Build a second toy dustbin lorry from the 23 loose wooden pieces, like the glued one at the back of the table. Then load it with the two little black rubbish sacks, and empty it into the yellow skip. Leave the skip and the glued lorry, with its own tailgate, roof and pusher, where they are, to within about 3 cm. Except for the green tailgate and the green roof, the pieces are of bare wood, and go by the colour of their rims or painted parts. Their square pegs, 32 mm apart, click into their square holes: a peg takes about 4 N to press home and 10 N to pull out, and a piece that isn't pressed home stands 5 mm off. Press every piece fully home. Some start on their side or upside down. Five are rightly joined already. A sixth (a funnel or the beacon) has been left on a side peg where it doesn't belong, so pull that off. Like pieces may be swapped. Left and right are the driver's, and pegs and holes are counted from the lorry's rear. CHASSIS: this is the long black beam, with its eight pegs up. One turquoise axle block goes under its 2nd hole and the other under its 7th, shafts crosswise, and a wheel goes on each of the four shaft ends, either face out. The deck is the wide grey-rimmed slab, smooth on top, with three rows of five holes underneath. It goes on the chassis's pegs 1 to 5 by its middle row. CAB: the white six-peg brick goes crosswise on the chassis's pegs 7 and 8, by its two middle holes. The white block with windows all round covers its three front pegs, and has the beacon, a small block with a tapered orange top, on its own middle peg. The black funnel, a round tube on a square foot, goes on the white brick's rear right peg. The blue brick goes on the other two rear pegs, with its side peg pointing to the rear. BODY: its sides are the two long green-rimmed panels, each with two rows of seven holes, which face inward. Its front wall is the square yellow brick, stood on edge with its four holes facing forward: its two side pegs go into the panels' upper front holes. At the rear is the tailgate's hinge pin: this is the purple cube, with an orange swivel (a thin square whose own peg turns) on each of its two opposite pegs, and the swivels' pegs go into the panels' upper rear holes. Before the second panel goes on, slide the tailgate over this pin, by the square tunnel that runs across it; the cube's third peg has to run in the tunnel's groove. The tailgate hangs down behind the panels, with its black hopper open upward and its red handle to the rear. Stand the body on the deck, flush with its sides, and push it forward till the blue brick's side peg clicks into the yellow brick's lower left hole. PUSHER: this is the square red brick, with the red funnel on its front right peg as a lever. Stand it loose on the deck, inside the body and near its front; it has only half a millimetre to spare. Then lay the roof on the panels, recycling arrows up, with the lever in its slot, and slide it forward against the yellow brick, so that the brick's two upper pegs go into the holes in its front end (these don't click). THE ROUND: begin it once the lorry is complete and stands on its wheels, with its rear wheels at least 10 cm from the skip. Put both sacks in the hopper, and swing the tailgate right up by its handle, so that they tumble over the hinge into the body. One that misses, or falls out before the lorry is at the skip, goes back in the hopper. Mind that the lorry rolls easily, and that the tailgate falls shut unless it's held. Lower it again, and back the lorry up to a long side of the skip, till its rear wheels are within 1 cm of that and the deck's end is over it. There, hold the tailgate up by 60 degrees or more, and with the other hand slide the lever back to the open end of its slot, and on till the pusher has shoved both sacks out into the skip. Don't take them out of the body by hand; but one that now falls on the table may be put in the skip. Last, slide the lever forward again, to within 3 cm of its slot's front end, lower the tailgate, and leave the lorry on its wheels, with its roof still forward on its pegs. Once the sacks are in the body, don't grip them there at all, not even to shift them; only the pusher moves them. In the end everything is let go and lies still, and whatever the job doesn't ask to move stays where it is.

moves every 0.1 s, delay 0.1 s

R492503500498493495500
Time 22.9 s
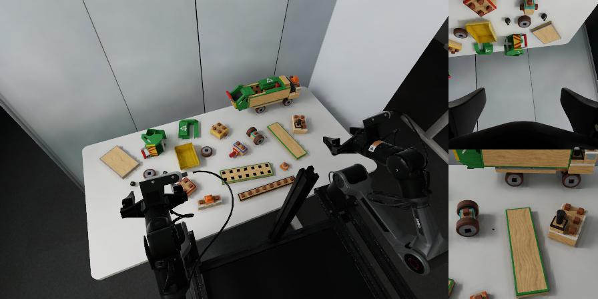C554 R591661383471550581593497536100 L446659334468551579406489469100

R484506501496485490500
R470508502495472483493
R460509502495463478493
R453507502497457478487
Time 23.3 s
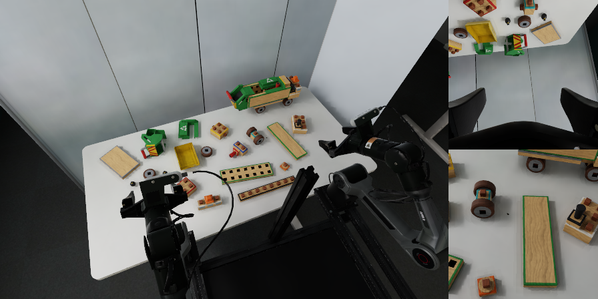C554 R584665383460561569581487558094 L446659334468551579406489469100

R450504502499454480490
R445502502501453484484
R441500502502452488488
R434500501503452493481
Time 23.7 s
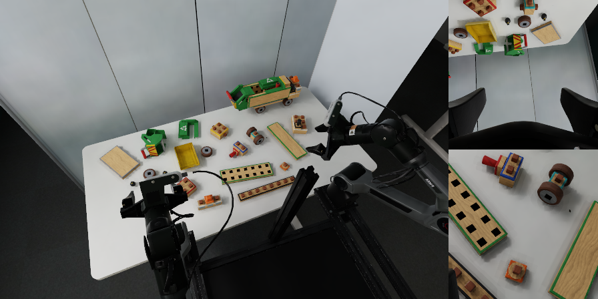C554 R567668382446574540537477590074 L446659334468551579406489469100

R429500499503452498486
R422501499502457503493
R418502498501461506500
R415501500499471510500
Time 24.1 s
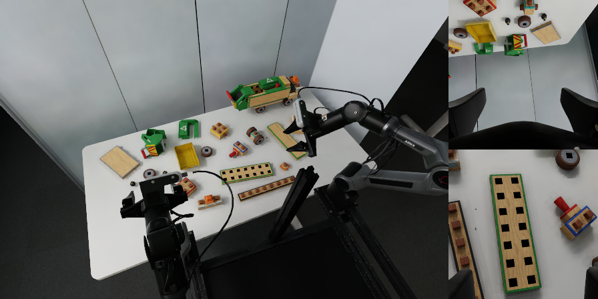C554 R543670380434574508487478597061 L446659334468551579406489469100

R414501502497480512500
R414500506493492513500
R414499508491500513500
R422498510488508511500
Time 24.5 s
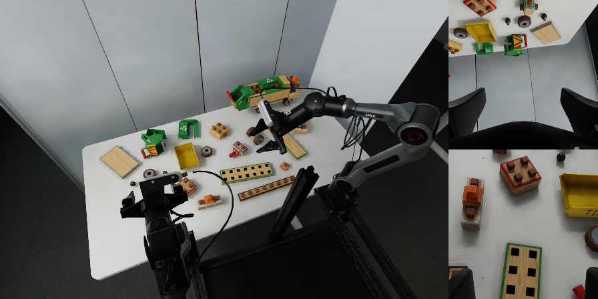C554 R516671381425566491474484595061 L446659334468551579406489469100

R429497511487513510500
R445498510488513507500
R457499508490511505500
R475500505494507503500
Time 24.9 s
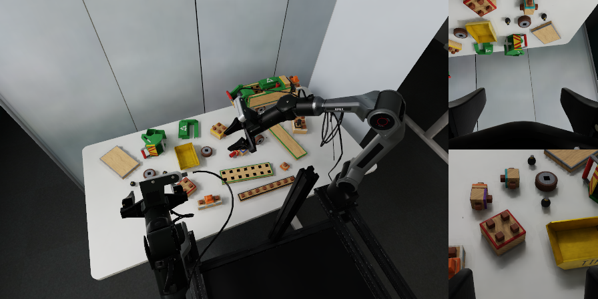C554 R496671384419558493488494599061 L446659334468551579406489469100

R487499503497504502500
R495499502
R496499501
R497499501
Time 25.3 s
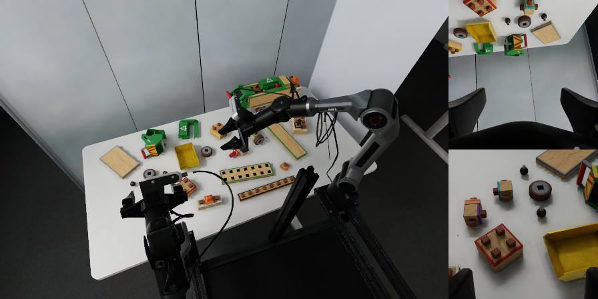C554 R494671385418557494491497600061 L446659334468551579406489469100

R497500501
R498499501
R498499501
hold
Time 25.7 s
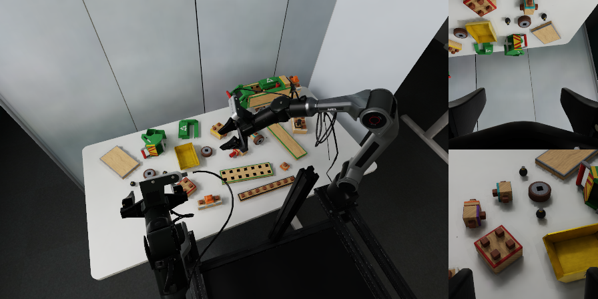C554 R493671385418557495492497600061 L446659334468551579406489469100

hold
hold
hold
R504503505499501499500 L501505504493504502500
R508505509498503499500 L502511507485509503500
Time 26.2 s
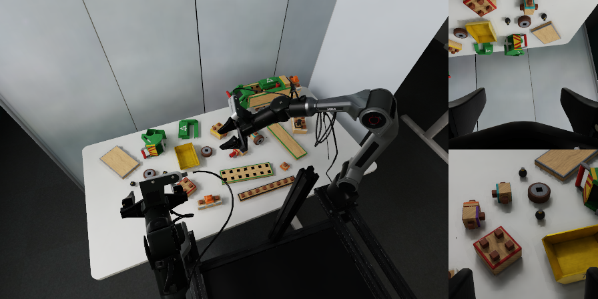C554 R493671385418557495492497600061 L446660334468552579406489469100

R515509515497506497500 L503517514475516506500
R521513520496508496500 L504520519469521508500
R526515521495509495500 L505519525467525509500
R528514521495509496500 L506519529468528509500
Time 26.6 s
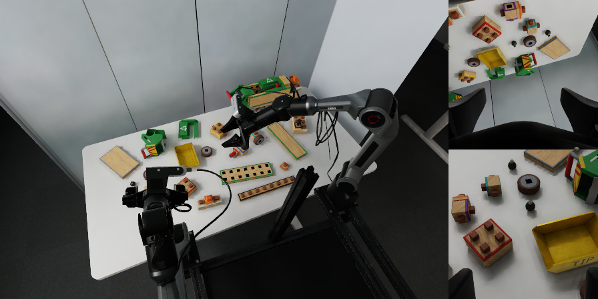C554 R497675391419559499499500600061 L447667339478574564403476495100

R529513518495509496500 L512520533470531507495
R530513516494509496500 L516521536472533506495
R530513514494509496500 L527524544475535502494
R531513513494509496500 L534527550477536499500
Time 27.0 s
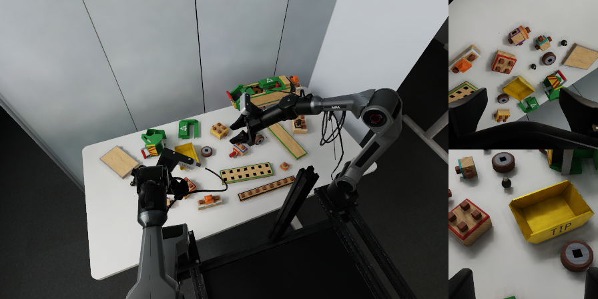C554 R505679398422562505510504599061 L451675349490592538412474539094

R531513512494509496500 L541529555482534496494
R532513511493509497500 L546529558487530493495
R532513509493509497500 L550528559494524490500
R532513508493509497500 L552527559497519489500
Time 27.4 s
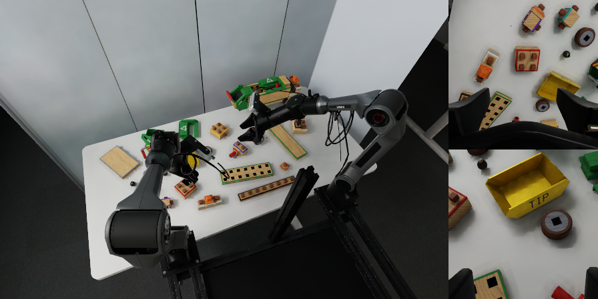C554 R515683403425566510521509597061 L465686365506598518431491572089

R532513506492509497500 L553523559502513488500
R533513505492510497500 L554521560505508487500
R533513503492510497500 L554519561508504486500
R534514503492510497500 L554518562509501486500
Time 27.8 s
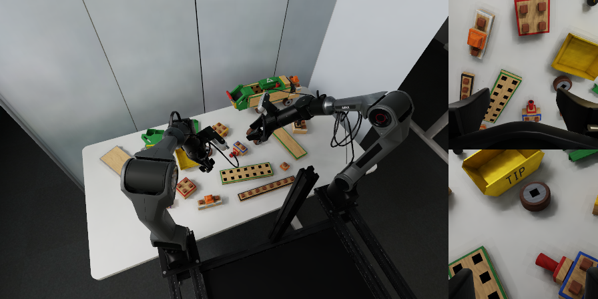C554 R524687407429569514532515593061 L482695383521596517439499579089

R534514501492510498500 L553520561509499487500
R534514500491510498500 L552522560509497488500
R533513497491510498500 L551528557508496489500
R533513496491511498500 L550532555508495490500
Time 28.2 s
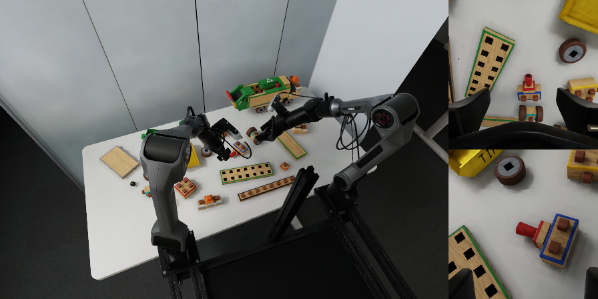C554 R534691409432572517544520588061 L498704401533591525438500579089

R530512495491510499500 L544535547507495492500
R528512494492509499500 L538536541506495494500
R522509493493507499500 L527530530505496496500
R517507492494505500500 L519524522503497498500
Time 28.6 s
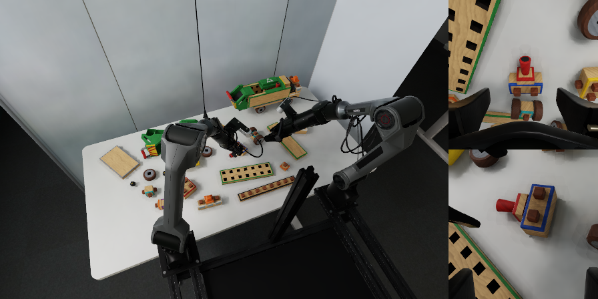C554 R542695409435574519553525581061 L510716412537588531435501576089

R511504492496503500500 L511513513502498499500
R507502492 L506504509
R504501493 L504499506
R503501494 L503497505
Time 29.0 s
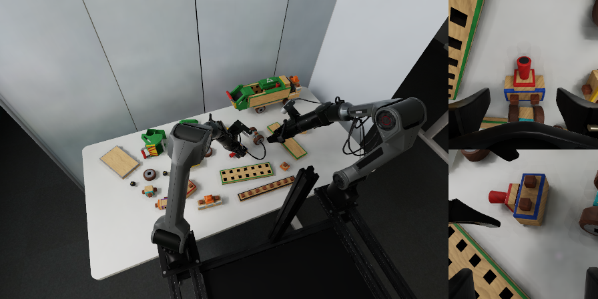C554 R545696409436574520556527578061 L513721415537587532435500576089

R503501493 L503497504
R503501493 L503498504
R502501494 L503498504
R501501497 L502499503
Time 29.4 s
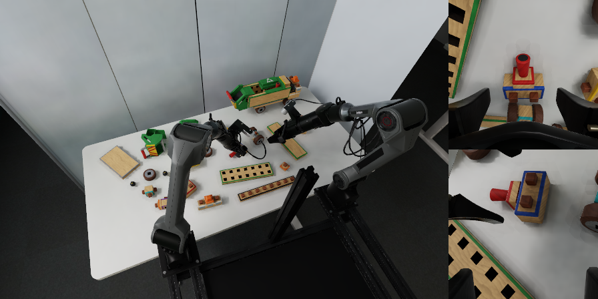C554 R546696408436574519556528578061 L513721416537587533435499576089

hold
hold
hold
L504507502
L507513504
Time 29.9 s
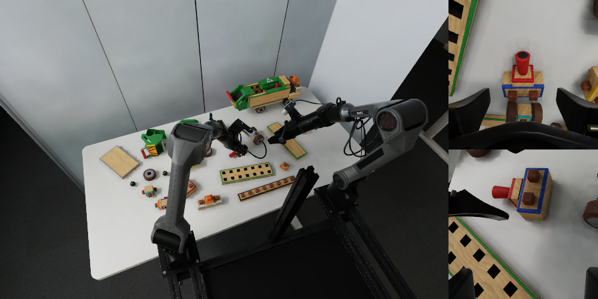C554 R546696407436575519556528578061 L513721416537587533434500575089

L507512503
L506512503
L505510504
L505509505
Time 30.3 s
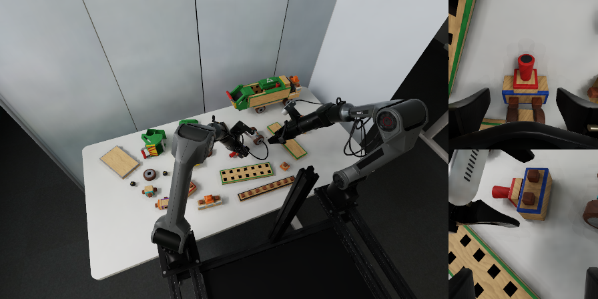C554 R546696407436575519556528578061 L516726418537587533433500574089

L504508504
L503507504
L503507503
L503506503
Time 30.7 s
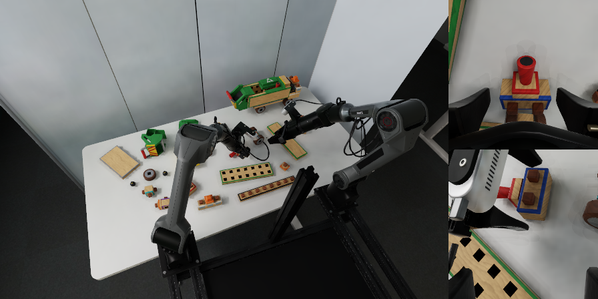C554 R546696407436575519556528578061 L517728419537587533433500574089

L502505502
L502504502
L501502501501501500460
L501501501501501500460
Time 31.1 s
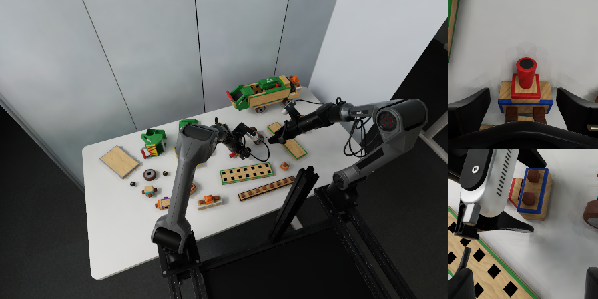C554 R546696407436575519556528578061 L518730419537587533433500574082

L500500500501501500460
L500501500500501500460
L499501500500502501460
L499501499500502501460
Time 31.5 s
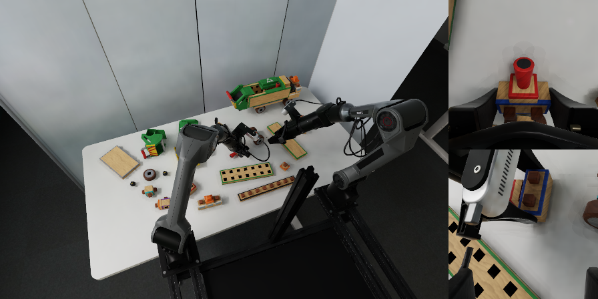C554 R546696407436575519556528578061 L518730420538586534433500574063

hold
hold
hold
hold
R498498495503494498500 L502490496495495496490
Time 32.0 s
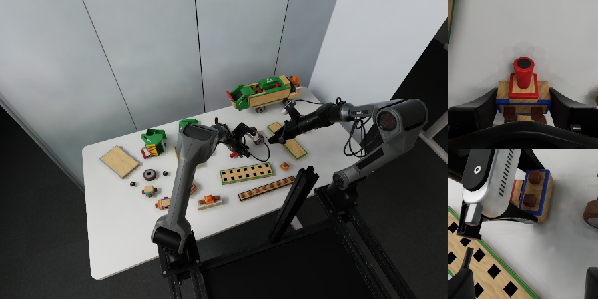C554 R546696407436575519556528578061 L518730420538586534433500574063

R495496490507488497500 L505480492491488491490
R493492483512479494500 L510475487481476483490
R492488479516472492500 L515473483474467477490
R493486479519469491490 L517476480468462474490
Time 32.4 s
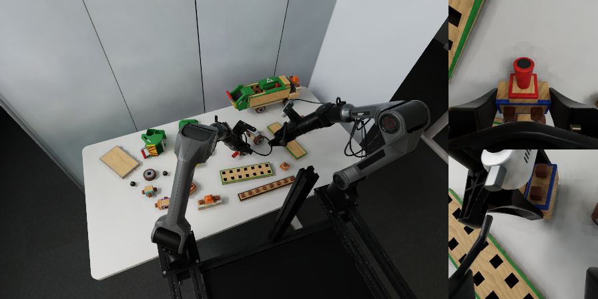C554 R545695403438577514543518588061 L520725416542586528422519559063

R495485480521468490490 L519478481466460473490
R497486483522468490489 L521478481465460473490
R498486486522469490493 L523478482464461473490
R500486489523470490500 L523477482462462474490
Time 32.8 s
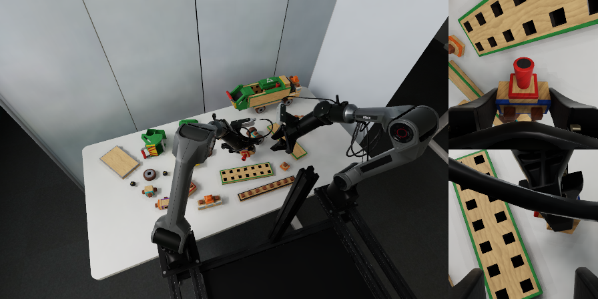C554 R544692396442581510514498599047 L525721411552584518415550515063

R501485492524470490500 L523478482460464474490
R501484495525471490500 L523478482459465475490
R501484498526472491500 L523477484458466475490
R499486502525475492500 L521479486460469477490
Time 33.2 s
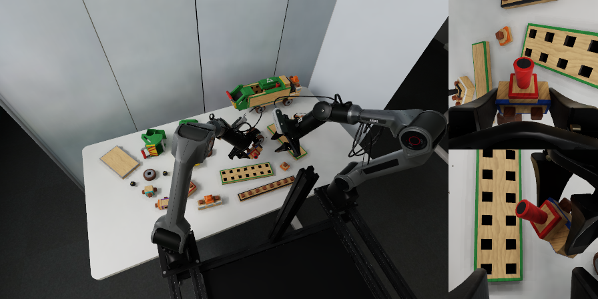C554 R545689392449585511479475594045 L532716406566575509434563459063

R497487505523478493500 L519480489462473479490
R493493507518485496500 L514484492470479483490
R489499509513490499500 L510487493476484487490
R489499508508495502500 L506492495485491491490
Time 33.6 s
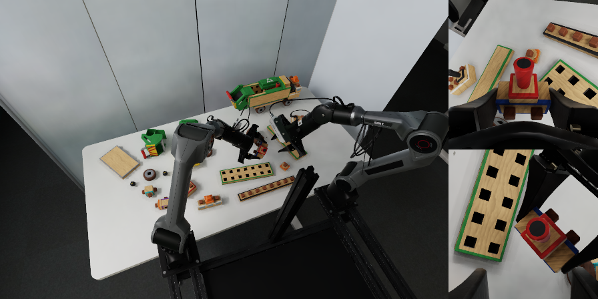C554 R546688391454587517455460580045 L538711403577564504462551423063

R492499506505498502500 L503495497491495495490
R495500503 L501497497495497497490
R496501502 L501497498496498497490
R496501502 L501497498497498497490
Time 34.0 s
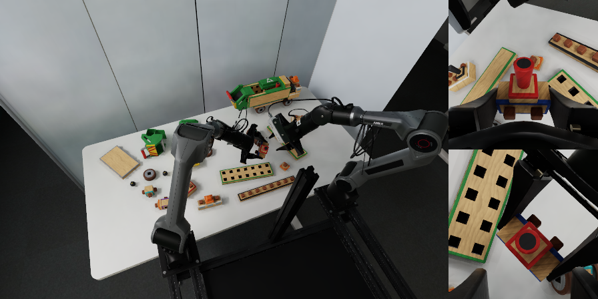C554 R545687393452585520453456576045 L539710402579561504468546417063

R497500502 L501497498497498498490
R497500502 L500498498497499498490
R498501501 L500498498
L500498499
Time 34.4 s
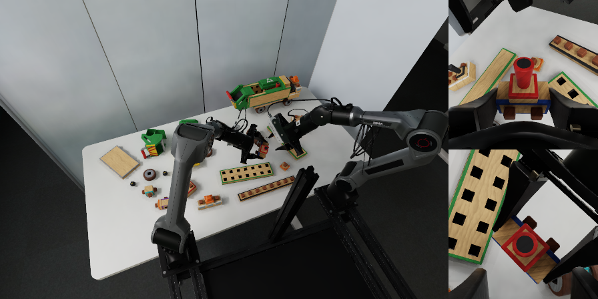C554 R544687393451585521453455576045 L539710402580560503470545416063

hold
hold
hold
R497508501
R493515502499500500500
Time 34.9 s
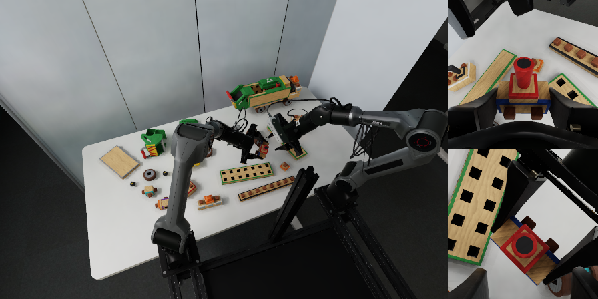C554 R543688393452585521453455576045 L539709402580559503470544415063

R493514502
R492513502
R492511502
R492511502
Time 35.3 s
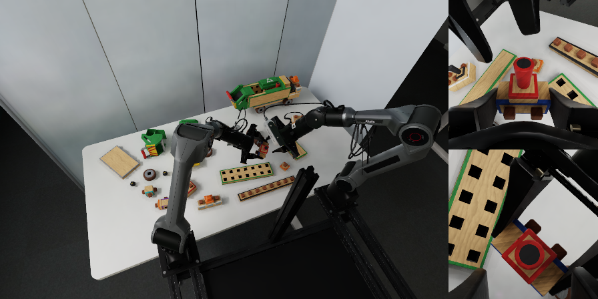C554 R541693394452585521453456576045 L539709402580559503470544415063

R493508501
R494507501
R495506501
R495507501
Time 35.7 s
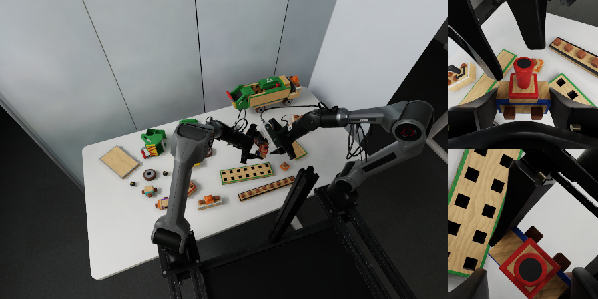C554 R540696395452585521453455576045 L539709402580559503470544415063

R496504501
R496503501
R497503500
R497502500500500501460
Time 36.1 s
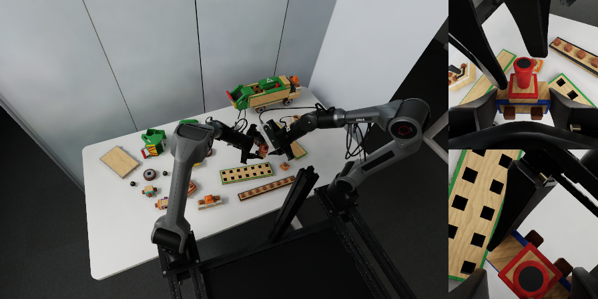C554 R539698395452585521453455576045 L539709402580559503470544415063

R498501500500500501460
R499500500500499501470
R499500500500499500483
R500499500500499500483
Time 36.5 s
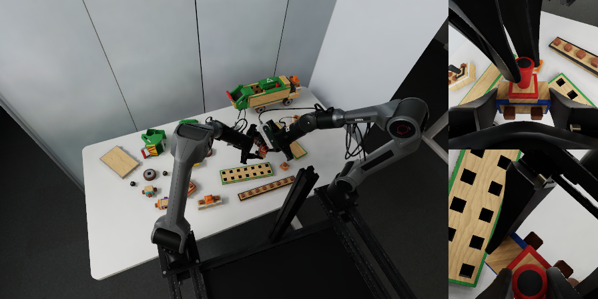C554 R538698395452585521454455577018 L539709402580560503470544415063

R500499500500500500483
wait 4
R496493499500500502490 L490518509501496506490
R492487499500500504490 L479536517502492512490
R489482499501501506490 L470552525503488518490
R485476499501501508490 L461566532504485523490
R482471499501501510490 L453578539505481527490
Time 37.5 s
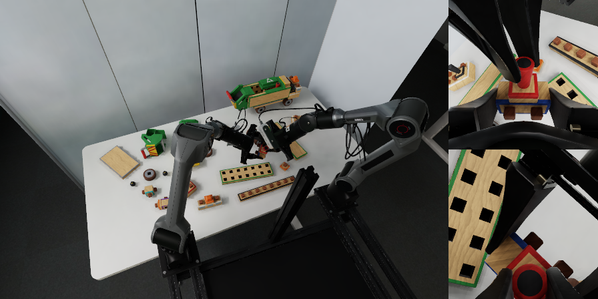C554 R538698395451585521454455576018 L538712403578562505471544415063

R482469500501501511490 L452576536504482526490
R489478499501501507490 L471541521503490515490
R494484498501501504490 L480528515504495511490
R496486497 L481527510504497510490
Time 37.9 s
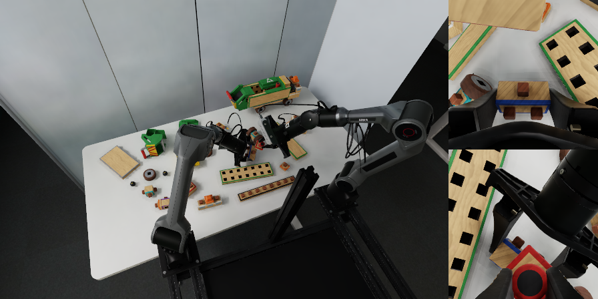C554 R533691395444580522459451576018 L529727411565574516476540411063

R498486498 L481527509504497510490
R503492497500500499490 L493507499502502503490
R508499497500499497490 L506487488501507496490
R510503496500499495490 L516472479500511491490
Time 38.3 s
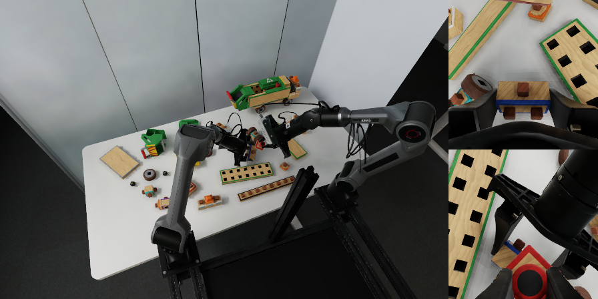C554 R534690393446581521458452577018 L529726411565574516475541412063

R512504496500499495490 L525458473499513486490
R512505496499500495490 L528452475499513484490
R512506495499500495490 L527454478499511485490
R509504497499500497490 L518471484500508491490
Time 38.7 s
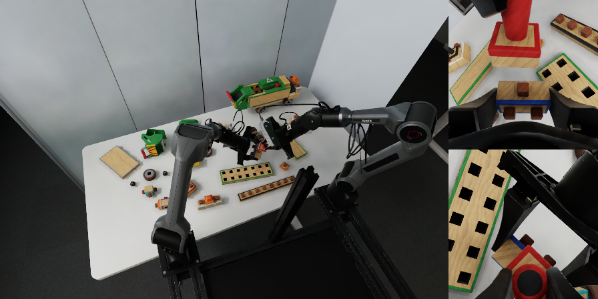C554 R537692392450584520454455576017 L536713404578563505472543414063

R506501498 L510485491500505495490
R503499499 L504495496
R502498499 L502498499
R502498499 L501498500
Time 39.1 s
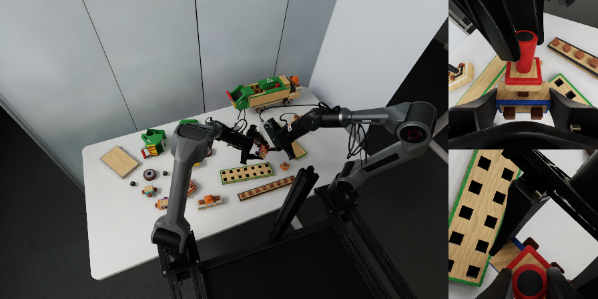C554 R538693392452585520453456576017 L539710401580559502470543415063

R502499499 L501498501
R501499499
hold
hold
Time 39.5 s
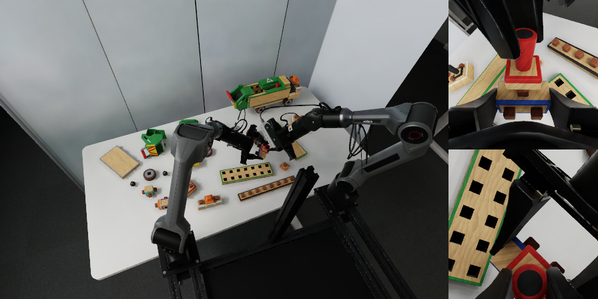C554 R538692392451585520453455576017 L539710401580559502470543415063

hold
hold
L486497500499498502490
L470496500497496504490
L447494495494493506490
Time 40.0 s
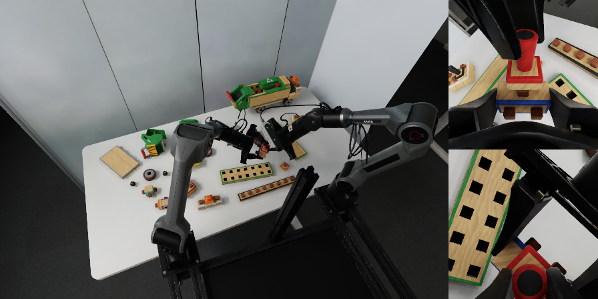C554 R538692392451585520453455576017 L537708402580559503470544415063

L429495490491490509490
L421496482490489511490
L420496477489489512490
L422496471490490512490
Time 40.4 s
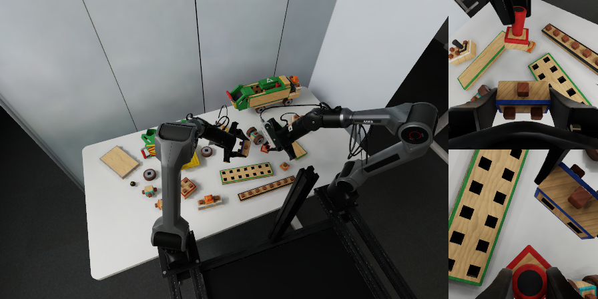C554 R538692392451585520453455576017 L514704399574567507478535409063

L423497467491491513490
R486496503498502501490 L425498463493492514490
R471492505495504502490 L427498460495493515490
R446487508491508504490 L428499457497494516490
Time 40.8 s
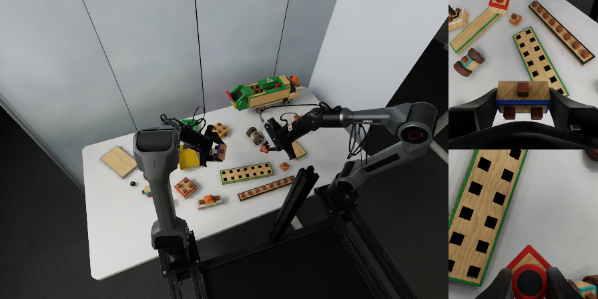C554 R537692392451585519454456577017 L492700392565575510482528406063

R429485509488511504490 L429499455499496518490
R419489505486513504490 L429500453501498520490
R417493501486514504490 L430500452502499522490
R417501493486513503490 L431499451504503525490
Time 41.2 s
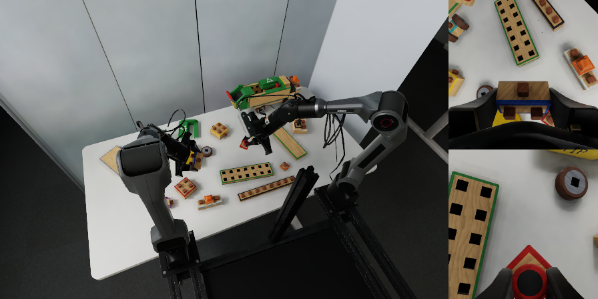C554 R511687394449585513468467589017 L467697377547587516481527406063

R418505488486513503490 L431497451506505527490
R420512482486513502490 L430494451507510531490
R422516477486513502490 L429492453508513535490
R426522471487513502490 L430488455506518538490
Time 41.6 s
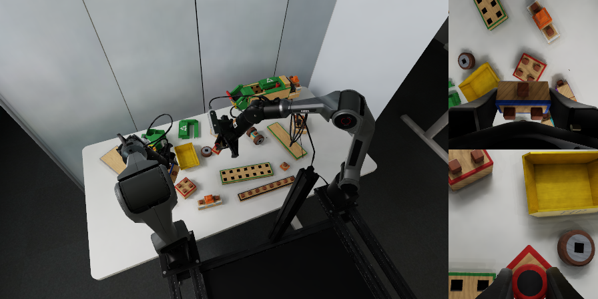C554 R484691389448585506482482597017 L446693362522595521465528411063

R429526467487513501490 L431484457505520541490
R439529467488512501490 L439482462502520539490
R448530468489511501490 L446481466500519536490
R465528477493508501490 L459484473498514528490
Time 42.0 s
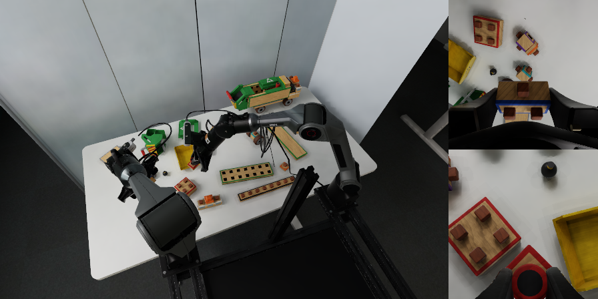C554 R466699380448585502494494600018 L429687351492596526440516422063

R477525485496505501490 L468488479497511522490
R487514494 L480494488497506514490
R489504499 L487499494498503508490
R491497501501501503490 L492501497499501505490
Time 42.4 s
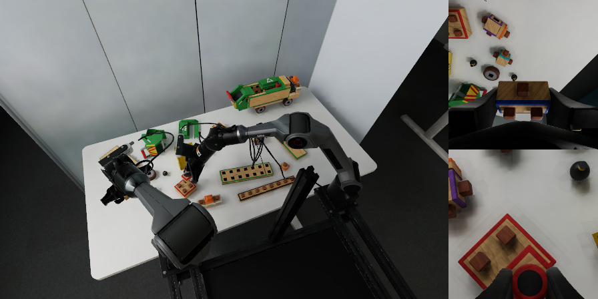C554 R460708374450587499500501600018 L421682346476593527429502430063

R491495502502500503490 L493502499500500503490
R492496501502500503490 L494502499500499503490
R493497501502500503490 L493502499500499503490
R494498500 L495501500
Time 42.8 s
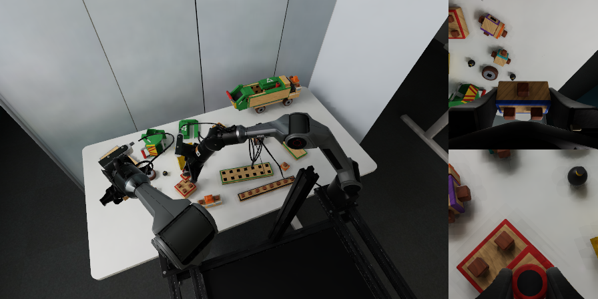C554 R459708375449586500500500600018 L420683345475593527428501430063

R496499500 L497501500
R498499500
hold
hold
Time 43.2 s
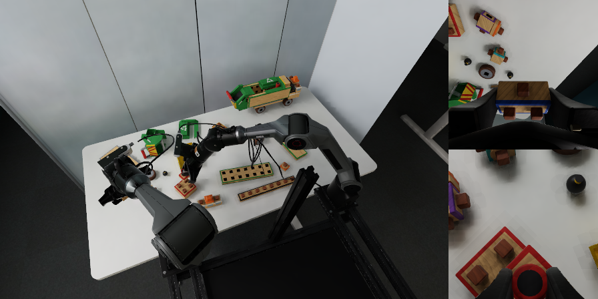C554 R458708375448585501500499600018 L419683345473592527429499430063

hold
R501503502
R502506503
R502510503
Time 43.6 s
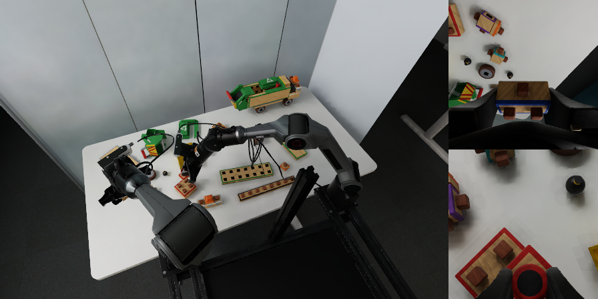C554 R458707375447585501500499600018 L419683345473592527429499430063

R503514502
R504516502
R505516502
R505515502
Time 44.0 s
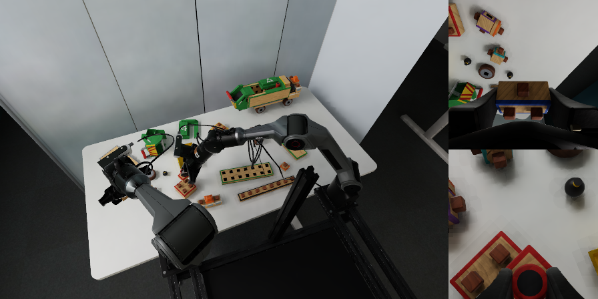C554 R457710375446584502500498600018 L419683345473592527429499430063

R504514502
R504512501
R505509501
R505507501
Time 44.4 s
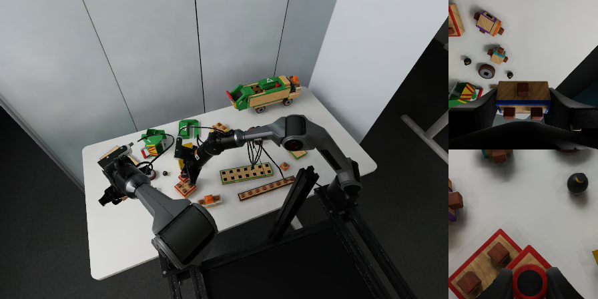C554 R457712375446584502500498600018 L419683345473592527429499430063

R505506502
R504505502
R505505502
R504505501
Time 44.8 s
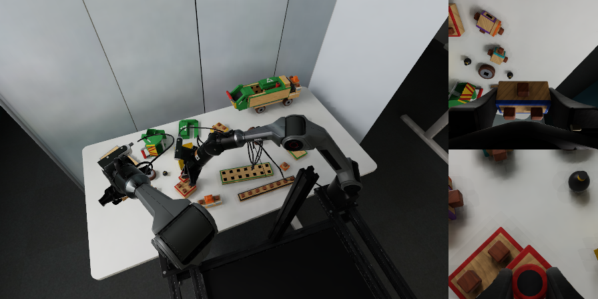C554 R458713375447585501500498600018 L419683345473593527429499430063

R503503501
R501501501
hold
hold
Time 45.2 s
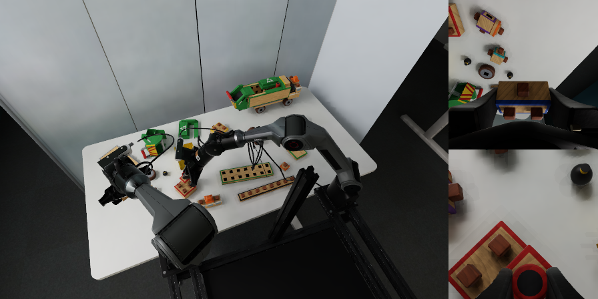C554 R458714375448585501500499600018 L419683345473593527429499430063

hold
R500503501
R500506501
R500507500
R500507500
R500508500
R500507500
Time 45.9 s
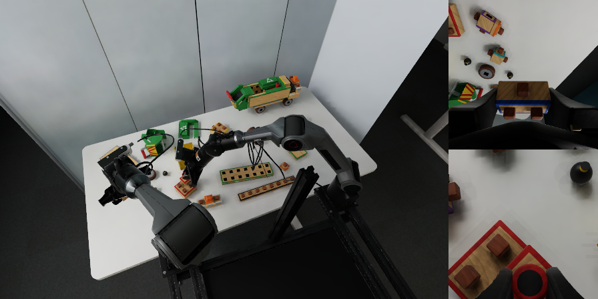C554 R458715375447585501500499600018 L419683345473593527429499430063

R500505500
R501504500
R500504500
R501504500
R501504500
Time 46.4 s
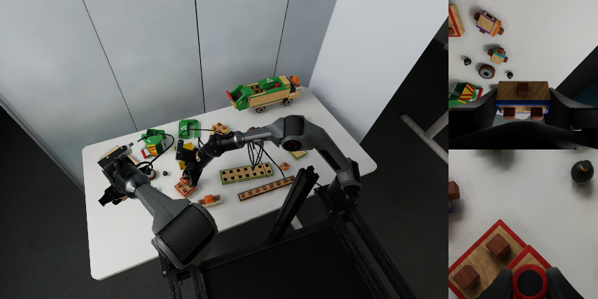C554 R458716375447585501500499600018 L419683345473593527429499430063

R501504500
R501503500
R501503500
R501503500
R501503500
R501503500
R501503500
R501502500
R501502499
R501502500
hold
R500497500
R500492500
R500491500
R500490500
R500492500
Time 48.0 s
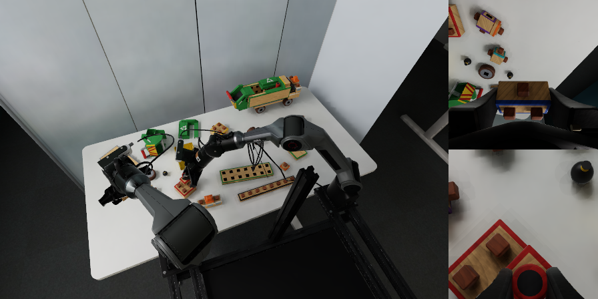C554 R458716375447585501500499600018 L419683345473593527429499430063

R500494500
R500496500
R500498499
R500499500
R500501500
R500502499
R499503500
R499503500
R500502500
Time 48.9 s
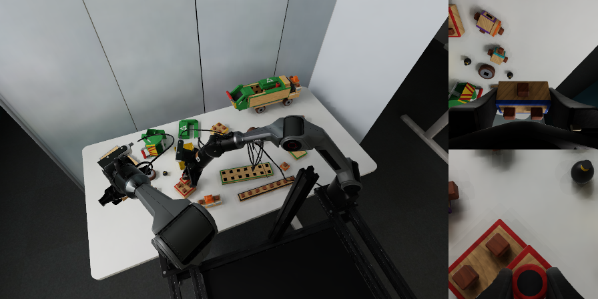C554 R458716375447585501500499600018 L419683345473593527429499430063

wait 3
R499496500
R499491500
R499490500
R499489500
R499491499
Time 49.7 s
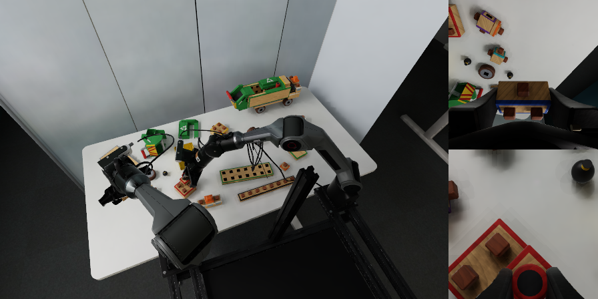C554 R458716375447585501500499600018 L419683345473593527429499430063

R499494499
R499496499
R499498500
R499499500
R499500499
R499502499
R499503500
R499503500
R499502499
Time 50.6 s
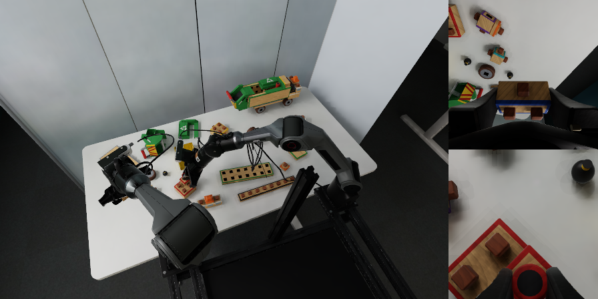C554 R458717375447585501500499600018 L419683345473593527429499430063

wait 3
R499496500
R499491500
R499490500499500501490
R499489499
R499491499
R499493500
R499494500
R499496499
R499498500
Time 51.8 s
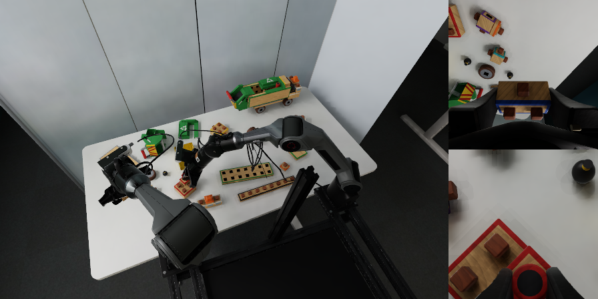C554 R458717375447585501500499600018 L419683345473593527429499430063

R499499500
R499501500
R499502500
hold
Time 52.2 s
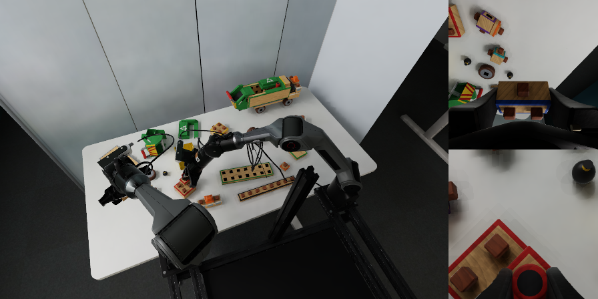C554 R457717375447585501500499600018 L419683345473593527429499430063

hold
hold
hold
R500496500
R499491501
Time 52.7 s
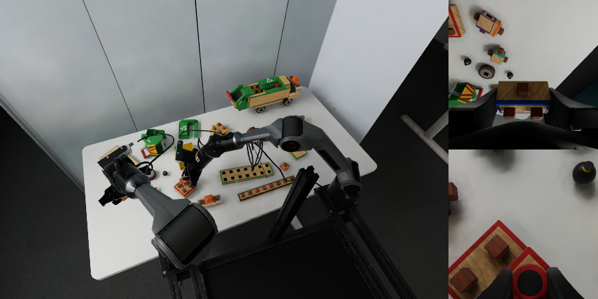C554 R457717375447585500500499600018 L419683345473593527429499430063

R500490501500500502490
R500489501
R500491501
R500493501
R500495501
R500497501
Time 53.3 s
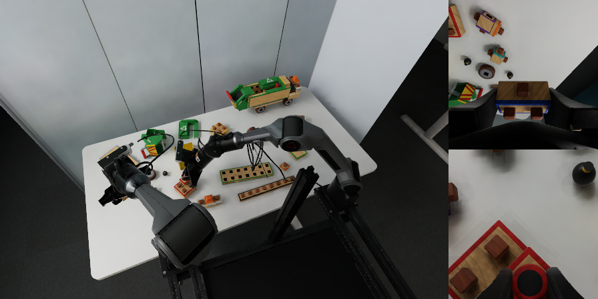C554 R457717375446584500500499600018 L419683345473593527429499430063

R500498501
R500499501
R500501501
R500502501
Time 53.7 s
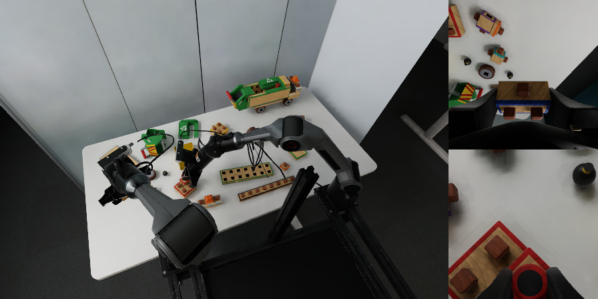C554 R457717375446584500499499600018 L419683345473593527429499430063

R500502501
R500502501
hold
hold
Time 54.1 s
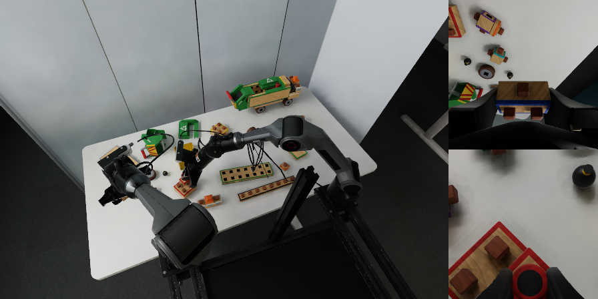C554 R457717375445583500499499600018 L419683345473593527429499430063

hold
R501502501
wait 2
R500496500
R500491500500500501490
R500490499
R500489498500500502490
R500491498
R500494499
R500495499
R500497499
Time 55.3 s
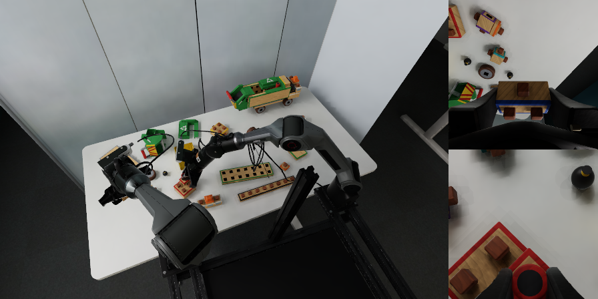C554 R457717375444583501500499600018 L419683345473593527429499430063

R500498499
R500499499
R500501499
R500503499
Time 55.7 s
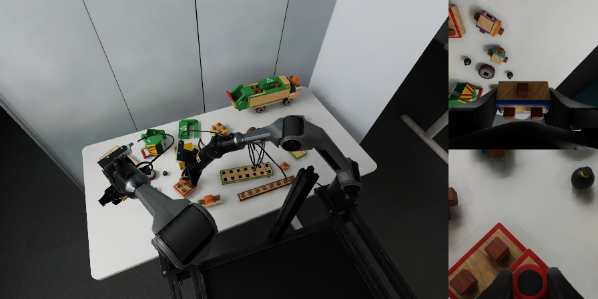C554 R457717375443582501500499600018 L419683345473593527429499430063

R500502499
R501502499
R501502499
R501502499
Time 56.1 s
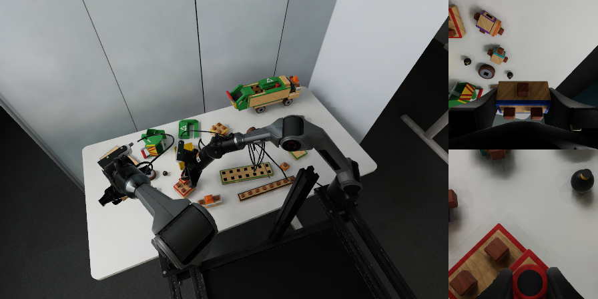C554 R456717375443582501500499600018 L419683345473593527429499430063

R501502499
R501502499
R501502499
R501502499
R501497499500500500490
R500492500
R501491501500500502490
R501490501
R501492501
R500494500
R500496500
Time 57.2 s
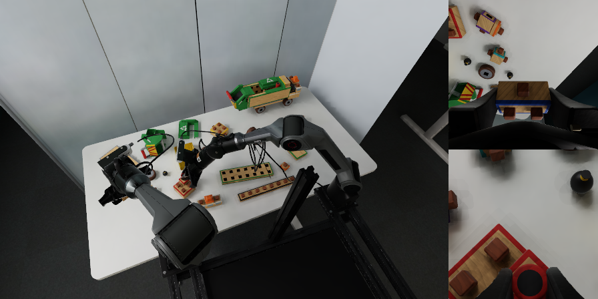C554 R457717375442581501500499600018 L419683345473593527429499430063

R500497501
R500499501
R500500501
R500502501
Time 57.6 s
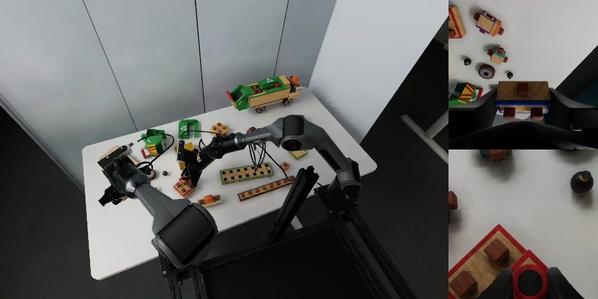C554 R456717375442581501500499600018 L419683345473593527429499430063

R500503501
R501503501
R501503501
R501503501
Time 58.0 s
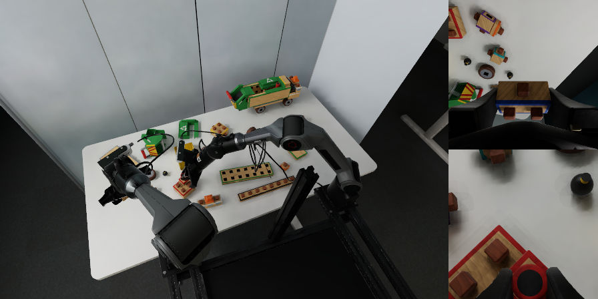C554 R456717375441581501500499600018 L419683345473593527429499430063

R501503501
R502503501
R502502501
R502503501
R502503501
R501498500500500500490
R500493499
R501491499500500502490
R501490498499500503490
R501492499
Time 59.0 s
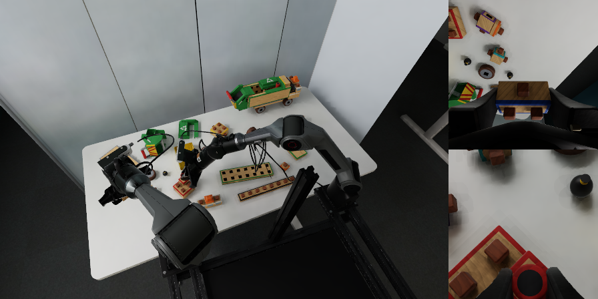C554 R456717376440580501500499600018 L419683345473593527429499430063

R500495499
R500496498
R500498498
R500499498
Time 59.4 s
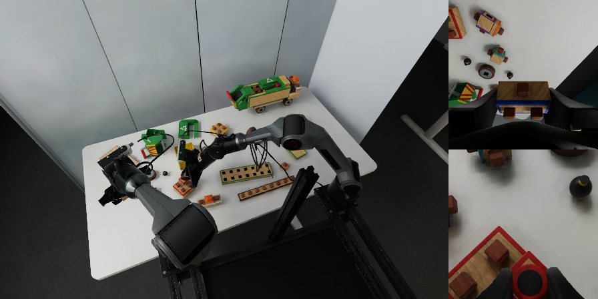C554 R456717376439579501500499600018 L419683345473593527429499430063

R500501499
R500502499
R500503499
R500503498
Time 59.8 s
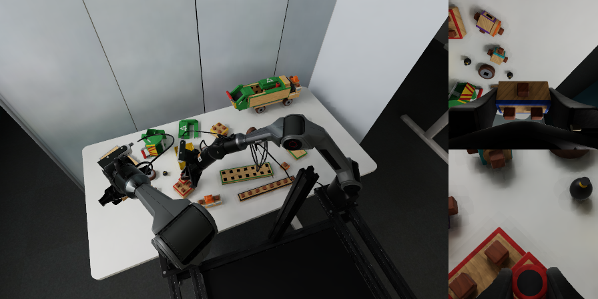C554 R456717376438579501500499600018 L419683345473593527429499430063

R501503498
R501503498
R501503499
R501503499
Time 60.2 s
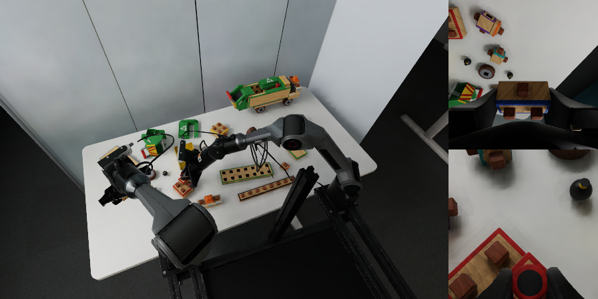C554 R456717376438578501500499600018 L419683345473593527429499430063

R501503499
R501503498
R501503498
R505512497499499498490
R509521496498499496490
R516533493497498492490
R524545490497497487490
R523544490497497487490
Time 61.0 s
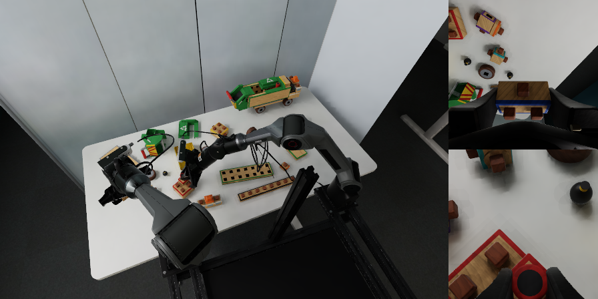C554 R455717376437577500499499600018 L419683345473593527429499430063

R526547488496497486490
R529552487496497484490
R528552487496497484490
R527550488496497485490
R518534493498498490490
R509518497499499495490
R504509498499500498490
R500501500500501501490
R501503499
R501504499
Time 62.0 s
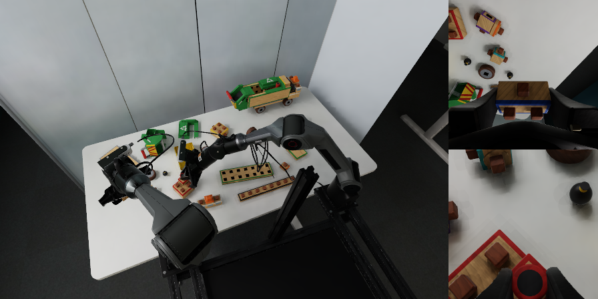C554 R455717376436577501500499600018 L419683345473593527429499430063

R502504499
R502504499
R502504499
R502504499
R502504499
R502504499
R507515496499499497490
R511526494498498496490
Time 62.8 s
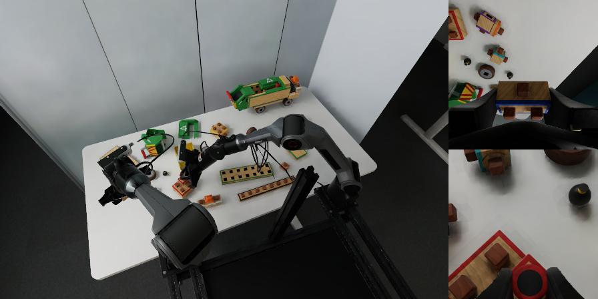C554 R455717376436577501500499600018 L419683345473593527429499430063

R517538490497497492490
R524550487495496488490
R529558484495495484490
R532563483495495482490
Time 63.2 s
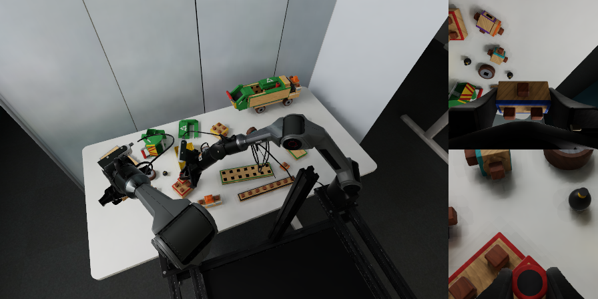C554 R454717376434575500500499600018 L419683345473593527429499430063

R535568481494495480490
R535567483494495481490
R534565483495495481490
R533561483495495482490
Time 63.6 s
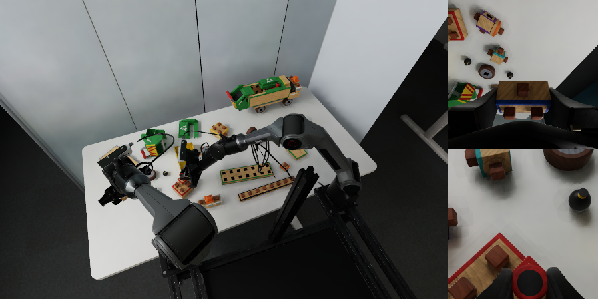C554 R454717376434575500500500600018 L419683345473593527429499430063

R533561483495495482490
R533561483495495482490
R533561483495495482490
R522540490497497489490
R511518496499499495490
R505510499500500498490
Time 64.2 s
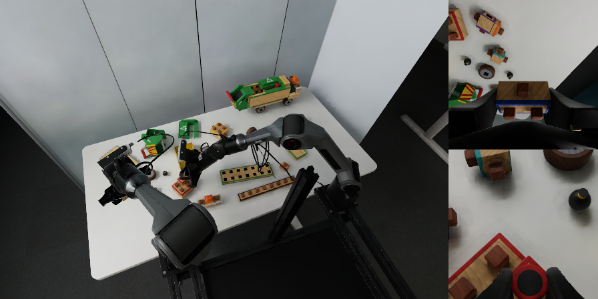C554 R454717376434575500500500600018 L419683345473593527429499430063

R499499501501501501490
R501503500
R502505499
R502505499
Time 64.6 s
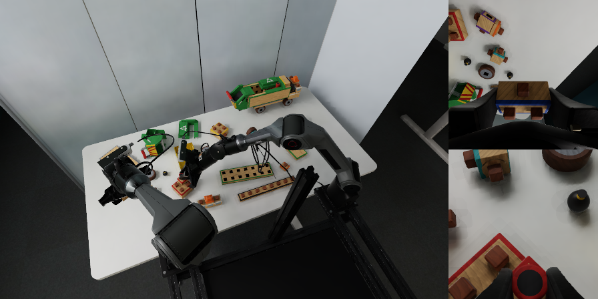C554 R454717376433574501500499600018 L419683345473593527429499430063

R503505499
R503505499
R503505499
R503505498
R503505498
R501502499500500499514
R500498500500500500514
R500498499500500500511
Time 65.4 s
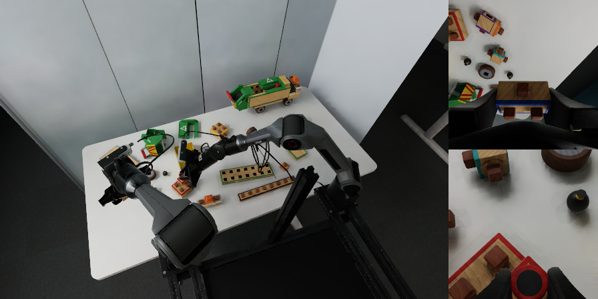C554 R455718376434575501500499600024 L419683345473593527429499430063

R498491500
R495484500500500503500
R495484500
R495484500
R495484500
R495485500
R496486500
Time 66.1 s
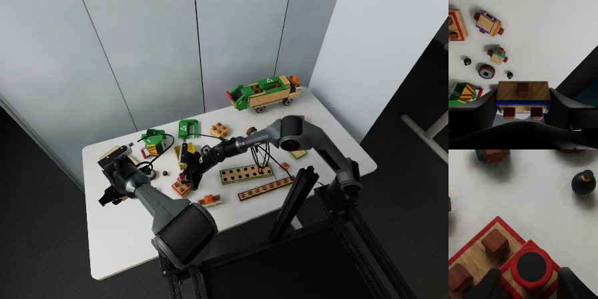C554 R456721376435576501500499600030 L419683345473593527429499430063

R496488500
R497492500
R498496500
hold
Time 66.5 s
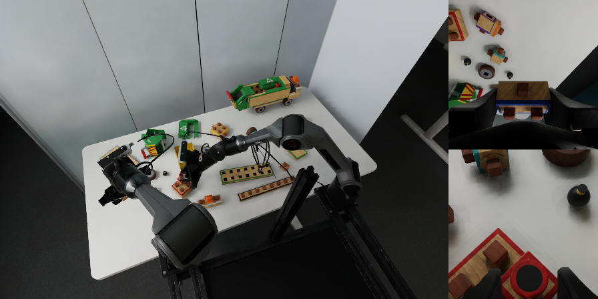C554 R455718376434575501500499600030 L419683345473593527429499430063

hold
hold
R505495500
R510489502
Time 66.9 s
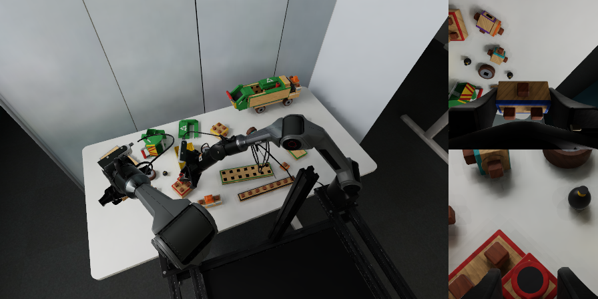C554 R455717376433575501500499600030 L419683345473593527429499430063

R515486502
R518487502
R519490501
R520491500
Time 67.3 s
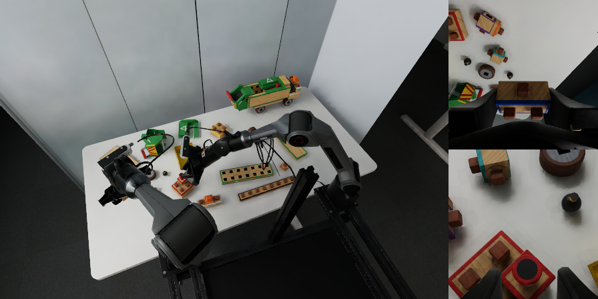C554 R458710376432574501500499600030 L419683345473593527429499430063

R515496500
R510501500
R506505500
R505507500
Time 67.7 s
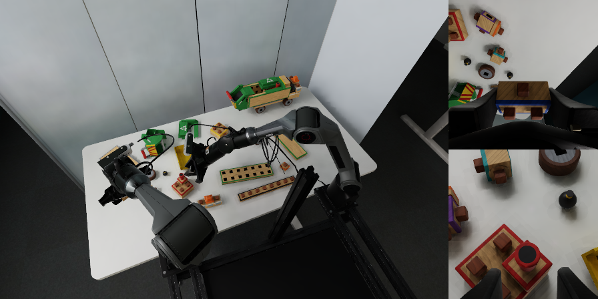C554 R460707376432573501500499600030 L419683345473593527429499430063

R505507500
R505507500
R504506501
R502504501
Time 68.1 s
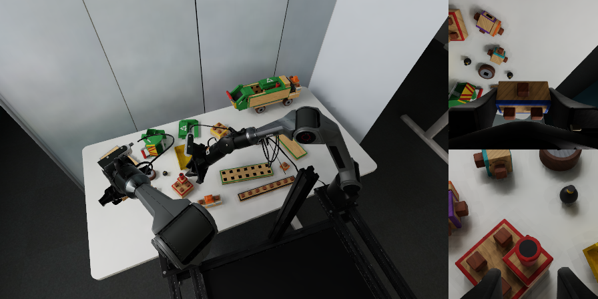C554 R461708376433574501500499600030 L419683345473593527429499430063

R501502501
hold
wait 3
R492497490496499497496
R484493479493497494500
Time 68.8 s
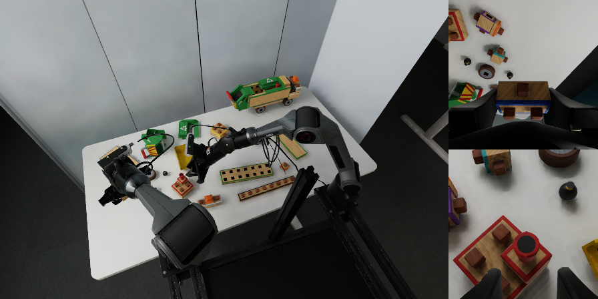C554 R462709376434575500500500600029 L419683345473593527429499430063

R480490480492502486478
R480490484494507479480
R489495497500515478484
R498499510505520480495
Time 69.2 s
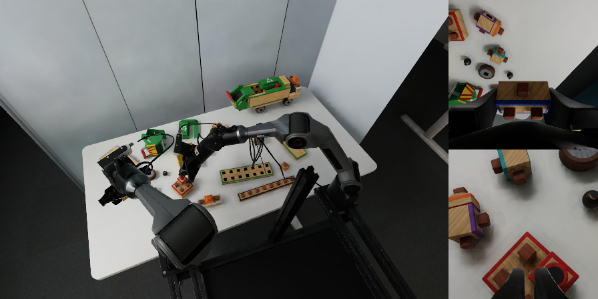C554 R455705372445583496504508600003 L419683345473593527429499430063

R503507514506517487500
R503513512505513492500
R500511506503507496500
R498506501502503499500
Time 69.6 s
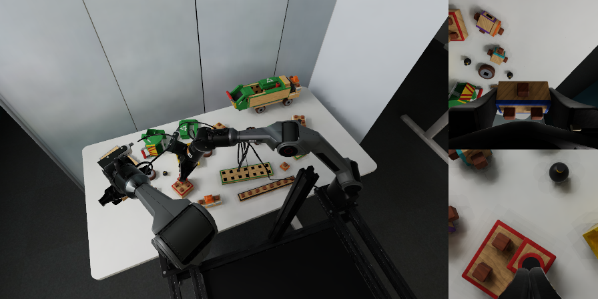C554 R456708376460591509523501597000 L419683345473593527429499430063

R497501498
R496498498
R496498497
R496498497
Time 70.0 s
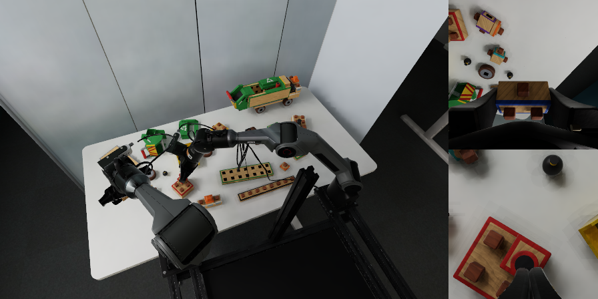C554 R457709377460591509523500597000 L419683345473593527429499430063

R496498498
R496498499
R497499500
hold
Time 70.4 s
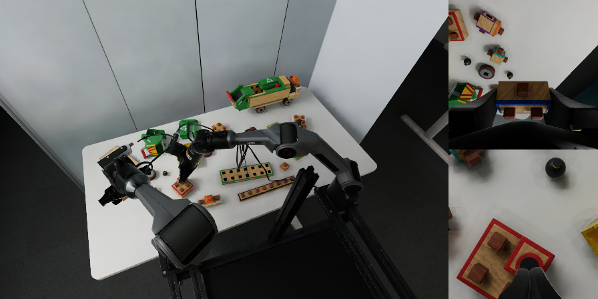C554 R456708376460591510523500597000 L419683345473593527429499430063

hold
hold
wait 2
R500504500
R500508500
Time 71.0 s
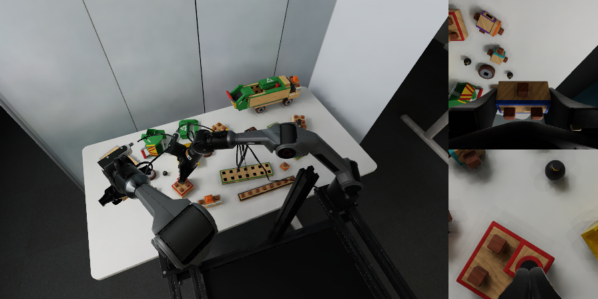C554 R456708376459591510523500597000 L419683345473593527429499430063

R500511500
R502514500
R509527499499500494500
R516538499499500490500
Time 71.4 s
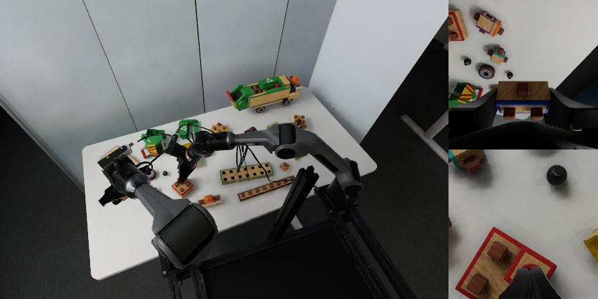C554 R455710376458590510523500597000 L419683345473593527429499430063

R526551497498501485500
R534559496497501481500
R537562496497501479500
R540566496497501477500
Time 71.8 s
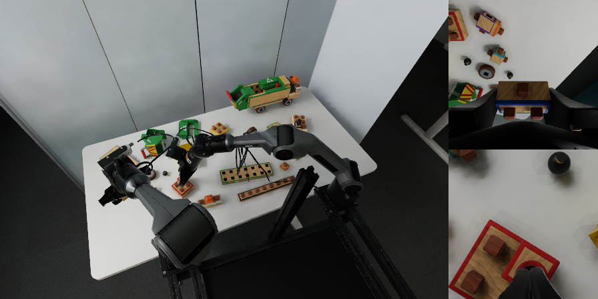C554 R455714376460591510523500597000 L419683345473593527429499430063

R538565496497501478500
R538564496497500479500
R525541498498500487500
R512520500500500495500
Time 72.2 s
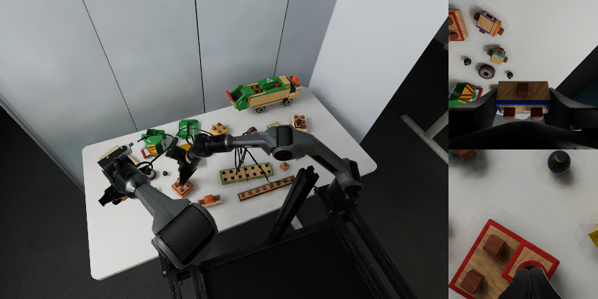C554 R455714376461592510523500597000 L419683345473593527429499430063

R505508500500500499500
R499497501500500503500
R500489501
R502482500
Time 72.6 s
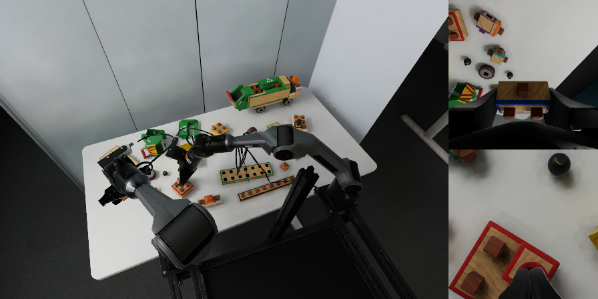C554 R455713376460591510523500597000 L419683345473593527429499430063

R504483500
R503486500
R502489500
R503493500
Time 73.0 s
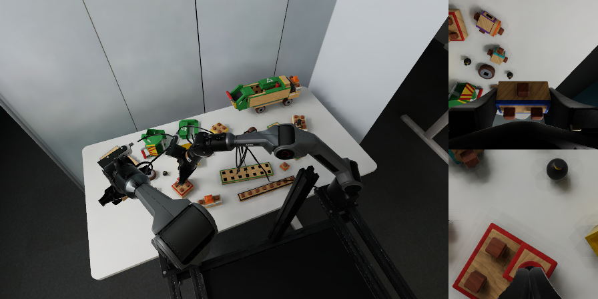C554 R455711376459591510523500597000 L419683345473593527429499430063

R503494500
R503493500
R503495500
R502497500
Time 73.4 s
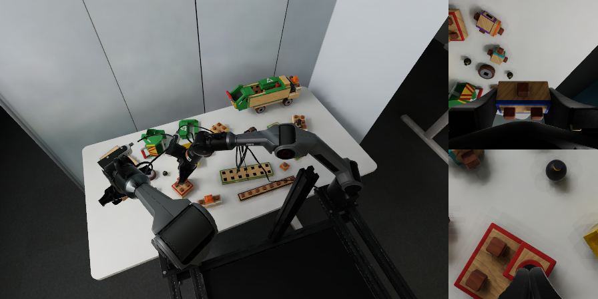C554 R455710376459591510523500597000 L419683345473593527429499430063

hold
R501502499
hold
hold
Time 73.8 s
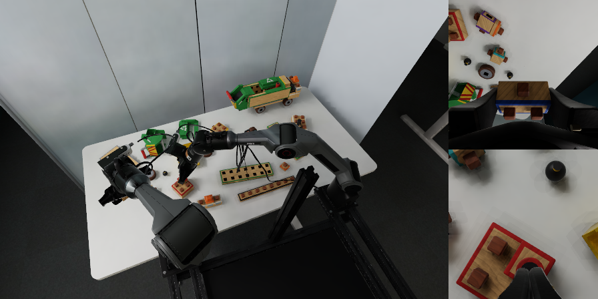C554 R455709376459591510523500597000 L419683345473593527429499430063

R507491506498502498500 L505502509502502498490
R514481513497505497500 L510505518504505497490
R534478525492511494500 L517508532508508495490
R551479537488517492500 L524510542511509493490
R566488540485521489500 L529511547512509492490
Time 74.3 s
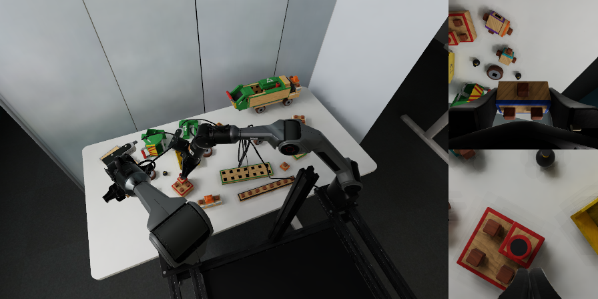C554 R464702380465593507531505595000 L423685352480592533424506435063

R573495537483523488500 L532510547512509491490
R577498526482523488500 L534510545511508491490
R578498519481523489500 L536511543510507491490
R577496515483523491500 L538512540510506491490
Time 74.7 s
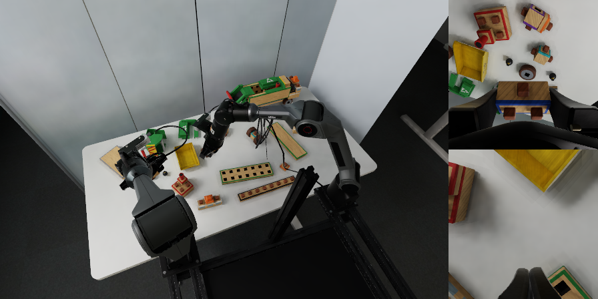C554 R489699391477597496555516582000 L434690366493590544420521444063

R577494513484523492500 L539512538509505491490
R576491513487523494500 L540512535509504492490
R576490514490522496500 L542513534508504492490
R575488515495521498500 L542516530507503494490
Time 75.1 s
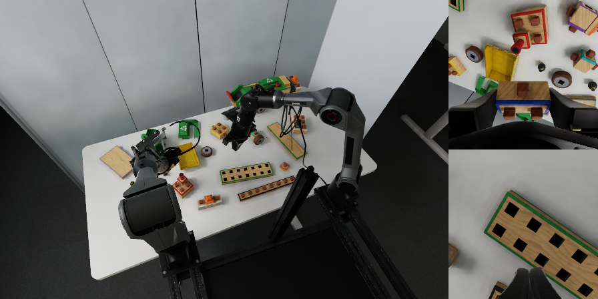C554 R514696396481597487575523562000 L448695377505586551419533452063

R575488517498519499500 L543518528505502495490
R575488518503518500500 L542521523504501498490
R575489518506516500500 L541524520503501500490
R576490517511514500500 L539528516502502506490
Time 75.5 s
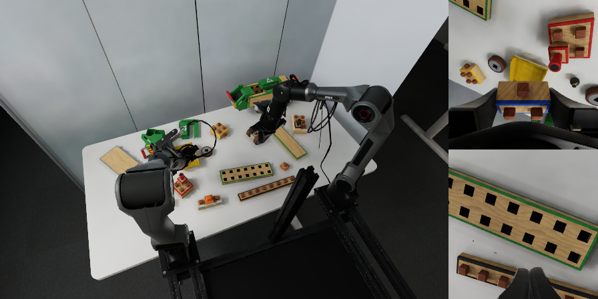C554 R536691400479597490586524546000 L461701384510584554418538456063

R576491519515512499500 L537532513501503511490
R577492519519511497500 L531533509499506519490
R578492519522510495500 L525532507498509525490
R572492516523508493500 L516530504497509525490
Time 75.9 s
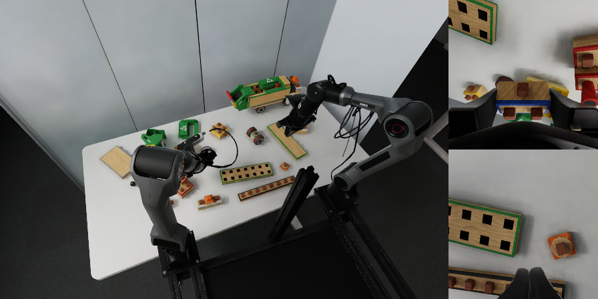C554 R561686404479597508592517535000 L474713387502585552411525462063

R566493513522507492500 L510529501497507523490
R551495509517505493500 L505524500498504515490
R540497506514503493500 L503519502500502508490
R523499504508501495500 L502509504
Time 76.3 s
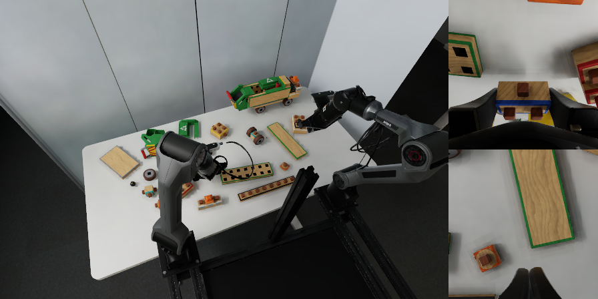C554 R582683407488594532596503529000 L477724386486586548404501470063

R512500504505500497500 L502502506
R505501504 L502497506
R503501504 L502497505
R502502503 L502497505
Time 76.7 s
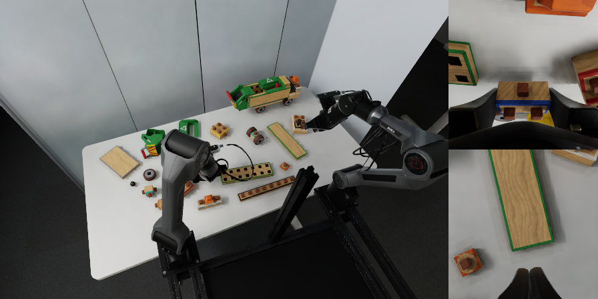C554 R585683407489593535596500529000 L477725386485586548405500470063

R502502503 L502497505
R502501503 L501497504
R502501502 L500498502
hold
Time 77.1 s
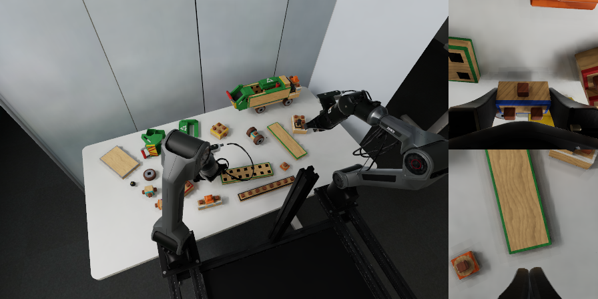C554 R585683408490593536596499529000 L477725387485586550405501470063

hold
hold
hold
L500504501
L499508501
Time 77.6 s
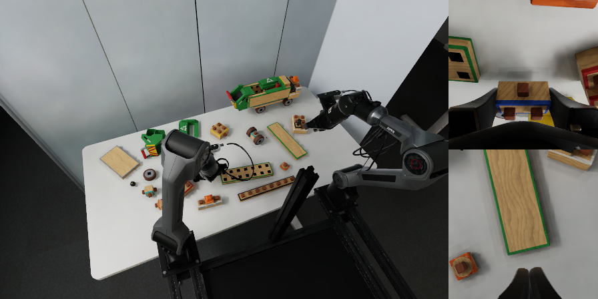C554 R585683408490592537596499529000 L477725387485585550405501470063

L499510500
L499508500
L499508499
L498508499
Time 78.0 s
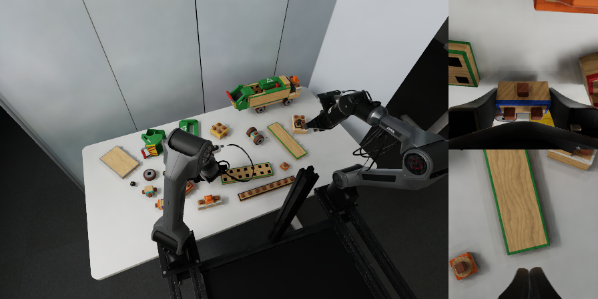C554 R585683408490593537596499529000 L478727387486585550404501470063

L498508499
L498507499
L498506499
L498505499
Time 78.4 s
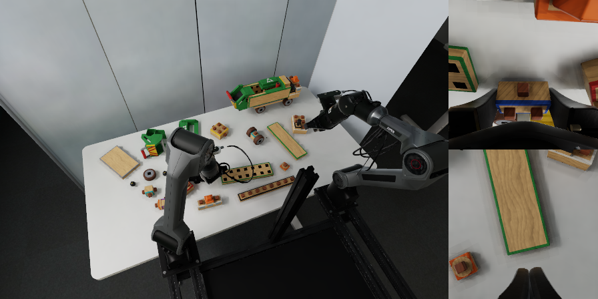C554 R585683408490593537596499529000 L478729387486585550404501470063

L498504499
L498503499499499500514
L498502499499499500513
L498502499499500500511
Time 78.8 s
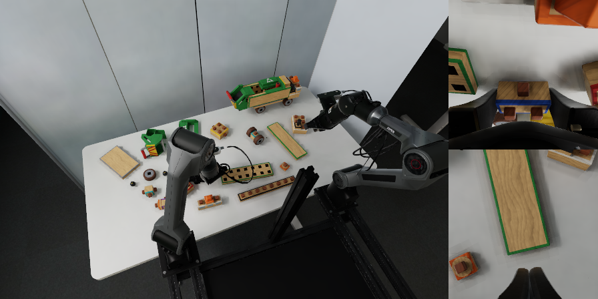C554 R585683408490593537596499529000 L478730387486585550404501470069

L498502498
L499502498
L499502498
L499502498
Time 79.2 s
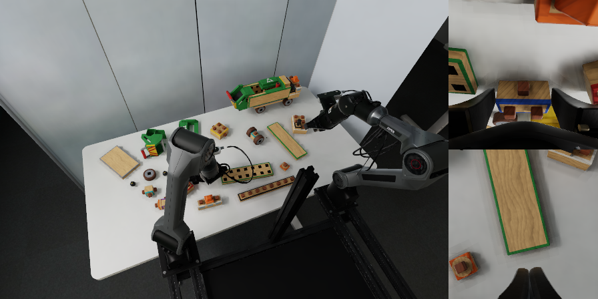C554 R585683408490593537596499529000 L478730387486585550404501471075

L499501499
hold
hold
hold
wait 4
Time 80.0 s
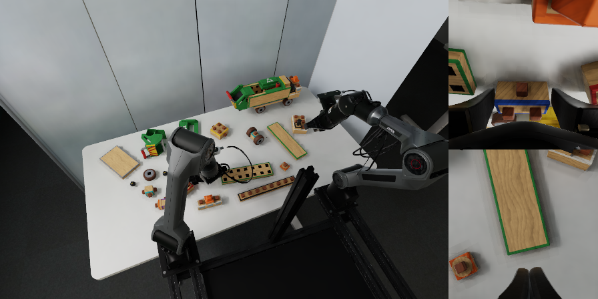C554 R585683408490593537596499529000 L477730387486585550405501470075

hold
R485501502498491499514 L502491496
R470502505496481498506 L503482492
R446503506494467496516 L502470493502500496500
R430504505494457495512 L500463495504499492500
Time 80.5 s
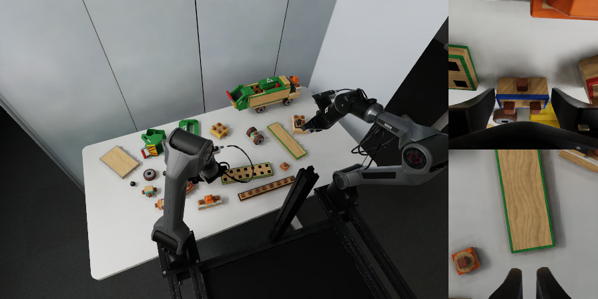C554 R581685409489594532591497541009 L478727387486585550404501471075

R420507498493453495527 L488453512507500486500
R419510492493453495520 L475444528510502483500
R421513485494455496528 L474434536514506488500
R423515479494457496519 L480427536516509494500
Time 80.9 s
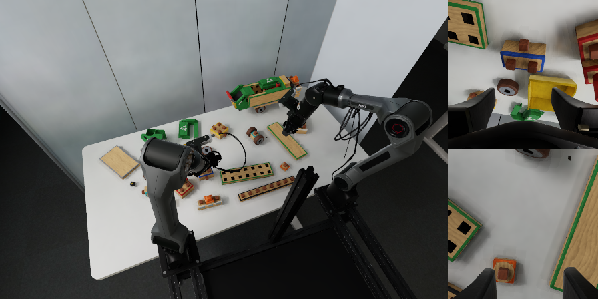C554 R556689409483597516559497581041 L473712391499582557406518471075

R425517473494460497510 L484421528517511501500
R426518469495461497500 L482419520516510504500
R428519465496464498500 L468434494507507507500
R430520463496465499500 L457450472499503508500
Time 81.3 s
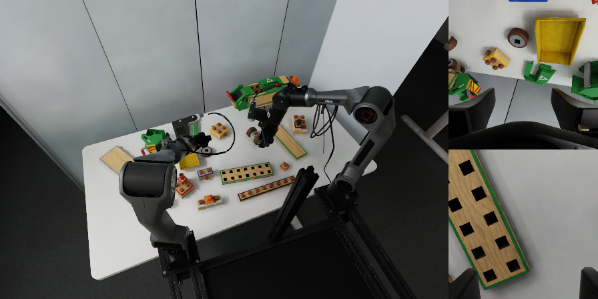C554 R529698400484599501512501599055 L465685400508570571404524487075

R430519462497469500500 L449475450489497507500
R430519462497471501500 L449492439484493507500
R427513471499479504500 L454503433481489505500
R424508481500485507500 L458510428479487504500
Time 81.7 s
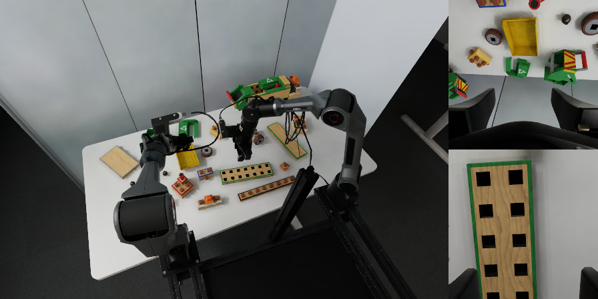C554 R506707390484598494479503598055 L448679383498580560403513479075

R428506489501492509500 L465513431479486503500
R434507493501496509500 L471512435481486503500
R453511493500498507500 L479508449485488502500
R468514493499500505500 L485505461489490502500
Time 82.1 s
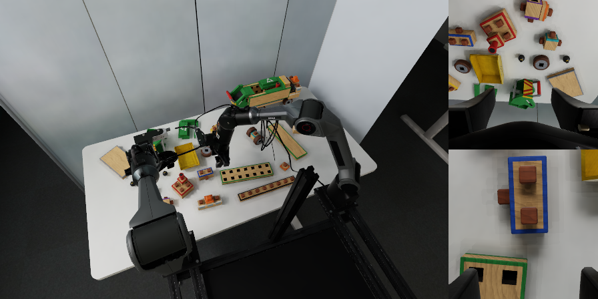C554 R486712389477597494471499596055 L437682362486591540407502463075

R482508494499500503500 L492502478494494501500
R488500495 L497501489498497500500
R491493495 L499500496
R492491495499501503500
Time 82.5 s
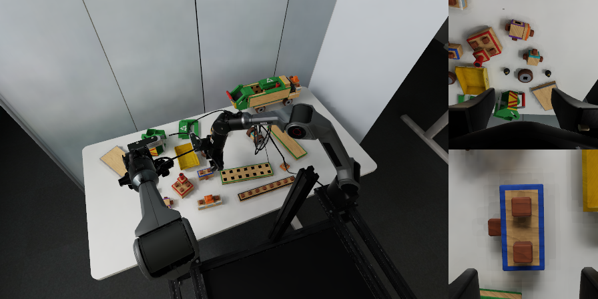C554 R483716389477597494471499596055 L434683356484593534409499458075

R493491495
R493492495
R494492496
R496494497
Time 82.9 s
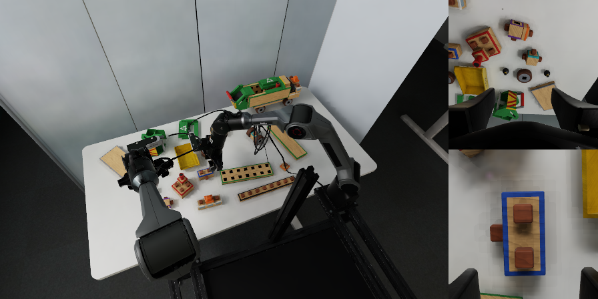C554 R482715388476597493471500596055 L434683356483592534409499458075

R498496499
R499496500
R500497501
R500497501
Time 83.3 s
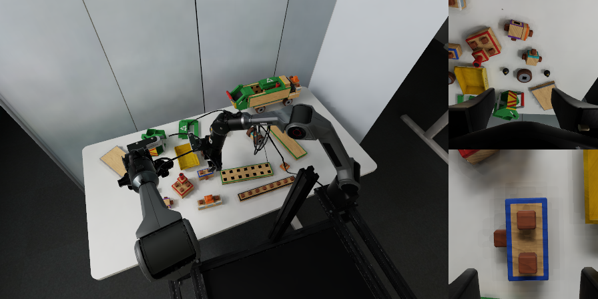C554 R481715387475597493471500596055 L434683356483592534409499459075

R500498501
hold
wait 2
R497510499501499500500
R495519497501498500500
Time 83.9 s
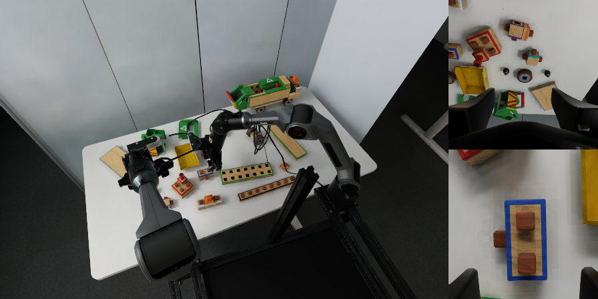C554 R481714387475596493471499596055 L435683356484592534409499458075

R495519497
R497523496
R498524496
R497523497
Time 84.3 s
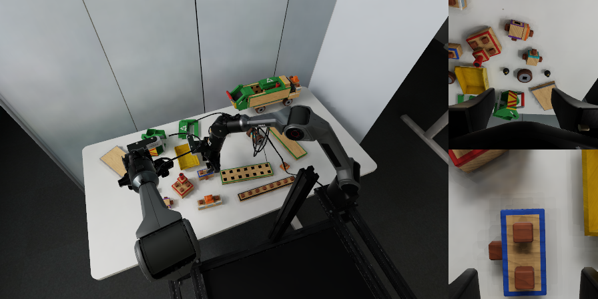C554 R479718387474596494471498596055 L435683356484592534409499458075

R498521497
R498518497
R498516497
R497515497
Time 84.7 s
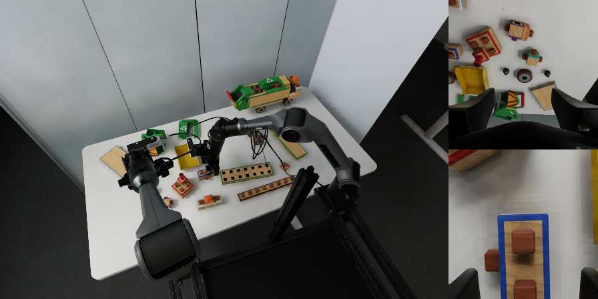C554 R479723387474596494471498596055 L435683356484592534409499458075

R498514497
R499513497
R499513497
R500511498500498499460
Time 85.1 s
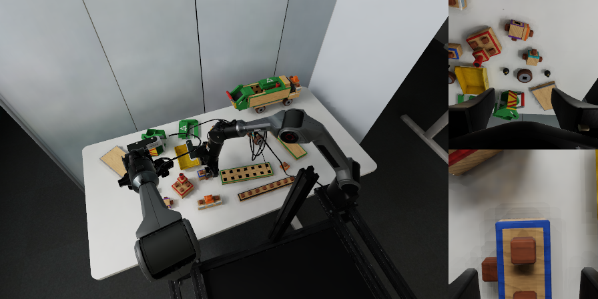C554 R478725387474596494471498596055 L435683356484592534409499458075

R500509498500498499460
R501508498500498499460
R501507498500498499478
R501507498500498499488
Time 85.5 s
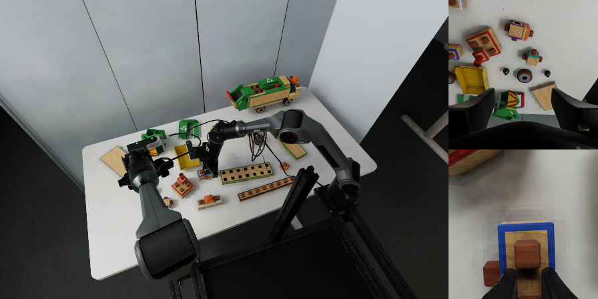C554 R478726386474596494471498596013 L435683356484592534409499458075

R501507498500499499488
R501507498500499499488
R501506498
R501506498
R501506499
R501506499
R501505499
R501505498
R502505498
R502505499
R500501500500500500540
R499497500500500501540
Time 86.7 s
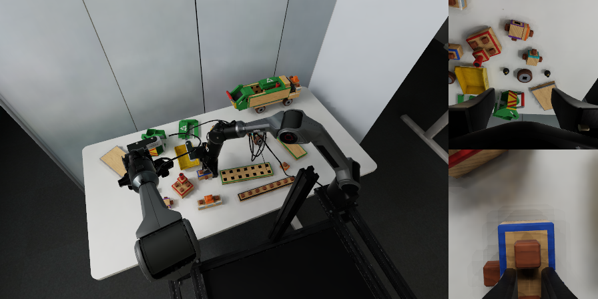C554 R477726386473596494470498595021 L435683356484592534409499458075

R504486502500500500535
R510474505500501499515
R513463505
R515453506
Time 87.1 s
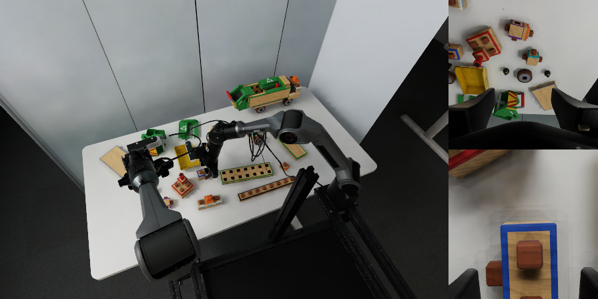C554 R478723386474596493469499595055 L435683356484592534409499458075

R514452507
R514456507
R513469507
R510479507
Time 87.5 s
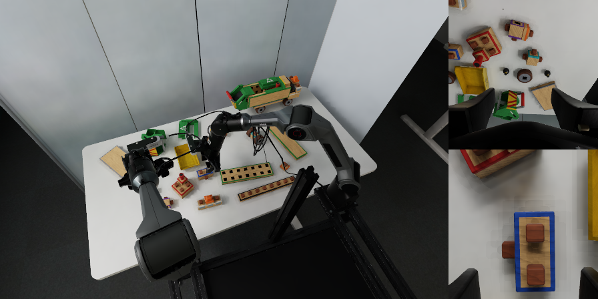C554 R480712386473596493468498595055 L435683356484592534409499458075

R508485507
R507487507
R507487507
R506487507
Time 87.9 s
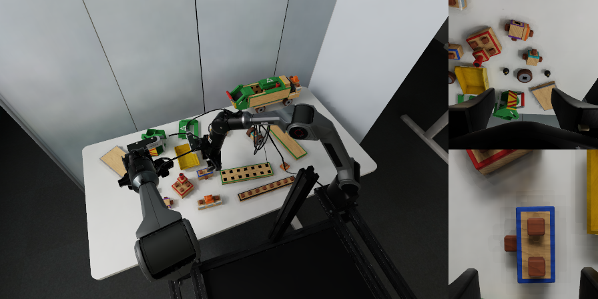C554 R480712386474596492468499595055 L435683356484592534409499458075

R505489506
R503494503
R502498501
hold
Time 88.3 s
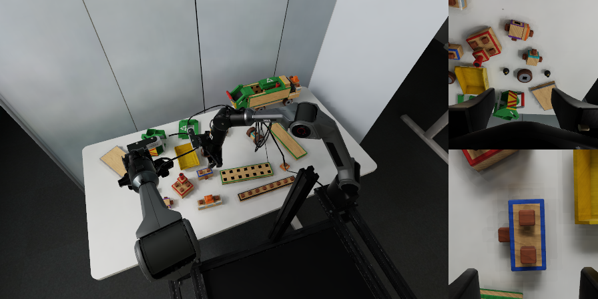C554 R481709387473596494470498595055 L435683356484592534409499458075

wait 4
R500504500499499500500
R500508501499498499500
R500510501499497498500
R500511500499497498500
R497512499
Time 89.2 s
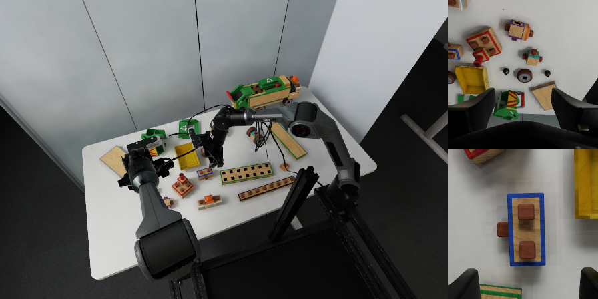C554 R483710388476597493469499595055 L435683356484592534409499458075

R494511499500498501500
R492510499
R491508499
R492506499
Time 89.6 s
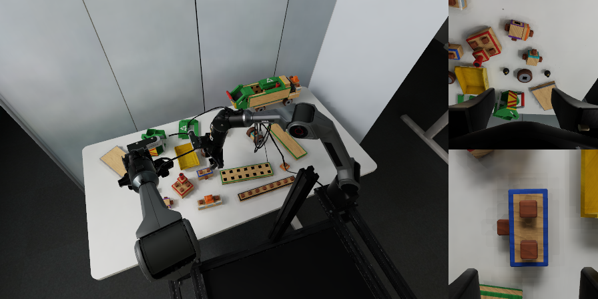C554 R483713388476597493468499595055 L435683356484592534409499458075

R493504499
R493502499
R492502499
R494502499
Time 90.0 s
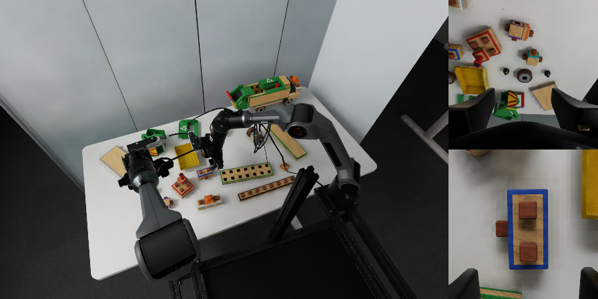C554 R482714388476597493468499595055 L435683356484592534409499458075

R496501500
hold
hold
hold
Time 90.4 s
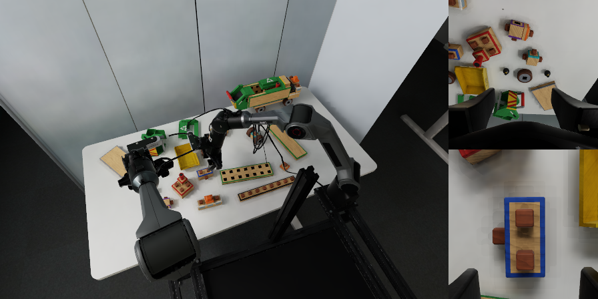C554 R481714388475597493467499594055 L435683356484592534409499458075

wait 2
R497510498
R495518496
R495518496
R495518495
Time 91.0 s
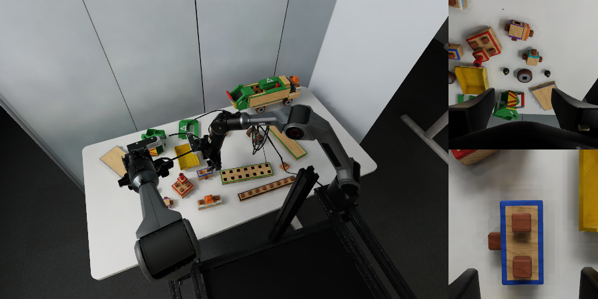C554 R480717388475597493468499595055 L435683356484592534409499458075

R496516495
R495514495
R496512496
R496510496
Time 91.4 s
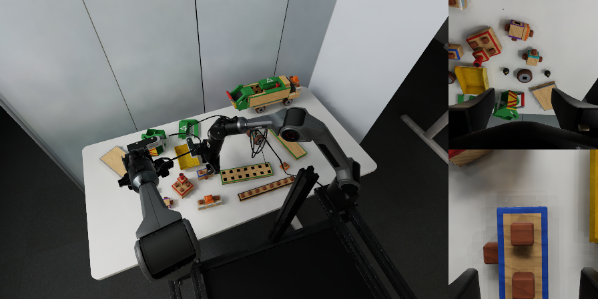C554 R479723388475597493468499595055 L435683356484592534409499458075

R496508496
R496508496
R497506496
R497505496
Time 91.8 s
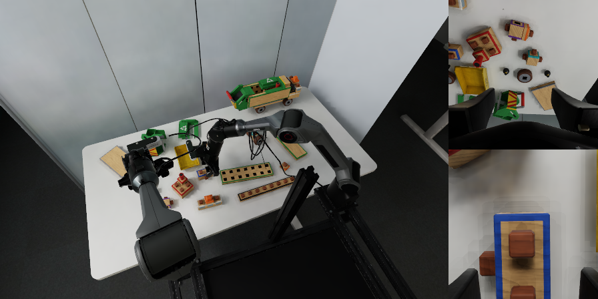C554 R478726387475597493468499595055 L435683356484592534409499458075

R497505497
R498503497500499501460
R499502497500499501460
R500500497500499500460
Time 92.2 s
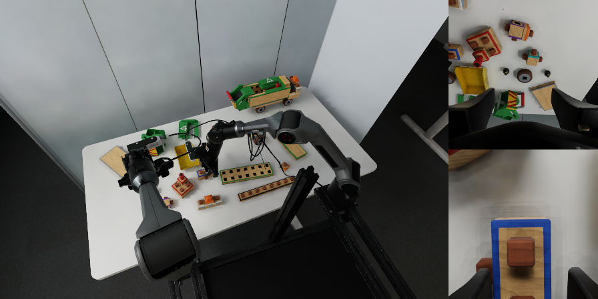C554 R477727387474596493468499595031 L435683356484592534409499458075

R501501497500500500470
R502501497500500499470
R502501497500500499470
R502501497
R502501497
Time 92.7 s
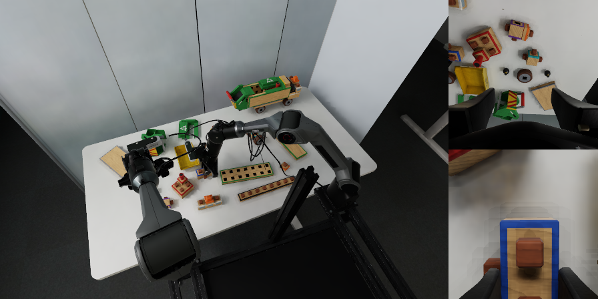C554 R477727387474596493467498595031 L435683356484592534409499458075

R502501498
R502501499
R502501499
R502501499
R502501498
R501501499
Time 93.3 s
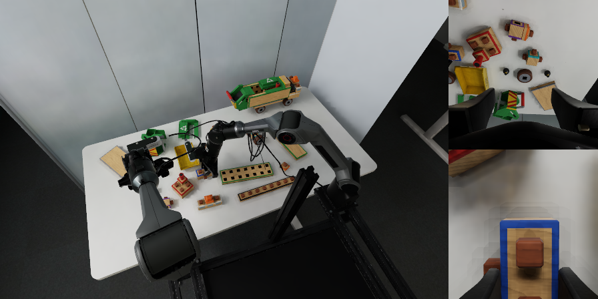C554 R477727387474596493468498595031 L435683356484592534409499458075

R501501499
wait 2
R503483506500502500490
R505466513500505500490
R513459530500512499490
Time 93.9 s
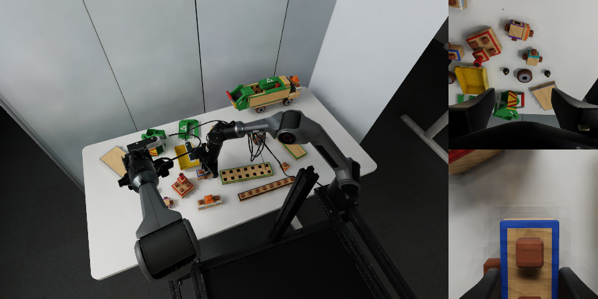C554 R478726386475596493469499595031 L435683356484592534409499458075

R517457547501518501490
R525462565501524501490
R532467574502528501490
R541475574501530500490
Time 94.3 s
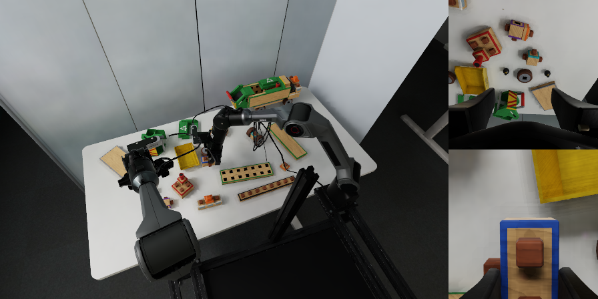C554 R485714401476597498491500600031 L435683356484592534409499458075

R545479572501531500490
R549482568501532500490
R552482567502532501490
R556483563502532501490
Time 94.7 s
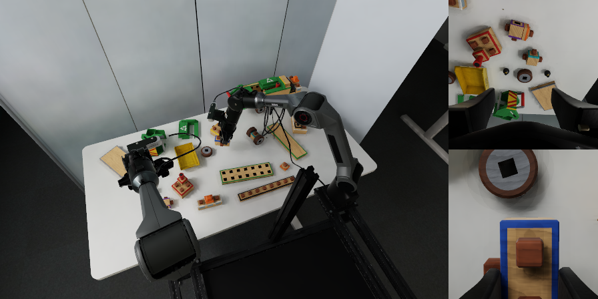C554 R501710422479598505525500597031 L435683356484592534409499458075

R557483562502532501490
R560484559503533502490
R562485556503533502490
R566486551503533502490
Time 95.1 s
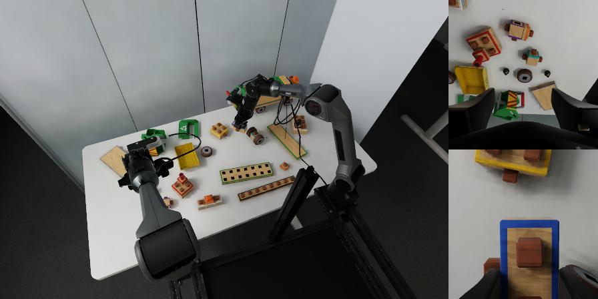C554 R521707439484598512558500581031 L435683356484592534409499458075

R568487548504533502490
R571487544504534502490
R573488541504534502490
R576488536504534502490
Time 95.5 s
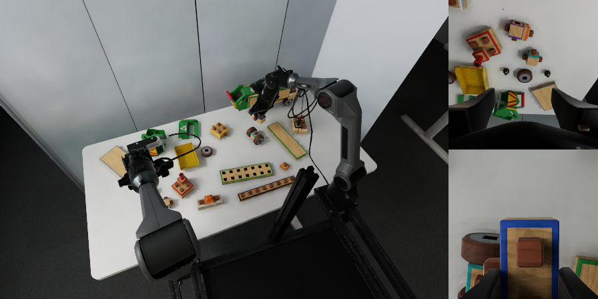C554 R544706451490598517584499554031 L435683356484592534409499458075

R578489532505534502490
R579492526505535502490
R580494522506535502490
R573498516505531502490
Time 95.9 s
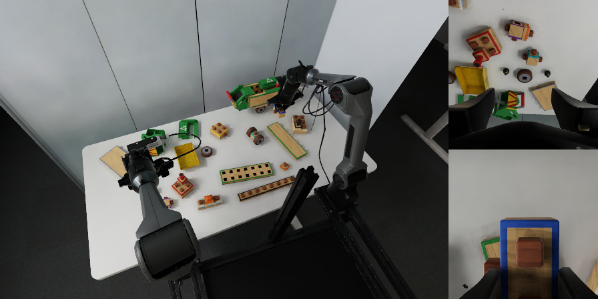C554 R569705458498598521598498518031 L435683356484592534409499458075

R566502512505528501490
R545508510505519501490
R527513509505511501490
R513508509505505501490
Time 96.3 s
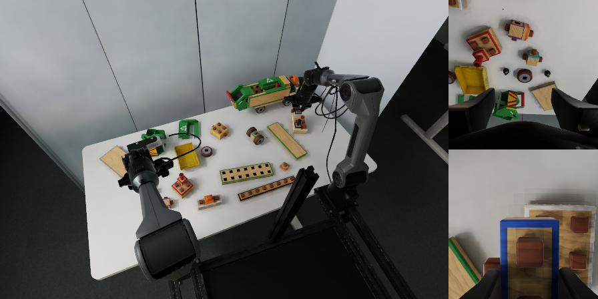C554 R586708458503597522600498494031 L435683356484592534409499458075

R506502508504502500490
R504499508503501500490
R504498507
R504498507
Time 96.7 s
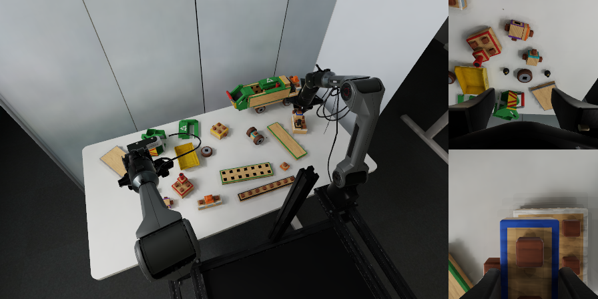C554 R587710459503597524600499492031 L435683356484592534409499458075

R503499507
R503499506
R503499505
R502498504
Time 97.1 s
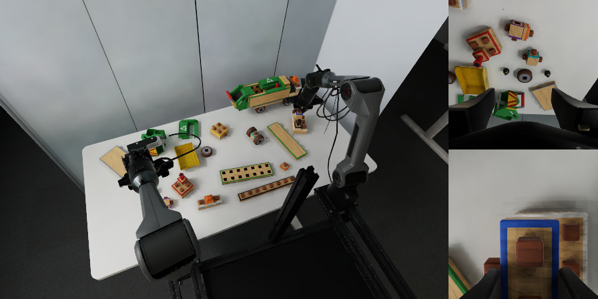C554 R587710460503597525600499492031 L435683356484592534409499458075

R501498503
R500498502
R500498502
hold
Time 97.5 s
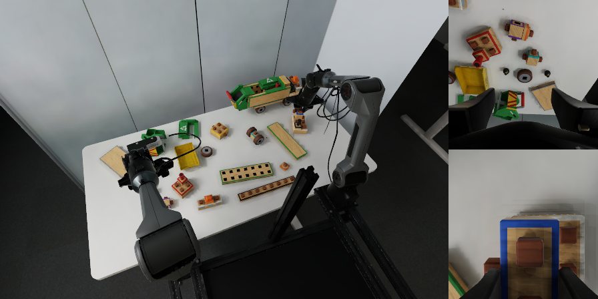C554 R588710460503597526600499491031 L435683356484592534409499458075

hold
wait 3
R501504498
R502508498
R501510497
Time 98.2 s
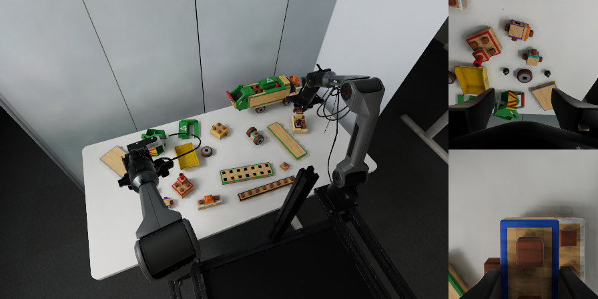C554 R588709461503596527600500491031 L435683356484592534409499458075

R501513494
R500513493
R500513493
R499513493
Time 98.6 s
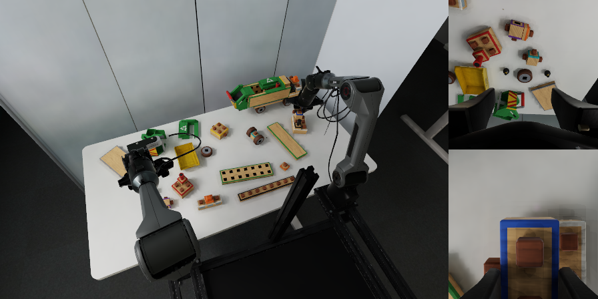C554 R588712461503596527600499492031 L435683356484592534409499458075

R499513493
R499510494
R499507495
R499505495
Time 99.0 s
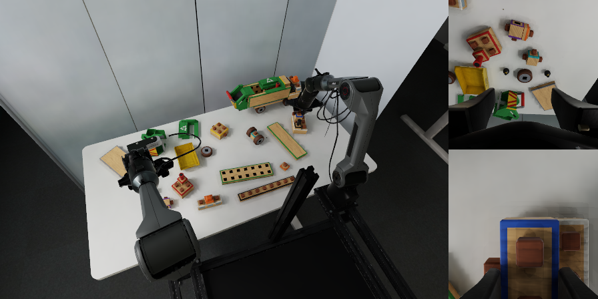C554 R588714460503596527600499492031 L435683356484592534409499458075

R499504495
R499504494
R499503495
R499502497
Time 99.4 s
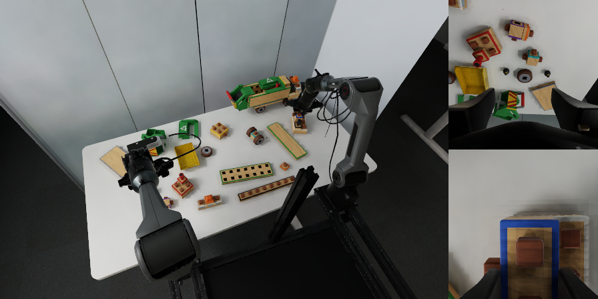C554 R588715459503596526600499491031 L435683356484592534409499458075

hold
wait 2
R500503500500499500490
R499505500
R499507500
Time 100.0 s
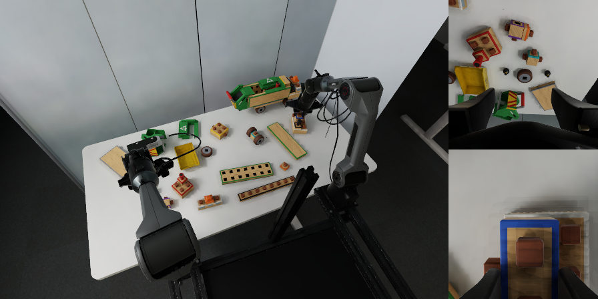C554 R588716459503596527600499491031 L435683356484592534409499458075

R500508500
R500508499
R501507499
R501506499
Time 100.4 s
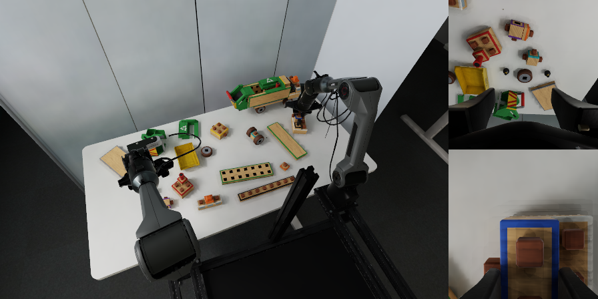C554 R588717460503596527600500492031 L435683356484592534409499458075

R501506499
R500506498
R500503498
R501502498
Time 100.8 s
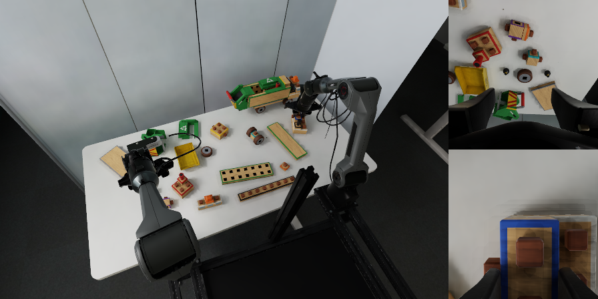C554 R588718460503596527600499492031 L435683356484592534409499458075

R501501499
R500501499
R500501499
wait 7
R501510494498500500490
R502518489496500499490
R504528479491501499490
R505536469486502498490
R506538466484502498490
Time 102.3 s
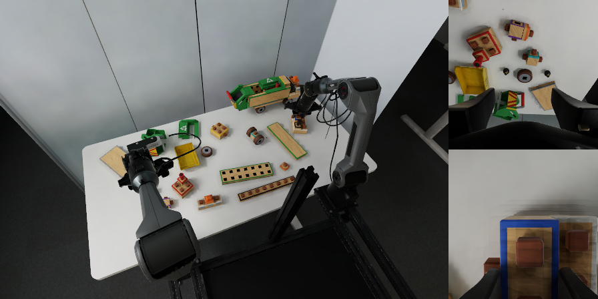C554 R588719460503596527600499492031 L435683356484592534409499458075

R506537466484502498490
R506535467485502498490
R506535467485502498490
R504522480491501498490
R501510492497500499490
R499503498500500500490
R498497504503500501490
hold
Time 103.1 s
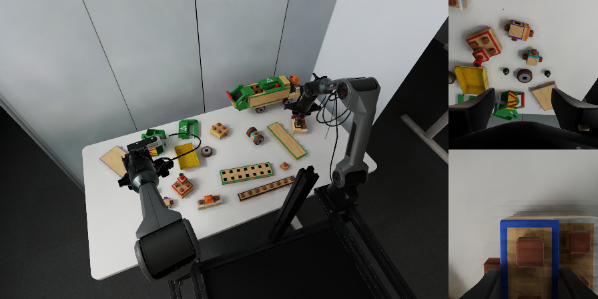C554 R588719459503596527600499492031 L435683356484592534409499458075

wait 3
R500500500500500500514
R500500500500500500514
R500500500500500500512
hold
R500498503
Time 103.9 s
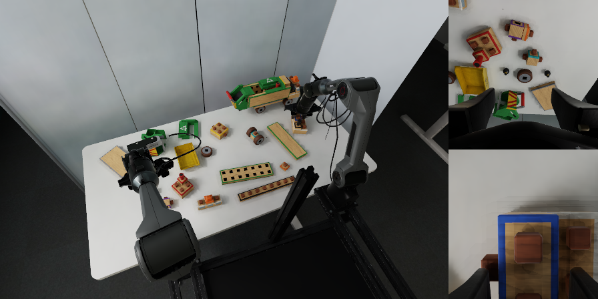C554 R588720459503596526600499492043 L435683356484592534409499458075

R500498503
R499498502
R499498502
R500498502
R500498502
R500498502
R499498502
R500498502
R500498502
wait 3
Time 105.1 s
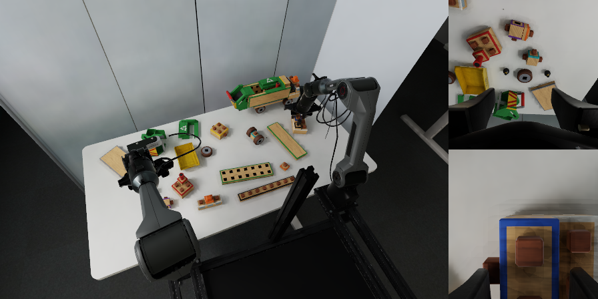C554 R588720459503596527600499492043 L435683356484592534409499458075

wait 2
R498492497
R496484494499499500500
R488481492499496500500
R480480492499493500500
R468483491500489501500
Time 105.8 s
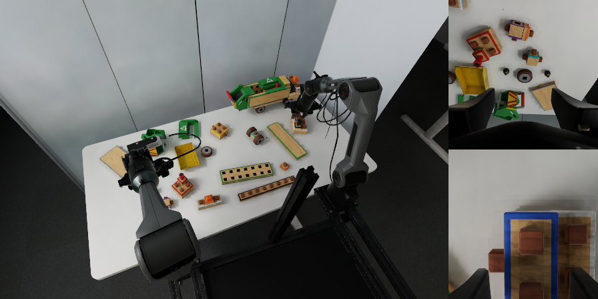C554 R587716458503596526600499494043 L435683356484592534409499458075

R460486489499486501500
R446487484499480500505
R434487479499475500505
R427488473499472500506
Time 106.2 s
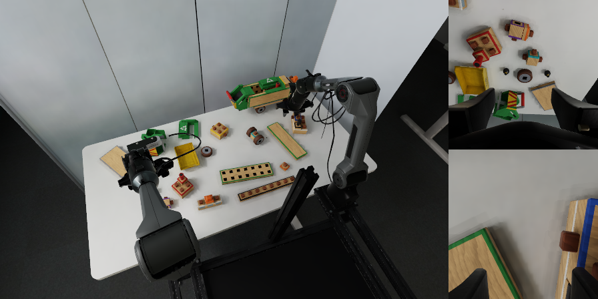C554 R570712455497597526599499515048 L435683356484592534409499458075

R426490470499471500500
R428491465499471500505
R429493461499471500500
R432495456499471500500
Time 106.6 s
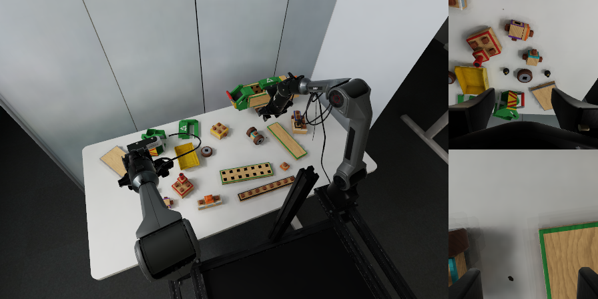C554 R545708445489596524589499546054 L435683356484592534409499458075

R434497453498472500500
R438499449498472499500
R441501445498472499500
R445501441499471499500
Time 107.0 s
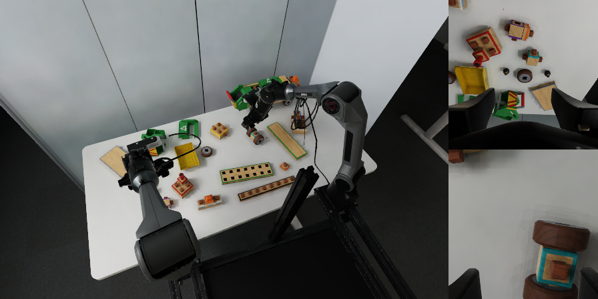C554 R526707432482596520573500569054 L435683356484592534409499458075

R448501438499471499500
R452501435499471499500
R455502432499472498500
R460502429499472498500
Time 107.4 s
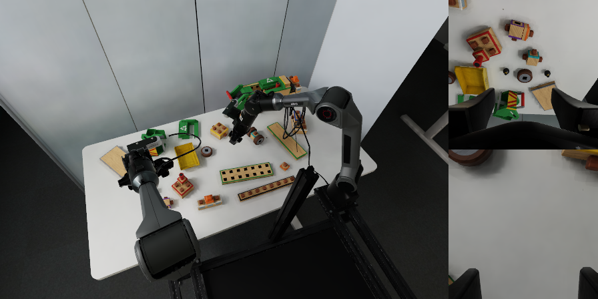C554 R508706413476596514547499588054 L435683356484592534409499458075

R464503427499472498500
R469503425499472499500
R472503424499472499500
R477504422499472499500
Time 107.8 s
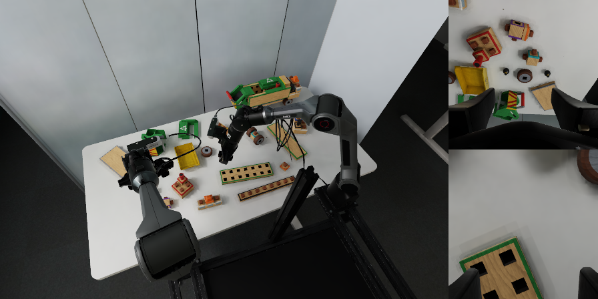C554 R493706386473596505513499599054 L435683356484592534409499458075

R480505421499472499500
R486507427500474499500
R490508433500477499500
R493512452500484499500
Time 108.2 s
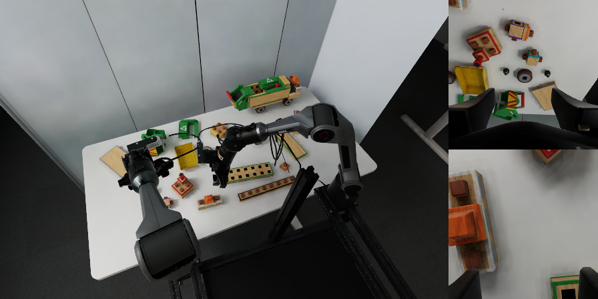C554 R487707362473596497484498599054 L435683356484592534409499458075

R494516468499489499500
R497513484499494499500
R498508493
R498503497
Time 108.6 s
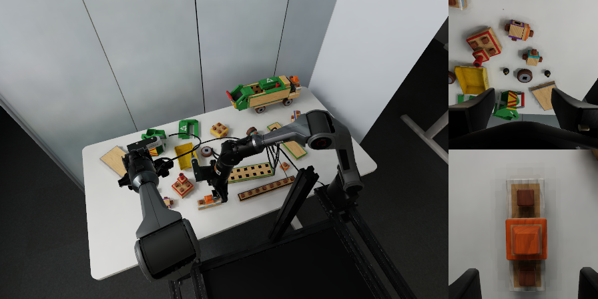C554 R486711355475597495475499597054 L435683356484592534409499458075

R498501498
R498501498
R499501499
hold
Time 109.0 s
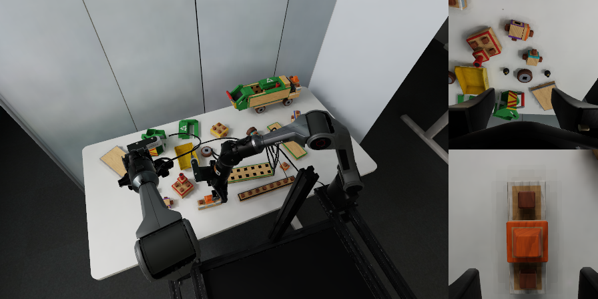C554 R486711354475597494474499597054 L435683356484592534409500458075

hold
hold
R497510500
R494518499
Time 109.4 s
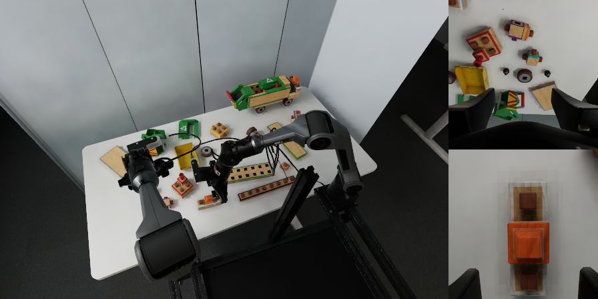C554 R486712354474596494474499597054 L435683356484592534409500458075

R495518499
R496517499
R495515498
R495514498
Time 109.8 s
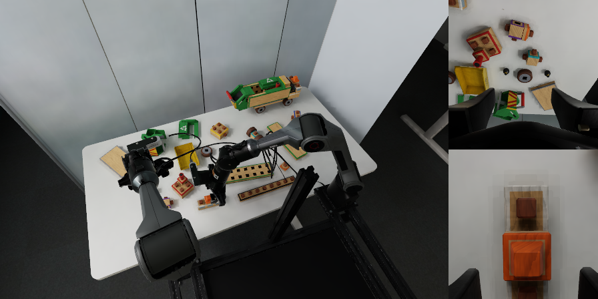C554 R484718354475597494474499597054 L435683356484592534409500458075

R496512498
R497510498
R497508497
R497508497
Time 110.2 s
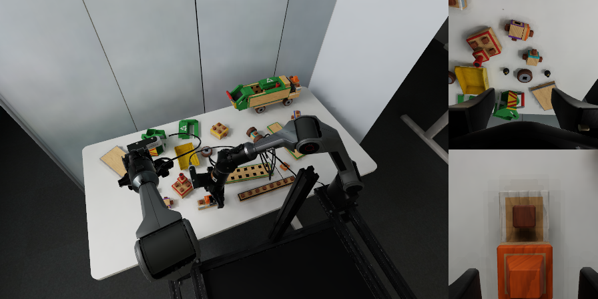C554 R483722354475597494475499597054 L435683356484592534409500458075

R498506497
R498506497
R498505498
R499503498
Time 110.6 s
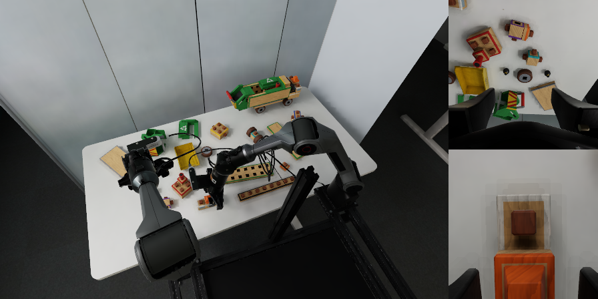C554 R482724354475597494475499597054 L435683356484592534409500458075

R500501498
R500500498500500500460
R500500498500500500460
R500500498500500500460
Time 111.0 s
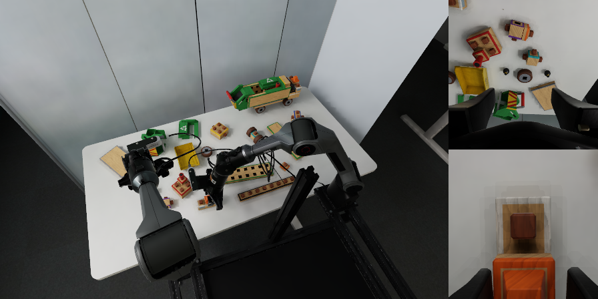C554 R482725354475597494474499597031 L435683356484592534409500458075

R500500498500500500470
R500500498500500500470
R500500498500500500470
hold
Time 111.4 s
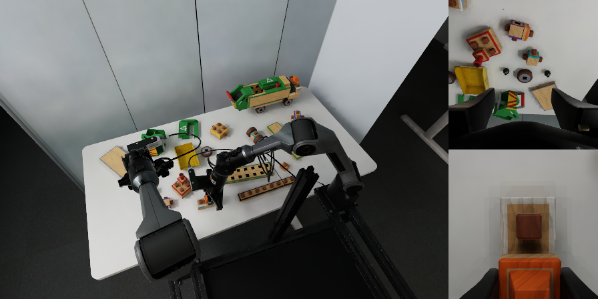C554 R482725354475597494474499597031 L435683356484592534409500458075

hold
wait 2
R501492509500503500490
R503485518500505499490
R507477541500512499490
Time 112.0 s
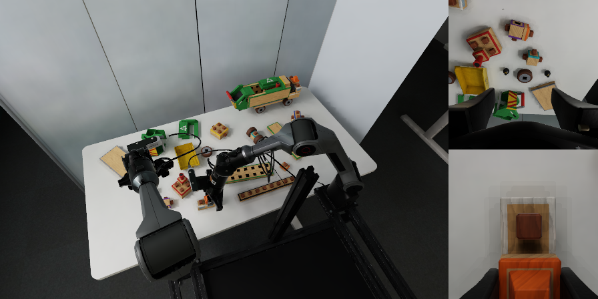C554 R482724353475597494475500597031 L435683356484592534409500458075

R510470562500518499490
R514469577500522500490
R519471581501524500490
R525473578501524499490
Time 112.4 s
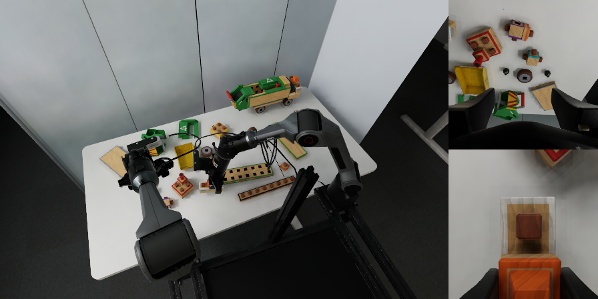C554 R485717374474597499497500600031 L435683356484592534409500458075

R530476575500524499490
R536478573500524498490
R540479572500524498490
R546481569500524498490
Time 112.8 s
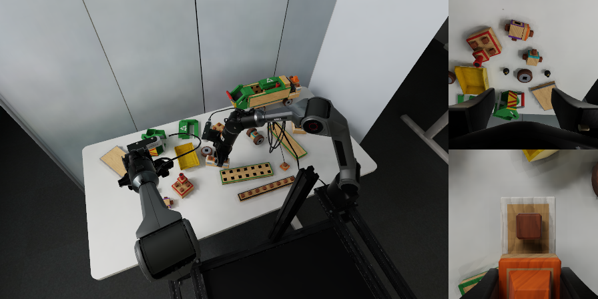C554 R494710398475597506524500597031 L435683356484592534409500458075

R550482566500524498490
R555484563500525498490
R558485561500525498490
R562487557499526498490
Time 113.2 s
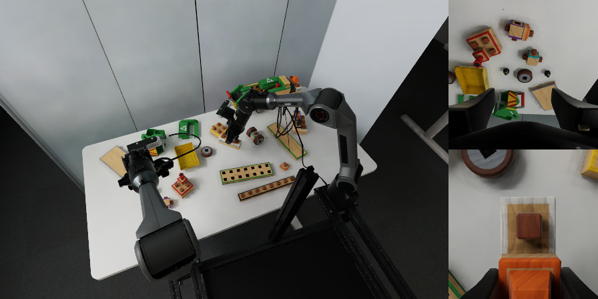C554 R506705417477597512547500588031 L435683356484592534409500458075

R565488554499526498490
R568489549499526498490
R571490546500526498490
R574491541500526498490
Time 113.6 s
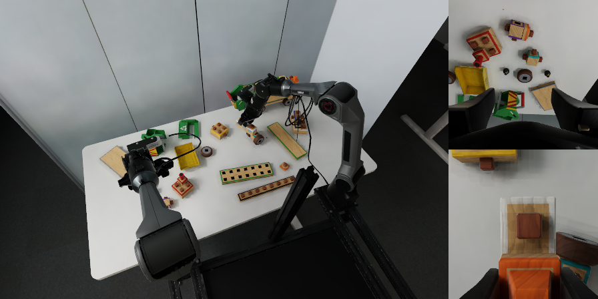C554 R528702437483597518573500568031 L435683356484592534409500458075

R576493537499526498490
R578494532499527498490
R579495529499527498490
R582497523500527499490
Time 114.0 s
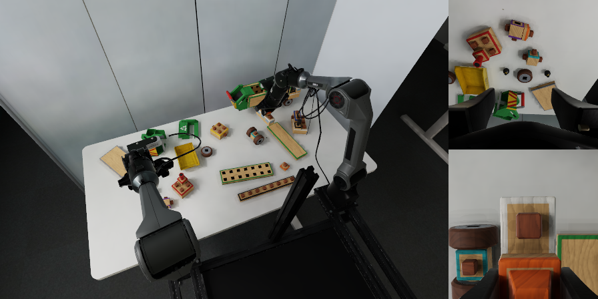C554 R551700450489597522590500543031 L435683356484592534409500458075

R583498518500527499490
R584500513500527499490
R583500511500527499490
R575502506501525499490
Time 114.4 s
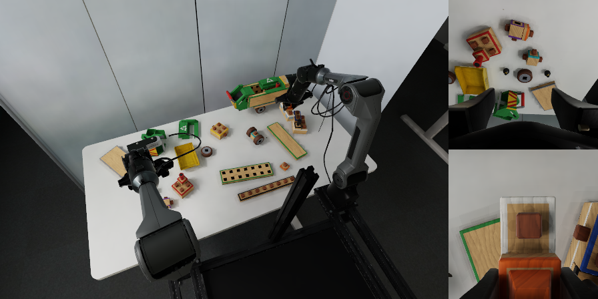C554 R578701456497597523599500514031 L435683356484592534409500458075

R568505502501523499490
R548510499501516499490
R532514498501510499490
R517509498501505499490
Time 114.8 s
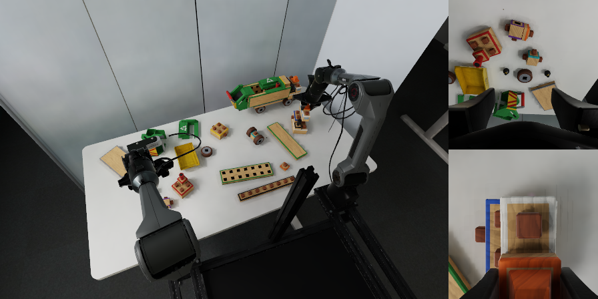C554 R594704456502597523600499494031 L435683356484592534409500458075

R509505498
R506503497
R505502497
R505502497
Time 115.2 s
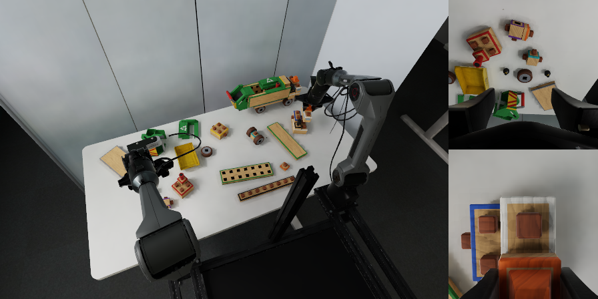C554 R595705456503597525600499491031 L435683356484592534409500458075

R505501497
R504501498
R502500499
hold
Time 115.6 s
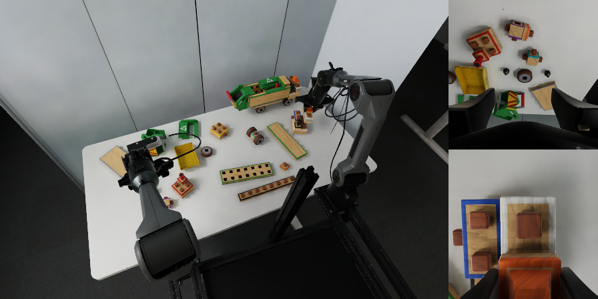C554 R597706456504597524600499491031 L435683356484592534409500458075

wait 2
R500503499
R501506499500499500490
R499510499
R497511499
R496512500
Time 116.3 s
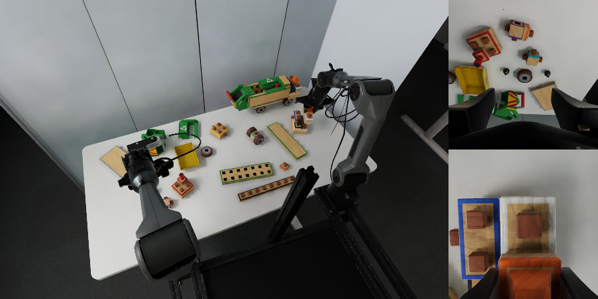C554 R597707455503597524600499491031 L435683356484592534409500458075

R496510499
R496510499
R496511499
R496512500
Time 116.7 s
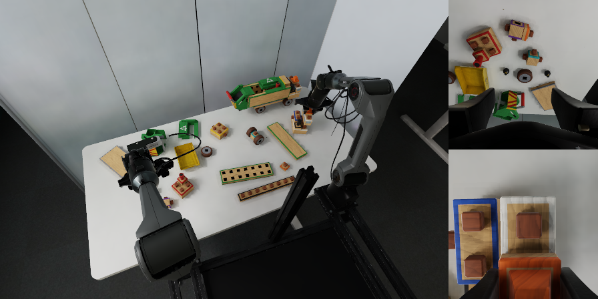C554 R597709456504597525600499491031 L435683356484592534409500458075

R496512499
R496509499
R496506499
R496504499
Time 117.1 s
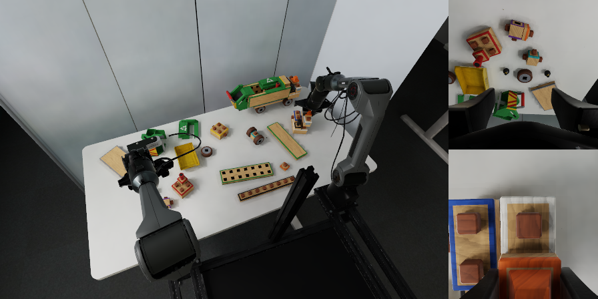C554 R597711456504597524600499490031 L435683356484592534409500458075

R496504499
R496504499
R496503499
R498502499
hold
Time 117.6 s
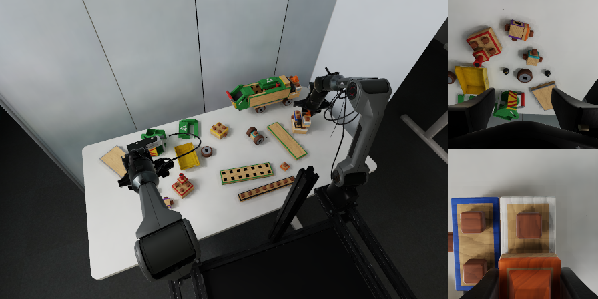C554 R596712455504597524600498491031 L435683356484592534409500458075

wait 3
R500503500
R500506500
R500507500
R500506500
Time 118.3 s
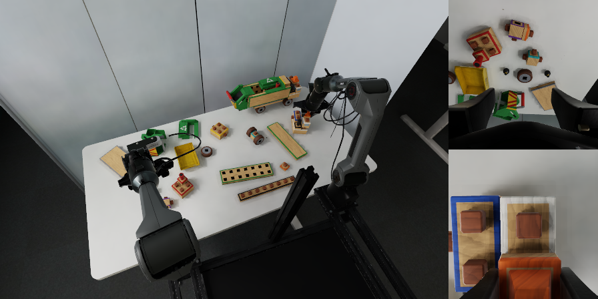C554 R596713455504597524600498491031 L435683356484592534409500458075

R500505501
R500505500
R500504499
R500503499
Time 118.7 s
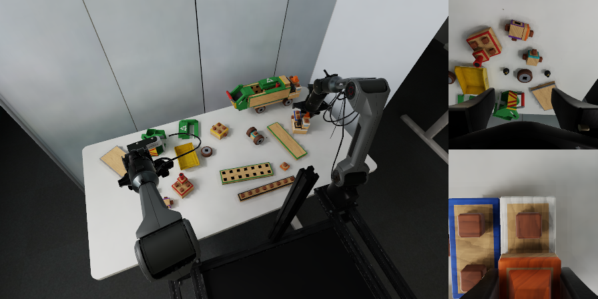C554 R596715456504597524600499491031 L435683356484592534409500458075

hold
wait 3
R501511492496500499490
R501521486492500499490
R502530476487500499490
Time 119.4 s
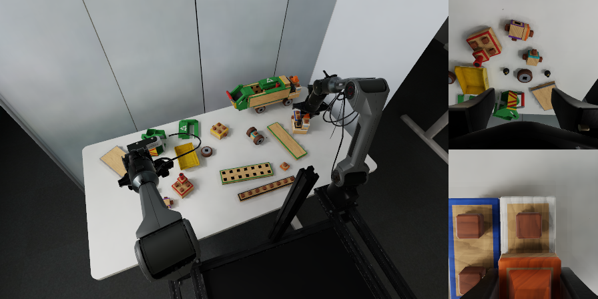C554 R596716456504597524600498491030 L435683356484592534409500458075

R504539466483501499490
R504540464482501499490
R504542461481501499490
R504542459480501498490
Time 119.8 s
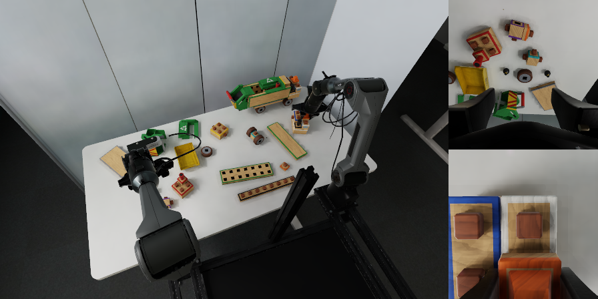C554 R596717455504597523600498492031 L435683356484592534409500458075

R504541459480501498490
R505539460481501498490
R503523476489501499490
R501508491496500500490
R501503498499500500490
R500496505503500500490
R500498502
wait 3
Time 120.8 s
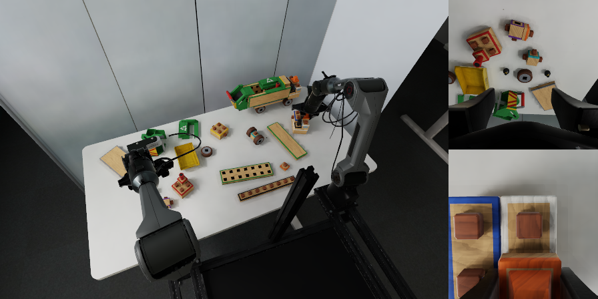C554 R596717455504597523600498491030 L435683356484592534409500458075

R500499501500500500514
R500499500500500500506
hold
hold
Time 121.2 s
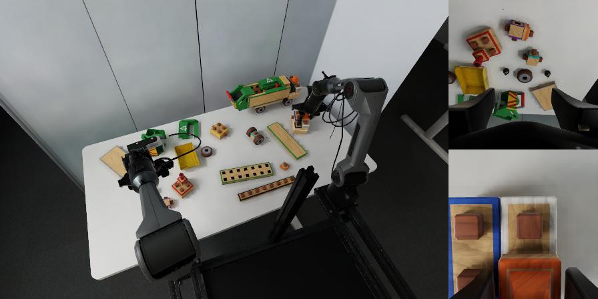C554 R596717456504597524600498491037 L435683356484592534409500458075

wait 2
R500495498 L500502500499497498500
R500491497 L499505500499495496500
R499486496 L498509500498491494500
R498481495 L497512501497488492500
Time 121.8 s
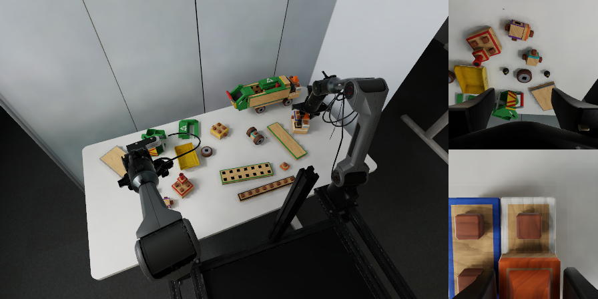C554 R596716455504597524600498491036 L434683356484593534410501456075

R492477495500498501500 L497513501497486491500
R487475496500496501500 L497513502497485490500
R466474498500489503500 L497513503498485490500
R448473500501482504500 L496511504498485491500
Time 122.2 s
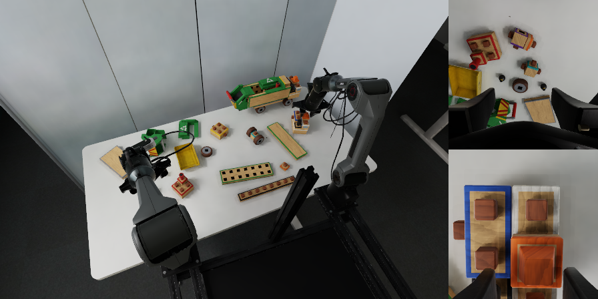C554 R592710454503597523600498496036 L434689355490596526419507442075

R429478499501476505500 L495511504498485491495
R421484497501473506500 L495511504498484492495
R417490493501471506500 L495511504498484492493
R417496490501471506500 L495511504498484492500
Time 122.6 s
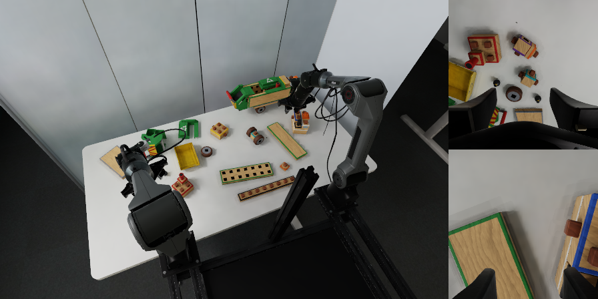C554 R571704453492597525598502520036 L433692355494598521428511431070

R418502485501472506500 L494510504499484492494
R419504481501472506500 L495511504499484493500
R419504478501472506500 L495511504498484493495
R419504476502473506500 L495511504498484493500
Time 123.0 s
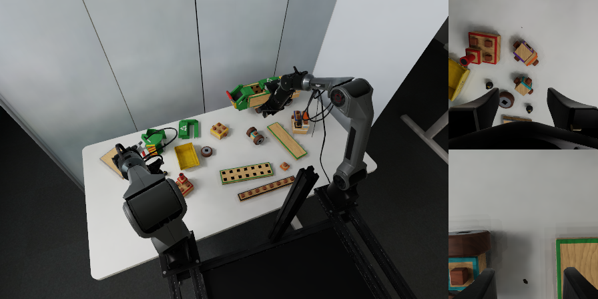C554 R541706447478596520584508554036 L433697354500599516443513419062

R421503471503473507500 L495512504498484493495
R423503467503473507500 L495512503498484493500
R425503463503473507500 L495512503498484493500
R427502460503473508500 L495512503498484493500
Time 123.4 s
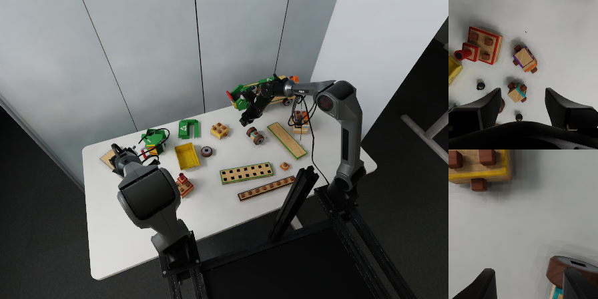C554 R517708435467594513563511577036 L432701353506599512459514410058

R429502456503473508500 L495512503497484493500
R431501453503473509500 L495512503497484494500
R434499449503473509500 L496513503497484494500
R436498446503472509500 L496513502497483494500
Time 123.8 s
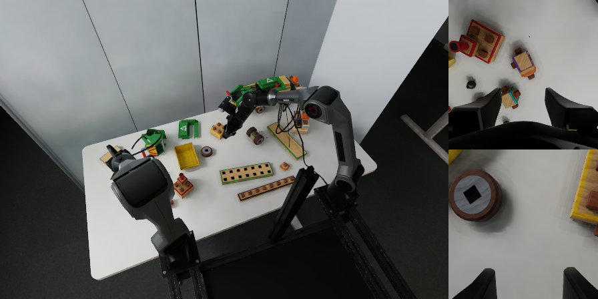C554 R495710419458591503536513593036 L432705353511599509475511404058

R439497442503472510500 L496514502497483493500
R441496440503472511500 L496514502497483493500
R445495436503471512500 L497514502497484494500
R447493435504471513500 L497515501496484494500
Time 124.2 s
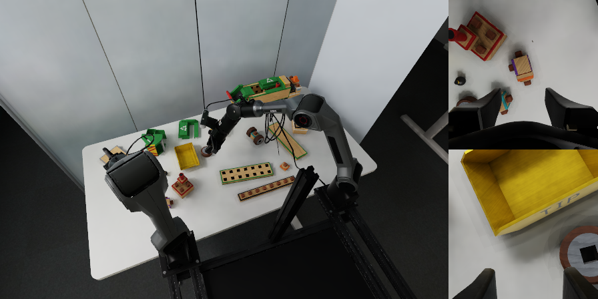C554 R478710402451587493507512599036 L432709352517598507491508401058

R450490432504470514500 L497516501496484494500
R452487431504470515500 L498517501496483494500
R458485436504471516500 L498518501497485495500
R464485440503473515500 L499518501497487496500
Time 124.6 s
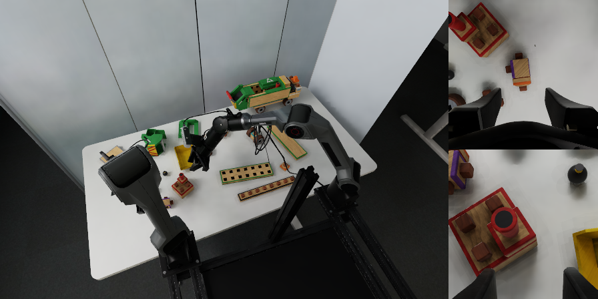C554 R461708378443579478469505595036 L432715351523597504509502400058

R474487452502479513500 L501516502498492498500
R481488462501484510500 L503513502499496499500
R489491478500491506500 L503509501
R494493490500495504500 L503506499
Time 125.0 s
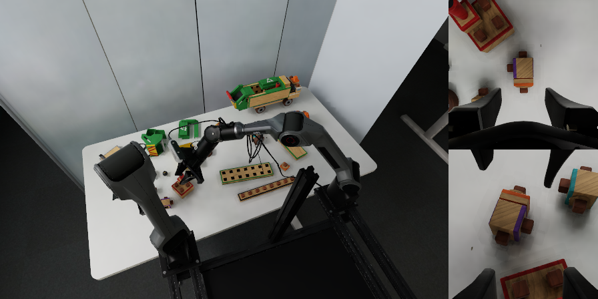C554 R454706364440573468451498587036 L431719352524597505516502401058

R497495496499498502500 L503504499
R497496498 L503503499
R498496498 L503503499
R498496498 L503503499
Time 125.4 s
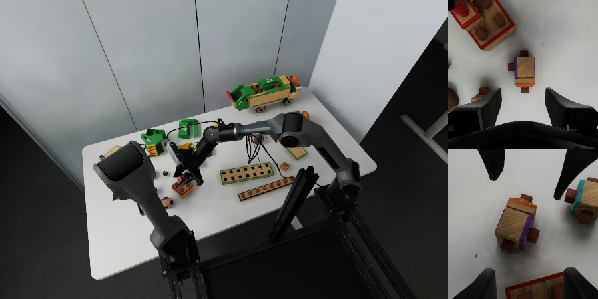C554 R454706364439573468450497587036 L431719352524597506517502401058

R498496499 L502502499
R498497499
hold
hold
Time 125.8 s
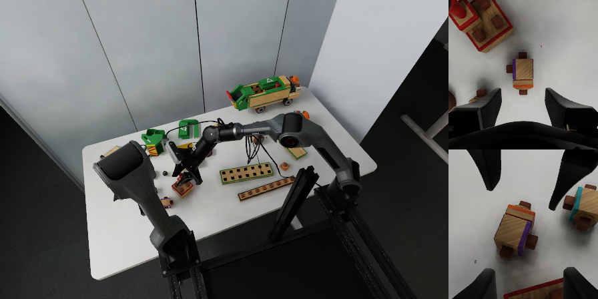C554 R453704364438572467450497587036 L432720352524597505516501401058

hold
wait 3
L502509500
L504516501
L504515501
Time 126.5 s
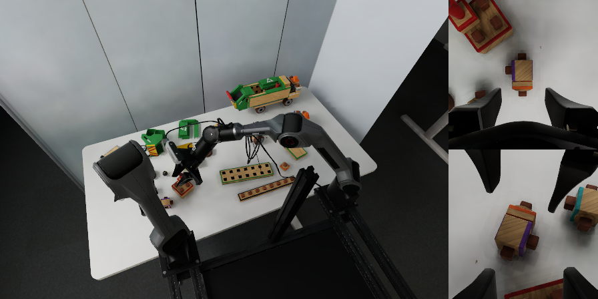C554 R453705364439572467450497587036 L432721352525597504517500401058

L503513502
L502512502
L503512501
L502510501
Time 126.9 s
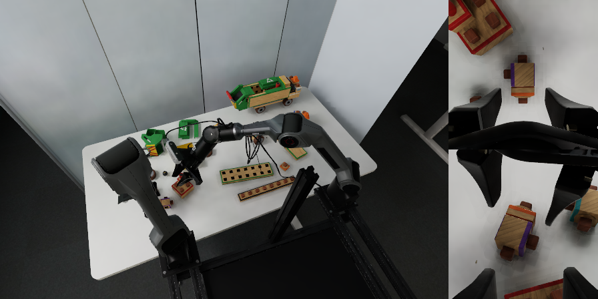C554 R453705364439572467450497587036 L434726352525597505517500401058

L502508501
L502508501
L502508501
L501507501
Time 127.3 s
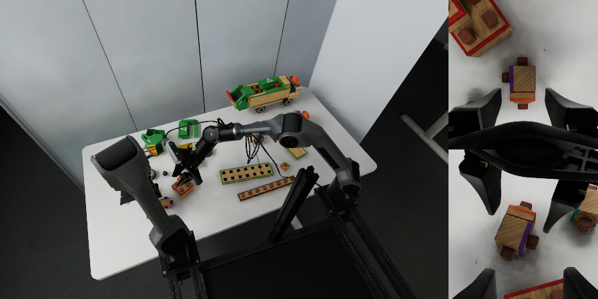C554 R453705364439572467450497587036 L434729352524597505517501401058

L501506501
L500503500500501500460
L500501500500501500460
L500500500500500500460
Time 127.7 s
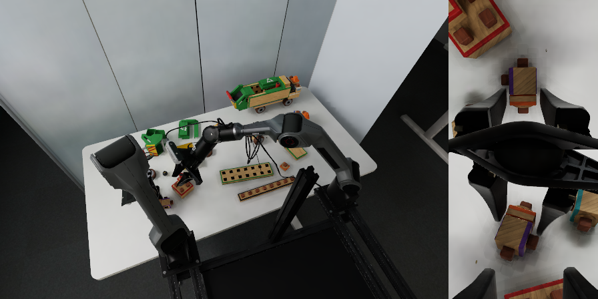C554 R453705364439572467450497587036 L435730352524597505517501401031

L500500500500500500469
L500500500500501500470
L500500500500501500470
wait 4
R510502512500504497500
R519503524499508493500
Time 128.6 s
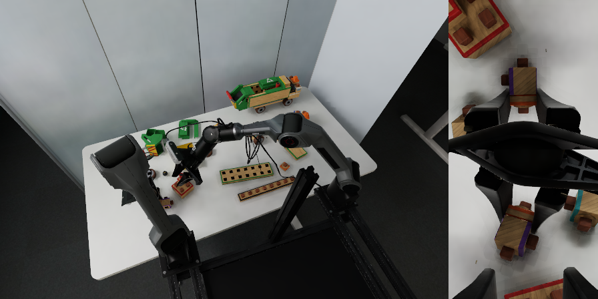C554 R453705364439572467450497587036 L435730352524597505517501401031

R538506537498514487506
R551505549498519484506
R561505551498522482509
R565505548499522482507
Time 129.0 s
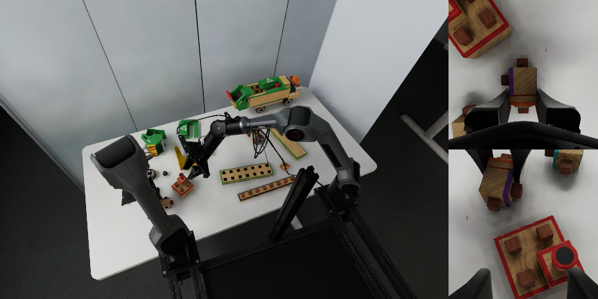C554 R464707374445579474463505593043 L435730352524597505516501401031

R568506542499522483510
R570506538499522483507
R573506534499522483505
R574506532499522484500
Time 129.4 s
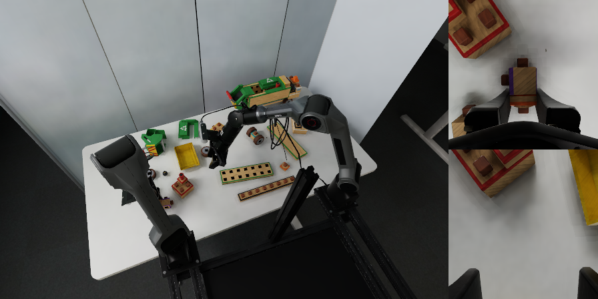C554 R486709388456588484489512599054 L435731352524597505516501401031

R576506527499523484500
R578507523499523484500
R579507517500523485500
R580508514500522485500
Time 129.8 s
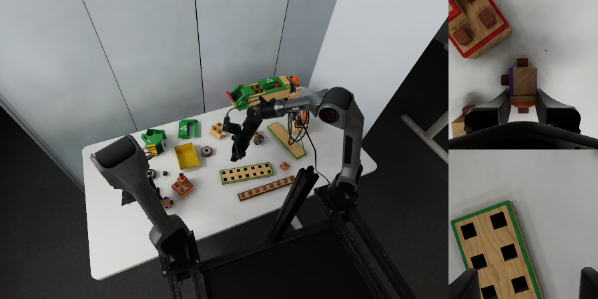C554 R513710397471595492520514597055 L435731352524597505516501401031

R580508509501522485500
R580509507501522486500
R580509502501523486500
R580510498501523486500
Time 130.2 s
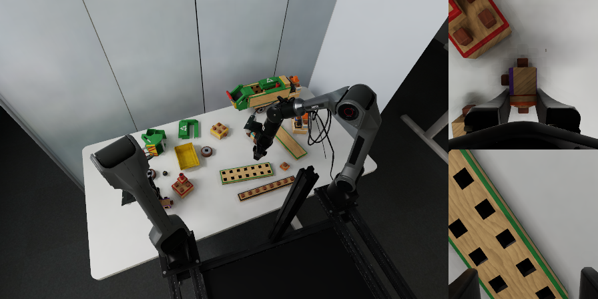C554 R539713399486599497545509589055 L435731352524597505516501401031

R572511495502520488500
R565512493502518489500
R546514494503513493500
R531516495503509496500
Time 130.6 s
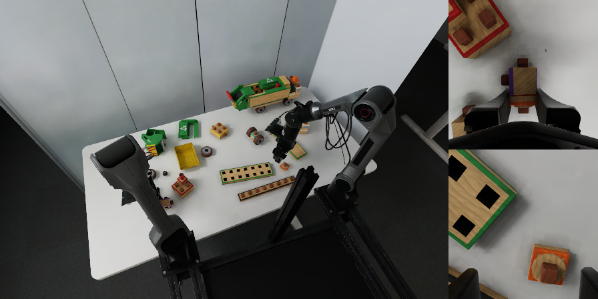C554 R560717396499600498563502577055 L435731352524597505516501401031

R516511498502504498500
R507506500
R504503501
R503502500
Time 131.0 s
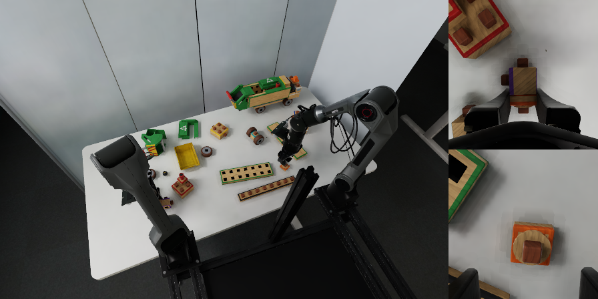C554 R563719396500600500566500575055 L435731352524597505516501401031

R503502500
R503502500
R503502499
R503502499
R502501500
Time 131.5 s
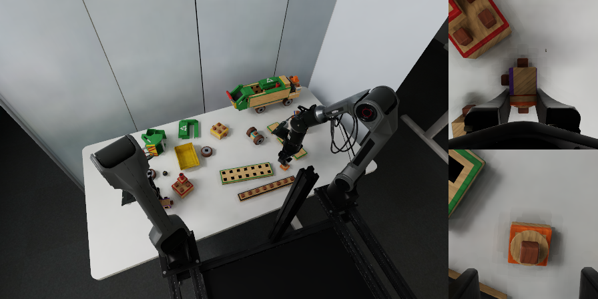C554 R564719396501600500566499575055 L435731352524597505516501401031

hold
hold
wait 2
R500501500500507501500
R500503500499513501500
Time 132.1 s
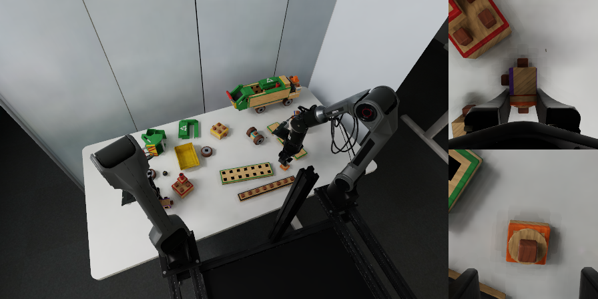C554 R564719396501600500567499574055 L435731352524597505516501401031

R500512499499512501500
R499520499499507500500
R499517498499503500500
R499517499
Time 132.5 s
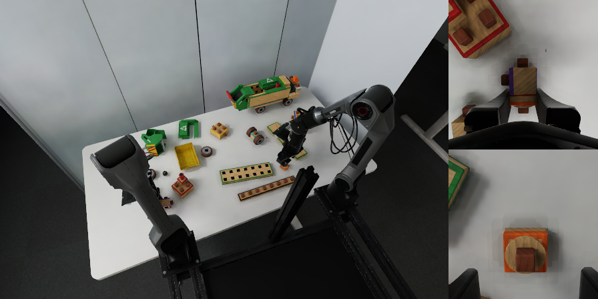C554 R564724396500600500574499568055 L435731352524597505516501401031

R499516499
R500517498
R500515498
R500513498
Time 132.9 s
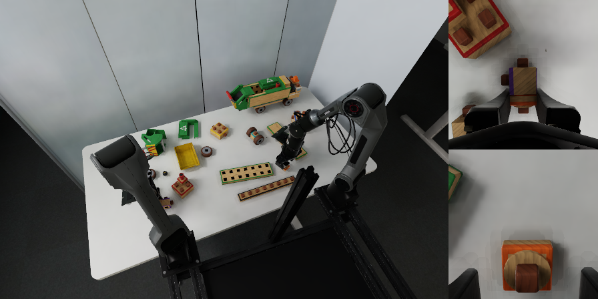C554 R564728396500600500574500568055 L435731352524597505516501401031

R500511499
R501511499
R501509498
R501508498
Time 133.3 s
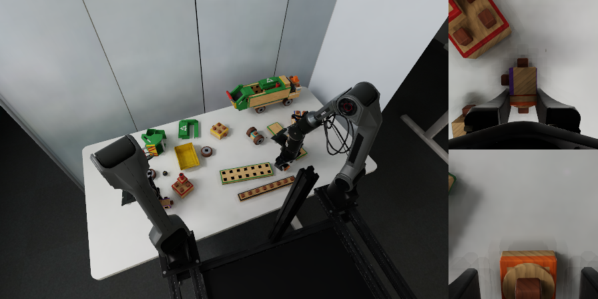C554 R564731396500600500574500567055 L435731352524597505516501401031

R501507498
R501506498
R501504498
R501503498500500499460
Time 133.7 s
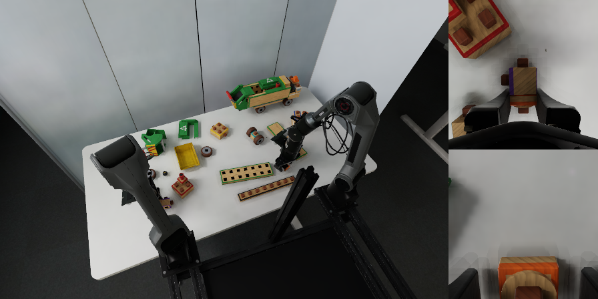C554 R564733396500600501574500567055 L435731352524597505516501401031

R501502498499500499460
R501502498499500499460
R501502498499500499471
R501502498499500500471
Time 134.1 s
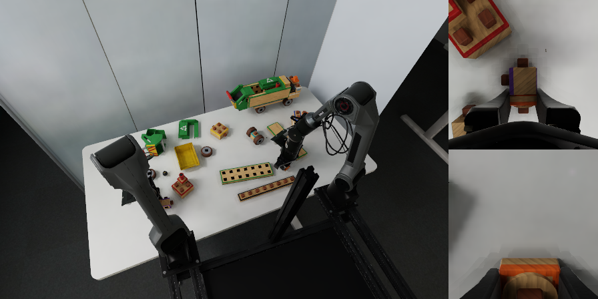C554 R564733397500600501575500566030 L435731352524597505516501401031

R501501498499500500471
R501501498
R501501498
R501501498
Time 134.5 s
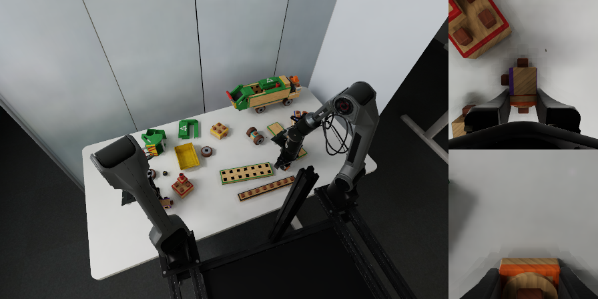C554 R564733397500600501574500567030 L435731352524597505516501401031

R501501499
R501501499
R501501499
R501501499
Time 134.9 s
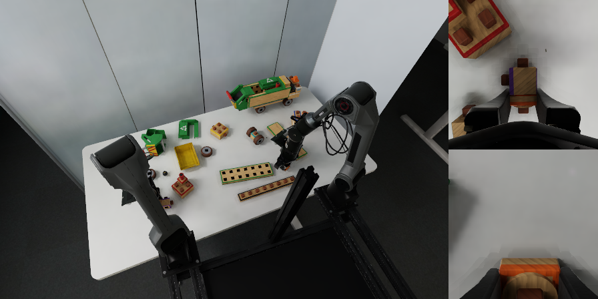C554 R564733397500600501574500567030 L435731352524597505516501401031

R501501499
R498492503502498501490 L500490505502498501490
R495482508505495502490 L499480511503497503490
R485471521515486508490 L499466531510492508490
R474462535525479513490 L498457549516488512490
R464457538530473516490 L503450560521485511490
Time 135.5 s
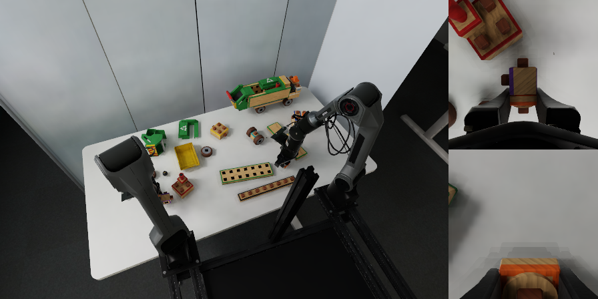C554 R562727401494599511568496573030 L435723359518598512520509402031

R456454536532470519490 L508447565525482509490
R451449526531469521490 L523449561524487502490
R448444518530469522490 L537452556522492496490
R445437505528469523490 L552458545517501490490
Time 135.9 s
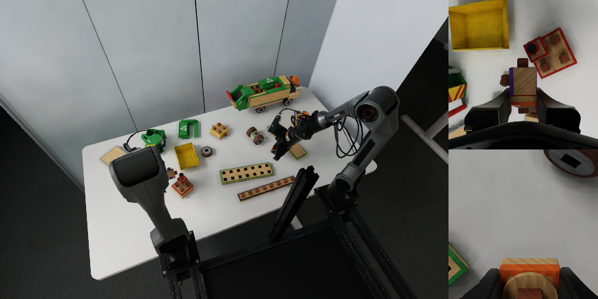C554 R548714410468588535544481588030 L443708378512593536530531410031

R443432495526468524490 L562462538514506486490
R444429481521469524490 L569465529511512483490
R447429471518470524490 L575466522510517482490
R454430460514471522490 L577465515510520481490
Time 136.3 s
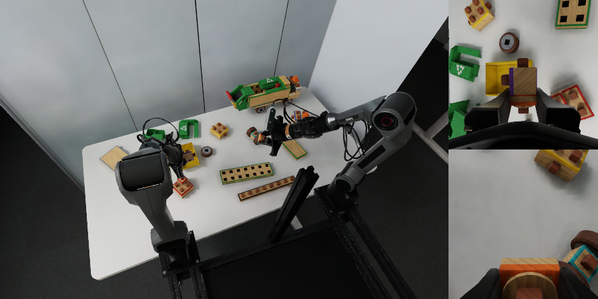C554 R534698408440570540522467592030 L461700388527586544527537411031

R458431455512472521490 L578464511510522480490
R464439452509474518490 L571465507509521481490
R467445453508475516490 L564466504509519483490
R470460466506482512490 L548473502507514486490
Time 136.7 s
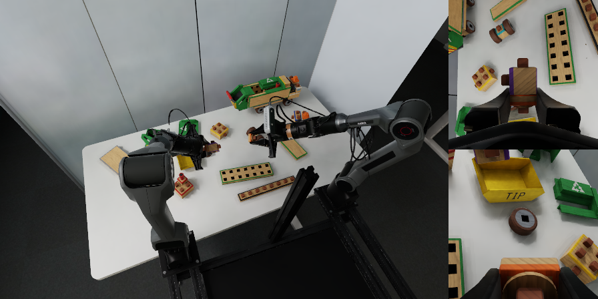C554 R520680392417552522498458591030 L488689391557572540512541410031

R472473479504488509490 L537477501506511489490
R481482491503494506490 L520485502504506493490
R488486497502497505490 L510490502503503496490
R493487499502499504490 L503494502
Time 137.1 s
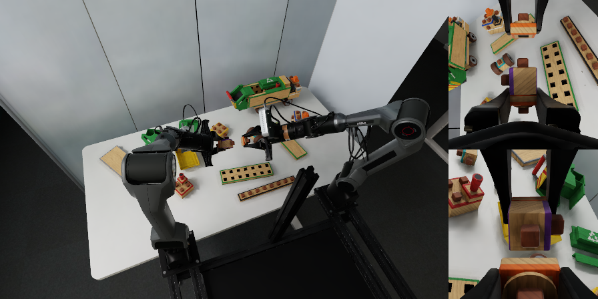C554 R514677387413547515491456589030 L496685390566565537507544411031

R494486500502499504490 L502495502
R495486500502499504490 L502495502
R495487500501500504490 L501496502
R496489500501499503490 L501496502
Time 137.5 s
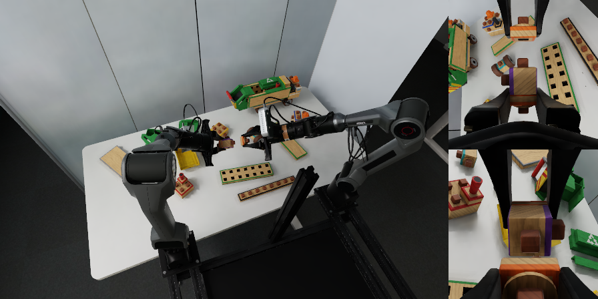C554 R514675387413546515492455589030 L497684391567564537507545411031

R497491500 L501497502
R499494500 L500498501
R500496500
R501498500
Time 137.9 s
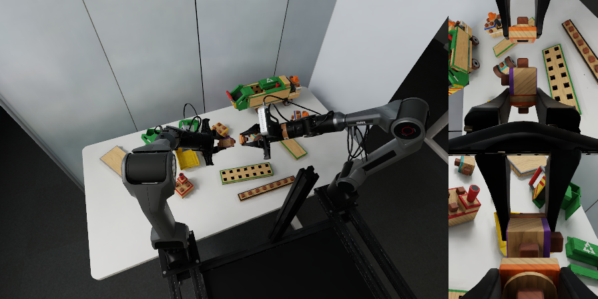C554 R513674387412545515492454588030 L497684391567564538507545411031

hold
hold
hold
hold
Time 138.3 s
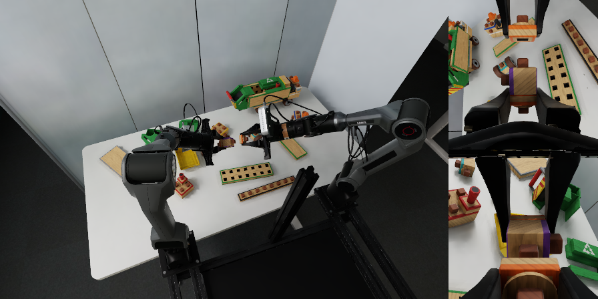C554 R513673387412544515491454588030 L497684391567564538507545411031

R497502500501501500490
R495503500
R496503501
R495507503
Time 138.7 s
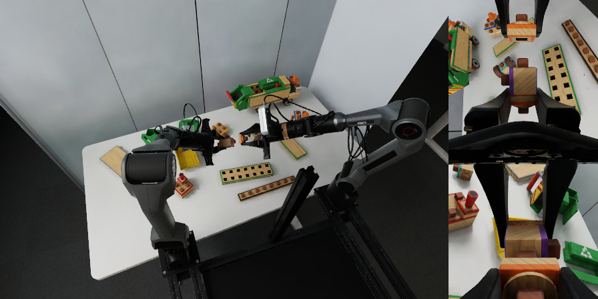C554 R512672387411542515493453588030 L497684391567564538507545411031

R494509503
R492511504
R494510503
R497509503
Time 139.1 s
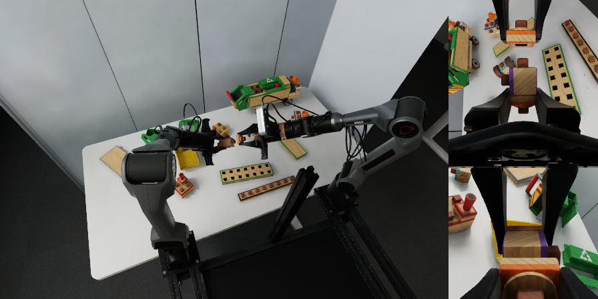C554 R510673387411542515493453588030 L497684391567564538507545411031

R499507502
R499507502
R499507502
R500507502
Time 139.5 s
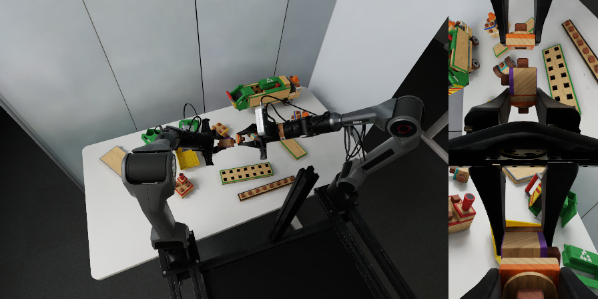C554 R509673387411543516493453588030 L497684391567564538507545411031

R500506502
R500503501
hold
hold
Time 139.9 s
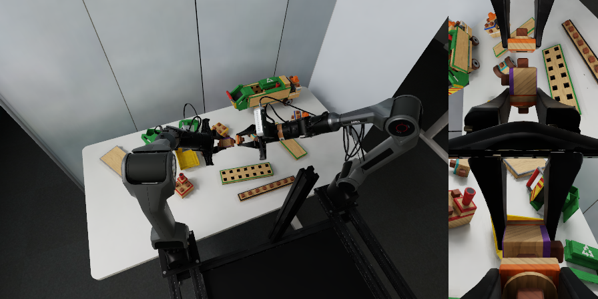C554 R509675388412544516493453588030 L497684391567564538507545411031

hold
R498501500
R496502500501500500490
R495503500
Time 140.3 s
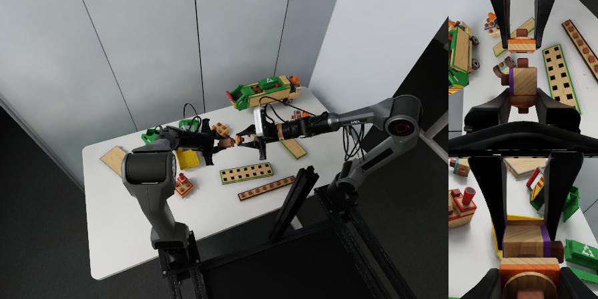C554 R509675388412544516493453588030 L497684391567564538507545411031

R495502501
R495502501
R495502501
R497501500
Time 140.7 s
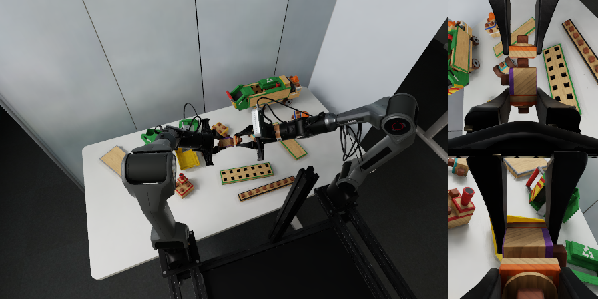C554 R507676388412544517493452588030 L497684391567564538508545411031

R498501500
hold
hold
hold
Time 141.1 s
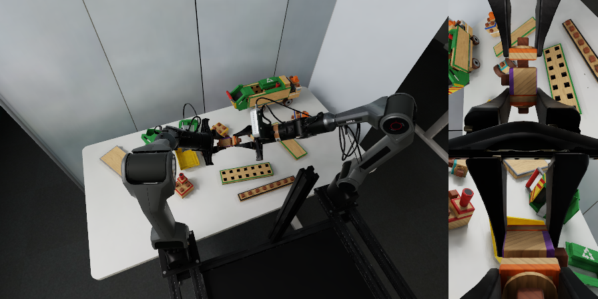C554 R507676388412544516493452588030 L497684391567564538508545411031

R498502500 L506497497500502498490
R495503500 L511493495500503496490
R495504500 L517488491499506493490
R496504500 L523484488499508491490
R497504499 L526483486499508490490
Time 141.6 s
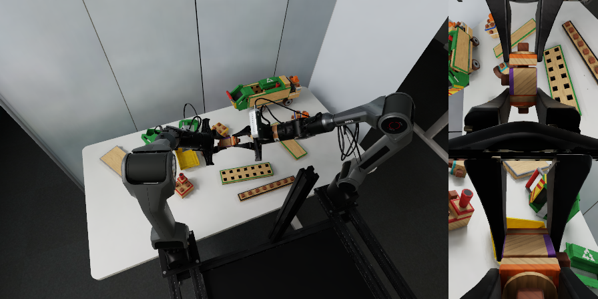C554 R506676388412544517493452588030 L497683391568563538508545411031

R498505499499499499490 L527482485499509489490
R498505500 L527483485498508489490
R498505500 L526483485497508489490
R499504500 L519488488497506492490
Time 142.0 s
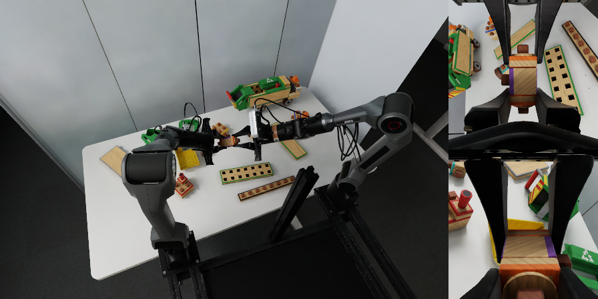C554 R505676388412544517493452587030 L497683391568563538506547412031

R499503500 L514491491498504494490
R499503501499500499490 L511493493498502495490
R500502501 L508495495498501496490
R500503501 L507496495498501497490
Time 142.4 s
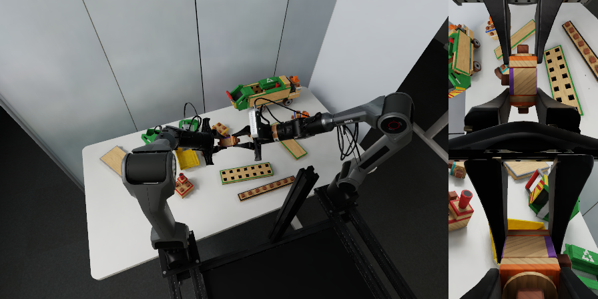C554 R505676388412544517493452587030 L497683391568563538507547412031

R500502501 L505497496498501497490
R500502501500501500490 L503499497498500498490
R501502501 L501500498498499499490
R501501502 L499502499498499500490
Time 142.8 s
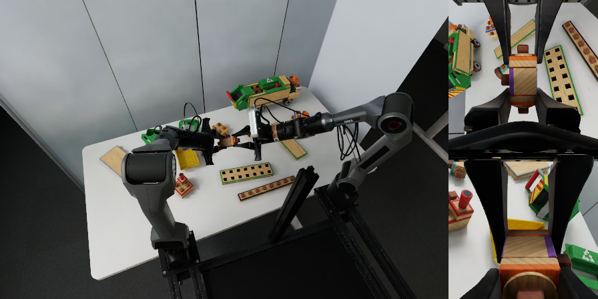C554 R505676388412544517493452587030 L497683391568563538507547412031

R502501502 L498503500498498501490
R502502501 L497503500
R501502500 L498503500
L498503500
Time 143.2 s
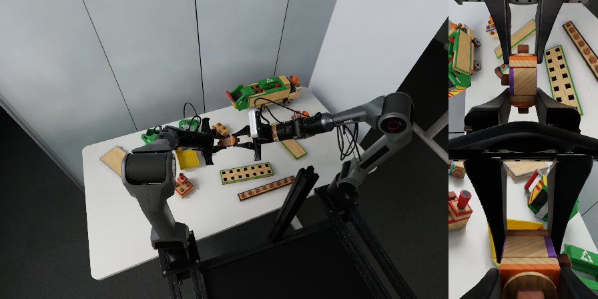C554 R505676388412544517493452587030 L497683391568563538507546412031

R501502500 L498503500
R501501501 L498503500
R501501500 L498503500
L498503501
L498502501
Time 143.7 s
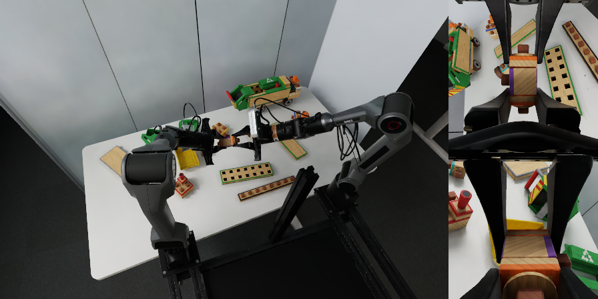C554 R505676388412544517493452587030 L497683391568563538508545411031

L498502501
L498502501
L498502501
L498501501
L498501501
L498501501
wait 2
L500501500500500500517
L500501500500500500517
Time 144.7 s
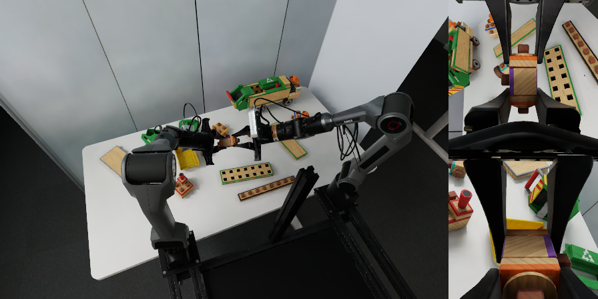C554 R505676388412544517493452587030 L497683391567563538508545411032

L500501500500500500515
hold
hold
hold
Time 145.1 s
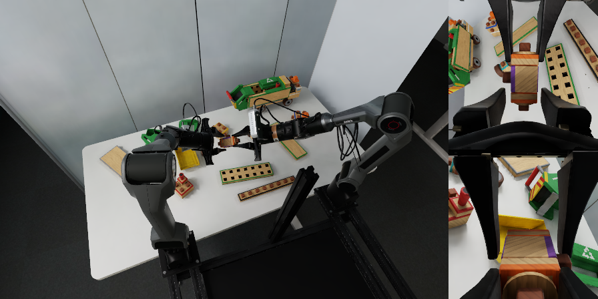C554 R506677388412545517493452587030 L497683391567564539508545411047

hold
hold
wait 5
R500500500 L492492494501501500500
L482484489502501501500
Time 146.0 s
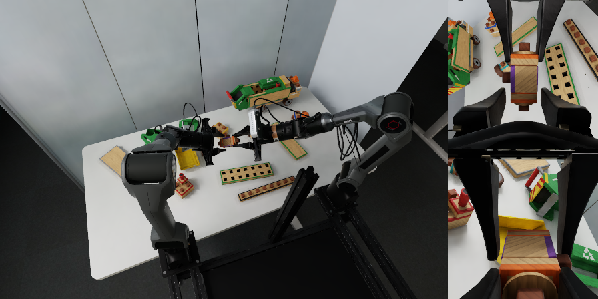C554 R505677388412544517493452587030 L496683391567564538508545411047

L464487477506507513500
L451492467509512524500
R503505512496508497490 L444503462511516533500
R506509523492514495490 L442510461511519538500
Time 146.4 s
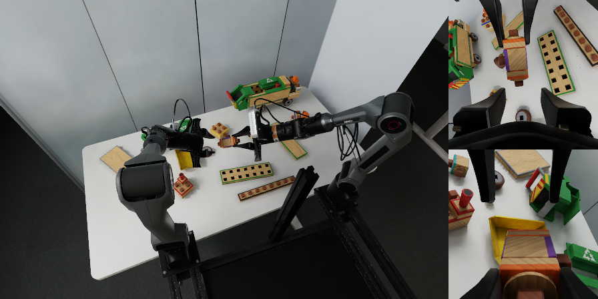C554 R505677388412544517493452588030 L485679385560570538494552415047

R513517538486525491490 L442513463510520540500
R517522549481534488490 L442513465509520540500
R524526549477539487490 L441510467507520540500
R529528544475540487490 L440508468506520540500
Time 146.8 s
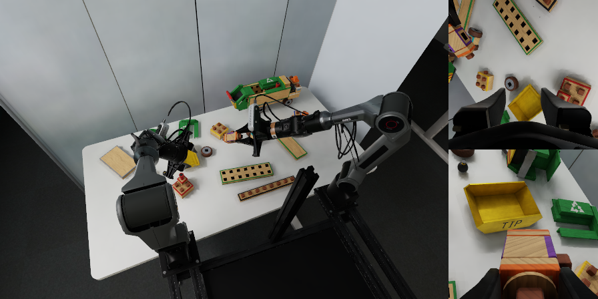C554 R511683401426558534517467593030 L464683372534587536450549428047

R533528534474540487490 L440504469504521541500
R535528527473540487490 L439501470502521541500
R537527517473540487490 L443497475501519538500
R539527510473539487490 L448495478501517535500
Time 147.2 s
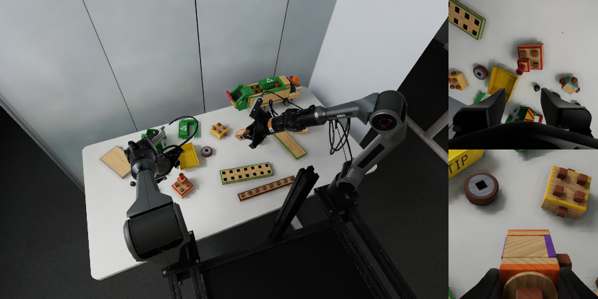C554 R520691410448575541549486586030 L449685362508594533422526443047

R539525498472539487490 L459493484501514527500
R539523491471539487490 L468492489501511521500
R537520481471538486490 L480493496502506513500
R536518474470537486490 L488495501502503508500
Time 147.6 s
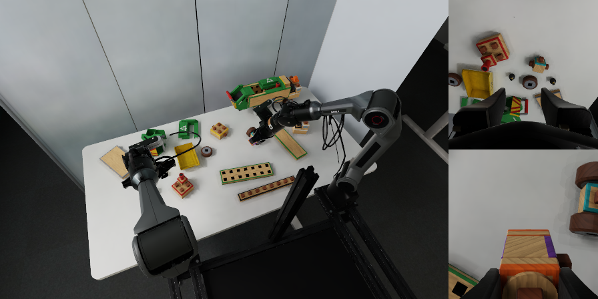C554 R533698409475591532580500560030 L437684356489594532410503457047

R531514470472533486490 L493496503503501505500
R526512468474529487490 L495496504503500504500
R517513475481521490490 L495495504503500503500
R511515482486514493490 L495495505504499503500
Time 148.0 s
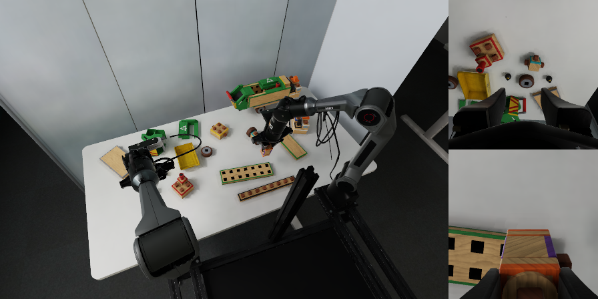C554 R542703401495599509596502529030 L436684355486594531409500459047

R506511490492508496490 L497496504503499502500
R503506494495504497490 L498497503
R502502496497502498490
R502502497498501498490
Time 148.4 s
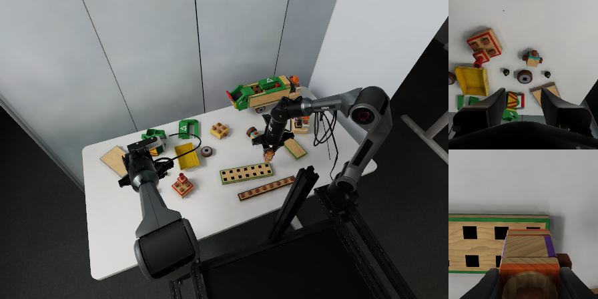C554 R543706398499600502598501520030 L435683356484593534409500458047

R502501498
R502501498
R502501498
R501500498
hold
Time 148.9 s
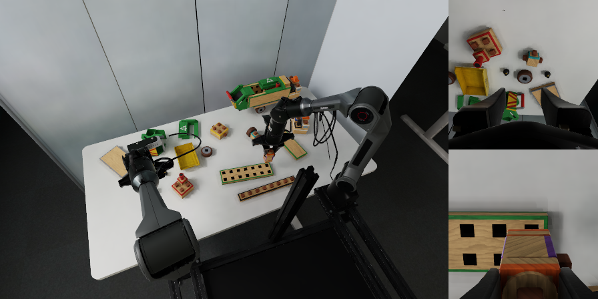C554 R544707398500600501598500520030 L435683356484593534409500458047

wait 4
R502503499
R504506498
R504510498
R504512498
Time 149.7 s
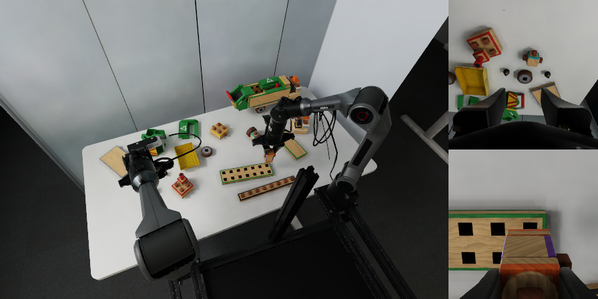C554 R544707397501600500598499520030 L435683356484593534409500458047

R503512499
R502512500
R502512500
R502512500
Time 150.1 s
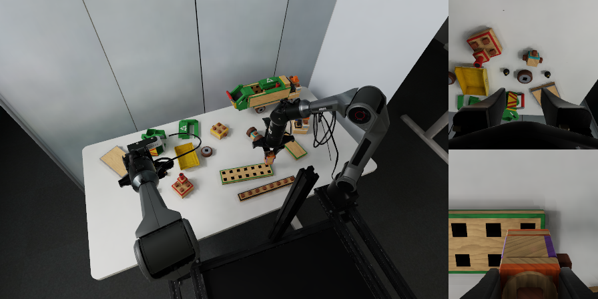C554 R544710397501600500598499520030 L435683356484593534409500458047

R502509500
R502506500
R503504500
R503503500
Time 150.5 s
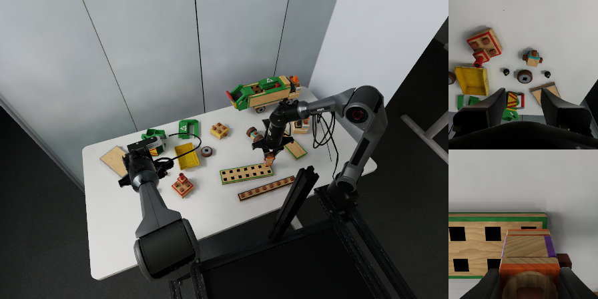C554 R544712397501600500598499520030 L435683356484593534409500458047

R502502500
hold
hold
hold
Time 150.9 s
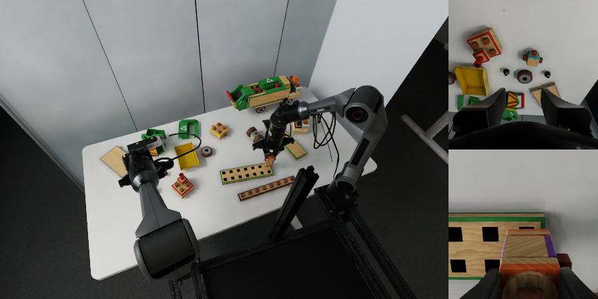C554 R545712397501600500598499519030 L435683356484593534409500458047

R501503500
R500505501500501499490
R500506501
R500506501
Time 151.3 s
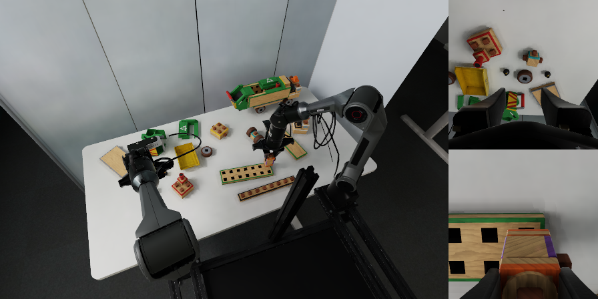C554 R545713397501600500598499519030 L435683356484593534409500458047

R500505501
R500505501
R500505500
R501504500
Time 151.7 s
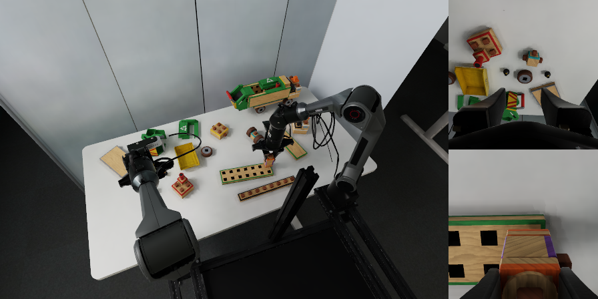C554 R545714397501600500598499518030 L435683356484593534409500458047

R500504500
R500504500
R501504500
R500504500
R500504500
R500504500
R501499500
R501494500
R500493500
R500492500
R498493502
R498495502
R498497502
R498499502
R498500502
R498502502
R499503501
R499505501
R499504501
R499504501
R499504501
R499504501
R499504501
R499504501
R499504501
R499504501
R500499501
R500494500
R500493501
R499492501
R498494502
R497495503
R497497503
R497499503
R497501503
R497502502
R498503502
R498505502
R498504502
R498504502
R498504502
R498504502
R499504502
R498504502
R498504502
R498504502
R499499501
R500494500
R499493501
R498492502
R497493503
R496495503
R497498502
R497500502
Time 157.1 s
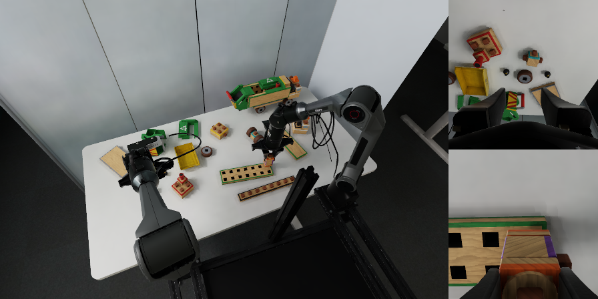C554 R544714397501600500598499518030 L435683356484593534409500458047

R497501502
R498502502
R498503502
R498505502
R499504501
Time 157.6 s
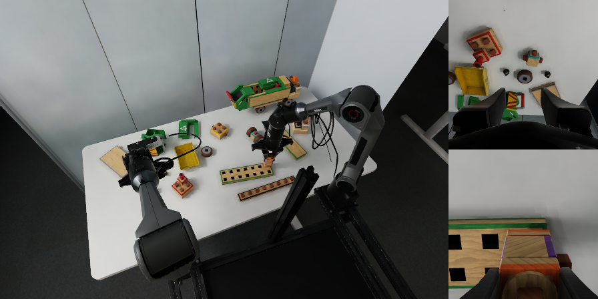C554 R544715397501600500598499518030 L435683356484593534409500458047

hold
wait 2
R501504499
R503508497499499499490
R505510496499499498490
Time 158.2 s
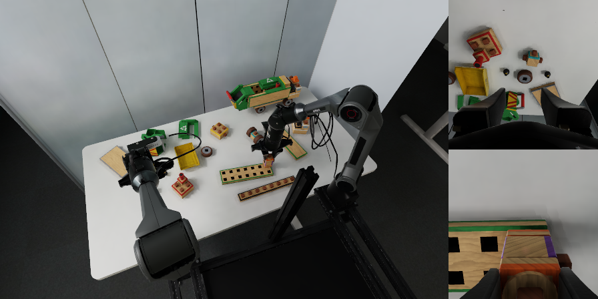C554 R544716397501600500598499518030 L435683356484593534409500458047

R507511495498500497490
R507510494498500496490
R508510494497500496490
R508509494497500496490
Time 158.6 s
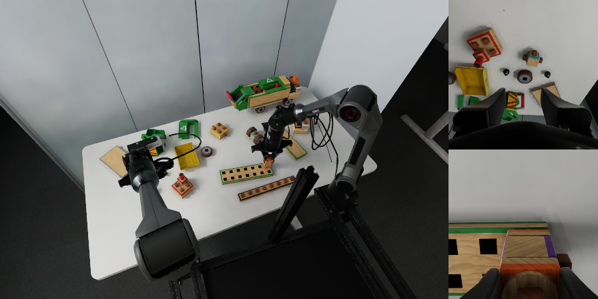C554 R544717397501600500598499518030 L435683356484593534409500458047

R508509494497499496490
R505506496498499498490
R502503498499500499490
R501501499500500499490
R499499500500500500490
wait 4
R500500500500500500514
R500500500500500500514
R500500500500500500512
hold
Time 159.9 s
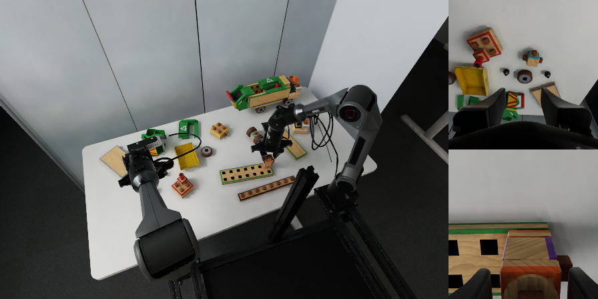C554 R544717397501600500598499518043 L435683356484593534409500458047

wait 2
R500491500
R499482500
R484472510504496506516
R469464521508492512516
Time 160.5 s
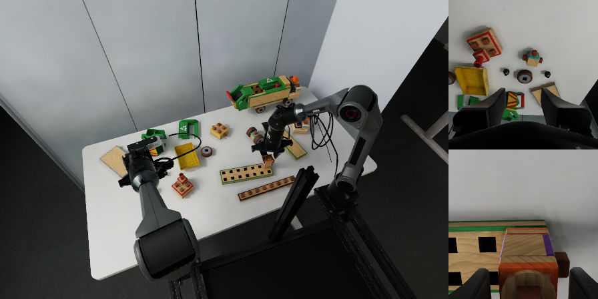C554 R544714398501600500598499518050 L435683356484593534409500458047

R451476534514485519531
R440490541517481523524
R434503548522479525518
R433510551525480525508
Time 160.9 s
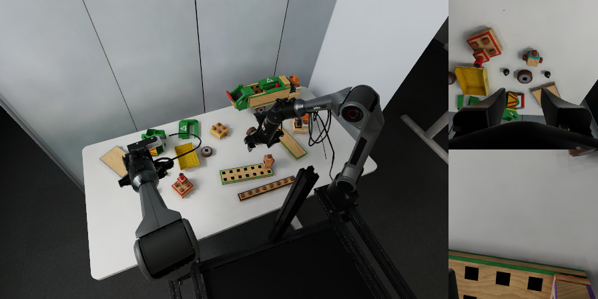C554 R528711409480597514592514537084 L435683356484593534409500458047

R437511553530481524500
R440509554533482523500
R448504553536483521500
R455502551539484518500
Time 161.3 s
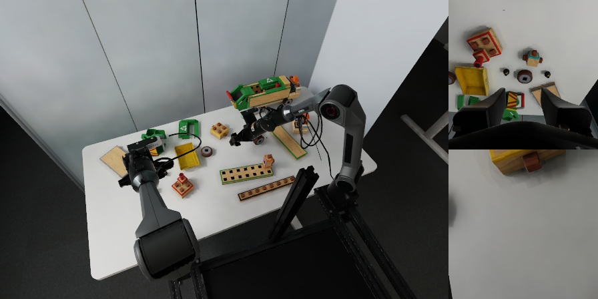C554 R510718425453581536577518561087 L435683356484593534409500458047

R465497548538488515500
R472495544535492513500
R476494536526496510500
R477494531519498508500
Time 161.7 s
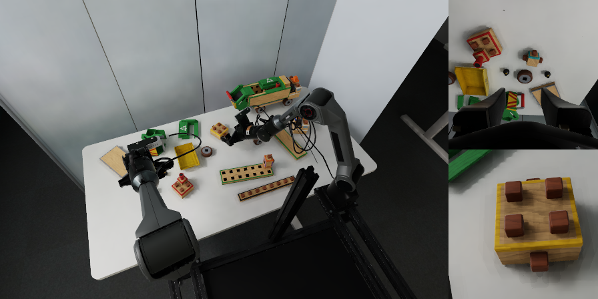C554 R502721436440560552568505573087 L435683356484593534409500458047

R484492521511500505500
R490491514506500503500
R495490509504501503500
R496490507503501503500
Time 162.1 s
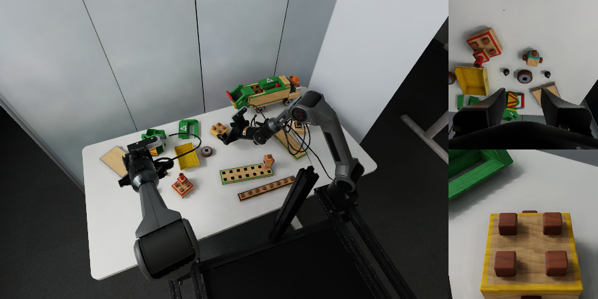C554 R498722441437553557567500575087 L435683356484593534409500458047

R496491507503501502500
R496491506503501502500
R497492505502501502500
R498494503
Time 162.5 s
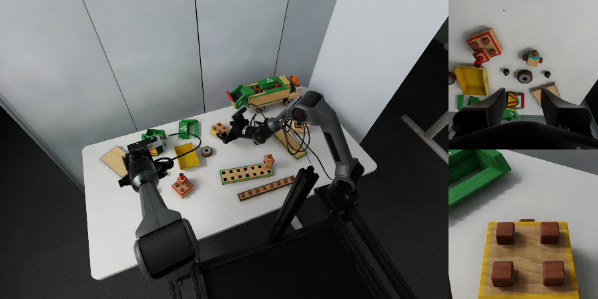C554 R498721442437551558567499574087 L435683356484593534409500458047

R499496501
R499497501
R499498501
R499498500
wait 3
R492504505
R486507510501499500500
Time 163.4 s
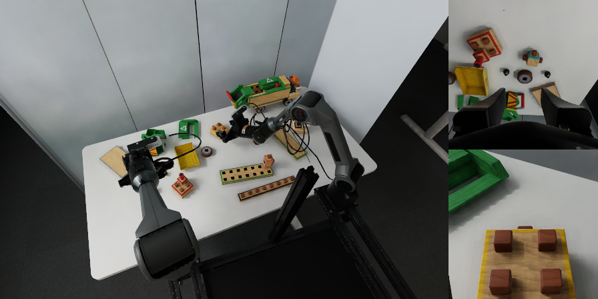C554 R497720443436550559568499574087 L435683356484593534409500458047

R487509509
R490515507
R492517505498499497500
R492517506498499497500
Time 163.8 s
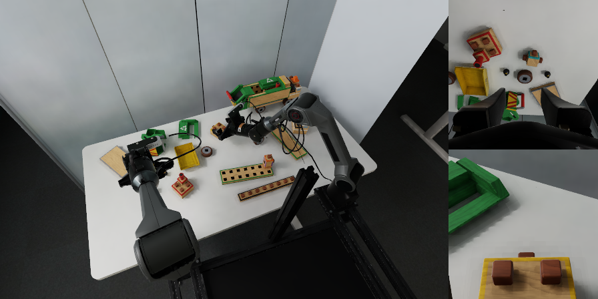C554 R492720447435547560568499574087 L435683356484593534409500458047

R494515505498499498500
R495514504
R496513503
R496513503
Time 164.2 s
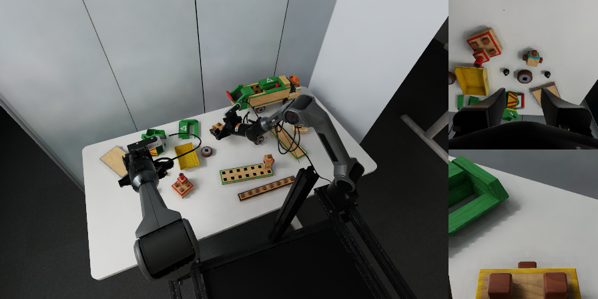C554 R489723450435547560567499574087 L435683356484593534409500458047

R497512502498500498500
R498512501498500497500
R498511501498500498500
R500510500498500498460
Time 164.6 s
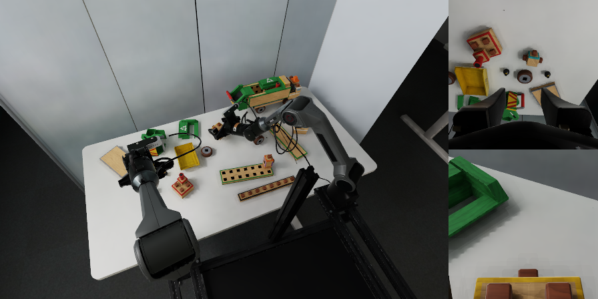C554 R488724451435547559567499574087 L435683356484593534409500458047

R501510499498500498460
R502509498498500498460
R502509498498500498460
R502509498498500498460
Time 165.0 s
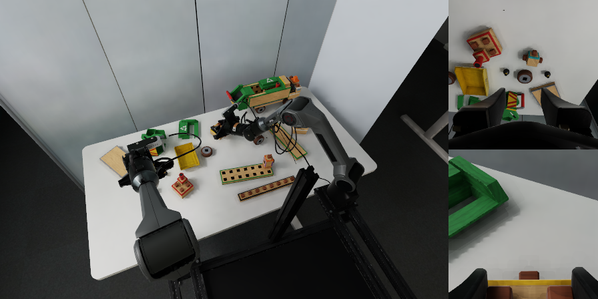C554 R488724451435547559567499574045 L435683356484593534409500458047

R502509498498500498460
R502508498498500498460
R502508498
R502508498
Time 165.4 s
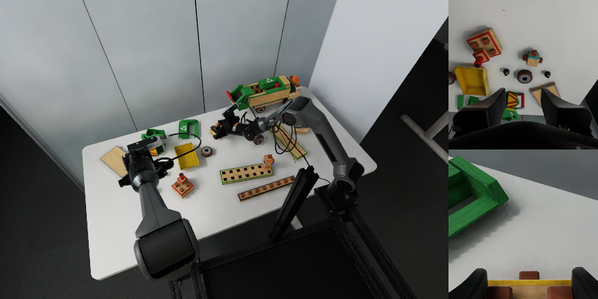C554 R487724451435548559567500574045 L435683356484593534409500458047

R502507498
R502507498
R502506498
R502506498
R502506498
R502505498
R500500500500500500540
R498496502501500501540
R506490494501500501537
R514483487501500502517
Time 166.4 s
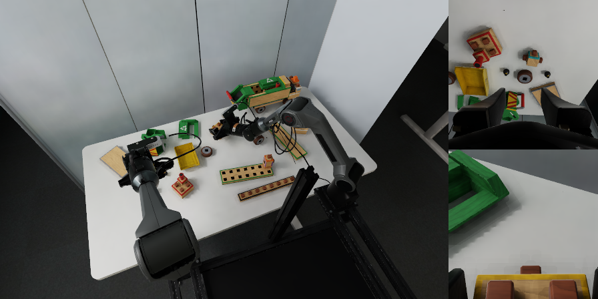C554 R488726450436550558567499574077 L435683356484593534409500458047

R511476490503500503500
R508465492505500506500
R505461495505501507500
R506461494506500507500
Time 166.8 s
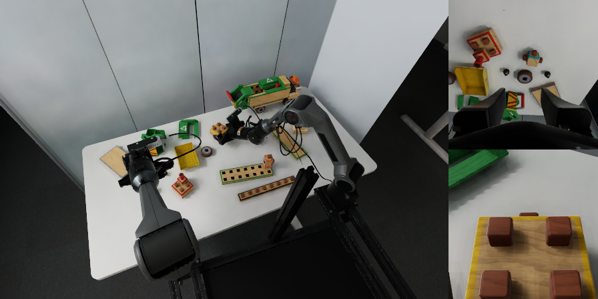C554 R494728445438554557567499574087 L435683356484593534409500458047

R503464496505500507500
R502467497505500507500
R500468498505500507500
R500469498505500507500
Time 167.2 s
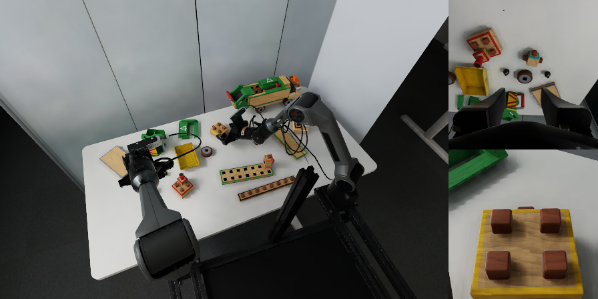C554 R498724442438554557567499574087 L435683356484593534409500458047

R499469499505500507500
R499469499505500507500
R499470499506500507500
R498471499506500507500
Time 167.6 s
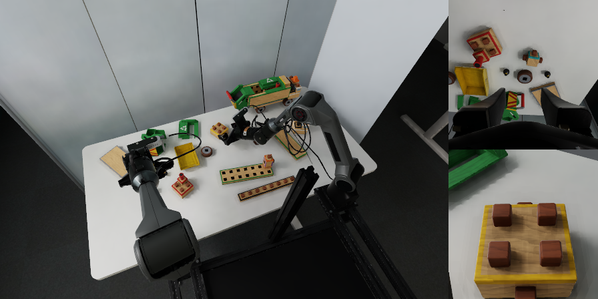C554 R500723441438554557568499574087 L435683356484593534409500458047

R495472501505500507500
R494473502505500507500
R493473503505500506500
R493474503505500506500
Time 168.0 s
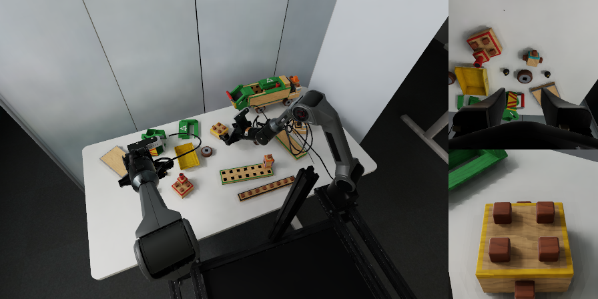C554 R501722440438554557568499574087 L435683356484593534409500458047

R493474503505500506500
R494479502504500505500
R496487501503500504500
R498495500
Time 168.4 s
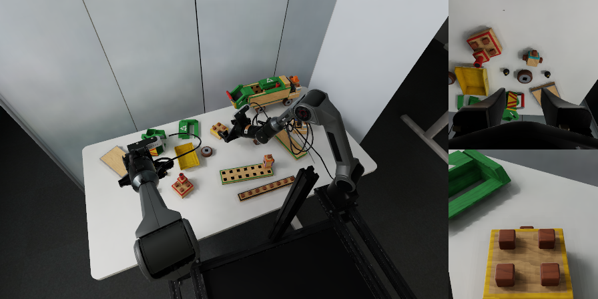C554 R499716441436548559568500574087 L435683356484593534409500458047

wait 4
R502507500499500498500
R503511500498500497500
R503514500498500496500
R503514500498500496500
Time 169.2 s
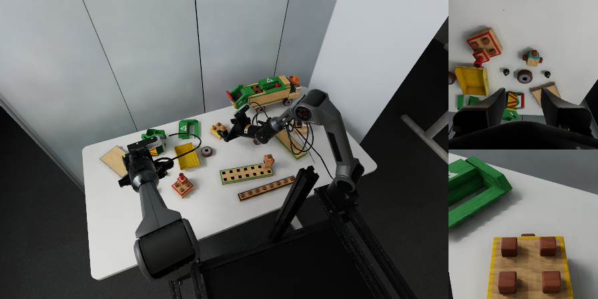C554 R499716441435547560568500574087 L435683356484593534409500458047

R501512502498500497500
R498509505
R495507507
R494506509
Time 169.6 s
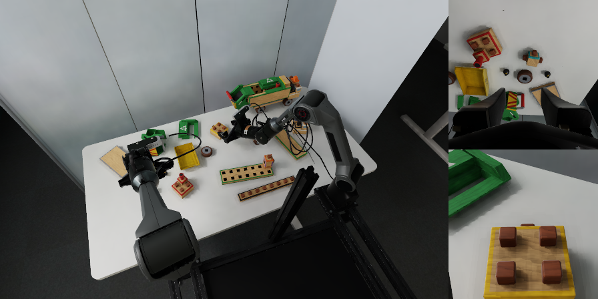C554 R499718441436549559568500574087 L435683356484593534409500458047

R495505508500500499500
R497505505
R499505504
R500505503
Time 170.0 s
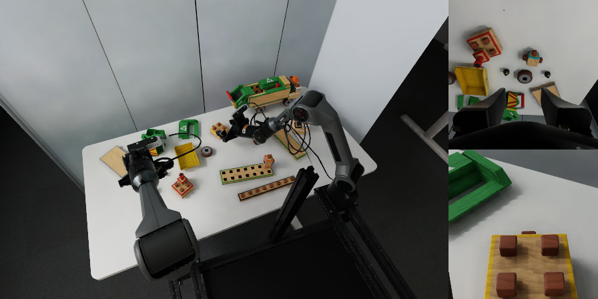C554 R497718442436549559568500574087 L435683356484593534409500458047

R500505503
R500505503
R500504503
R500502502
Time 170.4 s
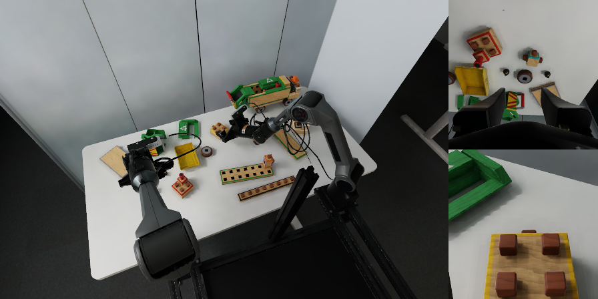C554 R497719442436550559568500574087 L435683356484593534409500458047

hold
hold
hold
R494505507
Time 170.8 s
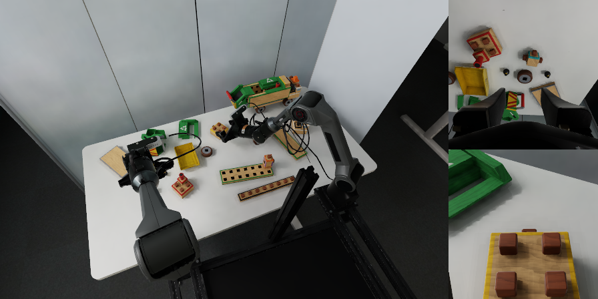C554 R497719442436550559567499574087 L435683356484593534409500458047

R488509512
R489509511
R490508509
R490507508
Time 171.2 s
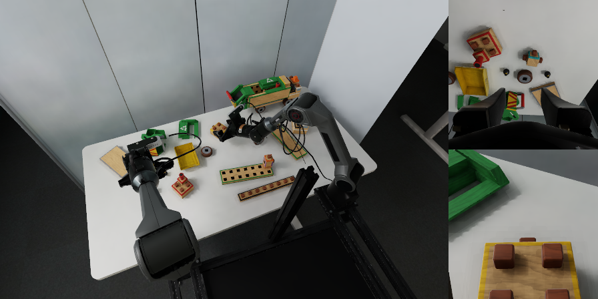C554 R494722446436550559568499574087 L435683356484593534409500458047

R490507508
R492506507
R493505506
R494504506
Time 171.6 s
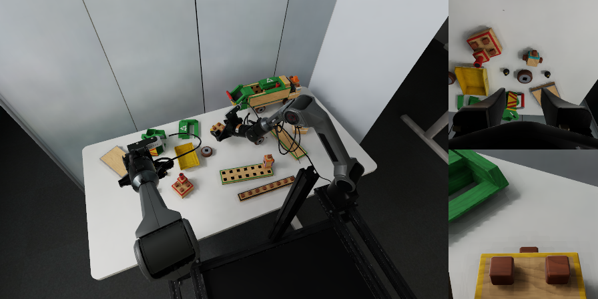C554 R490724448436550559568499574087 L435683356484593534409500458047

R494504506
R495503505
R496502504
R496502503
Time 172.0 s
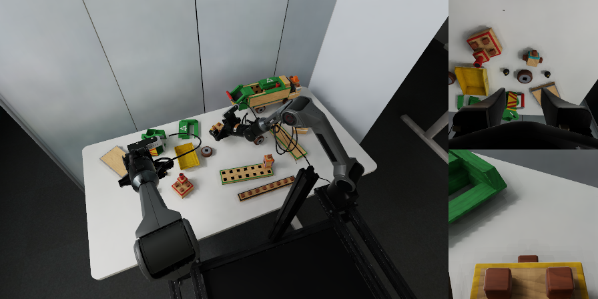C554 R489726450436550559568500574087 L435683356484593534409500458047

R498501502501500500460
R499500501501500500460
R500499500501500501460
R500499500500500501460
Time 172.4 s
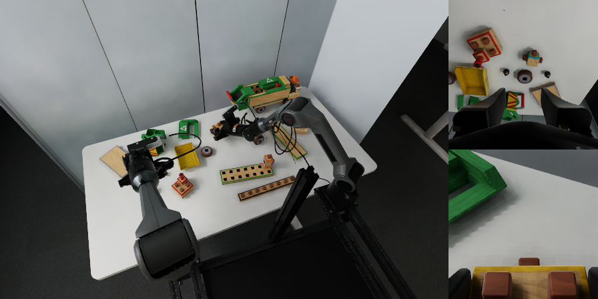C554 R488726451436550559567499574063 L435683356484593534409500458047

R500499500500500501460
R500499500500500501460
hold
hold
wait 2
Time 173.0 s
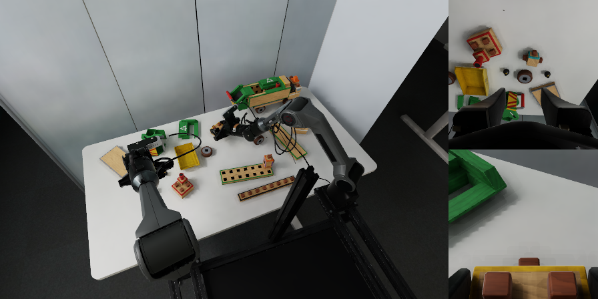C554 R488726451436550559567499574063 L435683356484593534409500458047

R500488497497502502490
R500478495493504503490
R503476486480512508490
R505477479468519512490
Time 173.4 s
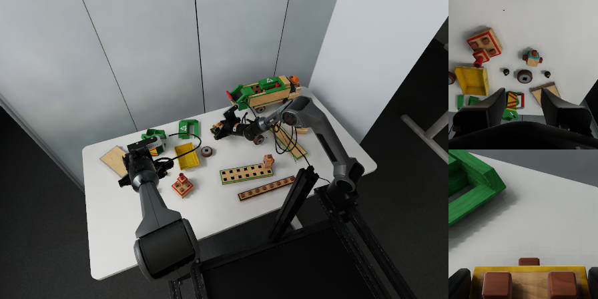C554 R489724450437552558569503572063 L435683356484593534409500458047

R506484469459525516490
R507492461455527516490
R508497456454528516490
R508499454453529515490
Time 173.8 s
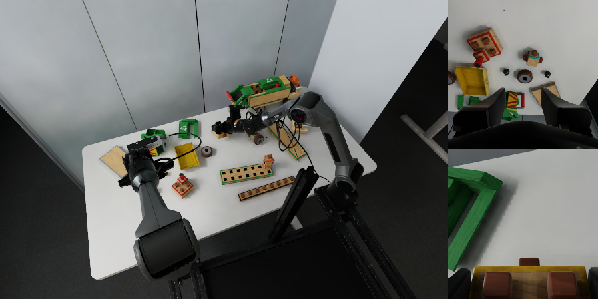C554 R492719441443566550582545535063 L435683356484593534409500458047

R508498451453531514490
R508497449454532513490
R508496445454532511490
R507496443454532510490
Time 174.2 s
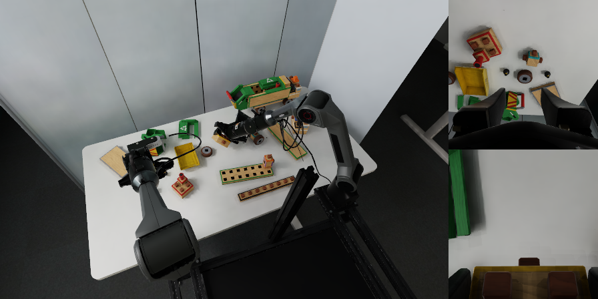C554 R495720427447578534576561477063 L435683356484593534409500458047

R507495439454533508490
R508495437454533506490
R509494434453533503490
R510494433453532501490
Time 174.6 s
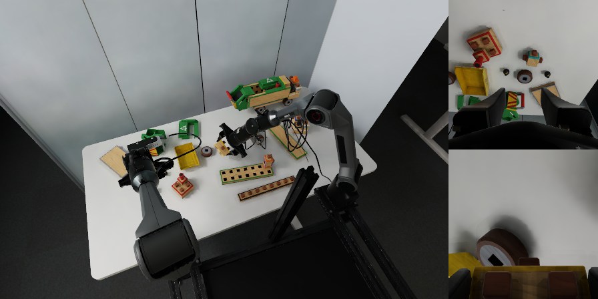C554 R498719410450585514552543426063 L435683356484593534409500458047

R508496436456529500490
R507497439460527499490
R505506455472518499490
R503514469482512500490
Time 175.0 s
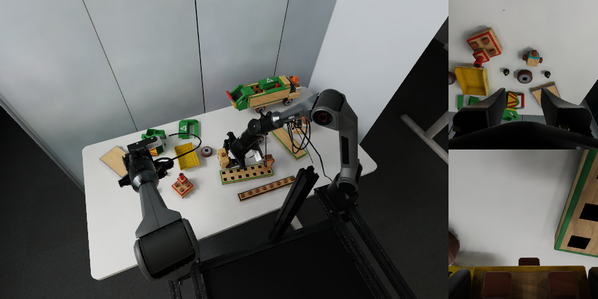C554 R500719393451587495523507403063 L435683356484593534409500458047

R501511481490505500490
R501508488495501500490
R501503491497499500490
R501501491
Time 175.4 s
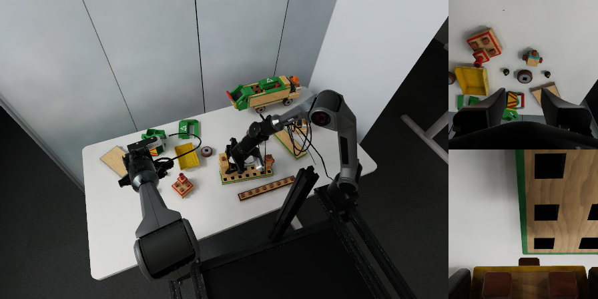C554 R500722391449586492517501402063 L435683356484593534409500458047

R501501491
R501501492
R501501493
R500500494
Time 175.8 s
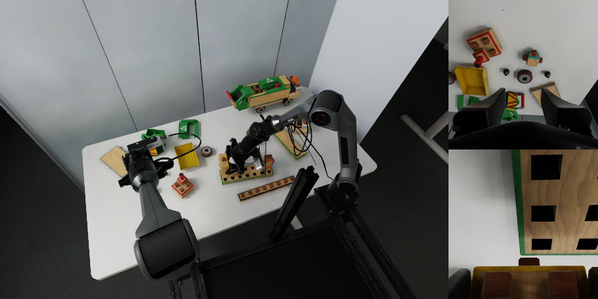C554 R500722390449586492518501402063 L435683356484593534409500458047

R500500496
R500500497
hold
hold
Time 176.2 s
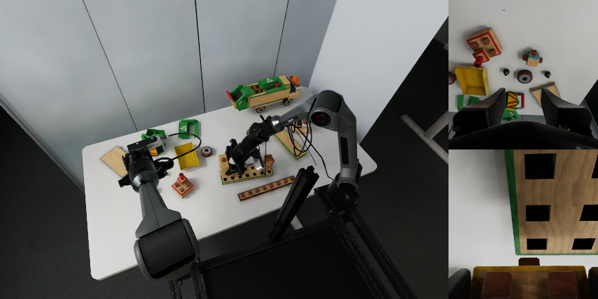C554 R500722390449586491518500402063 L435683356484593534409500458047

R501503498
R502505497499499499490
R503506497
R502505498
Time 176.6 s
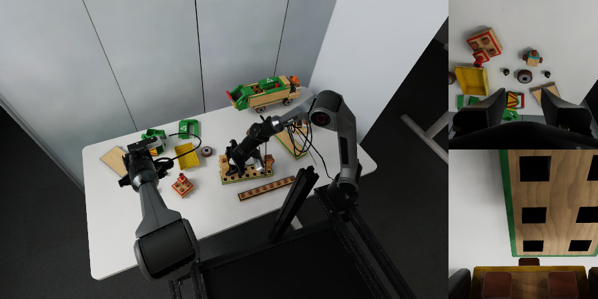C554 R501723389450586490519500402063 L435683356484593534409500458047

R501503499
hold
hold
hold
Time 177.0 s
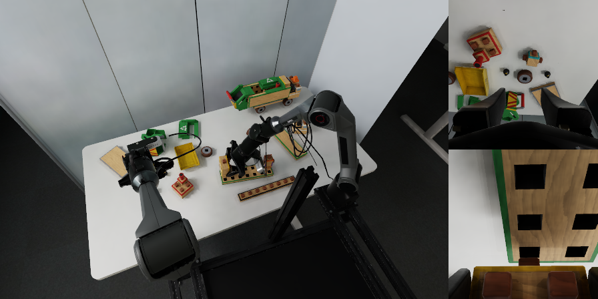C554 R501723389450586490519499402063 L435683356484593534409500458047

R500503500
R500506501
R500506502
R500506502
R500505503
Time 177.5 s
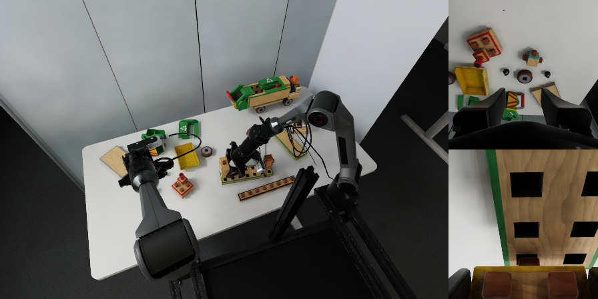C554 R501725388450586489520499402063 L435683356484593534409500458047

R500506504
R501505504
R502505504
R502505504
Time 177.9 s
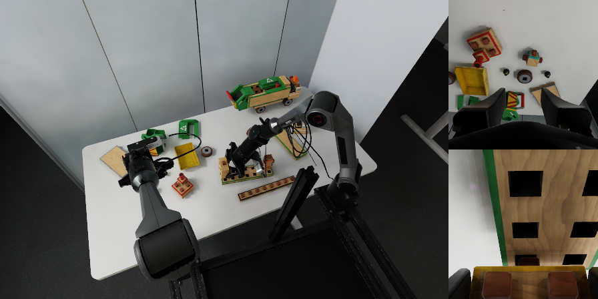C554 R500725388449585488520498402063 L435683356484593534409500458047

R502505504
R503504505
R503504505
R503504504
R502504502
R502504501
R502503501
R502503501
R502503501
R501498500
R500493499500500500490
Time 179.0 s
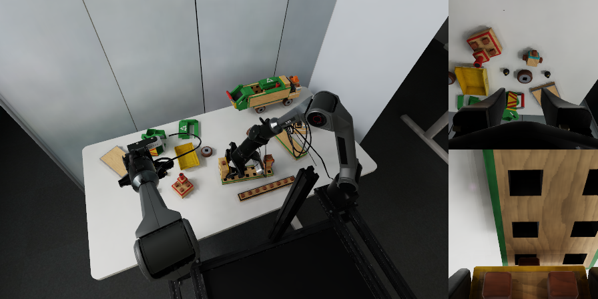C554 R500725388449585488520498402063 L435683356484593534409500458047

R501491500
R502490501
R501492501
R500494502
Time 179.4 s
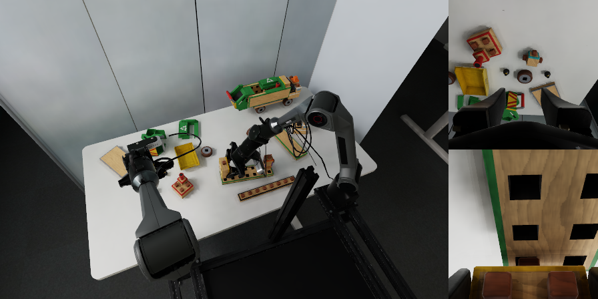C554 R501725388451586489519498402063 L435683356484593534409500458047

R499496502
R499498502
R499499502
R499501501
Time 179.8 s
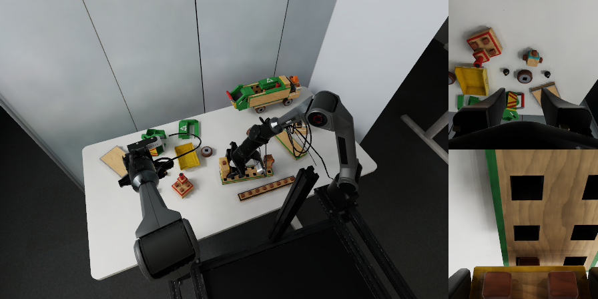C554 R501725388450586489520499402063 L435683356484593534409500458047

R500502500
R500502500
R499498501
R499498501
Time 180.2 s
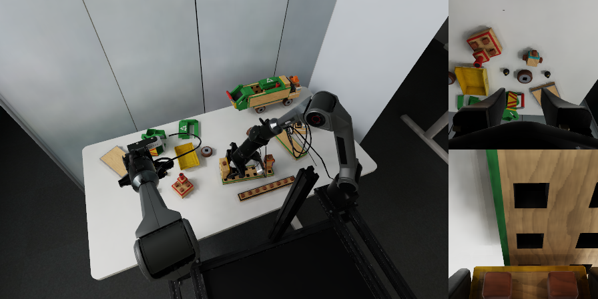C554 R501727388450586489520499402063 L435683356484593534409500458047

R499498500
R499498500
R499498500
R499498500
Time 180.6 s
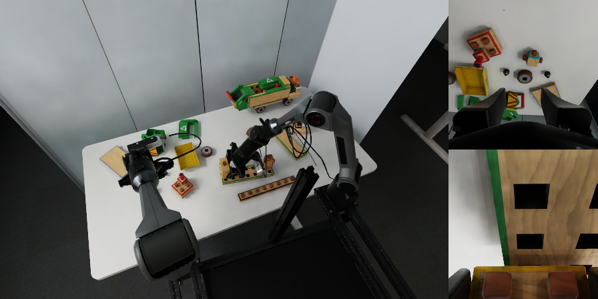C554 R501727388450586489520499402063 L435683356484593534409500458047

R499498501
R499498501
R499498501
R499498501
R499498501
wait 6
R501505500500500499490
R504512499500500498490
R508517498500499496490
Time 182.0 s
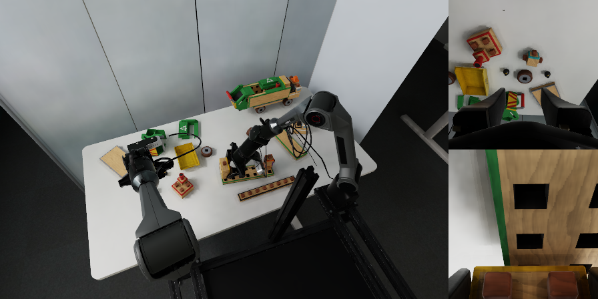C554 R501727389450586489520499402063 L435683356484593534409500458047

R512522497500499494490
R513522495500499494490
R514521495500498494490
R514521495500498494490
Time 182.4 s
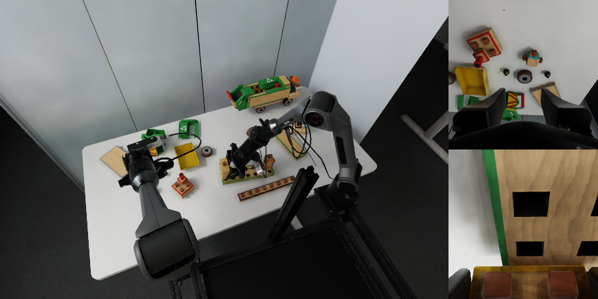C554 R501728388450586488520498402063 L435683356484593534409500458047

R513521495500499494490
R508513496499499496490
R503506497499499499490
R500502497499500500490
R498498499500500501490
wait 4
R499500499500500500514
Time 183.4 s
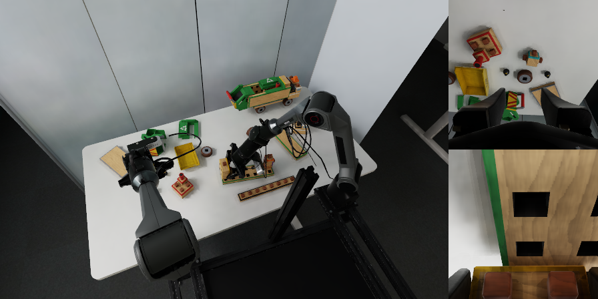C554 R501728389450586488520498402063 L435683356484593534409500458047

R499500499500500500513
R499500499500500500511
hold
hold
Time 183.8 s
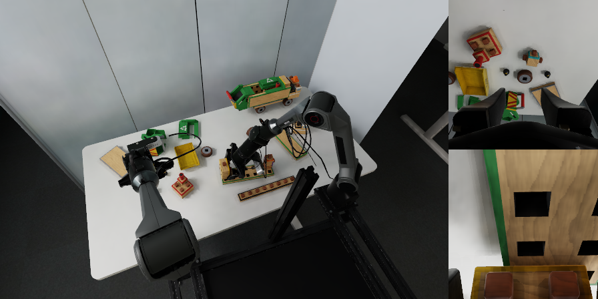C554 R501728389450586489520498402074 L435683356484593534409500458047

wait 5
R503493501 L496501500500499501500
R506486503 L492502499500498502500
R509480502499500501500 L486504499499496504500
R512475501 L481506499499495506500
R515474496496501501500 L478508499499495507500
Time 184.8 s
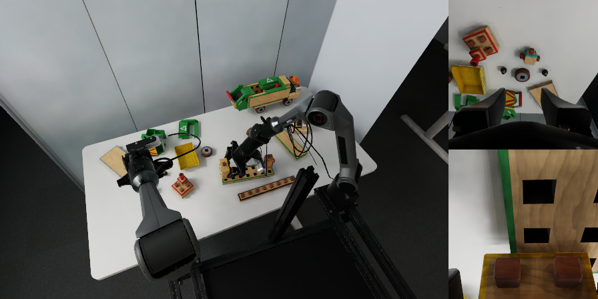C554 R502723390449585489519499402075 L432682356479592534410496456047

R517474492494503501500 L477509498498495507500
R519468479484511502500 L477510497498495507509
R520463467476518503500 L477510497498495507509
R512460454466524505500 L477510498498495507511
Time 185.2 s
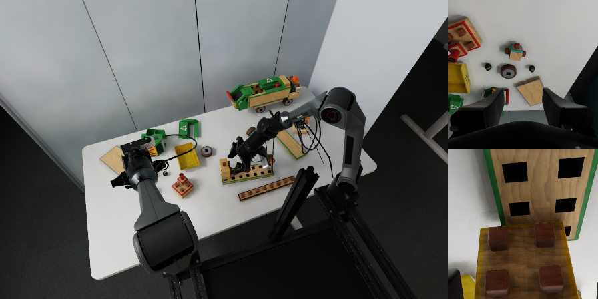C554 R507714386446583485509488401075 L425684356470590532413488452055

R502459448461528508500 L477510498499495507507
R484451464479512517500 L478510498499496507509
R470442482500495525500 L478510498499497507506
R465442501523480528500 L478511499499498507509
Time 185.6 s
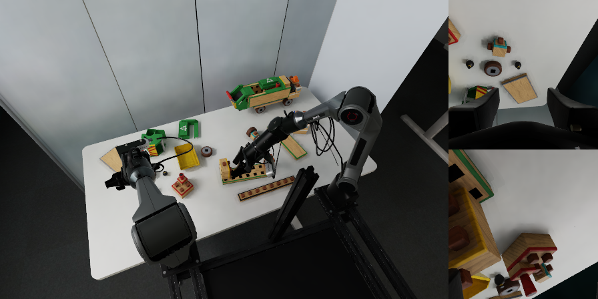C554 R506703376433571477492462408075 L418686357463588530416482449065

R466445511536473527500 L479511500499498507506
R469448517543471525500 L480512501500499507509
R472451519547471522500 L480512502500500507506
R476452519549472520500 L482515503501502506507
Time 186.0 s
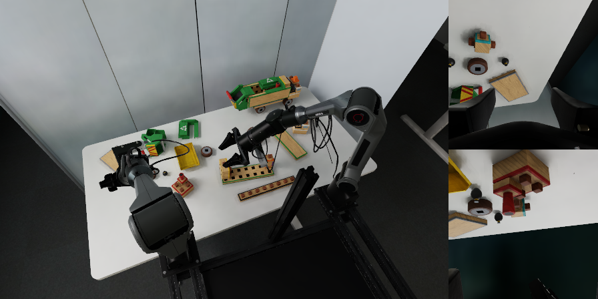C554 R493686381421558482527507404075 L411688358454583530418473448077

R478453519551472518500 L484516504501503505505
R480454521553473517500 L488519506501504503500
R482454524554475516500 L492521507501506502500
R484456525555477514500 L497523506501507500500
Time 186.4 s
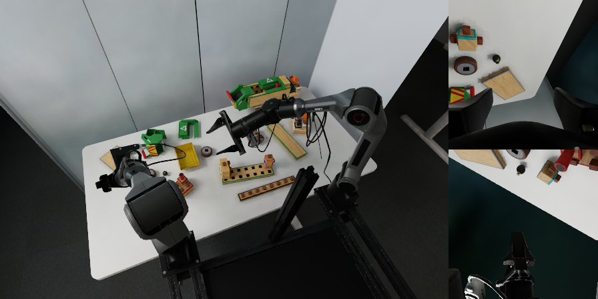C554 R485672388415552487547560435075 L406693360451580534418470452081

R485457525556478513500 L501524506501507498500
R485460524557478511500 L505524505501507496500
R485462523557478510500 L508525504500507494500
R484468521557478508500 L511525503500507493500
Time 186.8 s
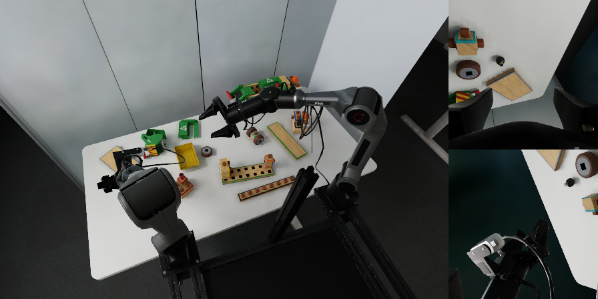C554 R480658394411546494546589494075 L406699363455580539413472459081

R484473519557478506500 L513524502500506493500
R483481516558477505500 L514523500499506492500
R482486514558477504500 L515523499499507492500
R479497510557475502500 L516523498499506492500
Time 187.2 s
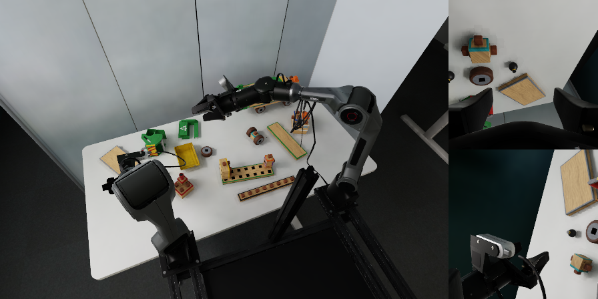C554 R474652399410543498536579550075 L409704364463583542410478463081

R476506507556473501500 L518522498499506491500
R473525500553470499500 L519521497499505490500
R471541493550467497500 L519521497499505490500
R474559483540466495500 L520521496499504490500
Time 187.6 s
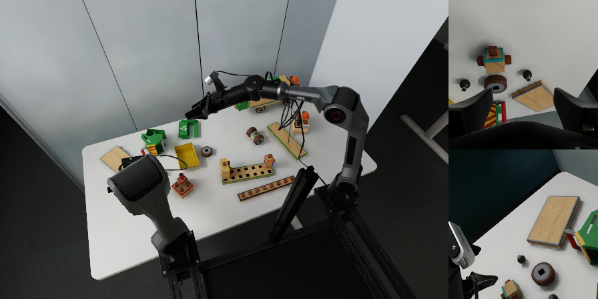C554 R465658403411545497511529595075 L414710364473586544405485471081

R476568476532467494500 L520520496499504490500
R483572470522469494500 L520520495499504490500
R487572467516472495500 L520519496499504490500
R492564467510475496500 L518519497499503491500
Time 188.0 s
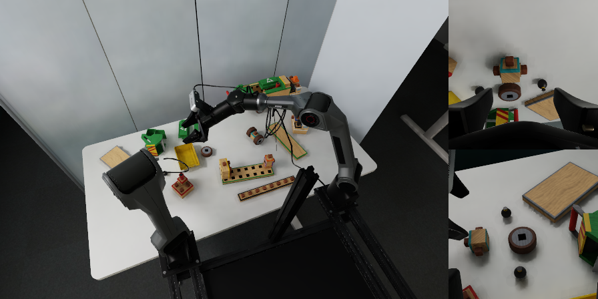C554 R459684395419556482479502598075 L419715364483588545403495475081

R495556469507478497500 L515519498499503493500
R497540474504483499500 L510516498499502495500
R498527479503487500500 L506513498
R498511486502492501500 L504509498
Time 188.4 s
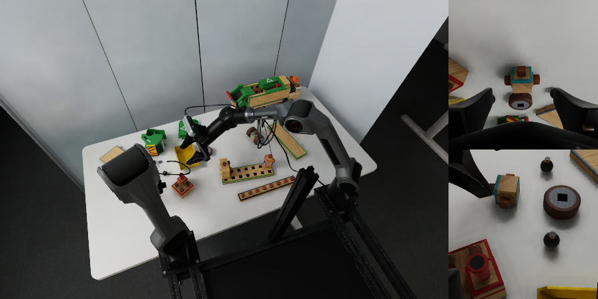C554 R459702388426561471462498593075 L422719365489589545402499479081

R498499491501495502500 L503506497
R497493494500497502500 L503504497
R497492494500498502500 L503503497
R498493494 L503503497
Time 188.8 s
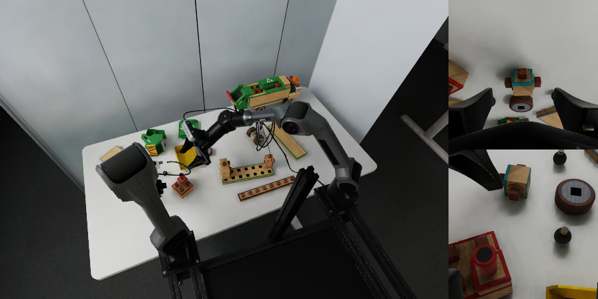C554 R459704387427561469459497591075 L422720365490589545402499479081

R499494494 L503504497
R499494495 L503503497
R499495497 L503502497
R499496499 L502501498
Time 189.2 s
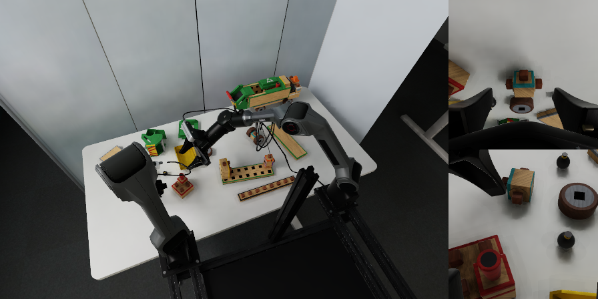C554 R458704385427561468458497591075 L423721364491589545402500479081

R499496500
R500497500
R500497500
R500498500
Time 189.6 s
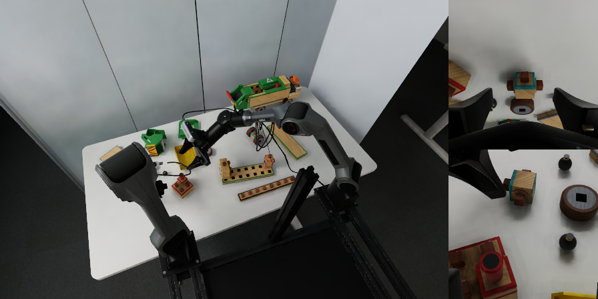C554 R458703385427560468457497590075 L423721364491589545402501478081

hold
hold
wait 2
L499508504499500501500
L498514508498499500500
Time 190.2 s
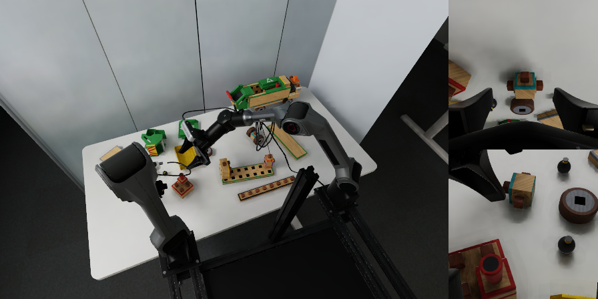C554 R458703385427560468457496590075 L423722364491589544402501478081

L498513508
L497511510
L496509511
L496509511
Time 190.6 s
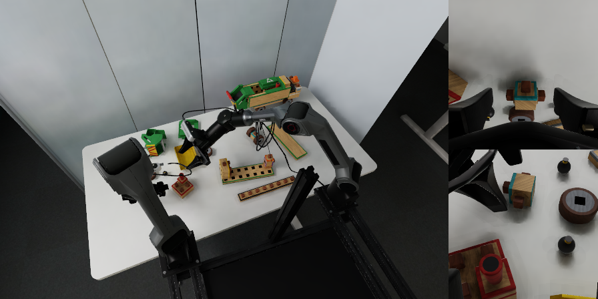C554 R458703385427560468457496590075 L424727365491591541403502476081

L495507511
L496506511
L496506510
L497505510
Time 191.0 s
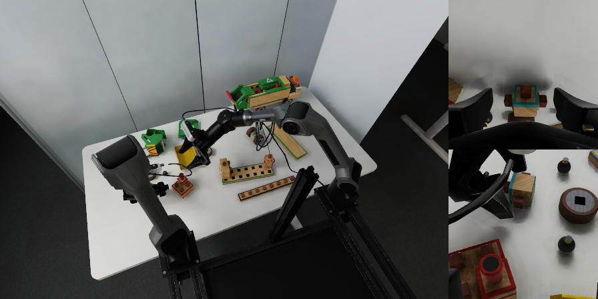C554 R458703385427560468457496590075 L423730366491591541403502476081

L497504509
L497503509
L497501508
L497500507
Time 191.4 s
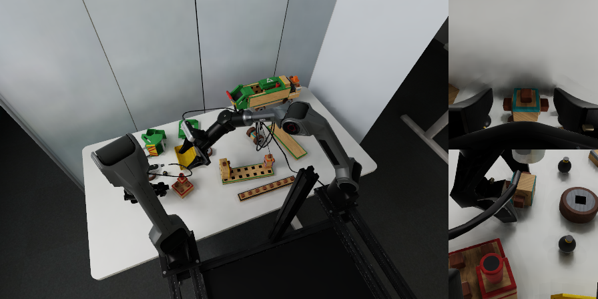C554 R458703385427560468457496590075 L423732367491591541403502476081

L498499506
L498499506
L498498506501502501460
L498498506501502501460
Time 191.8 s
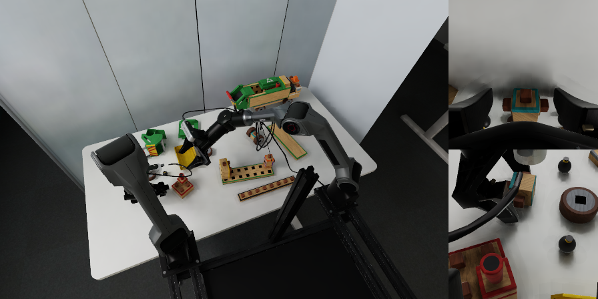C554 R458703385427560468457496590075 L423732368491590542403501476068

L499499504501501501460
L500500502500501501460
L500500501500501501460
L499500501500500500460
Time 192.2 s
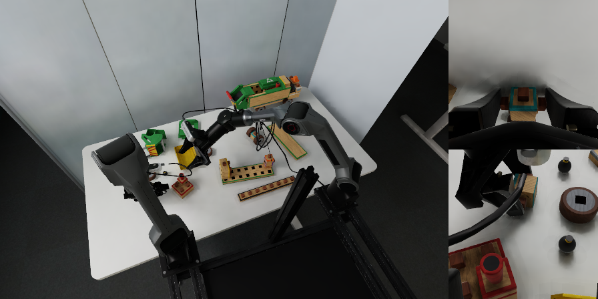C554 R458703385427560468457496590075 L422732369491590542403501477057

L499500500
hold
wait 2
R501495504492506497500 L501494502501502500490
R503491508485513494500 L503489504501504501490
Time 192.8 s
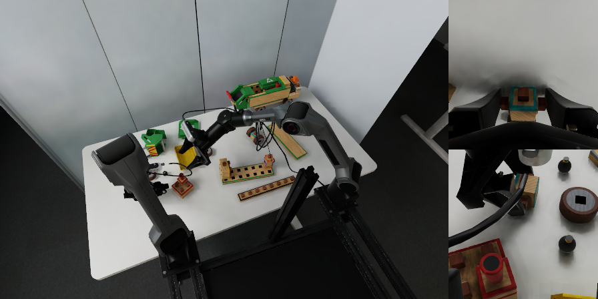C554 R458703385427560468457497590075 L422731369491590543403501477057

R505483513472523489500 L506479515505514507490
R507477515464529486500 L508471524508522513490
R509475518458533484494 L512466531510529518490
R510476519456533483494 L515464535511533520490
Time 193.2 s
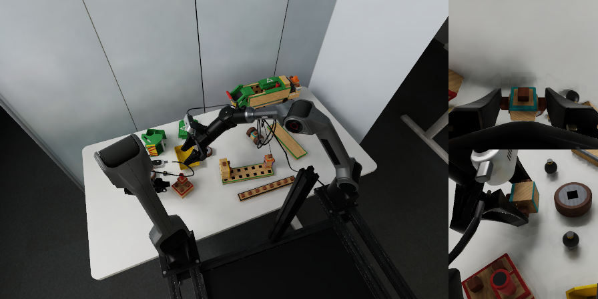C554 R459697388425558469482527595074 L424726373491587549401495491057

R511477517455532482491 L518464535512533521490
R512478516455532482494 L519463534513533522490
R511476516455532483492 L521462533514532523490
R511474517456532484494 L521461532515531523490
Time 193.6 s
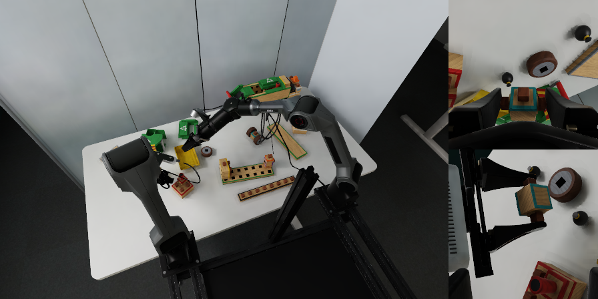C554 R461689393424557469528572563062 L431714385495577564409470529057

R512475517456531484500 L523461531515529524490
R512476517455531483500 L523460530516528524490
R513477516455531483500 L525459528517527525490
R512477515455531484500 L525457526517526525490
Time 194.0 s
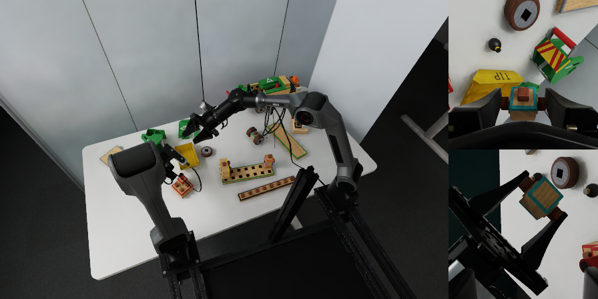C554 R464682398422555469553584515059 L438705393500567574430447548057

R512476515455530485500 L526456523518525526490
R512476515455530485500 L526456522519524526490
R513478515454530484500 L527455520520522526490
R513477515454530484500 L528454518520521526490
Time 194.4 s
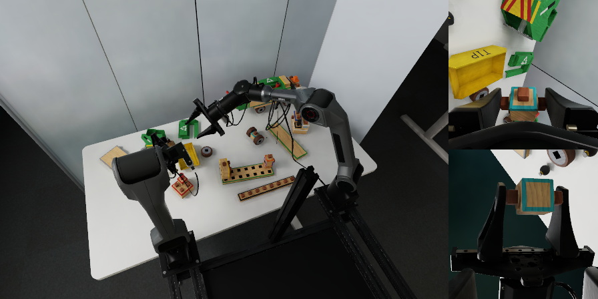C554 R468675402420552470560566455059 L447694400508553584463423552057

R512477514454530485500 L529452515521520527490
R512478514454530485500 L529452514521519527490
R509481512458527486500 L527455511521516525490
R508483511461524487500 L524458508520514523490
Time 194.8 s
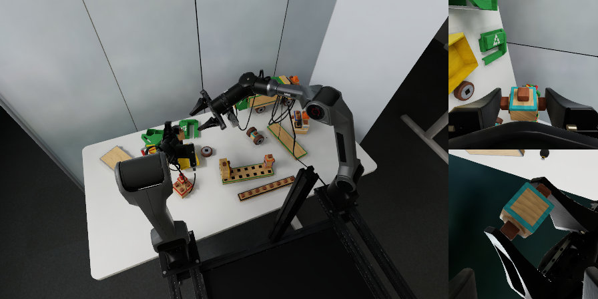C554 R472668406418550471541516410059 L458680405518536591504407536057

R501490506472518491500 L519465505516510518490
R495496502480512494500 L514471504513507514490
R495499502490507497500 L508480503509504508490
R496500503496504498500 L503486502506502504490
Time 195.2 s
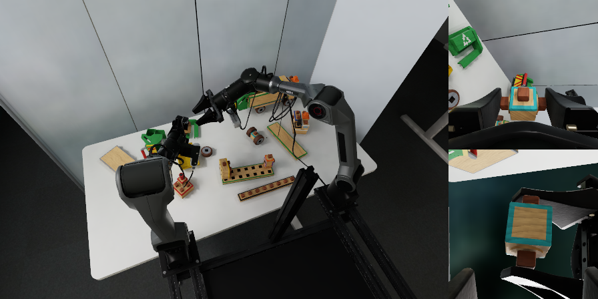C554 R472665407417548472526489404059 L463673406523527593523405522057

R497502503 L501490501504500501490
R498502502 L500491501503500500490
R498502503 L500491501503500500490
R498503503 L500491501503500500490
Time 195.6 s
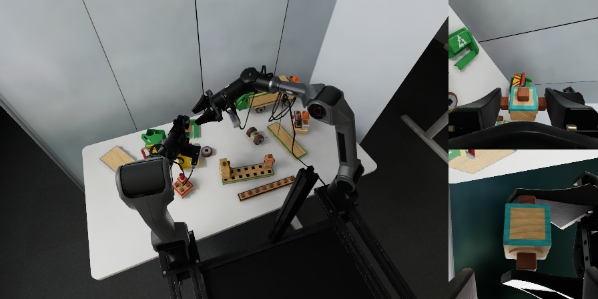C554 R472665406417548472525488404059 L463672406523527594524405521057

R498503503 L500493501
R499503502 L500496501
R499503501 L499498501
hold
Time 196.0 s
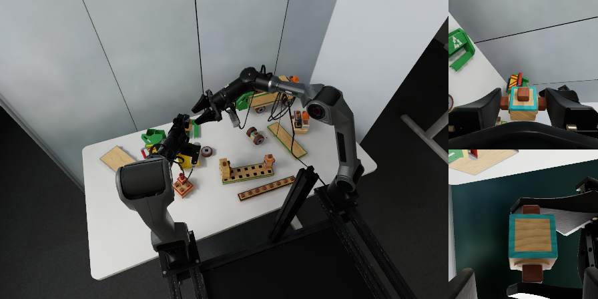C554 R471666407417549473524487404059 L464670406523525594524405519057

hold
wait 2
R501502497499504500500
R502505495498509499500
R497507493498508499500
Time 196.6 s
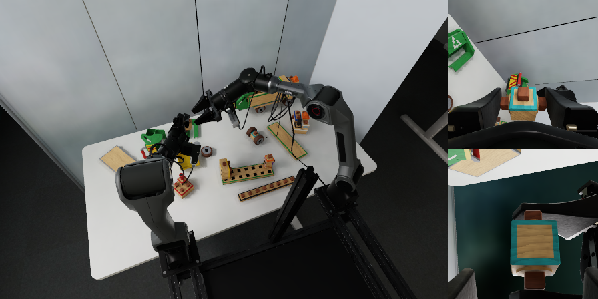C554 R471667407417550474522487403059 L463670406523524594524405519057

R491505493498505500500
R491501495
R491502496
R491504498
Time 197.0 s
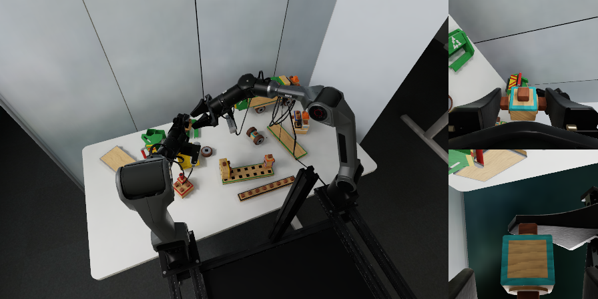C554 R469669405416550478517487402059 L463670406523524594524405519057

R490504498
R491503498
R492502498
R492502498
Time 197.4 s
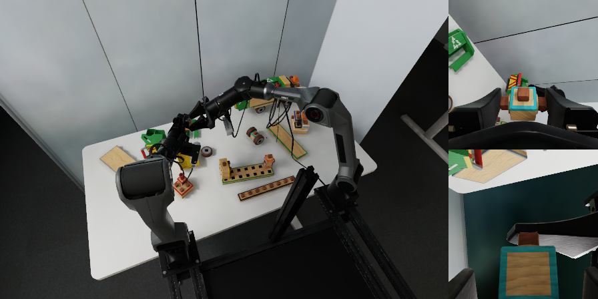C554 R466671404416550478517486402059 L463670406523524594524405519057

R493501499
R494501499
R495501499
R497500499
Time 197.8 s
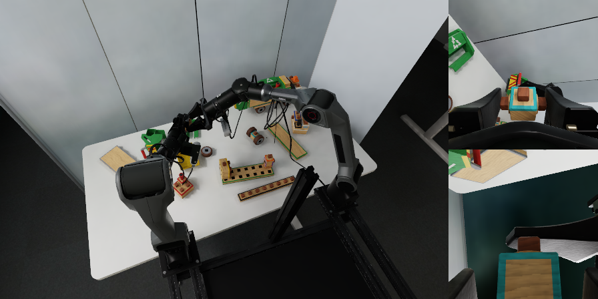C554 R464672404416550478517486402059 L463670406523524594524405519057

R498499499
R499498500499500501460
R499498500499500501460
R500499500500500501460
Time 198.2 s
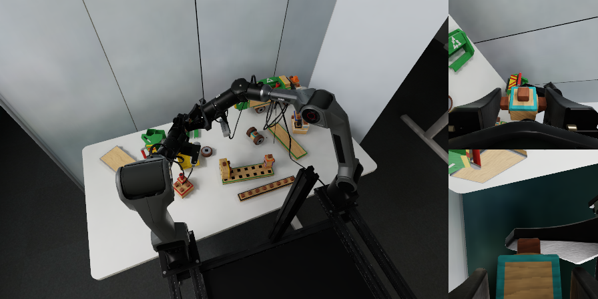C554 R463672404416550478517486402031 L463670406523524594524405519057

R500499500499500501470
R500499500500500501470
R500499500499500501470
hold
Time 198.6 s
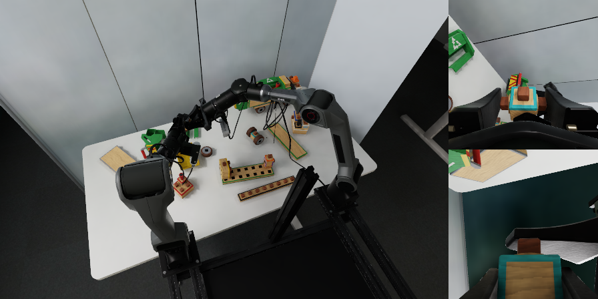C554 R463672404416550478517486402031 L463670406523524594524405519057

hold
hold
hold
L500500499500500499517
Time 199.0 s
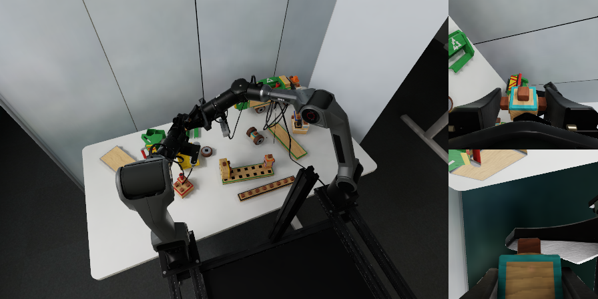C554 R463672404416549478517487402031 L463670406523524594525405518057

L500500499500500499517
L501500499500500499515
hold
hold
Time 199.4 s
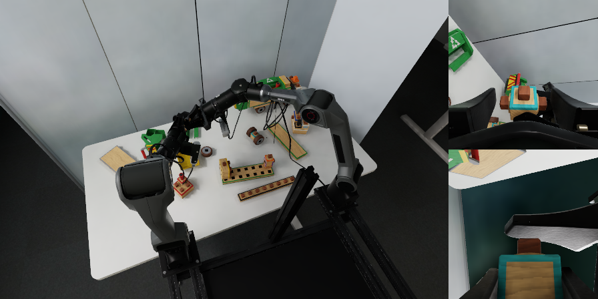C554 R463671404415548478517485403031 L463670406523524594523404518073

hold
hold
hold
hold
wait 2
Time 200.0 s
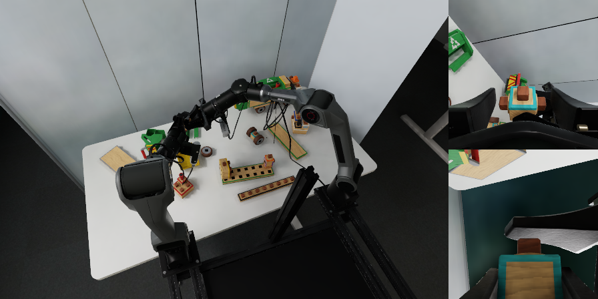C554 R463672404415549478517485403031 L463670406523524594524405518073

hold
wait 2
L494496487500499499500
L489491474500498498500
L477495467495487487500
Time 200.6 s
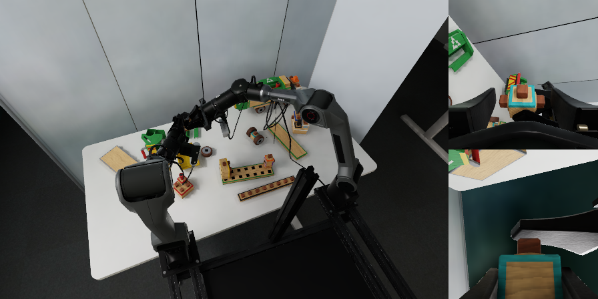C554 R463672404416549478517486402031 L462668403522523595523404518073

L467501466489478477500
L463512472485471468500
L463518478484467463500
L469523480484466460500
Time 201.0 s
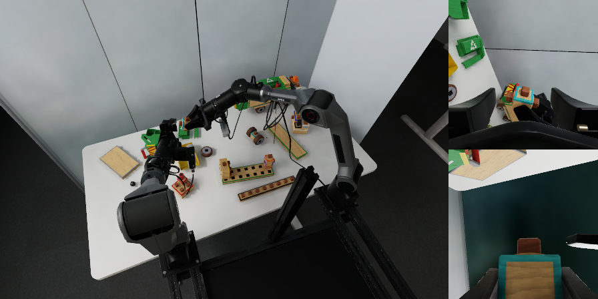C554 R463672404416549478517486402031 L452668394504530595490405530073

L474525480484467458500
L478528477484467457500
L481528475484467458500
R502512507501502498490 L483524473485466460500
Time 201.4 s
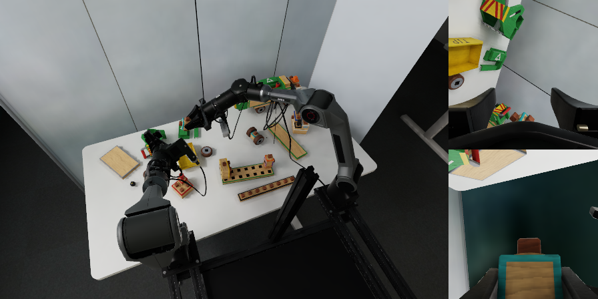C554 R463672404416549478517486402031 L444676386486550586439427532073

R505525514503504495490 L484521471485465461500
R511546521506506491490 L487518468485465463500
R516563528508507488490 L488516465484464464500
R521575530509507486490 L488511461483462466500
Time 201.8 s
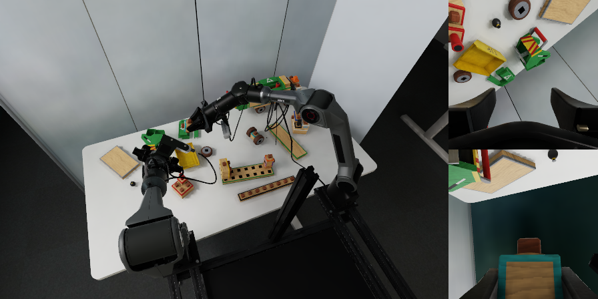C554 R465679407418554483512487402031 L440682378480568571410458515073

R525579529510507485490 L489508458483461468500
R525573524509505486490 L491503457484463472500
R524565519509503488490 L493500458485466476500
R519553514506502491490 L496497466488474482500
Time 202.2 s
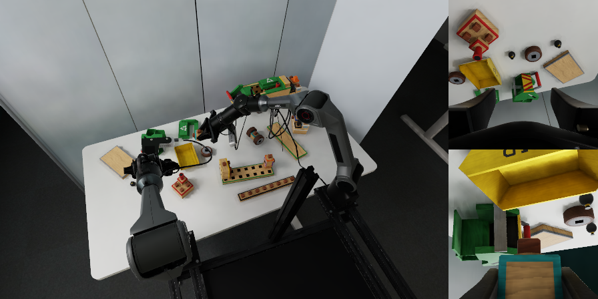C554 R473702414426567493504495400031 L436684364480585548403489480073

R514546510505501494490 L499496474490480486500
R507529506503501497490 L500496485494488492500
R503516503 L500497492497493496500
R501508502 L499497497499497498500
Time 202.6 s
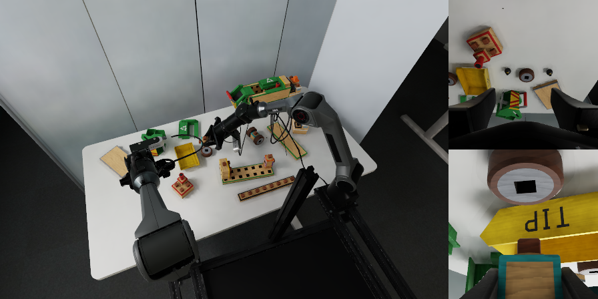C554 R478714417431572498503500400031 L435684357484592535408499460073

R500505501 L498497499
R501506501 L499497499
R501506501 L499497499
R501505500 L499498499
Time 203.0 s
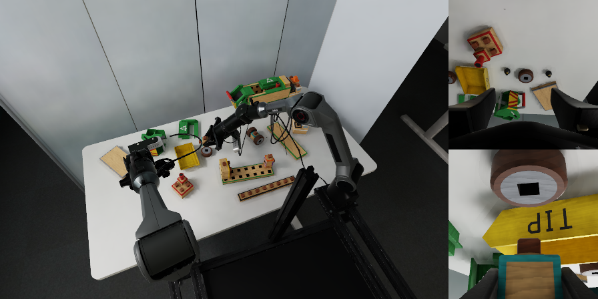C554 R478714417431572498503500400031 L435683356484592535409500458073

R501504500
R500503500
R500501501
hold
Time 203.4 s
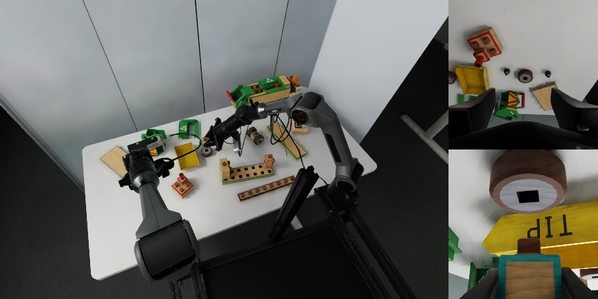C554 R478715417431572498503500400031 L435683356484592535409500458073

hold
hold
R501502500500494500490
R502505499500489499490
R501508500500490499490
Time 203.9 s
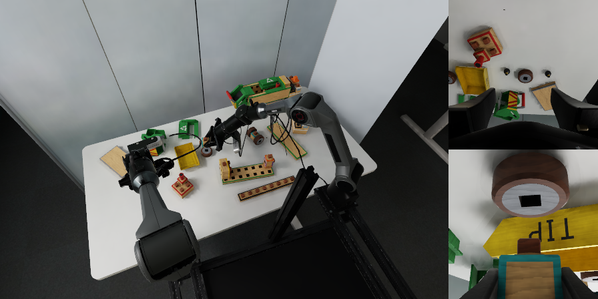C554 R479716418431573497504500400031 L435683356484592535409500458073

R500507499500493500490
R499506498501496500490
R498505498
R497505499
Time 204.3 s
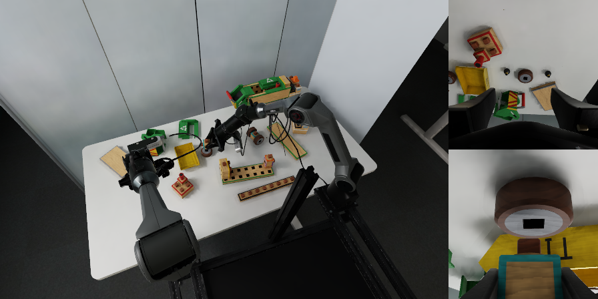C554 R479720418433574493511501401031 L435683356484592535409500458073

R497506499
R497504500
R497500500
R497498501
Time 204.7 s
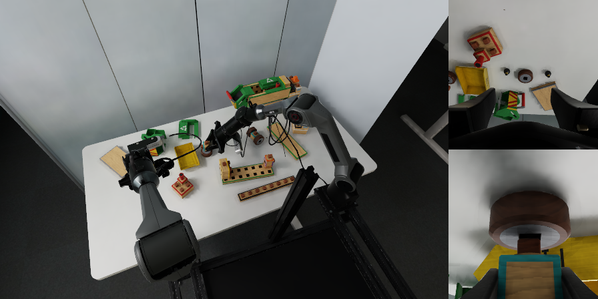C554 R479722417433574492511500401031 L435683356484592535409500458073

R497497501
R497497501
R498497501
R498497501
R498497501
R498498500
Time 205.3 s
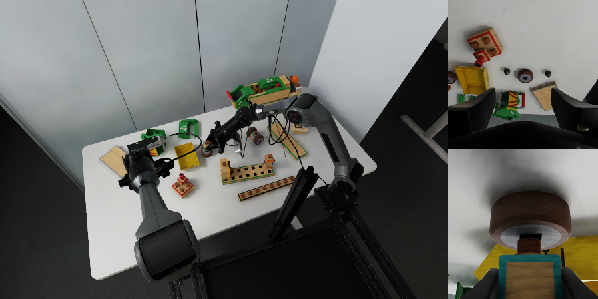C554 R479722418432573493511500401031 L435683356484592535409500458073

hold
hold
hold
R500498499
R500496498499500500490
R500498498
R500500499
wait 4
R500502499
R500504498500499501490
R500506498
R500508498
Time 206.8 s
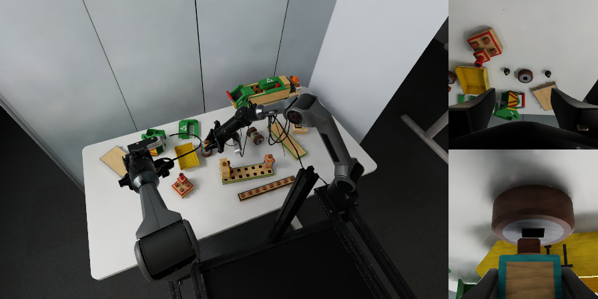C554 R478722418431572493511501401031 L435683356484592535409500458073

R501509499
R502510499
R502507499
R502505499
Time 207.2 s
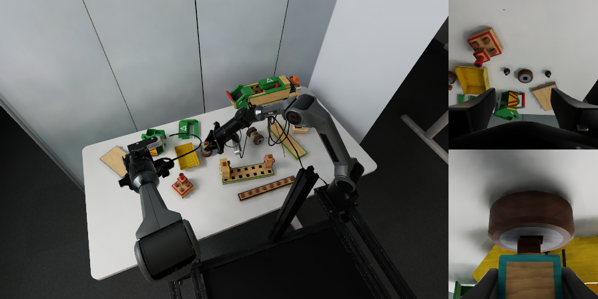C554 R478723417431572492512500401031 L435683356484592535409500458073

R502505499
R502505499
R502505499
R502505499
R502505500
R502505500
R502504500
R502504499
R502504499
R502504499
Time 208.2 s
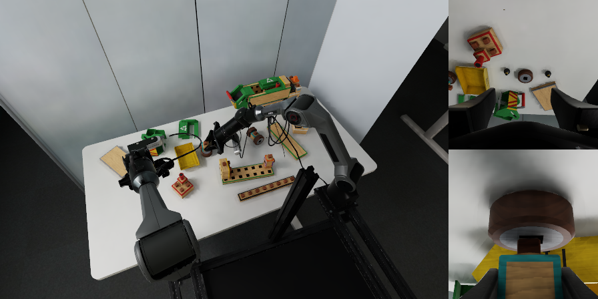C554 R478723417431572492512501401031 L435683356484592535409500458073

R502504499
R502503499
R502503499
R502503499
R501503499
R501503499
R501503499
R501502499
R501502499
R501502499
R501502499
R501502499
R501502499
R500497499
R499491499
R501490498
R502489498
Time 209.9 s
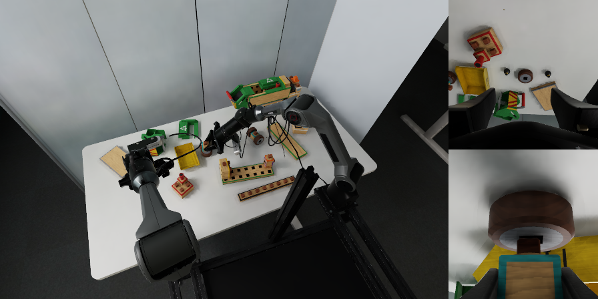C554 R478723417431572492511500401031 L435683356484592535409500458073

R501490499
R499489501
R496485503
R496485503
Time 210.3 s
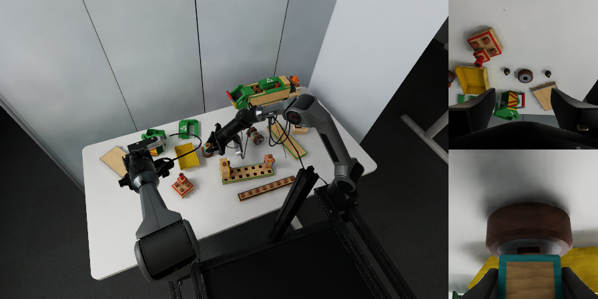C554 R480725416433574491511499401031 L435683356484592535409500458073

R495485503
R496487503
R496487503
R496489503
R497491502
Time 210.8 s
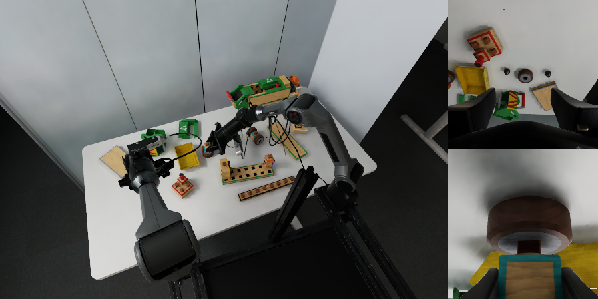C554 R480723417432573492512500401031 L435683356484592535409500458073

R497494501
R498496500
R498498500
R498498500
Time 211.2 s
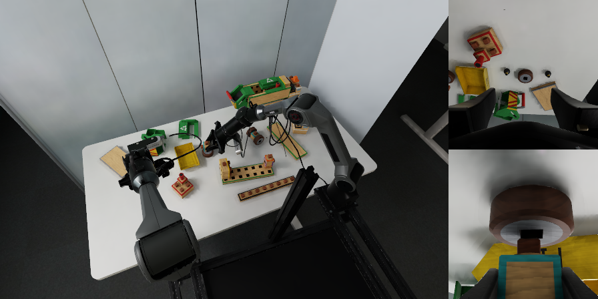C554 R479722417432573492512500401031 L435683356484592535409500458073

R498498500
hold
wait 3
R500499499500503499490
R500498499500506499490
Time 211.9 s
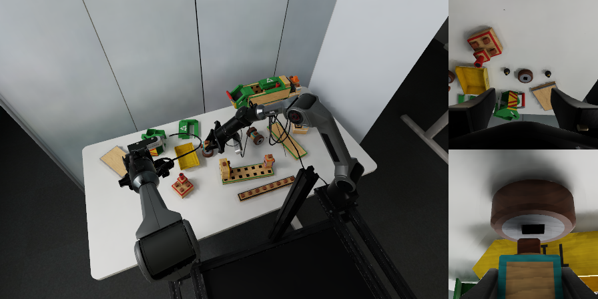C554 R479721417432573492511500401031 L435683356484592535409500458073

R500500499500505499490
R501505498501503499490
R502507498
R503507498
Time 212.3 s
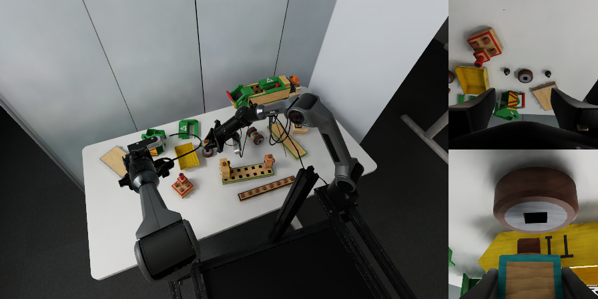C554 R478720417431572495507500400031 L435683356484592535409500458073

R502506498
R503506498
R503506498
R502506498
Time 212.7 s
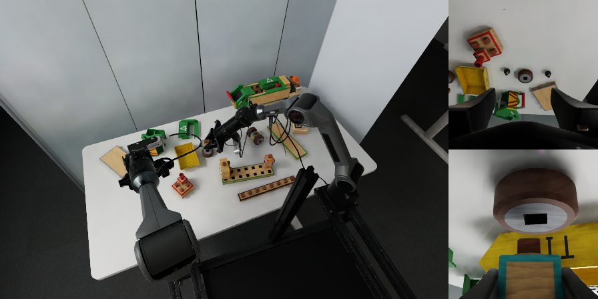C554 R479720417431573496507500400031 L435683356484592535409500458073

R502505498
R501503498
R501502499
hold
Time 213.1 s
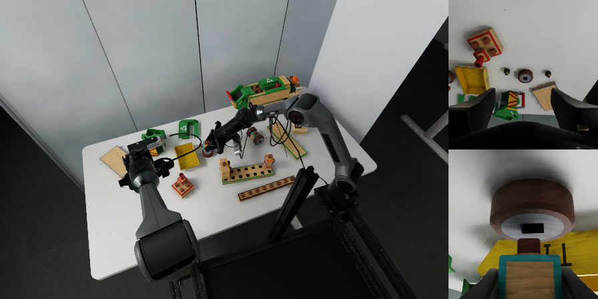C554 R479721417432573496507501400031 L435683356484592535409500458073

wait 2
R500502500
R500503499
R500504499
R500505499
R500507499
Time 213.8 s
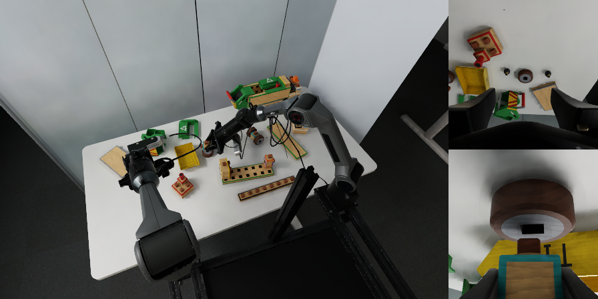C554 R479721417432573496507501400031 L435683356484592535409500458073

R501508500
R501510499
R501511499
R501509499
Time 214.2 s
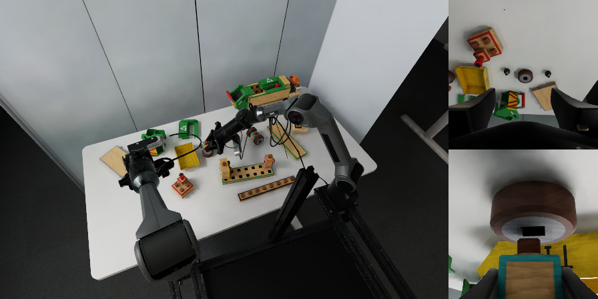C554 R479722417431573497507502400031 L435683356484592535409500458073

R502508499
R502506499
R501506499
R501505499
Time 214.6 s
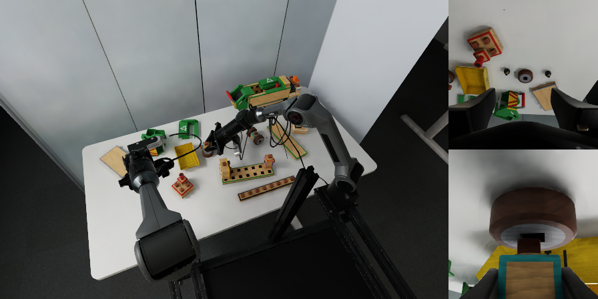C554 R479723417431573497507501400031 L435683356484592535409500458073

R501505500
R501505500
R501505500
R501504500
R501504500
R501504500
R501504500
R501503500
R501503500
R501503499
R501503499
R501503500
R501503500
R502503499
R502503499
R502503499
R501497499
R499491500500500501490
R501490498499499500490
R503489497
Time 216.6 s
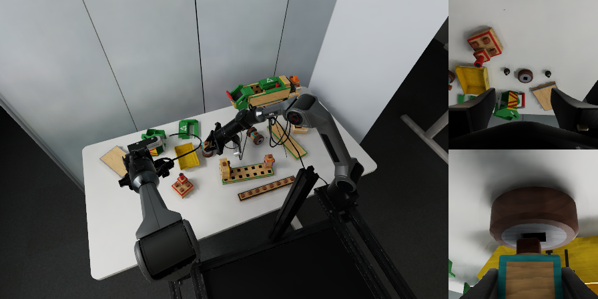C554 R479723417431573496506501400031 L435683356484592535409500458073

R503490497
R502491497
R501491497
R501491496
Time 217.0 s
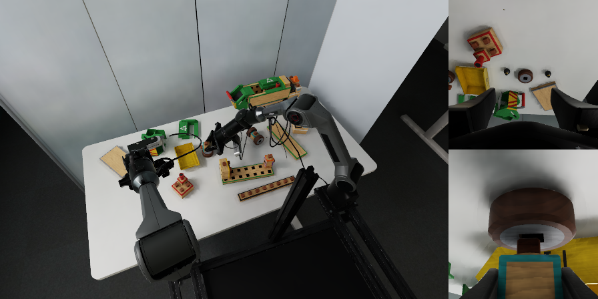C554 R479723417432573496506500400031 L435683356484592535409500458073

R501491496
R501491497
R501491497
R500492497
R499492498
R498492501
R498493502
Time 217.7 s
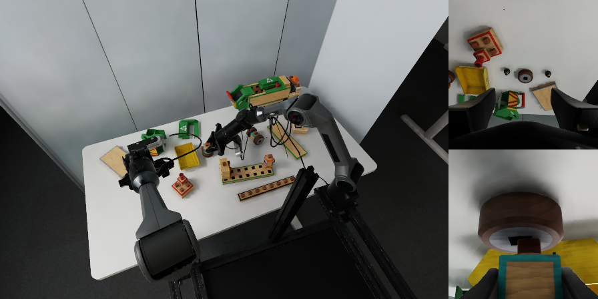C554 R480723415432574494508499400031 L435683356484592535409500458073

R497494503
R498495502
R498497502
R498498502
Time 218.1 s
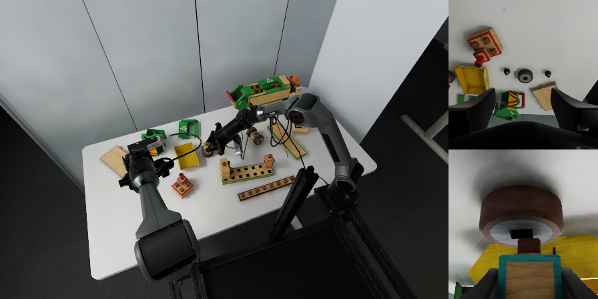C554 R480722415432573494509500400031 L435683356484592535409500458073

R499499502
R499499502
R499499501
R499499501
R499499501
R499499501
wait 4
R500502501501496500490
R500506502500493499490
R501508501500493499490
R504513499500495498490
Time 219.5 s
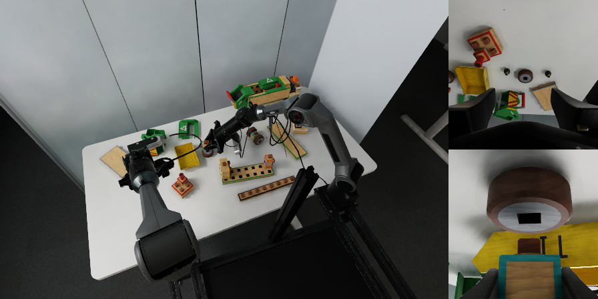C554 R478720417431572494511501401031 L435683356484592535409500458073

R505515497499497498490
R503515496
R503512496
R503510497
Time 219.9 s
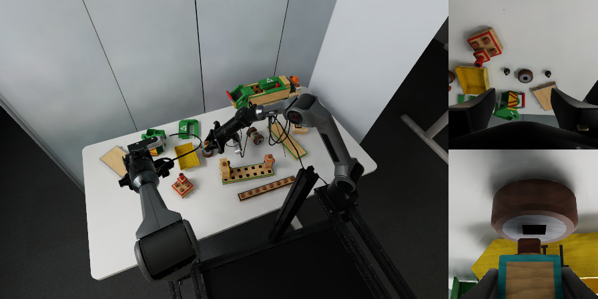C554 R479722417431572492513502401031 L435683356484592535409500458073

R503509497
R503508497
R503508497
R503508497
R503507497
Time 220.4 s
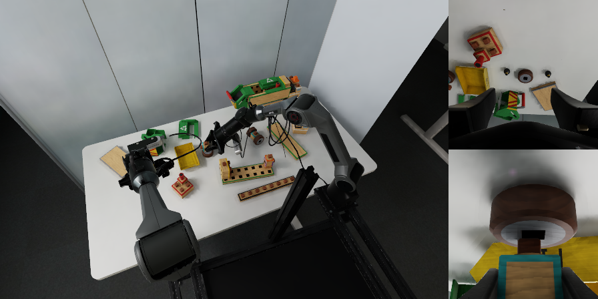C554 R479723417432573492513502401031 L435683356484592535409500458073

R502505498
R502505498
R502504498
R501504498
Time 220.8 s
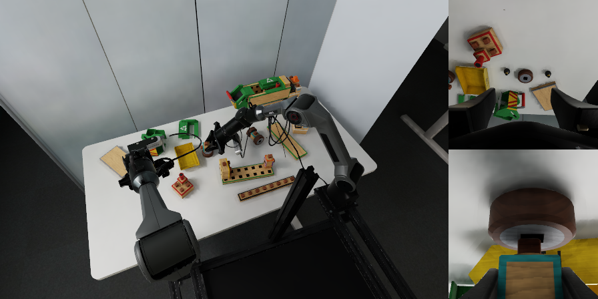C554 R479723417432572491514501401031 L435683356484592535409500458073

R501504498
R501504498
R501503498
R501503498
R501503499
R501503499
R501503499
R501503499
R501502500
R501502500
R501502500
R501502499
R501502499
R501502499
R500496500
R498491501500500501490
R499490498
R500489496500499500490
R500489495
R501490496
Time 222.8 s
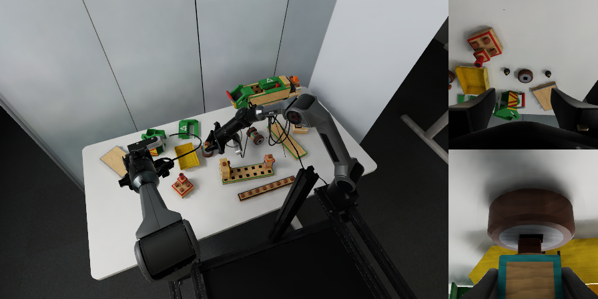C554 R479723417432573491513500401031 L435683356484592535409500458073

R500491498
R499491498
R499491498
R499490498
R499490498
R499491498
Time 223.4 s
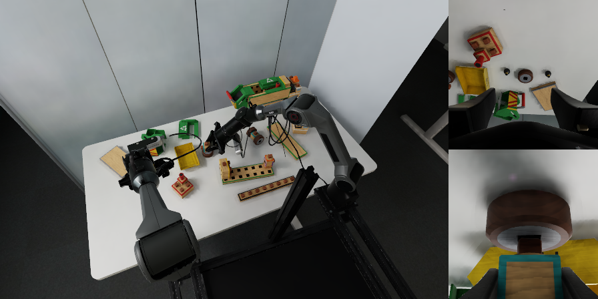C554 R479723416432573490514500401031 L435683356484592535409500458073

R499491498
R498491499
R497492500
R497492501
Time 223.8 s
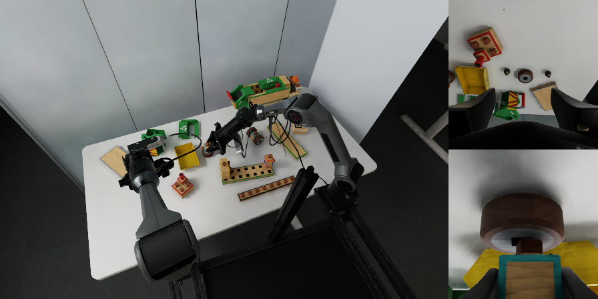C554 R480723415433574489515499401031 L435683356484592535409500458073

R497493502
R497494502
R498496502
R498497501
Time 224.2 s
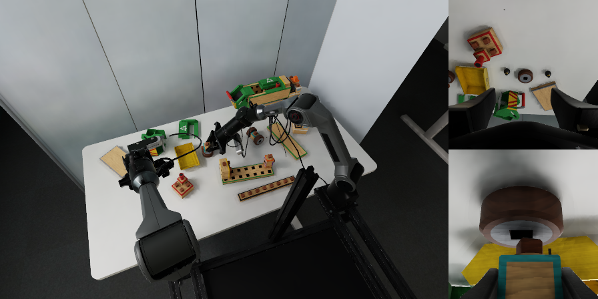C554 R480722415433573490515500401031 L435683356484592535409500458073

R498498501
R499498501
R499499501
hold
hold
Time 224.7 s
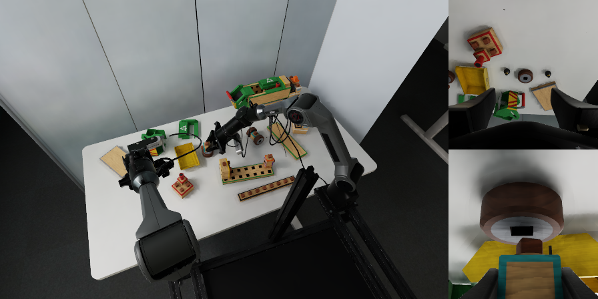C554 R480722415432573490515500401031 L435683356484592535409500458073

hold
R500499502501493500490
R501498503501485500490
R502499503501479499490
R505504503501476498490
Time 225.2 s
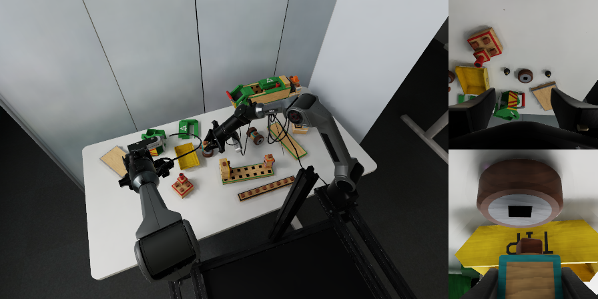C554 R478719415432572484523501403031 L435683356484592535409500458073

R507509503501484497490
R506512502500491497490
R505511501500497498490
R504510502
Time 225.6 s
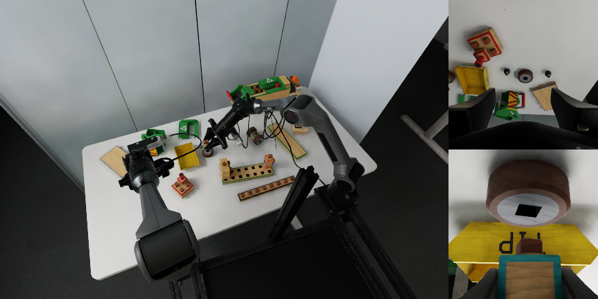C554 R478719416436572474539501408031 L435683356484592535409500458073

R504508502
R504508502
R504508501
R504508501
R503507501
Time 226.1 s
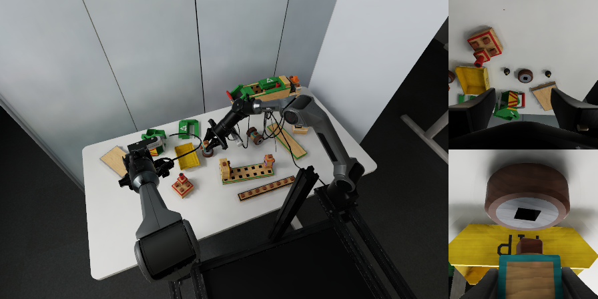C554 R478720415436573474540501408031 L435683356484592535409500458073

R503505501
R502503501
hold
hold
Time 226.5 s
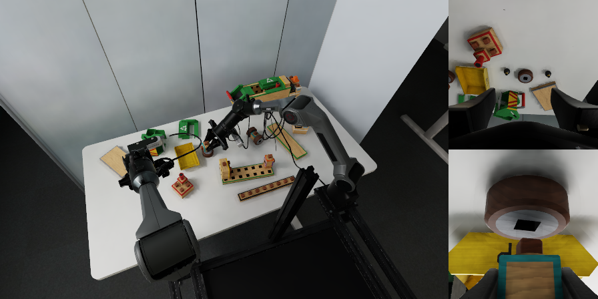C554 R479721416437573473539501408031 L435683356484592535409500458073

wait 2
R501502499500499500490
R501503498500498500490
R501504499
R500504500
R499504501
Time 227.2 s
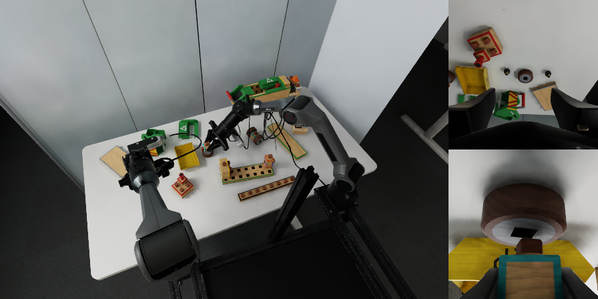C554 R480723415438573472541500409031 L435683356484592535409500458073

R499503502
R498503502
R498504502
R498504502
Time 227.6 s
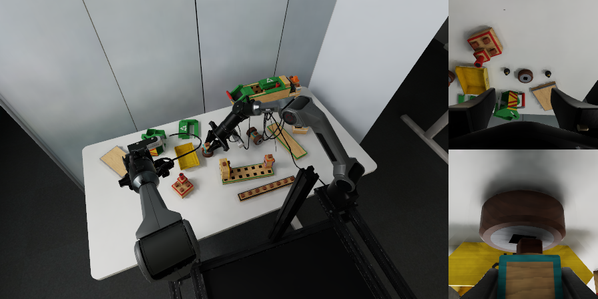C554 R480723415438573472542501409031 L435683356484592535409500458073

R499504501
R499504501
R499504501
R499504501
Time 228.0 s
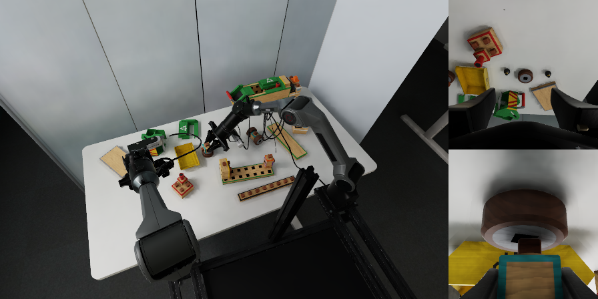C554 R479723415438573472542501409031 L435683356484592535409500458073

R499504501
R500504501
R500504501
R500503501
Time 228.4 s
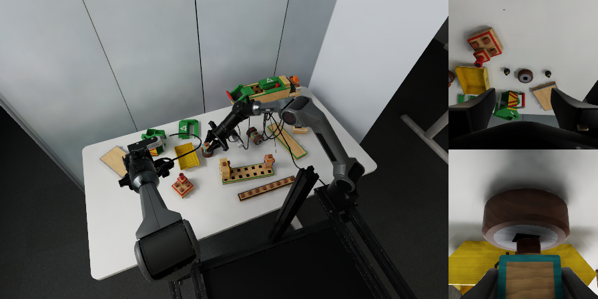C554 R479723416437573472541501409031 L435683356484592535409500458073

R501503501
R501503500
R501503500
R501503500
R501502499
R501502499
R501502499
R501502499
R501502499
R500496500
R499491500500501500490
R501490502500502500490
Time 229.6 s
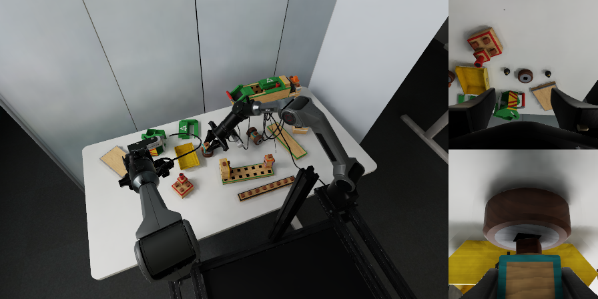C554 R479723416437572472541501409031 L435683356484592535409500458073

R503489504500504499490
R503490503500503499490
R502491502
R501491502
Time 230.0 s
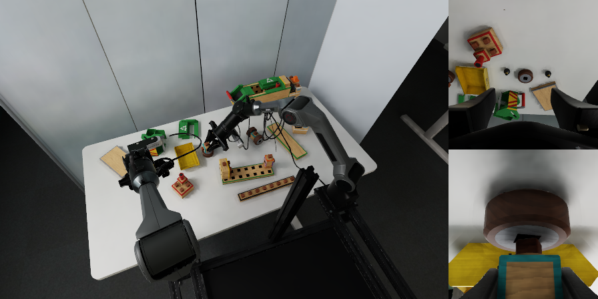C554 R479723416437573473539499408031 L435683356484592535409500458073

R501491502
R501491502
R501491502
R500491502
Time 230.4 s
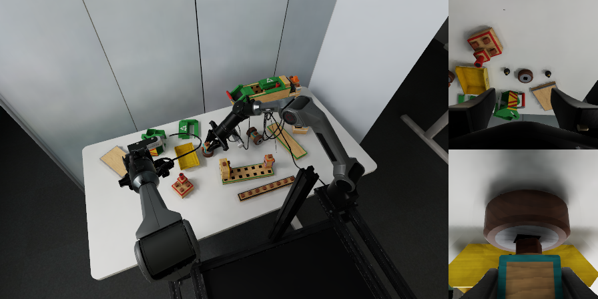C554 R480723416438574473539499408031 L435683356484592535409500458073

R499492502
R498493501
R498493501
R498494501
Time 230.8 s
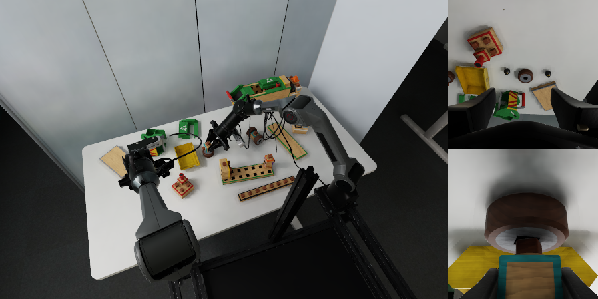C554 R481723416438574474539500408031 L435683356484592535409500458073

R498495500
R498497500
R498498500
hold
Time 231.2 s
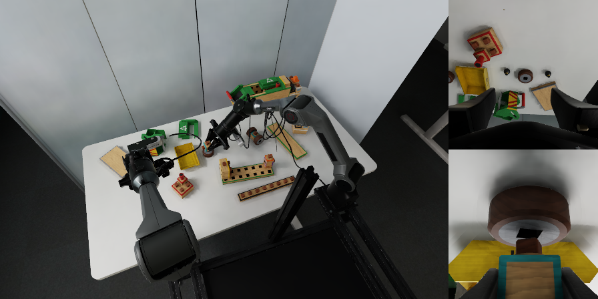C554 R480722417438574474538500408031 L435683356484592535409500458073

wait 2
R499499499500507501490
R498499498500514500490
R499500498500519500490
R498501499500521500490
R498501498500522500490
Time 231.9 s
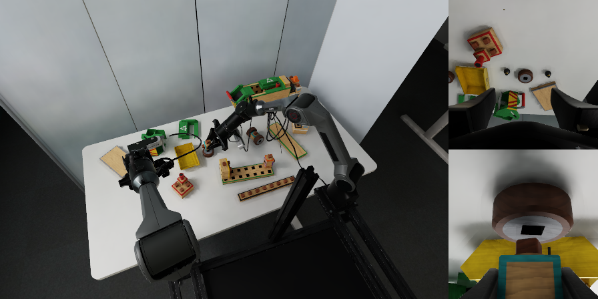C554 R481721417434573484524500403031 L435683356484592535409500458073

R499501497500522500490
R500500498501522500490
R500500498501522500490
R501502499501515500490
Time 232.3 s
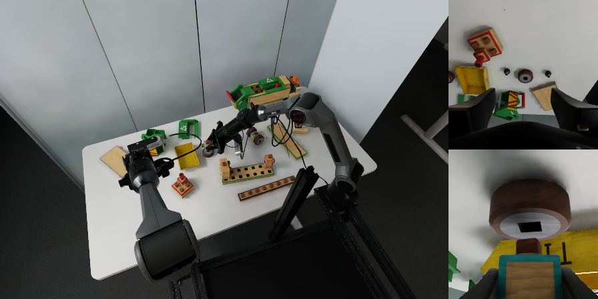C554 R480720417432573502497500400031 L435683356484592535409500458073

R501504499501508500490
R501505499
R502504499
R502504497
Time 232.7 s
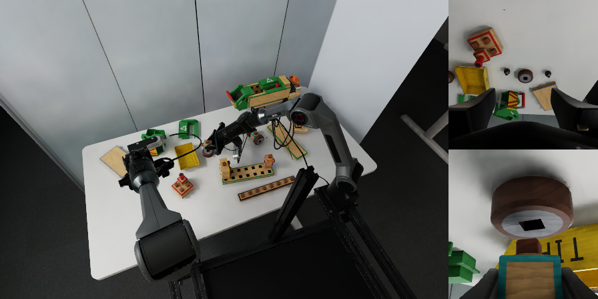C554 R480720417431572508488500401031 L435683356484592535409500458073

R502504497
R502504497
R502504497
R501503497
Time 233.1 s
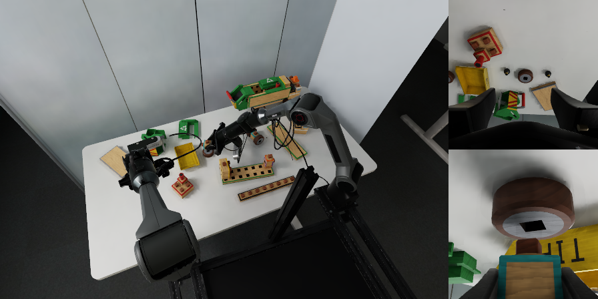C554 R481721417432573508488500401031 L435683356484592535409500458073

R500502498
hold
hold
hold
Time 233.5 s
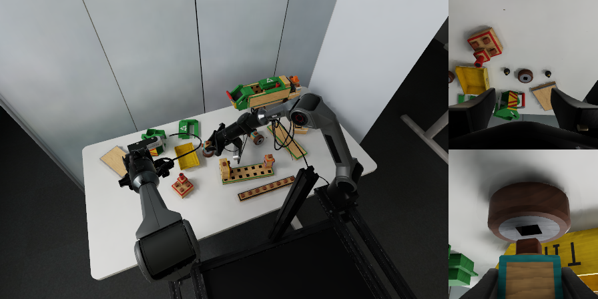C554 R481721417432573508489500401031 L435683356484592535409500458073

R501502500500499499490
R501504501
R501504501
R500504501
R500506502
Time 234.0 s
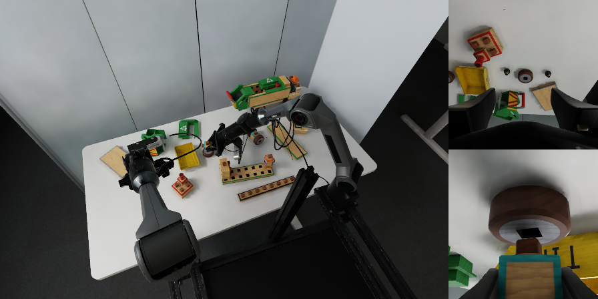C554 R481722417433573508490502400031 L435683356484592535409500458073

R500508502
R500509502
R500508502
R500506503
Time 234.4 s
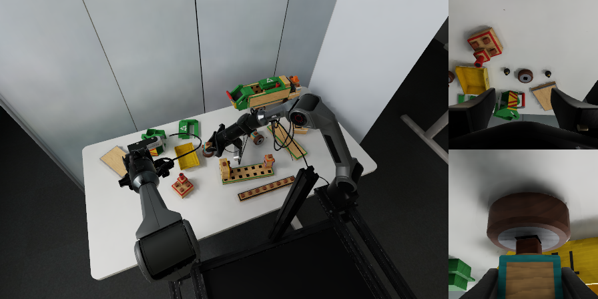C554 R481723416433574507491502400031 L435683356484592535409500458073

R500505503
R501505502
R500504502
R501504502
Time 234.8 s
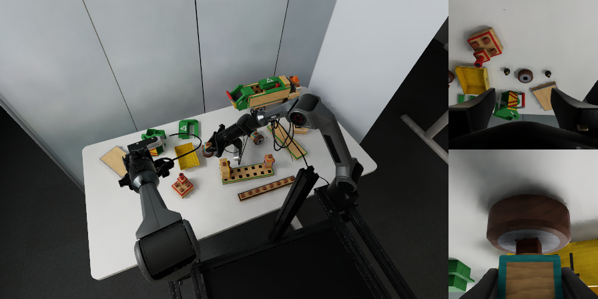C554 R481723417433573508491502400031 L435683356484592535409500458073

R501504502
R500503502
hold
hold
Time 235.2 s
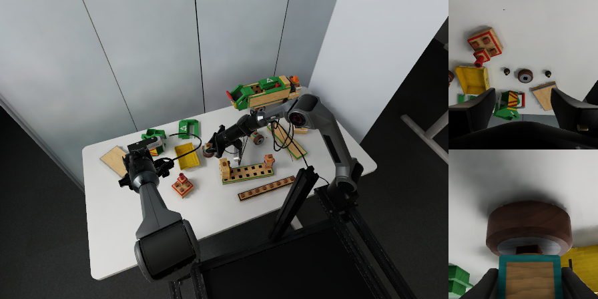C554 R481724416433574507491501400031 L435683356484592535409500458073

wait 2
R501508500499500499490
R504517498499500497490
R509526497499500495490
R514534495499500492490
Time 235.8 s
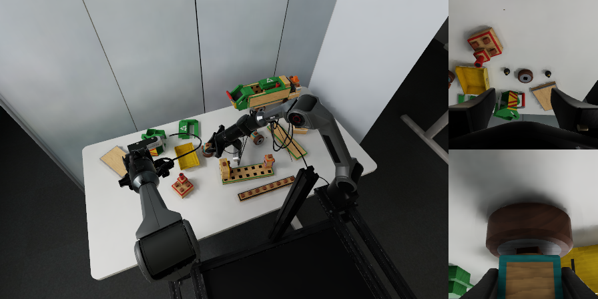C554 R480725417433574507490501400031 L435683356484592535409500458073

R516535495499499491490
R517535495499500491490
R517535493499499491490
R516534493499499492490
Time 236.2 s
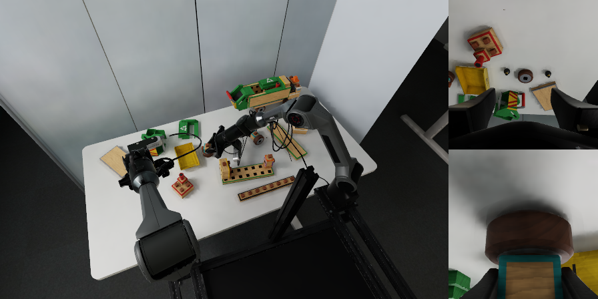C554 R480726417433574507490501400031 L435683356484592535409500458073

R510522494499499495490
R504510495499499498490
R502504496499499499490
R499498498500499501490
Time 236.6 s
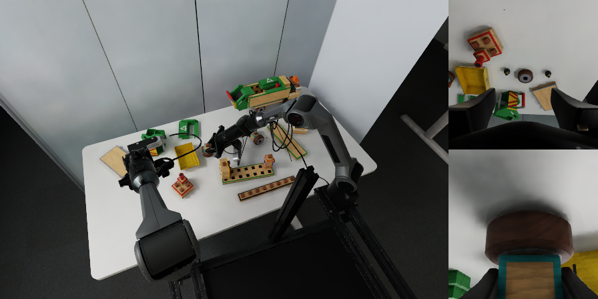C554 R480726417433574507490501400031 L435683356484592535409500458073

R499499497
R500500497
R500500497
R501500497
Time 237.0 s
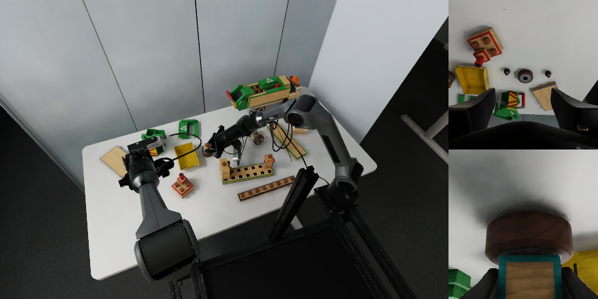C554 R480726417432573507490501400031 L435683356484592535409500458073

R501500497
R501500497
R501500497
R501500498
R501500498
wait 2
R500500499500500499514
R500500499500500499506
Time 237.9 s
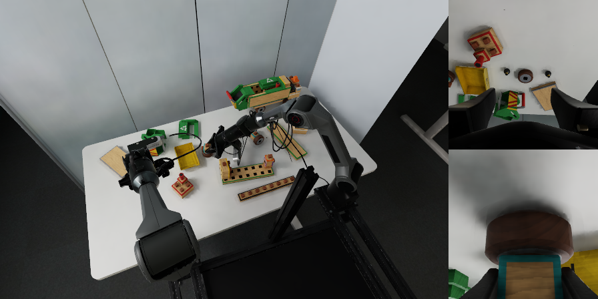C554 R480726417432573507491501400032 L435683356484592535409500458073

hold
hold
hold
hold
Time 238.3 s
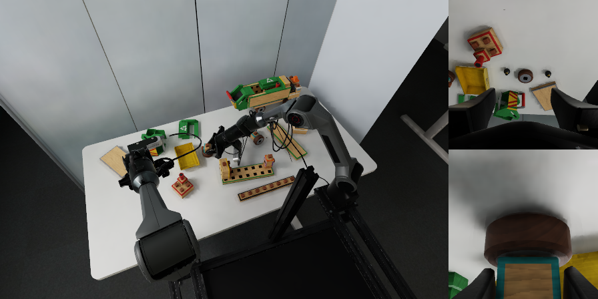C554 R480726416433574506491500400037 L435683356484592535409500458073

hold
R500499502
R500499502
hold
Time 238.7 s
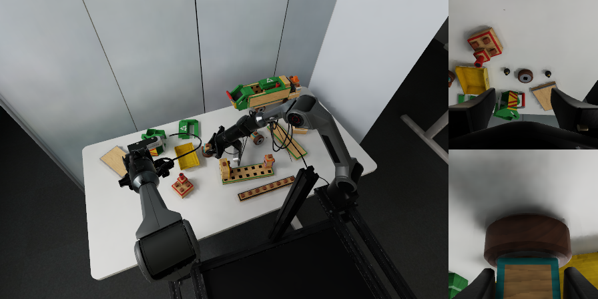C554 R481726416433574506491500400037 L435683356484592535409500458073

hold
R503496502
R507492502
R510490501
R511490501
R512490500
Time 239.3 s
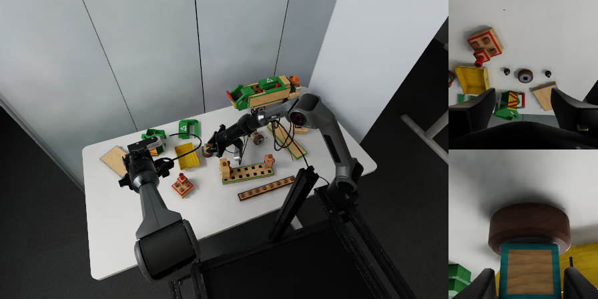C554 R482723417433574507491501400037 L435683356484592535409500458073

R513489499
R528483503511494495518
R543476507522489491518
R546478515534483487520
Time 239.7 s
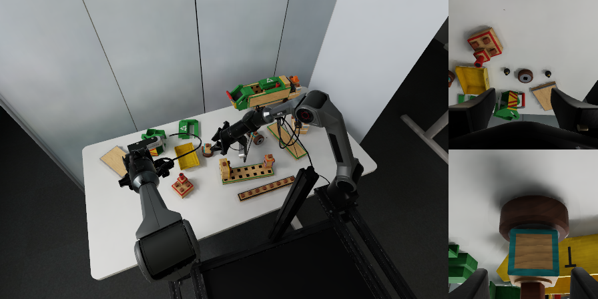C554 R490717416435575509496509400053 L435683356484592535409500458073

R542484522542479484511
R535489526546476481514
R532491527547475479509
R532491524546473477508
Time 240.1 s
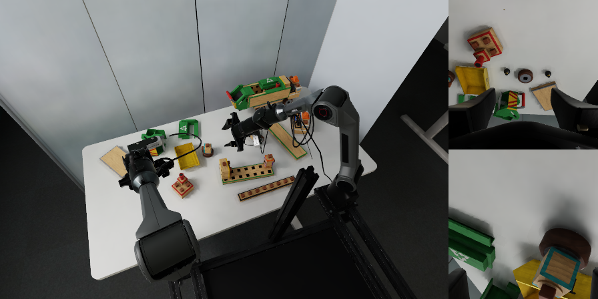C554 R501712423443578528520546414070 L435683356484592535409500458073

R532490519545472475500
R536493512543470472500
R539495509542469469500
R545499502538467466500
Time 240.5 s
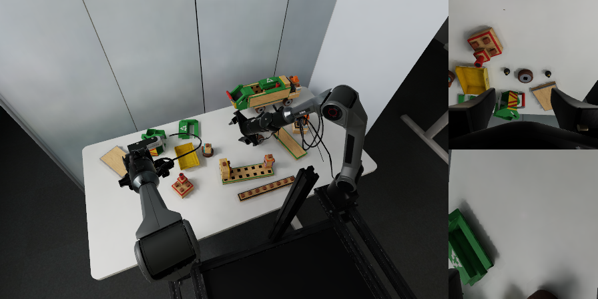C554 R513709429453574547558567454075 L435683356484592535409500458073

R548502497536466464500
R553507490533464463500
R555511486530463461500
R553516486528462461500
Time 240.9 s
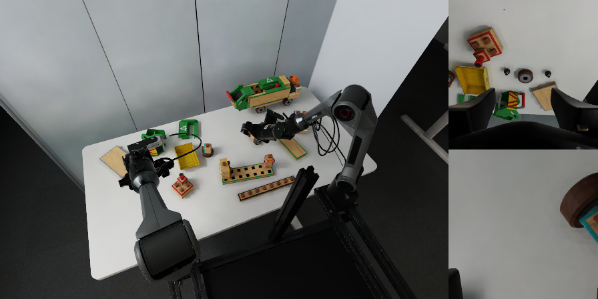C554 R528710426461572557589545505075 L435683356484592535409500458073

R550519487527461461500
R529521499520471473500
R510522509513481484500
R499515511507491493500
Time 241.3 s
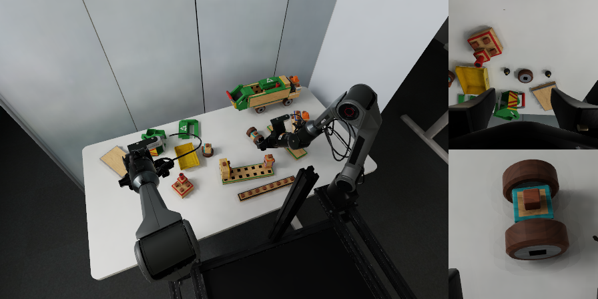C554 R542716422465572560589504546075 L435683356484592535409500458073

R498509507503496497500
R498502505
R498500505
R498501505
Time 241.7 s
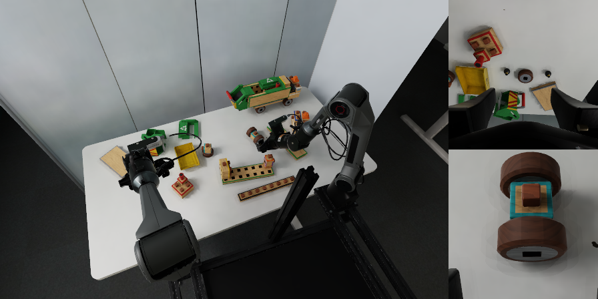C554 R542719423465572560586500551075 L435683356484592535409500458073

R499501505
R499500504
R499500502
hold
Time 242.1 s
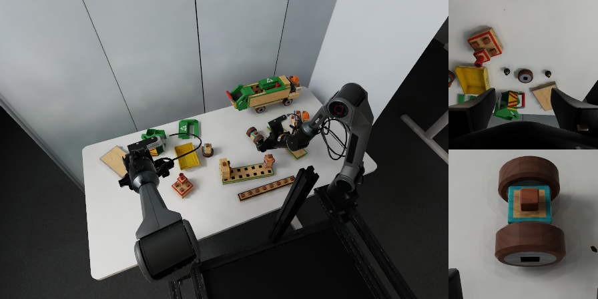C554 R542719424465571560586499551075 L435683356484592535409500458073

hold
hold
hold
R496507506
R493513512
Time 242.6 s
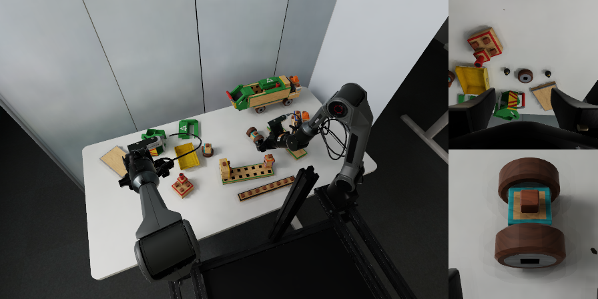C554 R542720424465571561586499551075 L435683356484592535409500458073

R494512511
R494511510
R495510509
R495510510
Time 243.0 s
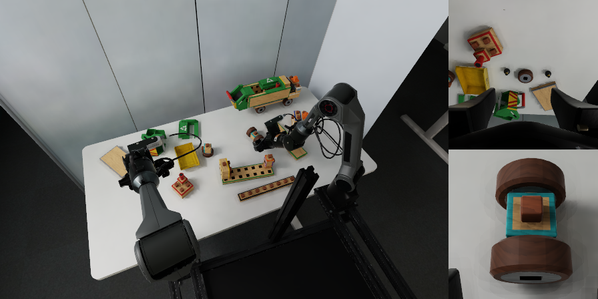C554 R539725428465571561585498552075 L435683356484592535409500458073

R495509509
R496507507
R496506506
R497506506
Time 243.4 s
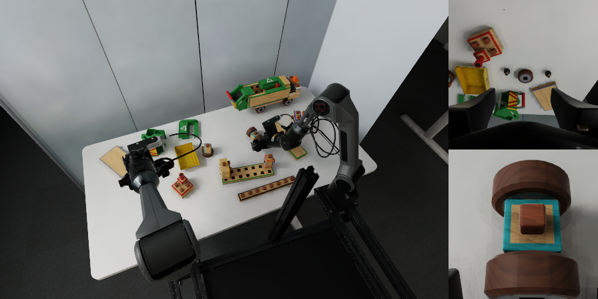C554 R538727430465571561585498552075 L435683356484592535409500458073

R498505505
R498504504
R498503504
R499502503
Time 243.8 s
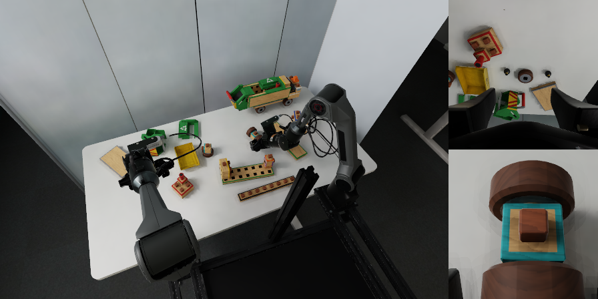C554 R537729432465571561585498552075 L435683356484592535409500458073

hold
R501500500500501501460
R500500500500501501460
R500500500500501501460
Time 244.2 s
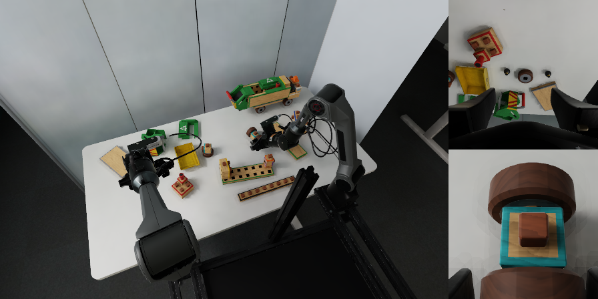C554 R537729432465571561585498552056 L435683356484592535409500458073

R501500499500501501460
R501500499500501500460
R501500499500501500460
hold
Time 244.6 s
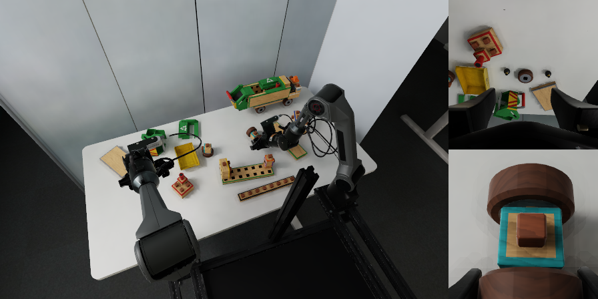C554 R537729432465571561586498551051 L435683356484592535409500458073

hold
hold
hold
hold
hold
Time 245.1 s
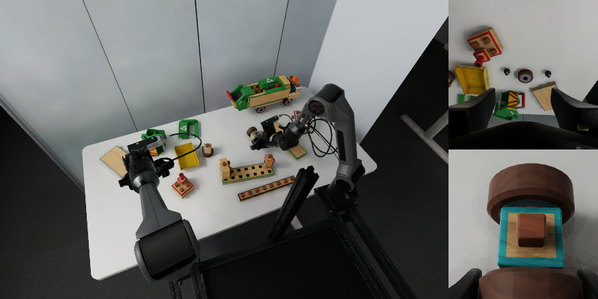C554 R537729433465571561586499550051 L435683356484592535409500458073

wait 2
R495485497496504504490 L508500504502495495500
R490470494493508508490 L517500507504491490500
R480461483483517518490 L529499511506483481500
R471460475476523526490 L539498514506477474500
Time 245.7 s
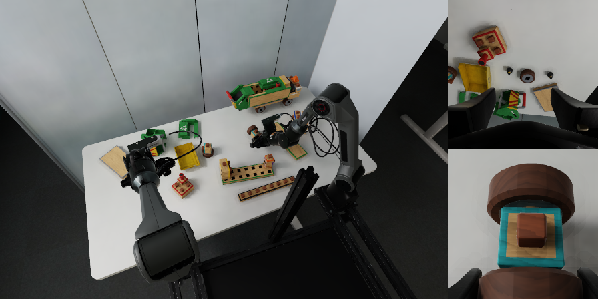C554 R536725431466572560589505545051 L437683357487592536412506453073

R465463467470527531490 L544497515505474470490
R462465462467527533490 L547496514504473468490
R461465457465526532490 L548494512501473467488
R460464454463525531490 L548493510499474467493
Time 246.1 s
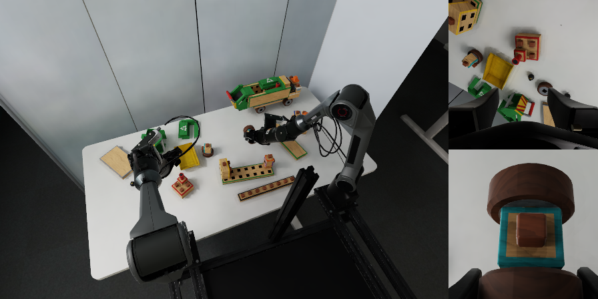C554 R527714421458577549590543510051 L451681362504591541434533433063

R460462450462523529490 L549492508497475466500
R461460447460522528490 L549491507495475466500
R463457442459519525490 L550489506493476466500
R464455438457517524490 L550488505491477466500
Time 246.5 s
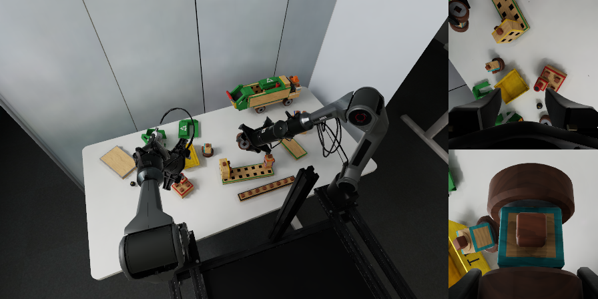C554 R514702403443577528565563458051 L467679365527587542476548416058

R467452436456515521490 L550487504489478467500
R470450434456513519490 L549487503487478467500
R476451438459510516490 L546488502486480469500
R481453443463507513490 L543490502486482472500
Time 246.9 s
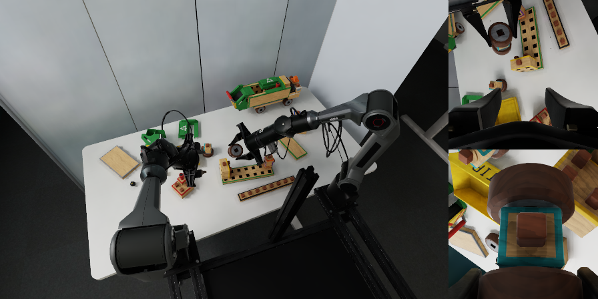C554 R505689384430571505542547422051 L483675366545580540514538409058

R486460455471504510490 L533497504490488480500
R489466464478502508490 L525503506493492487500
R493477478487500505490 L514504505497495494500
R495484487493499503490 L507504502498497497500
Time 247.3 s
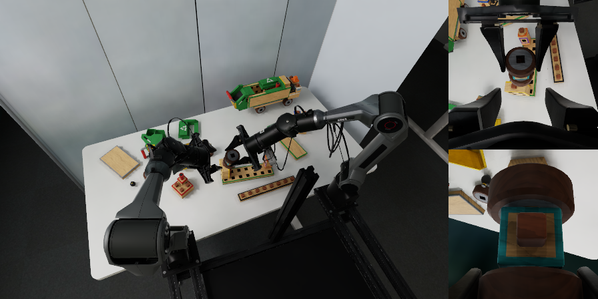C554 R501681373424565493533528410051 L492674367554575539529527408058

R496487493497498503490 L503504500
R497488493498498503490 L501504499
R497489493499497502490 L501504498
R497489494500497502490 L501504498
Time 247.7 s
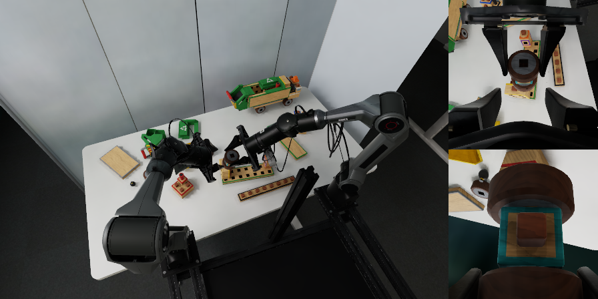C554 R501680373424564492532527409051 L492674367554574539530526408058

R497491495500498502490 L501503499
R499495497 L501502499
R500498499
hold
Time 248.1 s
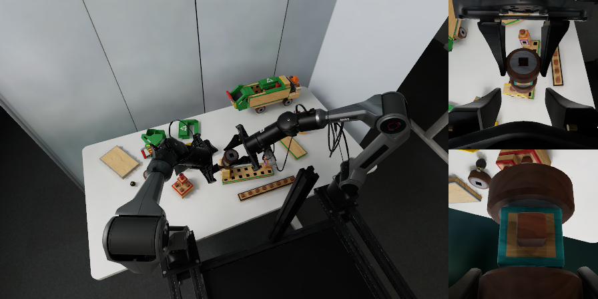C554 R500678371423563491533527410051 L492675367554575539531525408058

hold
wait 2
L505506504
L509511507
L508511507
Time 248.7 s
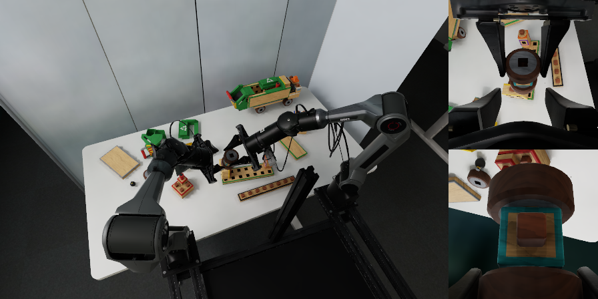C554 R501678371423563491533527410051 L493676368554575538531525408058

L507510507
L507509506
L507509506
L505508505
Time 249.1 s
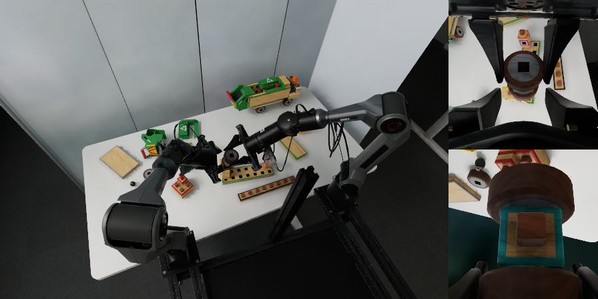C554 R501678371423563491533527410051 L496680370554575538531524408058

L504507504
L504507504
L505506504
L504505503
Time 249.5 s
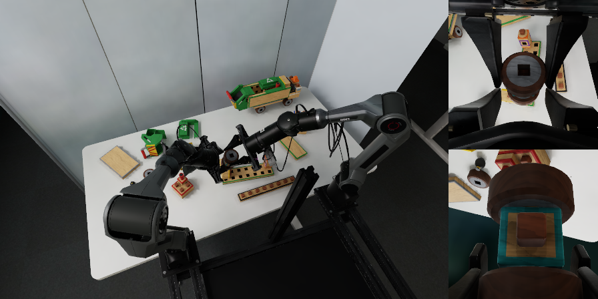C554 R501678371423563491533527410051 L498682371554575539531525408058

L503504502
L502503501
hold
hold
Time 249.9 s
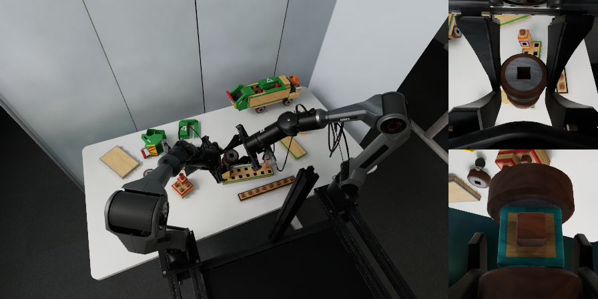C554 R501678371423563491533527410051 L499684372554575539531525408058

hold
hold
L500500500500501501460
L500500500500501501460
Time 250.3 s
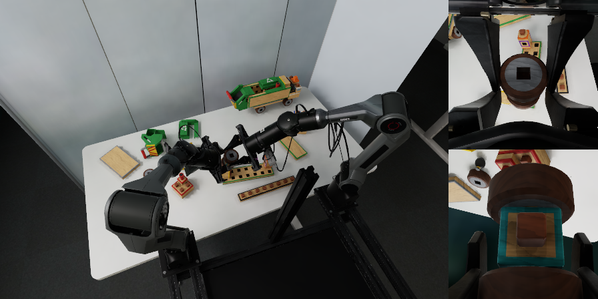C554 R501678371423563491533527410051 L499684372554575539531525408045

L500500500500500500460
L500499500500501500469
L500499500500501500470
L500499500500501500470
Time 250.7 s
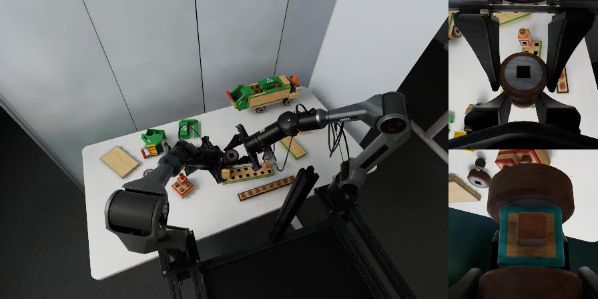C554 R501678371423563491533527410051 L499684372554575539531525408031

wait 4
R499500499500499500518
R499500499500499500518
R500500500500500500515
R501502499
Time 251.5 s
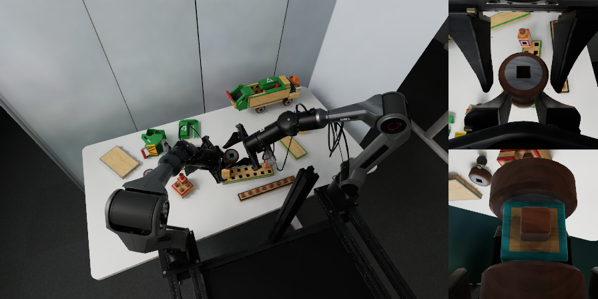C554 R500677371422562491533528410067 L499684372554575539530526408031

R501503499
R501502499
R501502499
R501502500
R501502500
R501502500
R501502500
hold
R501502500
R501502500
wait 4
R510492501502498500500 L495500500503503504490
R520484502504496500500 L489501501505506507490
R526492497515483497500 L479501501509511513490
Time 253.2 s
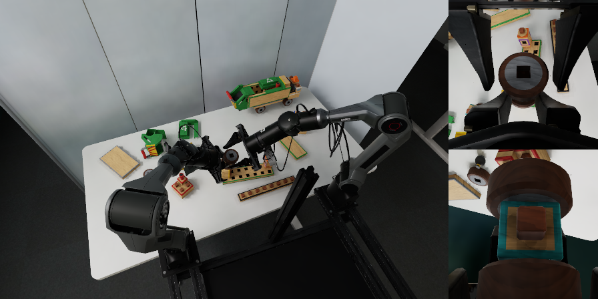C554 R501676371423563490534528410067 L498684372553575538529527408031

R527504494526472494500 L472501501512515517490
R524518490533463491494 L468501500514517520490
R521525489535459491494 L467501499514518522490
R518527490534457492493 L466502498512518523490
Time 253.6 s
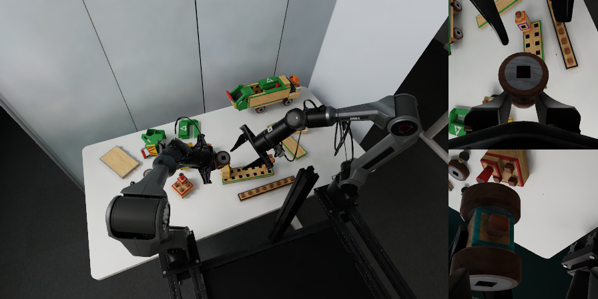C554 R510678368433572484564546439062 L488684373545579541506543410031

R515529492534456492500 L465503496511519523490
R514531493532455492500 L464502495509519523490
R513530494531454492500 L464501495509519523490
R512529496529452493500 L464501494508518524490
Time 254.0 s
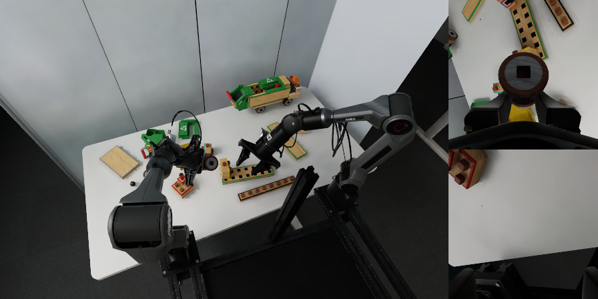C554 R515687365446582482584552485058 L478685371535584542481550415031

R512527497528451493500 L463501493507518524490
R512526498526450494500 L462501492505518524490
R512525499525450494500 L461501490504518524490
R512525501523449493500 L461500489502518524490
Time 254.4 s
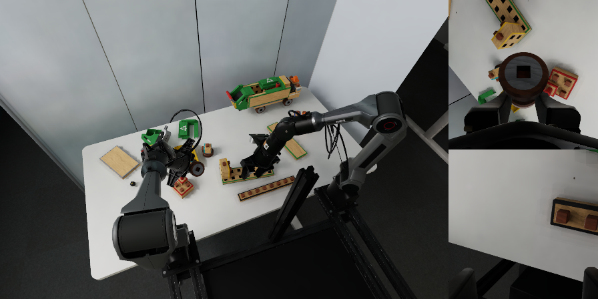C554 R520696363463591483580540544058 L465685369522588542453547425031

R512524502522449493500 L461499488502518525490
R512524504520448493500 L461498486500518525490
R512523505519448492500 L461497485499518524490
R511523507517447492500 L461497483497518524490
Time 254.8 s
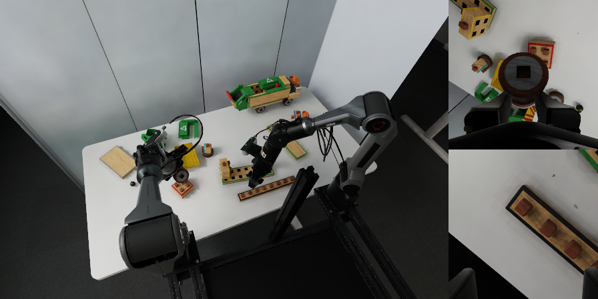C554 R525705362480597488545520587058 L453685365507591541430533437031

R511523508516447491500 L462497482495518524490
R510523508513450492500 L465496483495516522490
R508522508511455492500 L468495484494514519490
R504521507508467495500 L475495487496511515490
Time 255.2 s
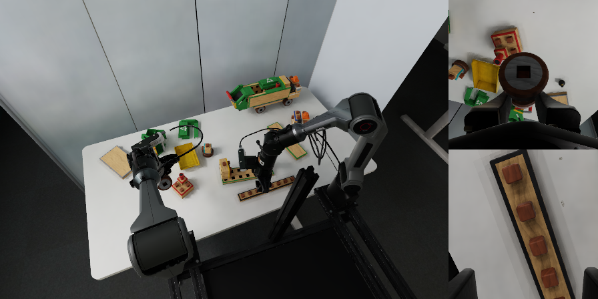C554 R531714364496600497487503599058 L440684359490593535413509451031

R501522505506476496500 L481496490496509512490
R499515504504487498500 L489497495498506507490
R498509502502493500500 L494499498499504504490
R498503502501496501500 L497499500
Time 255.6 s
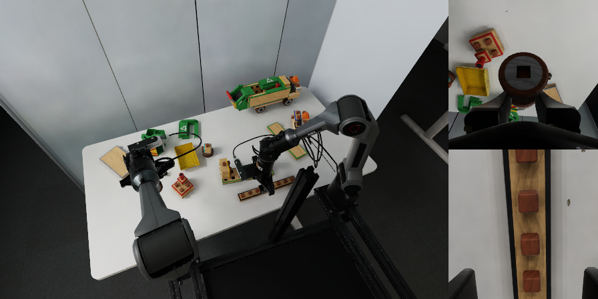C554 R532719365500600500470500595058 L435683356485593533410500457031

R498502501 L499499501
R499502501 L500499502
R499502501 L500499502
R499502501 L500499501
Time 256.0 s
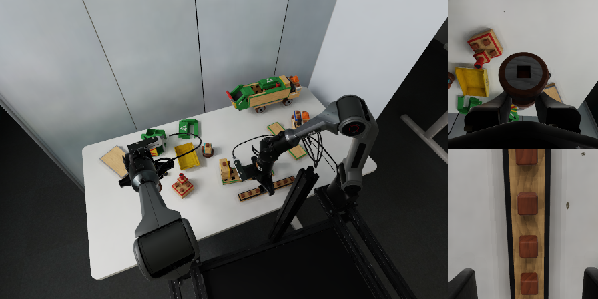C554 R532719365499600500468499595058 L435683356484593533409500458031

hold
hold
hold
hold
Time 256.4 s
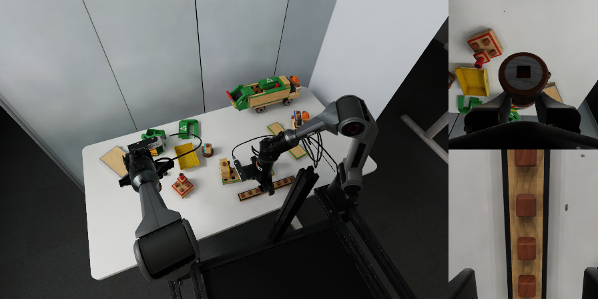C554 R532719365499600501467499594058 L435683356484593534409500458031

hold
R500510499
R500519499
R500518499
R500517500
R499515500
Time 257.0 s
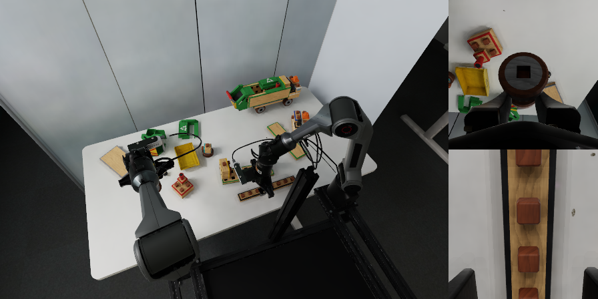C554 R532725365500600501466499594058 L435683356484593534409500458031

R499515500
R499513501
R499510501
R499509501
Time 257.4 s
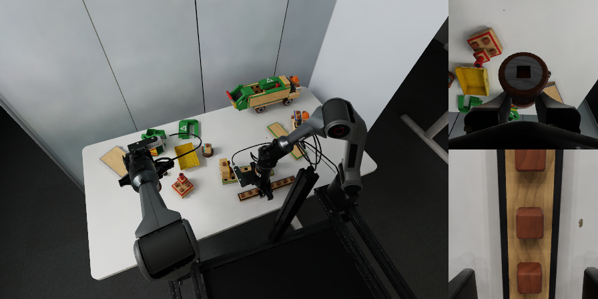C554 R532729365500600501466499594058 L435683356484593534409500458031

R500509501
R500507501
R500506501500502500500
R500505501
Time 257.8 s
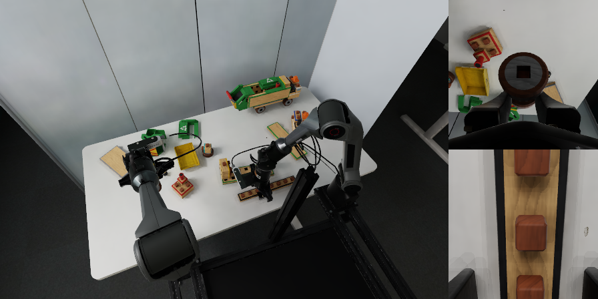C554 R532732365499600501465499594058 L435683356484593534409500458031

R500503501
hold
hold
hold
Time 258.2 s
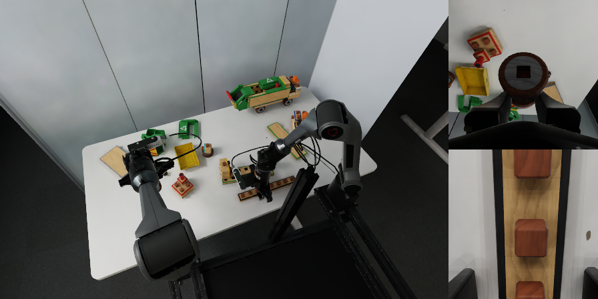C554 R532733365499600501465499594058 L435683356484593534409500458031

R500500500500502500460
R500500500500501500460
R500500500500501500460
R500500500500500500470
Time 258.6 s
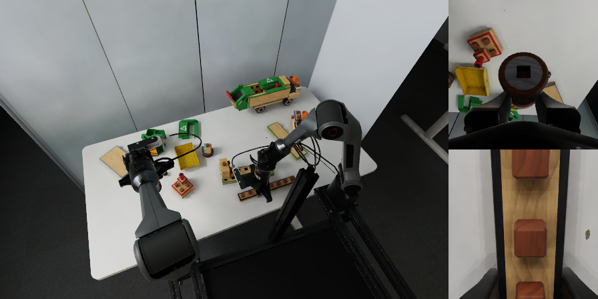C554 R532733365499600501467499594031 L435683356484593534409500458031

R500500500500500500470
R500500500500500500470
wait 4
R499487502501501501490 L508497508504499495490
R498474503501502502490 L517493516507498491490
R489456513504510512490 L530486528512496484490
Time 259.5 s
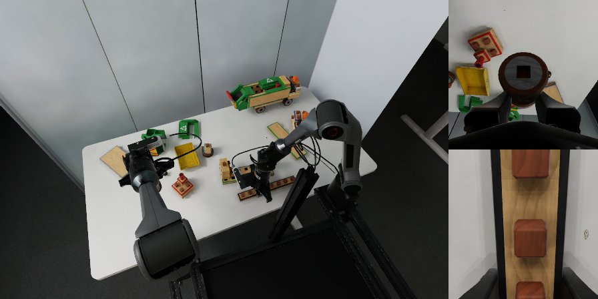C554 R531732365499600501467498595031 L436683357485593535409501458031

R480443521507518520490 L539479537515494478490
R475441526507524528490 L545474541516492473490
R473443526506526532490 L548473541515491469490
R471446525502525535490 L550475538511491466490
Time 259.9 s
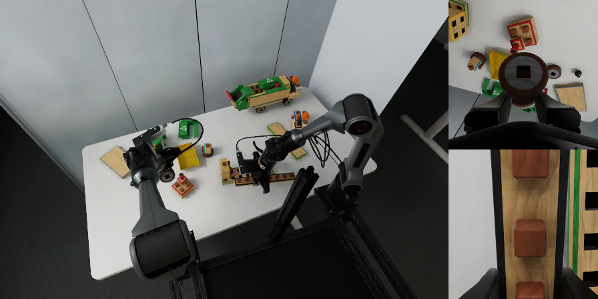C554 R526716371480597510487487598031 L447678366503588547414526456031

R469447525500524537490 L551476535508491465490
R468446525496521538490 L550478531504492464490
R467445525493519539490 L550480527501493463490
R469444523489515540490 L548482523498494462490
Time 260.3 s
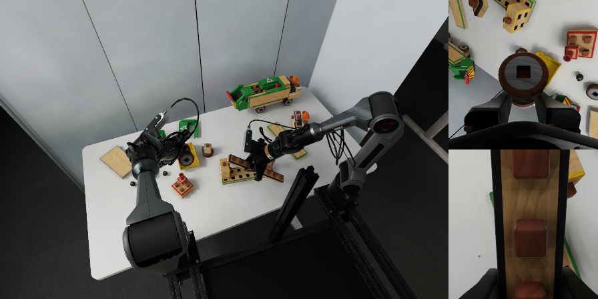C554 R516699380445581521522490597031 L464671378530577556438560450031

R471442521486513541490 L547484521496495461490
R476441517482509540490 L544484519494495461490
R480440512480505539490 L542484519493495461490
R488441504477500537490 L539481519492495461490
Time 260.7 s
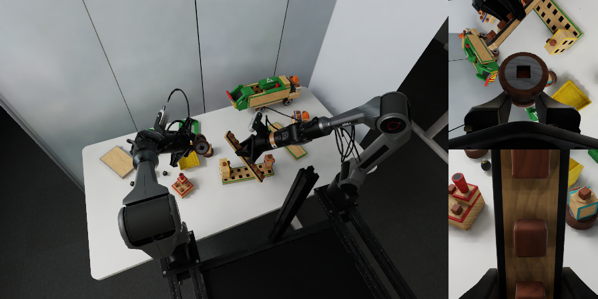C554 R509686387422559520535515593031 L475669383550566556465575443031

R494441500475497536490 L537478521493495461490
R502447496475494531490 L535476521494495464490
R506452492476491527490 L533475521495495466490
R508461491481491521490 L530478516496497475490
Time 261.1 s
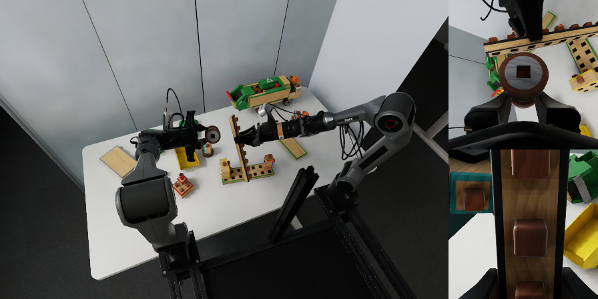C554 R508671389405532507523550583031 L485665389567549556499576435031

R508469491485492516490 L528482510498499483490
R505481494492495509490 L520487505499500490490
R503488497496497505490 L511490504500500494490
R501493499 L504493504500500496490
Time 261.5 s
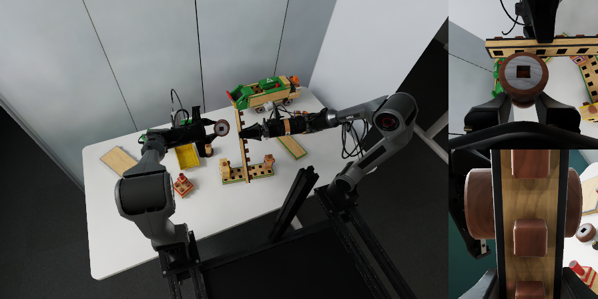C554 R510663386402517496508566575031 L493662392572540556512573433031

R500493500 L503493503500500497490
R500493501 L503493503501500497490
R499494501 L503493503501500497490
R499494501 L503494502
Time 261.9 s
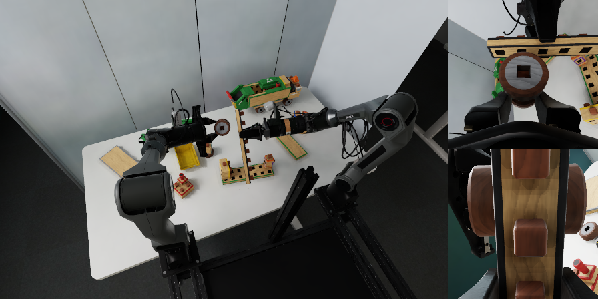C554 R510662386401517495508567574031 L493661392572539557513573433031

R499495501 L503496501
R499496501 L502498500
R500496502
R500497502
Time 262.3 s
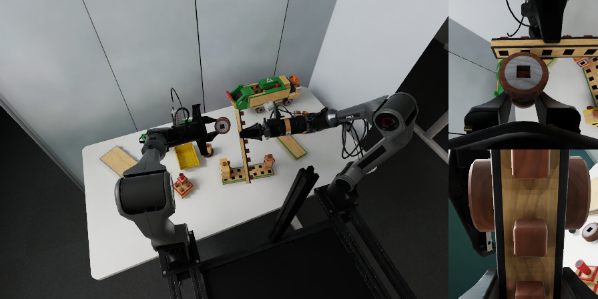C554 R510662385401516495507567574031 L493660393573538557514573433031

R499497501
R499497501
R499498500
hold
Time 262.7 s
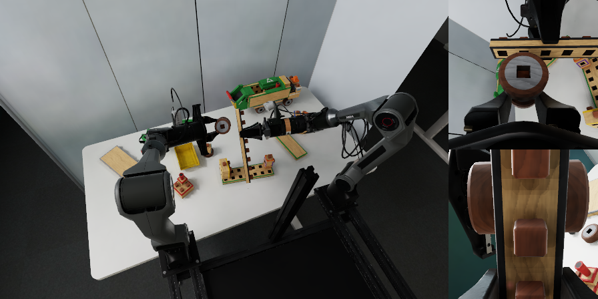C554 R510662386401516495507567574031 L493660393573538557514573433031

hold
hold
L503500501500501499490
L506499501
L508499501
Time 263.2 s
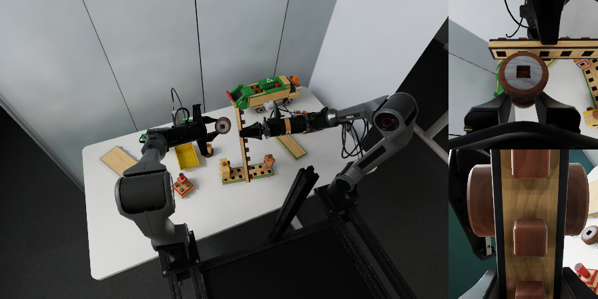C554 R510662386401515495507566574031 L494660393573538556514573433031

L509498501
L508499502499500499490
L504500503
L501501503
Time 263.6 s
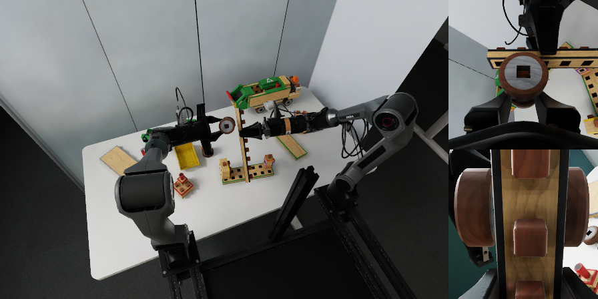C554 R510662386401515496507566574031 L497659392576536554513573433031

L499502503
L498502503
L497502503
L497502503
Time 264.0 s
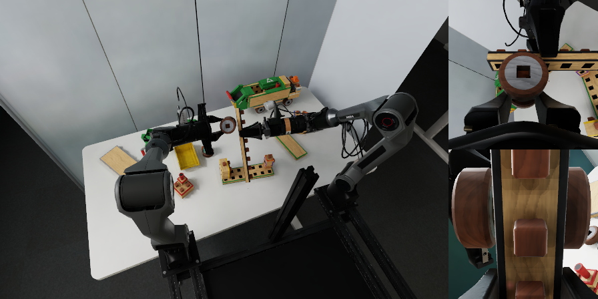C554 R510662386401515496507566574031 L498659392576536554513573433031

L498502502
L499501501
hold
hold
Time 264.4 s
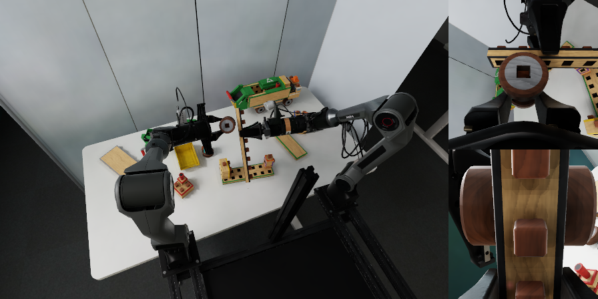C554 R510662386401515496507566574031 L497659393575537555514572432031

hold
L503499500
L505498501501501500490
L506498501
L505498501
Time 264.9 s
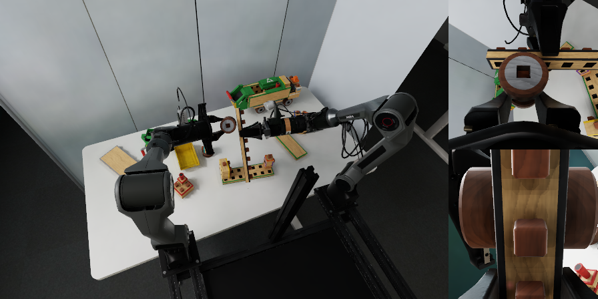C554 R510661386401515496507566574031 L498659393575537555514572432031

L505499501
L505499501
L504499500
L502499500
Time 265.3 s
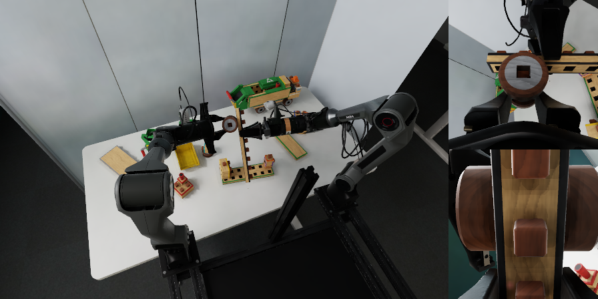C554 R510661386401515496507566575031 L500659393575537555514573433031

hold
hold
R500501499 L508497498500502499490
R499501498500499500490 L515494495500504498490
R498502497500499499490 L519491491501507496490
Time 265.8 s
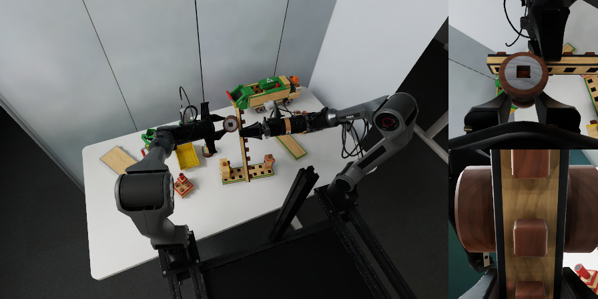C554 R510661386401515496507566575031 L500659394575537555514573433031

R498504495501498498490 L524488486501510495490
R498504494500497498490 L524488485502511494490
R497504494500497498490 L524487484502511494490
R497504494500497499490 L523487483502511494490
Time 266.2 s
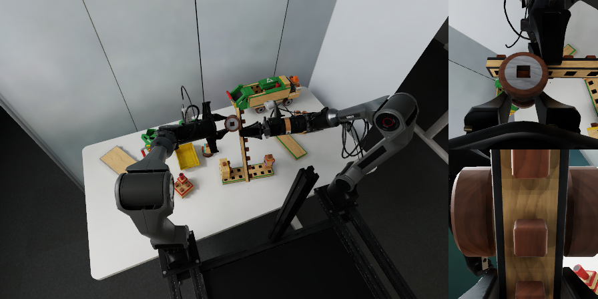C554 R510661387401516496508566575031 L502659394575537555514573433031

R497503494500497499490 L523487483501511494490
R498503495 L517490487501509496490
R498502496500498499490 L513492490501507497490
R499501497 L510493492501505497490
R499501498500499500490 L508495493501504498490
R499501498 L508495493501504498490
R499501498 L505496495500503499490
R500500499 L503498496500502499490
L501499498500501500490
R500500499 L499500499500500501490
R500499499500499501490 L499500500
hold
R499499498
R499499498
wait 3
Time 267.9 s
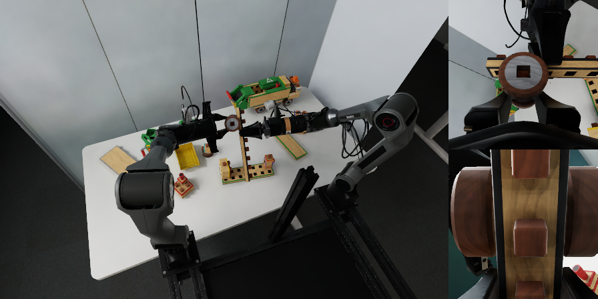C554 R510661387401515496508566575031 L502659394575537555514573433031

hold
R500500499500500500517
R500500500500500500517
R500500500500500500515
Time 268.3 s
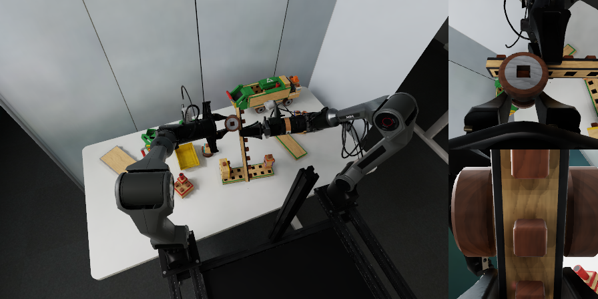C554 R510661386401514496507566575039 L502659394575537555514573433031

R500502501
R501504502
R501504502
R501504502
R501503502
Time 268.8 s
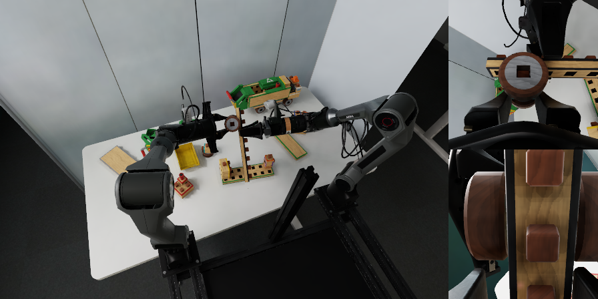C554 R510660386401514495505566575047 L502659394575537555513573433031

R501503501
hold
hold
hold
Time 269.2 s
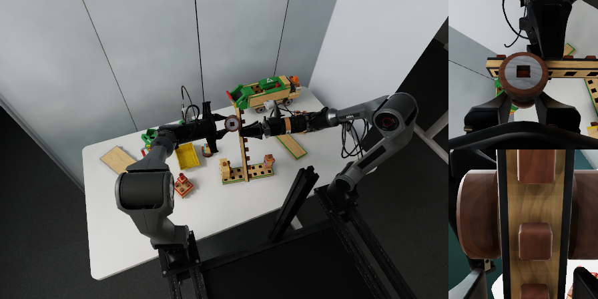C554 R510661387401515496507566575047 L502659394575537555513573433031

R513496504500501501500 L499499501501500501490
R526491508500503501500 L499498502
R526477525498514505500 L497497503503500502490
R519464538496525509500 L496496504504500504490
R509462547489533510506 L496494505506500505490
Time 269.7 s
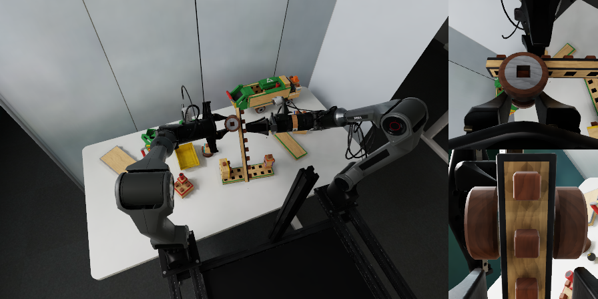C554 R517655392401511507513566574047 L502659394575537555512573433031

R504465551481538510506 L495493506506500505490
R504484544472535506505 L494493507506499505490
R506499537466533504500 L494493507506499505490
R509519527460528500500 L494493506506499505490
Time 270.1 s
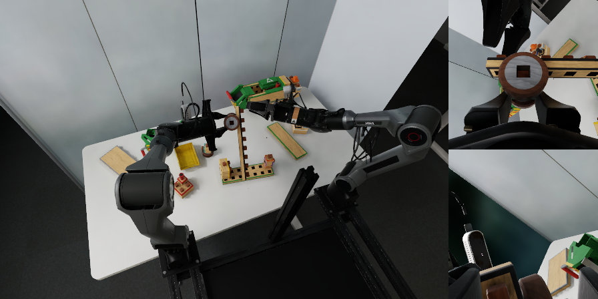C554 R518649408411511544533583545054 L501657396573538557509577437031

R511533519458524497500 L494493506506500505490
R513544509456520495500 L494492506506500505490
R513549501456518494500 L493492506506499505490
R513551493454516495500 L493492506506499505490
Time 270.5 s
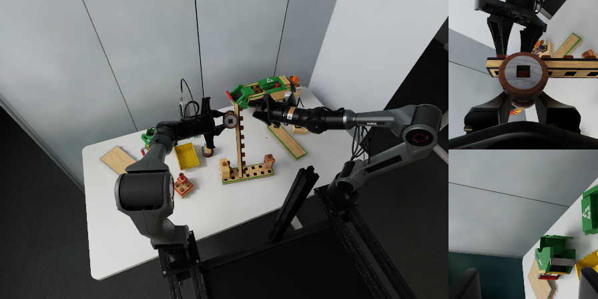C554 R524662412425539553542590492054 L499656397572538558506580440031

R512553488453515495500 L493492506506499505490
R510550481452514496500 L493492507506499505490
R509547477451514498500 L493492507506499505490
R506539472451514500500 L493492506506499505490
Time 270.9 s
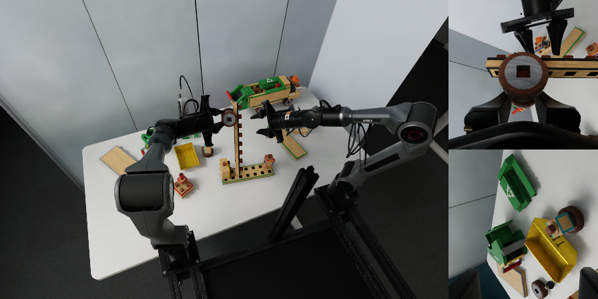C554 R527677407434564539541574448054 L498655398570538560504583444031

R503533469451514502500 L493492506506499505490
R497521469451513504500 L493492506506499505490
R493512470450513507500 L493491506506499505490
R486498472450513511500 L493491506506499505490
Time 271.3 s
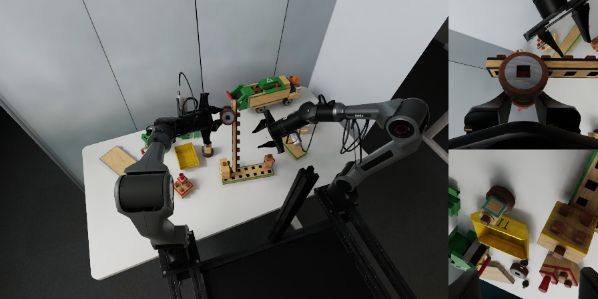C554 R529688398437577510530536412054 L497653400569538562501585448031

R481488475451513514500 L493491506507499506490
R475476481453512518500 L493491506507499506490
R471468487455511521500 L493491506506499506490
R469464495461510523500 L493491506506499505490
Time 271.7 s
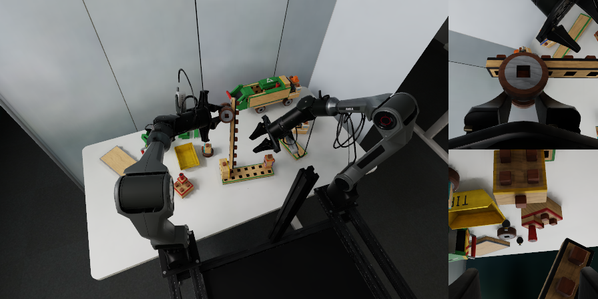C554 R522684390423561481513486402054 L496651401567537564497588452031

R468463501466510522500 L493492506505499505490
R468475500477507516500 L494493505505499504490
R469488497486504510500 L495494505504499503490
R479496497493502505500 L495495504503499503490
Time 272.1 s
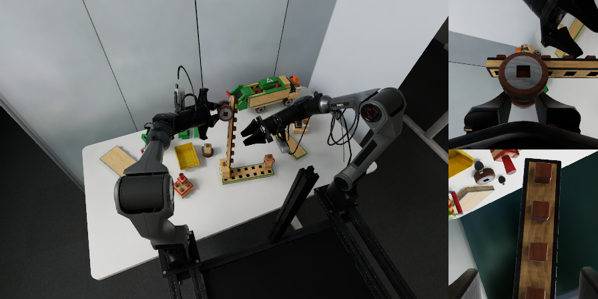C554 R512676390411539475509461408054 L495650402566537565494589455031

R488498497496500503500 L496495503503499502490
R495499501 L496496503502499502490
R496499502 L496497503
R497499501 L497497502
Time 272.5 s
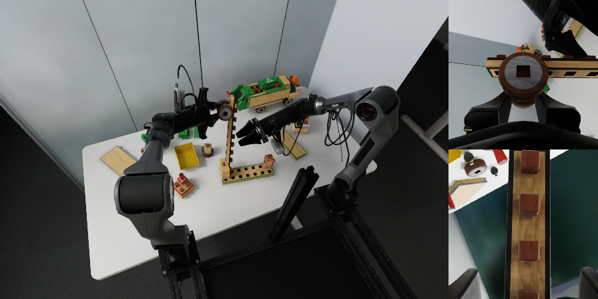C554 R510676389411537474510460409054 L494650402566537565493590456031

R497499501 L497497502
R498499500 L498498501
R498499500
hold
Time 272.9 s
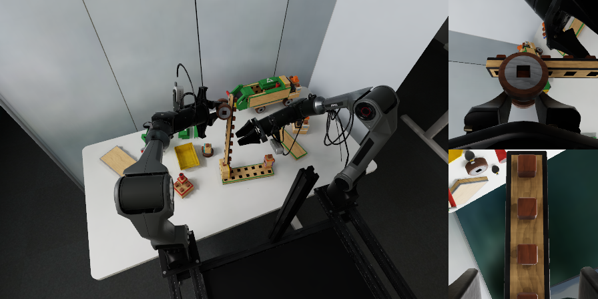C554 R509676389410536474509459409054 L494649403565537566493590457031

R499499498
R500499498
hold
hold
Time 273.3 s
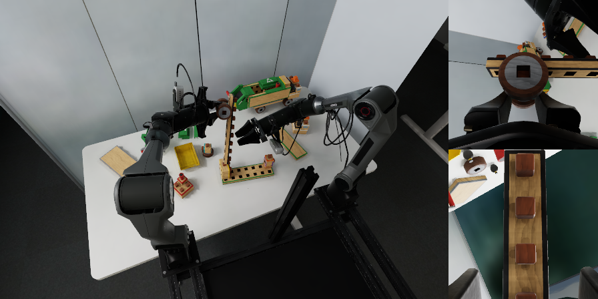C554 R509676389410536474510458410054 L494649403565537566492590457031

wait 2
R493504498500503499500
R486507497499505499500
R487508498499506499500
R488510500500505499500
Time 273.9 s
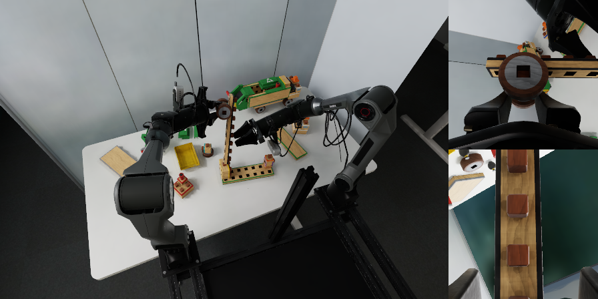C554 R506675388410535475509458410054 L494649403565537566492590457031

R490511500500503498500
R491511499
R492510500
R492507501
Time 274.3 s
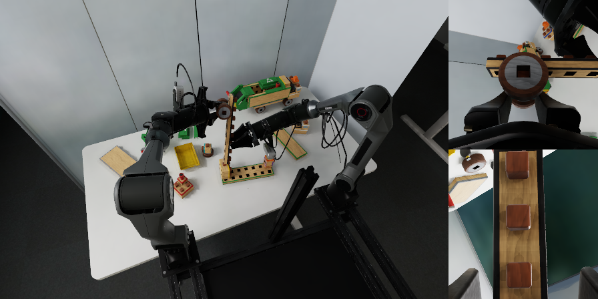C554 R503678387409535476507457410054 L494649403565537566492590457031

R492506502
R492505502
R494504502
R495504502
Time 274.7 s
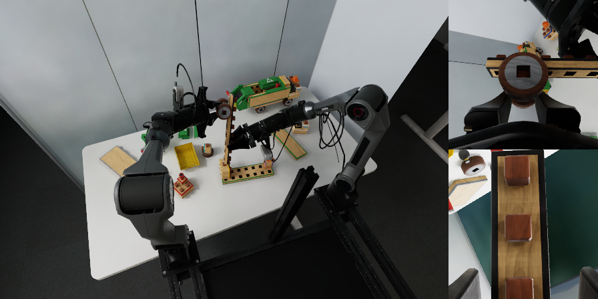C554 R500679386410535476507457410054 L494649403565537566492590457031

R497504503
R498503503
R499503503501502500460
R499502503501502500460
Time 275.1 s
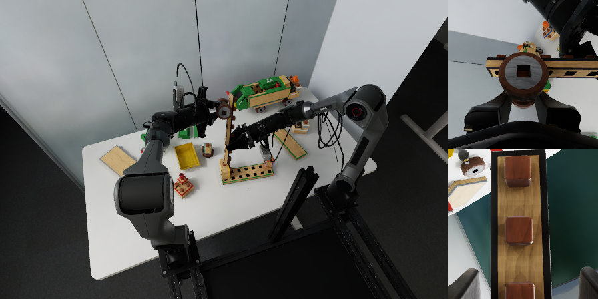C554 R500679386410536476507457410047 L494649403565537566492590457031

R499502503501502500460
R499501501501501500470
R499501501501501500470
R499501501500501500470
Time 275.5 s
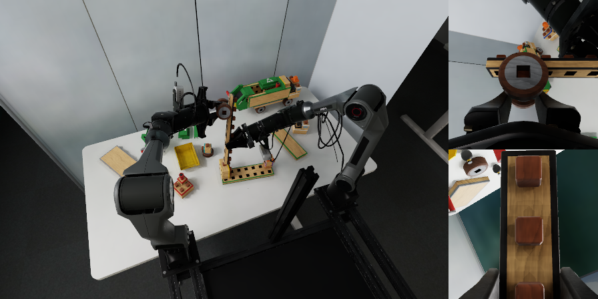C554 R499680387410536477506457410031 L494649403565537566492590457031

hold
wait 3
L501500500500500500517
L501500500500500499517
L500500500500500499515
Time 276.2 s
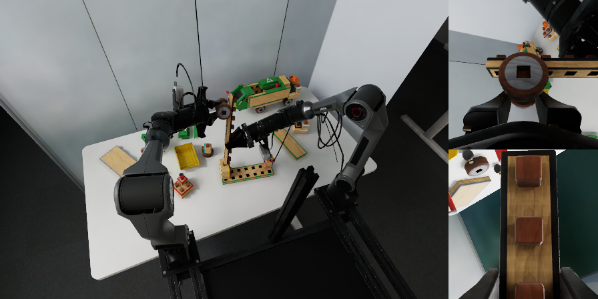C554 R499680387410537477505457410031 L493649403565537567492590458045

hold
R500497499
R500497499 L501502499
R500497499 L501502499
R500497499
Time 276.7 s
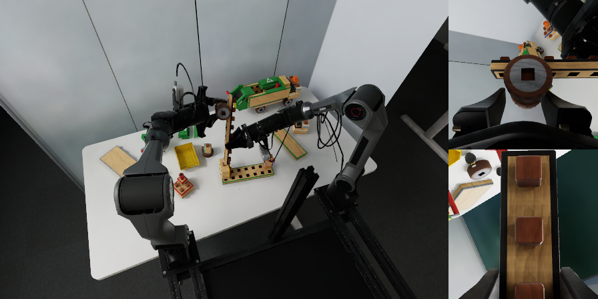C554 R499681387410537477505457410031 L493648403565536567492591458047

R500498500
R500498500
R500498500
hold
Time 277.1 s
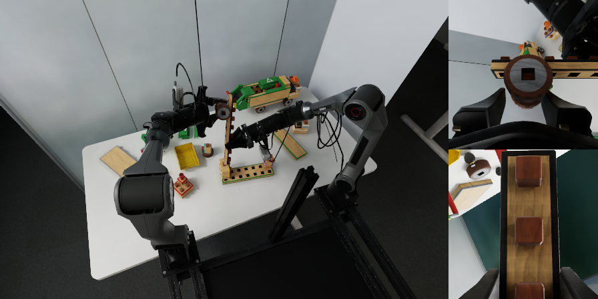C554 R499680387410537477505457410031 L493648403565536567493591458047

hold
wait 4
L495497496
L490493491
L483498486500502505500
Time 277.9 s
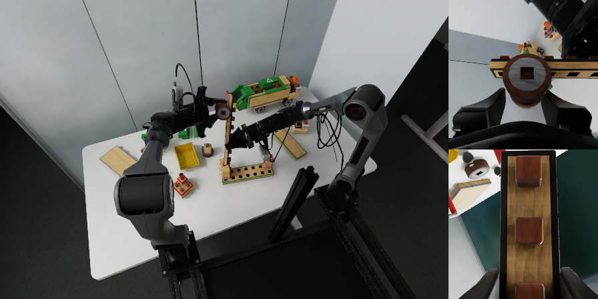C554 R499680387410537477505457410031 L492648402565536567494590458047

L477505483500504511500
L473524487499509522500
L470539491498512530500
L466551498498517538505
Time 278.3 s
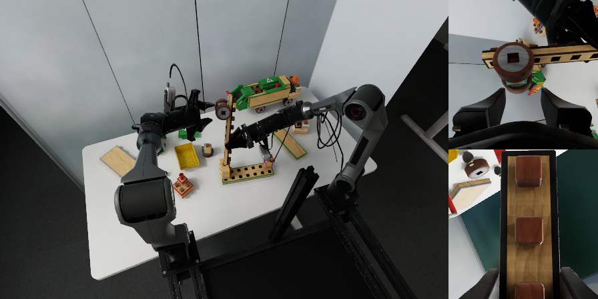C554 R499680387410537477505457410031 L484653398562547562475588458047

L462558504498519542505
L459560507497523543506
L457560508497525543500
L455556511498528543500
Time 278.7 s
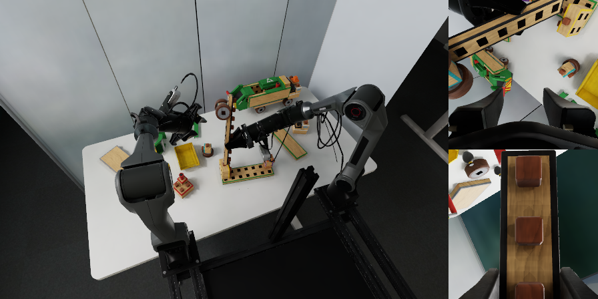C554 R499680387410537477505457410031 L473672399549574546431565468054

L456552512499531542500
L460546514499536539500
L464541517500539537500
L472534521500543534500
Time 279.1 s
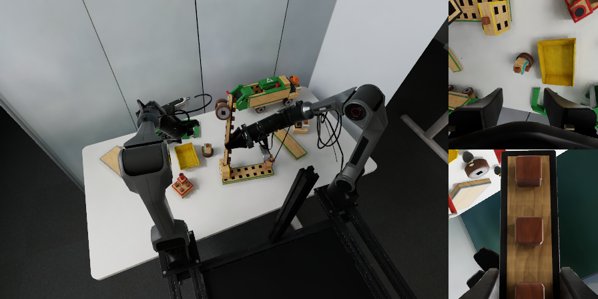C554 R499680387410537477505457410031 L462687401532590530406535495054

L479530522500546532500
L491525524499549528500
L501521525499551525500
L517516524498554520500
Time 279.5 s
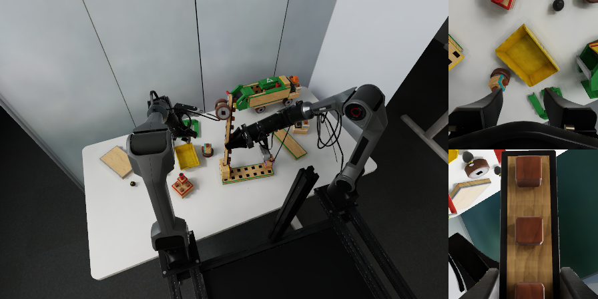C554 R499680387410537477505457410031 L457698409512598517414502550054

L528513524498555517500
L539511521497556513500
L546511518496557511500
L542512512496549509500
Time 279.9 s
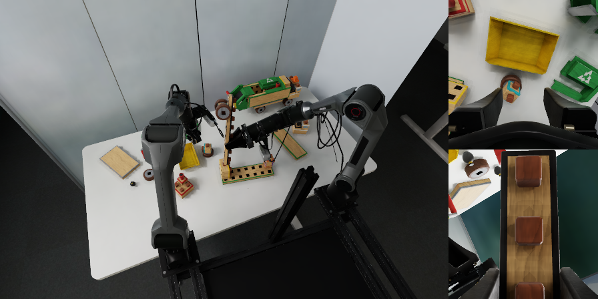C554 R499680387410537477505457410031 L470702415507599508460495592054

L536514508497542508500
L524513505498530506500
L516512504499522505500
L510511504499515504500
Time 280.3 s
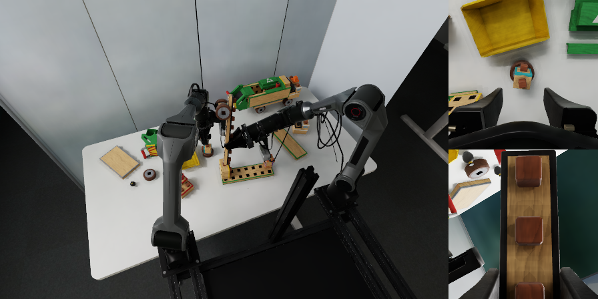C554 R499680387410537477505457410031 L480707416504600503497497600054

L507511504500511503500
L505512503500508502500
L503513503500506502500
L502514503500504502500
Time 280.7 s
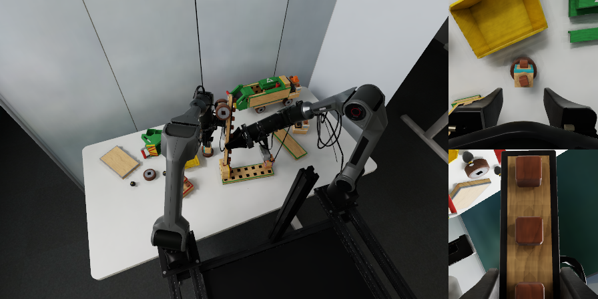C554 R499680387410537477505457410031 L482710416503600500508500600054

L501515503
L500510503
L499506504
L499503503
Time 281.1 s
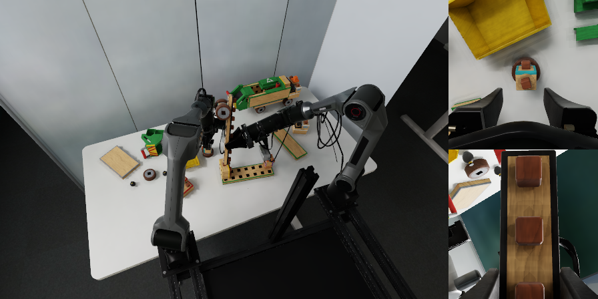C554 R499680387410537477505457410031 L483714415503600498510501599054

L499503503
L499503503
L499503503
L499502503
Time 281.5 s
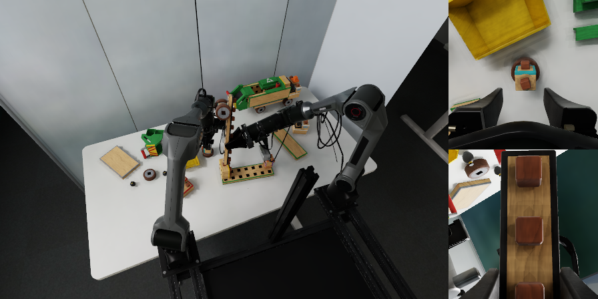C554 R499680387410537477505457410031 L483714416502600499511501599054

L500502502
L500501501
hold
hold
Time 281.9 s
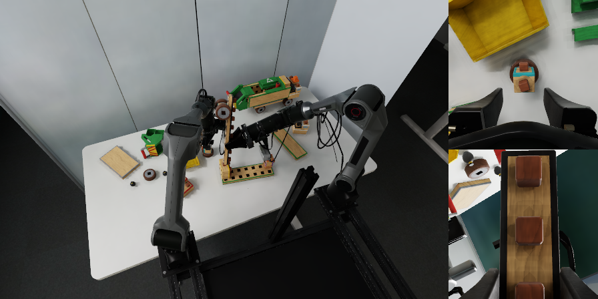C554 R499680387410537477505457410031 L483715416501600499511500599054

hold
L500508501
L500515501
L501516500
L500516499
L500514499
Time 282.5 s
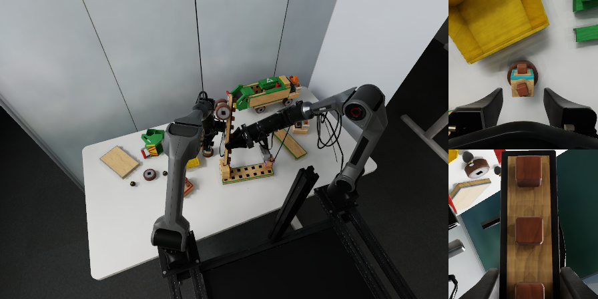C554 R499680387410537477505457410031 L483719416501600500511500599054

L500513499
L500511499
L500511499
L500510499
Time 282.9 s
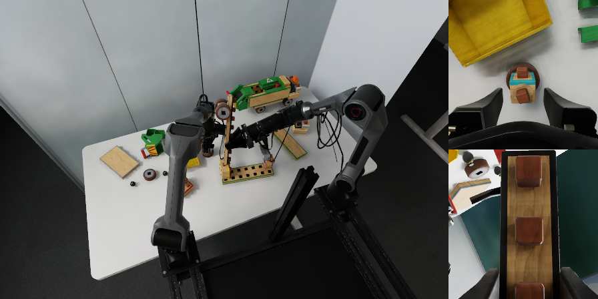C554 R499680387410537477505457410031 L483723416501600500511500599054

L500509499
L500508499
L500507499
L500505498
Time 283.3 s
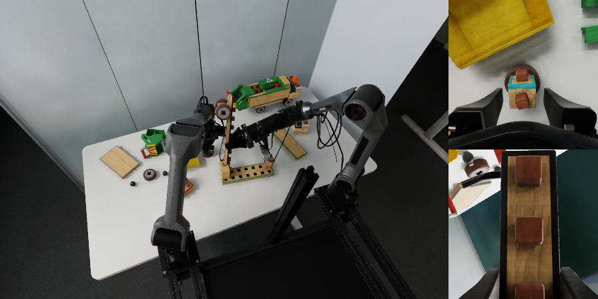C554 R499680387410537477505457410031 L483725416501600500511500599054

L500503498
L500501498499499500460
L500501498499499500460
L500501498499500500460
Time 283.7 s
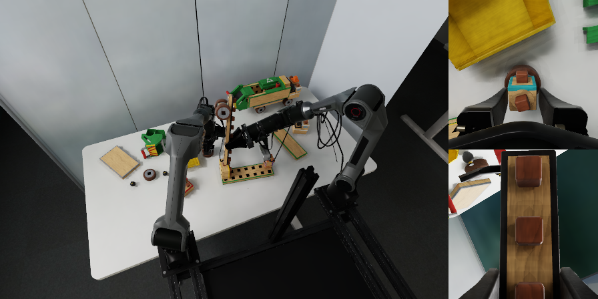C554 R499680387410537477505457410031 L483726416501600500511500599031

L500501499500500500469
L500501499500500500469
L500501499500500500469
hold
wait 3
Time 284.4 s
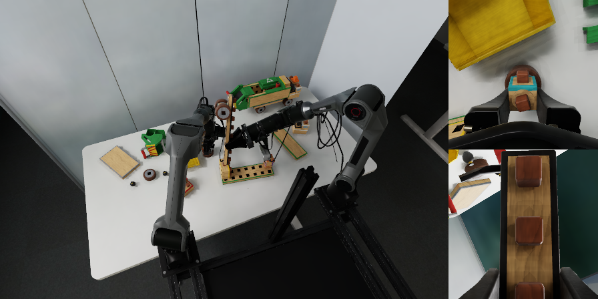C554 R499680387410537477505457410031 L483726416501600500511500599031

R502499500503499500490
R503499500506498499490
R506499501510496499490
R507501502512496498490
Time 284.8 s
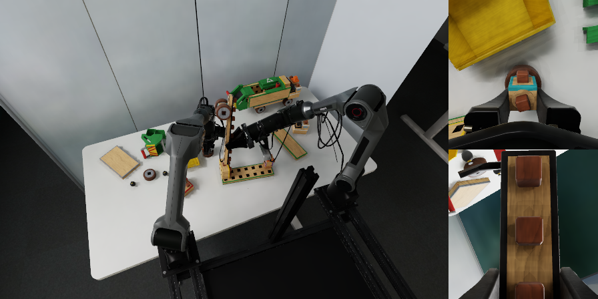C554 R499679386410537476507459409031 L483726416501600500511499599031

R512502503521493498490
R516502505529492497490
R522503507539488496490
R526505508544486495490
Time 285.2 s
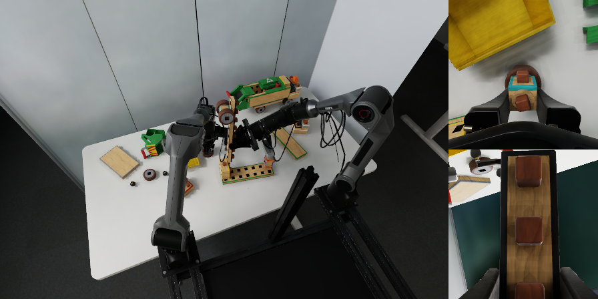C554 R503678386413543478516481403031 L483726416501600500511499599031

R527508507548483494490
R527511506549480493490
R526513505550478493490
R525513505550476493490
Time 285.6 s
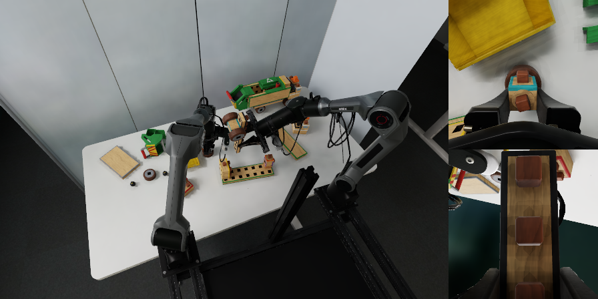C554 R510677388418556486536530412031 L483726416501600500511499599031

R523513503549474492490
R521513503549473492490
R518513502548471492490
R517513502547469492490
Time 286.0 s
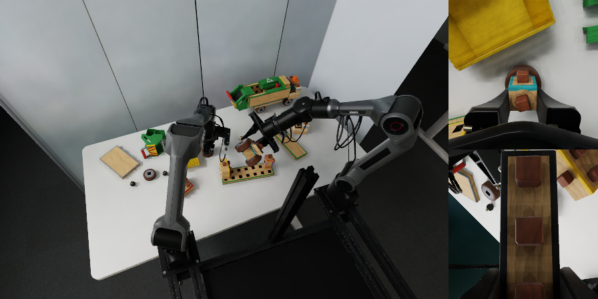C554 R517679388427568496564566461031 L483726416501600500511499599031

R514513502547468492490
R513513502546467491490
R510513500545465491490
R509512499544464491490
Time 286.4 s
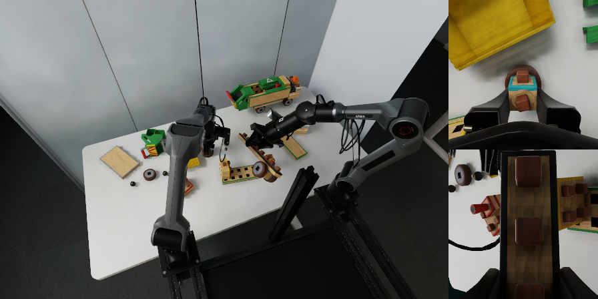C554 R521682386433574503573565522031 L483726416501600500511499599031

R507511499544463492490
R506511500544462492490
R505509503544462492490
R504508506544463493490
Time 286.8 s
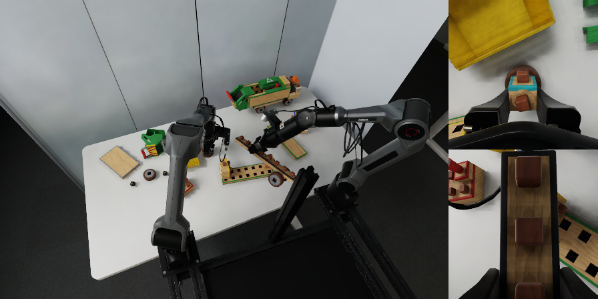C554 R523684384437578508559541570031 L483726416501600500511499599031

R502506511545463493490
R500505515546464493490
R498502518547464494490
R496500520547464494490
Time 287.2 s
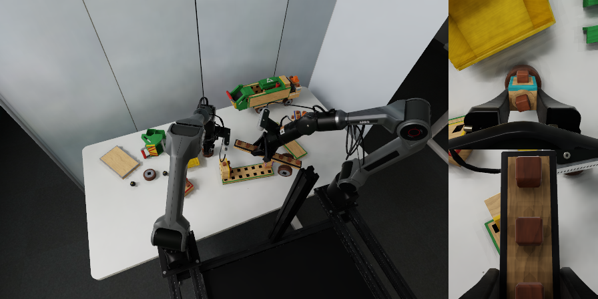C554 R524686386439577518524497597031 L483726416501600500511499599031

R494497522547465494490
R492495524548466494490
R490495524548466494490
R489495522548466494490
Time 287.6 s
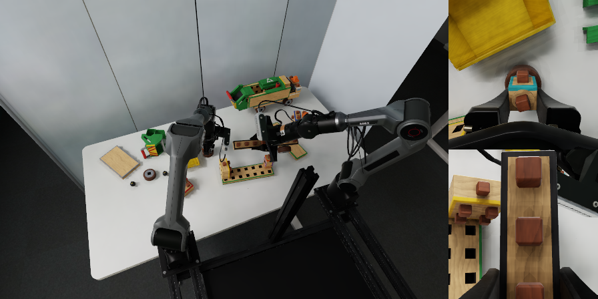C554 R523685392436571530485450585031 L483726416501600500511499599031

R487495519547465494490
R486494517547464494490
R485494512545463495490
R485496506544461496490
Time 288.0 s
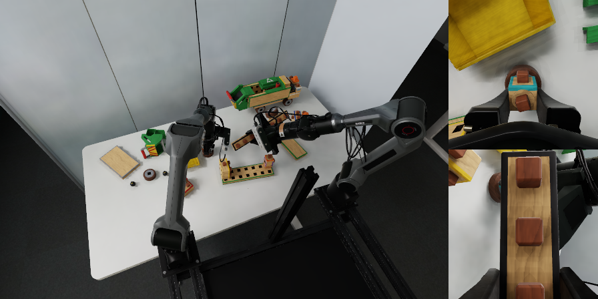C554 R520683400428558538451419532031 L483726416501600501511499599031

R486499498539463497490
R488502492534464497490
R491503488525471498490
R493504486518476499490
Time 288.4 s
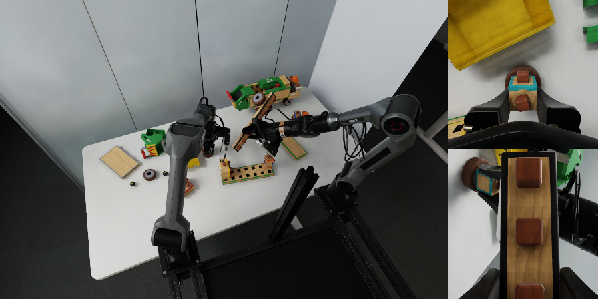C554 R518683401419549531444420479031 L483726416501600501511499599031

R495504487509484501490
R496503490503491502490
R497503492500495502490
R497503493499496502490
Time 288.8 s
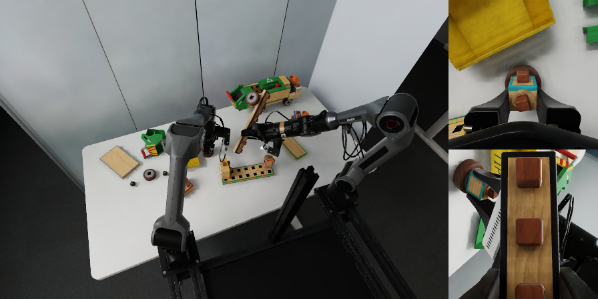C554 R517683400416548526446423467031 L483726416501600501511499599031

R498503493499496502490
R498503493499497502490
R498502494
R498501496
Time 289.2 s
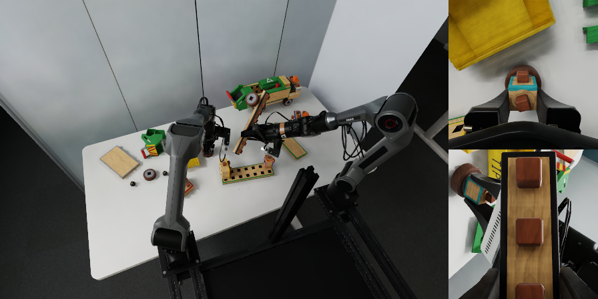C554 R517684399415547524447422466031 L483726416501600501511499599031

R499500498
hold
hold
hold
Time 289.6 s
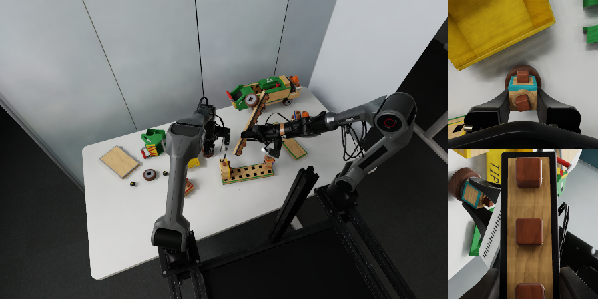C554 R516684398415546523448422466031 L483726416501600501511499599031

hold
hold
L503489499500491497490
L506478498501482494490
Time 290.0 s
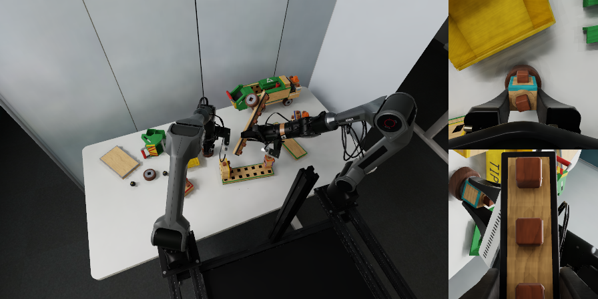C554 R516684399415546524448421466031 L483726416502600501510499599031

L512471497501467488490
L519464498502456484490
L522461501502449481490
L522462502502447480490
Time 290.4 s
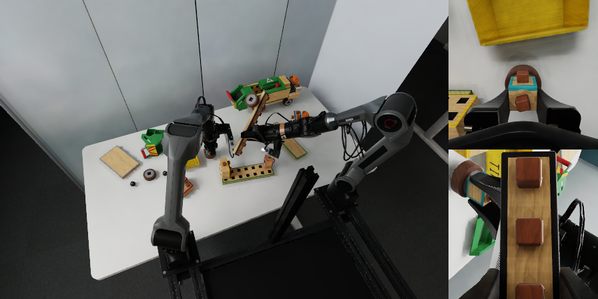C554 R516684399415546524448421466031 L487720412512599500469504595031

L521463504501447480490
L520464505500447479490
L518463506498447479490
L516463506497447478490
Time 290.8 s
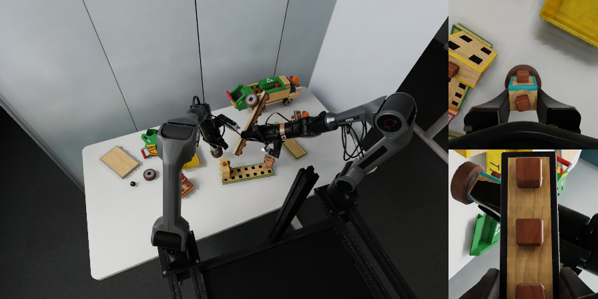C554 R516684399415546524448421466031 L493713409526596507423516562031

L514463506495448478490
L513463506494448478490
L512462506493448477490
L510462506493448476490
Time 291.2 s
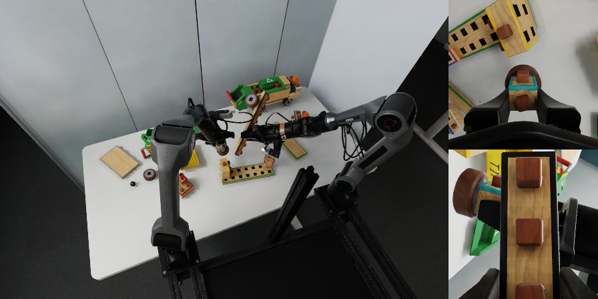C554 R516684399415546524448421466031 L496706408537591516407536508031

L509462505492449476490
L508463505491450475490
L509465504491454476490
L509466502492458478490
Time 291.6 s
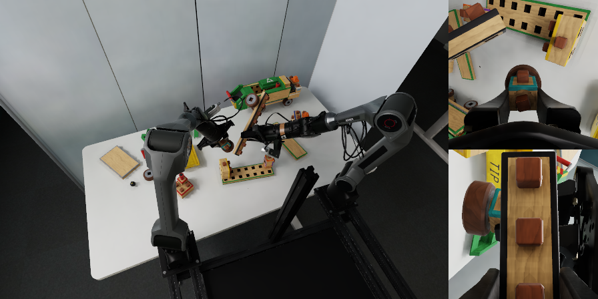C554 R516684399415546524448421466031 L499700406544586525424551459031

L512470500496470483490
L514473498499479488490
L512478501502489493490
L508481504503495496490
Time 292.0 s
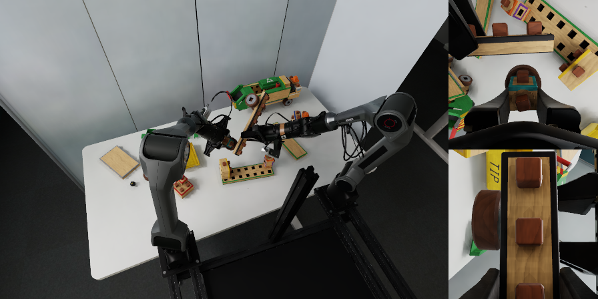C554 R516684399415546524448421466031 L502695403547582532451554432031

L504483508504498497490
L503483508505499498490
L503484508505499498490
L503484508505499498490
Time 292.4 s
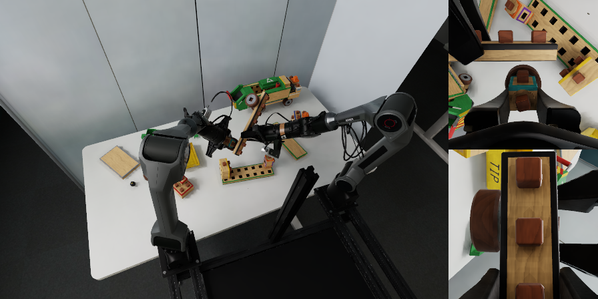C554 R516684399415546524448421466031 L502694402547582533452554431031

L502486508504499498490
L502489507504500499490
L501493505
L501496503
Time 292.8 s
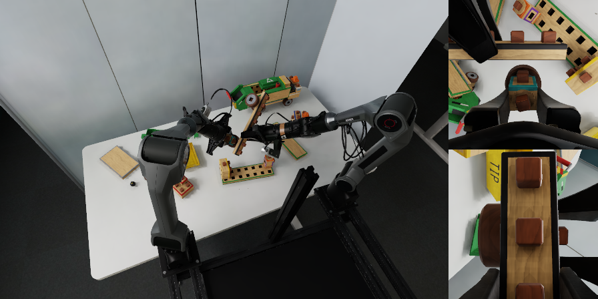C554 R516684399415546524448421466031 L503692404548580535454557432031

hold
hold
hold
hold
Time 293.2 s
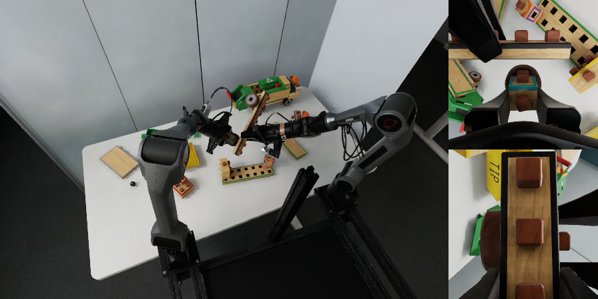C554 R516684399415546524448421466031 L503691405548580536454558433031

hold
L502501498499501500490
L505501496498501499490
L507501495497502498490
L508501494497502497490
L510502492496503497490
L508503493496503498490
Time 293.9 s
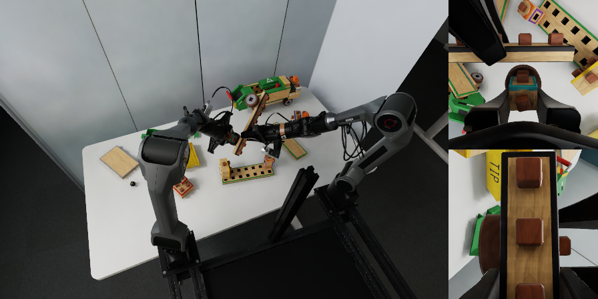C554 R516684399415546524448421466031 L504690405549579536454559433031

L506504493496502498490
L503504495497501499490
L502505495497501499490
L502506495497501499490
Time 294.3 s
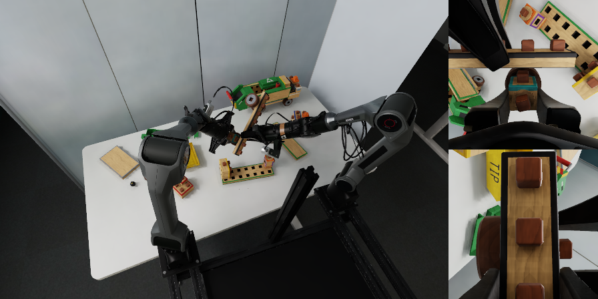C554 R516684399415546524448421466031 L505690404550579535454559434031

L502505495497501499490
L501505495497501500490
L500504496
L500503498
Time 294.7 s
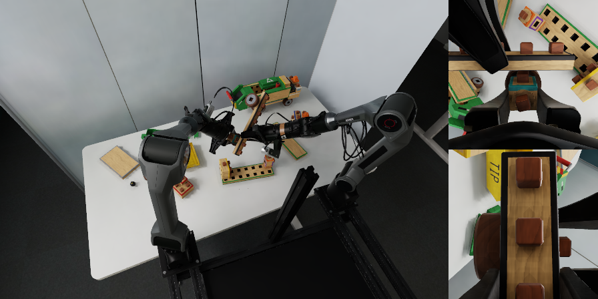C554 R516684399415546524448421466031 L506690403551579533454558433031

L499502499
L499502499
hold
hold
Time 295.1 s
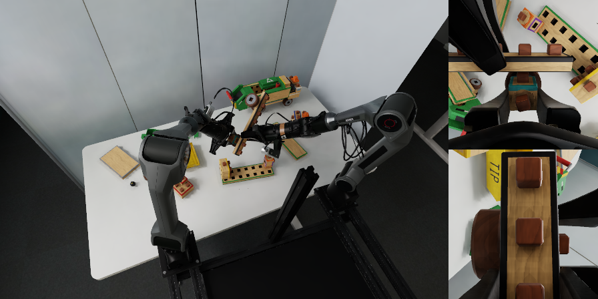C554 R516684399415546524448421466031 L506691403551579533454558432031

L501500498
L503499497
L504499497
L504499496
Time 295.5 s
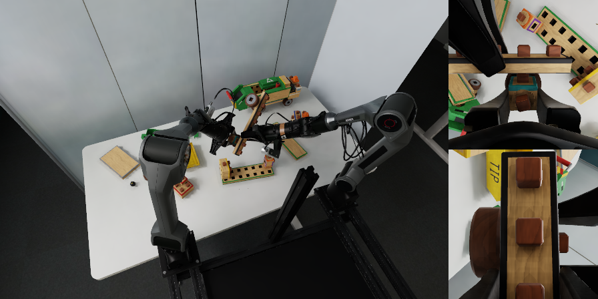C554 R516684399415546524448421466031 L507691402551580532454557432031

L504498496
L504498495
L504497496
R499498500 L502497498
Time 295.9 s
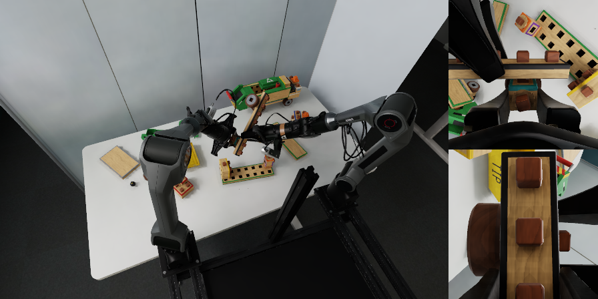C554 R517684399415547524448422467031 L508691401551580531454556432031

R499498500 L500497499
R499498500 L500497499
R499498500 L500497499
L500498500
hold
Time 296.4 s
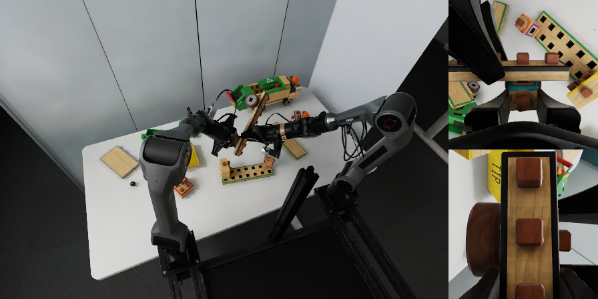C554 R517684398415547524448422467031 L508691401551580532454557432031

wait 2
R499498503 L507499493498502498490
R499498505499501500490 L514499485496503497490
R499496507499503501490 L520500477494506496490
R498495510499504501490 L526500472491508494490
R498494511499504501490 L526500471490509494490
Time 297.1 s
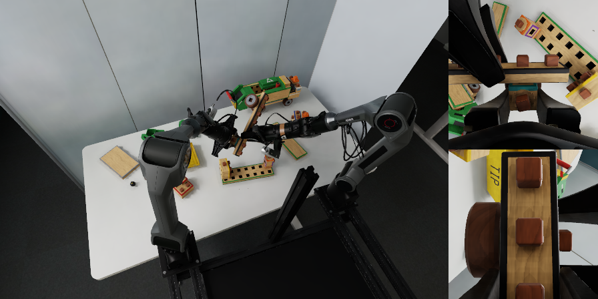C554 R516684398415547523448421467031 L509690400551580532454557432031

R498494512499504502490 L527501469490509494490
R498494511500504502490 L526501470491510494490
R498494511500504502490 L526501470491510495490
R498495508500502501490 L520501478493508496490
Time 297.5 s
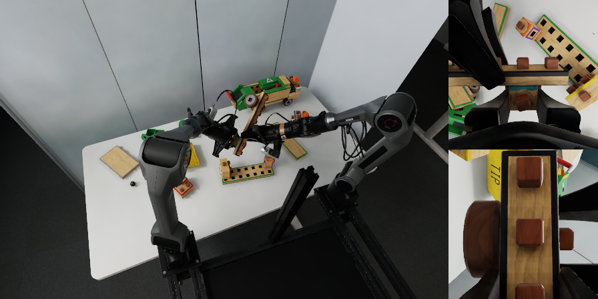C554 R516684398415547523448421467031 L509690400552579532455557431031

R499496505 L515501483495506497490
R499497504500501501490 L512501487496505498490
R499498503 L509501491498504499490
R499498503 L509500491498503499490
R499498502500500500490 L507500494498503499490
R499499501 L505501496499502500490
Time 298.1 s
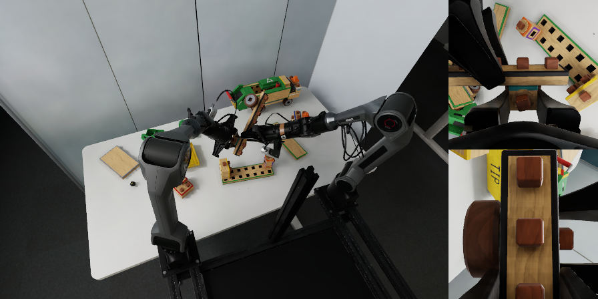C554 R516684398415547523448421467031 L509690400552579532455557431031

R499499500 L503501498500501500490
R500500499500499500490 L502500500
L500500502501500501490
R500500499 L499500503
L500500502
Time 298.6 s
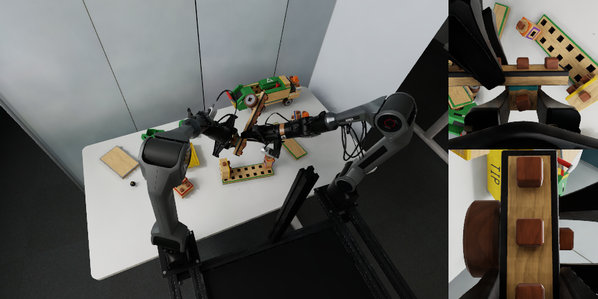C554 R516684398415547523448421467031 L509690400552580532455557431031

hold
hold
hold
hold
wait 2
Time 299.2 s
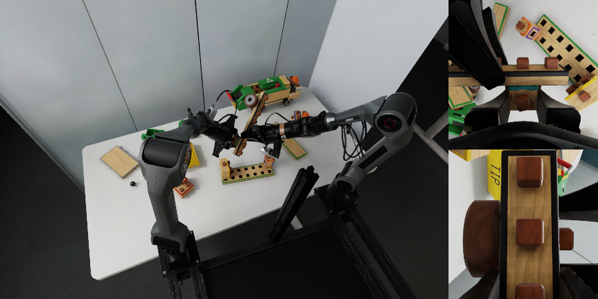C554 R516684398415547523448421467031 L509690400552580532455556431031

hold
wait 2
L500500502501500500517
L500500501501500500517
L500500501501500500515
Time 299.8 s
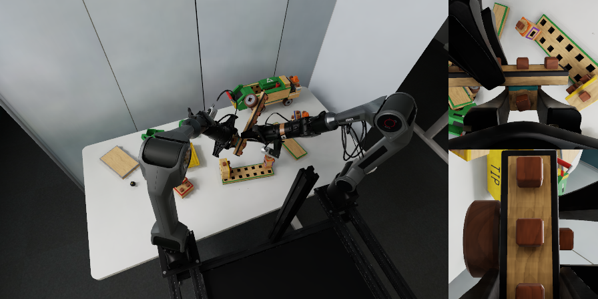C554 R516684398415547523448421467031 L509690400552580531454557432039

L499501501
L498501501
L498501501
hold
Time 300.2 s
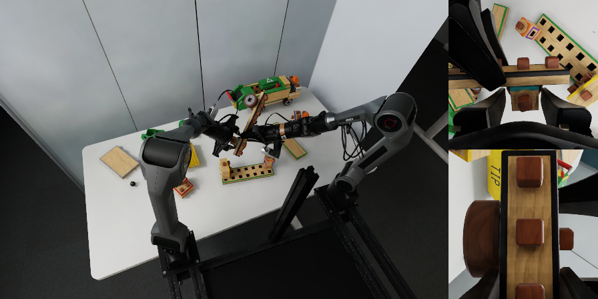C554 R516684398415547523448422467031 L509690400551580532453557433047

hold
hold
hold
hold
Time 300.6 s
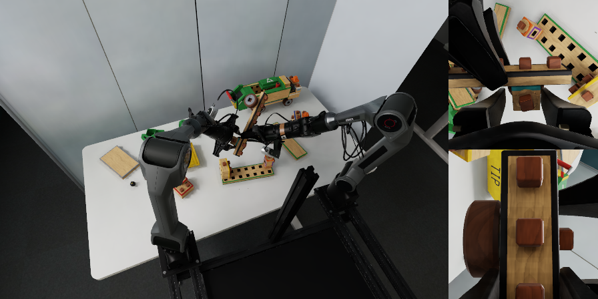C554 R516684398415547523448422467031 L509690400552579532454558432047

hold
hold
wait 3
L494490496
L487480492
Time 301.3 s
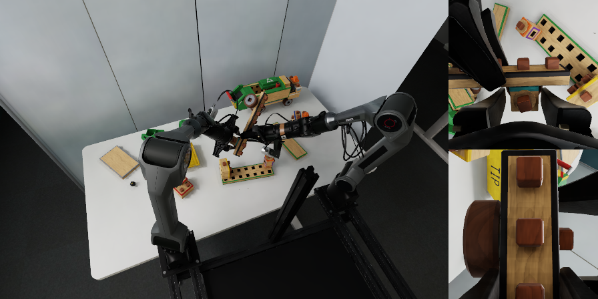C554 R516684398415547523448422467031 L509690400552579532454557432047

L470474489498494500508
L456473487496489500508
L439481488494478500514
L428487490492470500510
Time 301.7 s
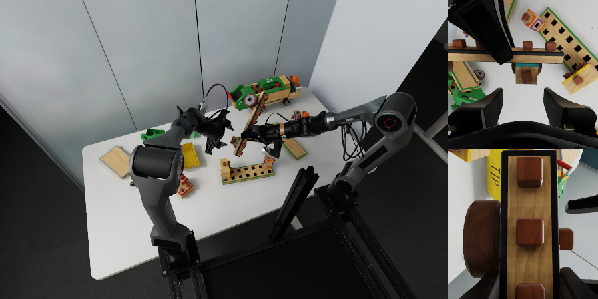C554 R516684398415547523448422467031 L496681398548579538464557426059

L422498491491466501515
L419505492491466502511
L421517492489473506507
L423525493488480509500
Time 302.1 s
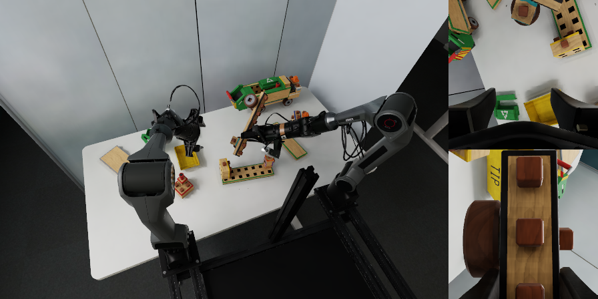C554 R516684398415547523448421467031 L470681397530584546495550413074

L426534493486490513500
L429542493483497515500
L432546492480505516500
L434547490479510515500
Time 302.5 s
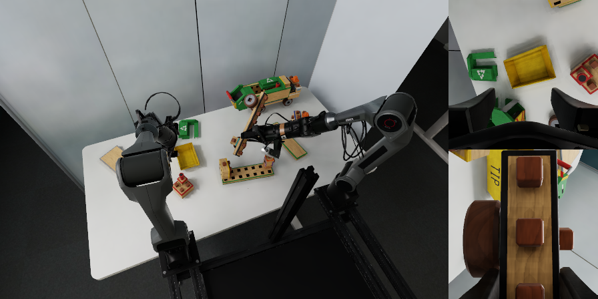C554 R516684398415547523448421467031 L447693395513593534497535406074

L435549485478513514500
L437550481478514512500
L444548480479514510500
L452545480481513508500
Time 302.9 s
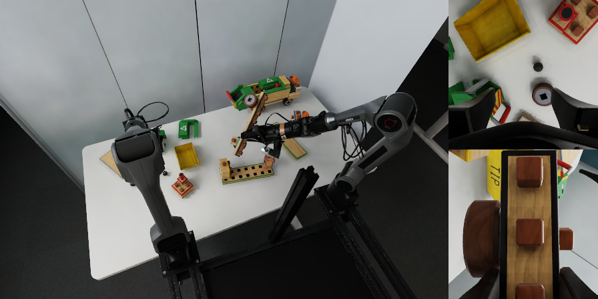C554 R516684398415547523448421467031 L429708392504599514483515403074

L467537484487509505500
L479530490492506503500
L489517496496504502500
L493508500498502502500
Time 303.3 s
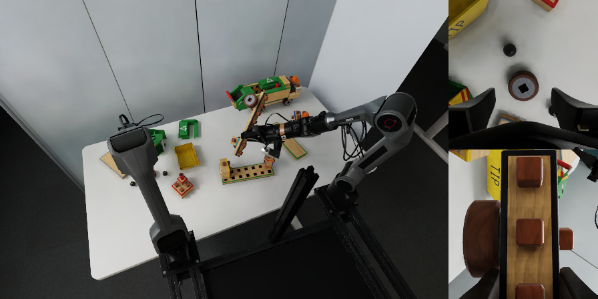C554 R516684398415547523448421467031 L420720387501600500474500403074

L494502502
L494500502
L495500502
L495500502
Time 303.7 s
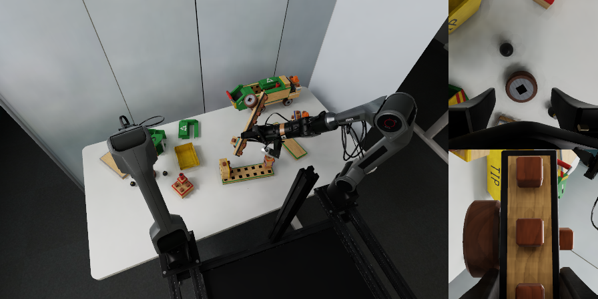C554 R516684398415547523448421467031 L419721387501600499473499404074

L496500501
L498500501
hold
hold
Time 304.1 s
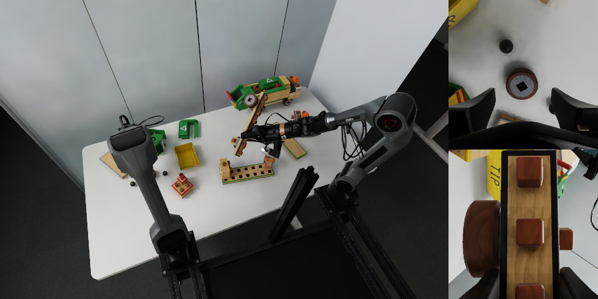C554 R516684398415547523448421467031 L418721387499600499472499404074

hold
hold
L501509500
L501516500
L501515500
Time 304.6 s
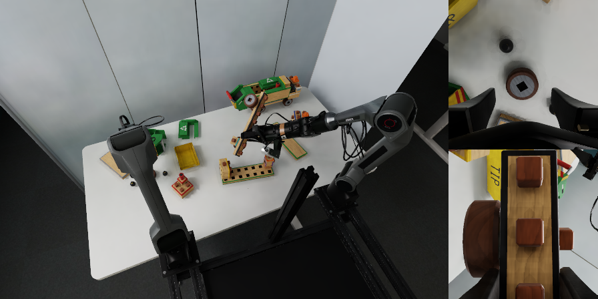C554 R516684398415547523448421467031 L418723387499600499473499404074

L501515499
L502515498
L503515497
L503514496
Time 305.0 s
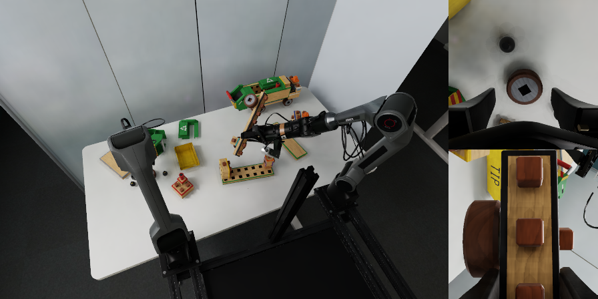C554 R516684398415547523448421467031 L418727388499600500473500404074

L503512496
L503511496
L503511497
L503509496
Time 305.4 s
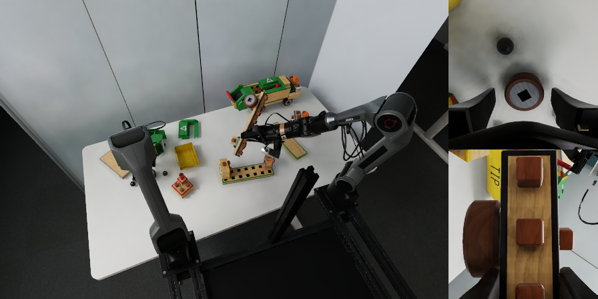C554 R516684398415547523448421467031 L418730388499600500473500404074

L502508496
L503506496
L503504496
L503503496
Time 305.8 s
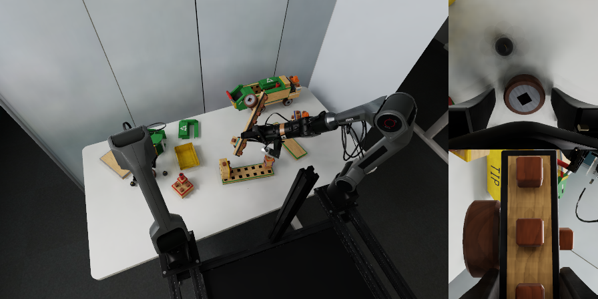C554 R516684398415547523448421467031 L418732388499600500473500404074

L503503496
L503503496500500499460
L502502497500500499460
L502501498500501499460
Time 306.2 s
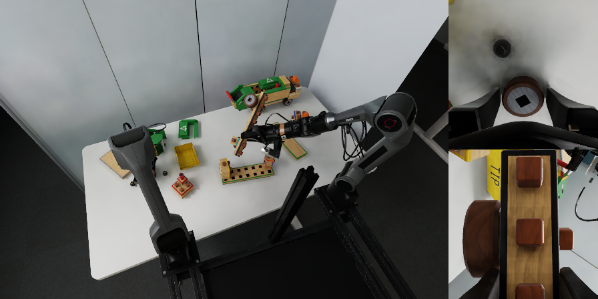C554 R516684398415547523448421467031 L418732387499600500473499404056

L501500500500501500460
L501500500500500500460
L501500500500500500460
hold
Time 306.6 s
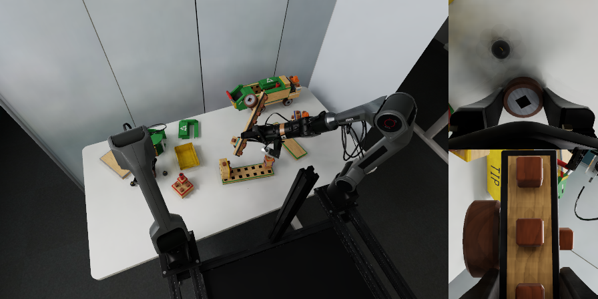C554 R516684398415547523448421467031 L418732387499600500472499404051

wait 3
R499499499501500498490 L510489503501498498490
R499498498501500496490 L520479506502496496490
R500496497503501494490 L530473510503494493490
R500494496505502492490 L535471512504492492490
R502493496506502491490 L548469513505489488490
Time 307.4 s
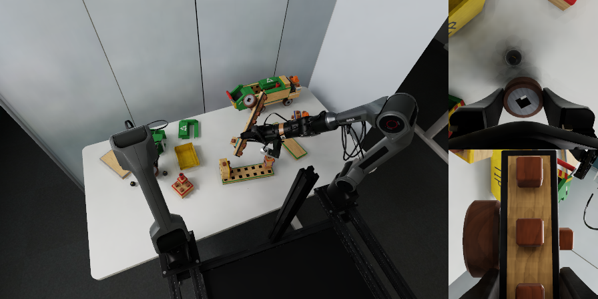C554 R516684397417551524444425465031 L425726390503600504477504403051

R504492497506503491490 L559466514505487485490
R506491497506504491490 L569462515506486481490
R507491496507505491490 L573459514506487480490
R509490497507506491490 L574457511505487479490
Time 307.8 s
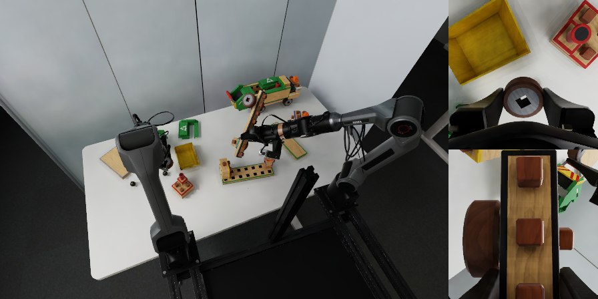C554 R517681395423557529437432463031 L444716395518598512492513401051

R511489498507507492490 L574456509504488478490
R514488499506508492490 L574455505503489477490
R516488499506508493490 L573454503502490476490
R518489499506508493490 L572452499502492475490
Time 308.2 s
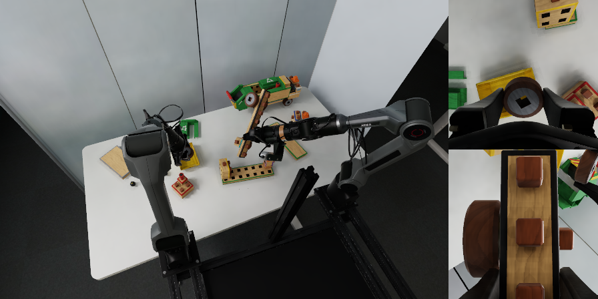C554 R520679393429560536430439463031 L464704397535592519506518402051

R519489500506509494490 L572450497501493475490
R520488502506510495490 L571448493500494474490
R520487503507510497490 L570447490500495474490
R521487504507510498490 L569445487499496473490
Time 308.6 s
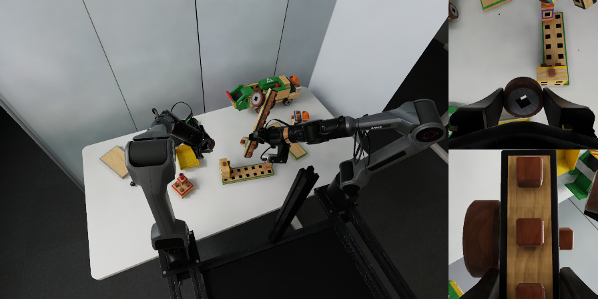C554 R525676391435563544424445466031 L486690396555580524519516403051

R521487504508510499490 L568444485498497473490
R521489505507510499490 L562447484497499475490
R520491506507510499490 L556451483497500477490
R518493507506508499490 L545466488498500483490
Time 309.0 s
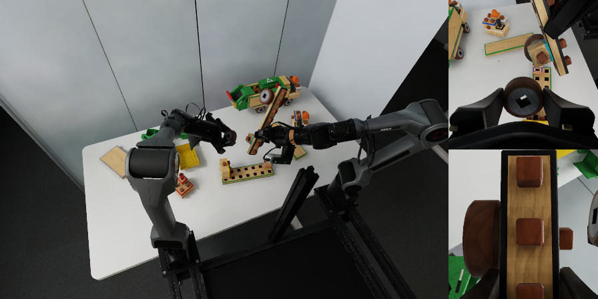C554 R529672390439560552421446470031 L506675392572564526527509404051

R515495507506507499490 L536480494499500488490
R511497507505505499490 L522489498499500493490
R508498507504504499490 L511493501500500496490
R507499507504503498490 L505495502
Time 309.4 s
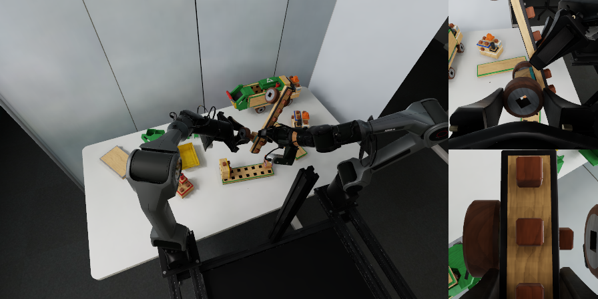C554 R532670390441558556421446472031 L516669389579556525528504404051

R507499507504502498490 L503495502
R507499506503502498490 L503496501
R506499506503502498490 L503496501
R505500505503502498490 L503496501
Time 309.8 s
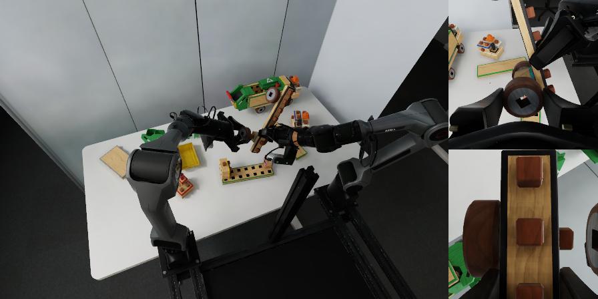C554 R532670391442558557420446473031 L516669390579555525528503404051

R504500504 L502497501
R502500502 L502497501
L501497501
L501498500
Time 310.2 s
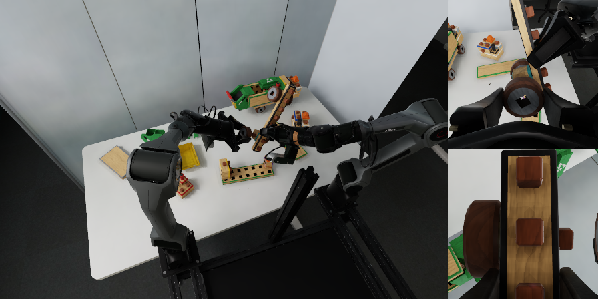C554 R533670392443557559419448473031 L517669390580555525528503404051

hold
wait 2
L502502500498499498490
L504504501497498497490
L504504501497498497490
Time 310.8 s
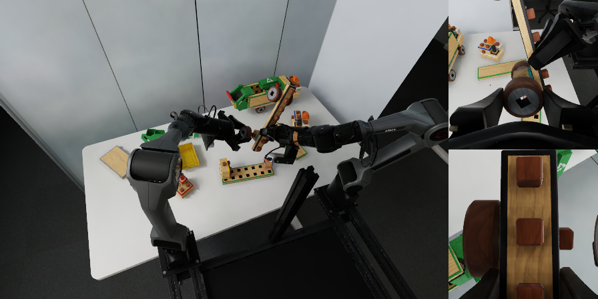C554 R533670392443557559419448473031 L517669390580554526529503404051

L505506501497499498490
L505507501
L506508501
L504506502
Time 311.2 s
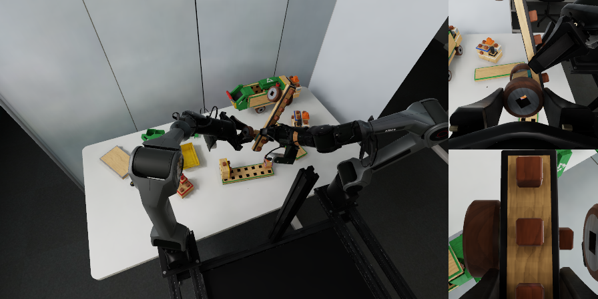C554 R533670392443557559419448473031 L519670390581553524529499404051

L501504502
L499503503
L498503503
L498503503
L498503503
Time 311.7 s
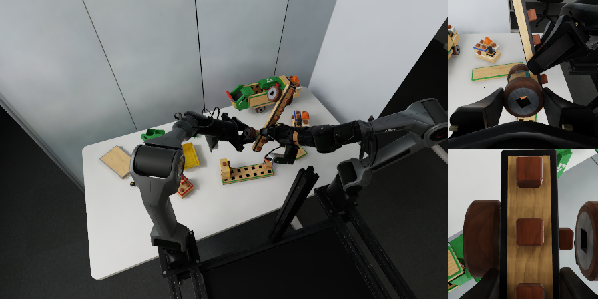C554 R533670392443557559419448473031 L521670390582553524529498404051

L498502502
L499502501
hold
hold
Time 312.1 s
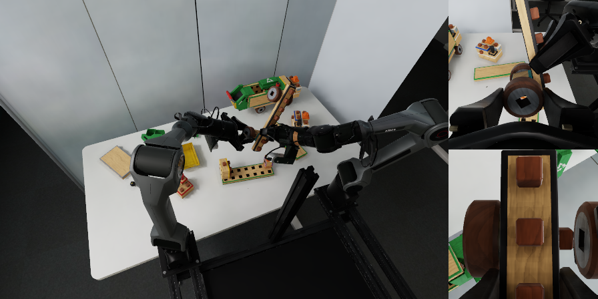C554 R533670392443557559419448473031 L520671391581553525530499405051

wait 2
L502502499
L504503500501500501490
L505504501
L505504501
L504504501
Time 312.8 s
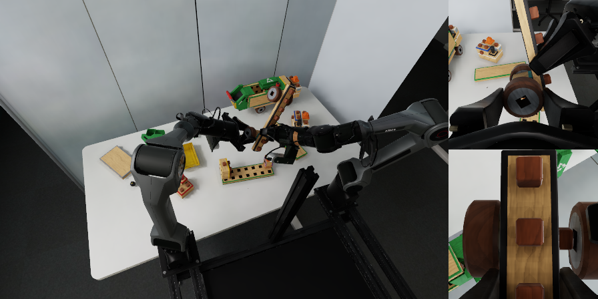C554 R533670392443557559419448473031 L522672391581553526530500405051

L504503501
L503503500
L502502500
hold
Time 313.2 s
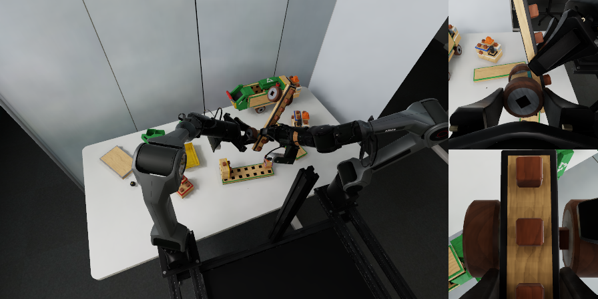C554 R534670392444557559419448473031 L523672392581553525530500405051

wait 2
R494496496500497502490 L503503500499501500490
R488492493499494504490 L507506500
R480485488499491507490 L508508499498501500490
R471479483499487510490 L508509498
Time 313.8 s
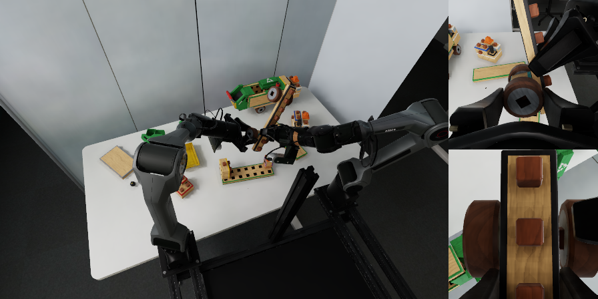C554 R534670392443558559419449472031 L523673392581553525530500405051

R469476481499487512490 L507509496498502500490
R468475481499486513490 L506508496498502501490
R468475480499486512490 L506508495497502501490
R469476479498487512490 L507509494497502501490
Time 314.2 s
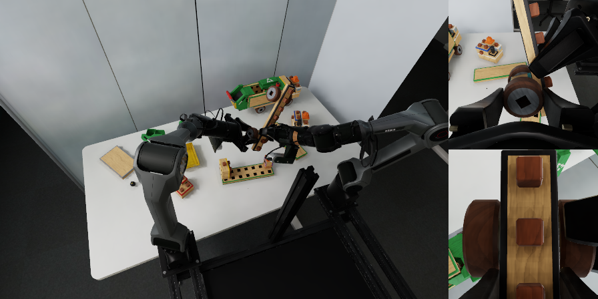C554 R533670392442557559420448471031 L523673392581553526531500405051

R477481483498491509490 L506506495498502500490
R483485487498493506490 L504504497
R487488489499495505490 L503504497
R490490492499497503490 L502503498498501500490
R490490492499497504490 L502502498
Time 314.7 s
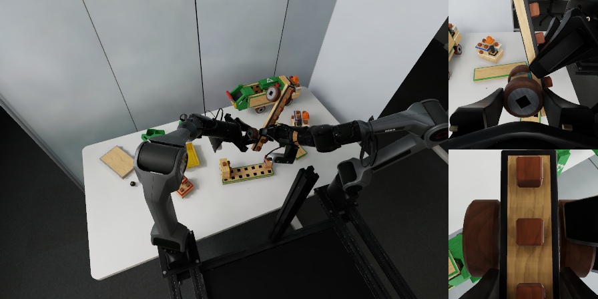C554 R533670392442557559419449471031 L524674392581553526531500405051

R492491494499498503490 L502501499
R494493496499498502490 L501501500
R496495497499499502490 L500500500500500500490
R498496499499500501490
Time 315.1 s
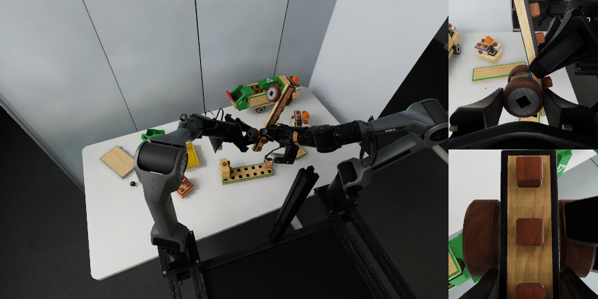C554 R533670392443557559419449472031 L524674392581553525530499405051

R499497500500501501490 L499499501
R501498502500502500490 L499499501
R502499502 L499499501
R501499501 L499499501
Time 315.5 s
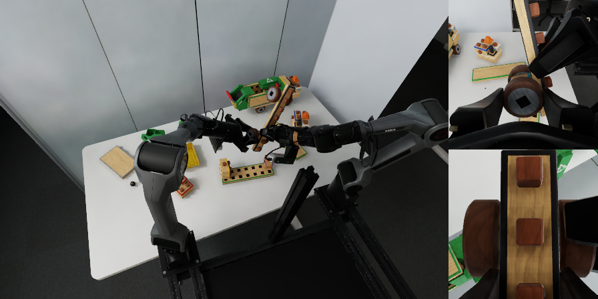C554 R534670392443557559419449472031 L524674392581553525530499405051

L499499501
L499499501
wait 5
L500499500500500500517
L499499500500500500517
L500499500500500500514
hold
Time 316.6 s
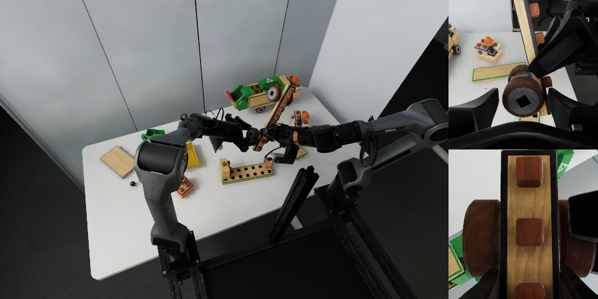C554 R534670392444557559419449472031 L524673392581553525530500405066

hold
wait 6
L487494496502501501500
R500499500 L475488493503502502500
R500499501 L452493486512506513500
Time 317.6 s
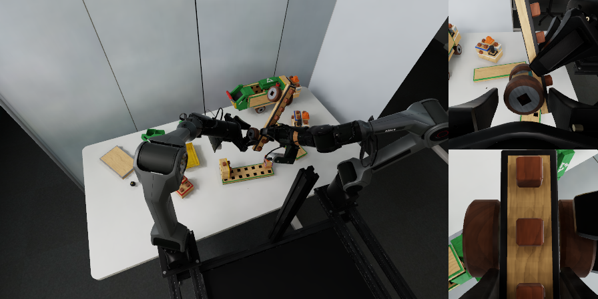C554 R534670392444557559419449472031 L522672392580553526530501405067

R500500501 L437502479519511523500
R499507506495506497490 L427514475524515533500
R498513512490512494490 L425521473526518538500
R495525519480521491490 L426524472524521540500
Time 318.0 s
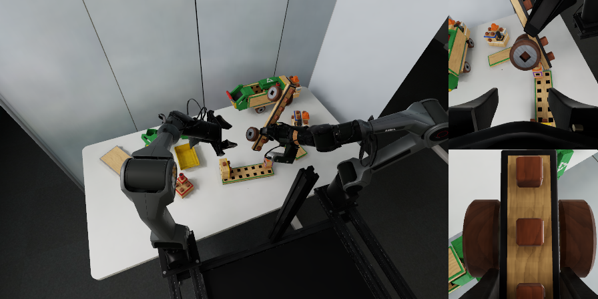C554 R533670393446560559418447479031 L498672387566568532513531406067

R495536523473527489490 L427524471522522541500
R492545523468530490490 L427523470519523542500
R490549521465530491490 L428521469516524543500
R485550519463530495490 L429519468513525543500
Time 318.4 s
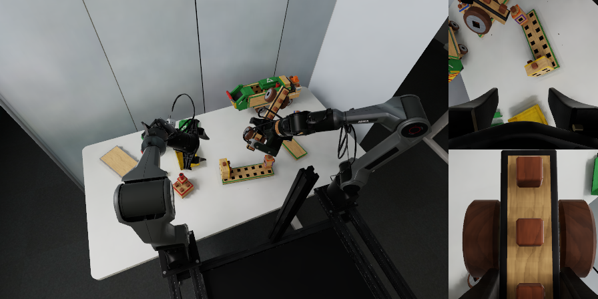C554 R530681401471582549413456523031 L475678378541584535472549417067

R479549517461529498490 L429517467510526543500
R474549519460529503490 L429513466507527543500
R470548521460529506490 L430510465504528544500
R466546528461528512490 L437507466500526541500
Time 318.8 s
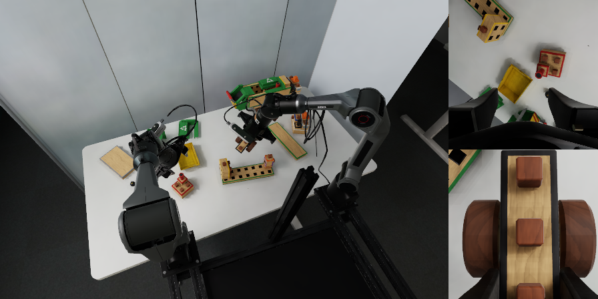C554 R523694406481596522427471561031 L455682368515592536435536434067

R464544534462528515490 L444505468498524537500
R467539538467525518490 L458502475497519529500
R470536539471523518490 L468501480497515522500
R480531529481516514490 L482501490499509513500
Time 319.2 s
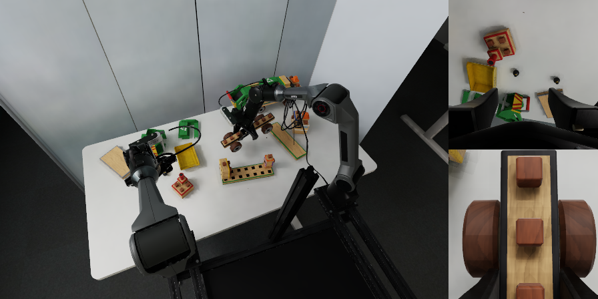C554 R511708419467594493454490588031 L438683358490594533412507453067

R487527519488511510490 L491501496500505507500
R494517508493505506490 L496501500501503503500
R496509502496502503490 L497501501
R497503502499502502490 L498501501
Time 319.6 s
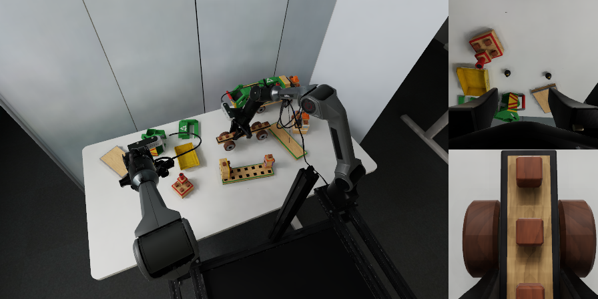C554 R507716425457589485465499594031 L435683356485593533409500458067

R499501501 L499501502
R499502501
hold
hold
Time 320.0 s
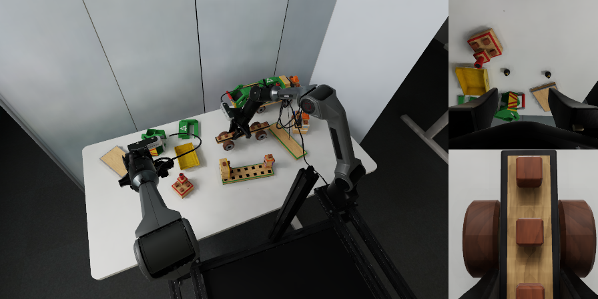C554 R507716426456589486465498594031 L435683356484593534409500458067

R501502499
R501502499
R502503499
R502502499
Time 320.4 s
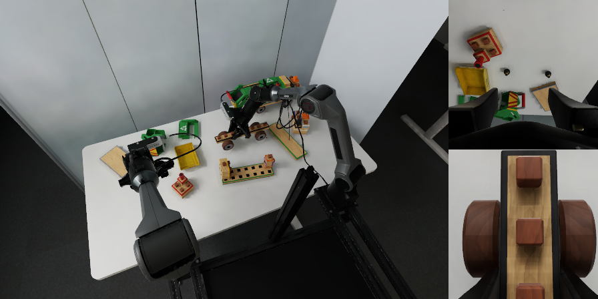C554 R506716426455588486466498594031 L435683356484593534409500459067

R502502499
hold
hold
hold
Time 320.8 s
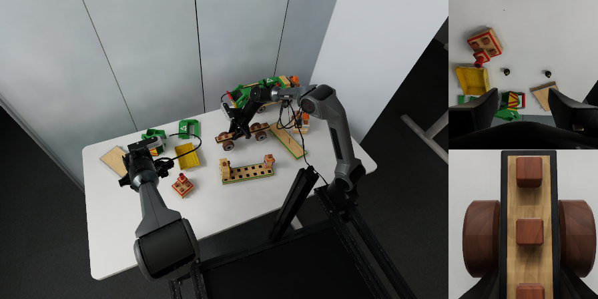C554 R507716425456588485466498594031 L435683356484593534409500459067

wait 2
R500504500
R500508500
R500510500
R500508500
R500508500
R499508500
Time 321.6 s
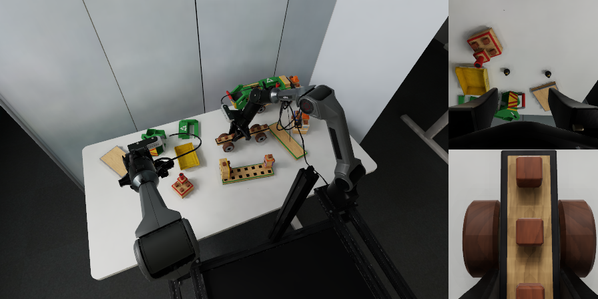C554 R507719425456588485466498594031 L435683356484593534409500459067

R499507500
R500506500
R500505499
R500503499
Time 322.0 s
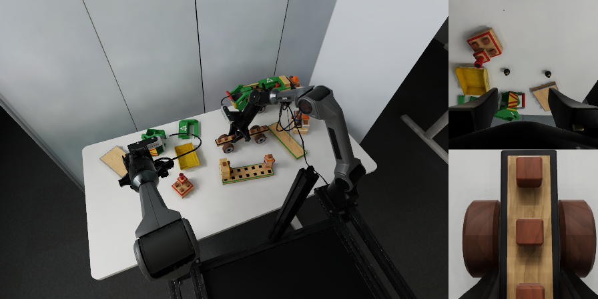C554 R507721425456588486466498594031 L435683356484593534409500459067

R500502500
R500502500500500500514
R500501500500500500513
R500501500500500500511
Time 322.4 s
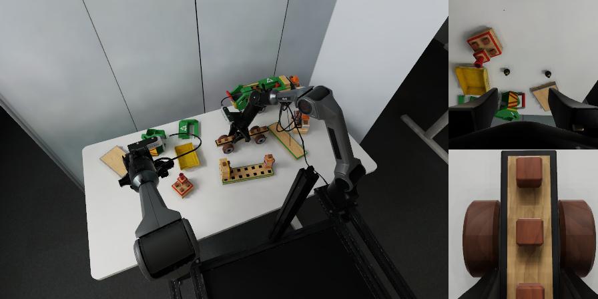C554 R506722425455588486466498594042 L435683356484593534409500459067

hold
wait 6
R503493501 L500500513500503499500
R507486502 L500500526501506498500
R505479503499501501500 L500499540502509498514
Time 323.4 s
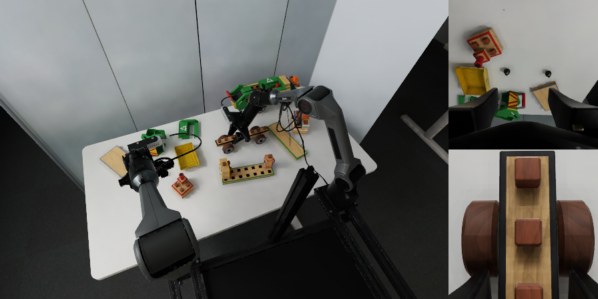C554 R507721426455588486467498594043 L435683358485593534408499461067

R501474504 L500500548503510497514
R499473504500501502500 L500501550503510497508
R497478503 L500500536503506498500
R484480505502503504500 L500502536503506498515
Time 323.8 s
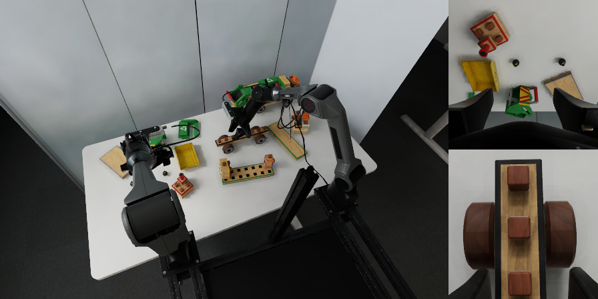C554 R507715427453587487468497595043 L435685372491593536404502471080

R470482505502505506500 L500504538502506498515
R459481506502507508500 L499506545503508498508
R464486502501506507500 L499504536503506498500
R461491499500507507500 L498506536503506499505
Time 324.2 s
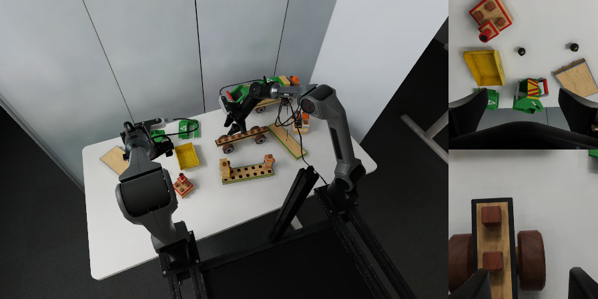C554 R500711430448585491473494596043 L434687381495593537403504477094

R458494499500507508500 L497507538503507499505
R452494499500508509500 L496510543503508499500
R460494498500507508500 L498507535503506499500
R460494496499507508500 L495508534504505500500
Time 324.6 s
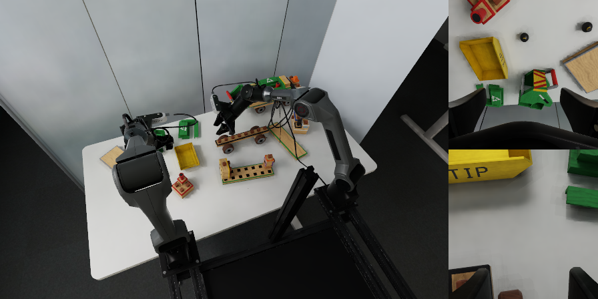C554 R488710430442581495480491598043 L433690392499592539401505485099

R457494495499507509500 L491509536504506500500
R452494494499508510500 L487511541504506501500
R461495494499507508500 L490508533504505501500
R461495491498507508500 L485508531504504501500
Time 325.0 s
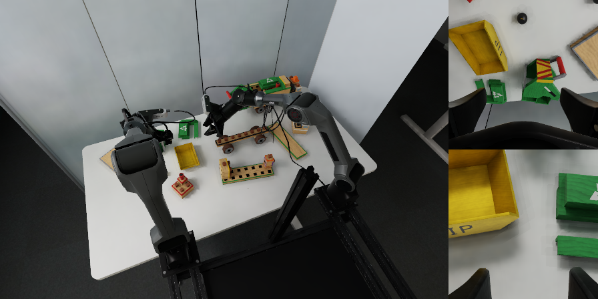C554 R474710429434575500489490599043 L431695404501591542400504494099

R458496490497508509500 L480508531505505502500
R454496488497509510500 L475509535506506503500
R462496489498507509500 L480507528505505502500
R466495488498506508500 L483508525504504502500
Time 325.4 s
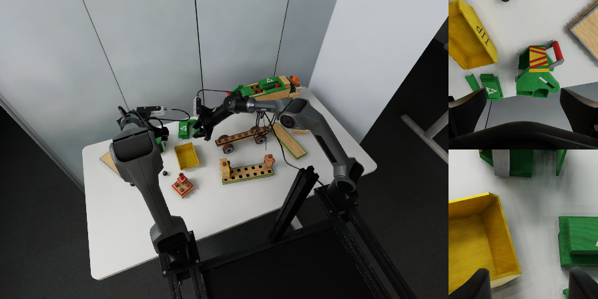C554 R462710426428570504498492600043 L425698413502589545400502501099

R470495489498505508500 L486508522504503501500
R471494490497505507500 L486509521504502501500
R474495490497505506500 L487508518503501501500
R478495491498504505500 L489506515503501501500
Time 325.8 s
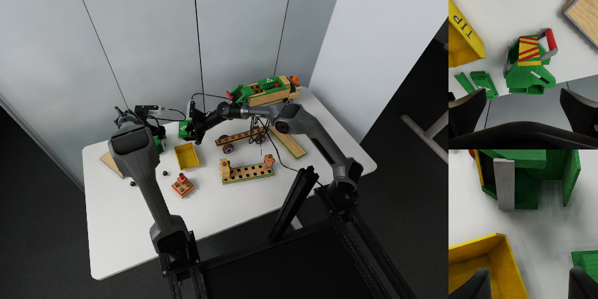C554 R454711423425565506504494600043 L421702419503588548400500505099

R485494494499503504500 L493502511
R487494495499502504500 L495503509
R488494495499502504500 L497503509
R487494494499502504500 L498504510
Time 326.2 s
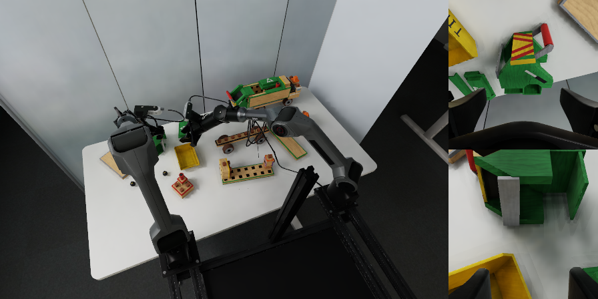C554 R451711422423564507506496600043 L420704420502588548400500506099

R486495493499502504500 L498505510
R486494493499502504500 L499505510502500500500
R487494493499502504500 L499504509
R490494495499502503500 L499502507
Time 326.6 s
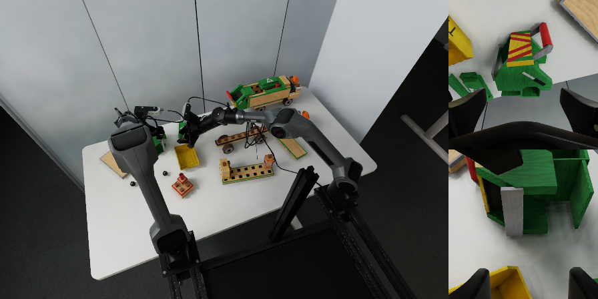C554 R448711421422562509508497600043 L419706422502587548400499506099

R493493496 L500499506
R494493497 L500498506
R495493497 L500498506
R495493497 L500498505
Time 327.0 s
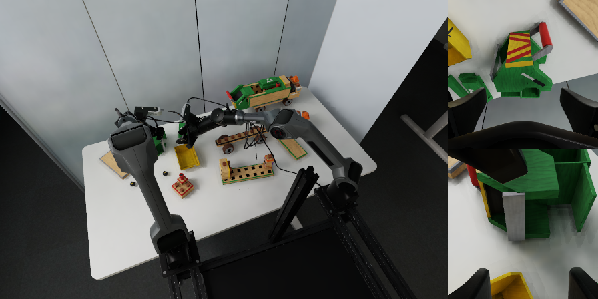C554 R448711421422561509510498600043 L419706422502587549400499506099

R495493497 L501499504
R495494497 L501499502
R496496498
R498498500
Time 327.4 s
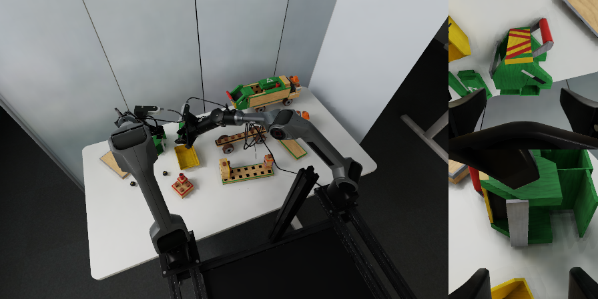C554 R446710420421560509510498599043 L419706423502587550400500505099

hold
hold
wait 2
L502503504500497505500
L504506507501494510500
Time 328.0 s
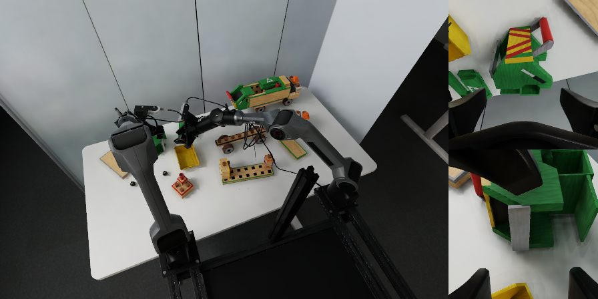C554 R446710420421560509510498599043 L419706424502587550400499505099

L505510508501492513500
L504513505500492513500
L501514504500494509500
L499516504499497505500
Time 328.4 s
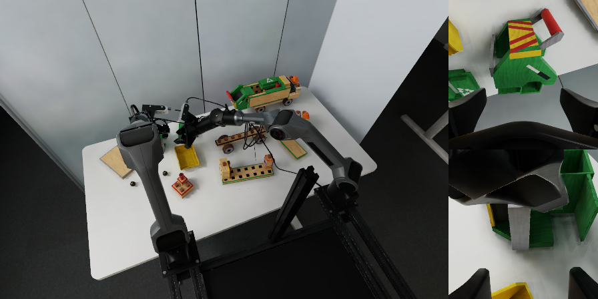C554 R446710420421560509510498599043 L421708427487585551401486498099

L497516503
L495514502
L490507503500499500500
L487502503501500499500
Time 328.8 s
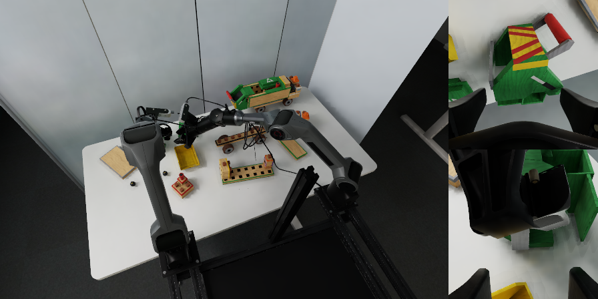C554 R446710420421560509510498599043 L421713428484586549401484497099

L486500501
L489501500500501496500
L492503500500503494500
L495505499499505491500
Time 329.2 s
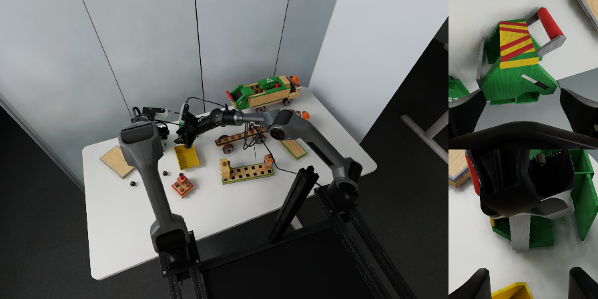C554 R446710420421560509510498599043 L418714430488585551401487498099

L497506499498506490500
L498506498498505490500
L499506497498505491500
L501504497498503494460
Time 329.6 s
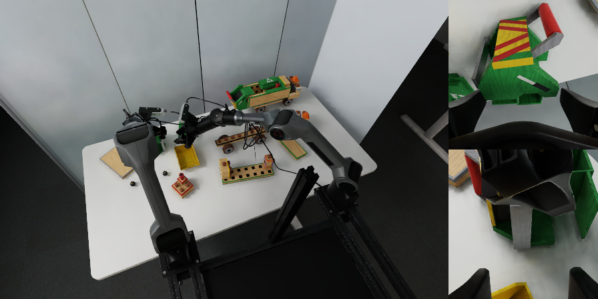C554 R446710420421560509510498599043 L418715431500586551400497504099

L503503497499502497460
L502502496499500498460
L501502496499500499460
L501502496498499499460
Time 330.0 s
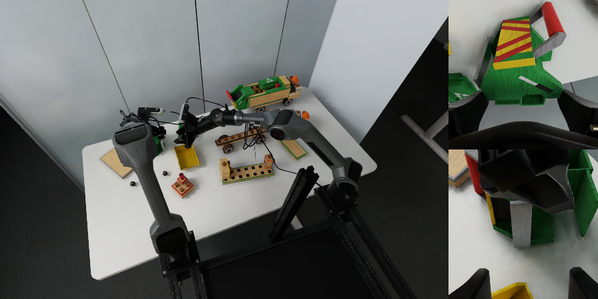C554 R446710420421560509510498599043 L418715431502586551400499506092

L501502496
L501502496
L500502496
L501502496
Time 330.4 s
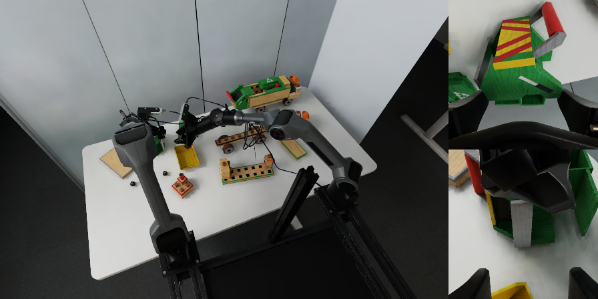C554 R446710420421560509510498599043 L418715431502586551400499505092

L501502497
L501502497
L501502497
L501501498
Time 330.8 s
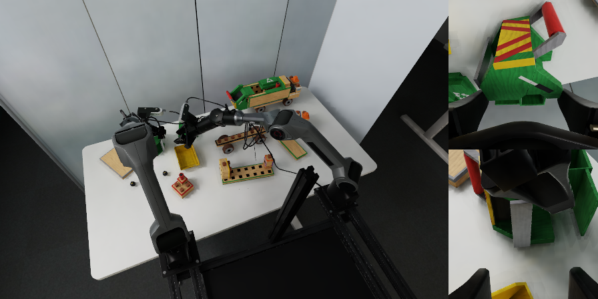C554 R446710420421560509510498599043 L418715431501586551400499505092

L501501498
L500501498
L500501499
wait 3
R512498510504503497500 L506488499500500498490
R524497521507507494500 L512476499501500497490
R544489533514512492516 L529467497502500492490
R558478542519515492516 L541459500504500490490
R566465542523514496524 L552456501506500488490
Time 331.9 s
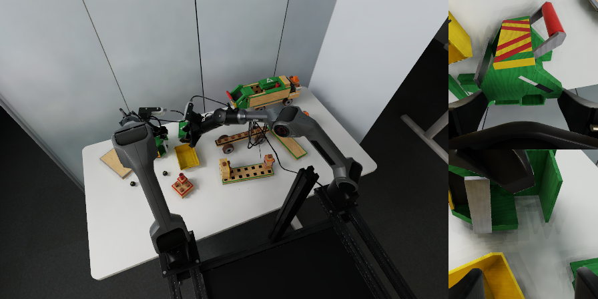C554 R457709427428565523518485597057 L425710426508588547400507505092

R568457537524512499516 L561456501507499485490
R567451524524508503523 L564458497506499483490
R566447514523504506516 L565459495506499482490
R563445498519498511512 L564459492506499481490
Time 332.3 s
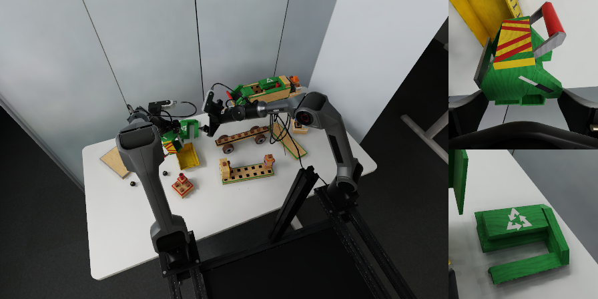C554 R477697436433559545527464589084 L442701424521585549402522505092

R561443485516493514505 L563460490506499481490
R558446469511489517500 L563460487505500481490
R554450459507487518500 L562459485505500481490
R552458449501485519500 L561459483504500480490
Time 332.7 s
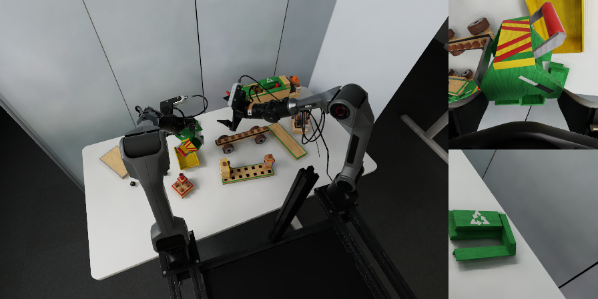C554 R497680432423541550528452583092 L462691417537578550409540505092

R551464442497483518500 L560459481504500479490
R551470438492483517500 L559458477504500478490
R551474436488483515500 L558458475504500478490
R550482432482483512500 L557457472503500477490
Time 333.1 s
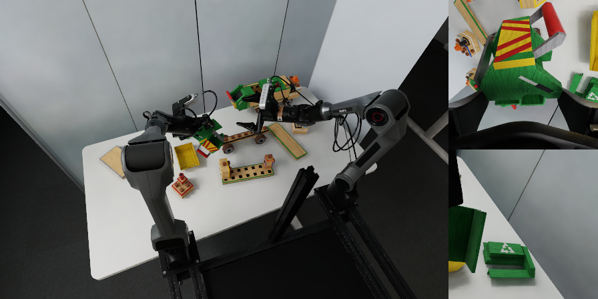C554 R516666412409524533522461589092 L483680407555567550421561505092

R549489429479483509500 L555457470503501477490
R540501429477485505500 L548459471502501478490
R531509432477486501500 L542461472502501479490
R513513449482490499500 L532466479502500483490
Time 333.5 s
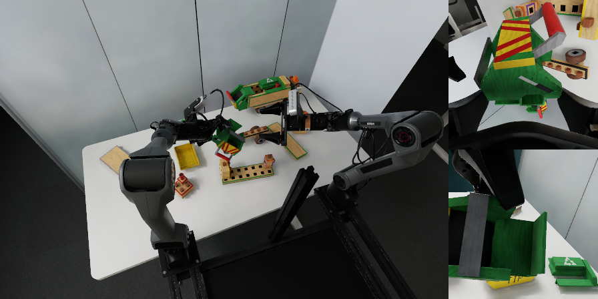C554 R529662394403520515511480597092 L497671397568555549435576505092

R499513464487493499500 L524471484502499486490
R495509480493496499500 L515478493503499491490
R497505490496499500500 L508484499503499494490
R500505497 L504487503503499497490
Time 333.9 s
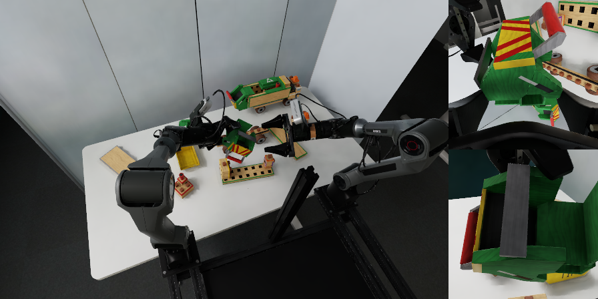C554 R530665382403522504502492600092 L504666391574547549444583504092

R500505499 L503488504503500498490
R501505499 L503488504503500498490
R501505498 L503488504503500498490
R501504499 L503488504503500498490
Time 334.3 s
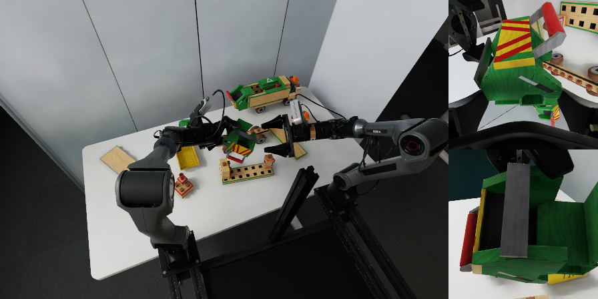C554 R530665382403522504503493600092 L504666390574547549445583504092

R500503499 L502490504503500498490
L501493503
L500497501
hold
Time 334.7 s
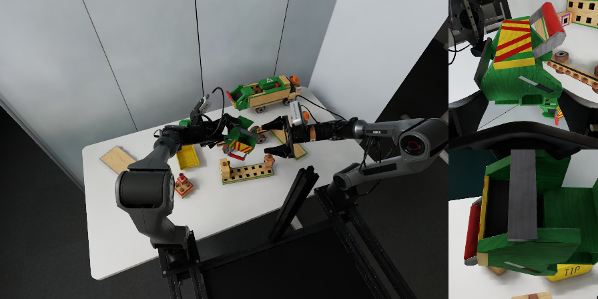C554 R530666382403522505504495600092 L505663391575544550447585505092

hold
hold
R492502499498499499500
R485503498495499498500
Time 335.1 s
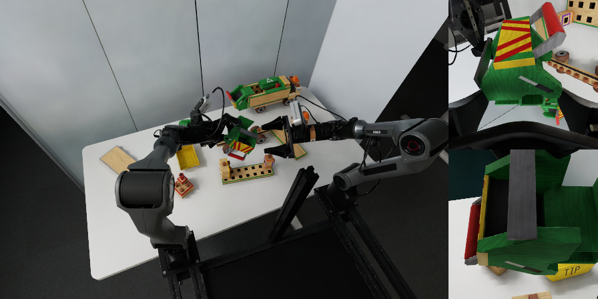C554 R530666382403523504503495600092 L505663391575544550447584506092

R486502500496499499500
R486499503
R486498504
R486497504
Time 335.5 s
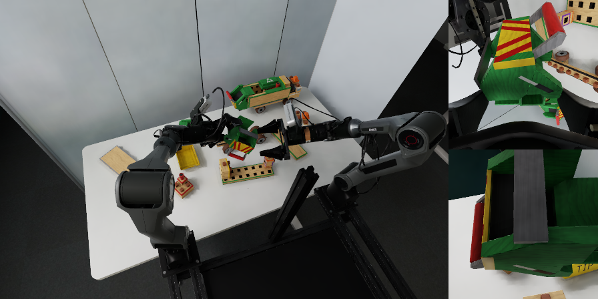C554 R525668380403525502502501600092 L505663391575544550447584506092

R488497504
R489496504
R489497504
R489497504
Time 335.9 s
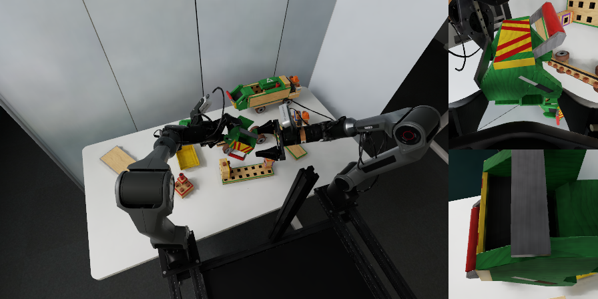C554 R522669381403525502502501600092 L505663391575544550447584506092

R491496504
R492495503
R494495503
R496495503
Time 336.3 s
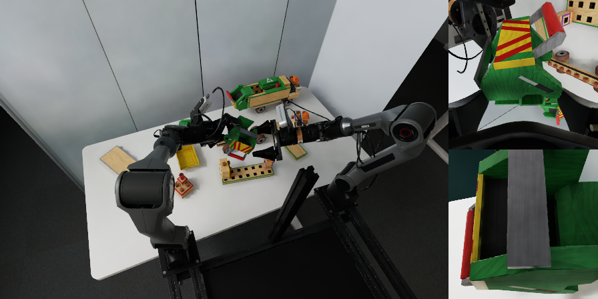C554 R520670381403525502502501600092 L505663391575544550447584506092

R497495503502500501460
R497495503502500501460
R497495503502500501460
R497494502502499501460
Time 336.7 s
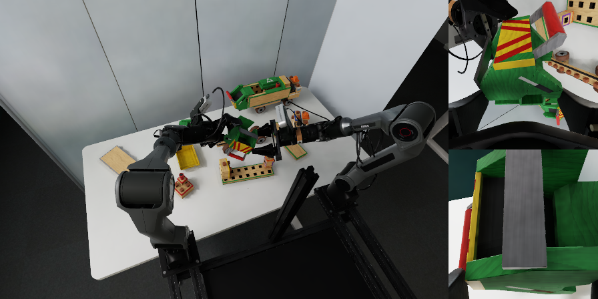C554 R520670381403525503503501600068 L505663391575544550447584506092

R498495502502500501460
R498495502501500501460
R499496501
R499497501
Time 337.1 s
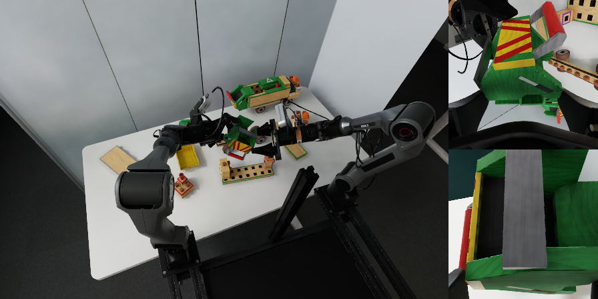C554 R520669382403525503503500600068 L504662392575543551447584507092

R499497500 L501502499
R499497500 L501502499
R500497500 L501502499
R500498500 L501502499
R500498500 L501502499
R500498500
R500498500 L501502499
L501501500
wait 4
L501501500499500500514
L501501500499500500508
L501501500499500500507
L497501502
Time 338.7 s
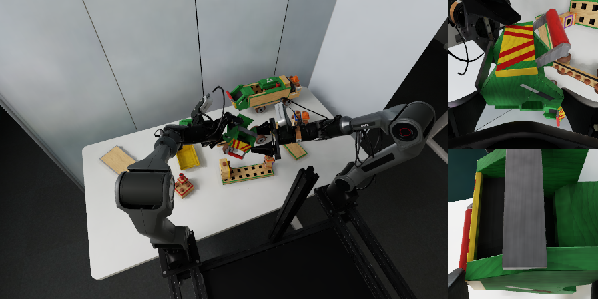C554 R519668382403525503503499600068 L506662391575543550448585504098

R501502498 L495501502502500502500
R501502498 L495500502502500502500
R501502499 L497500502
R501502499 L497500501
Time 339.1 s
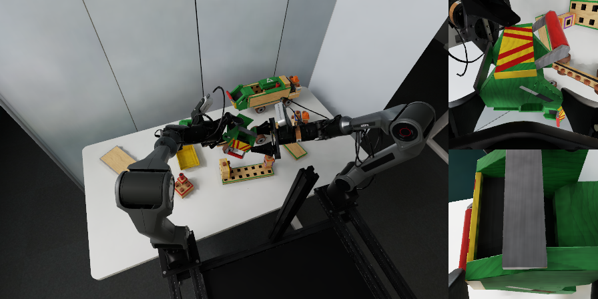C554 R519668382403525503503499600068 L505663391575544550448585505099

R501501499 L498500501
R501501498
R501501498
R501501499
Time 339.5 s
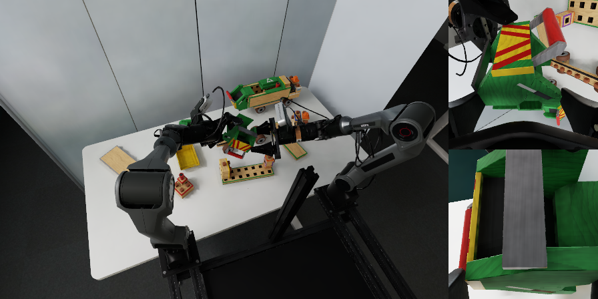C554 R519668382403524503503499600068 L505663391575544550447585505099

hold
hold
hold
R500504502508501496490 L492496496
R501507505516501492490 L485492493
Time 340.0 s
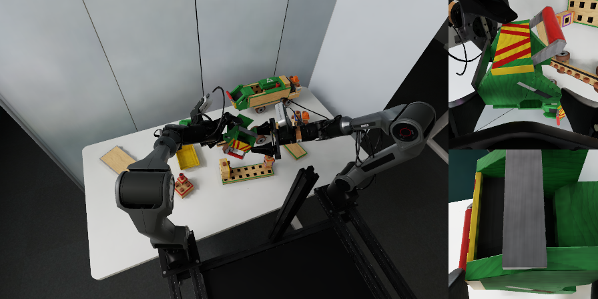C554 R519668382403525503503499600068 L504663391575544550447585506099

R505512511528503485490 L473496485498499504500
R509514517537505481490 L466501478496498509500
R514513522542504477490 L462512473493497513500
R517511525543504475490 L462522472491497516500
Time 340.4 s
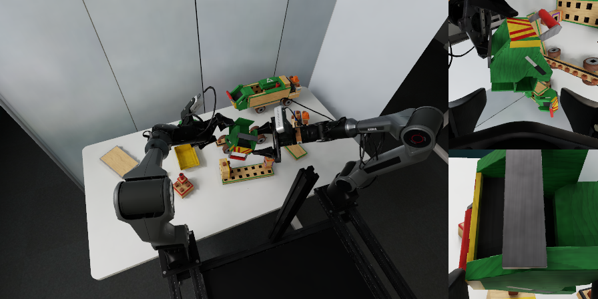C554 R522673384409539515501465594068 L494662387570550550440580503099

R522509525542503473490 L462529472489495517500
R525509524541501471490 L461530474489494518500
R529508523539499469490 L460529475489493518500
R532508522538497467490 L459528476490492519500
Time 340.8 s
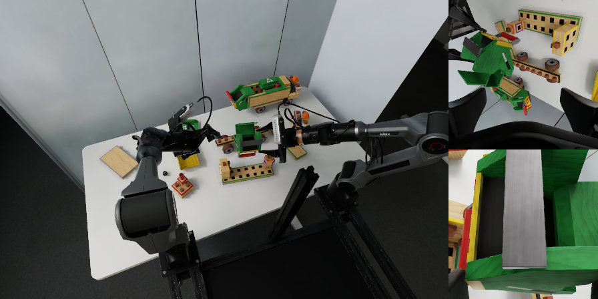C554 R530678389424554536484431570068 L481670379556568547425566493099

R534508519536494463490 L458526476490491519500
R536509516533493461490 L456524477491490519500
R535510512530490460490 L454522477492490519500
R534509510528488459490 L453520478493489520500
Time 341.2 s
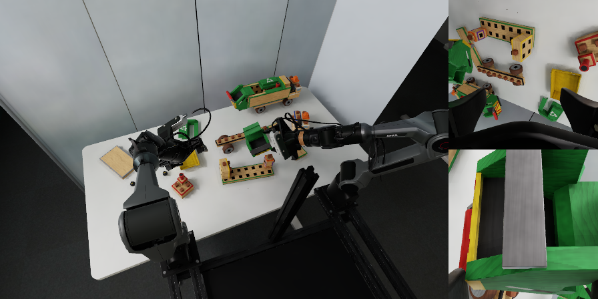C554 R540682392442565549452424543068 L469676372540582542415550483099

R531507508526486458490 L452516479494489521500
R530507506524485457490 L450513480495488521500
R530507505523484456490 L449510479496489521500
R531506504522483455490 L449508479496489522500
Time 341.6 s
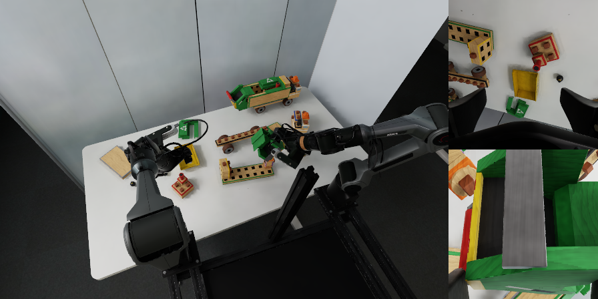C554 R551686393464572559413451508068 L452682364513592537408525470099

R529504504520485458490 L453504481497490520500
R527503505519487460490 L457501483498490519500
R520507505514491471490 L466499487500492515500
R515511505511495480490 L474499490501494511500
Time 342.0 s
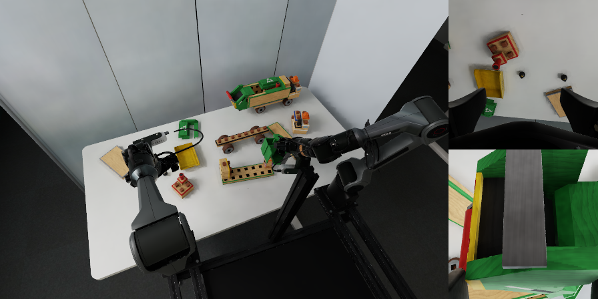C554 R558689392482573566402488486068 L438683358490594533408504462099

R510508506507498488490 L485499495502496507500
R509503507506500492490 L493499499502497504500
R506499507505501495490 L497500501502498502500
R506498507505501495490 L498500502503498501500
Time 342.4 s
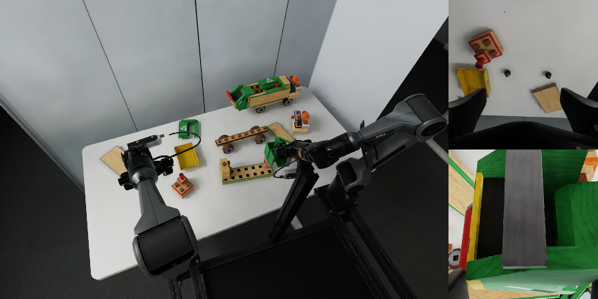C554 R559691392484573567402494483068 L435682356485594532409499459099

R506498507505501495490 L499500503503499501500
R506498507505501495490 L499500503
R506498506504501496490 L499500502
R505498504503501497490
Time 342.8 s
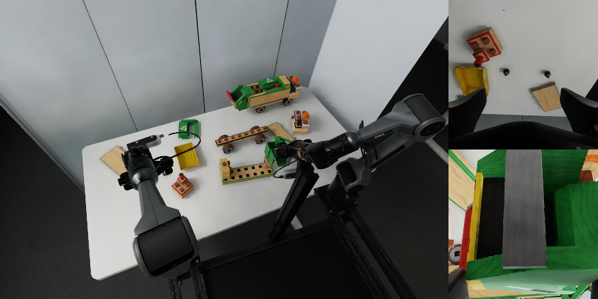C554 R559691393486572568402497483068 L435682357484593533409499458099

R503499502
hold
hold
hold
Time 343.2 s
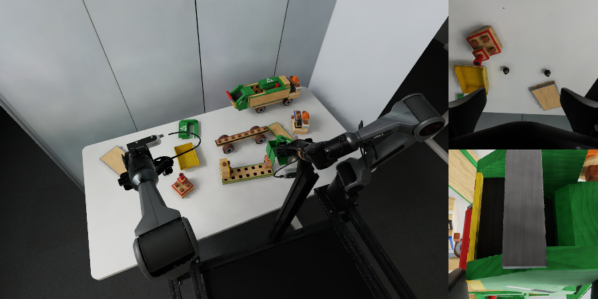C554 R561691393488570570401500483068 L434682357484593534409500458099

hold
R500503501
R501506502500501500490
R500509502
R497510500
R496509499
R496509499
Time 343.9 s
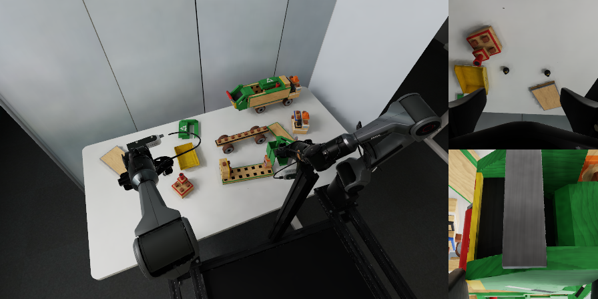C554 R561693394489570571401501484068 L434682357484593534409500458099

R497510499
R497510499
R497507499
R498504499
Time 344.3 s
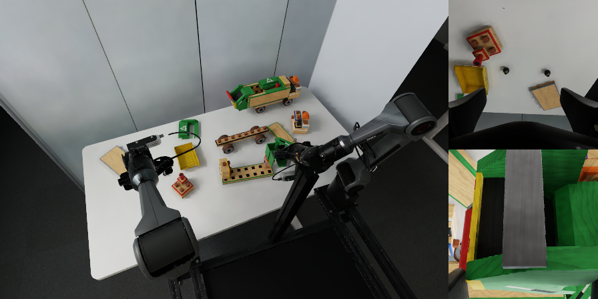C554 R560696394489570571401501484068 L434682357484593534409500458099

R498502500
R499502500
R499502500
R499502499
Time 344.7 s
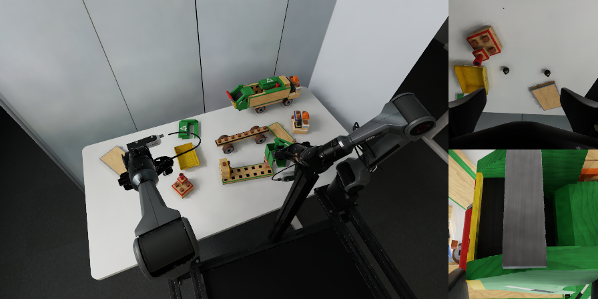C554 R560696394489570571401501484068 L434682357484593534409500458099

hold
hold
hold
hold
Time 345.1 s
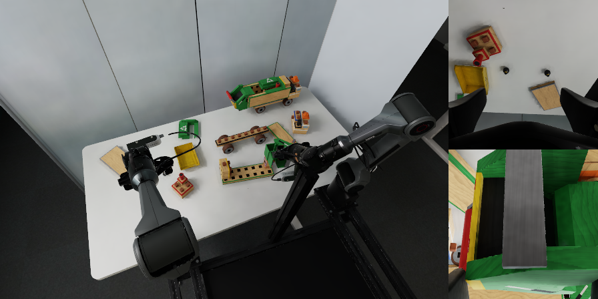C554 R559696394488570570401500484068 L434682357484593534409500458099

hold
R500502499500501500490
R500504499500502500490
R500504499
R500503499
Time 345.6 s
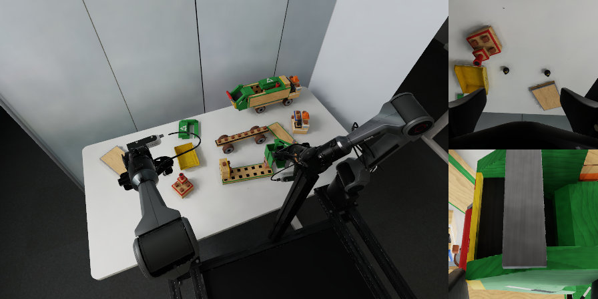C554 R560697394490570570401499486068 L434682357484593534409500458099

R499504499
R499505499
R500507499
R501508498
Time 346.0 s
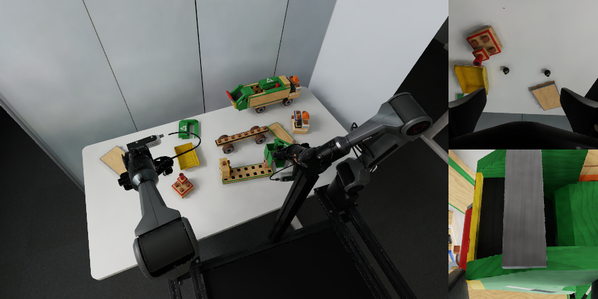C554 R560698394490570571401499486068 L434682357484593534409500458099

R500505499
R500502499
hold
hold
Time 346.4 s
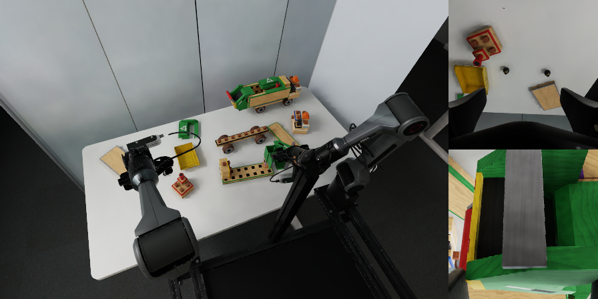C554 R560699393490570570401499486068 L434682357484593534409500458099

hold
R500504498501503500490
R500507497501507500490
R500510498501505500490
R500509501
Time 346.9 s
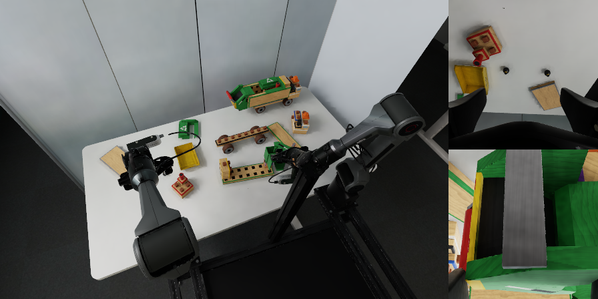C554 R560701393492570571401500489068 L434682357484593534409500458099

R501509503501497500490
R501510504501493500490
R501511505500490501490
R501511505500490501490
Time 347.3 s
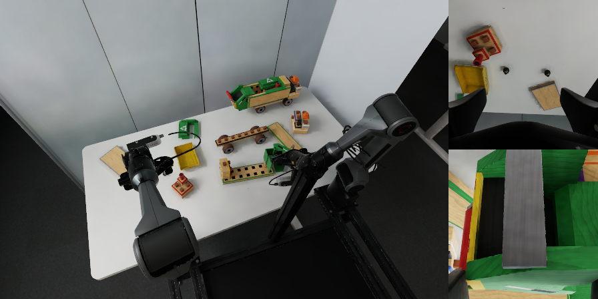C554 R560705393489570571401500485068 L434682357484593534409500458099

R500511505500491500490
R500510505500492500490
R500511503500495500490
R500511502
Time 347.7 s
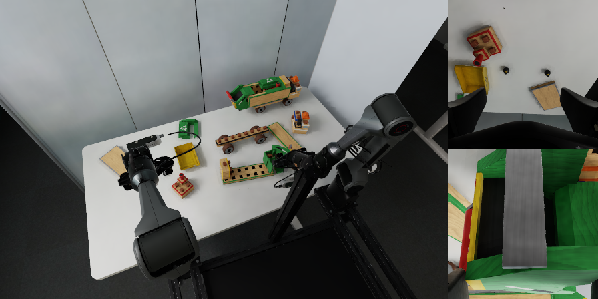C554 R560709395482570569403500474068 L434682357484593534409500458099

R500510501
R500510501
R500508501
R500506501
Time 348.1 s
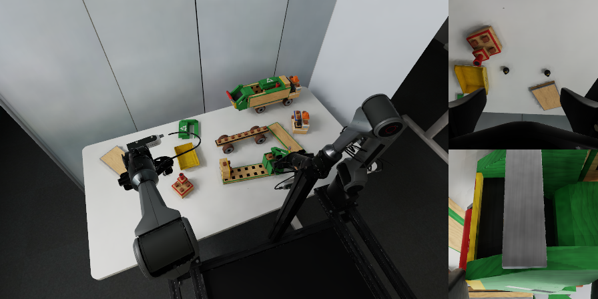C554 R560712395481570569404500473068 L434682357484593534409499458099

R500504501
R500502498500505501490
R499501495500509500490
R500501496500509500490
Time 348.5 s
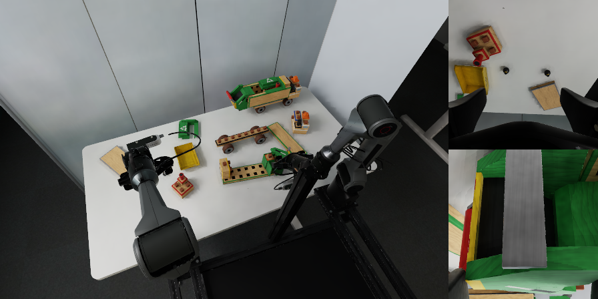C554 R560713395482569570403500476068 L434682357484593534409499458099

R500501497500507500490
R500501498500503500490
hold
hold
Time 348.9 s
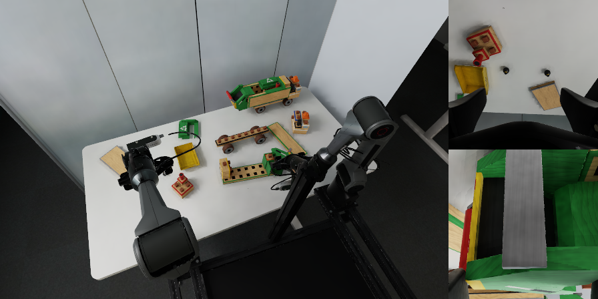C554 R560713394485569571402499481068 L434682357484593534409499458099

hold
hold
hold
hold
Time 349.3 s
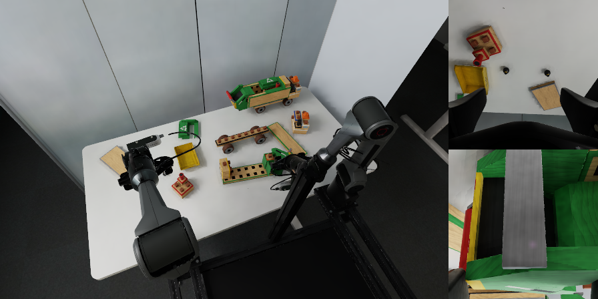C554 R560713394486569571402499481068 L434682357484593534409499458099

hold
R500500500500499500514
R500499500500498500512
R500500500500498500510
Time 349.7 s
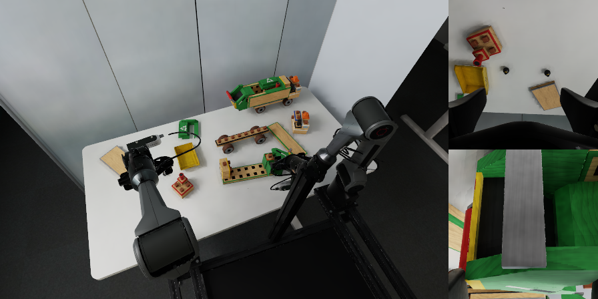C554 R560713394486569571402499482073 L434682357484593534409499458099

hold
hold
hold
hold
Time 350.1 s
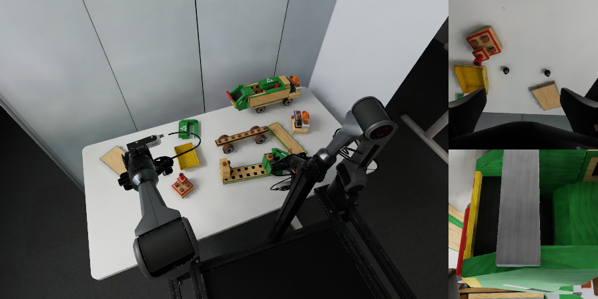C554 R560713394486569571402499481079 L434682357484593534409499458099

hold
hold
hold
hold
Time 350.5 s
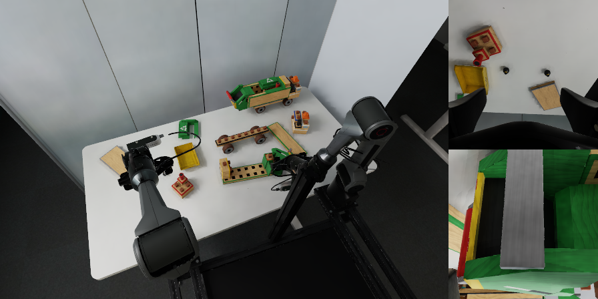C554 R560713394485569571402500480079 L434682357484593534409499458099

hold
R500494498500503501500
R501488495500505502500
R503486497499510503500
R504485501498515505500
R506482506494526510500
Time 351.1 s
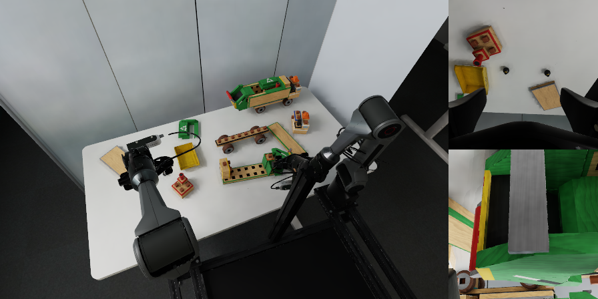C554 R561710393489570571401496489079 L434682357484593534409499458099

R508480509490536514500
R509478512488542517500
R510478512486544519500
R506478514486544523500
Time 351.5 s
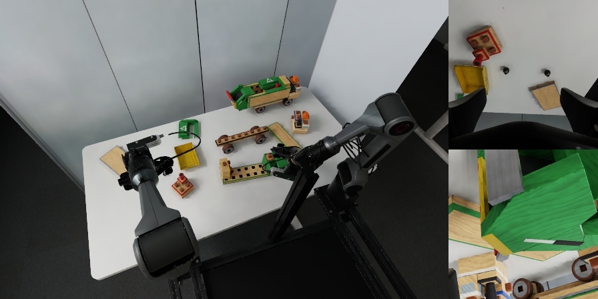C554 R563705396503576565406481527079 L434682357484593534409499458099

R502477515487543526500
R498476524492543529500
R495476531496543532500
R495478541502543534500
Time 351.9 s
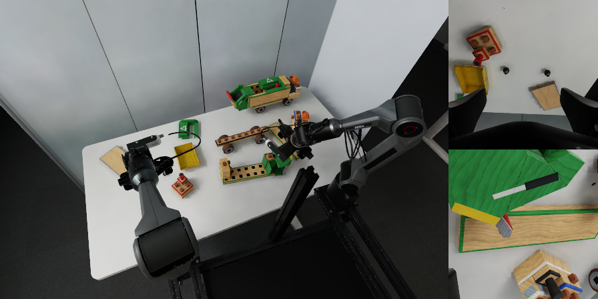C554 R566697403510585551444462574079 L434682357484593534409499458099

R494480547506542536500
R496483553510541537500
R499485558513540537500
R501492559513539538500
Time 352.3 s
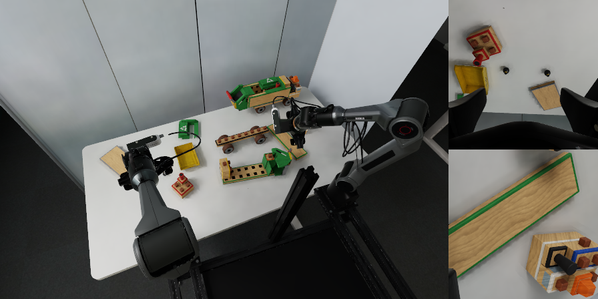C554 R567693419504583556503444583079 L434682357484593534409499458099

R501499558511537539500
R500513548505535541500
R499525538499532542500
R499540520490530541500
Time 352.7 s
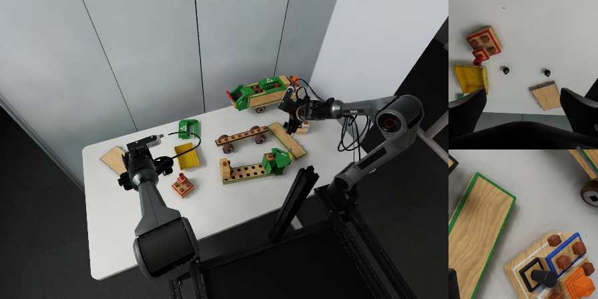C554 R569694435497577564553447566079 L434682357484593534409499458099

R500549505482527539500
R499552493477522533500
R499551487476518528500
R497541491484507516500
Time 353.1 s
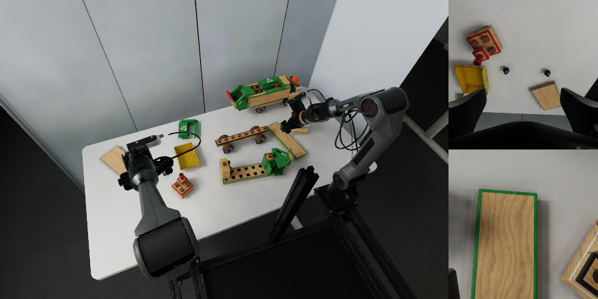C554 R571711437482584551587490548079 L434682357484593534409499458099

R496532496491498506500
R495518500497494501500
R496508503500496500500
R496502504
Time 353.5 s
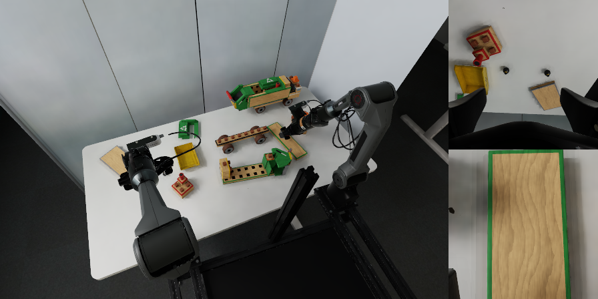C554 R571719435477587543587498549079 L434682357484593534409499458099

R496500504
R496500504
R496500503
R496500503
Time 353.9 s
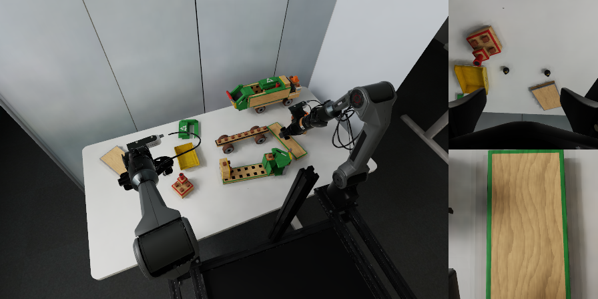C554 R571720435477587543587498549079 L434682357484593534409499458099

R497499504
R498498503
R499499502
hold
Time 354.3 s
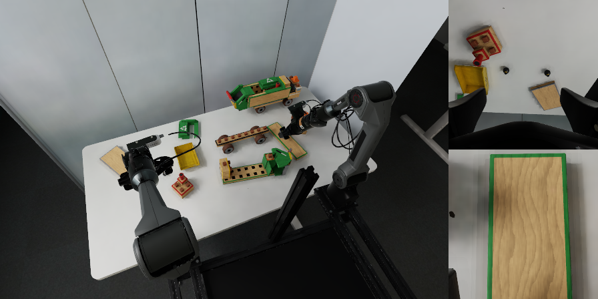C554 R570720436477587544587498549079 L434682357484593534409499458099

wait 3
R499503501
R498506503
R497508504
R496508504
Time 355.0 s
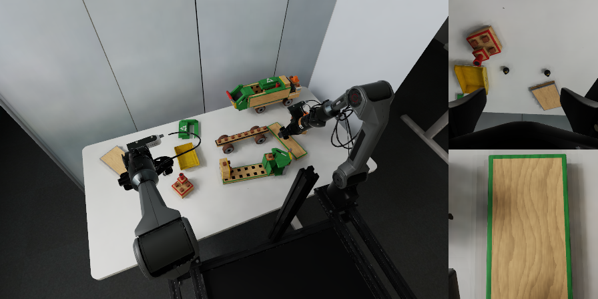C554 R570721436477587544587499549079 L434682357484593534409499458099

R496508504
R496508504
R496508505
R496508505
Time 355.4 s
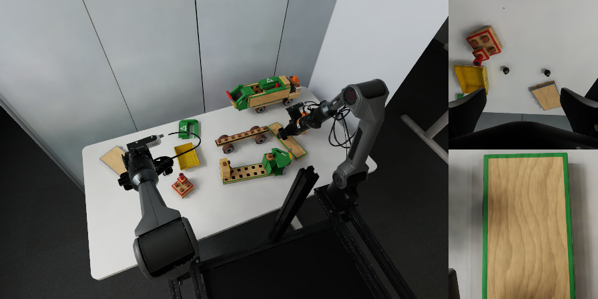C554 R569724438477587544587499548079 L434682357484593534409499458099

R495508505
R495508504
R495508504
R496508504
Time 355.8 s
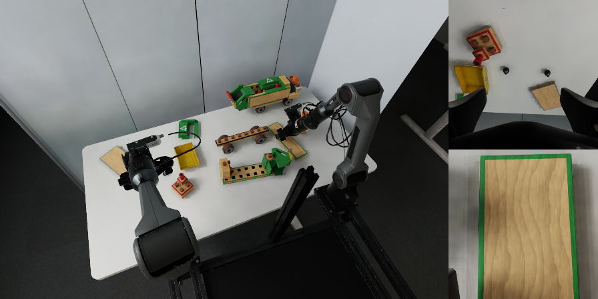C554 R568727439477587543587499548079 L434682357484593534409499458099

R497505503
R497505503
R496505503
R496504503
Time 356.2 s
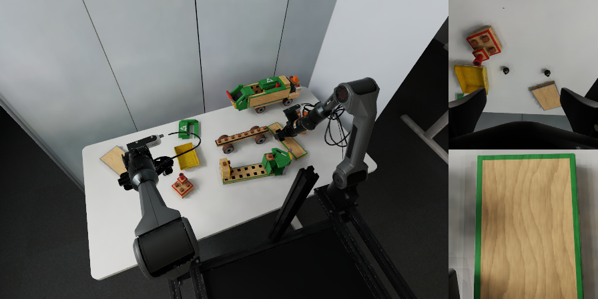C554 R568729440477587543587499549079 L434682357484593534409499458099

R496505503
R496506503
R497505503
R498502501
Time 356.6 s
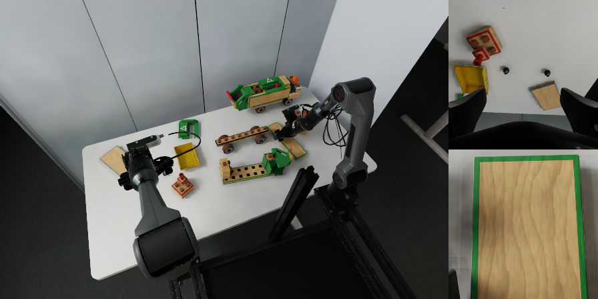C554 R567731441477587543587499548079 L434682357484593534409499458099

hold
hold
hold
R498499500501499500460
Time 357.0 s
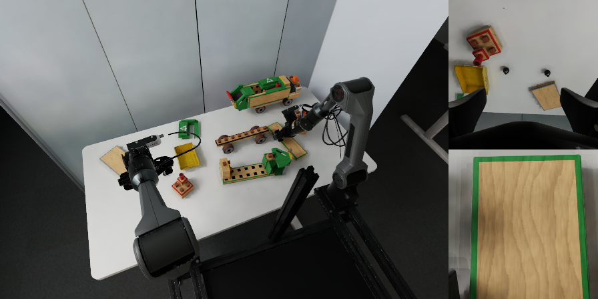C554 R567732441477587543587499549079 L434682357484593534409499458099

R498500500501499500460
R499500500500499500460
R499500500500500500460
R500500500500500500460
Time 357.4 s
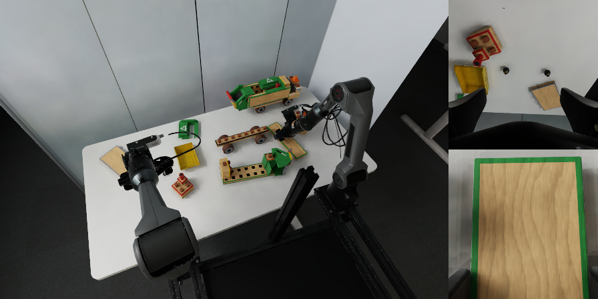C554 R567731441477587544587498549063 L434682357484593534409499458099

R500500500500500500460
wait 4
R498488502501499498490
R496476505502497496490
R490454509504493490490
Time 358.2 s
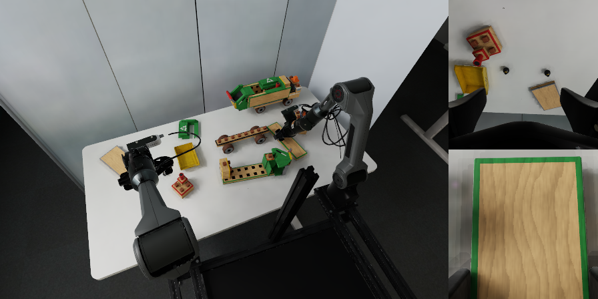C554 R566731441477587543587498550063 L434682357484593534409499458099

R485435514507490486490
R477428505505486485490
R471428493502484487490
R465438474497480491490
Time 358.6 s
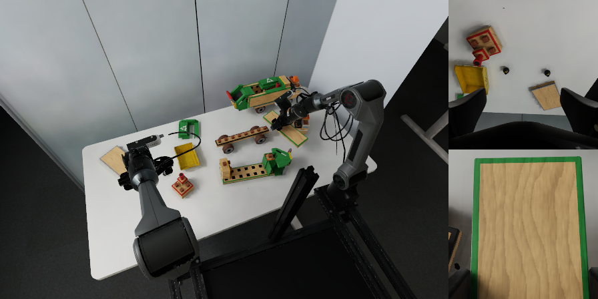C554 R558709444483587546577482561063 L434682357484593534409499458099

R462445463495478494490
R458456453493473497490
R456463447492472500490
R454472442492469502490
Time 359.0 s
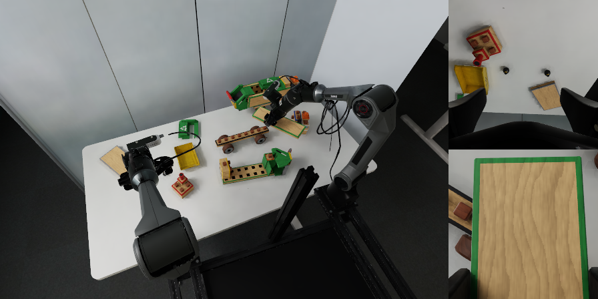C554 R545696434477590537559483579063 L434682357484593534409499458099

R453478438492467504490
R454488436493466505490
R455495435494466506490
R457504434495467507490
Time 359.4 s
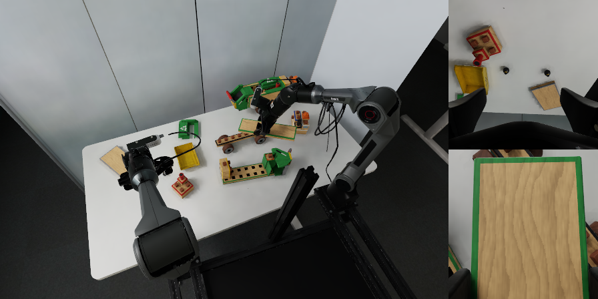C554 R529691414463591518527492596063 L434682357484593534409499458099

R460511433496467507490
R468520437496471506490
R474524444497475506490
R484525463498484504490
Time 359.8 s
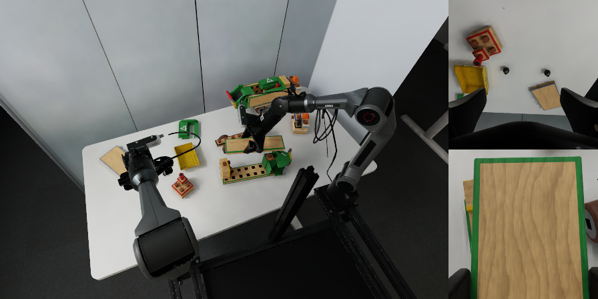C554 R515695391452588497489497599063 L434682357484593534409499458099

R492524478499490503490
R498516491500496501490
R500508496
R501503497
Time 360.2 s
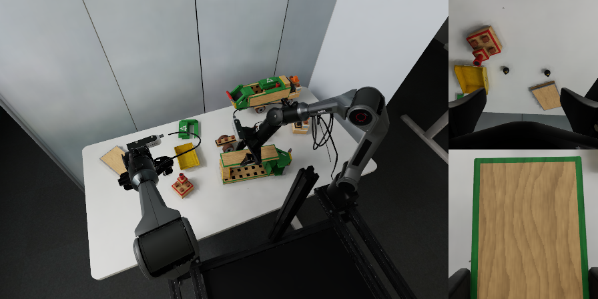C554 R512701386450587493481497598063 L434682357484593534409499458099

R502501497
R502502497
R502502497
R502501497
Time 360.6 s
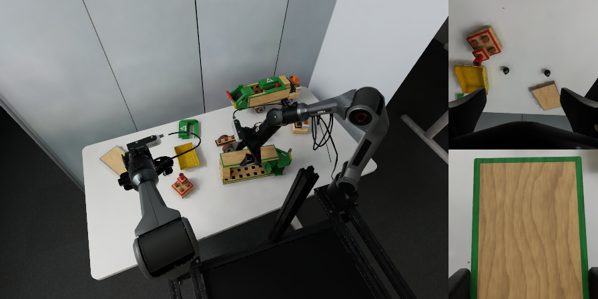C554 R512701386450587493481497598063 L434682357484593534409499458099

R502501498
R501500498
hold
hold
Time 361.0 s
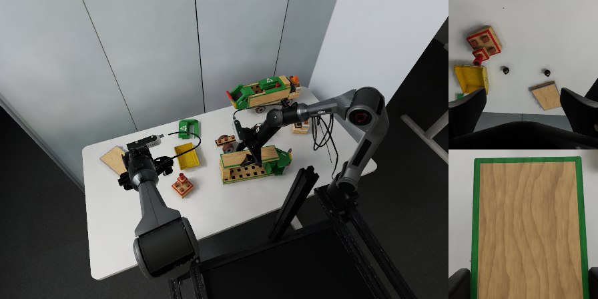C554 R513701386451587493481497598063 L434682357484593534409499458099

hold
R501503500
R502506501
R502509501
R501511503
R500510504
R500510504
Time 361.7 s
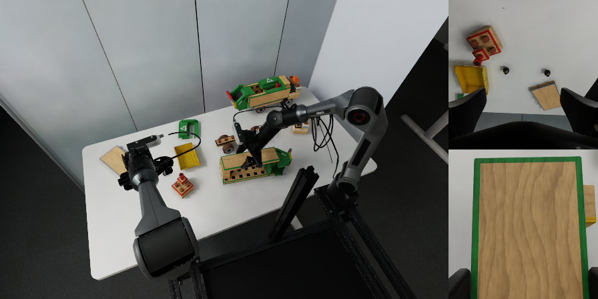C554 R513704384451587491479498598063 L434682357484593534409499458099

R500510504
R500510504
R500507504
R500504504
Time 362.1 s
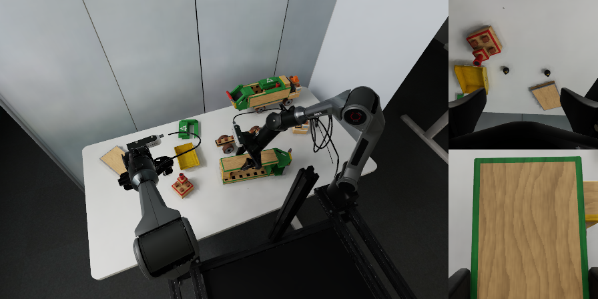C554 R513706384451587491479498598063 L434682357484593534409499458099

R500502504
R501502504
R501502503
R501501503
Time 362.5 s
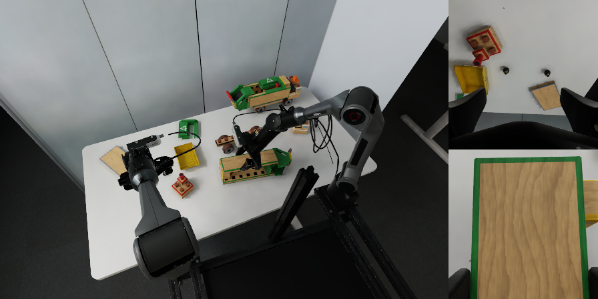C554 R513707385451587492480498598063 L434682357484593534409499458099

R500500502
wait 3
R499503501
R499506501499501499490
R499505501
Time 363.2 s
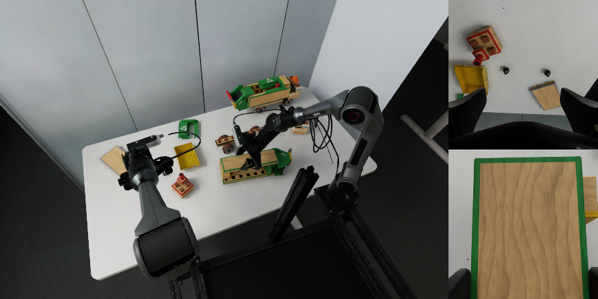C554 R513708385451587492480498598063 L434682357484593534409499458099

R499504500
R498503501
R499504500
R499506500
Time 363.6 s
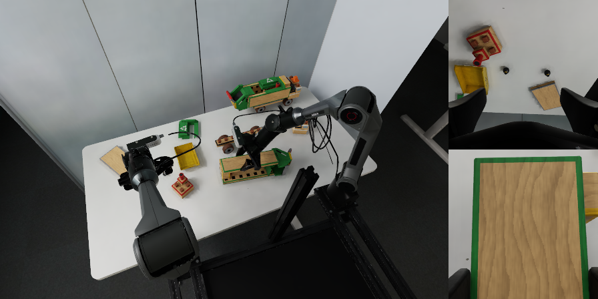C554 R513709385451587492481499598063 L434682357484593534409499458099

R500506500
R500505499
R501504498
R501502498
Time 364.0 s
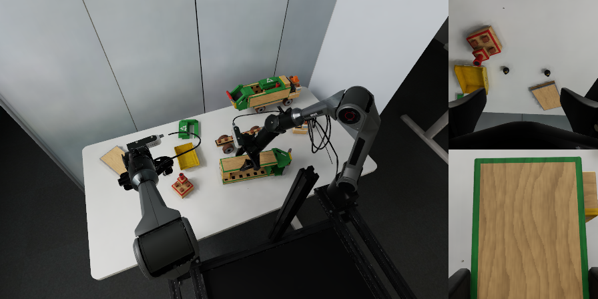C554 R512710386451587492481498598063 L434682357484593534409499458099

R501501498
R501501498
R501501498
R501501498
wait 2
R503508497499499498490
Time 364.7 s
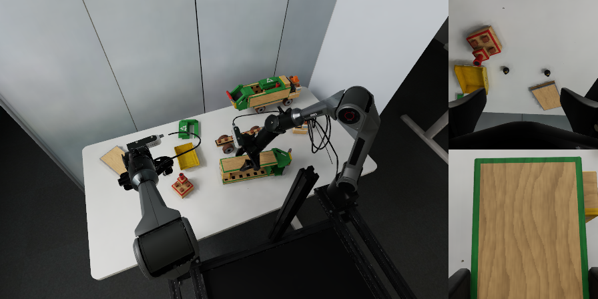C554 R512710386451587492481498598063 L434682357484593534409499458099

R505516496498499497490
R510522492496499494490
R515527488495498492490
R517528488494498491490
R518528487494498491490
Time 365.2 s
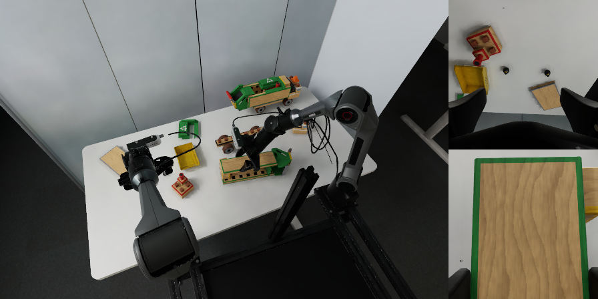C554 R512711386451587492481498598063 L434682357484593534409499458099

R517526488495498491490
R516526488495498491490
R509516493497499495490
R504508498499500498490
R501503500500500499490
R498499502501500501490
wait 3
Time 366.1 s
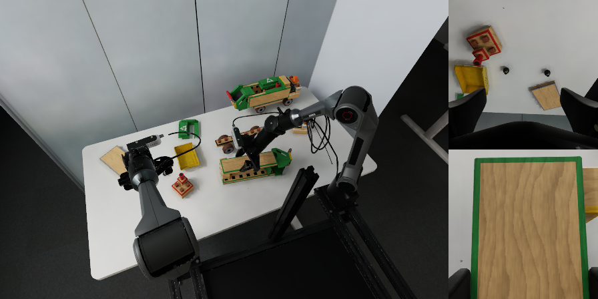C554 R512711386451587492481499598063 L434682357484593534409499458099

hold
R500500500500500500514
R500499500500500500513
R500499500500500500511
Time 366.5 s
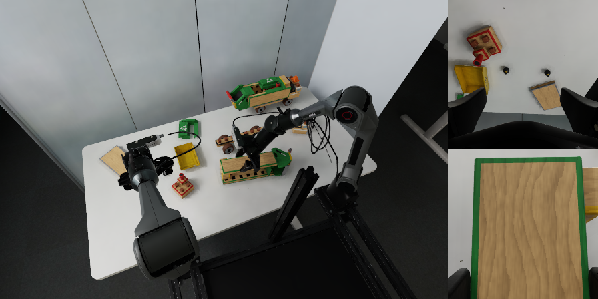C554 R513711386451587492481499598074 L434682357484593534409499458099

hold
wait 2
R502491501 L492506508499494498500
R504482503499500501500 L485513516498488495500
R484475512496503505500 L472523529498478493500
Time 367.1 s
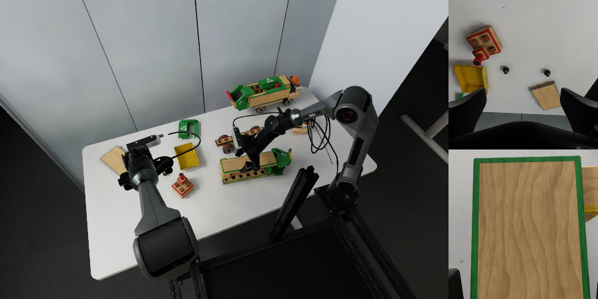C554 R513711386451587492482499598074 L434683358484593533410500456099

R463471520493506508500 L462532537498472492500
R441472528491509512500 L456537540499471495500
R431478530489511513500 L453538539500472497500
R426486530487511514500 L451537538501477501500
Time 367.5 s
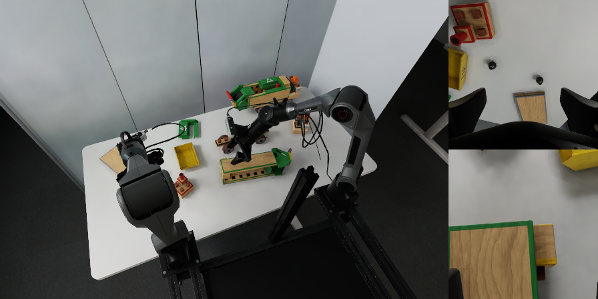C554 R501703392443582490488504599074 L423695368484596523426504433099

R424489529486510514500 L449536538502480503500
R424493528485510515500 L447529541505488508500
R424495527485510516500 L446522544506493511500
R423499525484510518500 L446516549508499514500
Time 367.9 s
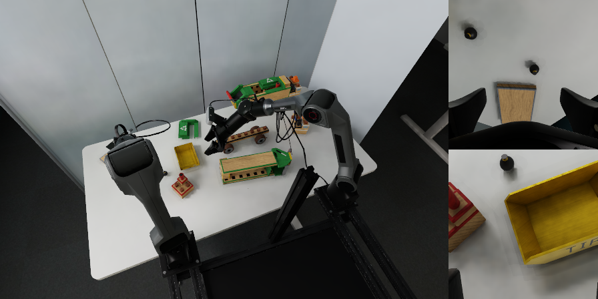C554 R473702404429569486500519598074 L406709381474594520441501419099

R423502523483509520500 L447513551509503515500
R430504519482508520500 L455517547508504512500
R437505517483508520500 L462521542507505509500
R452504512485506518500 L473522529505503505500
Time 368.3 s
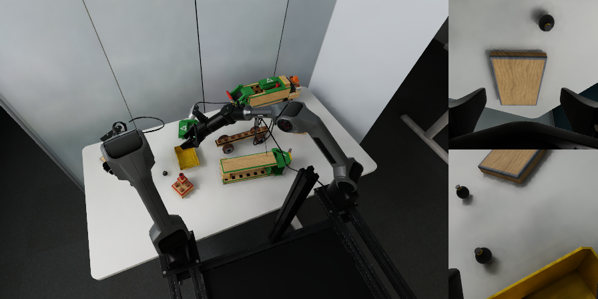C554 R450707413415550485506538593074 L392715397462588529437499422099

R463501508488504516500 L481521519503501503500
R478496501493501510500 L489512510
R488491498497500506500 L493505506
R494487496499499504500 L496500504
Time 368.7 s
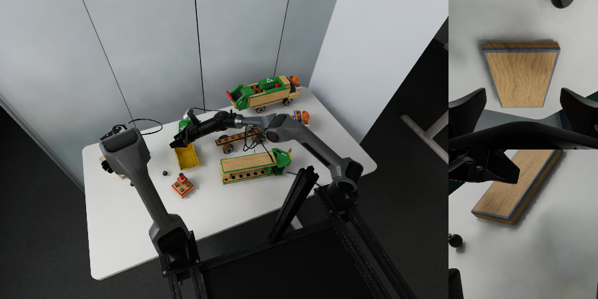C554 R442711416409539485507547588074 L388721400461587531436498423099

R495486496500498504500 L496499504
R496487496501498503500 L496499504
R496488496501498503500 L497499503
R497491496 L497499502
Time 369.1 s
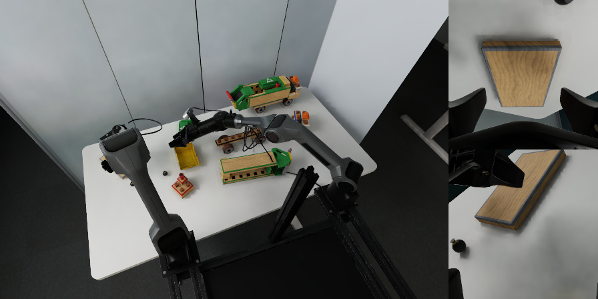C554 R441710415409538485505548588074 L387721401461586531436499423099

R498493497
R499495499
R499496500
R500497501
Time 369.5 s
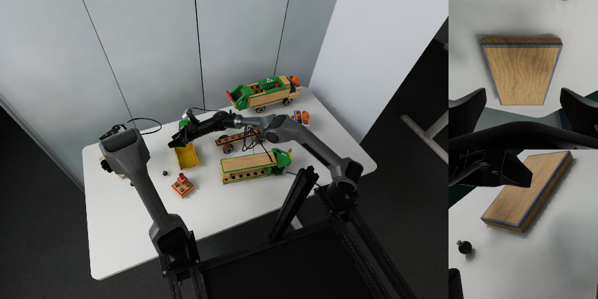C554 R441709414408537484504548588074 L387721401460586532437499423099

R500498501
hold
hold
hold
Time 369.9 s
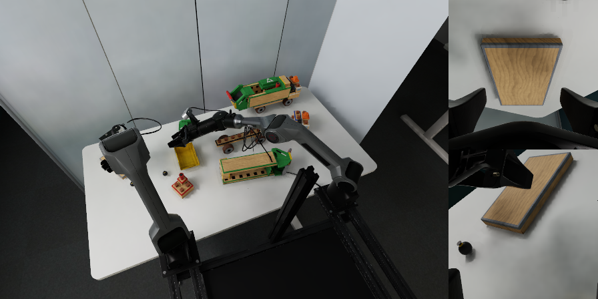C554 R441709414408537484504548588074 L387721401460586532437499423099

L496504500504503497500
L495506499506505494500
L493506499507506495500
L496508498506505495500
L498508499505504496500
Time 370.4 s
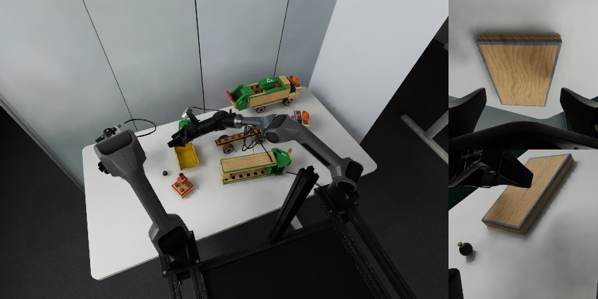C554 R441708414408537484504548588074 L385722402467586539433507426099

L501510498504505495500
L501510498504504495500
L499511500503503497500
L499513501501502497500
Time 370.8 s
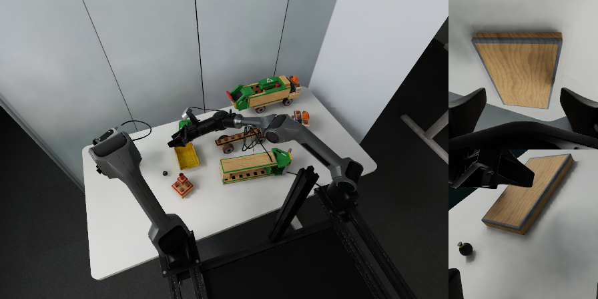C554 R441708414408537484504548588074 L383724402472584546431515430099

L501514504
L502511507
L506507510500501499500
L509504511
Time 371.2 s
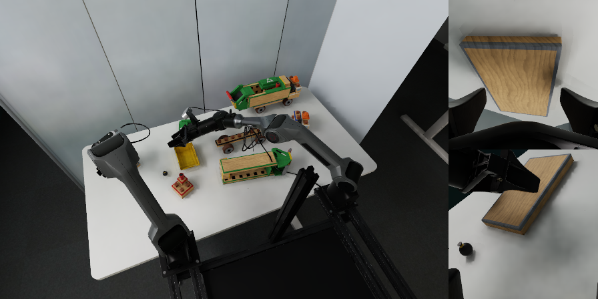C554 R441708414408537484504548588074 L382728403473585546430515430099

L510502510499500500500
L508502509497499502500
L505503507497498503500
L503502505496497503500
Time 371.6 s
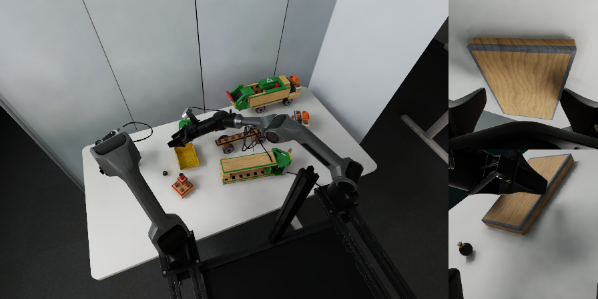C554 R441708414408537484504548588074 L383729405471585544431513429099

L503503505494496504500
L504504503493496503500
L503503502493496504500
L502504501492495505500
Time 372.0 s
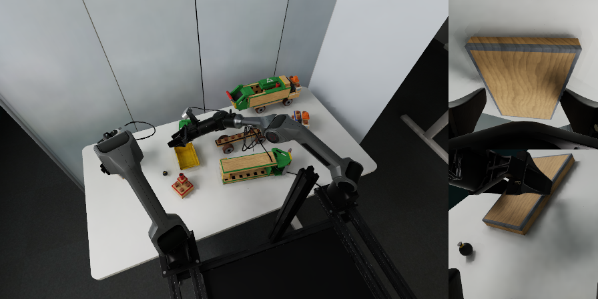C554 R441708414408537484504548588074 L383729406466586538433507426099

L501504499492495505500
L499503498495497503460
L499501496497498502460
L499501497498499501460
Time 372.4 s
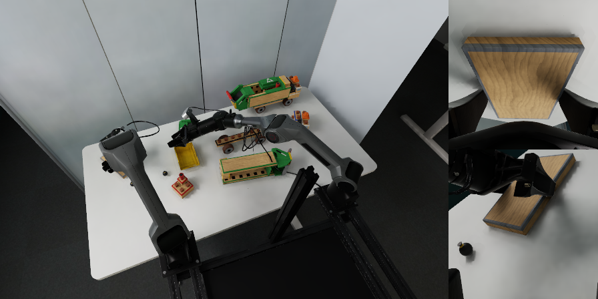C554 R441708414408537484504548588074 L383730406461586533436501423095

L500502497498499500460
L501502496498500500460
L501502497
L501501497
L501501497
L500501497
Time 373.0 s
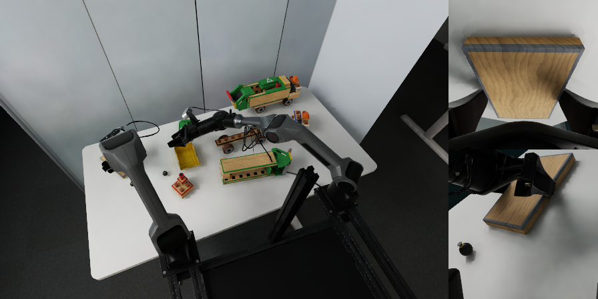C554 R441708414408537484504548588074 L383730406461586533436501423095

L500501498
L501501498
L501501498
hold
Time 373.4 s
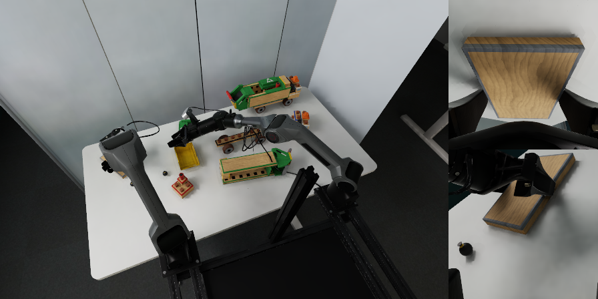C554 R441708414408537484504548588074 L382730406461586533436500423095

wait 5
R509500505501499497500 L506490505498503501490
R519499510502499495500 L511479511497506502490
R534499511504497491500 L529470525492517503490
R546500515505497489500 L544462541491527504490
R552501515506496488500 L557459550491534504490
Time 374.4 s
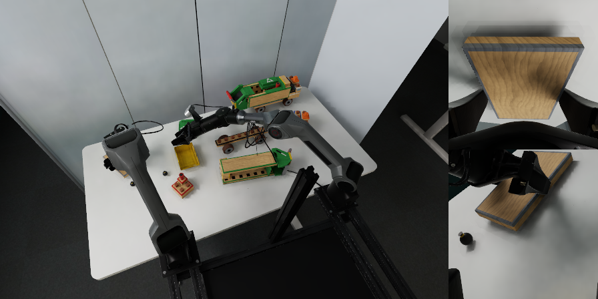C554 R447706416411542483504546589074 L388727407463589527429492430095

R554501513506495488500 L563459551493536503490
R554502511505495488500 L566464545494536501490
R554503509504496489500 L568468540494536500490
R554504508503496489500 L571471535496536498490
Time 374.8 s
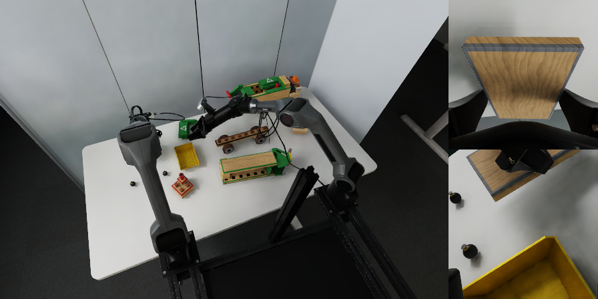C554 R466704421418554482506539592074 L412718421476593528406485470095

R555504508503497490500 L573473533497536497490
R555503508503497490500 L575475529499536496490
R555503508503497491500 L576475526501536496490
R555504507503498491500 L577478522502536495490
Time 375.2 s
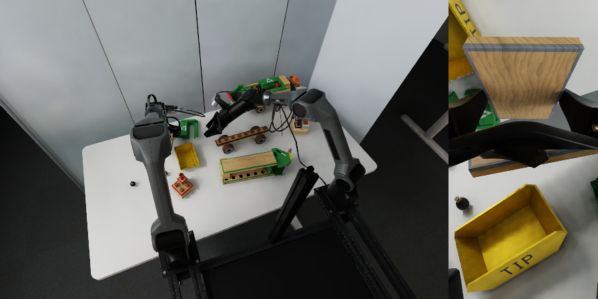C554 R481703424423561482508536593074 L434714427491596527401489506095

R555504506502498492500 L578478520503536494490
R555504505502498492500 L579478517505536493490
R555504504502498493500 L580480514505536492490
R556504504502499494500 L581482510506537492490
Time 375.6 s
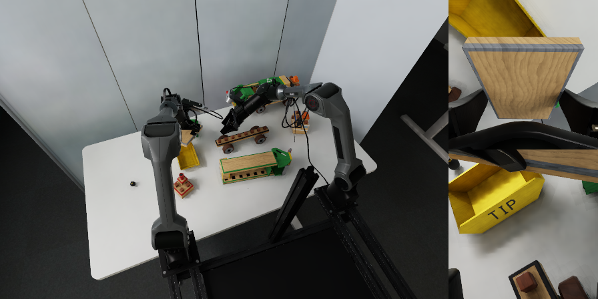C554 R500702427428568484510533594075 L463709430512596525413498549095

R556504504502499494500 L581482507507537491490
R555503503501499494500 L581482503509536490490
R555503502501500495500 L581481500510536490490
R551503500501500496500 L574483498510533490490
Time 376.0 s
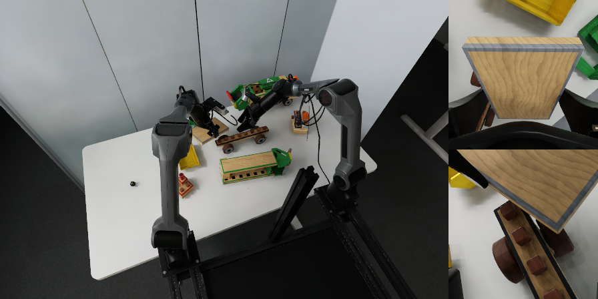C554 R516701429431571486512530595075 L486707429530593520436504577095

R547503499501500496500 L568485498510530490490
R536503497500499497500 L548494500509521492490
R528504496500499497500 L532502503508513494490
R517505495 L516501507506506496490
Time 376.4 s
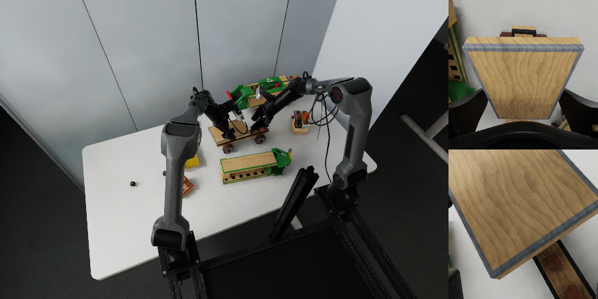C554 R529700430433573488514528595075 L506705426545588514465503594095

R509505495 L506499508505501498490
R505505495 L502495510504499499490
R504505495 L501493510504498499490
R503505495 L500493510504498498490
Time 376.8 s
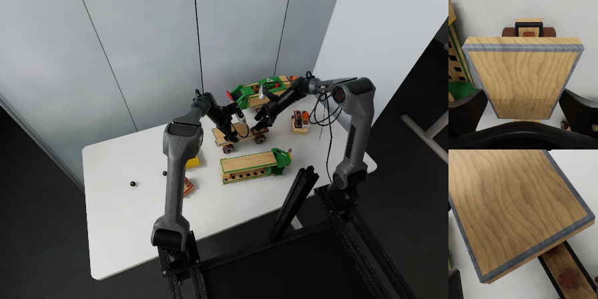C554 R532700430434574489514527595075 L508707425547588512469503595095

R503505496 L500493511504498499490
R503504497 L501493510504498499490
R502503498 L501494508503498499490
R501502499 L500496504
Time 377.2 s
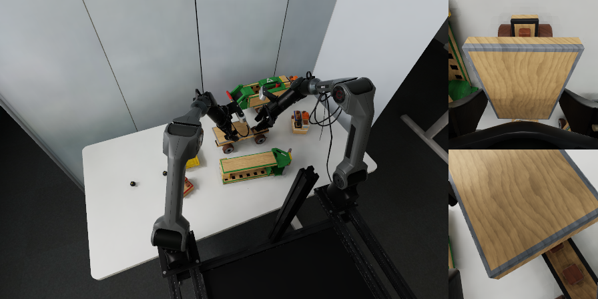C554 R532701429434574487513528595075 L509706427547587515468501595095

L500497502
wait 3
L501503500
L501507499
L501506499
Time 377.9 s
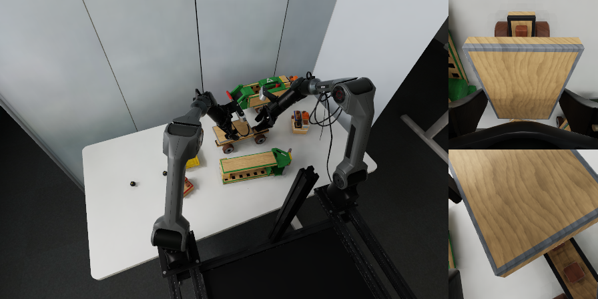C554 R532701429434574487513528595075 L509706428548586516468500595095

L501510497
L501513496
L501514495
L500515495
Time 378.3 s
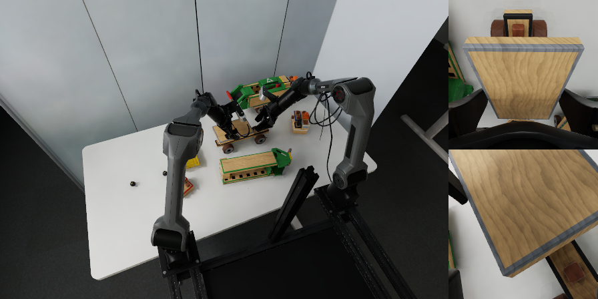C554 R532701429434574487513528595075 L509707428548586518467499594095

L500516495
L500516495
L501513495
L501511495
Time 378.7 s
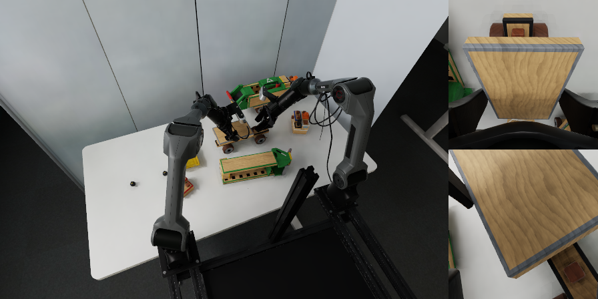C554 R532701429434574487513528595075 L509709428548586518467499594095

L501508495
L500508495
L500508495
L500508495
L500507496
L500505497
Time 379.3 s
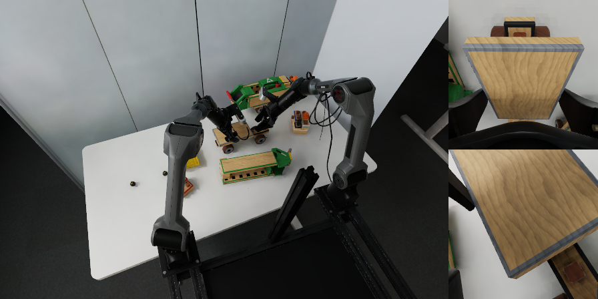C554 R532701429434574487513528595075 L509711428548586517467500594095

L500502498
hold
hold
hold
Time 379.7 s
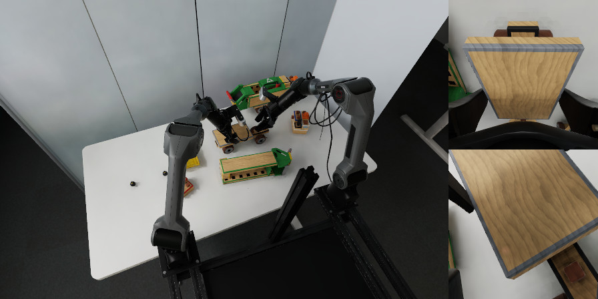C554 R532701429434574487513528595075 L509712427548587516467501594095

hold
L501500500499500502490
L501502500498500504490
L501503500499500504490
L500504501499500503490
L500504501
L500504500
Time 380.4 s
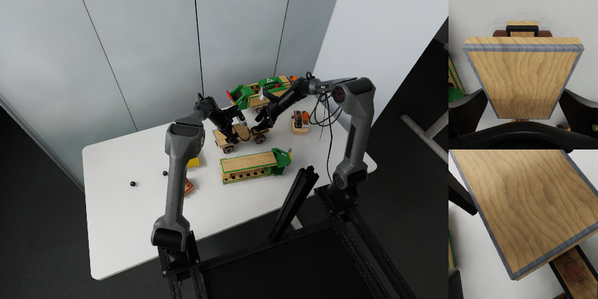C554 R532701429434574487513528595075 L509713427545588516466500594095

L498504500500501500490
L497504500500501499490
L497506500501501498490
L498507499501500497490
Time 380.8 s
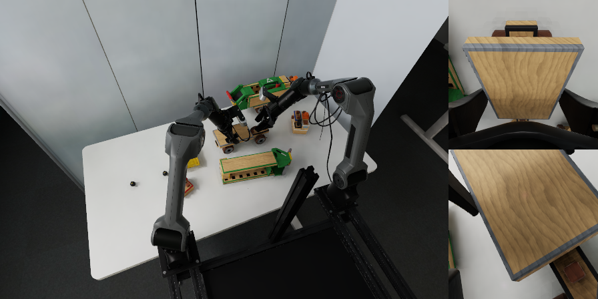C554 R532701429434574487513528595075 L509713427546587516467500595095

L497506500
L497505499
L496506499
L496506499
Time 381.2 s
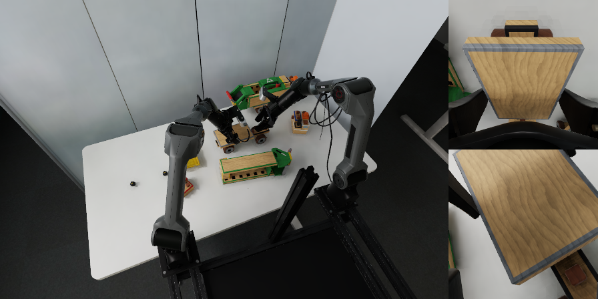C554 R532701429434574487513528595075 L510713428549586517467500594095

L496506499
L496506499
L496505499
L497504499
L498504499
L499504498
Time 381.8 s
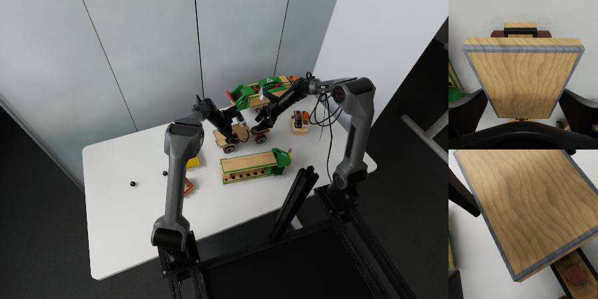C554 R532701429434574487513528595075 L509713428549586518467500594095

L499503498
L499503499
L499503499
L499503499
L499503499
L499503499
L499503499
L499502499
L499502499
L501495499499500502490
L503489499498500504490
L504487498498500503490
L504487497498501503490
L506489498
L506491499501502500490
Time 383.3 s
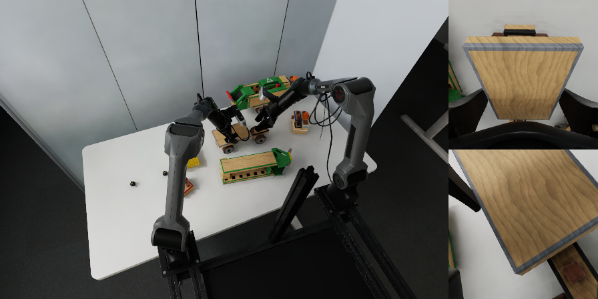C554 R532701429434574487513528595075 L508713428544588516465500594095

L507493500
L507495500
L507497499
L507498499
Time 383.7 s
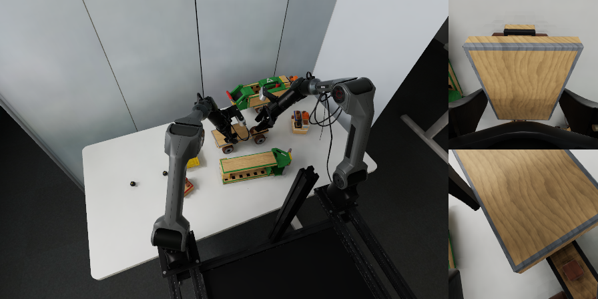C554 R532701429434574487513528595075 L508713428544588516466500594095

L507499499
L507499498
L506500499500501498490
L505500499500501497490
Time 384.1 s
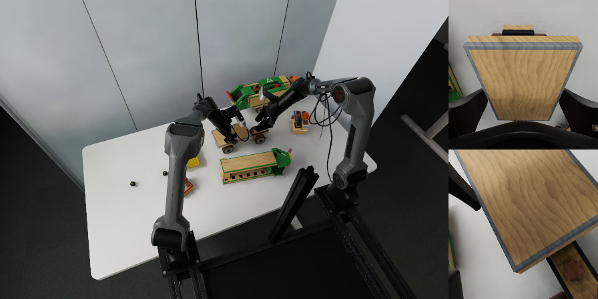C554 R532701429434574487513528595075 L508713428544588517466499594095

L505501499501501496490
L506502498501500495490
L506502499501500496490
L506502499
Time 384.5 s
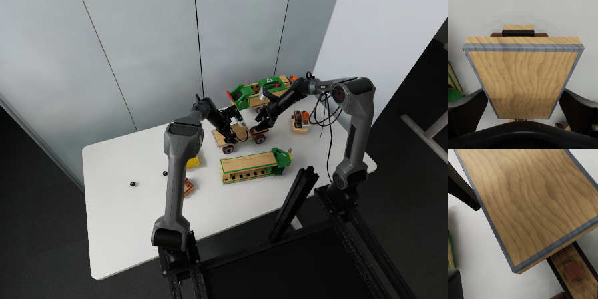C554 R532701429434574487513528595075 L508713428547586517467499594095

L505502498
L505502498
L505502498
L504502498
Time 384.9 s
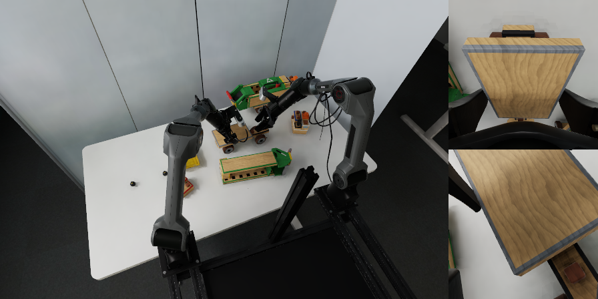C554 R532701429434574487513528595075 L508713428549586518466499594095

L504502498
L504502498
L505495498499501502490
L505489499498500504490
L507488497498501503490
L509487496
L509489497
L509491498
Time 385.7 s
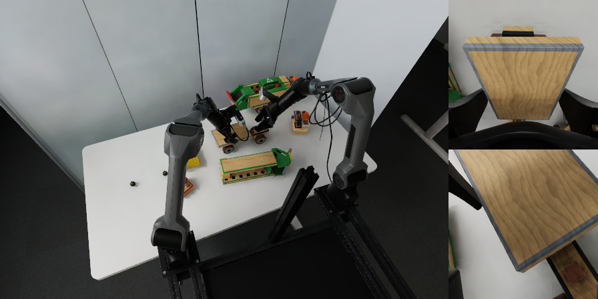C554 R532701429434574487513528595075 L508713428545587517465500594095

L509493498
L509494498
L508496498
L508497498
L508498498
L508499498
L507500498
L506500498501502498490
L506501498501502497490
L507502498501502496490
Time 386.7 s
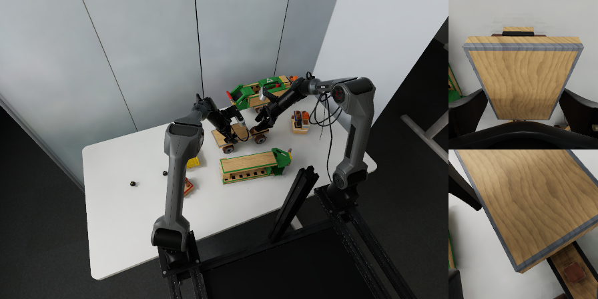C554 R532701429434574487513528595075 L508713428546587518466499594095

L506502497500502497490
L505502497
L505502497
L505502497
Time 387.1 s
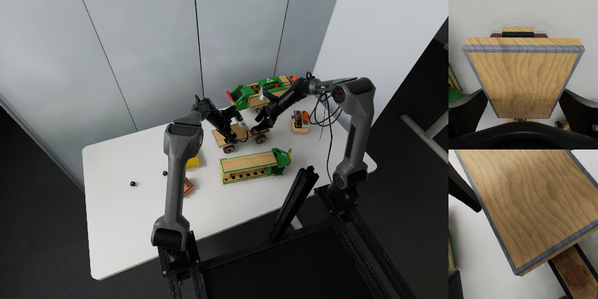C554 R532701429434574487513528595075 L508713428548586518466499594095

L505502497
L505502497
L505502497
L505502497
L505495498499501501490
L505489499499500504490
L507488497498501503490
L509486497
L509489497
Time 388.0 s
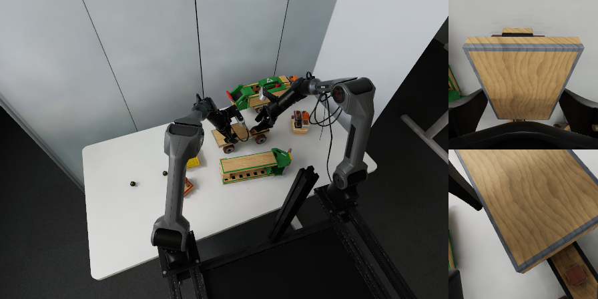C554 R532701429434574487513528595075 L508713428545587518465499594095

L509491498
L509493499
L509494499
L509496499
L509497499
L508498499
L508498499
L507499498501502498490
L506500498501502497490
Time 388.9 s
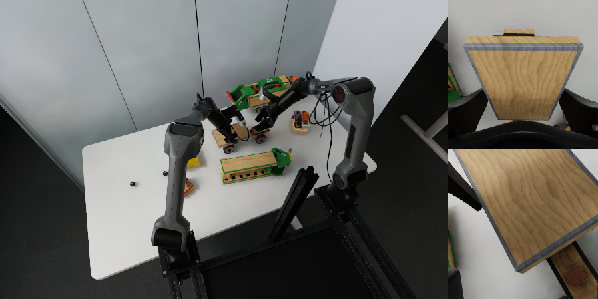C554 R532701429434574487513528595075 L508713428545588517465499594095

L506501498501502496490
L507502498501501496490
L507502498501501497490
L507502498
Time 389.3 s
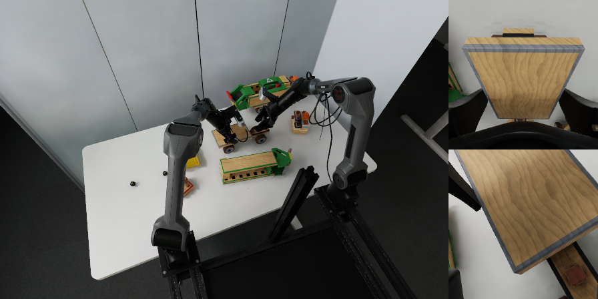C554 R532701429434574487513528595075 L508713428548586518466499594095

L507502498
L507502498
L506502498
L506502498
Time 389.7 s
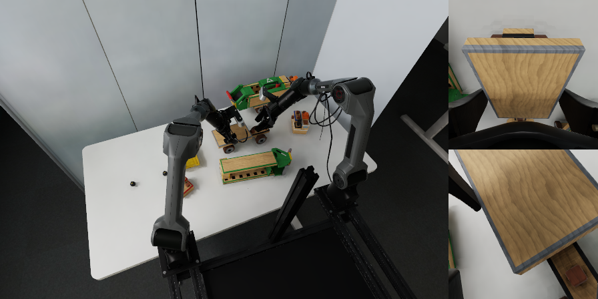C554 R532701429434574487513528595075 L508713428549585518466499594095

L506502498
L506502498
L506495499499501502490
L505489500499500504490
L507488498498501503490
L511487497
L510490497
L509492498
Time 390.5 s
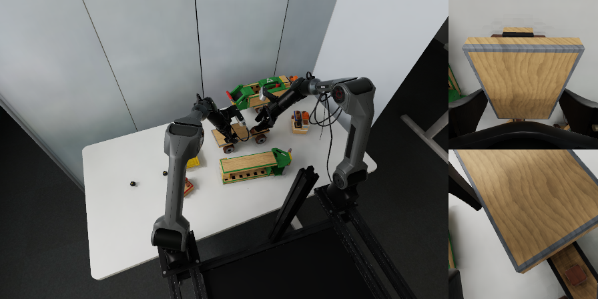C554 R532701429434574487513528595075 L508713428545587518465499594095

L509494499
L509495499
L509496499
L509498499
L509497499
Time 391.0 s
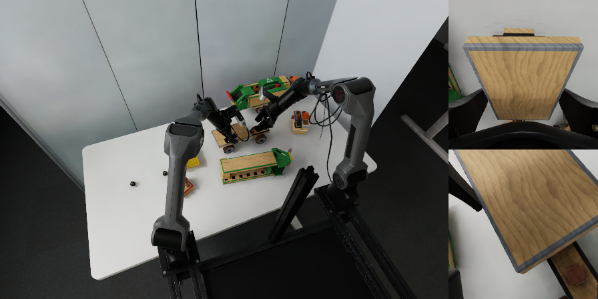C554 R532701429434574487513528595075 L508713428545587518465499594095

L509498499
L508499499501502498490
L507500499501502497490
L506501498501502496490
L507502498501502496490
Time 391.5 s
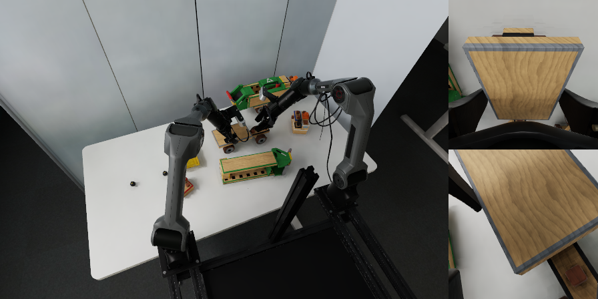C554 R532701429434574487513528595075 L508713428546587518466499594095

L507502498501501497490
L507502498
L506502498
L506502498
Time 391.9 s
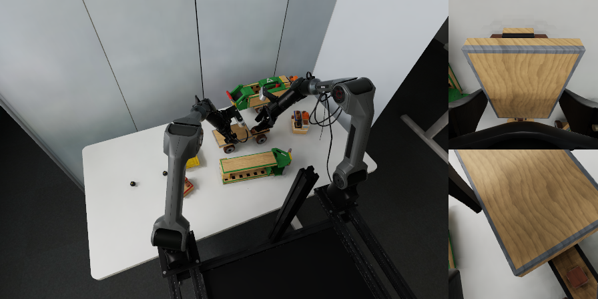C554 R532701429434574487513528595075 L508713428549585518466499594095

L506502498
L506502498
L506502498
L506502498
L505495498499501502490
L505489499498500504490
L507488498498501503490
L510486497
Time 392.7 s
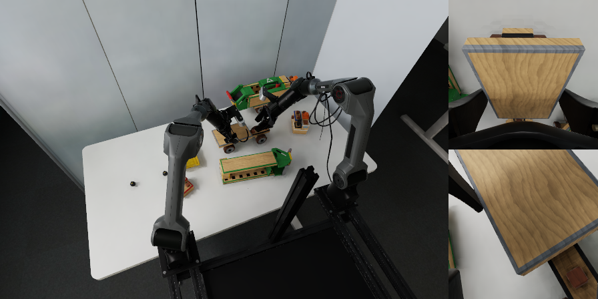C554 R532701429434574487513528595075 L508713428547586518465499594095

L510490498
L510492499
L509493499
L509495499
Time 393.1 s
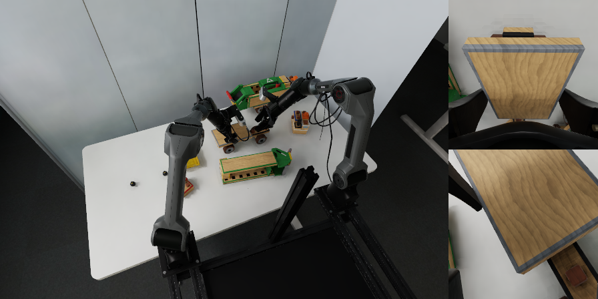C554 R532701429434574487513528595075 L508713428545587518465499594095

L509497499
L509498499
L509499499
L509499498
L508499498501502498490
L507500499501502497490
L507501499501502496490
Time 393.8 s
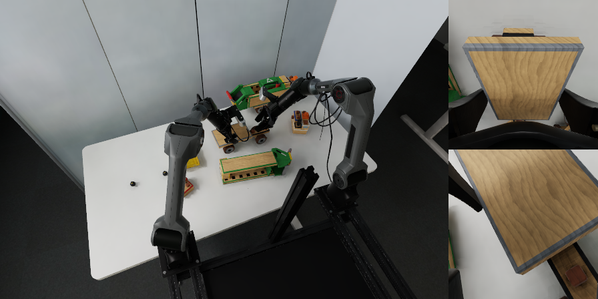C554 R532701429434574487513528595075 L508713428546587518466499594095

L507502498501502496490
L506502498501501497490
L505502498
L505502498
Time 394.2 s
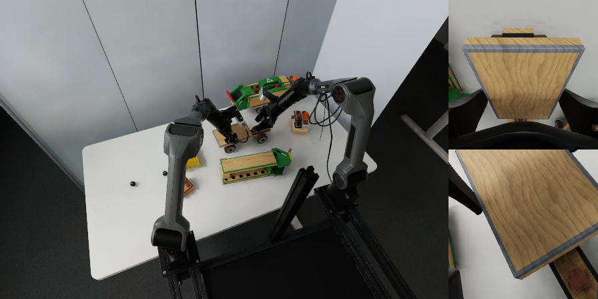C554 R532701429434574487513528595075 L509713428549585519467498594095

L505502497
L504502498
L504502498
L504502497
L504502497
L505495498499500502490
L505489499498500504490
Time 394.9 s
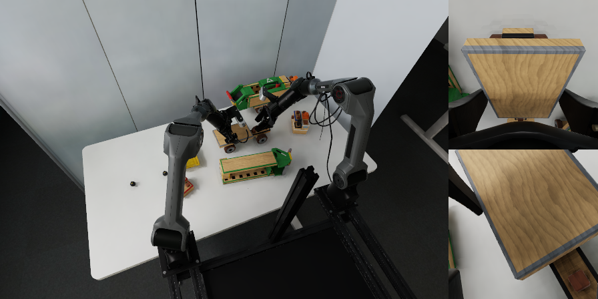C554 R532701429434574487513528595075 L509713428549585519467498594095

L507488497498501503490
L508486497498502502490
L509489497
L508492498
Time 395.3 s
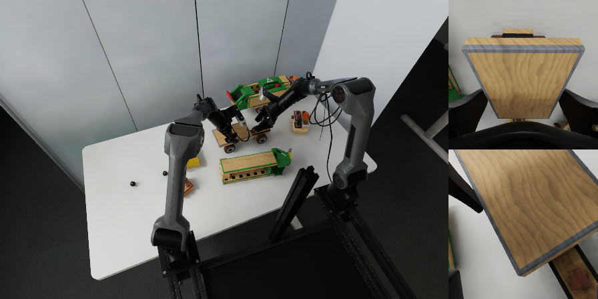C554 R532701429434574487513528595075 L508713428546587518465499594095

L508494499
L508495499
L508497499
L508498499
L508498499
L508499499
L507500499502502499490
L506500499502502497490
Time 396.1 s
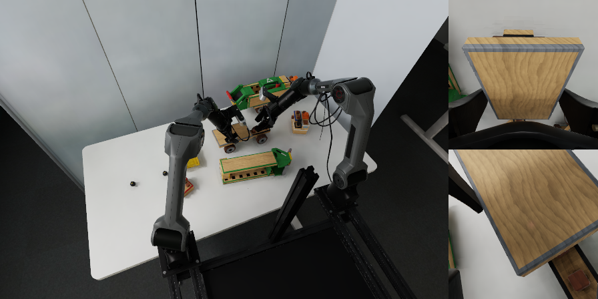C554 R532701429434574487513528595075 L508713428546587518465499594095

L505501498501502496490
L506502497501501496490
L506502497500501497490
L506502497
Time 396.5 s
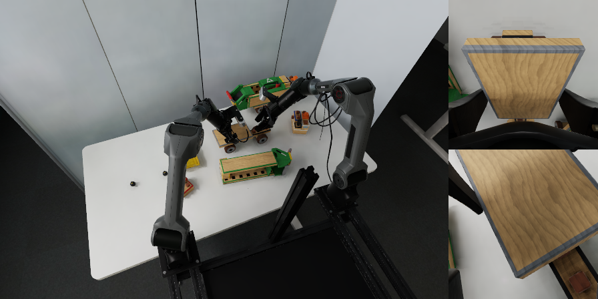C554 R532701429434574487513528595075 L509713428549585519467498594095

L506502497
L506502497
L506502497
L506502497
L506502497
L506502497
L505495498499500501490
L505488499498500504490
L508487497498501503490
L510486497
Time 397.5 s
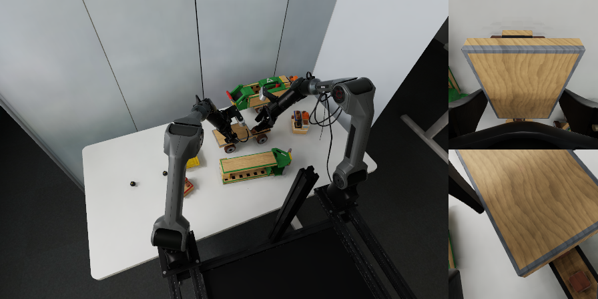C554 R532701429434574487513528595075 L508713429547586519465498594095

L511489497
L510492498
L510493498
L510495498
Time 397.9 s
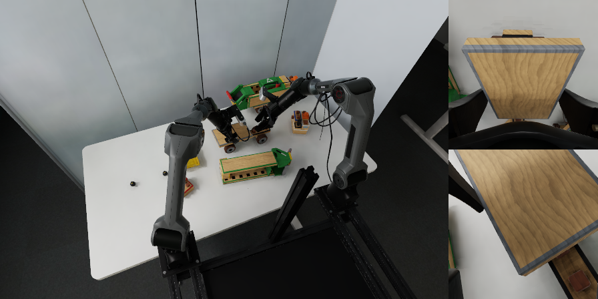C554 R532701429434574487513528595075 L508713429546587518465499594095

L509496498
L509498498
L509499498
L509500498
L508500497500503499490
L507501498501502497490
L507502497501502496490
L507502497501502496490
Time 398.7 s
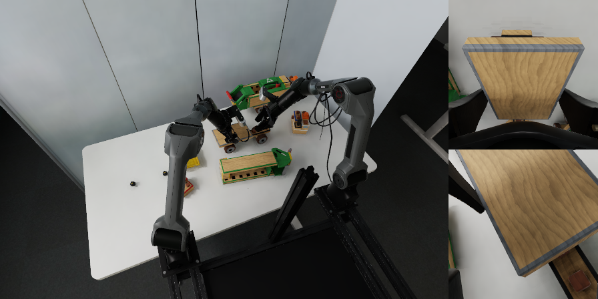C554 R532701429434574487513528595075 L509713429547586519466498594095

L508502497500502497490
L507502497
L507502498
L507502498
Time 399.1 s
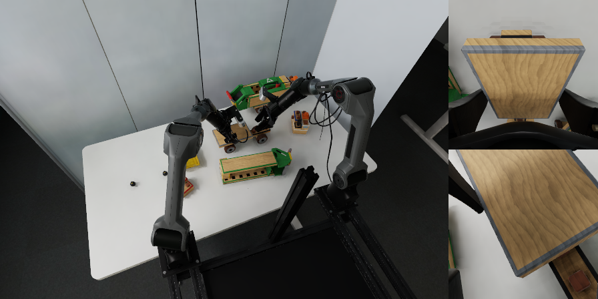C554 R532701429434574487513528595075 L509713429549585519467498594095

L508502497
L508501497
L508501497
L507502498
L503496500500500499490
L500490502
L501488501
L501487501
L502487502
L503486502
L506487501
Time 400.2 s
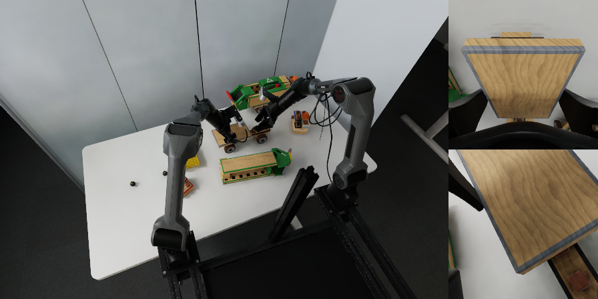C554 R532701429434574487513528595075 L508713429549585519466499594095

L509489500
L510489499
L511489499501502499490
L511490498
L511490498
L510490499
L510490499
L510490499
L510489499
L510490499
L509490499
L506490500
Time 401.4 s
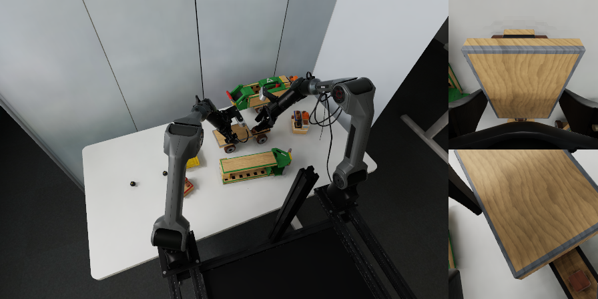C554 R532701429434574487513528595075 L510713428549585518467499594095

L503491501
L501492502
L500492503
L500493503
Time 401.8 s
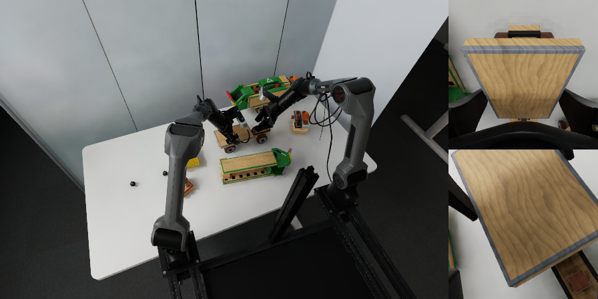C554 R532701429434574487513528595075 L510713427549585517468500595095

L500494503
L500496503
L500498502
hold
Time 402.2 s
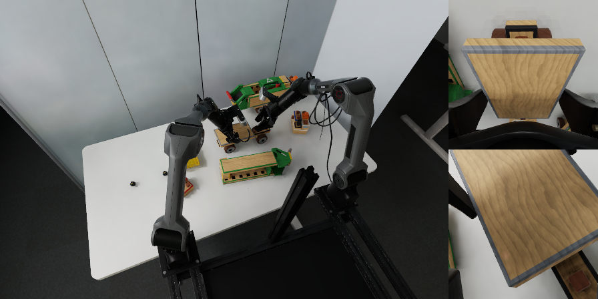C554 R532701429434574487513528595075 L511711428549585518468498595095

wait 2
L500502500
L501504500
L501505500
L501506501
L500506501
L500505501
L500505501
L500505501
L500505501
L501504501
L501502501
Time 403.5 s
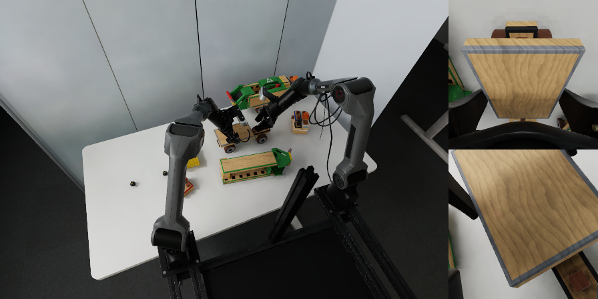C554 R532701429434574487513528595075 L511712428549585518468499595095

hold
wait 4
L500501500
L500503500
L500503500
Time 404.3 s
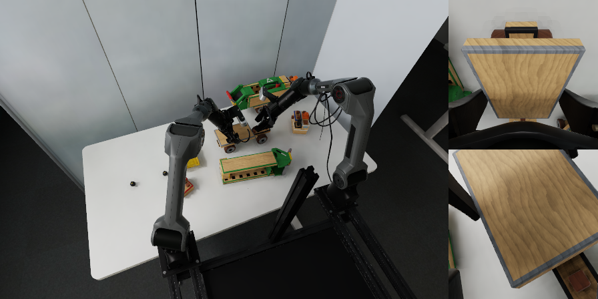C554 R532701429434574487513528595075 L511713428550585518468499595095

L500504500
L500503500
L499503501
L499504501
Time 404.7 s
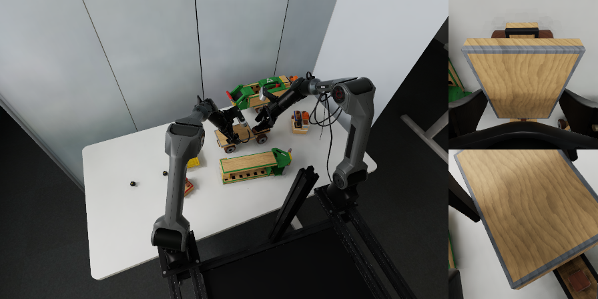C554 R532701429434574487513528595075 L511713428550585517468500595095

L499504501
L499505501
L499506501
L499505501
L498505501
L498506500
L498506500
L498505501
L498505500
L498505499
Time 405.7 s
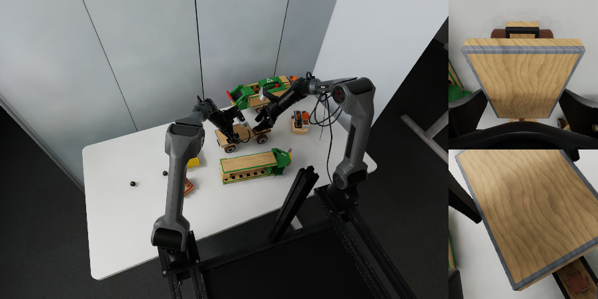C554 R532701429434574487513528595075 L511713428550585518468499595095

L499504499
L499504499
L498504499
L498504499
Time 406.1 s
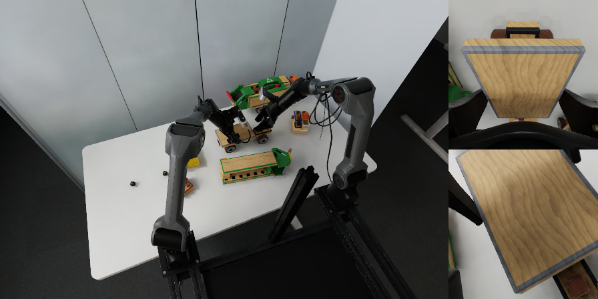C554 R532701429434574487513528595075 L512713428550584518468498595095

L498504498
L498503498
L499502498
L500502497
L500502496498501501490
L500502496
L500501496
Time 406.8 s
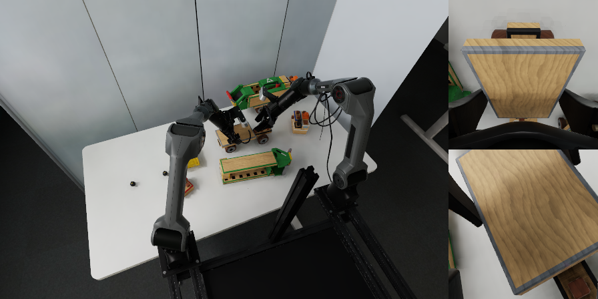C554 R532701429434574487513528595075 L512713428550584518468498595095

L501501496
L501501496
L501501495498501502490
L501501495
L500501496
L499501497
L500501497
L499501498
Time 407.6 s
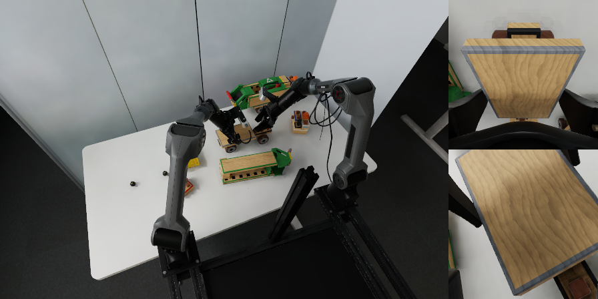C554 R532701429434574487513528595075 L512713428549585518468498595095

L499500499
hold
hold
hold
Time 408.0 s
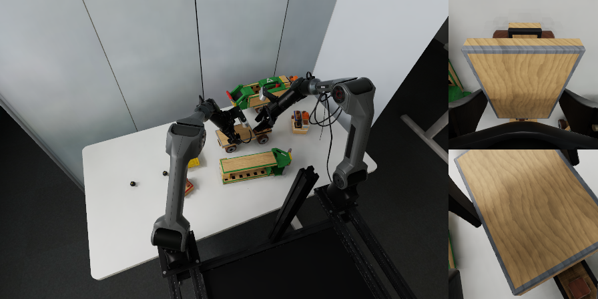C554 R532701429434574487513528595075 L512713428549585518468499595095

hold
hold
hold
L502496501
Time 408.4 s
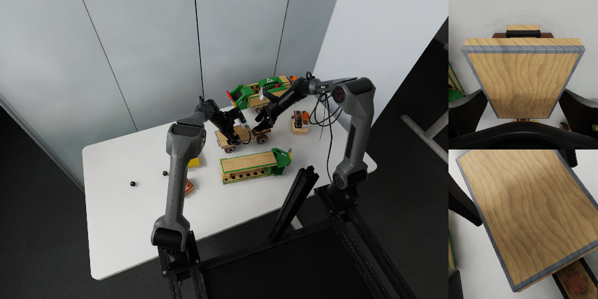C554 R532701429434574487513528595075 L511715427548586517469499595095

L502497501
L497515495498501501490
L492533489495503503490
L487556475489505507490
L483579462483507511490
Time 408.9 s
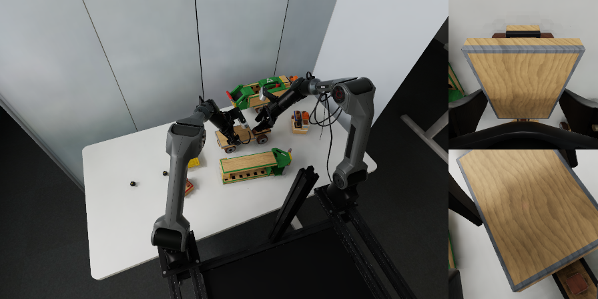C554 R532701429434574487513528595075 L511715427549586517469499595095

L481585458482507512490
L480590455481508513490
L480583457483508513490
L480580458483508512490
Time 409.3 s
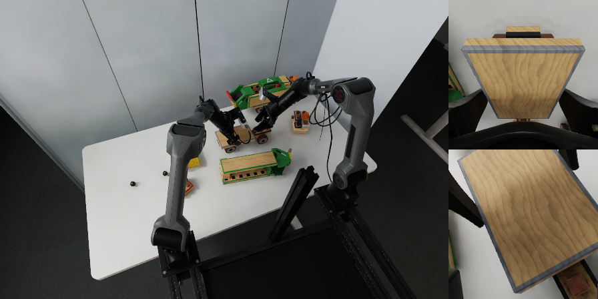C554 R532701429434574487513528595075 L512716428548587515470500595095

L487545475491504506490
L493514491499501501490
L496499500503500499490
L500487507505498496490
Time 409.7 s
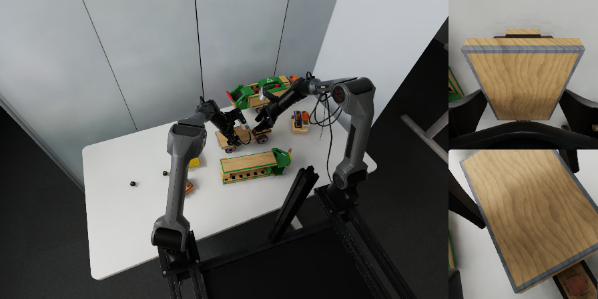C554 R532701429434574487513528595075 L511716427548587515470500595095

L502492504503499497490
L503495503503499498490
L503495503
L502496503
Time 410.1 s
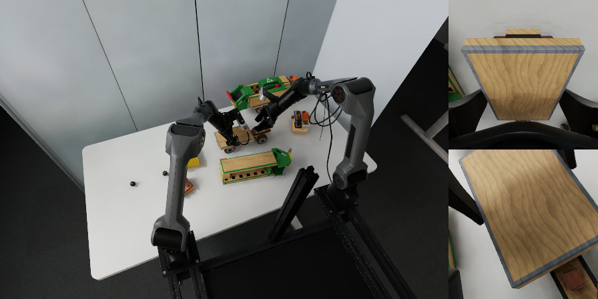C554 R532701429434574487513528595075 L511716427549586516470500595095

L502496503
L502496503
L502496503
L501496503
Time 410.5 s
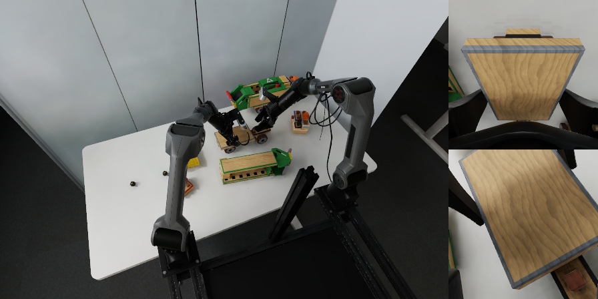C554 R532701429434574487513528595075 L511716427549585517469499595095

L501496503
L500497503
L500497503
L500497503
L500497502
L500497502
L500498502
L500498502
L500498502
L500498502
L500498502
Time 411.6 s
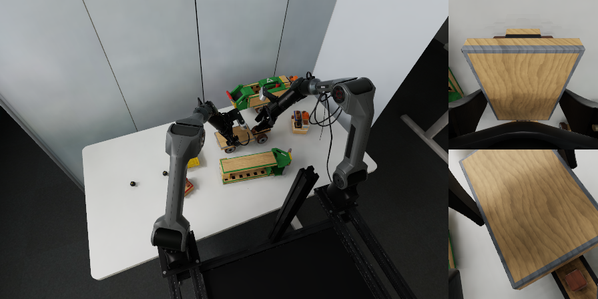C554 R532701429434574487513528595075 L511716427549585517469499595095

L501498501
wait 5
L500499501500500500514
L500499501500500500505
hold
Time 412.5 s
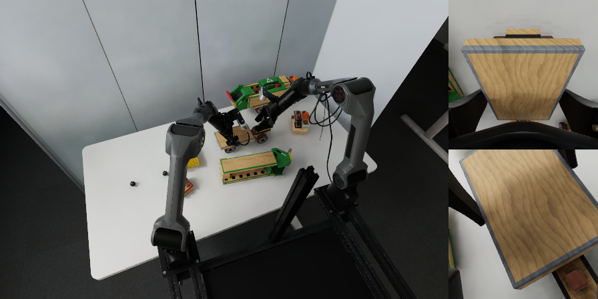C554 R532701429434574487513528595075 L511716428549585518469498595097

hold
L500502498
L500502498
L500502498
L500502498
L500502498
L500502498
L500502498
L500502499
L499502499
hold
R505501502502503497500 L497497499
R509502505505506493500 L495492498
R519502510510512489500 L490487496499497501500
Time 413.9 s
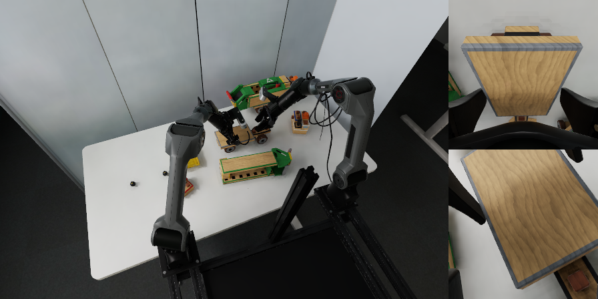C554 R533702429435575488515528595075 L511715429549585519469497595099

R527499515514516486500 L485483493498495501500
R530496518517519486500 L466474484495486502500
R531493519518520487500 L451470474491479503500
R532491519519522490508 L439468466489472504500
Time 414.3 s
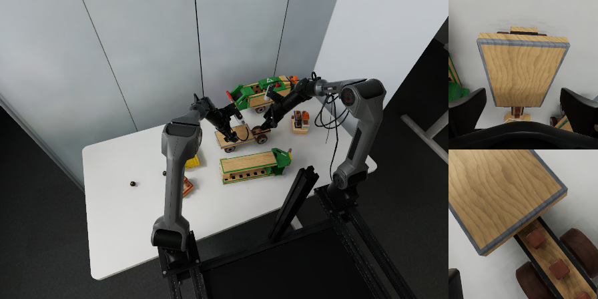C554 R542702433447584508533512594075 L505708427547586522460499592099

R532489520520523492508 L436468462489468504500
R532488520519525496507 L437473455489466504500
R531487519519526498500 L439477450489465504500
R531490516517527502500 L440480446490464503500
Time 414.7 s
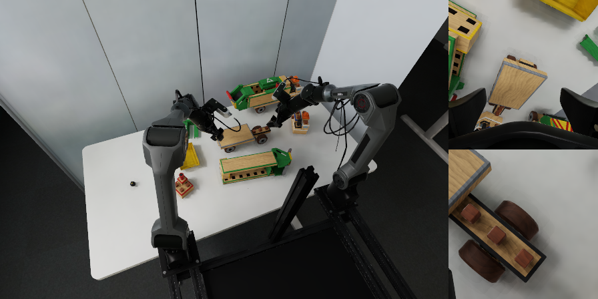C554 R553700439462584539559490580084 L483694414532591527427505568099

R531492514516529505500 L441482445492464503500
R533500510513531508500 L442485442494464503500
R534505507510534510500 L443487441495464503500
R538514502506536512500 L444490438497464503500
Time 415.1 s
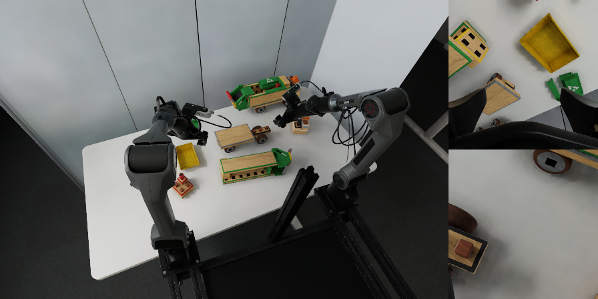C554 R563701442473577558579484559085 L466687399519593531408506538099

R540520498504537512500 L445492437498464503500
R544524495503536511500 L448494434499464503500
R548528492503535509500 L451496433500464503500
R546526493504532507500 L458500436500466503500
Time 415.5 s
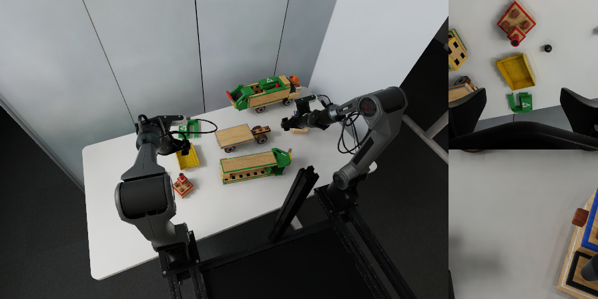C554 R578709440492574567598494518085 L446682377499593536400502492099

R544522494504529506500 L465503439500469503500
R532517502504520503500 L475505450500476502500
R521515508504513502500 L482506460500481502500
R511508508503506501500 L490506475499490501500
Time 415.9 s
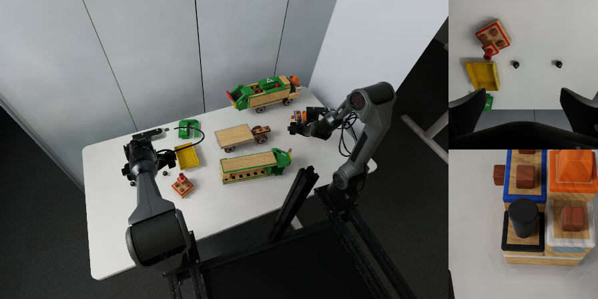C554 R589717438507573568600498492085 L436681361486592537407501462099

R505502506503502500500 L495506486498495500500
R502497506503500500500 L498506492497499500500
R501497505503500499500 L500506494
R501496505503500499500 L501506494
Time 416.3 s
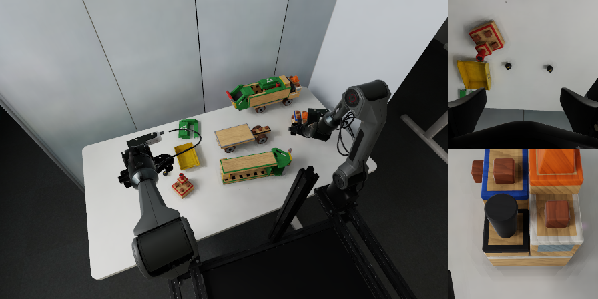C554 R590718439507573568600499490085 L435681359484592536409501458099

R501496505503500499500 L500505494
R500497504 L501505495
R500498503 L500503497
L500502498
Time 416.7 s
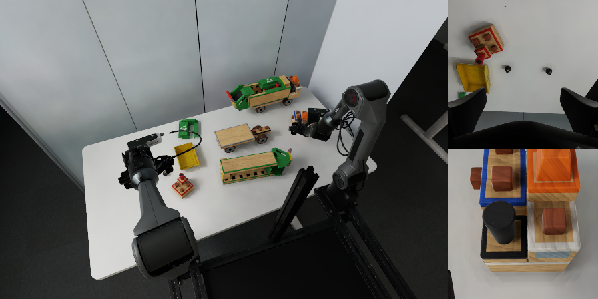C554 R590718440508571570599498490085 L435682358484592534409500458099

hold
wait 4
R500508507
R501514513
R501512512
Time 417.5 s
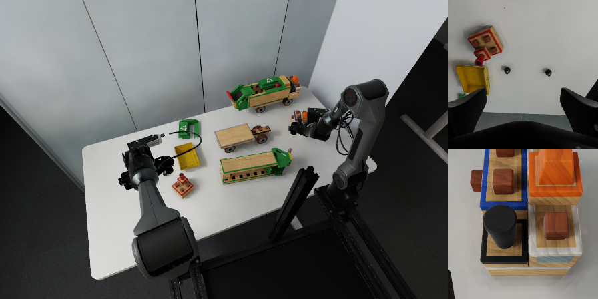C554 R590719441508571570600498490085 L435682357484593534409500458099

R501511512
R502510512
R502510512
R502508510
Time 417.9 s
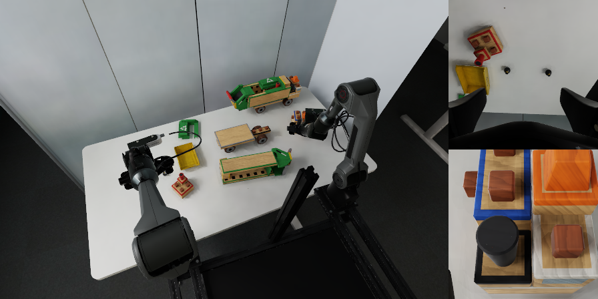C554 R590724446508571570600498491085 L435682357484593534409500458099

R502507508
R502506507
R502506507
R502504505
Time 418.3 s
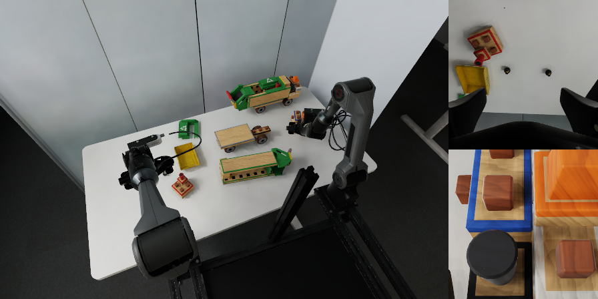C554 R591726448508571570600498491085 L435682357484593534409500458099

R502504504
R502503504
R501502503
R501501502
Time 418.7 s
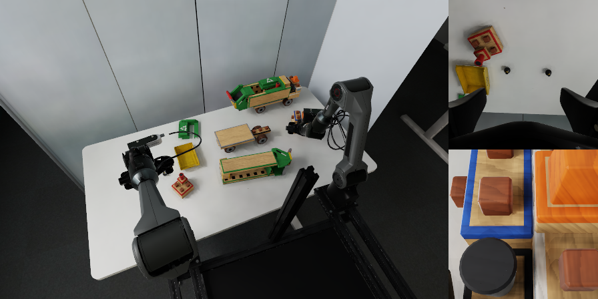C554 R591727449508571570600498491085 L435682357484593534409500458099

R501500501500500501460
R501500500500500501460
R502500500500500501460
R501500500500500500460
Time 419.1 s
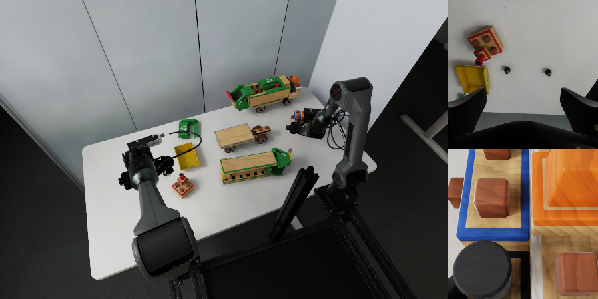C554 R591727450508571570600498491063 L435682357484593534409500458099

R501500500500500500460
R501500500500500500460
hold
hold
hold
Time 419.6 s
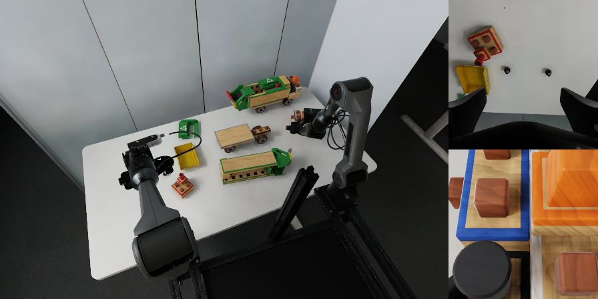C554 R591727450507571570600498491063 L435682357484593534409500458099

hold
R496488500501499499490
R490477502501498497490
R471461499502493494490
R454448498504489492490
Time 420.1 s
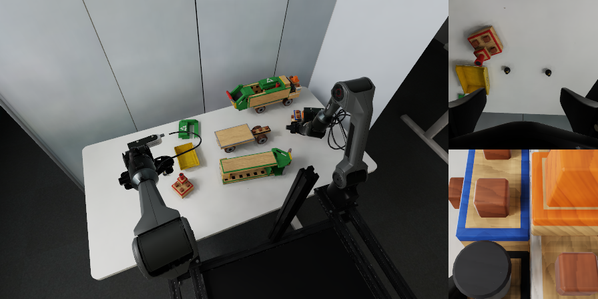C554 R589724449508572569600496492063 L435682357484593534409500458099

R439446493504486494490
R433449487503484497490
R431457477500483501490
R430462470499482504490
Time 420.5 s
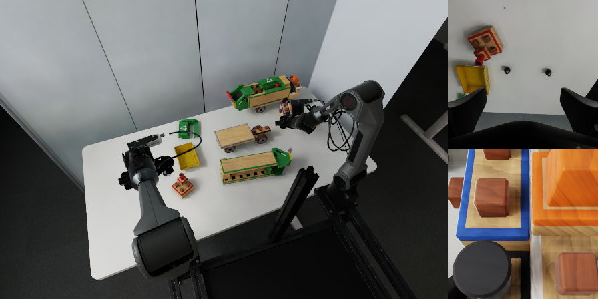C554 R572711446502570571599491506063 L435682357484593534409500458099

R435469468498483505490
R440475468498483506490
R456487476499487506490
R469497483500491505490
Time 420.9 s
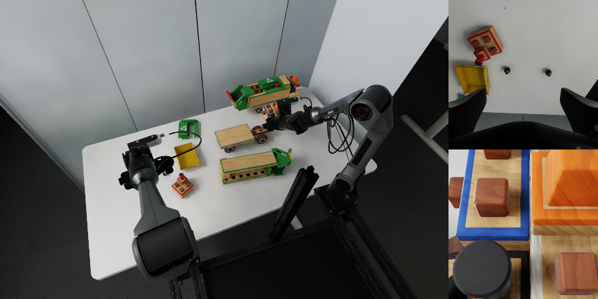C554 R552704436487572568597495524063 L435682357484593534409500458099

R481498492501495504490
R489498496501497502490
R494499497
R495499497
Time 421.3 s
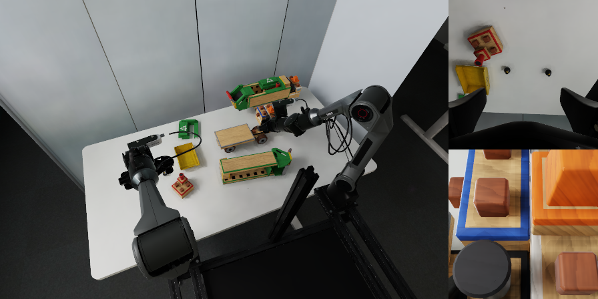C554 R547703434481572567596499528063 L435682357484593534409500458099

R496498497
R496498497
R497498498
R498498499
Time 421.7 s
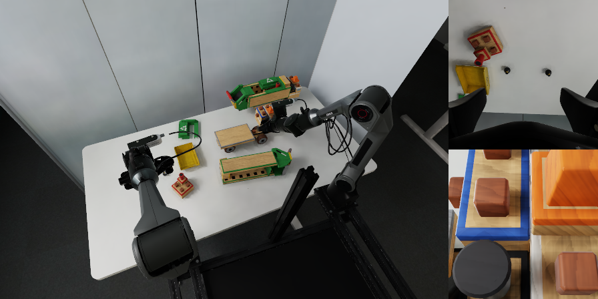C554 R546703433481572567596499529063 L435682357484593534409500458099

hold
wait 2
R500503500
R500507500501499500490
R500509500
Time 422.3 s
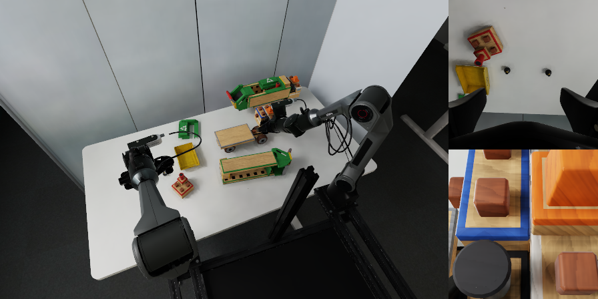C554 R546703433479571567595499531063 L435682357484593534409500458099

R501511501
R502510501
R503510502
R503510502
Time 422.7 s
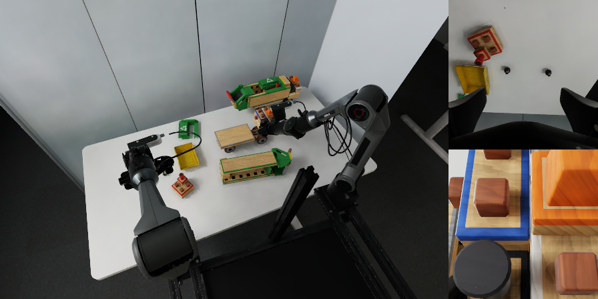C554 R545706432478571567595499532063 L435682357484593534409500458099

R503509503
R503507503
R503504503
R503502503
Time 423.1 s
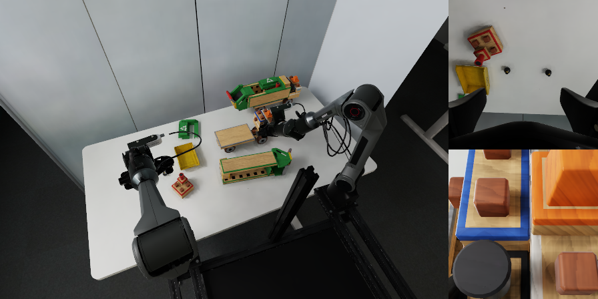C554 R545708432478571567595499532063 L435682357484593534409500458099

R504502503
R504502503
R504502503
R503501502
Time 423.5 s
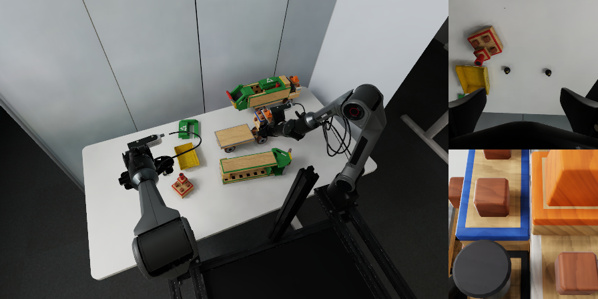C554 R545708432479571567595499532063 L435682357484593534409500458099

R502501501
hold
hold
hold
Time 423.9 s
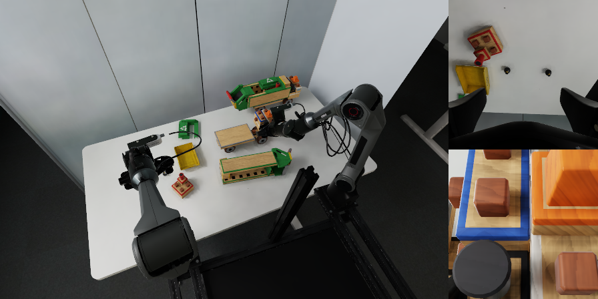C554 R546709433479571567595498531063 L435682357484593534409500458099

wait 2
R500502500
R500505500
R500506500
R499506500
R500505501
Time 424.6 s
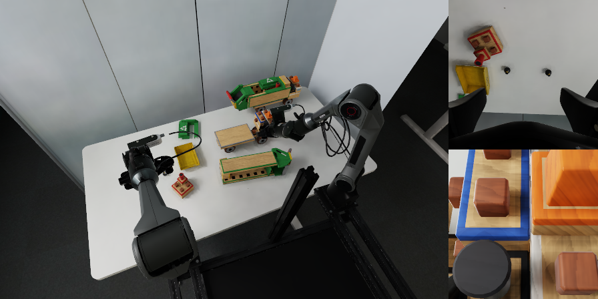C554 R546710433480571567595498531063 L435682357484593534409500458099

R500505500
R500504500
R500503500
hold
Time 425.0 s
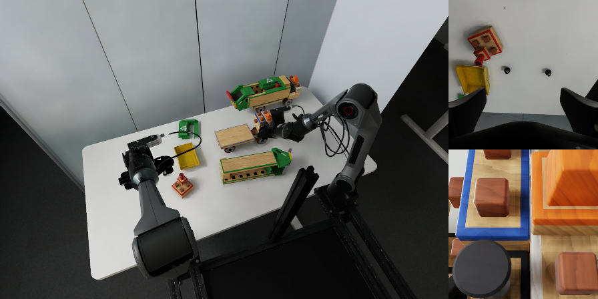C554 R546711433479571568595498531063 L435682357484593534409500458099

hold
hold
hold
R502512493496499499490
R504523487491499498490
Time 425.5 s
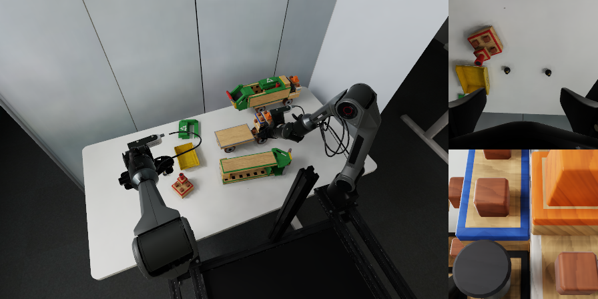C554 R546712433479571568595498531063 L435682357484593534409500458099

R506537476485499496490
R509550465479498494490
R511553462477498493490
R511553460476498494490
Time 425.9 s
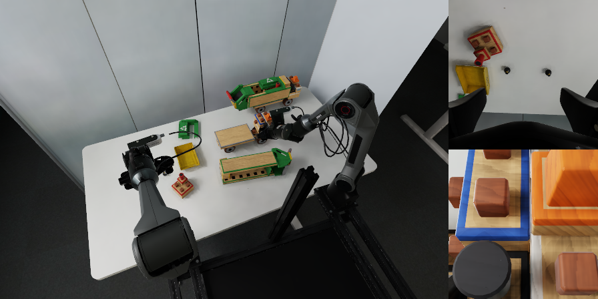C554 R546713433479571567595499531063 L435682357484593534409500458099

R511551460477497493490
R512549461477498493490
R509530476486498494490
R505511489495499496490
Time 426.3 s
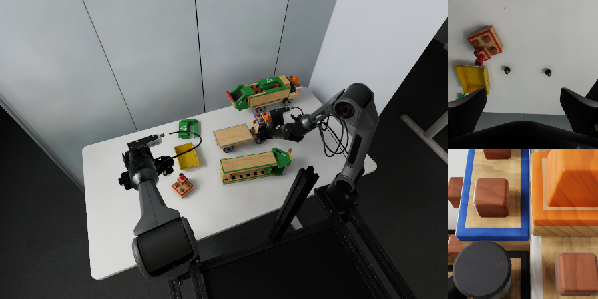C554 R545713433477571566595501531063 L435682357484593534409500458099

R504503496499499497490
R502495503503500499490
R502498501
R502500500
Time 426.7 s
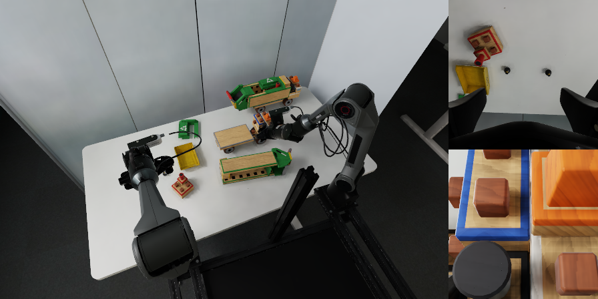C554 R545713433478571567595498533063 L435682357484593534409500458099

R502500500
R502500500
R502500500
R502500500
R502500500
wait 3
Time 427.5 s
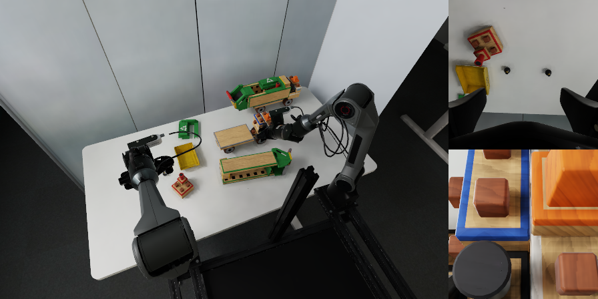C554 R545713433478571567595498532063 L435682357484593534409500458099

hold
hold
hold
hold
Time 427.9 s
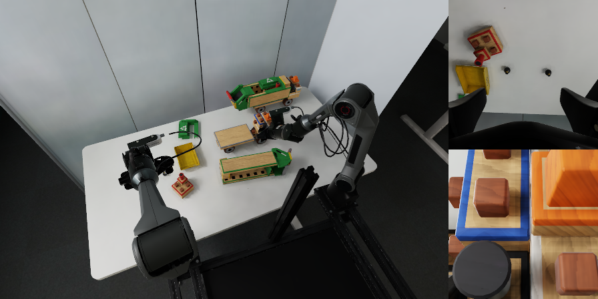C554 R545713433479571567595498532063 L435682357484593534409500458099

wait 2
R500500500500500500514
R500500499500500500513
R500500500500500500511
R499501498
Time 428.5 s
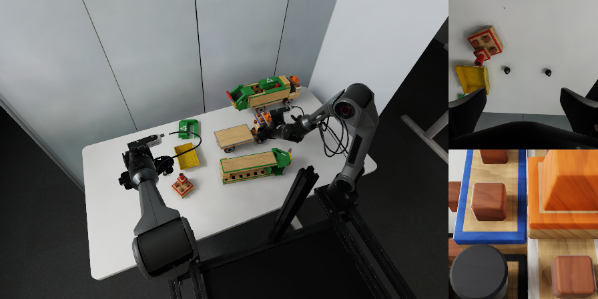C554 R546712433479570568595498531075 L435682357484593534409500458099

R499502497
R499502497
R499502498
R499501498
R499501498
R499501498
hold
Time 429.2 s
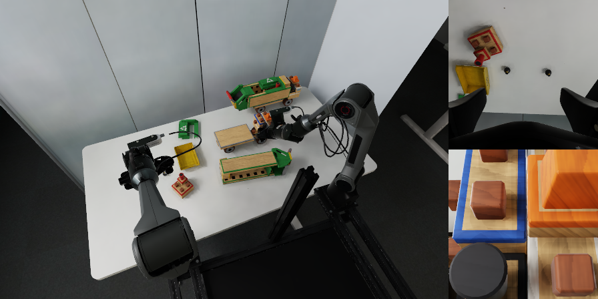C554 R546713433479570568595498531075 L435682357484593534409500458099

hold
hold
R502494496
R503487493501500499500
R504483490
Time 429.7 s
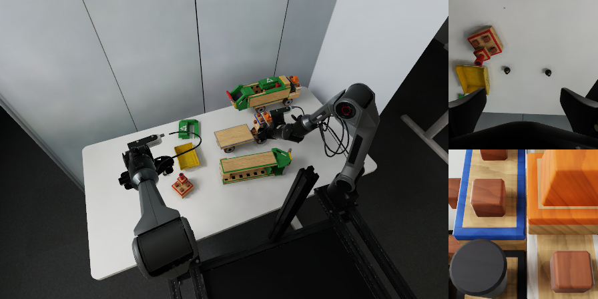C554 R546712432479571568595498531075 L435682357484593534409500458099

R503483488
R503481488501500501500
R502478487501500502500
R497464497503502508500
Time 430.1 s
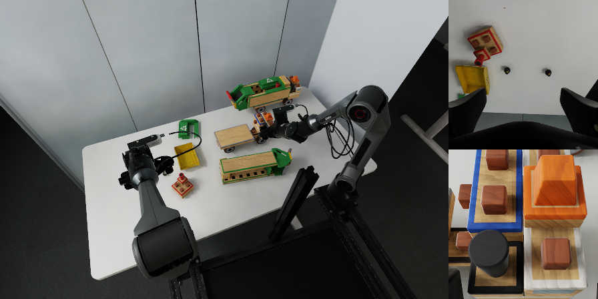C554 R548705429479569569595498530075 L435682357484593534409500458099

R492451507505502513500
R486441524508502517507
R480435539510501520507
R470432538512495517506
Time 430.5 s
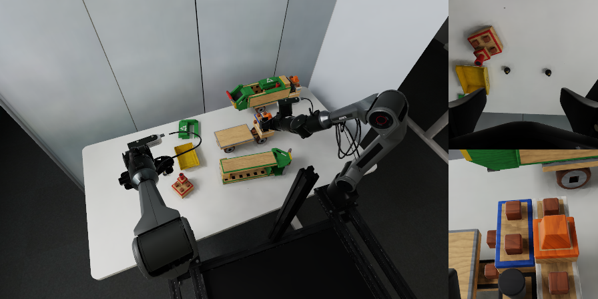C554 R544689434471561574595511528081 L435682357484593534409500458099

R461430529513488514500
R450433508514478507505
R445436492514472502500
R444442475515468497500
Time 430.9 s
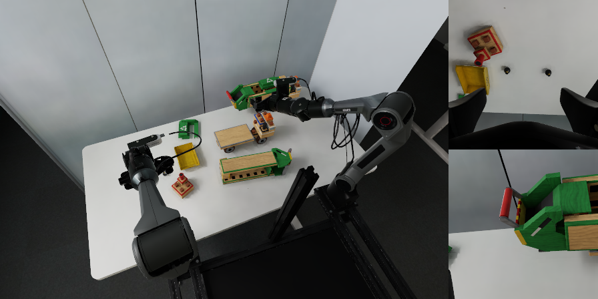C554 R531668439451546574587517547086 L435682357484593534409500458099

R445446464515466494500
R448452452517465491500
R451456445518464489500
R460467438519462486500
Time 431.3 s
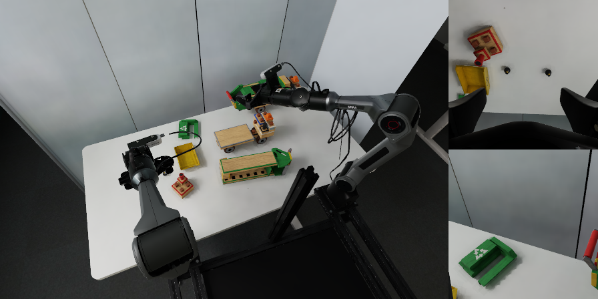C554 R513654425429541557563501578086 L435682357484593534409500458099

R466476434519461482500
R482499439516463477500
R494518445512466472500
R512542460506473469500
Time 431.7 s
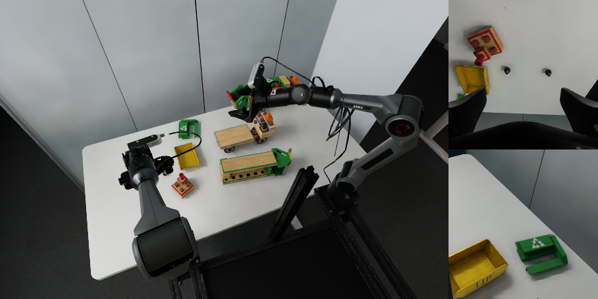C554 R505652405421552531522478595086 L435682357484593534409500458099

R524556472501478467500
R534564483495485467500
R540570487491489466500
R547571489489492466500
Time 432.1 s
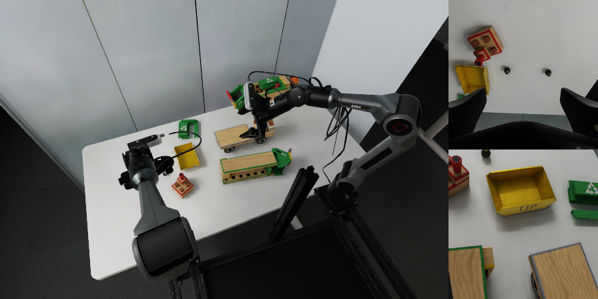C554 R515670395439578513493478597086 L435682357484593534409500458099

R552571488488493466500
R547564488489494471500
R541559489490495475500
R523547492493497484500
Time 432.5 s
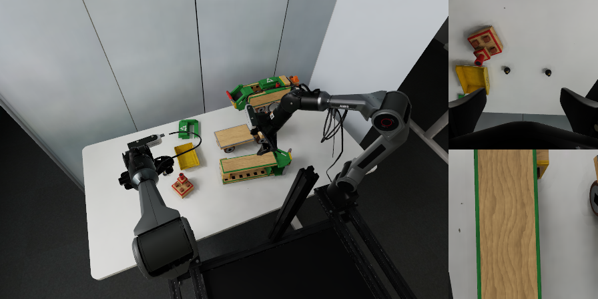C554 R530691391467594498481495598086 L435682357484593534409500458099

R509538496497498491500
R502523499499499496500
R499512502
R498505503
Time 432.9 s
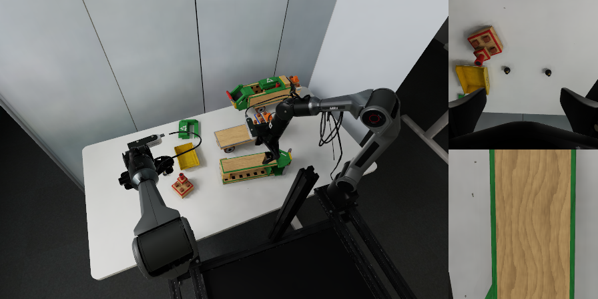C554 R533699389474597494480500598086 L435682357484593534409500458099

R498504502
R499504502
R499504502
R499503502
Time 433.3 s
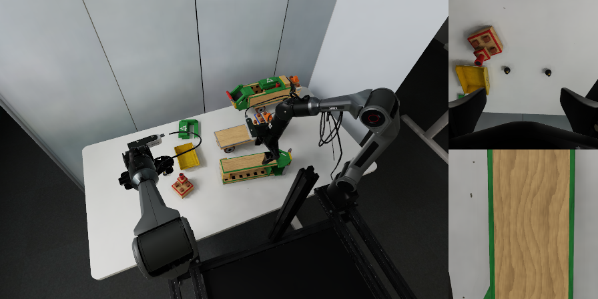C554 R533700389474597495480500598086 L435682357484593534409500458099

R499502501
hold
hold
hold
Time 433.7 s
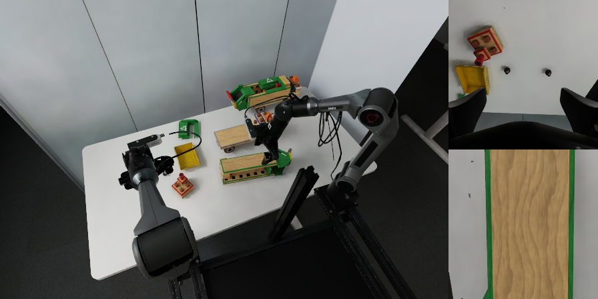C554 R533701390475597495480500598086 L435682357484593534409500458099

hold
R497510500
R495518499
R495518498
R496517497
R495515497
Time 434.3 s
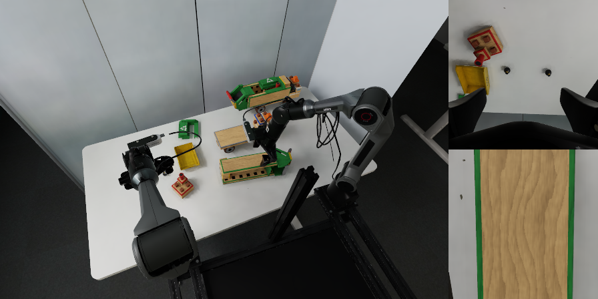C554 R531706390475597496480499598086 L435682357484593534409500458099

R495515497
R496513497
R497511496
R498510496
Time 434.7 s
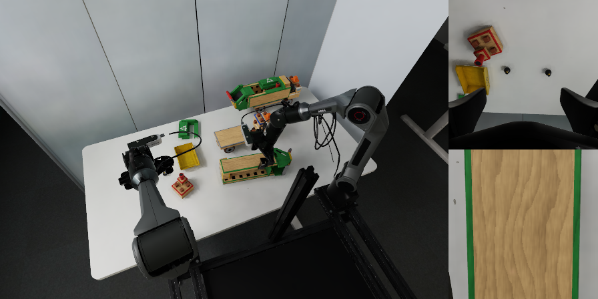C554 R530710390475597496480499598086 L435682357484593534409500458099

R498509496
R498508497
R498507497
R499506497
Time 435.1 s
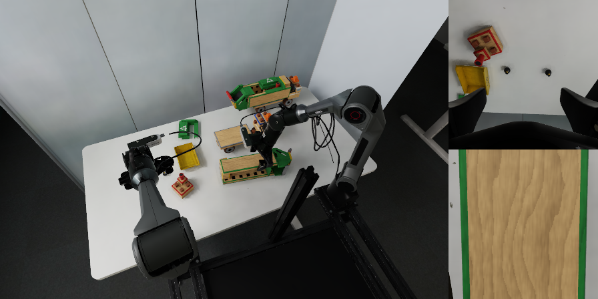C554 R529713390475597496480499598086 L435682357484593534409500458099

R500504497
R500502497
R500501497499501500460
R500501497499501500460
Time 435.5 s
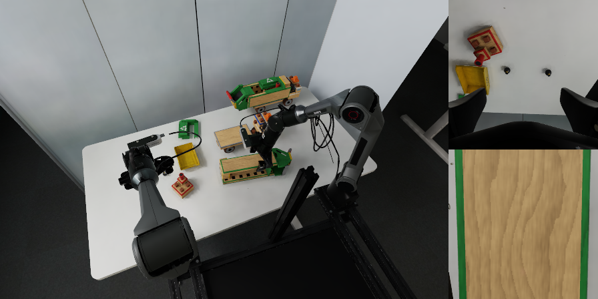C554 R529714390475597496480499598080 L435682357484593534409500458099

R500501497499500500460
R500501499500501500460
R500501499500500500460
R500501499500501500460
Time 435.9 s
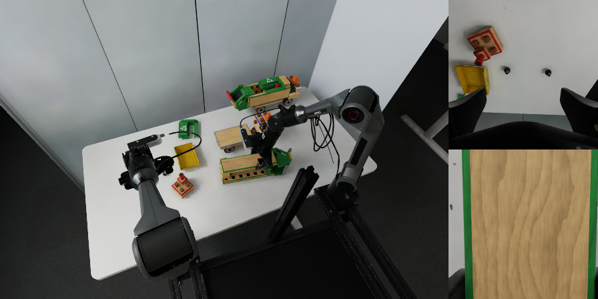C554 R529714389475597495480499598063 L435682357484593534409500458099

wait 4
R500493499
R499486500500500500490
R493469501499504503490
R485452503498509506490
R470440508497519513490
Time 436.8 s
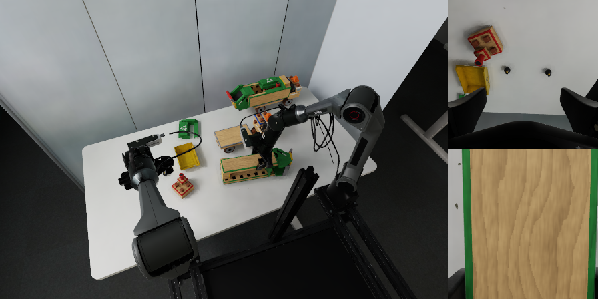C554 R530712388476597494482502598063 L435682357484593534409500458099

R458435513496528518490
R451438516494534522490
R450442516491536524490
R451444517490536525490
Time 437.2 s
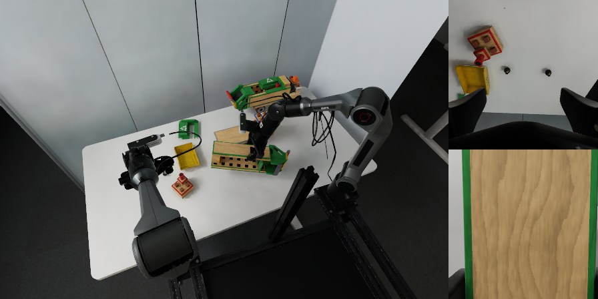C554 R519698391463593496509508599063 L435682357484593534409500458099

R451444519489536526490
R452442522488536526490
R454441523486536527490
R457442524484536526490
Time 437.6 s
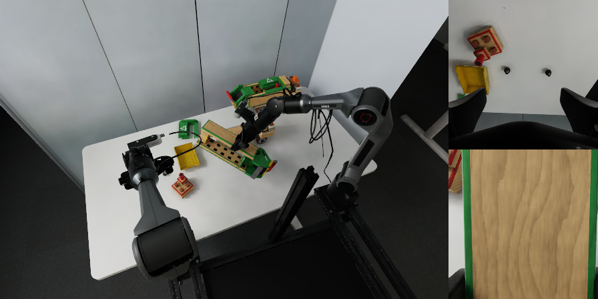C554 R505687396443582503546529584063 L435682357484593534409500458099

R460444524482535526490
R463447524479535525490
R465449525477534525490
R467450526475534524490
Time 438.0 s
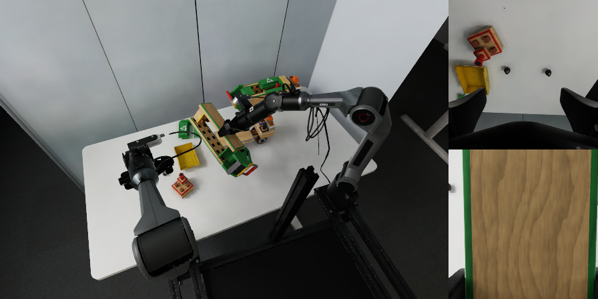C554 R495678402431571510565556551063 L435682357484593534409500458099

R469450526474533524490
R472450527473532524490
R474451528472532524490
R475452528471530524490
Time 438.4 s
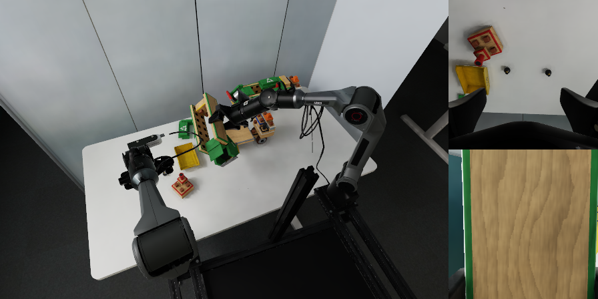C554 R487672408423562514564577507063 L435682357484593534409500458099

R477453528469530524490
R478454527469529524490
R480454528468528524490
R481455529467528524490
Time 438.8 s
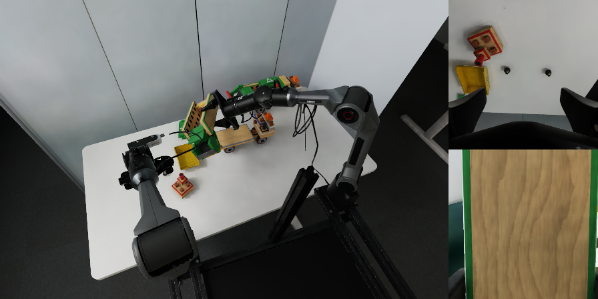C554 R481669413419556517548581466063 L435682357484593534409500458099

R482456529466527524490
R483457528466526524490
R484457527465525524490
R485458527464524525490
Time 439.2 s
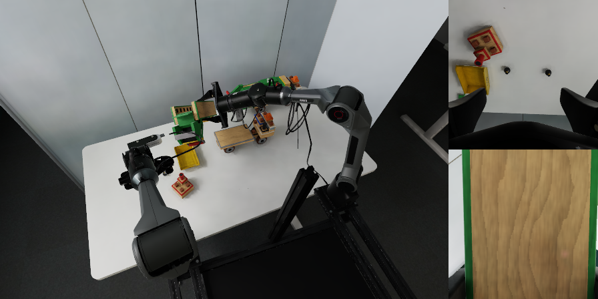C554 R475666420415548522516562423063 L435682357484593534409500458099

R486458527464524525490
R488458525467521524490 L504499506502495495500
R489459523469519523490 L507497512505489490500
R492459519477515520490 L512494521508481482493
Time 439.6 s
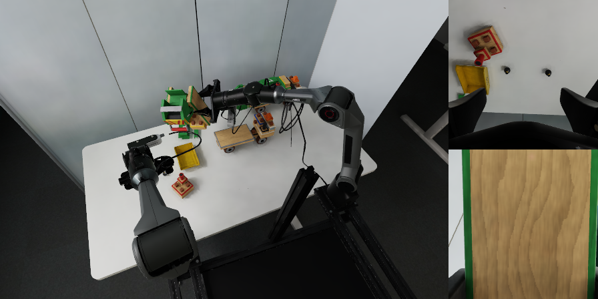C554 R471665426413542525487529405063 L436682358485593534410502456099

R494460516482512517490 L516491530511474476493
R496460512491508513490 L517488535512471473483
R498461509496505511490 L517487537512470471486
R499461507500503509490 L516485539511470471479
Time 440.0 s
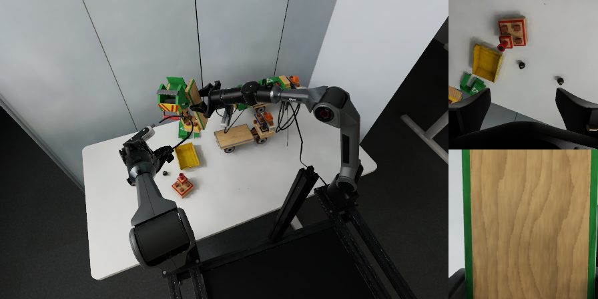C554 R470665429413540528475512404063 L441680366499591541431529434080

R500461505501502508490 L514483540511469471485
R500461505502501508490 L512481540510469470478
R500461505502501508490 L511480540509470469485
R500465504502501507490 L510479541508471469482
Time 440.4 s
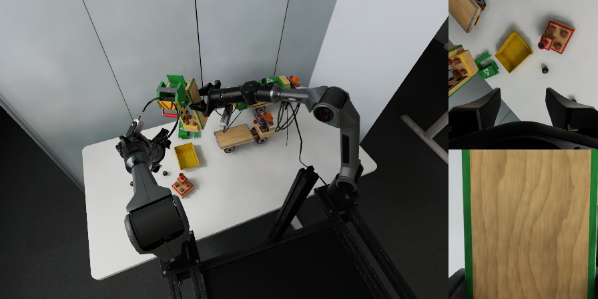C554 R469663430412538528474511404063 L446676377512586550469551420053

R501473502501501506490 L509479541508471468489
R501483500501500504490 L506478540507471468494
R500494499 L505477540507471467500
R500500499 L503476540506472467500
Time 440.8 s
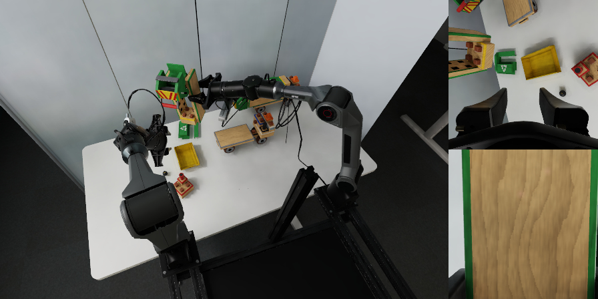C554 R469655431410533530472511405063 L449671387521578558508558419042

R500503500 L501476540505473466500
R500503500 L500476540505473466500
R500503500 L498475540504474465500
R500503500 L497475540504475464500
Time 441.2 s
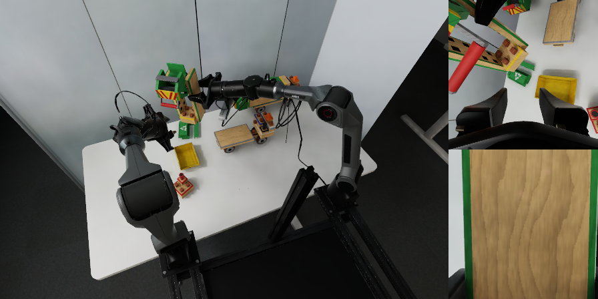C554 R469655431410532530472512405063 L450664400529566569556547432042

R500503500 L497475540504476464500
R500503499 L496476539503477463500
R500503499 L494476539503477463500
R500503499 L494478538503479465500
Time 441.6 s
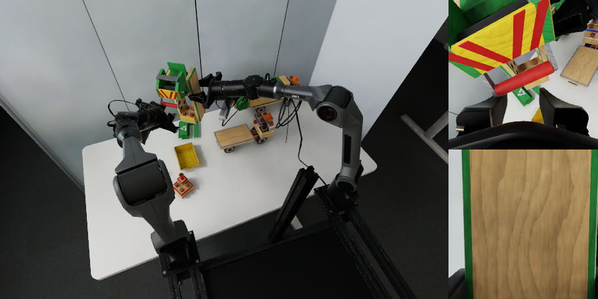C554 R470655432410532531471512405063 L450659410532555577582524449042

R499503498 L494479536503482467500
R499502497 L497487532502487475500
R497503493 L499489530502490482500
R495503489501496498490 L500489522503494490500
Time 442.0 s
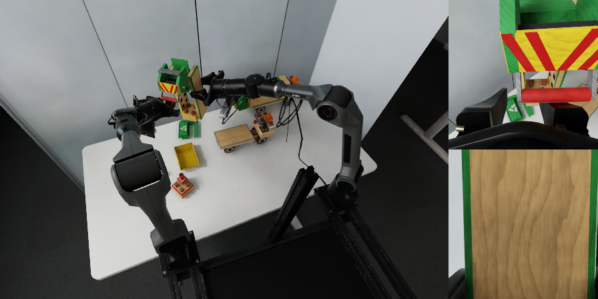C554 R471655435412532534467510406063 L448657420533546583594496465042

R495502488501496498490 L500489515503496494500
R495502488501496499490 L500489510503497496500
R496501492 L501491507502498497500
R499500497 L503492506502499497500
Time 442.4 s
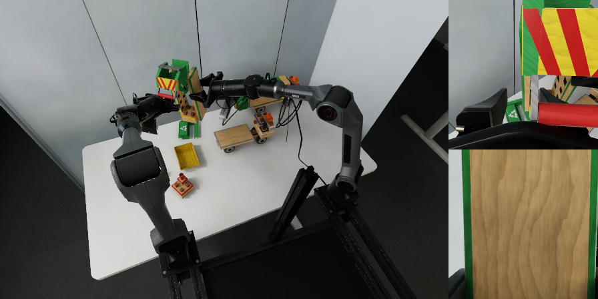C554 R470655433411533532470511405063 L447656422530544585595494469042

R499500498 L503492506502500497500
R499500497 L503494505
R499500498 L504497503
R499501497 L504500502
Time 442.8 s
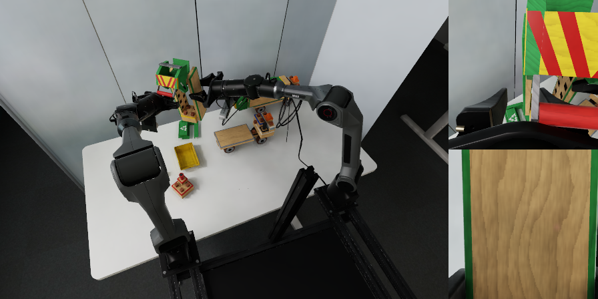C554 R471655433411533533469511405063 L447653424530541586595492470042

R498500497 L503501501
R498500497 L502502500
R498499496
R498499496
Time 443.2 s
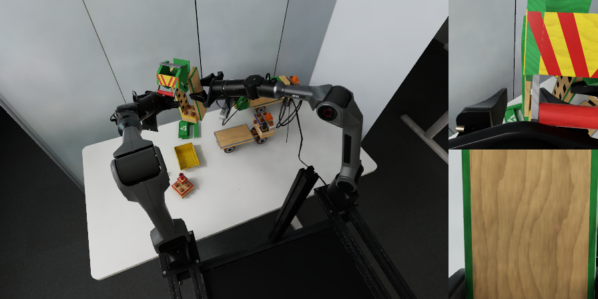C554 R471656433411533533469511406063 L448653424531541586595492470042

R498500497 L501508498499502501500
R498499497 L500515496499503501500
R498499497 L504518505499503501500
R498500496 L508519513
R498500496 L507513512
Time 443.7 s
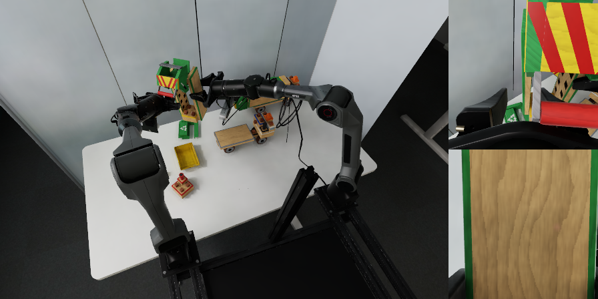C554 R471656434412533534468511406063 L448658425532542585594492468042

R497499493 L508508515
R495500490500496499490 L507503516
R494500488500496499490 L508500516
R493500486500495499490 L508497514
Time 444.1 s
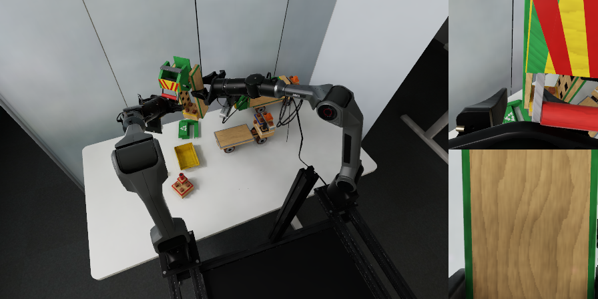C554 R472655437413532537465509407063 L450664430532545583595490469042

R493502484501494499490 L507493512503501501500
R492502482500493499490 L508493511503502501500
R490502480500493499490 L508493511503502501500
R489502478500492499490 L508494510503502501500
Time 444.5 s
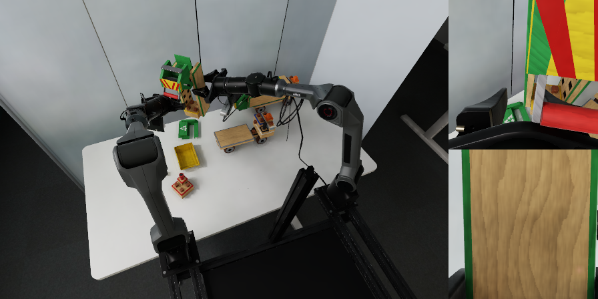C554 R474655439414532539462511408063 L451664433532544584595490469042

R488502476500492499490 L508495509503502502500
R487502474499491499490 L508495508502502502500
R487502473499491499490 L508495506502502502500
R486502472499490500490 L507494504502502501500
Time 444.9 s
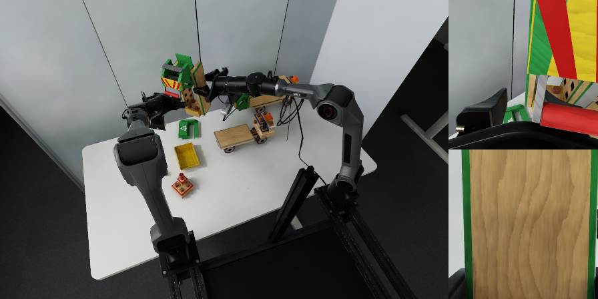C554 R474655440414532541461511409063 L451665435532544584595490469042

R486502471499490500490 L507494503502502501460
R485502471499489499490 L507493503502502501460
R485503470499490499490 L507493502502502501472
R485503470498490500490 L507494502502502501492
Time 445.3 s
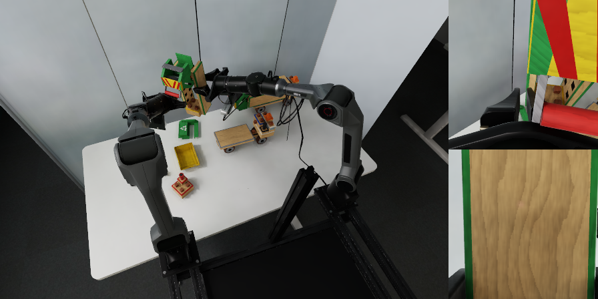C554 R475655441415532541461512409063 L451665435532544584595490469004

R485502470499490500490 L507493502502502501500
R485502470499490499490 L507493502502502501500
R485503470498490499490 L507494502502502501500
R486503470498490500490 L507494502502502501500
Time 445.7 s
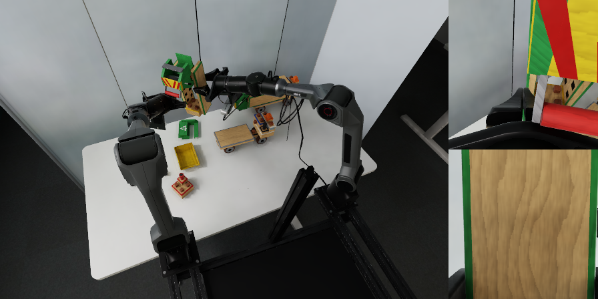C554 R475655441415532541461512409063 L451665435532544584595490470000

R485502470499490500490 L507493502502502501500
R485502470499489499490 L507493502502502501500
R485503470498490499490 L507493502502502501500
R485503470498490500490 L507493502502502501500
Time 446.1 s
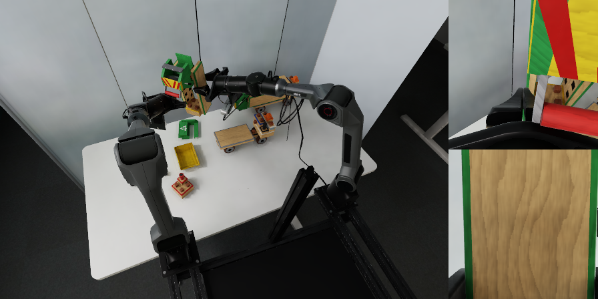C554 R475655441415532541461512409063 L451665435531544584595490470000

R485502470498490500490 L507493502502502501500
R485502470499489500490 L507493502502502501500
R485503470498489500490 L507493502502502501500
R485503470498489499490 L507493502502502501500
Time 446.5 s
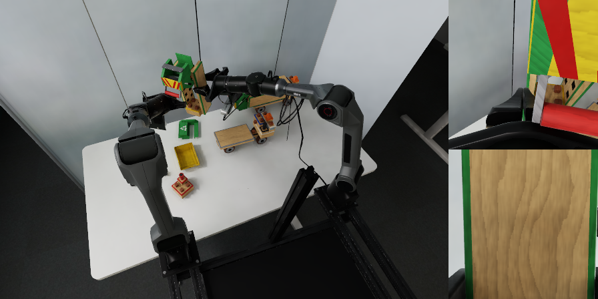C554 R475655441415532541461513409063 L451665435531544584595490470000

R485503470498490499490 L507493502502502501500
R494503487498496500490 L501493500
R494503488496497501490 L498497500501500501540
R494503488495497501490 L494501499500498500540
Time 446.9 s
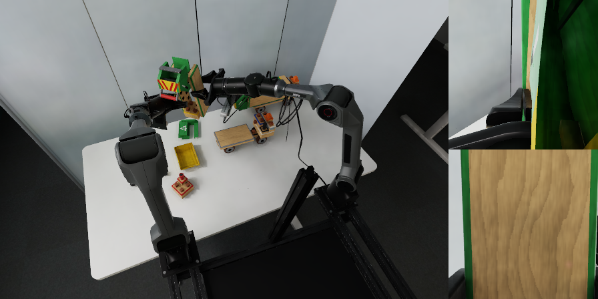C554 R472654436412533536468516407063 L452665435532544584595491469005

R495503488494498501490 L493496490500499500531
R495503489494498502490 L497491483500501499512
R495503490493499502490 L500488479
R497503493494499502490 L502488483501503499500
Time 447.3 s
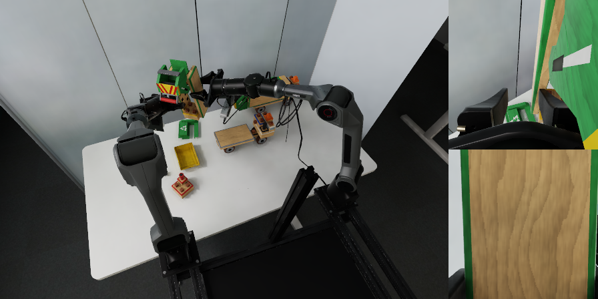C554 R470654433411533533472517406063 L447666433528546584596491473041

R499503498494501501490 L503487484501504499500
R501504501495502501490 L504485485502503498500
R501503502496502501490 L504485485502503498500
R502503504 L503484486502503499500
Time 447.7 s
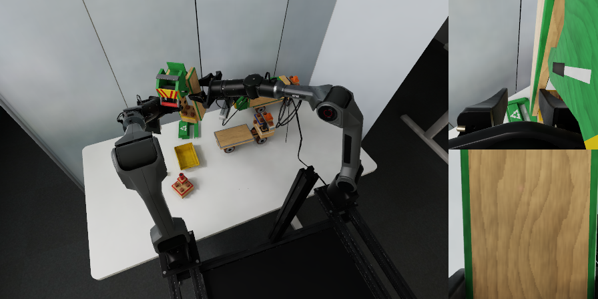C554 R469654431410532530472512405063 L446665429528546584596491473041

R503503506 L503485487502503499500
R503503507 L503486487501502499500
R504503508501502499490 L502488487
R504502509502503499490 L502491488
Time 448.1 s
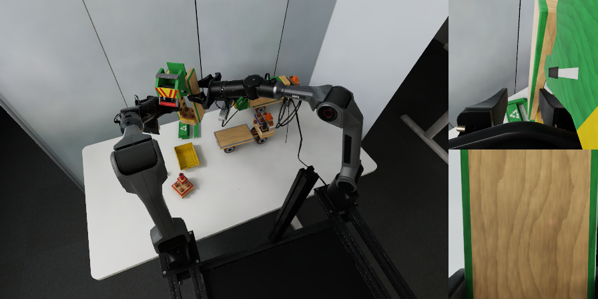C554 R469655430410533529473510404063 L446662427529545584596490472041

R504500510502503499490 L503494490
R503499510502503500490 L504497492
R503498510502503500490 L504498492
R503498509502503500490 L504499492
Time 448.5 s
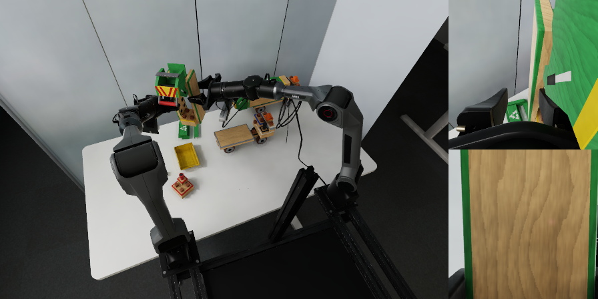C554 R469656429410533528474510404063 L446660427529544585596490472041

R502499507 L504499492
R502498507 L502499494
R502498507 L501500496
R502499507 L501500497
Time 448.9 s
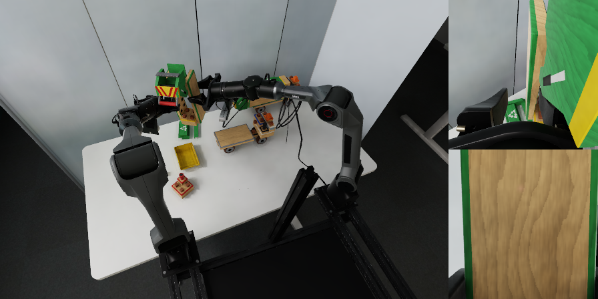C554 R469656429410533528474512404063 L447660425530544584595490471041

R502498506 L500501499
R502498506
R501499503
hold
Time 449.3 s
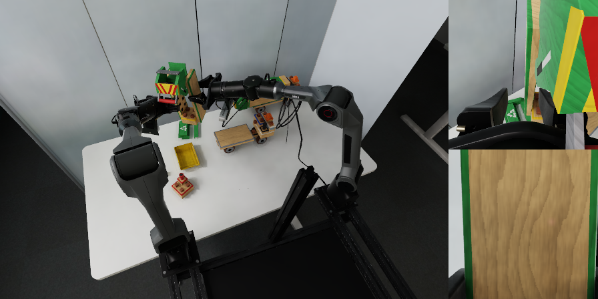C554 R469656431411533530472512405063 L447660425531544584595490470041

R499498499
R500497498 L498500501
R499498498 L498501501
R499498497
R499498498
R500498499
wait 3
R500499500 L501501502501500500500
R500500501499500500490 L504502503
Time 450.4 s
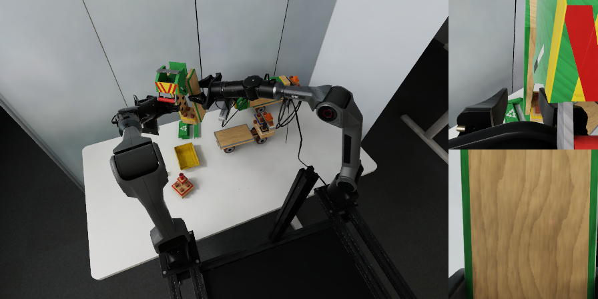C554 R469656431411533531471512405063 L447660425531544584595490470041

R500500502498501500490 L506503504501501499500
R500501502 L506503503
R500502501498500500490 L504506502
R500503501497500500490 L502509501498500499500
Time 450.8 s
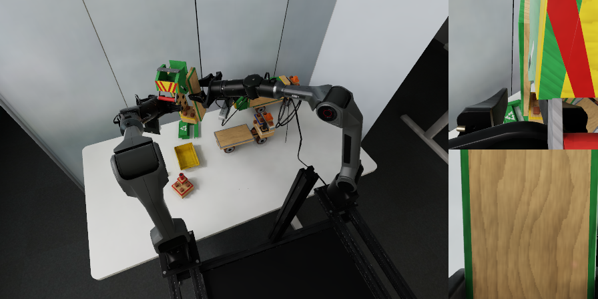C554 R470655432411533531471510405063 L449659425532543584595491469041

R501503501497500501490 L502512501497500500500
R501503502496501501490 L501513501496500500500
R500503501497500501490 L500513500496499500500
R500504501497500500490 L499513499496499500500
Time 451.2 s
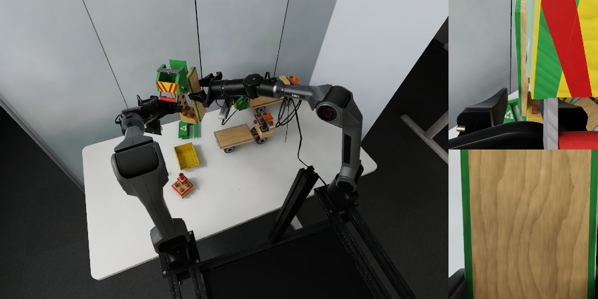C554 R470655432411533530471508405063 L450662426533545583594490468041

R500504501496500500490 L499513499496499501500
R500503501495501501490 L499514498495500501500
R501502501496501501490 L499514498496500500500
R501502501 L499513501497500500500
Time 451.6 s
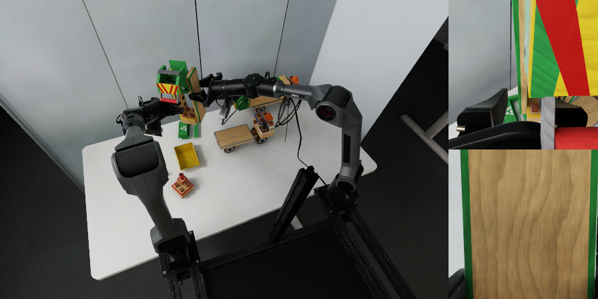C554 R470656432410533529471505405063 L450664425532547582594490468041

R501502501 L500511504
R500503500 L501510506
R500502500 L500507506
R500502500 L500505508
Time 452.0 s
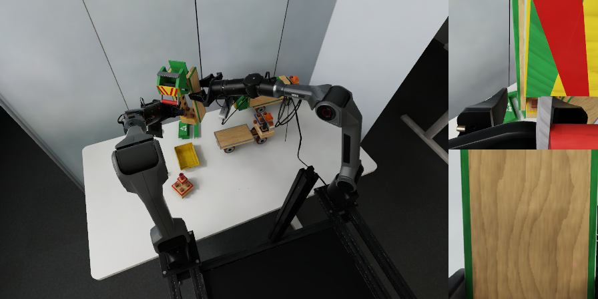C554 R470656432410533529470504405063 L451667426533550580594489468041

L499503509
L499503511
L499502511
L499502511
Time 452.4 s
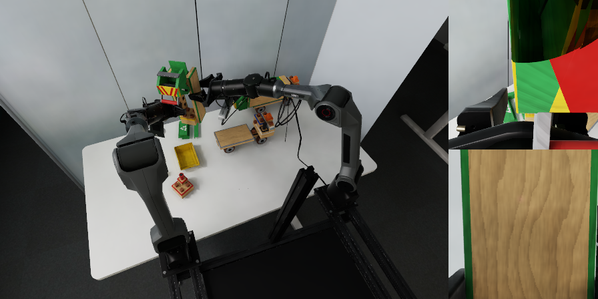C554 R470656433410533529470503405063 L452668428533550580594489468041

L499501511
L499500511
L500500512
L499499509
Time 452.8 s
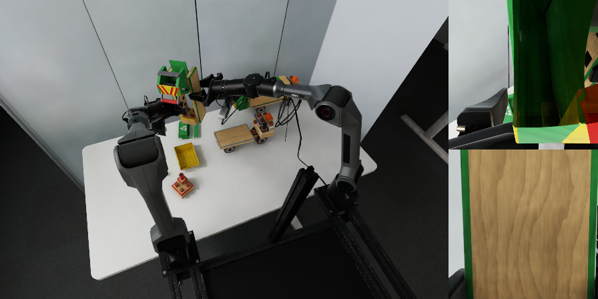C554 R470656433411533530469502405063 L453669430533550580594490467041

L500499509
R499500498 L500498510
R499501498 L500497512
R499500498 L500497510
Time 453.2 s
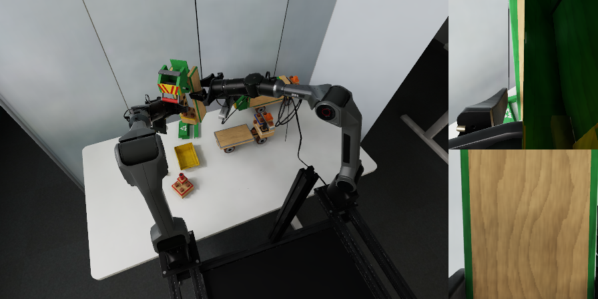C554 R470656434411533530469502405063 L453669432533550580594490468041

R499500498 L500497509
R499501498 L501497509
R499501498 L501497507
R499500498 L501497505
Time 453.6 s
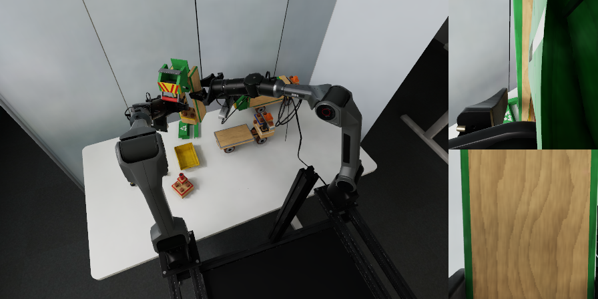C554 R470656434411533530468501405063 L453669434532550580594489469041

R499501498 L501497504
R499501498 L501497504
R499500498 L501497504
R500501498 L500497503
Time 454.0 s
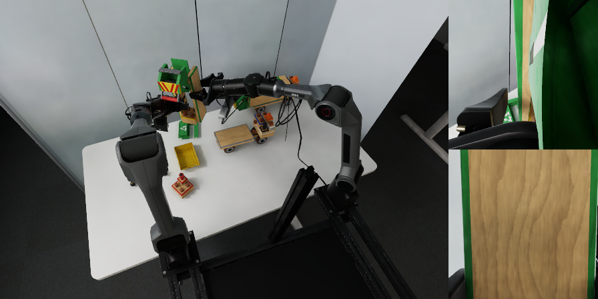C554 R470656434411533530468502405063 L453669435532550581594489469041

R500501498 L500499501
R500501498
hold
hold
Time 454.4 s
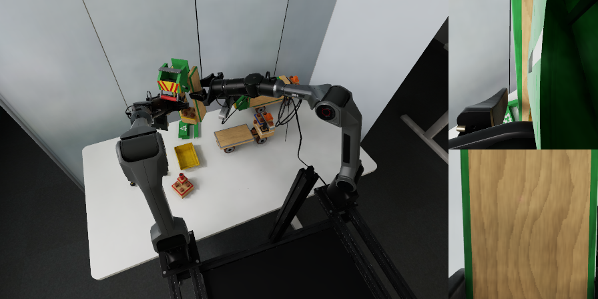C554 R470656434411533530469503405063 L453669435532549581594490469041

hold
hold
hold
hold
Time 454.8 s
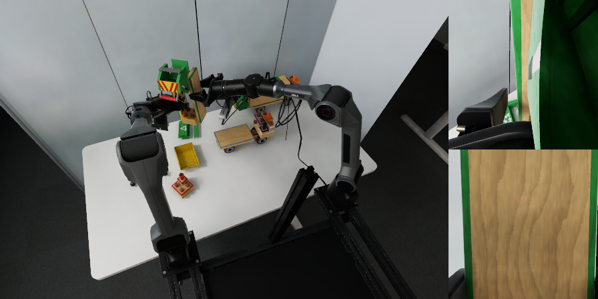C554 R470657433411534530469502405063 L453669435532549581594490469041

hold
L500500500500499500460
L500500500500499500460
L500500500500499500473
L499500500500499499485
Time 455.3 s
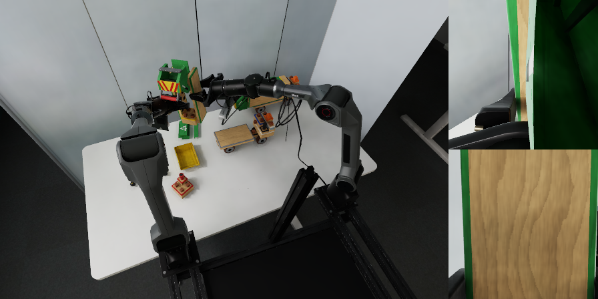C554 R470657433411534530469502405063 L454669435533549581594490468016

L499500500500499499485
L499500500500500499485
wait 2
L498500500
hold
R500499500500500500517
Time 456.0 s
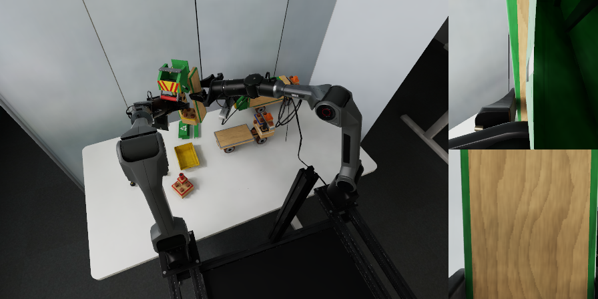C554 R470657433411534530469502405063 L454669435533549581594490468016

R500499500500500500517
R500499500500500500515
R500508503 L501494500
R500516506498501497500 L501488501
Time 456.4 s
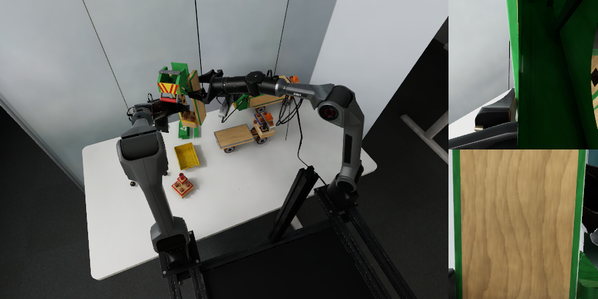C554 R470651432409530529470503405079 L454672435532552579594489469016

R500516506499501497500 L501489501
R500515505499501497500 L501489500
R500512504 L502490500
R501507503 L502491501
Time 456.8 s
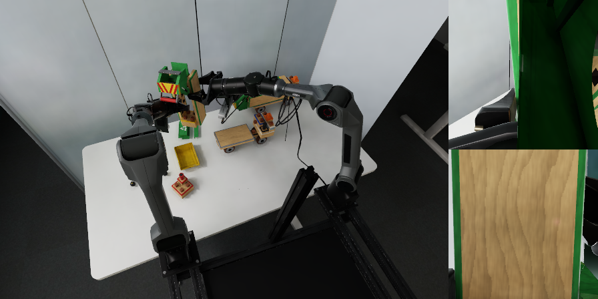C554 R470654432410532529470502405079 L453671435532551580595489469016

R501503502 L502495501
L501498500
L501500500
hold
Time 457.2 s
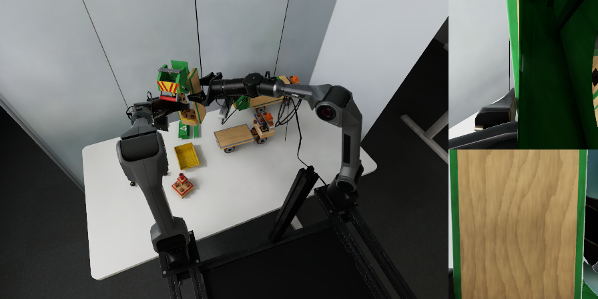C554 R470655432410533529470503404079 L454670435532550580594490468016

hold
hold
R510497498501500500500 L499499501
R520493495502499499500 L499498501
R534494499514494493483 L499498501
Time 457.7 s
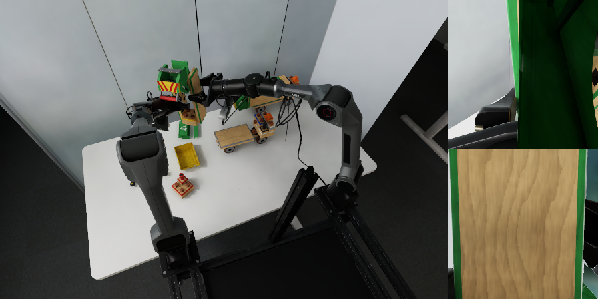C554 R471656432410534529470502405079 L454669435533550580594489468016

R542494505526490489483
R542499510535485485477 L506501501502505507490
R538505511538483483485 L514502501503511512490
R534508511538482482478 L523502501506519522490
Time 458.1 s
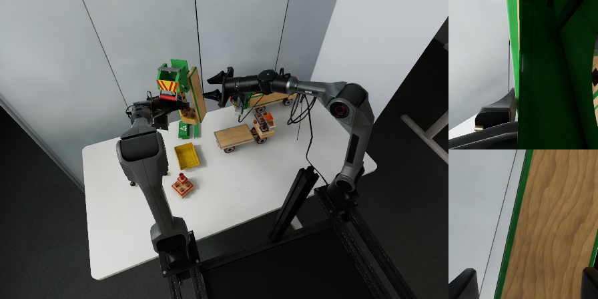C554 R485656436412538529484534407050 L454668436533549581594493466016

R532510510538481481485 L531504501508526528490
R532511510538480481478 L535507500510530532490
R532512509538479481485 L535510499510531533490
R532513509537478481480 L532511498511531532490
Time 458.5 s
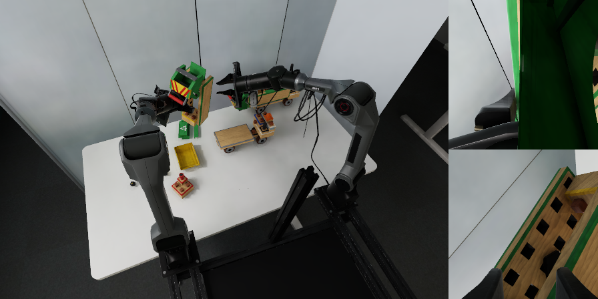C554 R494659440415544528509565424025 L462667436540550576580521444016

R532513508536477481487 L531512498511531532490
R533513508535477481485 L530512497512531532490
R534514508535476480492 L529513497512530531490
R535515507534475480500 L529514496513531531490
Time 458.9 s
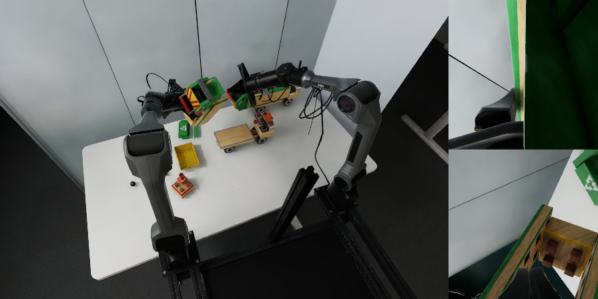C554 R505665444419553526543583463000 L473668436549555567540555426016

R536516506533474480500 L528514496514531530490
R537516505532473480500 L526515495514531530490
R537516504532472481500 L525515494514531529490
R539516503531471481500 L524516494515532529490
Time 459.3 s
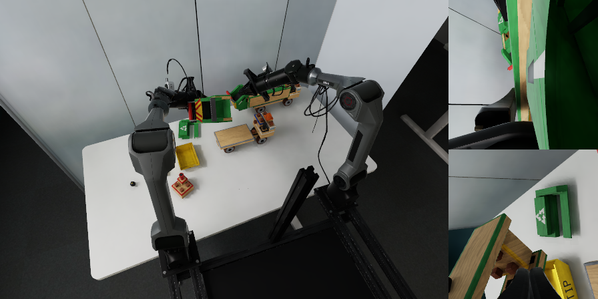C554 R515670447424561524563578500000 L481670434554559560500571429016

R540517502530470481500 L524516494516533529490
R541517500528469481500 L523517494516533528490
R542518499527468481500 L522517493516533527490
R543518497526467481500 L520518493517533527490
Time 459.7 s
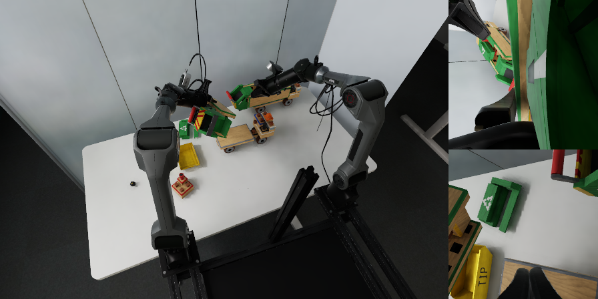C554 R530677448432570520570553548000 L490672432557565549453576455016

R544519496525466482500 L519518493517534527490
R545520494524465483500 L519518493518535526490
R546520493522464483500 L518518492518535525490
R542519491519466485500 L517519492518536525490
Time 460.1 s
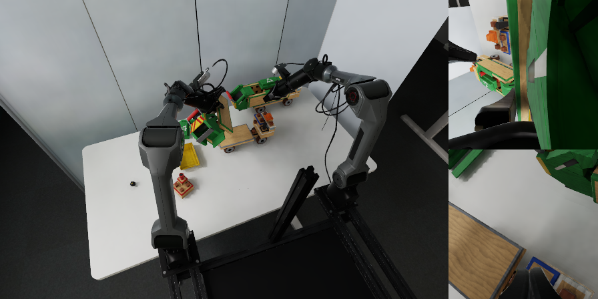C554 R545684448440578516553524581000 L497675429558571540425566493016

R539518490517468487500 L517519492518536524490
R527519491512476491500 L516520492519537524490
R517519492508483493500 L516520492519537523490
R508513494504491496500 L515521492519538522490
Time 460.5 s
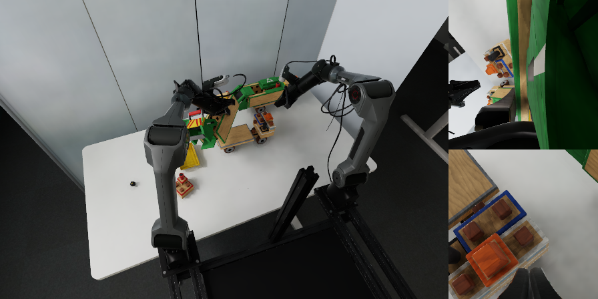C554 R554689446445582513532506595000 L502679425557576531418549530016

R504508496501495498500 L514521493519539522490
R502505498 L513522493519539521490
R501504498 L512524492519540521490
R501503499 L512527492518539519490
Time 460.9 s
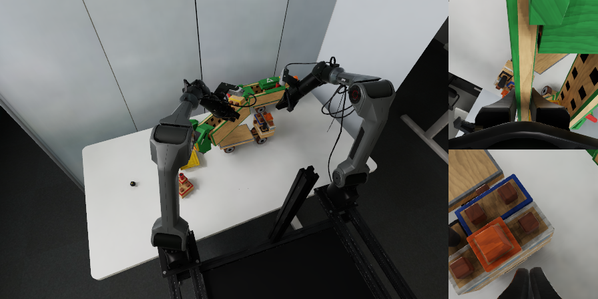C554 R555691445446583511527504596000 L508683422554581523433526570016

R501502500 L511528493518539519490
R501502500 L507531497515530515490
L503533500511522511490
L500526503508512507490
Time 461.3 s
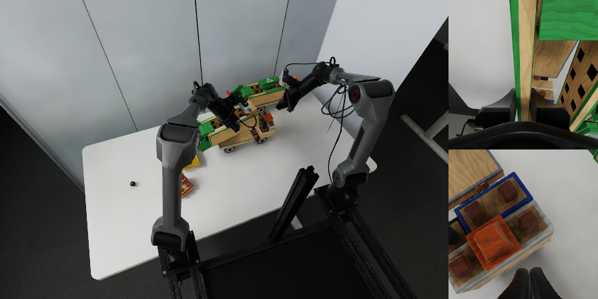C554 R556691445446584511526504597000 L512689418550585515462506592016

L497519505506506505490
L497512505504503504490
L497509505504502504490
L497508505504502503490
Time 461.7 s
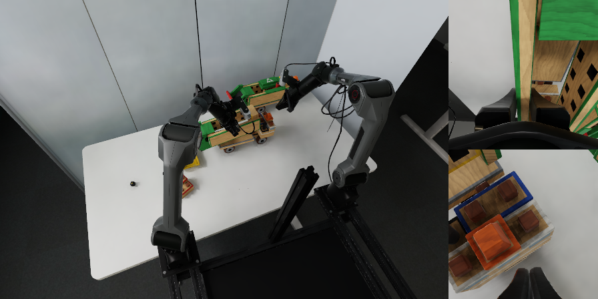C554 R556691445446584511526504597000 L512693417550586514468504595016

L497508505504502503490
L498508504503501503490
L498506502502501502490
L499504501
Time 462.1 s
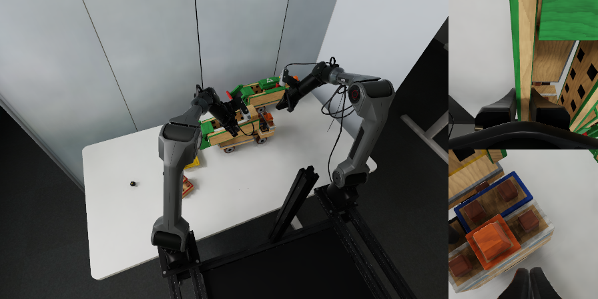C554 R556691445446584511526504597000 L512695419548586516469500595016

hold
hold
hold
hold
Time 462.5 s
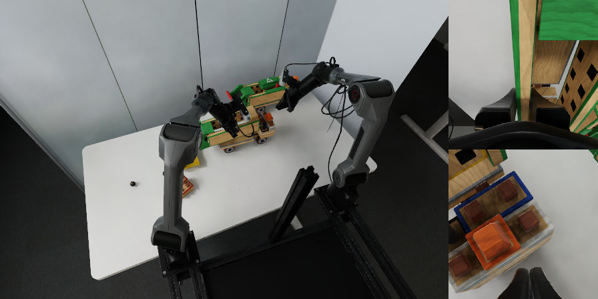C554 R556691445446584511526504597000 L512695419548587516470499595016

R502505500 L501496498498499506490
R504509500 L502493496496499512490
R501517499 L502504497496499510490
R497521499 L502517498497499506490
R493524500 L500523499
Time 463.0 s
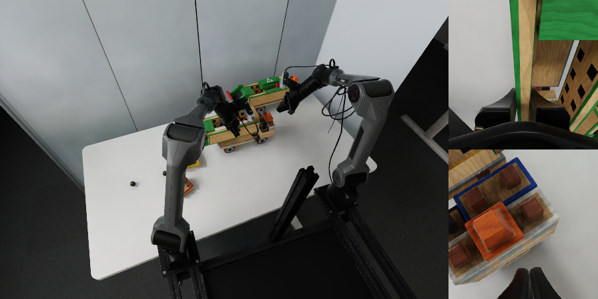C554 R557696443447584509525505597000 L513696418539591514470498596016

R492524500 L499522500
R493517501 L498514501
R493514500 L499507501
R493511500 L499503501
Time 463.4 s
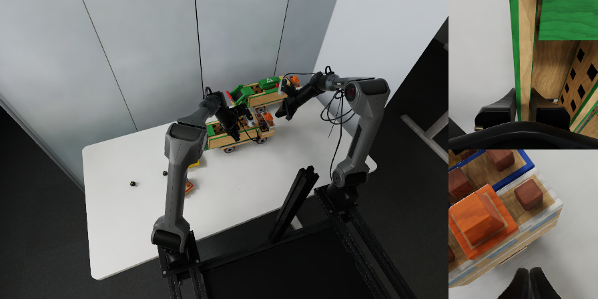C554 R557703444447584511526504596000 L512702418538592513470499595016

R492511499 L500502501
R493507499 L500502500
R494506500 L500502500
R494506500 L500503500
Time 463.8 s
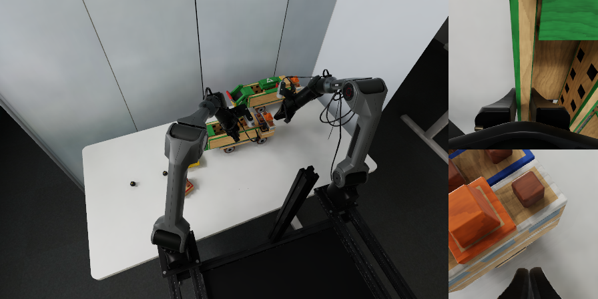C554 R556707444447584511526504596000 L512702418537592513470499595016

R494506500 L500503500
R492505498 L500503500
R490504497 L500503500
R490502498 L500502500
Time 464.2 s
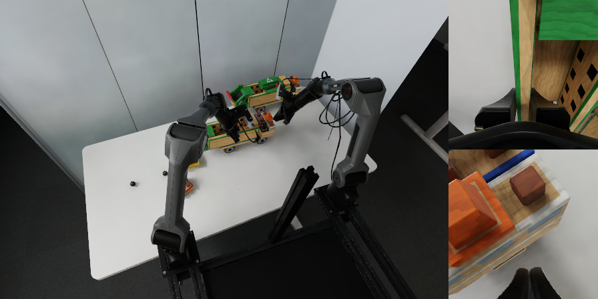C554 R555709444447584511526504596000 L512703418537592513470498595016

R492500499
R494499499
R495499500
R495499500
R495499499
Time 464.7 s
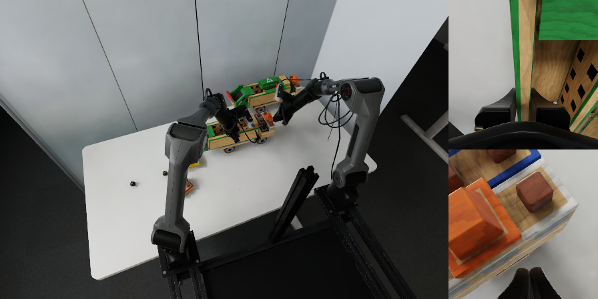C554 R554709443447584511526504596000 L512704418538592513470499595016

R496499500
R498499500
hold
hold
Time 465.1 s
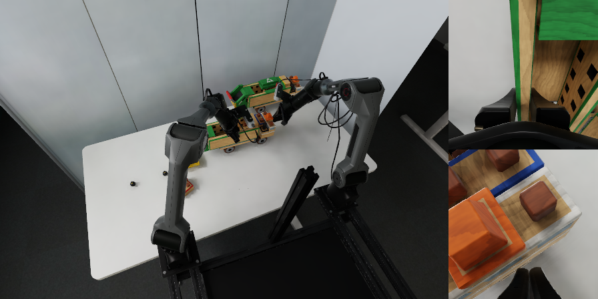C554 R553709443446584511526504596000 L512704418538592513470499595016

hold
R500500500 L502502499
R499500500 L503503499
L504503500499500500490
L505503500
L507503500
L507503500
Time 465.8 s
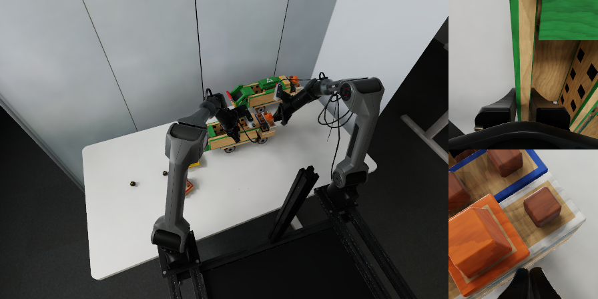C554 R553709443447584511526504596000 L513704418538591513469499595016

R495499494498499502500 L515499503500500499490
R490498488496498504500 L523496505502501498490
R483496481493496506500 L530491505503502495490
R475494473490494508500 L536487505505503493490
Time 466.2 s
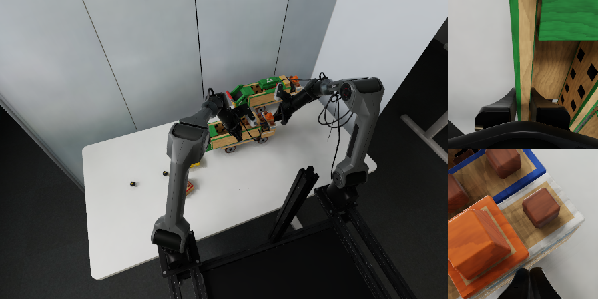C554 R553709444446583512528504596000 L515703419538591514468499595016

R472494470490492508500 L538486505506504493490
R470493467489491508500 L540484506507504492490
R470493467490491508500 L538485505507504492490
R470493467490490508500 L537485505507504493490
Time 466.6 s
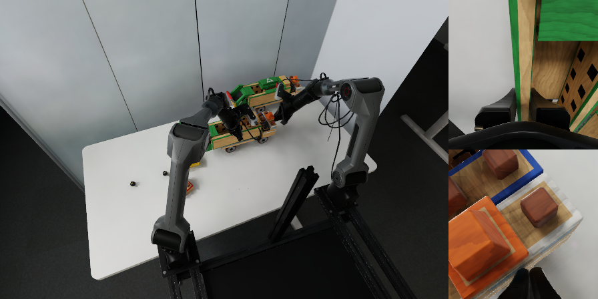C554 R554709444445583512529505595000 L515703420539591514467500594016

R480496477494493504500 L524491502505504497490
R490498487497495501500 L511498500502503500490
R496499492499496499500 L505501498500502502490
R500500498501497498500 L498504497499502503490
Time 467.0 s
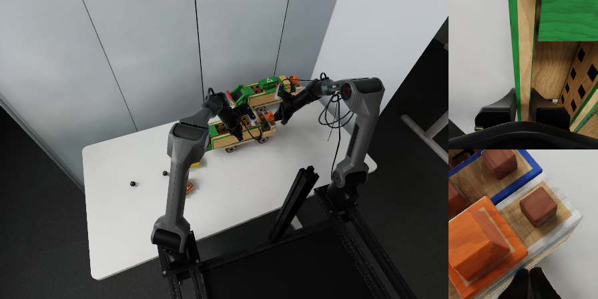C554 R554709444445583512530505595000 L515703420539591514467500594016

R502497498501497498500 L500504497499502503490
R504492498500497499500 L501503497
R506480499 L501503497
R506469500 L500503498
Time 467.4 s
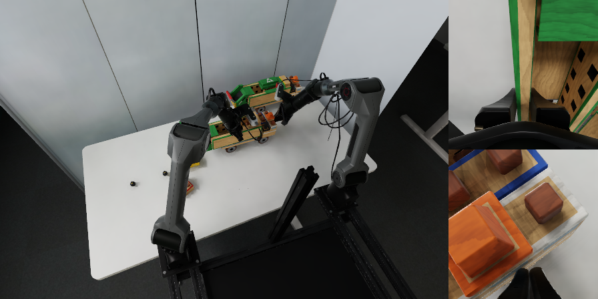C554 R554709443447584511527505596000 L515704420539591514468500595016

R505467501 L500502498
R505468502 L500503498
R506473502 L500502498
R506476502 L499502498
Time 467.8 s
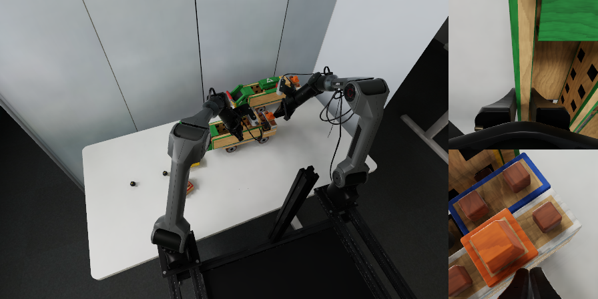C554 R555701443446584510526506596000 L516704420538591513468499595016

R506479502 L499502498
R506482503 L500502498
R505483503 L500502498
R505483503 L500502499
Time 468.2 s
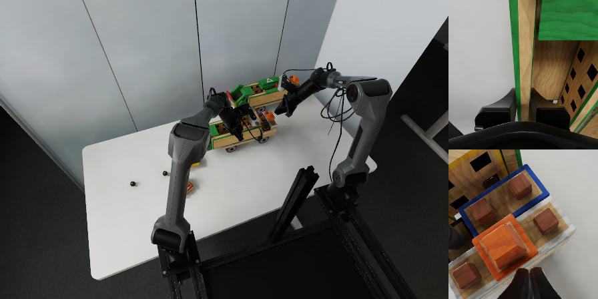C554 R555697443446583509526506596000 L516704420538592513468499595016

R505483503
R506484503
R505487503
R505490502
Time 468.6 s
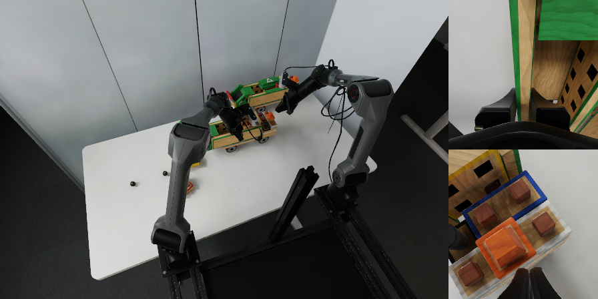C554 R556694444446583509526506596000 L516704420538592513468499595016

R504492502
R504492502
R504492502
R504492502
R503494502
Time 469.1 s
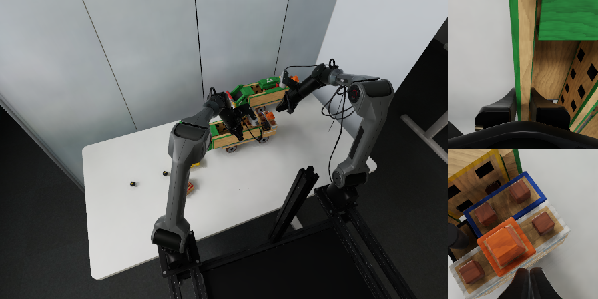C554 R556693444446583510526506596000 L516704420538592513468499595016

R502496502
R501498501
hold
hold
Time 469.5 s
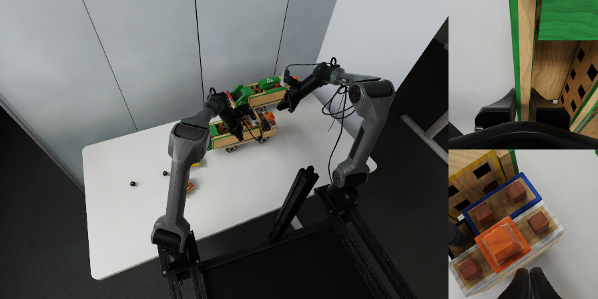C554 R557692444446584510526505597000 L516704420538592513468499595016

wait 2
L500499500
L500498501
hold
L499498501501500499490
L496498499
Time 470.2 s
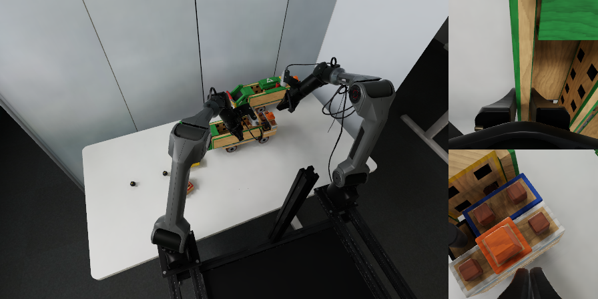C554 R557692444446584510526505597000 L516704420538592513469499595016

L493499498
L492499497
L494499498
L496499499
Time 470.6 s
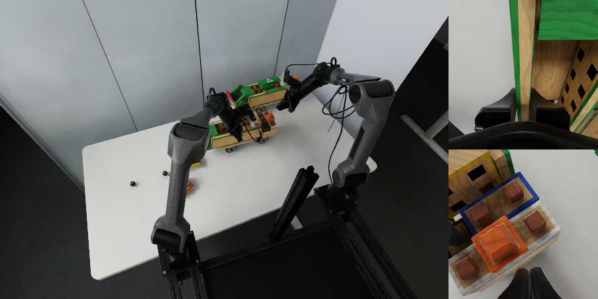C554 R557692444446584510526505597000 L515704419538592513471498596016

L496499499
L496499499
L497499499
L498499499
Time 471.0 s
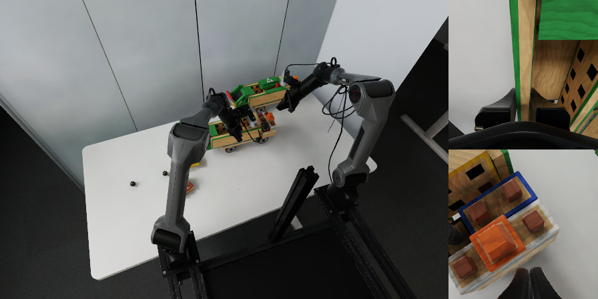C554 R557692444446584510526505597000 L514704419538592513471498596016

hold
hold
hold
hold
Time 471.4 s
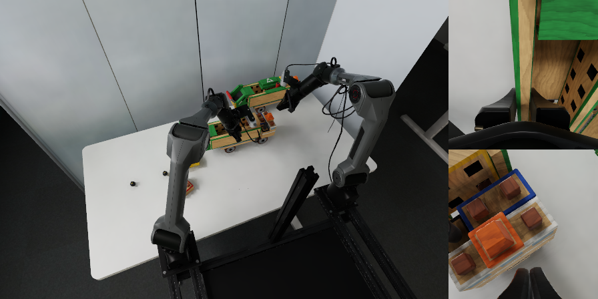C554 R557692444446584510526505597000 L514704419538592513471498596016

hold
R500507500 L500500500500499500490
R500514500501500500500 L501501500500501501490
R497528499 L503501499500500500490
R493540498 L505502498
R492545498 L505502499
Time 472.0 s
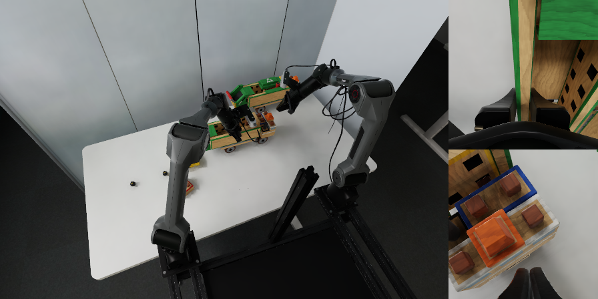C554 R557695444446583511526504597000 L514704419538591514470498595016

R492544497 L506502499
R493533496 L508502499499501500490
R494525496 L508502499
R489515490497498501500 L516498501501502499490
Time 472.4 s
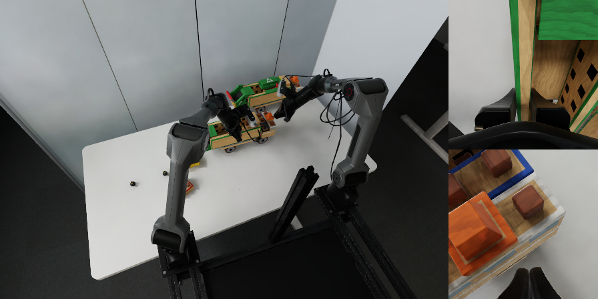C554 R555706445446583512527503596000 L514703419538591514469499595016

R483509484495497503500 L523495504503502497490
R478506477492495505500 L531490506505503495490
R474504471490494506500 L536485507506504492490
R472504468489493507500 L537483507507504492490
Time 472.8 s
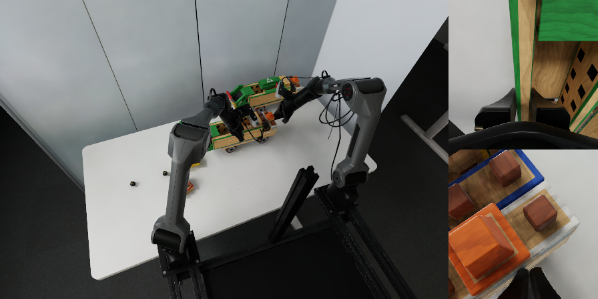C554 R553706444445582512527505596000 L517704419539591514468500595016

R472503467489492507500 L537482507508505492490
R473503467489492506500 L533483506508505494490
R474503468490492506500 L533483506508506494490
R484505478493494503500 L520489504506505497490
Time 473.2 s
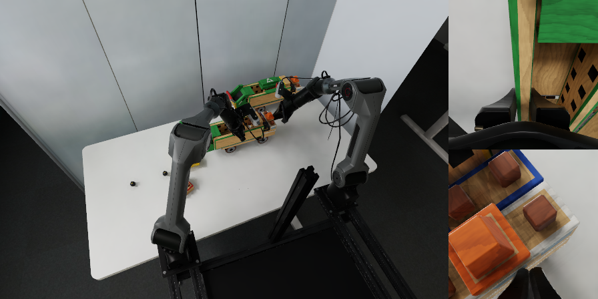C554 R553706444444582512528505596000 L518704419540590514467500594016

R494508488497496499500 L507496501503504501490
R499509493499498498500 L500500500501503503490
R504510499501499496500 L494503499500503504490
R506506499500499497500 L496502499500503504490
R508502498 L497502500500503503490
R508489498 L497501500501502503490
R507479499 L497501500501502503490
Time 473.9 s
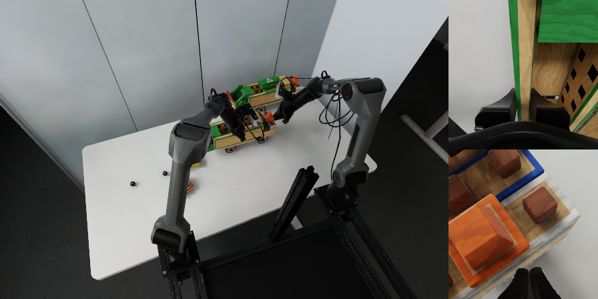C554 R554707444446583511526504596000 L518704419540591514467500594016

R505476499 L497501500501503503490
R504477500 L497501500501502503490
R503481499 L497501500500502502490
R503484499 L498501500
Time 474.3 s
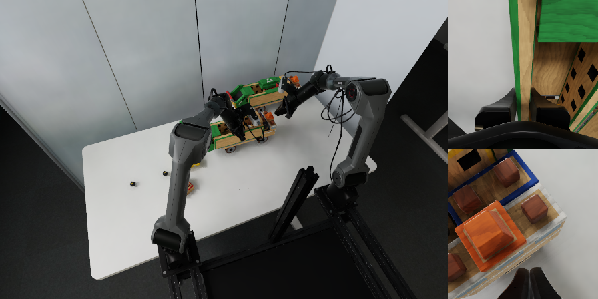C554 R556699444446583511526504596000 L518704419539591514467500595016

R503487499
R502489499
R502491499
R502492499
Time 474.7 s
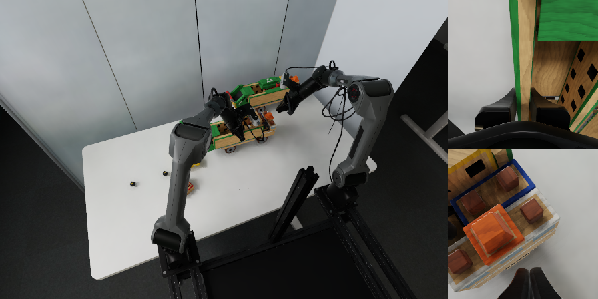C554 R557695444446583511526504596000 L517704419538591514468500595016

R502492499
R502492500
R501494500
R500497500
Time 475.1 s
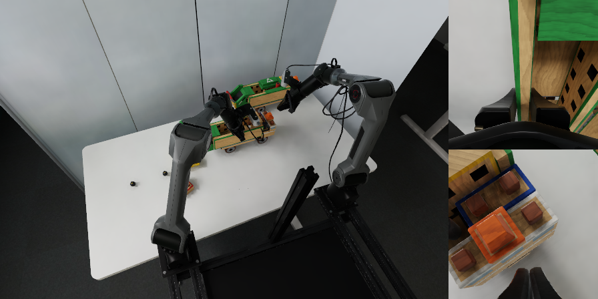C554 R557692444446583511526505596000 L517704419538591513468500595016

hold
hold
hold
hold
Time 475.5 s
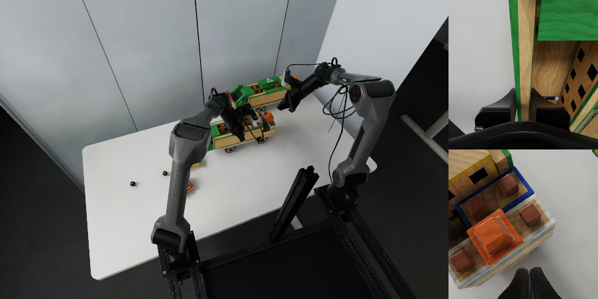C554 R557692444446583511526505596000 L517704419538591513469499595016

hold
hold
L500500500500500500514
L500500500500500500512
L500500500500499500510
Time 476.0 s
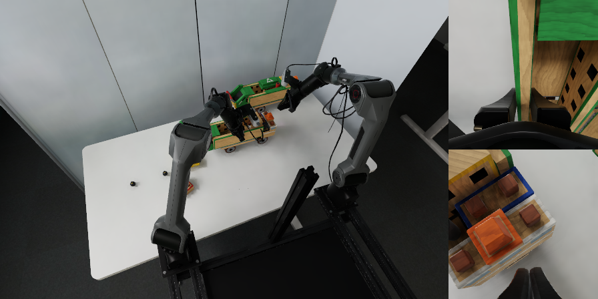C554 R557692444446583511526505596000 L517704419538591513470499596022

hold
hold
hold
hold
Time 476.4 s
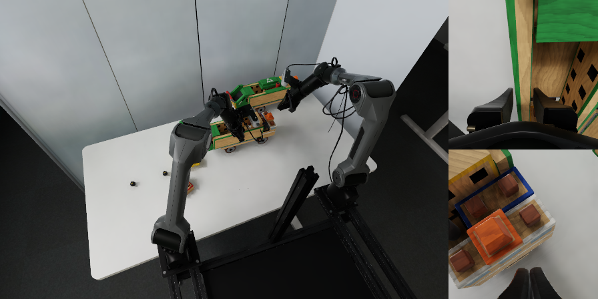C554 R557692444446583511526505596000 L517704419538592513471499596027

hold
hold
hold
L497493499
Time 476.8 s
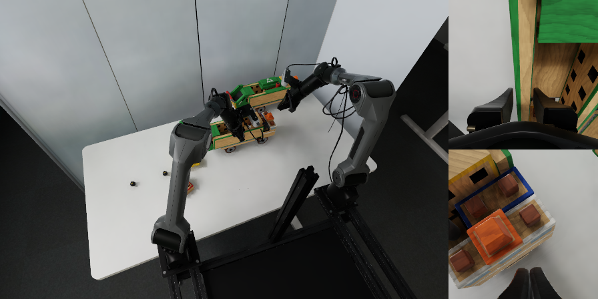C554 R557692444446583511526505596000 L517704419538592513469499595027

L494486498
L491478497
L488473496499499500500
L473463493496489498521
L460453491492480496521
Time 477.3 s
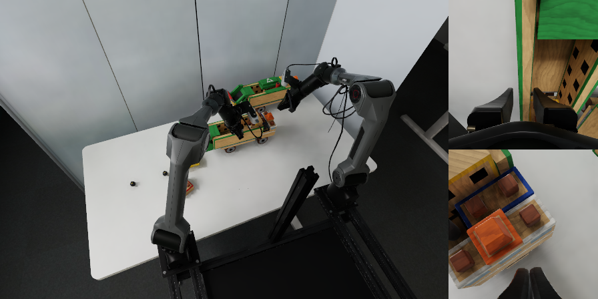C554 R557692444446583511526505596000 L514696418538592512467501594036

L447453489487465493528
L440460485482455491518
L442473483479448488522
L448482482478446486514
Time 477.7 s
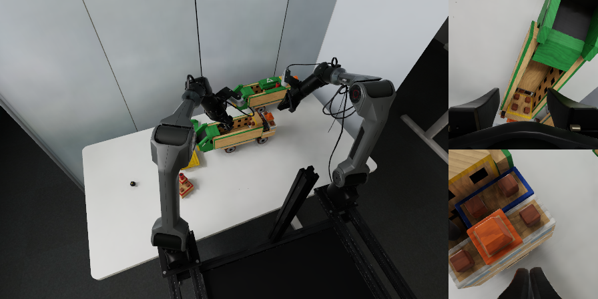C554 R557692444446583511526505596000 L494682415538591516430517569069

L454489481478446485518
L457493481478446484511
L458498481478446484506
L459503481479446483500
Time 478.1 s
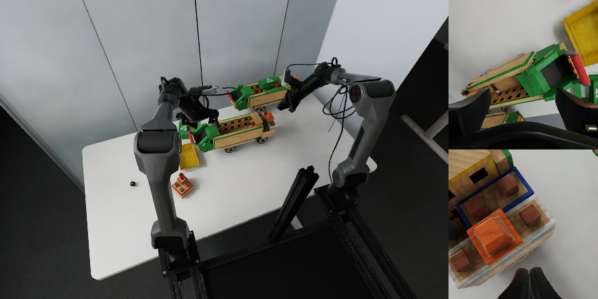C554 R557692444446583511526505596000 L478679409540590518408538509086

L460510479480446482500
L461514478480446482500
L462520477481446482500
L462524477482446482500
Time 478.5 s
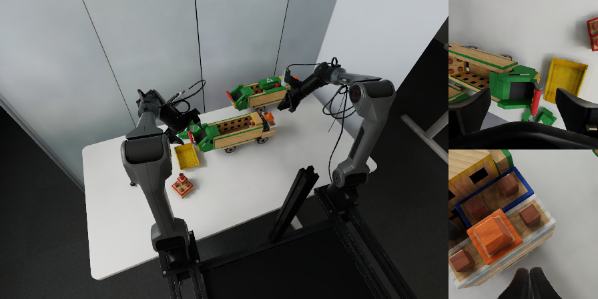C554 R557692444446583511526505596000 L466683400543588519425547453087

L464530473483445483500
L465534471483445483500
L468538466483445483500
L470541462483445484500
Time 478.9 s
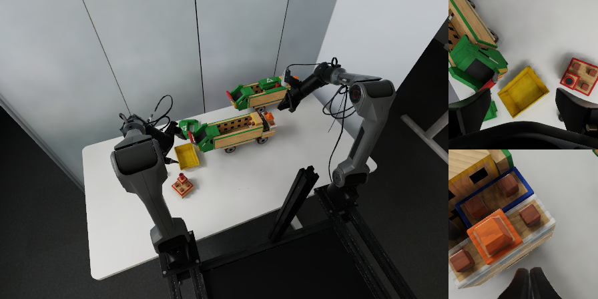C554 R557692444446583511526505596000 L455694389544586526476539411087

L476542457482445485500
L481543454482445485500
L488540456483450486500
L493537458484454488500
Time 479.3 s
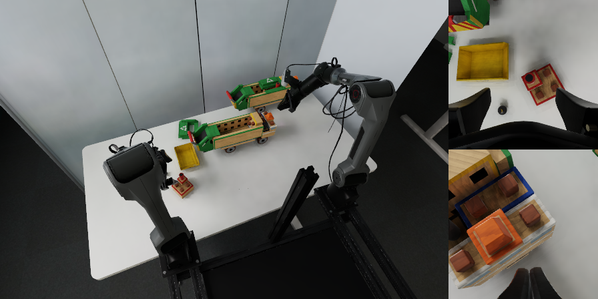C554 R557692444446583511526505596000 L448707373540586532538517409087

L499532473488467492500
L502529485492478496500
L501519495496489498500
L500511498498495500500
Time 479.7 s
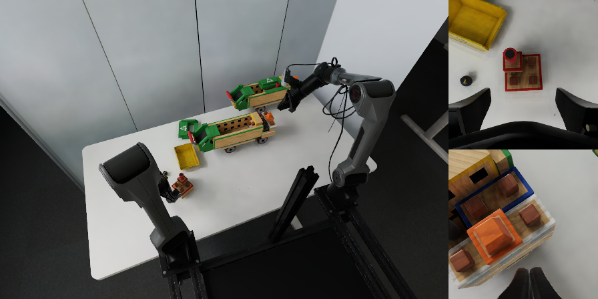C554 R557692444446583511526505596000 L448718364535587534569500428087

L500505500
L501504499
L501504499
L501504499
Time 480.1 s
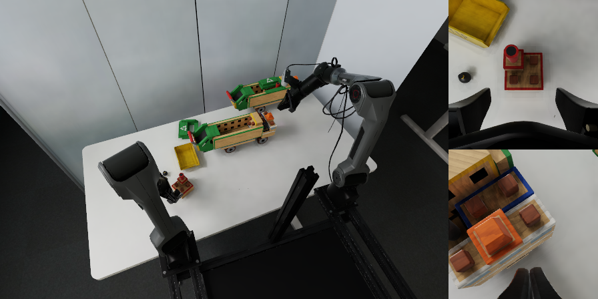C554 R557692444446583511526505596000 L448718364534587535570501429087

L500503499
L500502499
hold
hold
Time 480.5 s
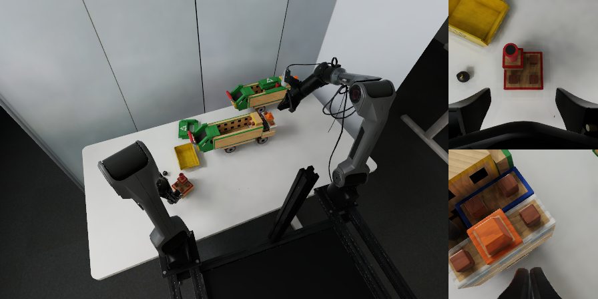C554 R557692444446583511526505596000 L448719364534588534570500429087

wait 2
L503507503
L506514506
L506513505
L505512506
L504510506
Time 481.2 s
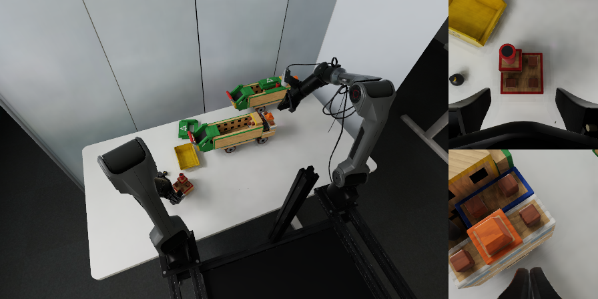C554 R557692444446583511526505596000 L450722365534588534570500429087

L504510505
L503509505
L503508504
L503507504
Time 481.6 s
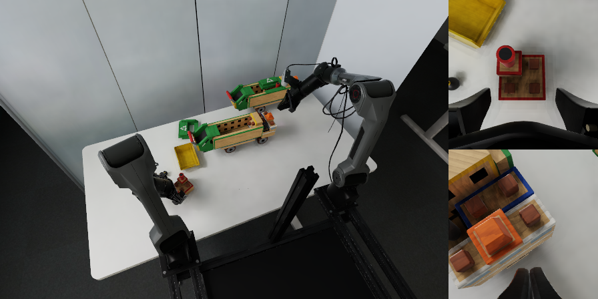C554 R557692444446583511526505596000 L451726366534588534570500429087

L503507504
L502506503
L502505503
L501502502
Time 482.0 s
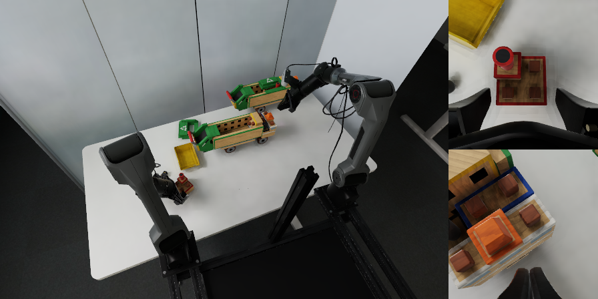C554 R557692444446583511526505596000 L452728367534588534570500429087

L500501502
L500500501501500499460
L500500501501500500460
L500499501501500500460
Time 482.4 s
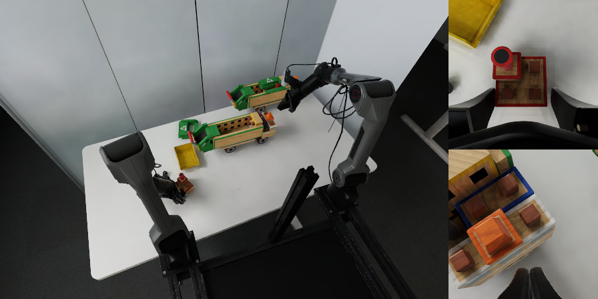C554 R557692444446583511526505596000 L452729367534588534570500429064

L500499501500499499460
L500499501500499499460
L500499501500499499460
hold
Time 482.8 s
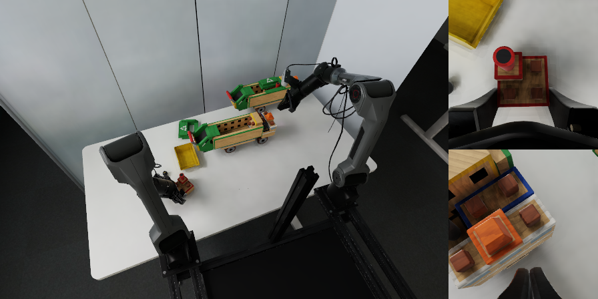C554 R557692444446583511526505596000 L452729367534588534570500429063

hold
hold
hold
hold
hold
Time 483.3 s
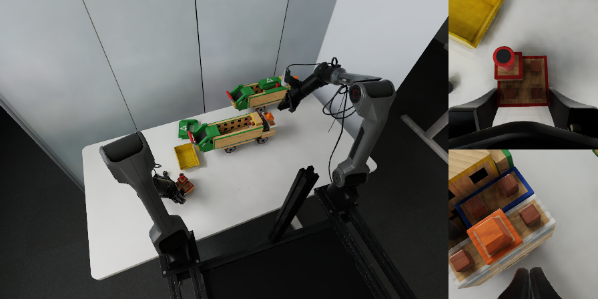C554 R557692444446583511526505596000 L452729367534588534571500429063

hold
hold
R494500491501499494500 L503487506503504501490
R487499483502498488500 L506475510506508501490
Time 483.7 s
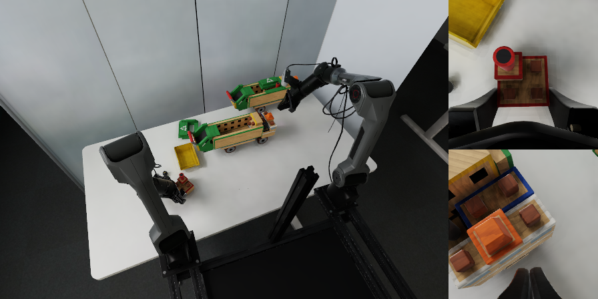C554 R557692444447584511526504596000 L452729367534588534571499429063

R478493474508499481515 L518455522515521503490
R472489468513500476515 L529441533522532505490
R467479468522501480530 L540432533527542507490
R464471471528501486521 L546429528528545508490
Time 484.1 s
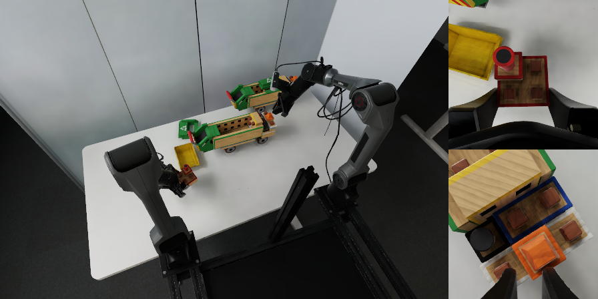C554 R548687434467593519522488597023 L459713376542582539547518414063

R461466473529499496521 L550429520528547510490
R458463473528497504512 L552430515528548511490
R458466468525493510506 L552435523525542511490
R457468463521490514500 L551440532522536511490
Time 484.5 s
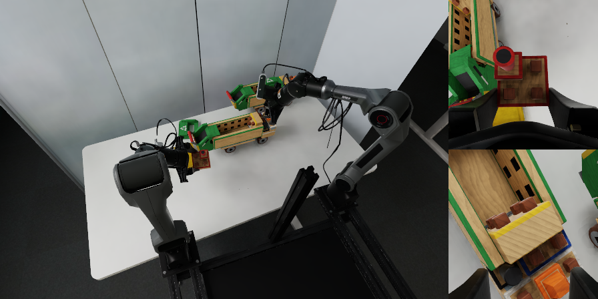C554 R535675424468583546518457589044 L475691383555575538498546411063

R457471458517487517500 L547456549515521508490
R457473454514485518500 L544470562510508504490
R460478455510485517500 L538489565504497499490
R463483457508485516500 L531500564501491498490
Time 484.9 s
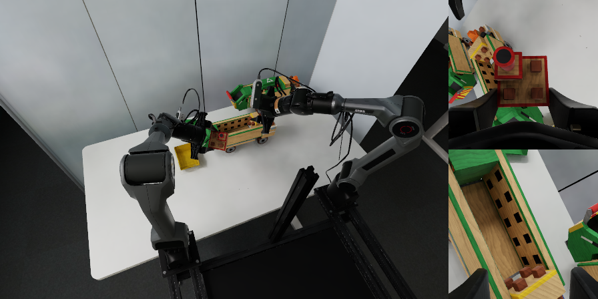C554 R523666412450568553515446583044 L489681396558574535478555420063

R470494472505488511500 L522503552501490498490
R475503485502492507500 L518501541502491498490
R484506493501495504500 L510498525503494499490
R490509496499497501500 L505495515503496499490
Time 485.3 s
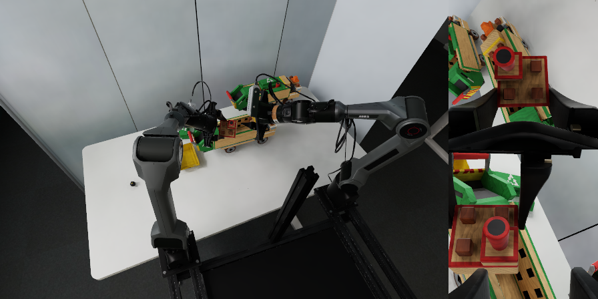C554 R514662404437558552513442581044 L497684410556574537486553417063

R495508496 L501494510503497500490
R496508496 L501493509504498500490
R496508497 L501493508504498500490
R496508497 L501493508504499500490
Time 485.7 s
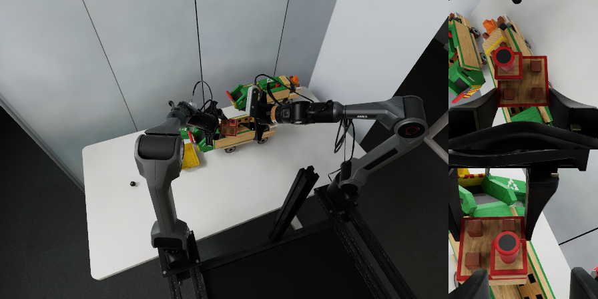C554 R513663404436557551513443581044 L498685412556574538488553416063

R497507497 L501494506503499500490
R499505498 L501495505
R500503499 L501497502
L500498501
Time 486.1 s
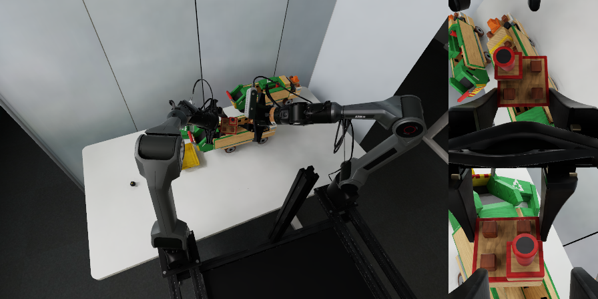C554 R512664404436558550512443581044 L498684413555573541488555417063

hold
hold
hold
R495505505
R491509509500499499500
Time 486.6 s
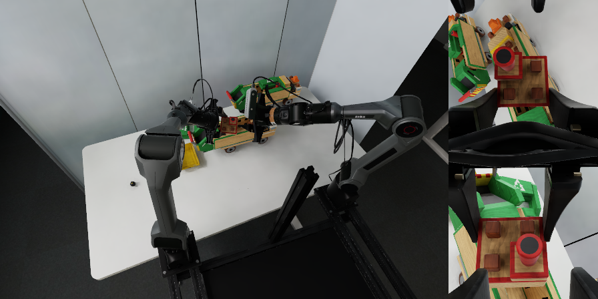C554 R512665403435558549511443582044 L498683414555573541488555417063

R491508509
R490504510
R489500510
R489499510
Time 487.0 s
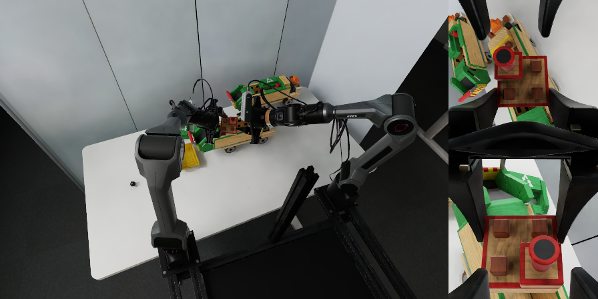C554 R509670405436561548508444582044 L498683414555573541488555417063

R491498509
R492497509
R492497508
R492497508
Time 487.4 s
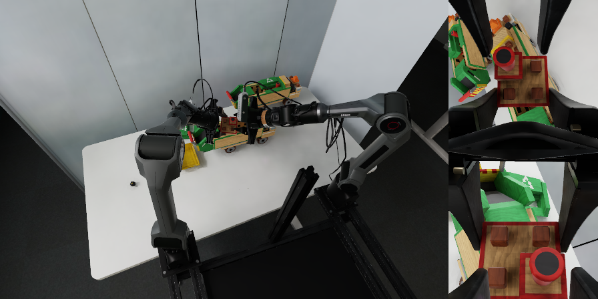C554 R507672407436561548508444582044 L498683414555573541488555417063

R493496508
R494495508
R495494506
R496493505
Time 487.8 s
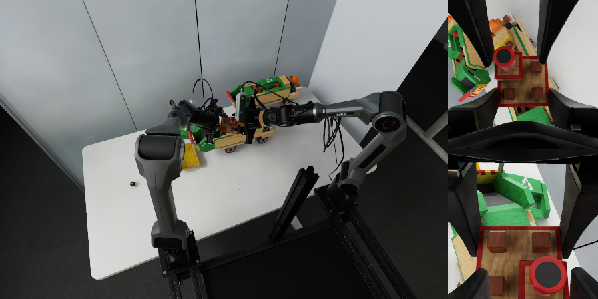C554 R505673408436560548508444582044 L498683414555573541488555417063

R497493505
R497492504
R498492504501501501460
R498492504501501501460
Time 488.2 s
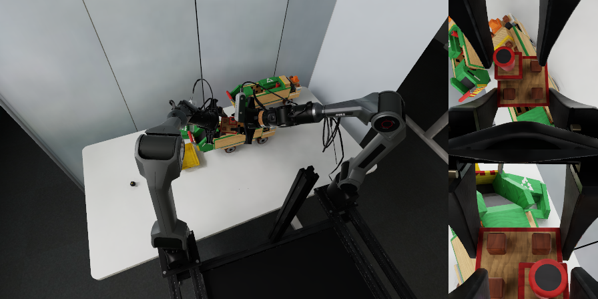C554 R505673408436560548508444582037 L498683414555573541488555417063

R499494503501501501470
R499498500500500500483
R499499500499500500483
R499499500500500500483
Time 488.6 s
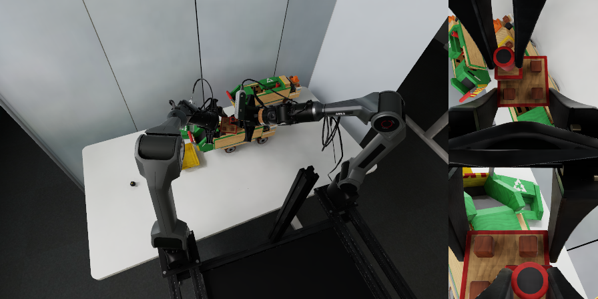C554 R505672409436559549509443582018 L498683414555573541488555418063

hold
hold
hold
hold
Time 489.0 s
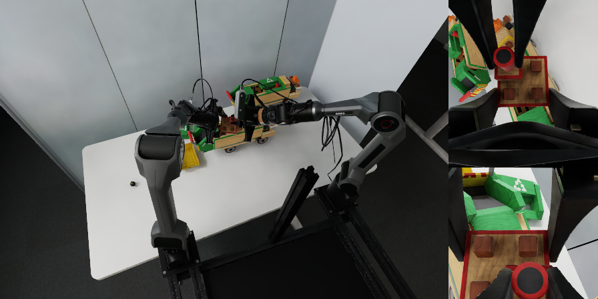C554 R505672409436560549509443582018 L498683414555573541488555418063

L500500500500500500516
L500500500500500500516
L500500500500500500514
hold
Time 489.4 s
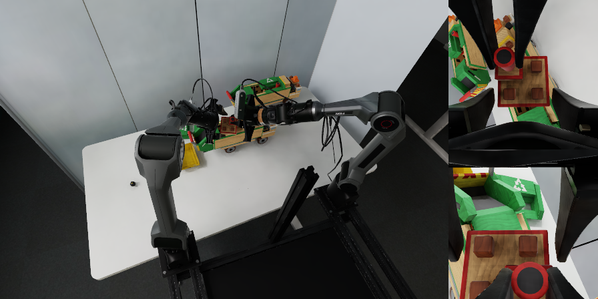C554 R505672409436560549510443582018 L498683414555573541488555418077

hold
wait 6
R502501504497505501490 L491491494
R504502508493510502490 L482481488501500501500
R508503514488519504490 L464482472503505510500
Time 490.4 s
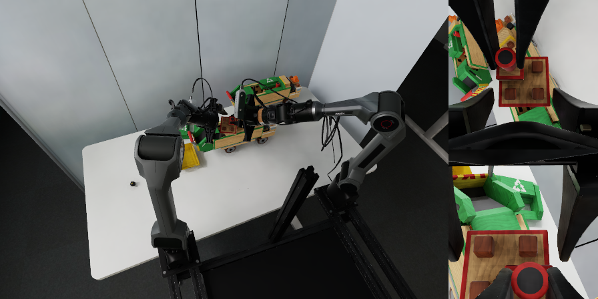C554 R505671410437560549511444582018 L497681414555572542489557418078

R512506519485526506490 L450490456504511519500
R515507522483531508490 L442509446505517529500
R516507522483532508490 L440522443505521536500
R517506522484532508490 L440526442504523538500
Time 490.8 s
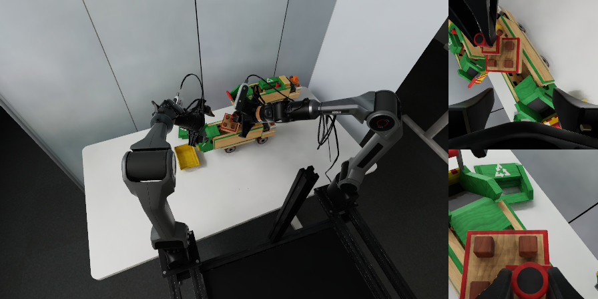C554 R507672415446563555536458583018 L482676402545578543470559425078

R518506521485533509490 L439525442503523538500
R519507519486534510490 L437520442502522537500
R520508518486534510490 L437516442501521536500
R521508518488534510490 L438512441499519534500
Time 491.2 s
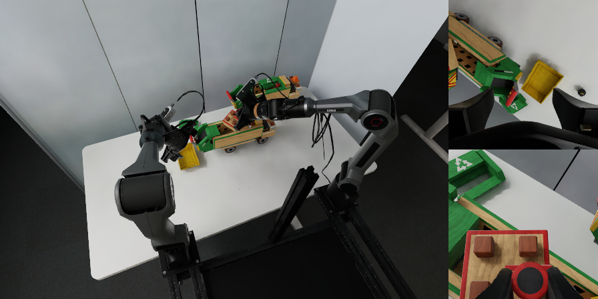C554 R512673421459567562567476570018 L462681384522589540433544440078

R521508518489533511490 L439509440497516534500
R520510515491532511490 L446507443494513530500
R520511514493529509490 L452505446493511527500
R516514512495521506490 L463505455493508521500
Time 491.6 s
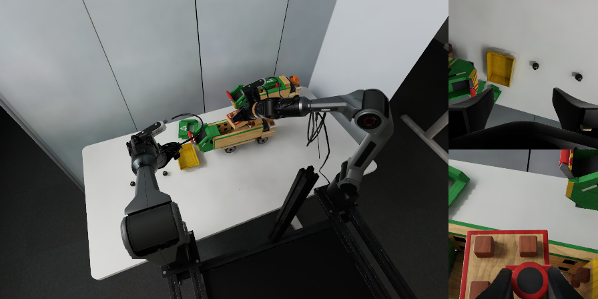C554 R516676425472570566589493546018 L443681367497592539414517453078

R512516509497514504490 L473505464493506516500
R508512506499508502490 L485506477494504509500
R508509504500505500490 L492506486495503505500
R508507503500503498490 L497506492497502502500
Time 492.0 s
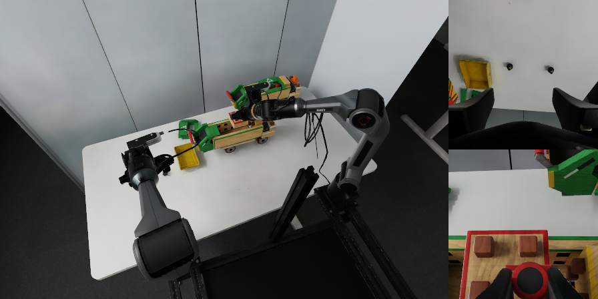C554 R518678427477570567595500532018 L435681358485592536410502457078

R508507502499502498490 L498506494497501501500
R508507501499502498490 L499506494497501501500
R508506501 L499505495497501501500
R507505501 L499504496
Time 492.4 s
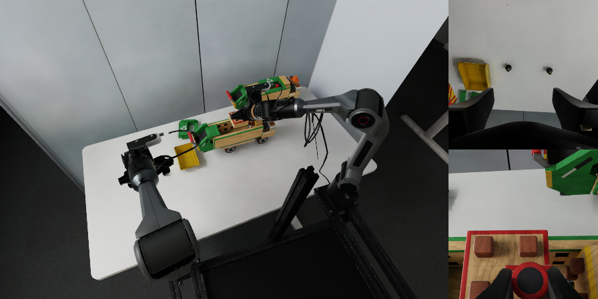C554 R518679428478571567595500532018 L435681358484592536409501458078

R505503502 L499503497
R503502501 L500502498
L500502499
hold
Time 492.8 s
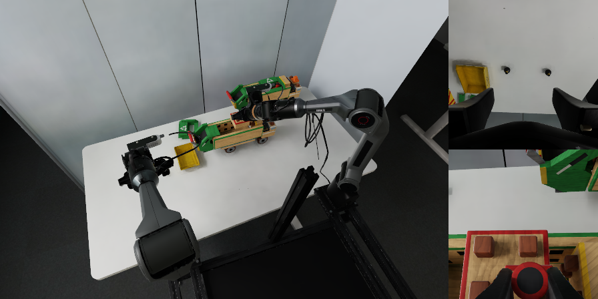C554 R519680428479571567595499531018 L435682357484592534409500459078

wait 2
R500501500
R501503501
R501505501
R501505501
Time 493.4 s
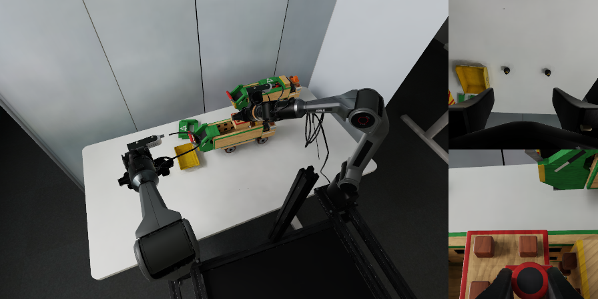C554 R520681428480571567595499530018 L435682357484593534409500459078

R500505501
R499505500
R498505500
R498505500
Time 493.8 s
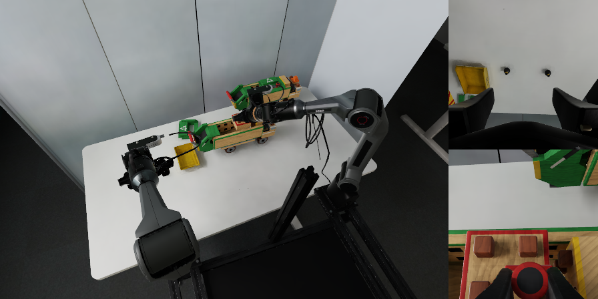C554 R521682428480571567596498530018 L435682357484593534409500459078

R498506500
R498505500
R498507500
R498509500
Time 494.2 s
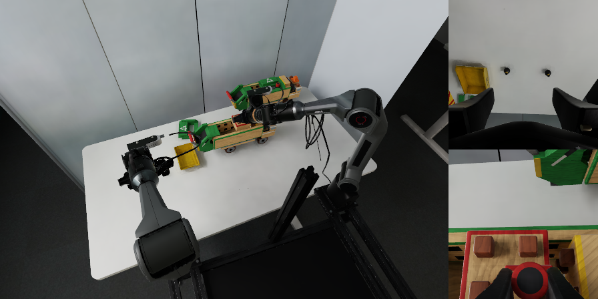C554 R521684428480571568595498530018 L435682357484593534409500459078

R499511500
R499512499
R499515499
R499516499
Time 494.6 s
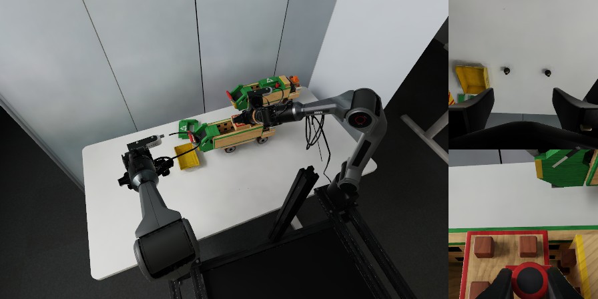C554 R521686428480571568595499530017 L435682357484593534409500459078

R499513499
R499510499
R498509499
R498510499
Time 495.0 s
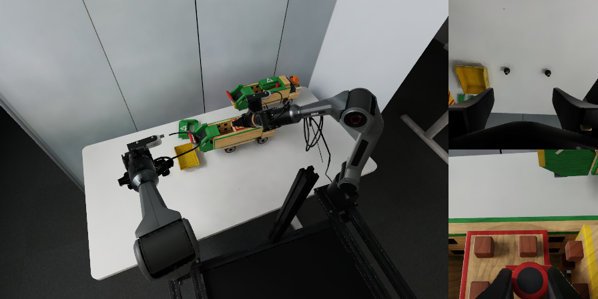C554 R520690428479571567595499530017 L435682357484593534409500459078

R498510499
R499510499
R499506499
R499506500
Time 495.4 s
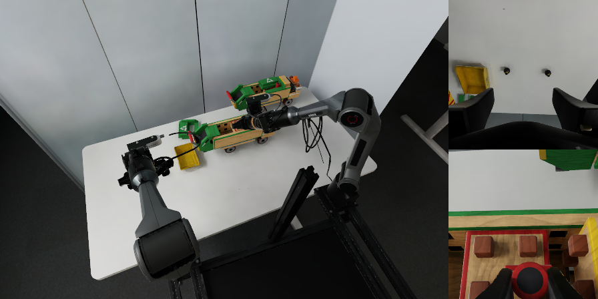C554 R520692428479571567595499530017 L435682357484593534409500459078

R499508500
R499510499501499500490
R499510500
R499509500
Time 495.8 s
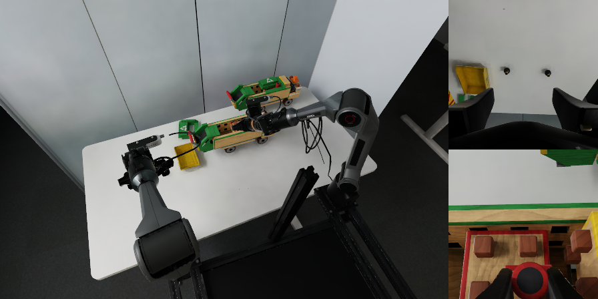C554 R520695428479571568595499530017 L435682357484593534409500459078

R498508499
R499507499
R499507499
R499507499
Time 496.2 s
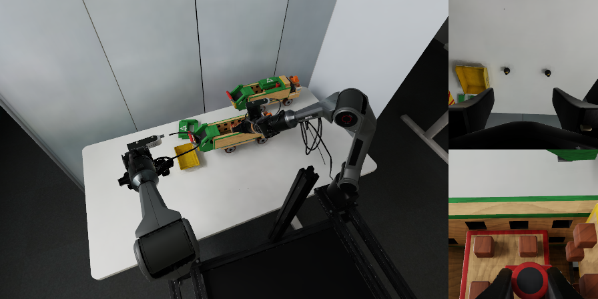C554 R520698428479571568595499531017 L435682357484593534409500459078

R499506500
R499504499
R499503500
hold
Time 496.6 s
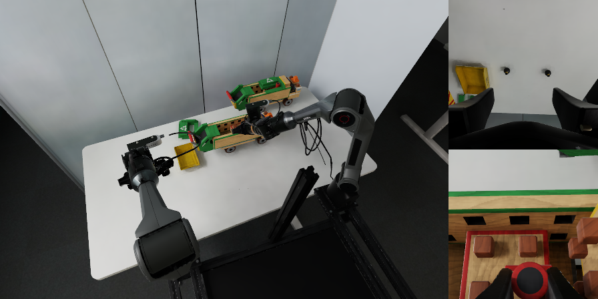C554 R520699428479571568595499531017 L435682357484593534409500459078

hold
hold
hold
R499501500500500499514
R500501500500500499507
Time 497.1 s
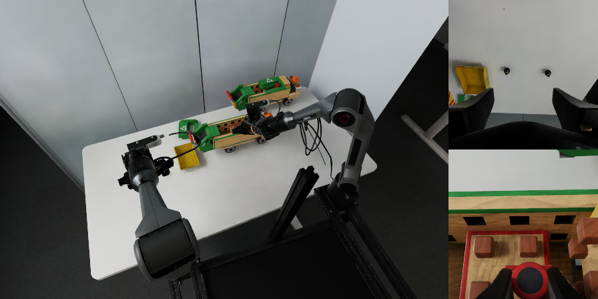C554 R520699428479570568595499531018 L435682357484593534409500459078

R500501500500500499505
hold
hold
hold
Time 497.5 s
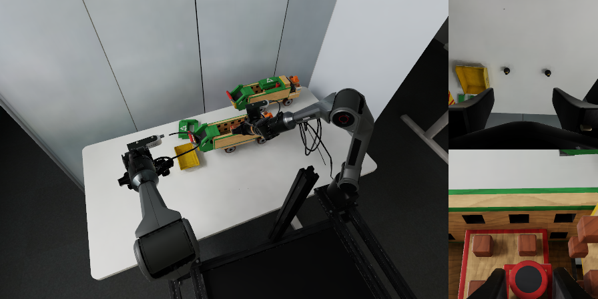C554 R520700428479571568595498531025 L435682357484593534409500459078

hold
hold
hold
hold
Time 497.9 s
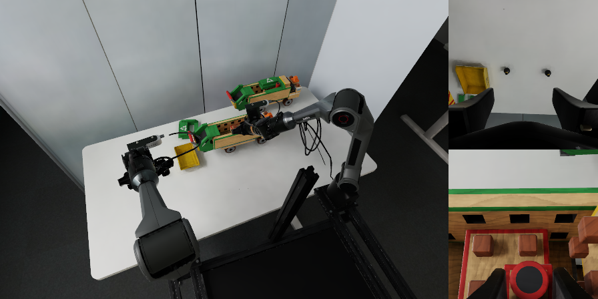C554 R520700428479571568595498531025 L435682357484593534409500459078

hold
R500495499 L502498514502503499500
R500491498 L503496528503507498500
R500487498501499500500 L504491551507512498494
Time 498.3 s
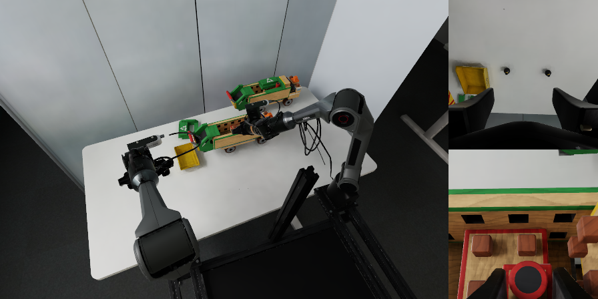C554 R520700428480571567595498530025 L435682357485593534408500460078

R499483498501497500500 L505487569510515498494
R496480500502495500500 L506488579512516498491
R495480502503494500500 L506490582513516498494
R493480506504491499500 L507494582513514498491
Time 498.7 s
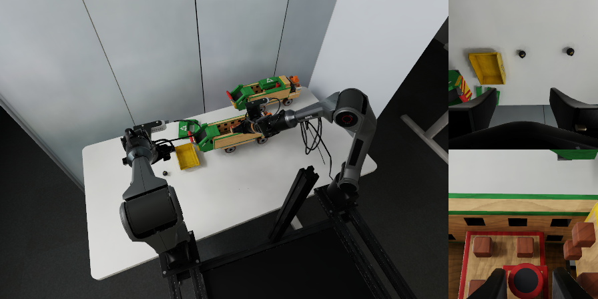C554 R520697428480571567594496533025 L436682377494591540403505476069

R490479508505488499500 L508498581513513499494
R484474514509477495500 L509502579513512499500
R479470520513468492500 L509506578513512500500
R476471522517461489500 L510511577512511501500
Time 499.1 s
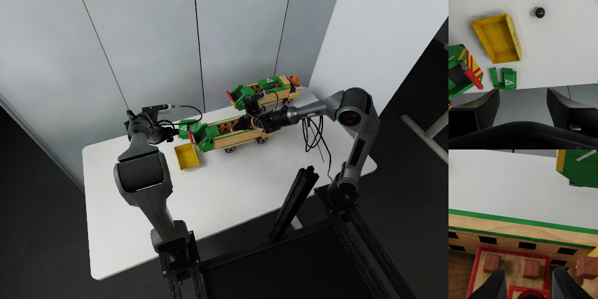C554 R518692431473569567588489547025 L439685402504587550401509492063

R475474522519458487500 L511515576512509502500
R473486514514458491500 L511520573512508502500
R472496508509458495500 L511524570511507503500
R469507499499463505500 L511530566511506504500
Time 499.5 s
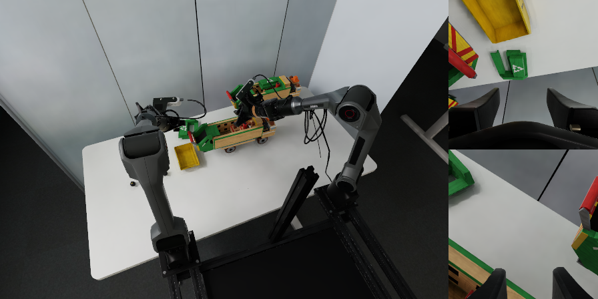C554 R510686439450562560554468578025 L444696427510581558400507506063

R466513492491468513500 L511534563510505504500
R468507492487477520500 L510535553509504504500
R470499494486485525500 L509534545508503504500
R477492497488492522500 L505527532506501504500
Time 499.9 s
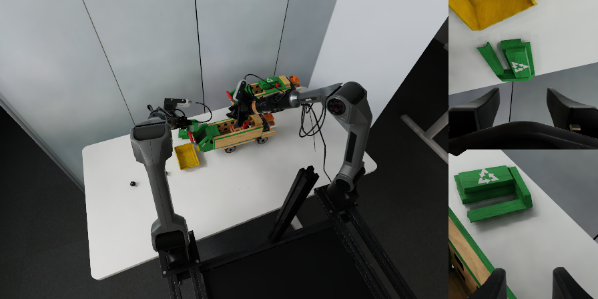C554 R502691438429559538534481592025 L447710442510578562401503513063

R483488499492495519500 L502521522505500503500
R490488499495497513500 L500508514504499501500
R494490499498498508500 L499497510504499501500
R496492499499499505500 L499490508504498500500
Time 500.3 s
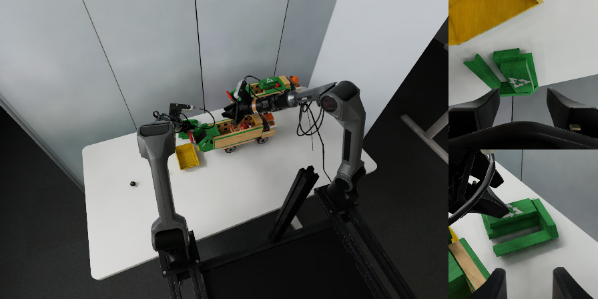C554 R497690438418549530533496594025 L449720447509577563401500515062

R497493498500499503500 L499488508504498500500
R497493498500498503500 L500489507503499500500
R497493498500498503500 L500489507
R497494498 L500491506
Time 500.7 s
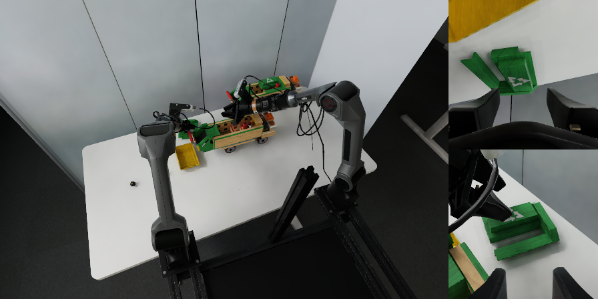C554 R497689438418548530533496594025 L448719448509576564401500514062

R499497499 L500493503
L500495501
L500496501
L500498501
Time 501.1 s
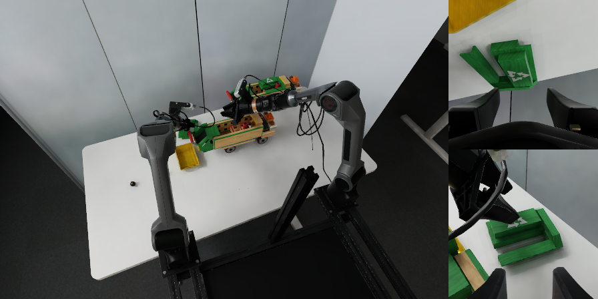C554 R496688438417547529532497595025 L449718449509575565401500513062

hold
hold
L501505501
L503511502
L503517501
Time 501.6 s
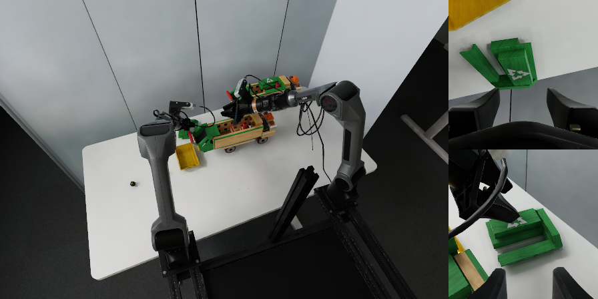C554 R496688438417547529532497595025 L449718449508575566401499513062

L504521500
L503519499
L503517498
L503516498
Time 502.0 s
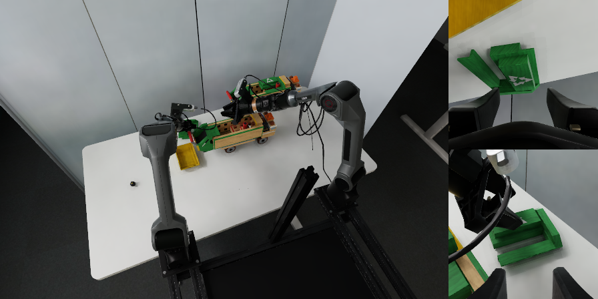C554 R496688438417547529532497595025 L450721450508574566401499514062

L502516498
L502517497
L503517497
L503515497
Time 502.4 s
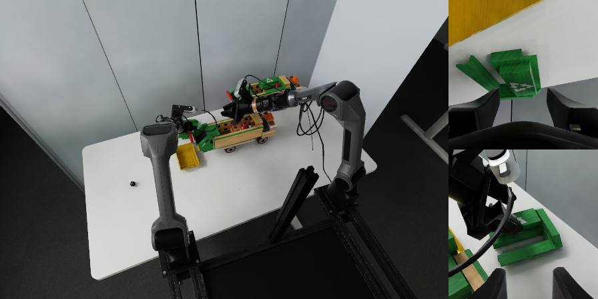C554 R496688438417547529532497595025 L450724450508574567401499514062

L502514497
L502511497
L501510497
L501509497
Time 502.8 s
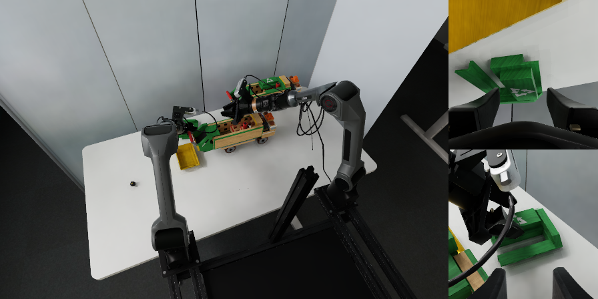C554 R496688438417547529532497595025 L450725450508574567401498514062

L501508497
L501508497498500498460
L501508497498500498460
L501507498499500499460
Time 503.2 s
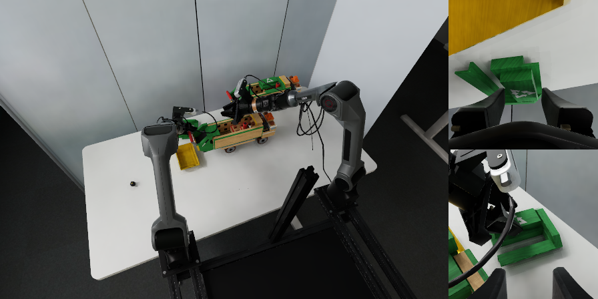C554 R496688438417547529532497595025 L451726450508574566401499513036

L500504498499500500465
L500504498499500500465
L500504498499500500465
L500504498
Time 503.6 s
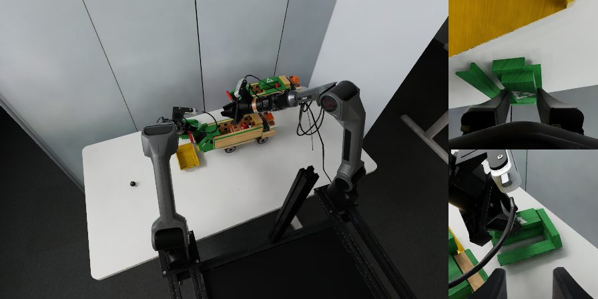C554 R496688438417547529532497595025 L451726450508574566401499513035

L500503498
L500503498
L500503499
L500503499
L500503499
L500503499
L500502499
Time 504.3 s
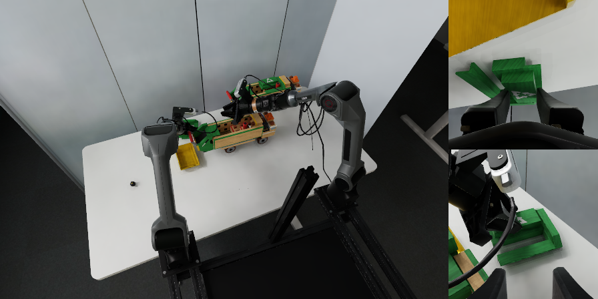C554 R496688438417547529532497595025 L451726450508574566401499513035

L500502499
L500502499
L497501501500504500490
L495500502500507500490
L495498503501509500490
L495498501500508500490
L494499501500509500490
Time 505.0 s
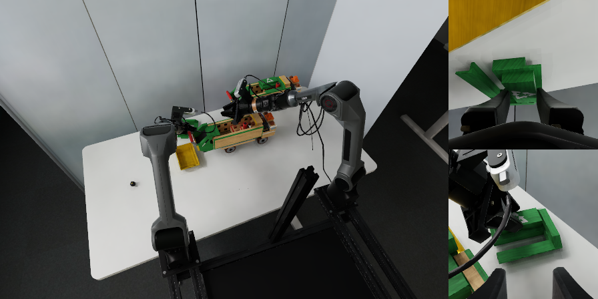C554 R496688438417547529532497595025 L450726451512574566402500519035

L493499501500511501490
L495499501500508500490
L496499500500504500490
L497499500500502500515
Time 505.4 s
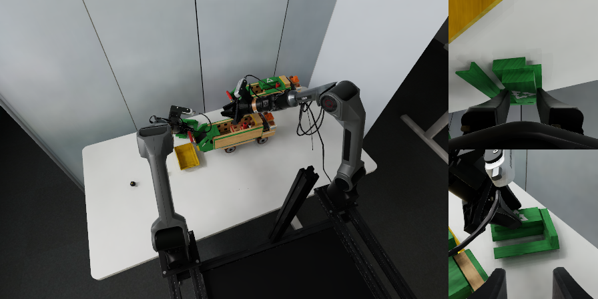C554 R496688438417547529532497595025 L449726451518574564404499528035

L498499499500501500515
L498499499500501500514
L499494501
L500491503
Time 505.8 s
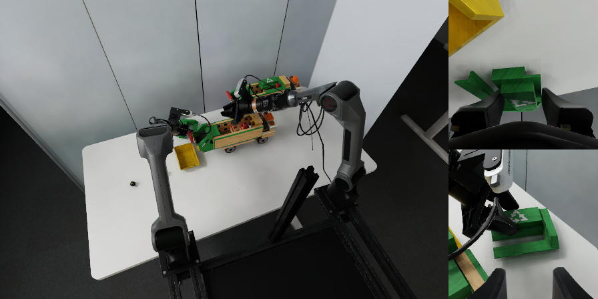C554 R496688438417547529532497595025 L448729450518575563404499528049

L500491503
L500491502
L501491503502495500500
L502492503502489500500
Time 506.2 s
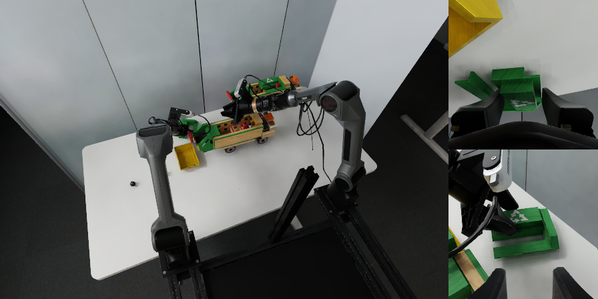C554 R496688438417547529532497595025 L448728450519575563404500528049

L501494503502486500500
L500497502501485500500
L500498501501489500500
L499498501500493500500
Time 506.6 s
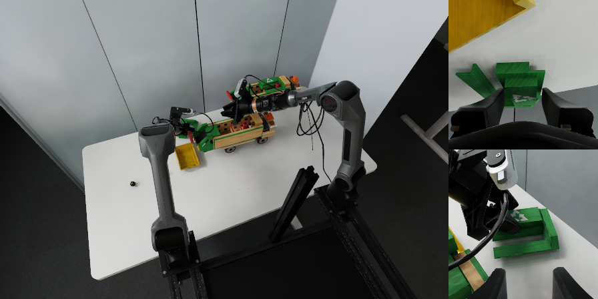C554 R496688438417547529532497595025 L449727451511575566401500517049

L499497501500496500460
L499497501500497500460
L500497501501498501464
L500497502501499501467
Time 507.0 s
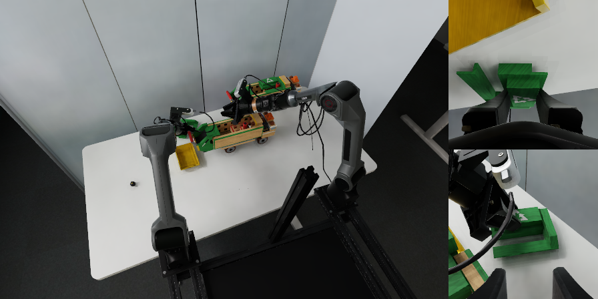C554 R496688438417547529532497595025 L448727450510575565401501514034

L500497502501499501467
L500497501501499500467
L500498501
L500498500
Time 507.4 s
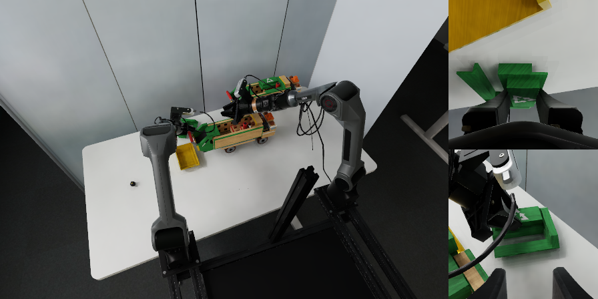C554 R496688438417547529532497595025 L448727451509575566401500513034

hold
hold
hold
hold
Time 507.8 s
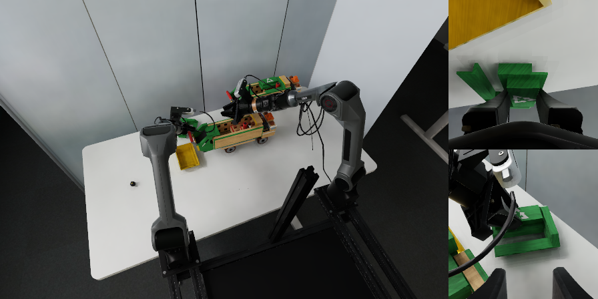C554 R496688438417547529532497595025 L448727451508574566401500513034

hold
R499490508508501499500 L503486503501502500490
R499481516515503497500 L506472506502503499490
R504465530527506492492 L518457511503508498490
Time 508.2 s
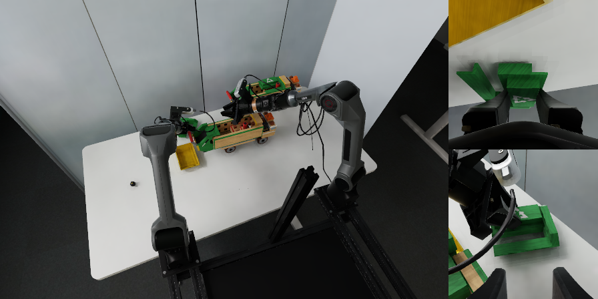C554 R497687440417546532532492594025 L448724451508574567401500512034

R510452541536510488492 L531448515504513496490
R525452547535513481488 L543446515504517496490
R539460550530516476491 L548448512504519496490
R555480545518517473487 L550451507503520497490
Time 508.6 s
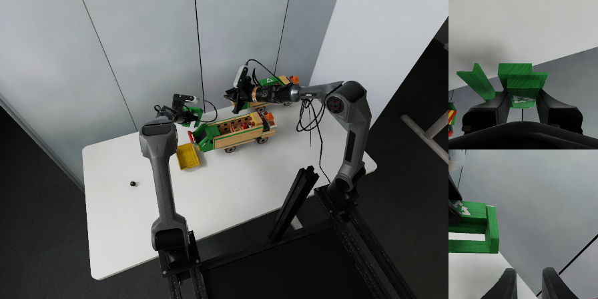C554 R501675453428543555537458583011 L457709456519570568403502525034

R565495538509517471492 L549452504503520497490
R570510528498515474500 L549453499502521498490
R551511515494510481500 L533468498501515499490
R552517508488508483500 L534469495501515500490
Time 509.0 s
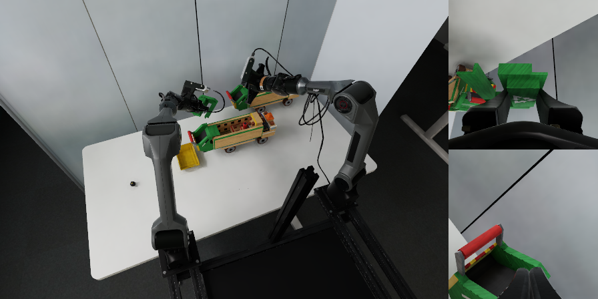C554 R520674464453554570535439571000 L473695457537567565411505546034

R556524499482507485500 L539468490500518502490
R564530494477506485500 L546463485500522503490
R565534483471504490500 L553465477499527505490
R561535473467502495500 L556470470498529506490
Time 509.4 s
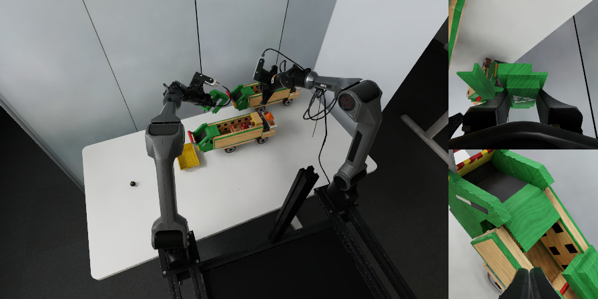C554 R540683464469574560532449580000 L485684455548567557422503562034

R548527462466497504500 L554485463496532508490
R536519454465493510500 L552497459496533510490
R519507456471490517500 L544509460496531510490
R507500459477488520500 L537519462495529510490
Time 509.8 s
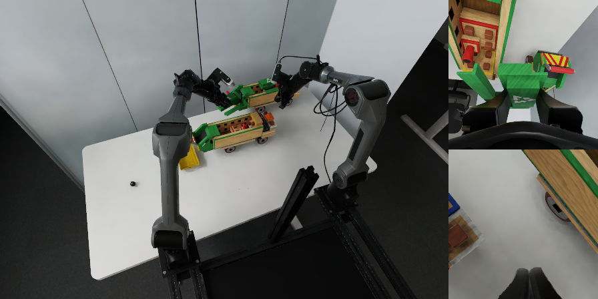C554 R558691452463590525533487594000 L505677441560573533452500587034

R498501470485490518500 L523526474496520507490
R494506477490492514500 L511530484497513505490
R494507484494495508500 L503522494499506503490
R496507488496497504500 L499516497499502502490
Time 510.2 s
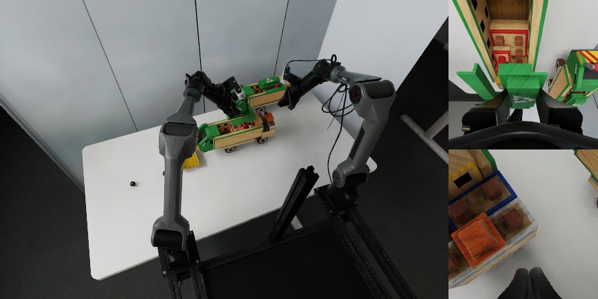C554 R558690447448584515528500596000 L512683434561576520469500595034

R497506491496498502500 L498510500
R498506492496498501500 L497507502
R498505493497498501500 L497505502
R498505493497498501500 L497504502
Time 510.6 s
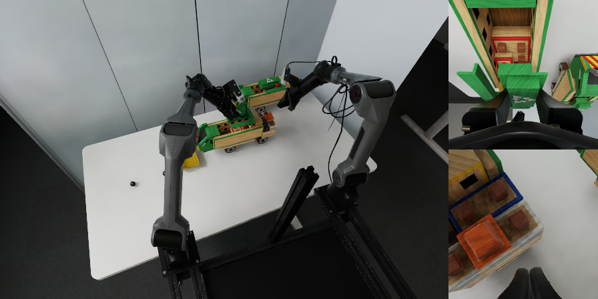C554 R557690446447584514527501596000 L512685433561577519470500595034

R498504494497498501500 L498504501
R499503495 L499504501
R499502497 L499504501
L499503500
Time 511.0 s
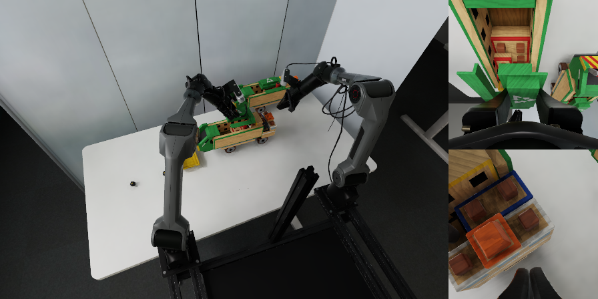C554 R557691445446583511525504597000 L512685434561577519470500595034

hold
hold
hold
R491495497499500503500 L498502501
R482490493498499506500 L496504501500500499490
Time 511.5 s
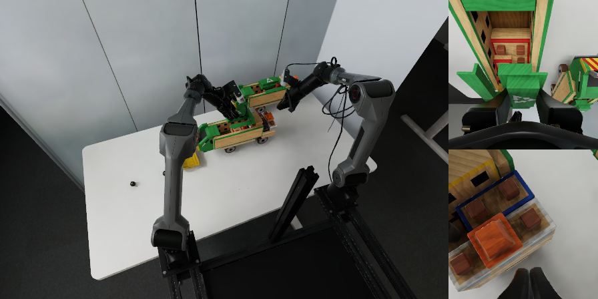C554 R556691445445583510525504597000 L511686434561577519470500595034

R476487491497499508500 L496505501
R475486491497499508500 L496505501500500498490
R478486492498500507500 L498504501
R481487494499500506500 L500502501
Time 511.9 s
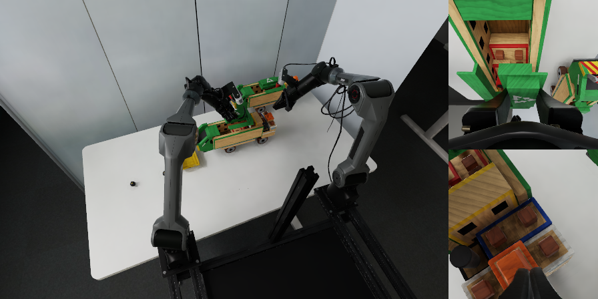C554 R551689443440579508524509597000 L510688434560577519470500595034

R486489496499500504500 L501501500
R488489496499500504500 L501500500
R489489496500500503500
R489489497500500503500 L501498500
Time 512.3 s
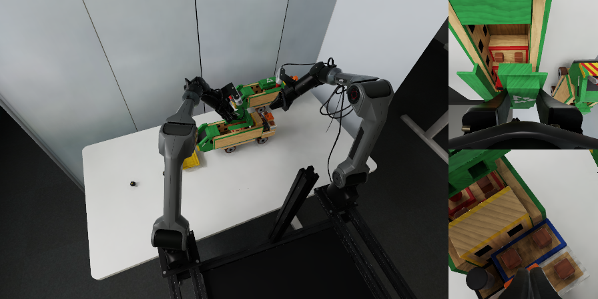C554 R547687441436576506524513596000 L510688434561577519470500596034

R489489497500500503500 L501498500
R489488497500501504500
R491489498501501503500
R493490498
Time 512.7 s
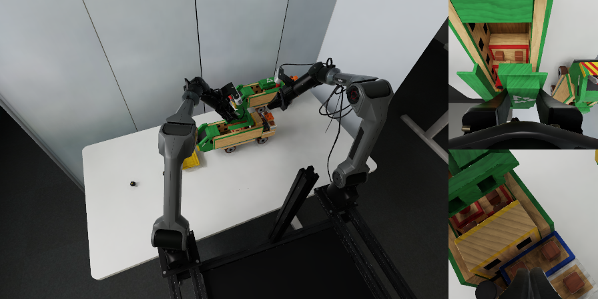C554 R544686441434575505524514596000 L510688434562576519470500595034

R496492498
R497493499
R497494500
R497494500
R498495500
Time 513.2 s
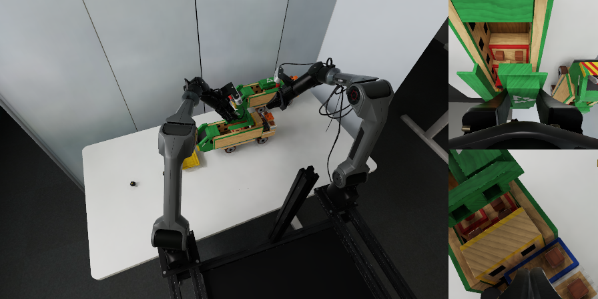C554 R543685440433574505524514596000 L510688434562576519470501595034

R499496501
R500498501
hold
hold
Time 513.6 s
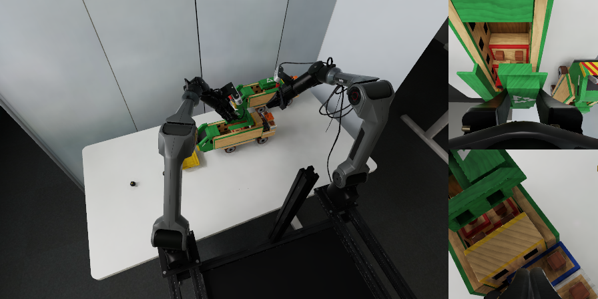C554 R543684440433574506524514596000 L510688434562576519470501595034

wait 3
L503500499499500502490
L506501498499500504490
L505501499499500504490
L504502500
L503503500
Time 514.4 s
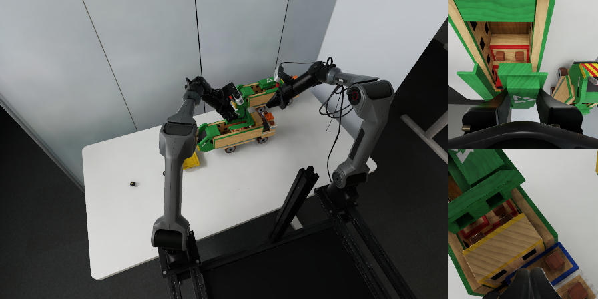C554 R543683440433574506524513596000 L510688434560578519469501595034

L502506500
L502508500
L501510500
L501511500
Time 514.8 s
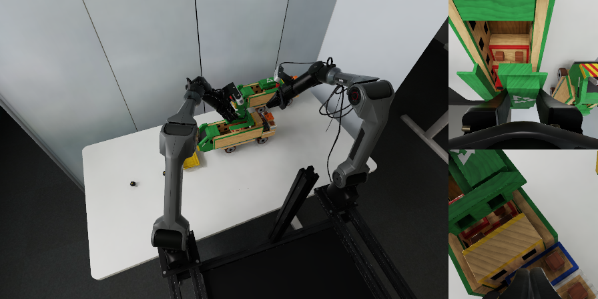C554 R543683440433574506524513596000 L511689434560578519469501595034

L502511500
L502511500
L502510500
L502510500
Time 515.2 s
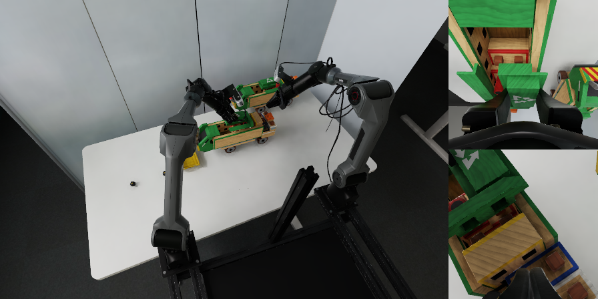C554 R543683440433574506524513596000 L510691434559578519469501595034

L502509500
L503509500
L503509500
L503509500
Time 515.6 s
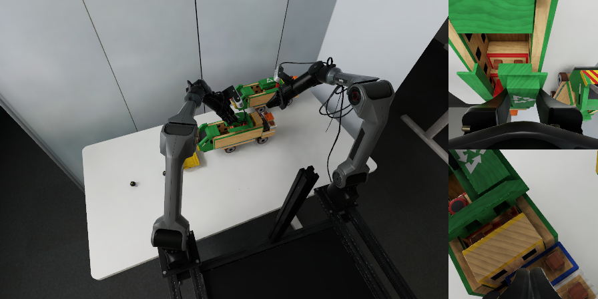C554 R543683440433574506524513596000 L510692434559578519469500595034

L503510499
L502510499
L502511499
L501510499
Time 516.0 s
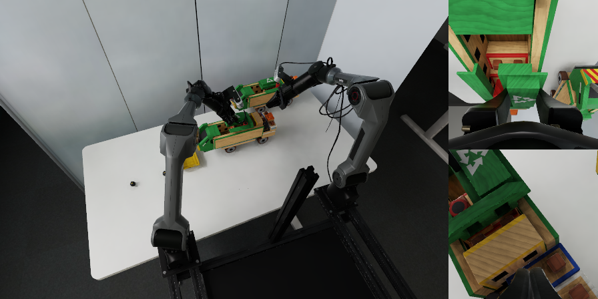C554 R543683440433574506524513596000 L511693434560578520469500595034

L501510499
L501510499
L501510499
L501510499
L501509499
L500508498
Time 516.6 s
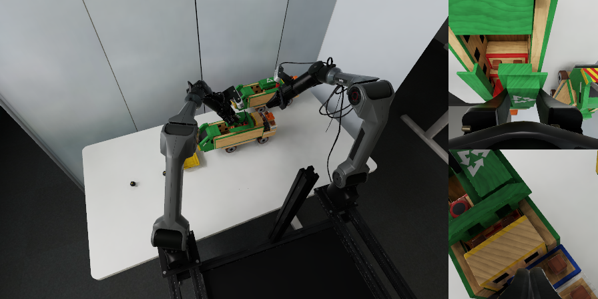C554 R543683440433574506524513596000 L512693434560577520469499595034

L498508498
L498507498
L498507498
L498506498
L499505498
L501502498499500502490
L503499498500500503490
L502499497
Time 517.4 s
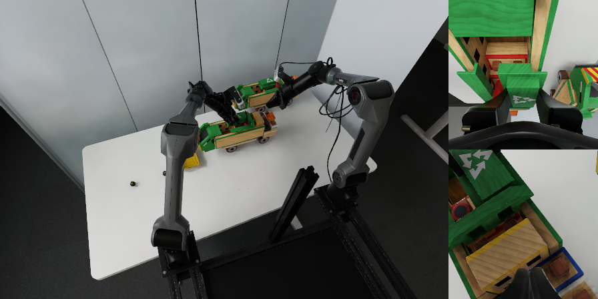C554 R543683440433574506524513596000 L512693435560578520469499595034

L502499497
L502500497
L502500496
L501500495
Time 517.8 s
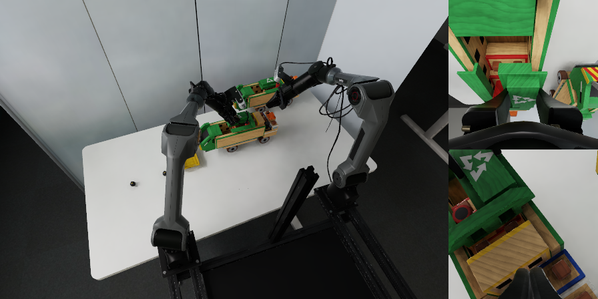C554 R543683440433574506524513596000 L513693435559578521469498595034

L500501494
L499502495
L499502496
L498503497
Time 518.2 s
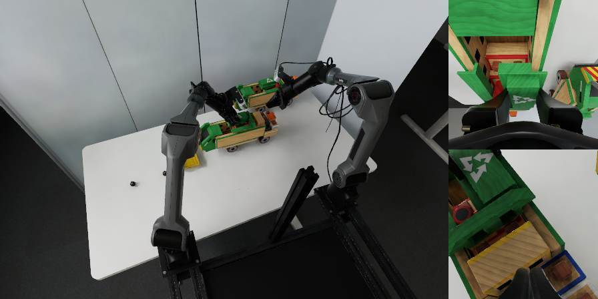C554 R543683440433574506524513596000 L513693435559578522468497595034

L497504497
L497505498
L497505498
L497505498
L498506498
L498505498
L498505498
L498505498
L498505498
L498505498
L498505498
L498505498
L498505498
L499498499499501500490
L501491500500500499490
L501490501
L500489501
L502489501502500501490
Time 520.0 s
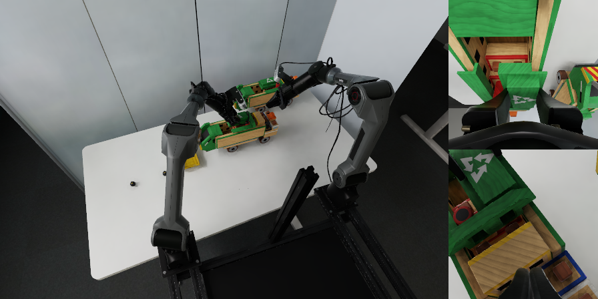C554 R543683440433574506524513596000 L513693435559578522468498595034

L504489500503501503490
L503489499505501503490
L503490498506501503490
L501491498505501502490
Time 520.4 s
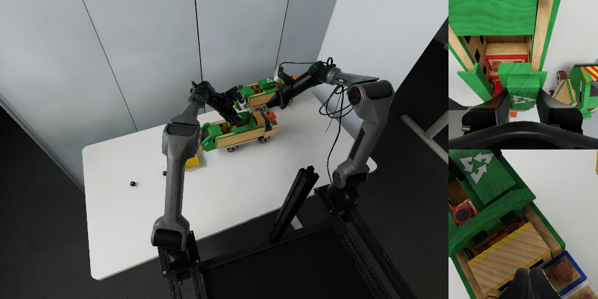C554 R543683440433574506524513596000 L513693435557579523468496595034

L501492499504502502490
L501492499503502501490
L501492499
L501492499
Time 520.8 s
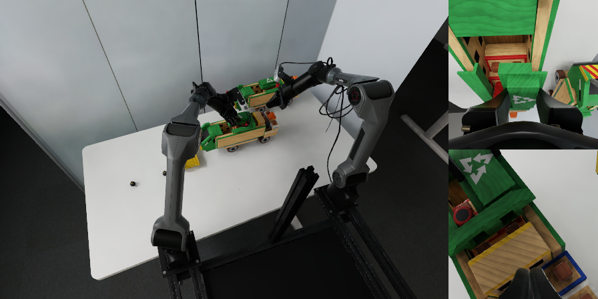C554 R543683440433574506524513596000 L513693435556579525468493595034

L501492499
L501491499
L501492499
L501493499
L502493499
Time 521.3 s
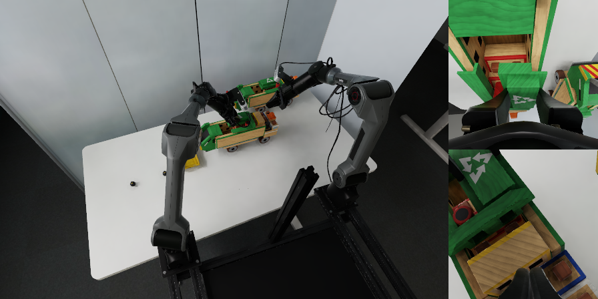C554 R543683440433574506524513596000 L513693434556579525469492595034

L502493500
L502494500
L501493502
L501493502
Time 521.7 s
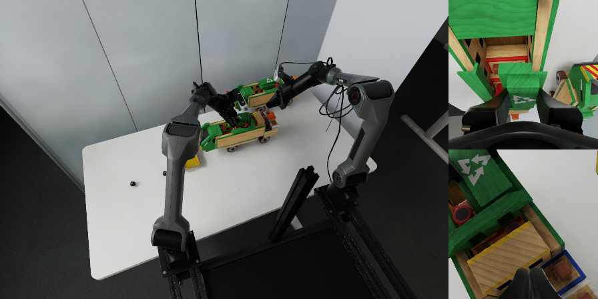C554 R543683440433574506524513596000 L513693434555580524470492595034

L501494502
L501494502
L501496502
L501497502
L501497502
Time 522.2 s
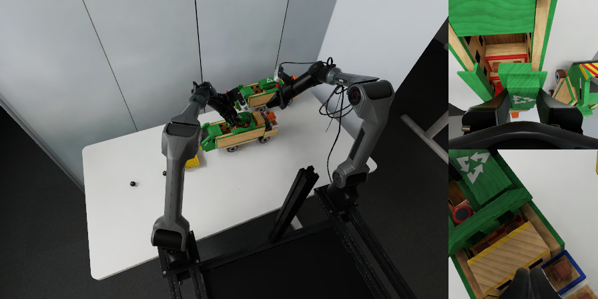C554 R543683440433574506524513596000 L513693434555580525470491595034

L500498501
hold
hold
hold
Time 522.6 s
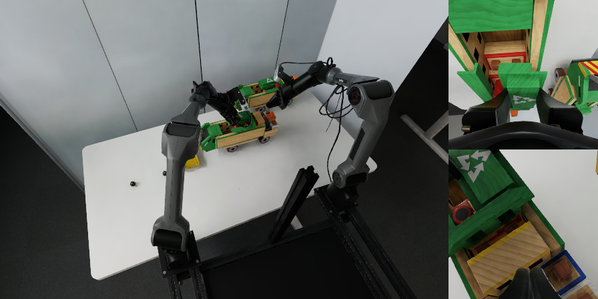C554 R543683440433574506524513596000 L513692434556579525469491595034

hold
L500501499
L500502499
L500503498500500501490
L500504497
L500504497
L501504498
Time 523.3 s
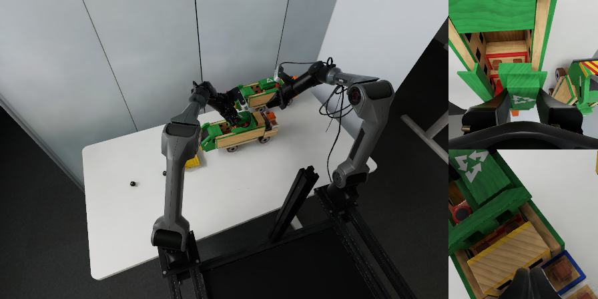C554 R543683440433574506524513596000 L513692434556579525470491595034

L501503498
L501504499
L501505499
L501506499
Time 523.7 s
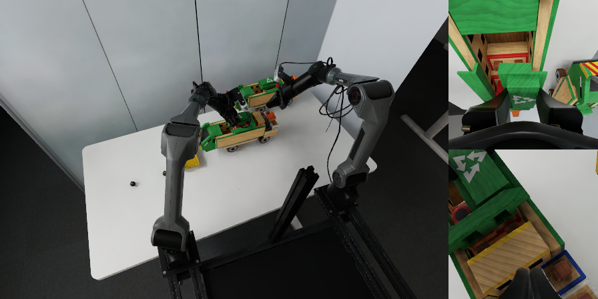C554 R543683440433574506524513596000 L513692433556579525469491595034

L500507500498500500490
L499508500497500499490
L499509501496500499490
L499510502496500499490
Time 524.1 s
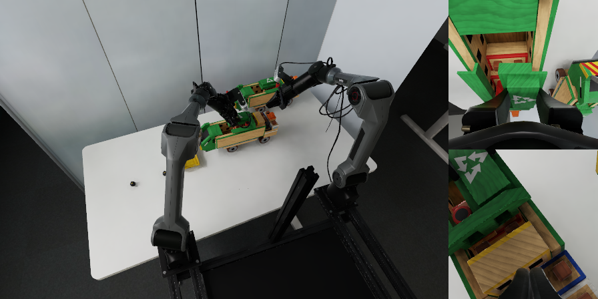C554 R543683440433574506524513596000 L513692434556579525469491595034

L499510502495500499490
L498510501495499499490
L498509501496499499490
L498508501
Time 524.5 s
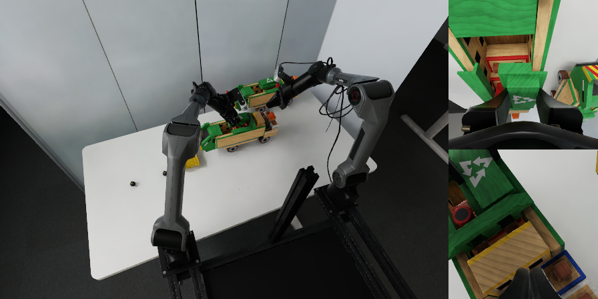C554 R543683440433574506524513596000 L513694434557579522470495595034

L498507501
L499506501
L499505501
L499505501
L498505501
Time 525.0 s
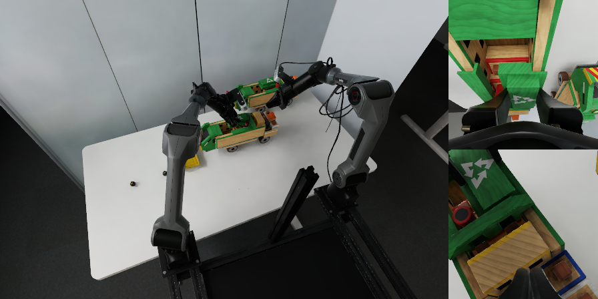C554 R543683440433574506524513596000 L513695434557579522470495595034

L498504500
L499503500
L499502500
L499502500
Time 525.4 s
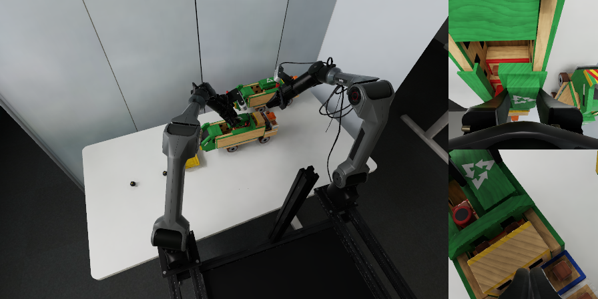C554 R543683440433574506524513596000 L513695434557579521469497595034

L499502500
L499502501
hold
hold
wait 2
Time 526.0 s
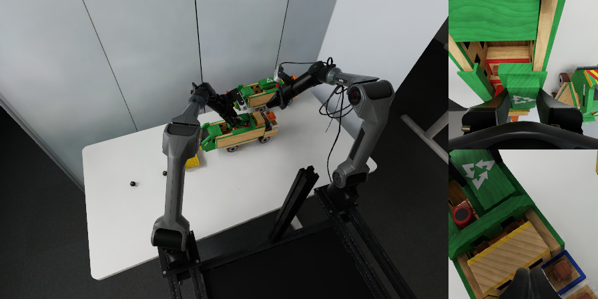C554 R543683440433574506524513596000 L513695434557579521469497595034

R512506505501500497500 L500501500
R524511509502501493500 L501501499499500500490
R535517512503500490500
R542521516504501488500 L500502500
R535518513503500490500
R527523511502500491500
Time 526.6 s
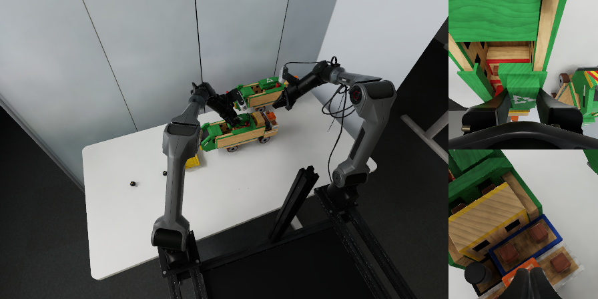C554 R554688443441580509525507597000 L513695434558579520469498595034

R522529509502500493500 L501502500
R512538506501500495500 L501502500
R504545502500500497500 L501502500
R498545499
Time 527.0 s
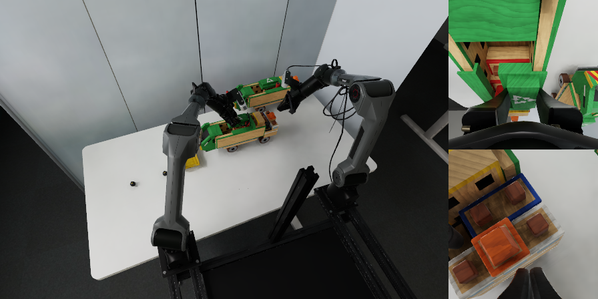C554 R558697444445583511525504597000 L513695434558579520469498595034

R495541499
R494530499
R494522499
R496513499
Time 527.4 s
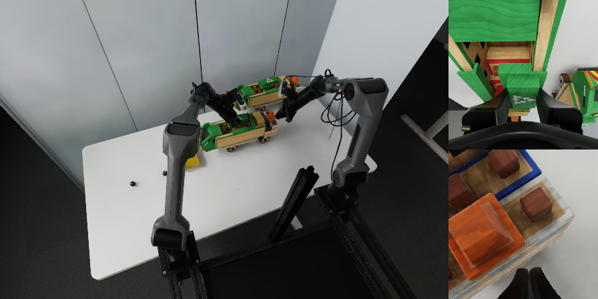C554 R557706445446583512526503597000 L513695434558579520469498595034

R497509499
R498507498 L502501500
R499506498 L504501499
R499506498 L504501500
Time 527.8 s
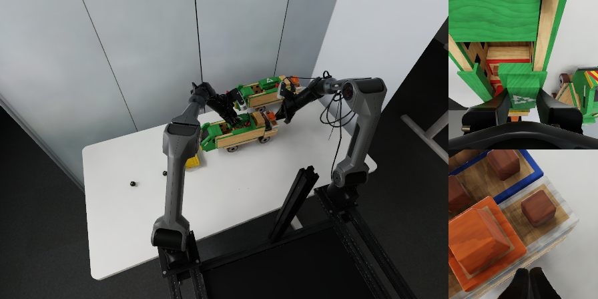C554 R556708445446583512526503597000 L513695434558579520469498595034

R500506498 L505501500
R500506498 L506501501
R500505499 L506500501
R500503499 L507500501
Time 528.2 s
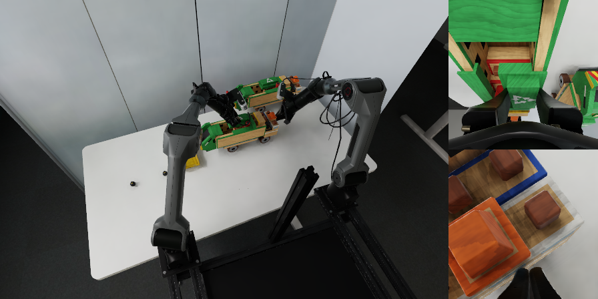C554 R556708445446583512526503597000 L514695434558579520469499595034

L507501500
L507501500
L507500500
R495499495498499501500 L511497502501501499490
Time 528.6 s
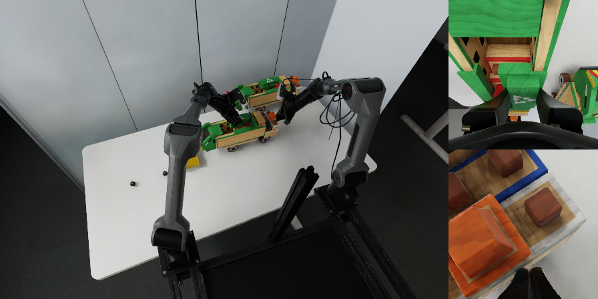C554 R556709444446583511526504597000 L515696435558579520468499595034

R491498491496498502500 L515495503502500498490
R488497488495498503500 L516492502502500497490
R486497486494497504500 L517490502502500496490
R487497487495497504500 L516490502502500496490
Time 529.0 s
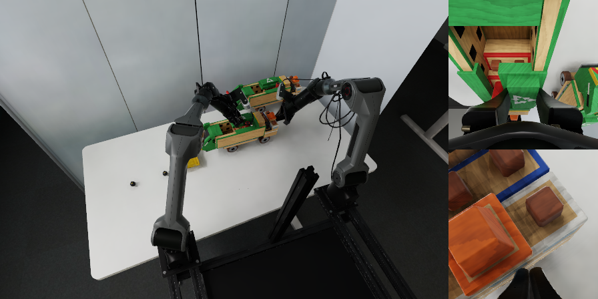C554 R556709444446583511526504597000 L517696435558579520469499595034

R488497487495497504500 L515490502502499496490
R496498495498499501500 L505496500501500499490
R504500503501501499500 L495501499500501502490
R506496503 L496501499
R507493502 L498500499
R509479502
R510465503
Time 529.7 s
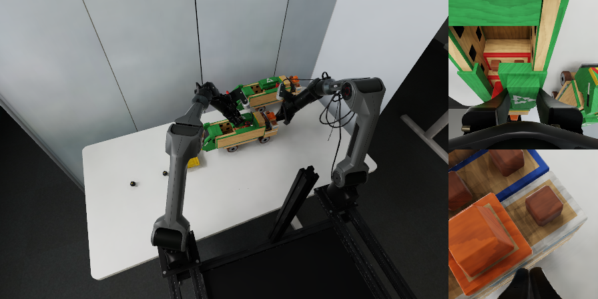C554 R556709444446583510526505597000 L517696435558579520469499595034

R511453505
R511448507
R510457505
R495466499499500503500
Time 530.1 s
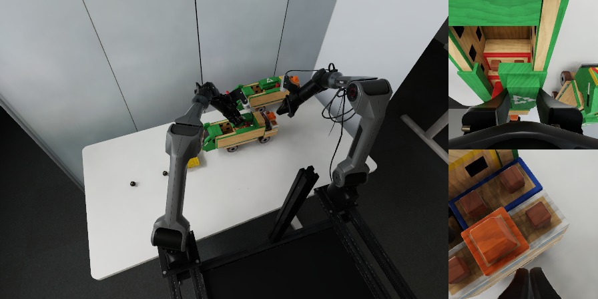C554 R558695445445583510525505597000 L517696435558579520469499595034

R482473494498500506500
R475477492498499507500
R479480494500500507500
R481480496500500506500
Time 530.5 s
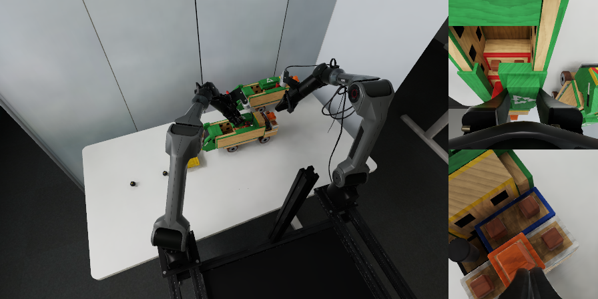C554 R553691442441580507524510596000 L517696435558579520469499595034

R483481497500501506500
R484483497500500505500
R486483498500500505500
R488484498501500504500
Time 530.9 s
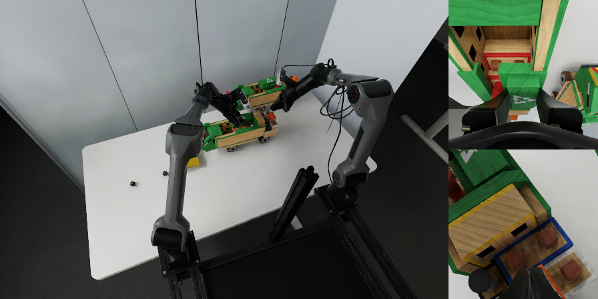C554 R548689441437578505524512596000 L517696435558579520469499595034

R490484499501501504500
R491485500501501504500
R492486500501501503500
R492487500501501503500
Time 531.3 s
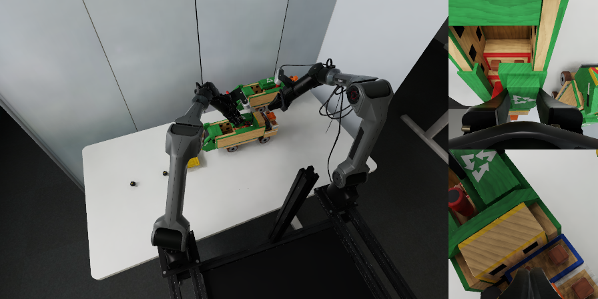C554 R545687440435576505524514596000 L517696435558579520469499595034

R493487500501500503500
R495487501502500503500
R497488501
R498489501
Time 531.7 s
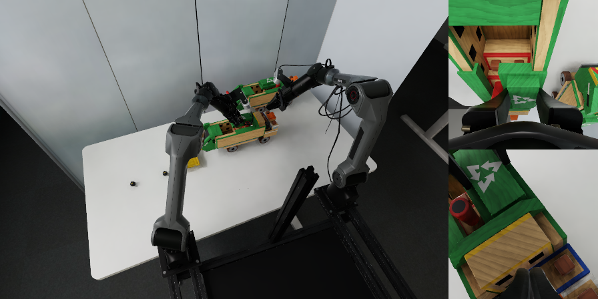C554 R543686440434575505524515596000 L517696435558579520469499595034

R499490501
R499490501
R499491501
R499492501
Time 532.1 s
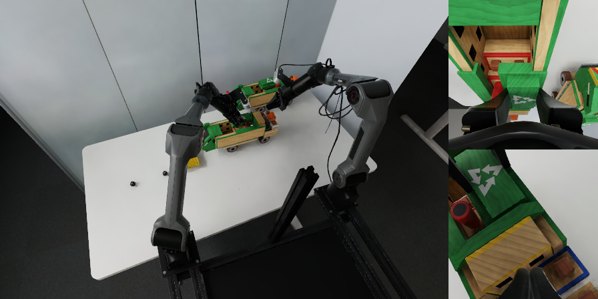C554 R543685440433574505524515596000 L517696435558579520469499595034

R499494501
R500496501
hold
hold
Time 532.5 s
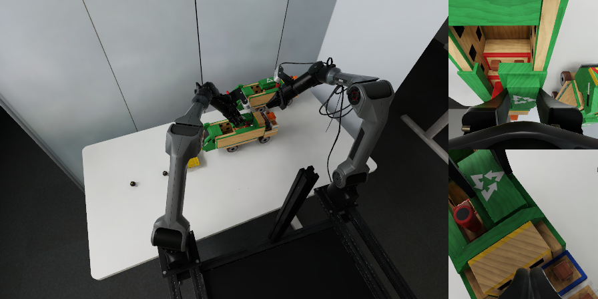C554 R543684440433574506523514596000 L517696435558579520469499595034

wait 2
L500499501500500500514
L501499501500500500509
L501499501500500500508
L503496501
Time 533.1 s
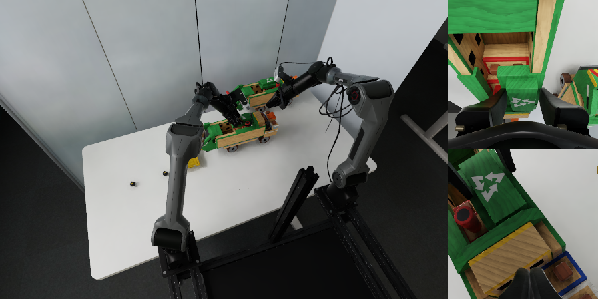C554 R543683440433574506523514596000 L515697435556580520471497596043

L504495502500498497500
L504495502500498497500
L503495502500498497500
L503496501499499497500
L503496500
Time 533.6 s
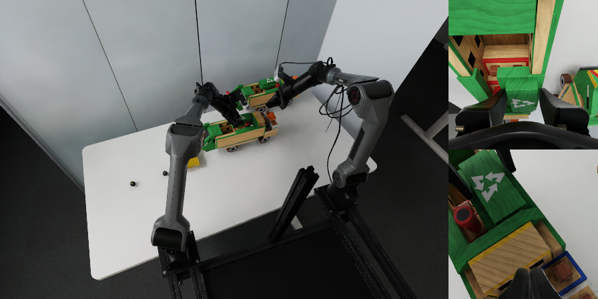C554 R543683440433574506523514596000 L516697435556580520470497595043

L502497500
hold
hold
hold
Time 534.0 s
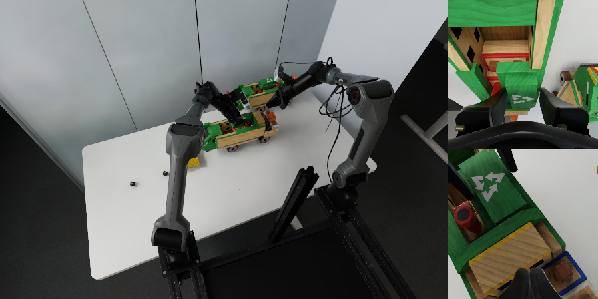C554 R543683440433574506523514596000 L517696436558579520470498595043

hold
L499496502501499500500
R499500500 L498491505
L497486507502498499500
L496482507503498499500
L490467511505497500500
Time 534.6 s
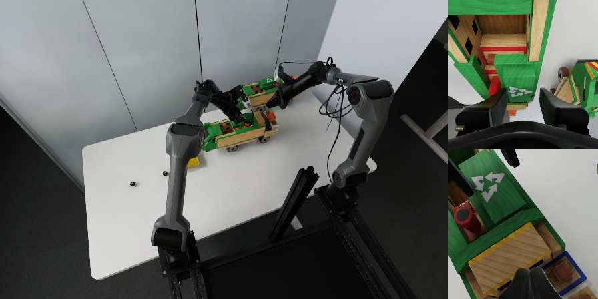C554 R543683440432574506523514596000 L517693437559578522468497595043

L486449516508495500500
L466441517509491505500
L448444516509488510500
L429461510506485515500
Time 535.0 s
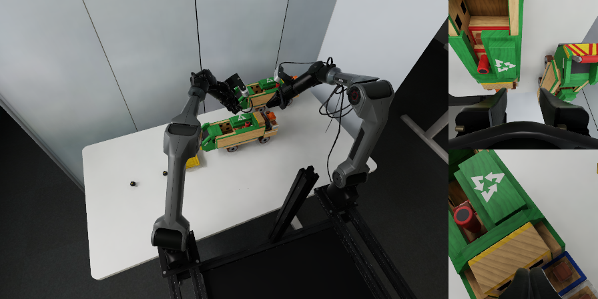C554 R543683440432574506523514596000 L510677442555577532462489592043

L419477506503484518500
R489494501503507498500 L414491500500484520500
R479489502506514497500 L413500494498484521500
R461479506516520498500 L414506487496485521500
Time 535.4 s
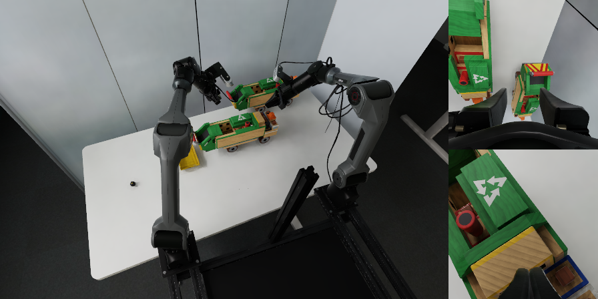C554 R539681440433574510527511596000 L485671444533585541450479584043

R450475510525524499500 L416508483495486522500
R440472512534517501500 L417509478494487522500
R434471512541509503500 L417509474494488522500
R431475504543500503500 L418509469493488522500
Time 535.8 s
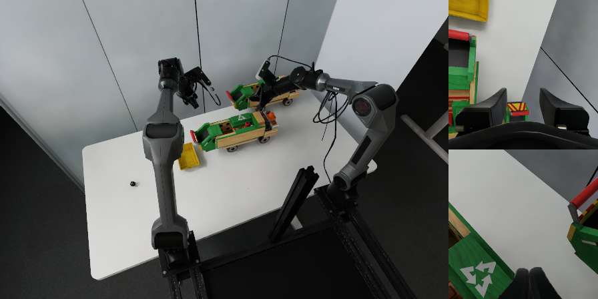C554 R519672442438564545543480588000 L459674438508592538444472578043

R429480496542494503500 L420508466492489522500
R432498479532492504500 L423507462492490522500
R436512466523490506500 L426508459491491521500
R444525454511490508500 L431511454490492520500
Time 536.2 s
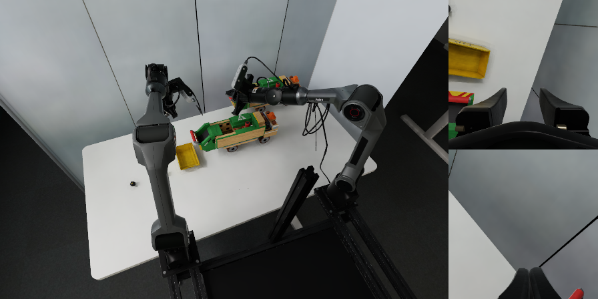C554 R498667439432543560538451578000 L438677427487595529442469575043

R451533447503490509500 L434514451488493520500
R461541442496490509500 L450526448486496517500
R468545439491490508500 L464536447483498513500
R477550437486490507500 L495548458484501505500
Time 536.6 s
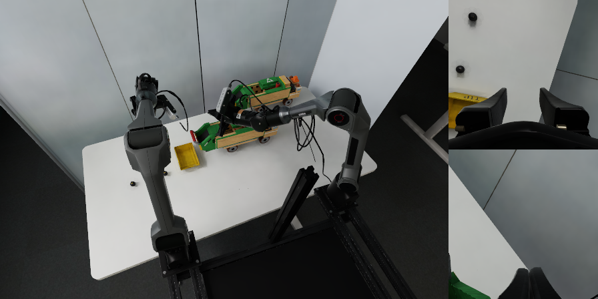C554 R480679418421535551533454582000 L418685408467594509442472577043

R483552436483491506500 L520554470486502498500
R491554436479491504500 L537557478488502493500
R496555435477492503500 L547560481488503490500
R502551440477493501500 L545558481489502490500
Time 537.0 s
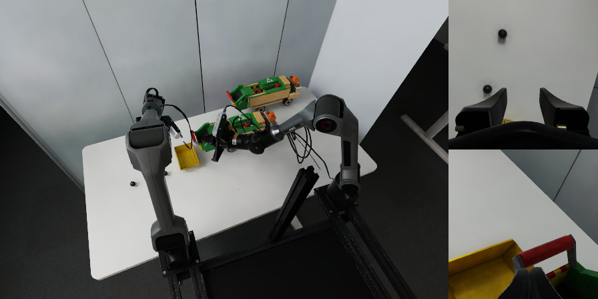C554 R476696398416540535527474593000 L427702398471596494442488580043

R505547445479494500500 L540554480490501491500
R507537457483495500500 L524544483494500494500
R507528467487496500500 L512537487497500497500
R505516480493497500500 L504523493
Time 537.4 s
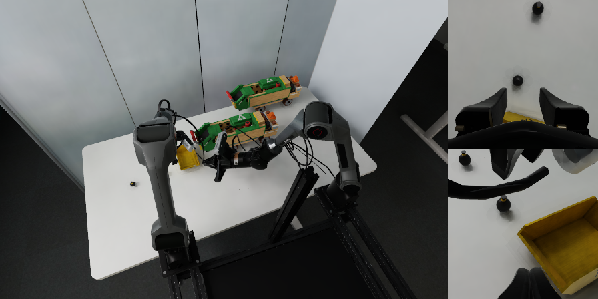C554 R477708383415547522523495597000 L437717392479597485441500581043

R503509489497498500500 L501513497
R502505495 L500506499
R502504496 L499504498
R502504496 L499503499
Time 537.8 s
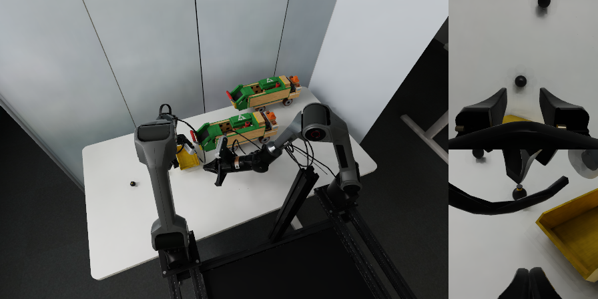C554 R477709381415548521522497597000 L437719392480597486441499580043

R502504497 L499502499
R502504497
R502503498
R501502499
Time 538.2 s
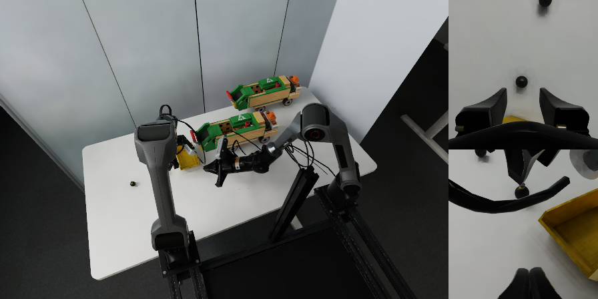C554 R478710380414547520521497598000 L437720391480597486441500581043

hold
hold
hold
L498509498
L497516496
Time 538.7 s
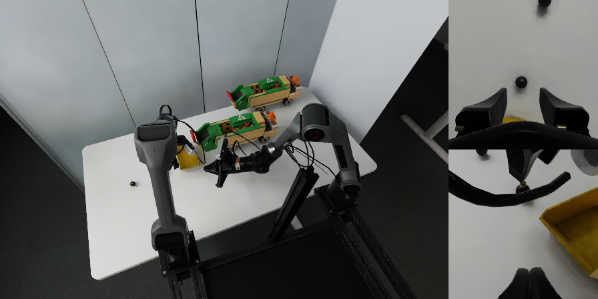C554 R478710380414547520521497598000 L437720391480597486441500581043

L497516496
L497515497
L496513499
L496512498
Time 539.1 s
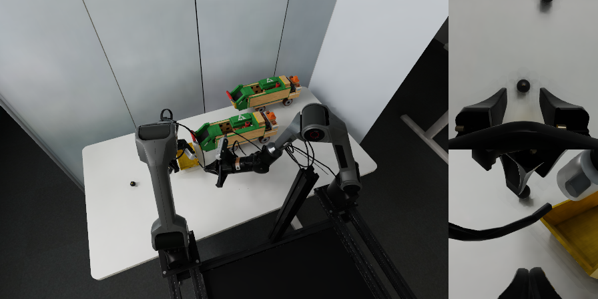C554 R478710380414547520521497598000 L437726390480597486442500582043

L496511498
L496509498
L496509499
L496508499
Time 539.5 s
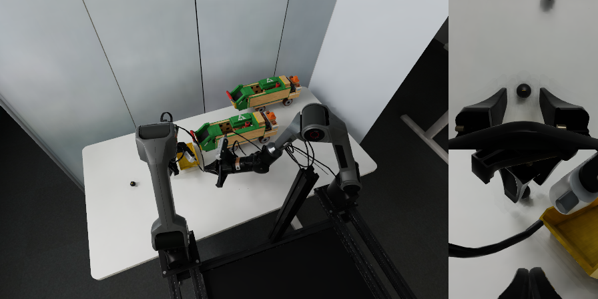C554 R478710380414547520521497598000 L436729389480597486442500582043

L496507499
L497506498
L497504499
L498502499
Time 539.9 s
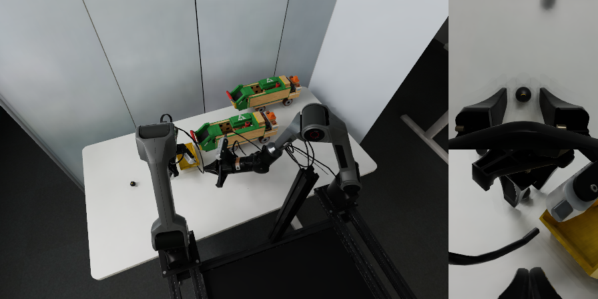C554 R478710380414547520521497598000 L436731389480597486442500582043

L498500499
hold
L498500499500499500460
L498500500500499500460
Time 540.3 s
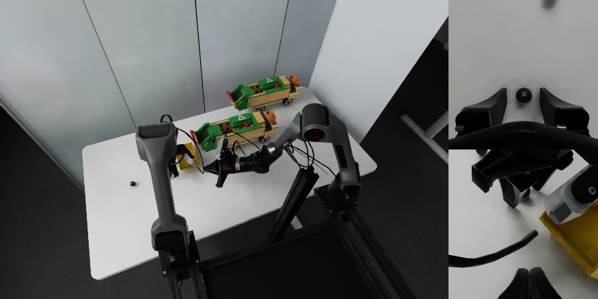C554 R478710380414547520521497598000 L435732389480597486442500582029

L499500500500499500471
L499500500500499500481
L500500500500499500481
L500499500500500500481
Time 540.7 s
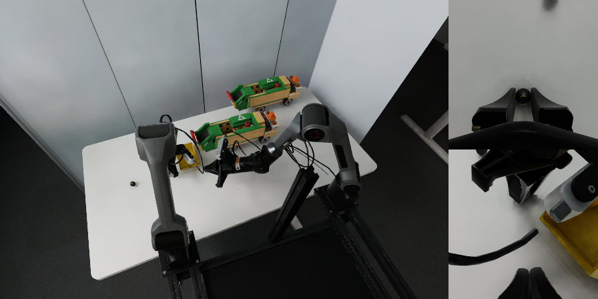C554 R478710380414547520521497598000 L435732389480597486442500581020

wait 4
L500482501
L501464501
L507443508506501499490
L514429516511501498490
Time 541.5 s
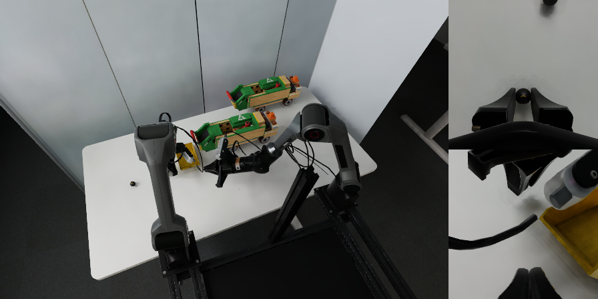C554 R478710380414547520521497598000 L435724389479597487442499581020

L526430529520495495490
L537435537525488493490
L546447538524474489490
L550454536521462485490
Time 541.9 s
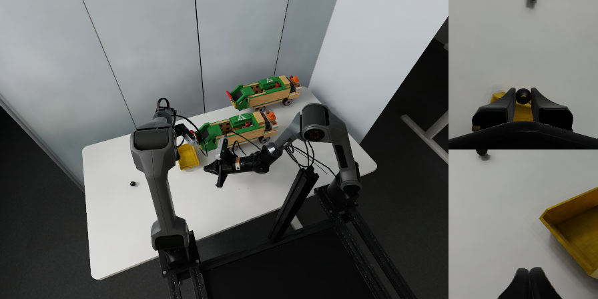C554 R478710380414547520521497598000 L443703399484598507433484573020

L551461532517454481490
L551465526513450479490
L552468522509449477490
L553469519506449476490
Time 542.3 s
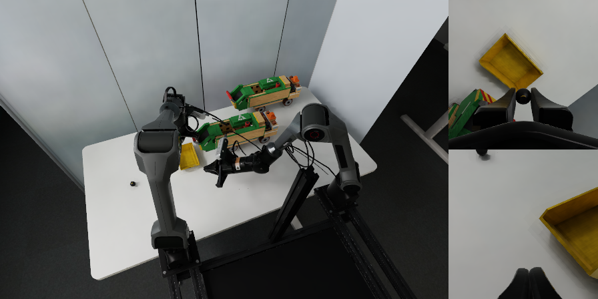C554 R478710380414547520521497598000 L456694408494598517406488533020

L550474516503454477490
L547480513501458478490
L536495509500470483490
L527506507500479487490
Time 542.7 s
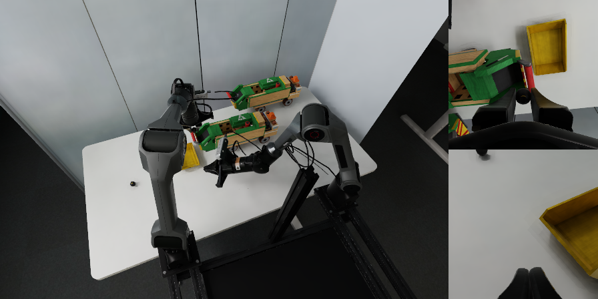C554 R478710380414547520521497598000 L470687413505598521402509482020

L516507505501490493490
L510504504501495496490
L507501503501498498490
L506500502
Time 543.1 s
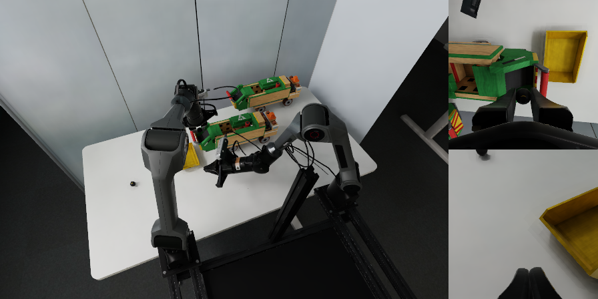C554 R478710380414547520521497598000 L474689413508597521406515470020

L506499502
L506499502
L505499502
L503499502
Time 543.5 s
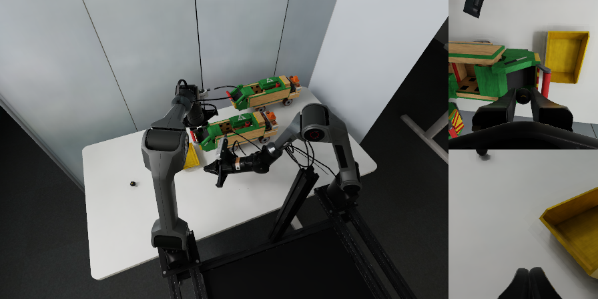C554 R478710380414547520521497598000 L475689414509597521406516469020

hold
hold
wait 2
L499506501
L499513501
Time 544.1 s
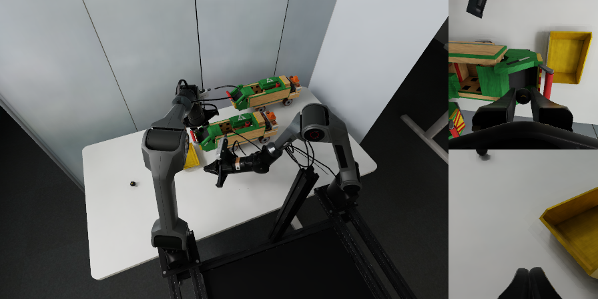C554 R478710380414547520521497598000 L475689414510597522406516469020

L499513500
L499514499
L499514498
L499513498
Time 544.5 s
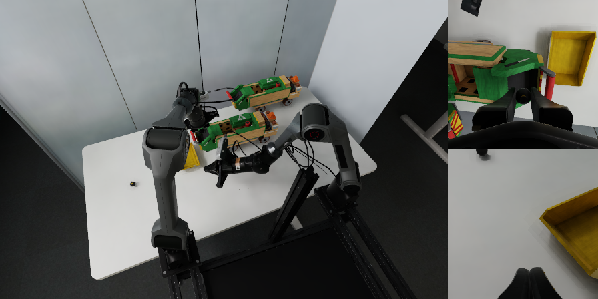C554 R478710380414547520521497598000 L475693414510597522407517469020

L499512498
L499511499
L499511499
L499508498
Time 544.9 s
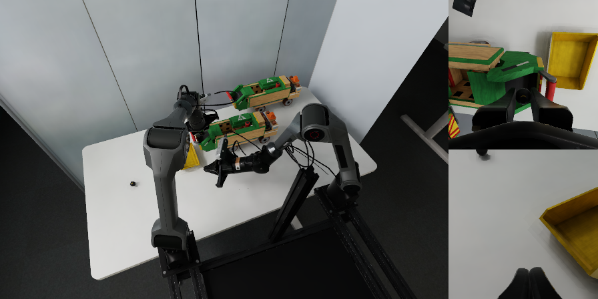C554 R478710380414547520521497598000 L475696414510597522407517468020

L499508498
L499508498
L499507498500501500514
L499505498500501500508
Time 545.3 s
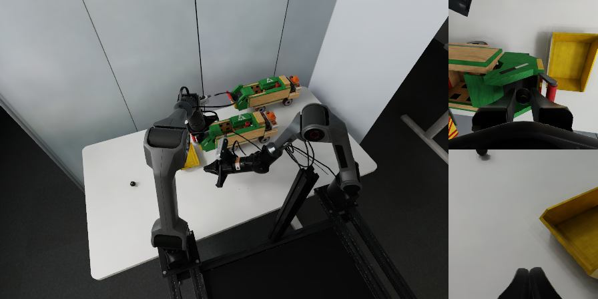C554 R478710380414547520521497598000 L475698414510597523407517468020

L499503498499501500506
L498502498
L498502498
L499501498
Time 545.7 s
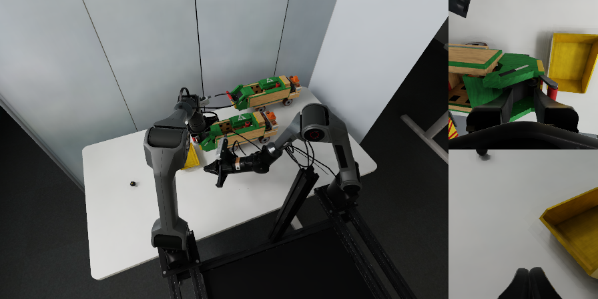C554 R478710380414547520521497598000 L476699414510597523407517469028

L499500498
L499500498
L499500498
L500500498
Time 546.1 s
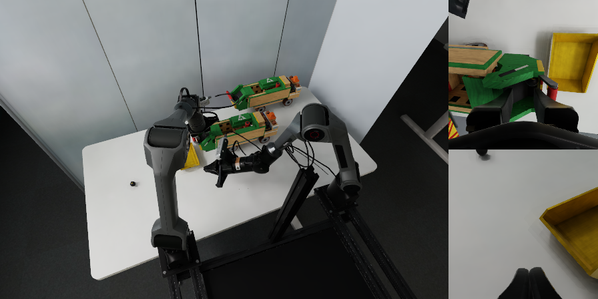C554 R478710380414547520521497598000 L476699414510597523406517469028

hold
hold
hold
hold
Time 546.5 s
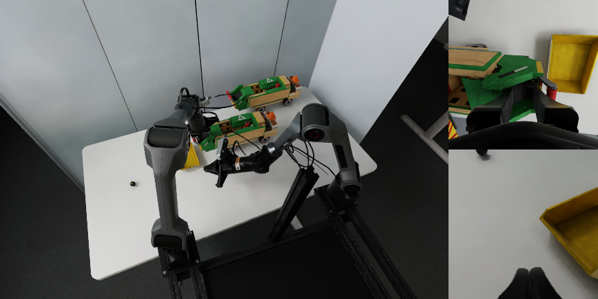C554 R478710380414547520521497598000 L476699414510597522406517469028

hold
R496500499 L498488500500501501500
R491500498500499501500 L495477500
R483501497500499503500 L473474497499509507506
R477501497500499504500 L450475494498517513506
R474500495501498504500 L432488489496523516510
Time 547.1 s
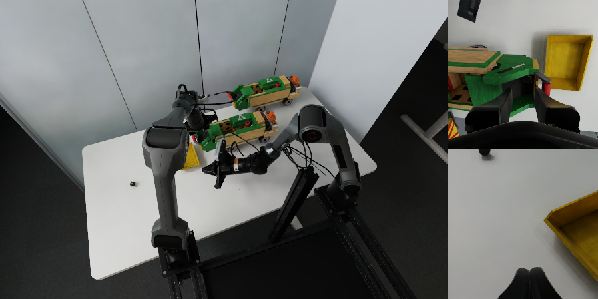C554 R474712379414547519520497598000 L470694412508598518404512475033

R474499495501498505500 L425500486494526518507
R474499495501498505500 L425509481492528517508
R474499495501498505500 L428514478490529516505
R474499495501498505500 L431521472488529514500
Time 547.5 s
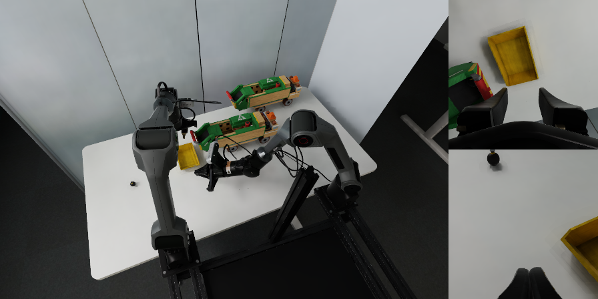C554 R468713378412544517518497598000 L449694409498599512400498500042

R474499494501498506500 L432526468486529513500
R474500493501498506500 L435530464484529510500
R474500492500498506500 L437531462483529509500
R474500492500498505500 L442533459483530506500
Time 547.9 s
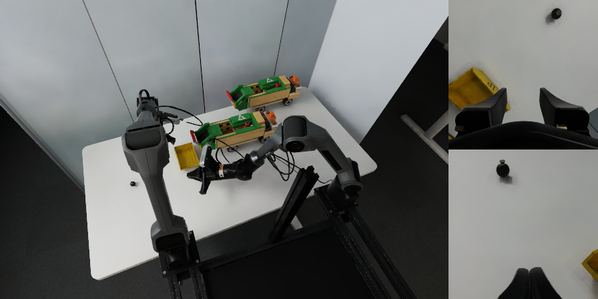C554 R460715375410540516516497599000 L428702398489599499406490531043

R475500492500498505500 L445534457483530504500
R477500492501498505500 L452534460485527502500
R480501492501498505500 L459534464487524501500
R484500494501498504500 L472530475492517501500
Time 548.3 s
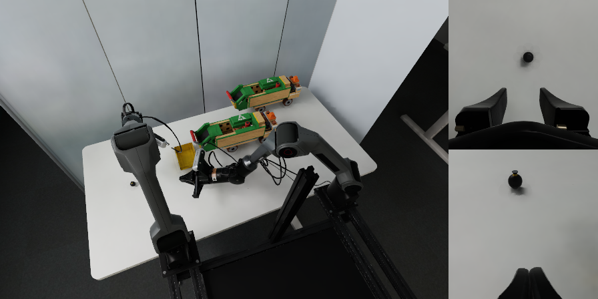C554 R452718372408536513513497599000 L410714383485597483421498561043

R487498496500499504500 L482527485495512501500
R491495498500499503500 L490517494498507501500
R493494499 L494509499500504501500
R495494500 L497504500
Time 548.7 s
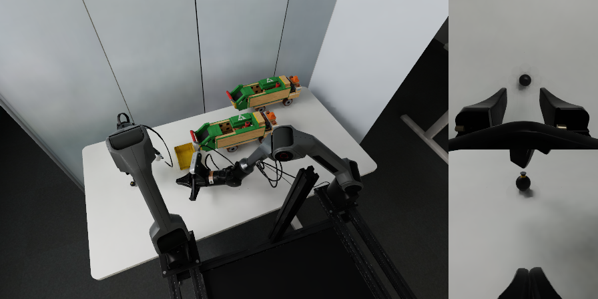C554 R450719371407535513512497599000 L406720379484597481426500567043

R496494500 L497502499
R497494500 L497502499
R497494501 L497501500
R497495501 L498501500
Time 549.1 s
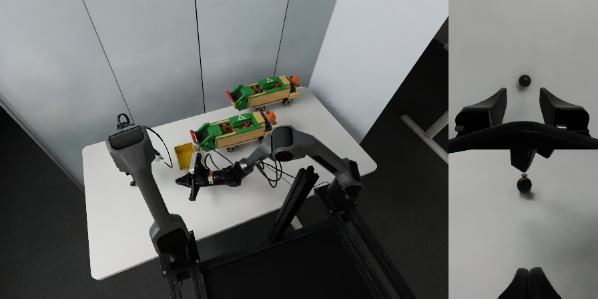C554 R450718371407534512512497599000 L406721379483597482427500568043

R498496501
R499497501
R499498501
hold
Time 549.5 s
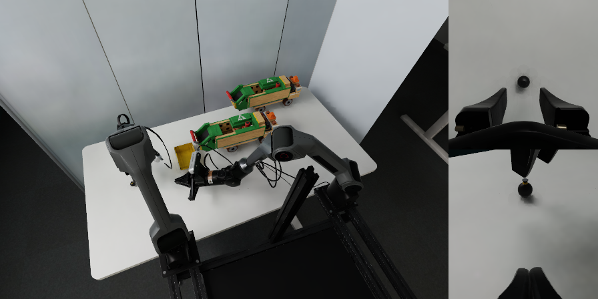C554 R449717371406533512512497599000 L405721379483597482428500569043

L498508498500501500500
L497515497500502500500
L497515496
L497515497
L497514498
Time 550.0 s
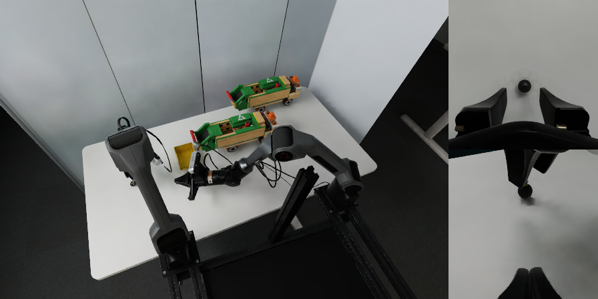C554 R449717371406533512512497599000 L405724378482597482429500570043

L497513498
L498511498
L498510498
L499509498
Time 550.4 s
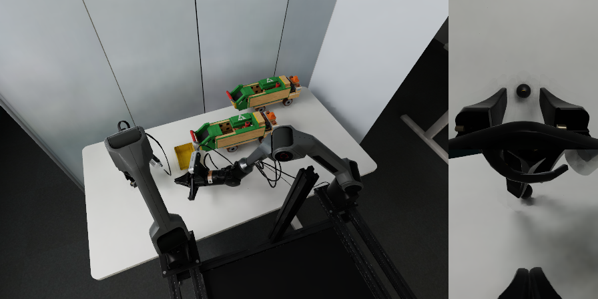C554 R449717371406533512512497599000 L404728378482597483430500571043

L499509498
L499508498
L499506499
L499504499
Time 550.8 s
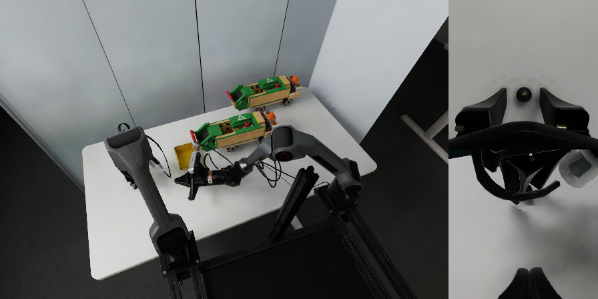C554 R449717371406533512512497599000 L404731377482597483430500571043

L499502500
hold
hold
L500500500500498500460
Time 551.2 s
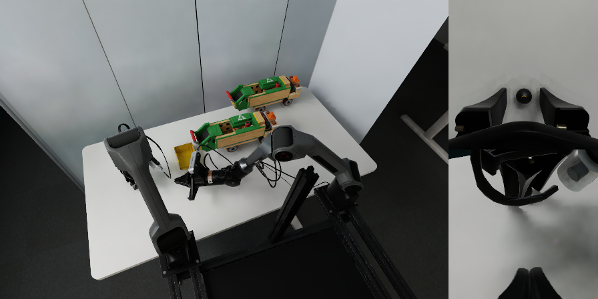C554 R449717371406533512512497599000 L403732377482597483430500571043

L500500500500499500460
L500500500500499500470
L500500500500499500481
L500500500500500500481
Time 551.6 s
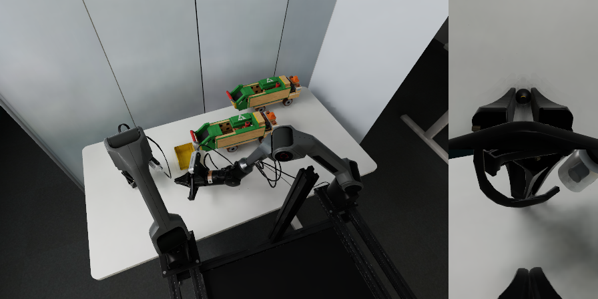C554 R449717371406533512512497599000 L403732377482597483429500570020

L500500500500500500481
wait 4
L506486509502500500490
L512472517504500501490
L522458532508499501490
L533449546512498501490
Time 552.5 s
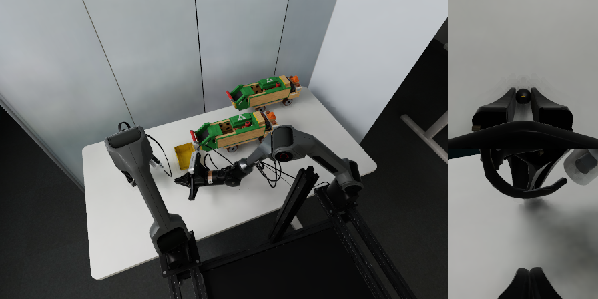C554 R449717371406533512512497599000 L404728379482597484429498571020

L543448551515498499490
L549449550515498498490
L554452546515498497490
L557453544515498496490
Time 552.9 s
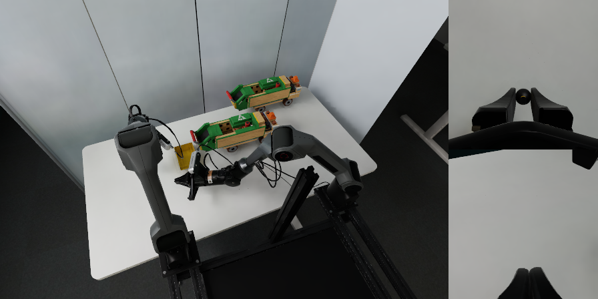C554 R449717371406533512512497599000 L419711397481598500429486569020

L561456540516498494490
L564457538516499493490
L568460534516499491490
L571462532516500490490
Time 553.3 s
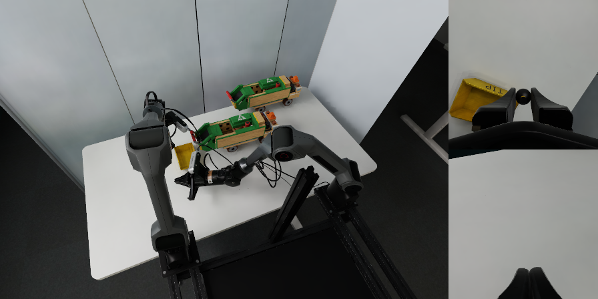C554 R449717371406533512512497599000 L435701408486598514427480566020

L574465528515500489490
L576467526515500488490
L572473522514500488490
L568477520514500488490
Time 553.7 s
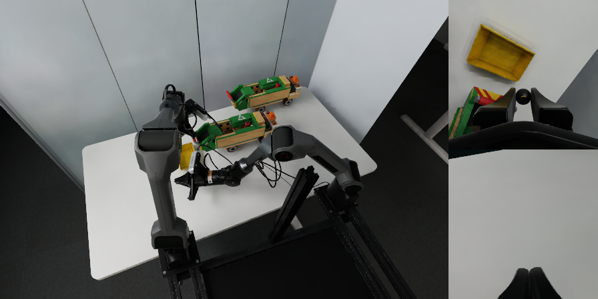C554 R449717371406533512512497599000 L458693415495596526426479563020

L549489515511500490490
L533499511509499493490
L518501506506499495490
L510499503503499497490
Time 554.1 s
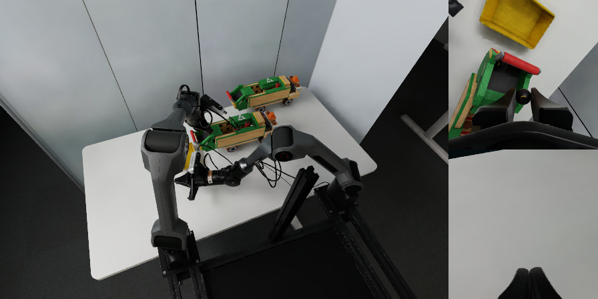C554 R449717371406533512512497599000 L472691419503593536424479561020

L506497502502500498490
L506496502
L506496502
L506496502
L505496502
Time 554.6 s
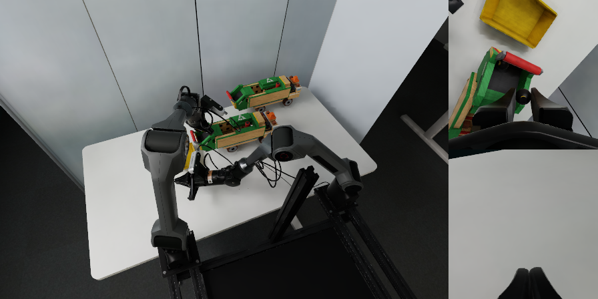C554 R449717371406533512512497599000 L473692419504593536424480561020

L504496502
L502497501
L501497501
L500498501
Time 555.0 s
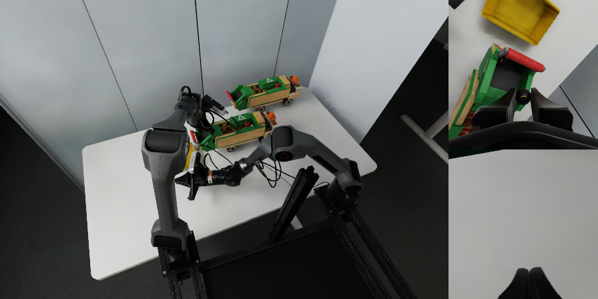C554 R449717371406533512512497599000 L474691419505593537424480561020

hold
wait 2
L500506500
L499513500
L499513500
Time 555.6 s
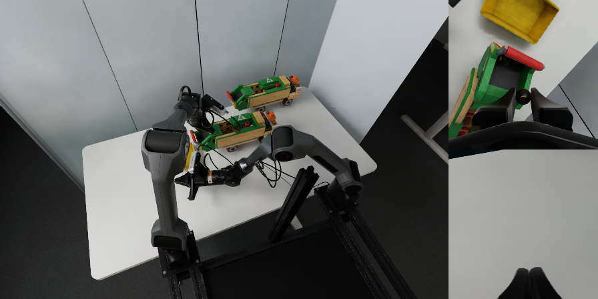C554 R449717371406533512512497599000 L474691420505592539423479561020

L499516499
L499519498
L499520498
L499519497
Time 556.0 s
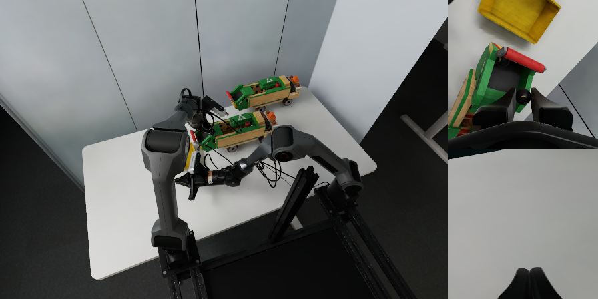C554 R449717371406533512512497599000 L474694420505592539423478561020

L499518497
L499517498
L499514498
L499514497
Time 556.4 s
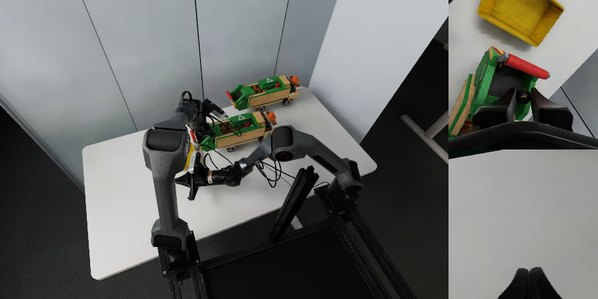C554 R449717371406533512512497599000 L474697420505592539423478561020

L499514497
L499513497498500501514
L499511497498500501508
L499510497498500500505
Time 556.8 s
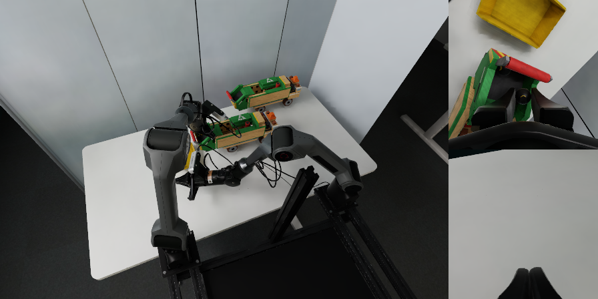C554 R449717371406533512512497599000 L474698420505592540423478560025

L499509497
L499509497
L499507497
L499504498
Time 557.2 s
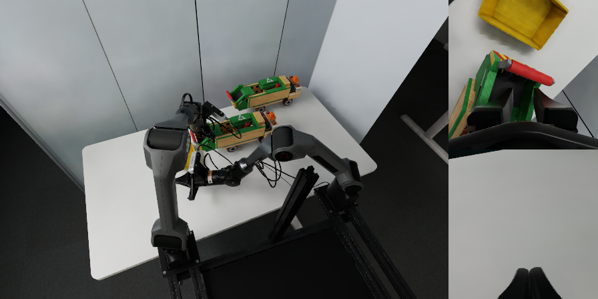C554 R449717371406533512512497599000 L474700420505592539423479560027

L499502499
hold
hold
hold
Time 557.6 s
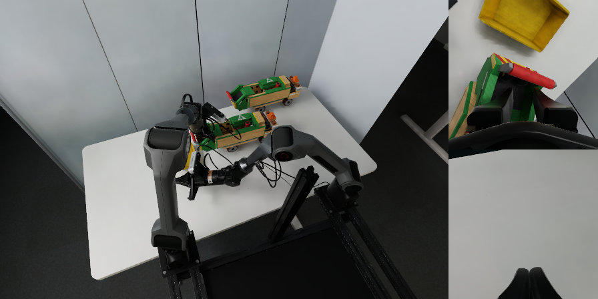C554 R449717371406533512512497599000 L474701419505592538424479561027

hold
L498493499500498499500
R500500499 L496486498500497497500
L495484495499494493500
L493482492499491490500
L492483490499488486500
L491485488499485482500
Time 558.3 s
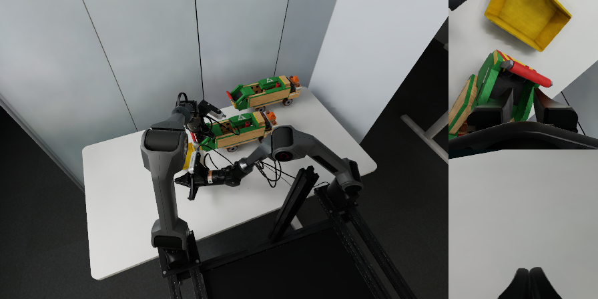C554 R449717371406533512512497599000 L473697418510592538418486555027

L487485485499479475500
L484482485500473470500
L481484484499468464500
L479487484498466461500
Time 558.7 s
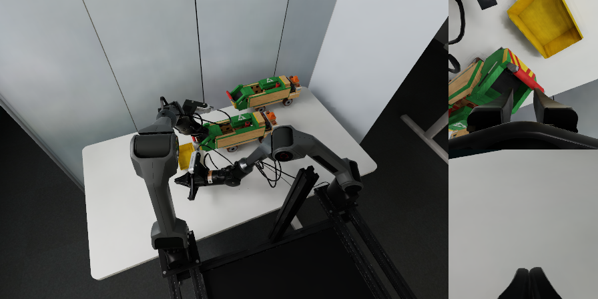C554 R449717371406533512512497599000 L467693413526587542405516527027

L483495483494469458500
L488500482491473455500
L496500487492480457500
L501501493494484460500
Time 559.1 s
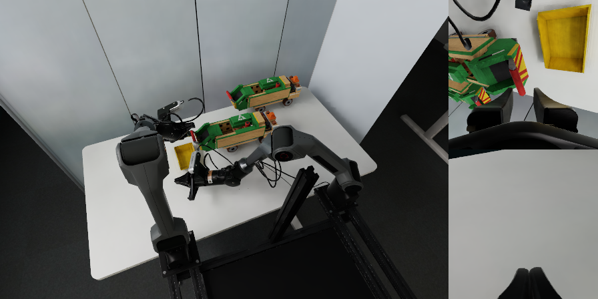C554 R449717371406533512512497599000 L460693410543576549415552493027

R498486501503500501500 L510504502497491471500
R496471502507499501500 L517506508499495480500
R496447502513498502500 L515504507500499489500
R496429503517498503500 L512500502501502494500
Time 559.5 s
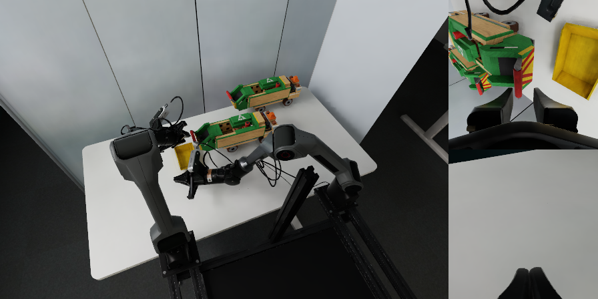C554 R448713372406532513512494599000 L461696410556564553436574478027

R500421503520498503500 L509497499501503497500
R505422503520498502500 L508496498501503498500
R512427508520499499500 L508496498501503497500
R517430513520499497500 L508496498501503497500
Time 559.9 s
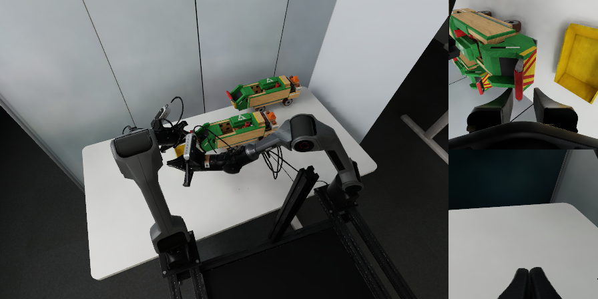C554 R447685373404524516510475596000 L461696411557563553437575478027

R525437523520501494500 L506496498500502498500
R531442532519502492500 L504498498
R539456545517504489500 L502499499
R545467555515505486500
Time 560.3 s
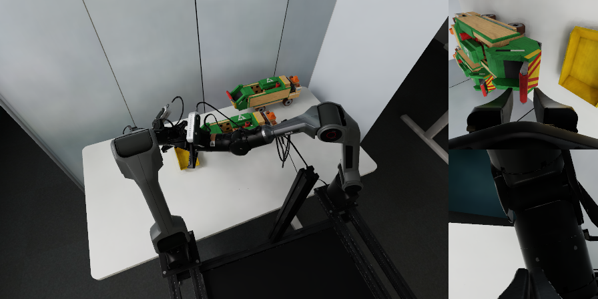C554 R455659381405524522509453588000 L463695411559561553439576480027

R549485560512505483500
R551498562509505481500
R553511562505506480500
R555519561502506480500
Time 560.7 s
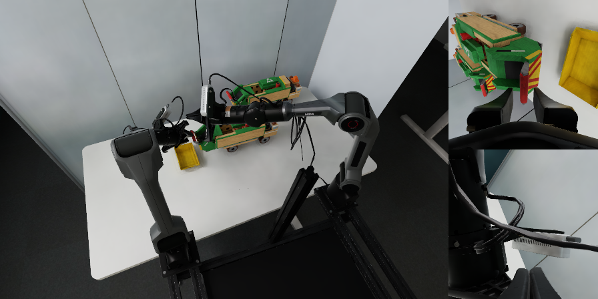C554 R469653398411534530506444582000 L463695411559561553439576479027

R556526558499506480500
R557530555495506481500
R559533550492506483500
R561535547491506483500
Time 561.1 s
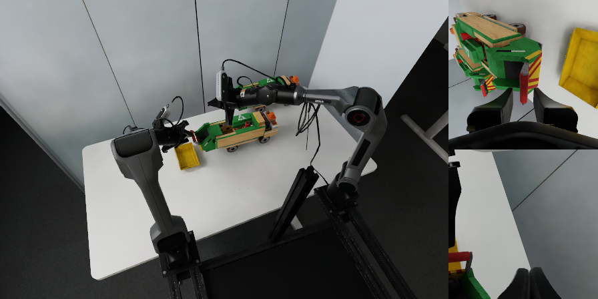C554 R489660420424554536501445584000 L463695411559561552439576479027

R562536542488507485500
R563537539487507486500
R566538535484508488500
R567540531483508489500
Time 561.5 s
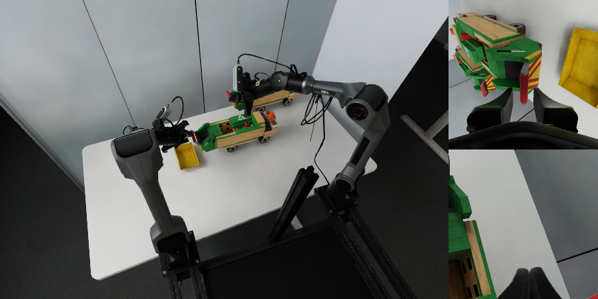C554 R507669433434567536502454589000 L463695411559561552439576479027

R569542525480508491500
R570544521478509492500
R572544515476509494500
R573542510475510496500
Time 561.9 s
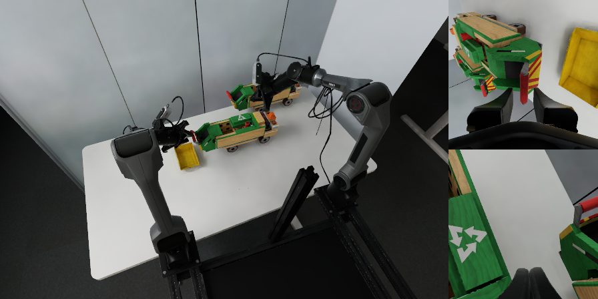C554 R529679443444578529510472595000 L463695411559561553439576479027

R568536503476509499500
R562531499478509501500
R548524495482506502500
R537519493485505503500
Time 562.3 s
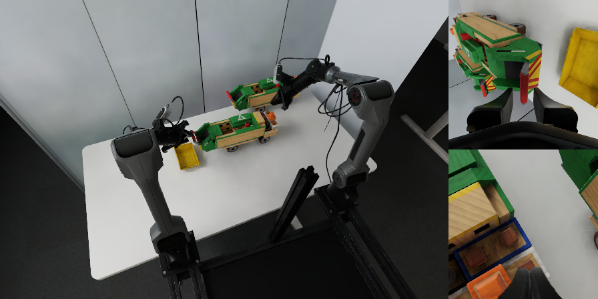C554 R552687447448583518522493597000 L463695411559561553439576479027

R520514491489502502500
R509510491493500501500
R503508492495499501500
R501508493496498501500
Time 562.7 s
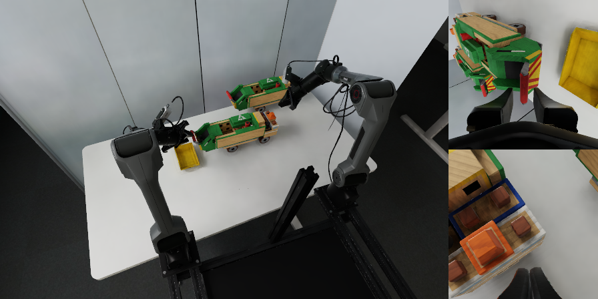C554 R558689447447584514527500596000 L463695411559561553439576479027

R501508493496498501500
R501508493496499500500
R501506494497499500500
R501504497
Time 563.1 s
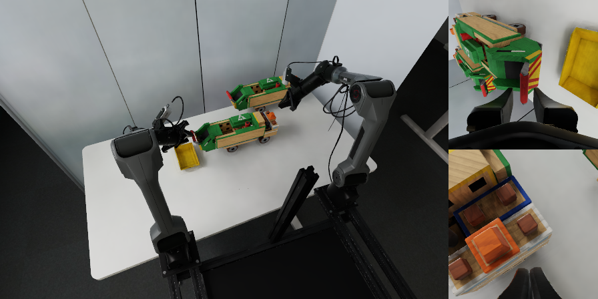C554 R558691446446584512525503597000 L463695411559561553439576479027

R501502499
hold
hold
hold
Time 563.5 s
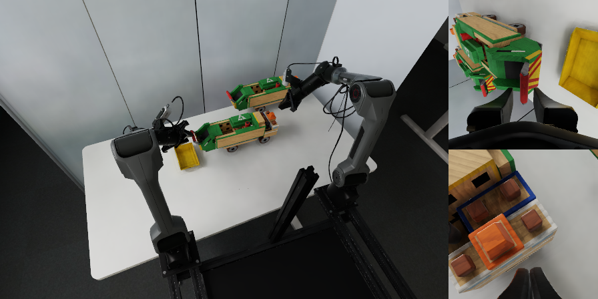C554 R559691445446584511525504597000 L463695411559561552439576479027

R502507501 L503503503
R505514502 L505506506
R502524502 L507508508
R498528502 L506510511
R496523503 L503509511
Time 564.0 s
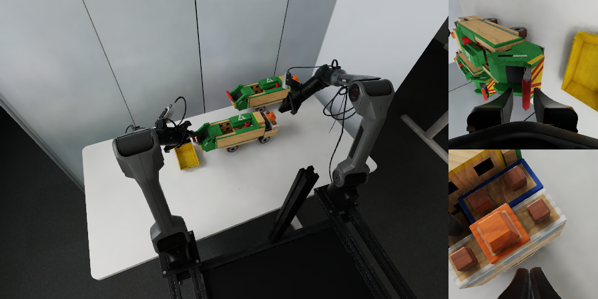C554 R559698444446583508524506597000 L466697411560562551439576480027

R496520503 L501507511
R496517503 L500506511
R495516502 L500505511
R495514502 L500505510
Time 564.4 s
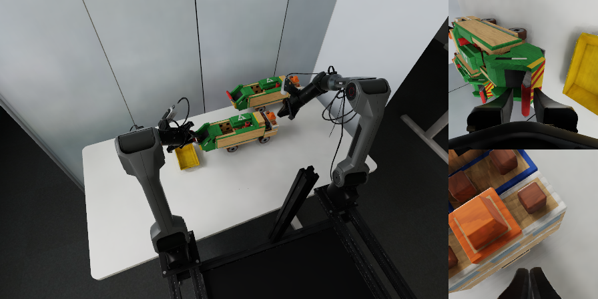C554 R559704445446584510526505597000 L468699412560562551439576480027

R496508502 L498503508
R497507502 L498503508
R497507502 L498504508
R497508502 L499504509
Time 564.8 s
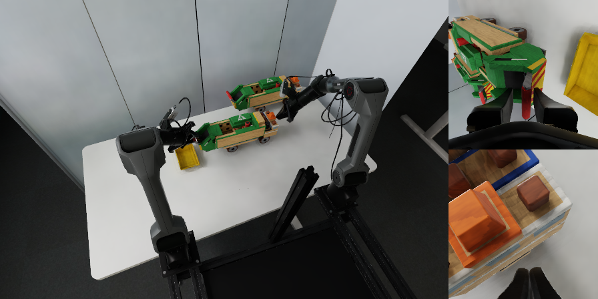C554 R558706445446583510526505597000 L469699413560562551439576480027

R494507501 L498504509
R492505500 L498503508
R493503500 L497502507
R496502501 L497502506
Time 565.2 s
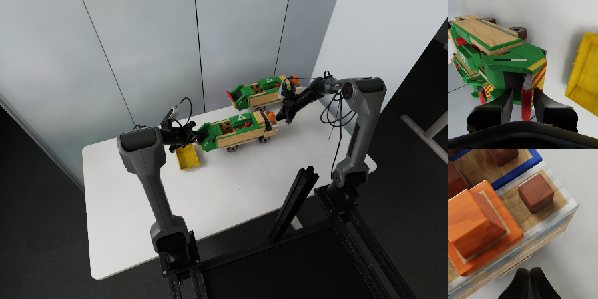C554 R557709444446583510525505597000 L470700414560562551439576480027

R498501501 L496502506502499500473
R498501502 L496502506501499500473
R498501502 L497501505501499500486
R498500502 L497499504501499500488
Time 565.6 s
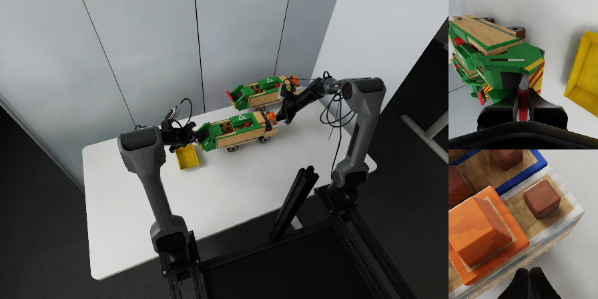C554 R557709444446583510526505597000 L469701414560562551438576480012

L497499504501499500488
L498499503501499500488
L499499502
L499499502
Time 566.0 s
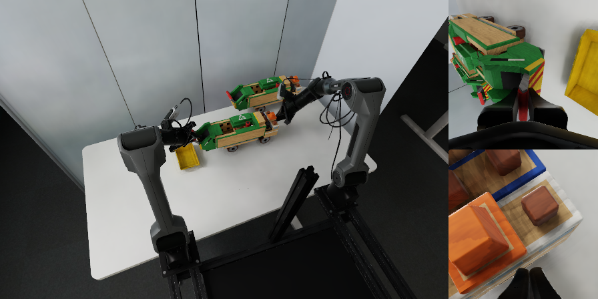C554 R556709445446584511525504597000 L469701415560561551438576481012

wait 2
L501495500
L503491500
L505484501
L506476502
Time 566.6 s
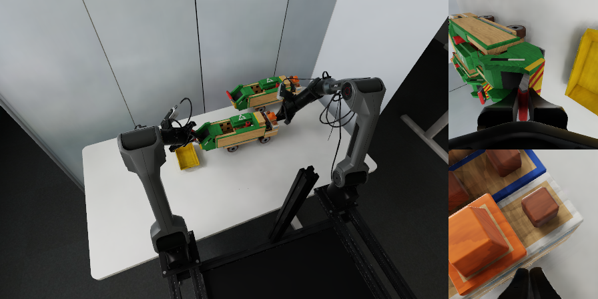C554 R556709445446584511525504597000 L469700415560561552439576480012

L509472503
L511471503
L514472503
L516474503
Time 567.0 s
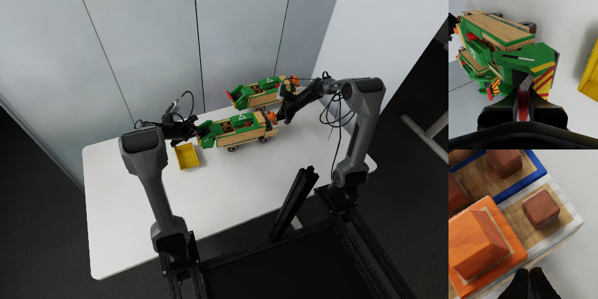C554 R556709445446584511526504597000 L472693416560561552439577480012

L518476504
L520478504
L521481504
L522483505
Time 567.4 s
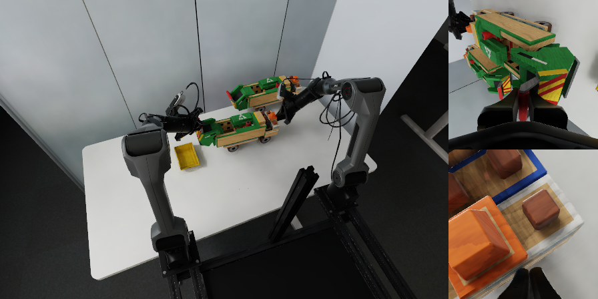C554 R556709445446584511526504597000 L477686419560561553440577480012

L523486505
L524488505
L525491505
L523494505
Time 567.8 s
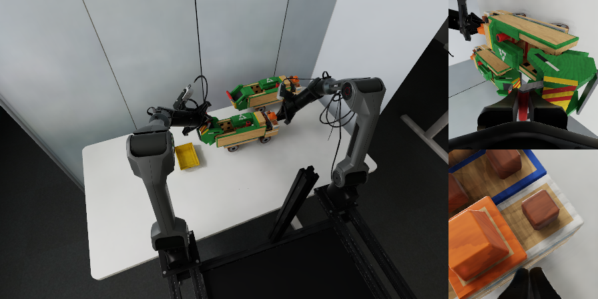C554 R557709445447584511526503597000 L486681421560560552440578480012

L516497503
L513499502
L512500502
L512500502
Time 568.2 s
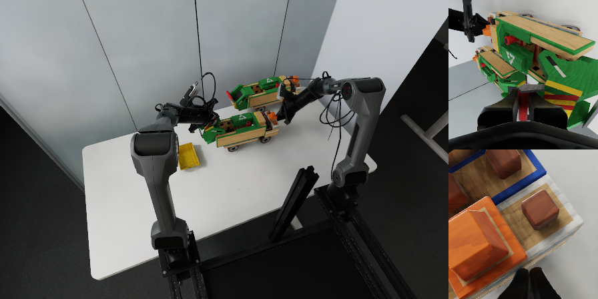C554 R557709445447584511526503597000 L491680423560560552440577479012

L511501501
L509501500
L508502500
L508502501
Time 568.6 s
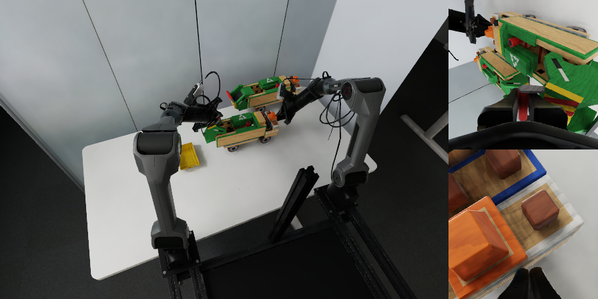C554 R557709445447584511526503597000 L495680424560561553440577479012

L508502501
L505502500
L502502499
L501502498
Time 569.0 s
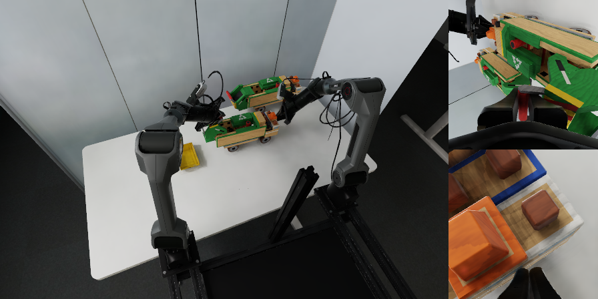C554 R557709445447584511526503597000 L496680424560561552440577479012

L500501498
L501502498
L501502498
L500501498
L500501498
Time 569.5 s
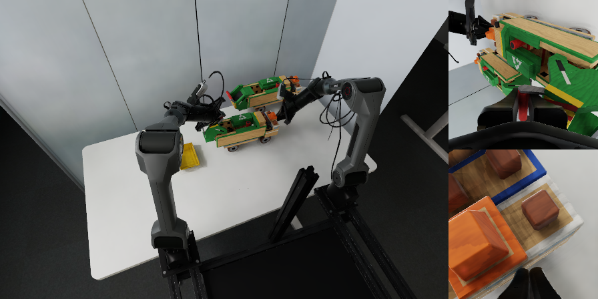C554 R557709445447584511526503597000 L497680424560561552439577480012

hold
hold
hold
L495500498
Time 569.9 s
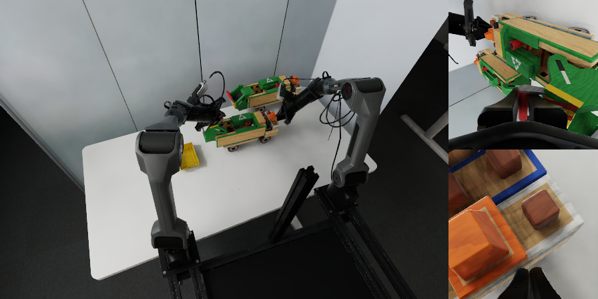C554 R556709445446584511525504597000 L497680424559561552438576480012

L490499497500501499490
L484500495
L476500493
L472502491
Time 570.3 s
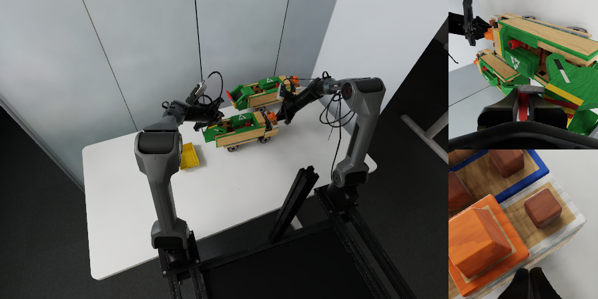C554 R556709444446584510525504597000 L494680423560561552438576481012

R501500502 L472504491
R501500503 L473507491
R501500503 L474509491
R503496503 L475511491
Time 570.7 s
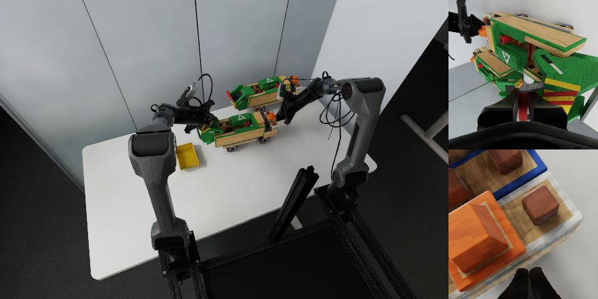C554 R556709444446584510525504597000 L485681421559562552438576481012

R505491504 L477513492
R506487504 L479515492
R506483503 L481516493
R507477501499500500514 L483518493499500498490
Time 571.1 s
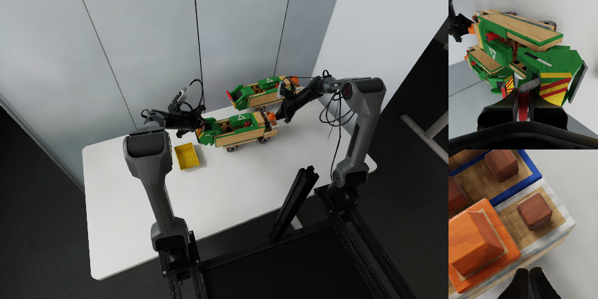C554 R556706445446583510525504597000 L477685419558562552437575481012

R508473501499500499507 L485519493
R502468494495502496509 L487521494
R495466488492503493505 L488522494500501497490
R481465477488511485519 L490523495500501497490
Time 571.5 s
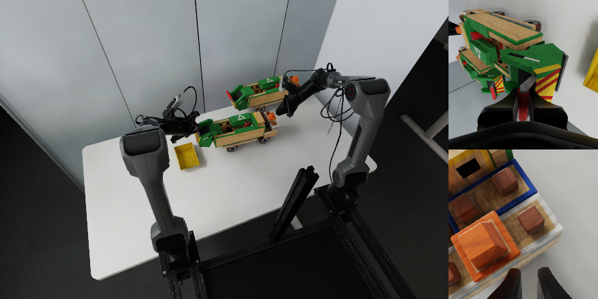C554 R557698445447585508526507596010 L472691417558563552436574481012

R467465466485516478516 L492524495500500496490
R463472466489527475510 L496519496500500496490
R466479471496535474500 L498515497500500496490
R469487482507541479500 L501508497500500497490
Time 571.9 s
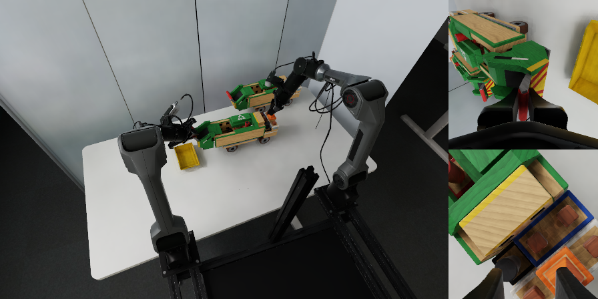C554 R543687433472596503550512586029 L469699416558563552436575481012

R468491491515544485500 L502504497499500497490
R462491497522542496500 L503502498499500497490
R454490500527540505500 L503501498499500497490
R449490497527532514500 L502501498499500497490
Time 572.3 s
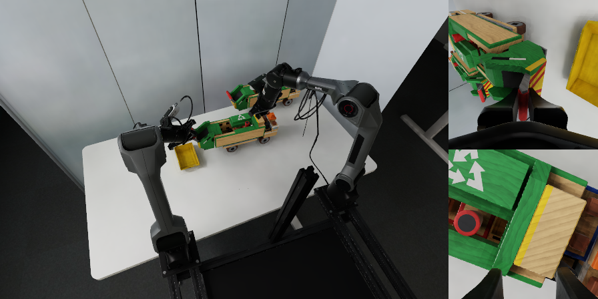C554 R533685429492597525580492560029 L468699416558563552436575481012

R448493492524526519500 L502501498499500497490
R457497490517516517500 L503501498499500497490
R466498491512510515500 L502500498
R481501495507504508500 L502500498
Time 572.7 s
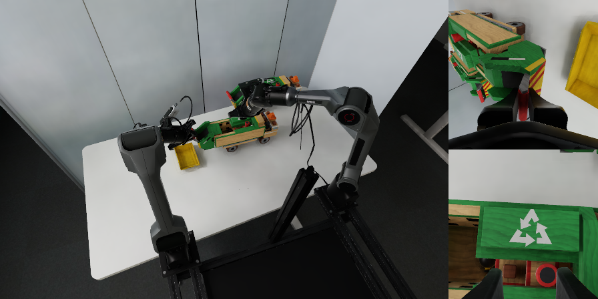C554 R517682426487585551594496532029 L468700416558562552437575480012

R492503500503502503500 L502500498
R498505502 L502500498
R500505502 L502500499
R500504502 L502500499
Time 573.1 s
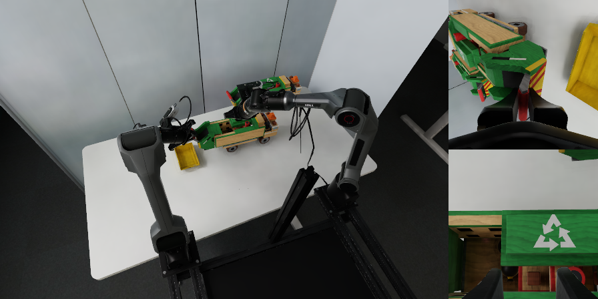C554 R514681426484583554596500529029 L468700416559562552438576480012

R500504502
R500503502
R500503501
R500502501
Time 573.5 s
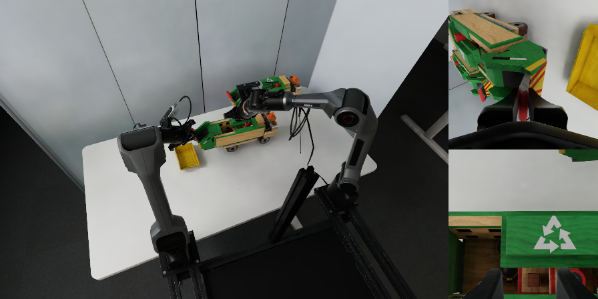C554 R514682426484582554596499529029 L469700416559562552439576480012

hold
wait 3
R496501498 L496500498
R492502496 L493500497
R489503496 L487500494
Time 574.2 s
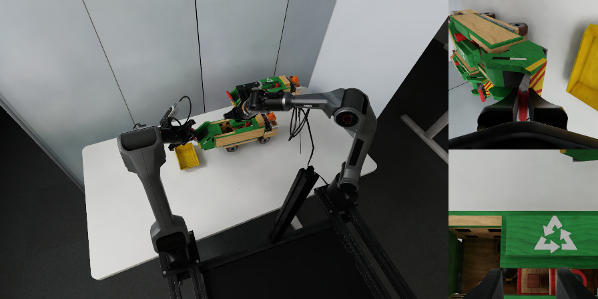C554 R513683426485583554595498530029 L469700416560561552439577480012

R486501495 L481501492500499501490
R485499496 L476501491
R485498496501500501500 L475501490
R486498496 L476500490
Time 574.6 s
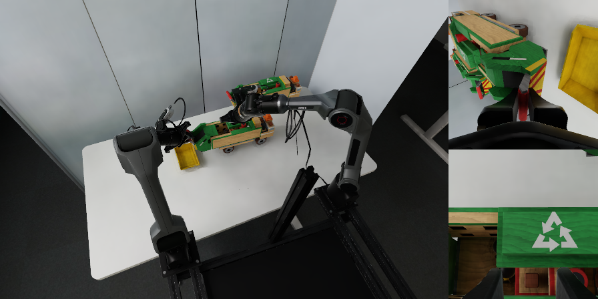C554 R509685424484583554595498531029 L463700413560561552440577479012

R486499496 L476500490500499501490
R486499496500500500500 L476500490
R486499496 L477500490500499502490
R487499495 L477500490
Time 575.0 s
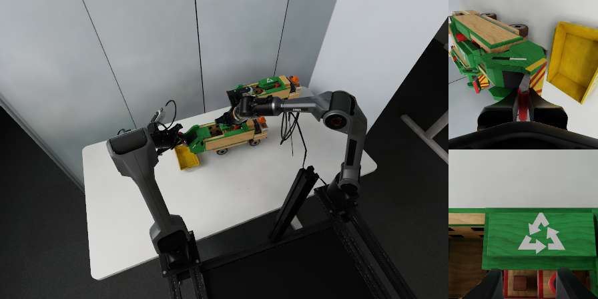C554 R504686423483582554595499532029 L455700410559561553440577479012

R487499494 L477500490500499502490
R487499494500500501500 L477499490
R487499495 L476499490501499501490
R486499495 L476499490
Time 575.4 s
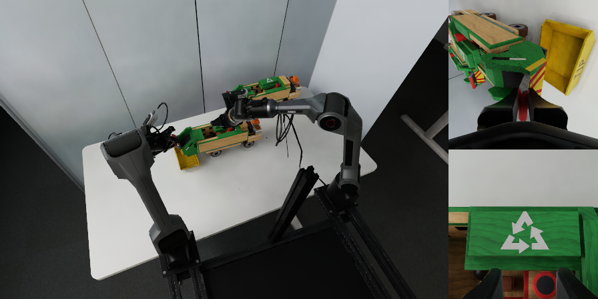C554 R500688422483582554595499532029 L449700407558561554440577478012

R486499495 L476499490500499502490
R487498495 L477500491
R488498496501500500500 L480500493
R491497497 L483500494
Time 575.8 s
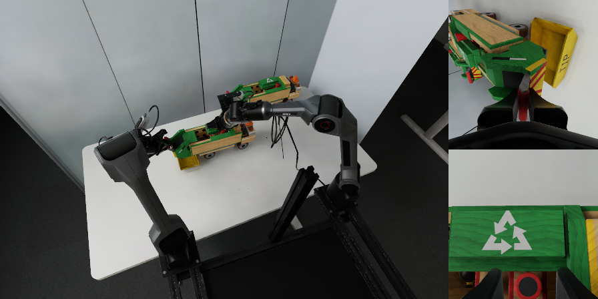C554 R496689420482582554594499533029 L442700404557561555440577477012

R491498497 L487499496
R491497497 L490499498
R491497497 L493499499
R491497497 L494500499
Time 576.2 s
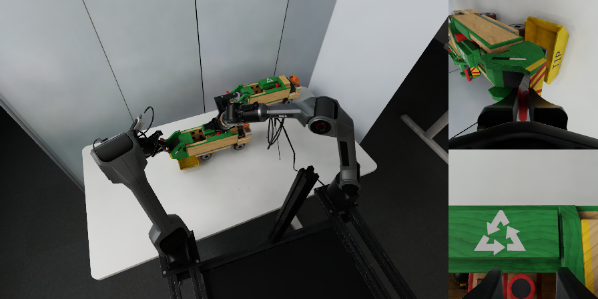C554 R493690420482582554594499533029 L440700403557561555440577476012

R491497496 L494500500
R491497496 L495500500
R494497497 L495499500
R497496498 L495499500
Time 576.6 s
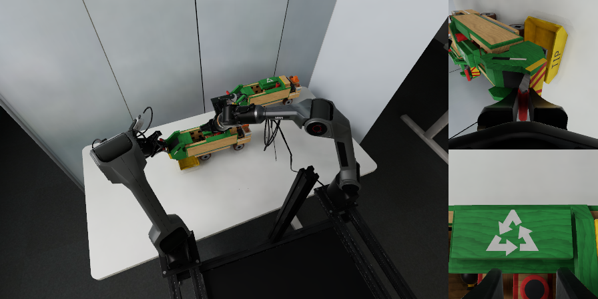C554 R491691419482582554594498534029 L439700403558561555441577477012

R499495499 L495500500
R499495499 L495500500
R499495499 L495500500
R499496499 L496500500
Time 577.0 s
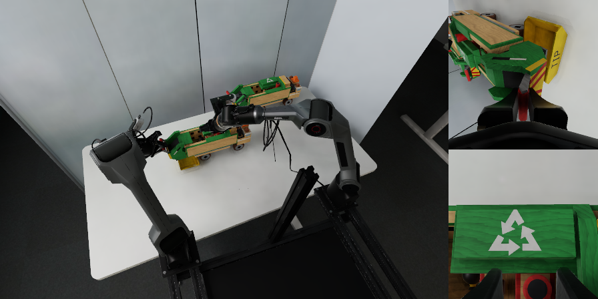C554 R490690419482582554594498533029 L439700403558561554440577477012

R500497500 L497499501
L499499501
hold
hold
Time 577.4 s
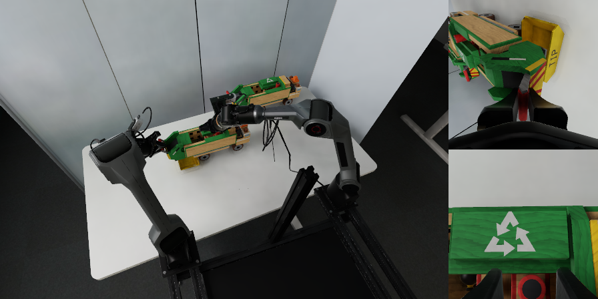C554 R490690419483582555595498533029 L438700402557562554439576477012

hold
L501496501
L503492501501502500490
L506485502
L508477502
L511473503
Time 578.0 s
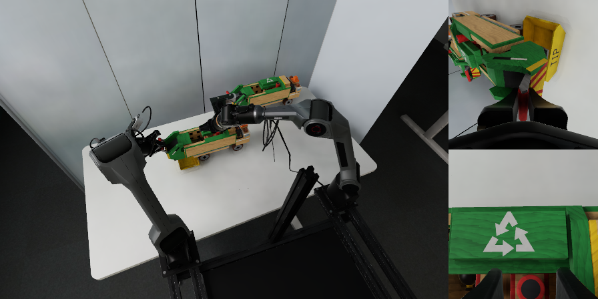C554 R490690419483582555595498533029 L438697403558562554439576478012

L513472504
L515474504
L517475505
L518476506
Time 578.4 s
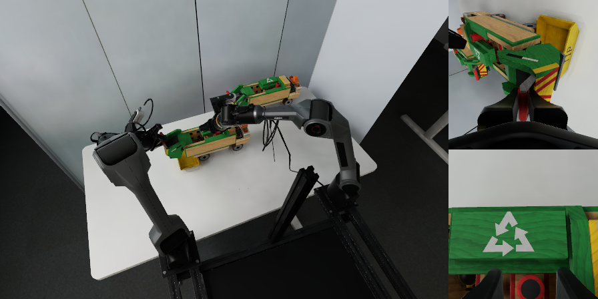C554 R490690419483582555595498533029 L441691404558562554439576478012

L519477507
L520479507
L521480507
L519484507
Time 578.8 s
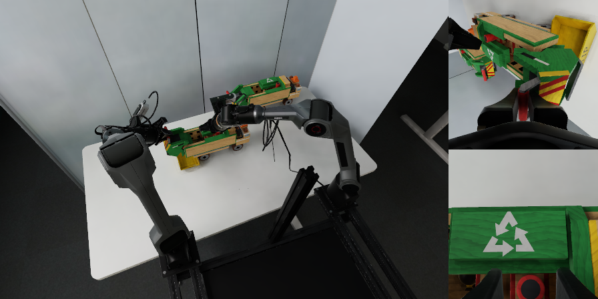C554 R490690419483582555595498533029 L448684406558562553439576478012

L516487506
L512490505
L510491504
L509492504
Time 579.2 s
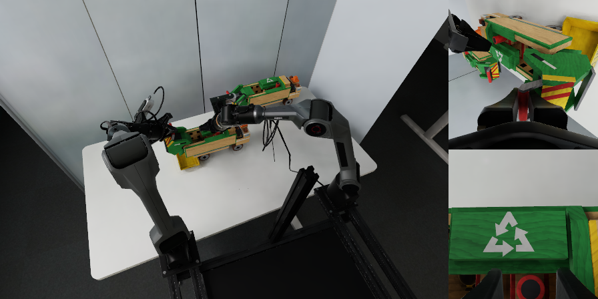C554 R490690419483582555595498533029 L451682407558562553439576478012

L509492504
L510492504
L509492504
L507493503
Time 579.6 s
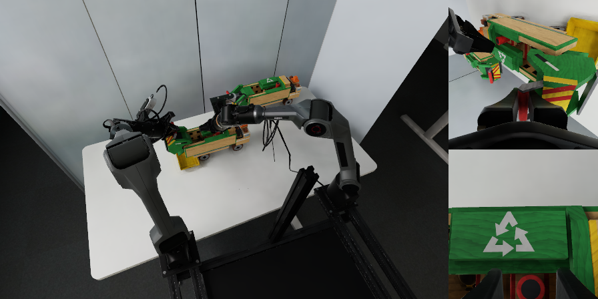C554 R490690419483582555595498533029 L453681408558562553439576478012

L505494503
L504494502
L503494502
L503494502
L503494502
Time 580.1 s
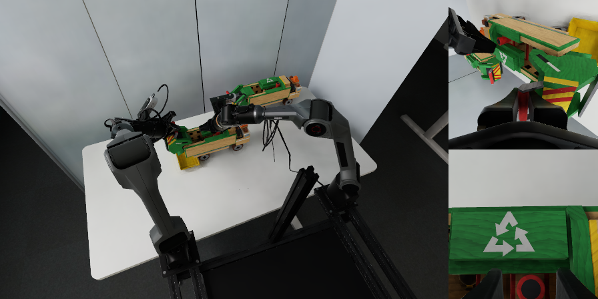C554 R490690419483582555595498533029 L454681408558562553439576478012

L502495502
L501496501
L500496501
L500497501
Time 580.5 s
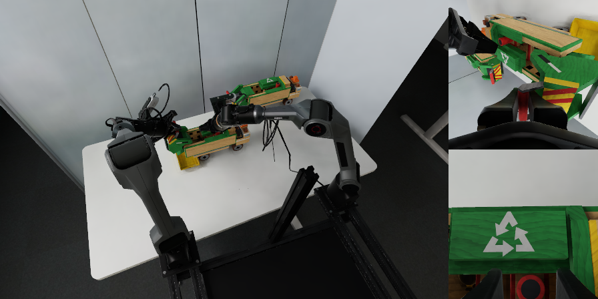C554 R490690419483582555595498533029 L455680408558562553439576478012

L500498501
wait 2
R500503499
R500506499
R501508499500499501500
R502511499
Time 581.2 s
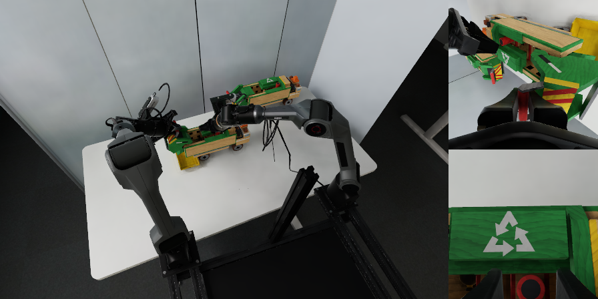C554 R490690419483582555595499532029 L455680408558562553438576478012

R502512499
R500510500
R500510501
R500511501
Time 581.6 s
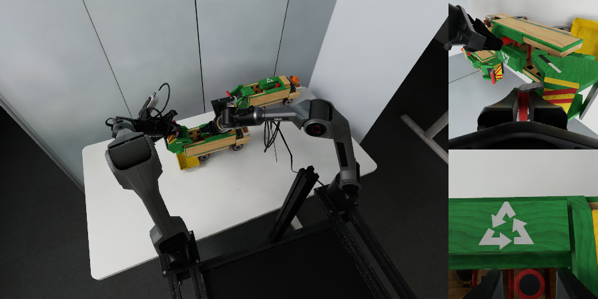C554 R491692418482582554595500532029 L455680408558562553438576478012

R501512501
R501513500
R501515500
R501515500
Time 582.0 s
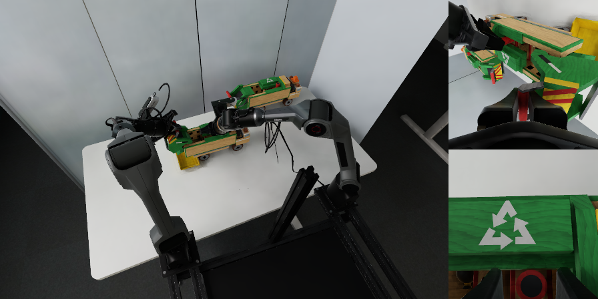C554 R490694418481582554595501532029 L455680408558562553438576478012

R501515500
R501513500
R501510500
R501509500
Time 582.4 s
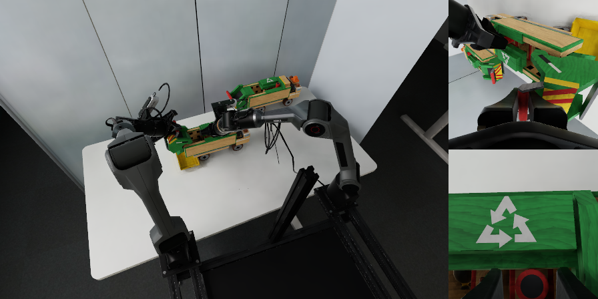C554 R490695418481582554595501532029 L455680408558562553439576478012

R501509500
R501507500
R501505500
hold
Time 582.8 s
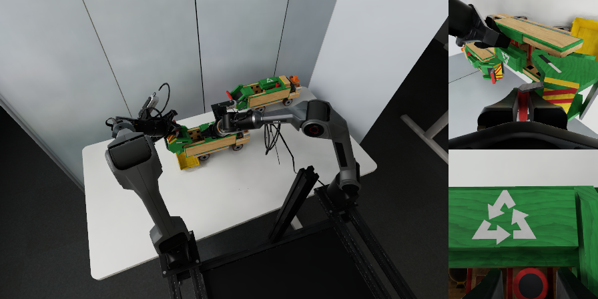C554 R491697418482582554594499533029 L455680408558562553438576478012

hold
hold
hold
R500500500500501500471
R500500500500501500471
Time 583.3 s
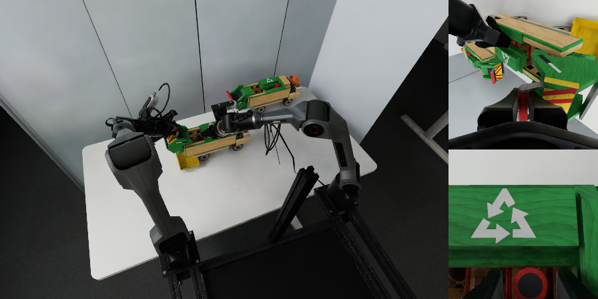C554 R491698418482582554594499533018 L455680408558562553438576478012

R500500500500500500483
R500499500500500499483
R500499500500500499483
hold
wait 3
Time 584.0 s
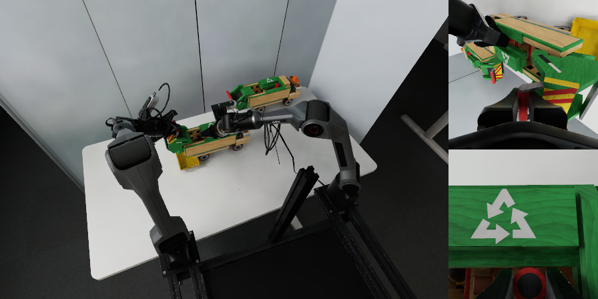C554 R491698418482582555594499533017 L455680408558562553438576478012

R498499499
R496498497
R493499496
R490499496
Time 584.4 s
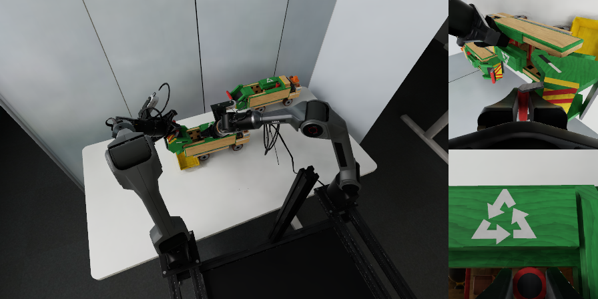C554 R490697418483582555595499532017 L455680408558562553438576478012

R488499495
R489499495
R487499494
R485499493
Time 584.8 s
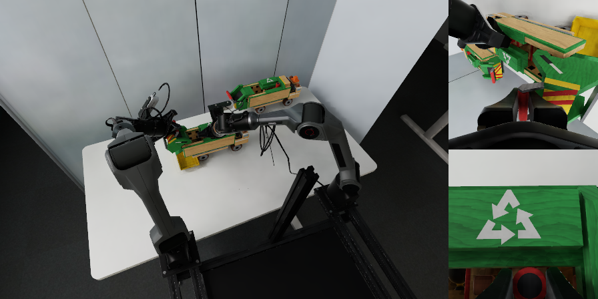C554 R488697418485582555595496531017 L455680408557562553438576478012

R483500492499498503490
R481500491499498504490
R479500491499498504490
R477500490499498504490
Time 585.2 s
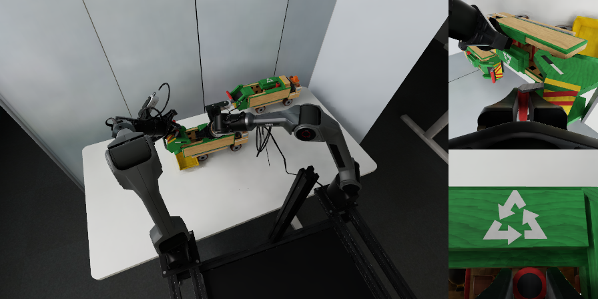C554 R487697417487582556595494531018 L455680409557562554438576479012

R478500490499498504490
R479500490499498504490
R480500491499498504490
R482500491499498503490
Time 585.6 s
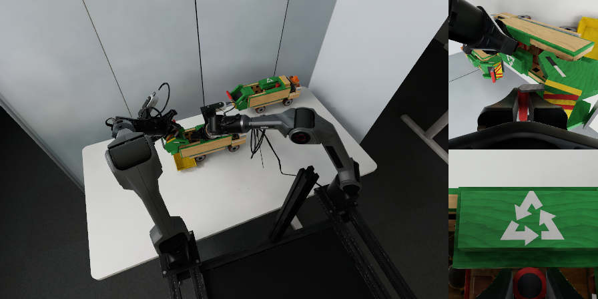C554 R482697416485582555595496532018 L455679409557562554438576478012

R483500492499499503490
R485500492
R489500493
R489500493
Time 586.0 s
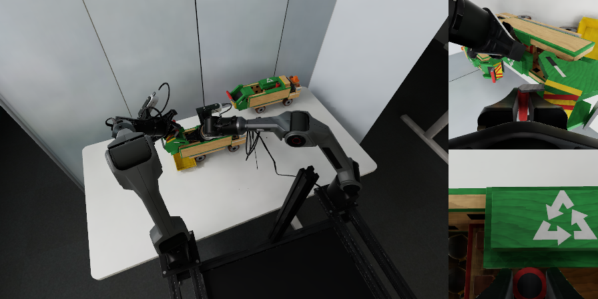C554 R478697414484582555595497532018 L455679409557562554438576478012

R487500493
R488499493
R487500493499498503490
R487500493499498503490
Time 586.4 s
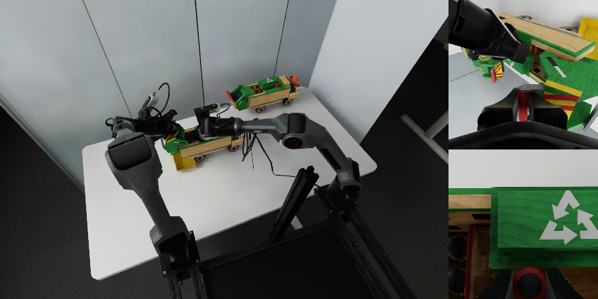C554 R476697414486582555595495531018 L455679409557562554438576478012

R488500493499498503490
R489500494499498504490
R489500494499498504490
R490500494499498504490
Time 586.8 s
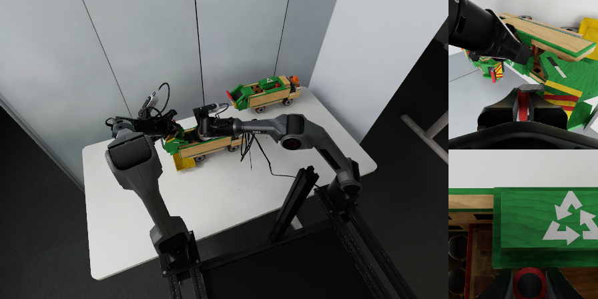C554 R476697414486582556595495531018 L455679409557562554438576478012

R490500494499498504490
R490500494499498504490
R491500494499498504490
R493501495
R501499499
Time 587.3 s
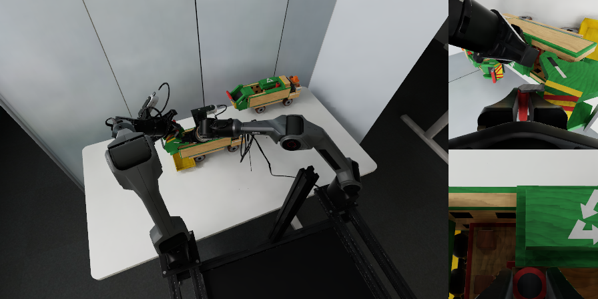C554 R472698412481582554594500534018 L455679408558562553439576478012

R505499501
R505499501
R505499501
R505499501
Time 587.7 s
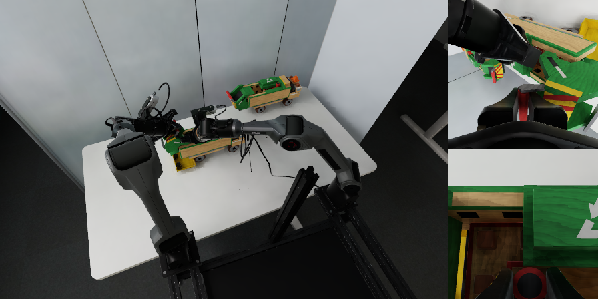C554 R472698412480582554594500534018 L455679408558562553439576478012

R505499501
R504499501
R503499501
R503499501
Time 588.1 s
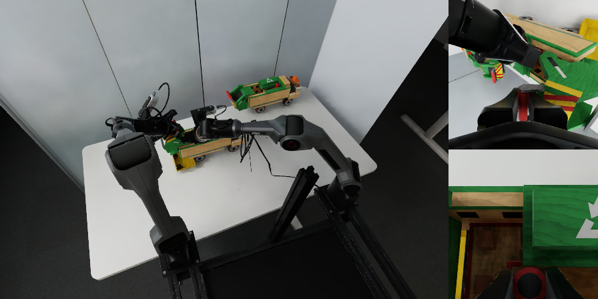C554 R472698412481582554594500534018 L455679408558562553439576478012

R502499501
R502499501
R502499501
hold
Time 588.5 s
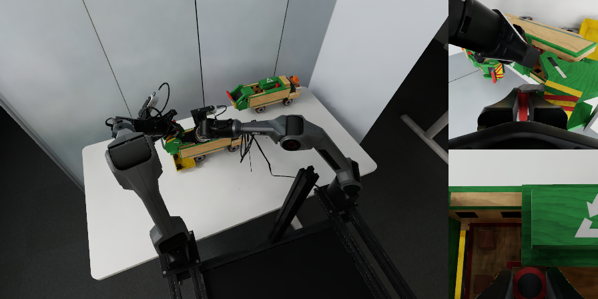C554 R472698412481582554594500533018 L455679408558562553439576478012

hold
hold
hold
hold
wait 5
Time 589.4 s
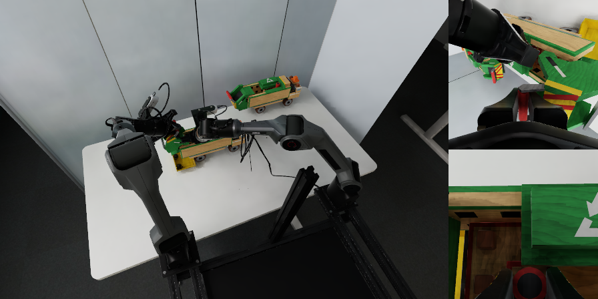C554 R473698412482582554594499533018 L455679408558562553439576478012

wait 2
R497500499
R494500498
R492500497
R489500496
R489501496
R490503496
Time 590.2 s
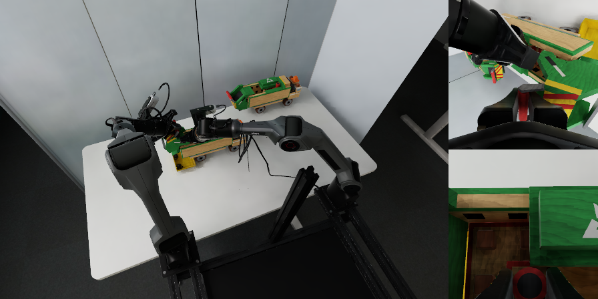C554 R472697412482582554594499533018 L455679408558562553439576479012

R491502497
R493502497
R494503498
R495503498
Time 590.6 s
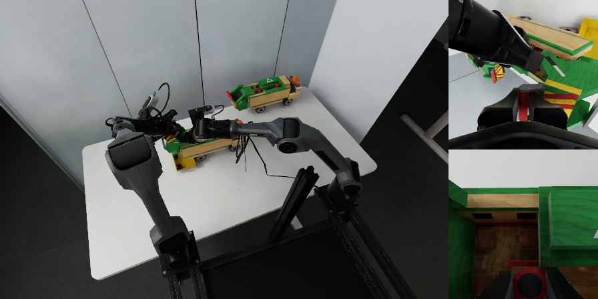C554 R471697411482582554594498533018 L455679408558562553439576479012

R495502498
R495503498
R496502498
R497502499
R498501499
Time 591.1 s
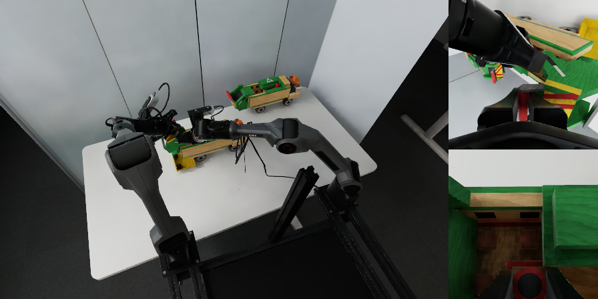C554 R470697411482582554594498533018 L455679408558562553439576479012

hold
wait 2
R501500501 L501500500
R504500503 L502501500500501500490
R507500505 L495502498
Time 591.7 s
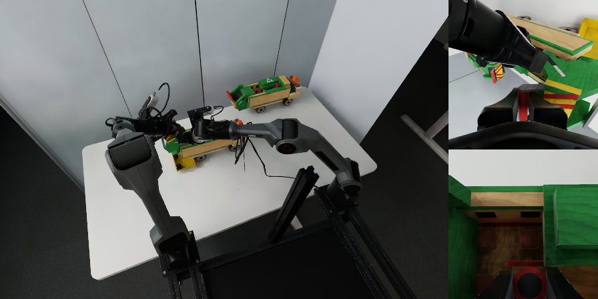C554 R470697411482582554594498533018 L455679408558562553439576479012

R511500506 L489503496
R514500507 L485504494
R516500508 L483505493
R517500509 L483506493
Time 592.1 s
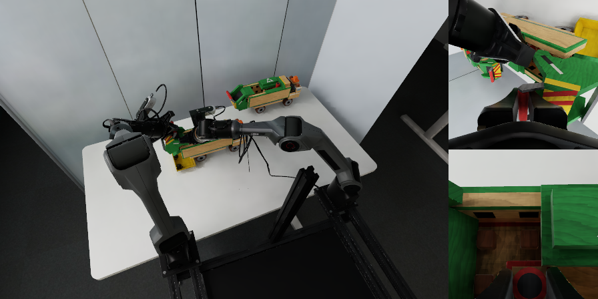C554 R472697411480582554594501534018 L451681407558562553439576478012

R518500510 L484507493
R518500510 L483507494
R518500510 L482507494
R518500510 L482508494
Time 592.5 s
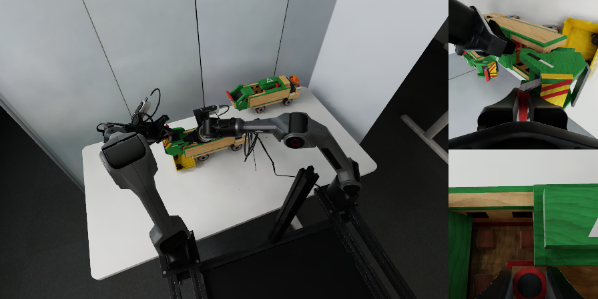C554 R475697412480582553594501534018 L447684405558562553439576478012

R518500510 L482509494
R519500510 L482510494
R519500510 L482511494
R519501510 L483513494
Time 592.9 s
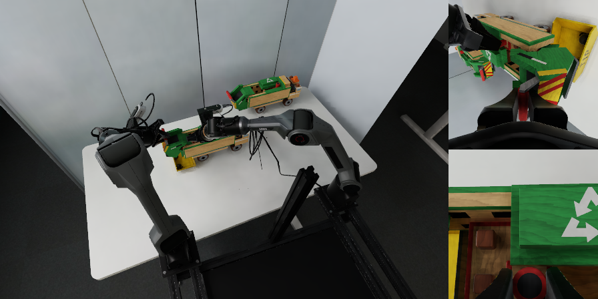C554 R478697413479582553594501535018 L443687404559561553439576479012

R519501510 L483514495
R521501510501502497490 L484515495
R523501511501502496490 L485515495
R525501512501502495490 L486516496
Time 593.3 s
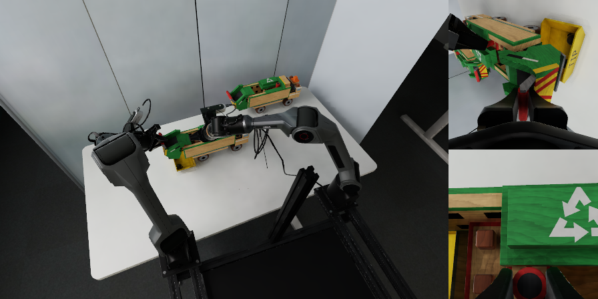C554 R480697413477582553594504535017 L440692403559561552439576479012

R526501513501502495490 L486516496
R525501512502502495490 L487513497
R523502512502502495490 L488511498
R521502511502502495490 L490510498
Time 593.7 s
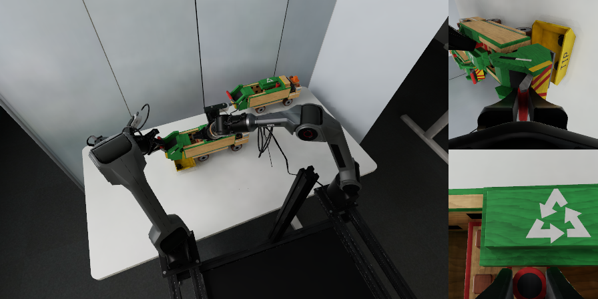C554 R483697415477582553594504535017 L438696402560561551439577480012

R519502510501502496490 L490511498
R520502510501502496490 L490511498
R520502510501502495490 L490510499500497501490
R520502511501502495490 L490508498500497501490
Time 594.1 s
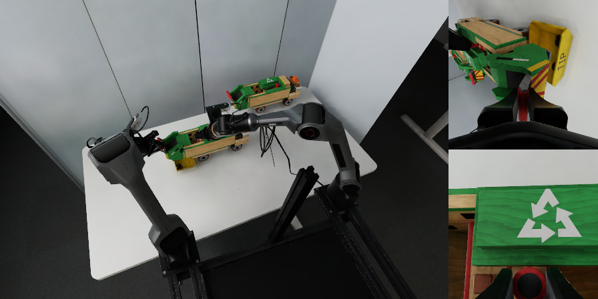C554 R484697415476581553594505535017 L437698401561560551439577481012

R522502511501502494490 L491507498499497501490
R521502511501502494490 L491506499499497501490
R521502511502502494490 L491505499499497501490
R521502511502502494490 L490505499499497502490
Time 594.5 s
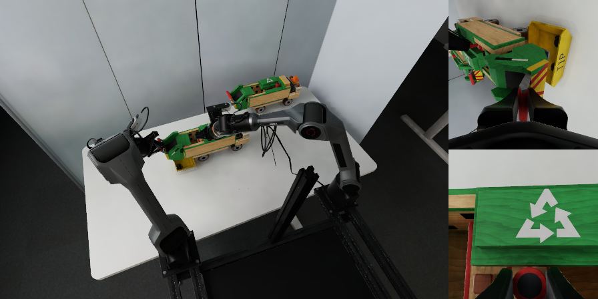C554 R484697415475581553593505535017 L437699401561560552440577481012

R520502510502502494490 L491505498499497502490
R520502510502502493490 L491505499500497501490
R520502511502502493490 L492504499
R521502511502503493490 L493502499
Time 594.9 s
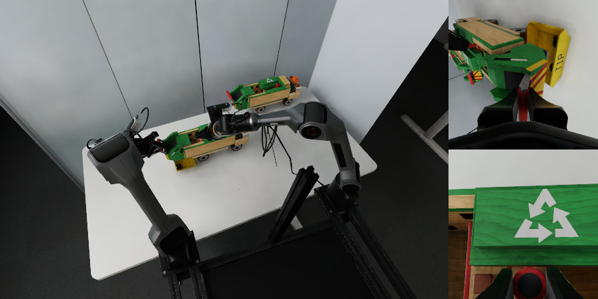C554 R484697415475581553593506536017 L437700401561560552440577480012

R521502511502503493490 L495500500
R521502511502503493490 L496500500
R519502510501502493490 L495500500
R515502508501502495490 L497499500
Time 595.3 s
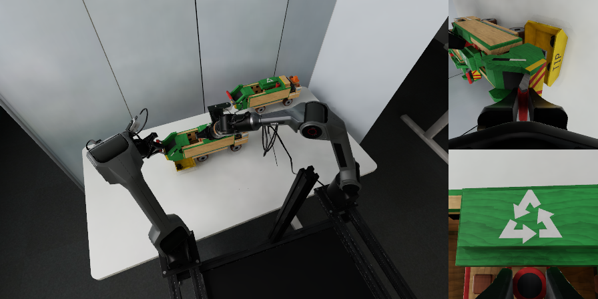C554 R486697416476581553594504535017 L436700401560561552440577480012

R514502508501502495490
R512502507501502496490
R506500504 L502499501
L505498501
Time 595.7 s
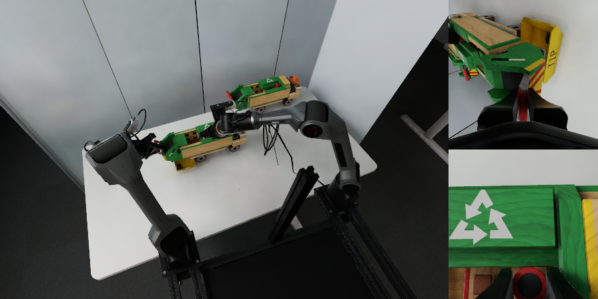C554 R490698418482582554594499533017 L434700401558561553439576479012

L505498501
L505498501
L504498501
R498500500 L504498501
R498500500 L503498500
R498500500 L502499500
L502499500
L502499500
L502499500
L502499500
R498500499 L501500500
R497501497 L500500500
R497501497
R497501497
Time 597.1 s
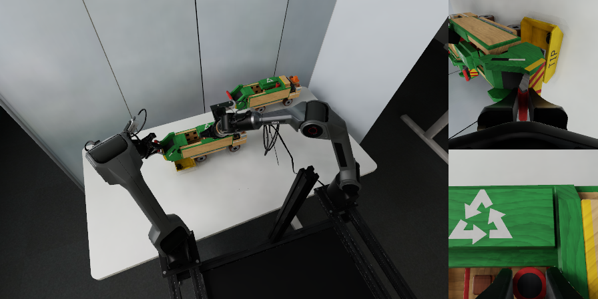C554 R490698418482582555594499533017 L434700401558561553439576479012

R497501498500499500514 L500500500500500500518
R497501498500499500508 L500500500500500500518
R497501498500499500506 L500500500500500500514
R498501498
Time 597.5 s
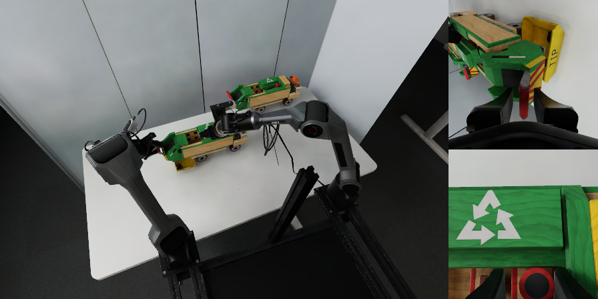C554 R490697418482582555594499533026 L434700401558561554439577479028

R498501498 L500502499
R499502498 L500502498
R499501499 L500501498
L500501499
hold
R500499500 L498499497
R500495500 L496496494
R499490499 L492492491
R499484499 L489489488
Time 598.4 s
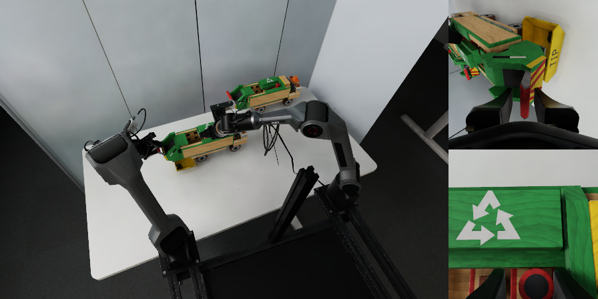C554 R490697418482582555594499533026 L433699400558561554439577479028

R499479499 L487488488
R500477499 L489490489
R500476499 L491492490
R500481498 L494495493
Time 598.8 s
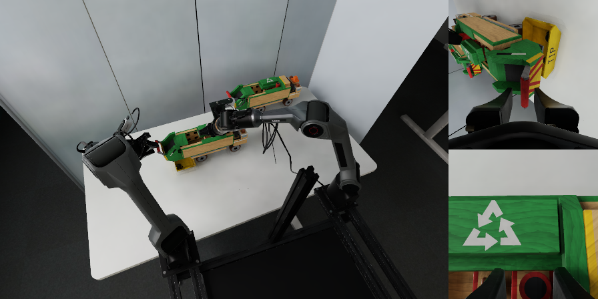C554 R490693418482582555594498533026 L430696398558561554439577479028

R500483498 L495496495
R500485498 L496497496
R500484498 L496496496
R499483498 L495496495
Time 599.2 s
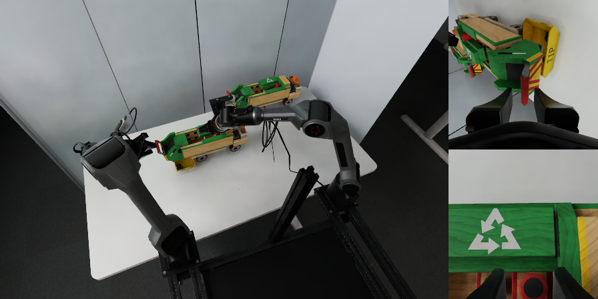C554 R490690418483582555594498533026 L429695397558561554439577479028

R499482498 L495496495
R499484498 L497497496
R500487497 L499497496
R500490497 L500498497
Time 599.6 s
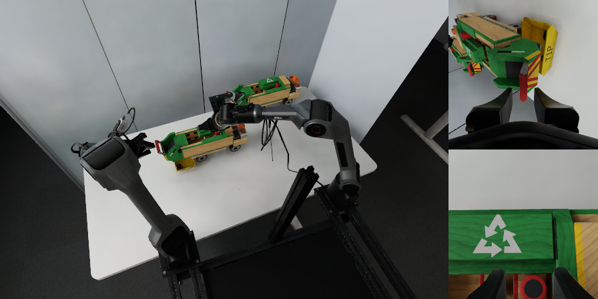C554 R490687418483582555594498533026 L428694396557561554439576479028

R499491497 L500498497
R499492497 L500499497
R499492497 L500499497
R499493498 L500499498
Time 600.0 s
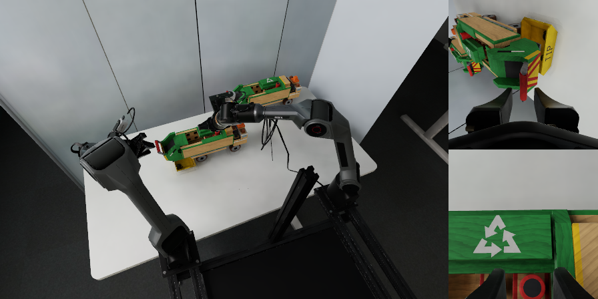C554 R490686418482582555594498533026 L427694396557561554439576479028

R499496498 L501499498
L502498499
L502498499
L502498499
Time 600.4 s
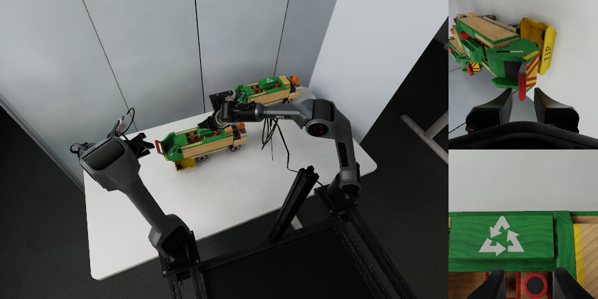C554 R489685417481582555594499534026 L427694395557562554439576478028

L502498499
L502499499
L502499499
L502499499
L502499499
L503499499
L502499499
L502498499
L503498499
L503499499
L503499499
L502498499
L503498499
L502499499
L502499499
R513501507499500497500 L502499495498501502500
R526501514498499495500 L502499491496501505500
R546503520496498491500 L501499484492500510500
R562504527494498488500 L499500478489499513500
R572506525493497487500 L494502475488497516500
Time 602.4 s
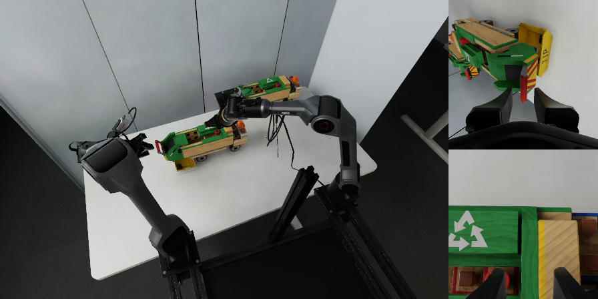C554 R502685422488585551594493535026 L428691390554568549433570477028

R574507520492496487500 L489504476488495519500
R575507514491496489500 L483504477490492522500
R574507510491496490500 L478504479491490524500
R574507505491497492500 L472503481493488526500
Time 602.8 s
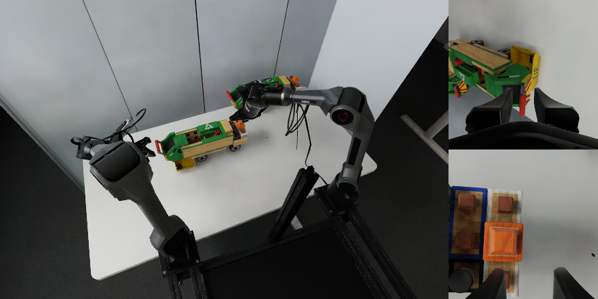C554 R527686427498591542591484538026 L431688379546580538424558470028

R573506502491498494500 L468502483495487527500
R573506497491499497500 L466500483496487528500
R573505494491501498500 L466498483498487528500
R571505489492503500500 L466495483499486528500
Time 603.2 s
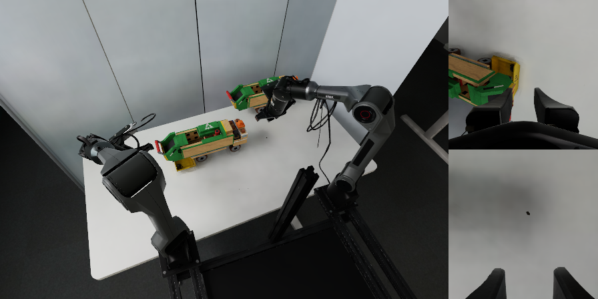C554 R553688425504595532590483540026 L428687369528591531417539460028

R570505487494504502500 L467493483500485527500
R570504483496507504500 L467492482502484527500
R569502481497510506500 L468491481503484527500
R568499480501516507500 L470492480504483526500
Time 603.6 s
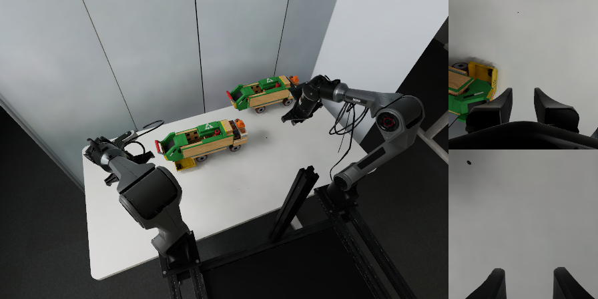C554 R577688419503597525594488533026 L426685358507596526416519449028

R568497479504520508500 L473491479505483525500
R562494482508523508500 L476493482507483522500
R556492485510525508500 L478494486508485520500
R542492490510521506500 L478494494508488518500
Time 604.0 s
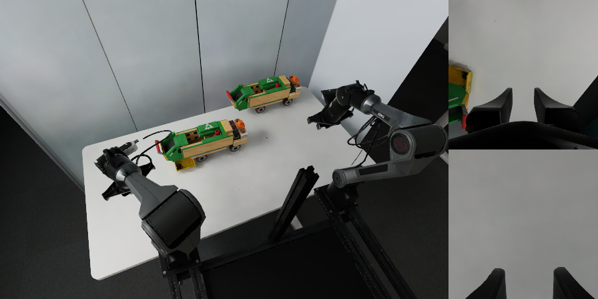C554 R597686413502596529599494510026 L425684346490597521422506438029

R532493493509517504500 L478494501509490516500
R517497497506510502500 L478493509510493514500
R508499500503505501500 L479492515510497512500
R502501503 L479492519510499511500
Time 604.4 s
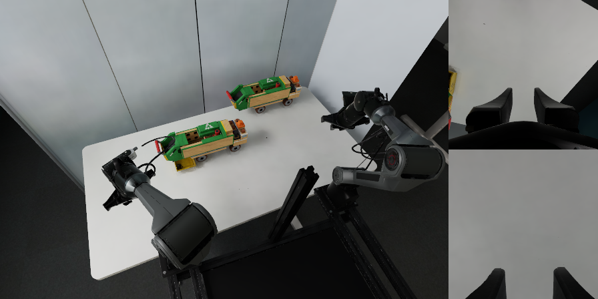C554 R606684410504593536600498492026 L424685340482597518428500430029

R501501503 L479492520510499511500
R501501503 L479492520510499511500
R501501503 L479492520510500511500
R501501503 L481492519510500510500
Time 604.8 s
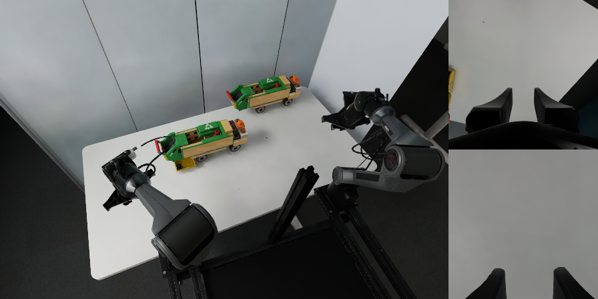C554 R607684410505593537600498491026 L423685341480596519429500430029

R501501502 L483492517509500509500
L486493514507500507500
L489494511506500506500
L492495509504500504500
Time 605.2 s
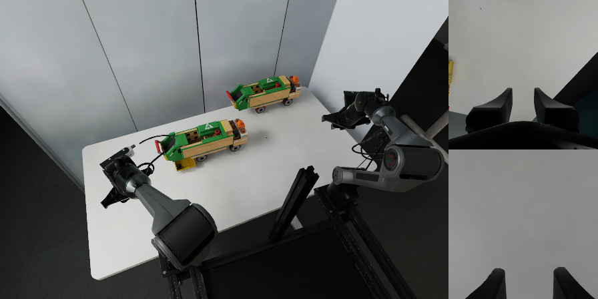C554 R607683410505593538600499491026 L421684344476594524429499430029

L495497506503500503500
L497498503
L498499501
hold
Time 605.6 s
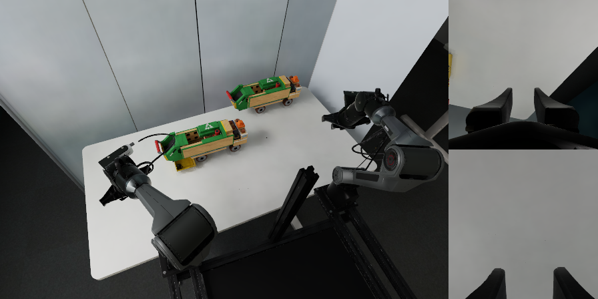C554 R607683410505593538600499491026 L419683345473593527429499430029

hold
hold
hold
hold
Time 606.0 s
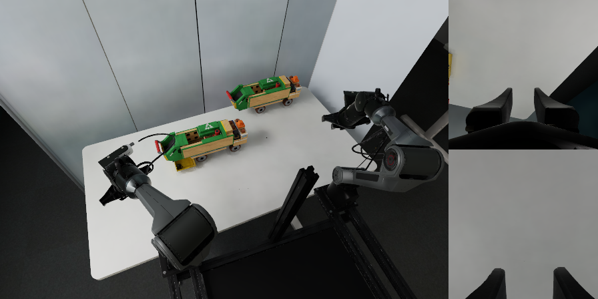C554 R607683410505593538600499491026 L419683346473592527429499430029

hold
hold
hold
hold
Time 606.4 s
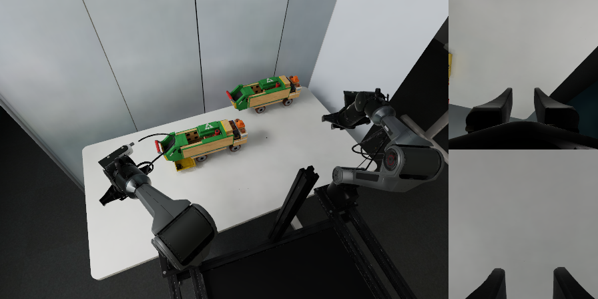C554 R607683410505593538600499491026 L419683346473592527429499430029

hold
hold
hold
hold
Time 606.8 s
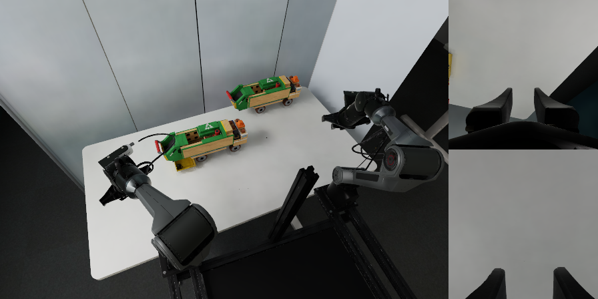C554 R607683410505593538600499491026 L419683346473592527429499430029

done
